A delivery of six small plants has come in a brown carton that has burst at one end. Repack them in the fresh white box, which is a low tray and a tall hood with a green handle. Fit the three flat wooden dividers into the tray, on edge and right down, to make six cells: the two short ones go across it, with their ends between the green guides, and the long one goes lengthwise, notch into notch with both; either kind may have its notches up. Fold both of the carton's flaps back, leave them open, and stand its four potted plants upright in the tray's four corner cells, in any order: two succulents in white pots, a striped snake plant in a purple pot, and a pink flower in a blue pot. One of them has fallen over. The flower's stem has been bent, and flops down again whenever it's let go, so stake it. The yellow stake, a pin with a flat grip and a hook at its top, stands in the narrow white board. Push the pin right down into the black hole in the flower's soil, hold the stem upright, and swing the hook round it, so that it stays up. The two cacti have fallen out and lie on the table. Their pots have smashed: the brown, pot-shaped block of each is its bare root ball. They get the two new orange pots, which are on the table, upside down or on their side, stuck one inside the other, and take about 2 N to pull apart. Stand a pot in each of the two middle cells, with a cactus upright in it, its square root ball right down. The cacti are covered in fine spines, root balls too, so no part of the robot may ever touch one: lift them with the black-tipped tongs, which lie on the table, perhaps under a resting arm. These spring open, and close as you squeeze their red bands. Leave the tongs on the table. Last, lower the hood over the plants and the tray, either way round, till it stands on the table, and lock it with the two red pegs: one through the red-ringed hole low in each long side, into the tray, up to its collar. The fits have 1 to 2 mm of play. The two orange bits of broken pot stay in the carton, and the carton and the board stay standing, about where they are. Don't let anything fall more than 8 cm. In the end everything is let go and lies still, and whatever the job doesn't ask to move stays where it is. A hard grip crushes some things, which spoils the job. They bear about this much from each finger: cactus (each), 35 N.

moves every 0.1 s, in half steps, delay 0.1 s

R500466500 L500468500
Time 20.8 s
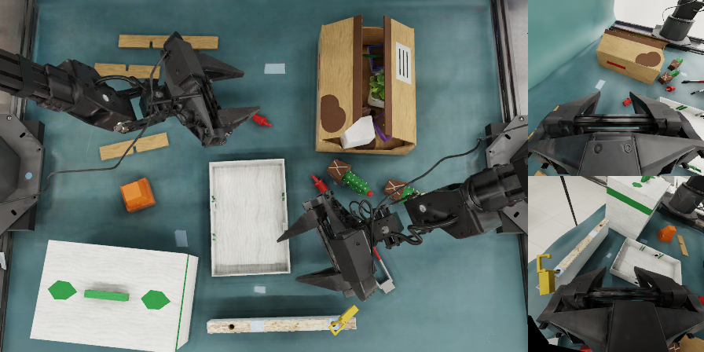C577 R506687259416544470458482589061 L493685329585541532538493408061

R500432500 L500436500
R510422525505506496500 L480434495497502508500
R520436550509512489500 L462452486495504516500
R525452562510514487500 L450476483493504522500
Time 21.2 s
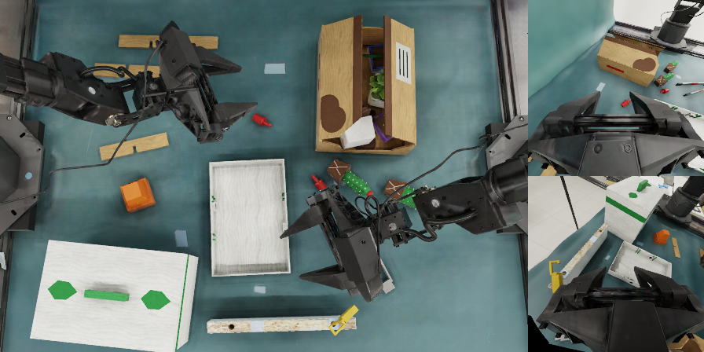C577 R508679261417548472459480589061 L491679328584545530537492408061

R528466572511516486500 L447490483492504524500
R532474574512518484500 L442502483492504524500
R535480576512518484500 L440508484491504525500
R523484550506514490500 L459504491495504516500
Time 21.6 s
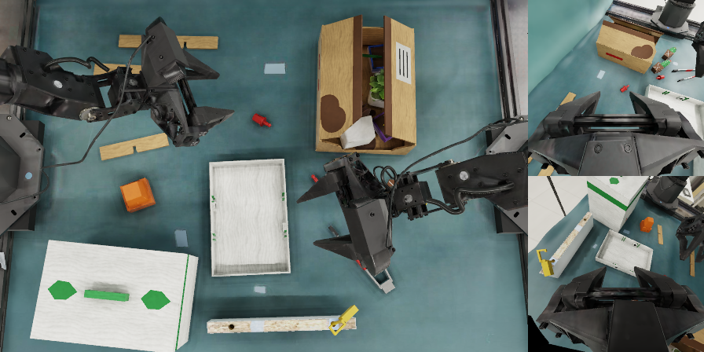C577 R514675274420558484465476590061 L481678324577559525536493407061

R522486551503514488500 L459504491495504516500
R528484557503516483500 L451508488495504520500
R532480574506518483500 L442512483494504525500
R521484553505514489500 L459506491495502516500
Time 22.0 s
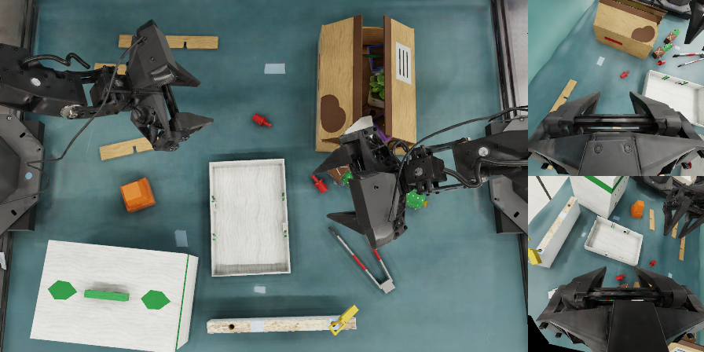C577 R519673284425566493471476592061 L473680322570569521534493406061

R520486550503514488500 L459506491494502517500
R525484558501516484500 L454508488493502522500
R530480573500520481500 L441512485493504526500
R515478552499514490500 L459508491496502518500
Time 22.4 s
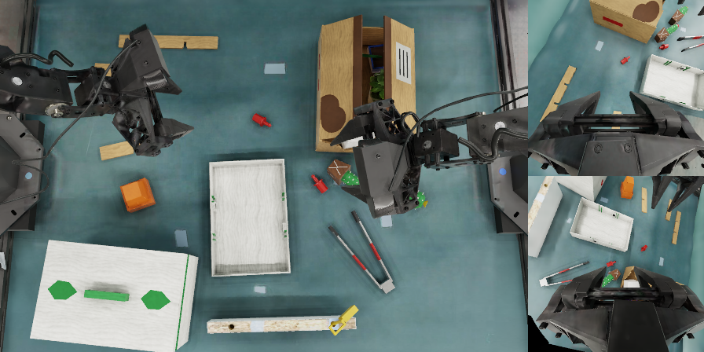C577 R525672295433574501476476594061 L466681319561578517533494406061

R514478549496514491500 L460508489496502518500
R516474554494516487500 L452512487495504523500
R522474568493520481500 L444512484493504526500
R521474572491522480500 L442514483491504530500
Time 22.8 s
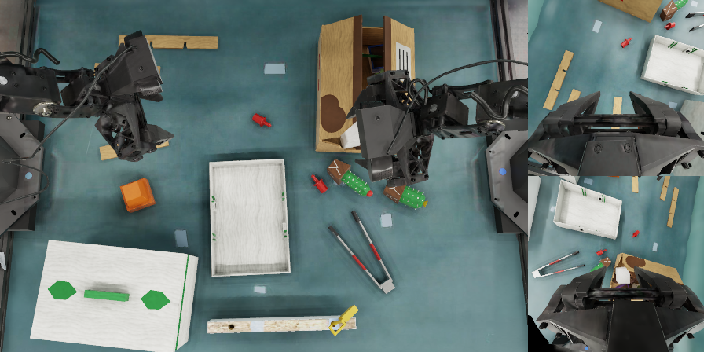C577 R530671305441581506482480596061 L458683316551585513532496405061

R523474573490522482500 L441514482493506531500
R522476568489520484500 L447512483494506529500
R522476568486518484500 L447512483494506529500
R521476565484518483500 L450512483495506530500
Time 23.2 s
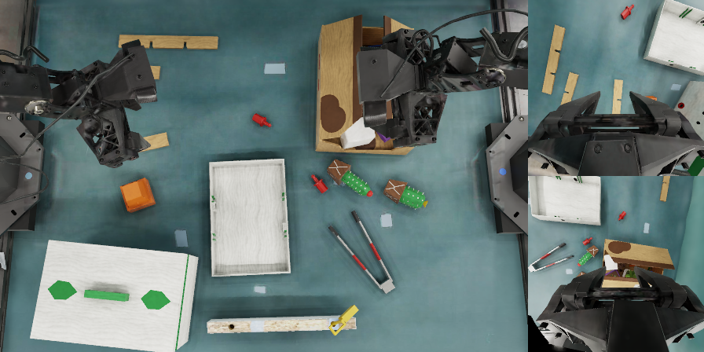C577 R537668317453588508493487599061 L448686313535593508530497405061

R518480558485516486500 L456510484495506527500
R510484544487512490489 L460508485495506527492
R503486530490508494489 L463506484496506526492
R496486521493504496493 L471504486497508524495
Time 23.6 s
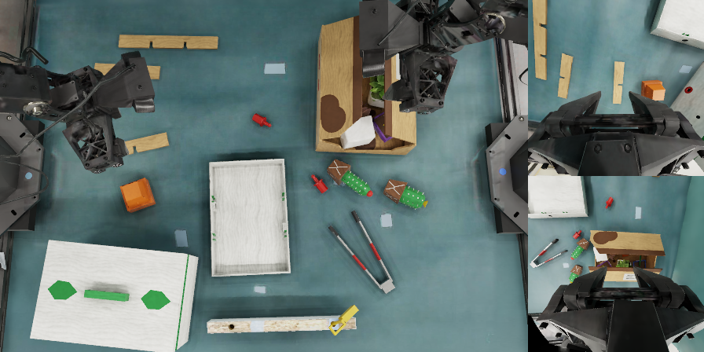C577 R541666326462593504501496600054 L439688311518598504527499404056

R494488517 L482502491497506517500
R493490512497502501487 L485502493498504515492
R490490508497502501487 L490502494497504512493
R489488507499502502492 L490502494497504512500
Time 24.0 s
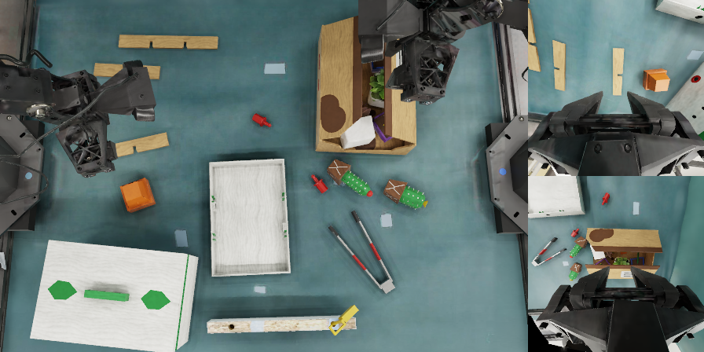C577 R542666329465594503503498600042 L434689309507600502525500403048

R491492506 L490502494497504512500
R491492506499500502500 L492502495498504511500
R493492507497500501487 L499500497499504506500
R490490508497500501487 L504498498
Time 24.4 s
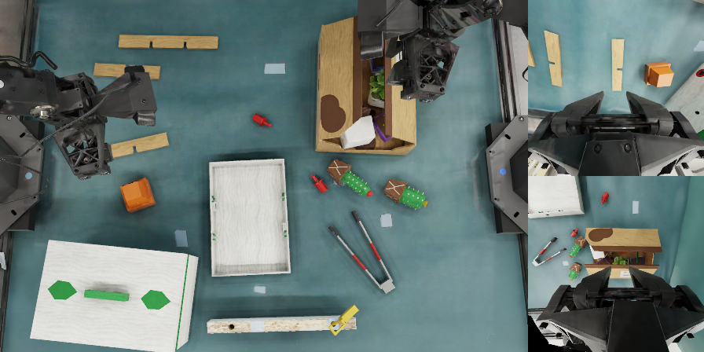C577 R543666329466594502503499600036 L431690308501600501524500403046

R489490507499500502479 L506498499
R489490507499502502486 L507498500
R488490504499500502480 L507498500
R490490505499500502486 L506498499
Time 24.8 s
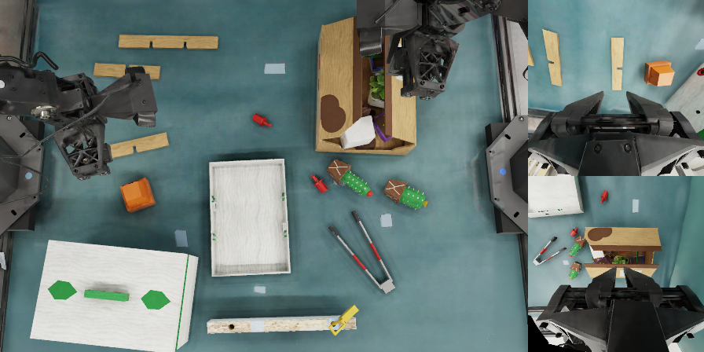C577 R543666330467594501504500600009 L431690308500600500524500403046

R489492503 L504498500
R490492505 L504500500
R491494504 L503500499
R494496501
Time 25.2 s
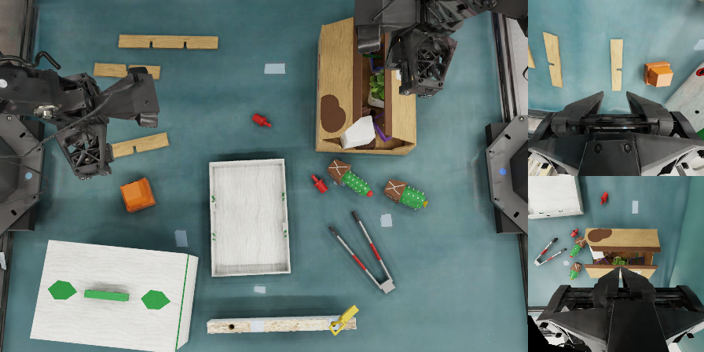C577 R542666330466594501504501600000 L432690308500600500523500403046

hold
hold
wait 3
R498514480 L493526496501500503500
R495530459500502500500 L489554488499502506500
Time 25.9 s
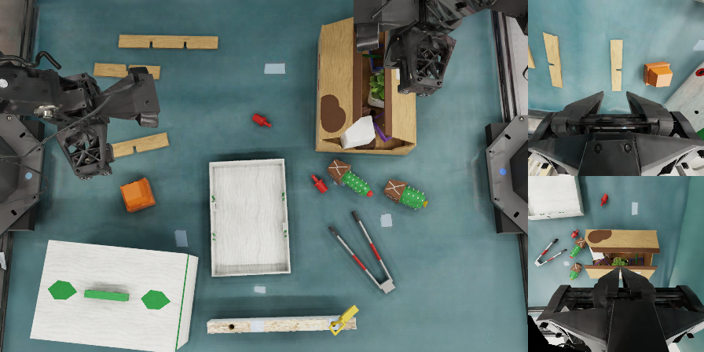C577 R542665330466594501504501600000 L432690308500600500523500403046

R492550445 L483558489500502507495
R489558442500502500500 L483548494500500504495
R491560461 L489534498
R491558480 L493528500
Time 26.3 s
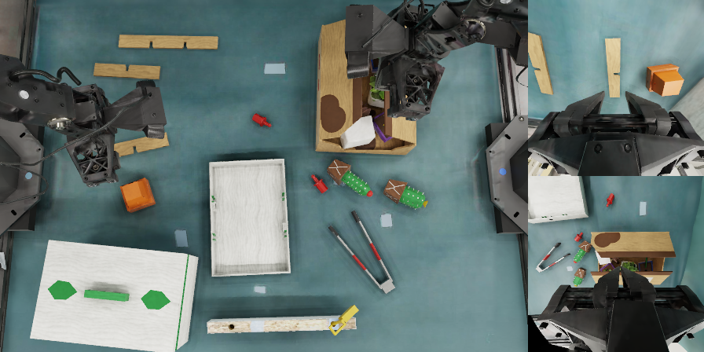C577 R539672323465594501505501600000 L432698307499600500521501402042

R484526492500500493500 L497514501500498500500
R473496495498500487500 L499504502501498498500
R452474494499498483500 L496500502501498498474
R437464496501498479500 L496500502501498498474
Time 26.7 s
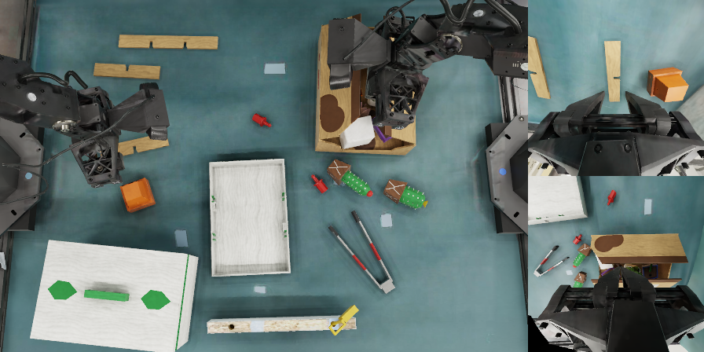C577 R536676323470595501507501600000 L433700307500600500521500402036

R426476494500496474500 L494500501500498500485
R421484498498496468500 L493500500500498500493
R448492496499496478500 L493500500500498500493
R448506496501498479500 L491502499500498500493
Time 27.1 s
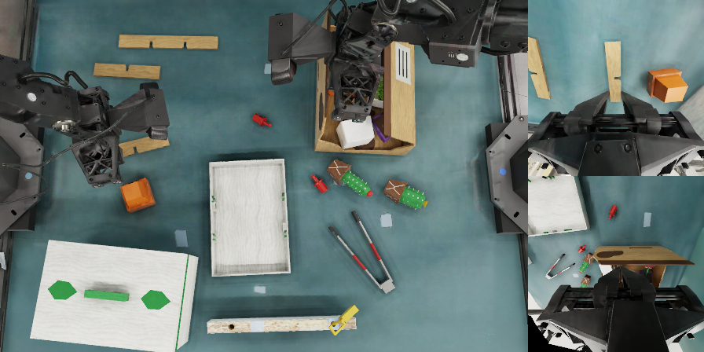C577 R524672323485599499506502600000 L433700307500600501521500402023

R438516497502500478500 L494500501
R451514495501498484500
R457526494500498488500 L496502500
R454540498501500491500
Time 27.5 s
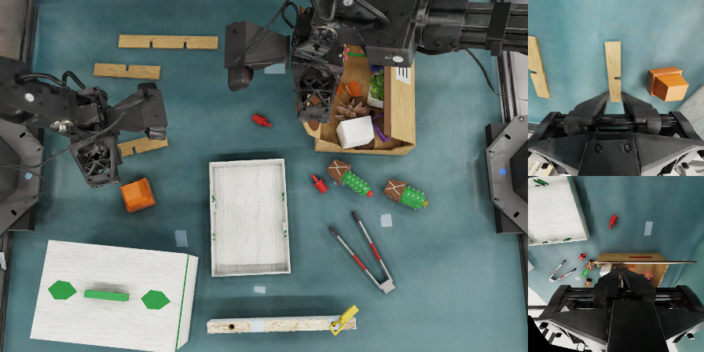C577 R515675324497600499506502600000 L433700307500600501522500402023

R465532495
R475536494
R479546496
R496508495502498497500
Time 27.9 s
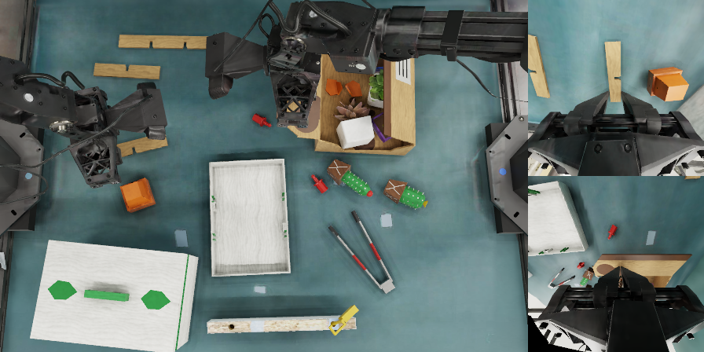C577 R510683324501600498506502600000 L433700307501600501522500402023

R514458492501498494500
R516446493
R532442494503500495500
R553442495503500492500
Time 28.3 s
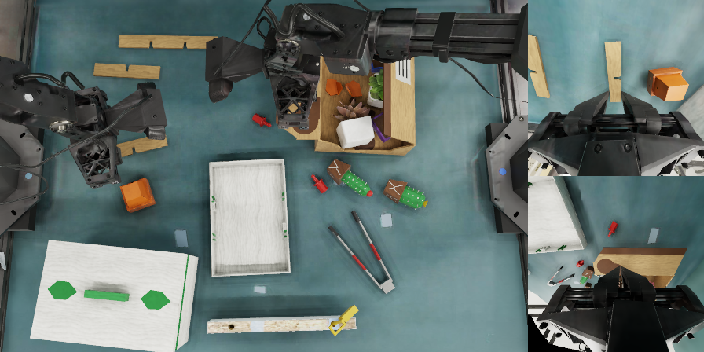C577 R512683324506600497506502600000 L433700307501600501522500402023

R565442494502500489500
R578458492501500487500
R587472493501500484500
R592480496502500482500
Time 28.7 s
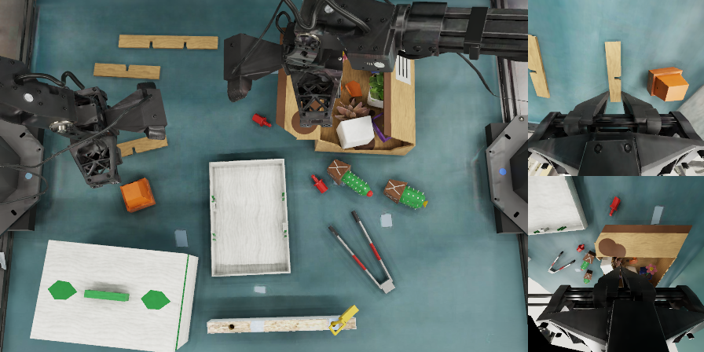C577 R522676322514599497506502600000 L433700307501600501522500402023

R586494497501500487500
R582506497502500489500
R572514498503500492500
R565516498501498494500
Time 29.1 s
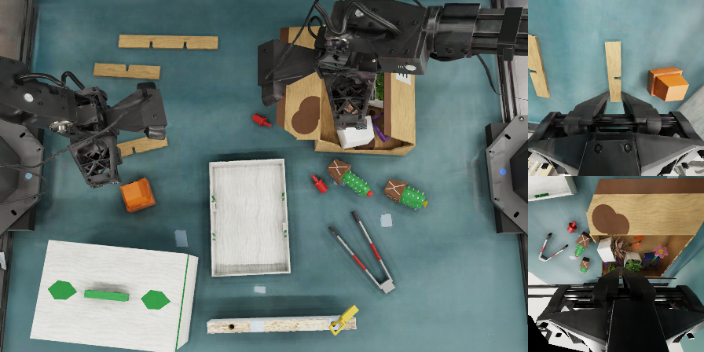C577 R535677321523597497506502600000 L433700307501600501522500402023

R558496498502498501500
R553474498501500506500
R559460499502500513500
R568458497502500515500
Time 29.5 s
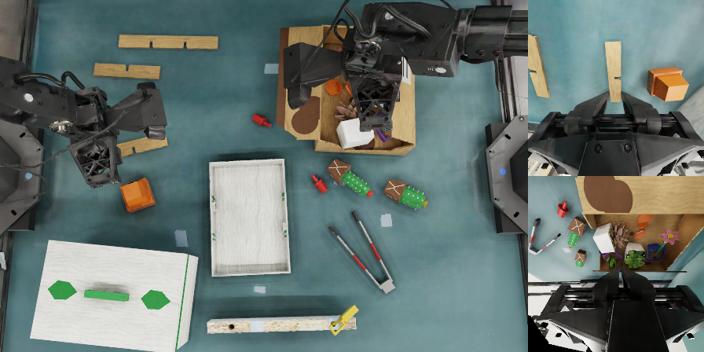C577 R544676321522598497506502600000 L433700307501600501522500402023

R582470497503500518500
R589482494503500521500
R563494497502500515500
R561510496502502513500
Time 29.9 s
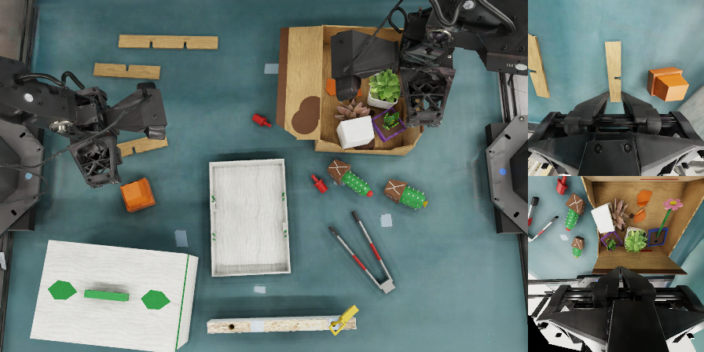C577 R556671321510599499505501600000 L433700307501600501522500402023

R571524495500500514500
R558520494501500510500
R553536495500502507500
R556556493500500504500
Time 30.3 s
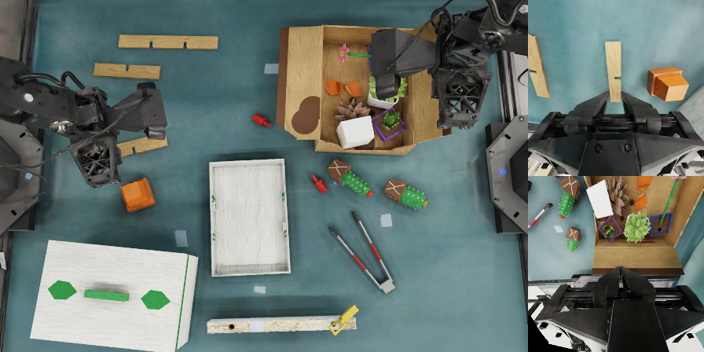C577 R565673320501600499506500600000 L433700307501600501522500402023

R544546494
R533550497
R528562494
R512526496
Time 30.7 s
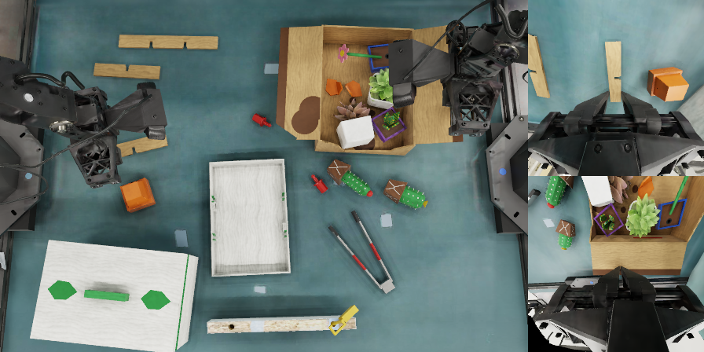C577 R570681320498600500506500600000 L433700307501600501522500402023

R498480496
R475452503499500497514
R456442515501500498509
R465460511501498498506
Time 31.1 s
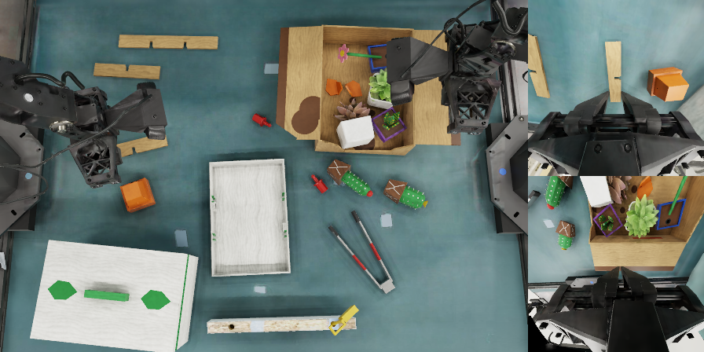C577 R568678321499600499506501600006 L433700307501600501522500402023

R464476516499498497509
R461486521499498497510
R471492517501500498507
R473494516501500498512
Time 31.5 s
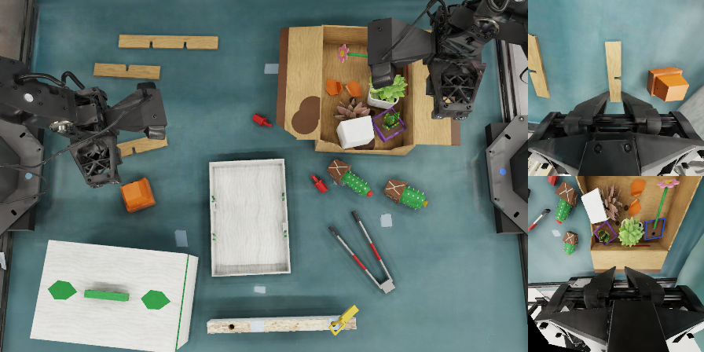C577 R561673324499600499506501600017 L433700307501600501522500402023

R473494516501498498512
R473494516501498498507
R483496513
R485496509500500500511
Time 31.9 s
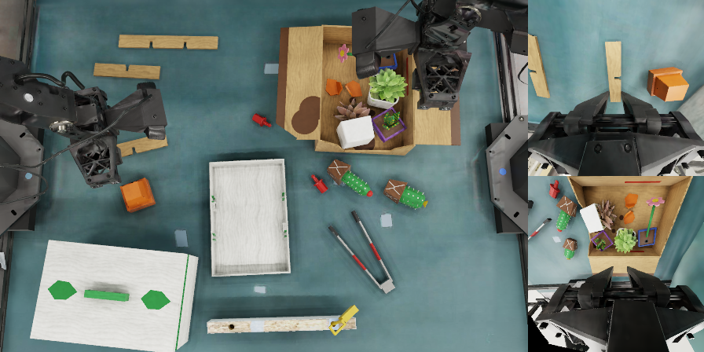C577 R556672327500600499506501600029 L433700307501600501522500402023

R486496510500500500511
R489496510501500498507
R489496510
R488496509
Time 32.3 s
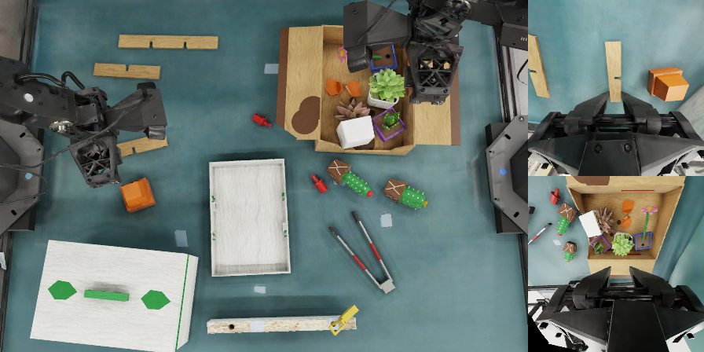C577 R554671329499600499506501600039 L433700307501600501522500402023

R488496509
R490496508
R497498505
hold
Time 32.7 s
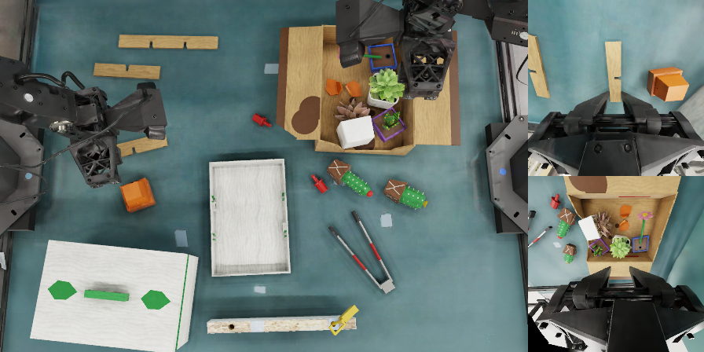C577 R552671330500600499506501600040 L433700307501600501522500402023

hold
hold
hold
hold
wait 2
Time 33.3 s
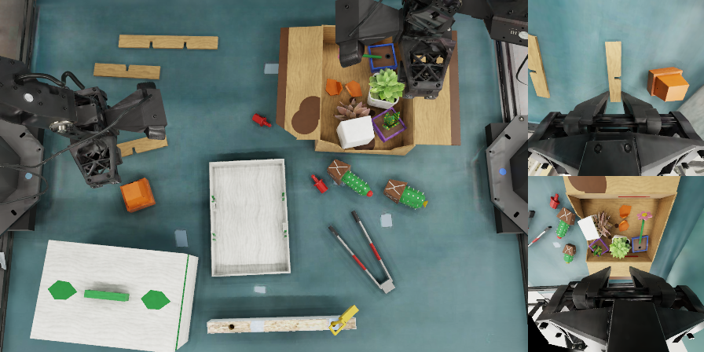C577 R552671330500600500506500600040 L433700307501600501522500402023

L503470499497500501490
L504440498
L525436487482502496490
L550446477467504489490
L557458472456502487490
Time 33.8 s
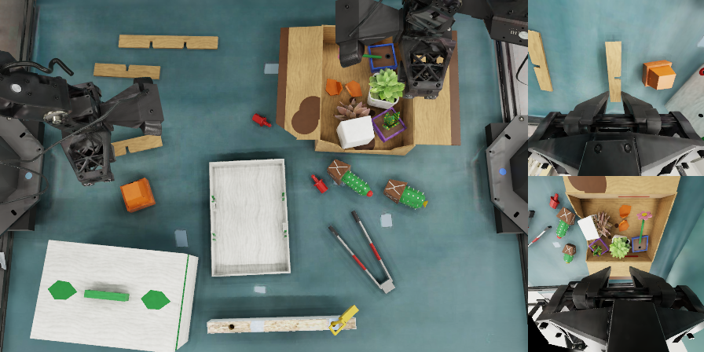C577 R552671331500600500506500600040 L432693305498600494521494402023

L560462469454500488490
L561464467452500489490
L562464465452502489490
L561466467454502488490
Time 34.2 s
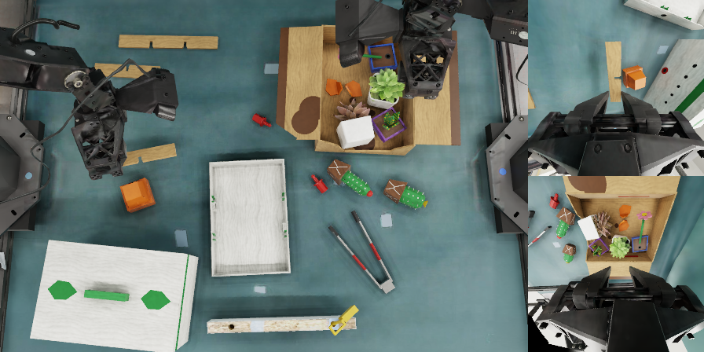C577 R552671330500600500506500600040 L439689300501594467519467408023

L561464467454502488490
L561464467454502488490
L558462468452502489490
L560460469454502488490
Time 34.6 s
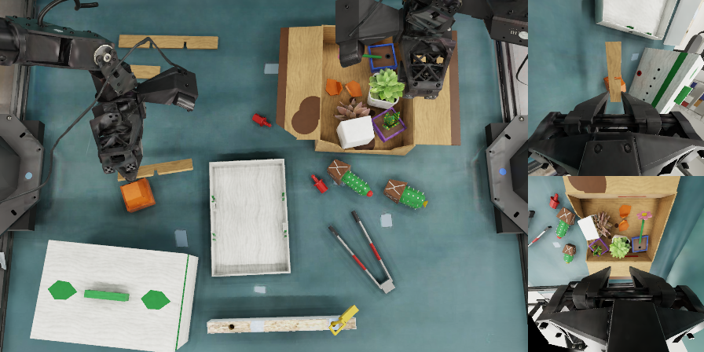C577 R552671331500600500506500600040 L447685293504581441516442420023

L560460469454502488490
L560460469454502488490
L558460468452504487490
L557458469453502485490
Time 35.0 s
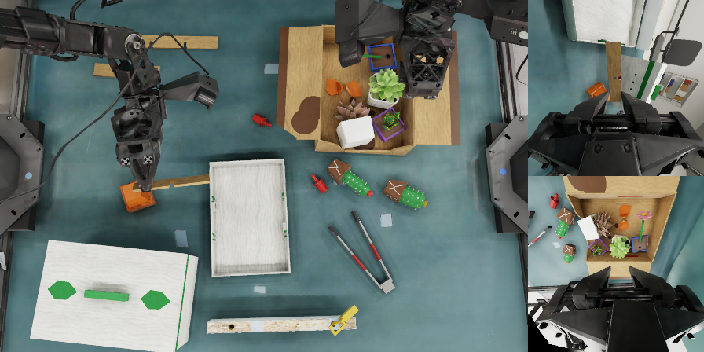C577 R552671331500600500506500600040 L454681287505561421514421440023

L557458469453502485490
L557458469453502485490
L554458470455504486490
L539466475468504487490
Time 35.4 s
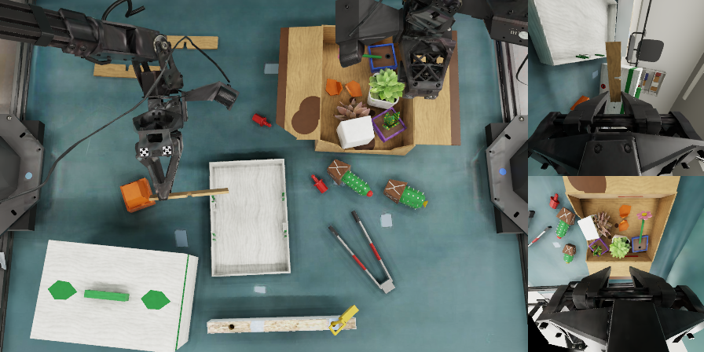C577 R552671331500600500506500600040 L462676283507536407511407464023

L534468476472504488490
L534468479473504486490
L533468478475504487490
L528470482480504487490
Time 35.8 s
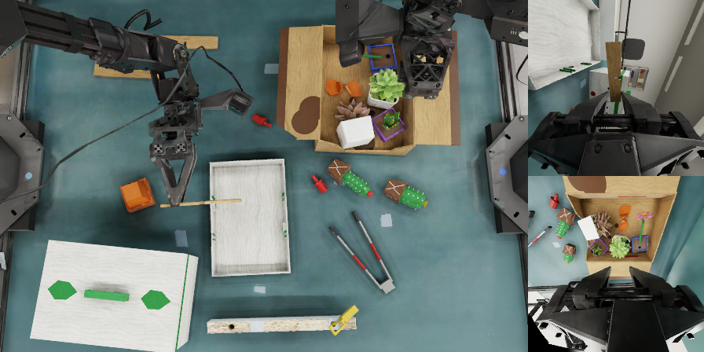C577 R552671331500600500506500600040 L467674279507519402509402481023

L524472484482504487490
L523474486484502488490
L523474486484502488490
L521474485487502487490
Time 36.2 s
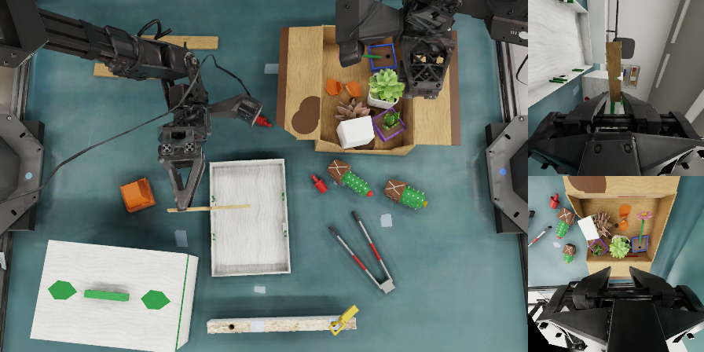C577 R552671331500600500506500600040 L470672277506509401507401491023

L523474486487502487490
L518476490489502488490
L512478491493504489490
L509480494497502489490
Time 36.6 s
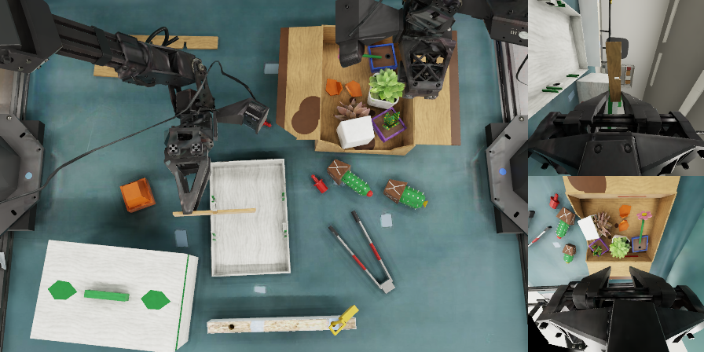C577 R552671331500600500506500600040 L472671276506502400506400498023

L508480495499502490490
L508480495499502490490
L508482495499502490490
L508484495499500490490
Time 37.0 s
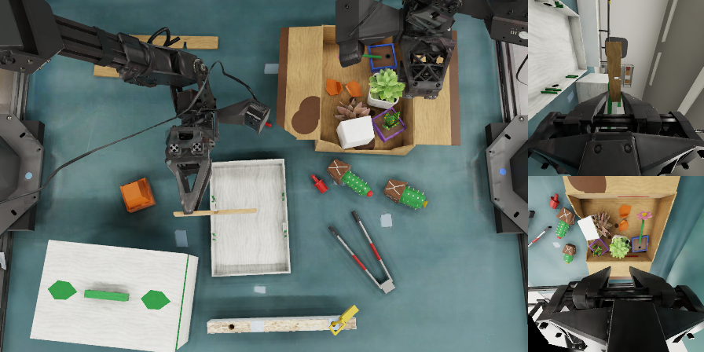C577 R552671331500600500506500600040 L472670276506502400505400499023

L504488498500500493490
L503490499
L502490501
L500496500
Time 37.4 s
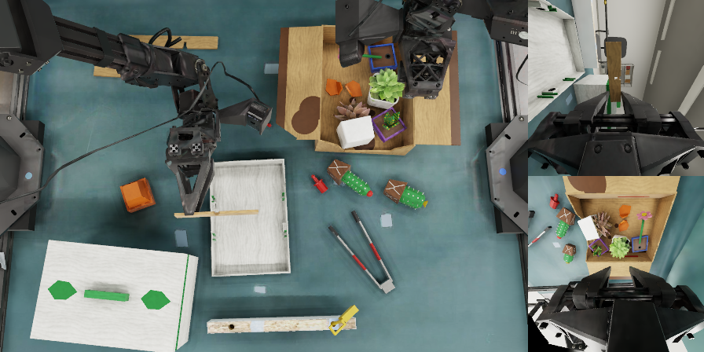C577 R552671331500600500506500600040 L473669275506501400502400499023

hold
hold
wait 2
R478496479498498503500
R454490460499496506500
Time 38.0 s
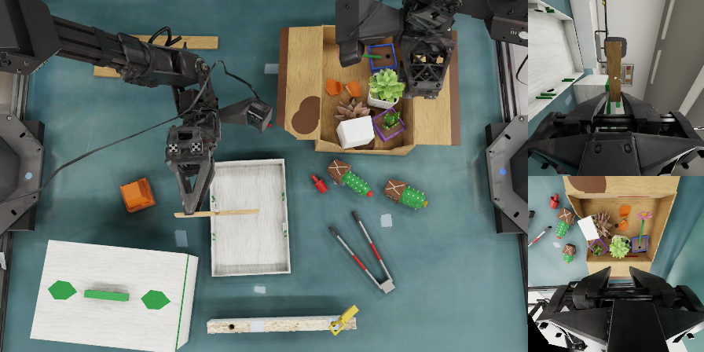C577 R552671330500600500506500600040 L473668275505501400501400499023

R455490463500496507500
R446490457500496507500
R440490453499498509500
R432488446501496510500
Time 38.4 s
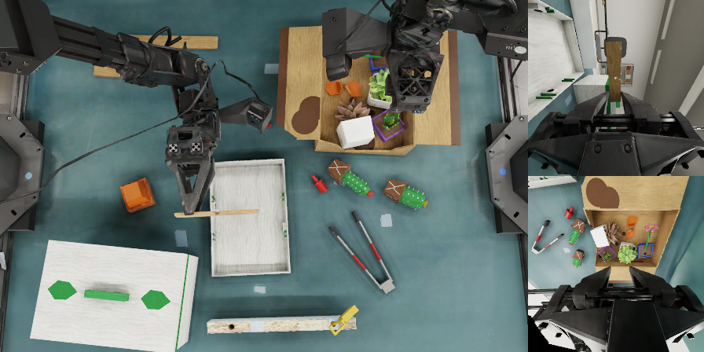C577 R545669324497600499505501600040 L473668275505501400501400499023

R429488440501494510500
R427488440501494510500
R430488442501494510500
R430488442501496510500
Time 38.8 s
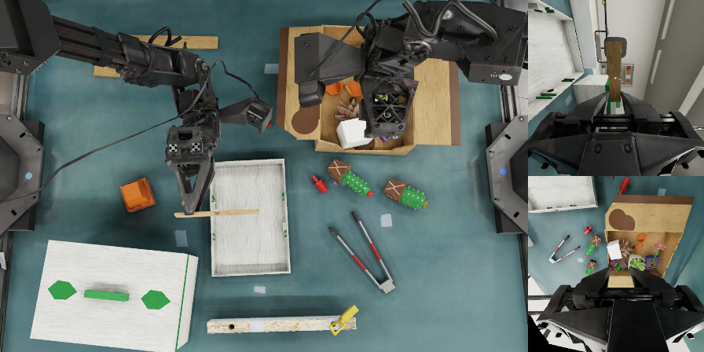C577 R534667315491600500503500600040 L473668275505501400501400499023

R429488440500496512500
R429486440498496511500
R429486440501496510500
R429486440501496510500
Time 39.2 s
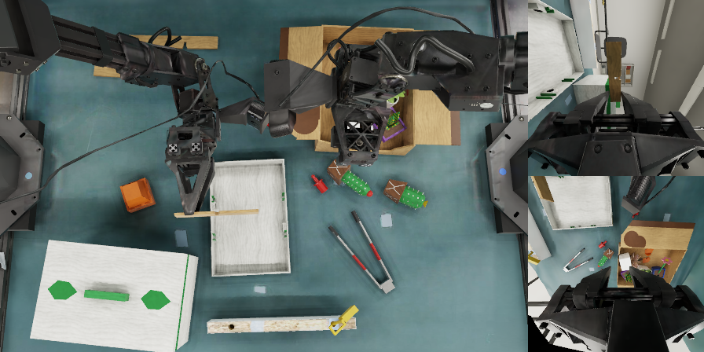C577 R523665305486599500502501600040 L473668275505501400501400499023

R429486440501494510500
R431486441500494512500
R429486440500496512500
R428484441500496512500
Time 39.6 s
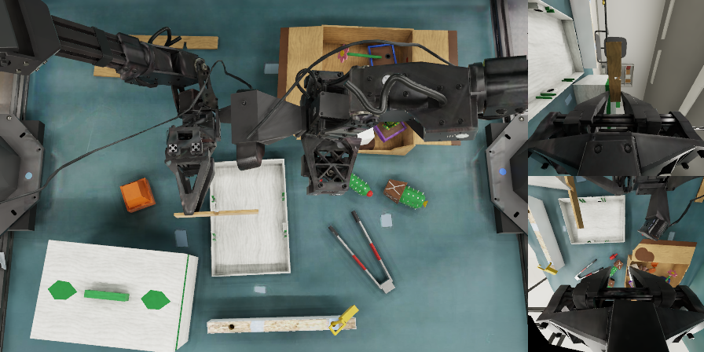C577 R512663295481598499499500600040 L473668275505501400501400499023

R429484440500496512500
R433484442501496510500
R441486447501496510500
R451484458502496508500
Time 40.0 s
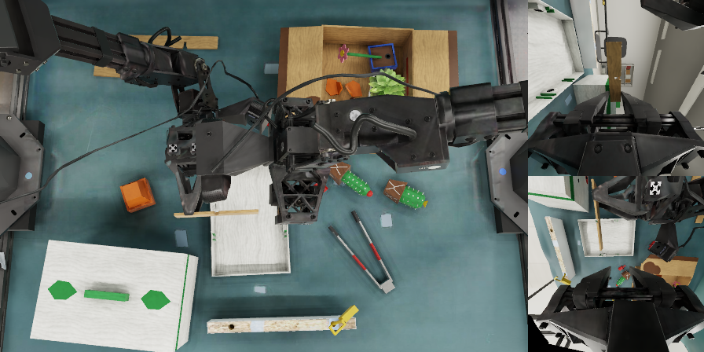C577 R501662286476597499498500600040 L473668275505501400501400499023

R459488463500496507500
R467488470500498507500
R471488475500498507500
R474490477
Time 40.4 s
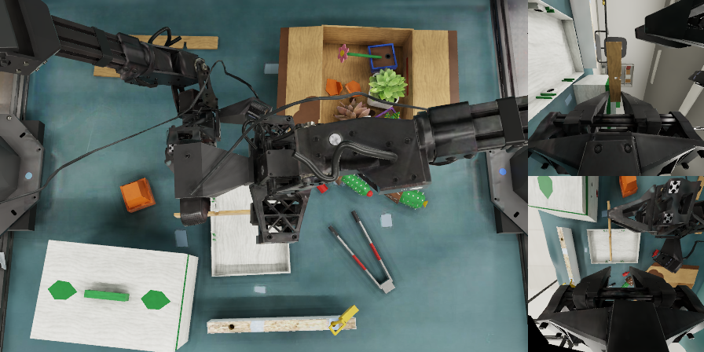C577 R496661281473596499497500600040 L473668275505501400501400499023

R478488479
R480488483
R479488480500498504500
R482490479
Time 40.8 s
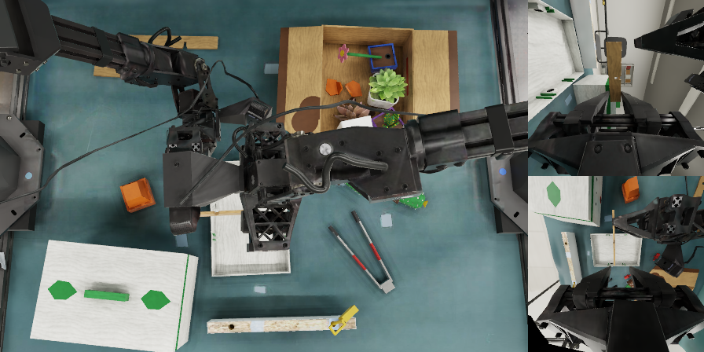C577 R493660279472596499496500600040 L473668275505501400501400499023

R484490483
R489488488
R491490492
R494492491
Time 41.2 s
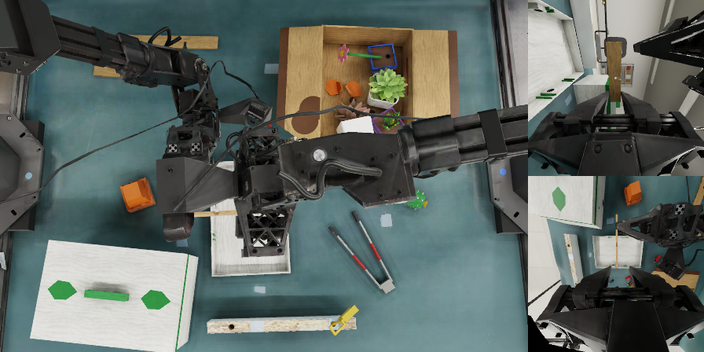C577 R491660278472596499496500600040 L473668275505501400501400499023

R493492493
R495492492
R496494495
R499498497
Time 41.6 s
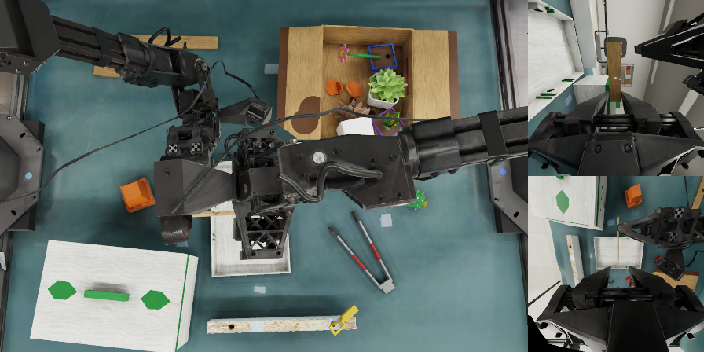C577 R491659277471596499496500600040 L473668275505501400501400499023

hold
hold
hold
R502522497502500501490
R503542495502498501490
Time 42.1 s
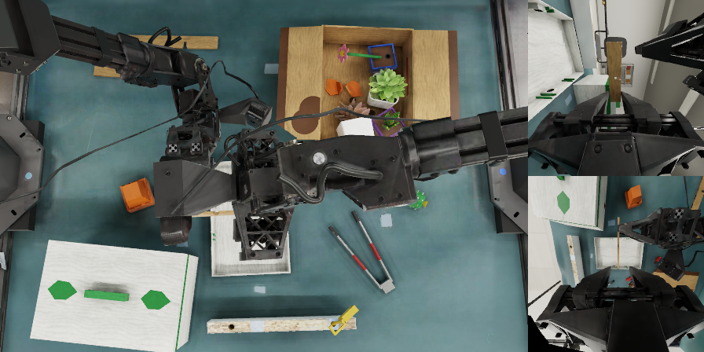C577 R490659277470595499496500600038 L473668275505501400501400499023

R509556494502498497494
R510554495
R509538496
R507532500
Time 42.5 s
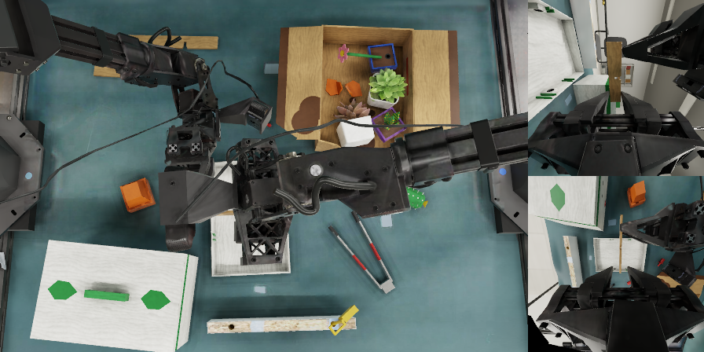C577 R490665275470595500495499600031 L473668275505501400501400499023

R508534503
R508536503
R506530501501500498500
R508526503
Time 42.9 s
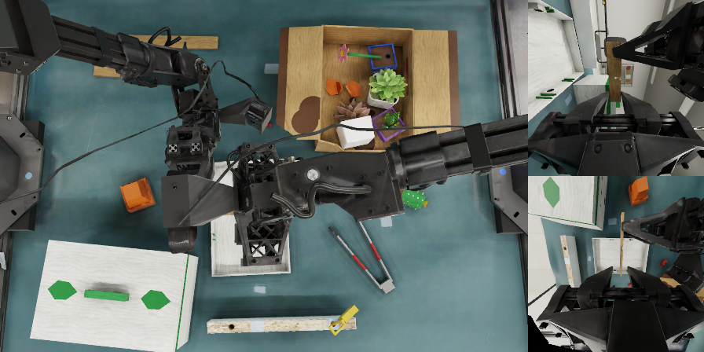C577 R490669275470595500495499600031 L473668275505501400501400499023

R503512502500502500500
R501500503499502502500
R503502502
R504500500
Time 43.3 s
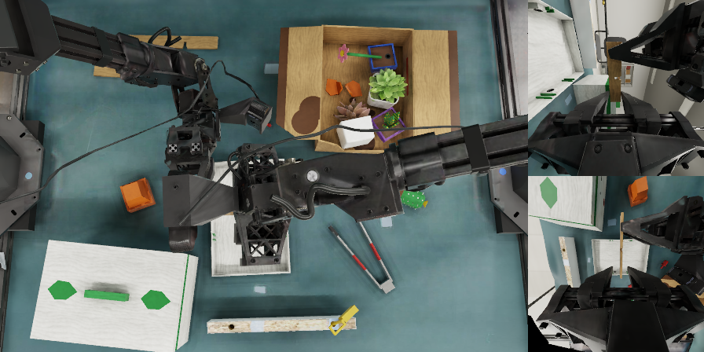C577 R490670275469595500496499600031 L473668275505501400501400499023

R505502503501500498469
R505502503501500498469
R507504504501500498482
R506502501
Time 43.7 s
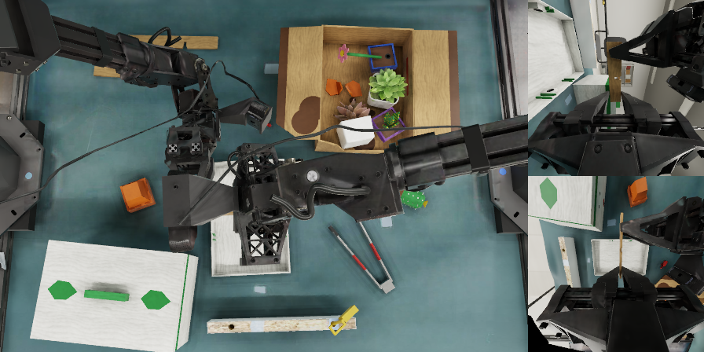C577 R489670276468595500496498600003 L473668275505501400501400499023

R506502501
R505502503
R504502500
R503502502
R504502500
R504502500
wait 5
L500498500500502500525
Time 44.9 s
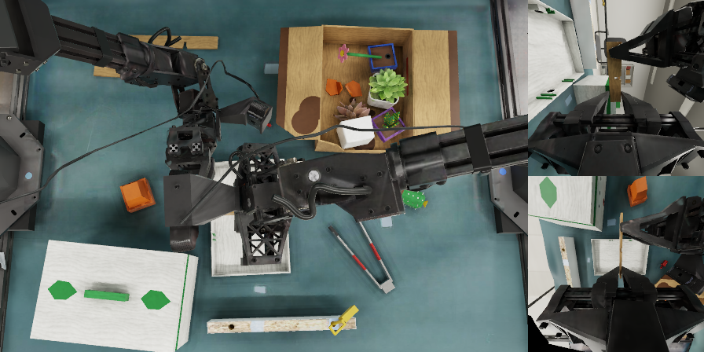C577 R490670276468595500496498600003 L473668275506501400501400499023

L500500500500502500525
L502498501500500500518
R496496500 L506500501
R496496500 L504500500
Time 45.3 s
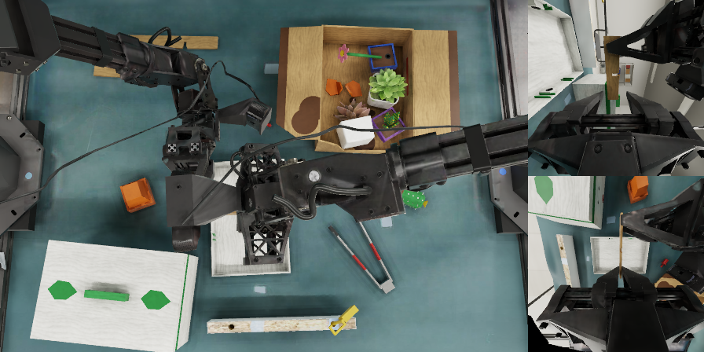C577 R491671276470595500496498600003 L472668275505501400501400499047

R496496500 L504500500
R496498500 L504500500
R496496500
R497496498
R497496501 L498500529
L495500561503500499500
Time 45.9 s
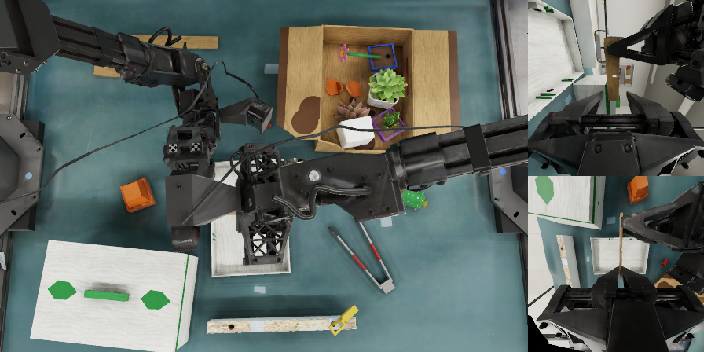C577 R491671276469595500496498600003 L473668275505501400501400499047

L493502564
L478514569518498502500
L463524564534502502500
L452522566544504501500
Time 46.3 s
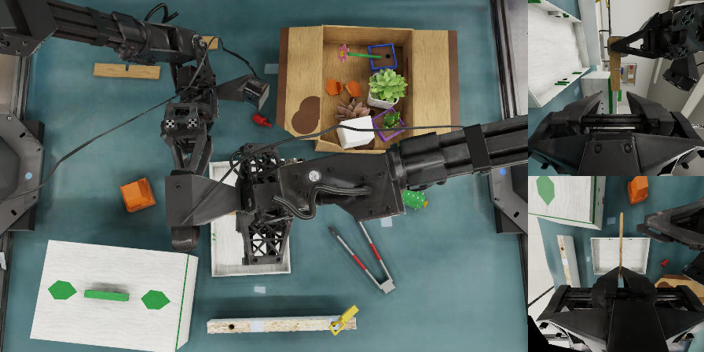C577 R490670276469595500496498600003 L471669285504508400501400492047

L448520569547502501500
R517522492502500489498 L445522565547502501500
R536544480505500477498 L448524562545502500500
R535544482505500477498 L460516541532502501500
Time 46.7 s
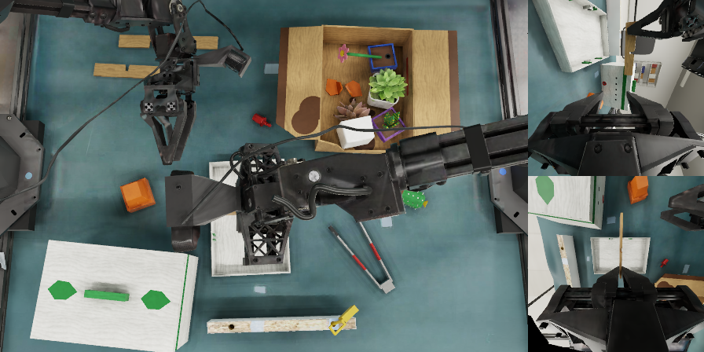C577 R491671275471596501496498600003 L463673297503535406499406465047

R543558477505500473498 L459518543531500503500
R547562477507500469498 L456520548536500503500
R538554484506500475498 L463516541528500501500
R524532489504500486498 L459518547532500501500
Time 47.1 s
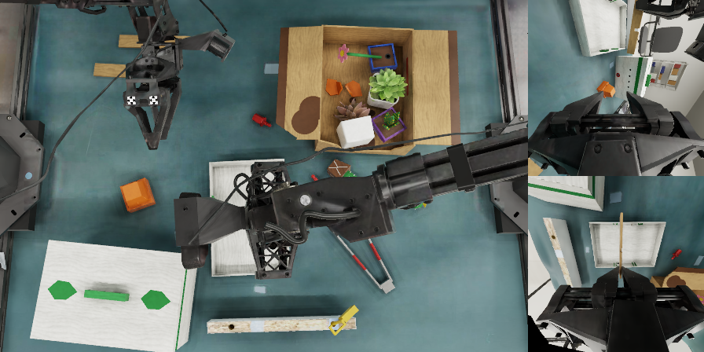C577 R498679272486599503495496600003 L457675305502553415499415447047

R510516499501500494498 L453522553537502502500
R509514501501500494498 L446524563544502501500
R508514503 L444524567547502501500
R508510503 L444526567547502501500
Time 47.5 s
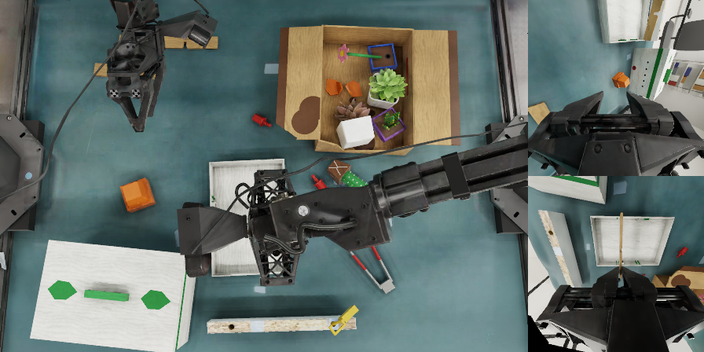C577 R499681270488599504495496600003 L451678314501571430498430429047

R508512503 L444526567548502502500
R506510501 L443528568547502504500
R503506502 L443528566547502504500
R503504502 L443528566547502504500
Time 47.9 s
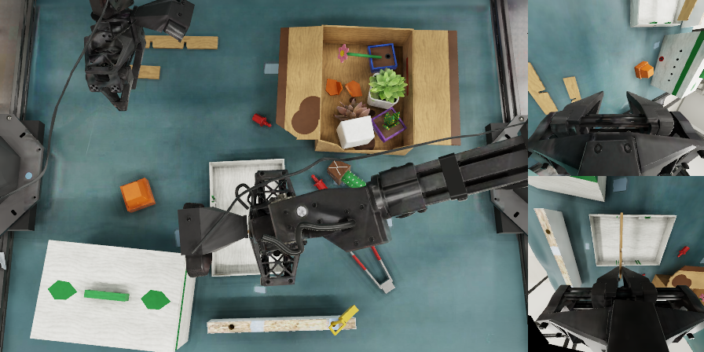C577 R500682270490599504495496600003 L442682325500588453496453412047

L444526567546502502500
L458520545529500502500
L462520538525500501500
L463520536525500501500
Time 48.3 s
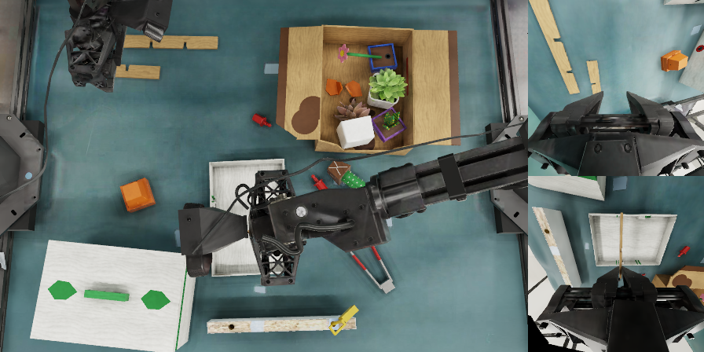C577 R500682270490599504495496600003 L435684335500597475494475403047

L463520536526500504500
L469516530521498504500
L474514524517498503500
L476514520512500503500
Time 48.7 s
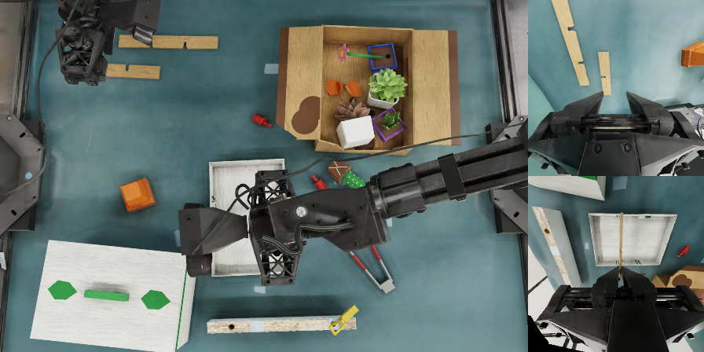C577 R500682270490599504495495600003 L431686340500599489493489401047

L477512518511500502500
L478512517511498502500
L479512515511498502500
L482512514511500502500
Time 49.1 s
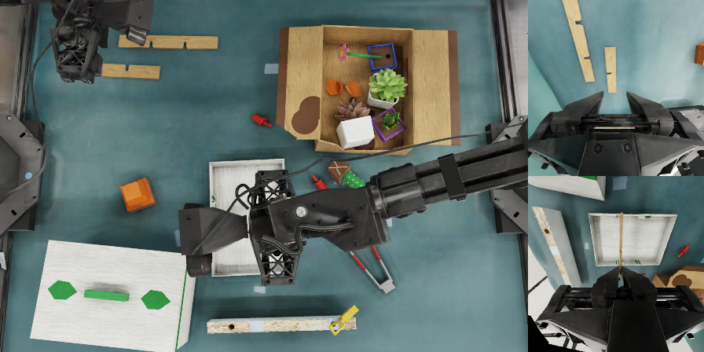C577 R500682270490599504495495600003 L429687343501600496493496400047

L483512513508500503500
L485510509505498503500
L486510503
L487510502
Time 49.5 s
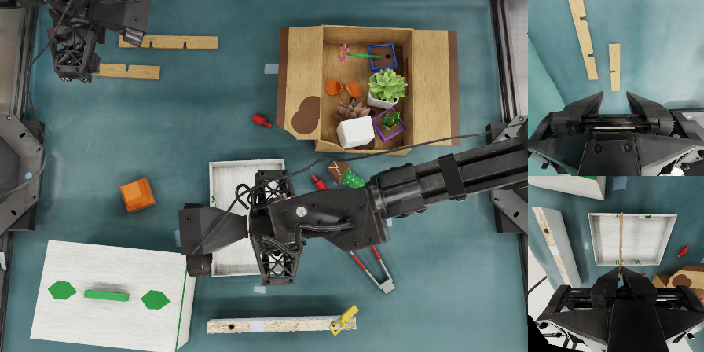C577 R500682270490599504495495600003 L428687345501600500492500400047

L490510501
L490510501
L490510501
L493508500
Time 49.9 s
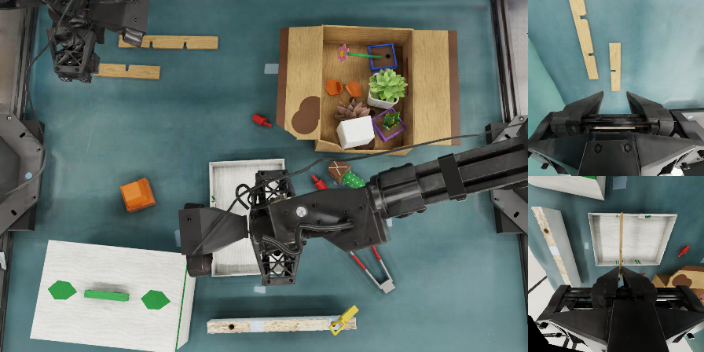C577 R500682270490599504495495600003 L428687345501600501493501400047

L496506500
L496504500
L497506498
hold
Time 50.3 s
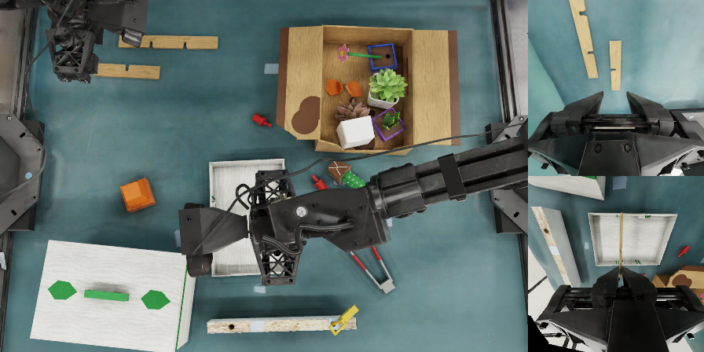C577 R500682270490599504495495600003 L427688345500600501494501400047

hold
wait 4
R501508498 L497528493499500502495
R499516494499502502498 L491558488495500504495
R500516496 L491550488
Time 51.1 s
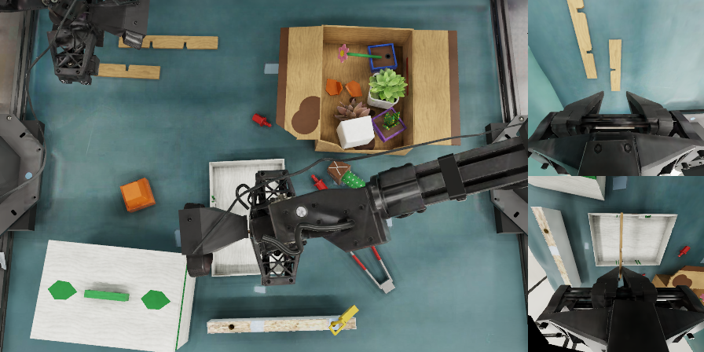C577 R500682270490599504495495600003 L426691345499600500494500400044

R501512498 L495536492
R501504498 L498528496
R499504497 L500528500
R501504498 L503524502503500499500
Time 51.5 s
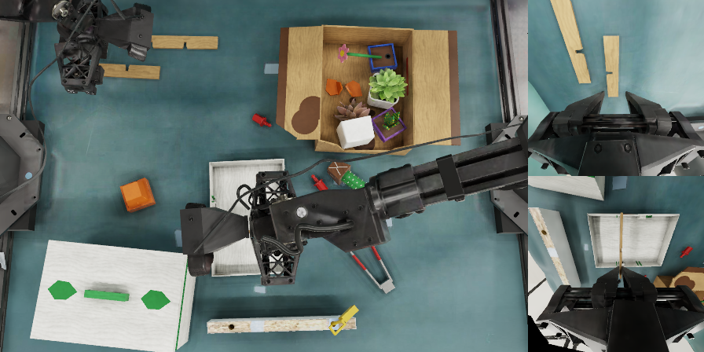C577 R500684270490599504496496600003 L426698344498600499494498400043

L506512506504500498500
L507500507
L505498503501500498473
L503498502501500498474
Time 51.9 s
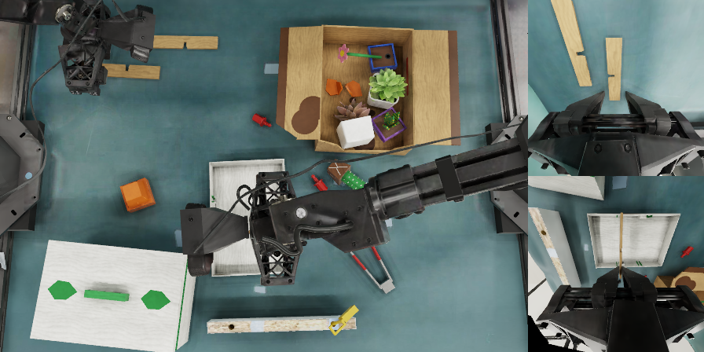C577 R500684270490599504496496600003 L426700345499600500494500400037

L504498500501500498484
L503498499501500498493
L504498500501500498493
L503498499500500500493
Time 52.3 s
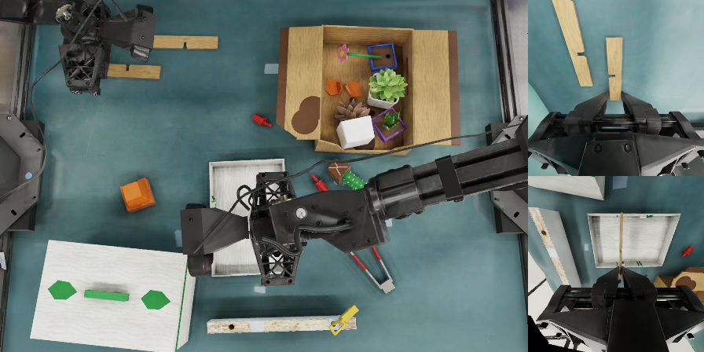C577 R500684270490599504496496600003 L427700345500600500494500400023

R503504499
R504514500
R503516499
R502520501
R498520499499500506498
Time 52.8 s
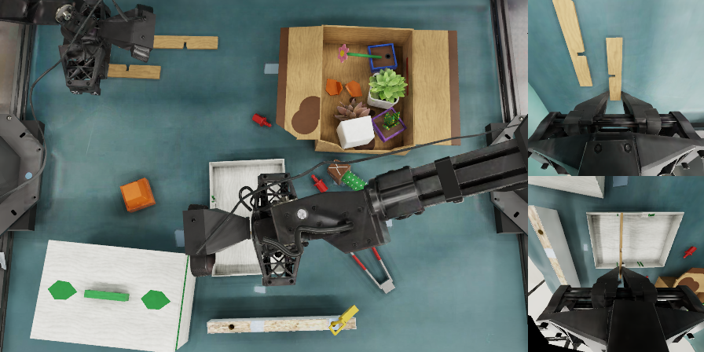C577 R500686270490599504496496600003 L426700345499600500495500400023

R496520500497500512498
R496520500496500518498
R497516501494500525498
R498508499494498525498
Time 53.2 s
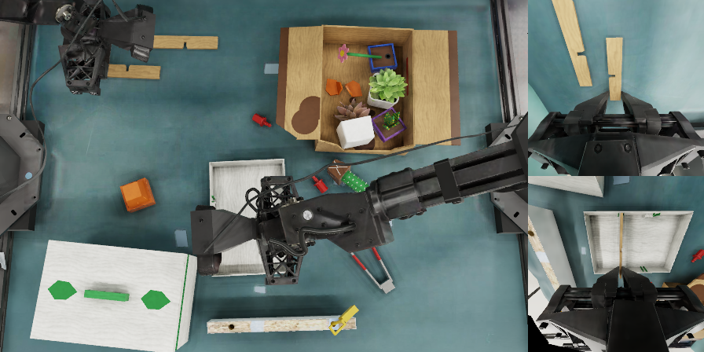C577 R500692270483599502496497600003 L426700345499600500495500400023

R500508500496498521498
R499506502498500515498
R499506502499500509498
R499502502
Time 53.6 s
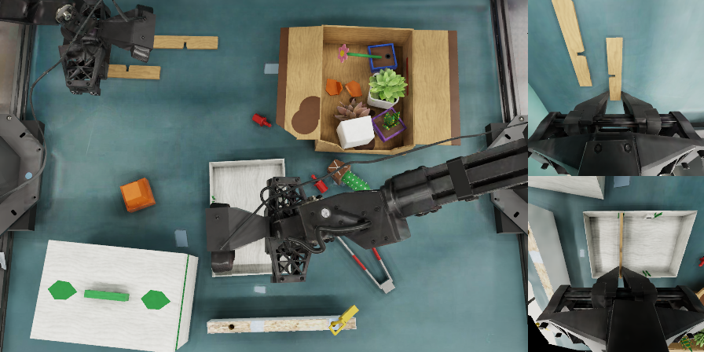C577 R500695270473596500496499600003 L426700345499600500495500400023

R499504502
R497506501
R497508501
R500510500
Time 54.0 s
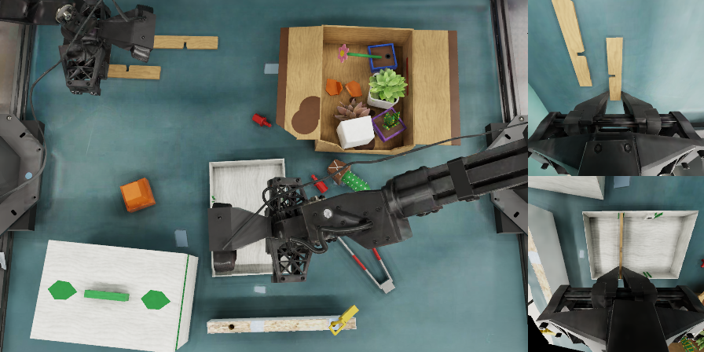C577 R500696270472596500497499600003 L427700345499600500495500400023

R499506502
R502504501
R502504501
hold
R501504503
hold
R499502502500500500527 L501472498501502498490
R502502501500500500527 L503442499502502497490
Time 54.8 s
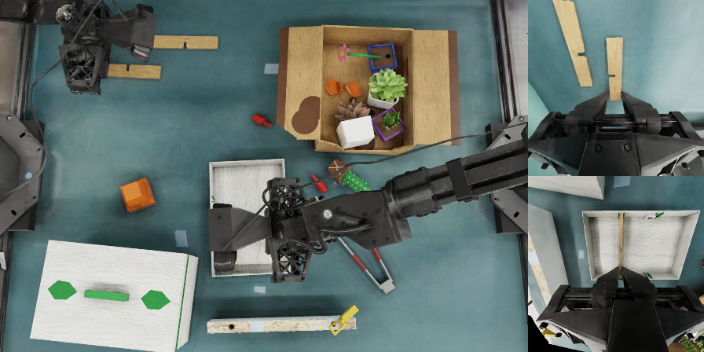C577 R500697270472596500496499600006 L427699345500600501495501400023

R502500501500500500520 L515446498511502483490
L527466498516502470490
L532484494520502463490
L531492491523502463490
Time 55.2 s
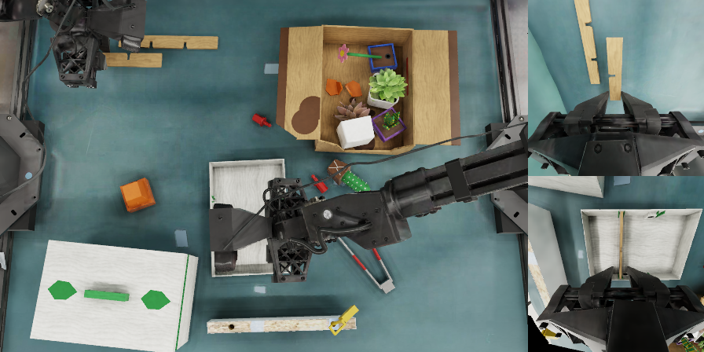C577 R500697270472596500496499600028 L431690346512599508494509401023

R498472499 L527496491522502469490
R497448501 L521498492518500476490
R490426520501504503500 L515500491514500481490
R480416539499510506500 L512502491514500485490
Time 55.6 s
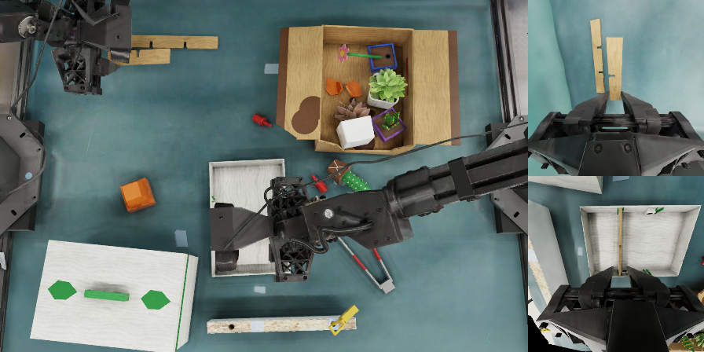C577 R502695270474597500497499600028 L436688345531593521496523403023

R481432542499512506500 L507504493509502489490
R477444559499514506500 L511504493512504489490
R478452566500516504500 L516502493517502484490
R477450578500518504500 L520500491521502482490
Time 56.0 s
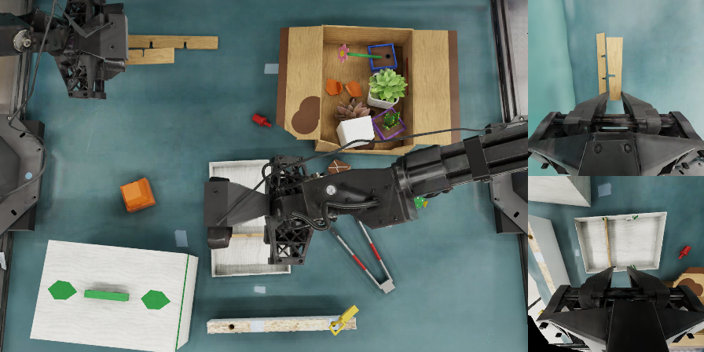C577 R500687278474596502503499600028 L439686345540587528497532405023

R474446583500520507500 L524498491523504486490
R474446583500520507500 L524498491523504486490
R475450581500520507500 L525498490524506489490
R477448582500520507500 L524500491524506491490
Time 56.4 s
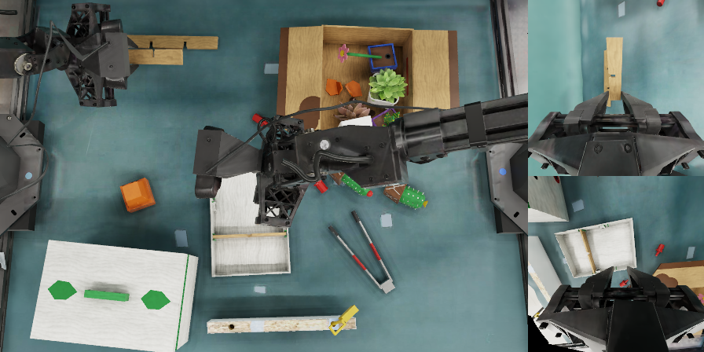C577 R498682291474596506515498599028 L445684344551577539499546411023

R476446584500518507500 L523502493523504493490
R476444584500518507500 L520504494522502495490
R476448584500520507500 L523502493525502497490
R476450584499520506500 L520504494527502498490
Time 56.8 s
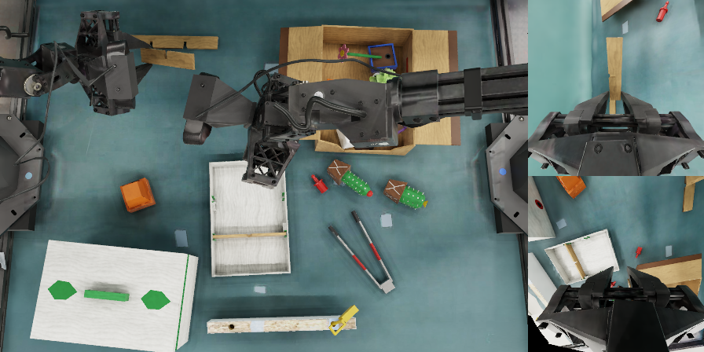C577 R495676305473596509526498597028 L452681343557566548499559420023

R477456582500520504500 L520504494529502499490
R478460585501520503500 L519504496529502502490
R480464584501518503500 L519504496531502503490
R482466583501518503500 L519502496529500502490
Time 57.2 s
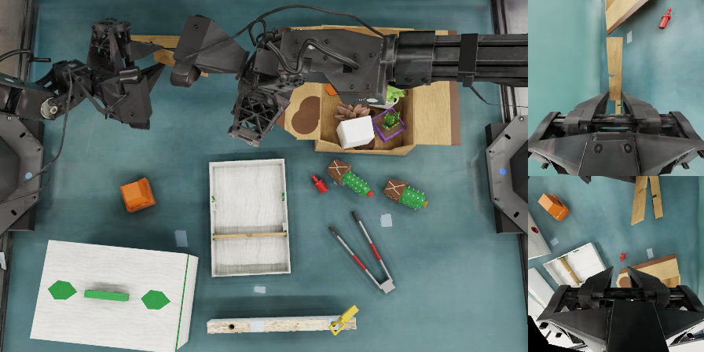C577 R492670319473596512536499593028 L457680342560555558499573431023

R485472573501518503511 L527496498536498503490
R486478560501516503511 L534492498543498503490
R489484536501510503507 L536490499546496502490
R491486518501506503500 L533490500547494504490
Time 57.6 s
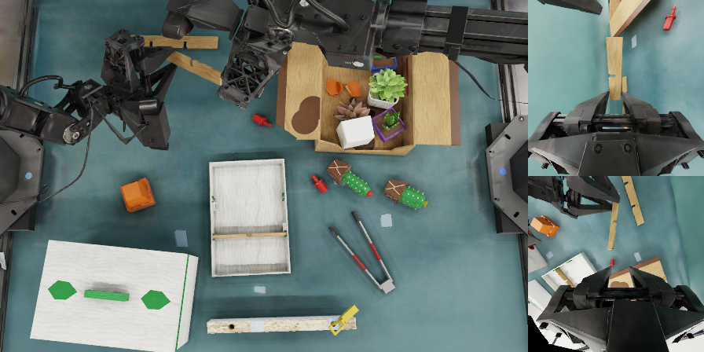C577 R491667330474596514545499589038 L463678341560541569499586449023

R493488507 L532490498546490505490
R493488507 L529490499542488505490
R492488505 L519492500529492502490
R494488506 L513496501527492502490
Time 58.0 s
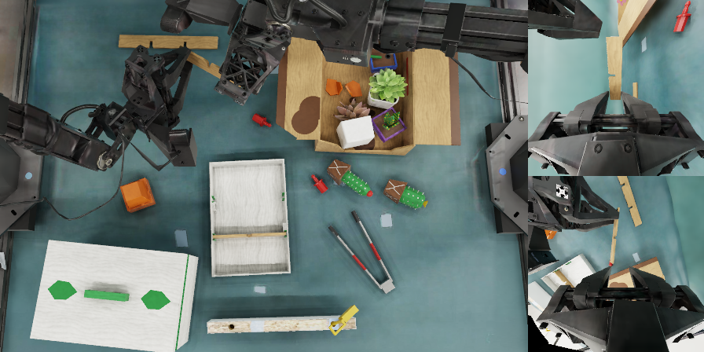C577 R490666331474596515546499589039 L469676340556523580499596473023

R495492504 L512496503525490501490
R498496503 L513496498525490501490
R500498504 L510496499521492501490
L507496500521492501490
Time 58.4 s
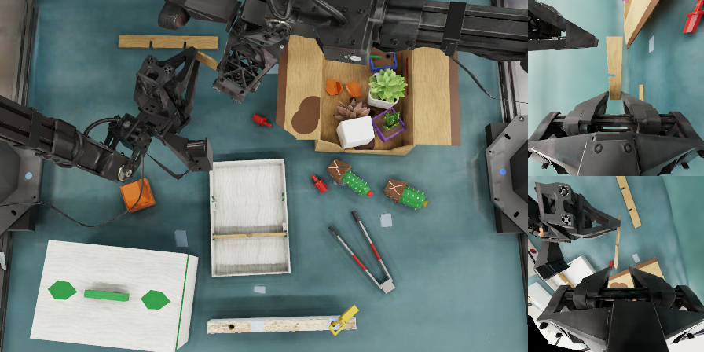C577 R490665331474595515546499589039 L472674340551511585500599486023

L509498501522490502490
L510496499522490502490
L506498499513494501490
L500500500506498501490
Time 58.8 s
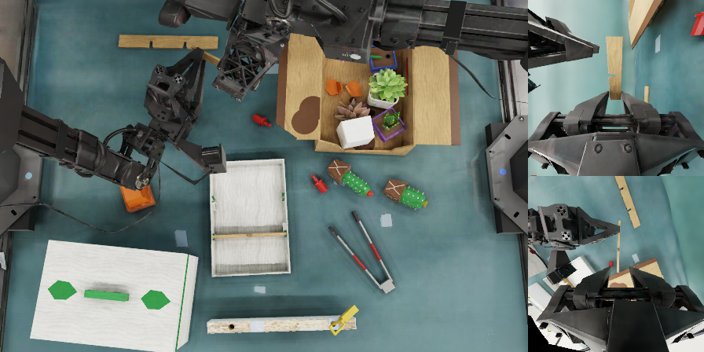C577 R490665332474595515547499589039 L474673340547502588501600498023

L496502502
L494504501
L496504502
L496504502
L496504502
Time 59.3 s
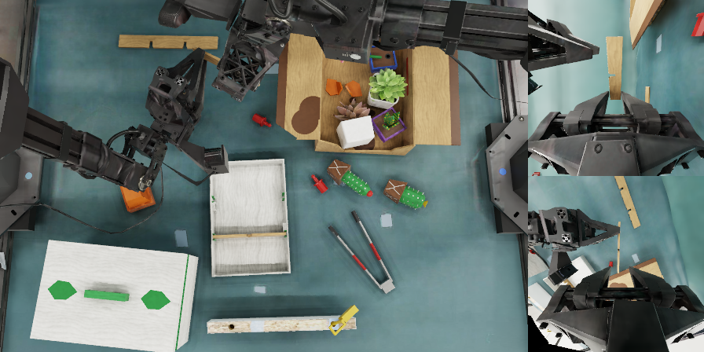C577 R490665332474595515547499589039 L474673340546500589501600499023

hold
hold
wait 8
R505520492498500499491
R511536486498502499491
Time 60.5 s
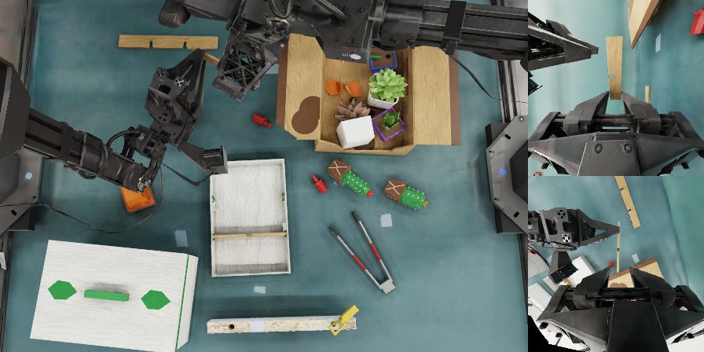C577 R490666331473595515546499589038 L474674340546500589500600500023

R515546483498502496494
R510534485
R506526490
R505532492
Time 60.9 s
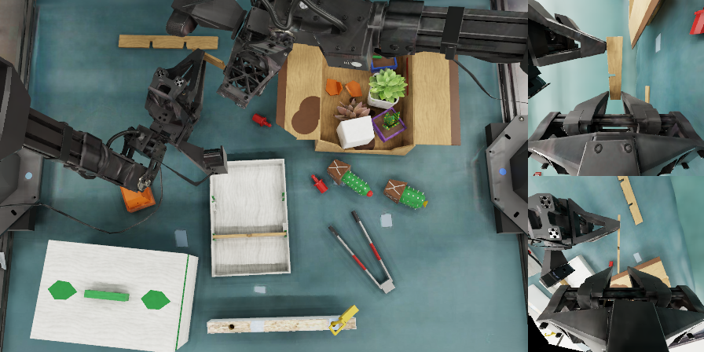C577 R491671331474595515548500588031 L474674340546500589500600500023

R507534493499502497500
R505532492
R504528493
R504522493
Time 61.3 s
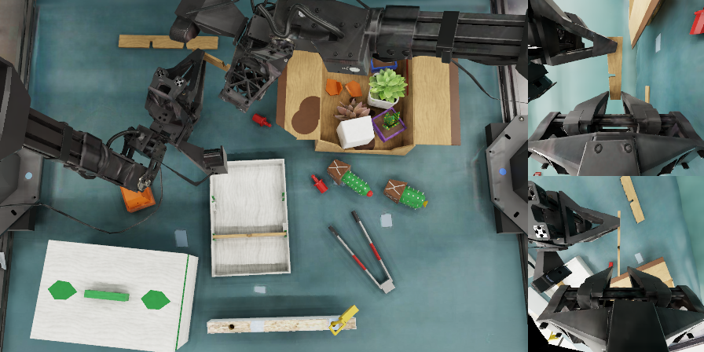C577 R491675331474595515549500587031 L474674340546500589500600500023

R502508497500500500500
R499496497502500501500
R499496497
R500496496
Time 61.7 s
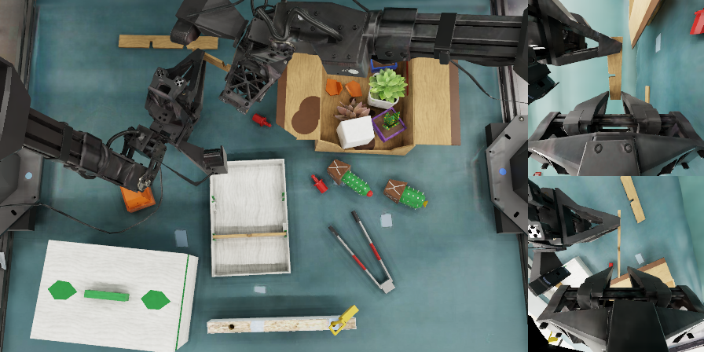C577 R491676331474595515549500587031 L474674340546500589500600500023

R498496496500500500469
R499496494500500500469
R499496494500500500482
hold
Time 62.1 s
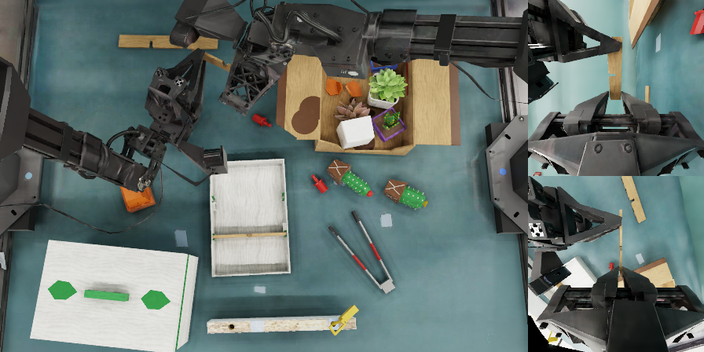C577 R491676330474595515548499588003 L474674340546500589500600500023

hold
R500496500
hold
R498496499
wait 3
L500498500500500500525
L500500500500500500525
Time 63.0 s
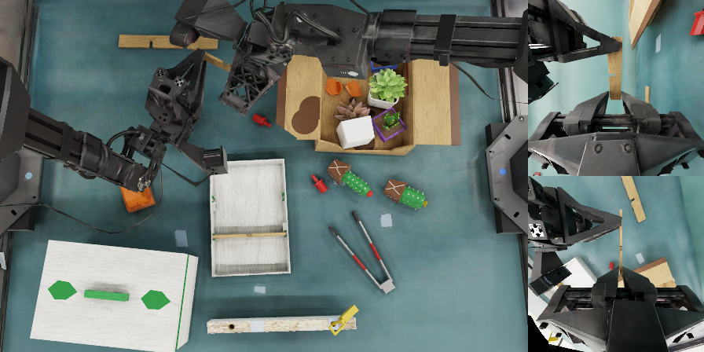C577 R491676330474595515549500587003 L474674340547500589500600500026

L500500500500500500518
hold
hold
hold
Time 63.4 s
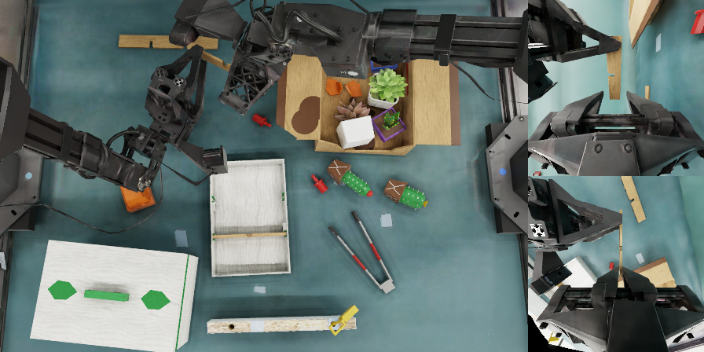C577 R491675330474595515549500587003 L474674340546500589500600500047

hold
L489500472
L474500446498500496500
L476498445
L486498465487506487500
L493500493474506477500
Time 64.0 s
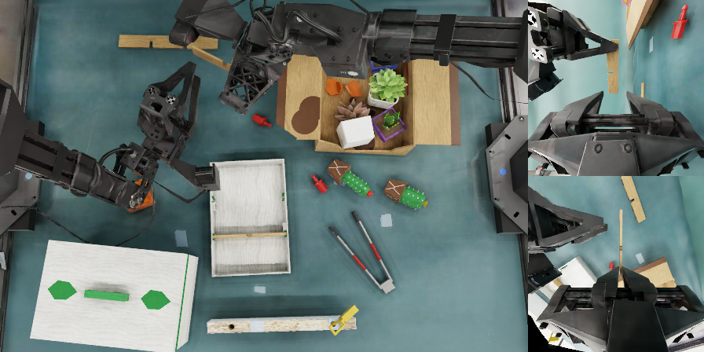C577 R491675330474595515549500587003 L471675332547501588501600498047

L496504507466504472500
L497506508463504472500
L501504510461504471500
L499504509461502471500
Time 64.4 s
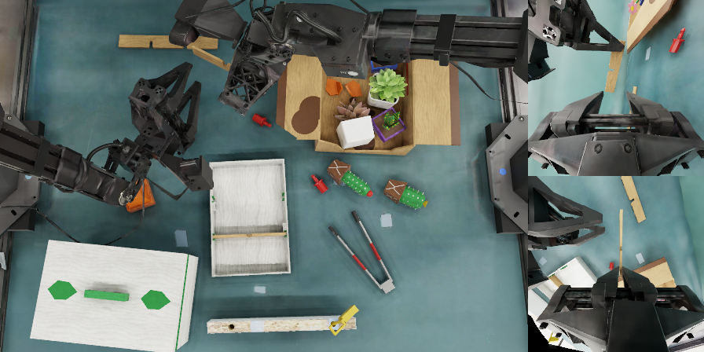C577 R491675330474595515549500587003 L471676332551511585516596478047

L498508511461500471500
L499506509463500472500
L502508508463500472500
L502506508463498472500
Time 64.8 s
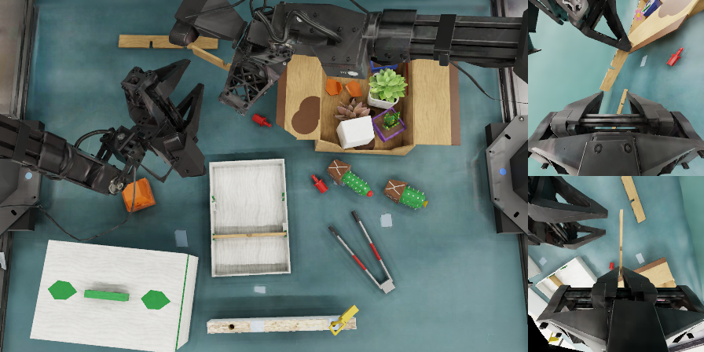C577 R491675330474595515549500587003 L471677334554522581532584456047

L500508507460496473500
L499506509462496474500
L500506507462496474500
L499508509461494476500
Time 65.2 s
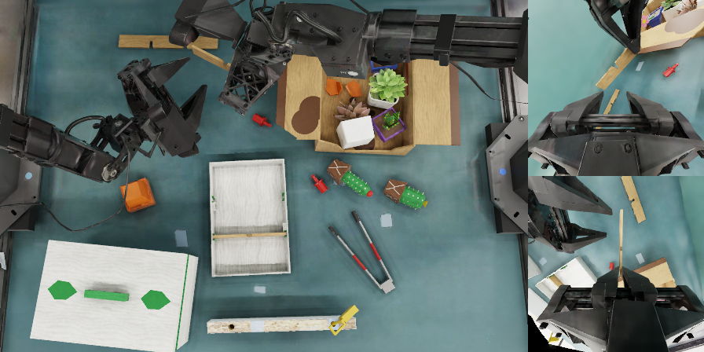C577 R491675330474595515549500587003 L471679335557531576545565439047

L502506508461492476500
L499508509463490477500
L500508507463490477500
L499508509463490477500
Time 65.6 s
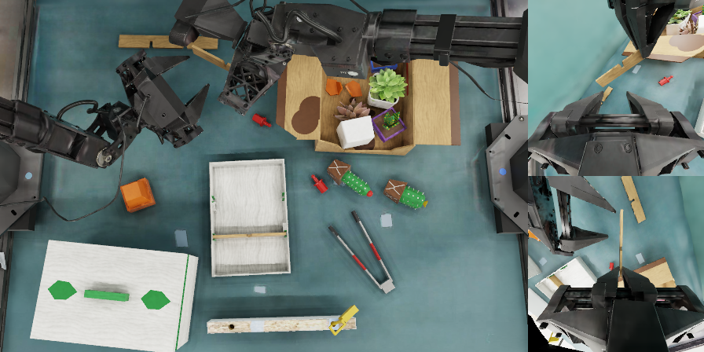C577 R491675330474595515549500587003 L471681336559540570557541429047

L501508510462490478500
L499510509462488478500
L502508508462488478500
L502508508462488481500
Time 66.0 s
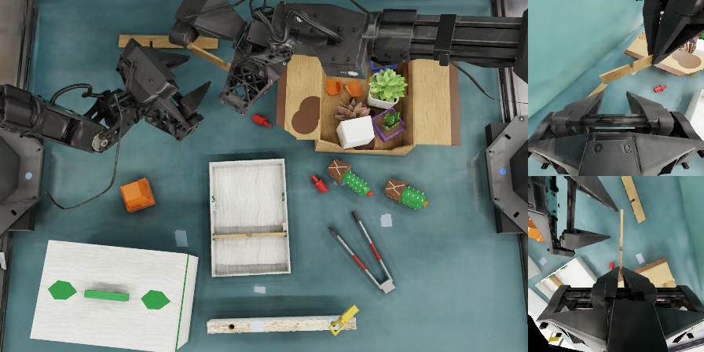C577 R491675330474595515549500587003 L471683337560548564567514427047

L502506508462486481500
L504504509464484482500
L506504509464484482500
L509504508464484482500
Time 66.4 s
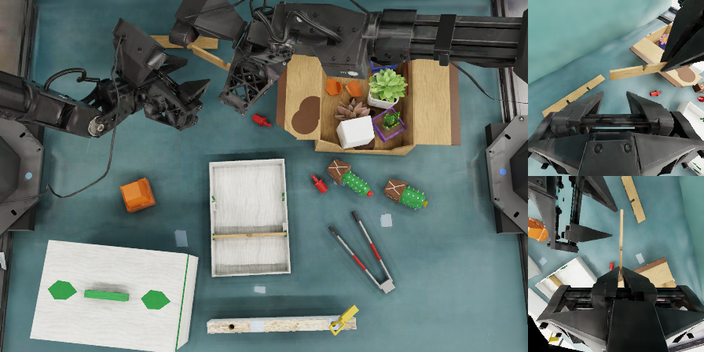C577 R491675330474595515549500587003 L470685338560556557574489433047

L511502512463482484500
L511500512463482484500
L511500512463480484500
L510500511465480485500
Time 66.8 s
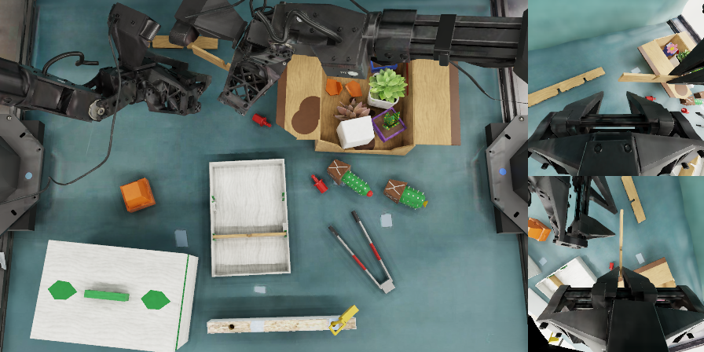C577 R491675330474595515549500587003 L470687339559564549579467448047

L511496512471484486500
L511494509478488491500
L510492511481490493500
L511490512482488491500
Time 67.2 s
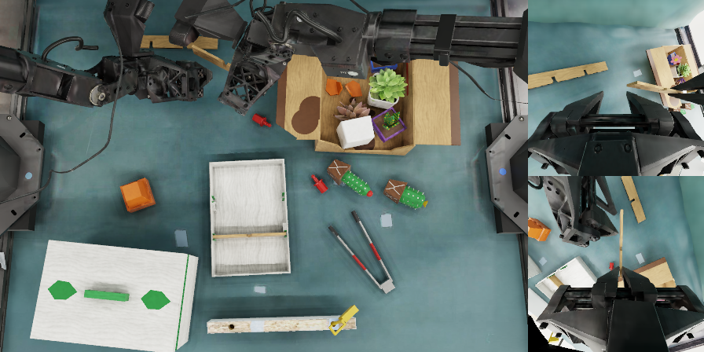C577 R491675330474595515549500587003 L470689340558569543581454465047

L511490512482488491500
L510488514482488491500
L510490514484488492500
L510488514484488492500
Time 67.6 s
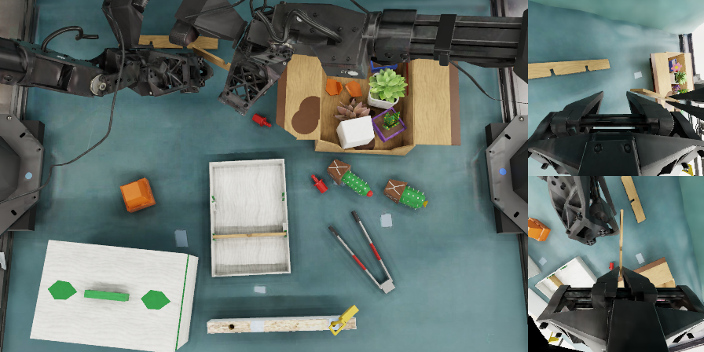C577 R491675330474595515549500587003 L470689340557573538582447478047

L511486521478482491500
R500498496 L511488524470476491500
R498500492 L510486530468472492500
R497500489 L506488532466468493500
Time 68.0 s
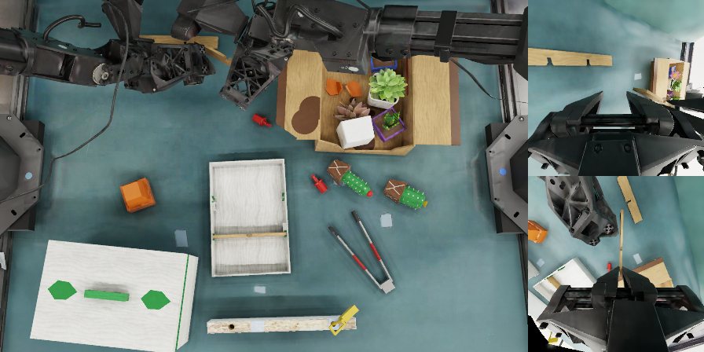C577 R492675332474595516550499587003 L471690340556577531582443495047

R496500483 L506486536466466493500
R494500482 L504488543466464493500
R496500481 L503488544469462497500
R496500481 L503492544469464500500
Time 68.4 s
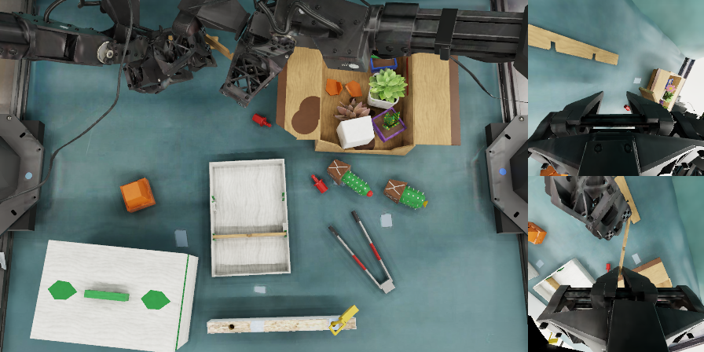C577 R492675333474595516551499586004 L472689342552582523579443523047

R496500481 L504492543473468502500
R496498481 L504492543473466502500
R496500481 L505492541474466505500
R494498482 L508490536475468506500
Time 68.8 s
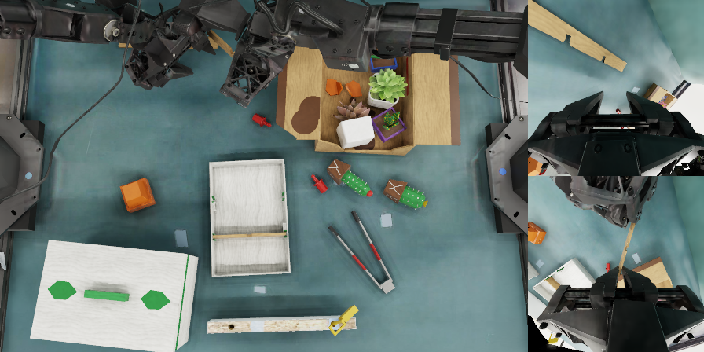C577 R492675333475595516551499586005 L471689345546587516573452550047

R494500482 L508492536476466509500
R493498484 L505490541476464509500
R493498484 L503492544478462510500
R492498479501494503494 L500494549478458512500
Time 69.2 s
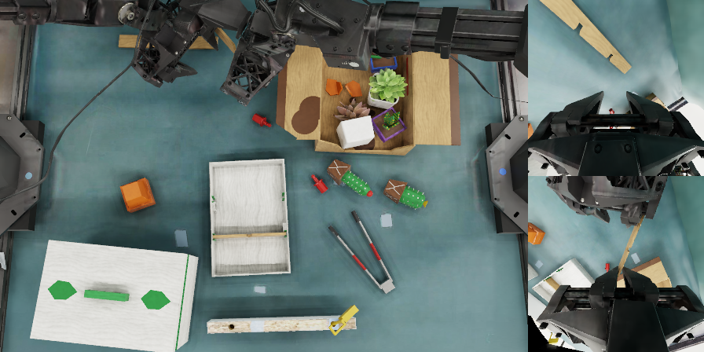C577 R493675334475596516552499586007 L472689346538592509565467569046

R489498472499492502494 L502492550480456513500
R485496467500492504494 L501492552482456514500
R484496462500490504493 L501488555486454515500
R483496456500488504493 L500490557489454517500
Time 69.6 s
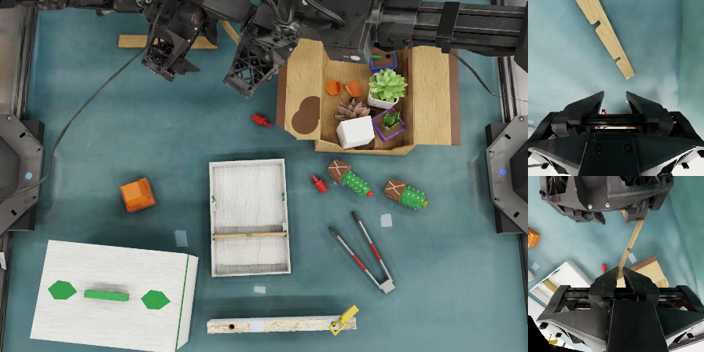C577 R494676337476596517554499584008 L472690347526597502550485585045

R481496455498488503493 L500488557491454518500
R483494459501490503493 L501488552493458519500
R497494498 L504492528493462522500
R500494504 L507490530496462521500
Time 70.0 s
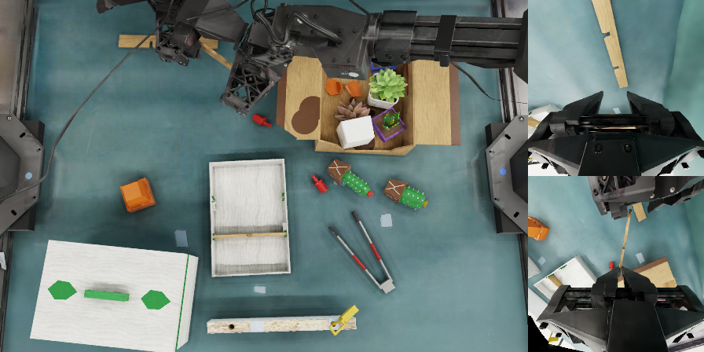C577 R492676330474596515549499587004 L471690354512599501525496597048

R498496499 L512490526498466518500
R497494498 L513490525499468516500
R495496497 L512490519502480508500
R495494497 L512490515503492502500
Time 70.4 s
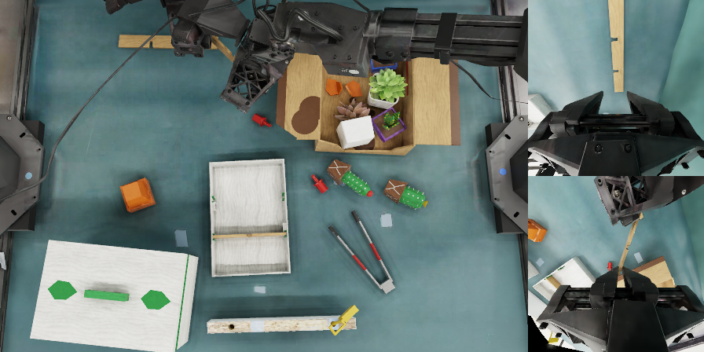C577 R492676331475596516550499586006 L470690356500600499506501600048

R493494493 L513490513
R493494493 L513490513
R493496493 L513490510
R493496493 L513490510503496495500
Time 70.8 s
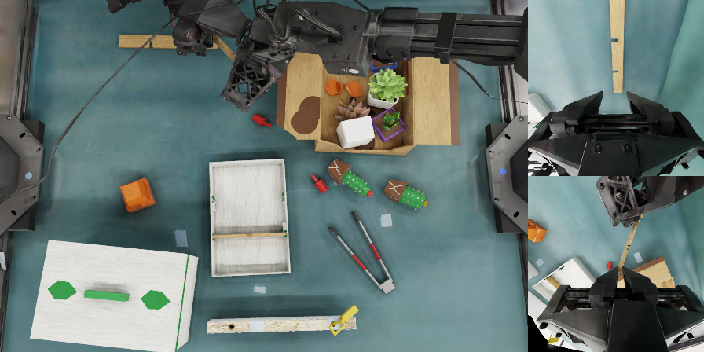C577 R492676331475596516550499586006 L470690357498600499504501600048

R493494493 L513490510503496495500
R494494494 L513490510
R494494494 L513490510
R493496493 L511490512
R493494493 L513490510
R494494494 L513490510
R493494493 L513490510
R493496493 L511490509
R493494493 L513490510
R494494494 L513488510
R493494493 L513490510
R494494494 L513490510
R493494493 L513490510
R493494493 L513490510
R493494496 L513490510
R499498464498486499494 L511490509
R507506436499476494494 L513490510
R506504438499478494494 L510490511
R506510414497474493494 L501512517501496498494
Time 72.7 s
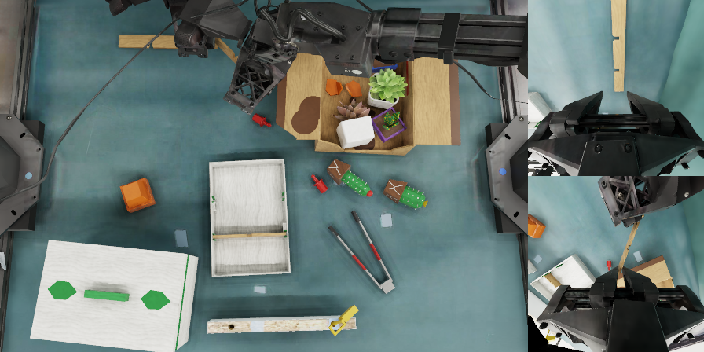C577 R493676330476596515547498588006 L471690355498600499505501600049

R507516394496466491494 L493536522500494500494
R508516378495462490494 L487546525502492501495
R505512359495458490493 L484538530502492501500
R506508358495456490492 L488522530503492499500
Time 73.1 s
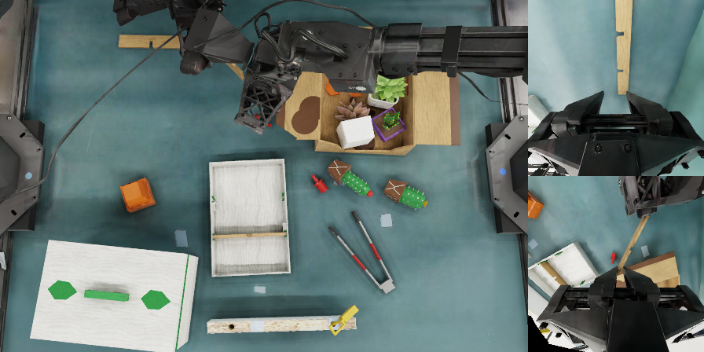C577 R496679320480597510536497593006 L472696355498600498505502600044

R516512402497468489500 L494514513
R527518453498482487500 L501514503
R527518472500486488500 L502516501
R522516472500488488498 L503514502
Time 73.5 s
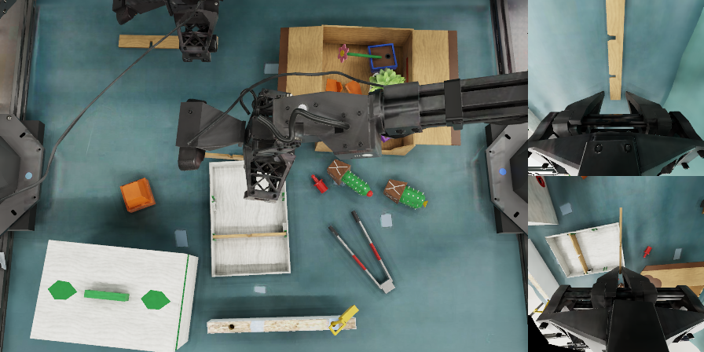C577 R496680297483598504512498599003 L471699358499600499502501600043

R519514474499488490498 L504510500501500498500
R518514486499492490498 L505506503
R515514495501496491498 L503504502
R514514504501498491498
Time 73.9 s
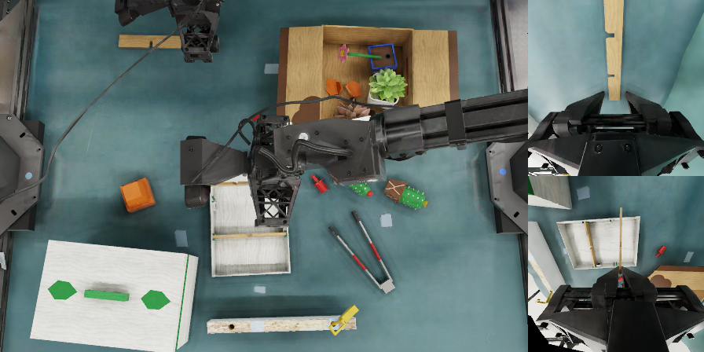C577 R498681288486599501501499600003 L471700359500600500501500600043

R510514506500500493498 L501502498
R509514508501500494498 L502500501
R508516510501500494498 L503500499500502500500
R510518511501500494498 L503498502
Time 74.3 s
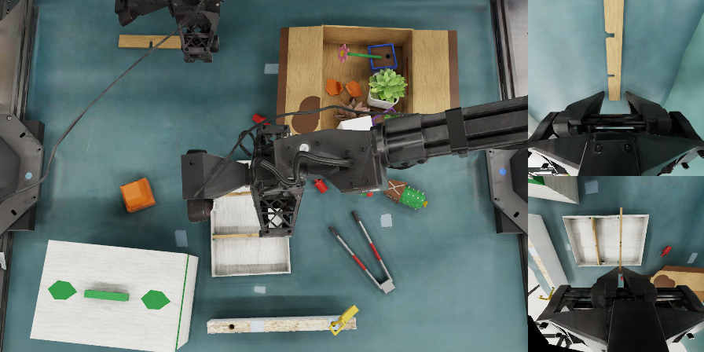C577 R499681285487599500497499600003 L471700359500600500501500600043

R511518509501500491498 L504498500
R508518517503504492498 L503498499
R505516522501506494498 L504498500500500500473
R503516525500506496498 L502498501500500500473
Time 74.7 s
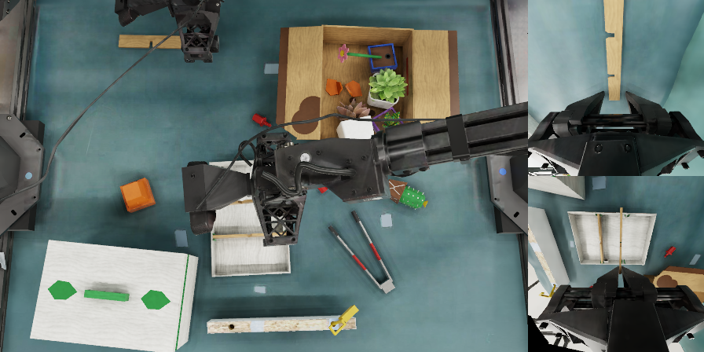C577 R500681282488599500493499600003 L472700359500600500501500600037

R502516527500506496498 L503498502501500498484
R503516530501508494498 L502498501500502500493
R503516530501508494498 L503498502500500500493
R502512527500508496498 L503498499500502500493
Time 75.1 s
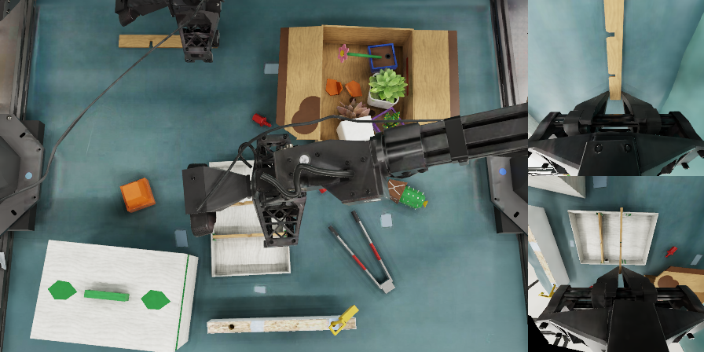C577 R501682282490599500493499600003 L472700359500600500501500600023

R499504521
R500504512
hold
hold
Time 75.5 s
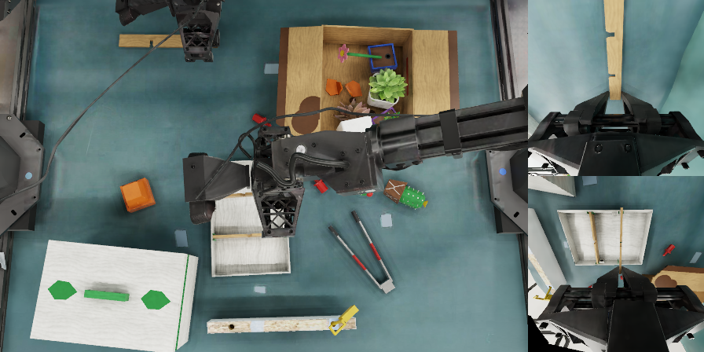C577 R501683285491600500496499600003 L472700359500600500502500600023

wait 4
R500510500499498502498 L501472498
R503522502498496503498 L499444497503502499490
R505520503 L503438492514514492490
R508516505 L506446487523524486490
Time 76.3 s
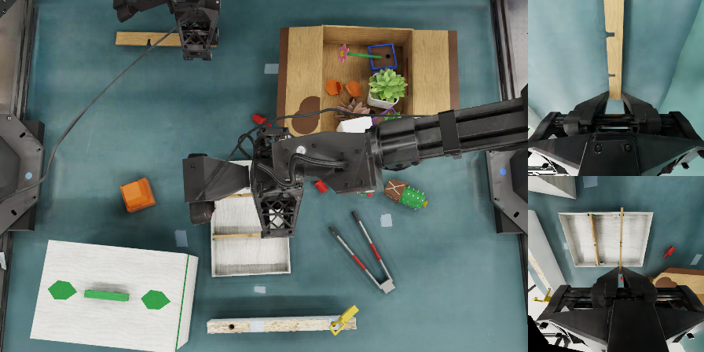C577 R500684285489599500496500600003 L471696358500600501503499600023

R507508504 L502468478527532484490
R508508503 L499478476527534484490
R507506504 L497480475527534484490
R507506504 L498480477527534484490
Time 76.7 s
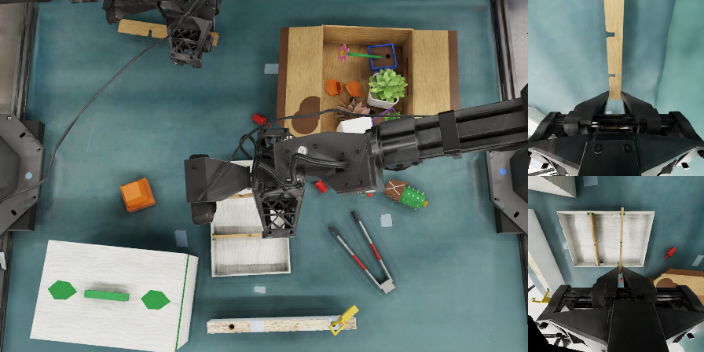C577 R500685285489599500495500600003 L473690355510598515521484596023

R505502503 L499482476527536484490
R503504502 L497482475525536483490
R505506503 L497482475525536483490
R504508500 L499482476523536482490
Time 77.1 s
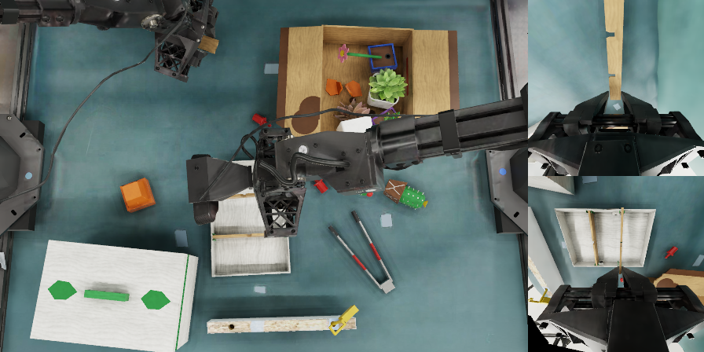C577 R501686285489599499495500600003 L473687351524594526537467587023

R505516503 L497486479519530484490
R503516499 L497490482516524486490
R498518499500500504498 L495492485514522490490
R497520501500502507498 L496494483514522490490
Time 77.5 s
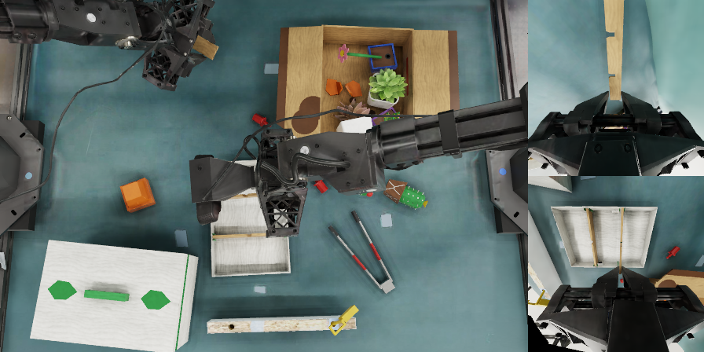C577 R502688285489599499495500600003 L474685348537588531547454575023

R496522500500500512498 L497490479516528486490
R496522500499500516498 L498488473521534482490
R496518500499500521498 L497484470521536478490
R497514498498500522498 L498486468520538479490
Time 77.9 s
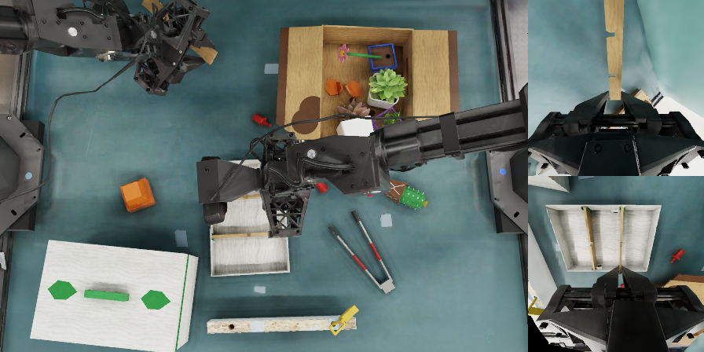C577 R501692286482598499495500600003 L474682345550580532554442561023

R497520498498500518498 L498486466518538478490
R498526499499500513498 L497486467518536478490
R501532498500500507498 L494486468515536479490
R503536499 L493486470514534478490
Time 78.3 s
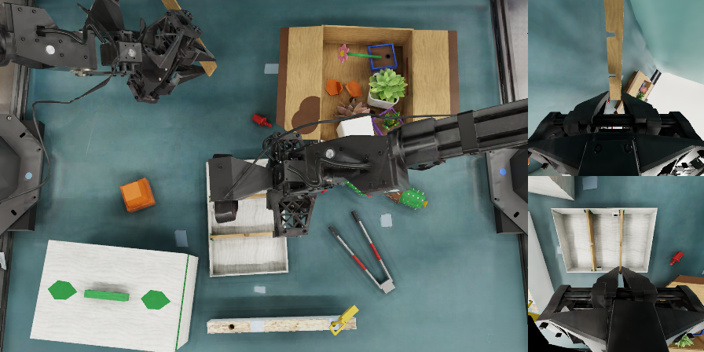C577 R500692286471596498495500600003 L475679338567569527557429541023

R504542498 L493486470512534477490
R500500500500500500498 L500500500500500500490
R500500500 L500500500500500500490
R501496498
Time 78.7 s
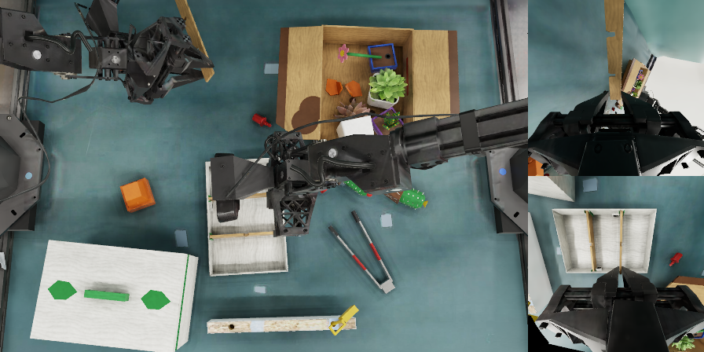C577 R500692286470595498494500600003 L475677336575562522556423530023

R499496497 L503496495500506496490
R499496497 L498502496
R499494497 L497502498
R501496498
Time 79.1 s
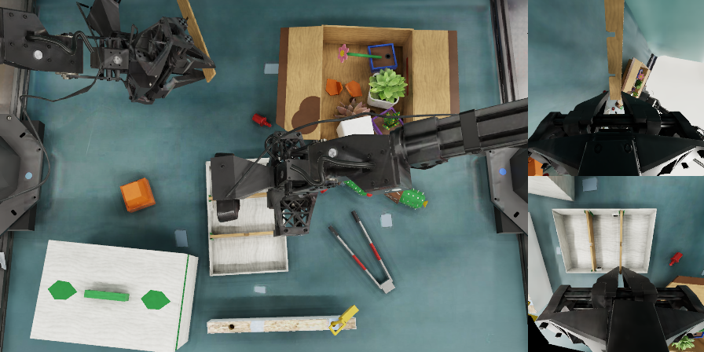C577 R500692286470595498494500600003 L476677335576562521556422529023

hold
R498494499
L496502500
L494504501
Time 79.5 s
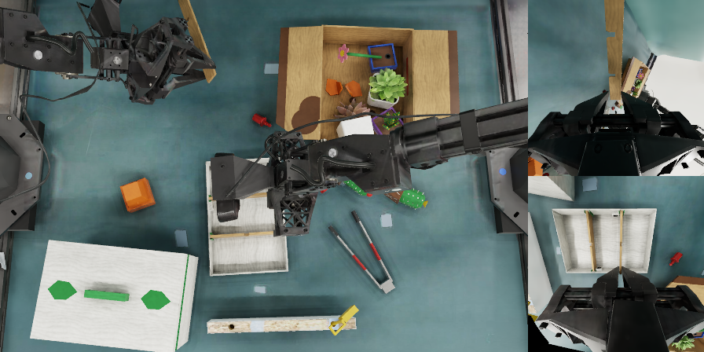C577 R500692286470595498494500600003 L476677335576562520555422529023

L497502501
R499496497
R498496499
R498496499
R491478499501500503498
R487460499500500507498
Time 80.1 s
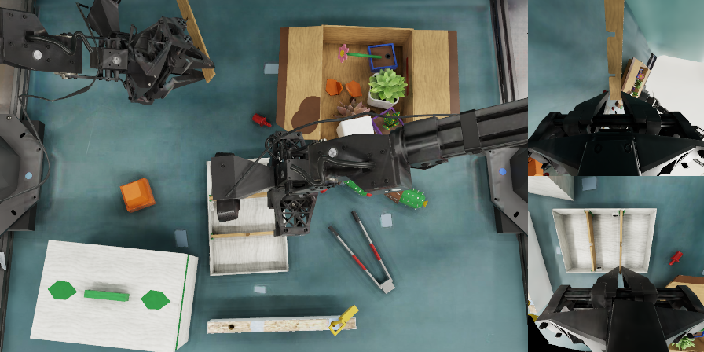C577 R501692286471596498495500600003 L475677335576562520555422529023

R489458498501498503498
R494462499499498497498
R491464499500498488498
R488464500501498479498
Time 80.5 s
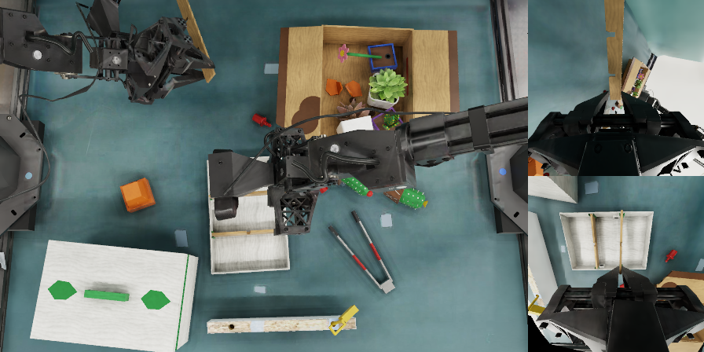C577 R501687286473596498495500600003 L475677335576562520555422529023

R489476503502498485498
R493496503501498491498
R496510502
R495510504
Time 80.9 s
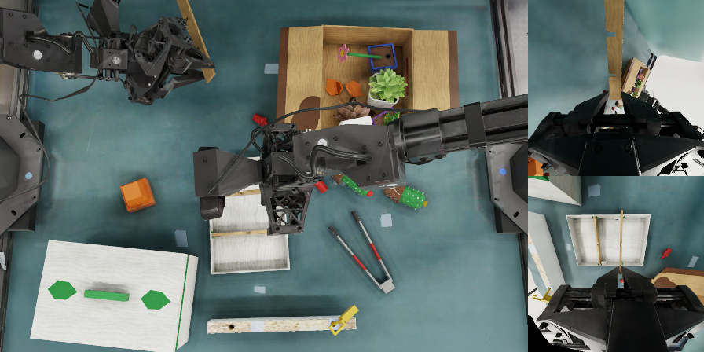C577 R500682286479598498495501600003 L475677335576562520555422529023

R495510504
R496512502
R498508503
R498504503
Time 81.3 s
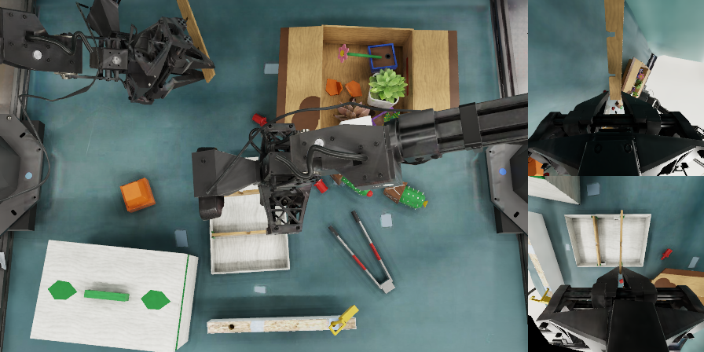C577 R500683286480598498495500600003 L475677335576562520555422529023

hold
hold
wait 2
R499510502501498503498
R502520504
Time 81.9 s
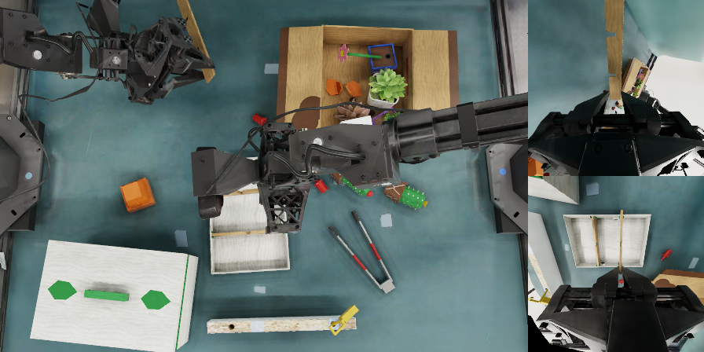C577 R499683286480598498494500600003 L475677335576562520555422529023

R505518503
R510512504
R509510501
R511510502
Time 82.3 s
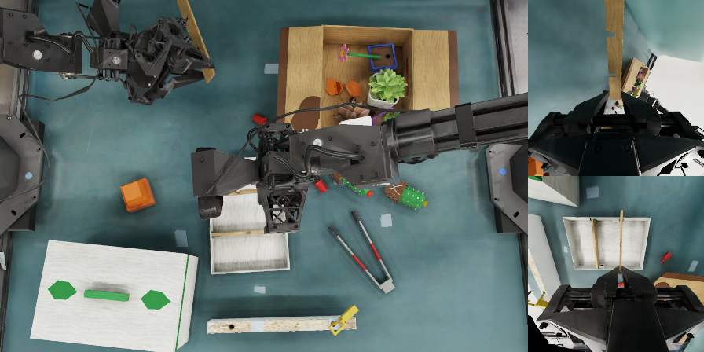C577 R498684286478597498493500600003 L475677335576562520555422529023

R511508502
R511510502
R511506502
R509506501
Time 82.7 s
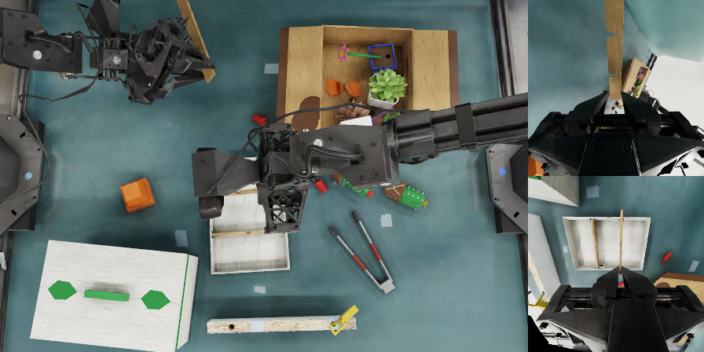C577 R499685286477597498493500600003 L475677335576562520555422529023

R509510501
R509512501
R507518500
R500516500
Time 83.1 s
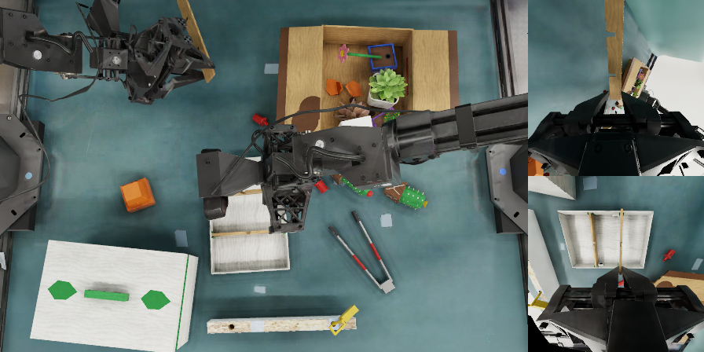C577 R501687287480598499494500600003 L475677335576562520555422529023

R494514499500498507498
R489514498500500512498
R488514497499500516498
R489516498498500518498
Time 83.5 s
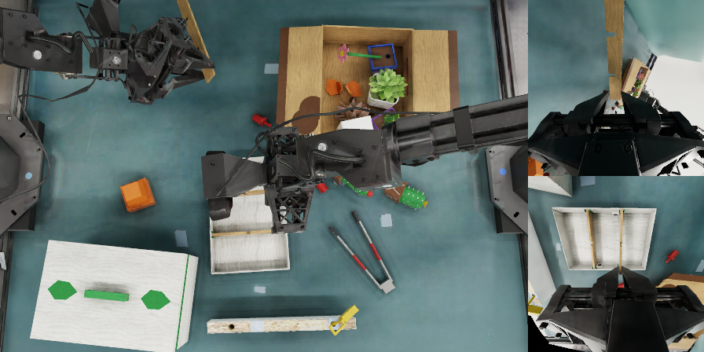C577 R501690287477597499493500600003 L475677335576562520555422529023

R490512496498500522498
R490510496499500525498
R490512496499498521498
R492518497499498516498
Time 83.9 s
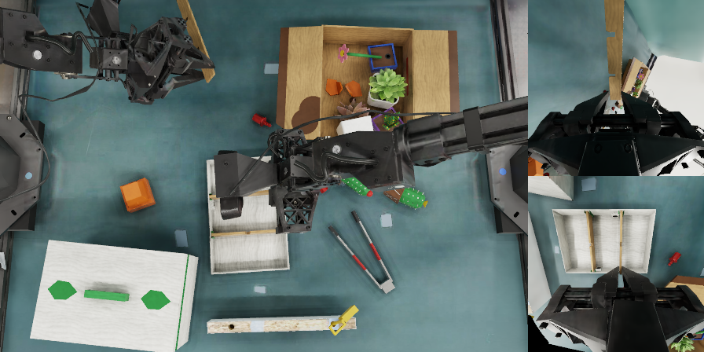C577 R500693287467594498493500600003 L475677335576562520555422529023

R495524497499500509498
R498528496
R499528497
R502534497
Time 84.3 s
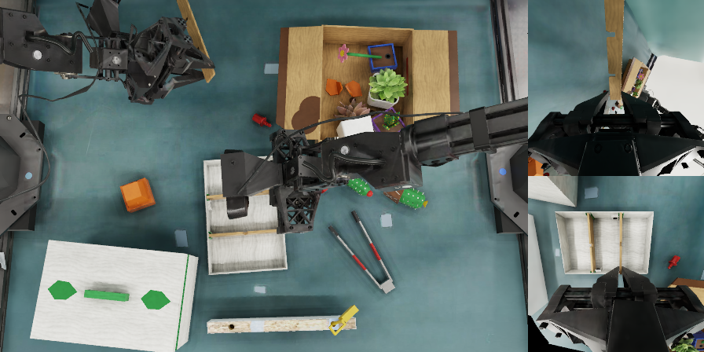C577 R499693287460592497493500600003 L475677335576562521555422529023

R502538497
R504540498
R507538497
R500500500500500500498
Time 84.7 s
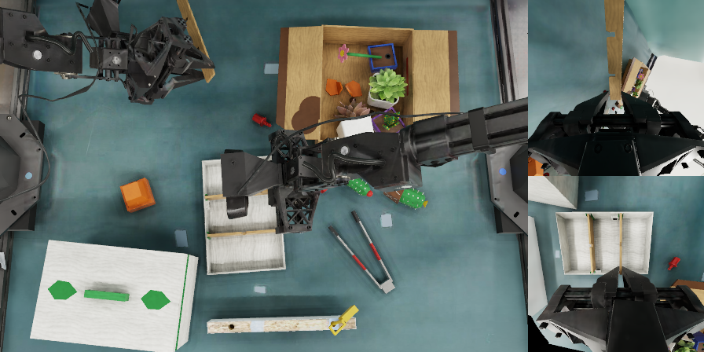C577 R499693287459591497493500600003 L475677335576562521555422529023

R500500500
R502502501
hold
R496482500501500503498
R490462501500500504498
R496458500500500500498
R496458500499502497498
R485448498499500490498
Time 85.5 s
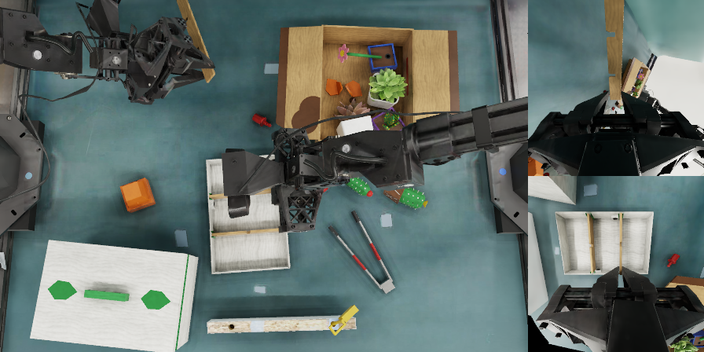C577 R501692287462593498493500600003 L475677335576562521555422529023

R478442498498502485498
R472448496498502492498
R478468498
R479476499
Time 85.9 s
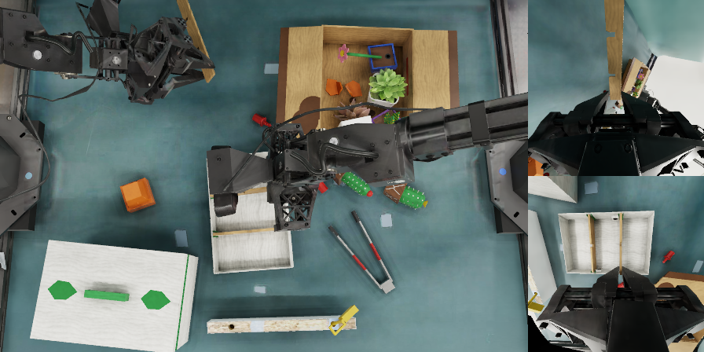C577 R501687287472596497493501600003 L475677335576562521555422529023

R479478496500502507498
R478480498499502509498
R477478495499500509498
R482482496500500507498
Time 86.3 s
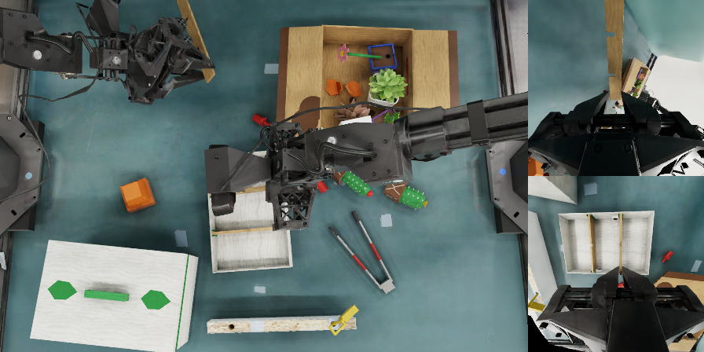C577 R500686287472596498493500600003 L475677335576562521555422529023

R488486497
R495492497
R498496499
R498496496
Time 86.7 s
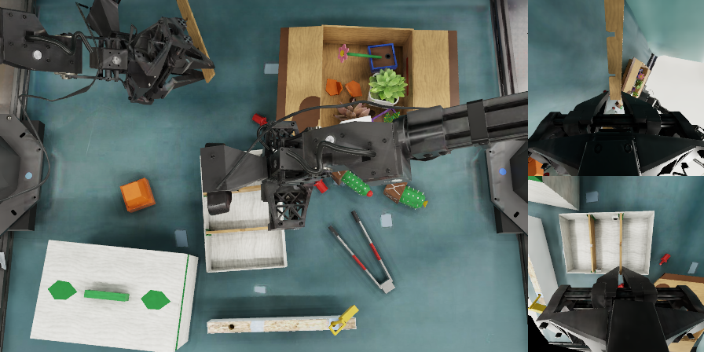C577 R498685287470595498494500600003 L475677335576562520555422529023

R499496497
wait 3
R511516493499500497498
R522536490500498493498
R530542490501498491498
R531546491501498491498
R529546495502500489498
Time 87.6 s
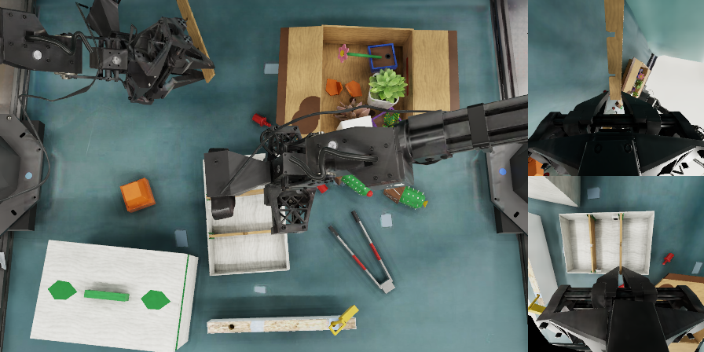C577 R500687286471596498493500600003 L475677335576562520555422529023

R527548498502500489498
R515540502502500489498
R501532503502500489498
R502532504501500487498
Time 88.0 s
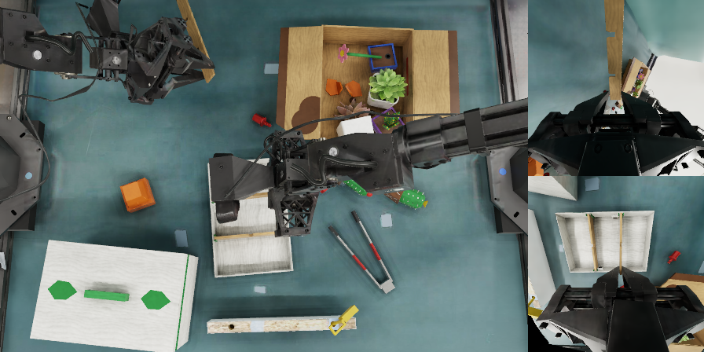C577 R501690286472596498494500600003 L475677335576562520555422529023

R508536503501500484498
R511538505502500482498
R516542505503500480498
R517540503503500480498
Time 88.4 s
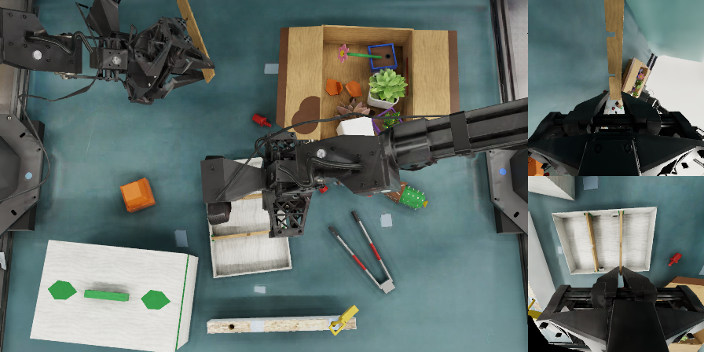C577 R500692285477597499494500600003 L475677335576562520555422529023

R517540503502500478498
R517540503502500478498
R517542503502500478498
R518546504502500478498
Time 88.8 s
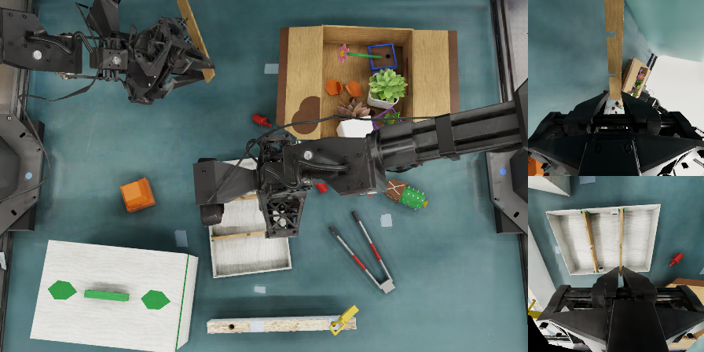C577 R500693286483599499494500600003 L475677335576562520555422529023

R521550504502500478498
R524548503500500481498
R526544504501500484498
R525544506501500487498
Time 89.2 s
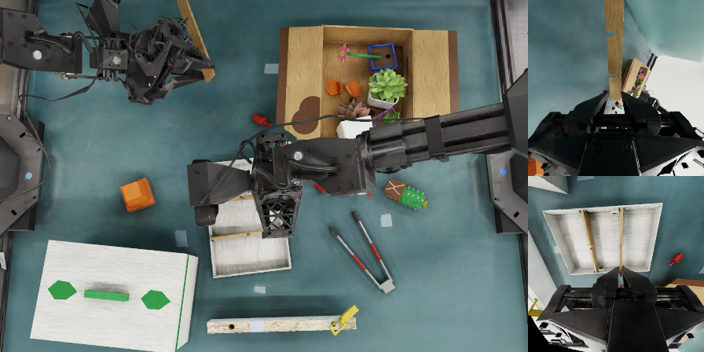C577 R500693286488599500494500600003 L475677335576562520555422529023

R526546504501500487498
R526546504501500487498
R525546506501500487498
R526544504501500487498
R524544503501500487498
R526544504501500487498
R526546504501500487498
R524544503501500487498
R524546503501500487498
R526546504501500487498
R526544504501500487498
R524544503501500487498
R526544504501500487498
R526546504501500487498
R526544504501500487498
R512524500500500493498
R499502497500500500498
R497492498499500502498
R494482499500500504498
R496474502
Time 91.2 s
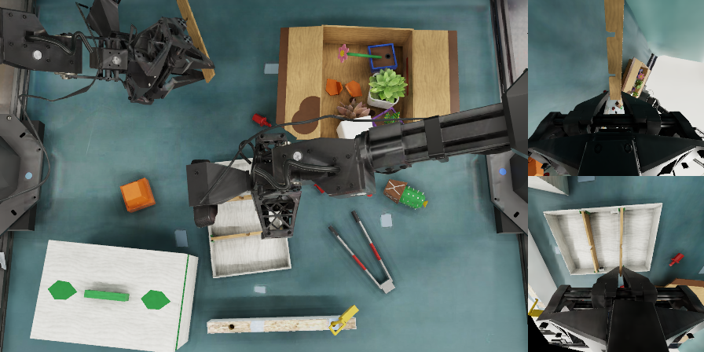C577 R499692285487599500494500600003 L475677335576562520555422529023

R501472503
R503468502
R506470501
R507474507500494493498
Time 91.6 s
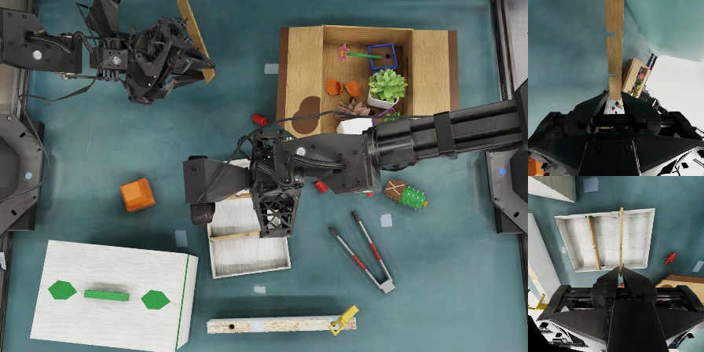C577 R498687285485599499494500600003 L475677335576562520555422529023

R513482510497488489498
R511490512496490491498
R510500511497498493498
R507502511
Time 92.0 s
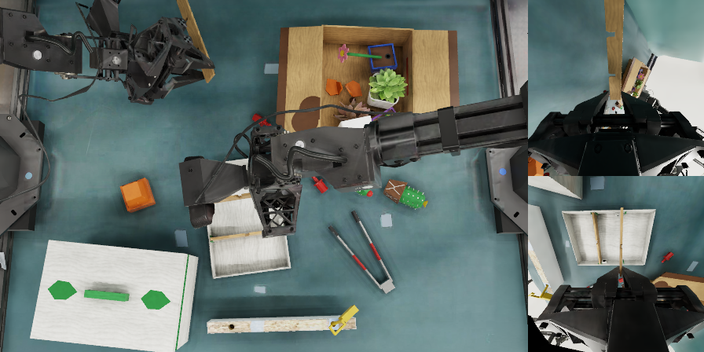C577 R499683285488599497489501599003 L475677335576562520555422529023

R506502509
R506502509
R505504508
R506504506
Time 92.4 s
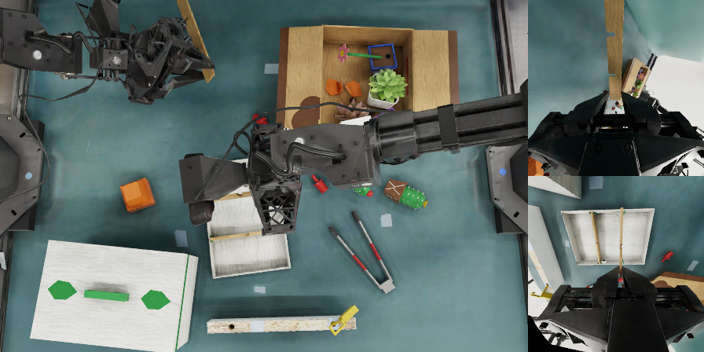C577 R499683286489599497489502599003 L475677335576562520555422529023

R505504503
R502502504
R503504502
R503504502
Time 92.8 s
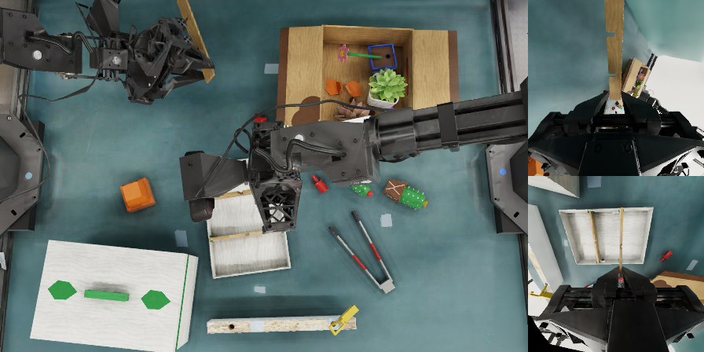C577 R499683286489599497489502599003 L475677335576562520555422529023

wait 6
R497508501501498498498
R496512500501494498498
R496512500
R494510501
R496508500
R496508500
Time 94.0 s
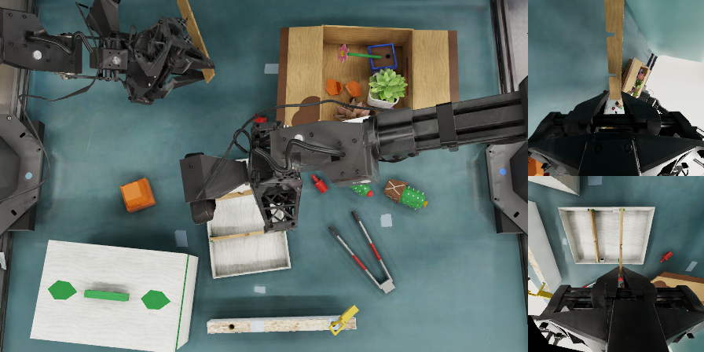C577 R500684286490599497487502599003 L475677335576562520555422529023

R498514499
R500518500
R500520500
R502526501
R503528499501500503498
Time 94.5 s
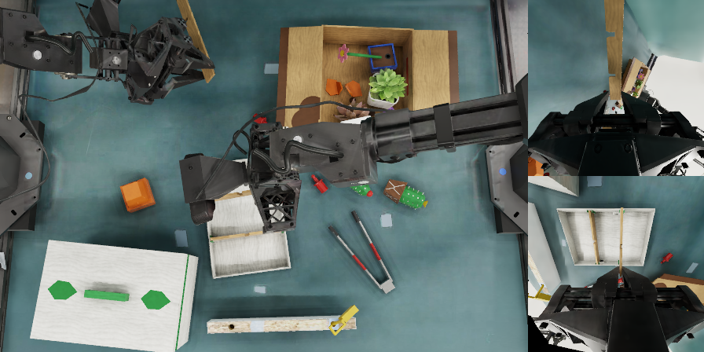C577 R499685286489599497487501599003 L475677335576562520555422529023

R500528500499500506498
R500528500498500511498
R500526500499500516498
R501522498500500519498
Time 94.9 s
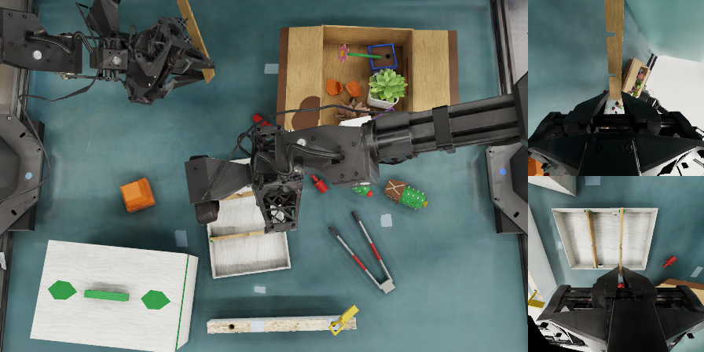C577 R499690287484599497487501599003 L475677335576562520555422529023

R500516496499500521498
R499510497498500518498
R504514498499500513498
R504514498500500507498
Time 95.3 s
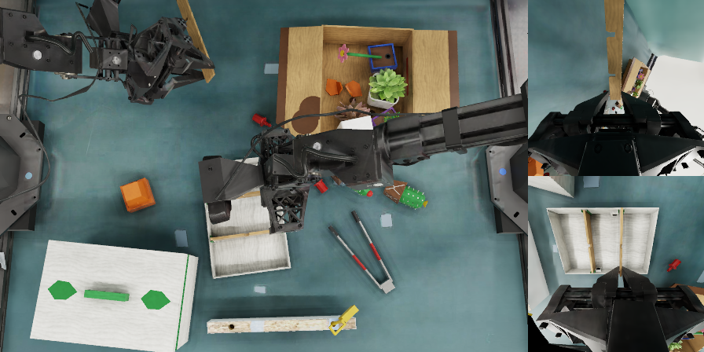C577 R499694287474597496487500599003 L475677335576562520555422529023

R504514498
R502510497
R503514495
R503518495
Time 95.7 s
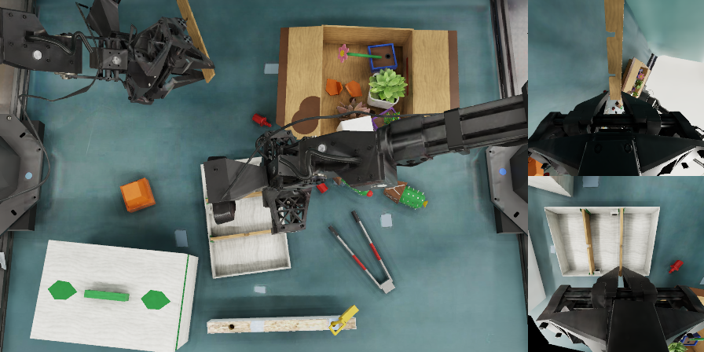C577 R499695287471596496487500599003 L475677335576562520555422529023

R503520495
R505518496
R505516496
R505514496
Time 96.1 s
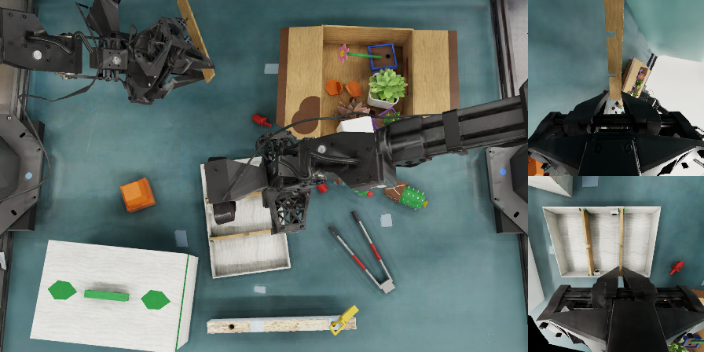C577 R498696287471596496487500599003 L475677335576562520555422529023

R505512496
R505508496
R502506497
R503506499
R506506499
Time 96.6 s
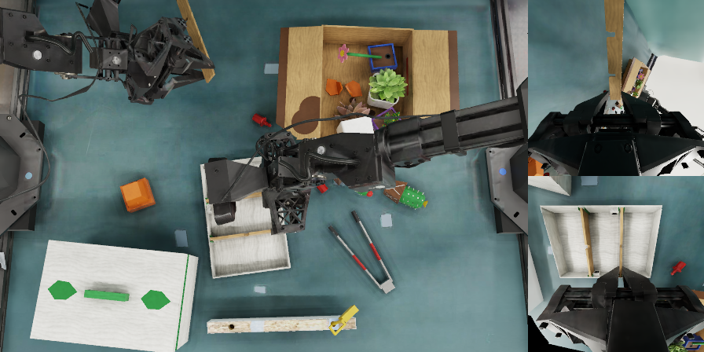C577 R498697287471596496487500599003 L475677335576562520555422529023

R503502499
R504502498
R504502498
hold
R503502499498500499527 L501472498504502490490
R503502499498500499527 L500446500506506483490
R503500499500500500520 L506454490503514483490
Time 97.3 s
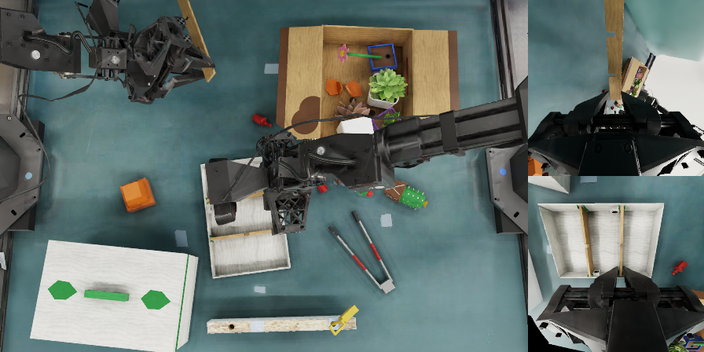C577 R499698287472596496488500599017 L476674335578559520553420528023

R496496500 L510480485500520488490
R494496501 L516500477500528486490
R496496502 L521506478502530478490
R496470502 L521512478500532474490
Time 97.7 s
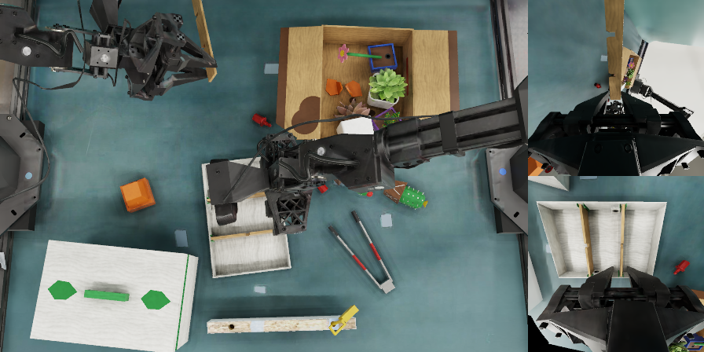C577 R499698287473596496487500599028 L478670332586550510548415520023

R496444500 L518512478501532472490
R497424520503490499500 L518510478501530472490
R496410537504482500500 L518508478501530472490
R491428537503486502500 L516504486500520481490
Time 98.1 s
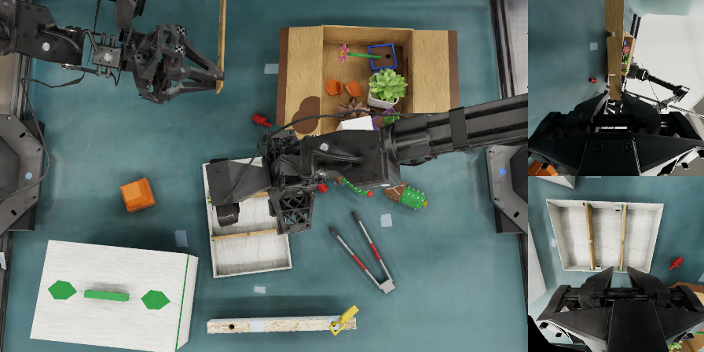C577 R501693287476597496482500598028 L481672328593536493536408511023

R495436553503482499500 L515502491501520479490
R500440564504474498500 L516502489502524478490
R499446558503480499500 L514502490500520481490
R499444563503478499500 L515500491501520479490
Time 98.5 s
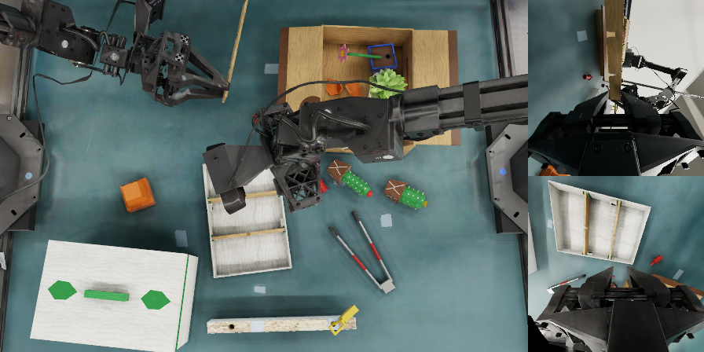C577 R503685295481598495468498595028 L484672324595525479526404506023

R502440565504472498500 L517502487502522478490
R502448558503478499500 L514502492501518479490
R501442562504478500500 L514502490501520479490
R503440568506474499500 L516502486503524476490
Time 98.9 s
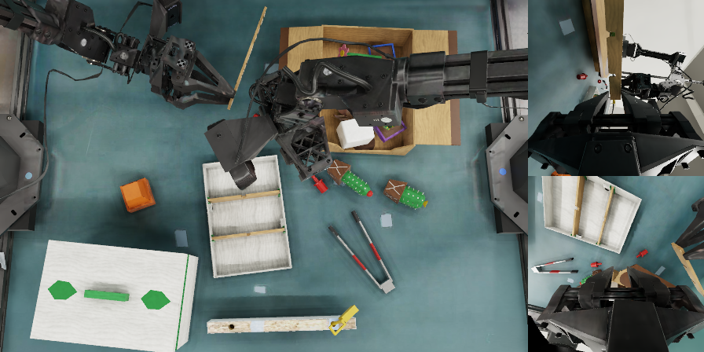C577 R505680304486599494452498588028 L486673322594514467516401503023

R503446556506478499500 L514500490501520479490
R501444562506478499500 L512500489502518482490
R503440568504472498500 L512500491502518482490
R499450558503478499500 L509500494501514484490
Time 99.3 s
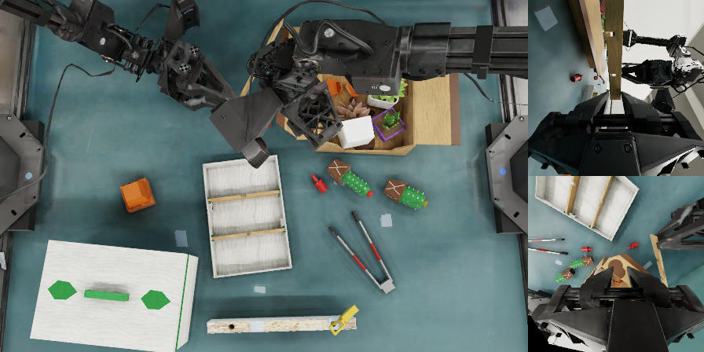C577 R507673313491599495438498578028 L489674319590504456505400501023

R494460570505478496500 L507498497501506491490
R488466575506470494500 L503496499
R490474557505478496500 L502496501
R486482557504482498508
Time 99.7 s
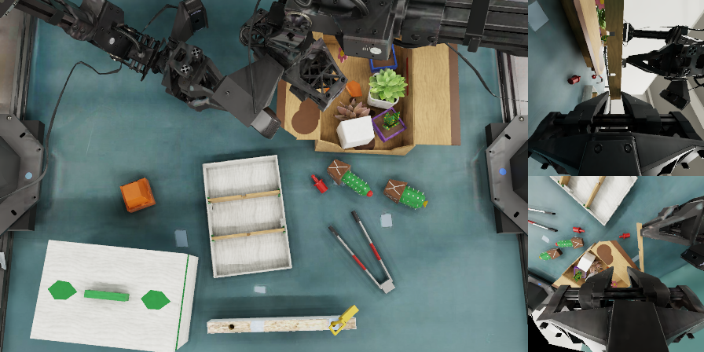C577 R507667324495600496425499566028 L489674319588500452501400501023

R479488553505480496508
R477490552503480495505 L502496501
R482490548504486498500
R485490543503488499500
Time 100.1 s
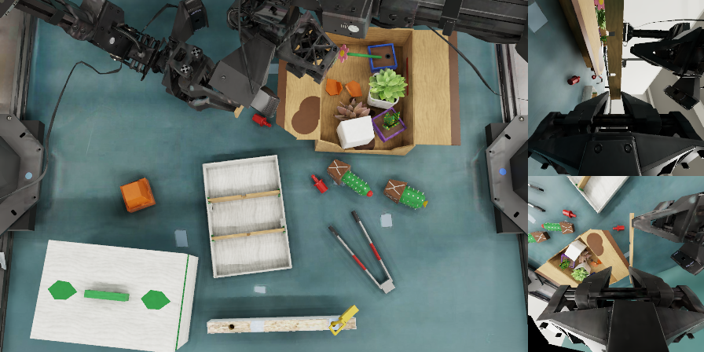C577 R504667331499600498417500556036 L489674319588500452500400500023

R485490535503490499500
R488490530503492499500
R489490526503494499500
R491488525502494501500
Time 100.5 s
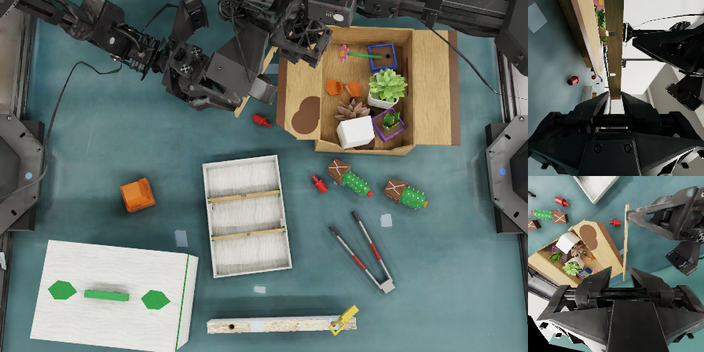C577 R502667335501600500413501550036 L489674319588500452500400500023

R492490528500496500500
R492490528500496500500
R493490522
R497488517
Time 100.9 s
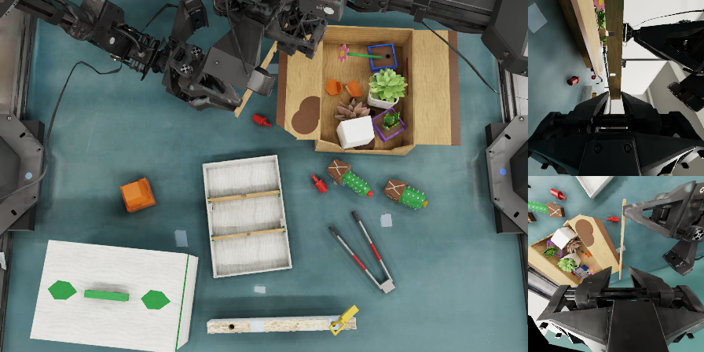C577 R501667338502600500412502547036 L489674319588500452500400500023

R498488511
R496488510
R497488508
R498490511
R499492509
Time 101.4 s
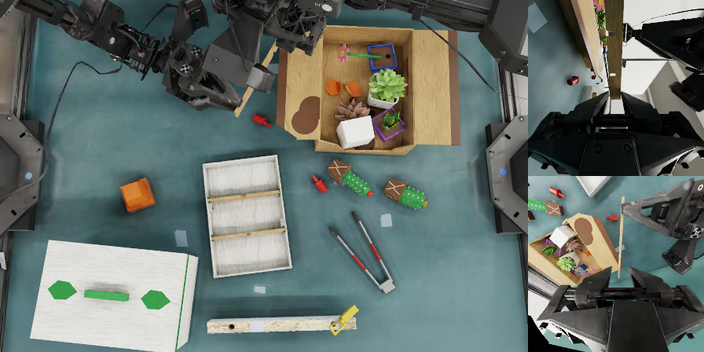C577 R501666339502600500411502546036 L489674319588500452500400500023

R500496504
R499496502
hold
hold
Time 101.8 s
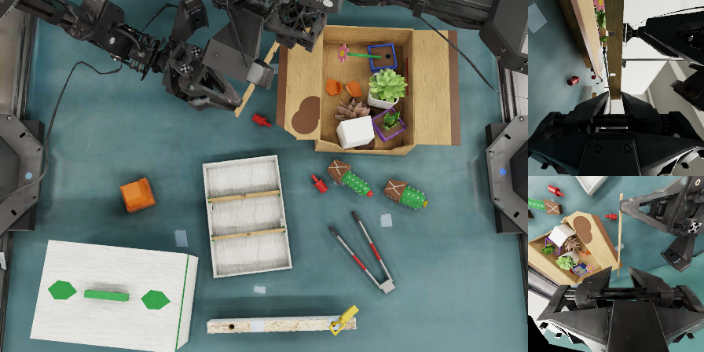C577 R501665340502600500412502547036 L489674319588500452500400500023

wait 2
R503522495501500498494
R504540490500500496494
R509550489500502493500
R508550486500500493500
R506534487
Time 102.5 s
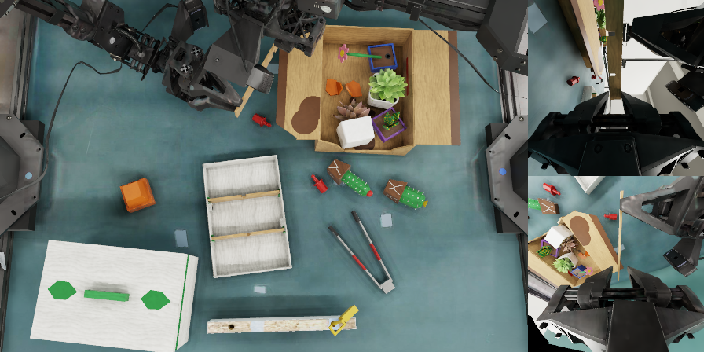C577 R501670340502600500412502547031 L489674319588500452500400500023

R505530489
R504528490501502498500
R503528495
R504528493
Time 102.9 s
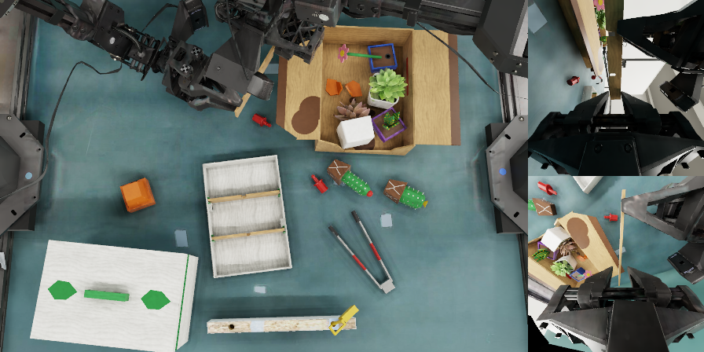C577 R501674340503600501412502547031 L489674319588500452500400500023

R506524494
R503514495500502500500
R501500498
hold
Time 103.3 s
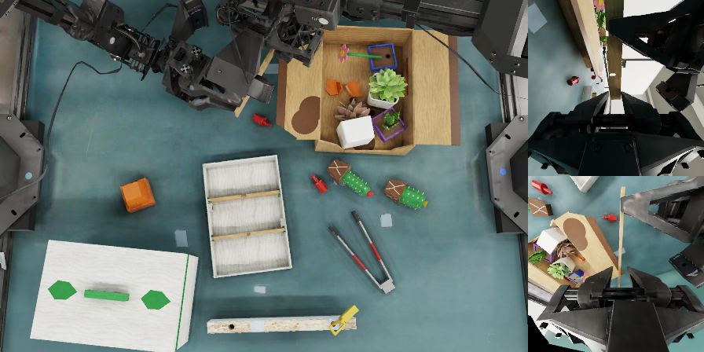C577 R501676340502600501412501548031 L489674319588500452500400500023

R500498496
R500500496502500501469
R499498497502500501469
R499500497502500501482
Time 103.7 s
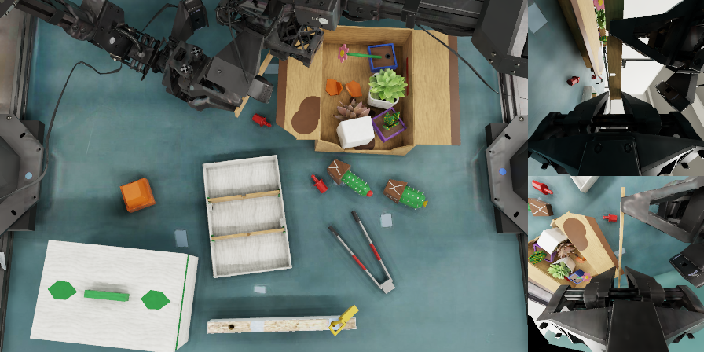C577 R501676340502600501412501548010 L489674319588500452500400500023

R500498496
hold
hold
R502498497
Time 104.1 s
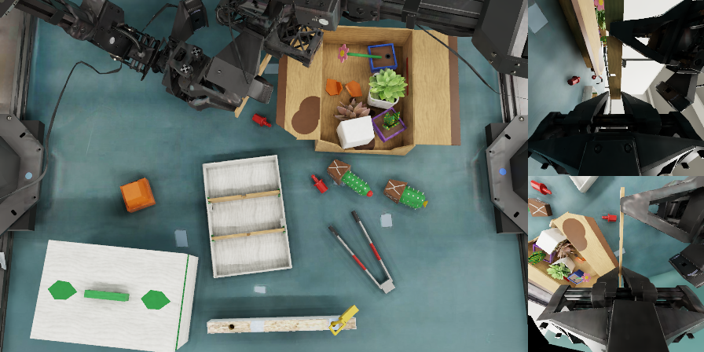C577 R501676340502600501412501548003 L489674319588500452500400500023

hold
hold
hold
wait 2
L500498500501500498525
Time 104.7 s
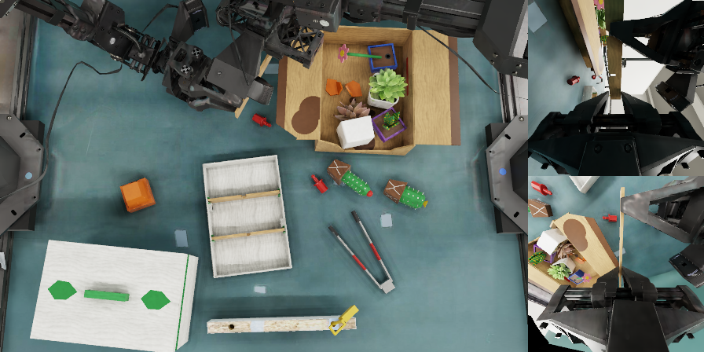C577 R501676339502600501412501548003 L489674319588500452500400500023

L500498500500500500525
L500500500500500500518
hold
hold
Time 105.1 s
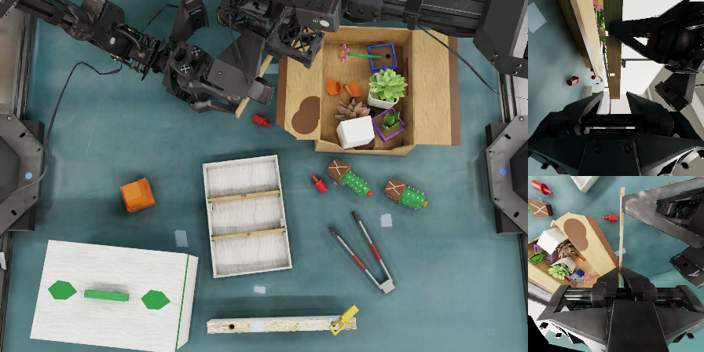C577 R501676339502600501412501548003 L490674319588500452500400500047

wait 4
L473500514
L445498527503500499500
L448496531
L467484522516492501500
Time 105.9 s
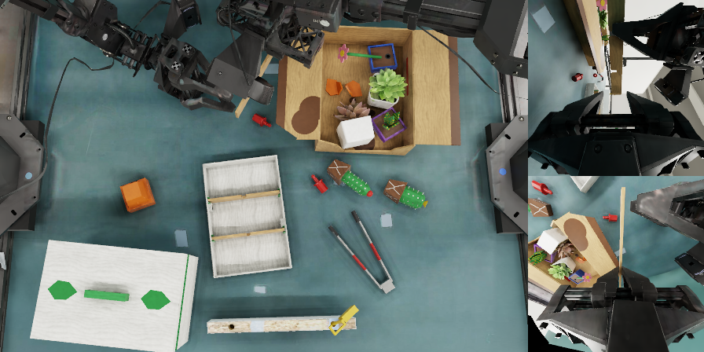C577 R501676339502600502412501548003 L485675321588501452500400499047

L485472505529488502500
L493466496538484503500
L498468496540482504500
L492476490541484506500
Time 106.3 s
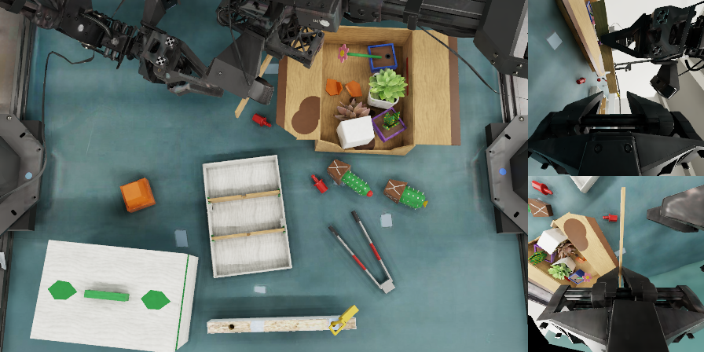C577 R501676339502600501412501548003 L482671324591509461502402482047

L489480488540484508500
L479490485539484513500
L470498484538482514500
R495506471500492500498 L464504478539486517500
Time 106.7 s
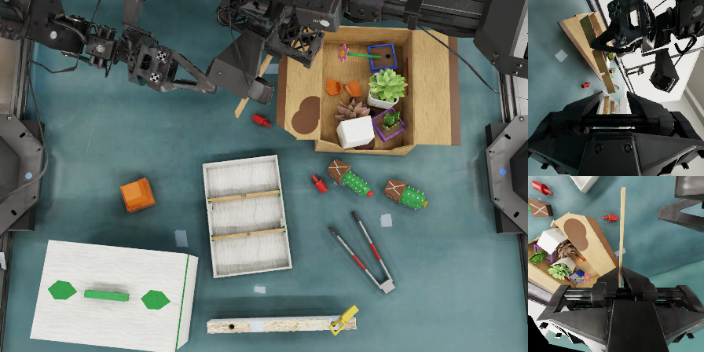C577 R501676339502600501412501548003 L479667323594522474509410458047

R489510442503482499498 L462506478536486518500
R492510448501484498498 L475506484523492512500
R490512437501480498498 L478504486520494510500
R491514435504478498498 L475508487521494511500
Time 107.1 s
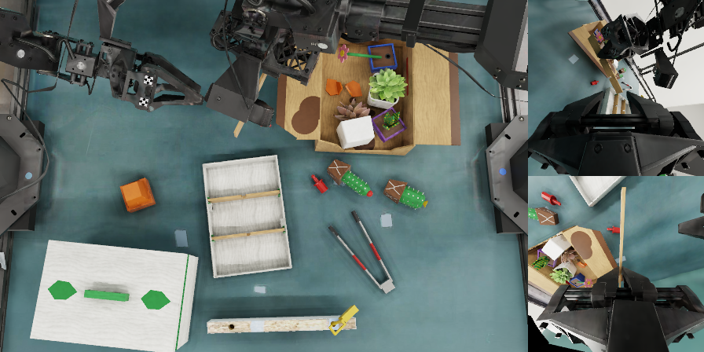C577 R499677331502600502409501541003 L474667321593533487519422441047

R491514431504476498498 L473508483525494513500
R488514422504472498498 L473508483525496513500
R490516418504472498498 L471510482525496516500
R490514425504474498498 L470510484524496515500
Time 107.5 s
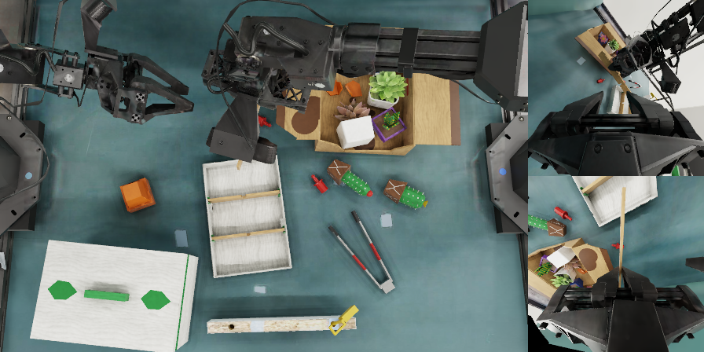C577 R496679320502600504404500528003 L470667319592540496526434430047

R488514424504474498498 L468510483524498515500
R489518423504474498498 L465510481523500516500
R491520428504474498498 L467510482523500516500
R490524425504474498498 L473512483519502514500
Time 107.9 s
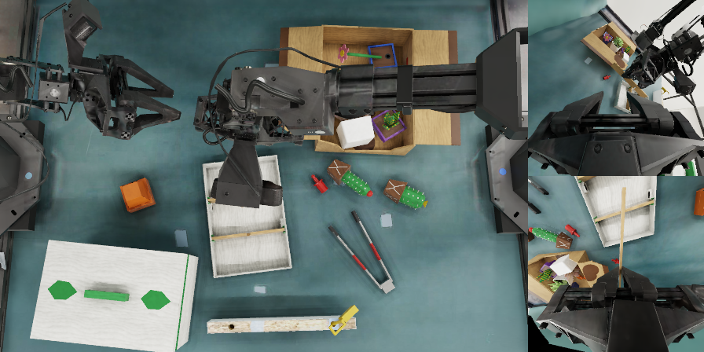C577 R494680306500600507401499513003 L465666316588547504531448420047

R489530423505472496498 L478512486515502514500
R489532427506474494498 L480512490513500513500
R487530426505474496498 L477512488515502514500
R485530422505474496498 L475512484518502516500
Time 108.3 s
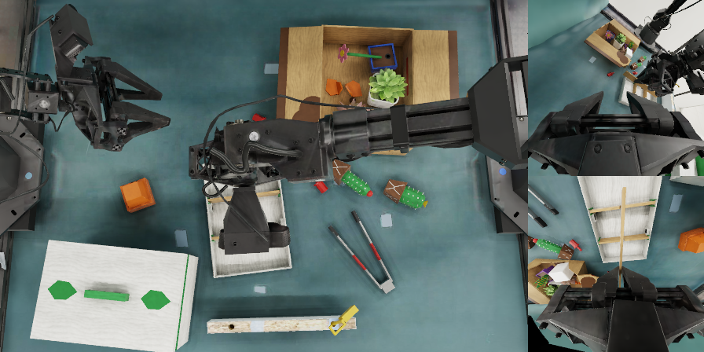C577 R491682292499600509400499497003 L461666315585551510534460415047

R488524450502482497498 L481514488510502514500
R496520476502490497498 L471514482514504518500
R499514502 L456512480522506525500
R499514509 L442514469528514531500
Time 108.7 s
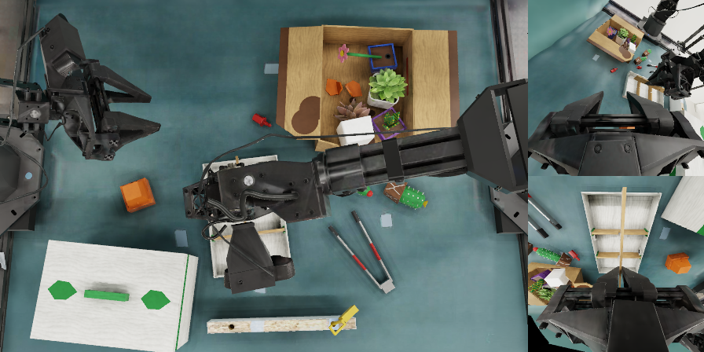C577 R490683283498599510401500487003 L457666313581556515535472411047

R500514507 L438514466524516534500
R499514509 L436516467514516537500
R499510509 L434518466506514539500
R500506507 L440514465505516541500
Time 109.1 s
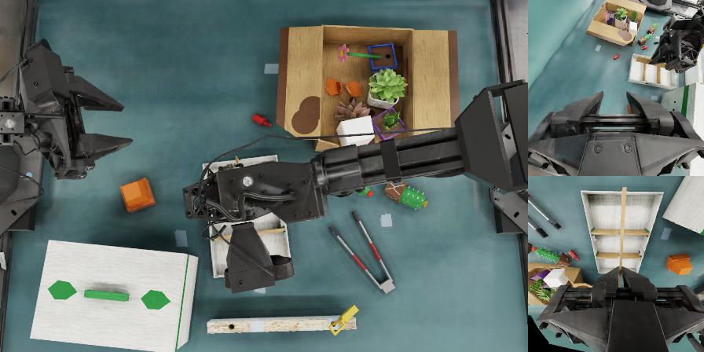C577 R490684283499599510401500486003 L446667308572567518529495404047

R500504504 L445508468506518544500
L454502471503516544500
L458500474500516545500
L461500476498514546500
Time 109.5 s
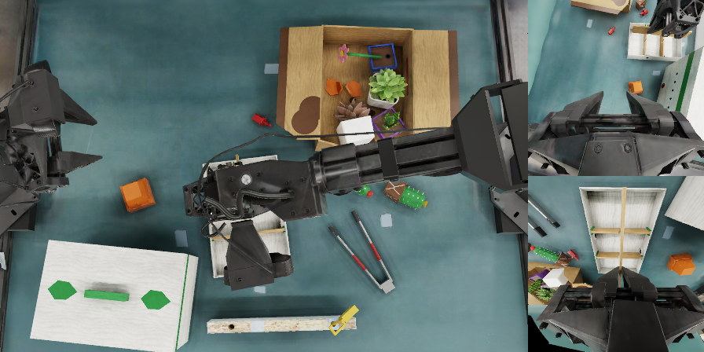C577 R490685284500599511401501487003 L436669303554583514519504402047

L462500478496514545500
L465500481495512546500
L469502481494510543500
L481500488494506532500
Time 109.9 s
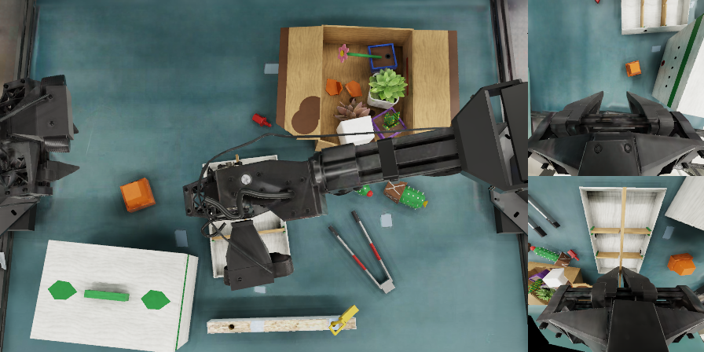C577 R490685284500599511401501487003 L428669299533594508509506401047

L485500490495504527500
L486500492494504525500
L488500493495502527500
L492500495495502523500
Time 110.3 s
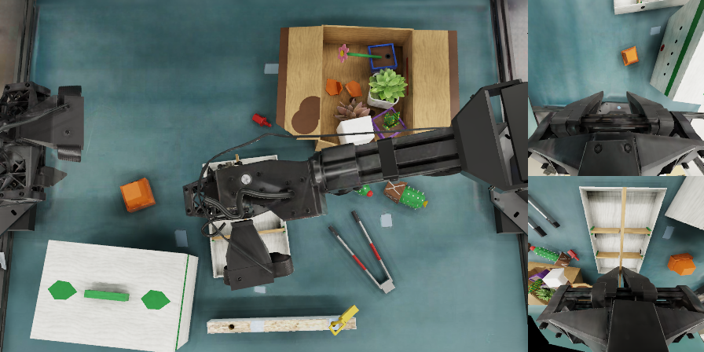C577 R490685284500599511401501487003 L425669297518598504503504400047

L492498495495502523500
L490498494495502523500
L492498495495502523500
L497498498498500515500
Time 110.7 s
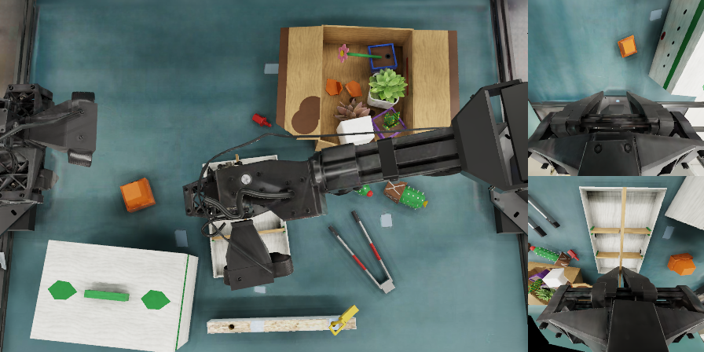C577 R490685284500599511401501487003 L422669296505600501500501400047

L502500501499498509500
L503500502
L503500502
L503500502
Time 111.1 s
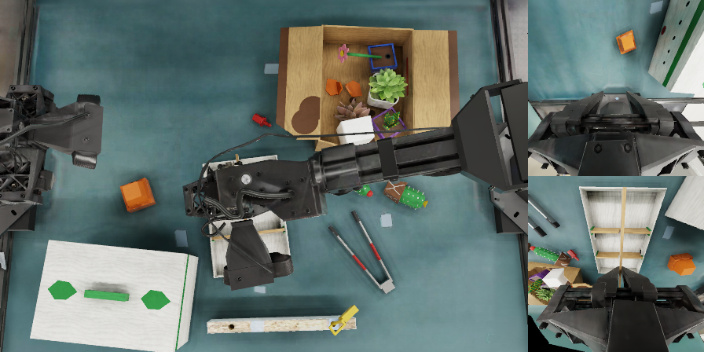C577 R490685284500599511401501487003 L421670295502600500499500400047

L505500503
L505500503
L502500501
hold
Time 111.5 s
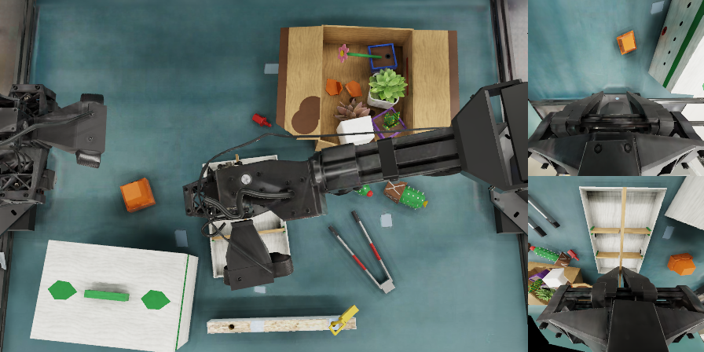C577 R490685284500599511401501487003 L422670295500600500500500400047

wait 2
R507514500500502496498
R512526500501502494498
R510534504
R508538503
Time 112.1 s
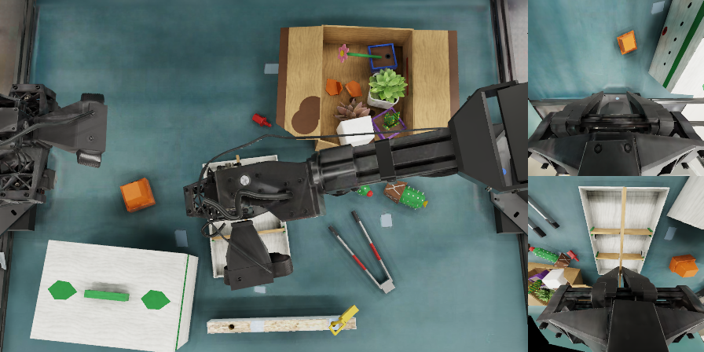C577 R490687284501599511401502487003 L422669296500600500500500400047

R504522500500502500498
R500504500501502503498
R503498492
R506500487
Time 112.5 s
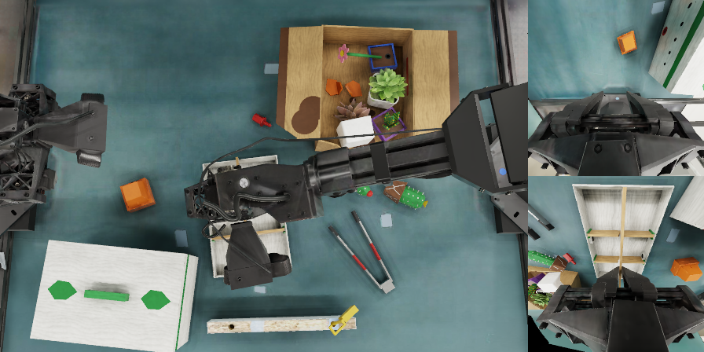C577 R489690284500599511401501487003 L422669296500600500500500400047

R508500484
R506500483
R512508491493500496498
R515514498490502494498
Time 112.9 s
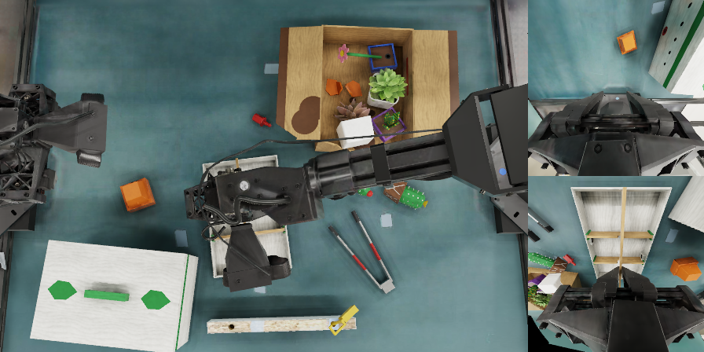C577 R489690284500599511401501488003 L422669296500600500500500400047

R517514499490502494498
R515520502490502494498
R509520501489500495498
R508524503489500495498
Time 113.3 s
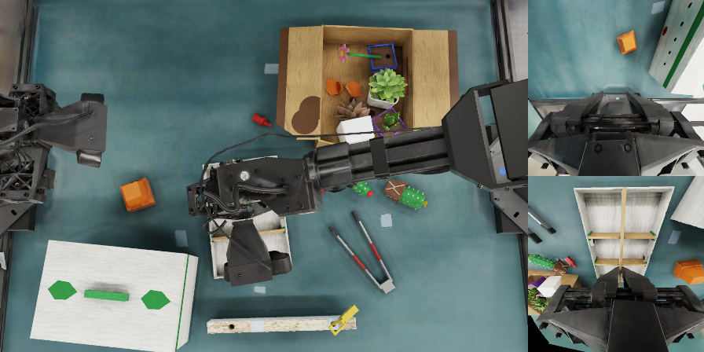C577 R490692284501600505401502488003 L422669296500600500500500400047

R508522503492500497498
R504508498
R501498494497500501498
R500496496
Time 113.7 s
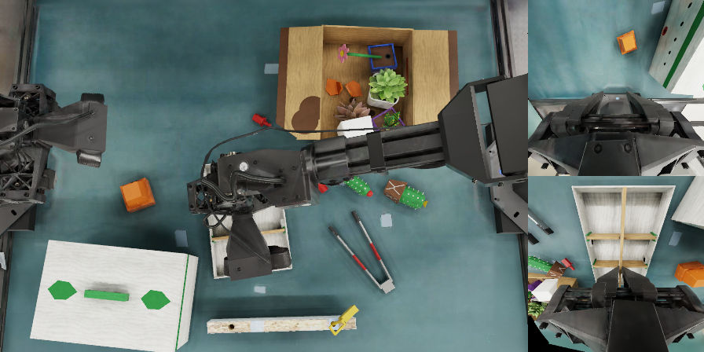C577 R490694284501600501401501488003 L422669296500600500500500400047

R501496494
R502498497
R502498497
R502498497
R502496497
R502498497
hold
R502498497
R500496496
R499496497
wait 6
R506508501501500498498
R507514500500500496498
R513520498
R510520499
R513524498
R513528501501500494498
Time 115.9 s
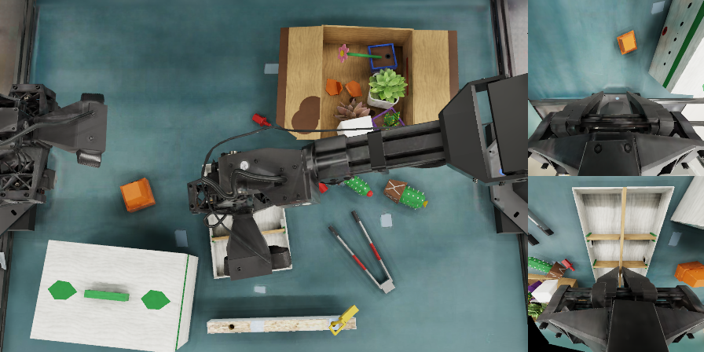C577 R490694284501600500401501488003 L422669296500600500500500400047

R514528500501500494498
R514526500501500494498
R508530498
R504534498500500496498
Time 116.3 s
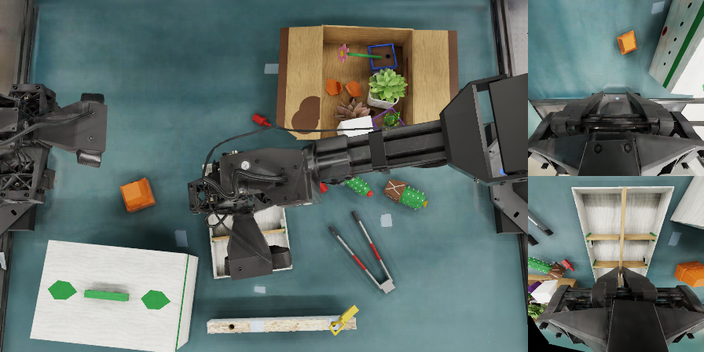C577 R490694284500600500401500488003 L422669296500600500500500400047

R504536498500500496498
R503534499
R506536499
R504534498
R506536499
R506534499
R506534499
R503534499
R504534498
R506534499
R504536498
R503534499
R506534499
R500508500500500500498
R493482500500500504498
R499490502500500500498
R500498500
R503504499
R501502498500500500527
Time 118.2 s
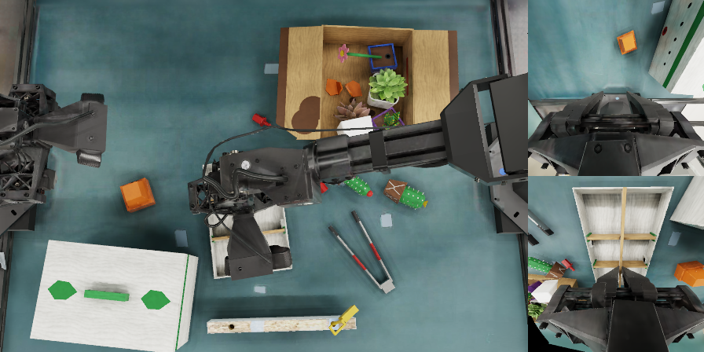C577 R490693284500600500401500488003 L422669296500600500500500400047

R503504499501500498527
R502502501501500498523
R501502498501500498506
R500502500
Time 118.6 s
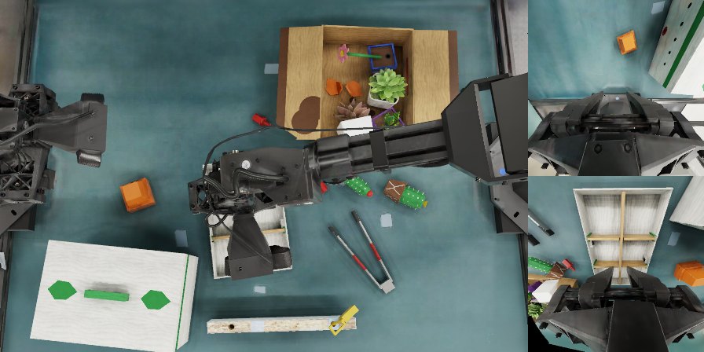C577 R490693284500600500401500488028 L422669296500600500500500400047

R498504499
R498504499
hold
R500506500
R499504502
R502506501
R500504500
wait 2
R500474500
R500446500
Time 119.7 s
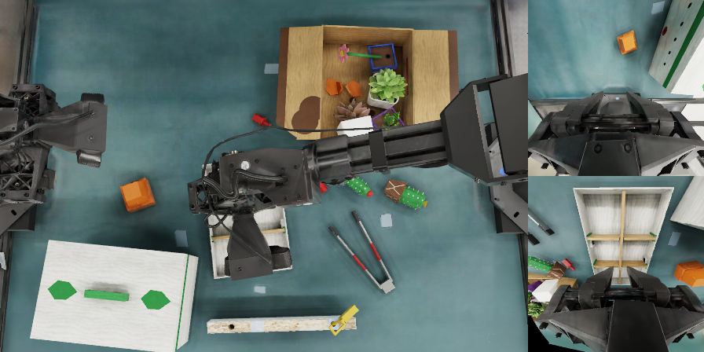C577 R490693284501600500401501488028 L422669296500600500500500400047

R507440507501512498500
R510434511503524499500
R516450517503536499500
R518464521501542498500
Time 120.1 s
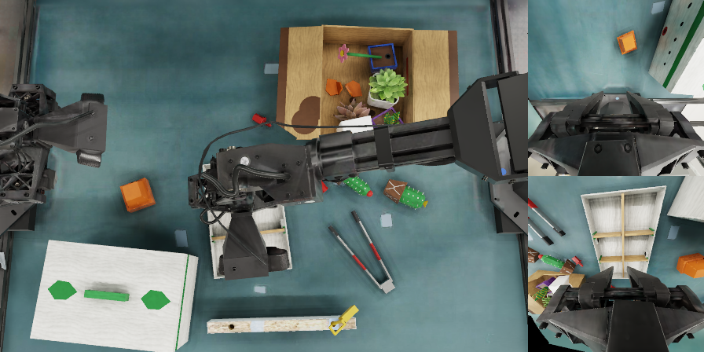C577 R492687284504600501400504498028 L422669296500600500500500400047

R520474524501544498505
R526480530500546496505
R525480532499546497500
R527482529500544496500
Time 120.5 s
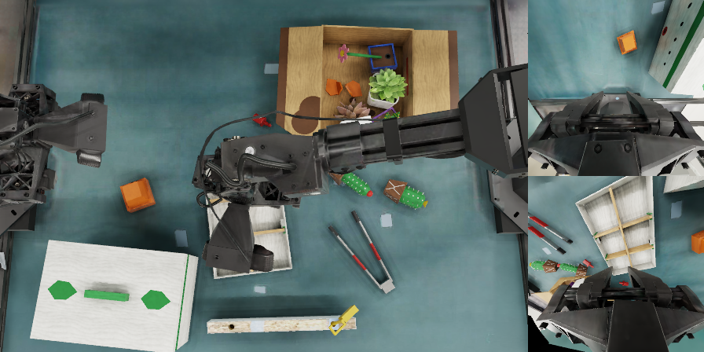C577 R495685287507600501403506524032 L422669296500600500500500400047

R527482529502546497500
R527482529502546497500
R528482527500546496500
R527482529500546496500
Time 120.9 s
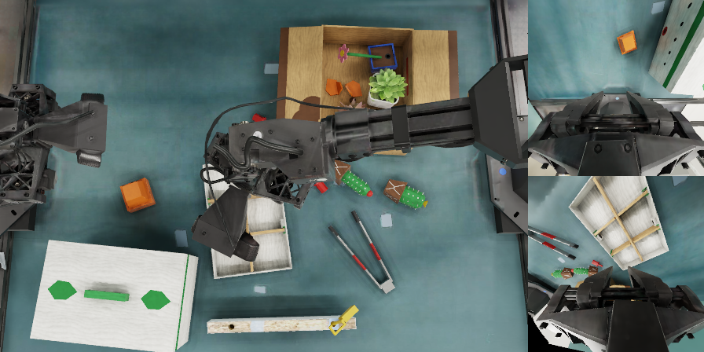C577 R499684290510599500414509550032 L422669296500600500500500400047

R529482530499546497506
R527484529499546497506
R526484526500546496505
R527484529502546497500
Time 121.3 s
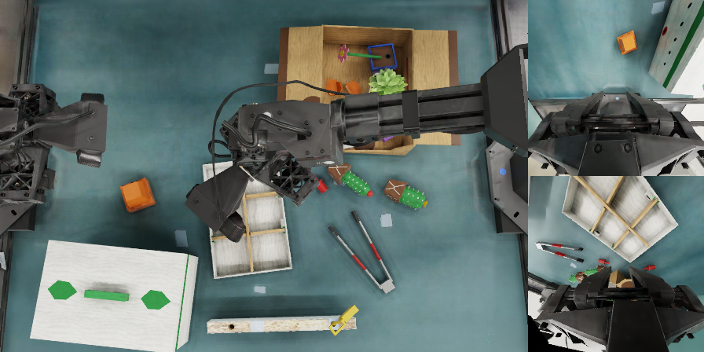C577 R504683294513599497432511572038 L422669296500600500500500400047

R528486527500546496500
R528486527500544496500
R530486528500546496500
R529484525500546496500
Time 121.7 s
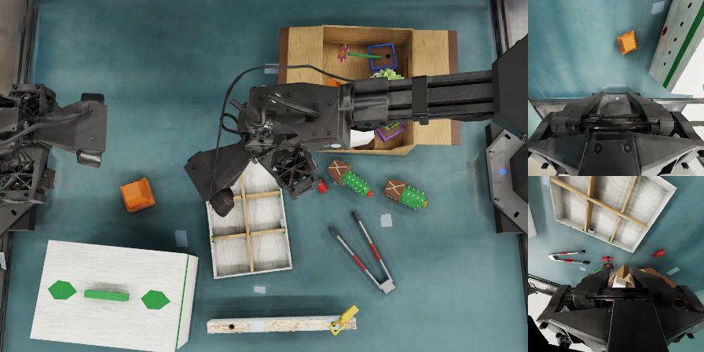C577 R508682297516599494455512589039 L422669296500600500500500400047

R528486527500546496505
R529486525500546496505
R528486527500546496500
R528486527502546497500
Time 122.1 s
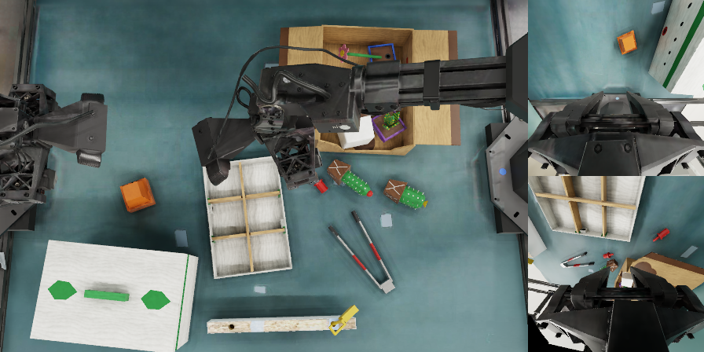C577 R512681301517598491482512598043 L422669296500600500500500400047

R529488525500546496500
R529488525500546496500
R528490527500546496505
R526490526502544497505
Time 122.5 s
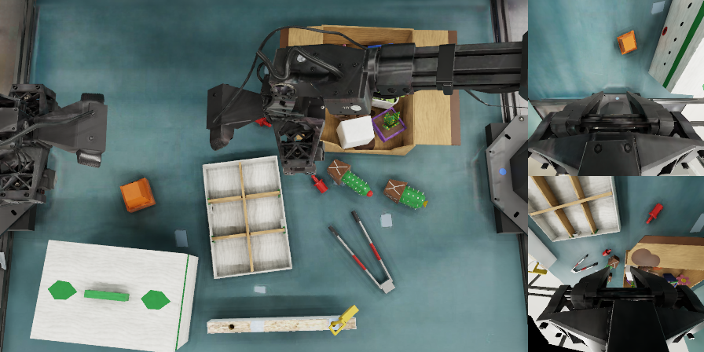C577 R516680304518598487511511599044 L422669296500600500500500400047

R528488527502546497500
R527490524502546497500
R527488524500546496500
R529490525500546496500
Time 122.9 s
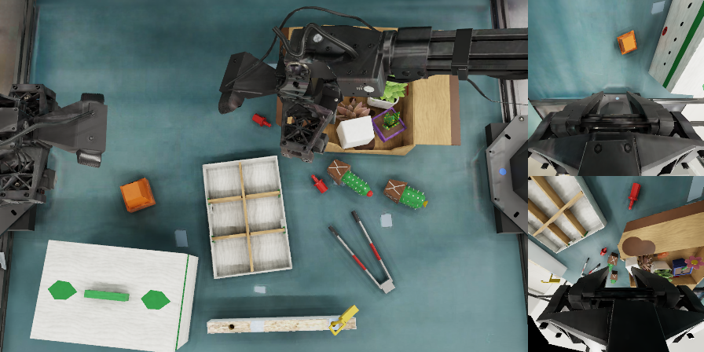C577 R520679308517597483538509592048 L422669296500600500500500400047

R529490525500546496500
R528492522500544496500
R529494525500546496506
R529492525502546497506
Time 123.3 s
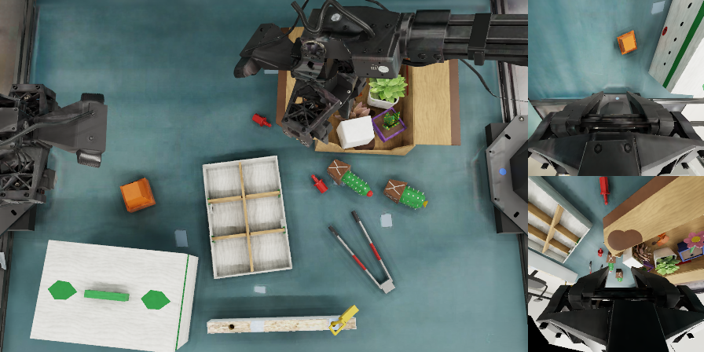C577 R524678311515597479562507578049 L422669296500600500500500400047

R529492525502546497505
R529492525500546496500
R529494525501546494500
R528496522501544494500
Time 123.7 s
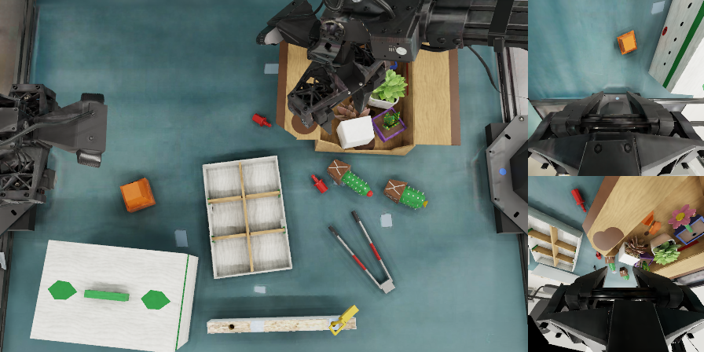C577 R528677315512597477582504557054 L422669296500600500500500400047

R521496515502530497500
R519496514501524498500
R519496514501524498500
R519498514499528497500
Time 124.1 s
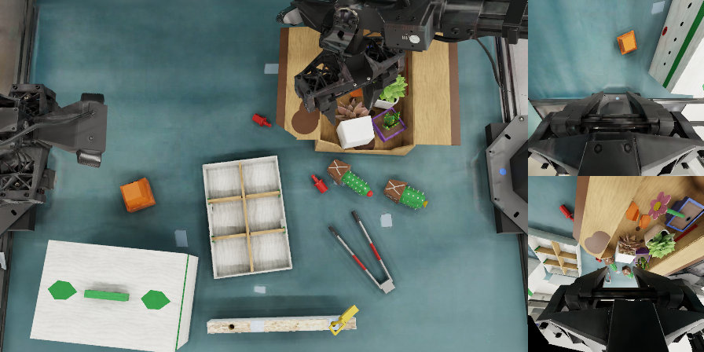C577 R531677317510596475591501541054 L422669296500600500500500400047

R515498514501522498500
R519498512499520497500
R519496512501522498500
R519498514502524497500
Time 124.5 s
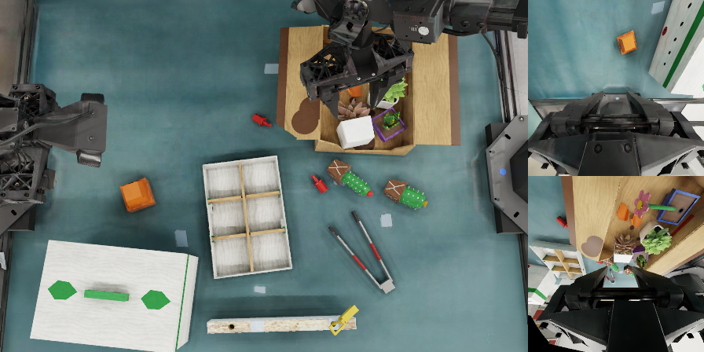C577 R533676319508596474596500528054 L422669296500600500500500400047

R515500510501516498500
R511500505499506497500
R508500503
R507500504
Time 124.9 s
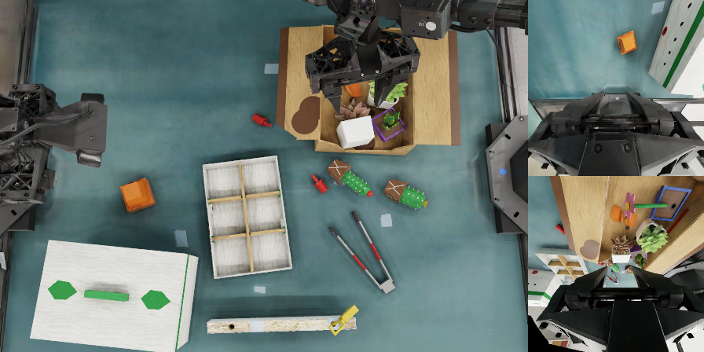C577 R534676320507596474598499521054 L422669296500600500500500400047

R507500504
R507500504
R505502503
R504502500
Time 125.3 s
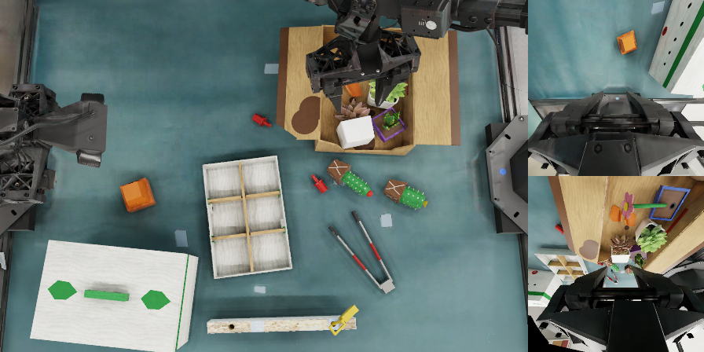C577 R534676320507596474598499520054 L422669296500600500500500400047

hold
hold
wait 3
R507528497491500499500
R514558490482500496500
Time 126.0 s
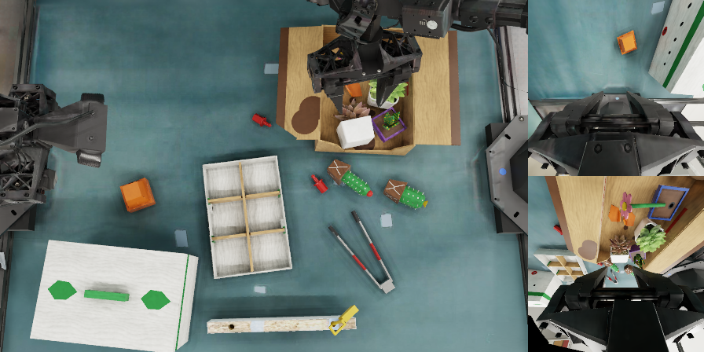C577 R535676320507596474598499520054 L422669296500600500500500400047

R512552491484500495500
R507550485490498496500
R501550479494496499500
R496536483496496500500
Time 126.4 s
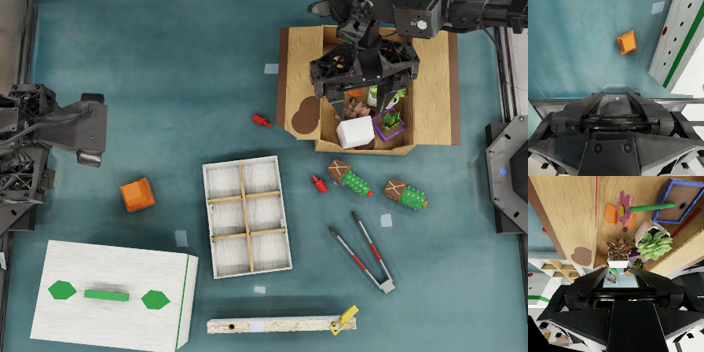C577 R536684319507594467598499519054 L422669296500600500500500400047

R494514491499496502500
R501518487498496499500
R507528481496496495500
R508528479496494495500
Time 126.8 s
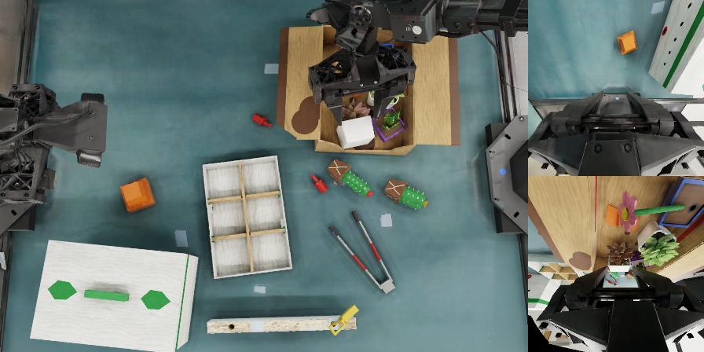C577 R536687318507594467598500519054 L422669296500600500500500400047

R509530482498494496500
R508530484498496496500
R506524487
R508526486
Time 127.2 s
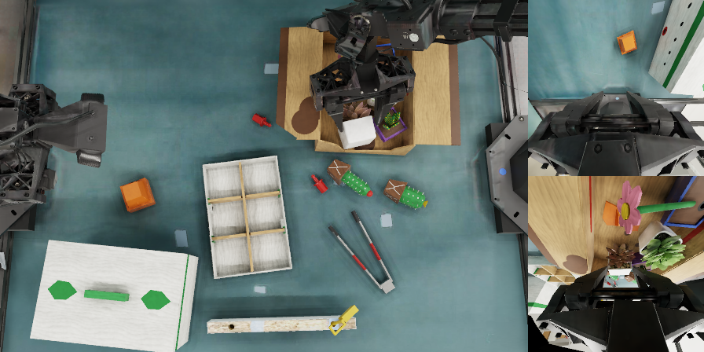C577 R537690316507594466598500520054 L422669296500600500500500400047

R510530487499496497500
R512536484
R517534484499494494500
R515528488497494493500
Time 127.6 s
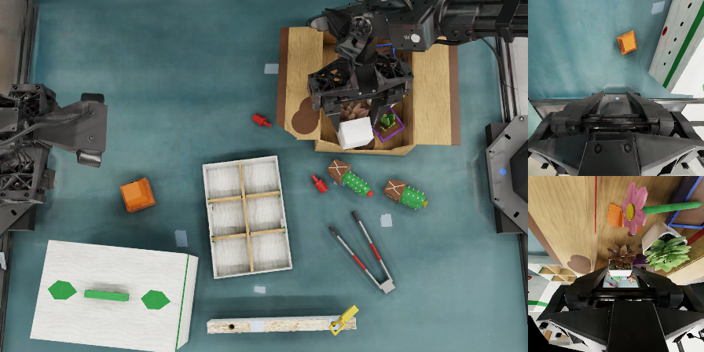C577 R535690316503594467598503518054 L422669296500600500500500400047

R517522492497494493500
R518522494497494493487
R511516497499496494486
R508514498500496496491
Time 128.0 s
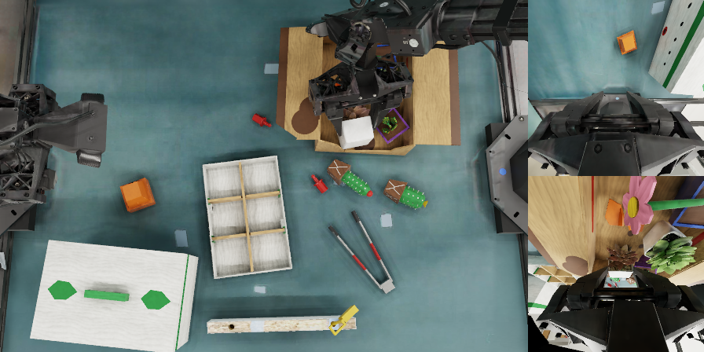C577 R536692315505594466598502520050 L422669296500600500500500400047

R508514498500496496491
R508514498498496496491
R509514496
R508514498
R508514498
R508512498
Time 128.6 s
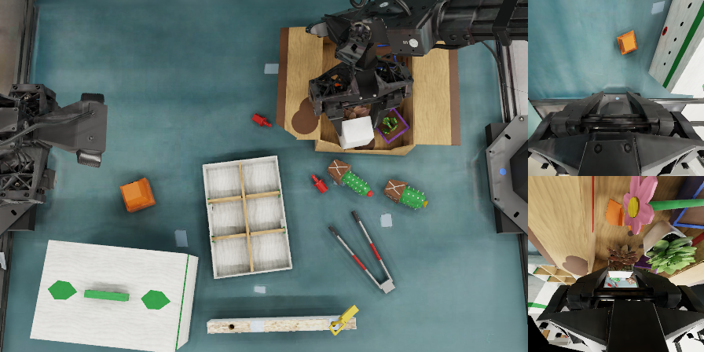C577 R536692315505594466598502520050 L422669296500600500500500400047

R508514498
R508514498
R508514498
R509514496
R502484501501498498490
R498454503502498501490
R497432498504498500490
R491418488509500501490
R476426471524500503490
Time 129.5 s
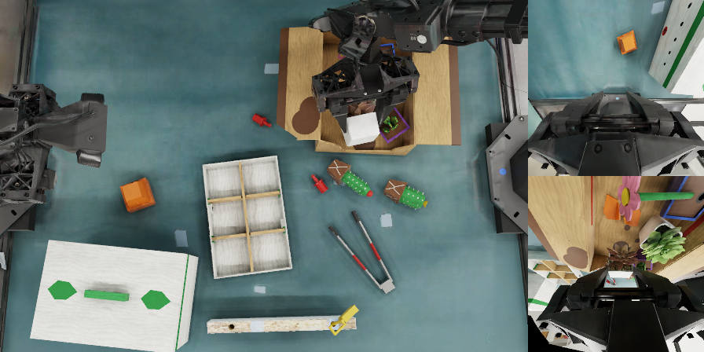C577 R537686315507594468598500520050 L422669296500600500500500400047

R462436455538500507490
R450450443545496511490
R449460442546496512490
R445472440546496512490
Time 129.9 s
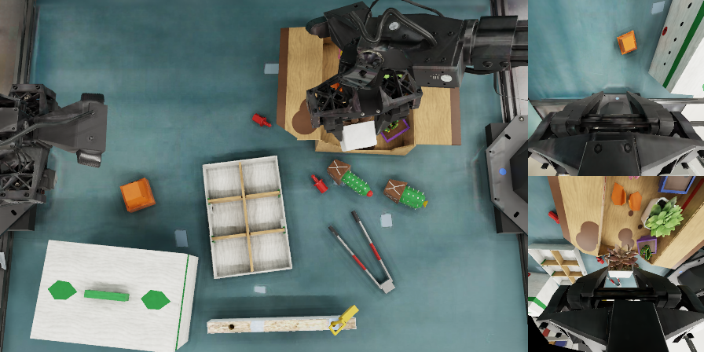C577 R533677308506599488598496518050 L422669296500600500500500400047

R445480440548496513490
R443486436548496513490
R443490436548496511490
R444494435548496511490
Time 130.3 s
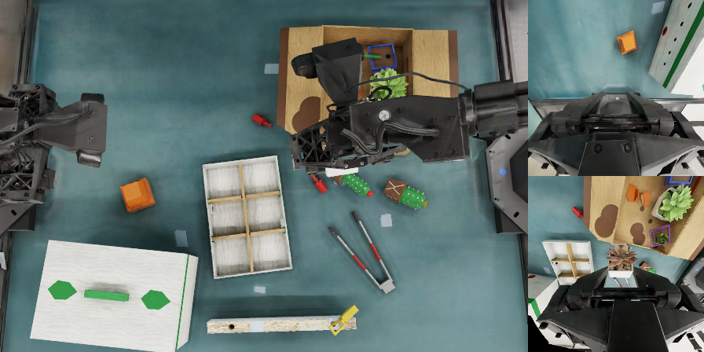C577 R525674298500599516599497516050 L422669296500600500500500400047

R443494436548496511490
R444494435549496509490
R444494435549498509490
R447492434549498509490
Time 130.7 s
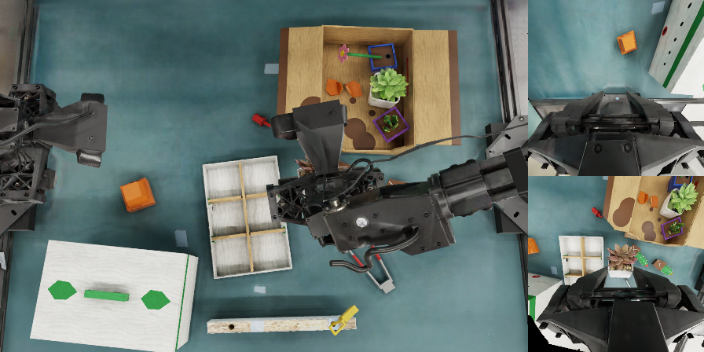C577 R517675287496590543599497515050 L422669296500600500500500400047

R447490434549498509490
R449494435549500509490
R451498439548500511490
R465496457532498508490
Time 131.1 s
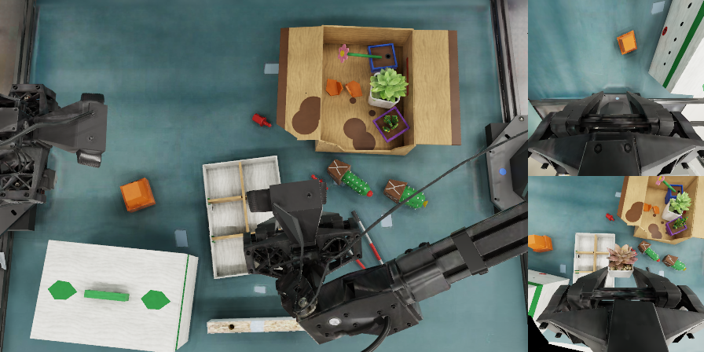C577 R509675276494574567599496513050 L422669296500600500500500400047

R470500465528498508490
R472504469526500507490
R474506470525502509490
R479502470522500509490
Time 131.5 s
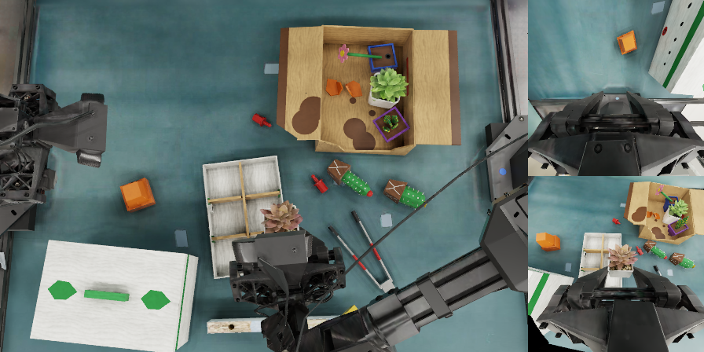C577 R504678271493562578599496512050 L422669296500600500500500400047

R481498474518500509490
R485496479515500507490
R486496482512500507490
R486496482512500507490
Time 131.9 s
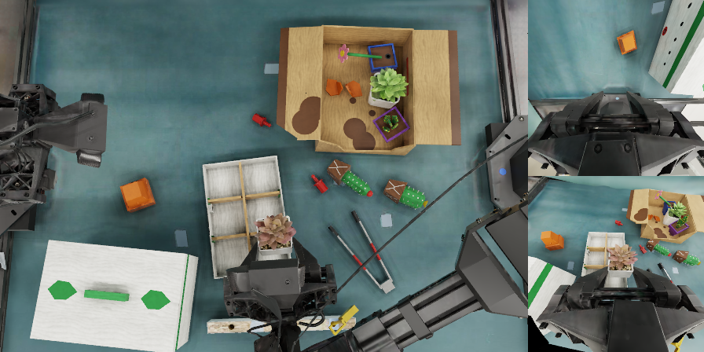C577 R502680267492554584599496512050 L422669296500600500500500400047

R487496483512498507490
R487494483512498507490
R489492484510498506490
R493490489506500506490
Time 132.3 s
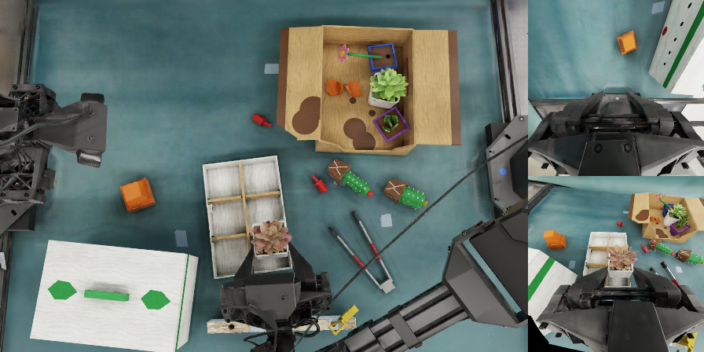C577 R500682266492548587599496512050 L422669296500600500500500400047

R494486491503500507490
R495486492
R494484494
R495484492
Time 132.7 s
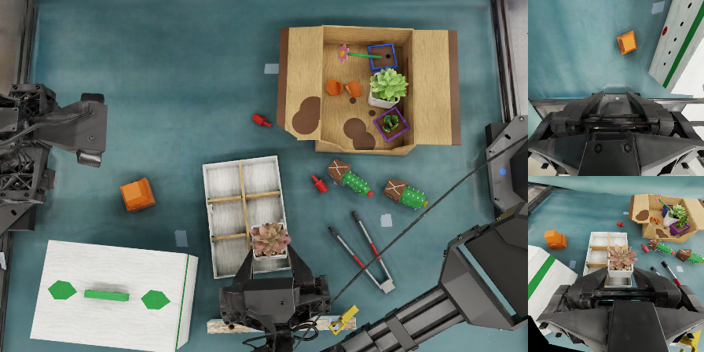C577 R500682265492547588599497511050 L422669296500600500500500400047

R496490495
R498494496
R499496497
hold
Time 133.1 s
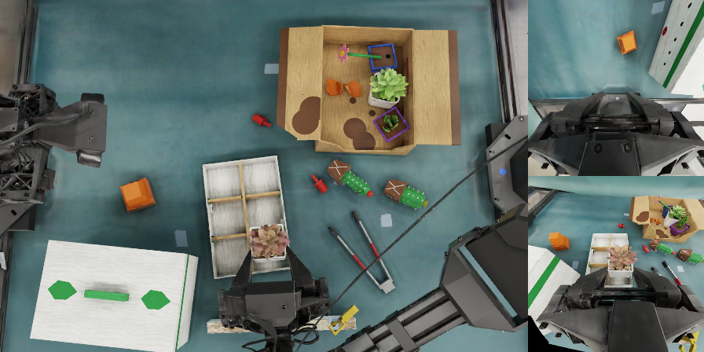C577 R500681265491546588599498512050 L422669296500600500500500400047

R500496500
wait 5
R500518493503498499490
R501532487506498501490
R502540482506496501490
R505542489
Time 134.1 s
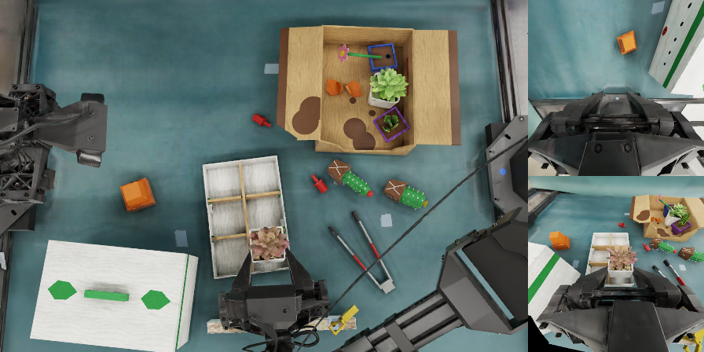C577 R500683263490545589599500512050 L422669296500600500500500400047

R503536499504500498490
R501534506
R503526507
R500522504
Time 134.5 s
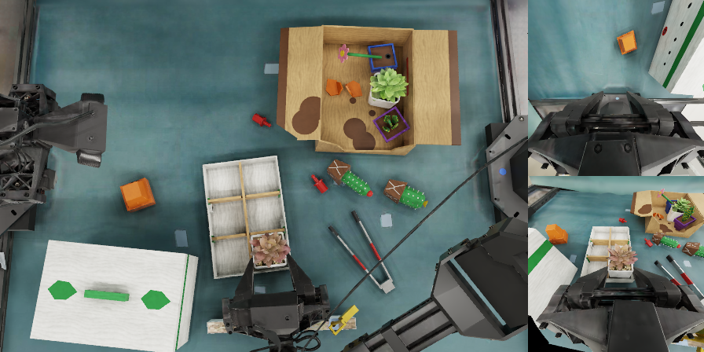C577 R500688262489543589599499513050 L422669296500600500500500400047

R500524504
R501528506
R500522504
R500514504
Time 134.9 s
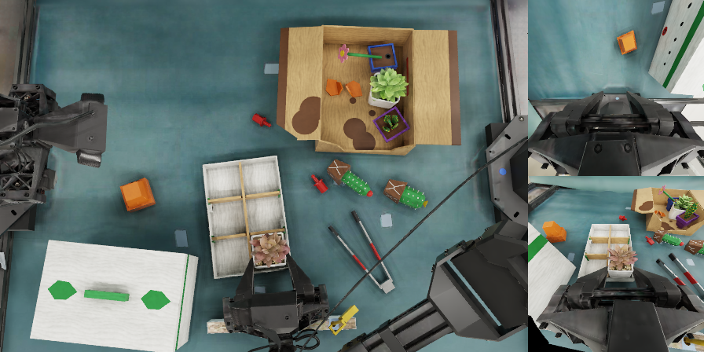C577 R500690262488543589599499513050 L422669296500600500500500400047

R500506504
R501504503
R500504504
R502506504500500500514
R501506506500500500505
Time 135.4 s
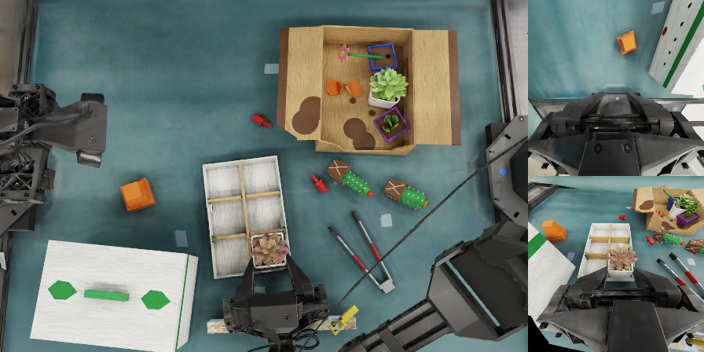C577 R500691262488543589599499513051 L422669296500600500500500400047

R502506504
R502504504
R502504504
R502504504
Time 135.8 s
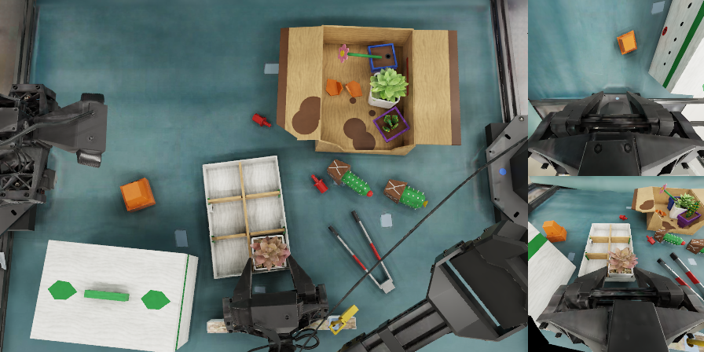C577 R500691262488543589599500513055 L422669296500600500500500400047

R502504504
R502504501
R502504504
hold
R502504504
R502502504
R502504504
R502504504
R502504504
R503482492
R504460482
R514428478494500494500
R518400478488498493500
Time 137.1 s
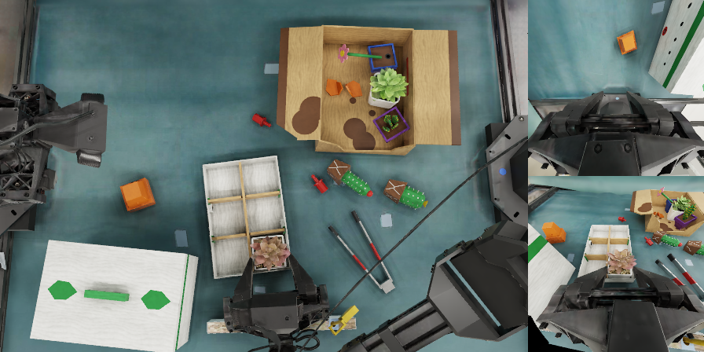C577 R501688262490542590599498512055 L422669296500600500500500400047

R529406502478496491500
R540430530473494486500
R539454543473494486500
R541472559473498483500
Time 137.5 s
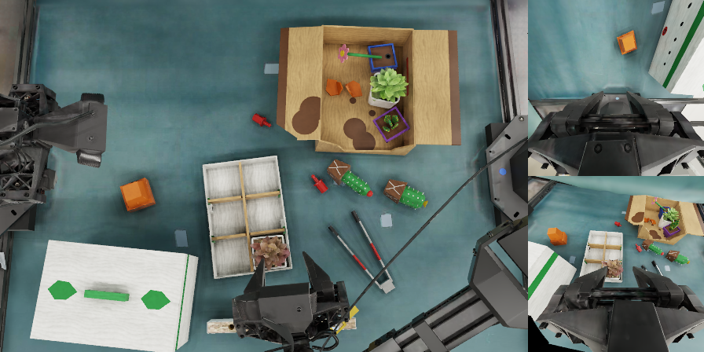C577 R506675263490553584598493516055 L422669296500600500500500400047

R546482566471496482500
R544488558473496483500
R544492558473496483500
R549500561472496480500
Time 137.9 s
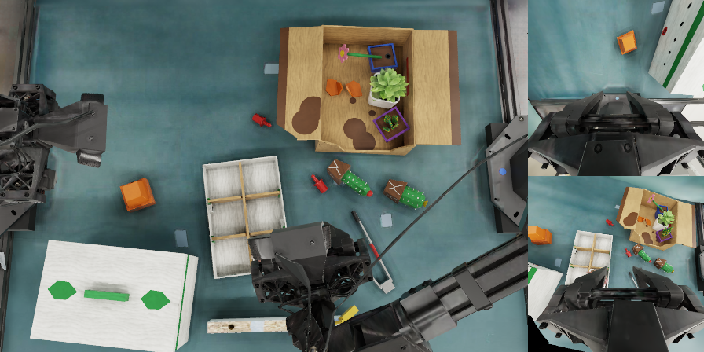C577 R513672273494567574597486520055 L422669296500600500500500400047

R547500557473496483500
R547500560473496483500
R549502561471496482500
R546504559473496483500
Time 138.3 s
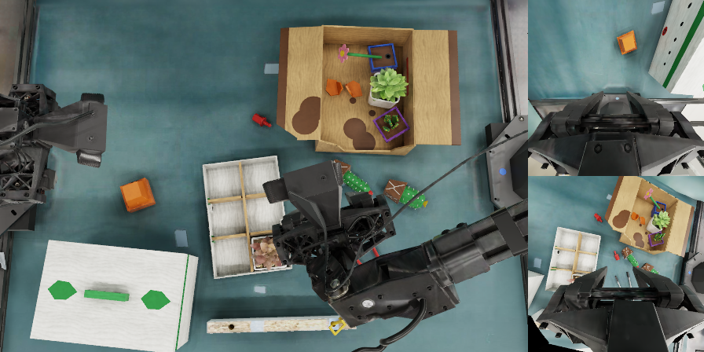C577 R521671284500578563594480526055 L422669296500600500500500400047

R547504560473496483500
R550504559473496483500
R548504556475496484500
R547508557474496481500
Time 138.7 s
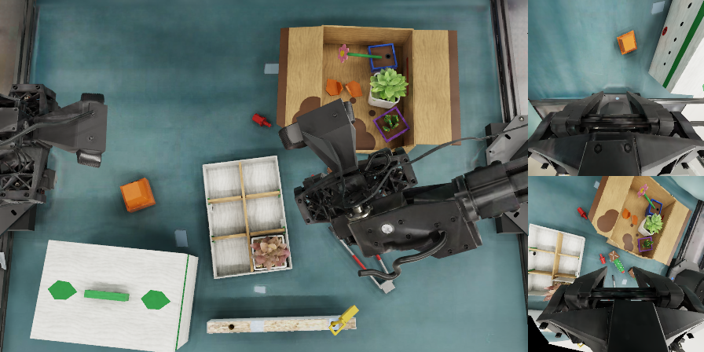C577 R530671295506587550591475532055 L422669296500600500500500400047

R548512558472496480500
R543512555473498483500
R543518552473498483500
R540524546475496484500
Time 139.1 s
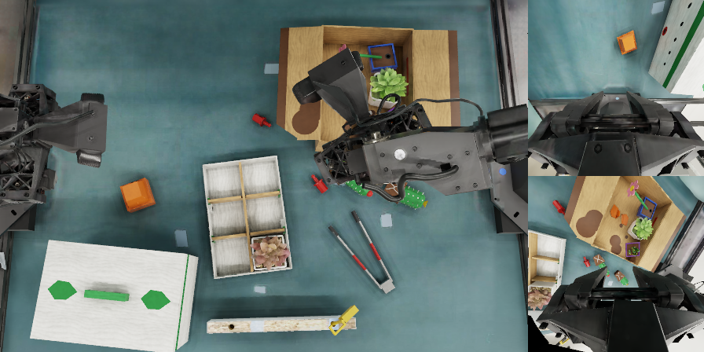C577 R538672305515592536587471539055 L422669296500600500500500400047

R536526541478498486500
R528522531481500488500
R521522523485498490500
R518522516486498492500
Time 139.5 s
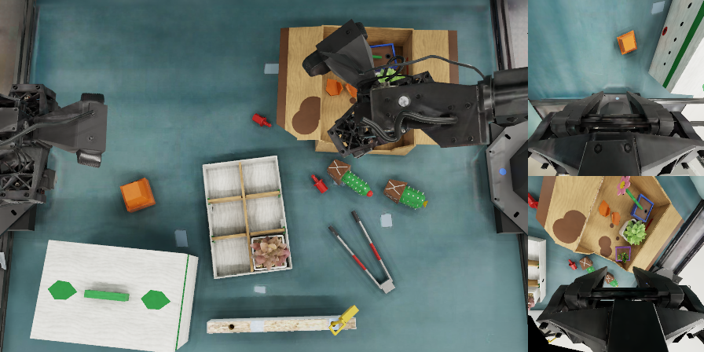C577 R544675312521594525584469545055 L422669296500600500500500400047

R513520513488498493500
R511520512490498494500
R509520508492500495500
R510522506493500493500
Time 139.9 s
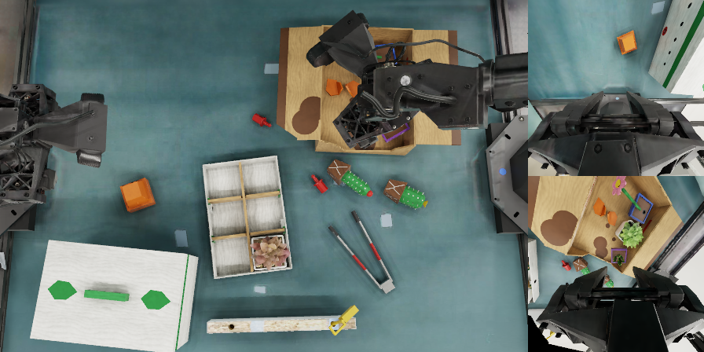C577 R546676315524595521583469547055 L422669296500600500500500400047

R509522508491498492500
R509522508491498492500
R507518504493500493500
R504516500496500495500
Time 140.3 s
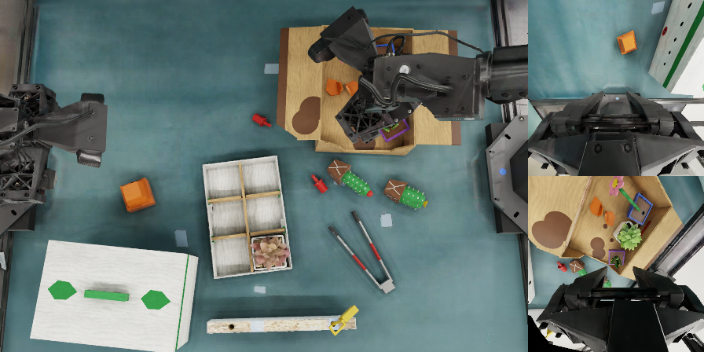C577 R548677317525595518582469549055 L422669296500600500500500400047

R502514497
R502514497
R499512497
R500512496
R501510498
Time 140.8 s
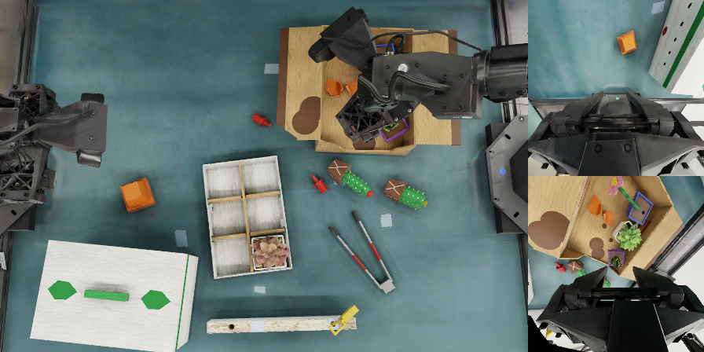C577 R548678317526595517581469549055 L422669296500600500500500400047

R499506497
R501504498
hold
hold
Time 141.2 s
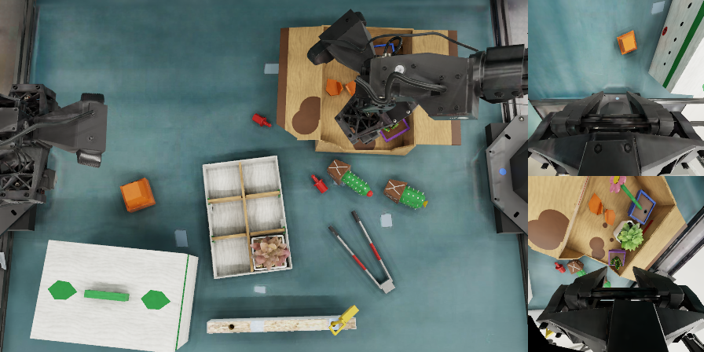C577 R548679317527595516581468549055 L422669296500600500500500400047

hold
R512530500499508497500
R521556504499518494500
R518548504500516496500
R508542503500510500500
R500542500501506503500
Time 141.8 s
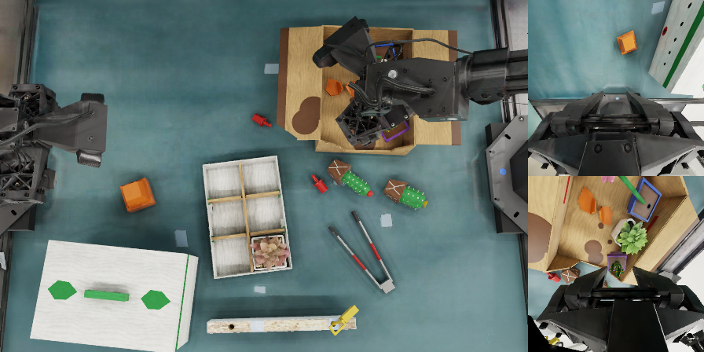C577 R551687317530594514583467544055 L422669296500600500500500400047

R500532500
R497510501
R492494502502502504500
R497504501502502501500
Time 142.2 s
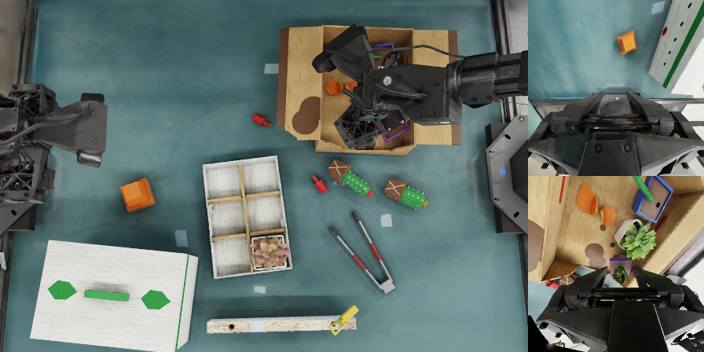C577 R551691317530595513584467544055 L422669296500600500500500400047

R503514499
R506516499501502498500
R500508500497502508500
R496498502495504516500
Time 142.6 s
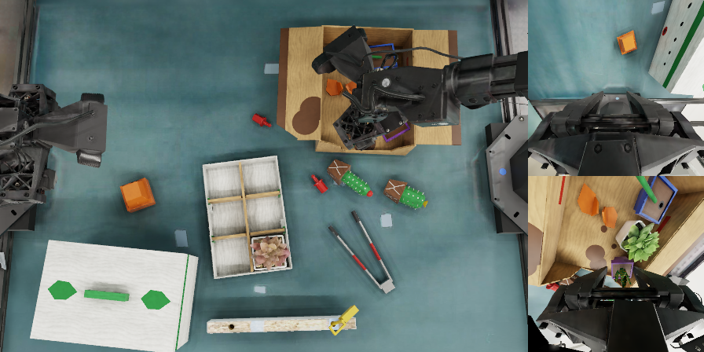C577 R550693317529595513584468543055 L422669296500600500500500400047

R491496499489504529500
R492494497484504537500
R489496495481504538494
R489498495483504534494
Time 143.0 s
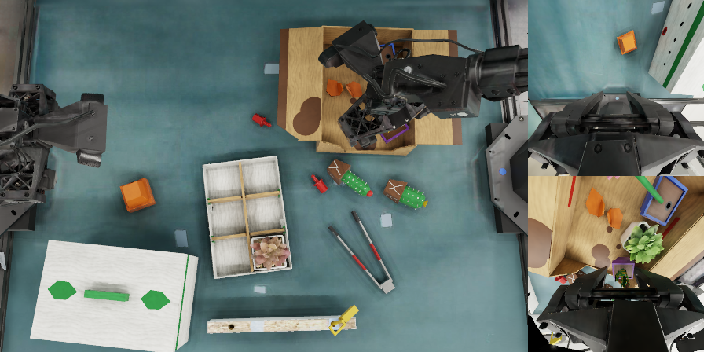C577 R549693316513599506588486545054 L422669296500600500500500400047

R490498496489502521500
R490498496495502511500
R497500498498500503487
R496498500501500503487
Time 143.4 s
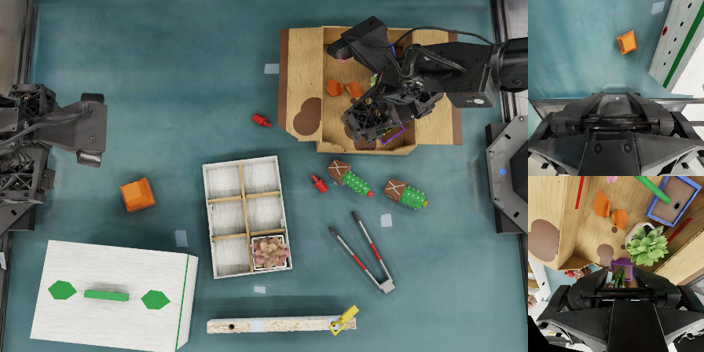C577 R547693316502600500590498544047 L422669296500600500500500400047

R498498499499500502492
R497496501501500503493
R498498499499500502493
R496496500
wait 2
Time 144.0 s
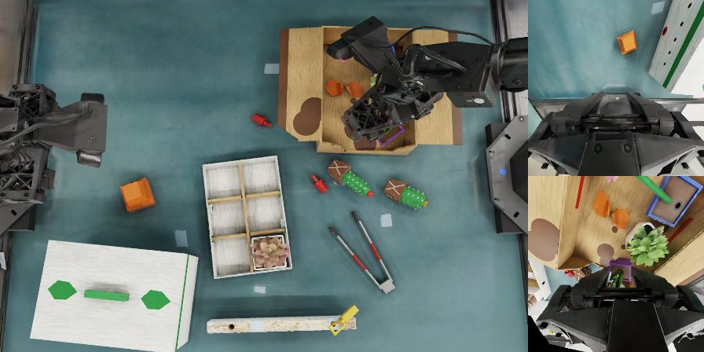C577 R547693316501600500589499545044 L422669296500600500500500400047

hold
R491468504502502504490
R485438505503500507490
R479424499502502504490
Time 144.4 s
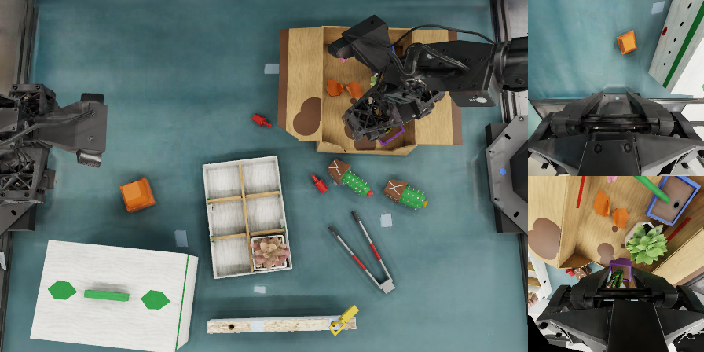C577 R547691316501600500590500545044 L422669296500600500500500400047

R475424491500504500490
R452442482499506497490
R433458475501508498490
R420470469500508500490
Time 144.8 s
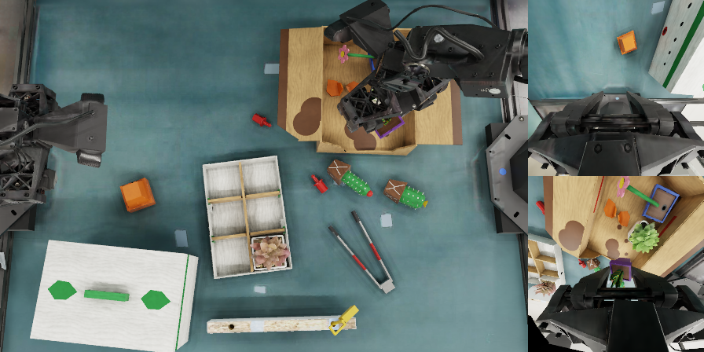C577 R542679315501600500591500541044 L422669296500600500500500400047

R438480478
R437480480500506500490
R429480477500510500490
R417478470500512500490
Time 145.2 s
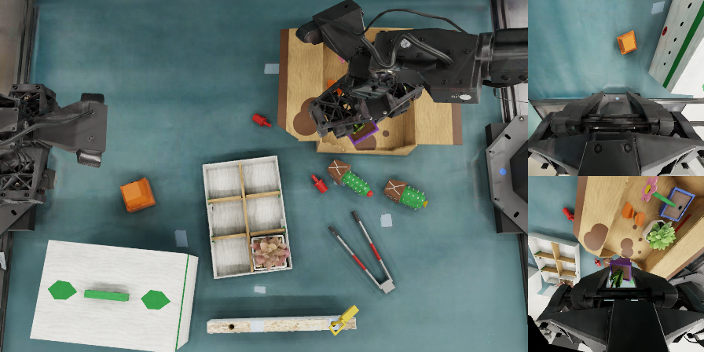C577 R532676311501600500593499537044 L422669296500600500500500400047

R436482474502508501490
R435486476502506501490
R429492474500508500490
R416492472500510500490
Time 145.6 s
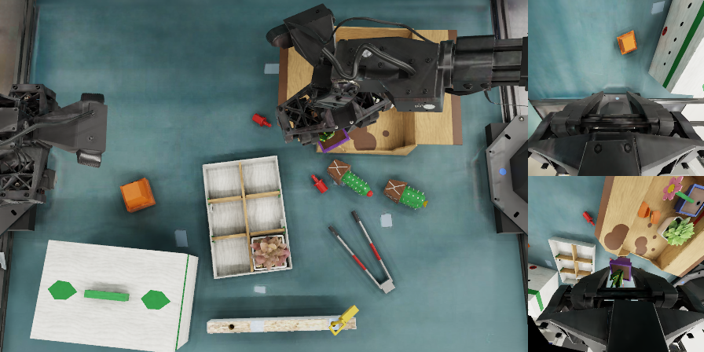C577 R520673308501600500595499531044 L422669296500600500500500400047

R435492476502508501490
R436500474502506501490
R430508473502508501490
R419512471502510501490
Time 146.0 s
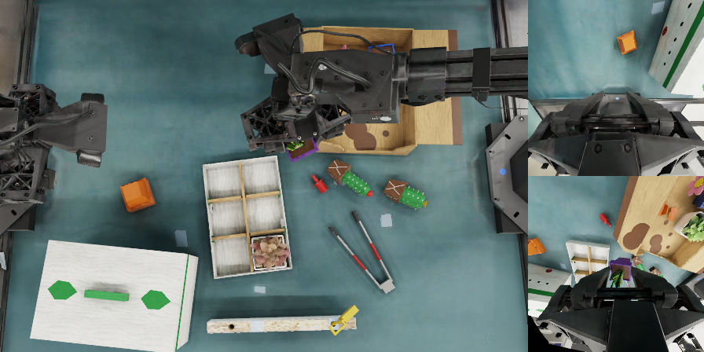C577 R509674304501600499597499526044 L422669296500600500500500400047

R438508475502506501490
R439508476501506503490
R434510478501510503490
R429512474501510503490
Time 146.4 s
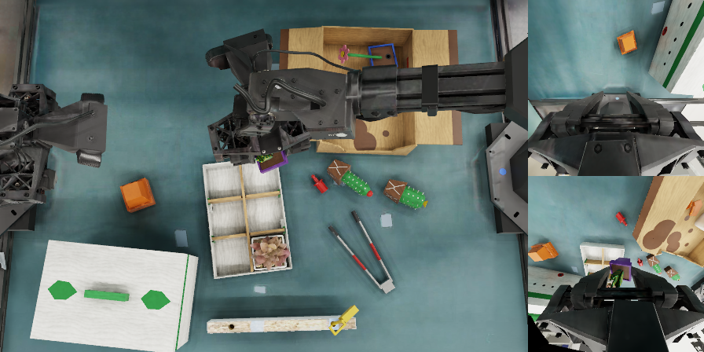C577 R498677300501600499598499520044 L422669296500600500500500400047

R439510474501508503490
R449504476
R458500481501504503490
R463496484
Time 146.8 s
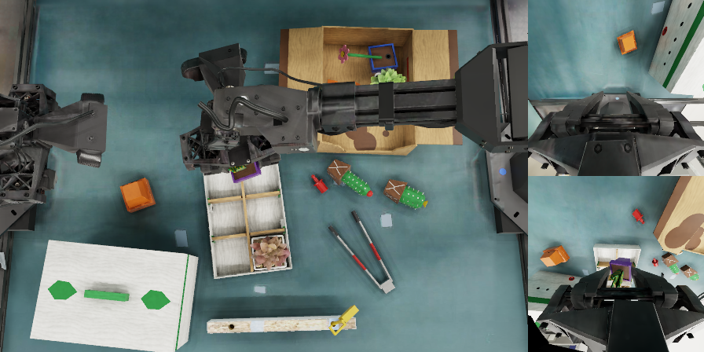C577 R489681297502600499599499516044 L422669296500600500500500400047

R471496486502504501490
R473492486
R475492487501504503490
R477492488
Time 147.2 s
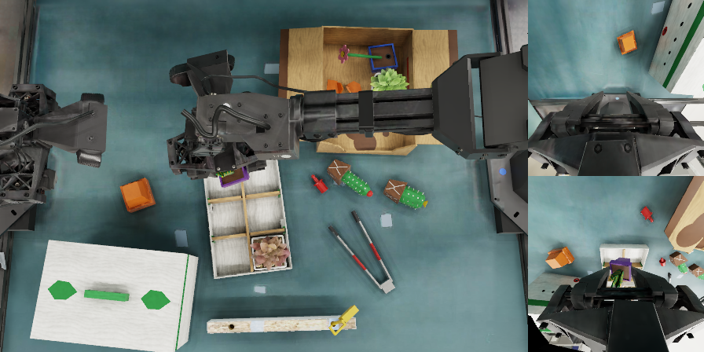C577 R485682296502600499599498514044 L422669296500600500500500400047

R479492489
R480488487
R484488488
R489486491
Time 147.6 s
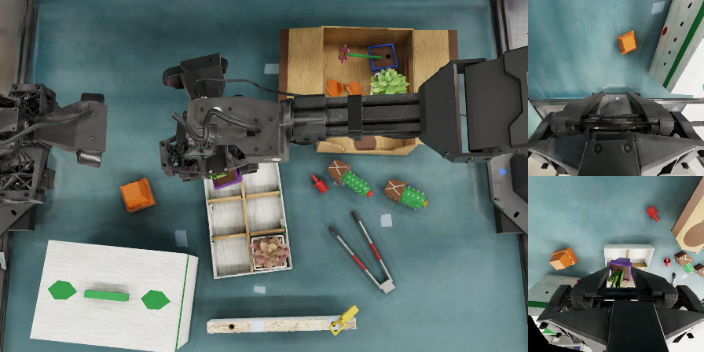C577 R482683295502600499599498513044 L422669296500600500500500400047

R493486493
R493484493
R494484494
R493486493
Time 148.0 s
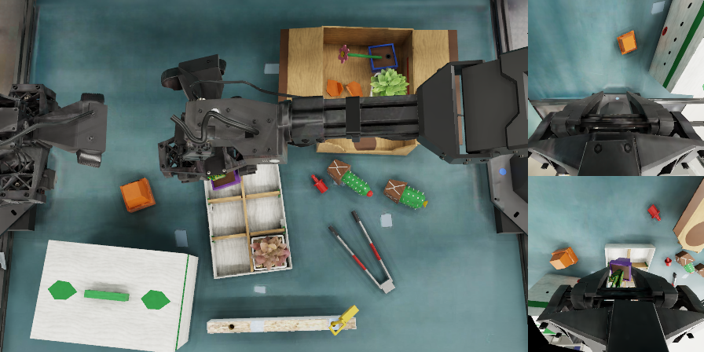C577 R482683295502600499599498513044 L422669296500600500500500400047

R496488495
R495488497
R498492499
R497492501
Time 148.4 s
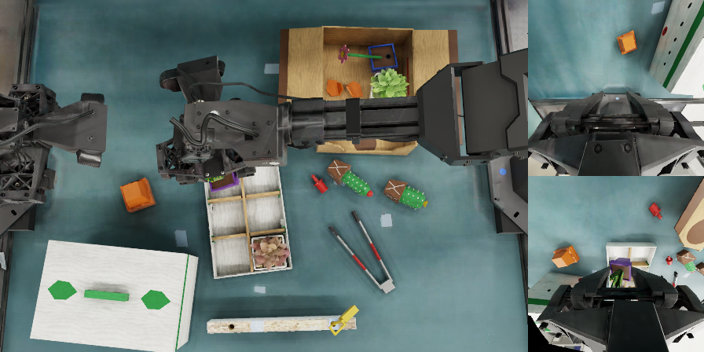C577 R481683294501600499599499513044 L422669296500600500500500400047

R499494502
R500496500
R500496500
hold
R498494499
R499496502
R500496500
hold
R503520499501502498490
R507538497
R509552496501500494490
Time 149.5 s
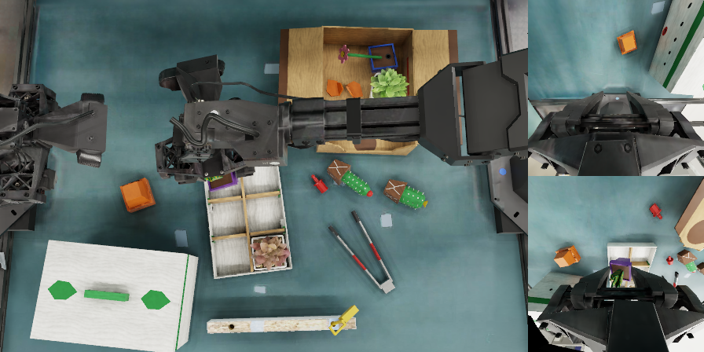C577 R481683294500600500599500512044 L422669296500600500500500400047

R508544495501500494490
R509544501501500494490
R511550502500502493490
R510554504500502493490
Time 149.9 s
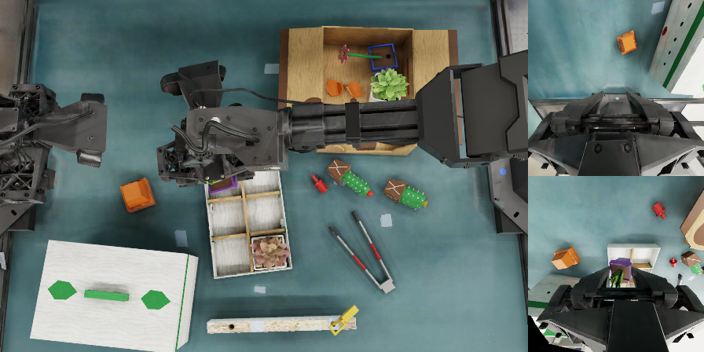C577 R481685294499600501599500512043 L422669296500600500500500400047

R510552504
R508550503
R509544501
R506530501499500497490
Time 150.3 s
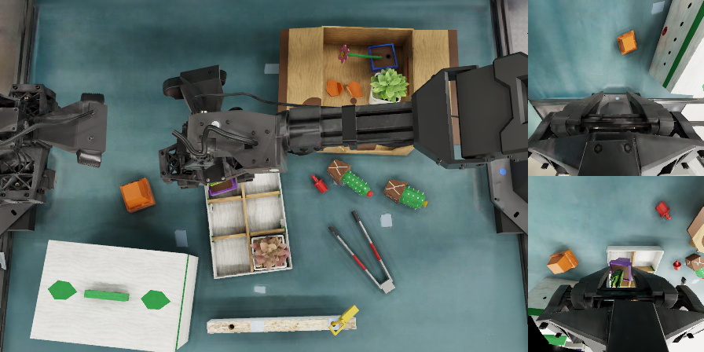C577 R480689294500600501599500512043 L422669296500600500500500400047

R503520502
R505516503
R503514502
R503516502499500497514
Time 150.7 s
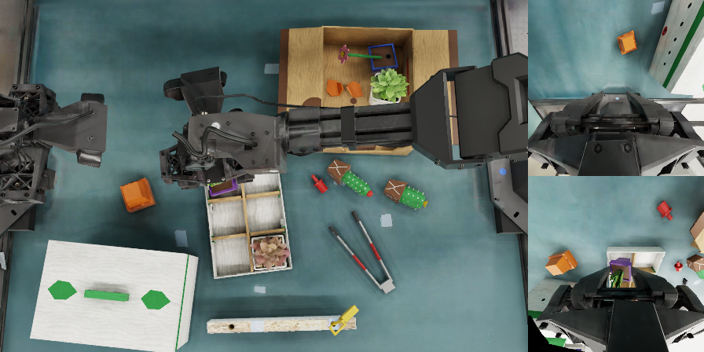C577 R480690294499600501599500512043 L422669296500600500500500400047

R502514501499500497507
R503518502
R503514499
R503516502
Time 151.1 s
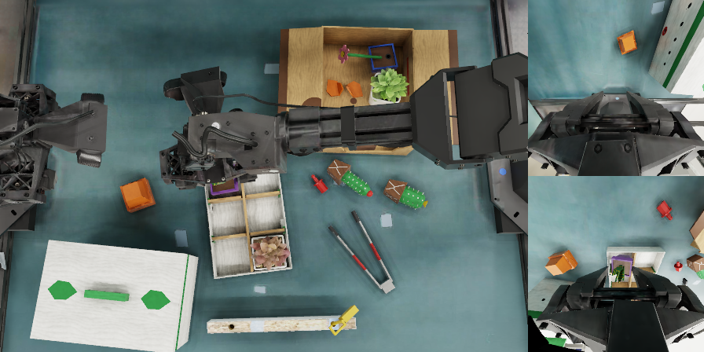C577 R480690294499600501599500512051 L422669296500600500500500400047

R502512501
R503512499
R500506500
hold
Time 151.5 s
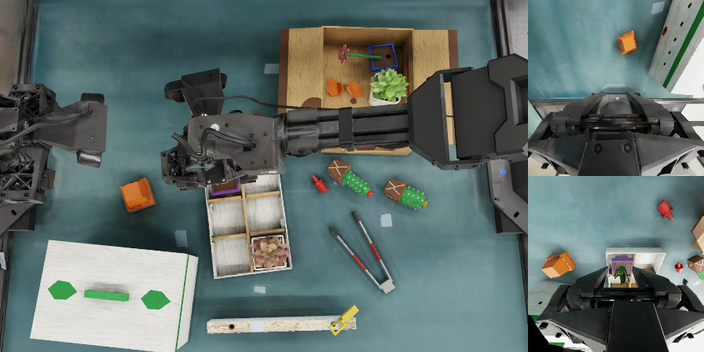C577 R481692294501600501599499512051 L422669296500600500500500400047

hold
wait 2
R500476500
R500456500
R507422504499496502500
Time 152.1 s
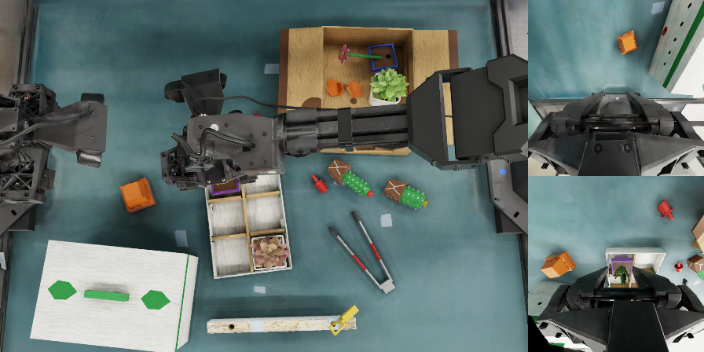C577 R481691294502600501599498512051 L422669296500600500500500400047

R511390509500492504500
R535388524500478504500
R558404539500468504500
R575436549501464503500
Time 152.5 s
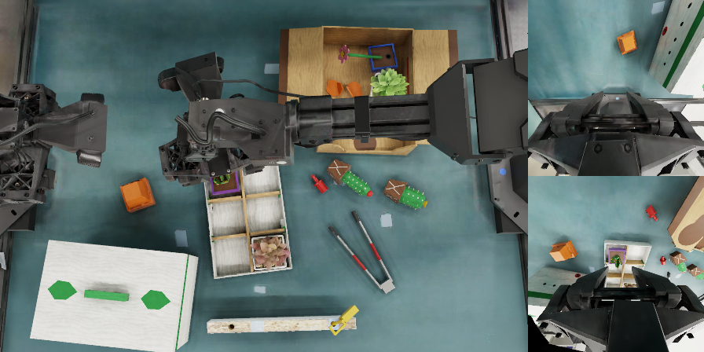C577 R485678295501600500597498523051 L422669296500600500500500400047

R580458550501468503500
R564474537499476502500
R567484537500476500500
R573490538500472500500
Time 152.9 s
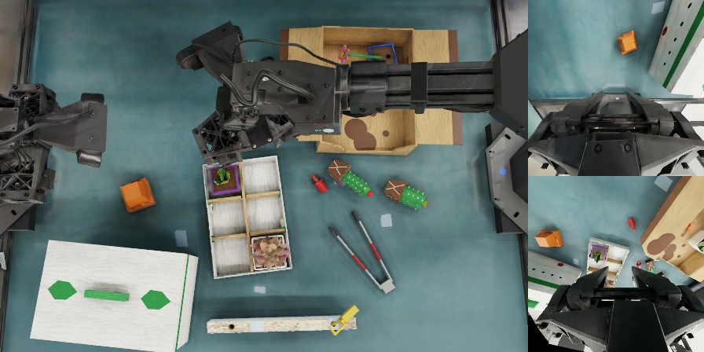C577 R496672302501600500591499542051 L422669296500600500500500400047

R565490536500474500500
R568492538500476500500
R574496539500472500500
R568496535500476500500
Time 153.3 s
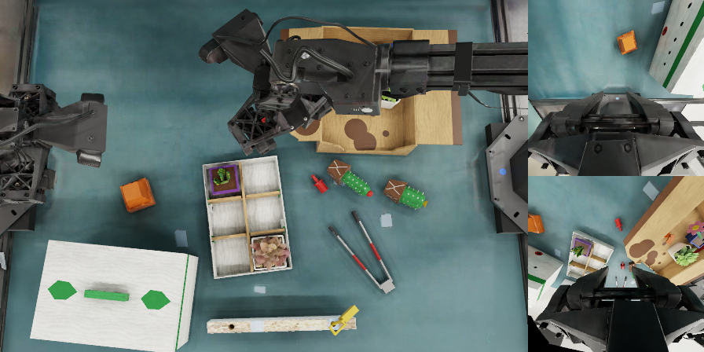C577 R507671308501600500582499558051 L422669296500600500500500400047

R568496538500474500500
R574500537500472500500
R568500535500476500500
R569500536500476500500
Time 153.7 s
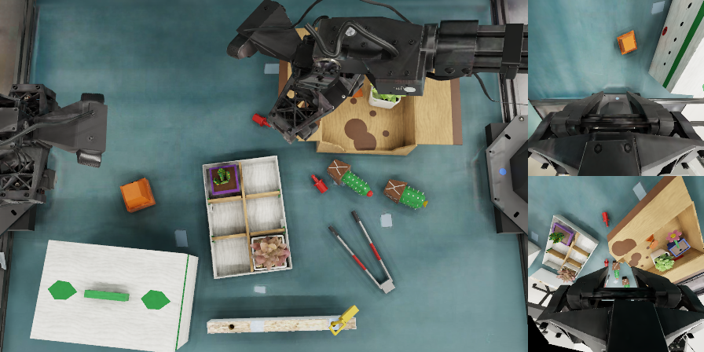C577 R518670314500600500570500572051 L422669296500600500500500400047

R576502538499472497500
R567502532499474497500
R569506533498474499500
R575512535498470499500
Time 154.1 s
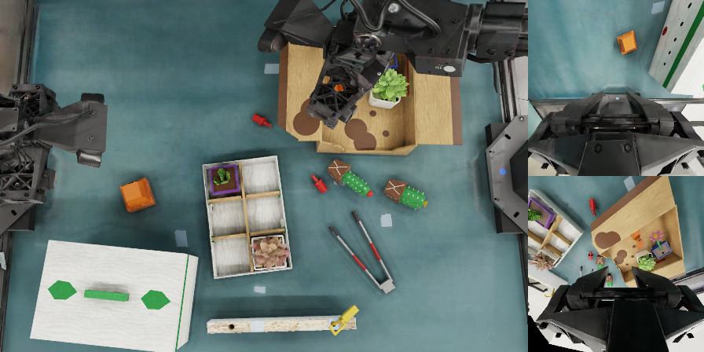C577 R529669320500600500556500583051 L422669296500600500500500400047

R565512531498476499500
R563518527499478497504
R556524523499478497500
R553526521499480497500
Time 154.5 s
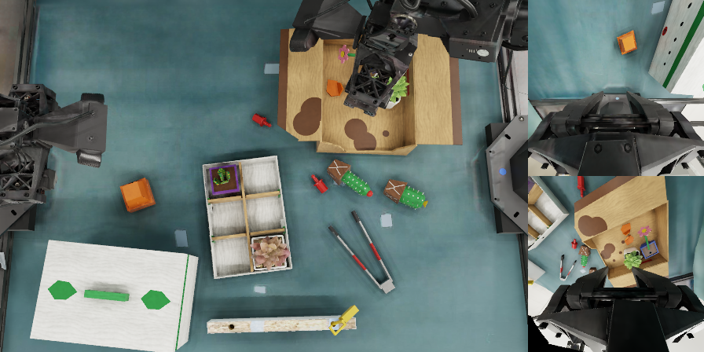C577 R539671325500600501541500591052 L422669296500600500500500400047

R547524520499484497500
R538524514498488496500
R532522508498490496500
R527522505498492496500
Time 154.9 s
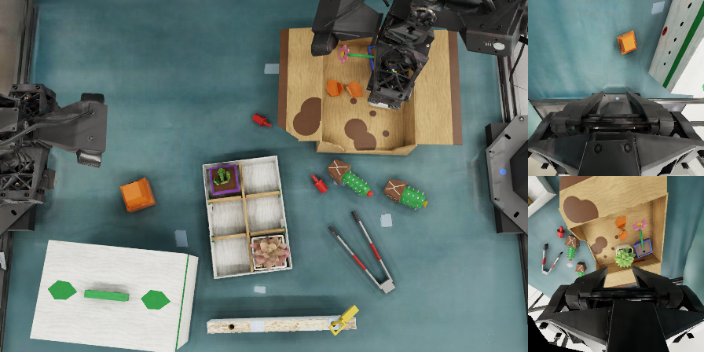C577 R545673329500600501530499595054 L422669296500600500500500400047

R525518506498494499500
R523518505498494499500
R524518503498494496500
R521518504498496496500
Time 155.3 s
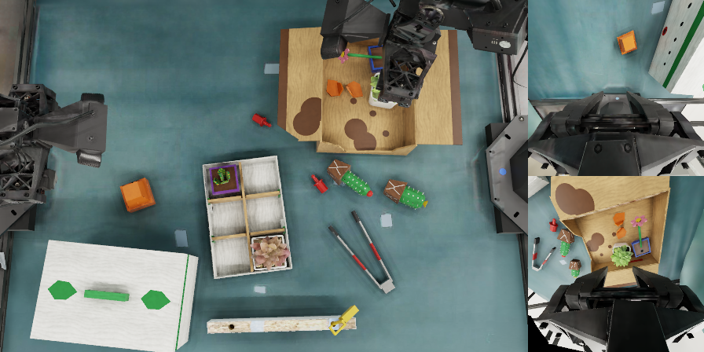C577 R548675330499600501525499597054 L422669296500600500500500400047

R520516503
R516514501
R513512498
R509510496
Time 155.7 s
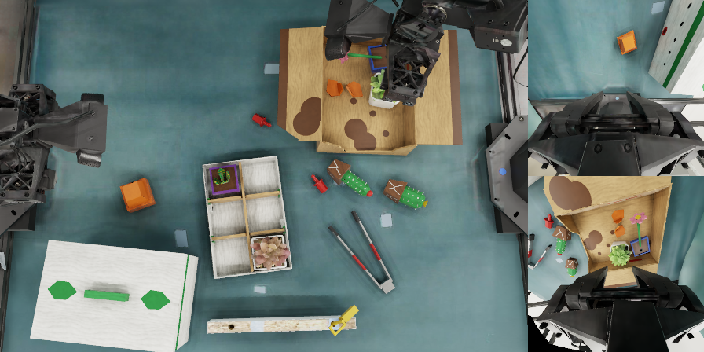C577 R550676331500600501524499597054 L422669296500600500500500400047

R511510497
R512510496
R508508498
R504506498
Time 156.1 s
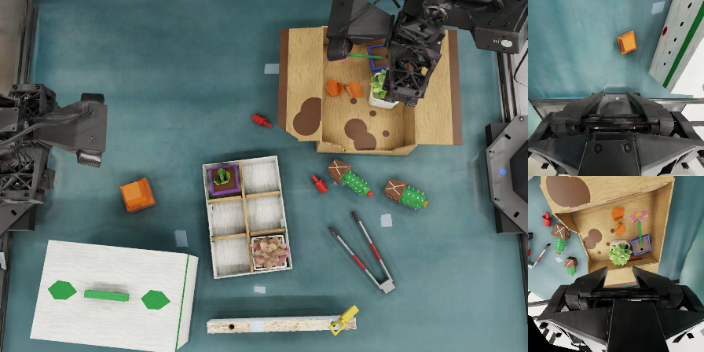C577 R551677331501600500524500597054 L422669296500600500500500400047

R501502498
R503504499
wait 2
R507532497498498499500
R512558496498498496500
R513554498
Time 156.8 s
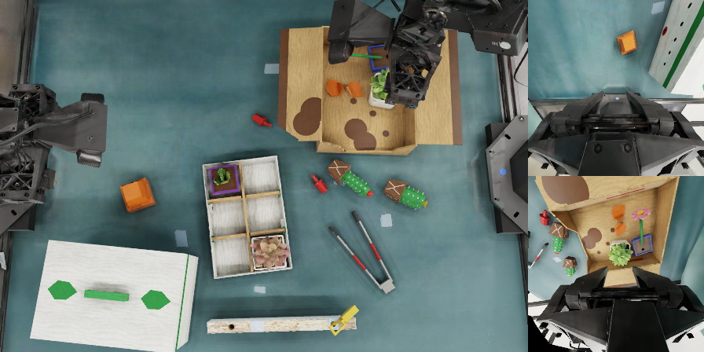C577 R551680330501600500523500597054 L422669296500600500500500400047

R506548499
R500546500500498500500
R498532499
R496512502
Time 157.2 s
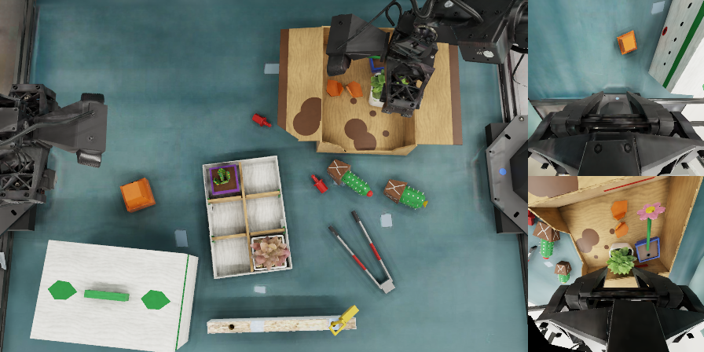C577 R552688330502600499523500597054 L422669296500600500500500400047

R493498503501498503500
R497506501500498500500
R501516498
R506520494499500497500
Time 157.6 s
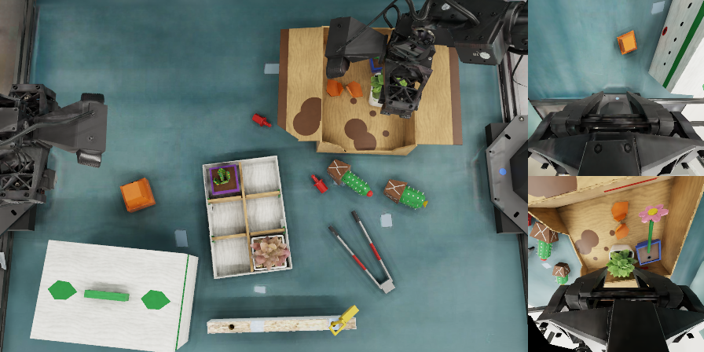C577 R552690330502600499522500598054 L422669296500600500500500400047

R506520499
R503520499
R501520503
R501514503
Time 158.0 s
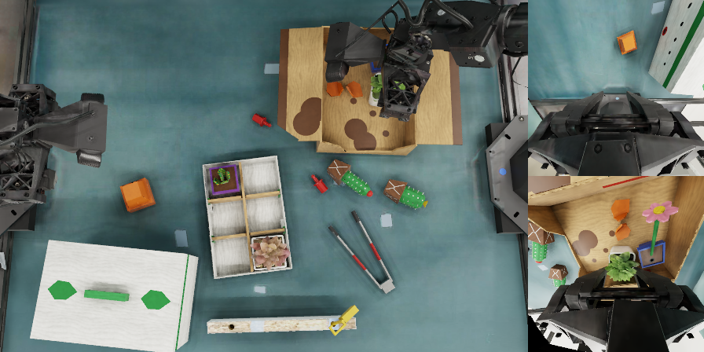C577 R552693330502600499522500598054 L422669296500600500500500400047

R496502502501500503500
R493496503
R495494504501500503486
R495494504501500503486
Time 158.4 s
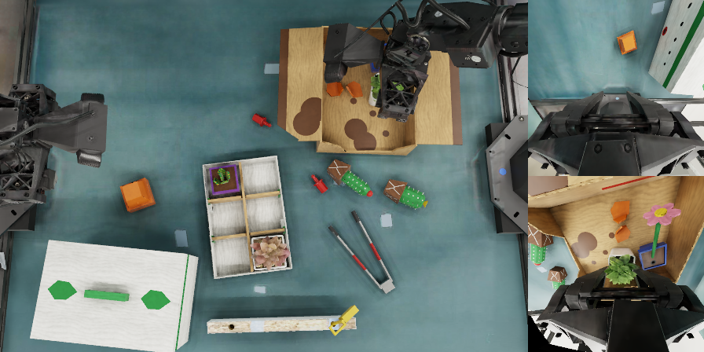C577 R552694330502600499522500598051 L422669296500600500500500400047

R496494502502500501491
R496494502502500501494
R494494501501500503494
R496494502502500501494
R493494503502500501504
R496496502502500501490
R494496501501500503504
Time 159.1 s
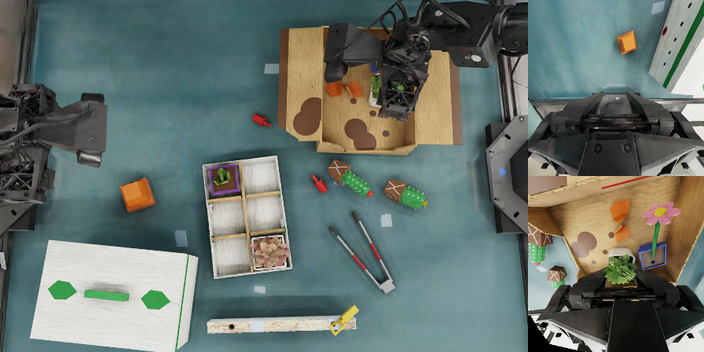C577 R552694331502600499522500598047 L422669296500600500500500400047

R494496501
R497498501
hold
hold
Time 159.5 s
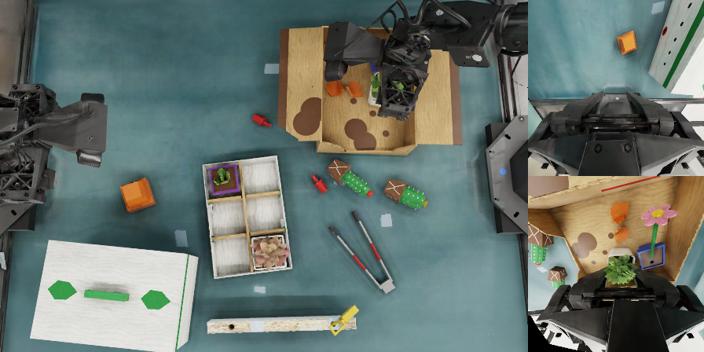C577 R552693331501600500522500598047 L422669296500600500500500400047

hold
R495470504502500501500
R489440507504500505500
R490424496502498501500
R495424485498498496500
R477418462498494496500
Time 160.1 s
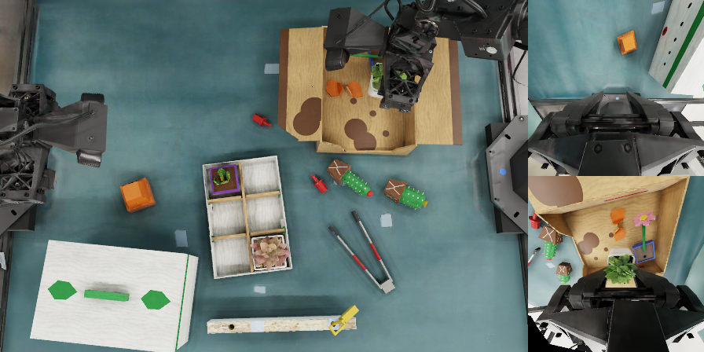C577 R550684331499600501522500598047 L422669296500600500500500400047

R453410443499490497500
R442426434500488500500
R443450436500490500500
R447464441500492500500
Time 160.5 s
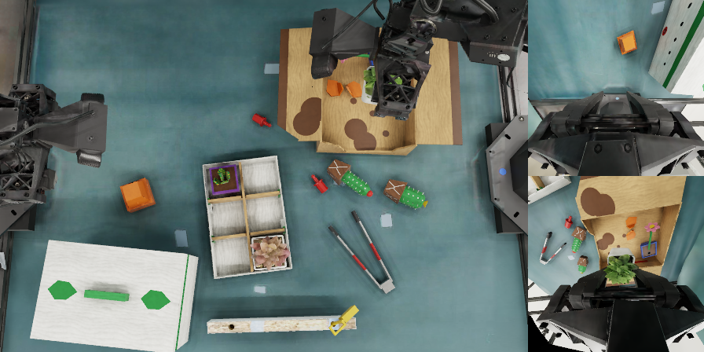C577 R543670322500600500517500599047 L422669296500600500500500400047

R462478460499494497500
R460494454499494497500
R452502449499494497500
R444502439499492497500
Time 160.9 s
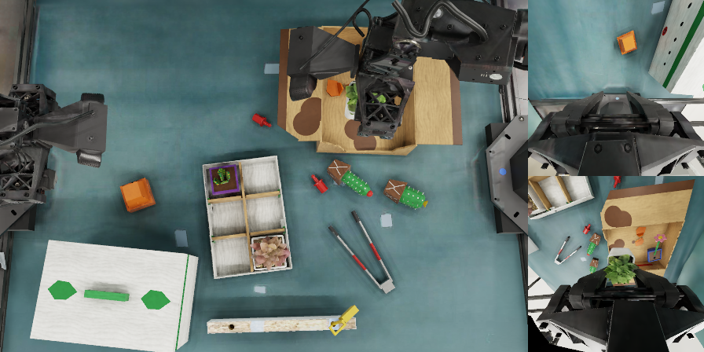C577 R535665314499600500513500599047 L422669296500600500500500400047

R457504452499492497500
R457504452499494497500
R451504450501496498500
R444506442501494498500
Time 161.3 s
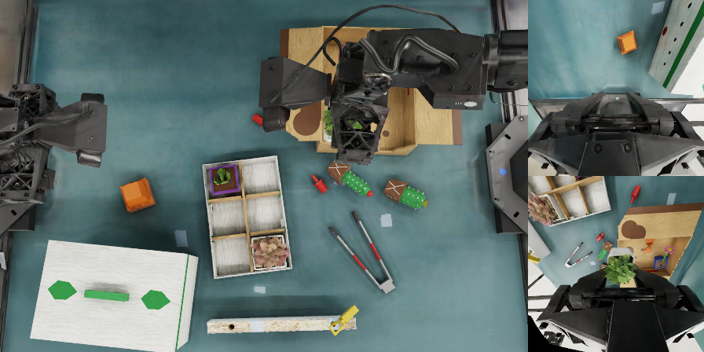C577 R527665306500600500509500600047 L422669296500600500500500400047

R458506450500492500500
R457506452500494500500
R451504450501494498500
R443504441501494498500
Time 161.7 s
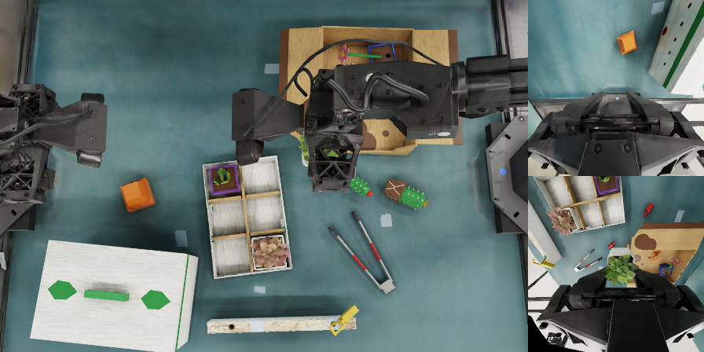C577 R519665297500600500505500600047 L422669296500600500500500400047

R459506449499492497500
R458504450500494500500
R452504449500494500500
R444504442501494498500
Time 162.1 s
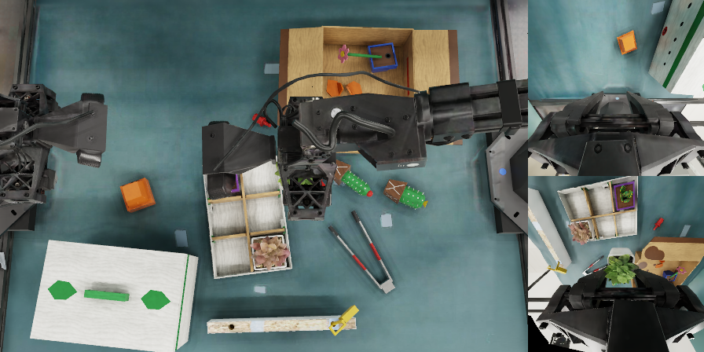C577 R510666288500600500501500600047 L422669296500600500500500400047

R460504451501494498500
R458508450500494500500
R452510449500494500500
R444516442500492500500
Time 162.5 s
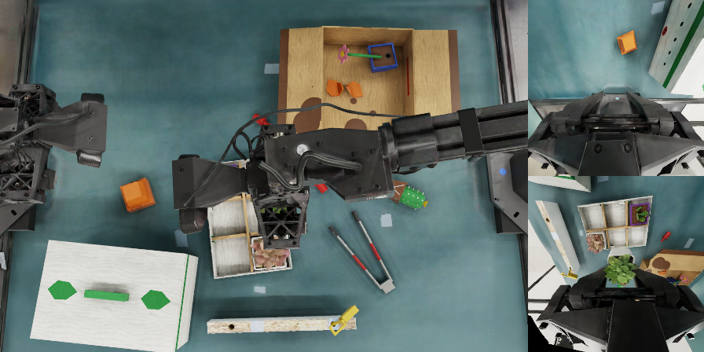C577 R502666279500600500498500600047 L422669296500600500500500400047

R460510451500494500500
R465522454500494500500
R462532460502496501500
R460538459502494501500
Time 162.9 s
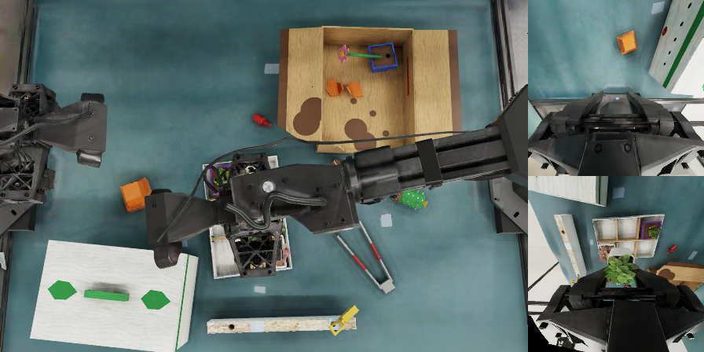C577 R495670271500600500493500600047 L422669296500600500500500400047

R466534460
R479518473
R483516482500498500500
R483516485
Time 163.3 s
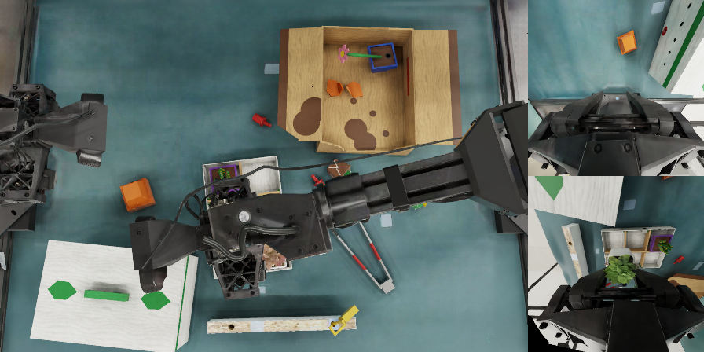C577 R490676265501600500490500600047 L422669296500600500500500400047

R483516485500498500500
R489514488
R490512486
R490510486501498503500
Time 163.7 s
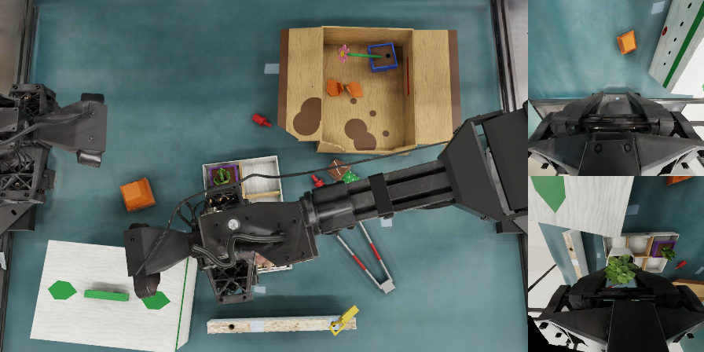C577 R487679264501600500490500599047 L422669296500600500500500400047

R490506486
R490508486501498503500
R491506488
R494500491
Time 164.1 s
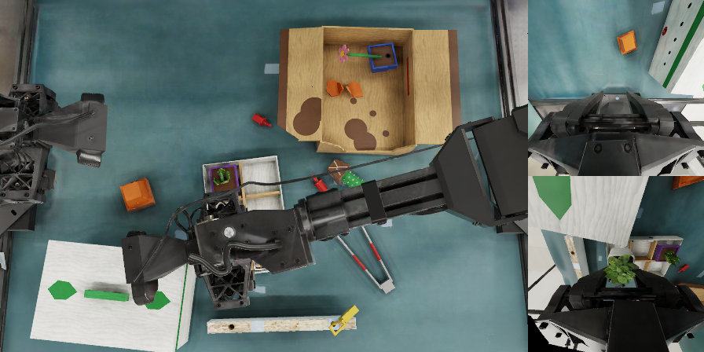C577 R486681262501600500489500599047 L422669296500600500500500400047

R496496495
R497496498
R497496498
R497494498
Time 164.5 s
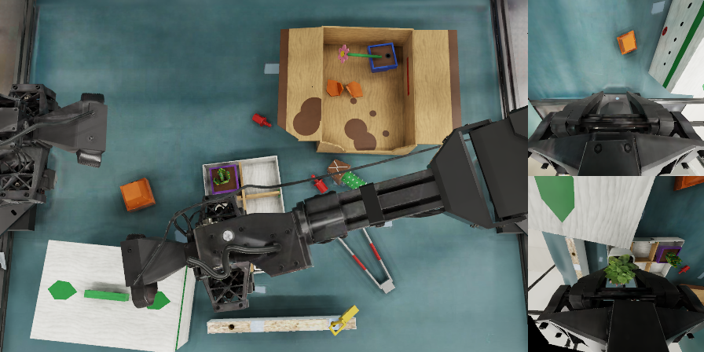C577 R486682262501600500488500599047 L422669296500600500500500400047

R498496496
hold
hold
hold
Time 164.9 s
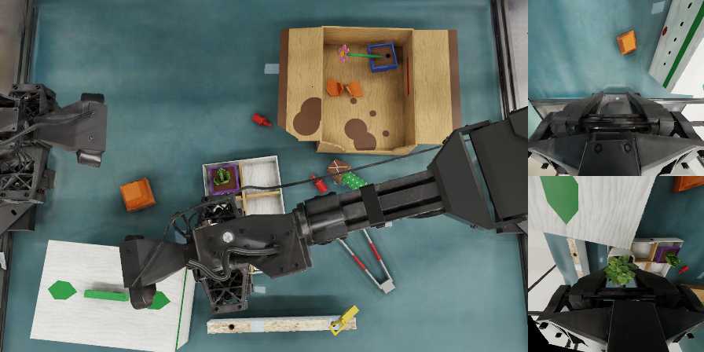C577 R485681261500600500488500599047 L422669296500600500500500400047

hold
R508524505500500496500
R515542507501500491500
R518552509501500491500
R517542506501498491500
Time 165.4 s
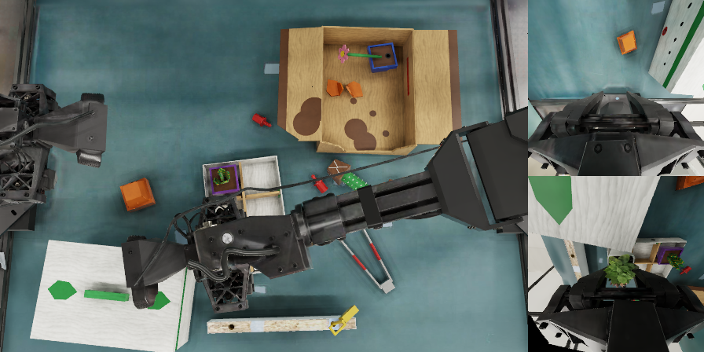C577 R486684261502600501489499599047 L422669296500600500500500400047

R512536503499498494500
R509532501
R508526503
R506524501
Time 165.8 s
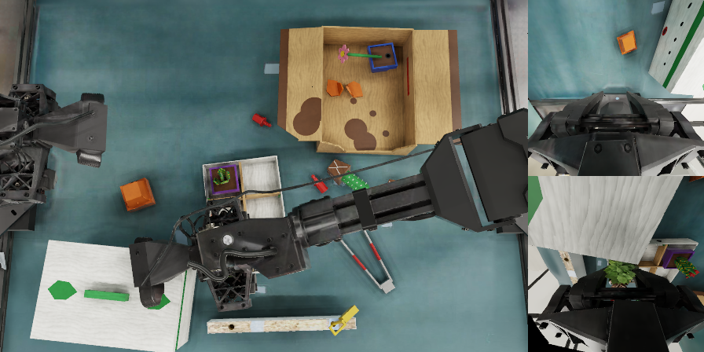C577 R487690261503600500488500599047 L422669296500600500500500400047

R505524503
R505526503
R506522501
R502508501500498500500
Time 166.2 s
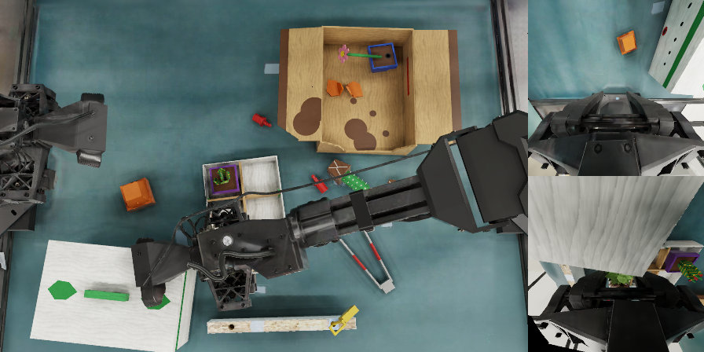C577 R487692261503600500488500599047 L422669296500600500500500400047

R498496503501498503500
R501496503
R502496501
R502496504500500500514
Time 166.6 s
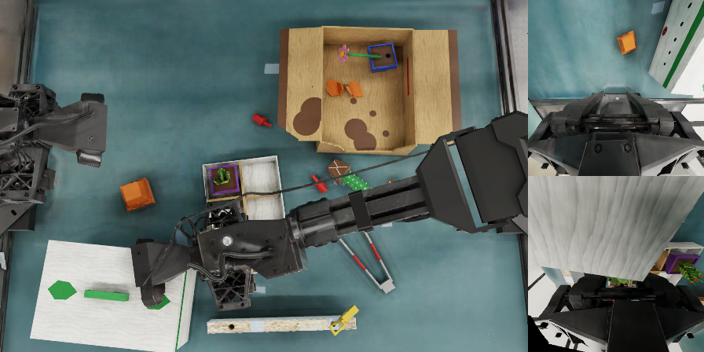C577 R486693261502600500488500599047 L422669296500600500500500400047

R504496505500500500507
R503498502
R503496502
R503496502
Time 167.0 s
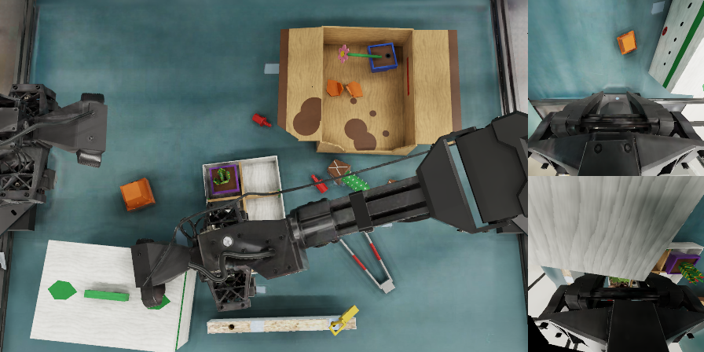C577 R486693261502600500488500599054 L422669296500600500500500400047

R503498499
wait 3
R499496502
hold
hold
R499474502
R497452501
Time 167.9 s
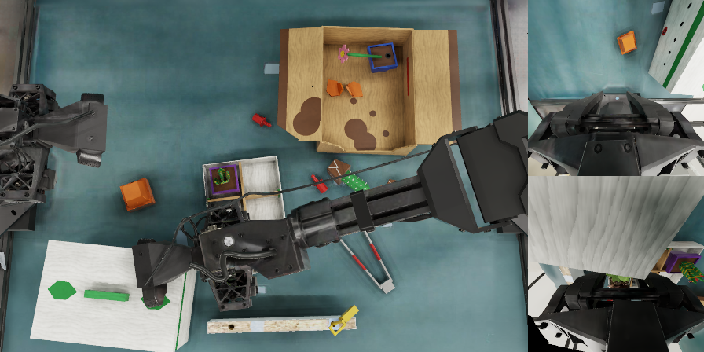C577 R487693261503600500488500599054 L422669296500600500500500400047

R504422512
R507402523502500504500
R519420545
R531450564505502503500
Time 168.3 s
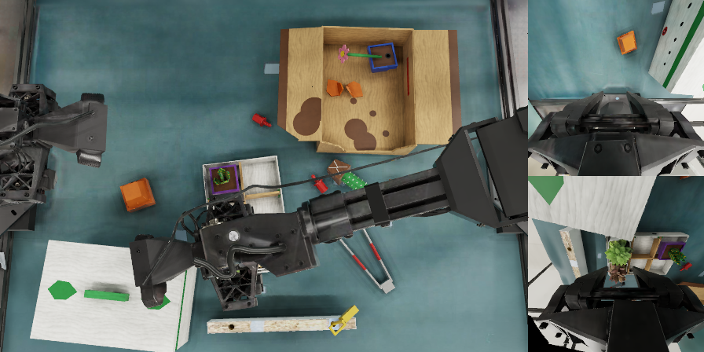C577 R490681263503600501487499599054 L422669296500600500500500400047

R542476576508502503500
R530490554506502501500
R531492552
R538492557506500501500
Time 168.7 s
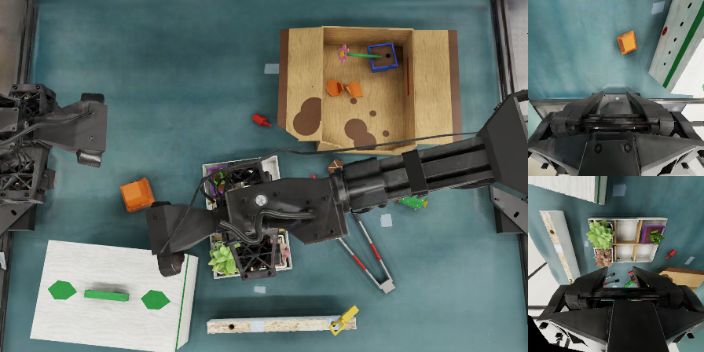C577 R496675273502600505487496599054 L422669296500600500500500400047

R544488570508502503500
R530492554506502501500
R531494552504502500500
R537494558506500499500
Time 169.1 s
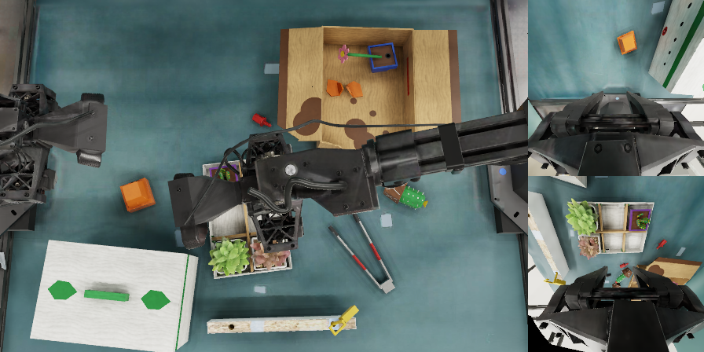C577 R502673282501600508487492599054 L422669296500600500500500400047

R545490568507500500500
R531496552
R531498552504502500500
R538502557507502500500
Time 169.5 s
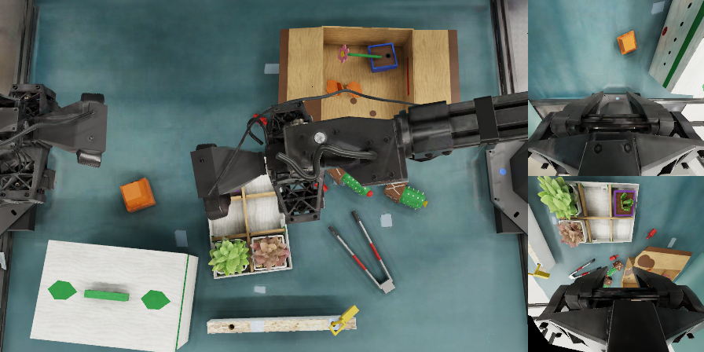C577 R509670292500599511487489598054 L422669296500600500500500400047

R545500568507502500500
R531504552
R533508553506502499500
R540516558506500499500
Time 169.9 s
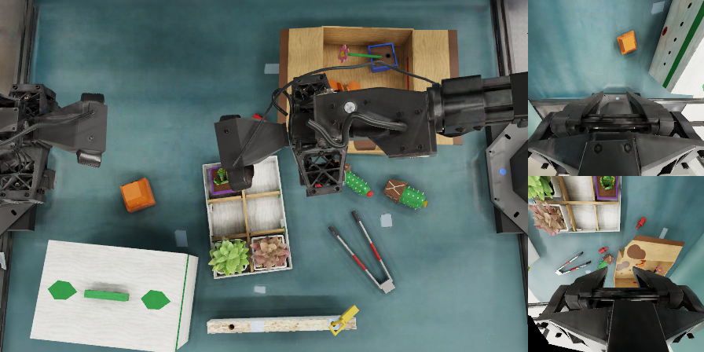C577 R516668301499599515487485598054 L422669296500600500500500400047

R547518569507500500500
R533516553506502499500
R531522552506502499500
R538528557506502499500
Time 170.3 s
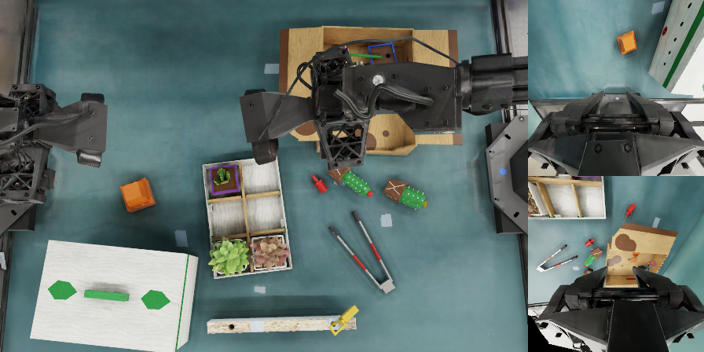C577 R523669310498598518487482597054 L422669296500600500500500400047

R545530568506502499500
R534524552504502498500
R535526550505502496500
R539530555507500497500
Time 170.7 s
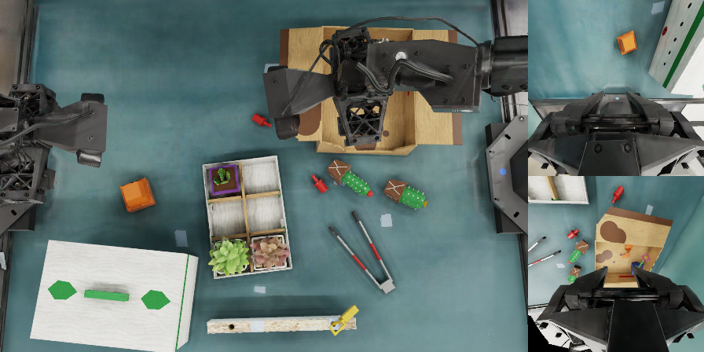C577 R529671320497598521487478597054 L422669296500600500500500400047

R546532566508500498500
R532526551
R533528549
R537530551504502498500
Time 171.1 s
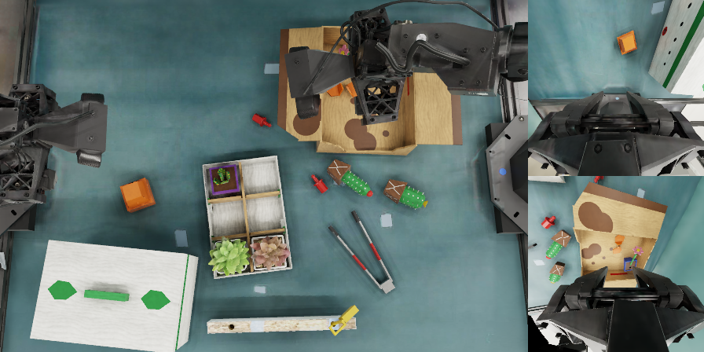C577 R536674329496597525487474596054 L422669296500600500500500400047

R542532557504502498500
R538528549504502498500
R530526540
R523524531502502497500
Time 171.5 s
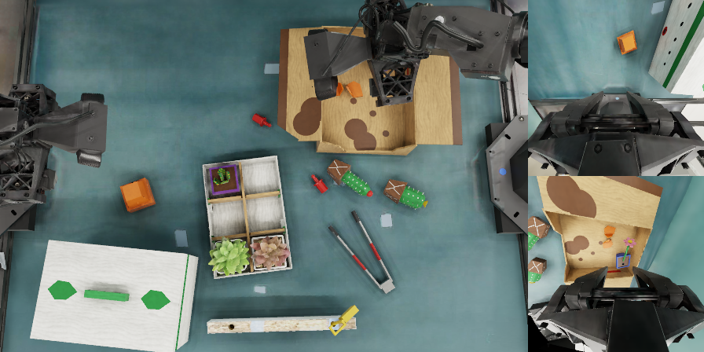C577 R542676337495596528487471595054 L422669296500600500500500400047

R519524526
R515522521
R514522518500500496500
R514520516
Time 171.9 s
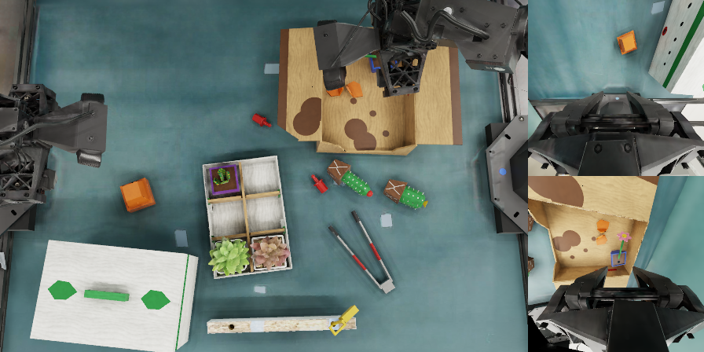C577 R545677342495595530488470595054 L422669296500600500500500400047

R514520516
R514520516
R510520514499502497500
R507520507
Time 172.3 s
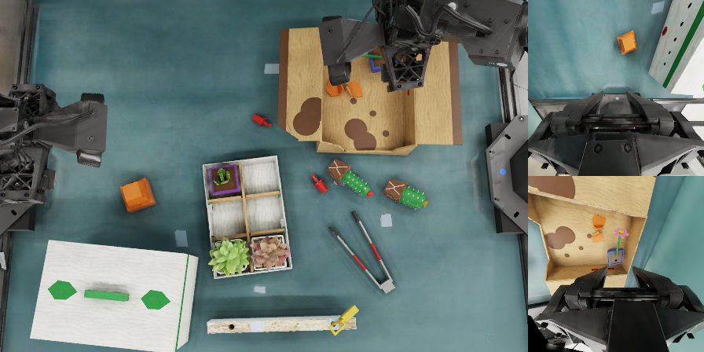C577 R546678344495595531487469594054 L422669296500600500500500400047

R505518503
R505516503
R503516502
R502516501
R503516502
R502516501
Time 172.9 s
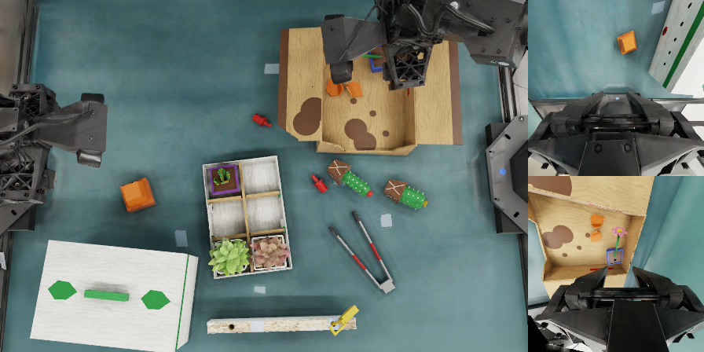C577 R547678345495595531487469594054 L422669296500600500500500400047

R503514502
R502508501
hold
hold
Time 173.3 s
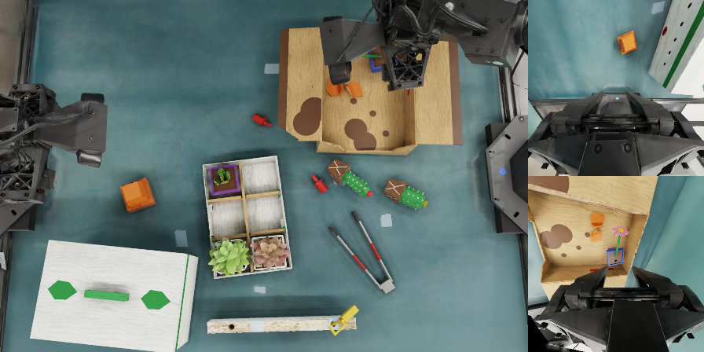C577 R547680345497595530487470594054 L422669296500600500500500400047

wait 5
R510528499499500497500
R522556499498500496500
R523552500
R514548500
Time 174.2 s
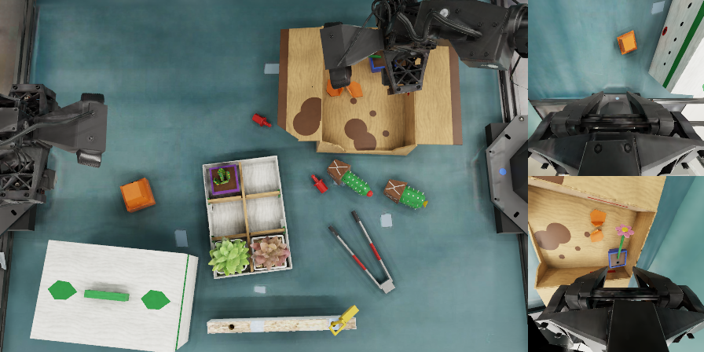C577 R549685345498595530487470595054 L422669296500600500500500400047

R506546499
R498530499502498501500
R494508501
R501510498
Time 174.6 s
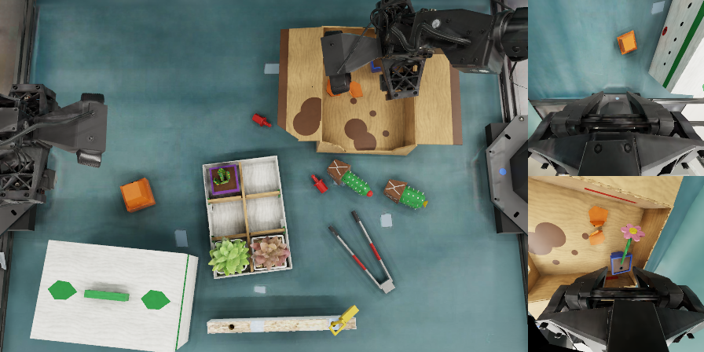C577 R549691346498595530487470595054 L422669296500600500500500400047

R505520496499498497500
R510522495
R502512497492498497500
R494504499488500500500
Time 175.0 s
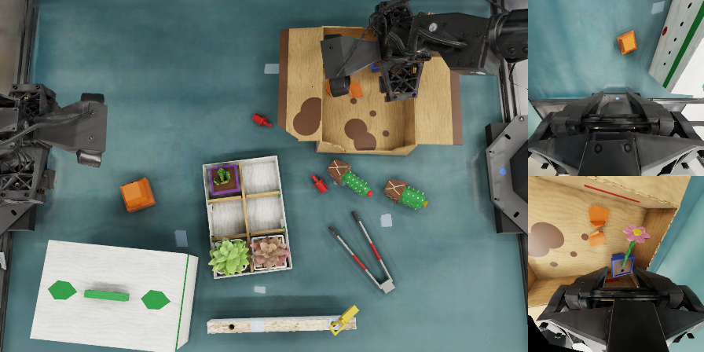C577 R550694346498596529487471595054 L422669296500600500500500400047

R489498503490502501500
R488494500478502501500
R493496493466500498500
R498494492460502496495
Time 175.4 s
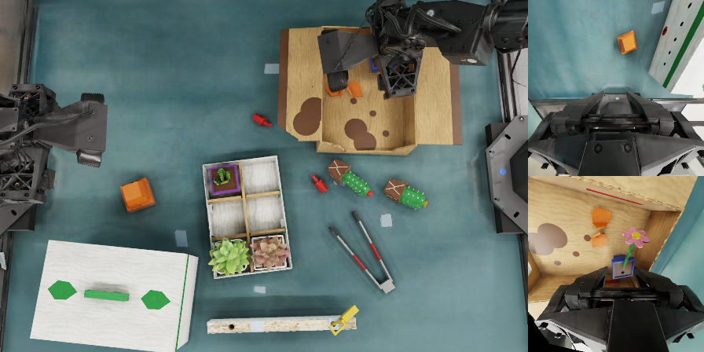C577 R549694345499598519486481597054 L422669296500600500500500400047

R501496491462504497500
R503496492475502499500
R504498493488502500500
R504498498497500501487
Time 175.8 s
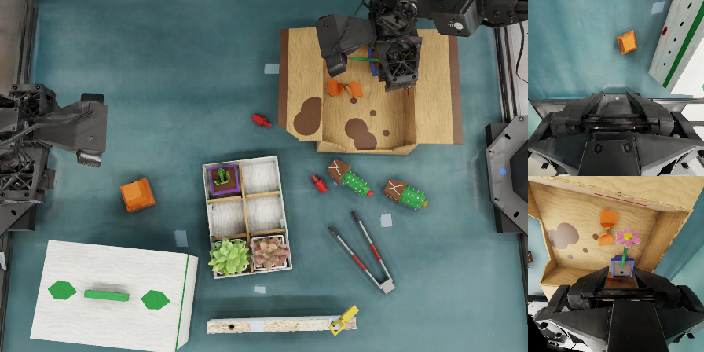C577 R549694343501600501487499599049 L422669296500600500500500400047

R501498498498500499487
R501498498498498499492
R499498497498498499494
R498498496499498502494
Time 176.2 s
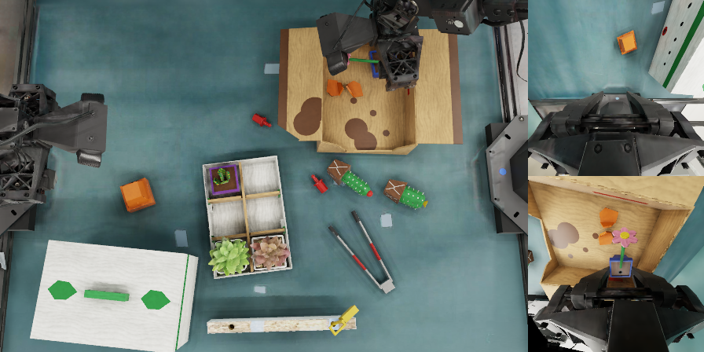C577 R549694343501600500487500599043 L422669296500600500500500400047

R499498497500498500494
R499498497500498500504
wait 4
R492468505502500504500
R489438510504500505500
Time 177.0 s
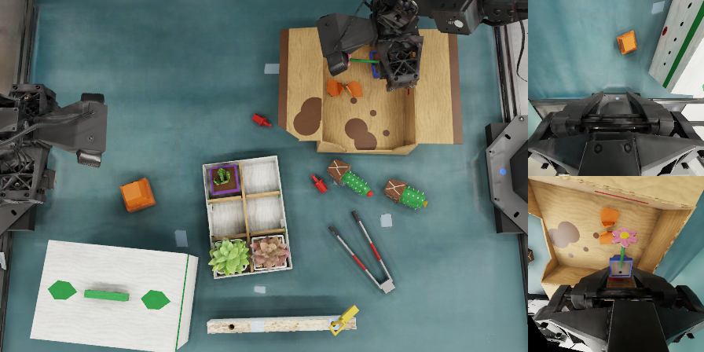C577 R550693343501600500487501599043 L422669296500600500500500400047

R486422500502506504500
R489424488500510500500
R474444470498526499500
R454458457500536500500
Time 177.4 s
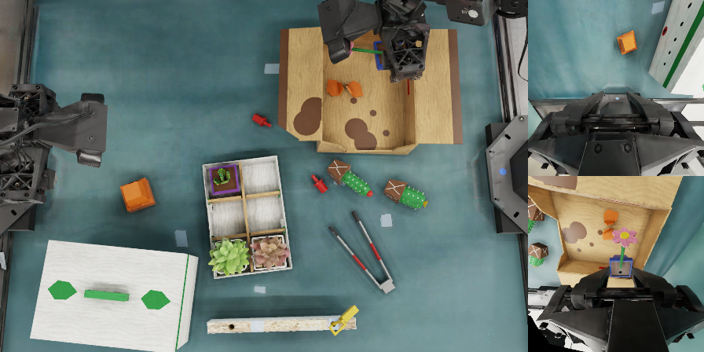C577 R549683342502600499492501600043 L422669296500600500500500400047

R442468450502542501500
R439470450503542502500
R441474451503544502500
R441478451502544501500
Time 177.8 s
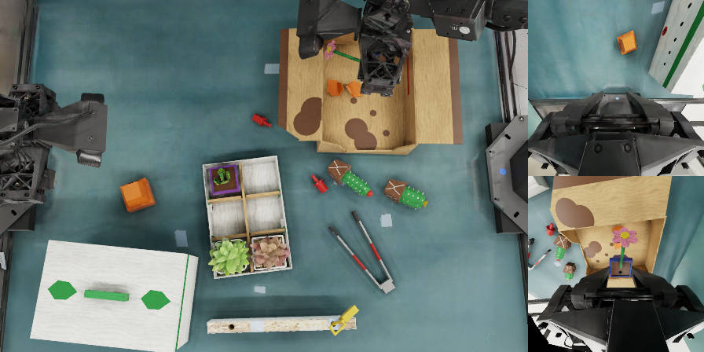C577 R540677333502600499518500598043 L422669296500600500500500400047

R442478452502544501500
R441478451502544501500
R439480450501544503500
R440484449501544503500
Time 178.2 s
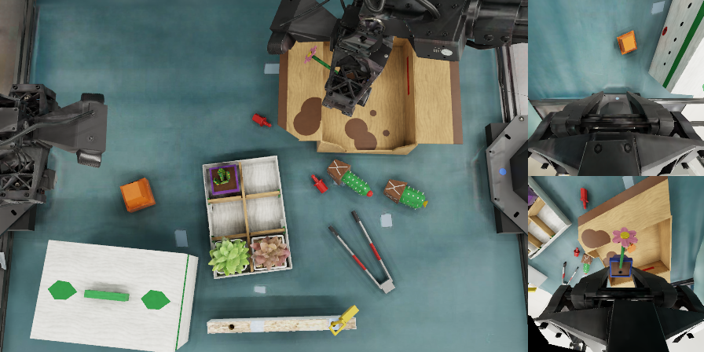C577 R530674325501600500546500589043 L422669296500600500500500400047

R441492451502544501500
R441498451502544501500
R441508451502542501500
R441514451502544501500
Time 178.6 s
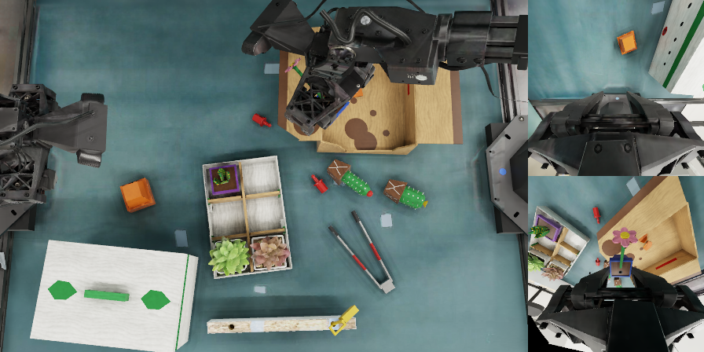C577 R521673316501600499569500572043 L422669296500600500500500400047

R442518450502544501500
R442518450502544501500
R439516450501544503500
R442516452502542504500
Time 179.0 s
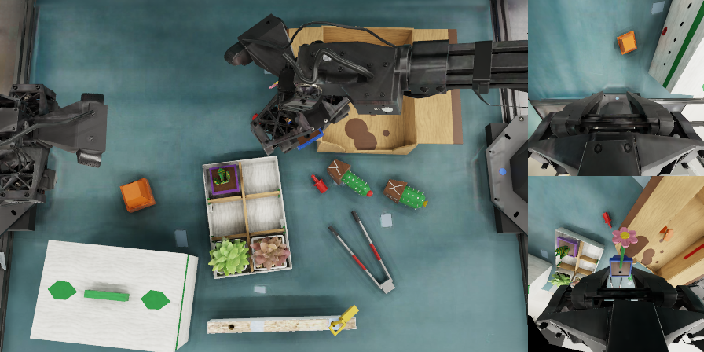C577 R512677307502600499587499550043 L422669296500600500500500400047

R459508467502528504500
R463506472502522504500
R464506478502524504500
R465506476502524501500
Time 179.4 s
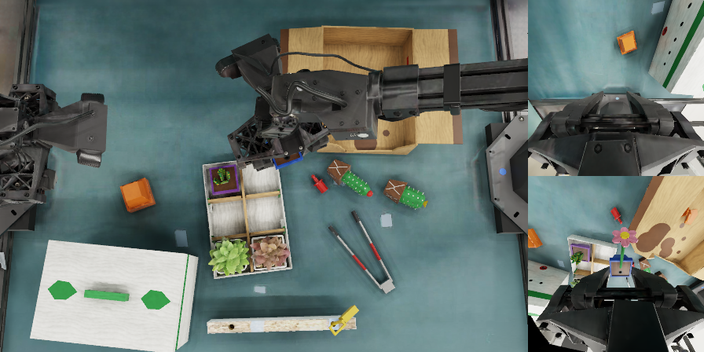C577 R505680300501600499594499533043 L422669296500600500500500400047

R469502478502518501500
R474500481501516503500
R478500486502514504500
R480498490502512504500
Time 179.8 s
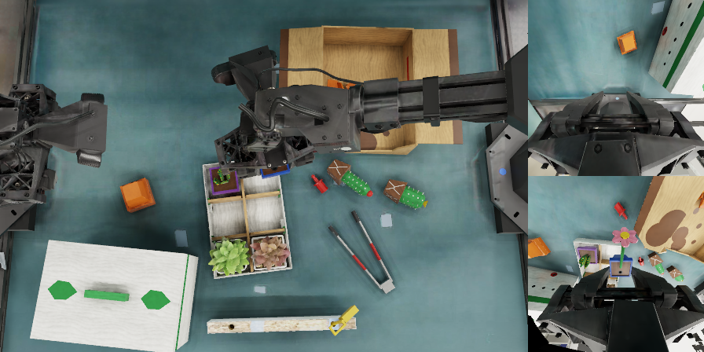C577 R501681297502600499598499521043 L422669296500600500500500400047

R479498489502510504500
R479498489502510504500
R480498490501512503500
R486496492502508501500
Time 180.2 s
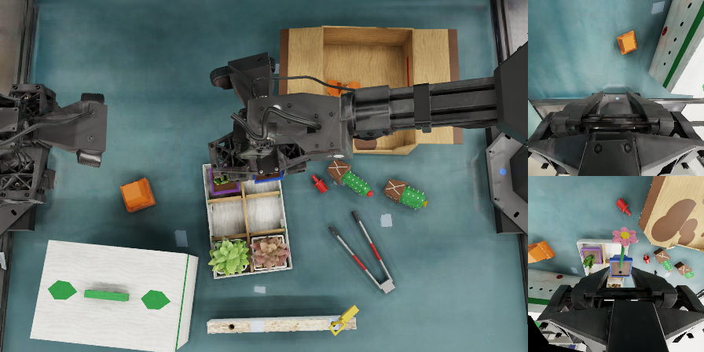C577 R499682295501600499599499515043 L422669296500600500500500400047

R490494496
R491494499
R493494503
R493494503
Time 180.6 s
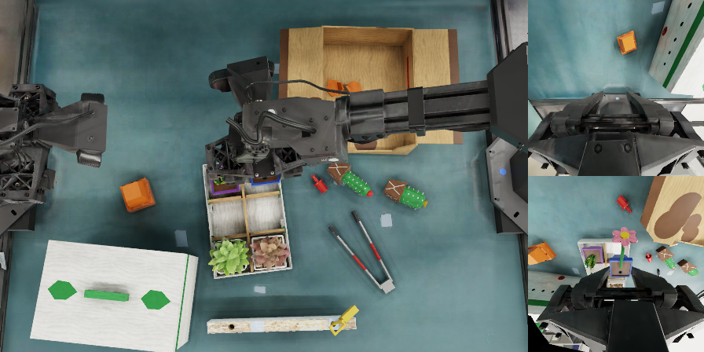C577 R498683294502600499599498513043 L422669296500600500500500400047

R493492503
R494494501
R496494500
R498496499
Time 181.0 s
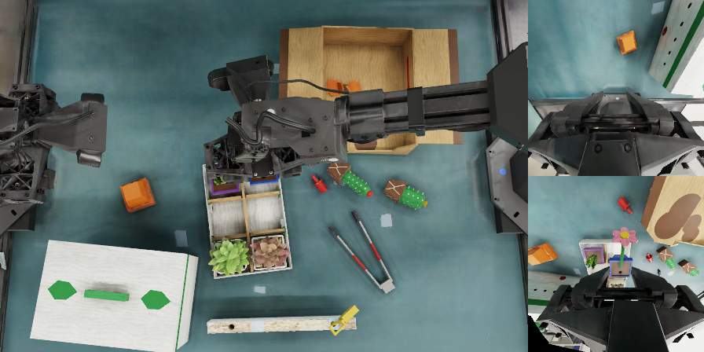C577 R497682294501600499599499512043 L422669296500600500500500400047

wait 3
R501520503
R503540507497502498500
R506550509497502493500
R510542506498502492500
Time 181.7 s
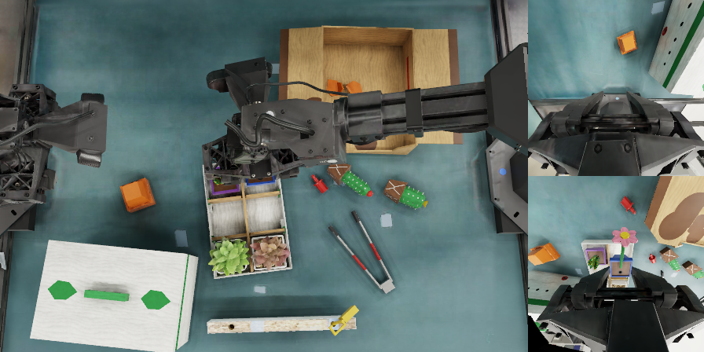C577 R496684294500600499599500512043 L422669296500600500500500400047

R510538506
R511536502498500496500
R509530501
R511530502
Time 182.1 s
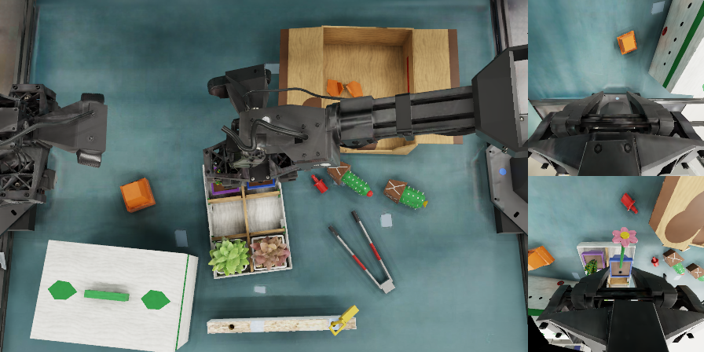C577 R496689294501600498599499512043 L422669296500600500500500400047

R508528503
R507530504499498497500
R508526505
R506514501500498500500
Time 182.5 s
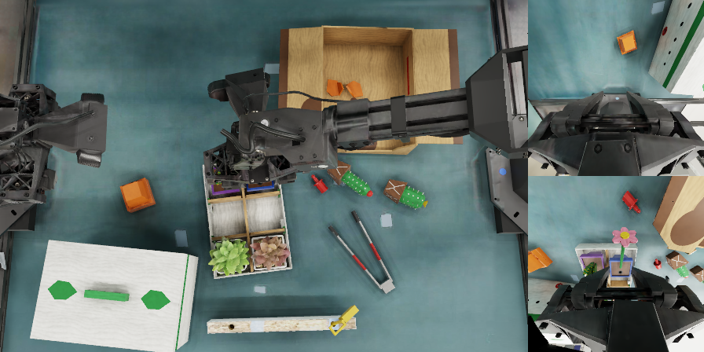C577 R496692293501600498599500512043 L422669296500600500500500400047

R502502504
R502500504
R505500503
R502500504500500500514
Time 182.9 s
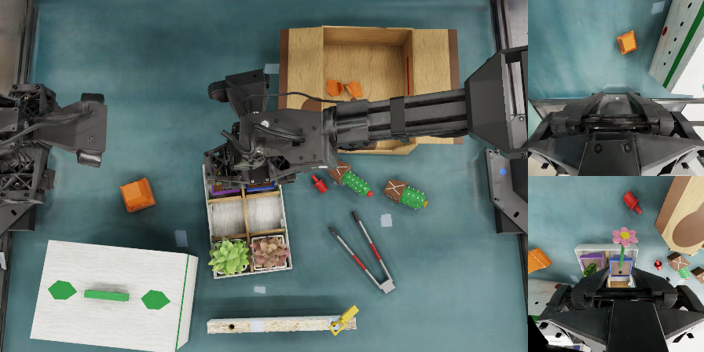C577 R496692294500600498599500512043 L422669296500600500500500400047

R502500504500500500508
R502500504
R505502503
R503502502
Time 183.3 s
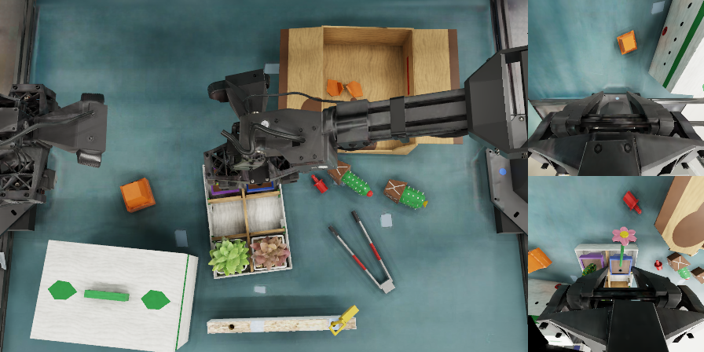C577 R496692294500600498599500512051 L422669296500600500500500400047

R502500504
R503502502
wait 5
R500476500
R499454502
R496428502501500506500
R493412503503500511500
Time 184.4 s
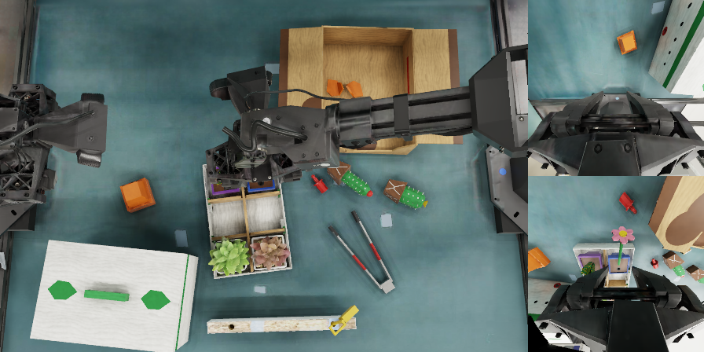C577 R497689294502600498599499512051 L422669296500600500500500400047

R489420503503502511500
R491440506506504520500 L526514493500488500500
R493458507510506530500 L551528482500478500500
R494470506509504527500 L549526481501482498500
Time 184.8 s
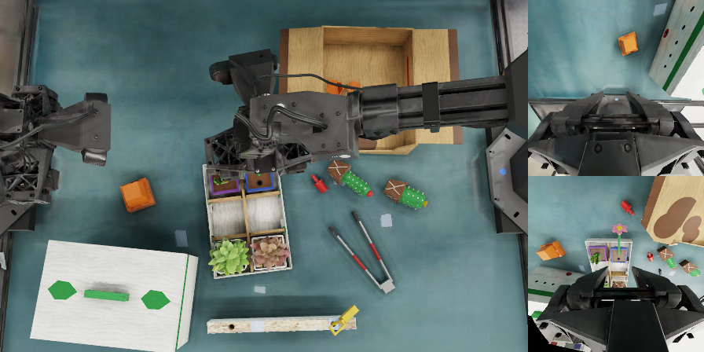C577 R497677295493600501599507511051 L424671295499600500505500400047

R496476502507502526500 L558526479500482496509
R497482501506502525500 L566528477500476496509
R497478501506502528500 L577534475499472497506
R498484496504500519500 L554520482499484497500
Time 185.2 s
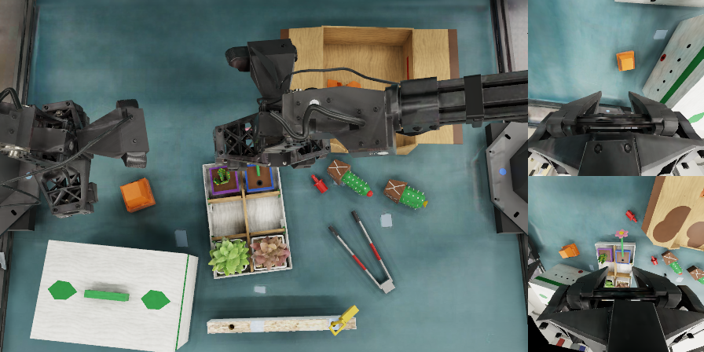C577 R496673298477597506597522509051 L433677292499600500520501402056

R496482495505500522500 L555520480500484496500
R497478498505500529500 L561526477500478496500
R497480498505500526500 L556522478500482496500
R497476501504500531500 L535510486500492496500
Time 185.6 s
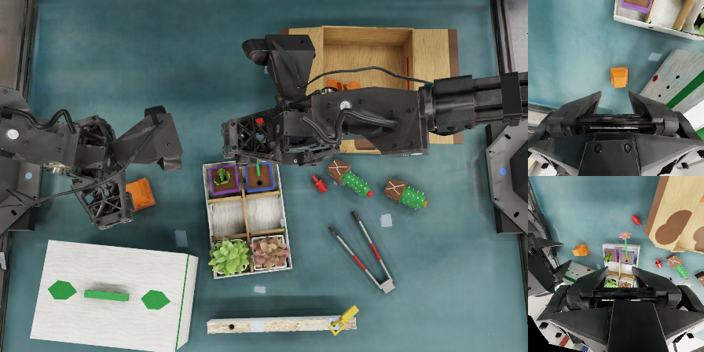C577 R496669299463592509593536509051 L442683289498600500532501405056

R496472500506498536500 L518498494
R496466500504498543500 L511494497
R496466502503498544500 L508494498
R496472500501496536500 L507494497
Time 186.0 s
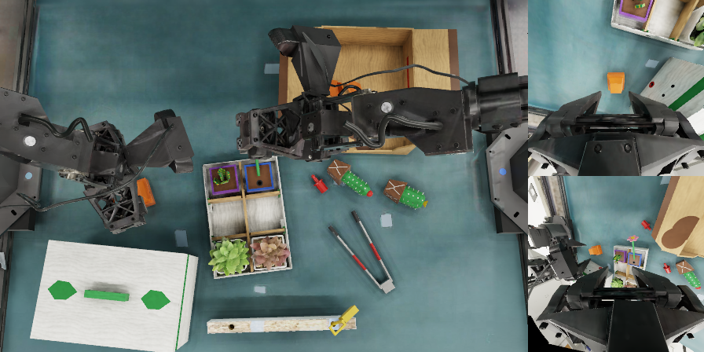C577 R496663300443581512582556509051 L444684288499600500534501406056

R496480500501494529500 L507494497
R496484502499496525500 L507492497
R497486505499498525500 L503496499
R496478507496498533500 L503496499
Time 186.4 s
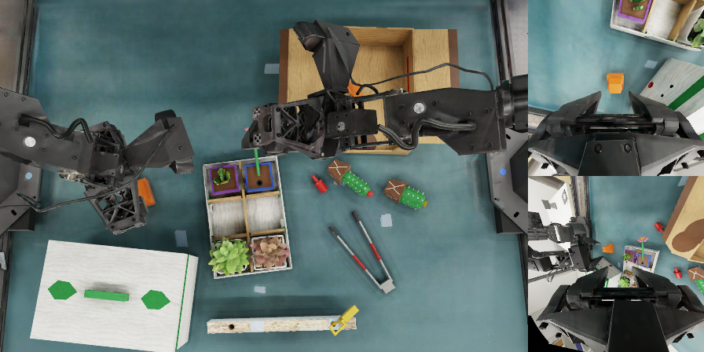C577 R496658300429569510570571511051 L445684287499600501534501406056

R497472508496494540500 L504496498
R495468511494492543500
R496466514491492544500
R499486521491494534500
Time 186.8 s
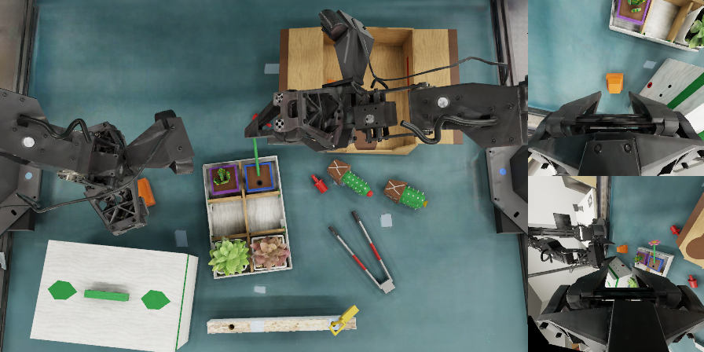C577 R496652302414550507551586510051 L445683287500600500534500406056

R503502525490496524500
R503510525491498518500
R501514517493498512500
R500522512493498507510
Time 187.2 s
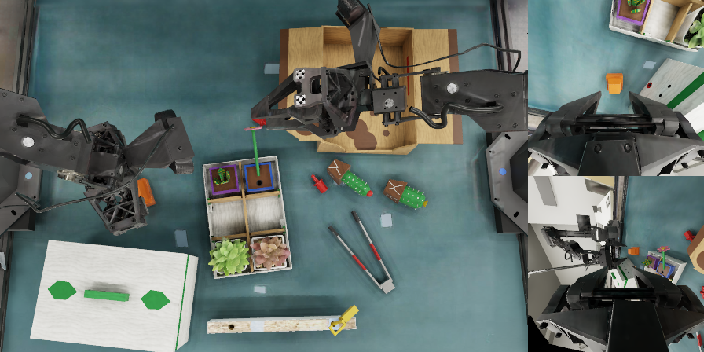C577 R497649307406535503535594506051 L445683287500600500534500406056

R500526512492496505510
R499526513491496506507
R498526515491498506500
R499526513493498507500
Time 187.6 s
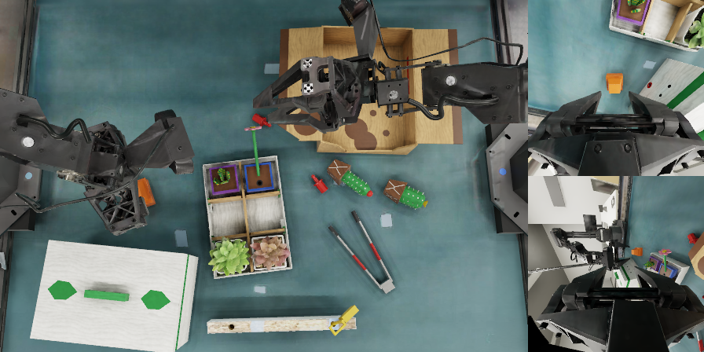C577 R497649310404529501529596503060 L445683287500600500534500406056

R499524506493498503500
R498522503
R497522498
R497522498
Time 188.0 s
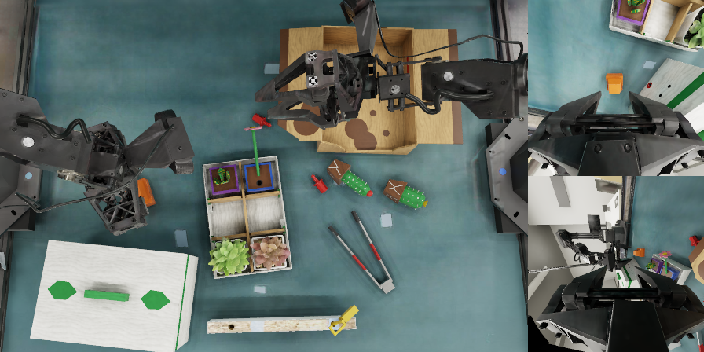C577 R498650311403525500525597501060 L445683287500600500534500406056

R497522498
R497522498
R497516498
R498508499
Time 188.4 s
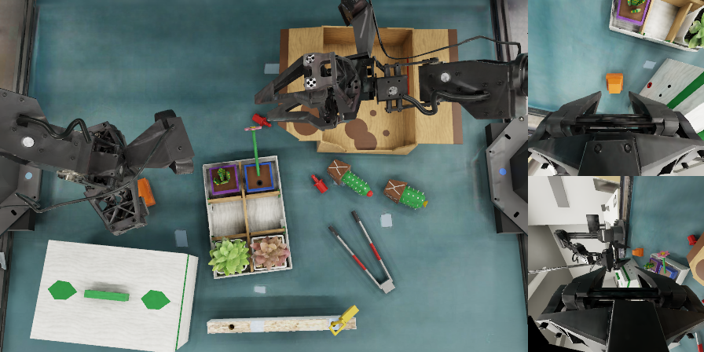C577 R497652311403526500526597501060 L445683287500600500534500406056

hold
hold
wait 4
L496522502499498502500
L491542506500498504500
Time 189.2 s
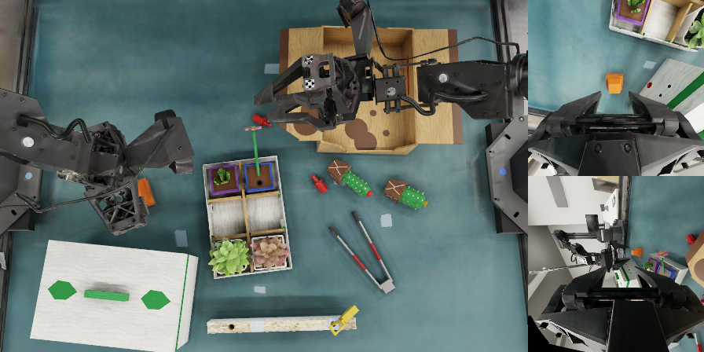C577 R497652311404526499526596500060 L446684287501600500534500406056

L487552506499498506500
L483548508500498507500
L484536507
L485532505
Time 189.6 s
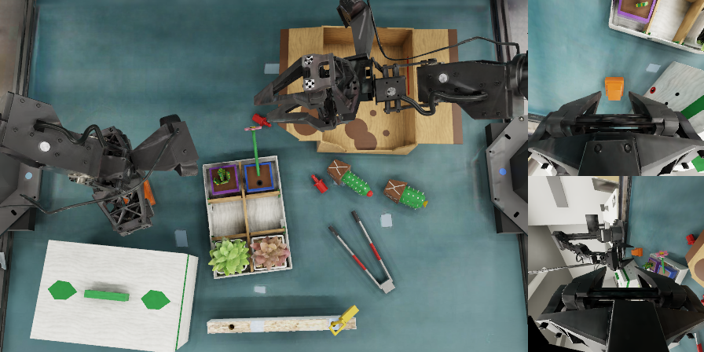C577 R497652311404526499526596500060 L446690287499600500535500406056

L489530503
L489528503
L489526503
L489522503499500502500
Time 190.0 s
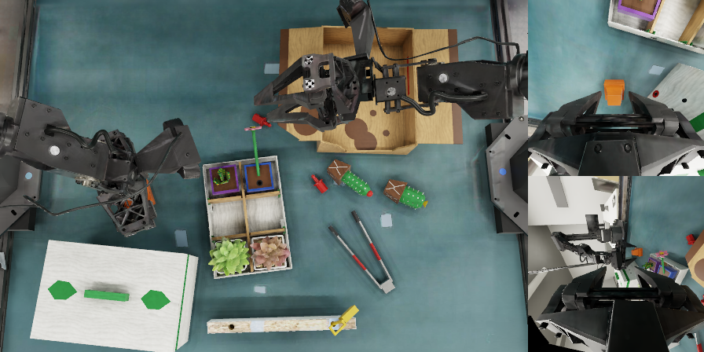C577 R497652311404526499526596500060 L446694287499600500535500406056

L494512501500500500500
L497504501501500498500
L496502502
L493502503
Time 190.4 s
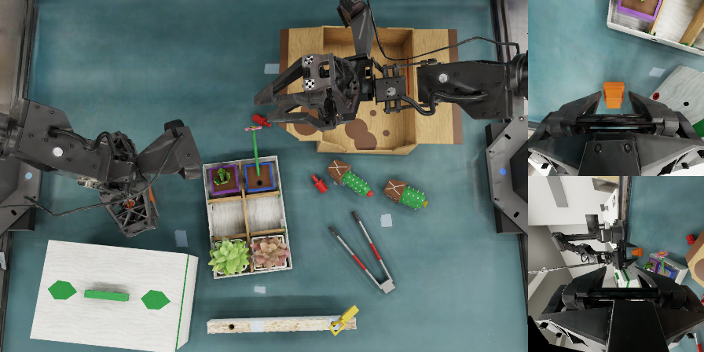C577 R497652311404526499526596500060 L446695287500600500536500407056

L493502500499502502477
L494502501499502502477
L493502500499502502486
L494502501500500500491
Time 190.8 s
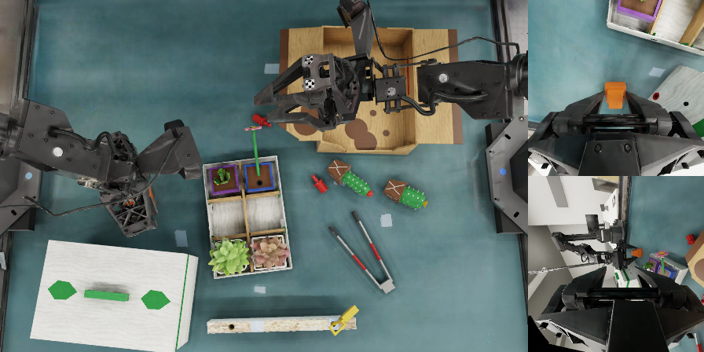C577 R497652311404526499526596500060 L446695287500600500535500406044

L494502501500500500491
L494502501500500500491
L492502502
L494502501
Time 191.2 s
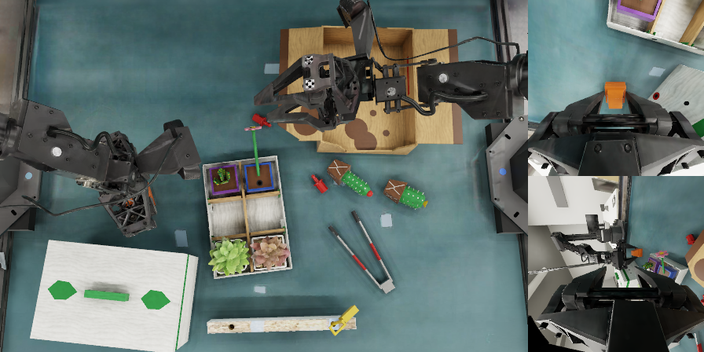C577 R497652311404526499526596500060 L446695287501600500535499406044

L496502502
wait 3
L499474502
L502446501
L510440504500502486490
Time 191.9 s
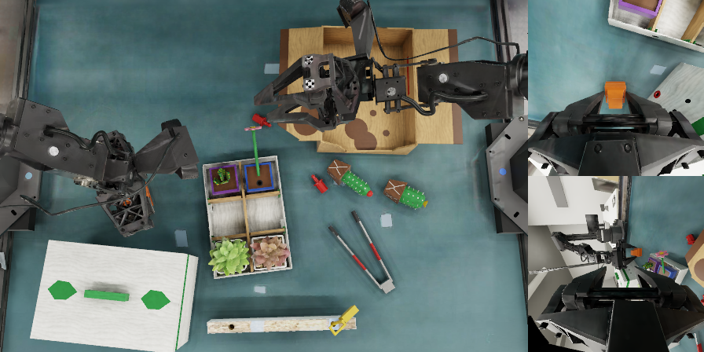C577 R497652311404526499526596500060 L445693287499600500535500406044

L528444508500504467490
L533458511499504457490
L529470514500506455490
L531476515501506453490
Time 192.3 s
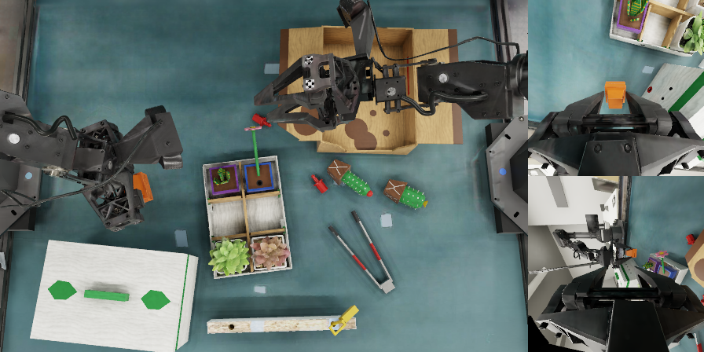C577 R497652311404526499526596500060 L447685289516599499532494406044

L534476514501506453490
L534476514501506453490
L534474514502504454490
L529478514504504460490
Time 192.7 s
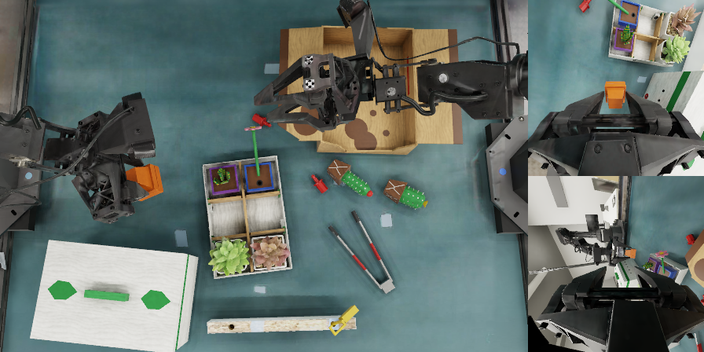C577 R497652311404526499526596500060 L452682291542591499526487404044

L524482510502504466490
L522484509502504471490
L524482510501502472490
L528478512502502466490
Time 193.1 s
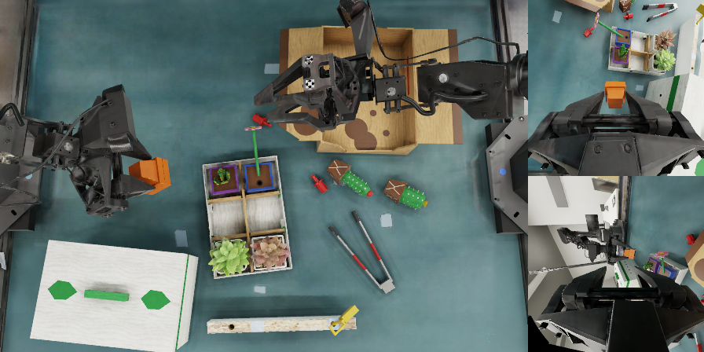C577 R497652311404526499526596500060 L455679293559581499520484403044

L532474517505502458490
L539468520507502455490
L541466521507504455490
L541466521508504458490
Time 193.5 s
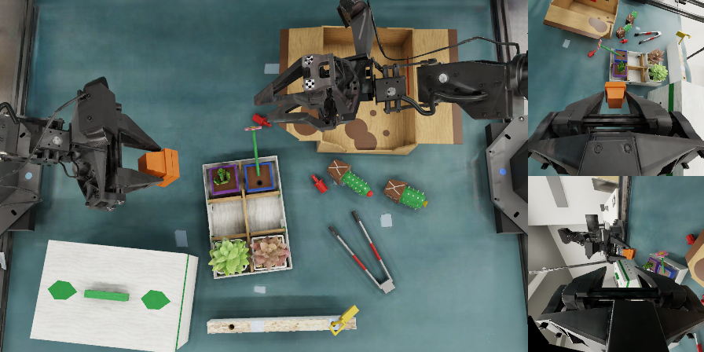C577 R497652311404526499526596500060 L460675296576565500514484402044

L540466523509504459490
L541466521509502459490
L542466524510502457490
L544464525510502457490
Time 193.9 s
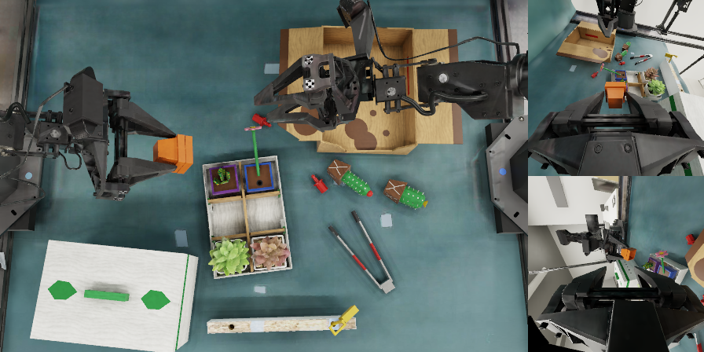C577 R497652311404527499527596500060 L466669299589545501508487401044

L541462528511502455490
L541464525511502455490
L541462525510502454490
L544460525508500453490
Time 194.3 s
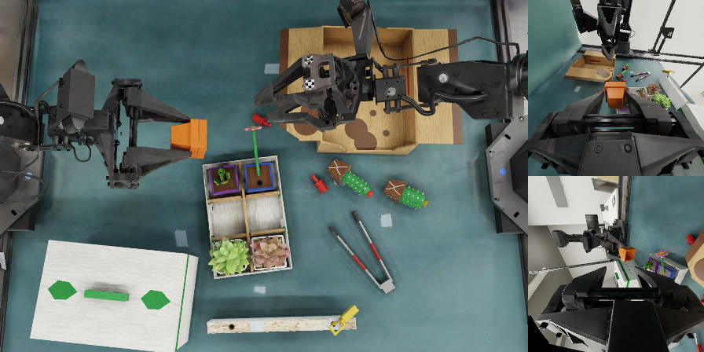C577 R497652311404527499527596500060 L472664304598521502503492400044

L545456526509500451490
L542458526509500451490
L539460524509500451490
L534464521509500456490
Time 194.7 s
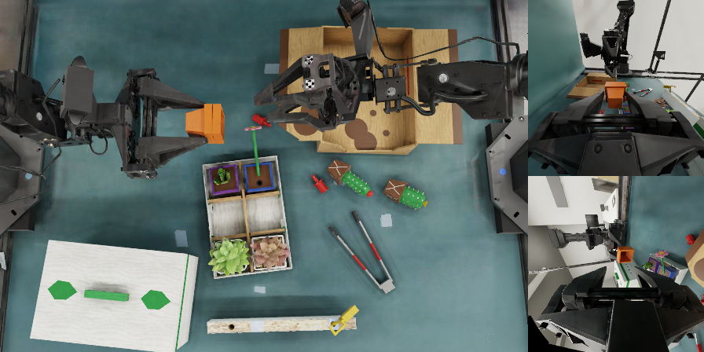C577 R497652311404527499527596500060 L478659307600495501501496400044

L529468518506500459490
L519478512504500474490
L512484507502500485490
L507490504501500494490
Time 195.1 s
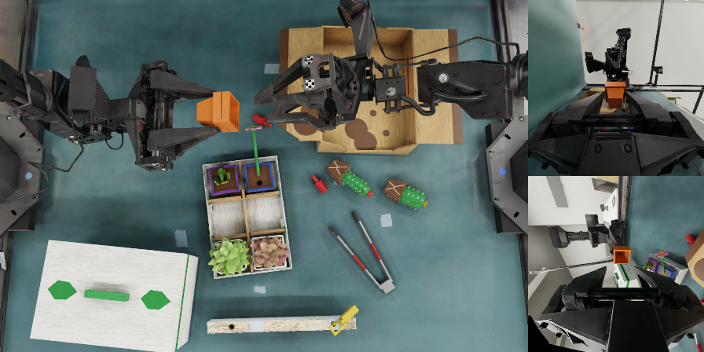C577 R497652311404527499527596500060 L482656310597476501500499400044

L505492503
L505492503
L504492505
L503494502
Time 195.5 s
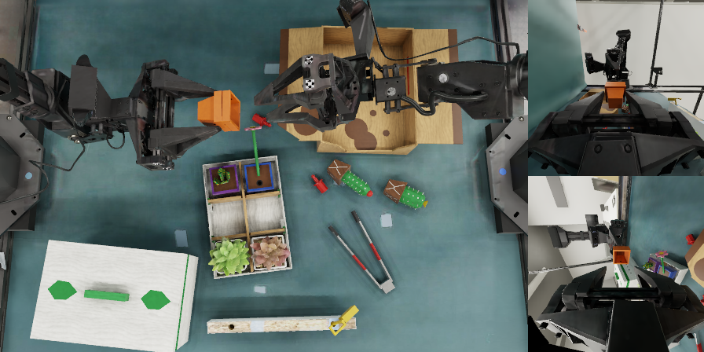C577 R497652311404527499527596500060 L482655310597475500500499400044

L502494501
L502498501
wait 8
R480504497
R466510493501502503500
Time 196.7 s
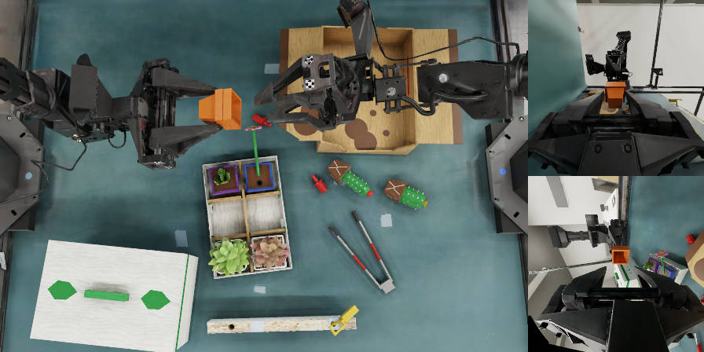C577 R497653311404527499527596500060 L483654310597474501500499400044

R459512491
R461504490
R466502493500500504500
R476498497
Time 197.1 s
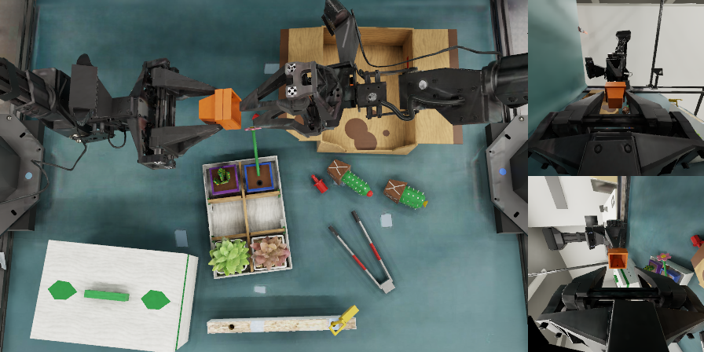C577 R492656310404527500527596499060 L483654310597474501500499400044

R480498497
R479494499
R478494498
R478494498
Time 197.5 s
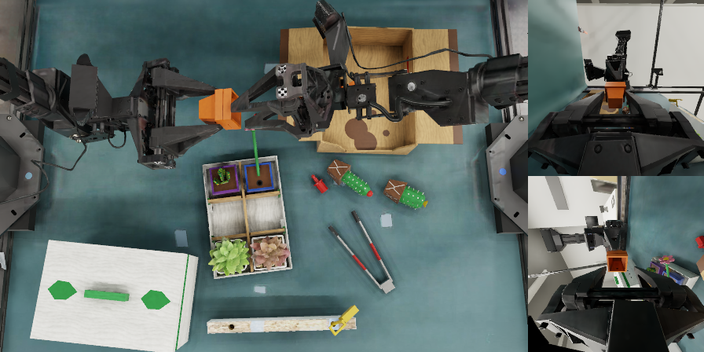C577 R489657310403526500526597498060 L483654310597474501500499400044

R482492498
R491494499502500504500
R498490499
R498488499
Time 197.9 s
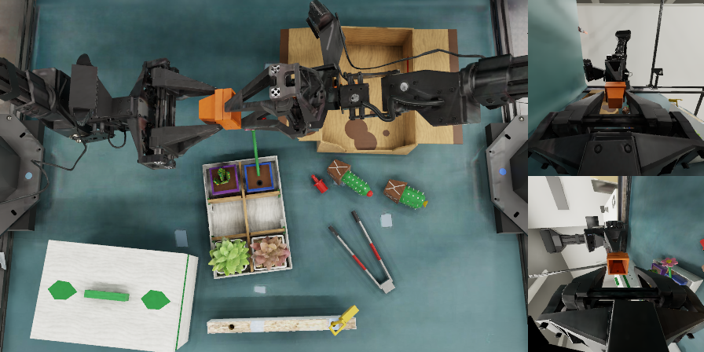C577 R487657311403525501525597498060 L483654310597474501500499400044

R498492499
R498492499503500502473
R498492499502500501473
R498492496502500501484
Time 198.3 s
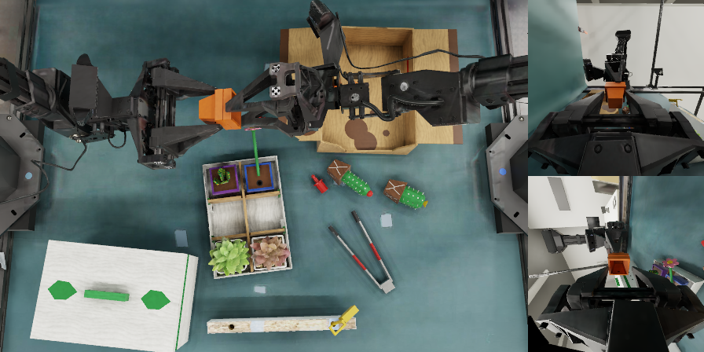C577 R487656311403524501524597498047 L483655310597474501500499400044

R499498497503500499491
R500498496503498499491
R499498497503498499491
hold
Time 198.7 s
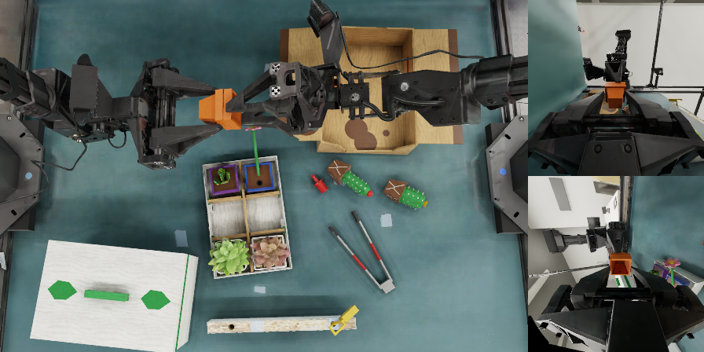C577 R487656311403524501524597499043 L483655310597475501500499400044

hold
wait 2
R514494500 L486510503499498502490
R531490500 L472520504497498505490
R546496494501502491490 L458512502498500503490
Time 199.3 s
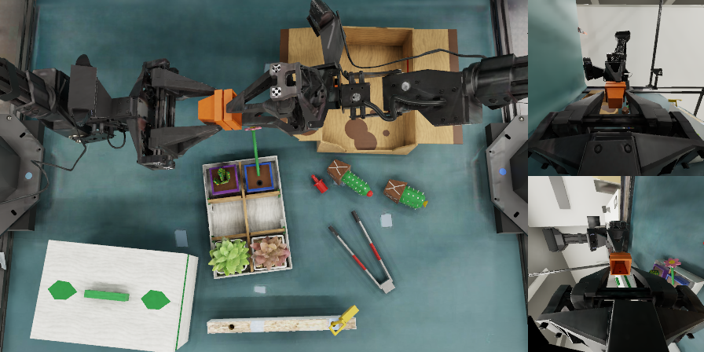C577 R488655310403524501524597500043 L482654310596473500500499400044

R553500491501504484490 L451500503502500501490
R538516477504504472490 L467496500
R520526463506504464490 L482498498
R509536459506502457490 L492504497
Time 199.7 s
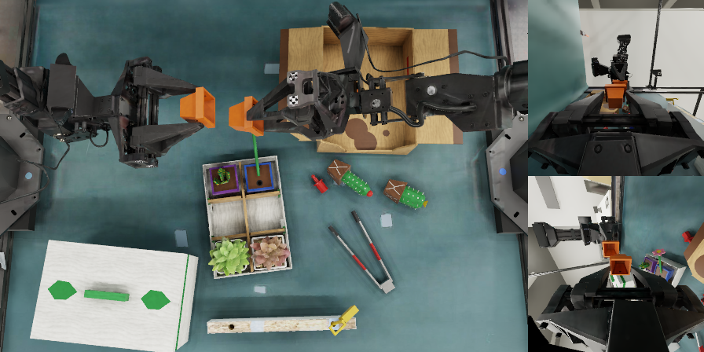C577 R495657307407537503537593502043 L476654310596472501500500400044

R502528459506502457490 L493508500
R500522462505502458490 L494506499
R499524464505502458490 L496506500
R497522470503502464490 L497506501
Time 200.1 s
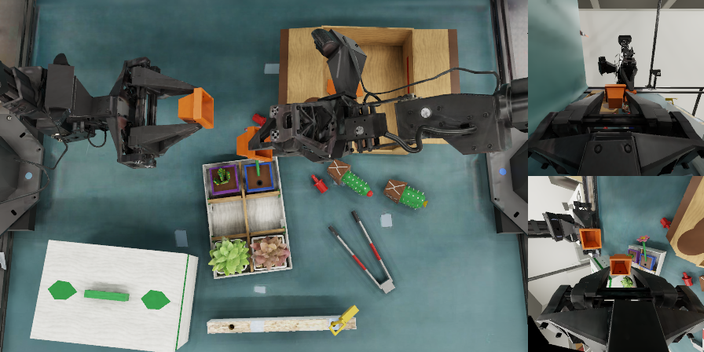C577 R497664299421561505561579506043 L476654310596473500500500400044

R498522477500502469490 L497504501
R499516483500502474490
R498516485500502474490
R499520476498502468490
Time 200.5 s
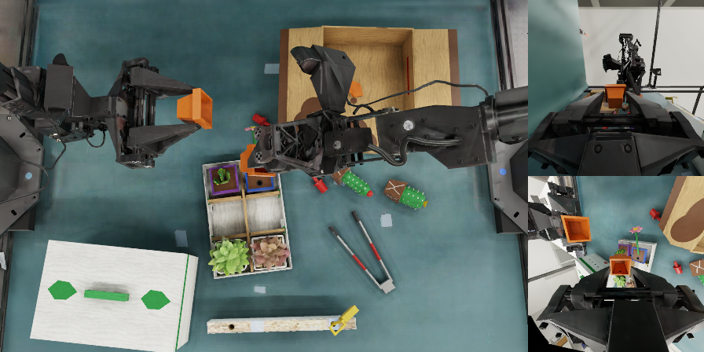C577 R497667295434575506575566508043 L475654310596474500500500400044

R497528470499500460490
R499530464500498455490
R500530462498498454490
R501528465498498454490
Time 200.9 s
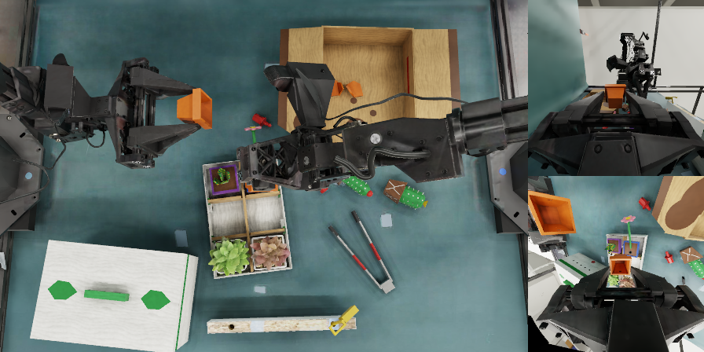C577 R497672289454589506589545509043 L475654310596474500500500400044

R501526465496498457490
R499516478496500472490
R498512480496500476490
R497510482496500476490
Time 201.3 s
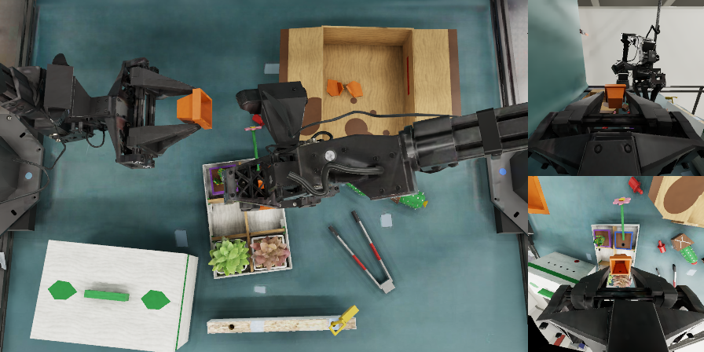C577 R498677284476597504597524511043 L475654310596474500500500400044

R500512481496498476490
R498508485497500482490
R497508486496500483490
R496504488496500483490
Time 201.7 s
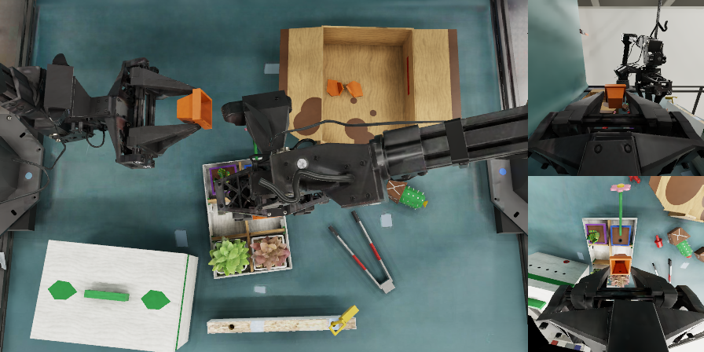C577 R498679281489599502599510512043 L475654310596474500500500400044

R497504489496500483490
R498506487496500483490
R498502492498500492490
R498500496
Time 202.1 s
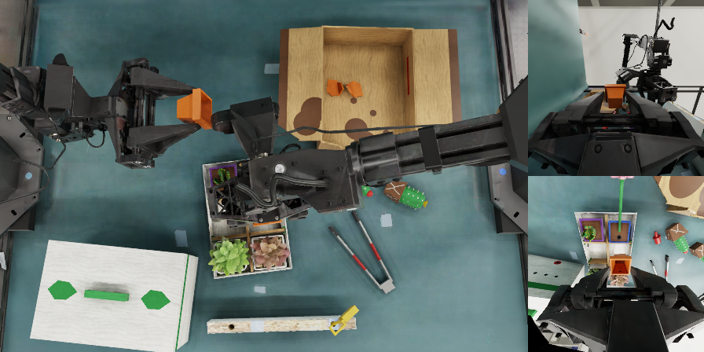C577 R499681279500600501599500514043 L475654310596474500500500400044

R496494500
R496494500
R496496500
R497496501
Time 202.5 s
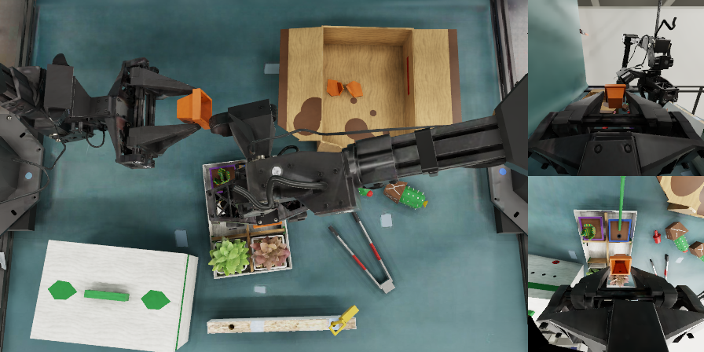C577 R498681278500600501599500514043 L475654310596474500500500400044

hold
hold
R498498503
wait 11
R504520500499500497490
R507536500500502496490
R510548499
R515548502501502494490
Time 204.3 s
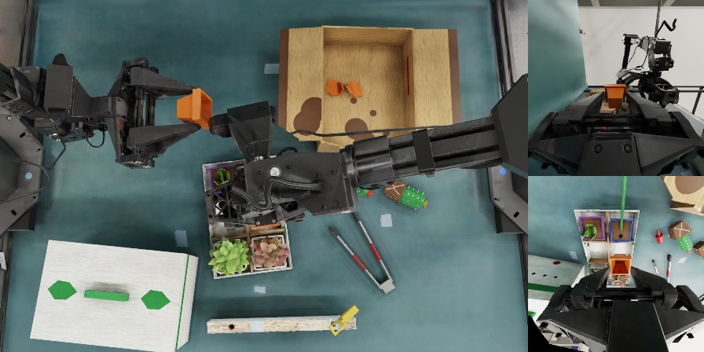C577 R498683278500600500599500513043 L475654310596474500500500400044

R514538500
R512534500
R510530504
R508528503
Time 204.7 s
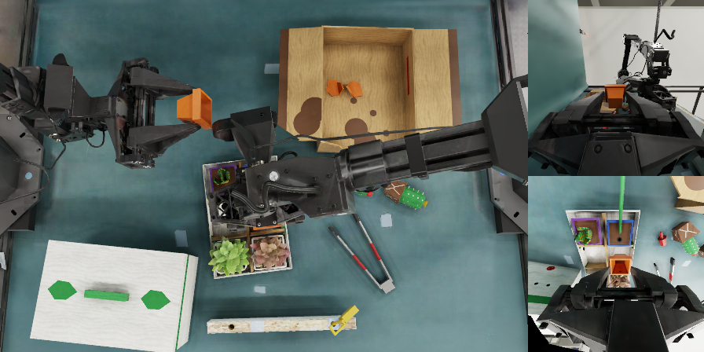C577 R498688278501600500599499512043 L475654310596474500500500400044

R510528504
R503514502501500498490
R500502500502500501490
hold
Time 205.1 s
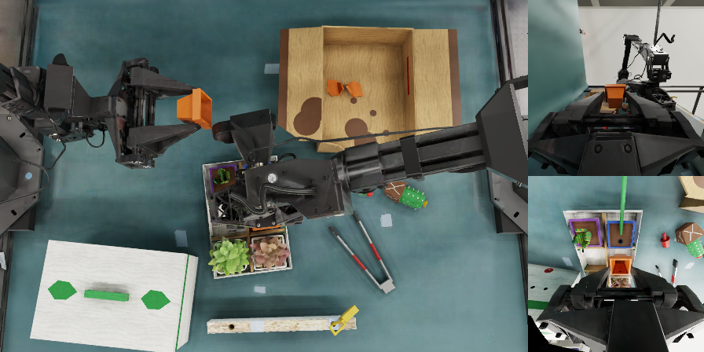C577 R498690278500600500599500512043 L475654310596474500500500400044

hold
R504502500500498500514
R504500500500498500512
R504502500500498500508
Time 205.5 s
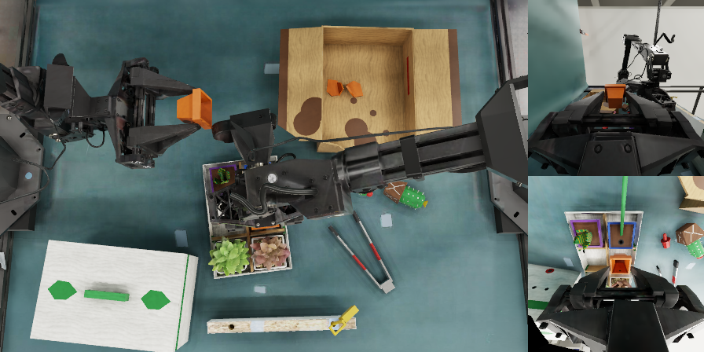C577 R498690279500600501599500512049 L475654310596474500500500400044

R504500500
hold
hold
hold
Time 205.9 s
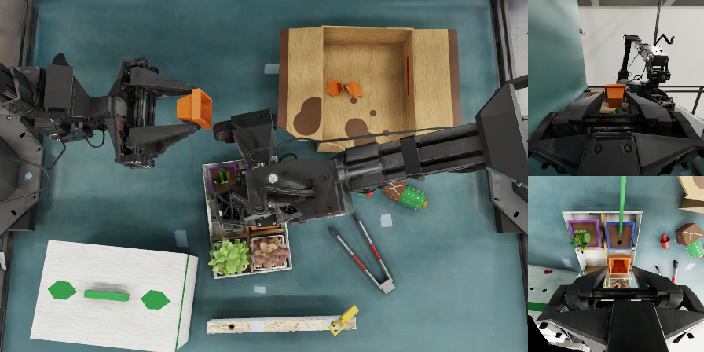C577 R498691279500600501599500512054 L475654310596474500500500400044

hold
hold
hold
hold
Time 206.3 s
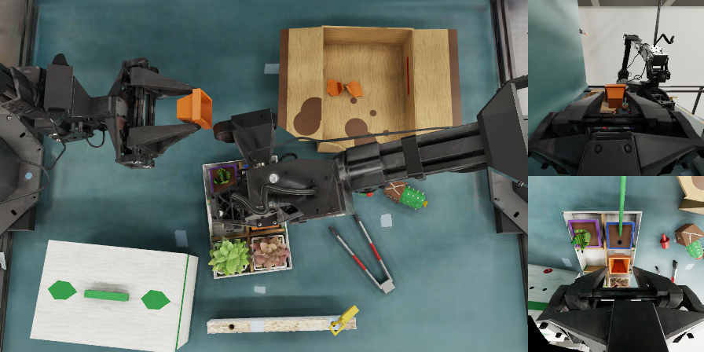C577 R498690279500600501599500513054 L475654310596474500500500400044

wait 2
R499474502
R500448500
R493434512502504515500
R483436520504506531500
R483452532506508539500
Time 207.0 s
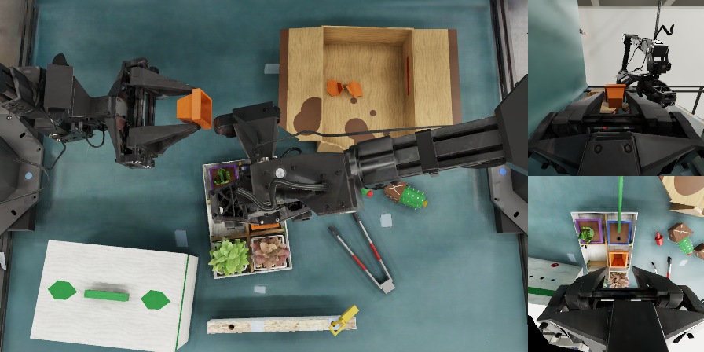C577 R498683279495600502599504512054 L475654310596474500500500400044

R485466535507508542500
R486472541506508544500
R484474544503508544500
R485472543503504544500
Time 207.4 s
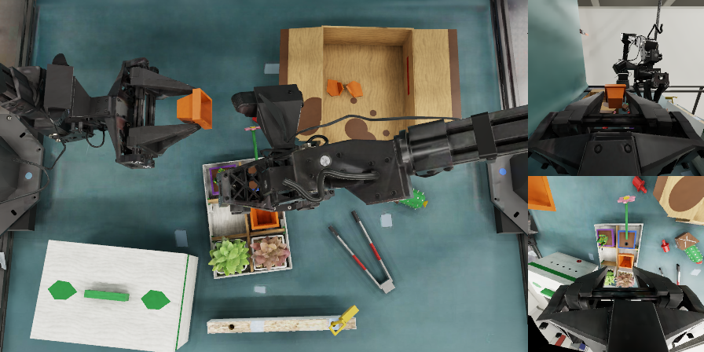C577 R496676284470595505595529510054 L475654310596474500500500400044

R484472544503506544500
R482472543501504543500
R484472542500502545500
R485474547499502544500
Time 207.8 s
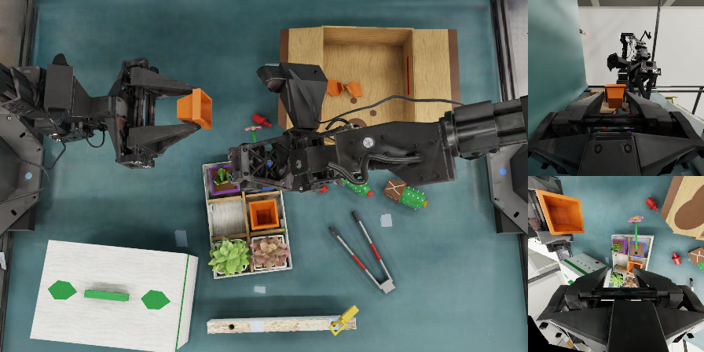C577 R494670291446584507584554508054 L475654310596474500500500400044

R486474545498502546500
R485474547496502545500
R484474544496500545500
R484472544494500543500
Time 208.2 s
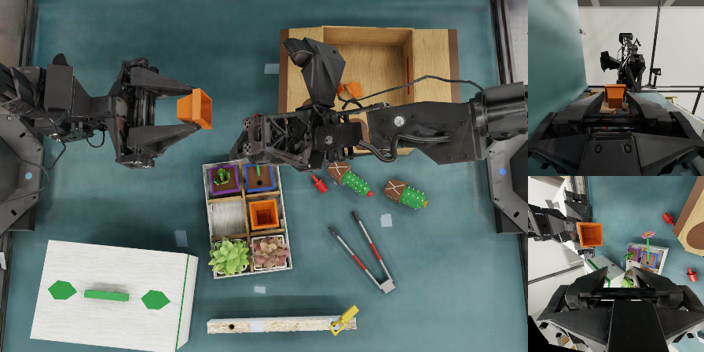C577 R491663298424565506566575507054 L475654310596474500500500400044

R484470544492498542500
R484470544491496541500
R484470544494494541500
R486478541492494535507
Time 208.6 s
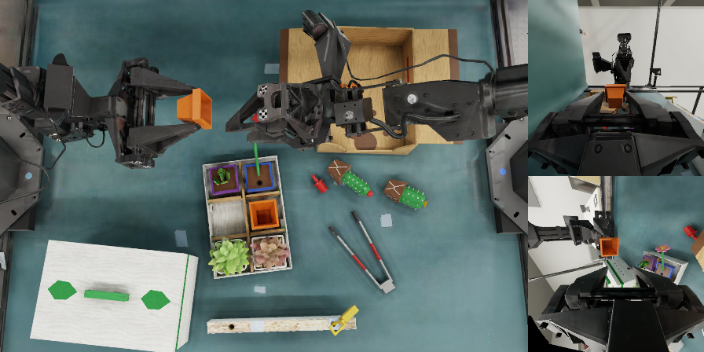C577 R489656305410543503543590504054 L475654310596474500500500400044

R487486536490494531507
R491504525494498517505
R496514514497500505500
R498520503
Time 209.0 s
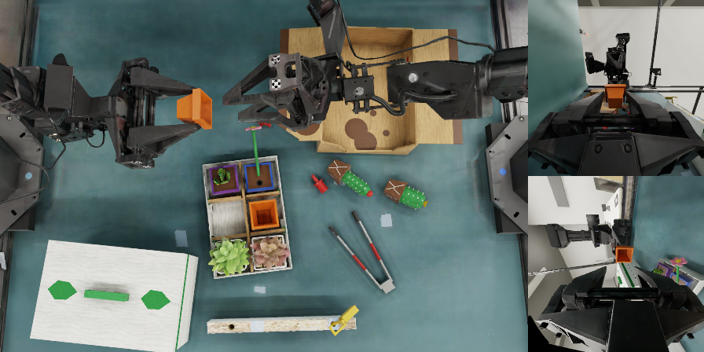C577 R487650311403525500525597501060 L475654310596474500500500400044

R497524501
R496522502
R496522502
R497518501
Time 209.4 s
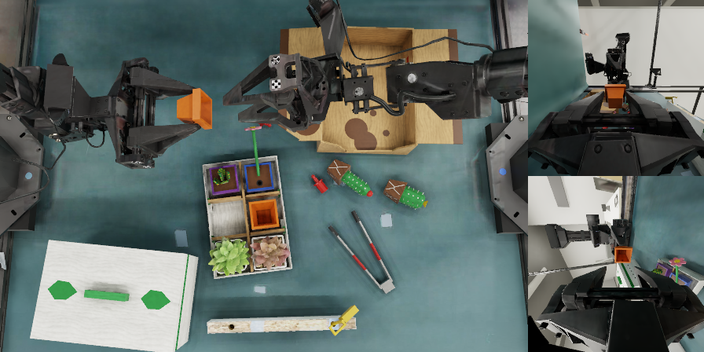C577 R487651311403526499526597501060 L475654310596474500500500400044

R498508503
R498504503
hold
hold
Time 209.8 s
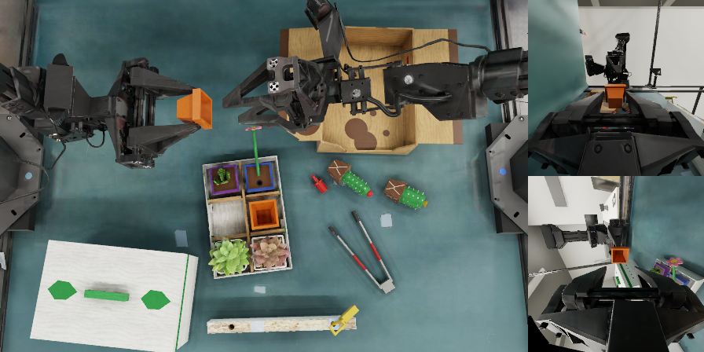C577 R487653311404527499527596501060 L475654310596474500500500400044

hold
hold
R499496502
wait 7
R479506496
R464510497
R459514494499498502500
R462512488
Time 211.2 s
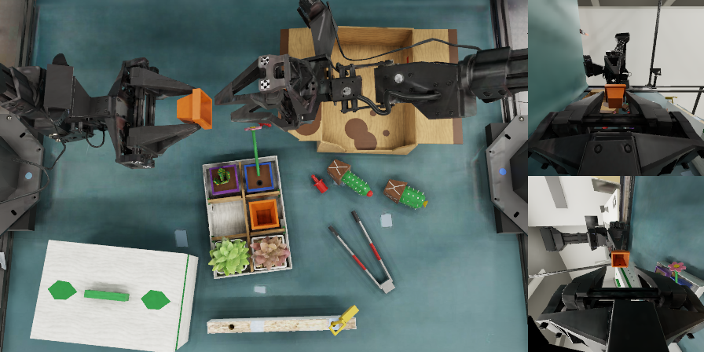C577 R484654312404527500527596500060 L475654310596474500500500400044

R468510487
R480504490
R485502490
R484504492
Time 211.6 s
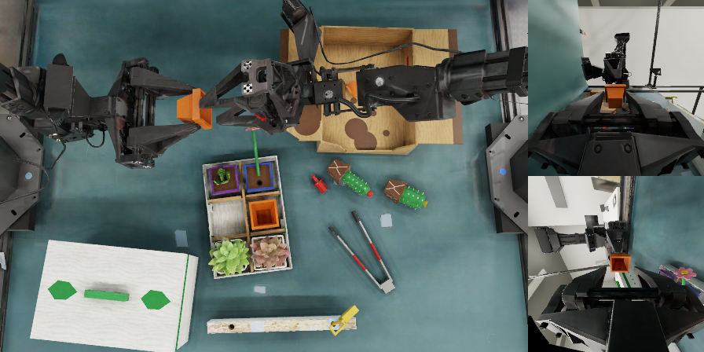C577 R479656311403526500526597500060 L475654310596474500500500400044

R481504493
R483504494
R486502492
R494502494
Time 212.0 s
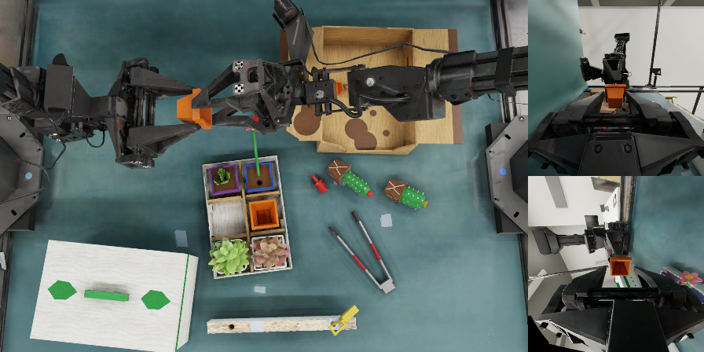C577 R476656311403526500526597500060 L475654310596474500500500400044

R500498496500500500500
R502498497
R502498497
R503498492500498500473
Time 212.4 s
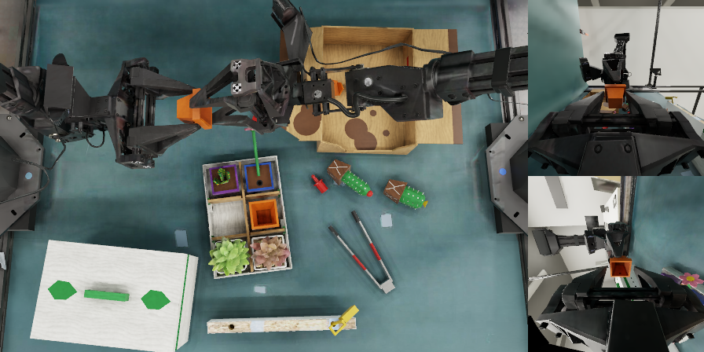C577 R476656312403526500526597500060 L475654310596474500500500400044

R503496492500498500473
R503498492498500499484
R501498494498500499491
R501498491500498500491
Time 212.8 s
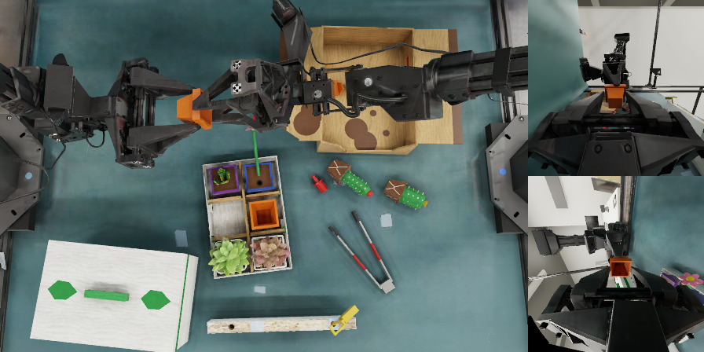C577 R476656312403526500526597500043 L475654310596474500500500400044

R501498494500498500491
R500498496
R500496496
R502498497
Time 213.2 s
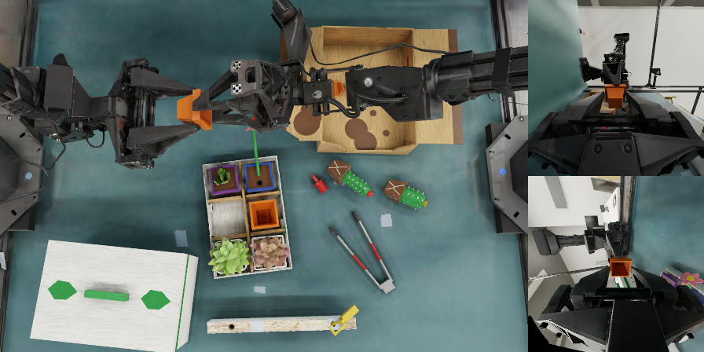C577 R476656311403526500526597500043 L475654310597474500500500400044

R502498497
R502498497
hold
R502498497
R499496497
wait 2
L500500500500498500518
L500500500500498500518
L502500501500500500513
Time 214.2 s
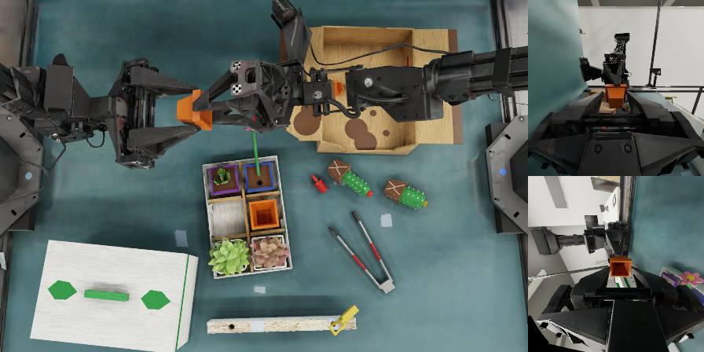C577 R476656311404526499526596500043 L475654310596474501501500400053

hold
R501496506
R501500506
R501502506
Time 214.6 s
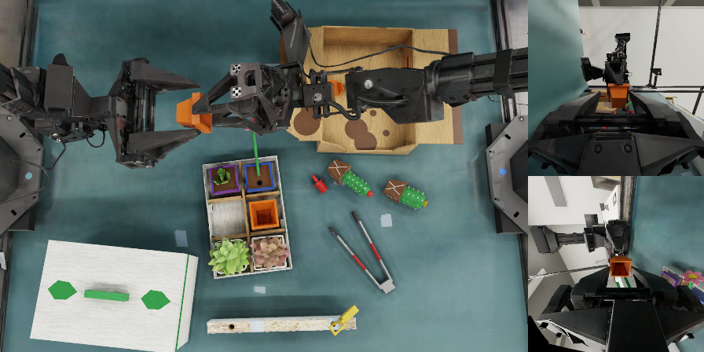C577 R476656310404526499526596500043 L475654310597474501500500400060

R501500503
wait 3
L500472500
L498440499
L497442501
R508500495501502494490 L502446520500500496500
R516500486502502489490 L508446540504498493500
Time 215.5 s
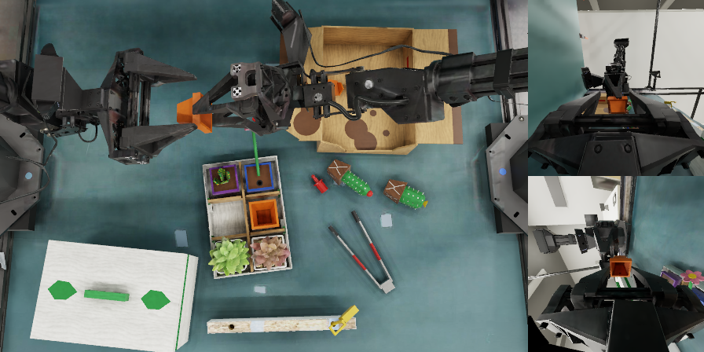C577 R476656310404527499527596500043 L475646310596474500500501400060

R523502479504502486490 L512434557507496488500
R515504479505498489490 L511452542505498492500
R508508468505498484490 L515454544508500491500
R503514464507500478490 L517450553512502489500
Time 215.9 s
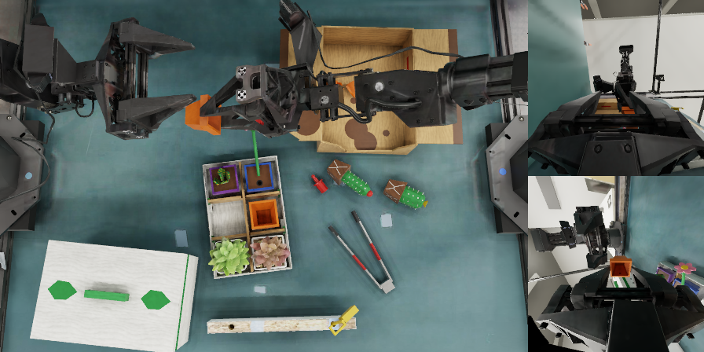C577 R479656309406533502533594500043 L476638317595470500501504400060

R501518453508500472490 L518440570514500485500
R497506463507498481490 L513452555510498487500
R496504457507498478490 L520462555513506494500
R496508450507498469490 L529468560517514499500
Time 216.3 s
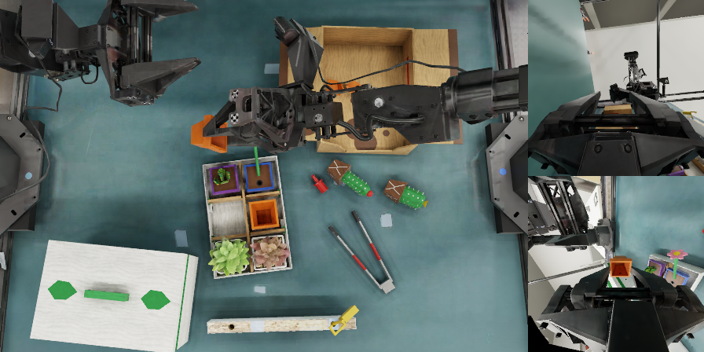C577 R480660303412547504547588503043 L478631326594465497501511401060

R496506457507498474490 L524478560516510501500
R497506451507496474490 L520518532507512511500
R498508454506496471490 L523554498497520520500
R499512457506496471490 L521560489495520520500
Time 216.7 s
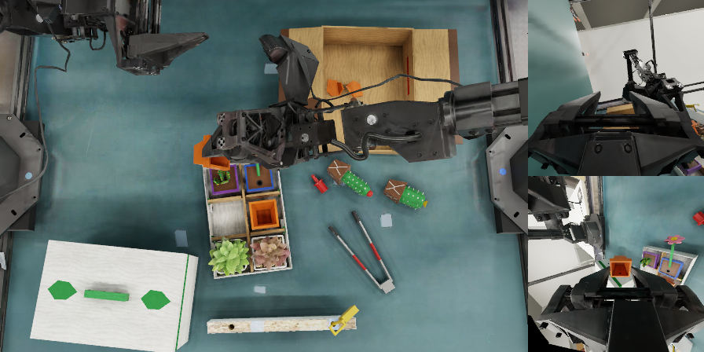C577 R481662297421561505561579505043 L481631333594469487492518402060

R497516451505496470490 L520566491495520520500
R498522450503496464490 L521570492496522521500
R498522454504496467490 L521566492495520520500
R498522454504494467490 L521568492496520521500
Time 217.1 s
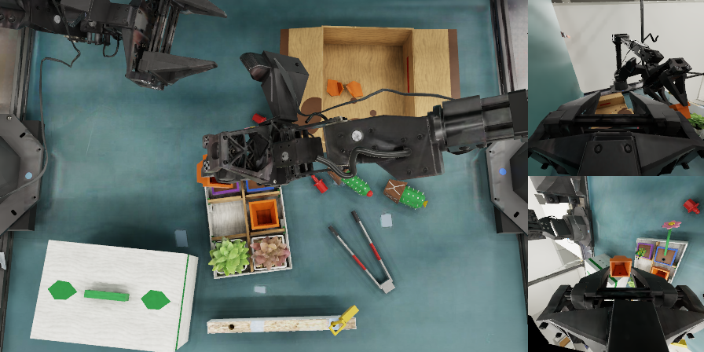C577 R481663290433574506574567507043 L484644329595482475477513404060

R497520456502494466490 L521572489496522521500
R499520457501494468490 L520566491497522520500
R501520456501494468490 L520568491498522518500
R500522458501494468490 L522572488500524519500
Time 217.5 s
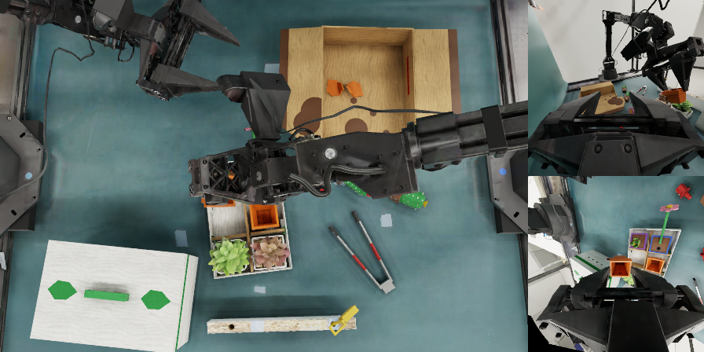C577 R482666284448585505585551509043 L487656326592494462462508408060

R501520461500494469490 L521568489499522516500
R501532472501496465490 L522568488501524517491
R500542481499496460490 L522570483501526517491
R500534488500498469490 L518548486503520511495
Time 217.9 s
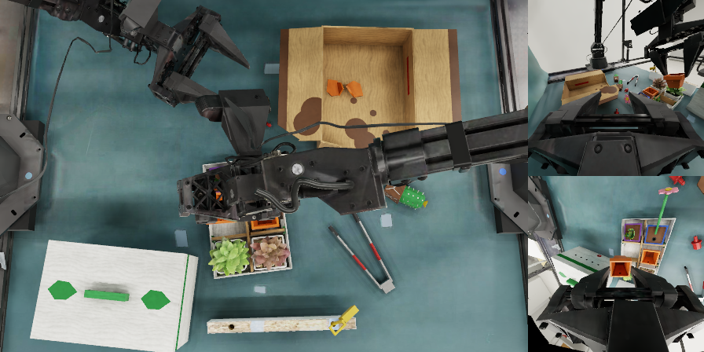C577 R482670279466594503594534510043 L489669324586504450450503414055

R501536491498498468490 L516536489503516507487
R500542496498498461490 L516534489503516507487
R501546498496498457490 L518536490502516508479
R501542506495500462490 L515534491503514507486
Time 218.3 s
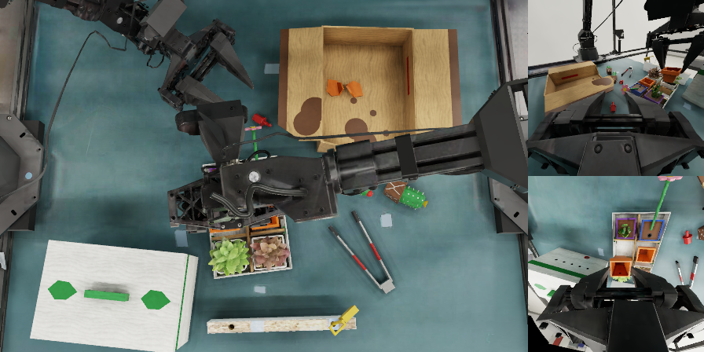C577 R483677277486599501598513512043 L490678322580511441441500420037

R501526506498500477490 L513520494502510504492
R501512503500500488490 L514514497502508504486
L514512497501508503486
L512514496501506503492
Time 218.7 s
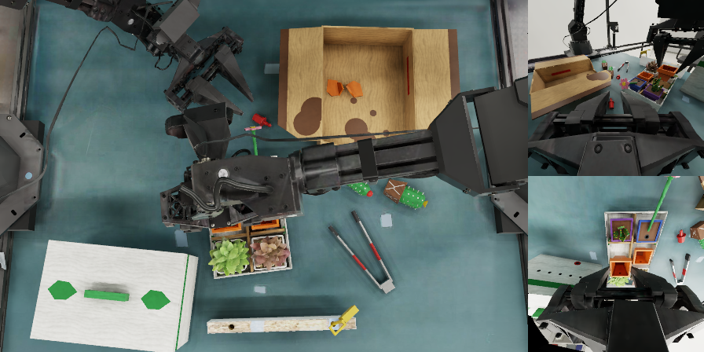C577 R483681277499600500599501511043 L491682321576514436436499423017

L511508497
L512506496502504501487
L512510496502506501487
L512510496502508501500
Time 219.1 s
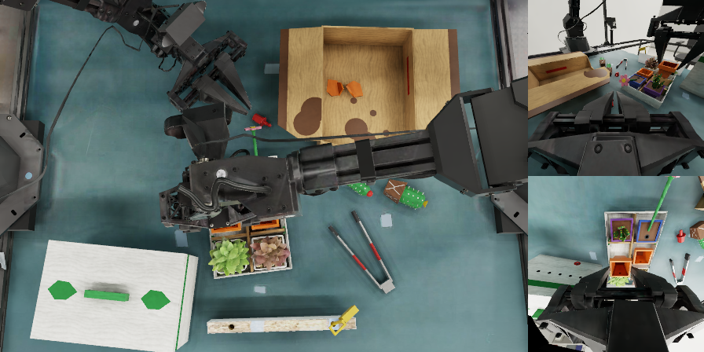C577 R483681277500600500599500511043 L492685320574516434434498425002

L514510497502506501500
L511502497
L510496499
L510494499
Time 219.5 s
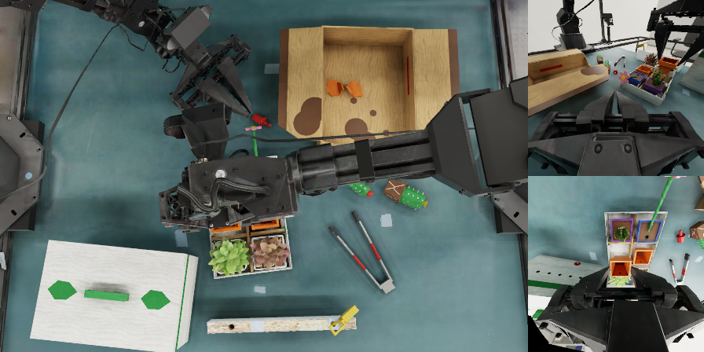C577 R483681277500600500599500512043 L492687320571518432431498427000

L510496499
L511494502
L509494501
L504496500
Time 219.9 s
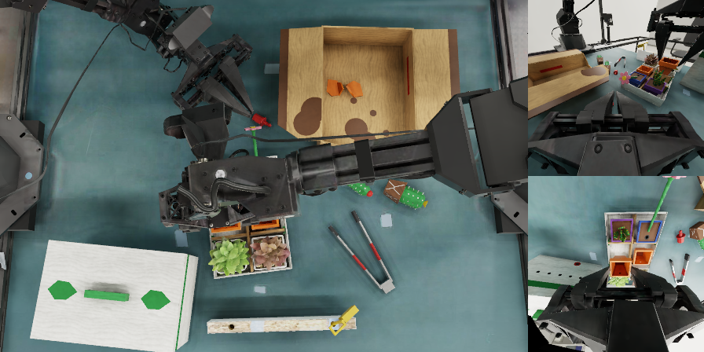C577 R483681277500600500599500512043 L493687320571518432431499428000

hold
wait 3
R502522504
R504540509499500497490
R507552511
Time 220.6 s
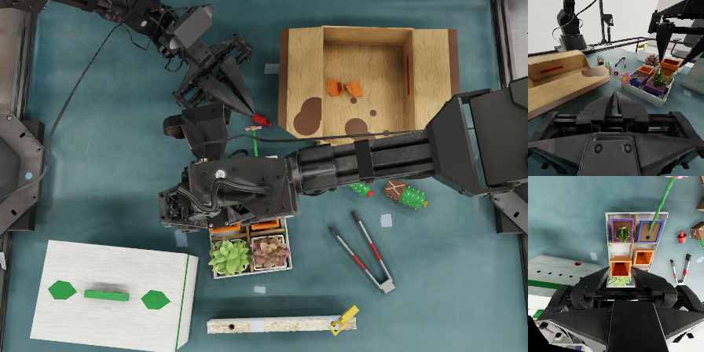C577 R483682277500600500599500512043 L493687320571518432431499427000

R510552514500502493490
R508540514
R507532507
R507530504
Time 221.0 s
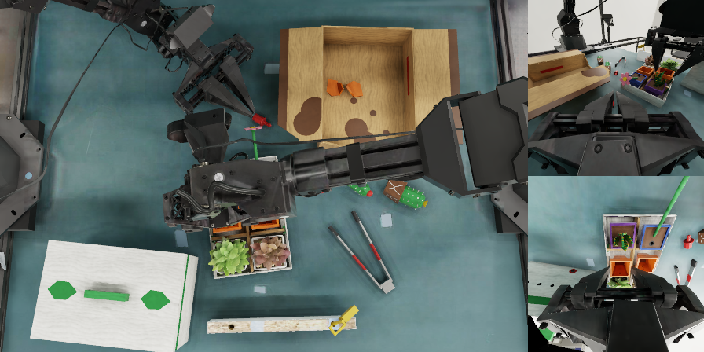C577 R483689278501600500599499512043 L493687320571518432431499427000

R506526501500500500490
R507524500
R501510498
R498496499499500502490
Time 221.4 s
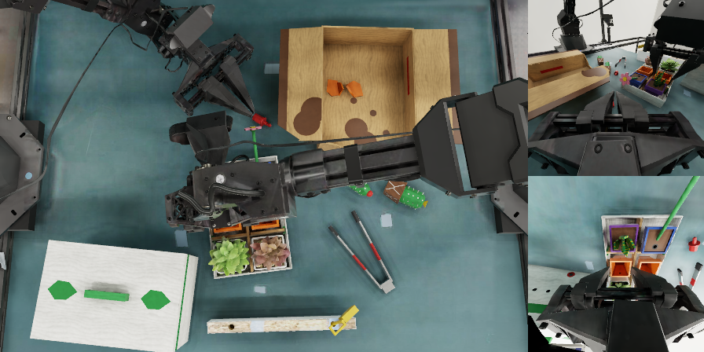C577 R483692278501600500599499512043 L493687320571517432431499427000

hold
hold
R500500500500500500514
R500498500499500502512
R500498500500500500508
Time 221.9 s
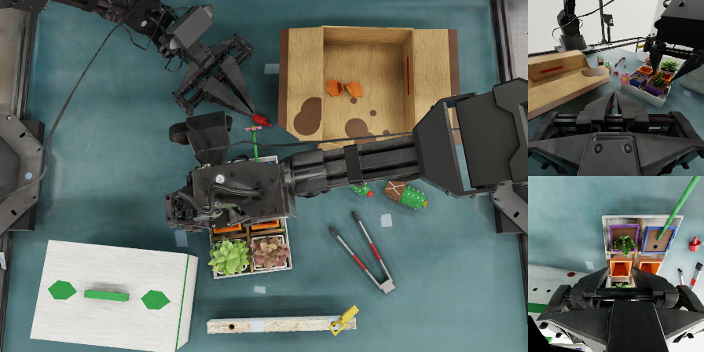C577 R482692278500600500599500512049 L493687320571517432431499427000

hold
hold
hold
hold
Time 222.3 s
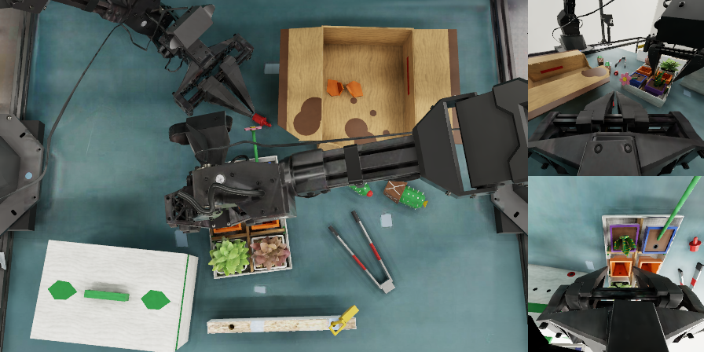C577 R483692278501600500599499512054 L493687320571517432431499427000

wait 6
R500470500
R498442499499498502500
R510436492502484508500
R518438483505470515500
R531458477507462516500
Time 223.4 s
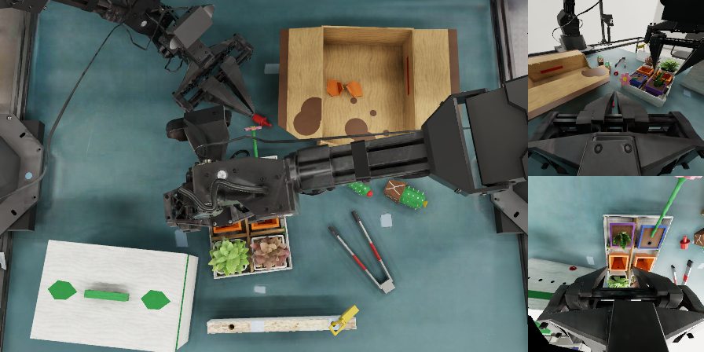C577 R484685278499600501599501516054 L493687320571517432431499427000

R537474471507458516500
R538482469507456516500
R539484472507456516500
R539482475507458516500
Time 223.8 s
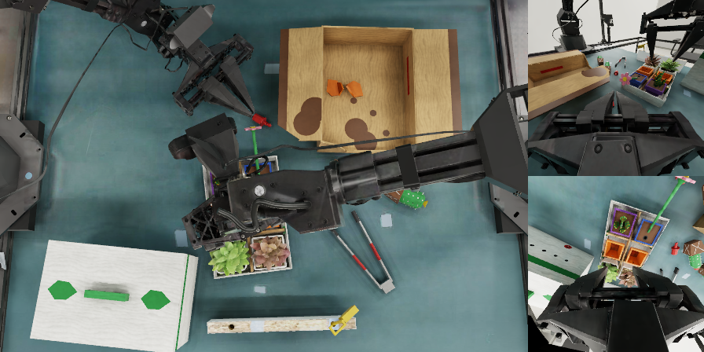C577 R489680274489599503591509541054 L493687320571517432431499427000

R539486475508458514500
R537486474507458516500
R539486472507456516500
R539488472505458515500
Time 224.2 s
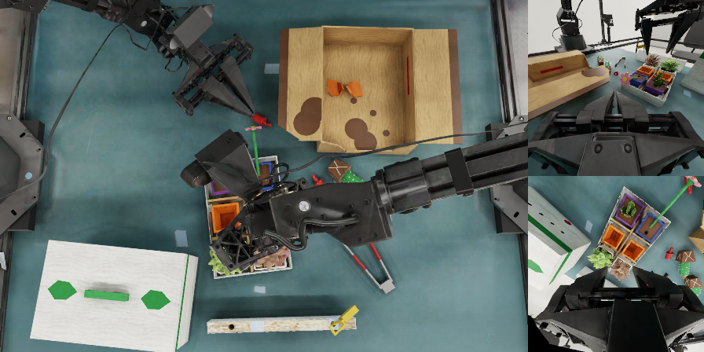C577 R495677270479598503576514563054 L493687320571517432431499427000

R539488472508458514500
R539490472508458514500
R540492470508456514500
R539492472507456516500
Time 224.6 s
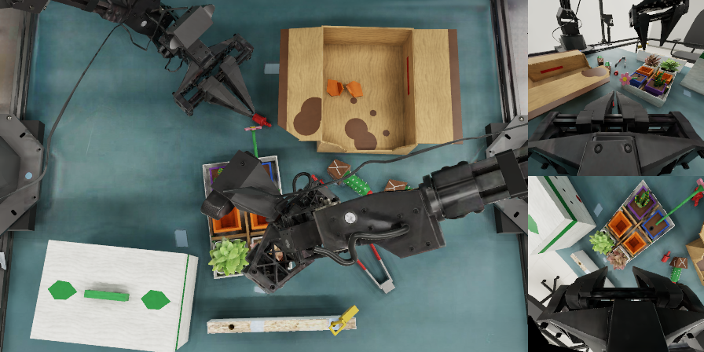C577 R502674266470595500556517581054 L493687320571517432431499427000

R540494473505456515500
R540500473506458513500
R541502472506458513500
R541508469506458513500
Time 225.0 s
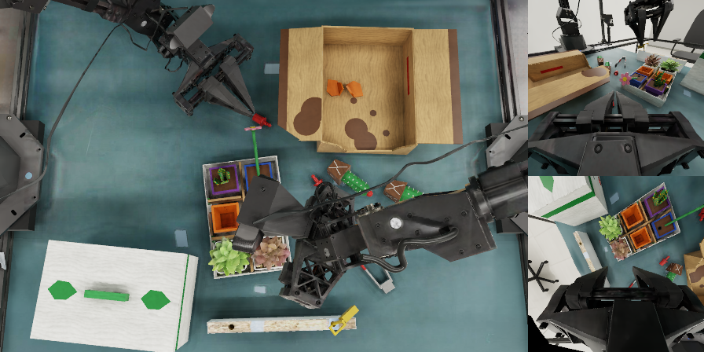C577 R508672261462592495531518593054 L493687320571517432431499427000

R542512470506458513500
R542512470506458513495
R541514472506458513495
R541516472506458513495
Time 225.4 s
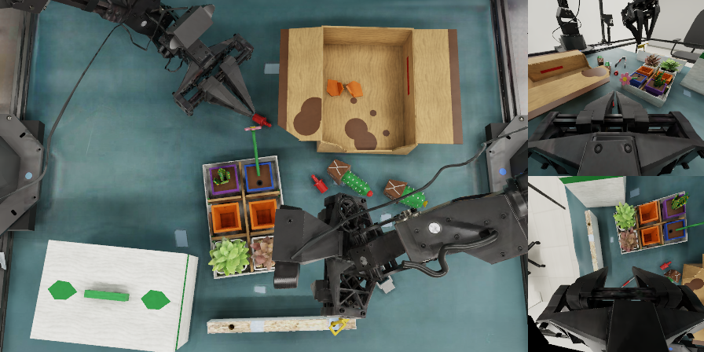C577 R515672257455589488504515599051 L493687320571517432431499427000

R542514470506458513500
R542516470506458513500
R544516471506460513500
R541516472506460513495
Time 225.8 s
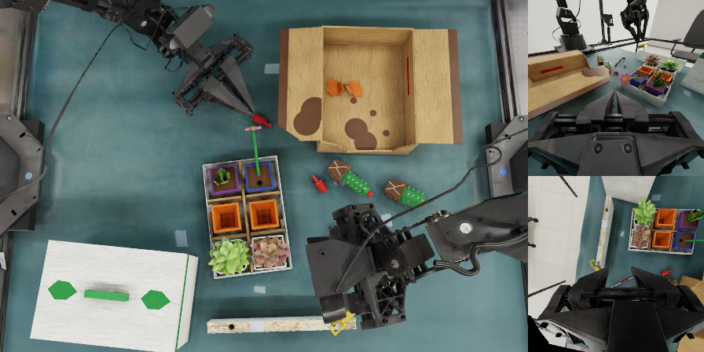C577 R521672252451585480476510597048 L493687320571517432431499427000

R543518473505462510495
R529518480503474507500
R528516482502480504500
R527516484502480504500
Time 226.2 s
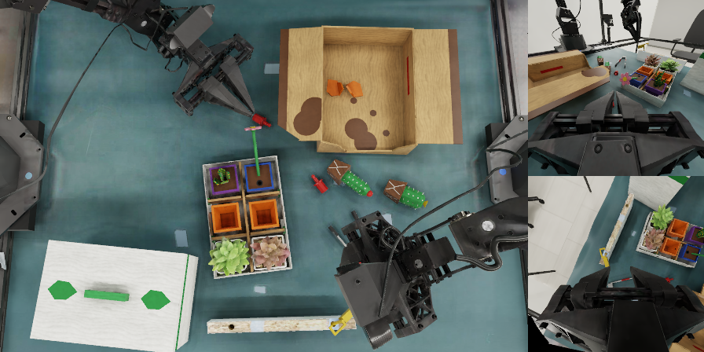C577 R527672248450582472456504590043 L493687320571517432431499428000

R526516485502480504500
R522518488503484502500
R519518488502486501500
R519518488503484502500
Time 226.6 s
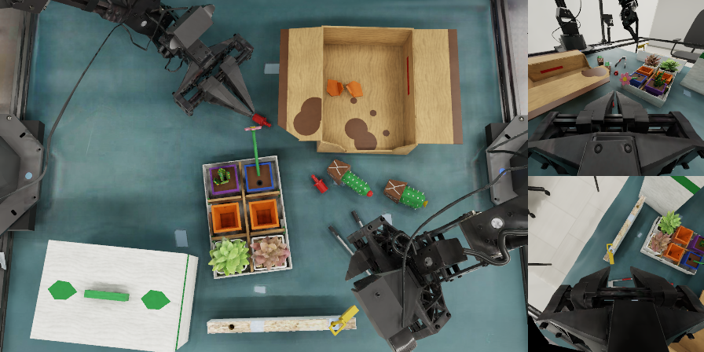C577 R530673246450580467445500584043 L493687320571517432431499428000

R519516488502486501500
R521518489502486501500
R514516492501492498500
R510516495
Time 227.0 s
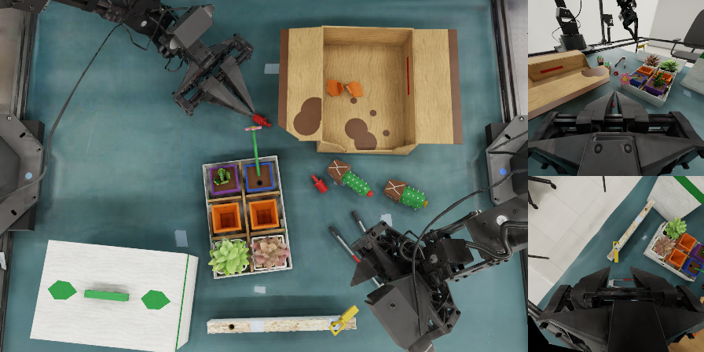C577 R532673244451579464438497578043 L493687320571517432431499428000

R507516497
R507518500
R506518499
R507518500
R506516499
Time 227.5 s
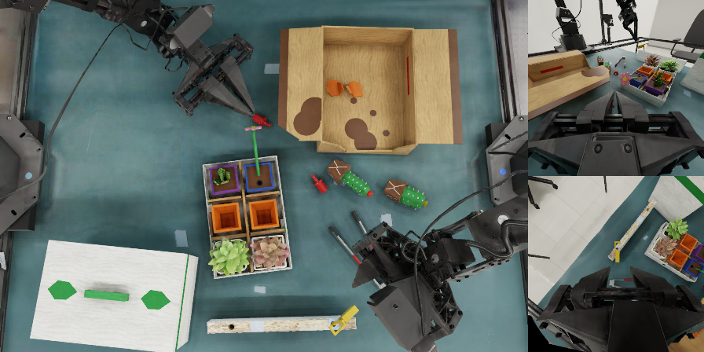C577 R533673244451579463437498578043 L493687320571517432431499428000

R503512499
R502510501
R500504500
hold
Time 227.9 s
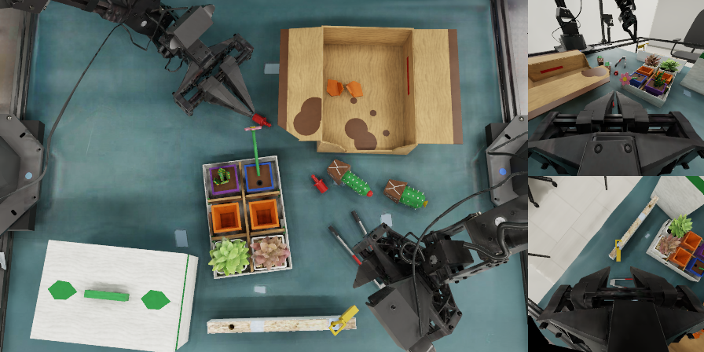C577 R533675244452580463437498578043 L493687320571517432431499428000

hold
hold
R493512489501500498487
R487522480501500498487
R482522477501500498492
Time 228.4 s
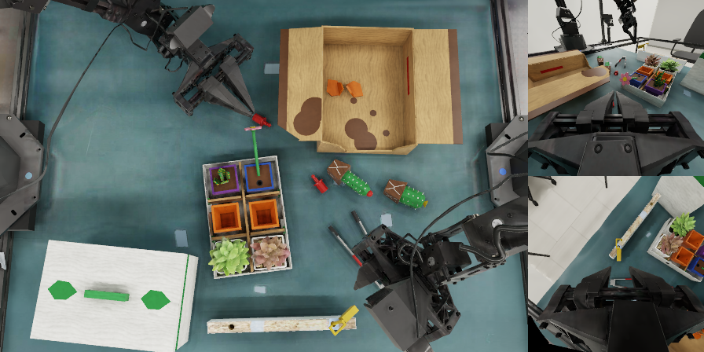C577 R533677243453581464437498578035 L493687320571517432431499428000

R479512477
R480504483
R482502487
R485504490
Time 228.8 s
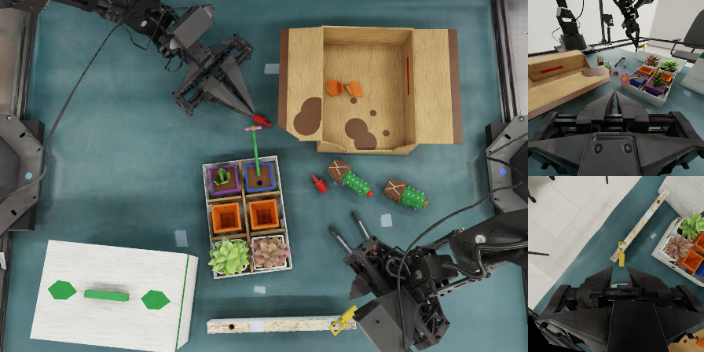C577 R531681240455582465437498577031 L493687320571517432431499428000

R485504490499502502500
R483504489
R485500490
R488494497
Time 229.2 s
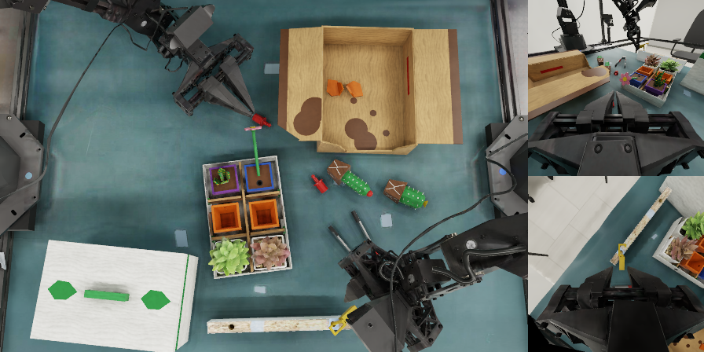C577 R530683240455582465437498578031 L493687320571517432431499428000

R493490500
R494490499
R493488500
R494490501
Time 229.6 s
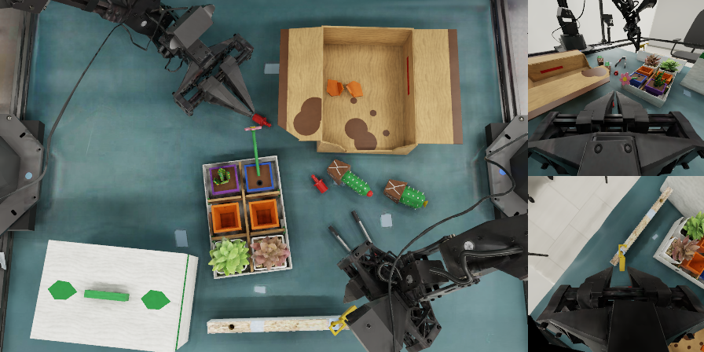C577 R530684239455582465437498578031 L493687320571517432431499428000

R493490500
R493490500499502502469
R496490500499500502469
R496490500499500502482
R494490499499502502492
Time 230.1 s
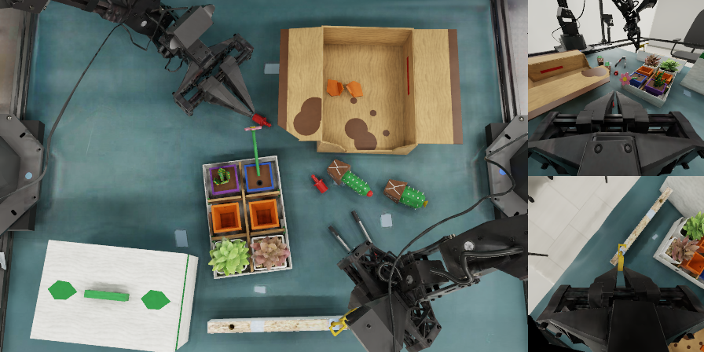C577 R530683239455582465437498578009 L493687320571517432431499428000

R496494500499502502492
R496494500499500502492
hold
hold
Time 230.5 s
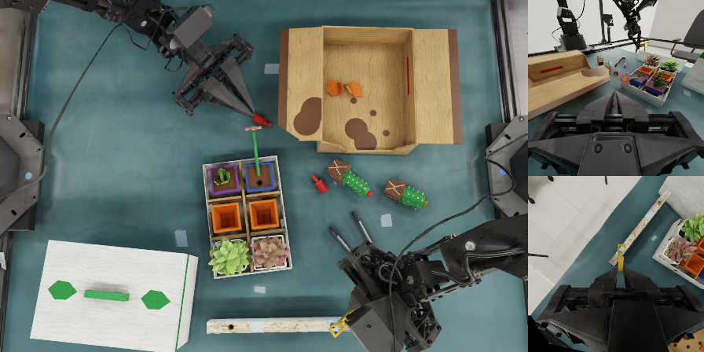C577 R529682239454582465437498578009 L493687320571517432431499428000

hold
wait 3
R500482504
R501464503499500502492
R506456506500502500492
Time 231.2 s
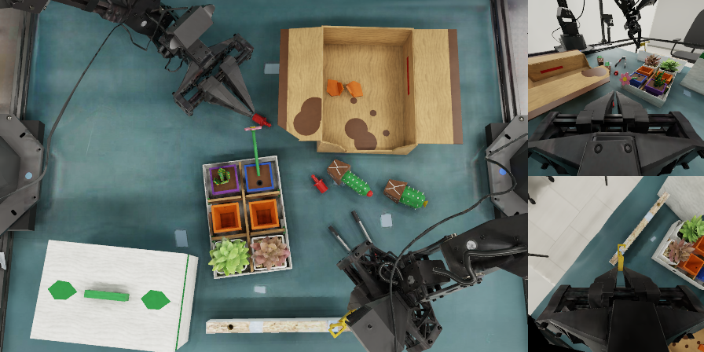C577 R529680239454581465437498578009 L493687320571517432431499428000

R511458509
R499470528501514494492
R485476543500526493492
R471488555501536491492
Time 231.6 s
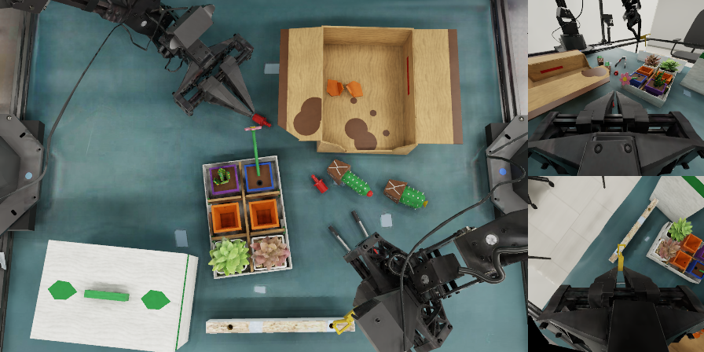C577 R529673242453582467442500581009 L493687320571517432431499428000

R464498558501540491492
R462504557503540492492
R464510558504540490492
R464512558504538490492
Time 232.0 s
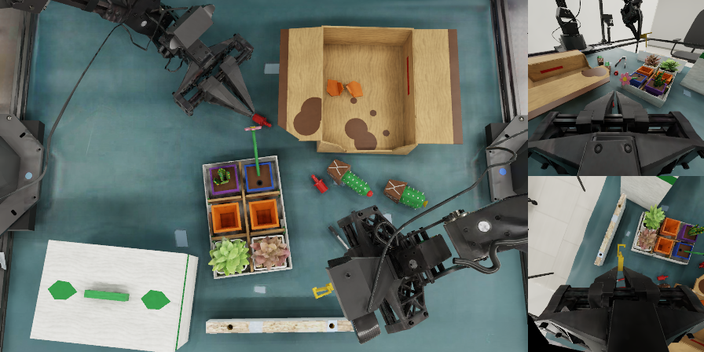C577 R523671252449584478465503593009 L493687320571517432431499428000

R464512558503540488492
R466514559503540488492
R464512558502540489492
R464514558502540489492
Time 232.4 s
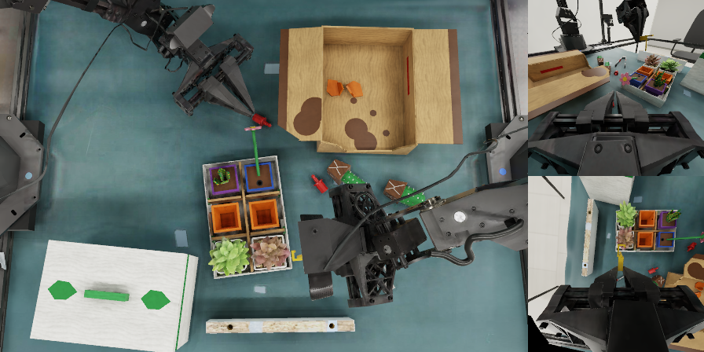C577 R517672262450586491490504599009 L493687320571517432431499428000

R464512558503540488492
R463512559503542488492
R463512559502542489492
R465512560502542489492
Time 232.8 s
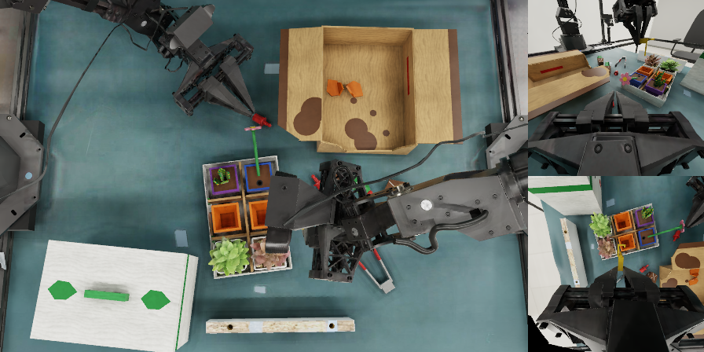C577 R510672272455589503516504599009 L493687320571517432431499427000

R464512558502540489492
R478510538504526490492
R482510533503522492492
R481508531503522492492
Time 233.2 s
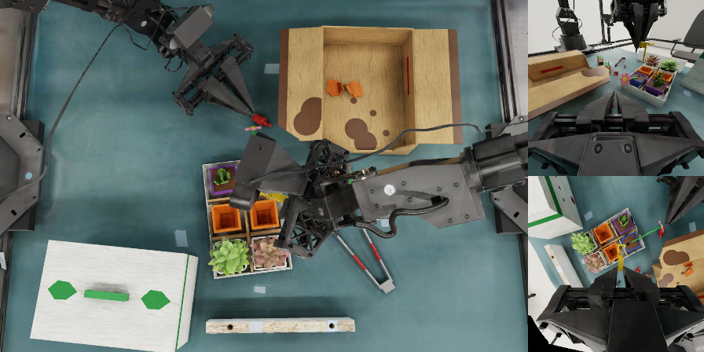C577 R505673281461591513537503593009 L493687320571517432431499427000

R480508532501522494492
R485508528501518494492
R490514520501512494492
R493518515500510496492
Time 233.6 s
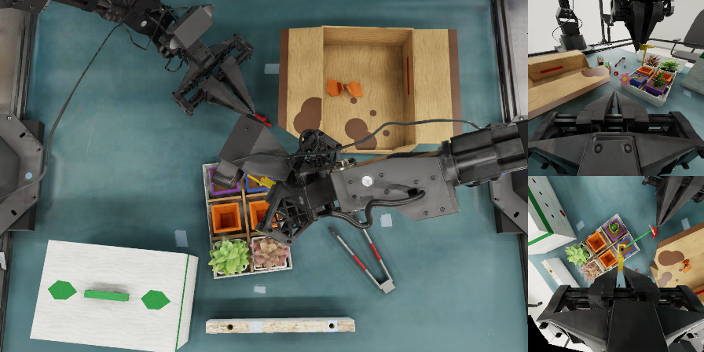C577 R502673286465592517548502588009 L493687320571517432431499427000

R496520510502508497492
R495518511502508497492
R494520510502506497492
R495520511502506497492
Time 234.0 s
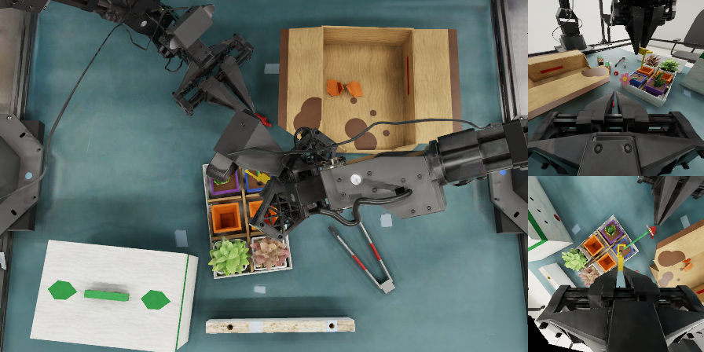C577 R501676287467593518552501586009 L493687320571517432431499427000

R496516510501506498492
R499510506
R501508503
R499506502
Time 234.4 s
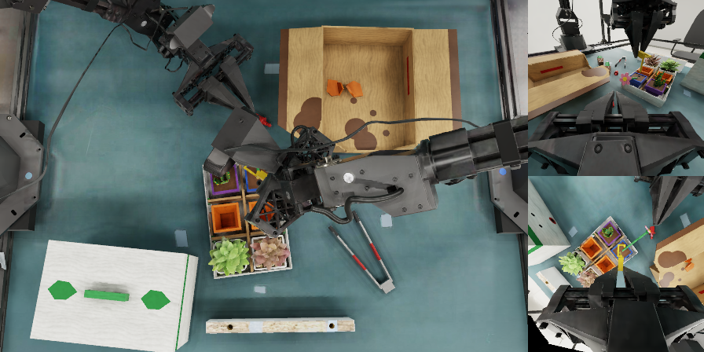C577 R500677289468593519554501584009 L493687320571517432431499427000

R501506503
R501506503
hold
hold
hold
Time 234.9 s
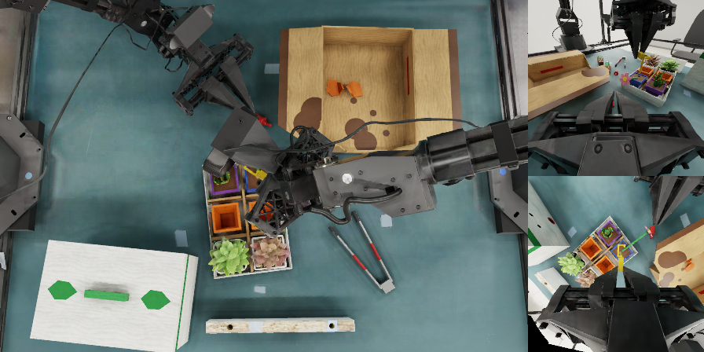C577 R500678289468593520554501584009 L493687320571517432431499427000

hold
R506510501499498494492
R506514506497498493492
R506514506497498493492
R506514499496496495492
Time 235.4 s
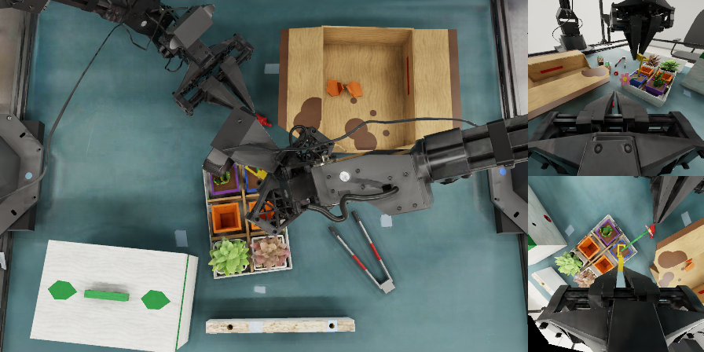C577 R501679289470594519554500584009 L493687320571517432431499427000

R503512492495494497492
R502512489495494497492
R501506491497496501492
R498496492
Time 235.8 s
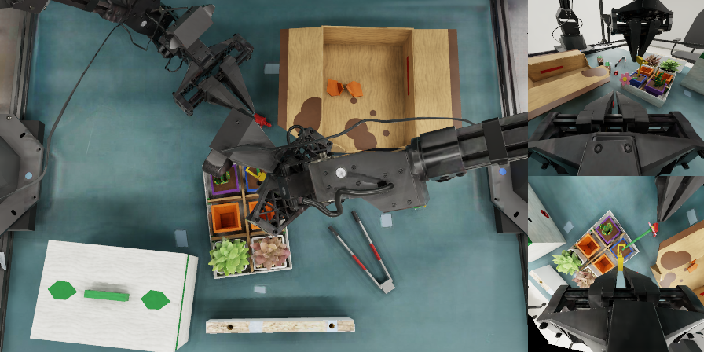C577 R501681289472595516552501585009 L493687320571517432431499427000

R500494493
R500496493
R501496494
R503498495
R501496494
R501496494
R500498496
R500498496
R500496496
hold
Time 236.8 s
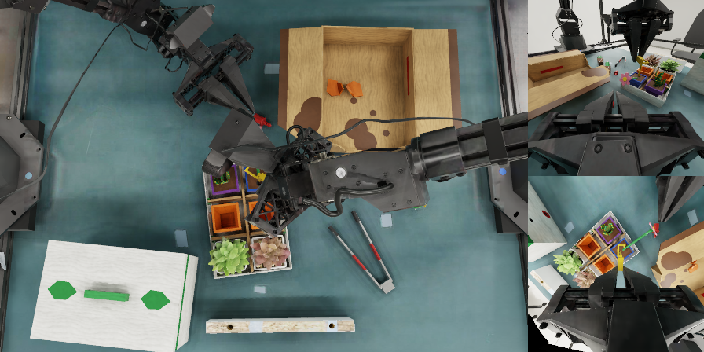C577 R501681288471594516552502585009 L493687320571517432431499427000

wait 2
R502500497
R504502493500496500492
R503500495
R500500500499498502492
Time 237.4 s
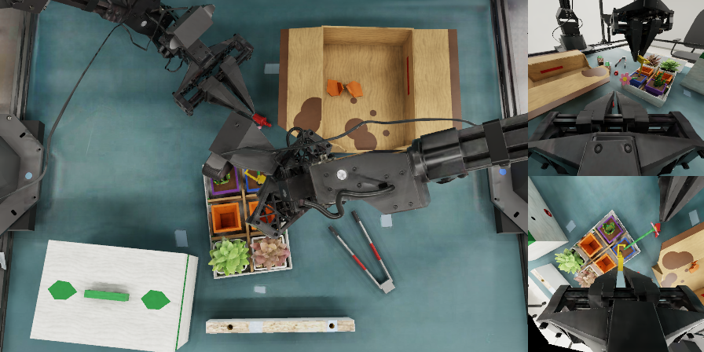C577 R501681287471594515551502586009 L493687320571517432431499427000

R501500503
hold
hold
hold
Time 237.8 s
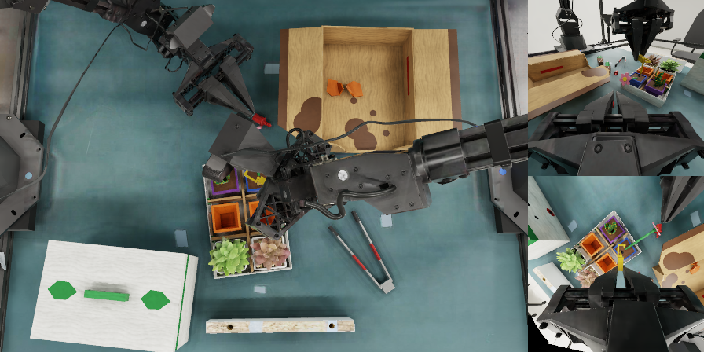C577 R500680287470594515550503586009 L493687320571517432431499427000

hold
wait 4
R499498506500502500492
R497498508500504500492
R499498506
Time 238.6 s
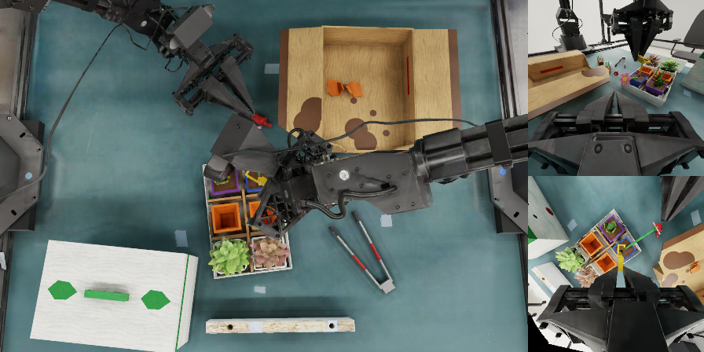C577 R501681287470594515550503586009 L493687320571517432431499427000

R501500503
hold
hold
hold
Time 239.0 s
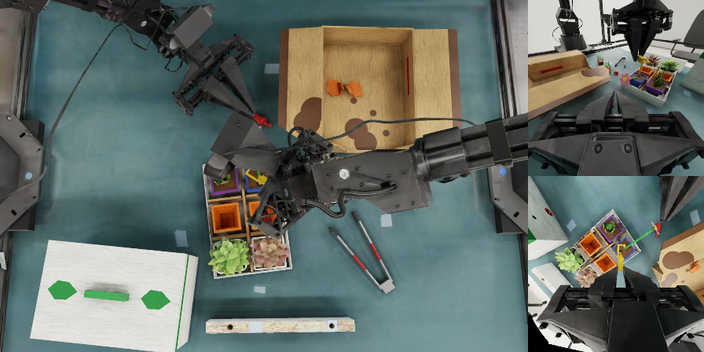C577 R501681287470594515551503586009 L493687320571517432431499427000

hold
hold
hold
hold
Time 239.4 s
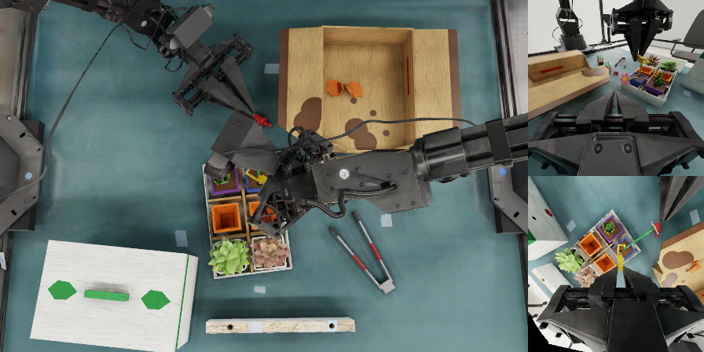C577 R501681288470594515552503586009 L493687320571518432431499428000

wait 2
R502504501499500497492
R504510500
R506516501501500494492
R508520503
R508522503501498494492
R505524503
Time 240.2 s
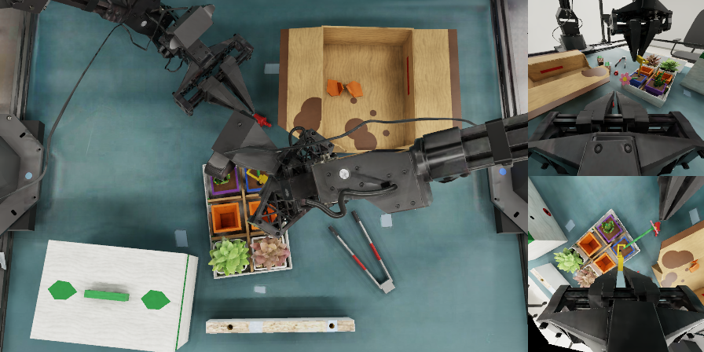C577 R501681288471594515552502586009 L493687320571518432431499428000

R507530500
R507536500
R509538501501500494492
R507534500
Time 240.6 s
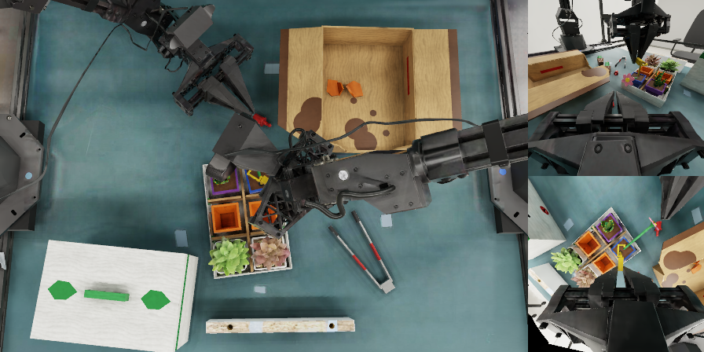C577 R501683288471594515551502586009 L493687320571518432431499428000

R506528499
R506526499
R501524498499498497492
R495524497499498502492
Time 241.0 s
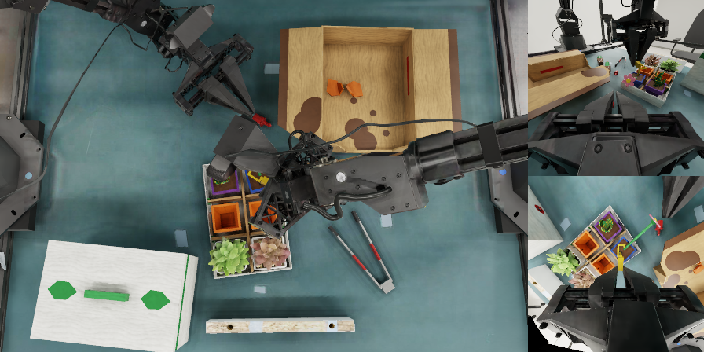C577 R501685288471594516552502586009 L493687320571518432431499428000

R497524498
R499520497
R503518499
R504516500
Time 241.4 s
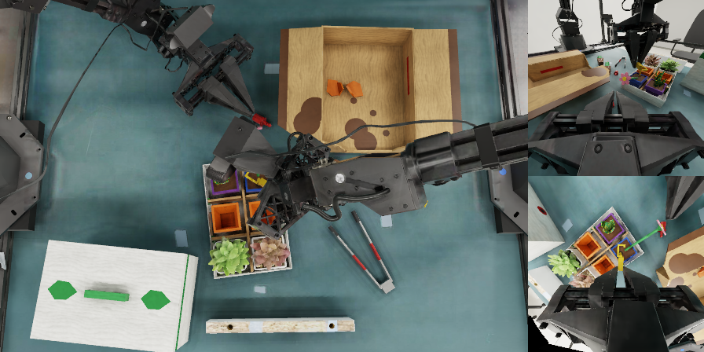C577 R500686288469594515551503586009 L493687320571518432431499428000

R503516499
R503516499
R504512500
R500500500500500500492
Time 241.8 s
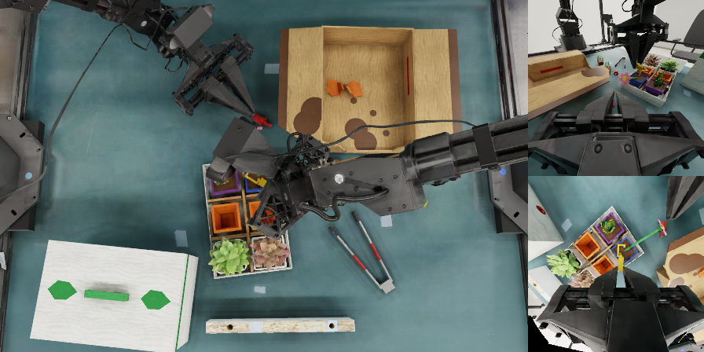C577 R500686288469594515551503586009 L493687320571518432431499428000

R500500500
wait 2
L500498474500504500500
R500504500 L499496448500508500500
L501488430500508500500
L505478428
L504470437
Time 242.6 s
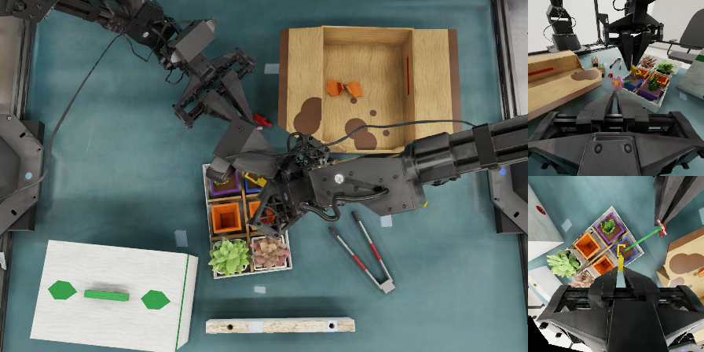C577 R500686288469594515551503586008 L493686312569517430429497430000

L504464441
L503462443
L504462441
L503468443
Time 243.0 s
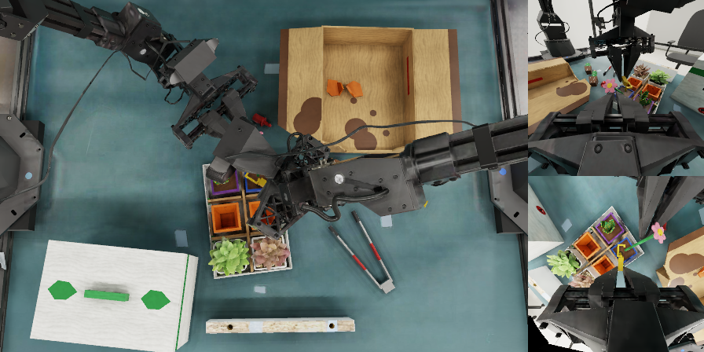C577 R500686288469594515551503586008 L494681302569517430429498430000

L504476441
R498502499500510500492 L503488464
R498502496500522500492 L504496486500498500500
R496502495500534500492
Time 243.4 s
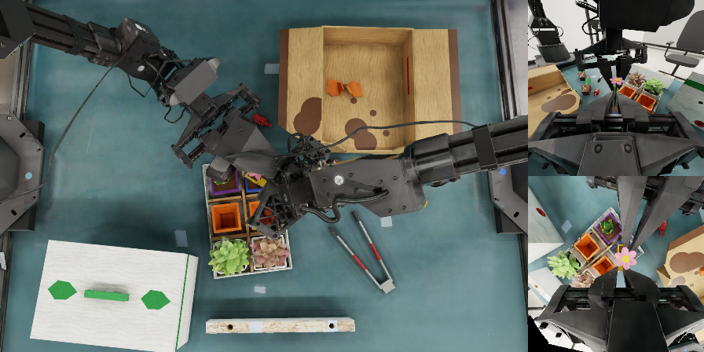C577 R500686287470594516555504584008 L495678294568517429428498430000

R494502494501538498492
R494502494501540498492
R493502496503542499492
R493500496503542499492
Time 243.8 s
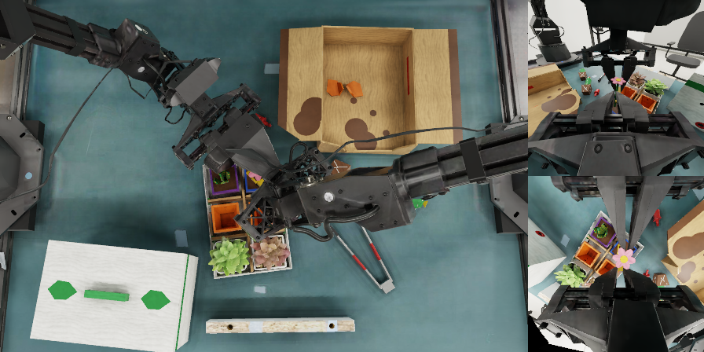C577 R499686286474594523574504567008 L495678294569517430429498429000

R493502496503542499492
R492502497501542498492
R492502497501542498492
R494502499501542498492
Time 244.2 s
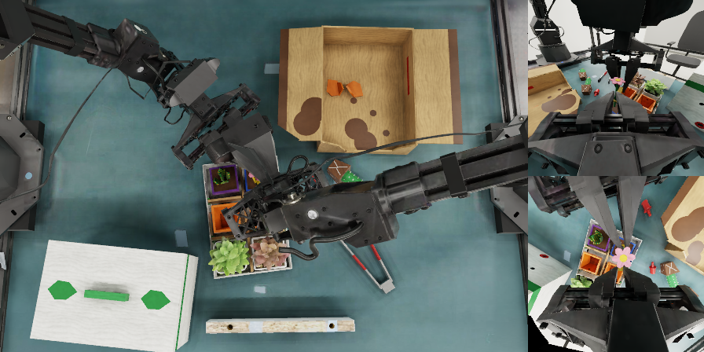C577 R498686286481594530589504545008 L495678294569517430429498429000

R493502500501542498492
R493502500501542498492
R492502502501544498492
R493502500500540500492
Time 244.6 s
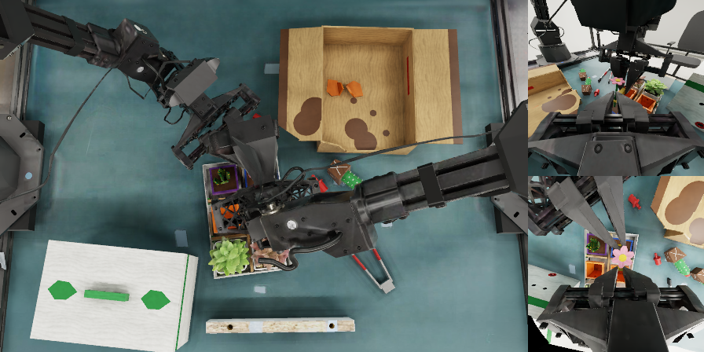C577 R497686285490594534598503519008 L495678294569517430429498429000

R493500500500534500492
R500502504501520498492
R502500504501508498492
R502500504 L490496513
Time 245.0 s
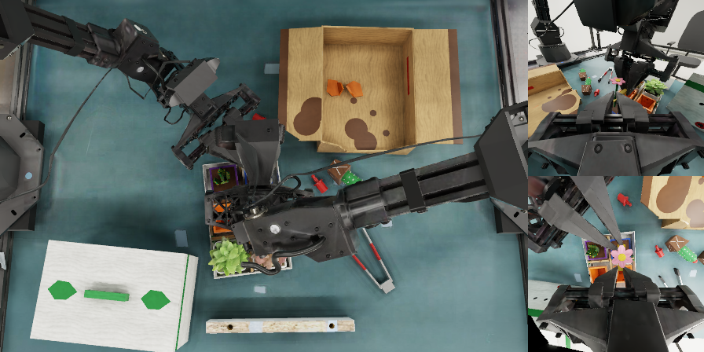C577 R496686285496593535600504502008 L495678294569517430429498429000

R504500505 L481494523
R504502505 L476494527
R504500505 L482496517
R504502505 L485498512
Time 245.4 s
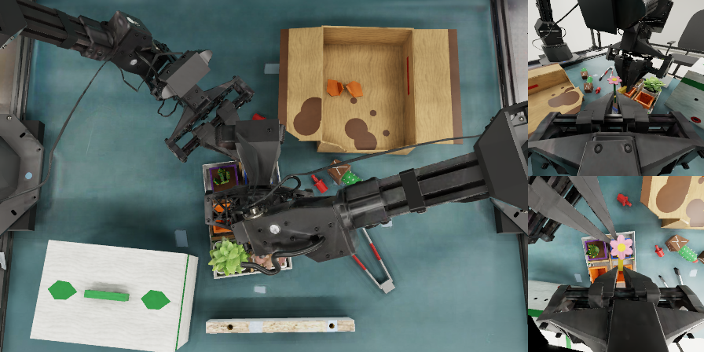C577 R496686285496593535600504502008 L493677297569518430429499429000

R504502505 L486496510
R504500505 L485496512
R502502504 L486496515
R504502505 L487496513
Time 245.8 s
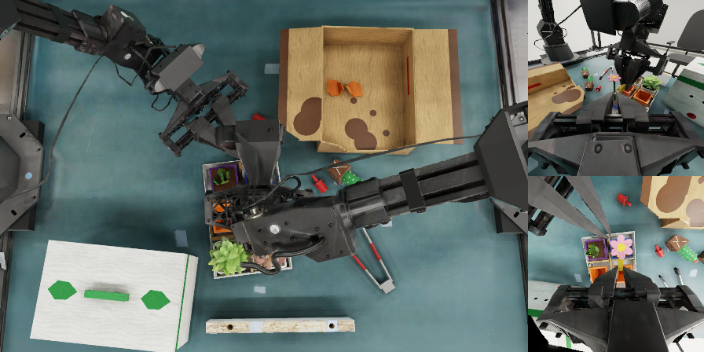C577 R496686285496593535600504502008 L490676299569518430429499429000

L487498513
L489498510
L492500505
hold
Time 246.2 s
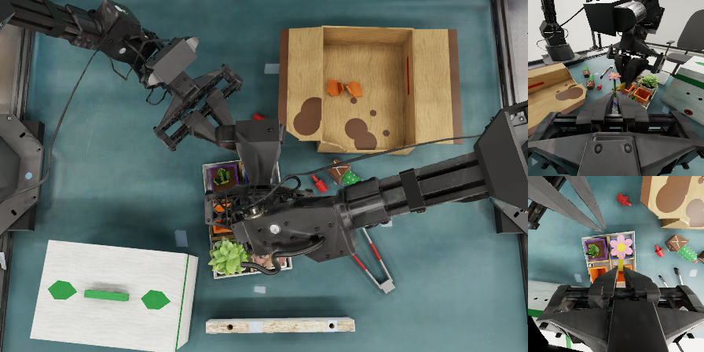C577 R496686285496593535600504502008 L489676301569518430429499429000

hold
R502500504
hold
hold
hold
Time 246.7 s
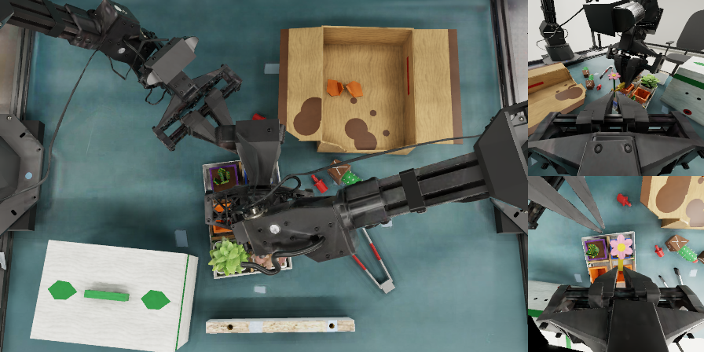C577 R496686285496593535600504502008 L488676301569518430429499430000

R502500504
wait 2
R503500502498490499492 L485498521
R506500506498480499492 L466496543
R506500506498472499492 L485514562
R506500506500472500492 L512532564
R506500506500472500492 L532544555
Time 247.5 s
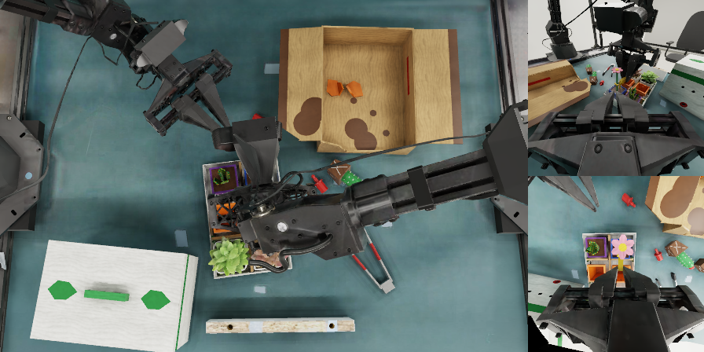C577 R497686285492594534599503513008 L485677308570517430430498429000

R503500507500482500492 L527536536
R501498506500482500492 L523532531
R503500507500480500492 L525528532
R503500507500480500492 L525528532
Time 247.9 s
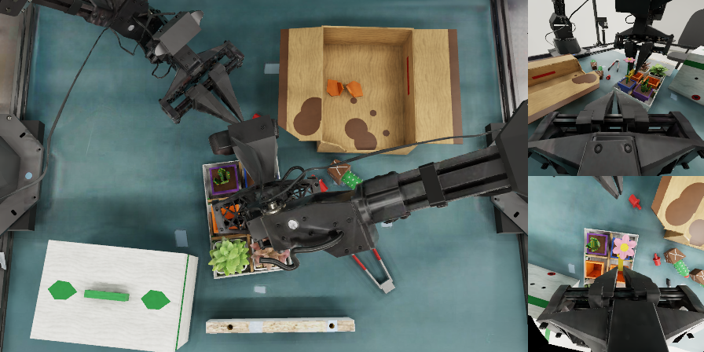C577 R497686285488594533597503526008 L489683314569518430429498430000

R503500507500484500492 L521524527
R503500507498486499492 L517522522
R503500507498492499492 L513514517
R504500505498480499492 L509510508
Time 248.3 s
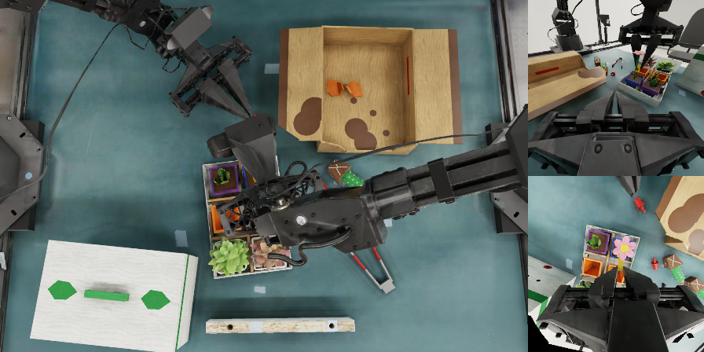C577 R498686286485594532594503535008 L492686318569518430429498429000

R505500508501468498492 L506504506
R506500506500460500492 L506502506
R507502507498458499492 L505502503
R507500507498458499492 L505504503
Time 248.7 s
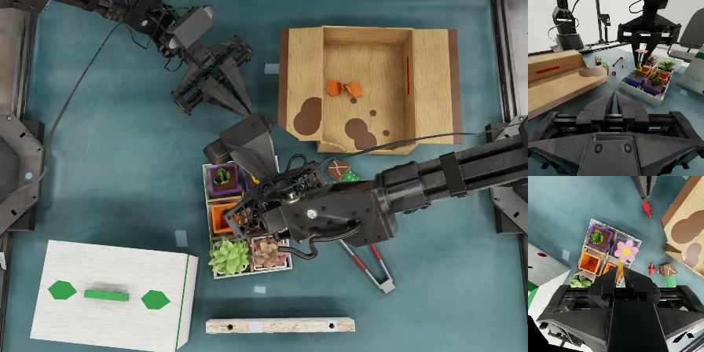C577 R499686286480594528585502553008 L492687319569518430429498429000

R507502507497460501492 L503502502
R507500507498460499492 L502500504
R508502505498458499492
R508500503498462499492
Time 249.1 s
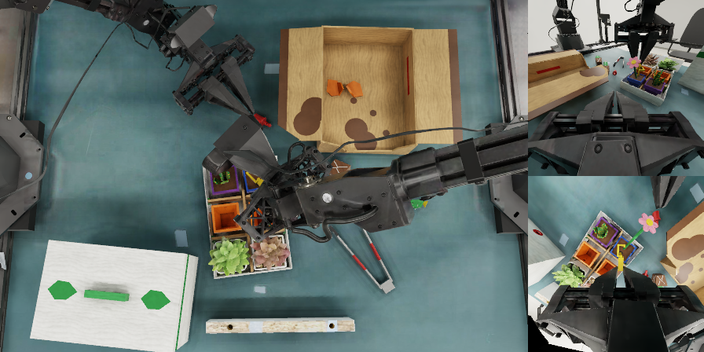C577 R500686287474594522568502573008 L493687319569518430429498429000

R505500503497468501492
R504500500497480501492
R504502498497492501492
R504502498
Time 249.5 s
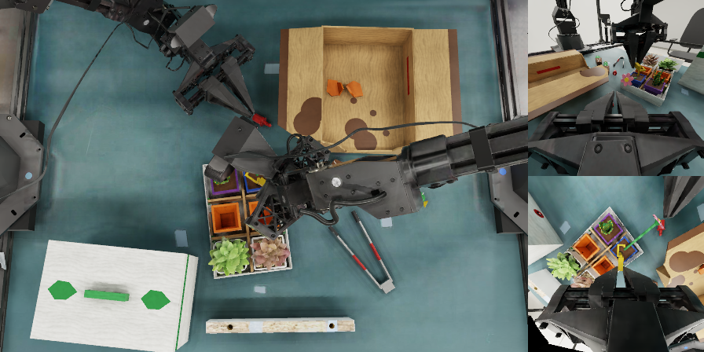C577 R500686288470594517554502584008 L493687319569517430429498429000

hold
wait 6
R501502498 L495500474500492500500
R500504500 L491502447500486500500
L495494429500488500500
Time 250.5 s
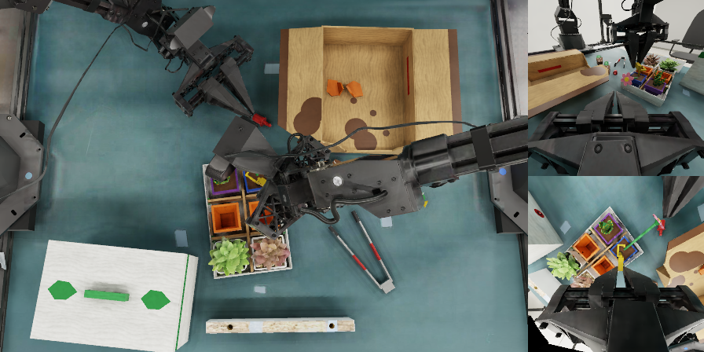C577 R500686288470594516554503584008 L492688318572517432432498427000

L503480419503494499500
L508470427
L507464432
L506462433
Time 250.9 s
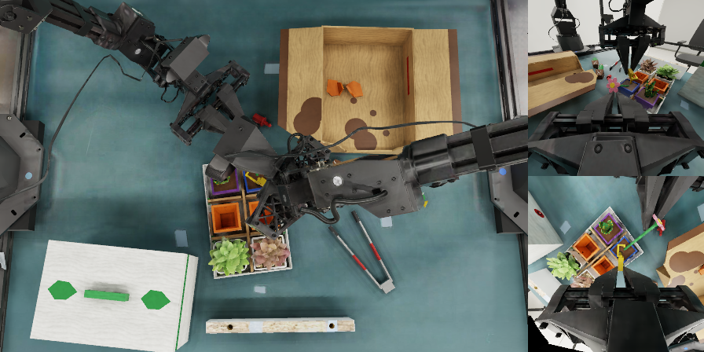C577 R500686288470594516554503584008 L493685307575517436435497424000

R502504501 L508460434
L508466434
R502504501 L508472434
R499502497500512500492 L505484458
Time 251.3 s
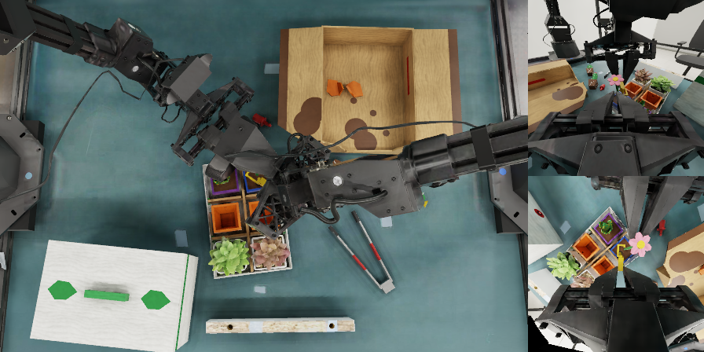C577 R500686288470594516554503584008 L495680297575517436435499424000

R497504498501524498492 L501494479
R495502497503534499492 L498496492
R494502494503538499492 L498498492
R494504494501542498492 L498498492
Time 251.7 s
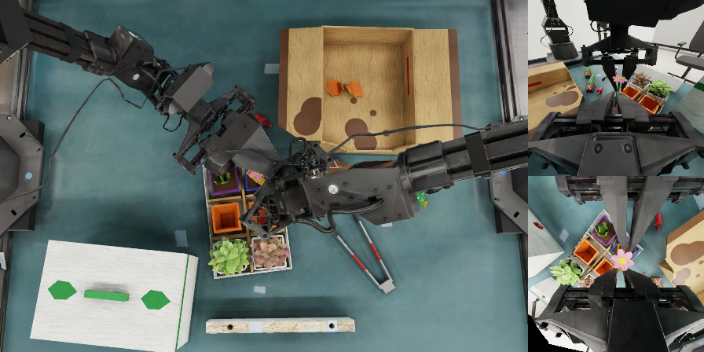C577 R500687287473594521567503574008 L496679294575517436436499423000

R493504493501542498492 L496498491
R492502495501542498492 L496498491
R493502493501542498492 L496498491
R492504495501544498492 L498498492
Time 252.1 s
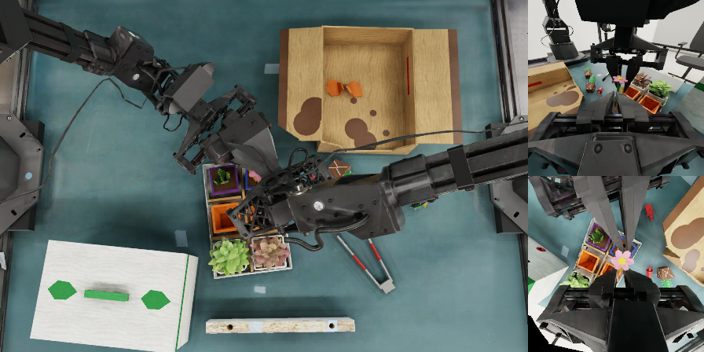C577 R499686287479594527585503553008 L496679294575517437436499423000

R492504495501544498492 L498498492
R492504495501542498492 L497498493
R492504497501544498492 L499500494
R494504499501540498492 L499500494
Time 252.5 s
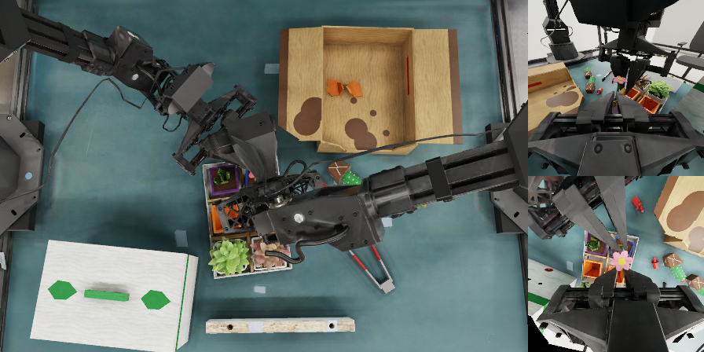C577 R497687286487594532596503528008 L496678294575517436436499423000

R494506499502534497492 L499500494
R496502500501520498492
R500504500499510497492
R499504502 L488498509
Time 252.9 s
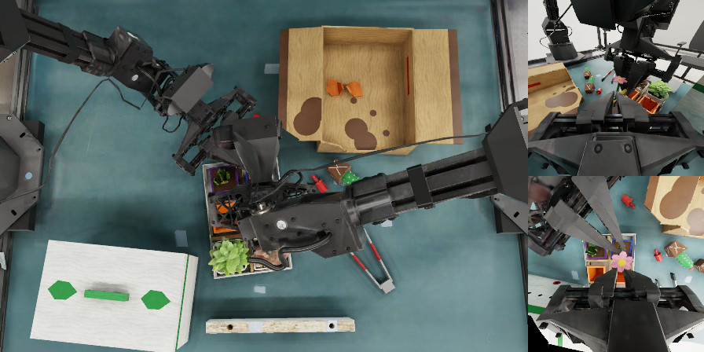C577 R496687286494594534599503511008 L496678294575517436435499424000

L478496517
R499504502 L476494527
R498504499 L486494534498494499500
R499504494 L487496536498492499500
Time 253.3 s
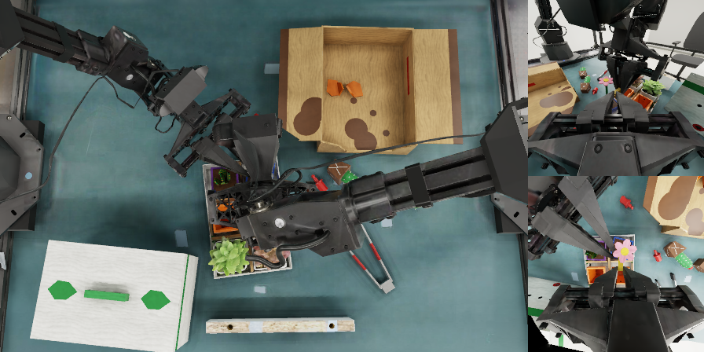C577 R497687286495594535600502509008 L492678293573518434433498426000

R499502494 L489494533501492498500
R498502496 L489494533501494498500
R498504496 L488496535501494498500
R498504496 L489496533499494497500
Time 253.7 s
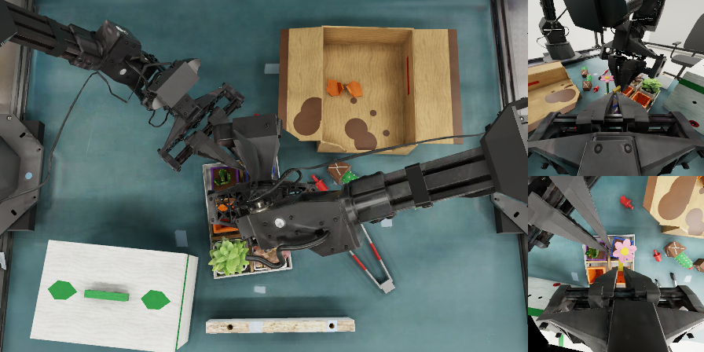C577 R497687286495594535600502509008 L490677295573518434433498426000

R499504497 L488496535498492499500
R499502494 L493496531501494498500
R499502494 L496496526
R499502494 L500498523500494500500
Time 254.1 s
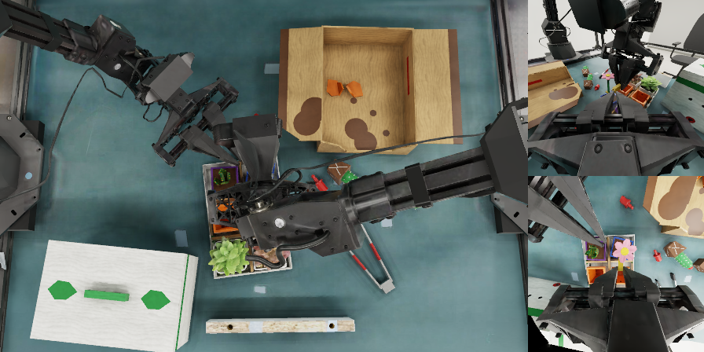C577 R497687286495594535600502509008 L488677297573518434433498425000

L501498522498494499500
L501500522500494500500
R498502496 L499500521500494500500
R498502496 L498500518
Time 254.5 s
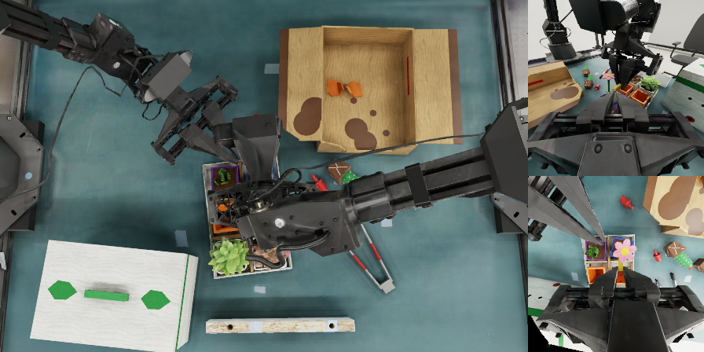C577 R497687286495594535600502509008 L488677297574517435434498425000

R499502494 L501500510
R499504497 L501500506
R498504496
hold
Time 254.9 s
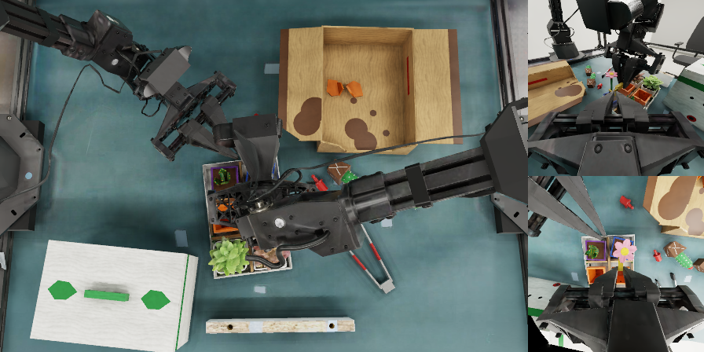C577 R497687286495594535600502509008 L488677299575517436435498424000

hold
R498502496
R498502496
R499504497
R498502496
R498502496
R498504496
R499502494
R498502496
R498504496
R498502496
R501502498500490500492 L481498519
R501502498500478500492 L463496541
R503502499500470500492 L478514557
R502502501500468500492 L502532560
R502502501499470502492 L523546554
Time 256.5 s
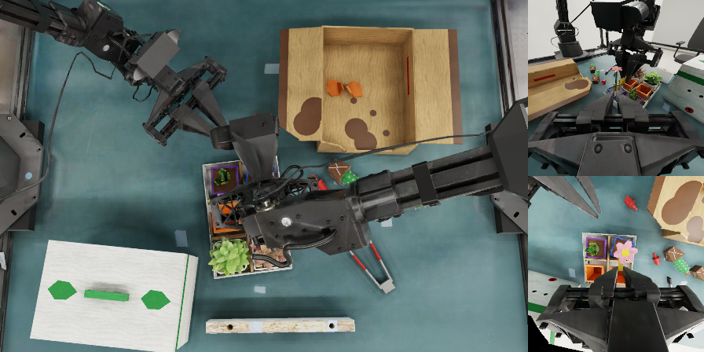C577 R497687286491594534598502521008 L485678307576518437436499423000

R502504501499480502492 L519536533
R502502501497482501492 L517532529
R501502503498480499492 L518528528
R500502500498480499492 L518528528
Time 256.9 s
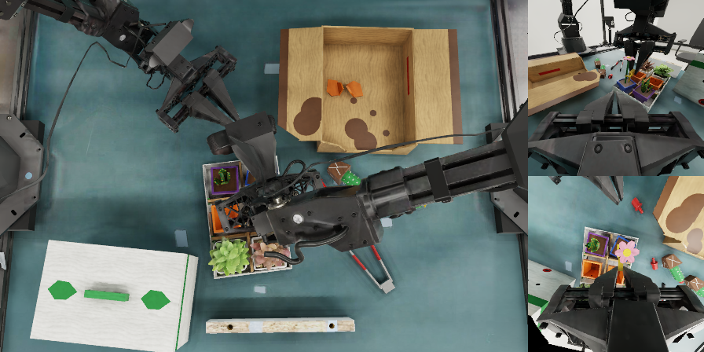C577 R498687287487594532594502534008 L488684313575518436436499424000

R500502500499484502492 L516524524
R499504502499486502492 L513520520
R497502501499488502492 L508516514
R502504501498478499492 L503510507
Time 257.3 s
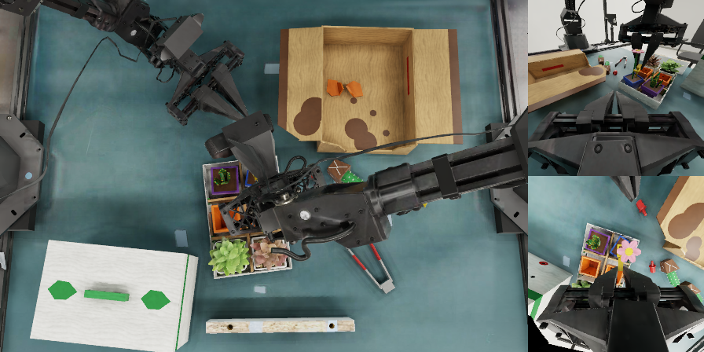C577 R498687287484594531591502542008 L491687317575518436436499424000

R502504504497466501492 L501506503
R502504504497460501492
R502504504499458502492
R502504504499458502492
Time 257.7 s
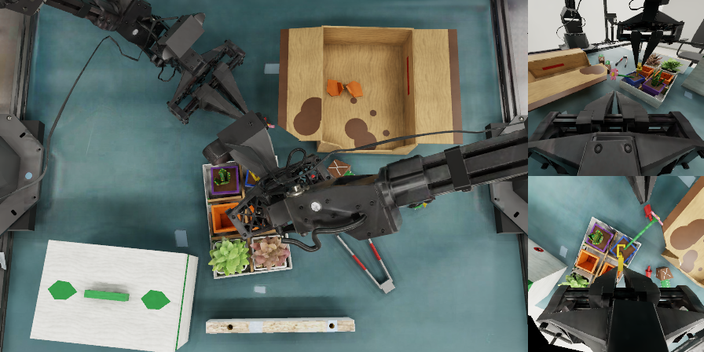C577 R499687287479594527581501559008 L491688318575518436435499424000

R502506504499456502492
R502504504496458502492
R503506502497458501492
R503504502497462501492
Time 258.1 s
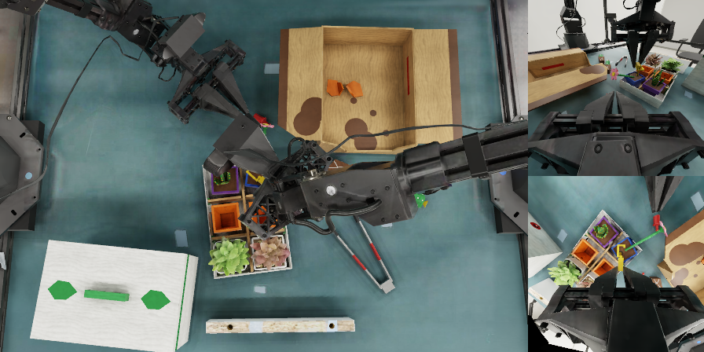C577 R500687288473594520562501578008 L491688318575518436435499424000

R501504498496466502492
R501506498497480501492
R500504496499492502492
R499504494
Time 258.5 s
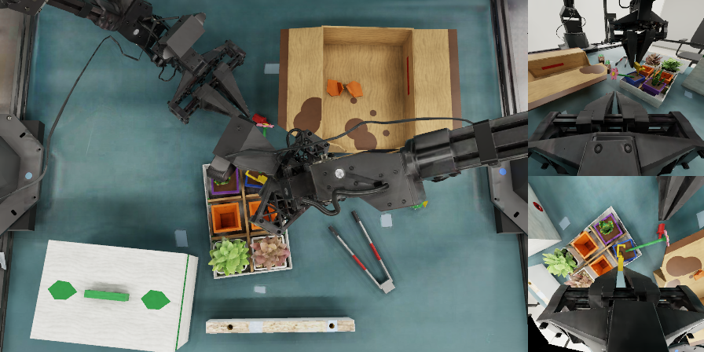C577 R501687289469594515548502588008 L491688318575518436435498424000

R499504494
R499506494
R498502496
R499506494
R499504494
R499504494
R499502497 L521500492501510498500
R502502501500500500492 L542504486500520500500
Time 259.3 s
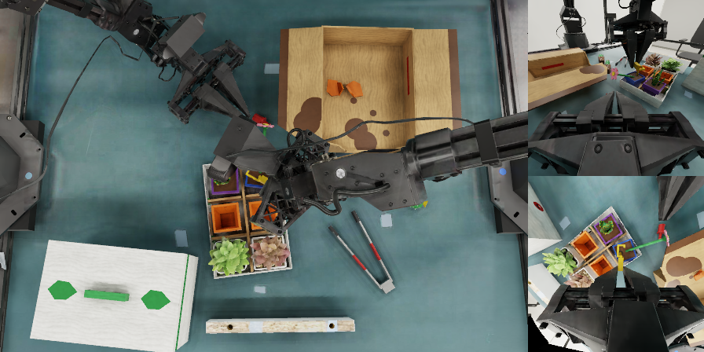C577 R501687289469594515548502588008 L492688318575517436435498424000

L546500475500524500500
L543494458501524498500
L520480444501516498500
L499468438501508498500
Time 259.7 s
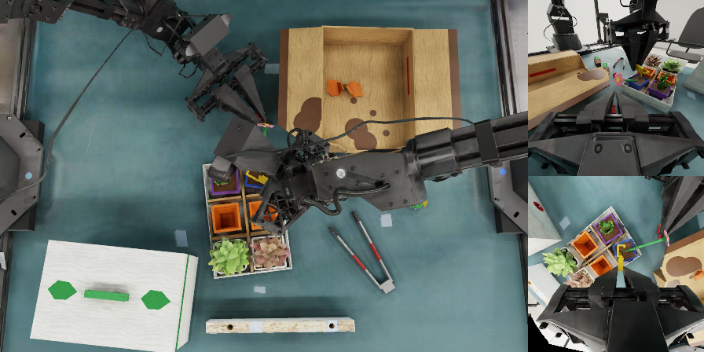C577 R501687289469594515548502588008 L498688315567517428427498432000

L491460435
L492456441
L494456442
L492458441
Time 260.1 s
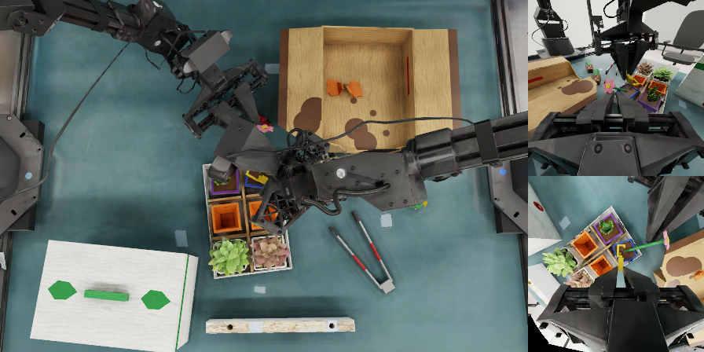C577 R501687289469594515548502588008 L497683306565517426426497433000

L492466441
L494474445
R500504500501512498492 L496486465
R497502498500522500492 L501492484
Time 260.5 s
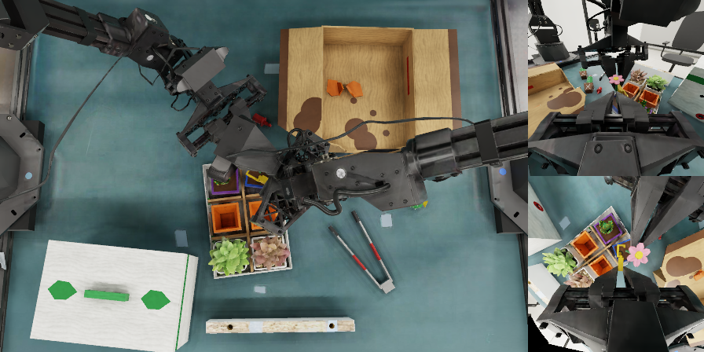C577 R501687289469594515549502587008 L496679297565517426425497433000

R493502493501532498492 L500494496
R492502490503536499492 L501494498
R491502488503538499492 L499492497
R491502488502540501492 L499492497
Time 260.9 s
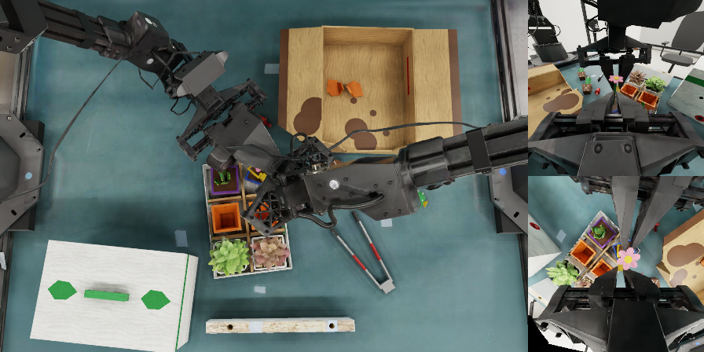C577 R501687289473594521567502575008 L496679296565517426425497434000

R490502489500540500492 L499494497
R490502489501540498492 L499494497
R487500490501540498492 L499496497
R489500488502540501492 L499496497
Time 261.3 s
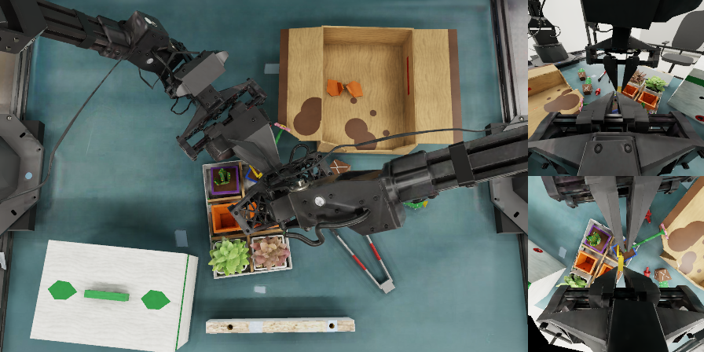C577 R499687288480594528584502554008 L496679296565517426425498434000

R489502488500542500492 L499496497
R488500493500542500492
R486500492500542500492
R487502490500540500492
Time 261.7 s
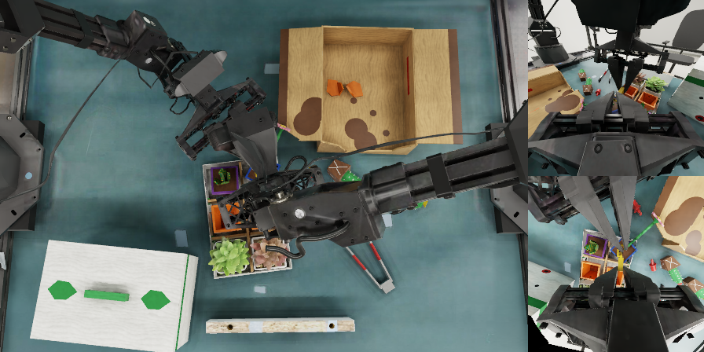C577 R498687288488594533596502529008 L496678296565517426425499433000

R488502493501540498492
R488502493500542500492
R489500495500542500492
R489500495500542500492
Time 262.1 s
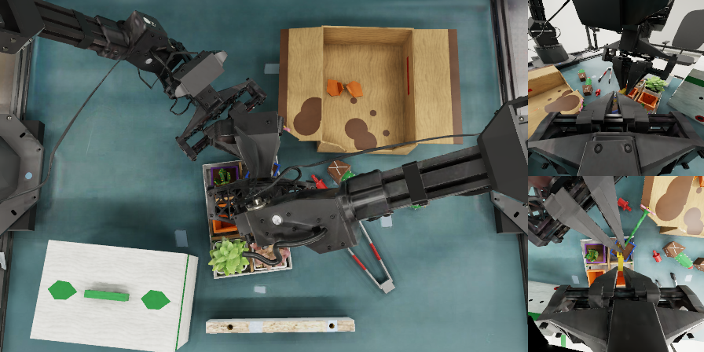C577 R496687287497594535600502503008 L496678296565517426425499434000

R489502495500538500492
R490502496500534500492
R493502496498520499492
R496502495498508499492
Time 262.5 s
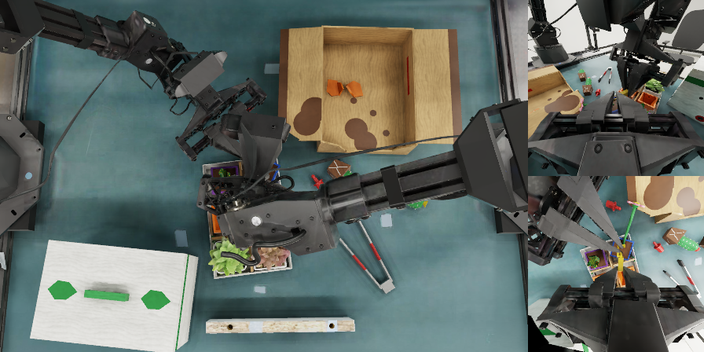C577 R495687287505593536598502480008 L496678296565517426425499434000

R496502495 L490498513
R498502496 L482494522
R496502495 L478492528
R497502493 L484494525
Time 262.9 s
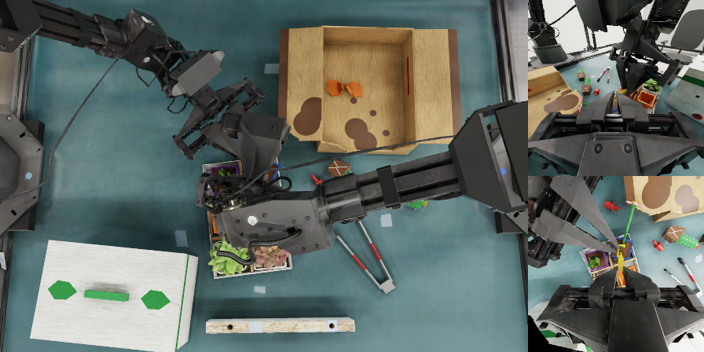C577 R495687287506593536598502478008 L495678297565517426425499434000

R497500493 L486496522
R497502493 L487496518
R496500495 L486496519
R496500495 L485496521
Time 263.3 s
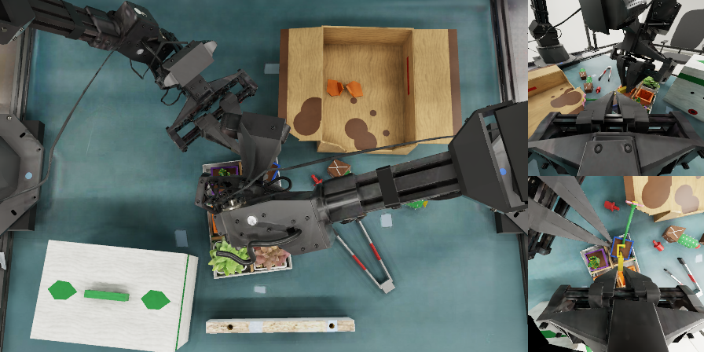C577 R495687287506593536598502478008 L492677299565517426425499434000

R498502496 L486498519
R496500495 L486498519
R496500495 L489498517
R496500495 L493498512
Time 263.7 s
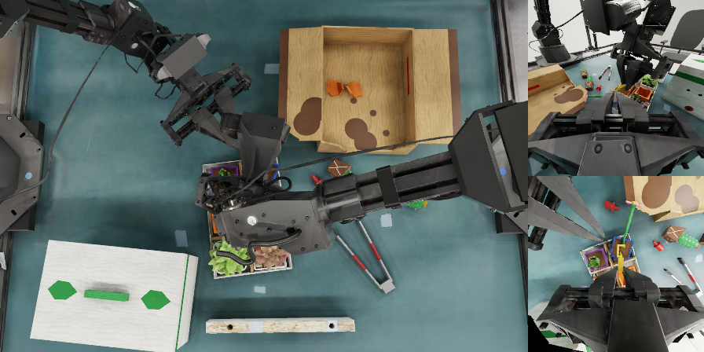C577 R495687287506593536598502478008 L490677302565517426425499434000

R498502496 L496500507
R496500495 L497500505
R496500495 L497500505
R496500495 L497500505
R496500495 L499500506
R496500495 L500500504
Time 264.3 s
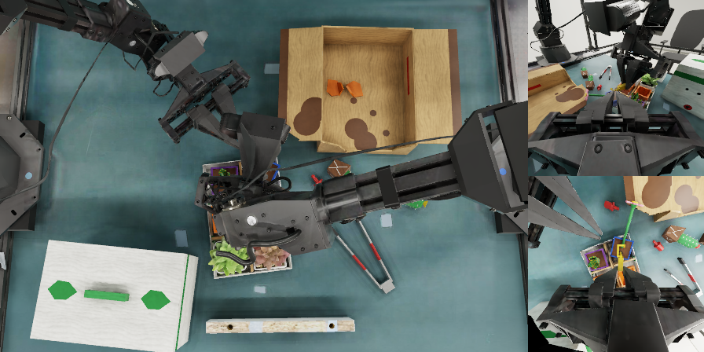C577 R495687287507593536598502478008 L490676303565517426425499434000

R496500495
R498502496
R496500495
R498500496
R498500496
R498502496
R498502496
R498500496
R496500495
R496500495
R496500495
R496500495
R496500495
R496500495
R496500495
R495500492500496500492 L507520504500490504500
R494502491501494498492 L514540508502482508500
R495500490500482500492 L526552511502482508500
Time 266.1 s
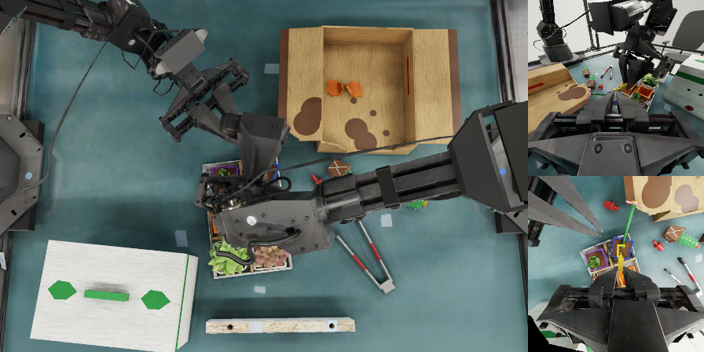C577 R495687287507593536598501478008 L491677304567518428427499431000

R497498489500474500492 L530552509502484504500
R498500492499472502492 L532540506504488500500
R498500492499480502492 L525524501503494499500
R500500493499478502492 L520522498502496501500
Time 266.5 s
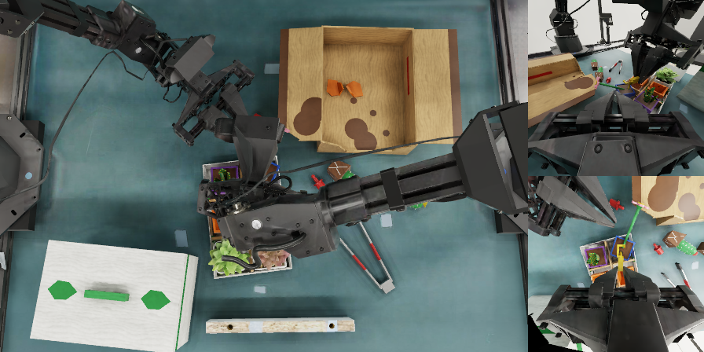C577 R495687287504593537599500489008 L495684307574520436435498424000

R500498493499476502492 L515526498502496501500
R500498493499474502492 L514528497503496502500
R500498493499476502492 L513524494
R497498493499484502492 L510518495502498501500
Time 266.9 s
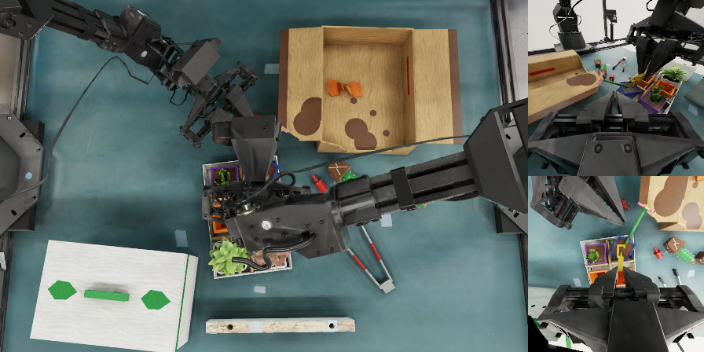C577 R496687287499593536600500501008 L497687308576521438437498422000

R499498494499474502492 L508512495
R501498494499462502492 L503504495
R504498493499454502492 L500504493
R503498495499454502492 L499506494
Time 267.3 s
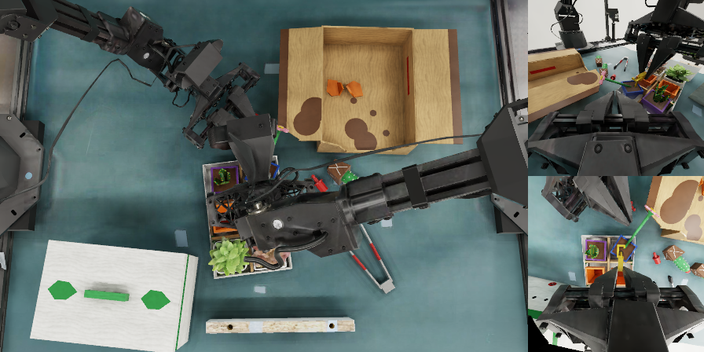C577 R497687287494593536598500517008 L498687308577521439438498421000

R501498494499458502492 L500506496
R501496494498462503492 L500506496
R498498496498476503492 L499504494
R496498495498488503492 L500504493
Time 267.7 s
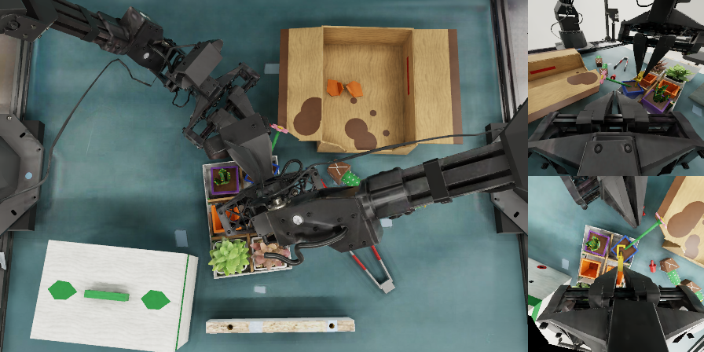C577 R498687287487593533592499539008 L498687308577521439438498421000

R496496495498494503492 L500506496
R498498496 L499506494
R496496495 L500504496
R495496497 L500502496
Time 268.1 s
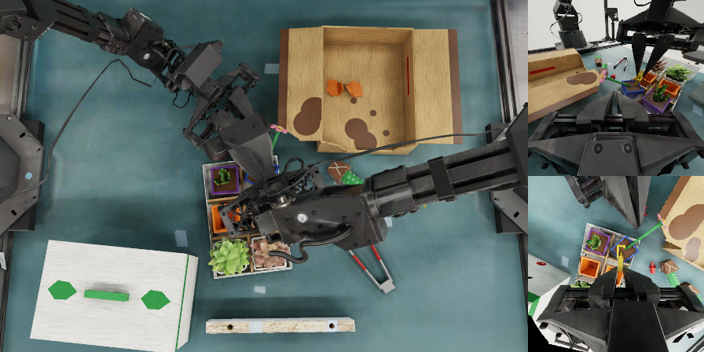C577 R498687287485593532591500542008 L498688307576521439438499422000

R495496497
R496496495
R495496497
R496496495
R496496495
R495496497
R495496497
R502496501 L497496498501496498500
R506492506497500501492 L492492495501494498500
R502492504490496501492 L495494497
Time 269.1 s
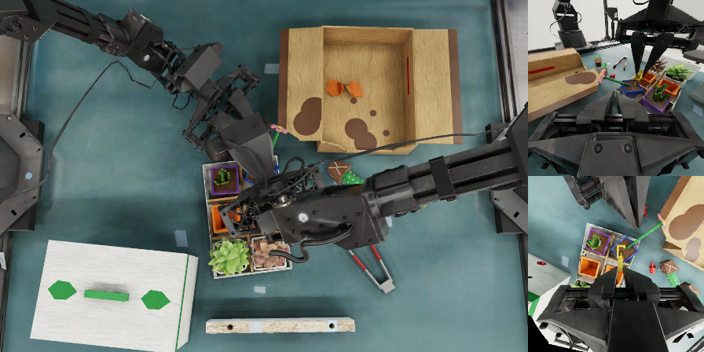C577 R498687287484593532591501542008 L497688307577521440438499421000

R498494503483490501492 L501492503
R494494499486492503492 L514494497
R492496495492496505492 L525496490
R493498493 L533496485
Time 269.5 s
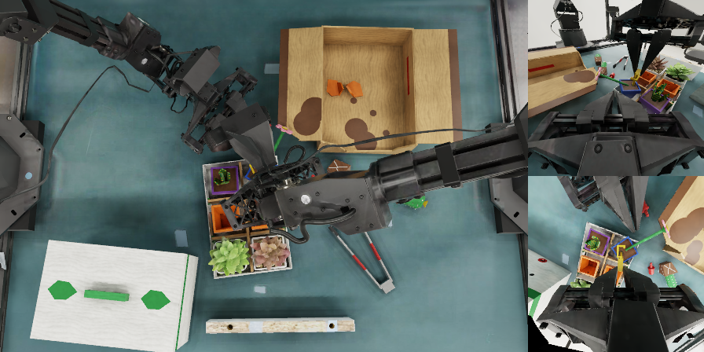C577 R498687288484595525589503545008 L498689306578522441440499420000

R493498493 L532500482
R494498494 L526476488500502496500
R492496495 L520452491501506491500
R493496493 L514454497501504491500
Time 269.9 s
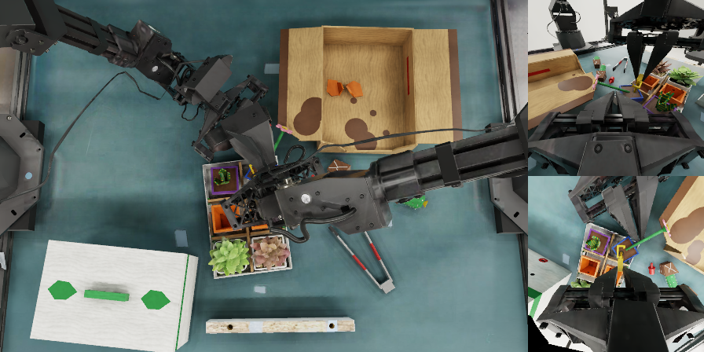C577 R498687288483595525589504545008 L502688303577521440438499421000

R494498494 L507452500499508490500
R494498494 L501450498496514491500
R494498494 L497456493494522491500
R494498494 L496466491493526493500
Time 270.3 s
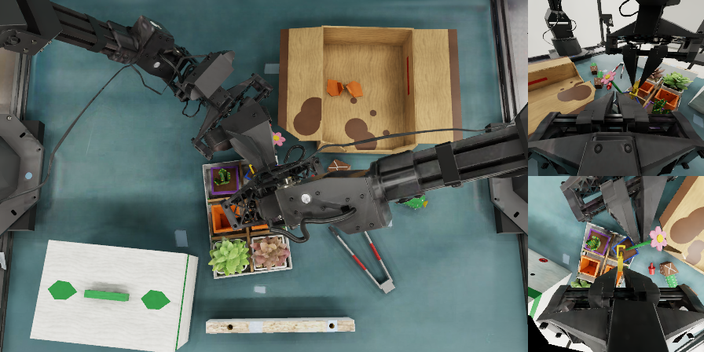C577 R498687288483595525589504545008 L502683301573518434433500426000

R494498494 L495472490493528493500
R494496494 L495480490494526494500
R494496494 L495484492496518495500
R494496494 L497488493497512498500
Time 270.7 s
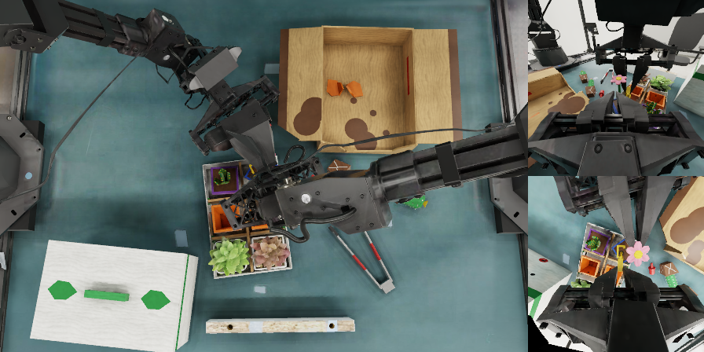C577 R498687288483595525589504545008 L500680298562513422422500438000

R493496493 L497492493497508498500
R494498494 L496492491497506498500
R494498494 L497492489497506498500
R494496494 L497492493
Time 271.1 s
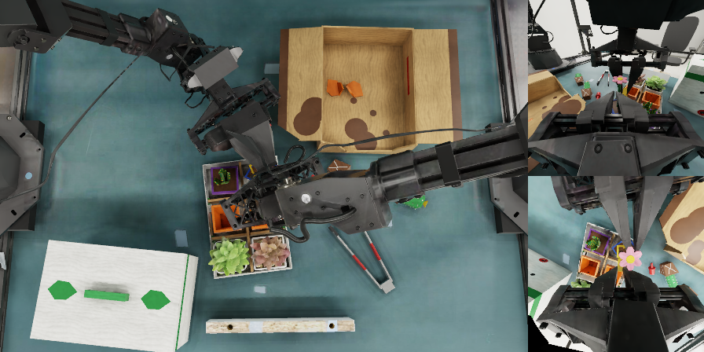C577 R498687288483595525589504545008 L499679296558512419419499442000

R494498494 L498490499
R494498494 L501492503
R494498494 L502490504
R494498494 L502492504
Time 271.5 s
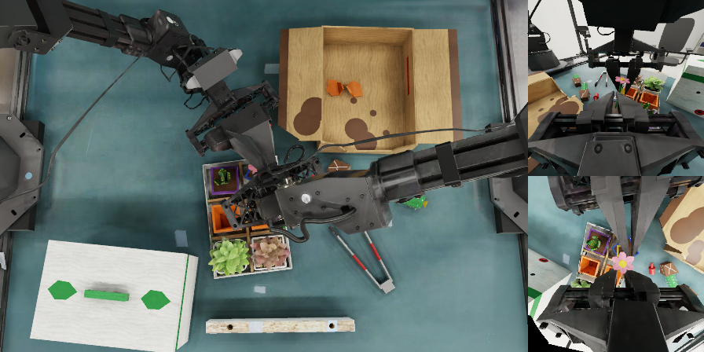C577 R498687288483595525589504545008 L498679295556511418418499443000

R494498494 L504490505
R494498494 L502492504
R494496494 L502492504
R494498494 L502492504
R494498494 L502494504
R494498494 L502492501
R495498492 L502494501
R494498494 L502494501
R494498494
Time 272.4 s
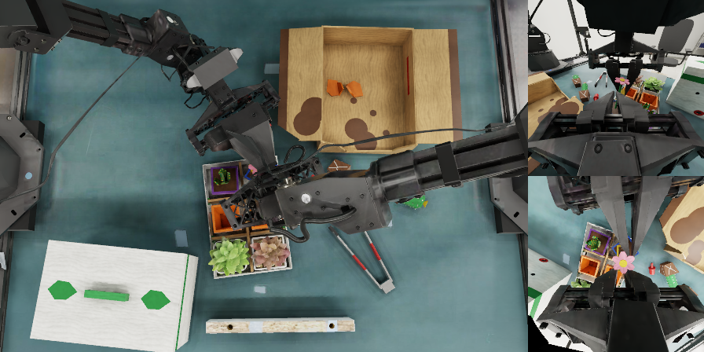C577 R498687288483595525589504545008 L499678295556511418418499443000

R494498494
R495498492
R494496494
R494496494
R494498494499508502492
R494500494500518500492
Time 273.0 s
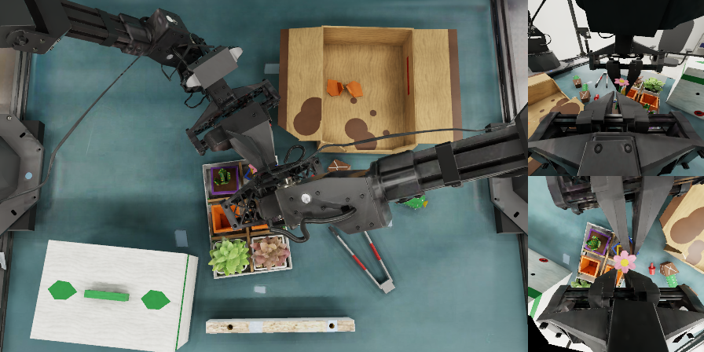C577 R498687288483595525590504544008 L499678295556511418418499443000

R493500496500532500492
R492500497501538498492
R492500497503540499492
R492502497501540498492
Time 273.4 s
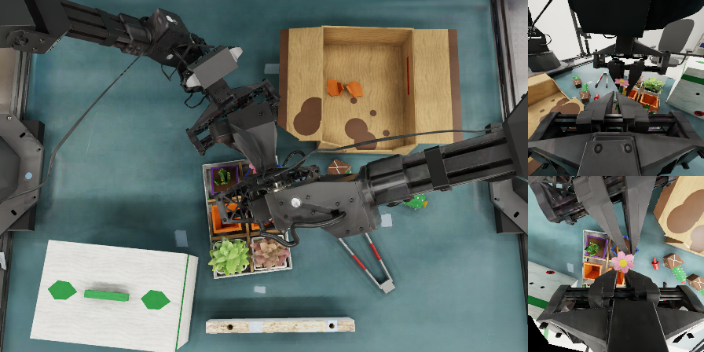C577 R497687288488595527597505525008 L499678295556511418418499443000

R492502497501540498492
R491500499501542498492
R491500499501542498492
R493500500501542498492
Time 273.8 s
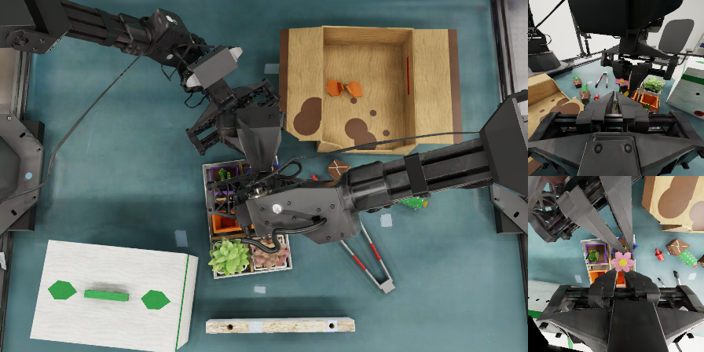C577 R496687287496595530600505500008 L499678295556511418418499443000

R493500500500542500492
R491500499500544500492
R493500500498544499492
R493500503499544497492
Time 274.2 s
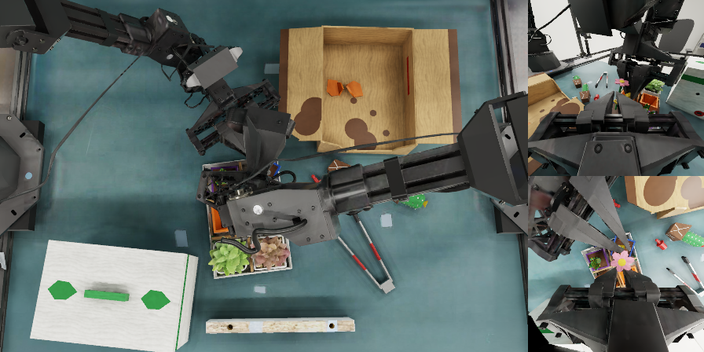C577 R494687288503595531596505473008 L499678295556511418418499443000

R494500501498538499492
R496500500499534497492
R497500501498520499492
R499500497498510499492
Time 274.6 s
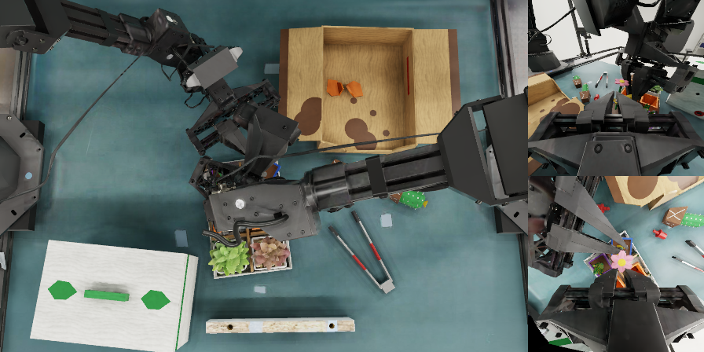C577 R493687288510595529588505453008 L499678295556511418418499443000

hold
hold
L490500515
L483498527
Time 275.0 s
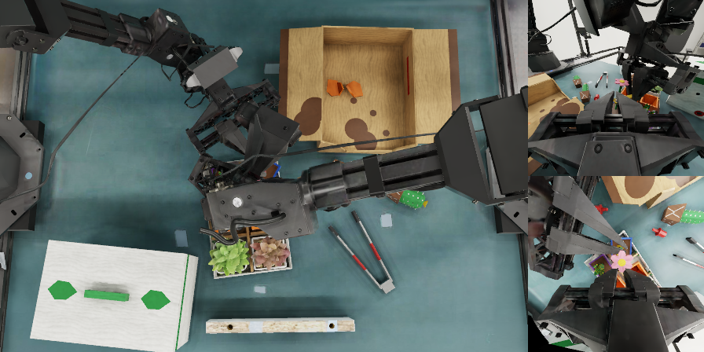C577 R493687288511595529587505450008 L499678295556511418418499443000

L483496527
L483496527
L482496522
L481498519
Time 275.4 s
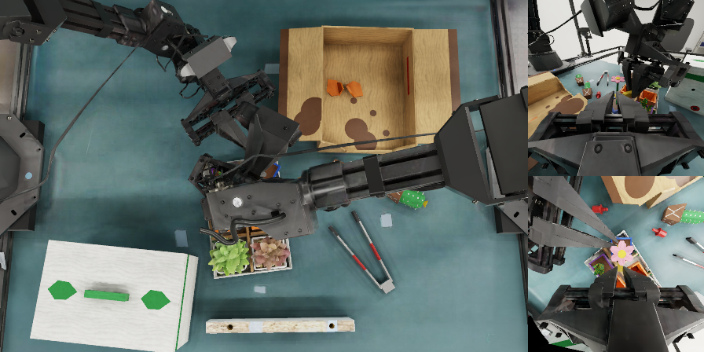C577 R493687288511595529587505450008 L497677299556511418418500443000

L483498520
L485498517
L484498514
L484498514
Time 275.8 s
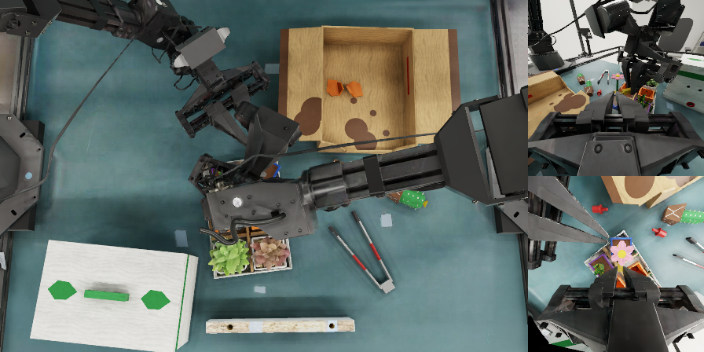C577 R493687288511595529587505450008 L495677302556511418418500443000

L484500514
L489498510
L492500505
L494500501
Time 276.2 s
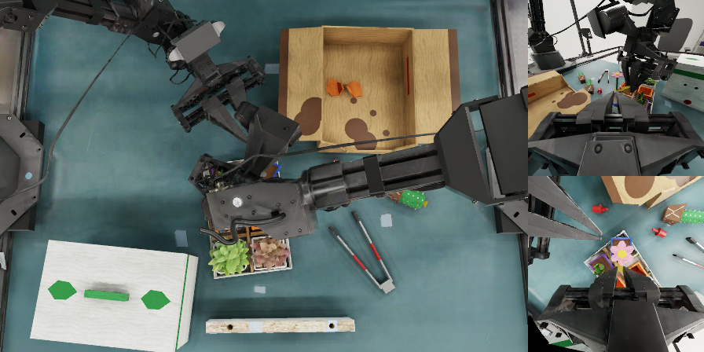C577 R493687288511595529587505450008 L493677304556511418418500443000

L494502501
L496502500
L494502501
hold
hold
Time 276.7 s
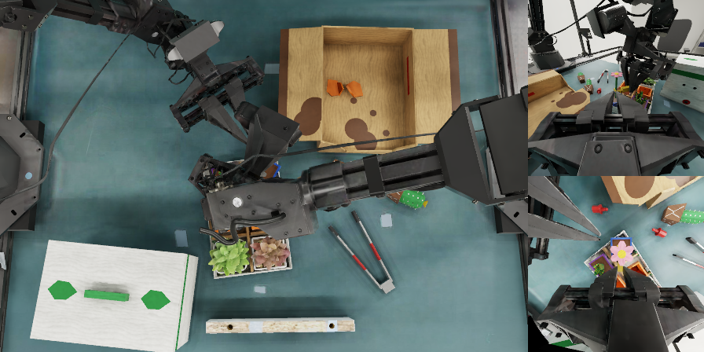C577 R493687288511595529587505450008 L492677304556511418418500443000

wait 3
R498490499500500500492
R496478500501500503492
R496484500
R498492499500500500492
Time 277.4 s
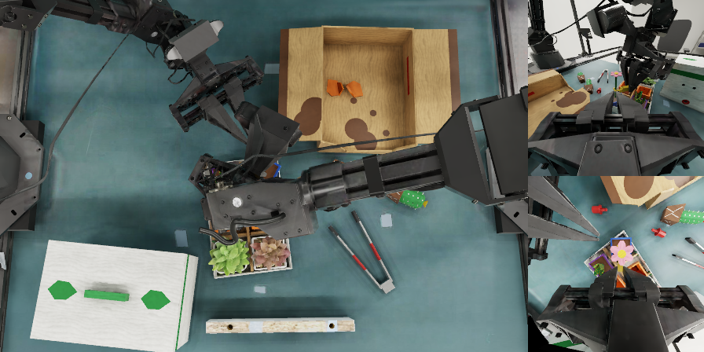C577 R493687288511595529587505450008 L492677305556511418418499443000

R496496495
R492498490500498500492
R490496486
R486494482
R487494480
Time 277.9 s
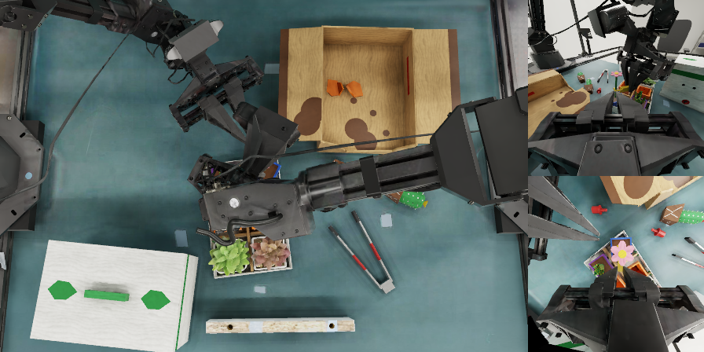C577 R493687288513595529586504450008 L492677305556511418418499443000

R489492484
R491488488
R490490489
R491490488
R491490488499498506492
R491490488
R491492488
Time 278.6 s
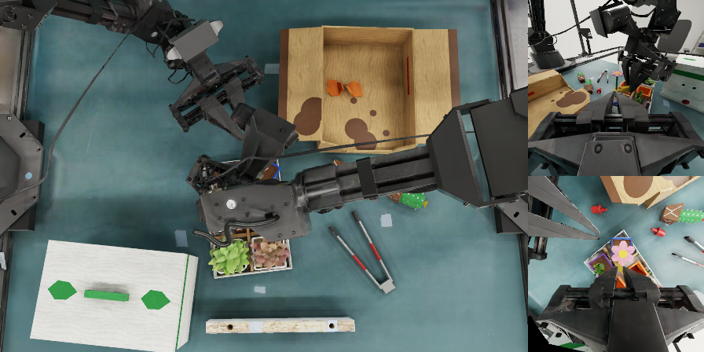C577 R493687288514595529586503449008 L492677305556511418418499443000

R492496490
R495496490
R495496490
R495494490
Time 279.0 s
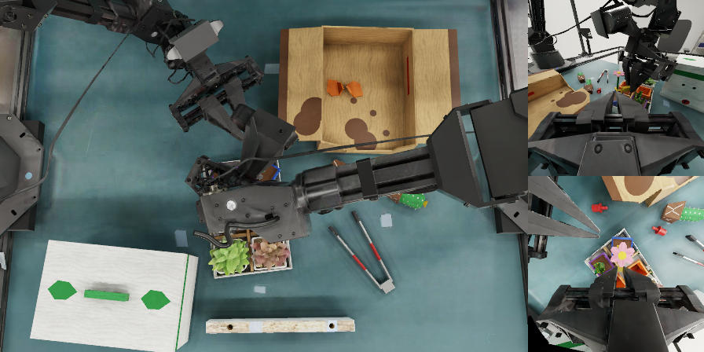C577 R493687288513595529586504449008 L492677305556511418418499443000

R496494491
R496496491
R496494491
R495494492
R496494491
R495496492
R496494491
R496494491
R495494492
R493490493
R489486495
R492482497
R496478500501500503492
R500484500
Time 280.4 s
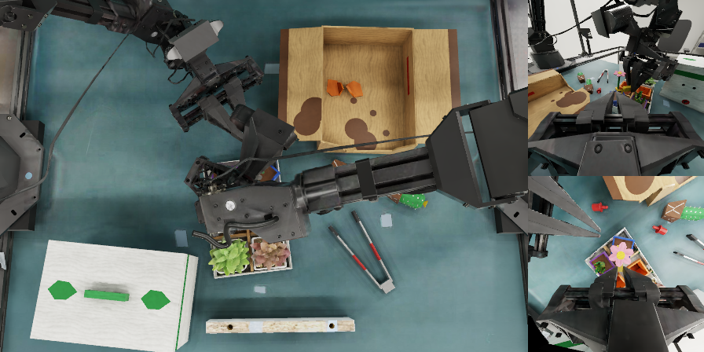C577 R492687288513595529586504449008 L492677305556511418418499443000

R500486500500498500492
R498482499493502507492
R498480496484504514492
R494478494486504515492
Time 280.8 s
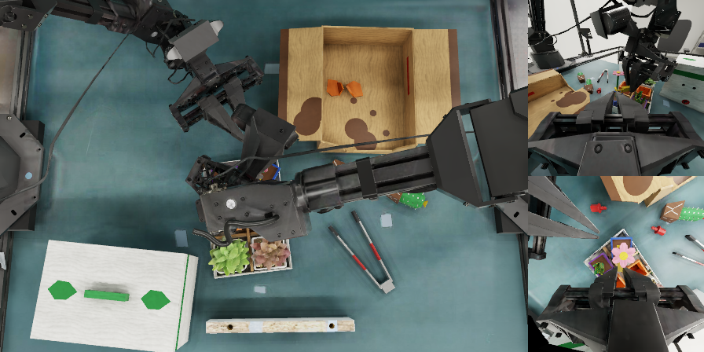C577 R493687288513595527585503448008 L492677305556511418418499443000

R492482490491500511492
R493482489496498507492
R494484491
R496484491
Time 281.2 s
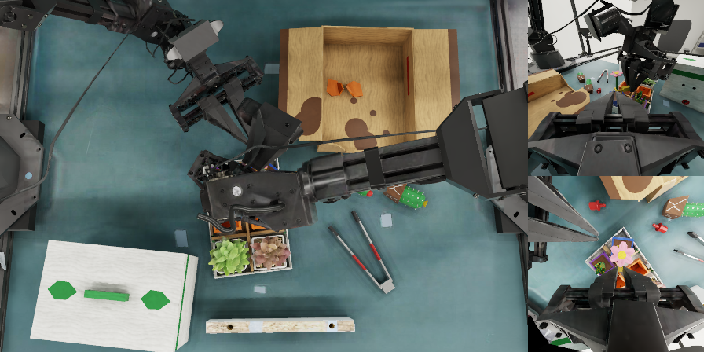C577 R492687288510597523584504447008 L492677305556511418418499443000

R495484492
R495484492
R495484492
R496486495
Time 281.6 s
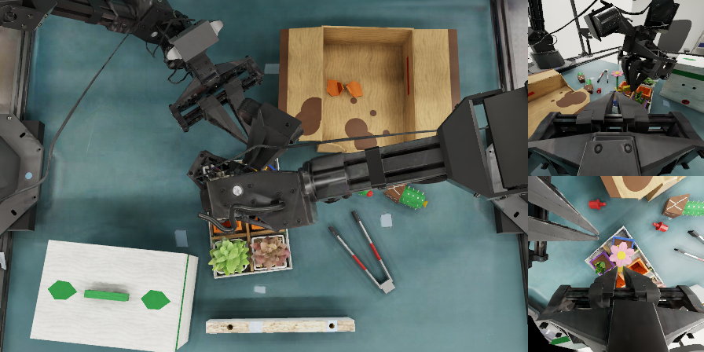C577 R492687287509597522584504447008 L492677305556511418418499443000

R499490497
R498492499
R498494499
hold
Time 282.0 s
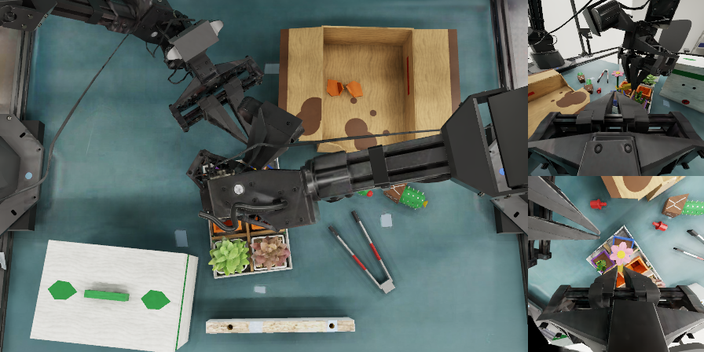C577 R492685287508597522584505447008 L492677305556511418418499443000

hold
R502500501495504504492
R503496502490508508492
R504496509485512512492
R501498517484516514492
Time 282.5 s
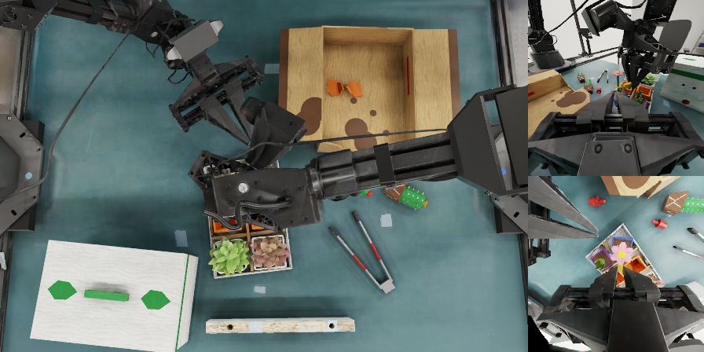C577 R492684286505598518584506446008 L492677305556511418418499443000

R500500512490512508492
R499506509494508501492
R501508506
R501508506
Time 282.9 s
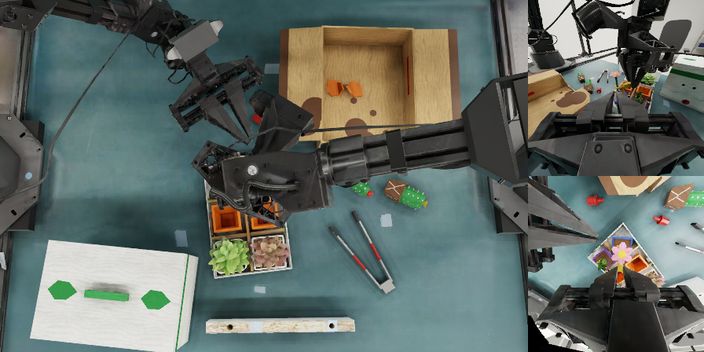C577 R492684287501599513582507443008 L492677305556511418418499443000

R498514503501504498492
R494518501502504497492
R494520501503506495492
R496520500503506495492
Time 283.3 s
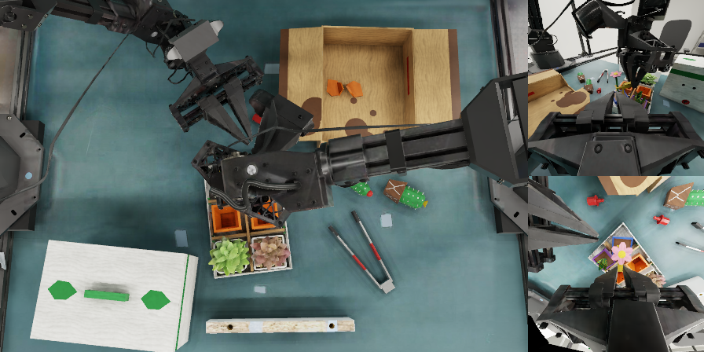C577 R491684287501599513581507442008 L492677305556511418418499443000

R499520502504506493492
R499524502507506493492
R499530502507506493492
R499528502504504493492
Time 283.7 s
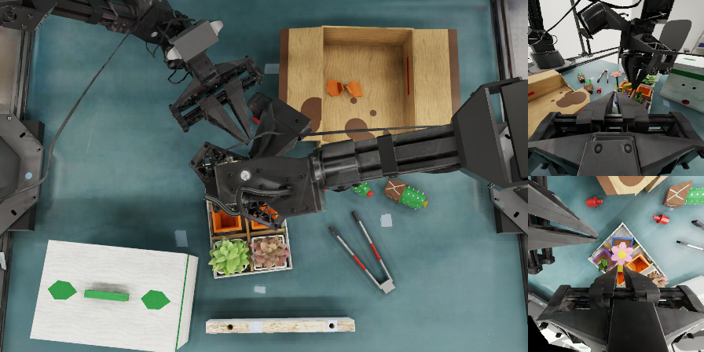C577 R491685287503599516580507440008 L492677305556511418418499443000

R501520506503504495492
R503514507
R502514508
R500514507
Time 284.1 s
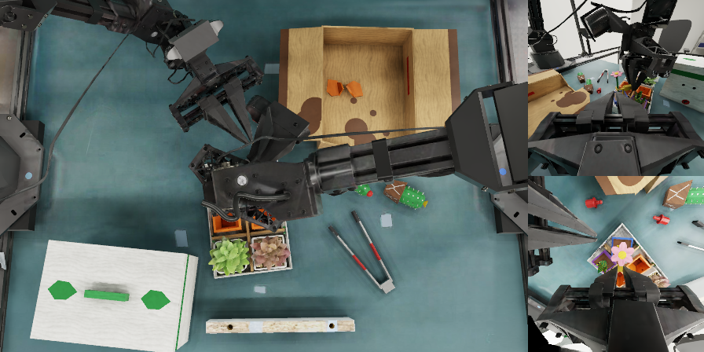C577 R491686287505598517579507440008 L492677305556511418418499443000

R501514506
R501514506
R501514503
R501514503
R501510503
R500506504
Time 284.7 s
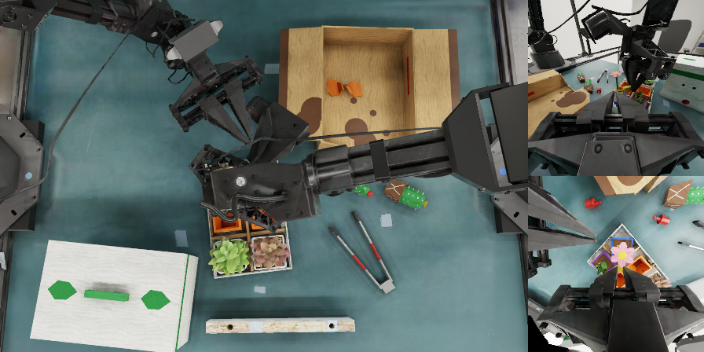C577 R491687287506598518579506439008 L492677305556511418418499443000

R501506503
R501506503
R502504501498502499514 L493498500505488503500
R502504501498502499512 L484498499509478508500
R501504503500500500510 L475496499513468513500
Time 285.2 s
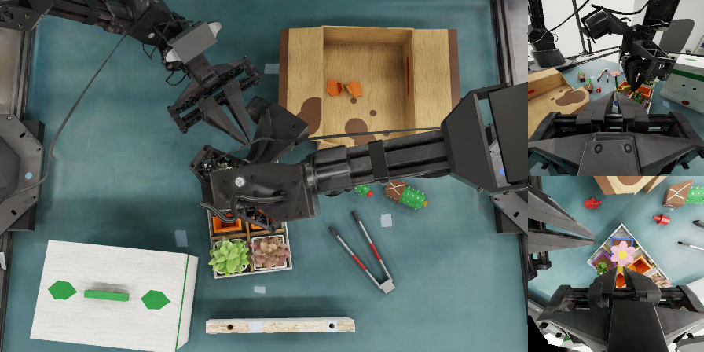C577 R491687287506598518579506439014 L491677304559513420420498440000

L469494500517464515500
L465496499521462515500
L462498497523462516500
R503476499 L458502495525464516500
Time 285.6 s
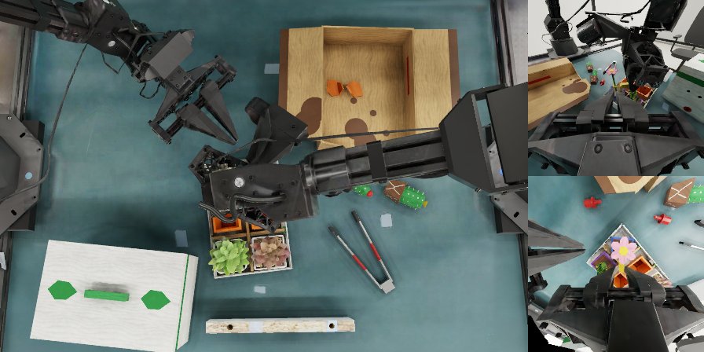C577 R491688287506598518579506439019 L486675304573526437435499424000

R499452494 L456502491527466517500
R500426486 L459502491527472514500
R496402481501494506500 L460502492525476513500
R498402477501492506500 L463506491520480513500
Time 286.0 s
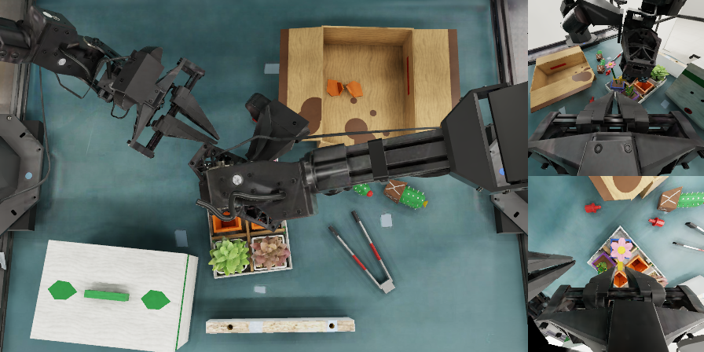C577 R492683288509598518578504438019 L479674304581541458451508413000

R517436468511480505505 L457506490524478515500
R539470460520468503505 L450506490527474517500
R555496454526458500507 L437506487531474519500
R559504454527456498500 L430506487532474520500
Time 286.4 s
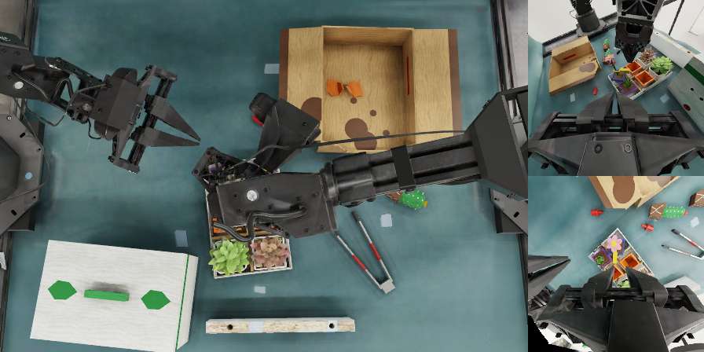C577 R496675284507596527584509447024 L472673303583551478464520409000

R560504457526456500506 L435508490525478520500
R560506464526458500500 L441508492518482521500
R560506464527458498506 L447510495513484520500
R559508462527458498505 L450510493514486518500
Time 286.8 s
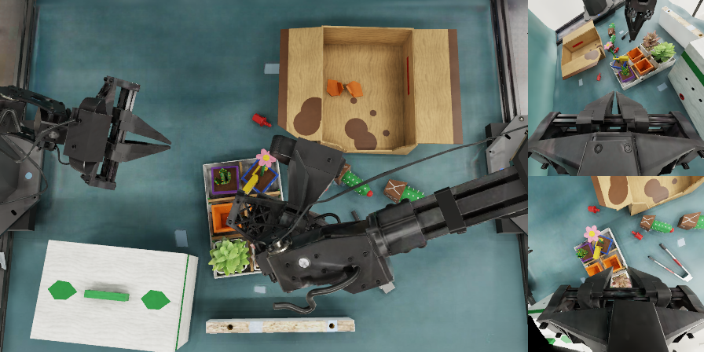C577 R507678278500591543595513470031 L462671302580560498474531409000

R557508465526462500507 L438508490513486525500
R552508466523464500500 L424508486507482530500
R539504475519472500500 L429510486500484531500
R542504474520470498500 L425512484491482537500
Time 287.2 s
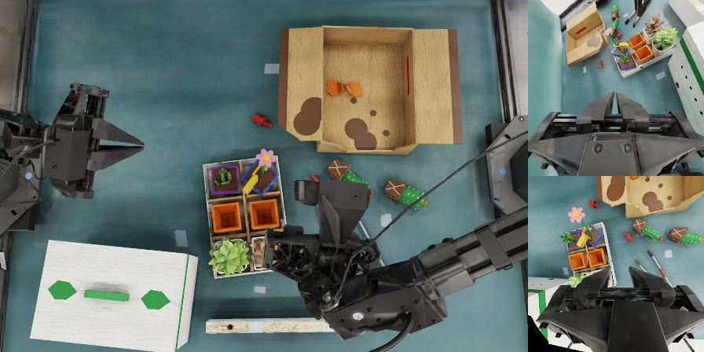C577 R516681272492583554599514493038 L451670300573568510479536409000

R550508470524466499500 L424512486491480541500
R558512463527460498507 L430504484489482545500
R561512458527458498507 L441498485489484545500
R562514461527458498508 L451496488487482544500
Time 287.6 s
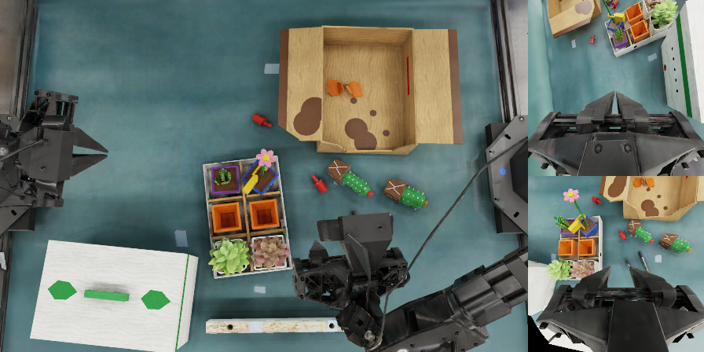C577 R525683267482575563598512514043 L438671298554583513484525405000

R560514464527458498505 L455494489487482544500
R556512467527462498507 L463494491488486542500
R550512470523466498505 L471496494490488539500
R543510477520472498500 L480498497492488532500
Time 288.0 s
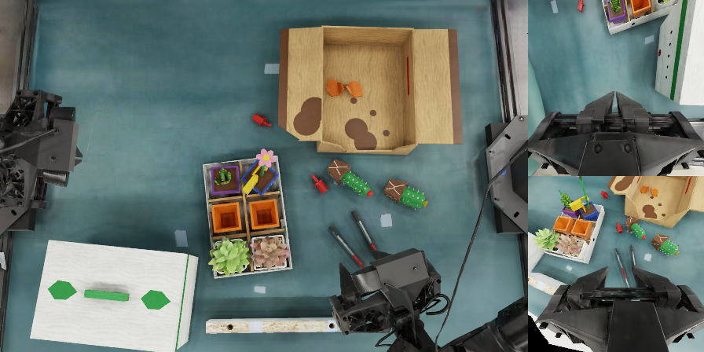C577 R534686261468566568592507538051 L429670296533594509489513401000

R535512486518478497500 L484498499492488528500
R531512488517482496500 L487498499494490525500
R525510490515484498500 L491498499493492522500
R523510493513488498500 L493498500495494520500
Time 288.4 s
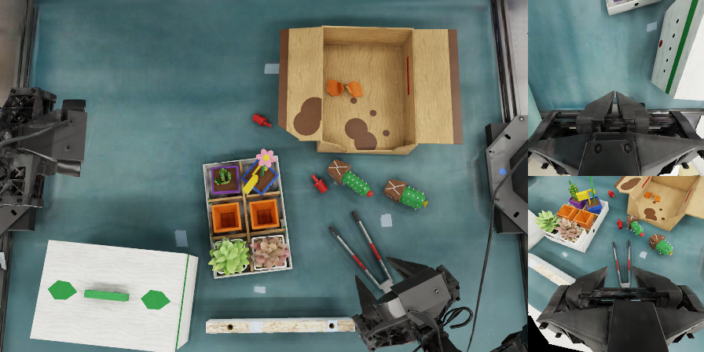C577 R540687258460561569587502549053 L425670296518598506495507400000

R520510494511488497500 L494498501496494518500
R515508498508492498500 L493498500495494520500
R509506501507496500500 L491498499495492523500
R508504503506498499500 L491498499493492522500
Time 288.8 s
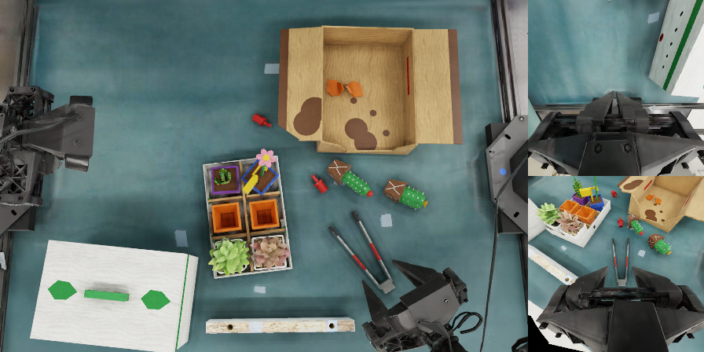C577 R542688256457559569585500553053 L423670295509600502499502400000

R506504501 L497500501497496517500
R506504501 L502500504499498509500
R506504501 L505500503501502506500
R506504501 L505500503
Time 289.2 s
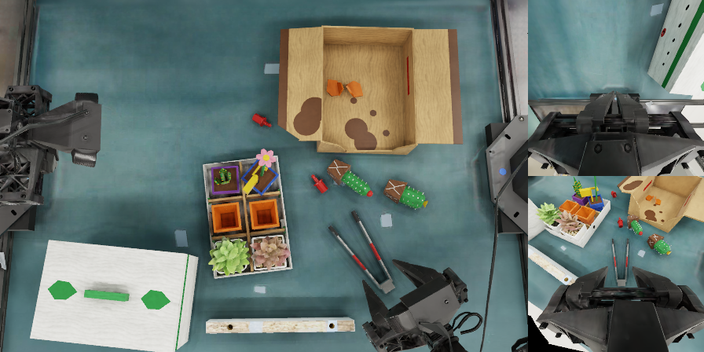C577 R542688256457558569585500553053 L421670295502600500502500400000

R503502502 L505500503
L505500503
L505500503
L503500502
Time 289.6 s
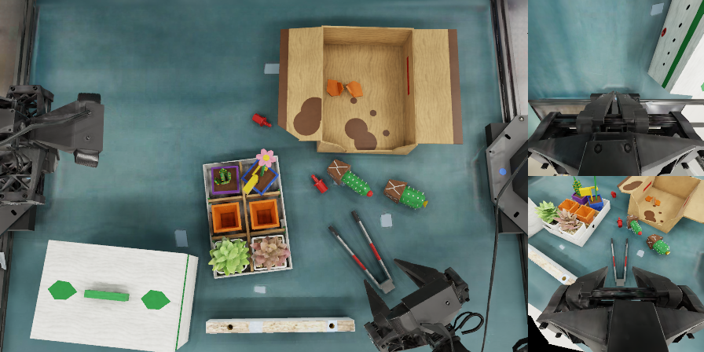C577 R543688257457557569584499554053 L422669295501600500501500400000

hold
hold
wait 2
R502520504
R503534507503500499500
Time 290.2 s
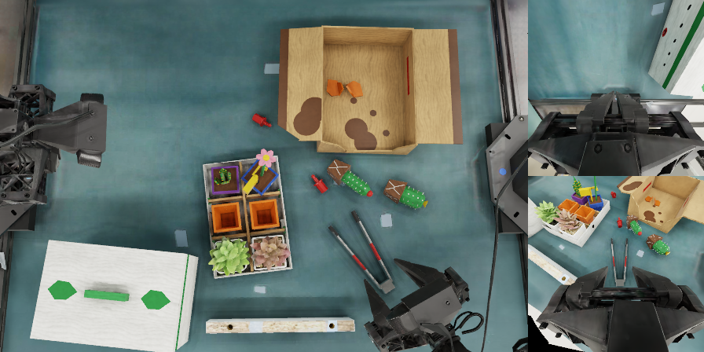C577 R543689257457557570584498554053 L422669295501600500501500400000

R506540506
R504534505
R504530505
R501518503
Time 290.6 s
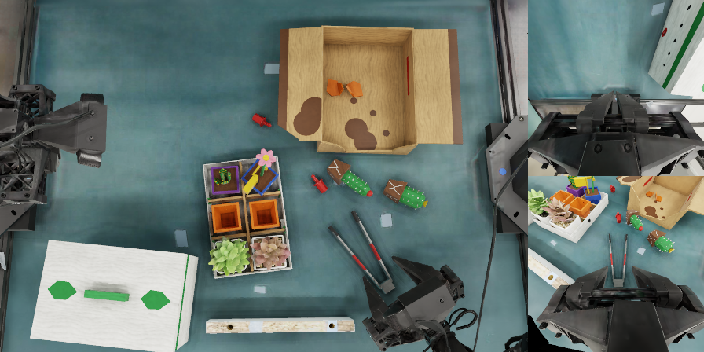C577 R543694258457556570584497554053 L422669295501600500501500400000

R498514499
R496514495
R495516492
R493516489495502504500
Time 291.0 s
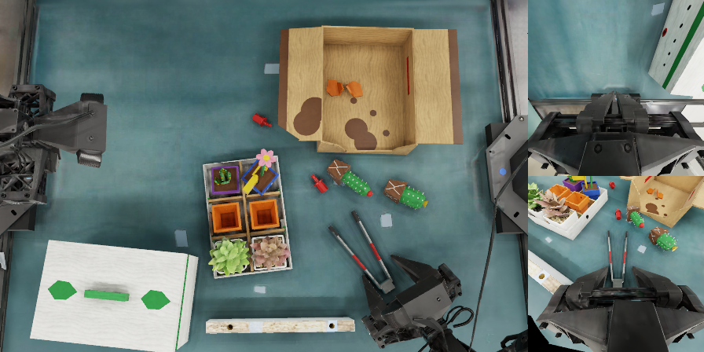C577 R544697258457556571584496554053 L422669295501600500501500400000

R493512489495500504500
R495504490493500503500
R497502493
R497502493
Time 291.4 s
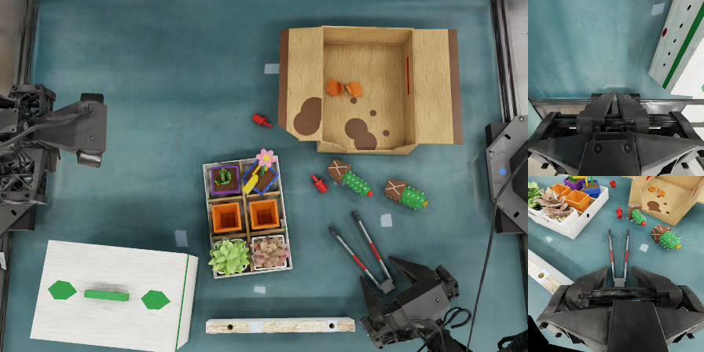C577 R543698258456556571584497554053 L422669295501600500501500400000

R498502492
R497502493494502501473
R499502494494502501473
R499502494496502500483
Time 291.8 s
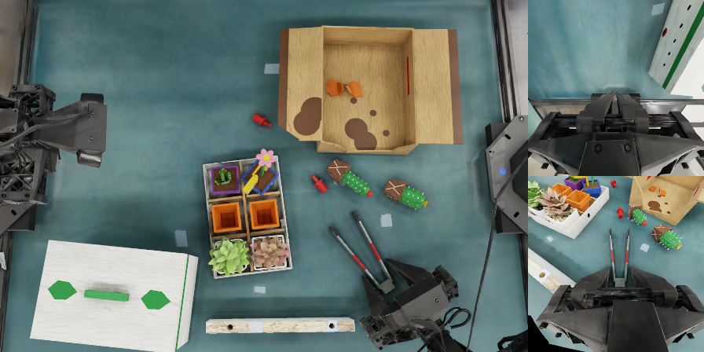C577 R543698258456556570584498555037 L422669295501600500501500400000

hold
hold
hold
R499502497497502501506
hold
R500500496
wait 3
R501470498496500500500
R503438499
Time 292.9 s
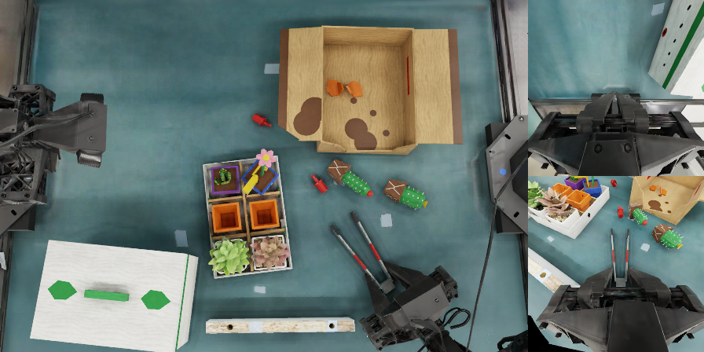C577 R543698257456557570584498554030 L422669295501600500501500400000

R515420510486492489500
R530420523480484478500
R539426529474480474500
R538432533473480471500
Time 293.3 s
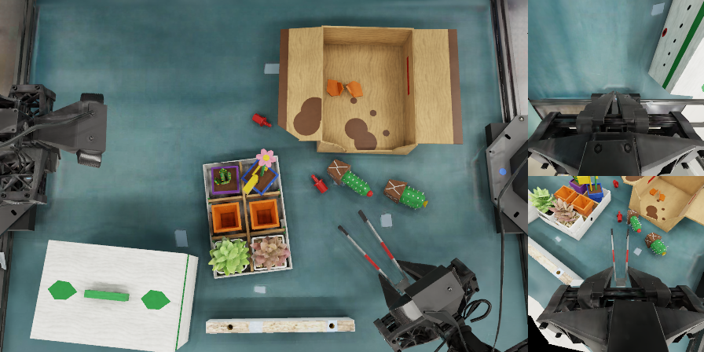C577 R546687258457567561579496561030 L422669295501600500501500400000

R540434534471482470500
R541436533470482472500
R543442534470482472500
R544448535473482471500
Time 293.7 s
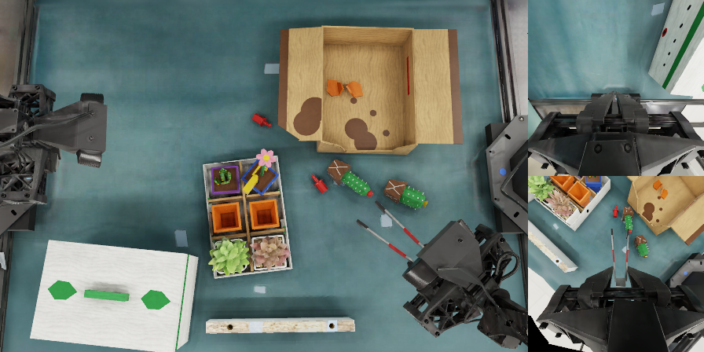C577 R554675263464583542569493572030 L422669295501600500501500400000

R549464538473482471500
R555480541473482471500
R539494529482490479500
R535504524484494483500
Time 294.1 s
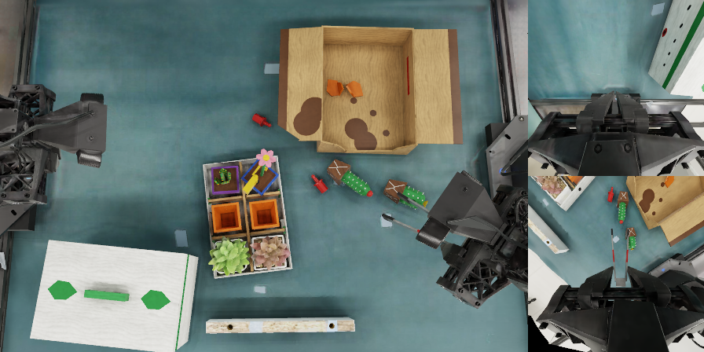C577 R563669269475594524558495581030 L422669295501600500501500400000

R533510523487492483500
R532508525486492484500
R528508522488494485500
R522506518491494488500
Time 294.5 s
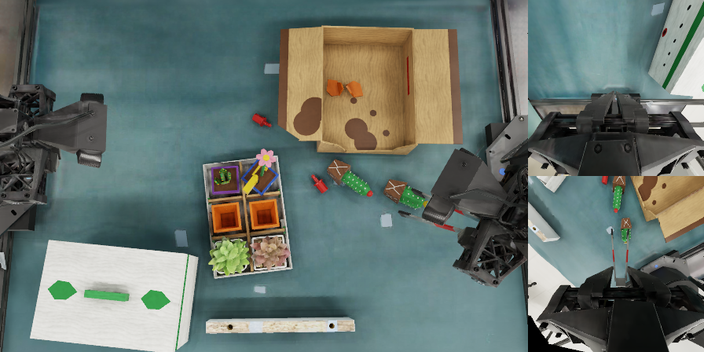C577 R569669272483598514552497585030 L422669295501600500501500400000

R517508515493496489500
R515508514494496491500
R514508511495496492500
R514506511495496492500
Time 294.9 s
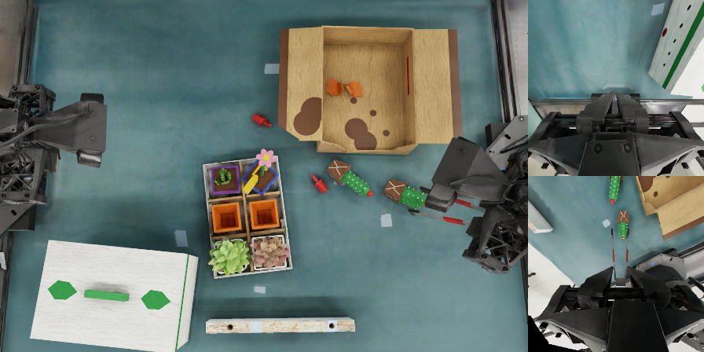C577 R572670275488599508549499587030 L422669295501600500501500400000

R513506510496498491500
R511506509498498492500
R505506508
R502504504
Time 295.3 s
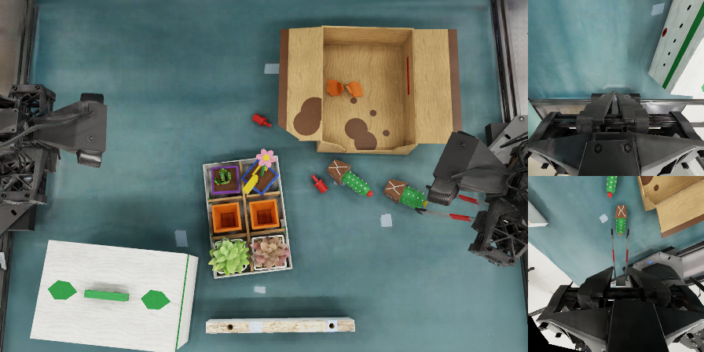C577 R574670276491599505547500588030 L422669295501600500501500400000

R499504502
R499504502
R499504502
R499504502
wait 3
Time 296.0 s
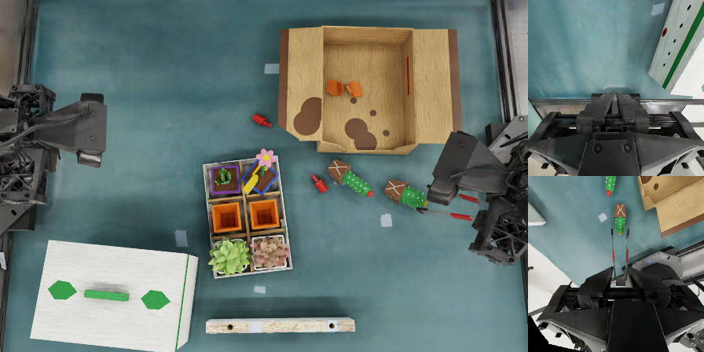C577 R575670276492600505547499588030 L422669295501600500501500400000

hold
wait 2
R497516505
R495530511502502501500
R497532512
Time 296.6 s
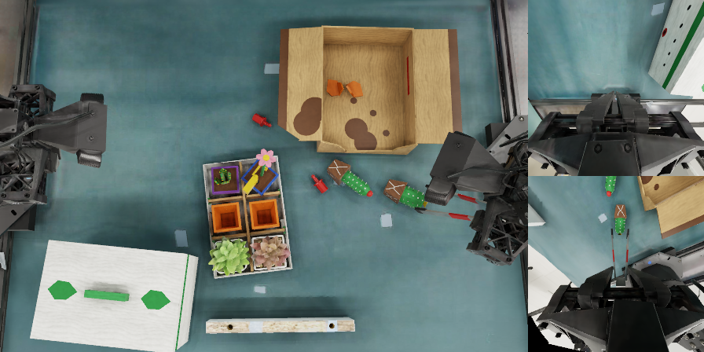C577 R574672277492600505547499588030 L422669295501600500501500400000

R496530510
R495526508
R496520507
R497518505
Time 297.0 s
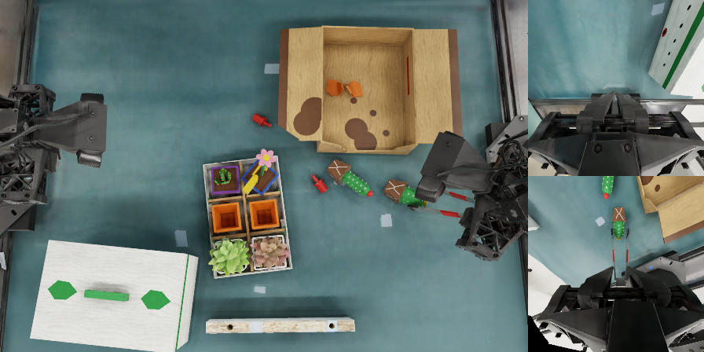C577 R573676278492600506547499588030 L422669295501600500501500400000

R497516505
R495516504
R494508501499500502500
R495498497500498504500
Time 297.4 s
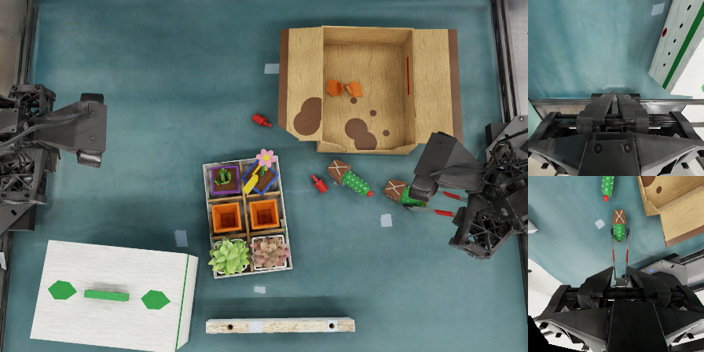C577 R572679279492600506547499588030 L422669295501600500501500400000

R499498497
R499498497
R499498497499500502490
hold
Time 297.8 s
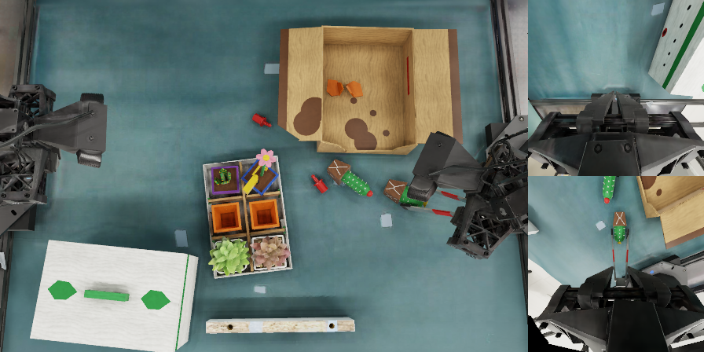C577 R571679279491599506547499588029 L422669295501600500501500400000

R502498497499500502482
R502498497499500502482
R501500498499500502483
hold
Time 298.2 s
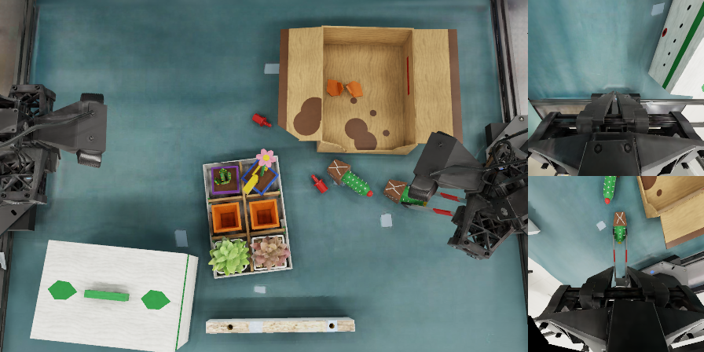C577 R571678279490599505547500588027 L422669295501600500501500400000

hold
hold
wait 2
R497476498499500502490
R490450496497502505490
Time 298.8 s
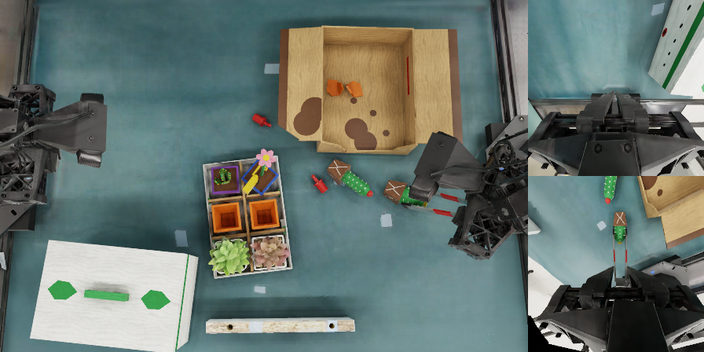C577 R571678279490599505547500588027 L422669295501600500501500400000

R482434498494504499490
R475432503491506492490
R454440509482512487490
R434450511476518482490
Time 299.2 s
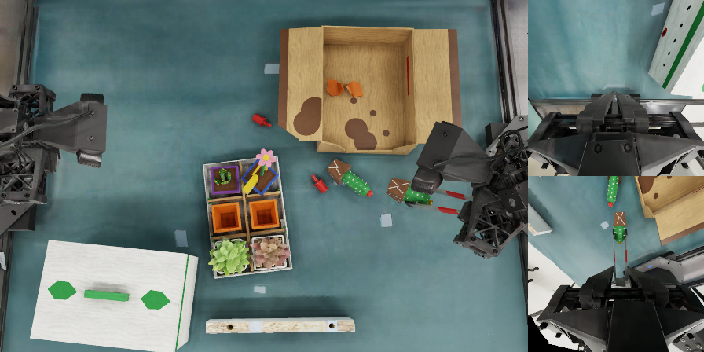C577 R569669278493600501549502587027 L422669295501600500501500400000

R443466509480516487490
R440466510478516486490
R433462505473516486490
R443466509479516489490
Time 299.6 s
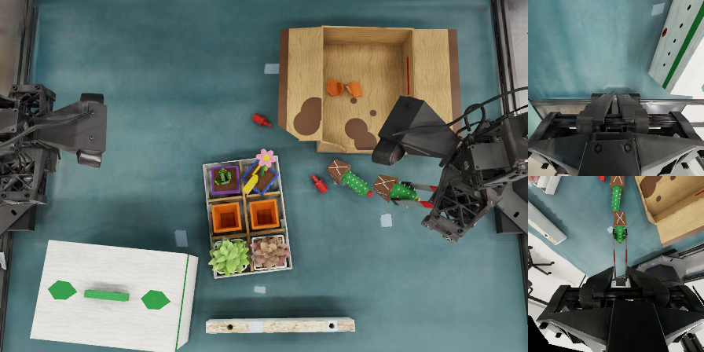C577 R560663280503599489557508582027 L422669295501600500501500400000

R440464510477516488490
R432462507473516486490
R442466506479514489490
R440464510477514488490
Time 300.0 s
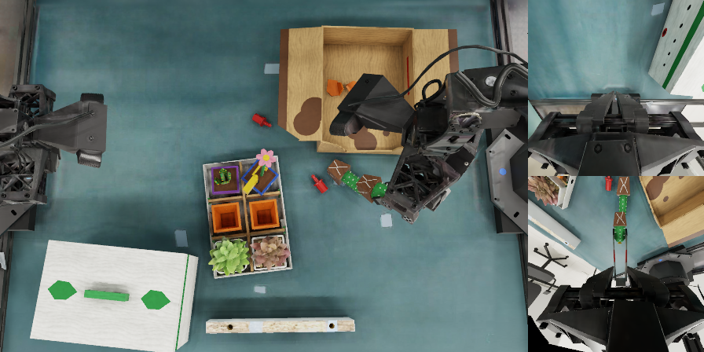C577 R550659281510596475566512574027 L422669295501600500501500400000

R434458508472516488490
R443464509478514491490
R440462512478514491490
R433456510472516488490
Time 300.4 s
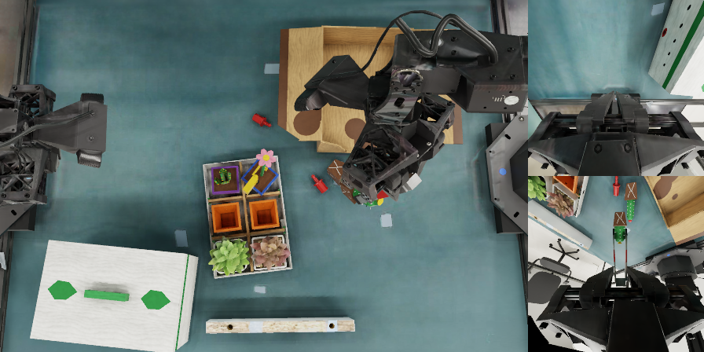C577 R540654282516591462573515566027 L422669295501600500501500400000

R444460510478514491490
R439466511476516490490
R428468509472518488490
R445472508478514491490
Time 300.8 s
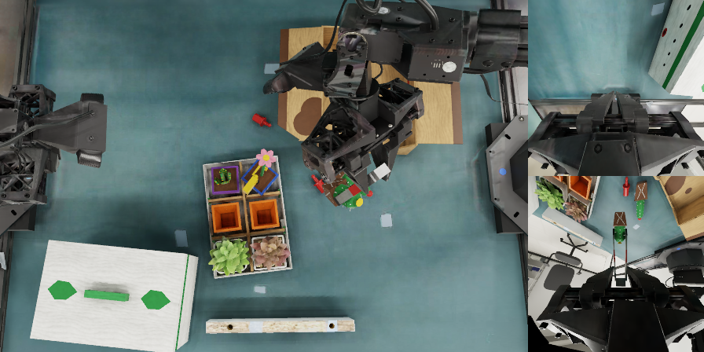C577 R530650284520583448580516557027 L422669295501600500501500400000

R442480511478516491490
R430484511474518489490
R443486512476514492490
R440488512475514494490
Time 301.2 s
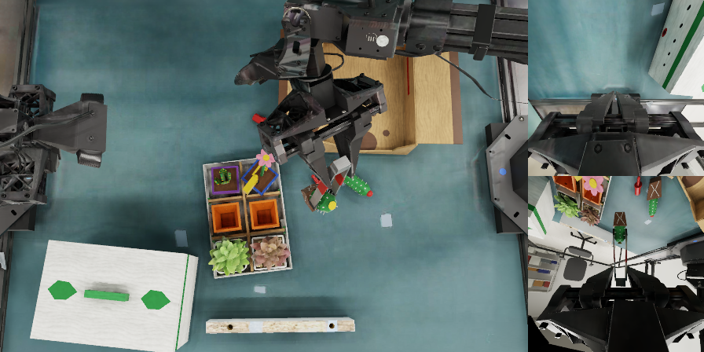C577 R520650285522573436587515547027 L422669295501600500501500400000

R430490513473518490490
R443490509478514493490
R439490514476514492490
R429488515473518490490
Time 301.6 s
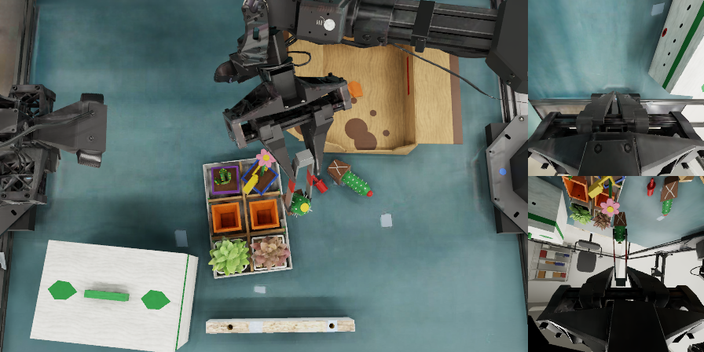C577 R510652286521562425592512537027 L422669295501600500501500400000

R442486513477514495490
R439484514475514494490
R429484515472518492490
R444482515477514495490
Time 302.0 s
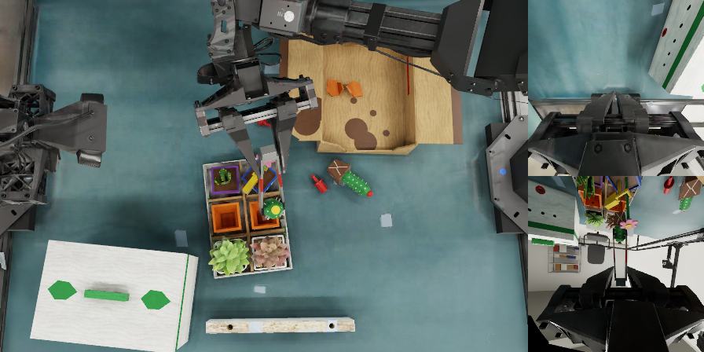C577 R498655287519550415596507526027 L422669295501600500501500400000

R447478517478512498490
R448476515479512499490
R451476514479512499490
R461472513483510501490
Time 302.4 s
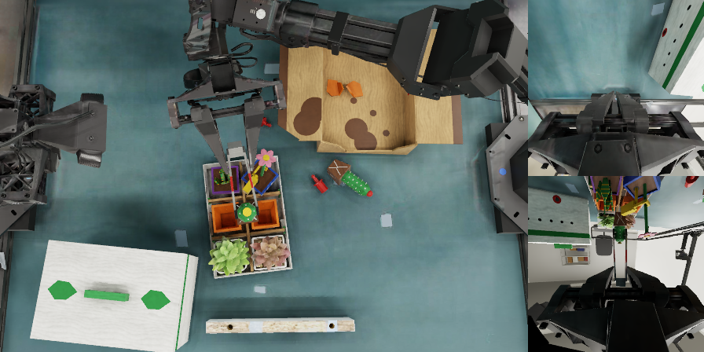C577 R489658289515538409598502517027 L422669295501600500501500400000

R471476513486508503490
R480478513490506505490
R485480512492504505490
R485476512493504507490
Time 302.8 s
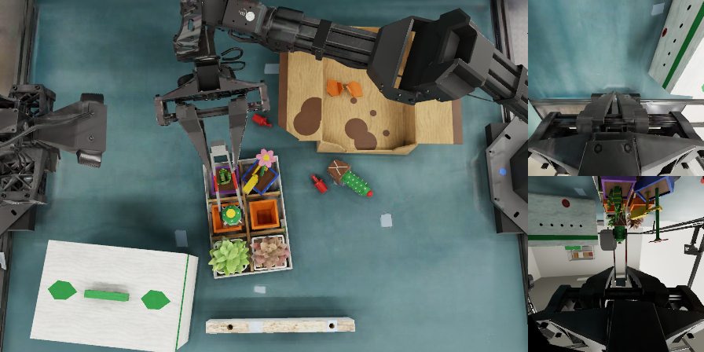C577 R484660289513531406599499513027 L422669295501600500501500400000

R488476511493504507490
R488478511494504506490
R489476514494504506490
R492474514495504508490
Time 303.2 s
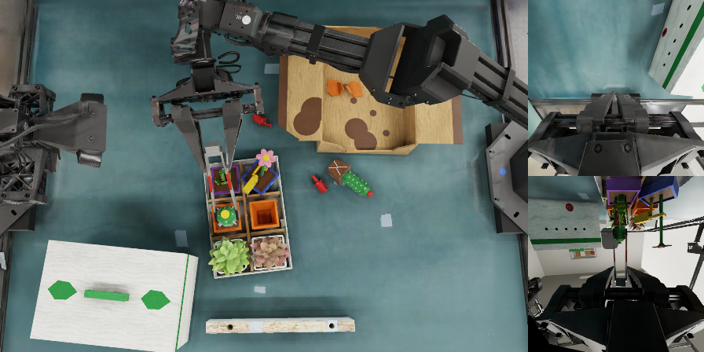C577 R482662289512529405599497511027 L422669295501600500501500400000

R495468511496502510490
R498464511496502510490
R500462512498502511490
R500462512497502508490
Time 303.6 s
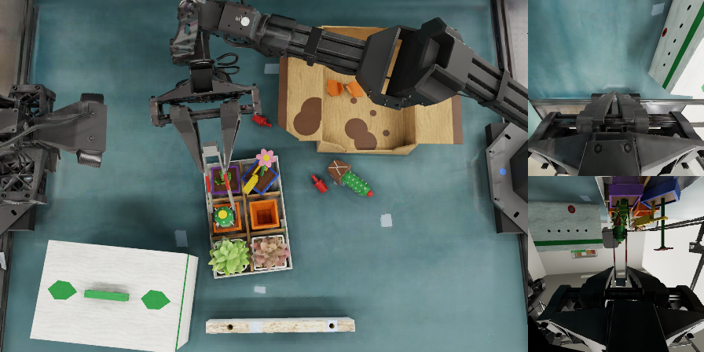C577 R481663290511528405599497511027 L422669295501600500501500400000

R499464509497502508490
R501464510499500509490
R500470507500500507490
R501474503500500507490
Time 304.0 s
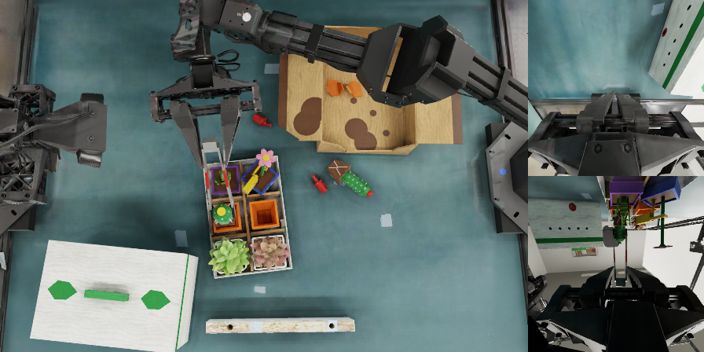C577 R481662291510527404600498510027 L422669295501600500501500400000

R499484497
R499492497
hold
hold
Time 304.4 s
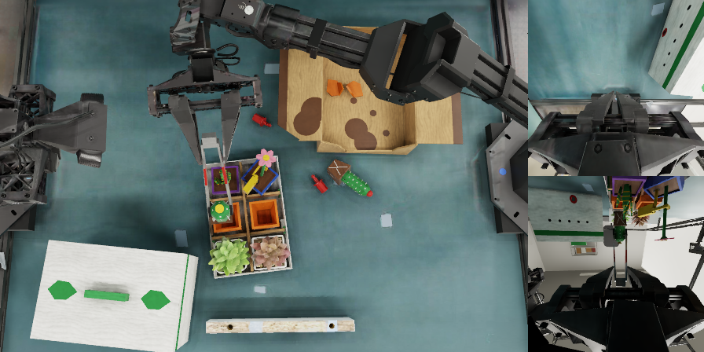C577 R481658291509527404600501510027 L422669295501600500501500400000

hold
hold
hold
hold
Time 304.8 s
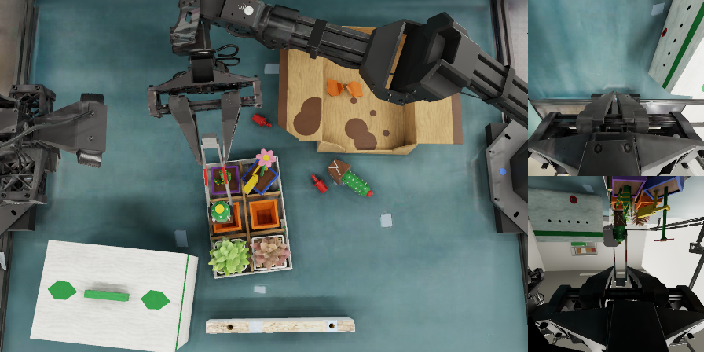C577 R481659291509527404600501510027 L422669295501600500501500400000

hold
R504512505497500498490
R510524514494502499490
R508540510495502497490
R505544508497502493490
R502542501499500494490
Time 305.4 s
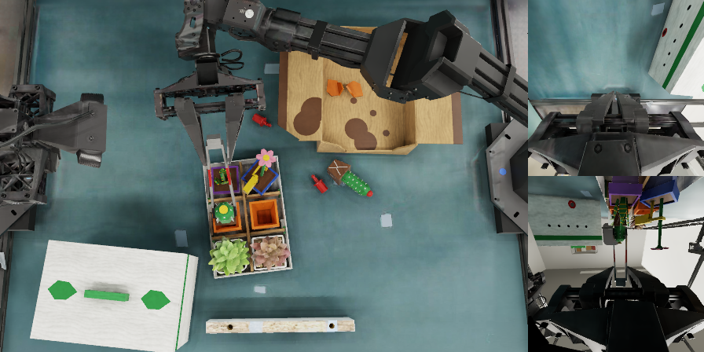C577 R482663292509524403600501509027 L422669295501600500501500400000

R503538499499500494490
R503544499499500494490
R503544499499500494490
R503542499500498493490
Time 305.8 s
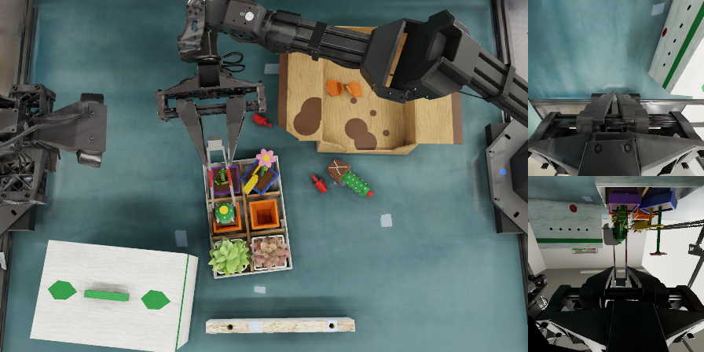C577 R482665292508524403600501509027 L422669295501600500501500400000

R499538497500498496490
R496530500502500501490
R496528500
R496532500
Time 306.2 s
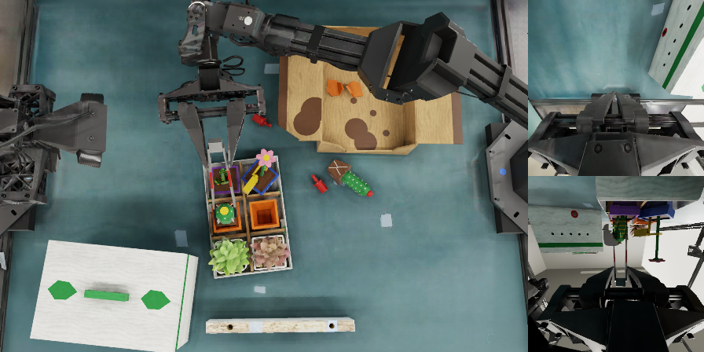C577 R482668292508524403600502509027 L422669295501600500501500400000

R498534499
R501524498
R503516499
R503514499500498496508
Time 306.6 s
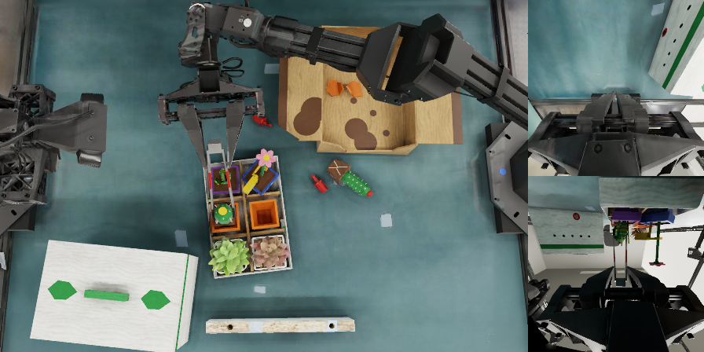C577 R481670292508524403600502509027 L422669295501600500501500400000

R503516499
R501516498
R500516500
R501516498
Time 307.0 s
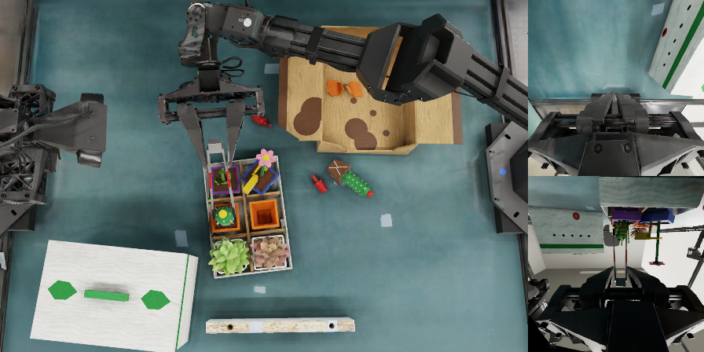C577 R481670292508524403600503509027 L422669295501600500501500400000

R502516501
R500510500
R501506498
hold
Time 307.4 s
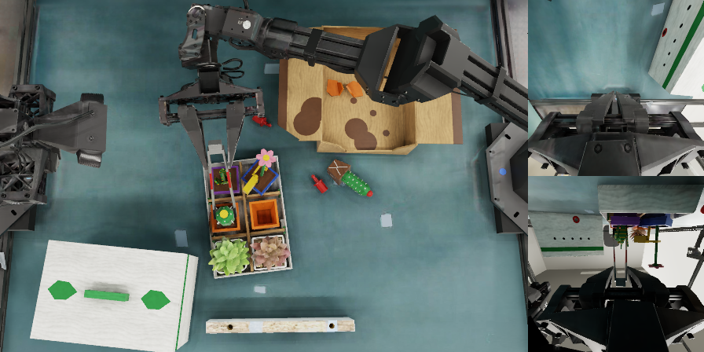C577 R481671292509524403600501509027 L422669295501600500501500400000

hold
hold
R500502500500500500509
hold
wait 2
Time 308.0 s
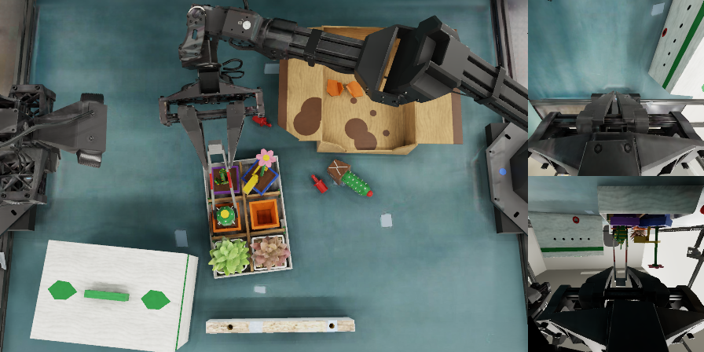C577 R481671292509524403600501509028 L422669295501600500501500400000

hold
R499472506501500503500
R498446515501502506500
R499436513501500503500
R502430508
R520420503514496511500
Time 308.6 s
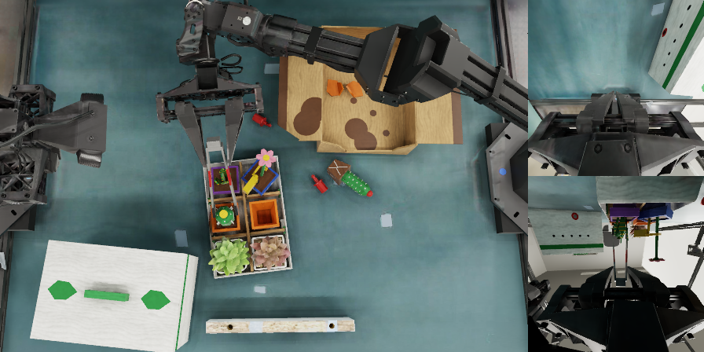C577 R481668293510525404600499510028 L422669295501600500501500400000

R536412499528492520500
R549404493536488525500
R555412487539488524500
R561432481540486523500
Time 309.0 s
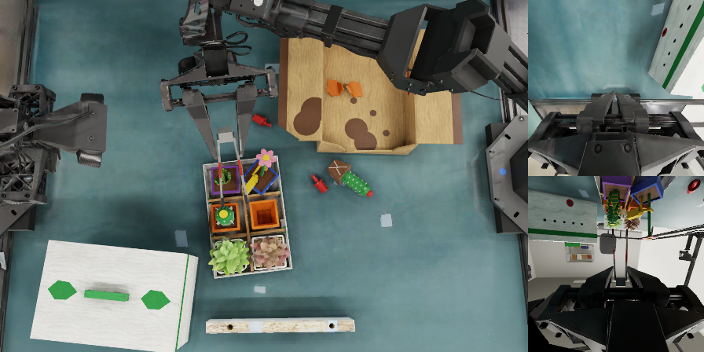C577 R487656293511540409599506515028 L422669295501600500501500400000

R569444477540486523500
R577464475540486523500
R583478476540486523500
R557486484525490516500
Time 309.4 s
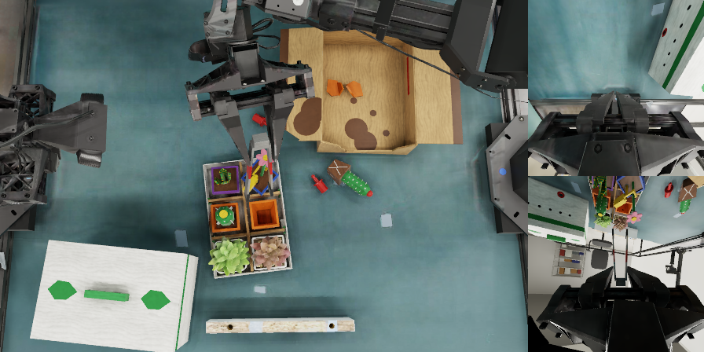C577 R499649290512562422596513525028 L422669295501600500501500400000

R557492484525492516500
R568496481530490516500
R552494488525492513500
R558494482525490516500
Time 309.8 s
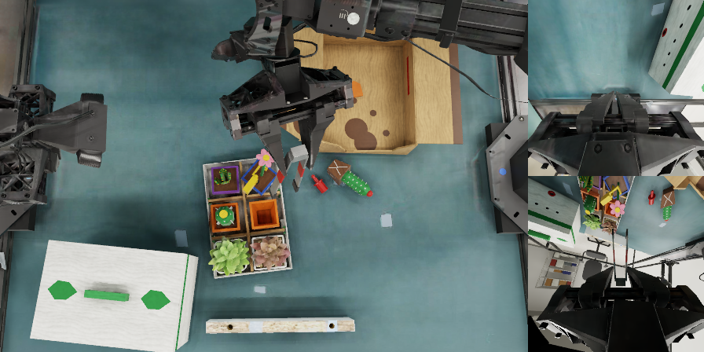C577 R509648287510575434593517533028 L422669295501600500501500400000

R570502482532488517500
R553498486524492515500
R557500484527490514500
R569506484531488515500
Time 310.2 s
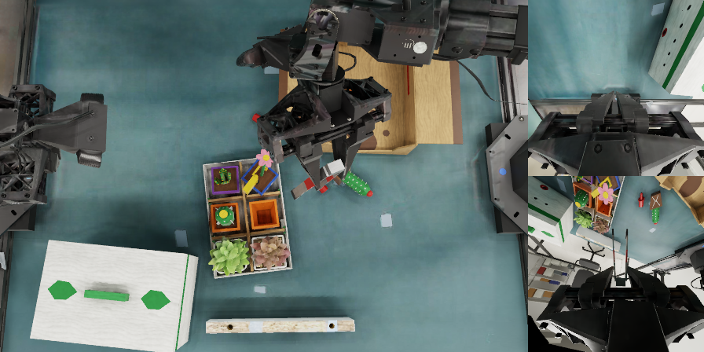C577 R518647284506585447589519540028 L422669295501600500501500400000

R552502488525490513500
R556502483527488514500
R568508486531488515500
R552504488523492512500
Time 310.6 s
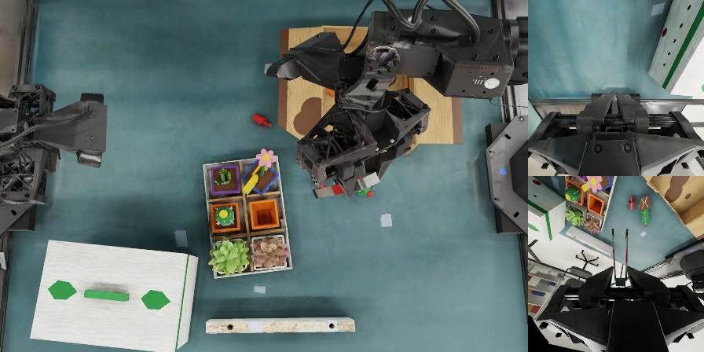C577 R528647282501592462585519549028 L422669295501600500501500400000

R553508486525490513500
R564516488534490514500
R567528487541488518500
R562540484539486520500
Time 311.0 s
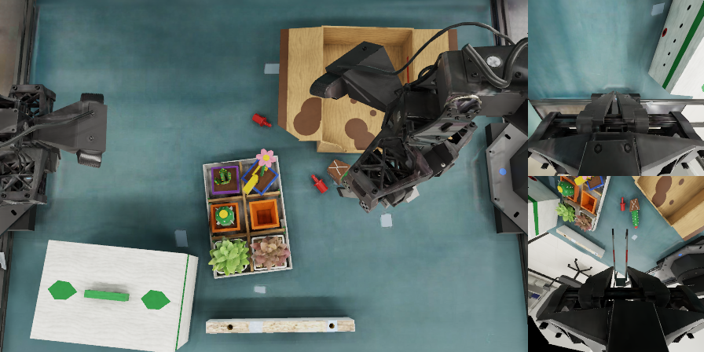C577 R539647279493597478581518556028 L422669295501600500501500400000

R547562492541486518500
R540576497542486519500
R533586500542484519500
R528586501541484518500
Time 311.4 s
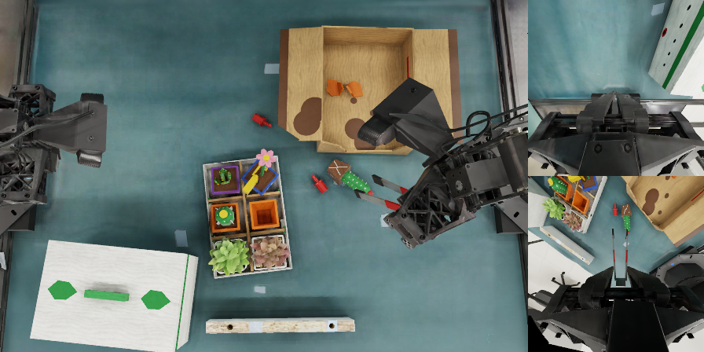C577 R547656276482598500575514565028 L422669295501600500501500400000

R520564503529486511500
R515556502527488510500
R515554507527490510500
R515554502525490509500
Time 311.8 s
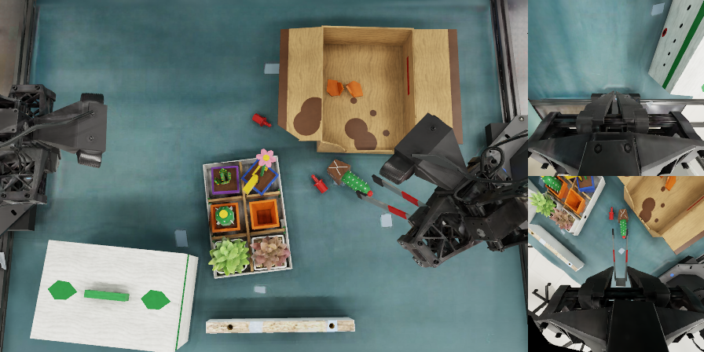C577 R551666275473595515570509571028 L422669295501600500501500400000

R513548501523490505500
R511540505521492504500
R508536505520492503500
R508532505515492502500
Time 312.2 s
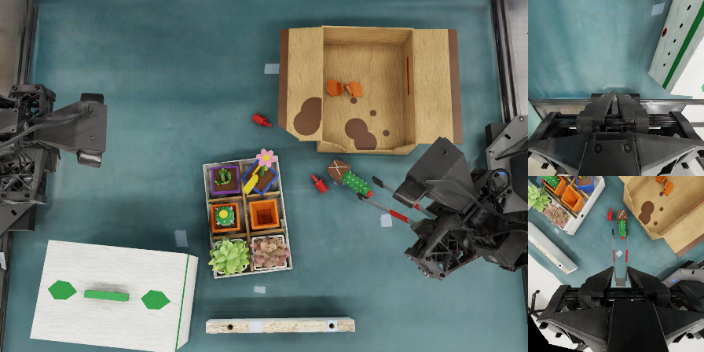C577 R553671275467592523567505574028 L422669295501600500501500400000

R507530507513494501500
R507530507513494501500
R507530507516494501500
R506526506514494500500
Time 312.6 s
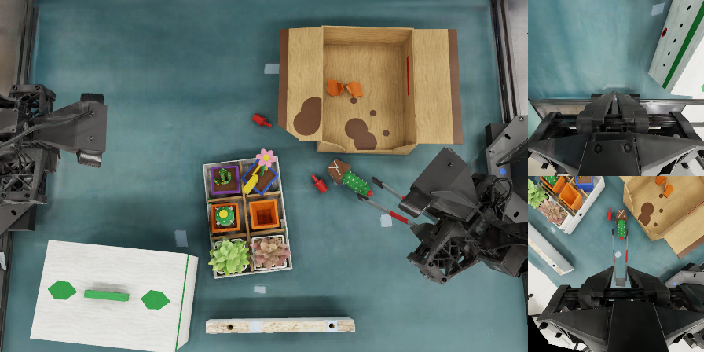C577 R554674275464589527566504575028 L422669295501600500501500400000

R506520506512496500500
R505516508508496498500
R505514508507496497500
R502514508507498497500
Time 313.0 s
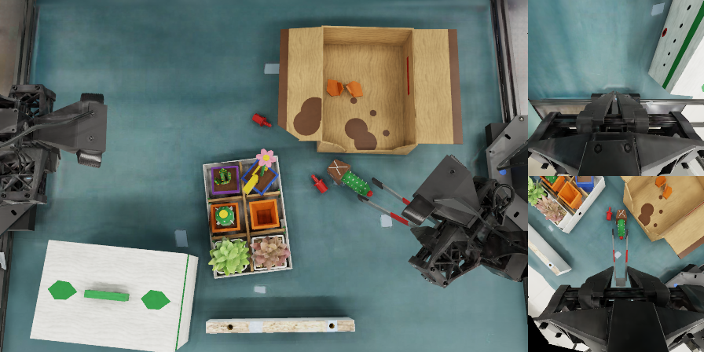C577 R554676274463588529565502576028 L422669295501600500501500400000

R502512508507498497500
R503514507507496497500
R503510507506498499500
R501506503
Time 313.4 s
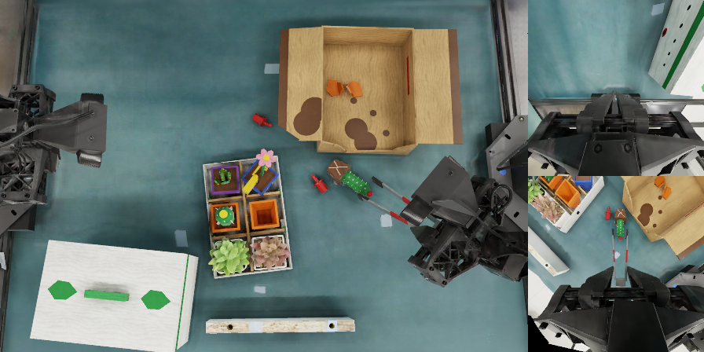C577 R554677275464588530565500576028 L422669295501600500501500400000

hold
hold
hold
hold
R496516510501500498500
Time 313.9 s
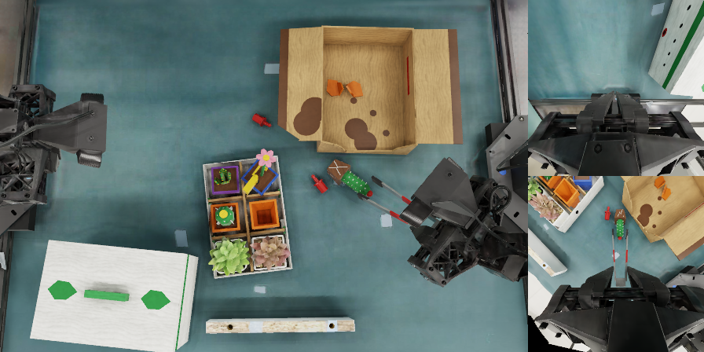C577 R554677275463588531564500577028 L422669295501600500501500400000

R496530518505500496500
R495530520
R492526521
R489522517
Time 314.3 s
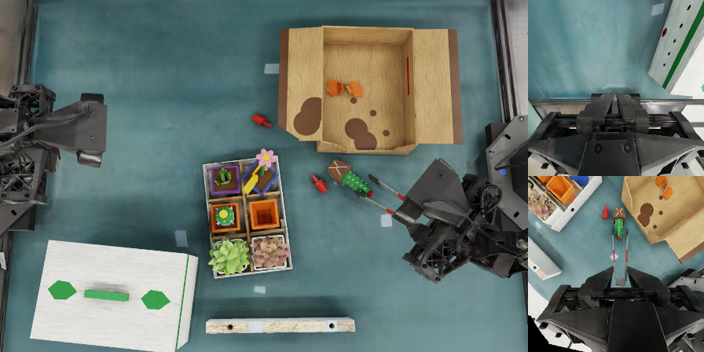C577 R554682277465588532563497577028 L422669295501600500501500400000

R492514514
R493512512
R491512511
R489512510
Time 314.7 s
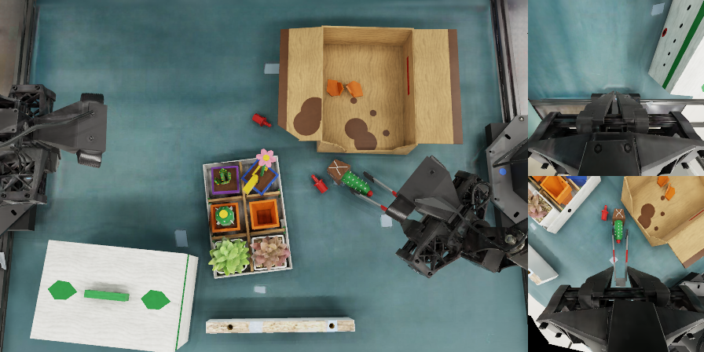C577 R552684278464588532563497577028 L422669295501600500501500400000

R488502504496502502500
R489494498
R492492497
R493494500
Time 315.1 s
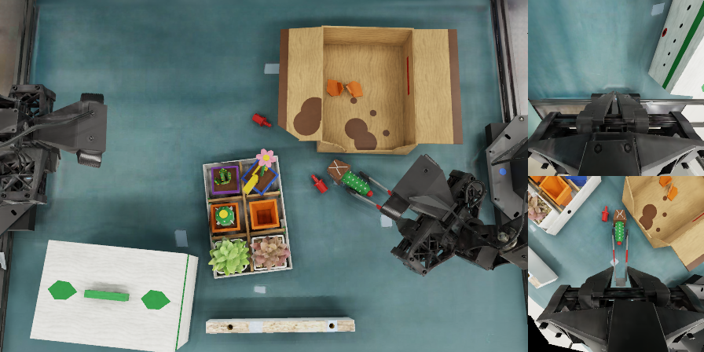C577 R551685279464588532563498577028 L422669295501600500501500400000

R494494499498502503490
R494494499
R493492500498502503482
R494494499498500503484
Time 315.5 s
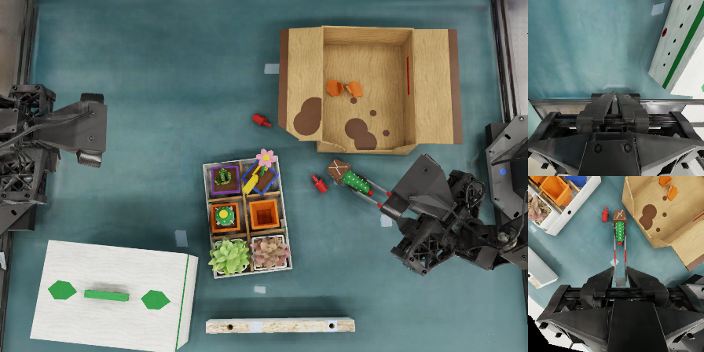C577 R551685279464588532564498577025 L422669295501600500501500400000

R496494500499500502485
R494494499499500502485
R497496501
hold
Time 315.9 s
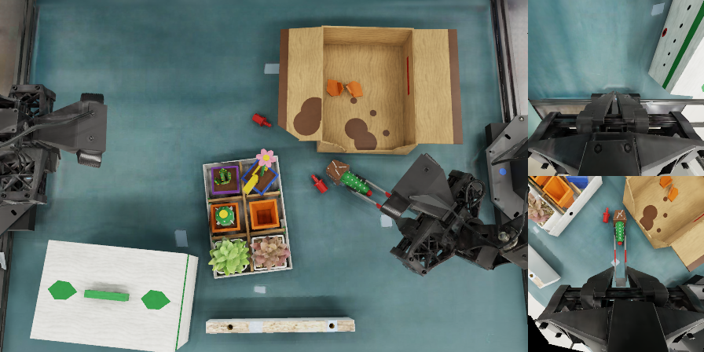C577 R551685279463588531564499577025 L422669295501600500501500400000

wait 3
R495474497499500502490
R490448494497500505490
R488438497493504500490
R487442502489508491490
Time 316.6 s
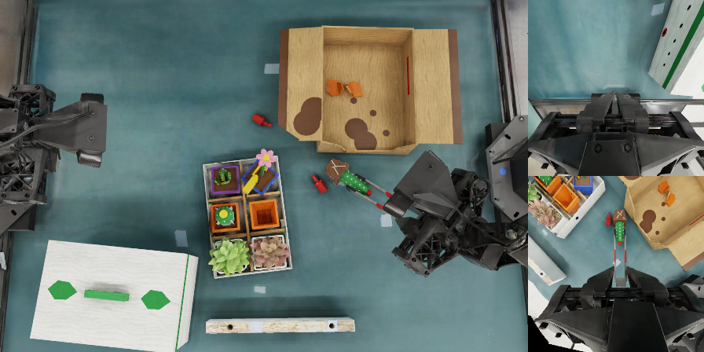C577 R549679278462587530563501577025 L422669295501600500501500400000

R469452500479514485490
R454460495468518483490
R444466491462520481490
R440468491461522480490
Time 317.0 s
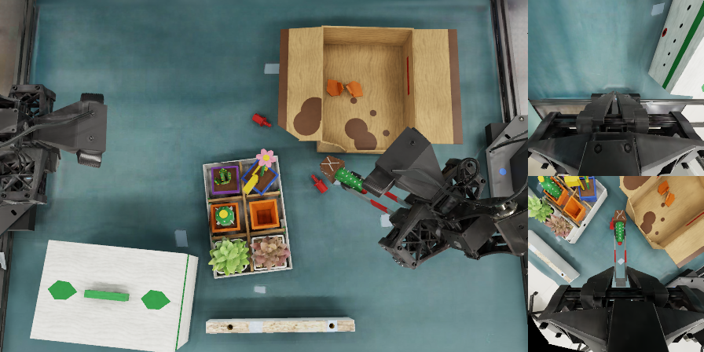C577 R544671278472594521569505573025 L422669295501600500501500400000

R439468488461522480490
R440466486461522480490
R438466485461520480490
R440466486461520480490
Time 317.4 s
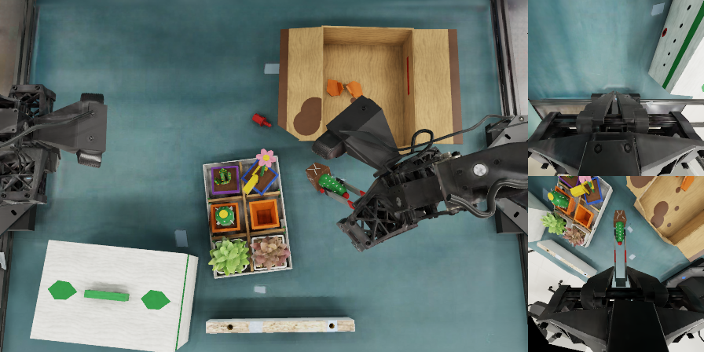C577 R534665277485599501578511561025 L422669295501600500501500400000

R438464485459520482490
R437462487459520482490
R437462487459520482490
R437460487459518482490
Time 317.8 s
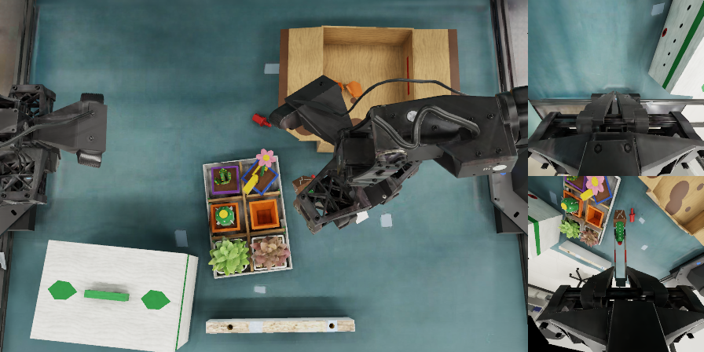C577 R524659275496598480587513548025 L422669295501600500501500400000

R437460487459518482490
R439460488459518482490
R440464498459520482490
R443468505459520482490
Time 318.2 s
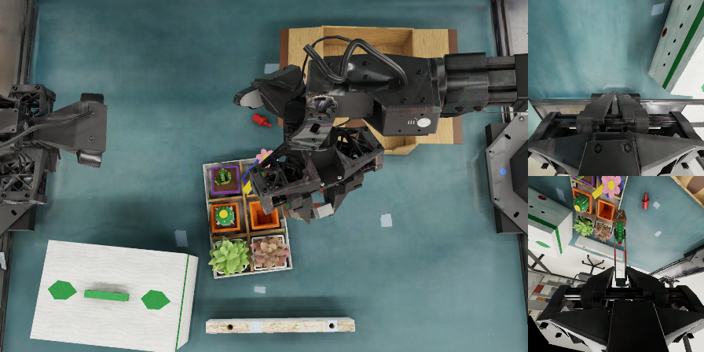C577 R513653274505591458593512536025 L422669295501600500501500400000

R444474522460520485490
R448480531461520483490
R465484523471514489490
R470486521475512491490
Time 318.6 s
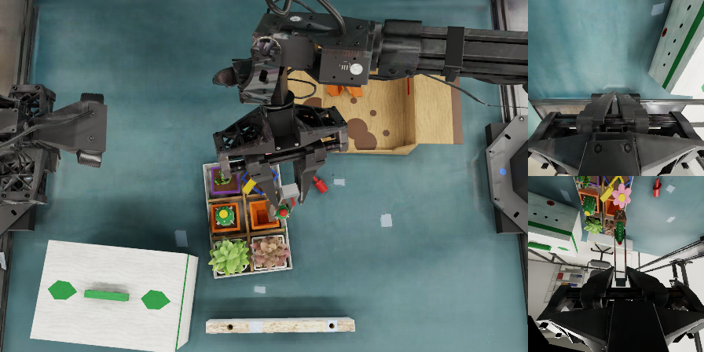C577 R505651279509579439597507523025 L422669295501600500501500400000

R473486516475512491490
R473486516476510492490
R478486517482510496490
R482492510485508498490
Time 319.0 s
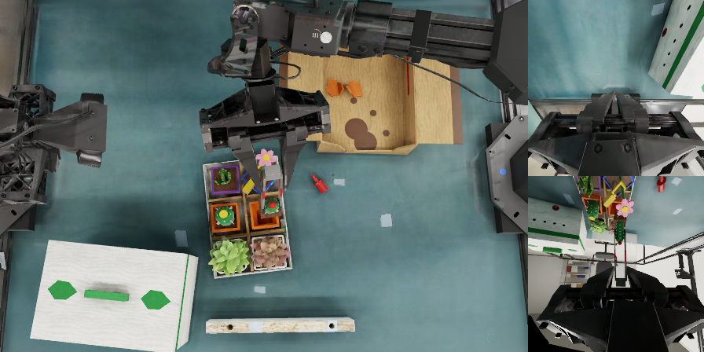C577 R500651283509570429599503516025 L422669295501600500501500400000

R485496505488506497490
R489498503489504498490
R491496504489504498490
R489496503490504501490
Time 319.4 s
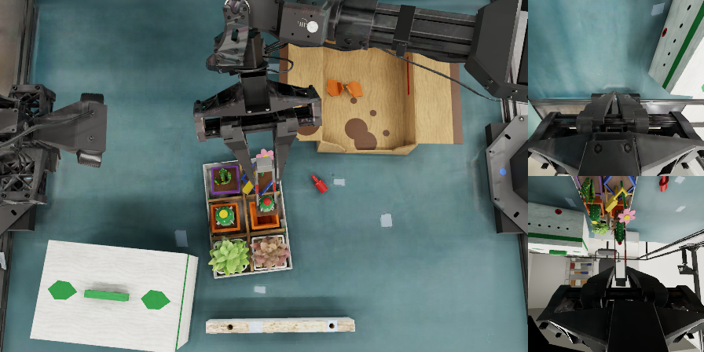C577 R498653285509566425599501513025 L422669295501600500501500400000

R490498505491506499490
R492496502491504499490
R494490501494504501490
R497486498494502501490
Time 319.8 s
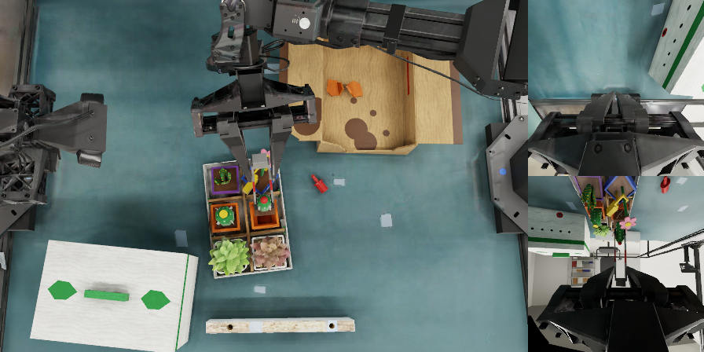C577 R497655286509563423599500511025 L422669295501600500501500400000

R496484495
R496484495
R496484495
R498486496
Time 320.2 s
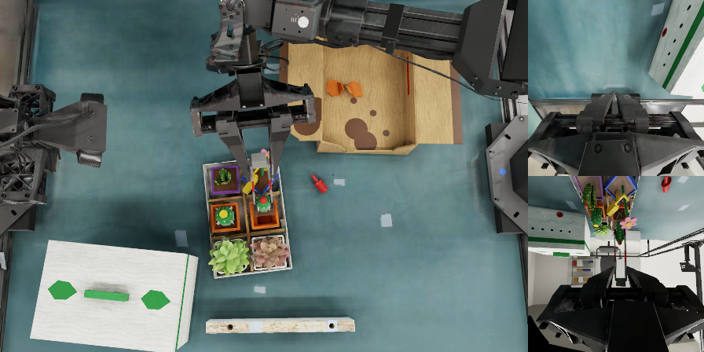C577 R497655286509562422599500511025 L422669295501600500501500400000

R498488499
R500490500
R500492500
R500494500
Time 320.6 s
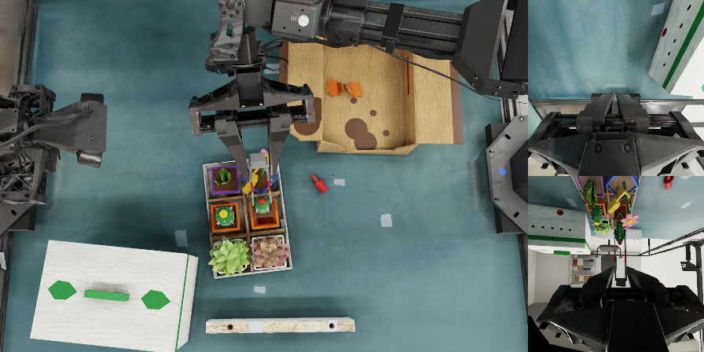C577 R497654286508562422599500511025 L422669295501600500501500400000

R501496498
R501496498
R502496501
R501496498
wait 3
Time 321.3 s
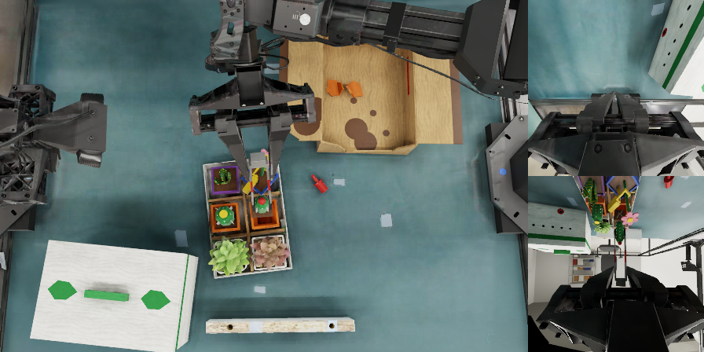C577 R497653286508562422599501511025 L422669295501600500501500400000

hold
R505524503496500495490
R507542507491498492490
R508544510491498492490
R505548503493498493490
R504548498496498495490
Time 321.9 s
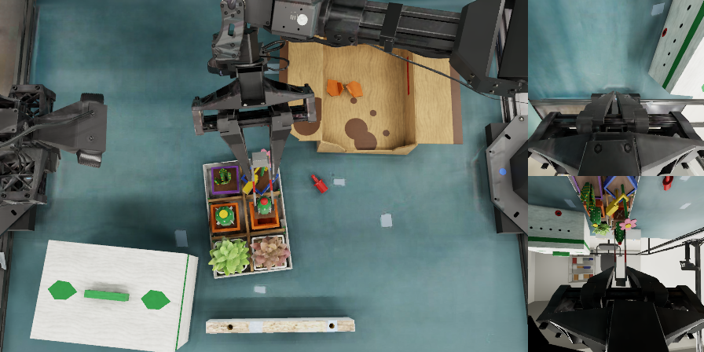C577 R498656286509559420599500511025 L422669295501600500501500400000

R503554495497498493490
R501552494497498493490
R502544497
R503534495
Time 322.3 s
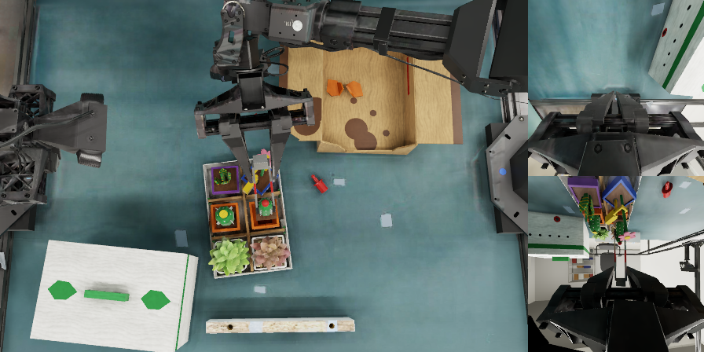C577 R498661286510558419599499511025 L422669295501600500501500400000

R503528495
R502532497
R500538496
R500540496499498497490
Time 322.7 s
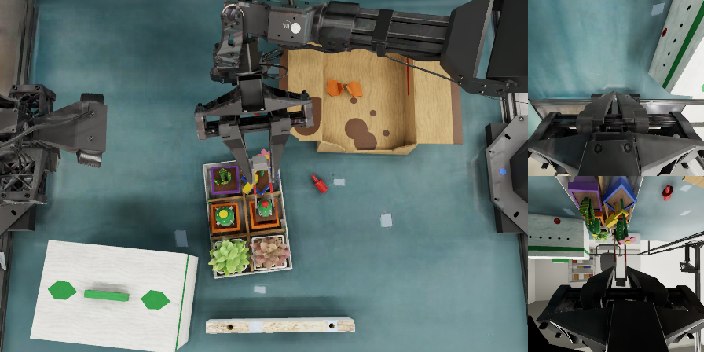C577 R497662286510558419599499511025 L422669295501600500501500400000

R500536496
R501524498501498498490
R501514498500498500490
R501514498500498500508
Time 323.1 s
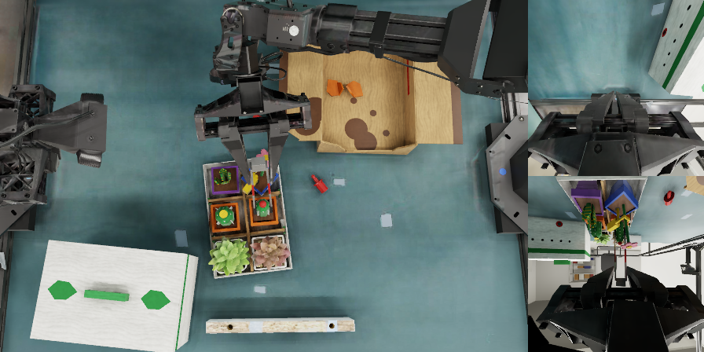C577 R497664287509559420599500511025 L422669295501600500501500400000

R502512497
R502514497
R502514497
R502514497
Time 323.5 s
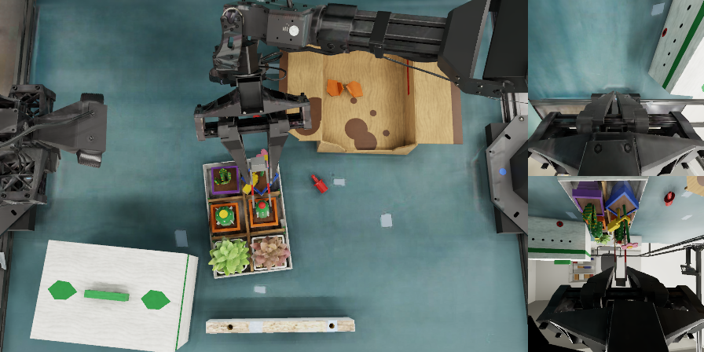C577 R497664287508559420599500511025 L422669295501600500501500400000

R502514497
R502512497
R502514497
R502510497
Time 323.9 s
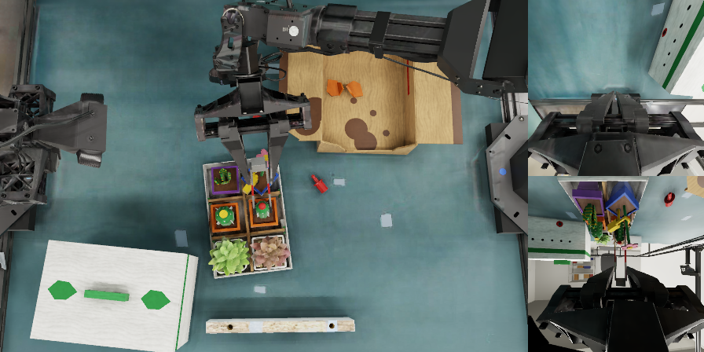C577 R497665287509559420599500511025 L422669295501600500501500400000

R503506499
hold
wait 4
R501500498500498500509
R499500497
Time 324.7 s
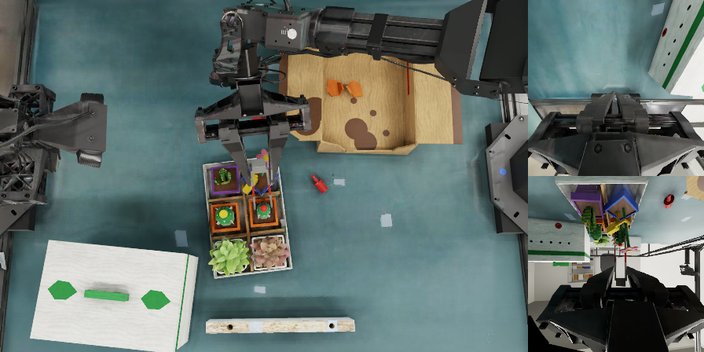C577 R497666286510559420599500512025 L422669295501600500501500400000

hold
hold
R499498502
R495470511501502503500
R492444521501502506500
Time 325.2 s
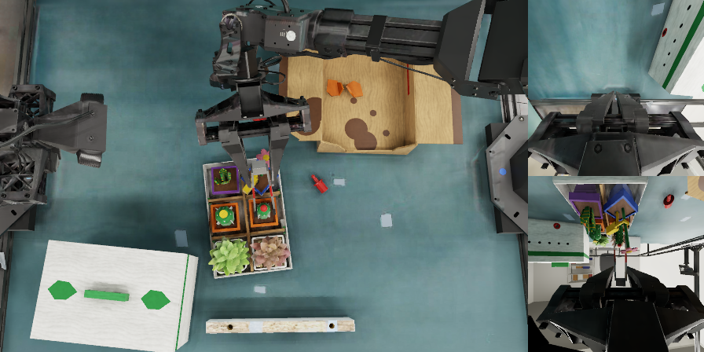C577 R497666286510559420599499512026 L422669295501600500501500400000

R493436519502502504500
R497434520502502501500
R509424512518502502500
R520414510532504506500
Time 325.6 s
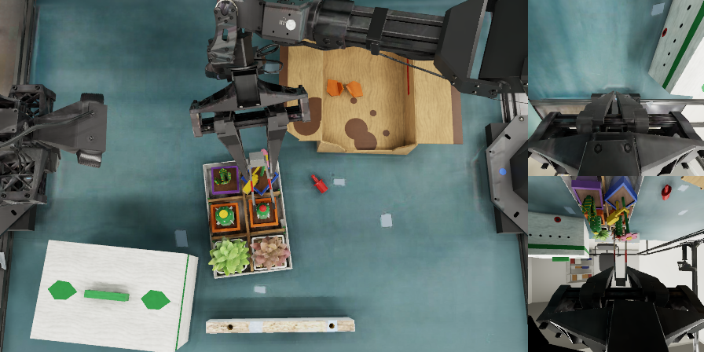C577 R497659288512560421599497513026 L422669295501600500501500400000

R545430500541502509500
R567452487544502509500
R558476487532502506500
R561488489531502503500
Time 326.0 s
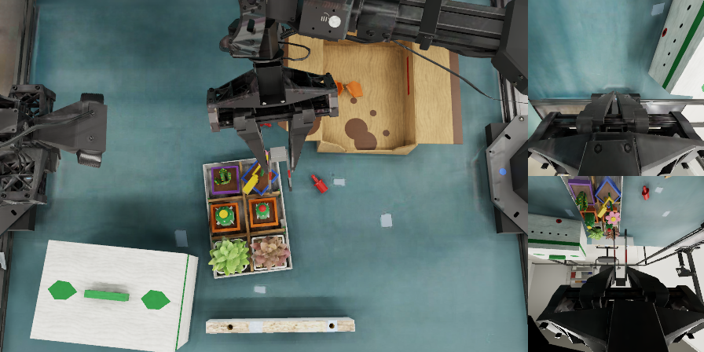C577 R504650288509576435599498512026 L422669295501600500501500400000

R572494491534502502500
R566496492531502503500
R570494487533502504500
R576498488536504503500
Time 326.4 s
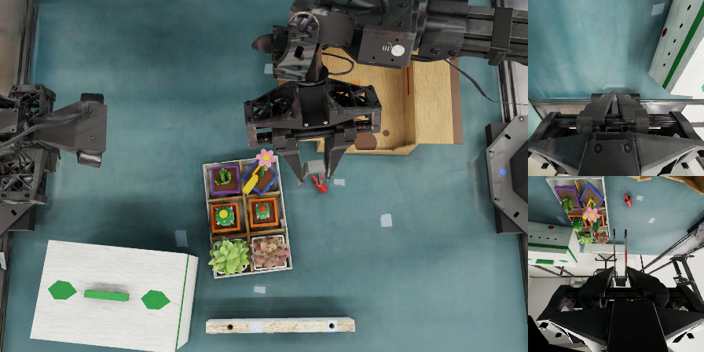C577 R515649286508586450599497511026 L422669295501600500501500400000

R565498491530502505500
R567500490531502503500
R574504492534502502500
R565502494531502503500
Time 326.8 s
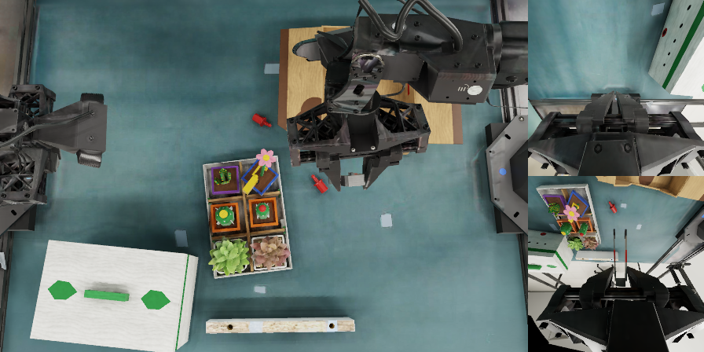C577 R527648283506594467600497509026 L422669295501600500501500400000

R569504491531500503500
R572506493534502502500
R564506492532502501500
R565506494534502502500
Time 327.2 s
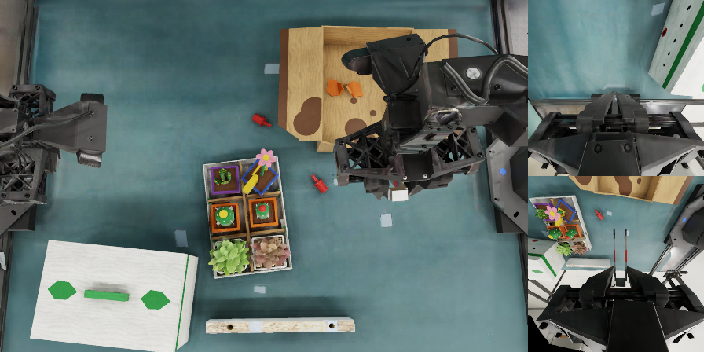C577 R540648281504599485600497508026 L422669295501600500501500400000

R571506495537502502500
R564506495532500501500
R565508494532500501500
R570510497537502502500
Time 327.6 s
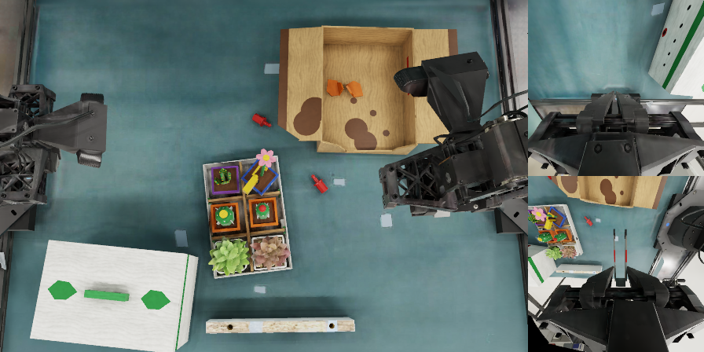C577 R551648278502600503600497507026 L422669295501600500501500400000

R563508497533500500500
R560516498537498502500
R561528500544502501500
R551552501551500501500
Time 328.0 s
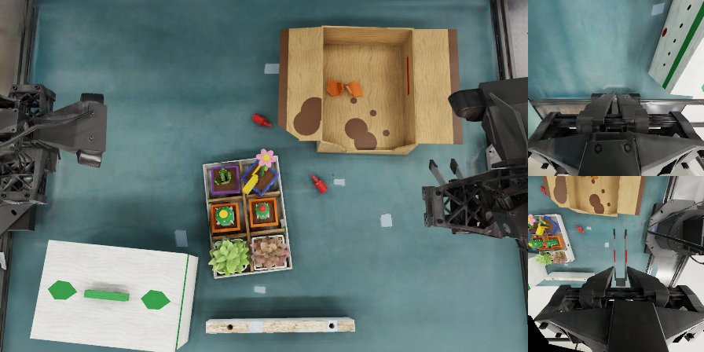C577 R563648276501598522600498505026 L422669295501600500501500400000

R536568503551500501500
R517582511551500501500
R504588512548500502500
R500574512537500502500
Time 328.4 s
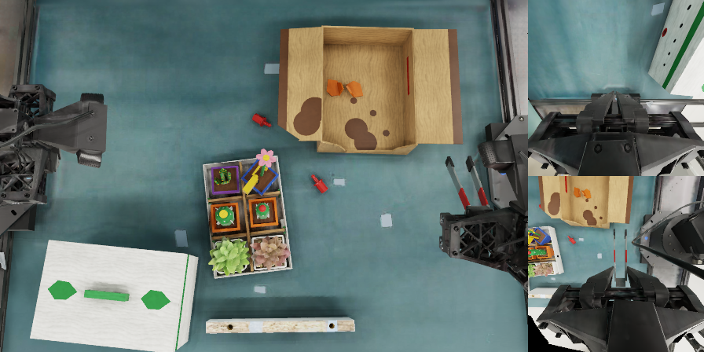C577 R569659275500589546600498503026 L422669295501600500501500400000

R497574512537498502500
R498578515539500501500
R500570512535500501500
R502570513538498500500
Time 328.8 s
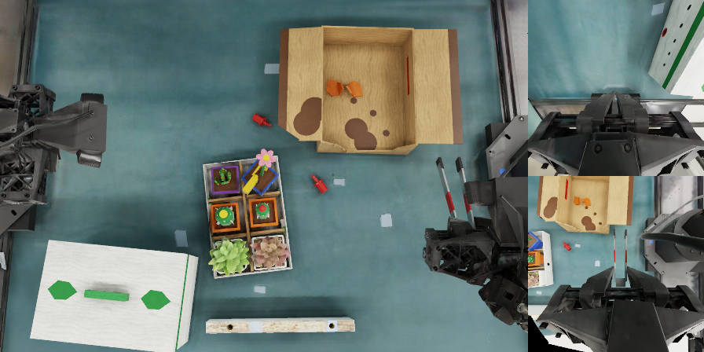C577 R569672275500578562600499502026 L422669295501600500501500400000

R500576514539498501500
R500568514537498502500
R502560513529498502500
R500552512523498500500
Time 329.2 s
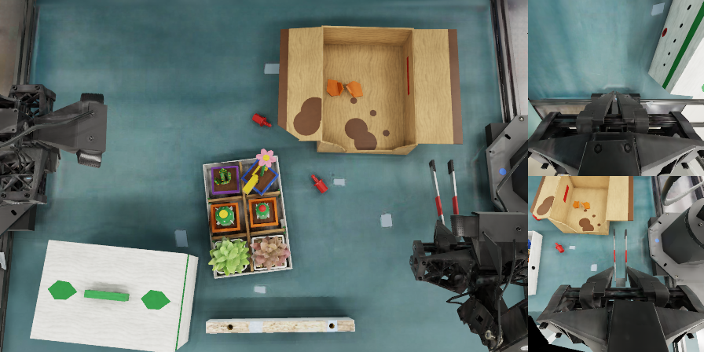C577 R569683276500565576600499501026 L422669295501600500501500400000

R497546508521498501500
R495538504516498501500
R497530505514498500500
R497522505511498502500
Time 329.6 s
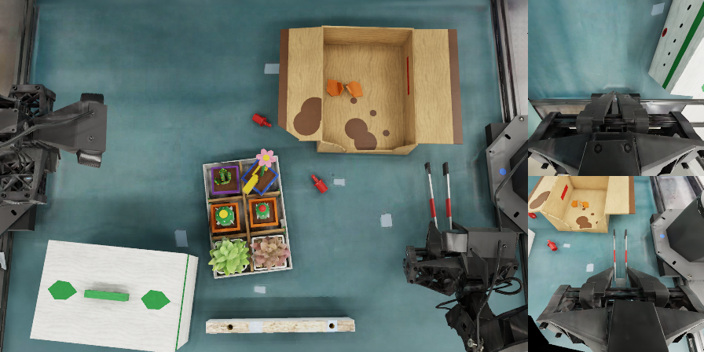C577 R569691276500558581600499501026 L422669295501600500501500400000

R497518508508498503500
R499516509506498501500
R500518512
R502518513506500501500
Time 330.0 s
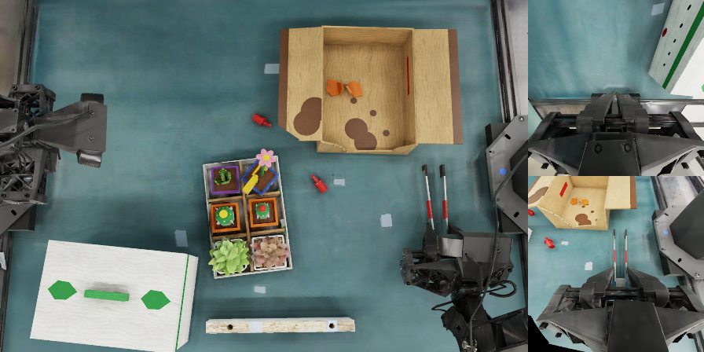C577 R569694276499557582600499502026 L422669295501600500501500400000

R503518514
R503512514
R502506513
R502502513
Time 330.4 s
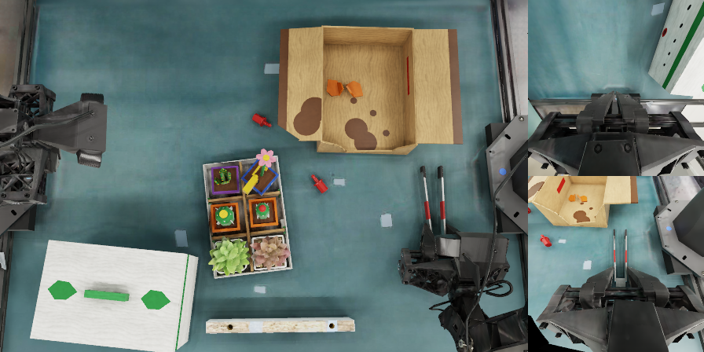C577 R569696276499557582600500501026 L422669295501600500501500400000

R503502514506498499500
R501500510
R502500508
R501500506
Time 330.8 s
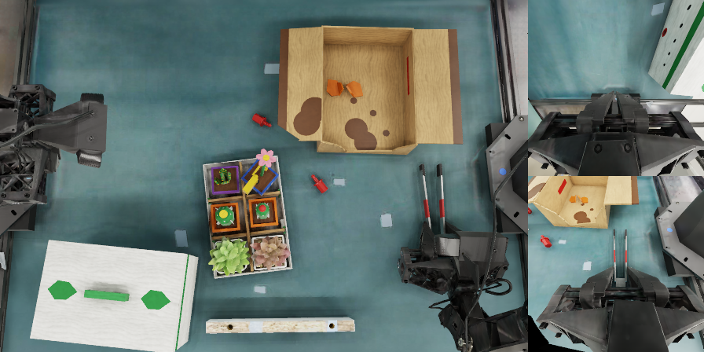C577 R569697277499556583600499502026 L422669295501600500501500400000

hold
hold
hold
R500500500500502500524 L514492473500500500514
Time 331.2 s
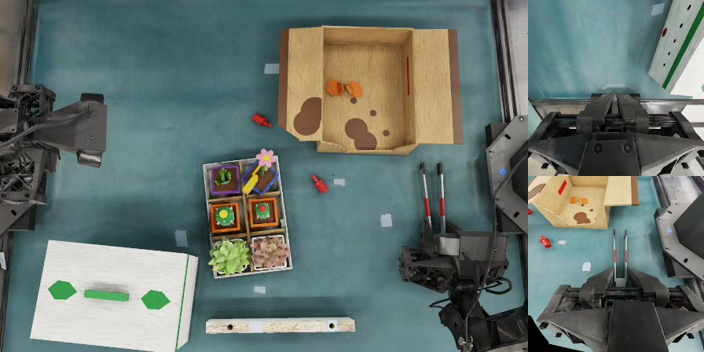C577 R569697277499555583600499502026 L422669295501600500501500400000

R500500500500502500524 L526486448500502500509
R500500500500500500513 L527484441500506500506
L530480436500508500507
L534480434500506500509
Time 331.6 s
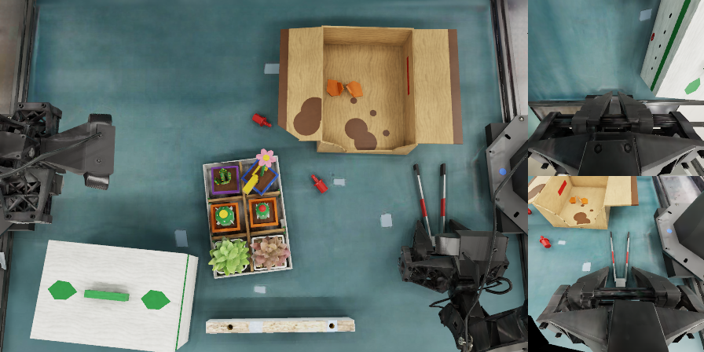C577 R569697277499555583600499502049 L426668288500600501500501400010

L538476424498506499506
L528482444
L529480442498504499510
L532478437500504500510
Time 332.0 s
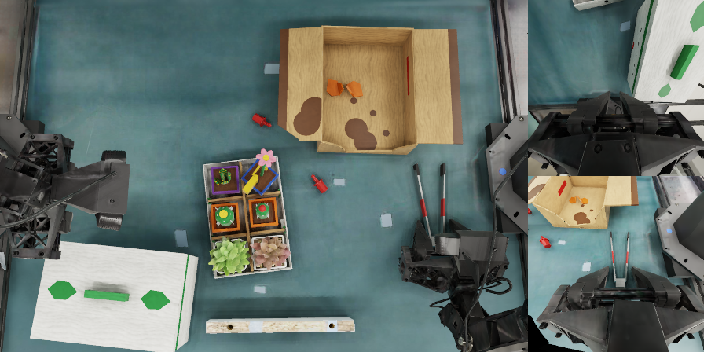C577 R569697277499555583600499502049 L431665277500600500497500400019

L535476425500506500506
L527480441
R500482500 L529478442499504497510
R496466500 L533476436499504497510
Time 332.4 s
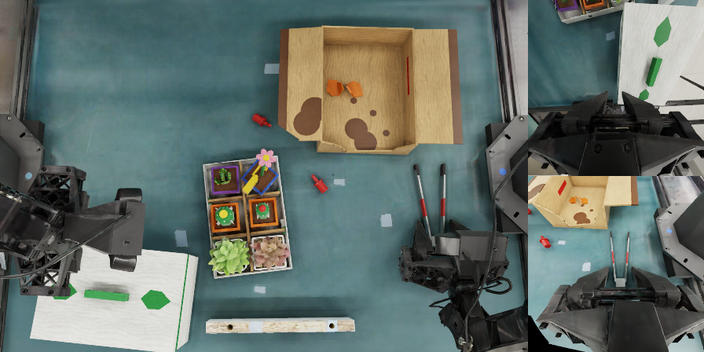C577 R569696277499555584600499502049 L436663266499600500495500400029

R494452499 L535474425499506497506
R496460500500498500500 L525480440
R467474508502486501500 L526478443498504499508
R437486515502474501500 L532476437498504499508
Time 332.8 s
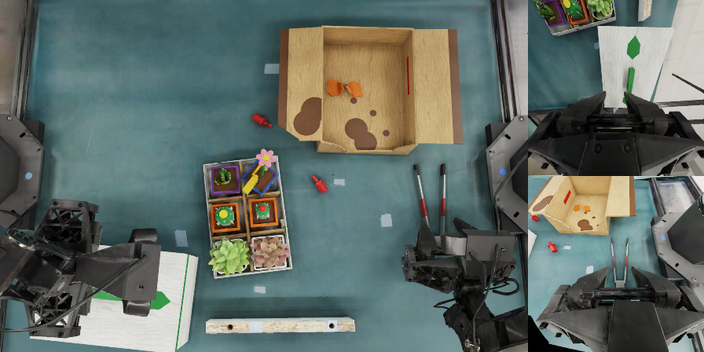C577 R568691277498554584600499503049 L441660256499600501492500400038

R433490517502474501500 L528476440499504497505
R426492517502472501494 L514482462
R421494517503466502494 L505486484
R427496516503470502500 L502488497
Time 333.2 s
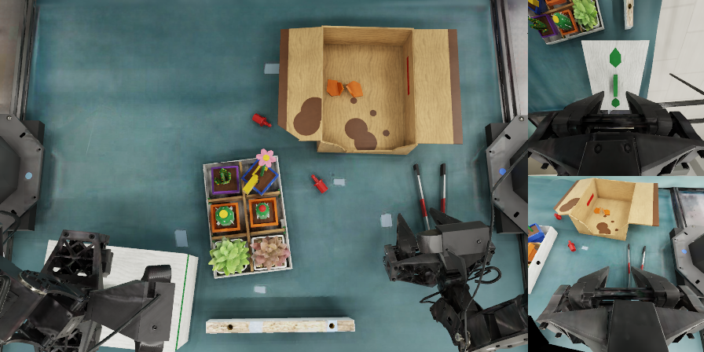C577 R557690280484552584598499519046 L445658247499600501490501400044

R424498516503470502495 L504490498
R420500519504466500500 L501492498
R427500518504470500500 L501492498
R430500518504470500500 L500494500
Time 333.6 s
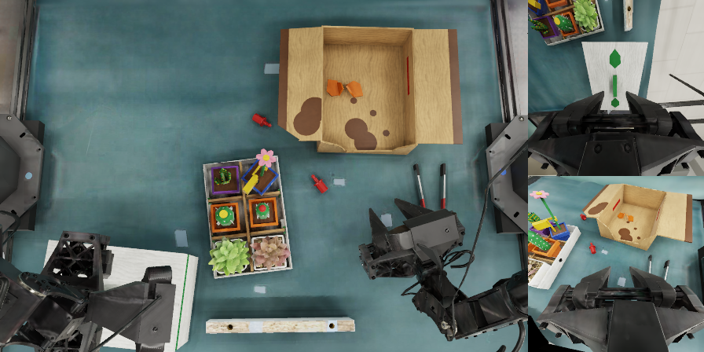C577 R544689283468550580593500537040 L446658247500600501491501400044

R432500514504472500500 L501494498
R437500515503474499500 L498496499
R448498512503478499500
R459498510503482499494
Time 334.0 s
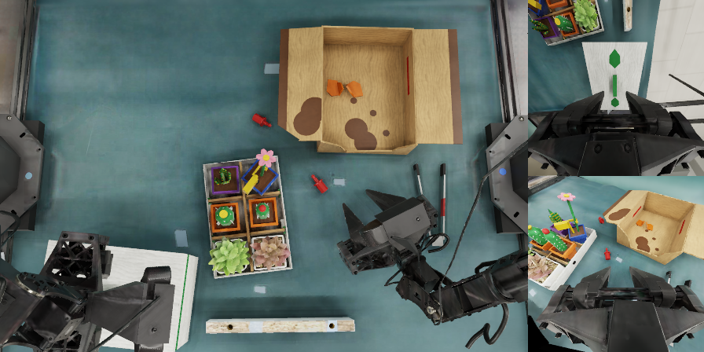C577 R534690286456549575586500550040 L445657247500600500491500400044

R465498507503484499494
R471500505503488499500
R475500506503490499500
R476498504502490501500
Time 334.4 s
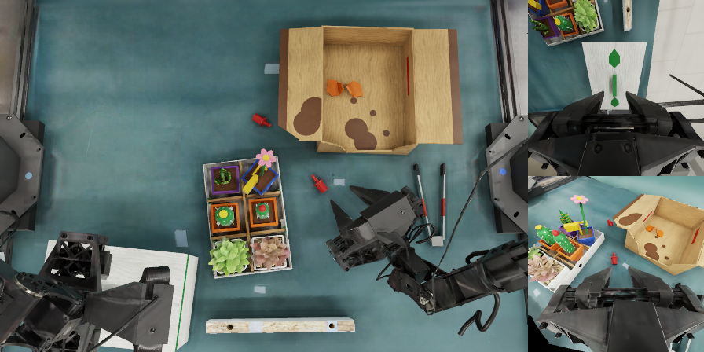C577 R528690287450548572582499557035 L445657247500600500491500400044

R476498504502490501500
R478498505502492501500
R481498504500492500500
R486498503
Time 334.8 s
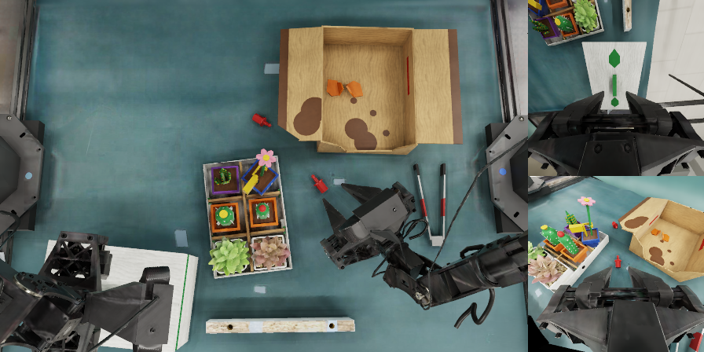C577 R525690288446547570579499561035 L445657247500600500491500400044

R491496504
R494496501
R496496500
R496496500
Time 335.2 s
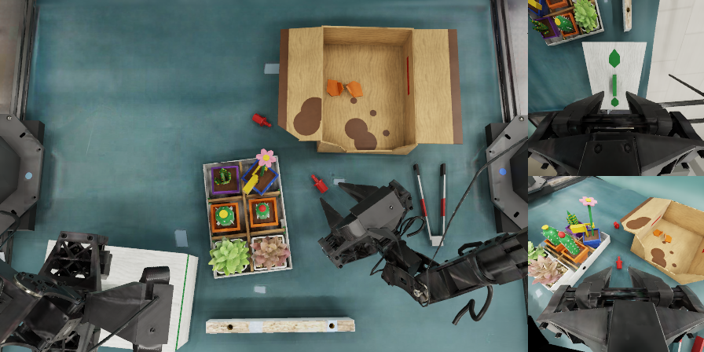C577 R524690288445548569578499562035 L445657247500600500491500400044

R496496500
R497496501
R497496501
R497496501
hold
R497496498
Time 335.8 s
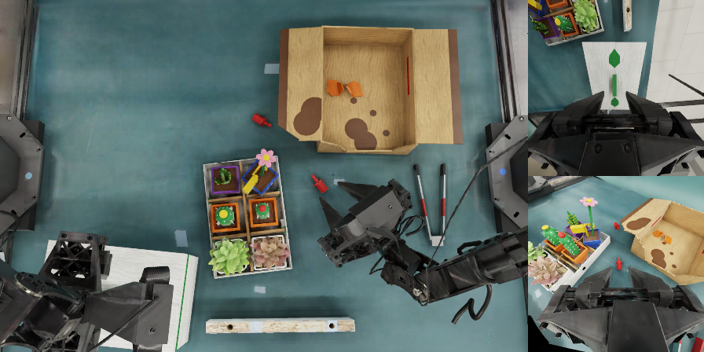C577 R524690288445547569578499563035 L445657247500600500491500400044

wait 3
R497516505500500500494 L498520503501500503491
R495530511501500498494 L497536505502500504491
R496540514 L493546507504500505495
R498540515 L492544509503500507500
R498530511 L492536509504500505500
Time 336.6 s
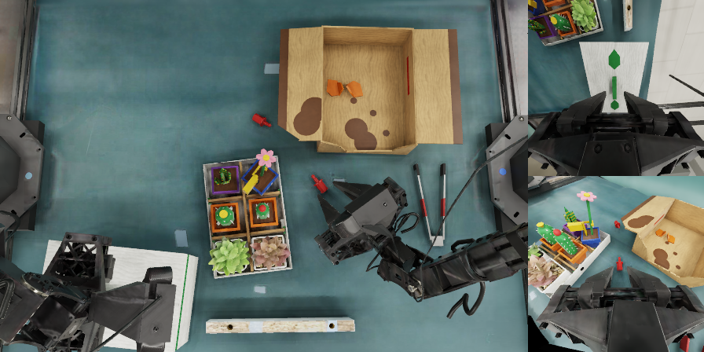C577 R523693290445547569578499563029 L445661247500600500491500400036

R497524508 L494530506
R495522504 L495530504
R493522503 L495530504
R492522502 L496528502501500503500
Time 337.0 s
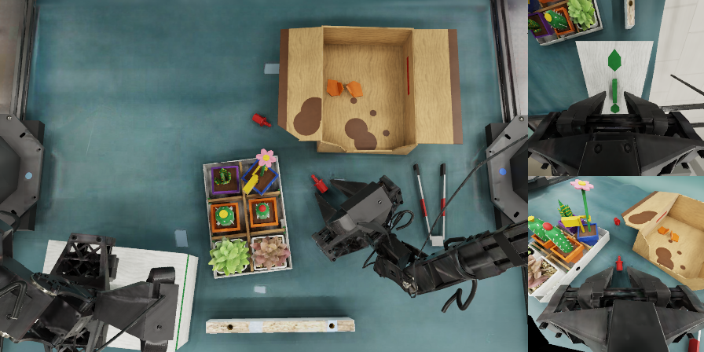C577 R522696291445547569577498563029 L445664247500600501490501400036

R494516501 L496522502
R499510502 L499512502499500502500
R503506502499500502500 L499502502500500500500
R503504502 L498502503
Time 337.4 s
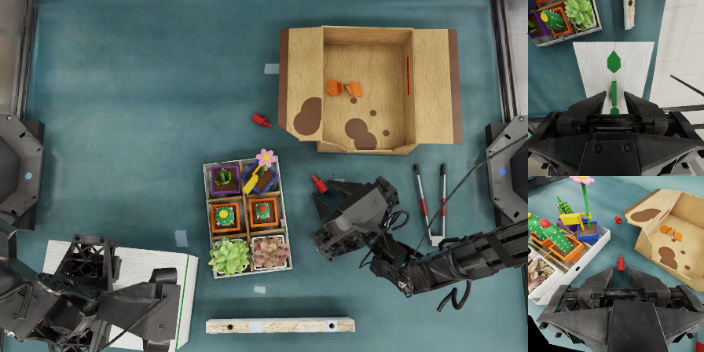C577 R521698291445547569577498563029 L446666247500600500490500400036

R503506502
R506506501501500498471 L500502504500498500464
R505506503501502498471 L498502503500500500464
R506506501500502500484 L498502503499500502477
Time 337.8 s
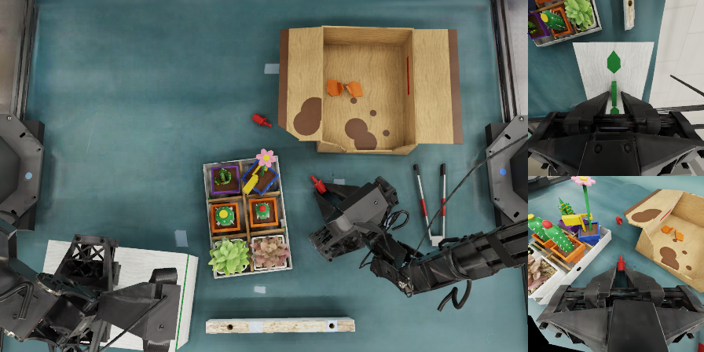C577 R521698291444547568577499564014 L446666247501600500490500400016

R506506501500500500489 L498502503499500502491
R506506501501500498489 L499502502500498500491
R506506501501500498489 L498502503500500500490
R504504500
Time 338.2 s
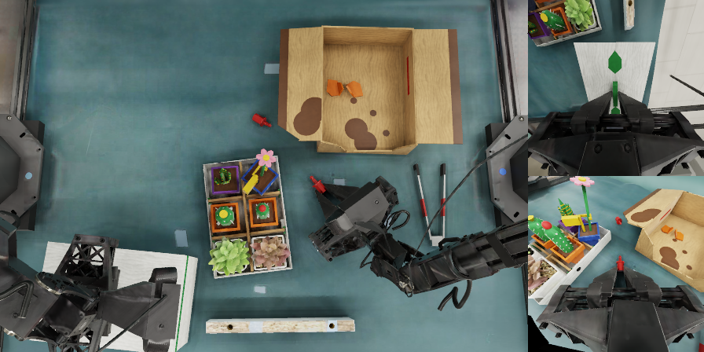C577 R521698291444547568577500564012 L446666247501600500490500400010

R503504499
R502504501
R502504501
hold
hold
R503504499
hold
R503504502
hold
R502504501
R503504499
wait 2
R502504501
R509478494499500494490 L501472498
R517452484499500490490 L501444498
R518448483497498479490 L518420494498514499490
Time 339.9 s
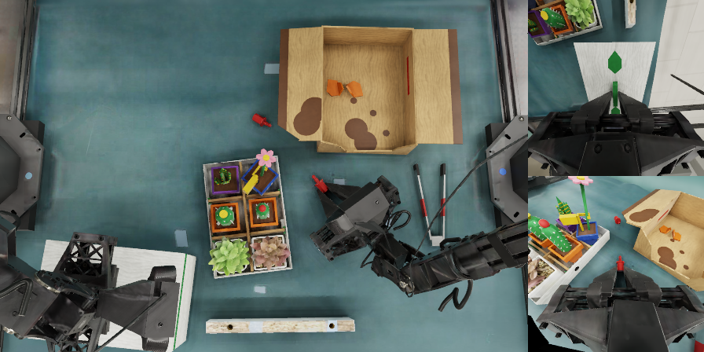C577 R523697291446548569578497563012 L445665248499600501490501400010

R513452482494496472490 L536406487496528495490
R508466491493498477490 L537422486496524495490
R504468490490496478490 L542422486494524494490
R501464491487494475490 L543422487496530495490
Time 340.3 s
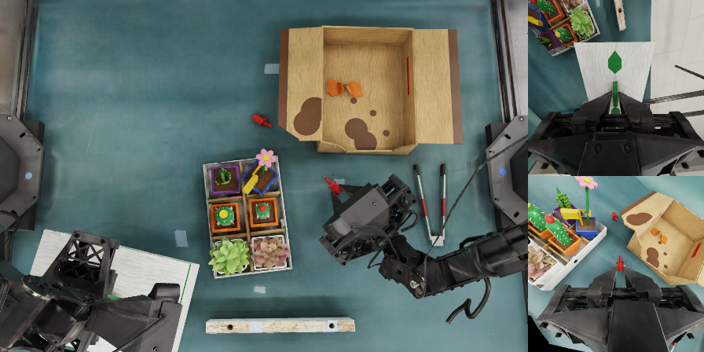C577 R527692289454558567574483565012 L447653247498600502475501403010

R498468492487494483490 L538434488496524495490
R498468492484492483490 L540434489498524496490
R499464490483488478490 L543426487495530497490
R496466491484490483490 L540434489496524495490
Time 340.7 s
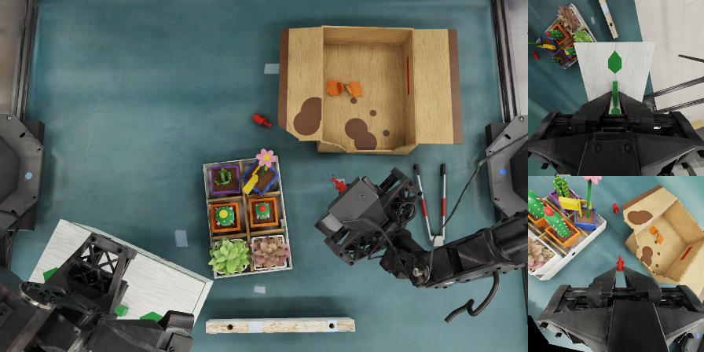C577 R530688289461569562566474570012 L453644245498600502457501410010

R496464491481488486490 L542434493495526497490
R499462490478482482490 L547430496495532497490
R500456488474476481490 L558436513495538497490
R500456488470474484490 L561450526496538495490
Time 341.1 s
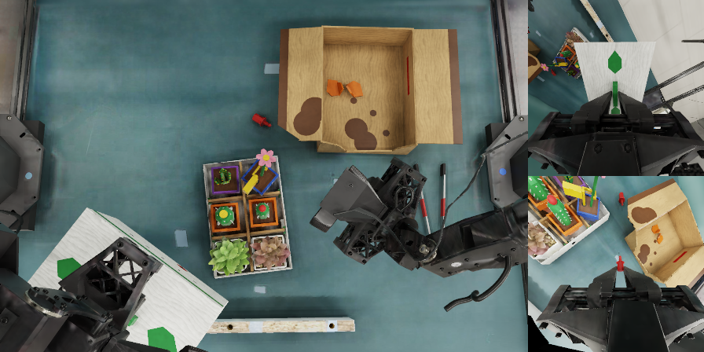C577 R532685288468580551554471579012 L459634245498600501439500421010

R501456487471472489490 L565470543496538495490
R502458489472470492490 L565482555496538495490
R501468491480478497490 L549486542496524495490
R501470494481478500490 L549488542494522494490
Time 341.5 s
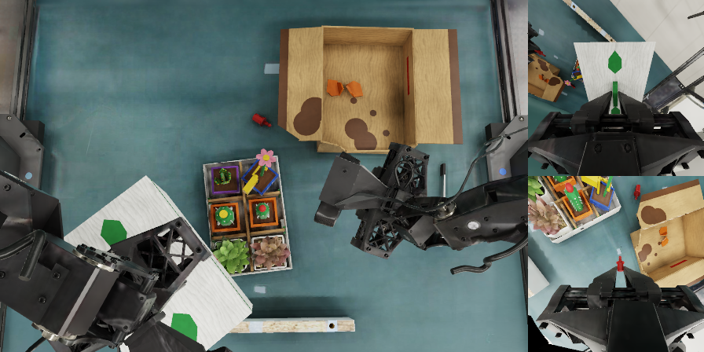C577 R534679286470590533535479591012 L468632253497600502421499439010

R503466492480472502490 L554490545494530494490
R499470494483478504490 L546492536496524495490
R499468494484478507490 L550490545494522494490
R501466491483470508490 L555490548494530494490
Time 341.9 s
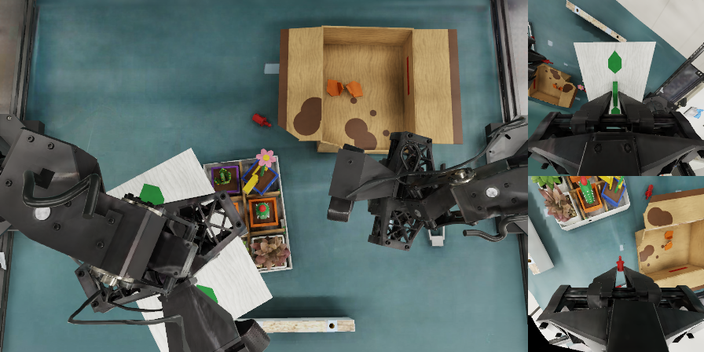C577 R537676285468593519521487597012 L475633261497600501412498453010

R497468493486476510490 L546490540496524495490
R498470496487480513490 L544488539496520495490
R499472494490478513490 L543488534497520493490
R496472495492480514490 L541488533497520493490
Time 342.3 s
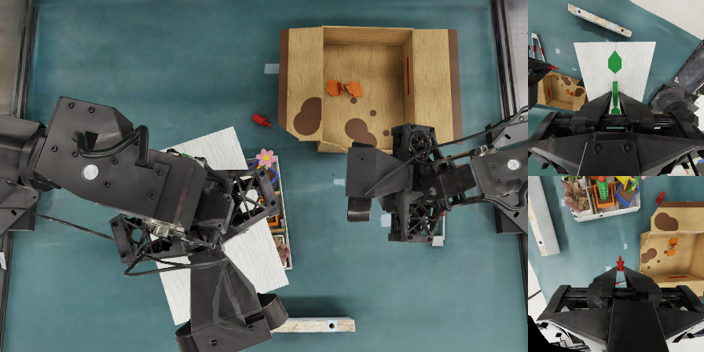C577 R539672284464593507505494600012 L482634268497600501405497469010

R497476498493484512490 L535486531497514493490
R492476497494486513490 L529486525497512493490
R491480499495490511490 L524484518496510495490
R491482499495492511490 L522486514496508495490
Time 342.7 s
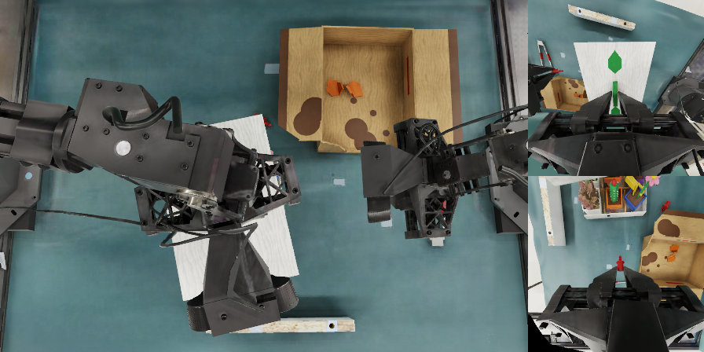C577 R540670284460592500494498600012 L487635273497600501402497480010

R491484499496492510490 L520484513497506493490
R489482498496494510490 L519482512497506493490
R489482498498494511490 L519482512497508493490
R491484499498494511490 L520484513497506493490
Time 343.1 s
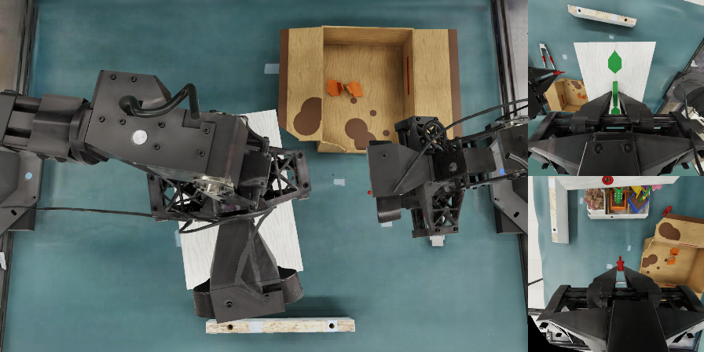C577 R540669283458590496489499599012 L489635276497600501401497485010

R490484501497496508490 L516482508497504493490
R487486502499498506490 L511482505497500493490
R489490503 L507480500497500493490
R487490502 L507480500497498493490
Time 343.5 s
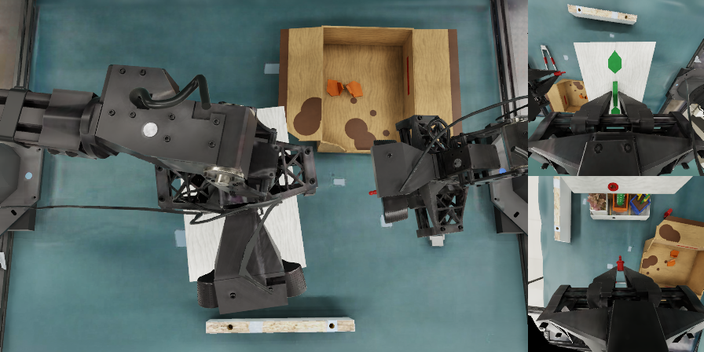C577 R541668283456590495487500599012 L491636277497600501401497488010

R487488502499500506490 L507480500497498493490
R488488500499500506490 L507480500497498493490
R490490501 L504486500499498494490
R491492499 L503490499
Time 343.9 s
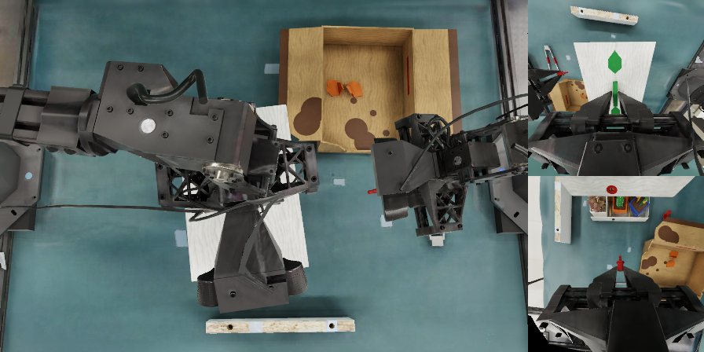C577 R540668284455589494487500599012 L491634277498600500401498488010

R494494499 L501492498
R496496500 L500492500
L498494499
L497496501
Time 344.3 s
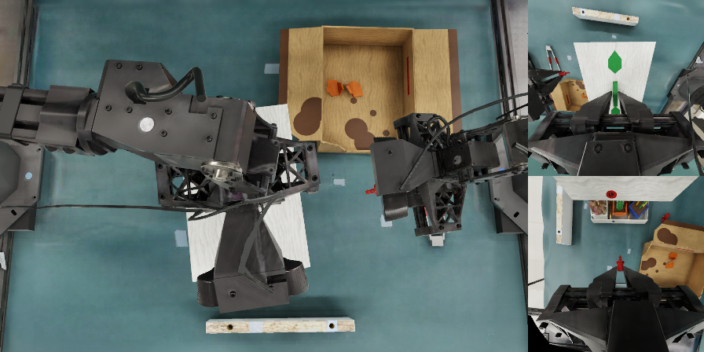C577 R539667283454589494487500599012 L492634277499600500401499488010

L500496500
L498496499
hold
L497496501
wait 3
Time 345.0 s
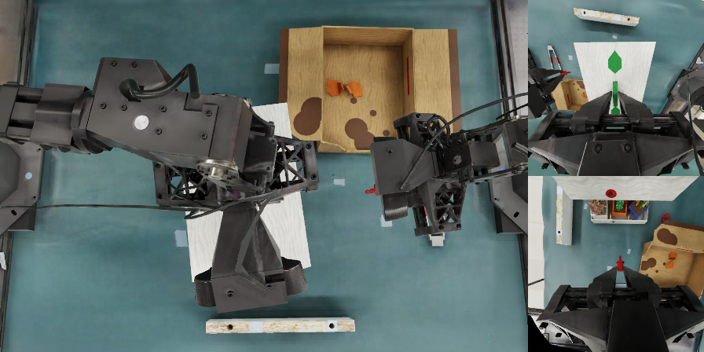C577 R539667283454589494487500599012 L492633277500600500401500487010

hold
L496504500
L490504501
L494504501
L500504500
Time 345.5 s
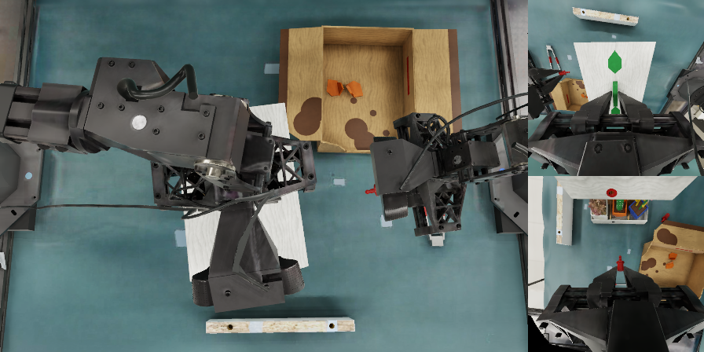C577 R539667283454588494487500599012 L491633277500600500401500487010

L498520499
L496538500
L496550500
L496552500
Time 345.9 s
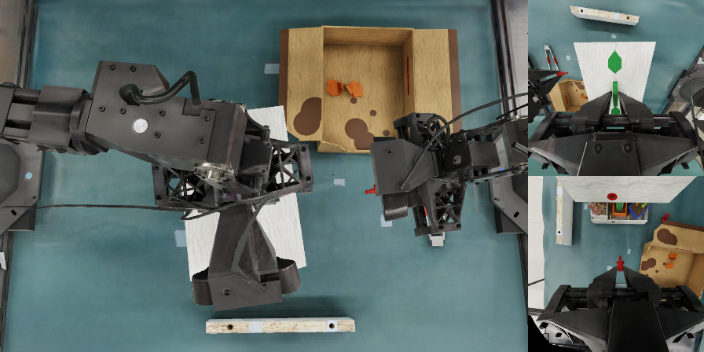C577 R539667283454588494487500599012 L491637277500600500401500487010

L498556499
L498562499
L498562499501500503490
L498556499
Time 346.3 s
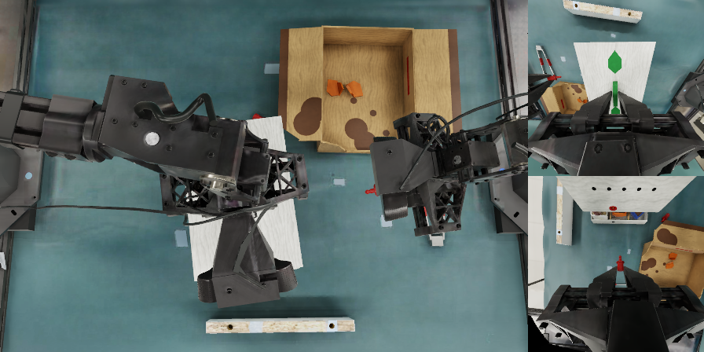C577 R539667283454589494487500599012 L490647277500600500401500487010

L499546497
L499534497
L498534499
L498534499
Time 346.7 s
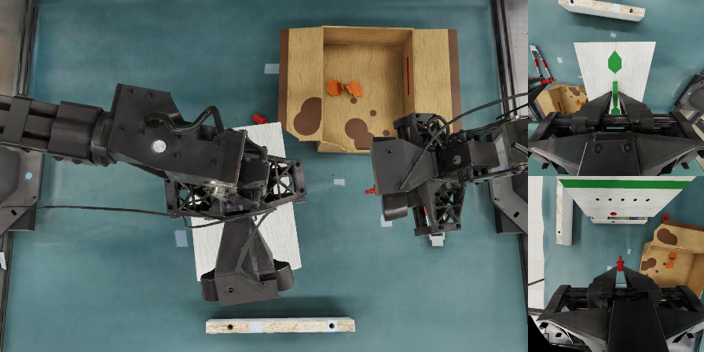C577 R539667283454589494487500599012 L490652277500600500401500487010

L499536497
L499534497
L498534499
L498530499501500506490
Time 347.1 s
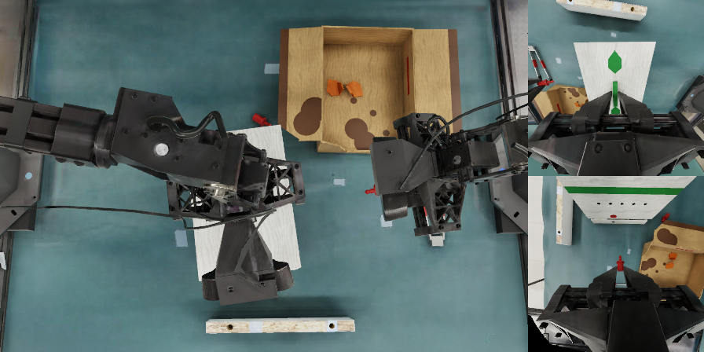C577 R539667283454589494487500599012 L490655277501600500401501487010

L501518498
L503508499501500503490
L504508498
L505508496
L505508496
L505508496
L506508499
L505508496
L503506499
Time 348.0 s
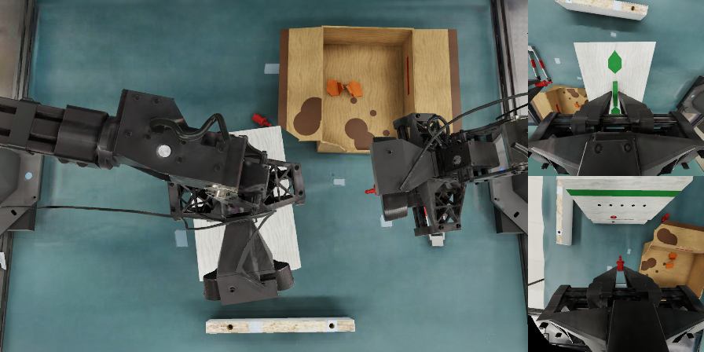C577 R539667283454589494487500599012 L490656277500600500401500487010

L501504498
hold
hold
hold
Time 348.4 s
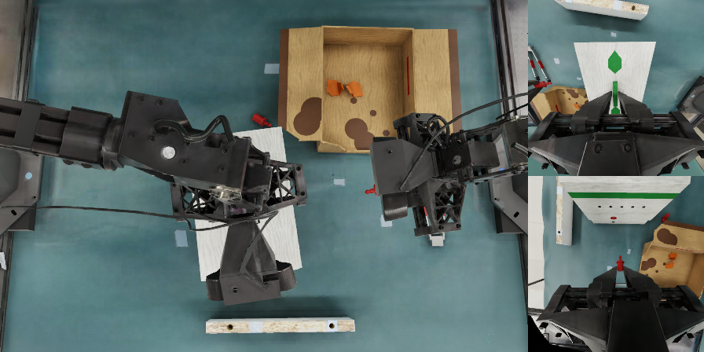C577 R539667283454589494487500599012 L491657277500600500401500487010

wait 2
L497506501
L498512499501502503490
L497514498
L498506499
L498498499501502498490
hold
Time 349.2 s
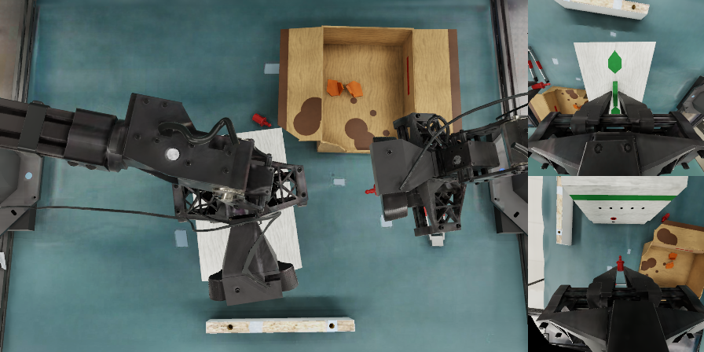C577 R539667283454589494487500599012 L491658277499600500401499487010

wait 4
L497498501
L494504501
L494508501499500502490
L494512501
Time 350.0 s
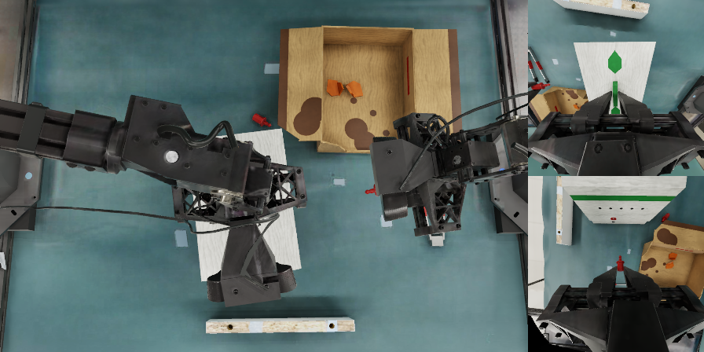C577 R539667283454589494487500599012 L491658277499600501401499488010

L494512501500500504490
L496516502
L496518502
L496524500
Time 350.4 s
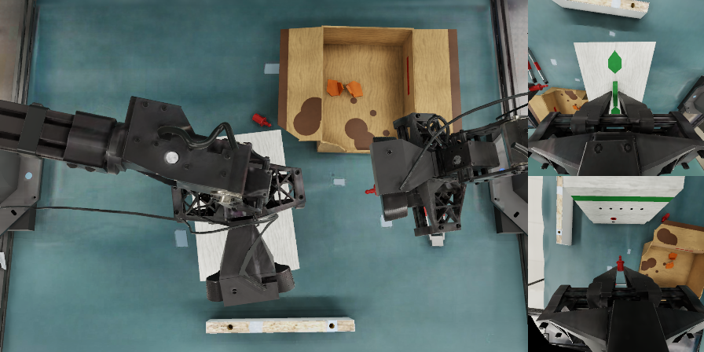C577 R539667283454589494487500599012 L490659277499600501401499488010

L496528502
L497530501
L496530502
L497532501
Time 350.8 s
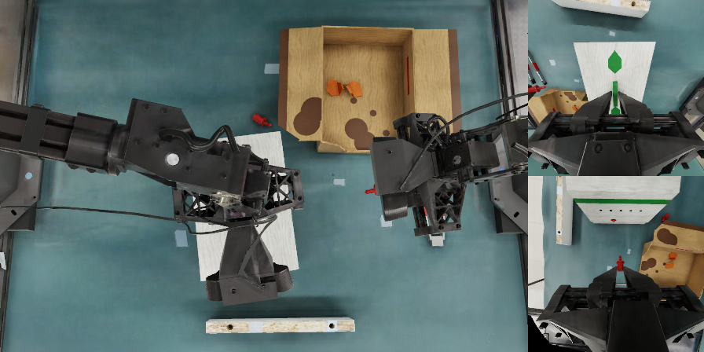C577 R539667283454589494487500599012 L490662277499600500401499488010

L497530501
L497528501
L499524502
L500524500501500503490
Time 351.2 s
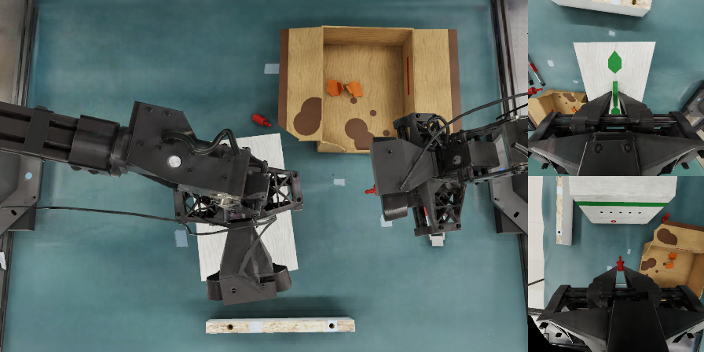C577 R539667283454589494487500599012 L490664277499600500401499488010

L504526500500498500490
L504524500
L502520501
L499516502
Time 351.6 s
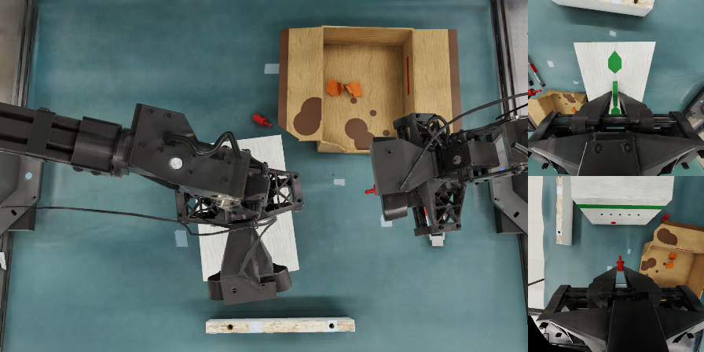C577 R539667283454589494487500599012 L491665277500600500401500488010

L502514501
L502514501
L502514501
L500510500
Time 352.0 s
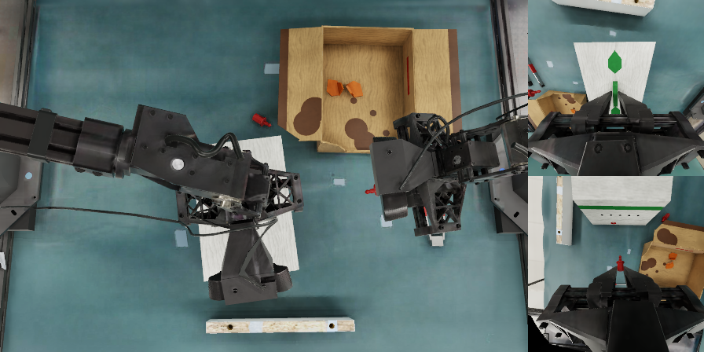C577 R539667283454589494487500599012 L491666277500600500401500488010

L500510500
L500500500500500500490
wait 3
R490514496499500509490 L500502500500500500526
R478528491496500518490 L500502500500500500526
R465550485494502529490 L500502500500500500521
R456562480492502535490
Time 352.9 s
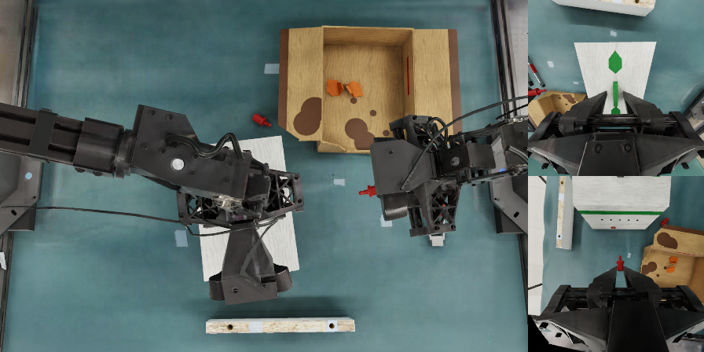C577 R536669283447585493487500599012 L491666277501600500401501488033

R469548481493500526490
R468548483495500523490
R464558482495500523490
R467554482496500521490
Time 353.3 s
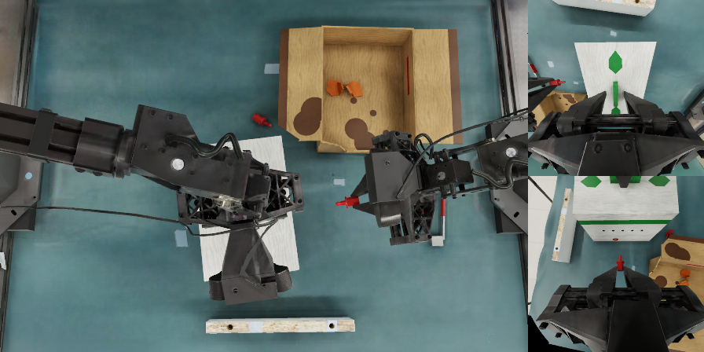C577 R529678280433574490488502599012 L491666277501600500401501488035

R465556481500500523490
R461560483500502523490
R466556483501502522490
R466552486501500517490 L499472502
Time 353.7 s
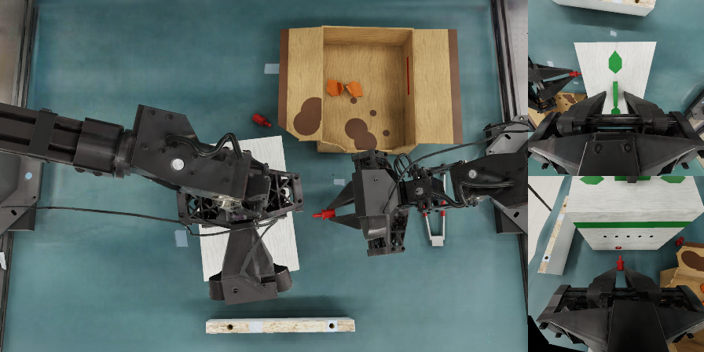C577 R522688277423564490488501599012 L491666277501600500401501488035

R461550487502500513490 L499444502
R472532492500500507490 L504440528488492493500
R485512493 L509446557479484485500
R496500495 L511458558480482483500
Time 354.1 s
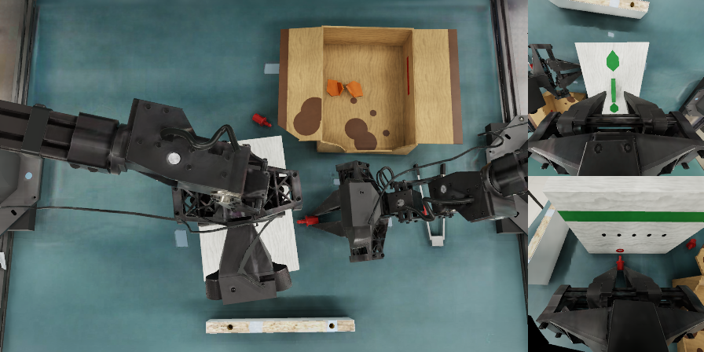C577 R517696276420559491488499599012 L490662278500600497401499487035

R498498496 L506474570480480483500
R499498497 L502482572476480482500
R498496496 L503484556479484485500
R498498496 L505482567477480484500
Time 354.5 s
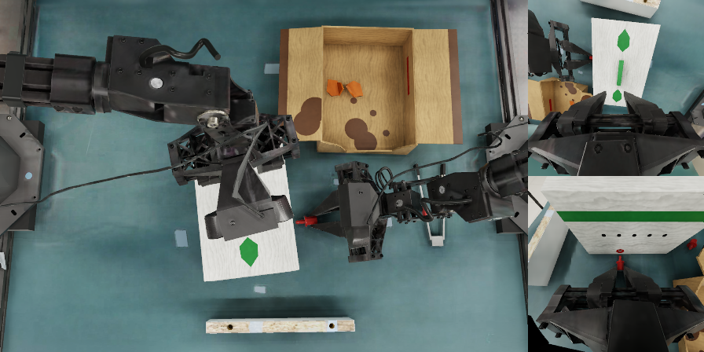C577 R516696276420559491489500599012 L491659290509598485403505476035

R499498497 L503484570476478482500
L505484557479482485500
L503484568480478483500
L503484570476478482500
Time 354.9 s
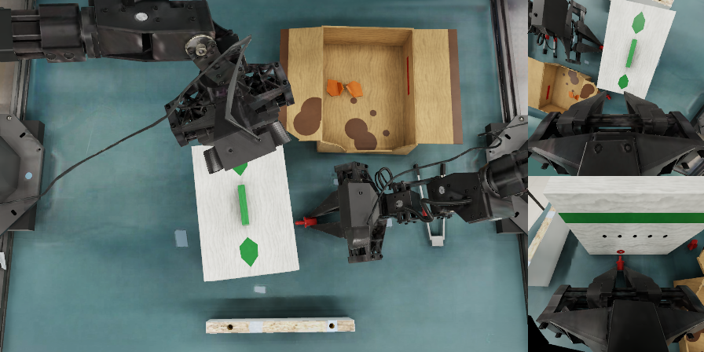C577 R516695275419558491488500599012 L491659301518595475407508464035

L503484556479482485500
L504486569477480484500
L504488569474478481500
L504488554479482485500
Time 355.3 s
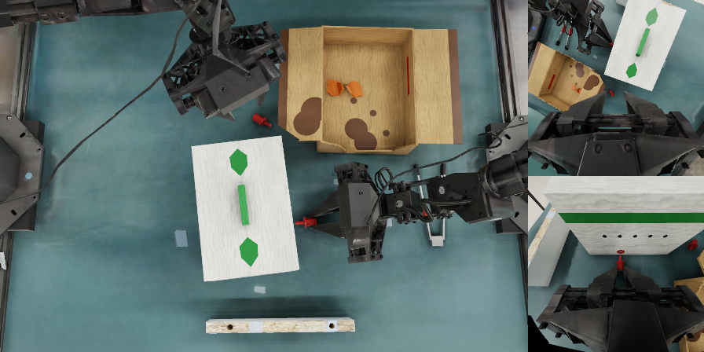C577 R516695275419558491488500599012 L492658311529589465412511454035

L501506555476478485500
L505524545473478483500
L506550536468474480500
L503566530465470481500
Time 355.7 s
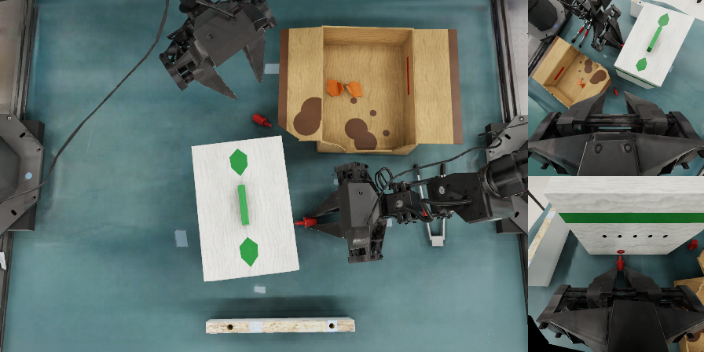C577 R516695275419558491488500599012 L492660319542580457419512443035

L504578517467470482500
L503580507467472482500
L503556502475478487500
L502550504476480490500
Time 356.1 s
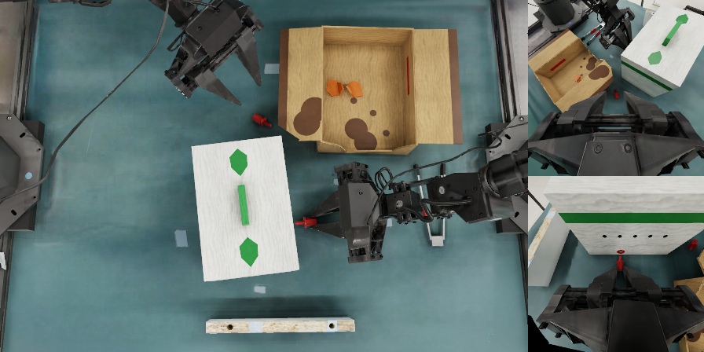C577 R516695275419558491488500599012 L492673322557566451429509430035

L504546505479482489500
L501548506480484490500
L500540507484484492500
L500530507485486493500
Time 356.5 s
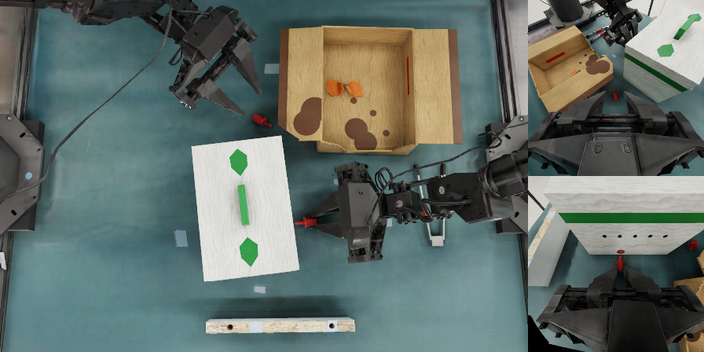C577 R516695275419558491488500599012 L493682322565557450436505423035

L500526504487488494500
L498520503489490495500
L498516503492492495500
L498516503492494495500
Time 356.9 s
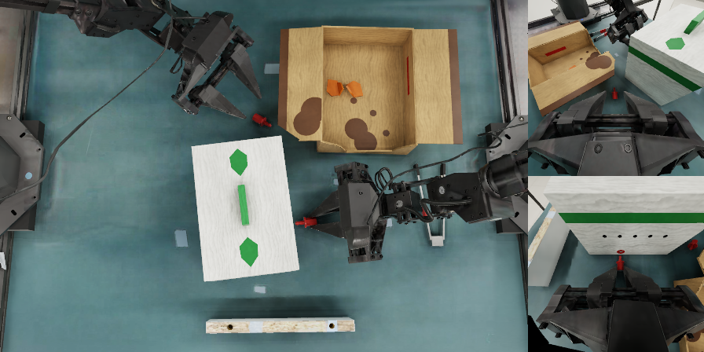C577 R516695275419558491488500599012 L493686322569553450440502420035

L497516505492494495500
L497516505490494496500
L497510505493494496500
L498504503495496497500
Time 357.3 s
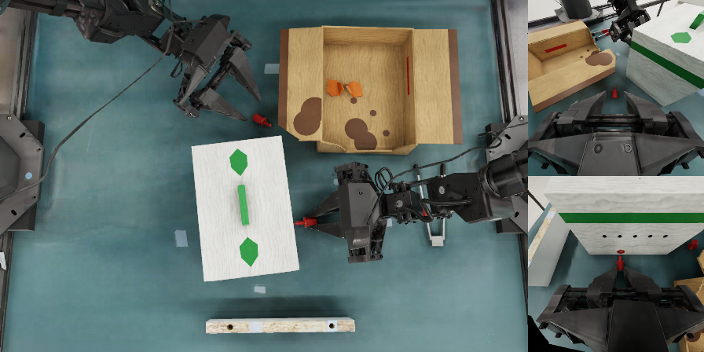C577 R516695275419558491488500599012 L493689322571549450443501418035

L498498503
L498500503
hold
L496498502
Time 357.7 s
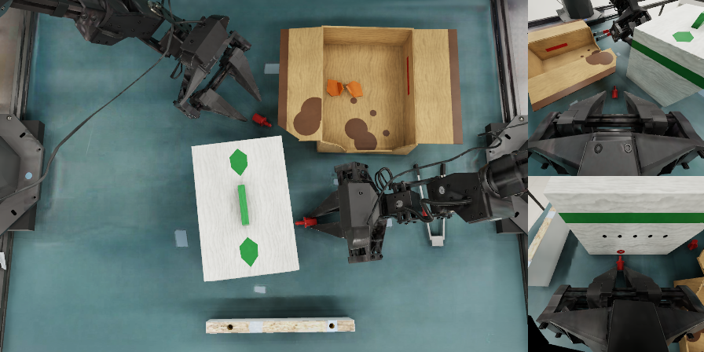C577 R516695275419558491488500599012 L493690322572549451443500418035

L496498502
hold
hold
hold
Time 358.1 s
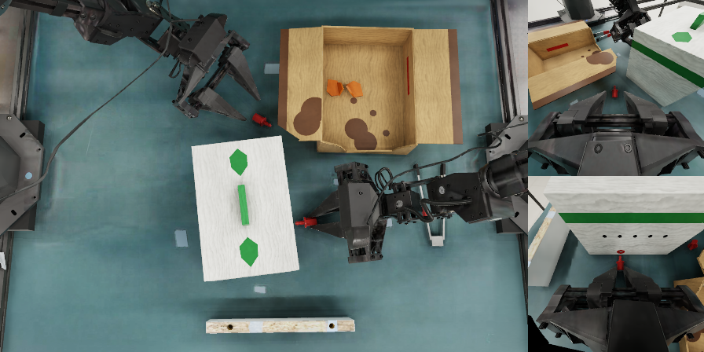C577 R516695275419558491488500599012 L493689322573548450444500417035

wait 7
L507516497500500500493
L513528494500500500493
L517530492
L519524493
L519514493
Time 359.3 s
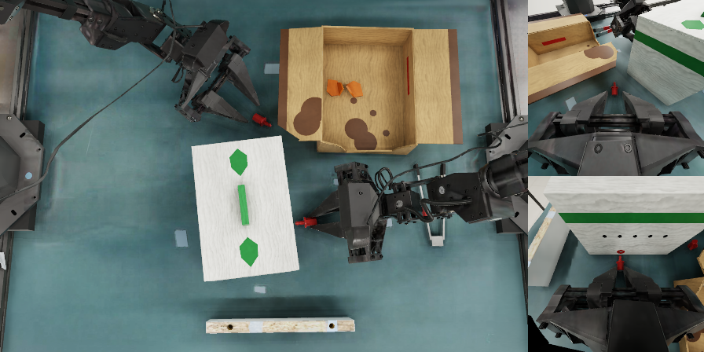C577 R516695275419558491488500599012 L493694322573548451444498417029

L516512493
L517508496
L516510493
L515510495503500499500
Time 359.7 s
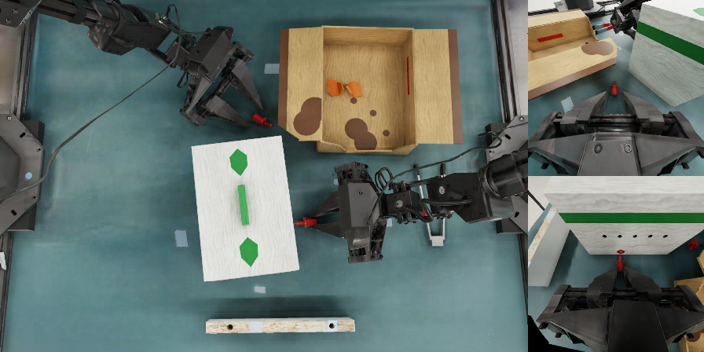C577 R516695275419558491488500599012 L494697321573548451445498417029

L511506493
L509500496
L505498496501500498500
L502500497
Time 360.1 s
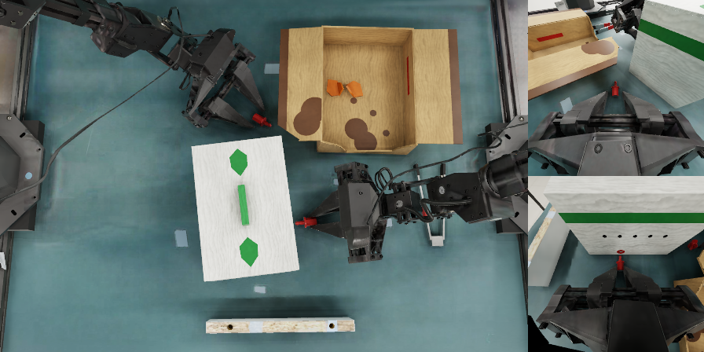C577 R516695275419558491488500599012 L495698321573547451445499416029

L502500497
L501500494502502501471
L503500495502502501471
L501498494500502500484
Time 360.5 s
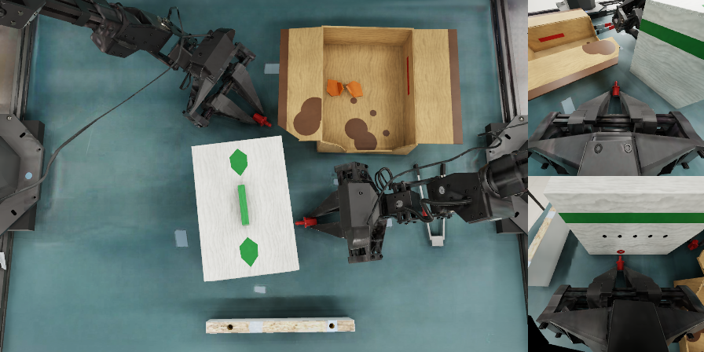C577 R516695275419558491488500599012 L495698321574547452446499416014

L501500494500502500488
L501500494500502500488
L501500494500502500488
hold
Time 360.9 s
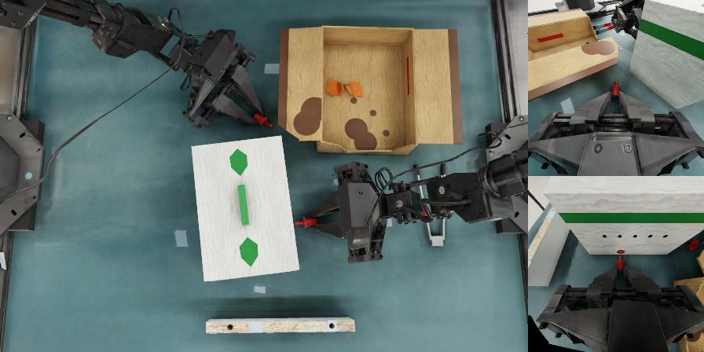C577 R516695275419558491488500599012 L496698321573547451445499416012

hold
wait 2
L490474505501498503490
L477450507501496506490
L463442498504488517490
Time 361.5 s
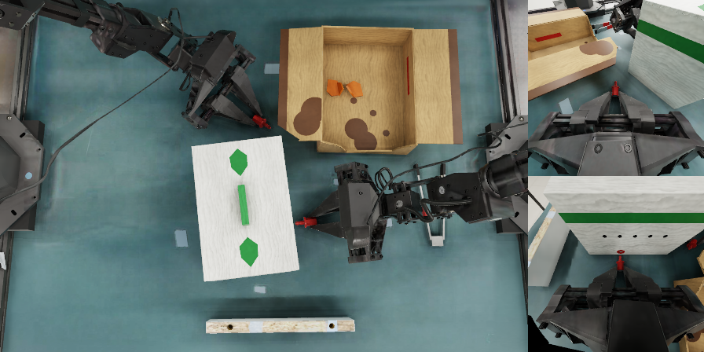C577 R516695275419558491488500599012 L495697320572549451445498417012

L457448490506480528490
L448460482509474534490
L445464471510474532490
L441464470514470527490
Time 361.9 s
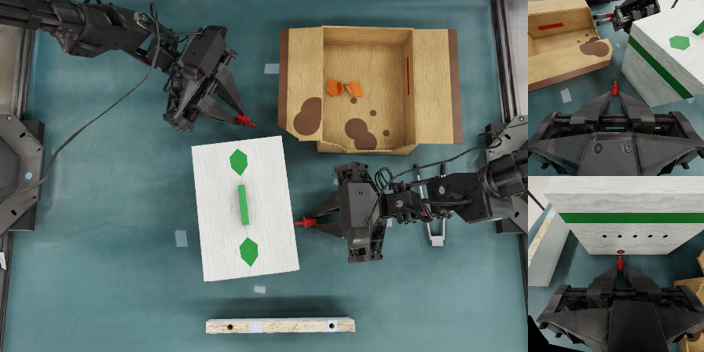C577 R516695275419558491488500599012 L487689317568562461456492410012

L439464469517468525490
L436462467518464516490
L436462467520464510490
L451474481513474506490
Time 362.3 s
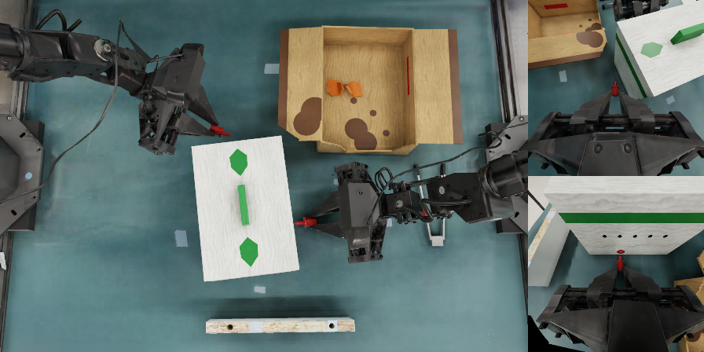C577 R516695275419558491488500599012 L477682310564574480476495403012

L459480486512478500490
L461482490509478496490
L459480486510476495490
L459478482510476492490
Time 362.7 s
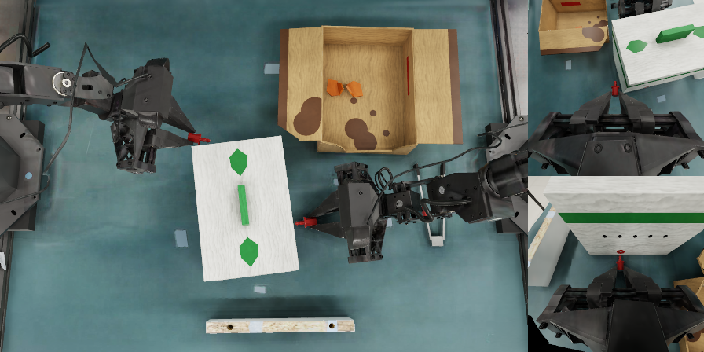C577 R516695275419558491488500599012 L469678306567574494490500400012

L452478475508476484490
L446476466508476476490
L454484471504480479490
L478514467503488488490
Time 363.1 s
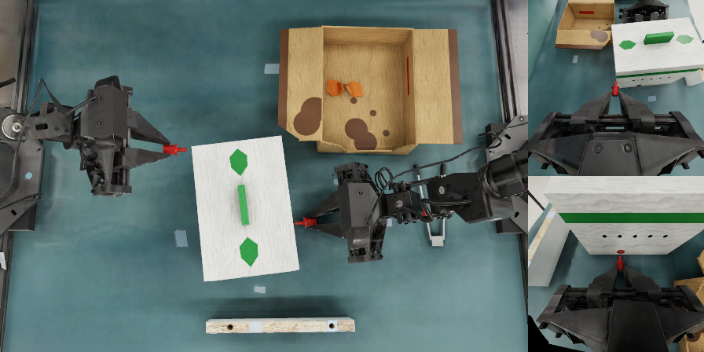C577 R516695275419558491488500599012 L461673299574567506505503400012

L499544464505494496490
L510558450506498501490
L508544465508500503490
L509544466504498498490
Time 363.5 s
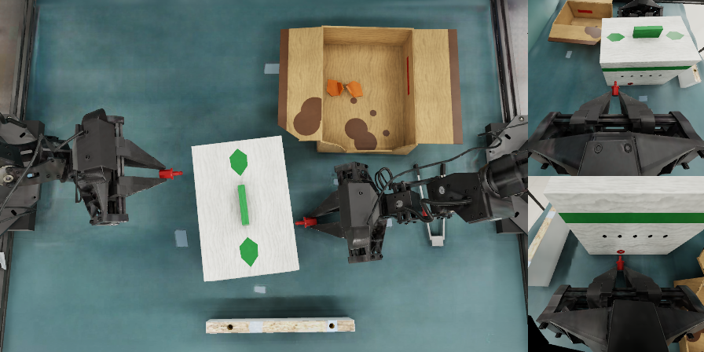C577 R516695275419558491488500599012 L460678291576564508509501400012

L511548467501494494490
L511548460503498492490
L509540466504500493490
L509524482503500495490
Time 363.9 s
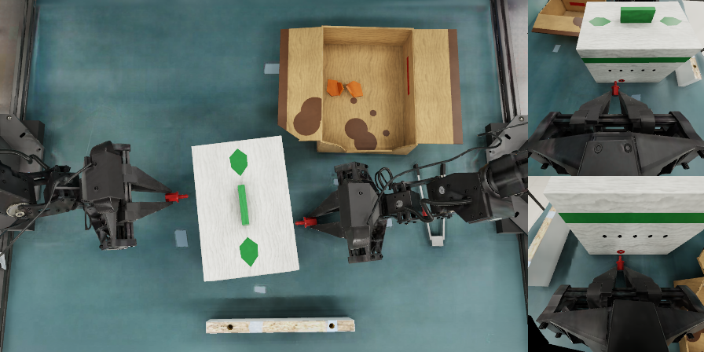C577 R516695275419558491488500599012 L461686284577563509512500401012

L515522491501500494490
L520520494
L522520495
L519516493500500496490
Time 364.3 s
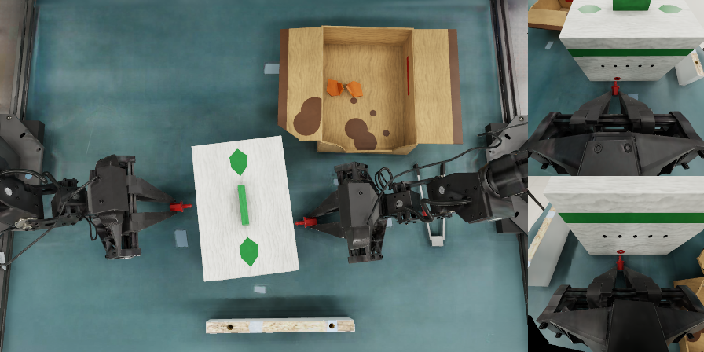C577 R516695275419558491488500599012 L462690281579561509511500401012

L518514494
L515514495
L517512496500498496490
L517512496
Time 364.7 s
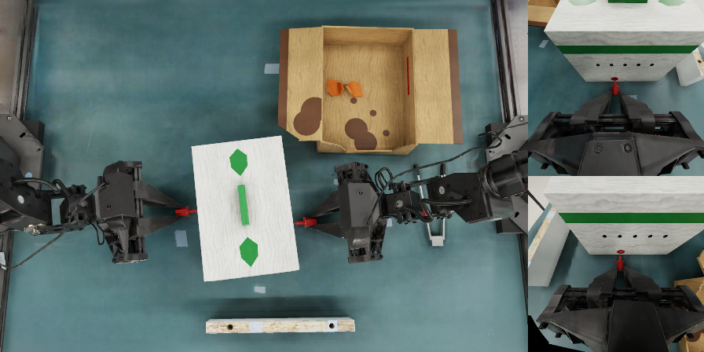C577 R516695275419558491488500599012 L464693280579561509511499401012

L513508498
L509504501
L508500503
L508500503
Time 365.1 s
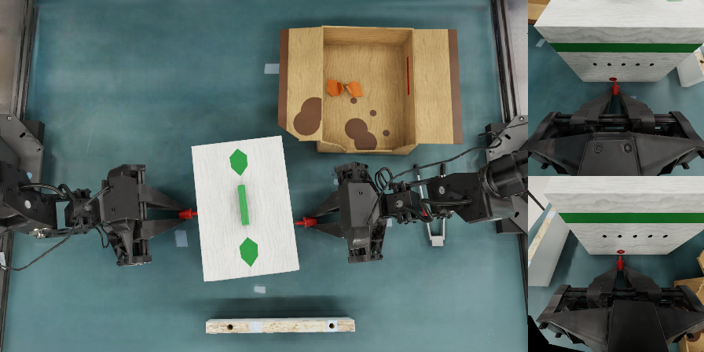C577 R516695275419558491488500599012 L465694279579560509512499401012

L508500503
L508500503
L505500503
L503498502
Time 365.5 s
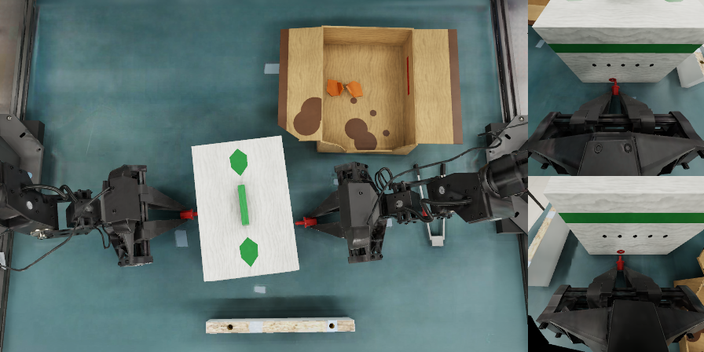C577 R516695275419558491488500599012 L466694279580560509512499401012

hold
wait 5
L497506508
L494510513
L490514515502498501490
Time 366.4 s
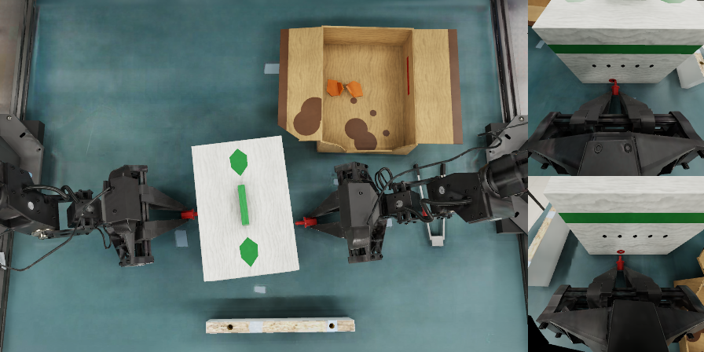C577 R516695275419558491488500599012 L466695279580559509512499401012

L487516518
L484514514
L491506506
L498496499500500500490
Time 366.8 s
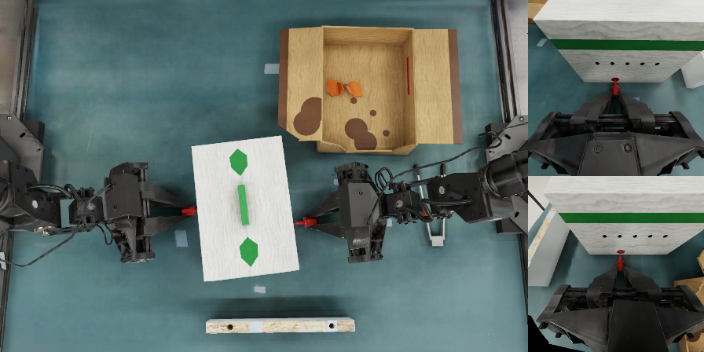C577 R516695275419558491488500599012 L466696280581558510513499401012

hold
L496498500
L498498499
hold
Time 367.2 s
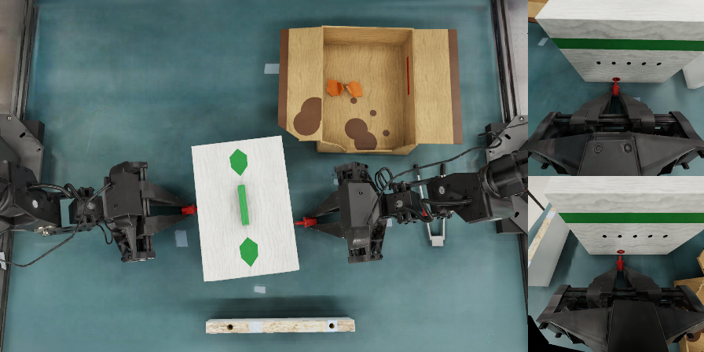C577 R516695275419558491488500599012 L466696281580558510514499401012

hold
L497498498
L497498498
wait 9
R494498501 L502500501
R488498500498500503490 L504498500
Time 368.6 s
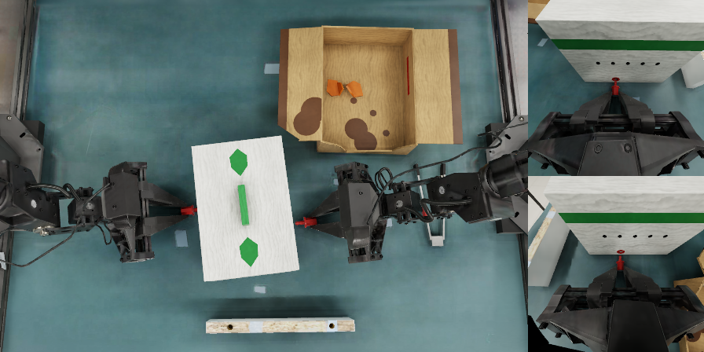C577 R516695275419558490488500599012 L466696281580559510513499401012

R485498502 L504498500
R487500502 L504498500
R491500504 L503498502
R492500505 L504498500
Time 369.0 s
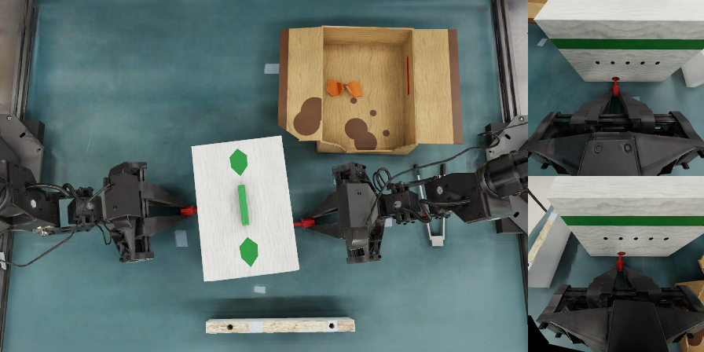C577 R515695275419557489488500599012 L465696280580559510513499401012

R493502503 L504496500
R493500503 L504498500
R493500503 L506498499
R495500504
R496500502
R493502500 L507500500
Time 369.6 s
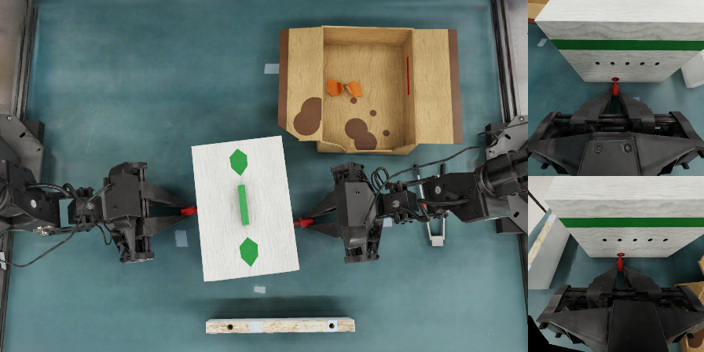C577 R514695275419557490488501599012 L466696280580559510513499401012

R488502497 L513502501
R491500499 L511502502
R496502500 L505502503
L502504504
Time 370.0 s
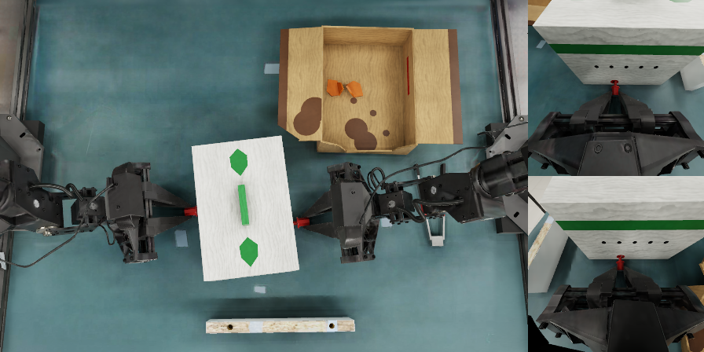C577 R513695275419557490488501599012 L467695280581558509513499401012

R493500500 L510502504
R487498499 L514502504
R487498499 L517500506
R485498498 L520500505
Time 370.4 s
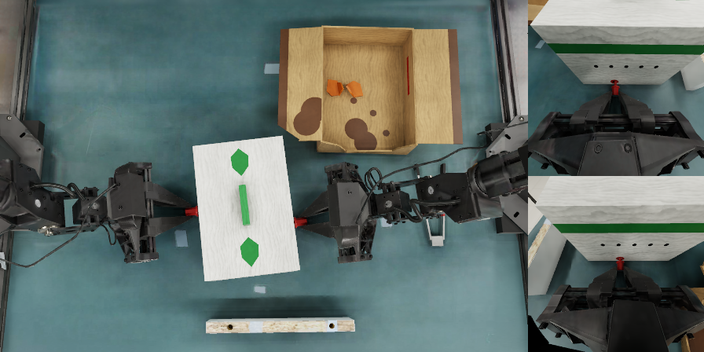C577 R512696275419557490488501599012 L468696280580559509512499401012

R483496497 L521500504
R483494497 L520500503
R481494500 L522496502
R482496498 L525494501
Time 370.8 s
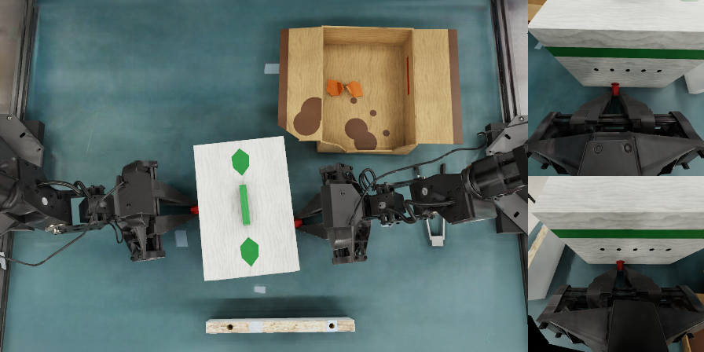C577 R510696275419558490488501599012 L470696281580560510513499401012

R479494499 L522496502
R482492498 L521494501
R500500500500500500490 L500500500500500500490
L500500500
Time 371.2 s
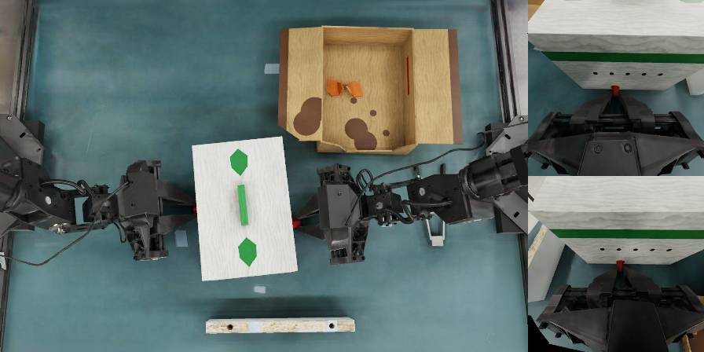C577 R509696274420559490488501599012 L471696281579560510513499401012

R500498500
hold
R500498500500500500519 L500500500500500500518
R500498500500500500519 L503500499500500500518
R500500500500500500515 L500500500500500500515
hold
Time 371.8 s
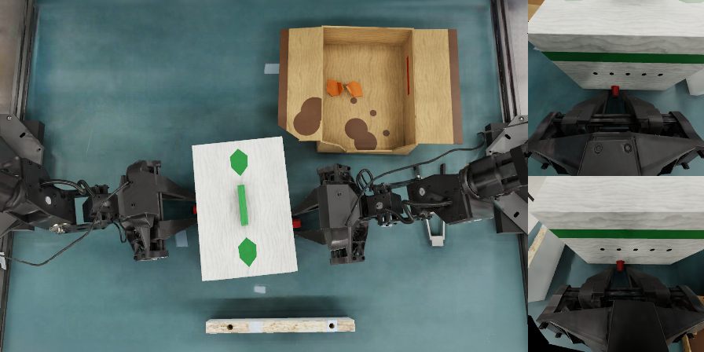C577 R509696274420559490488501599028 L471696281579560510513499401028

hold
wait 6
R522486502 L478488498
R542472505 L458474495
R560442506 L440444491
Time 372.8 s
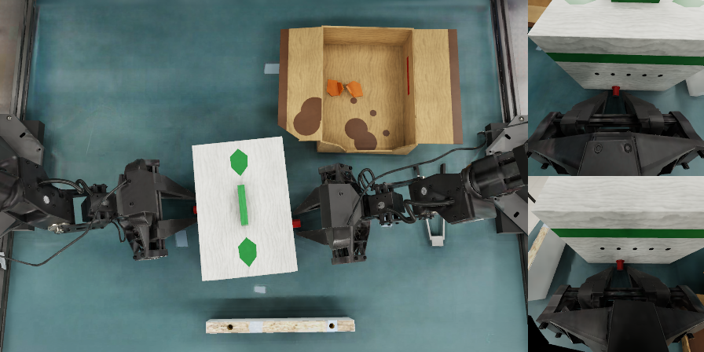C577 R511695275419558490489501599029 L469695281580560510514499401029

R569424503 L429426489
R564422502 L434424492
R558430498 L440434494
R537460497 L462466497
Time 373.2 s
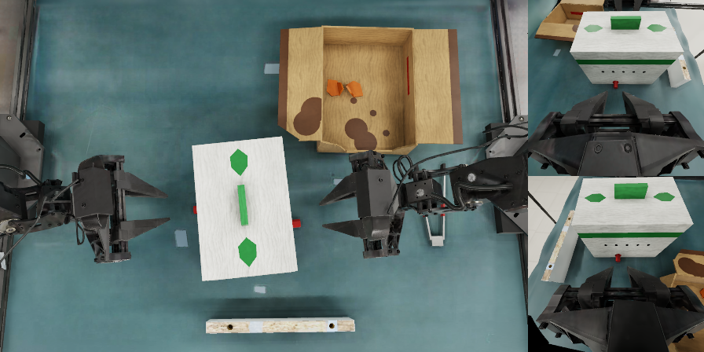C577 R520682277419557491490501599029 L459681280580559510512501401029

R521488497 L480490497495498504500
R509502496 L490506501
R509506494 L494508499
R506506494 L496508500
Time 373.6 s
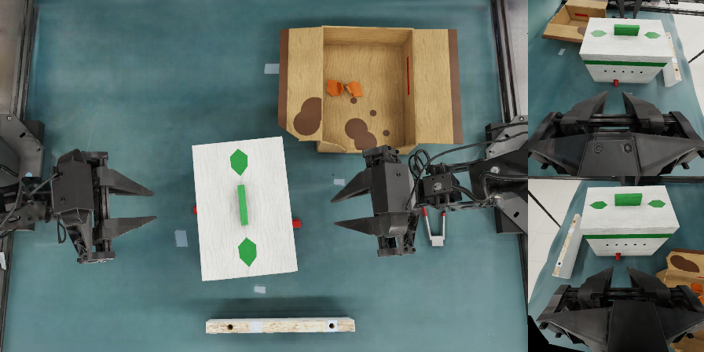C577 R523678277419558491490502599029 L456677280580559510514499401029

R504504493 L497508498
R506506494 L497506498
R504504498 L497506498
L498504499
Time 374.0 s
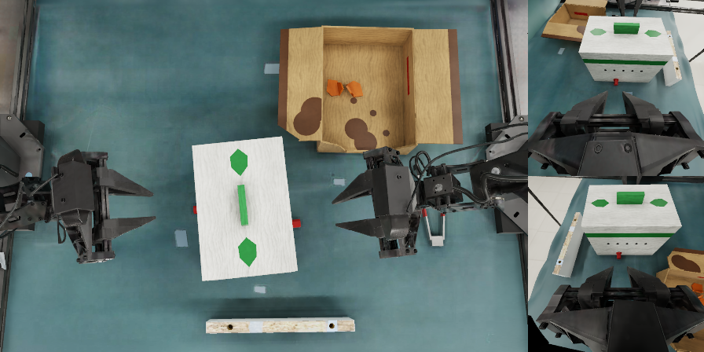C577 R524678276419558490489502599029 L456678280579560510513499401029

hold
hold
hold
hold
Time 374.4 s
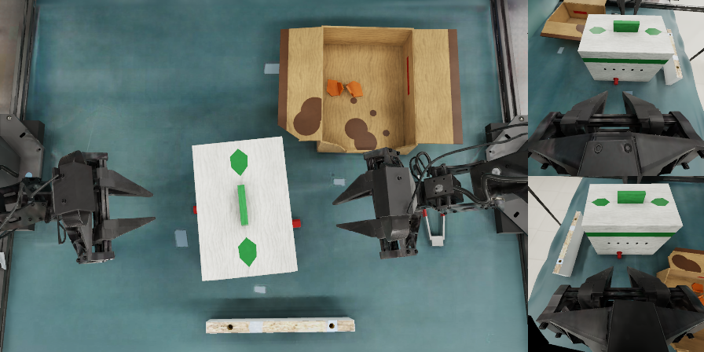C577 R524678276419558490489501599029 L456678280579560510513499401029

hold
hold
hold
hold
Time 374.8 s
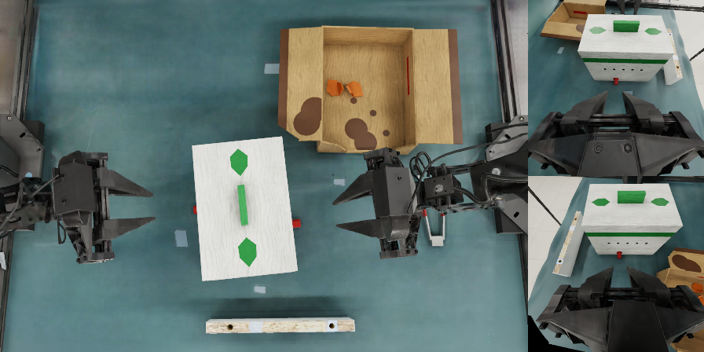C577 R524678276419558490489501599029 L456678280579560510513499401029

hold
hold
hold
hold
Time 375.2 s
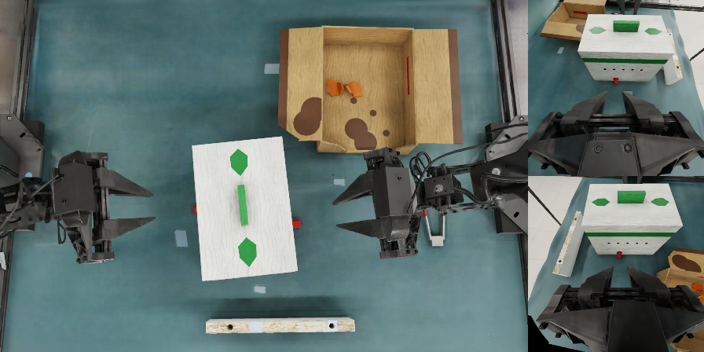C577 R524678276419558490489501599029 L456678280579560510513499401029

hold
hold
hold
hold
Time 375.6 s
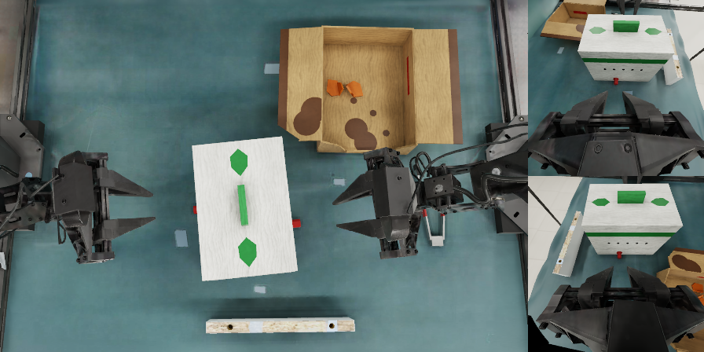C577 R524678276419558490489501599029 L456678280579560510513499401029

done
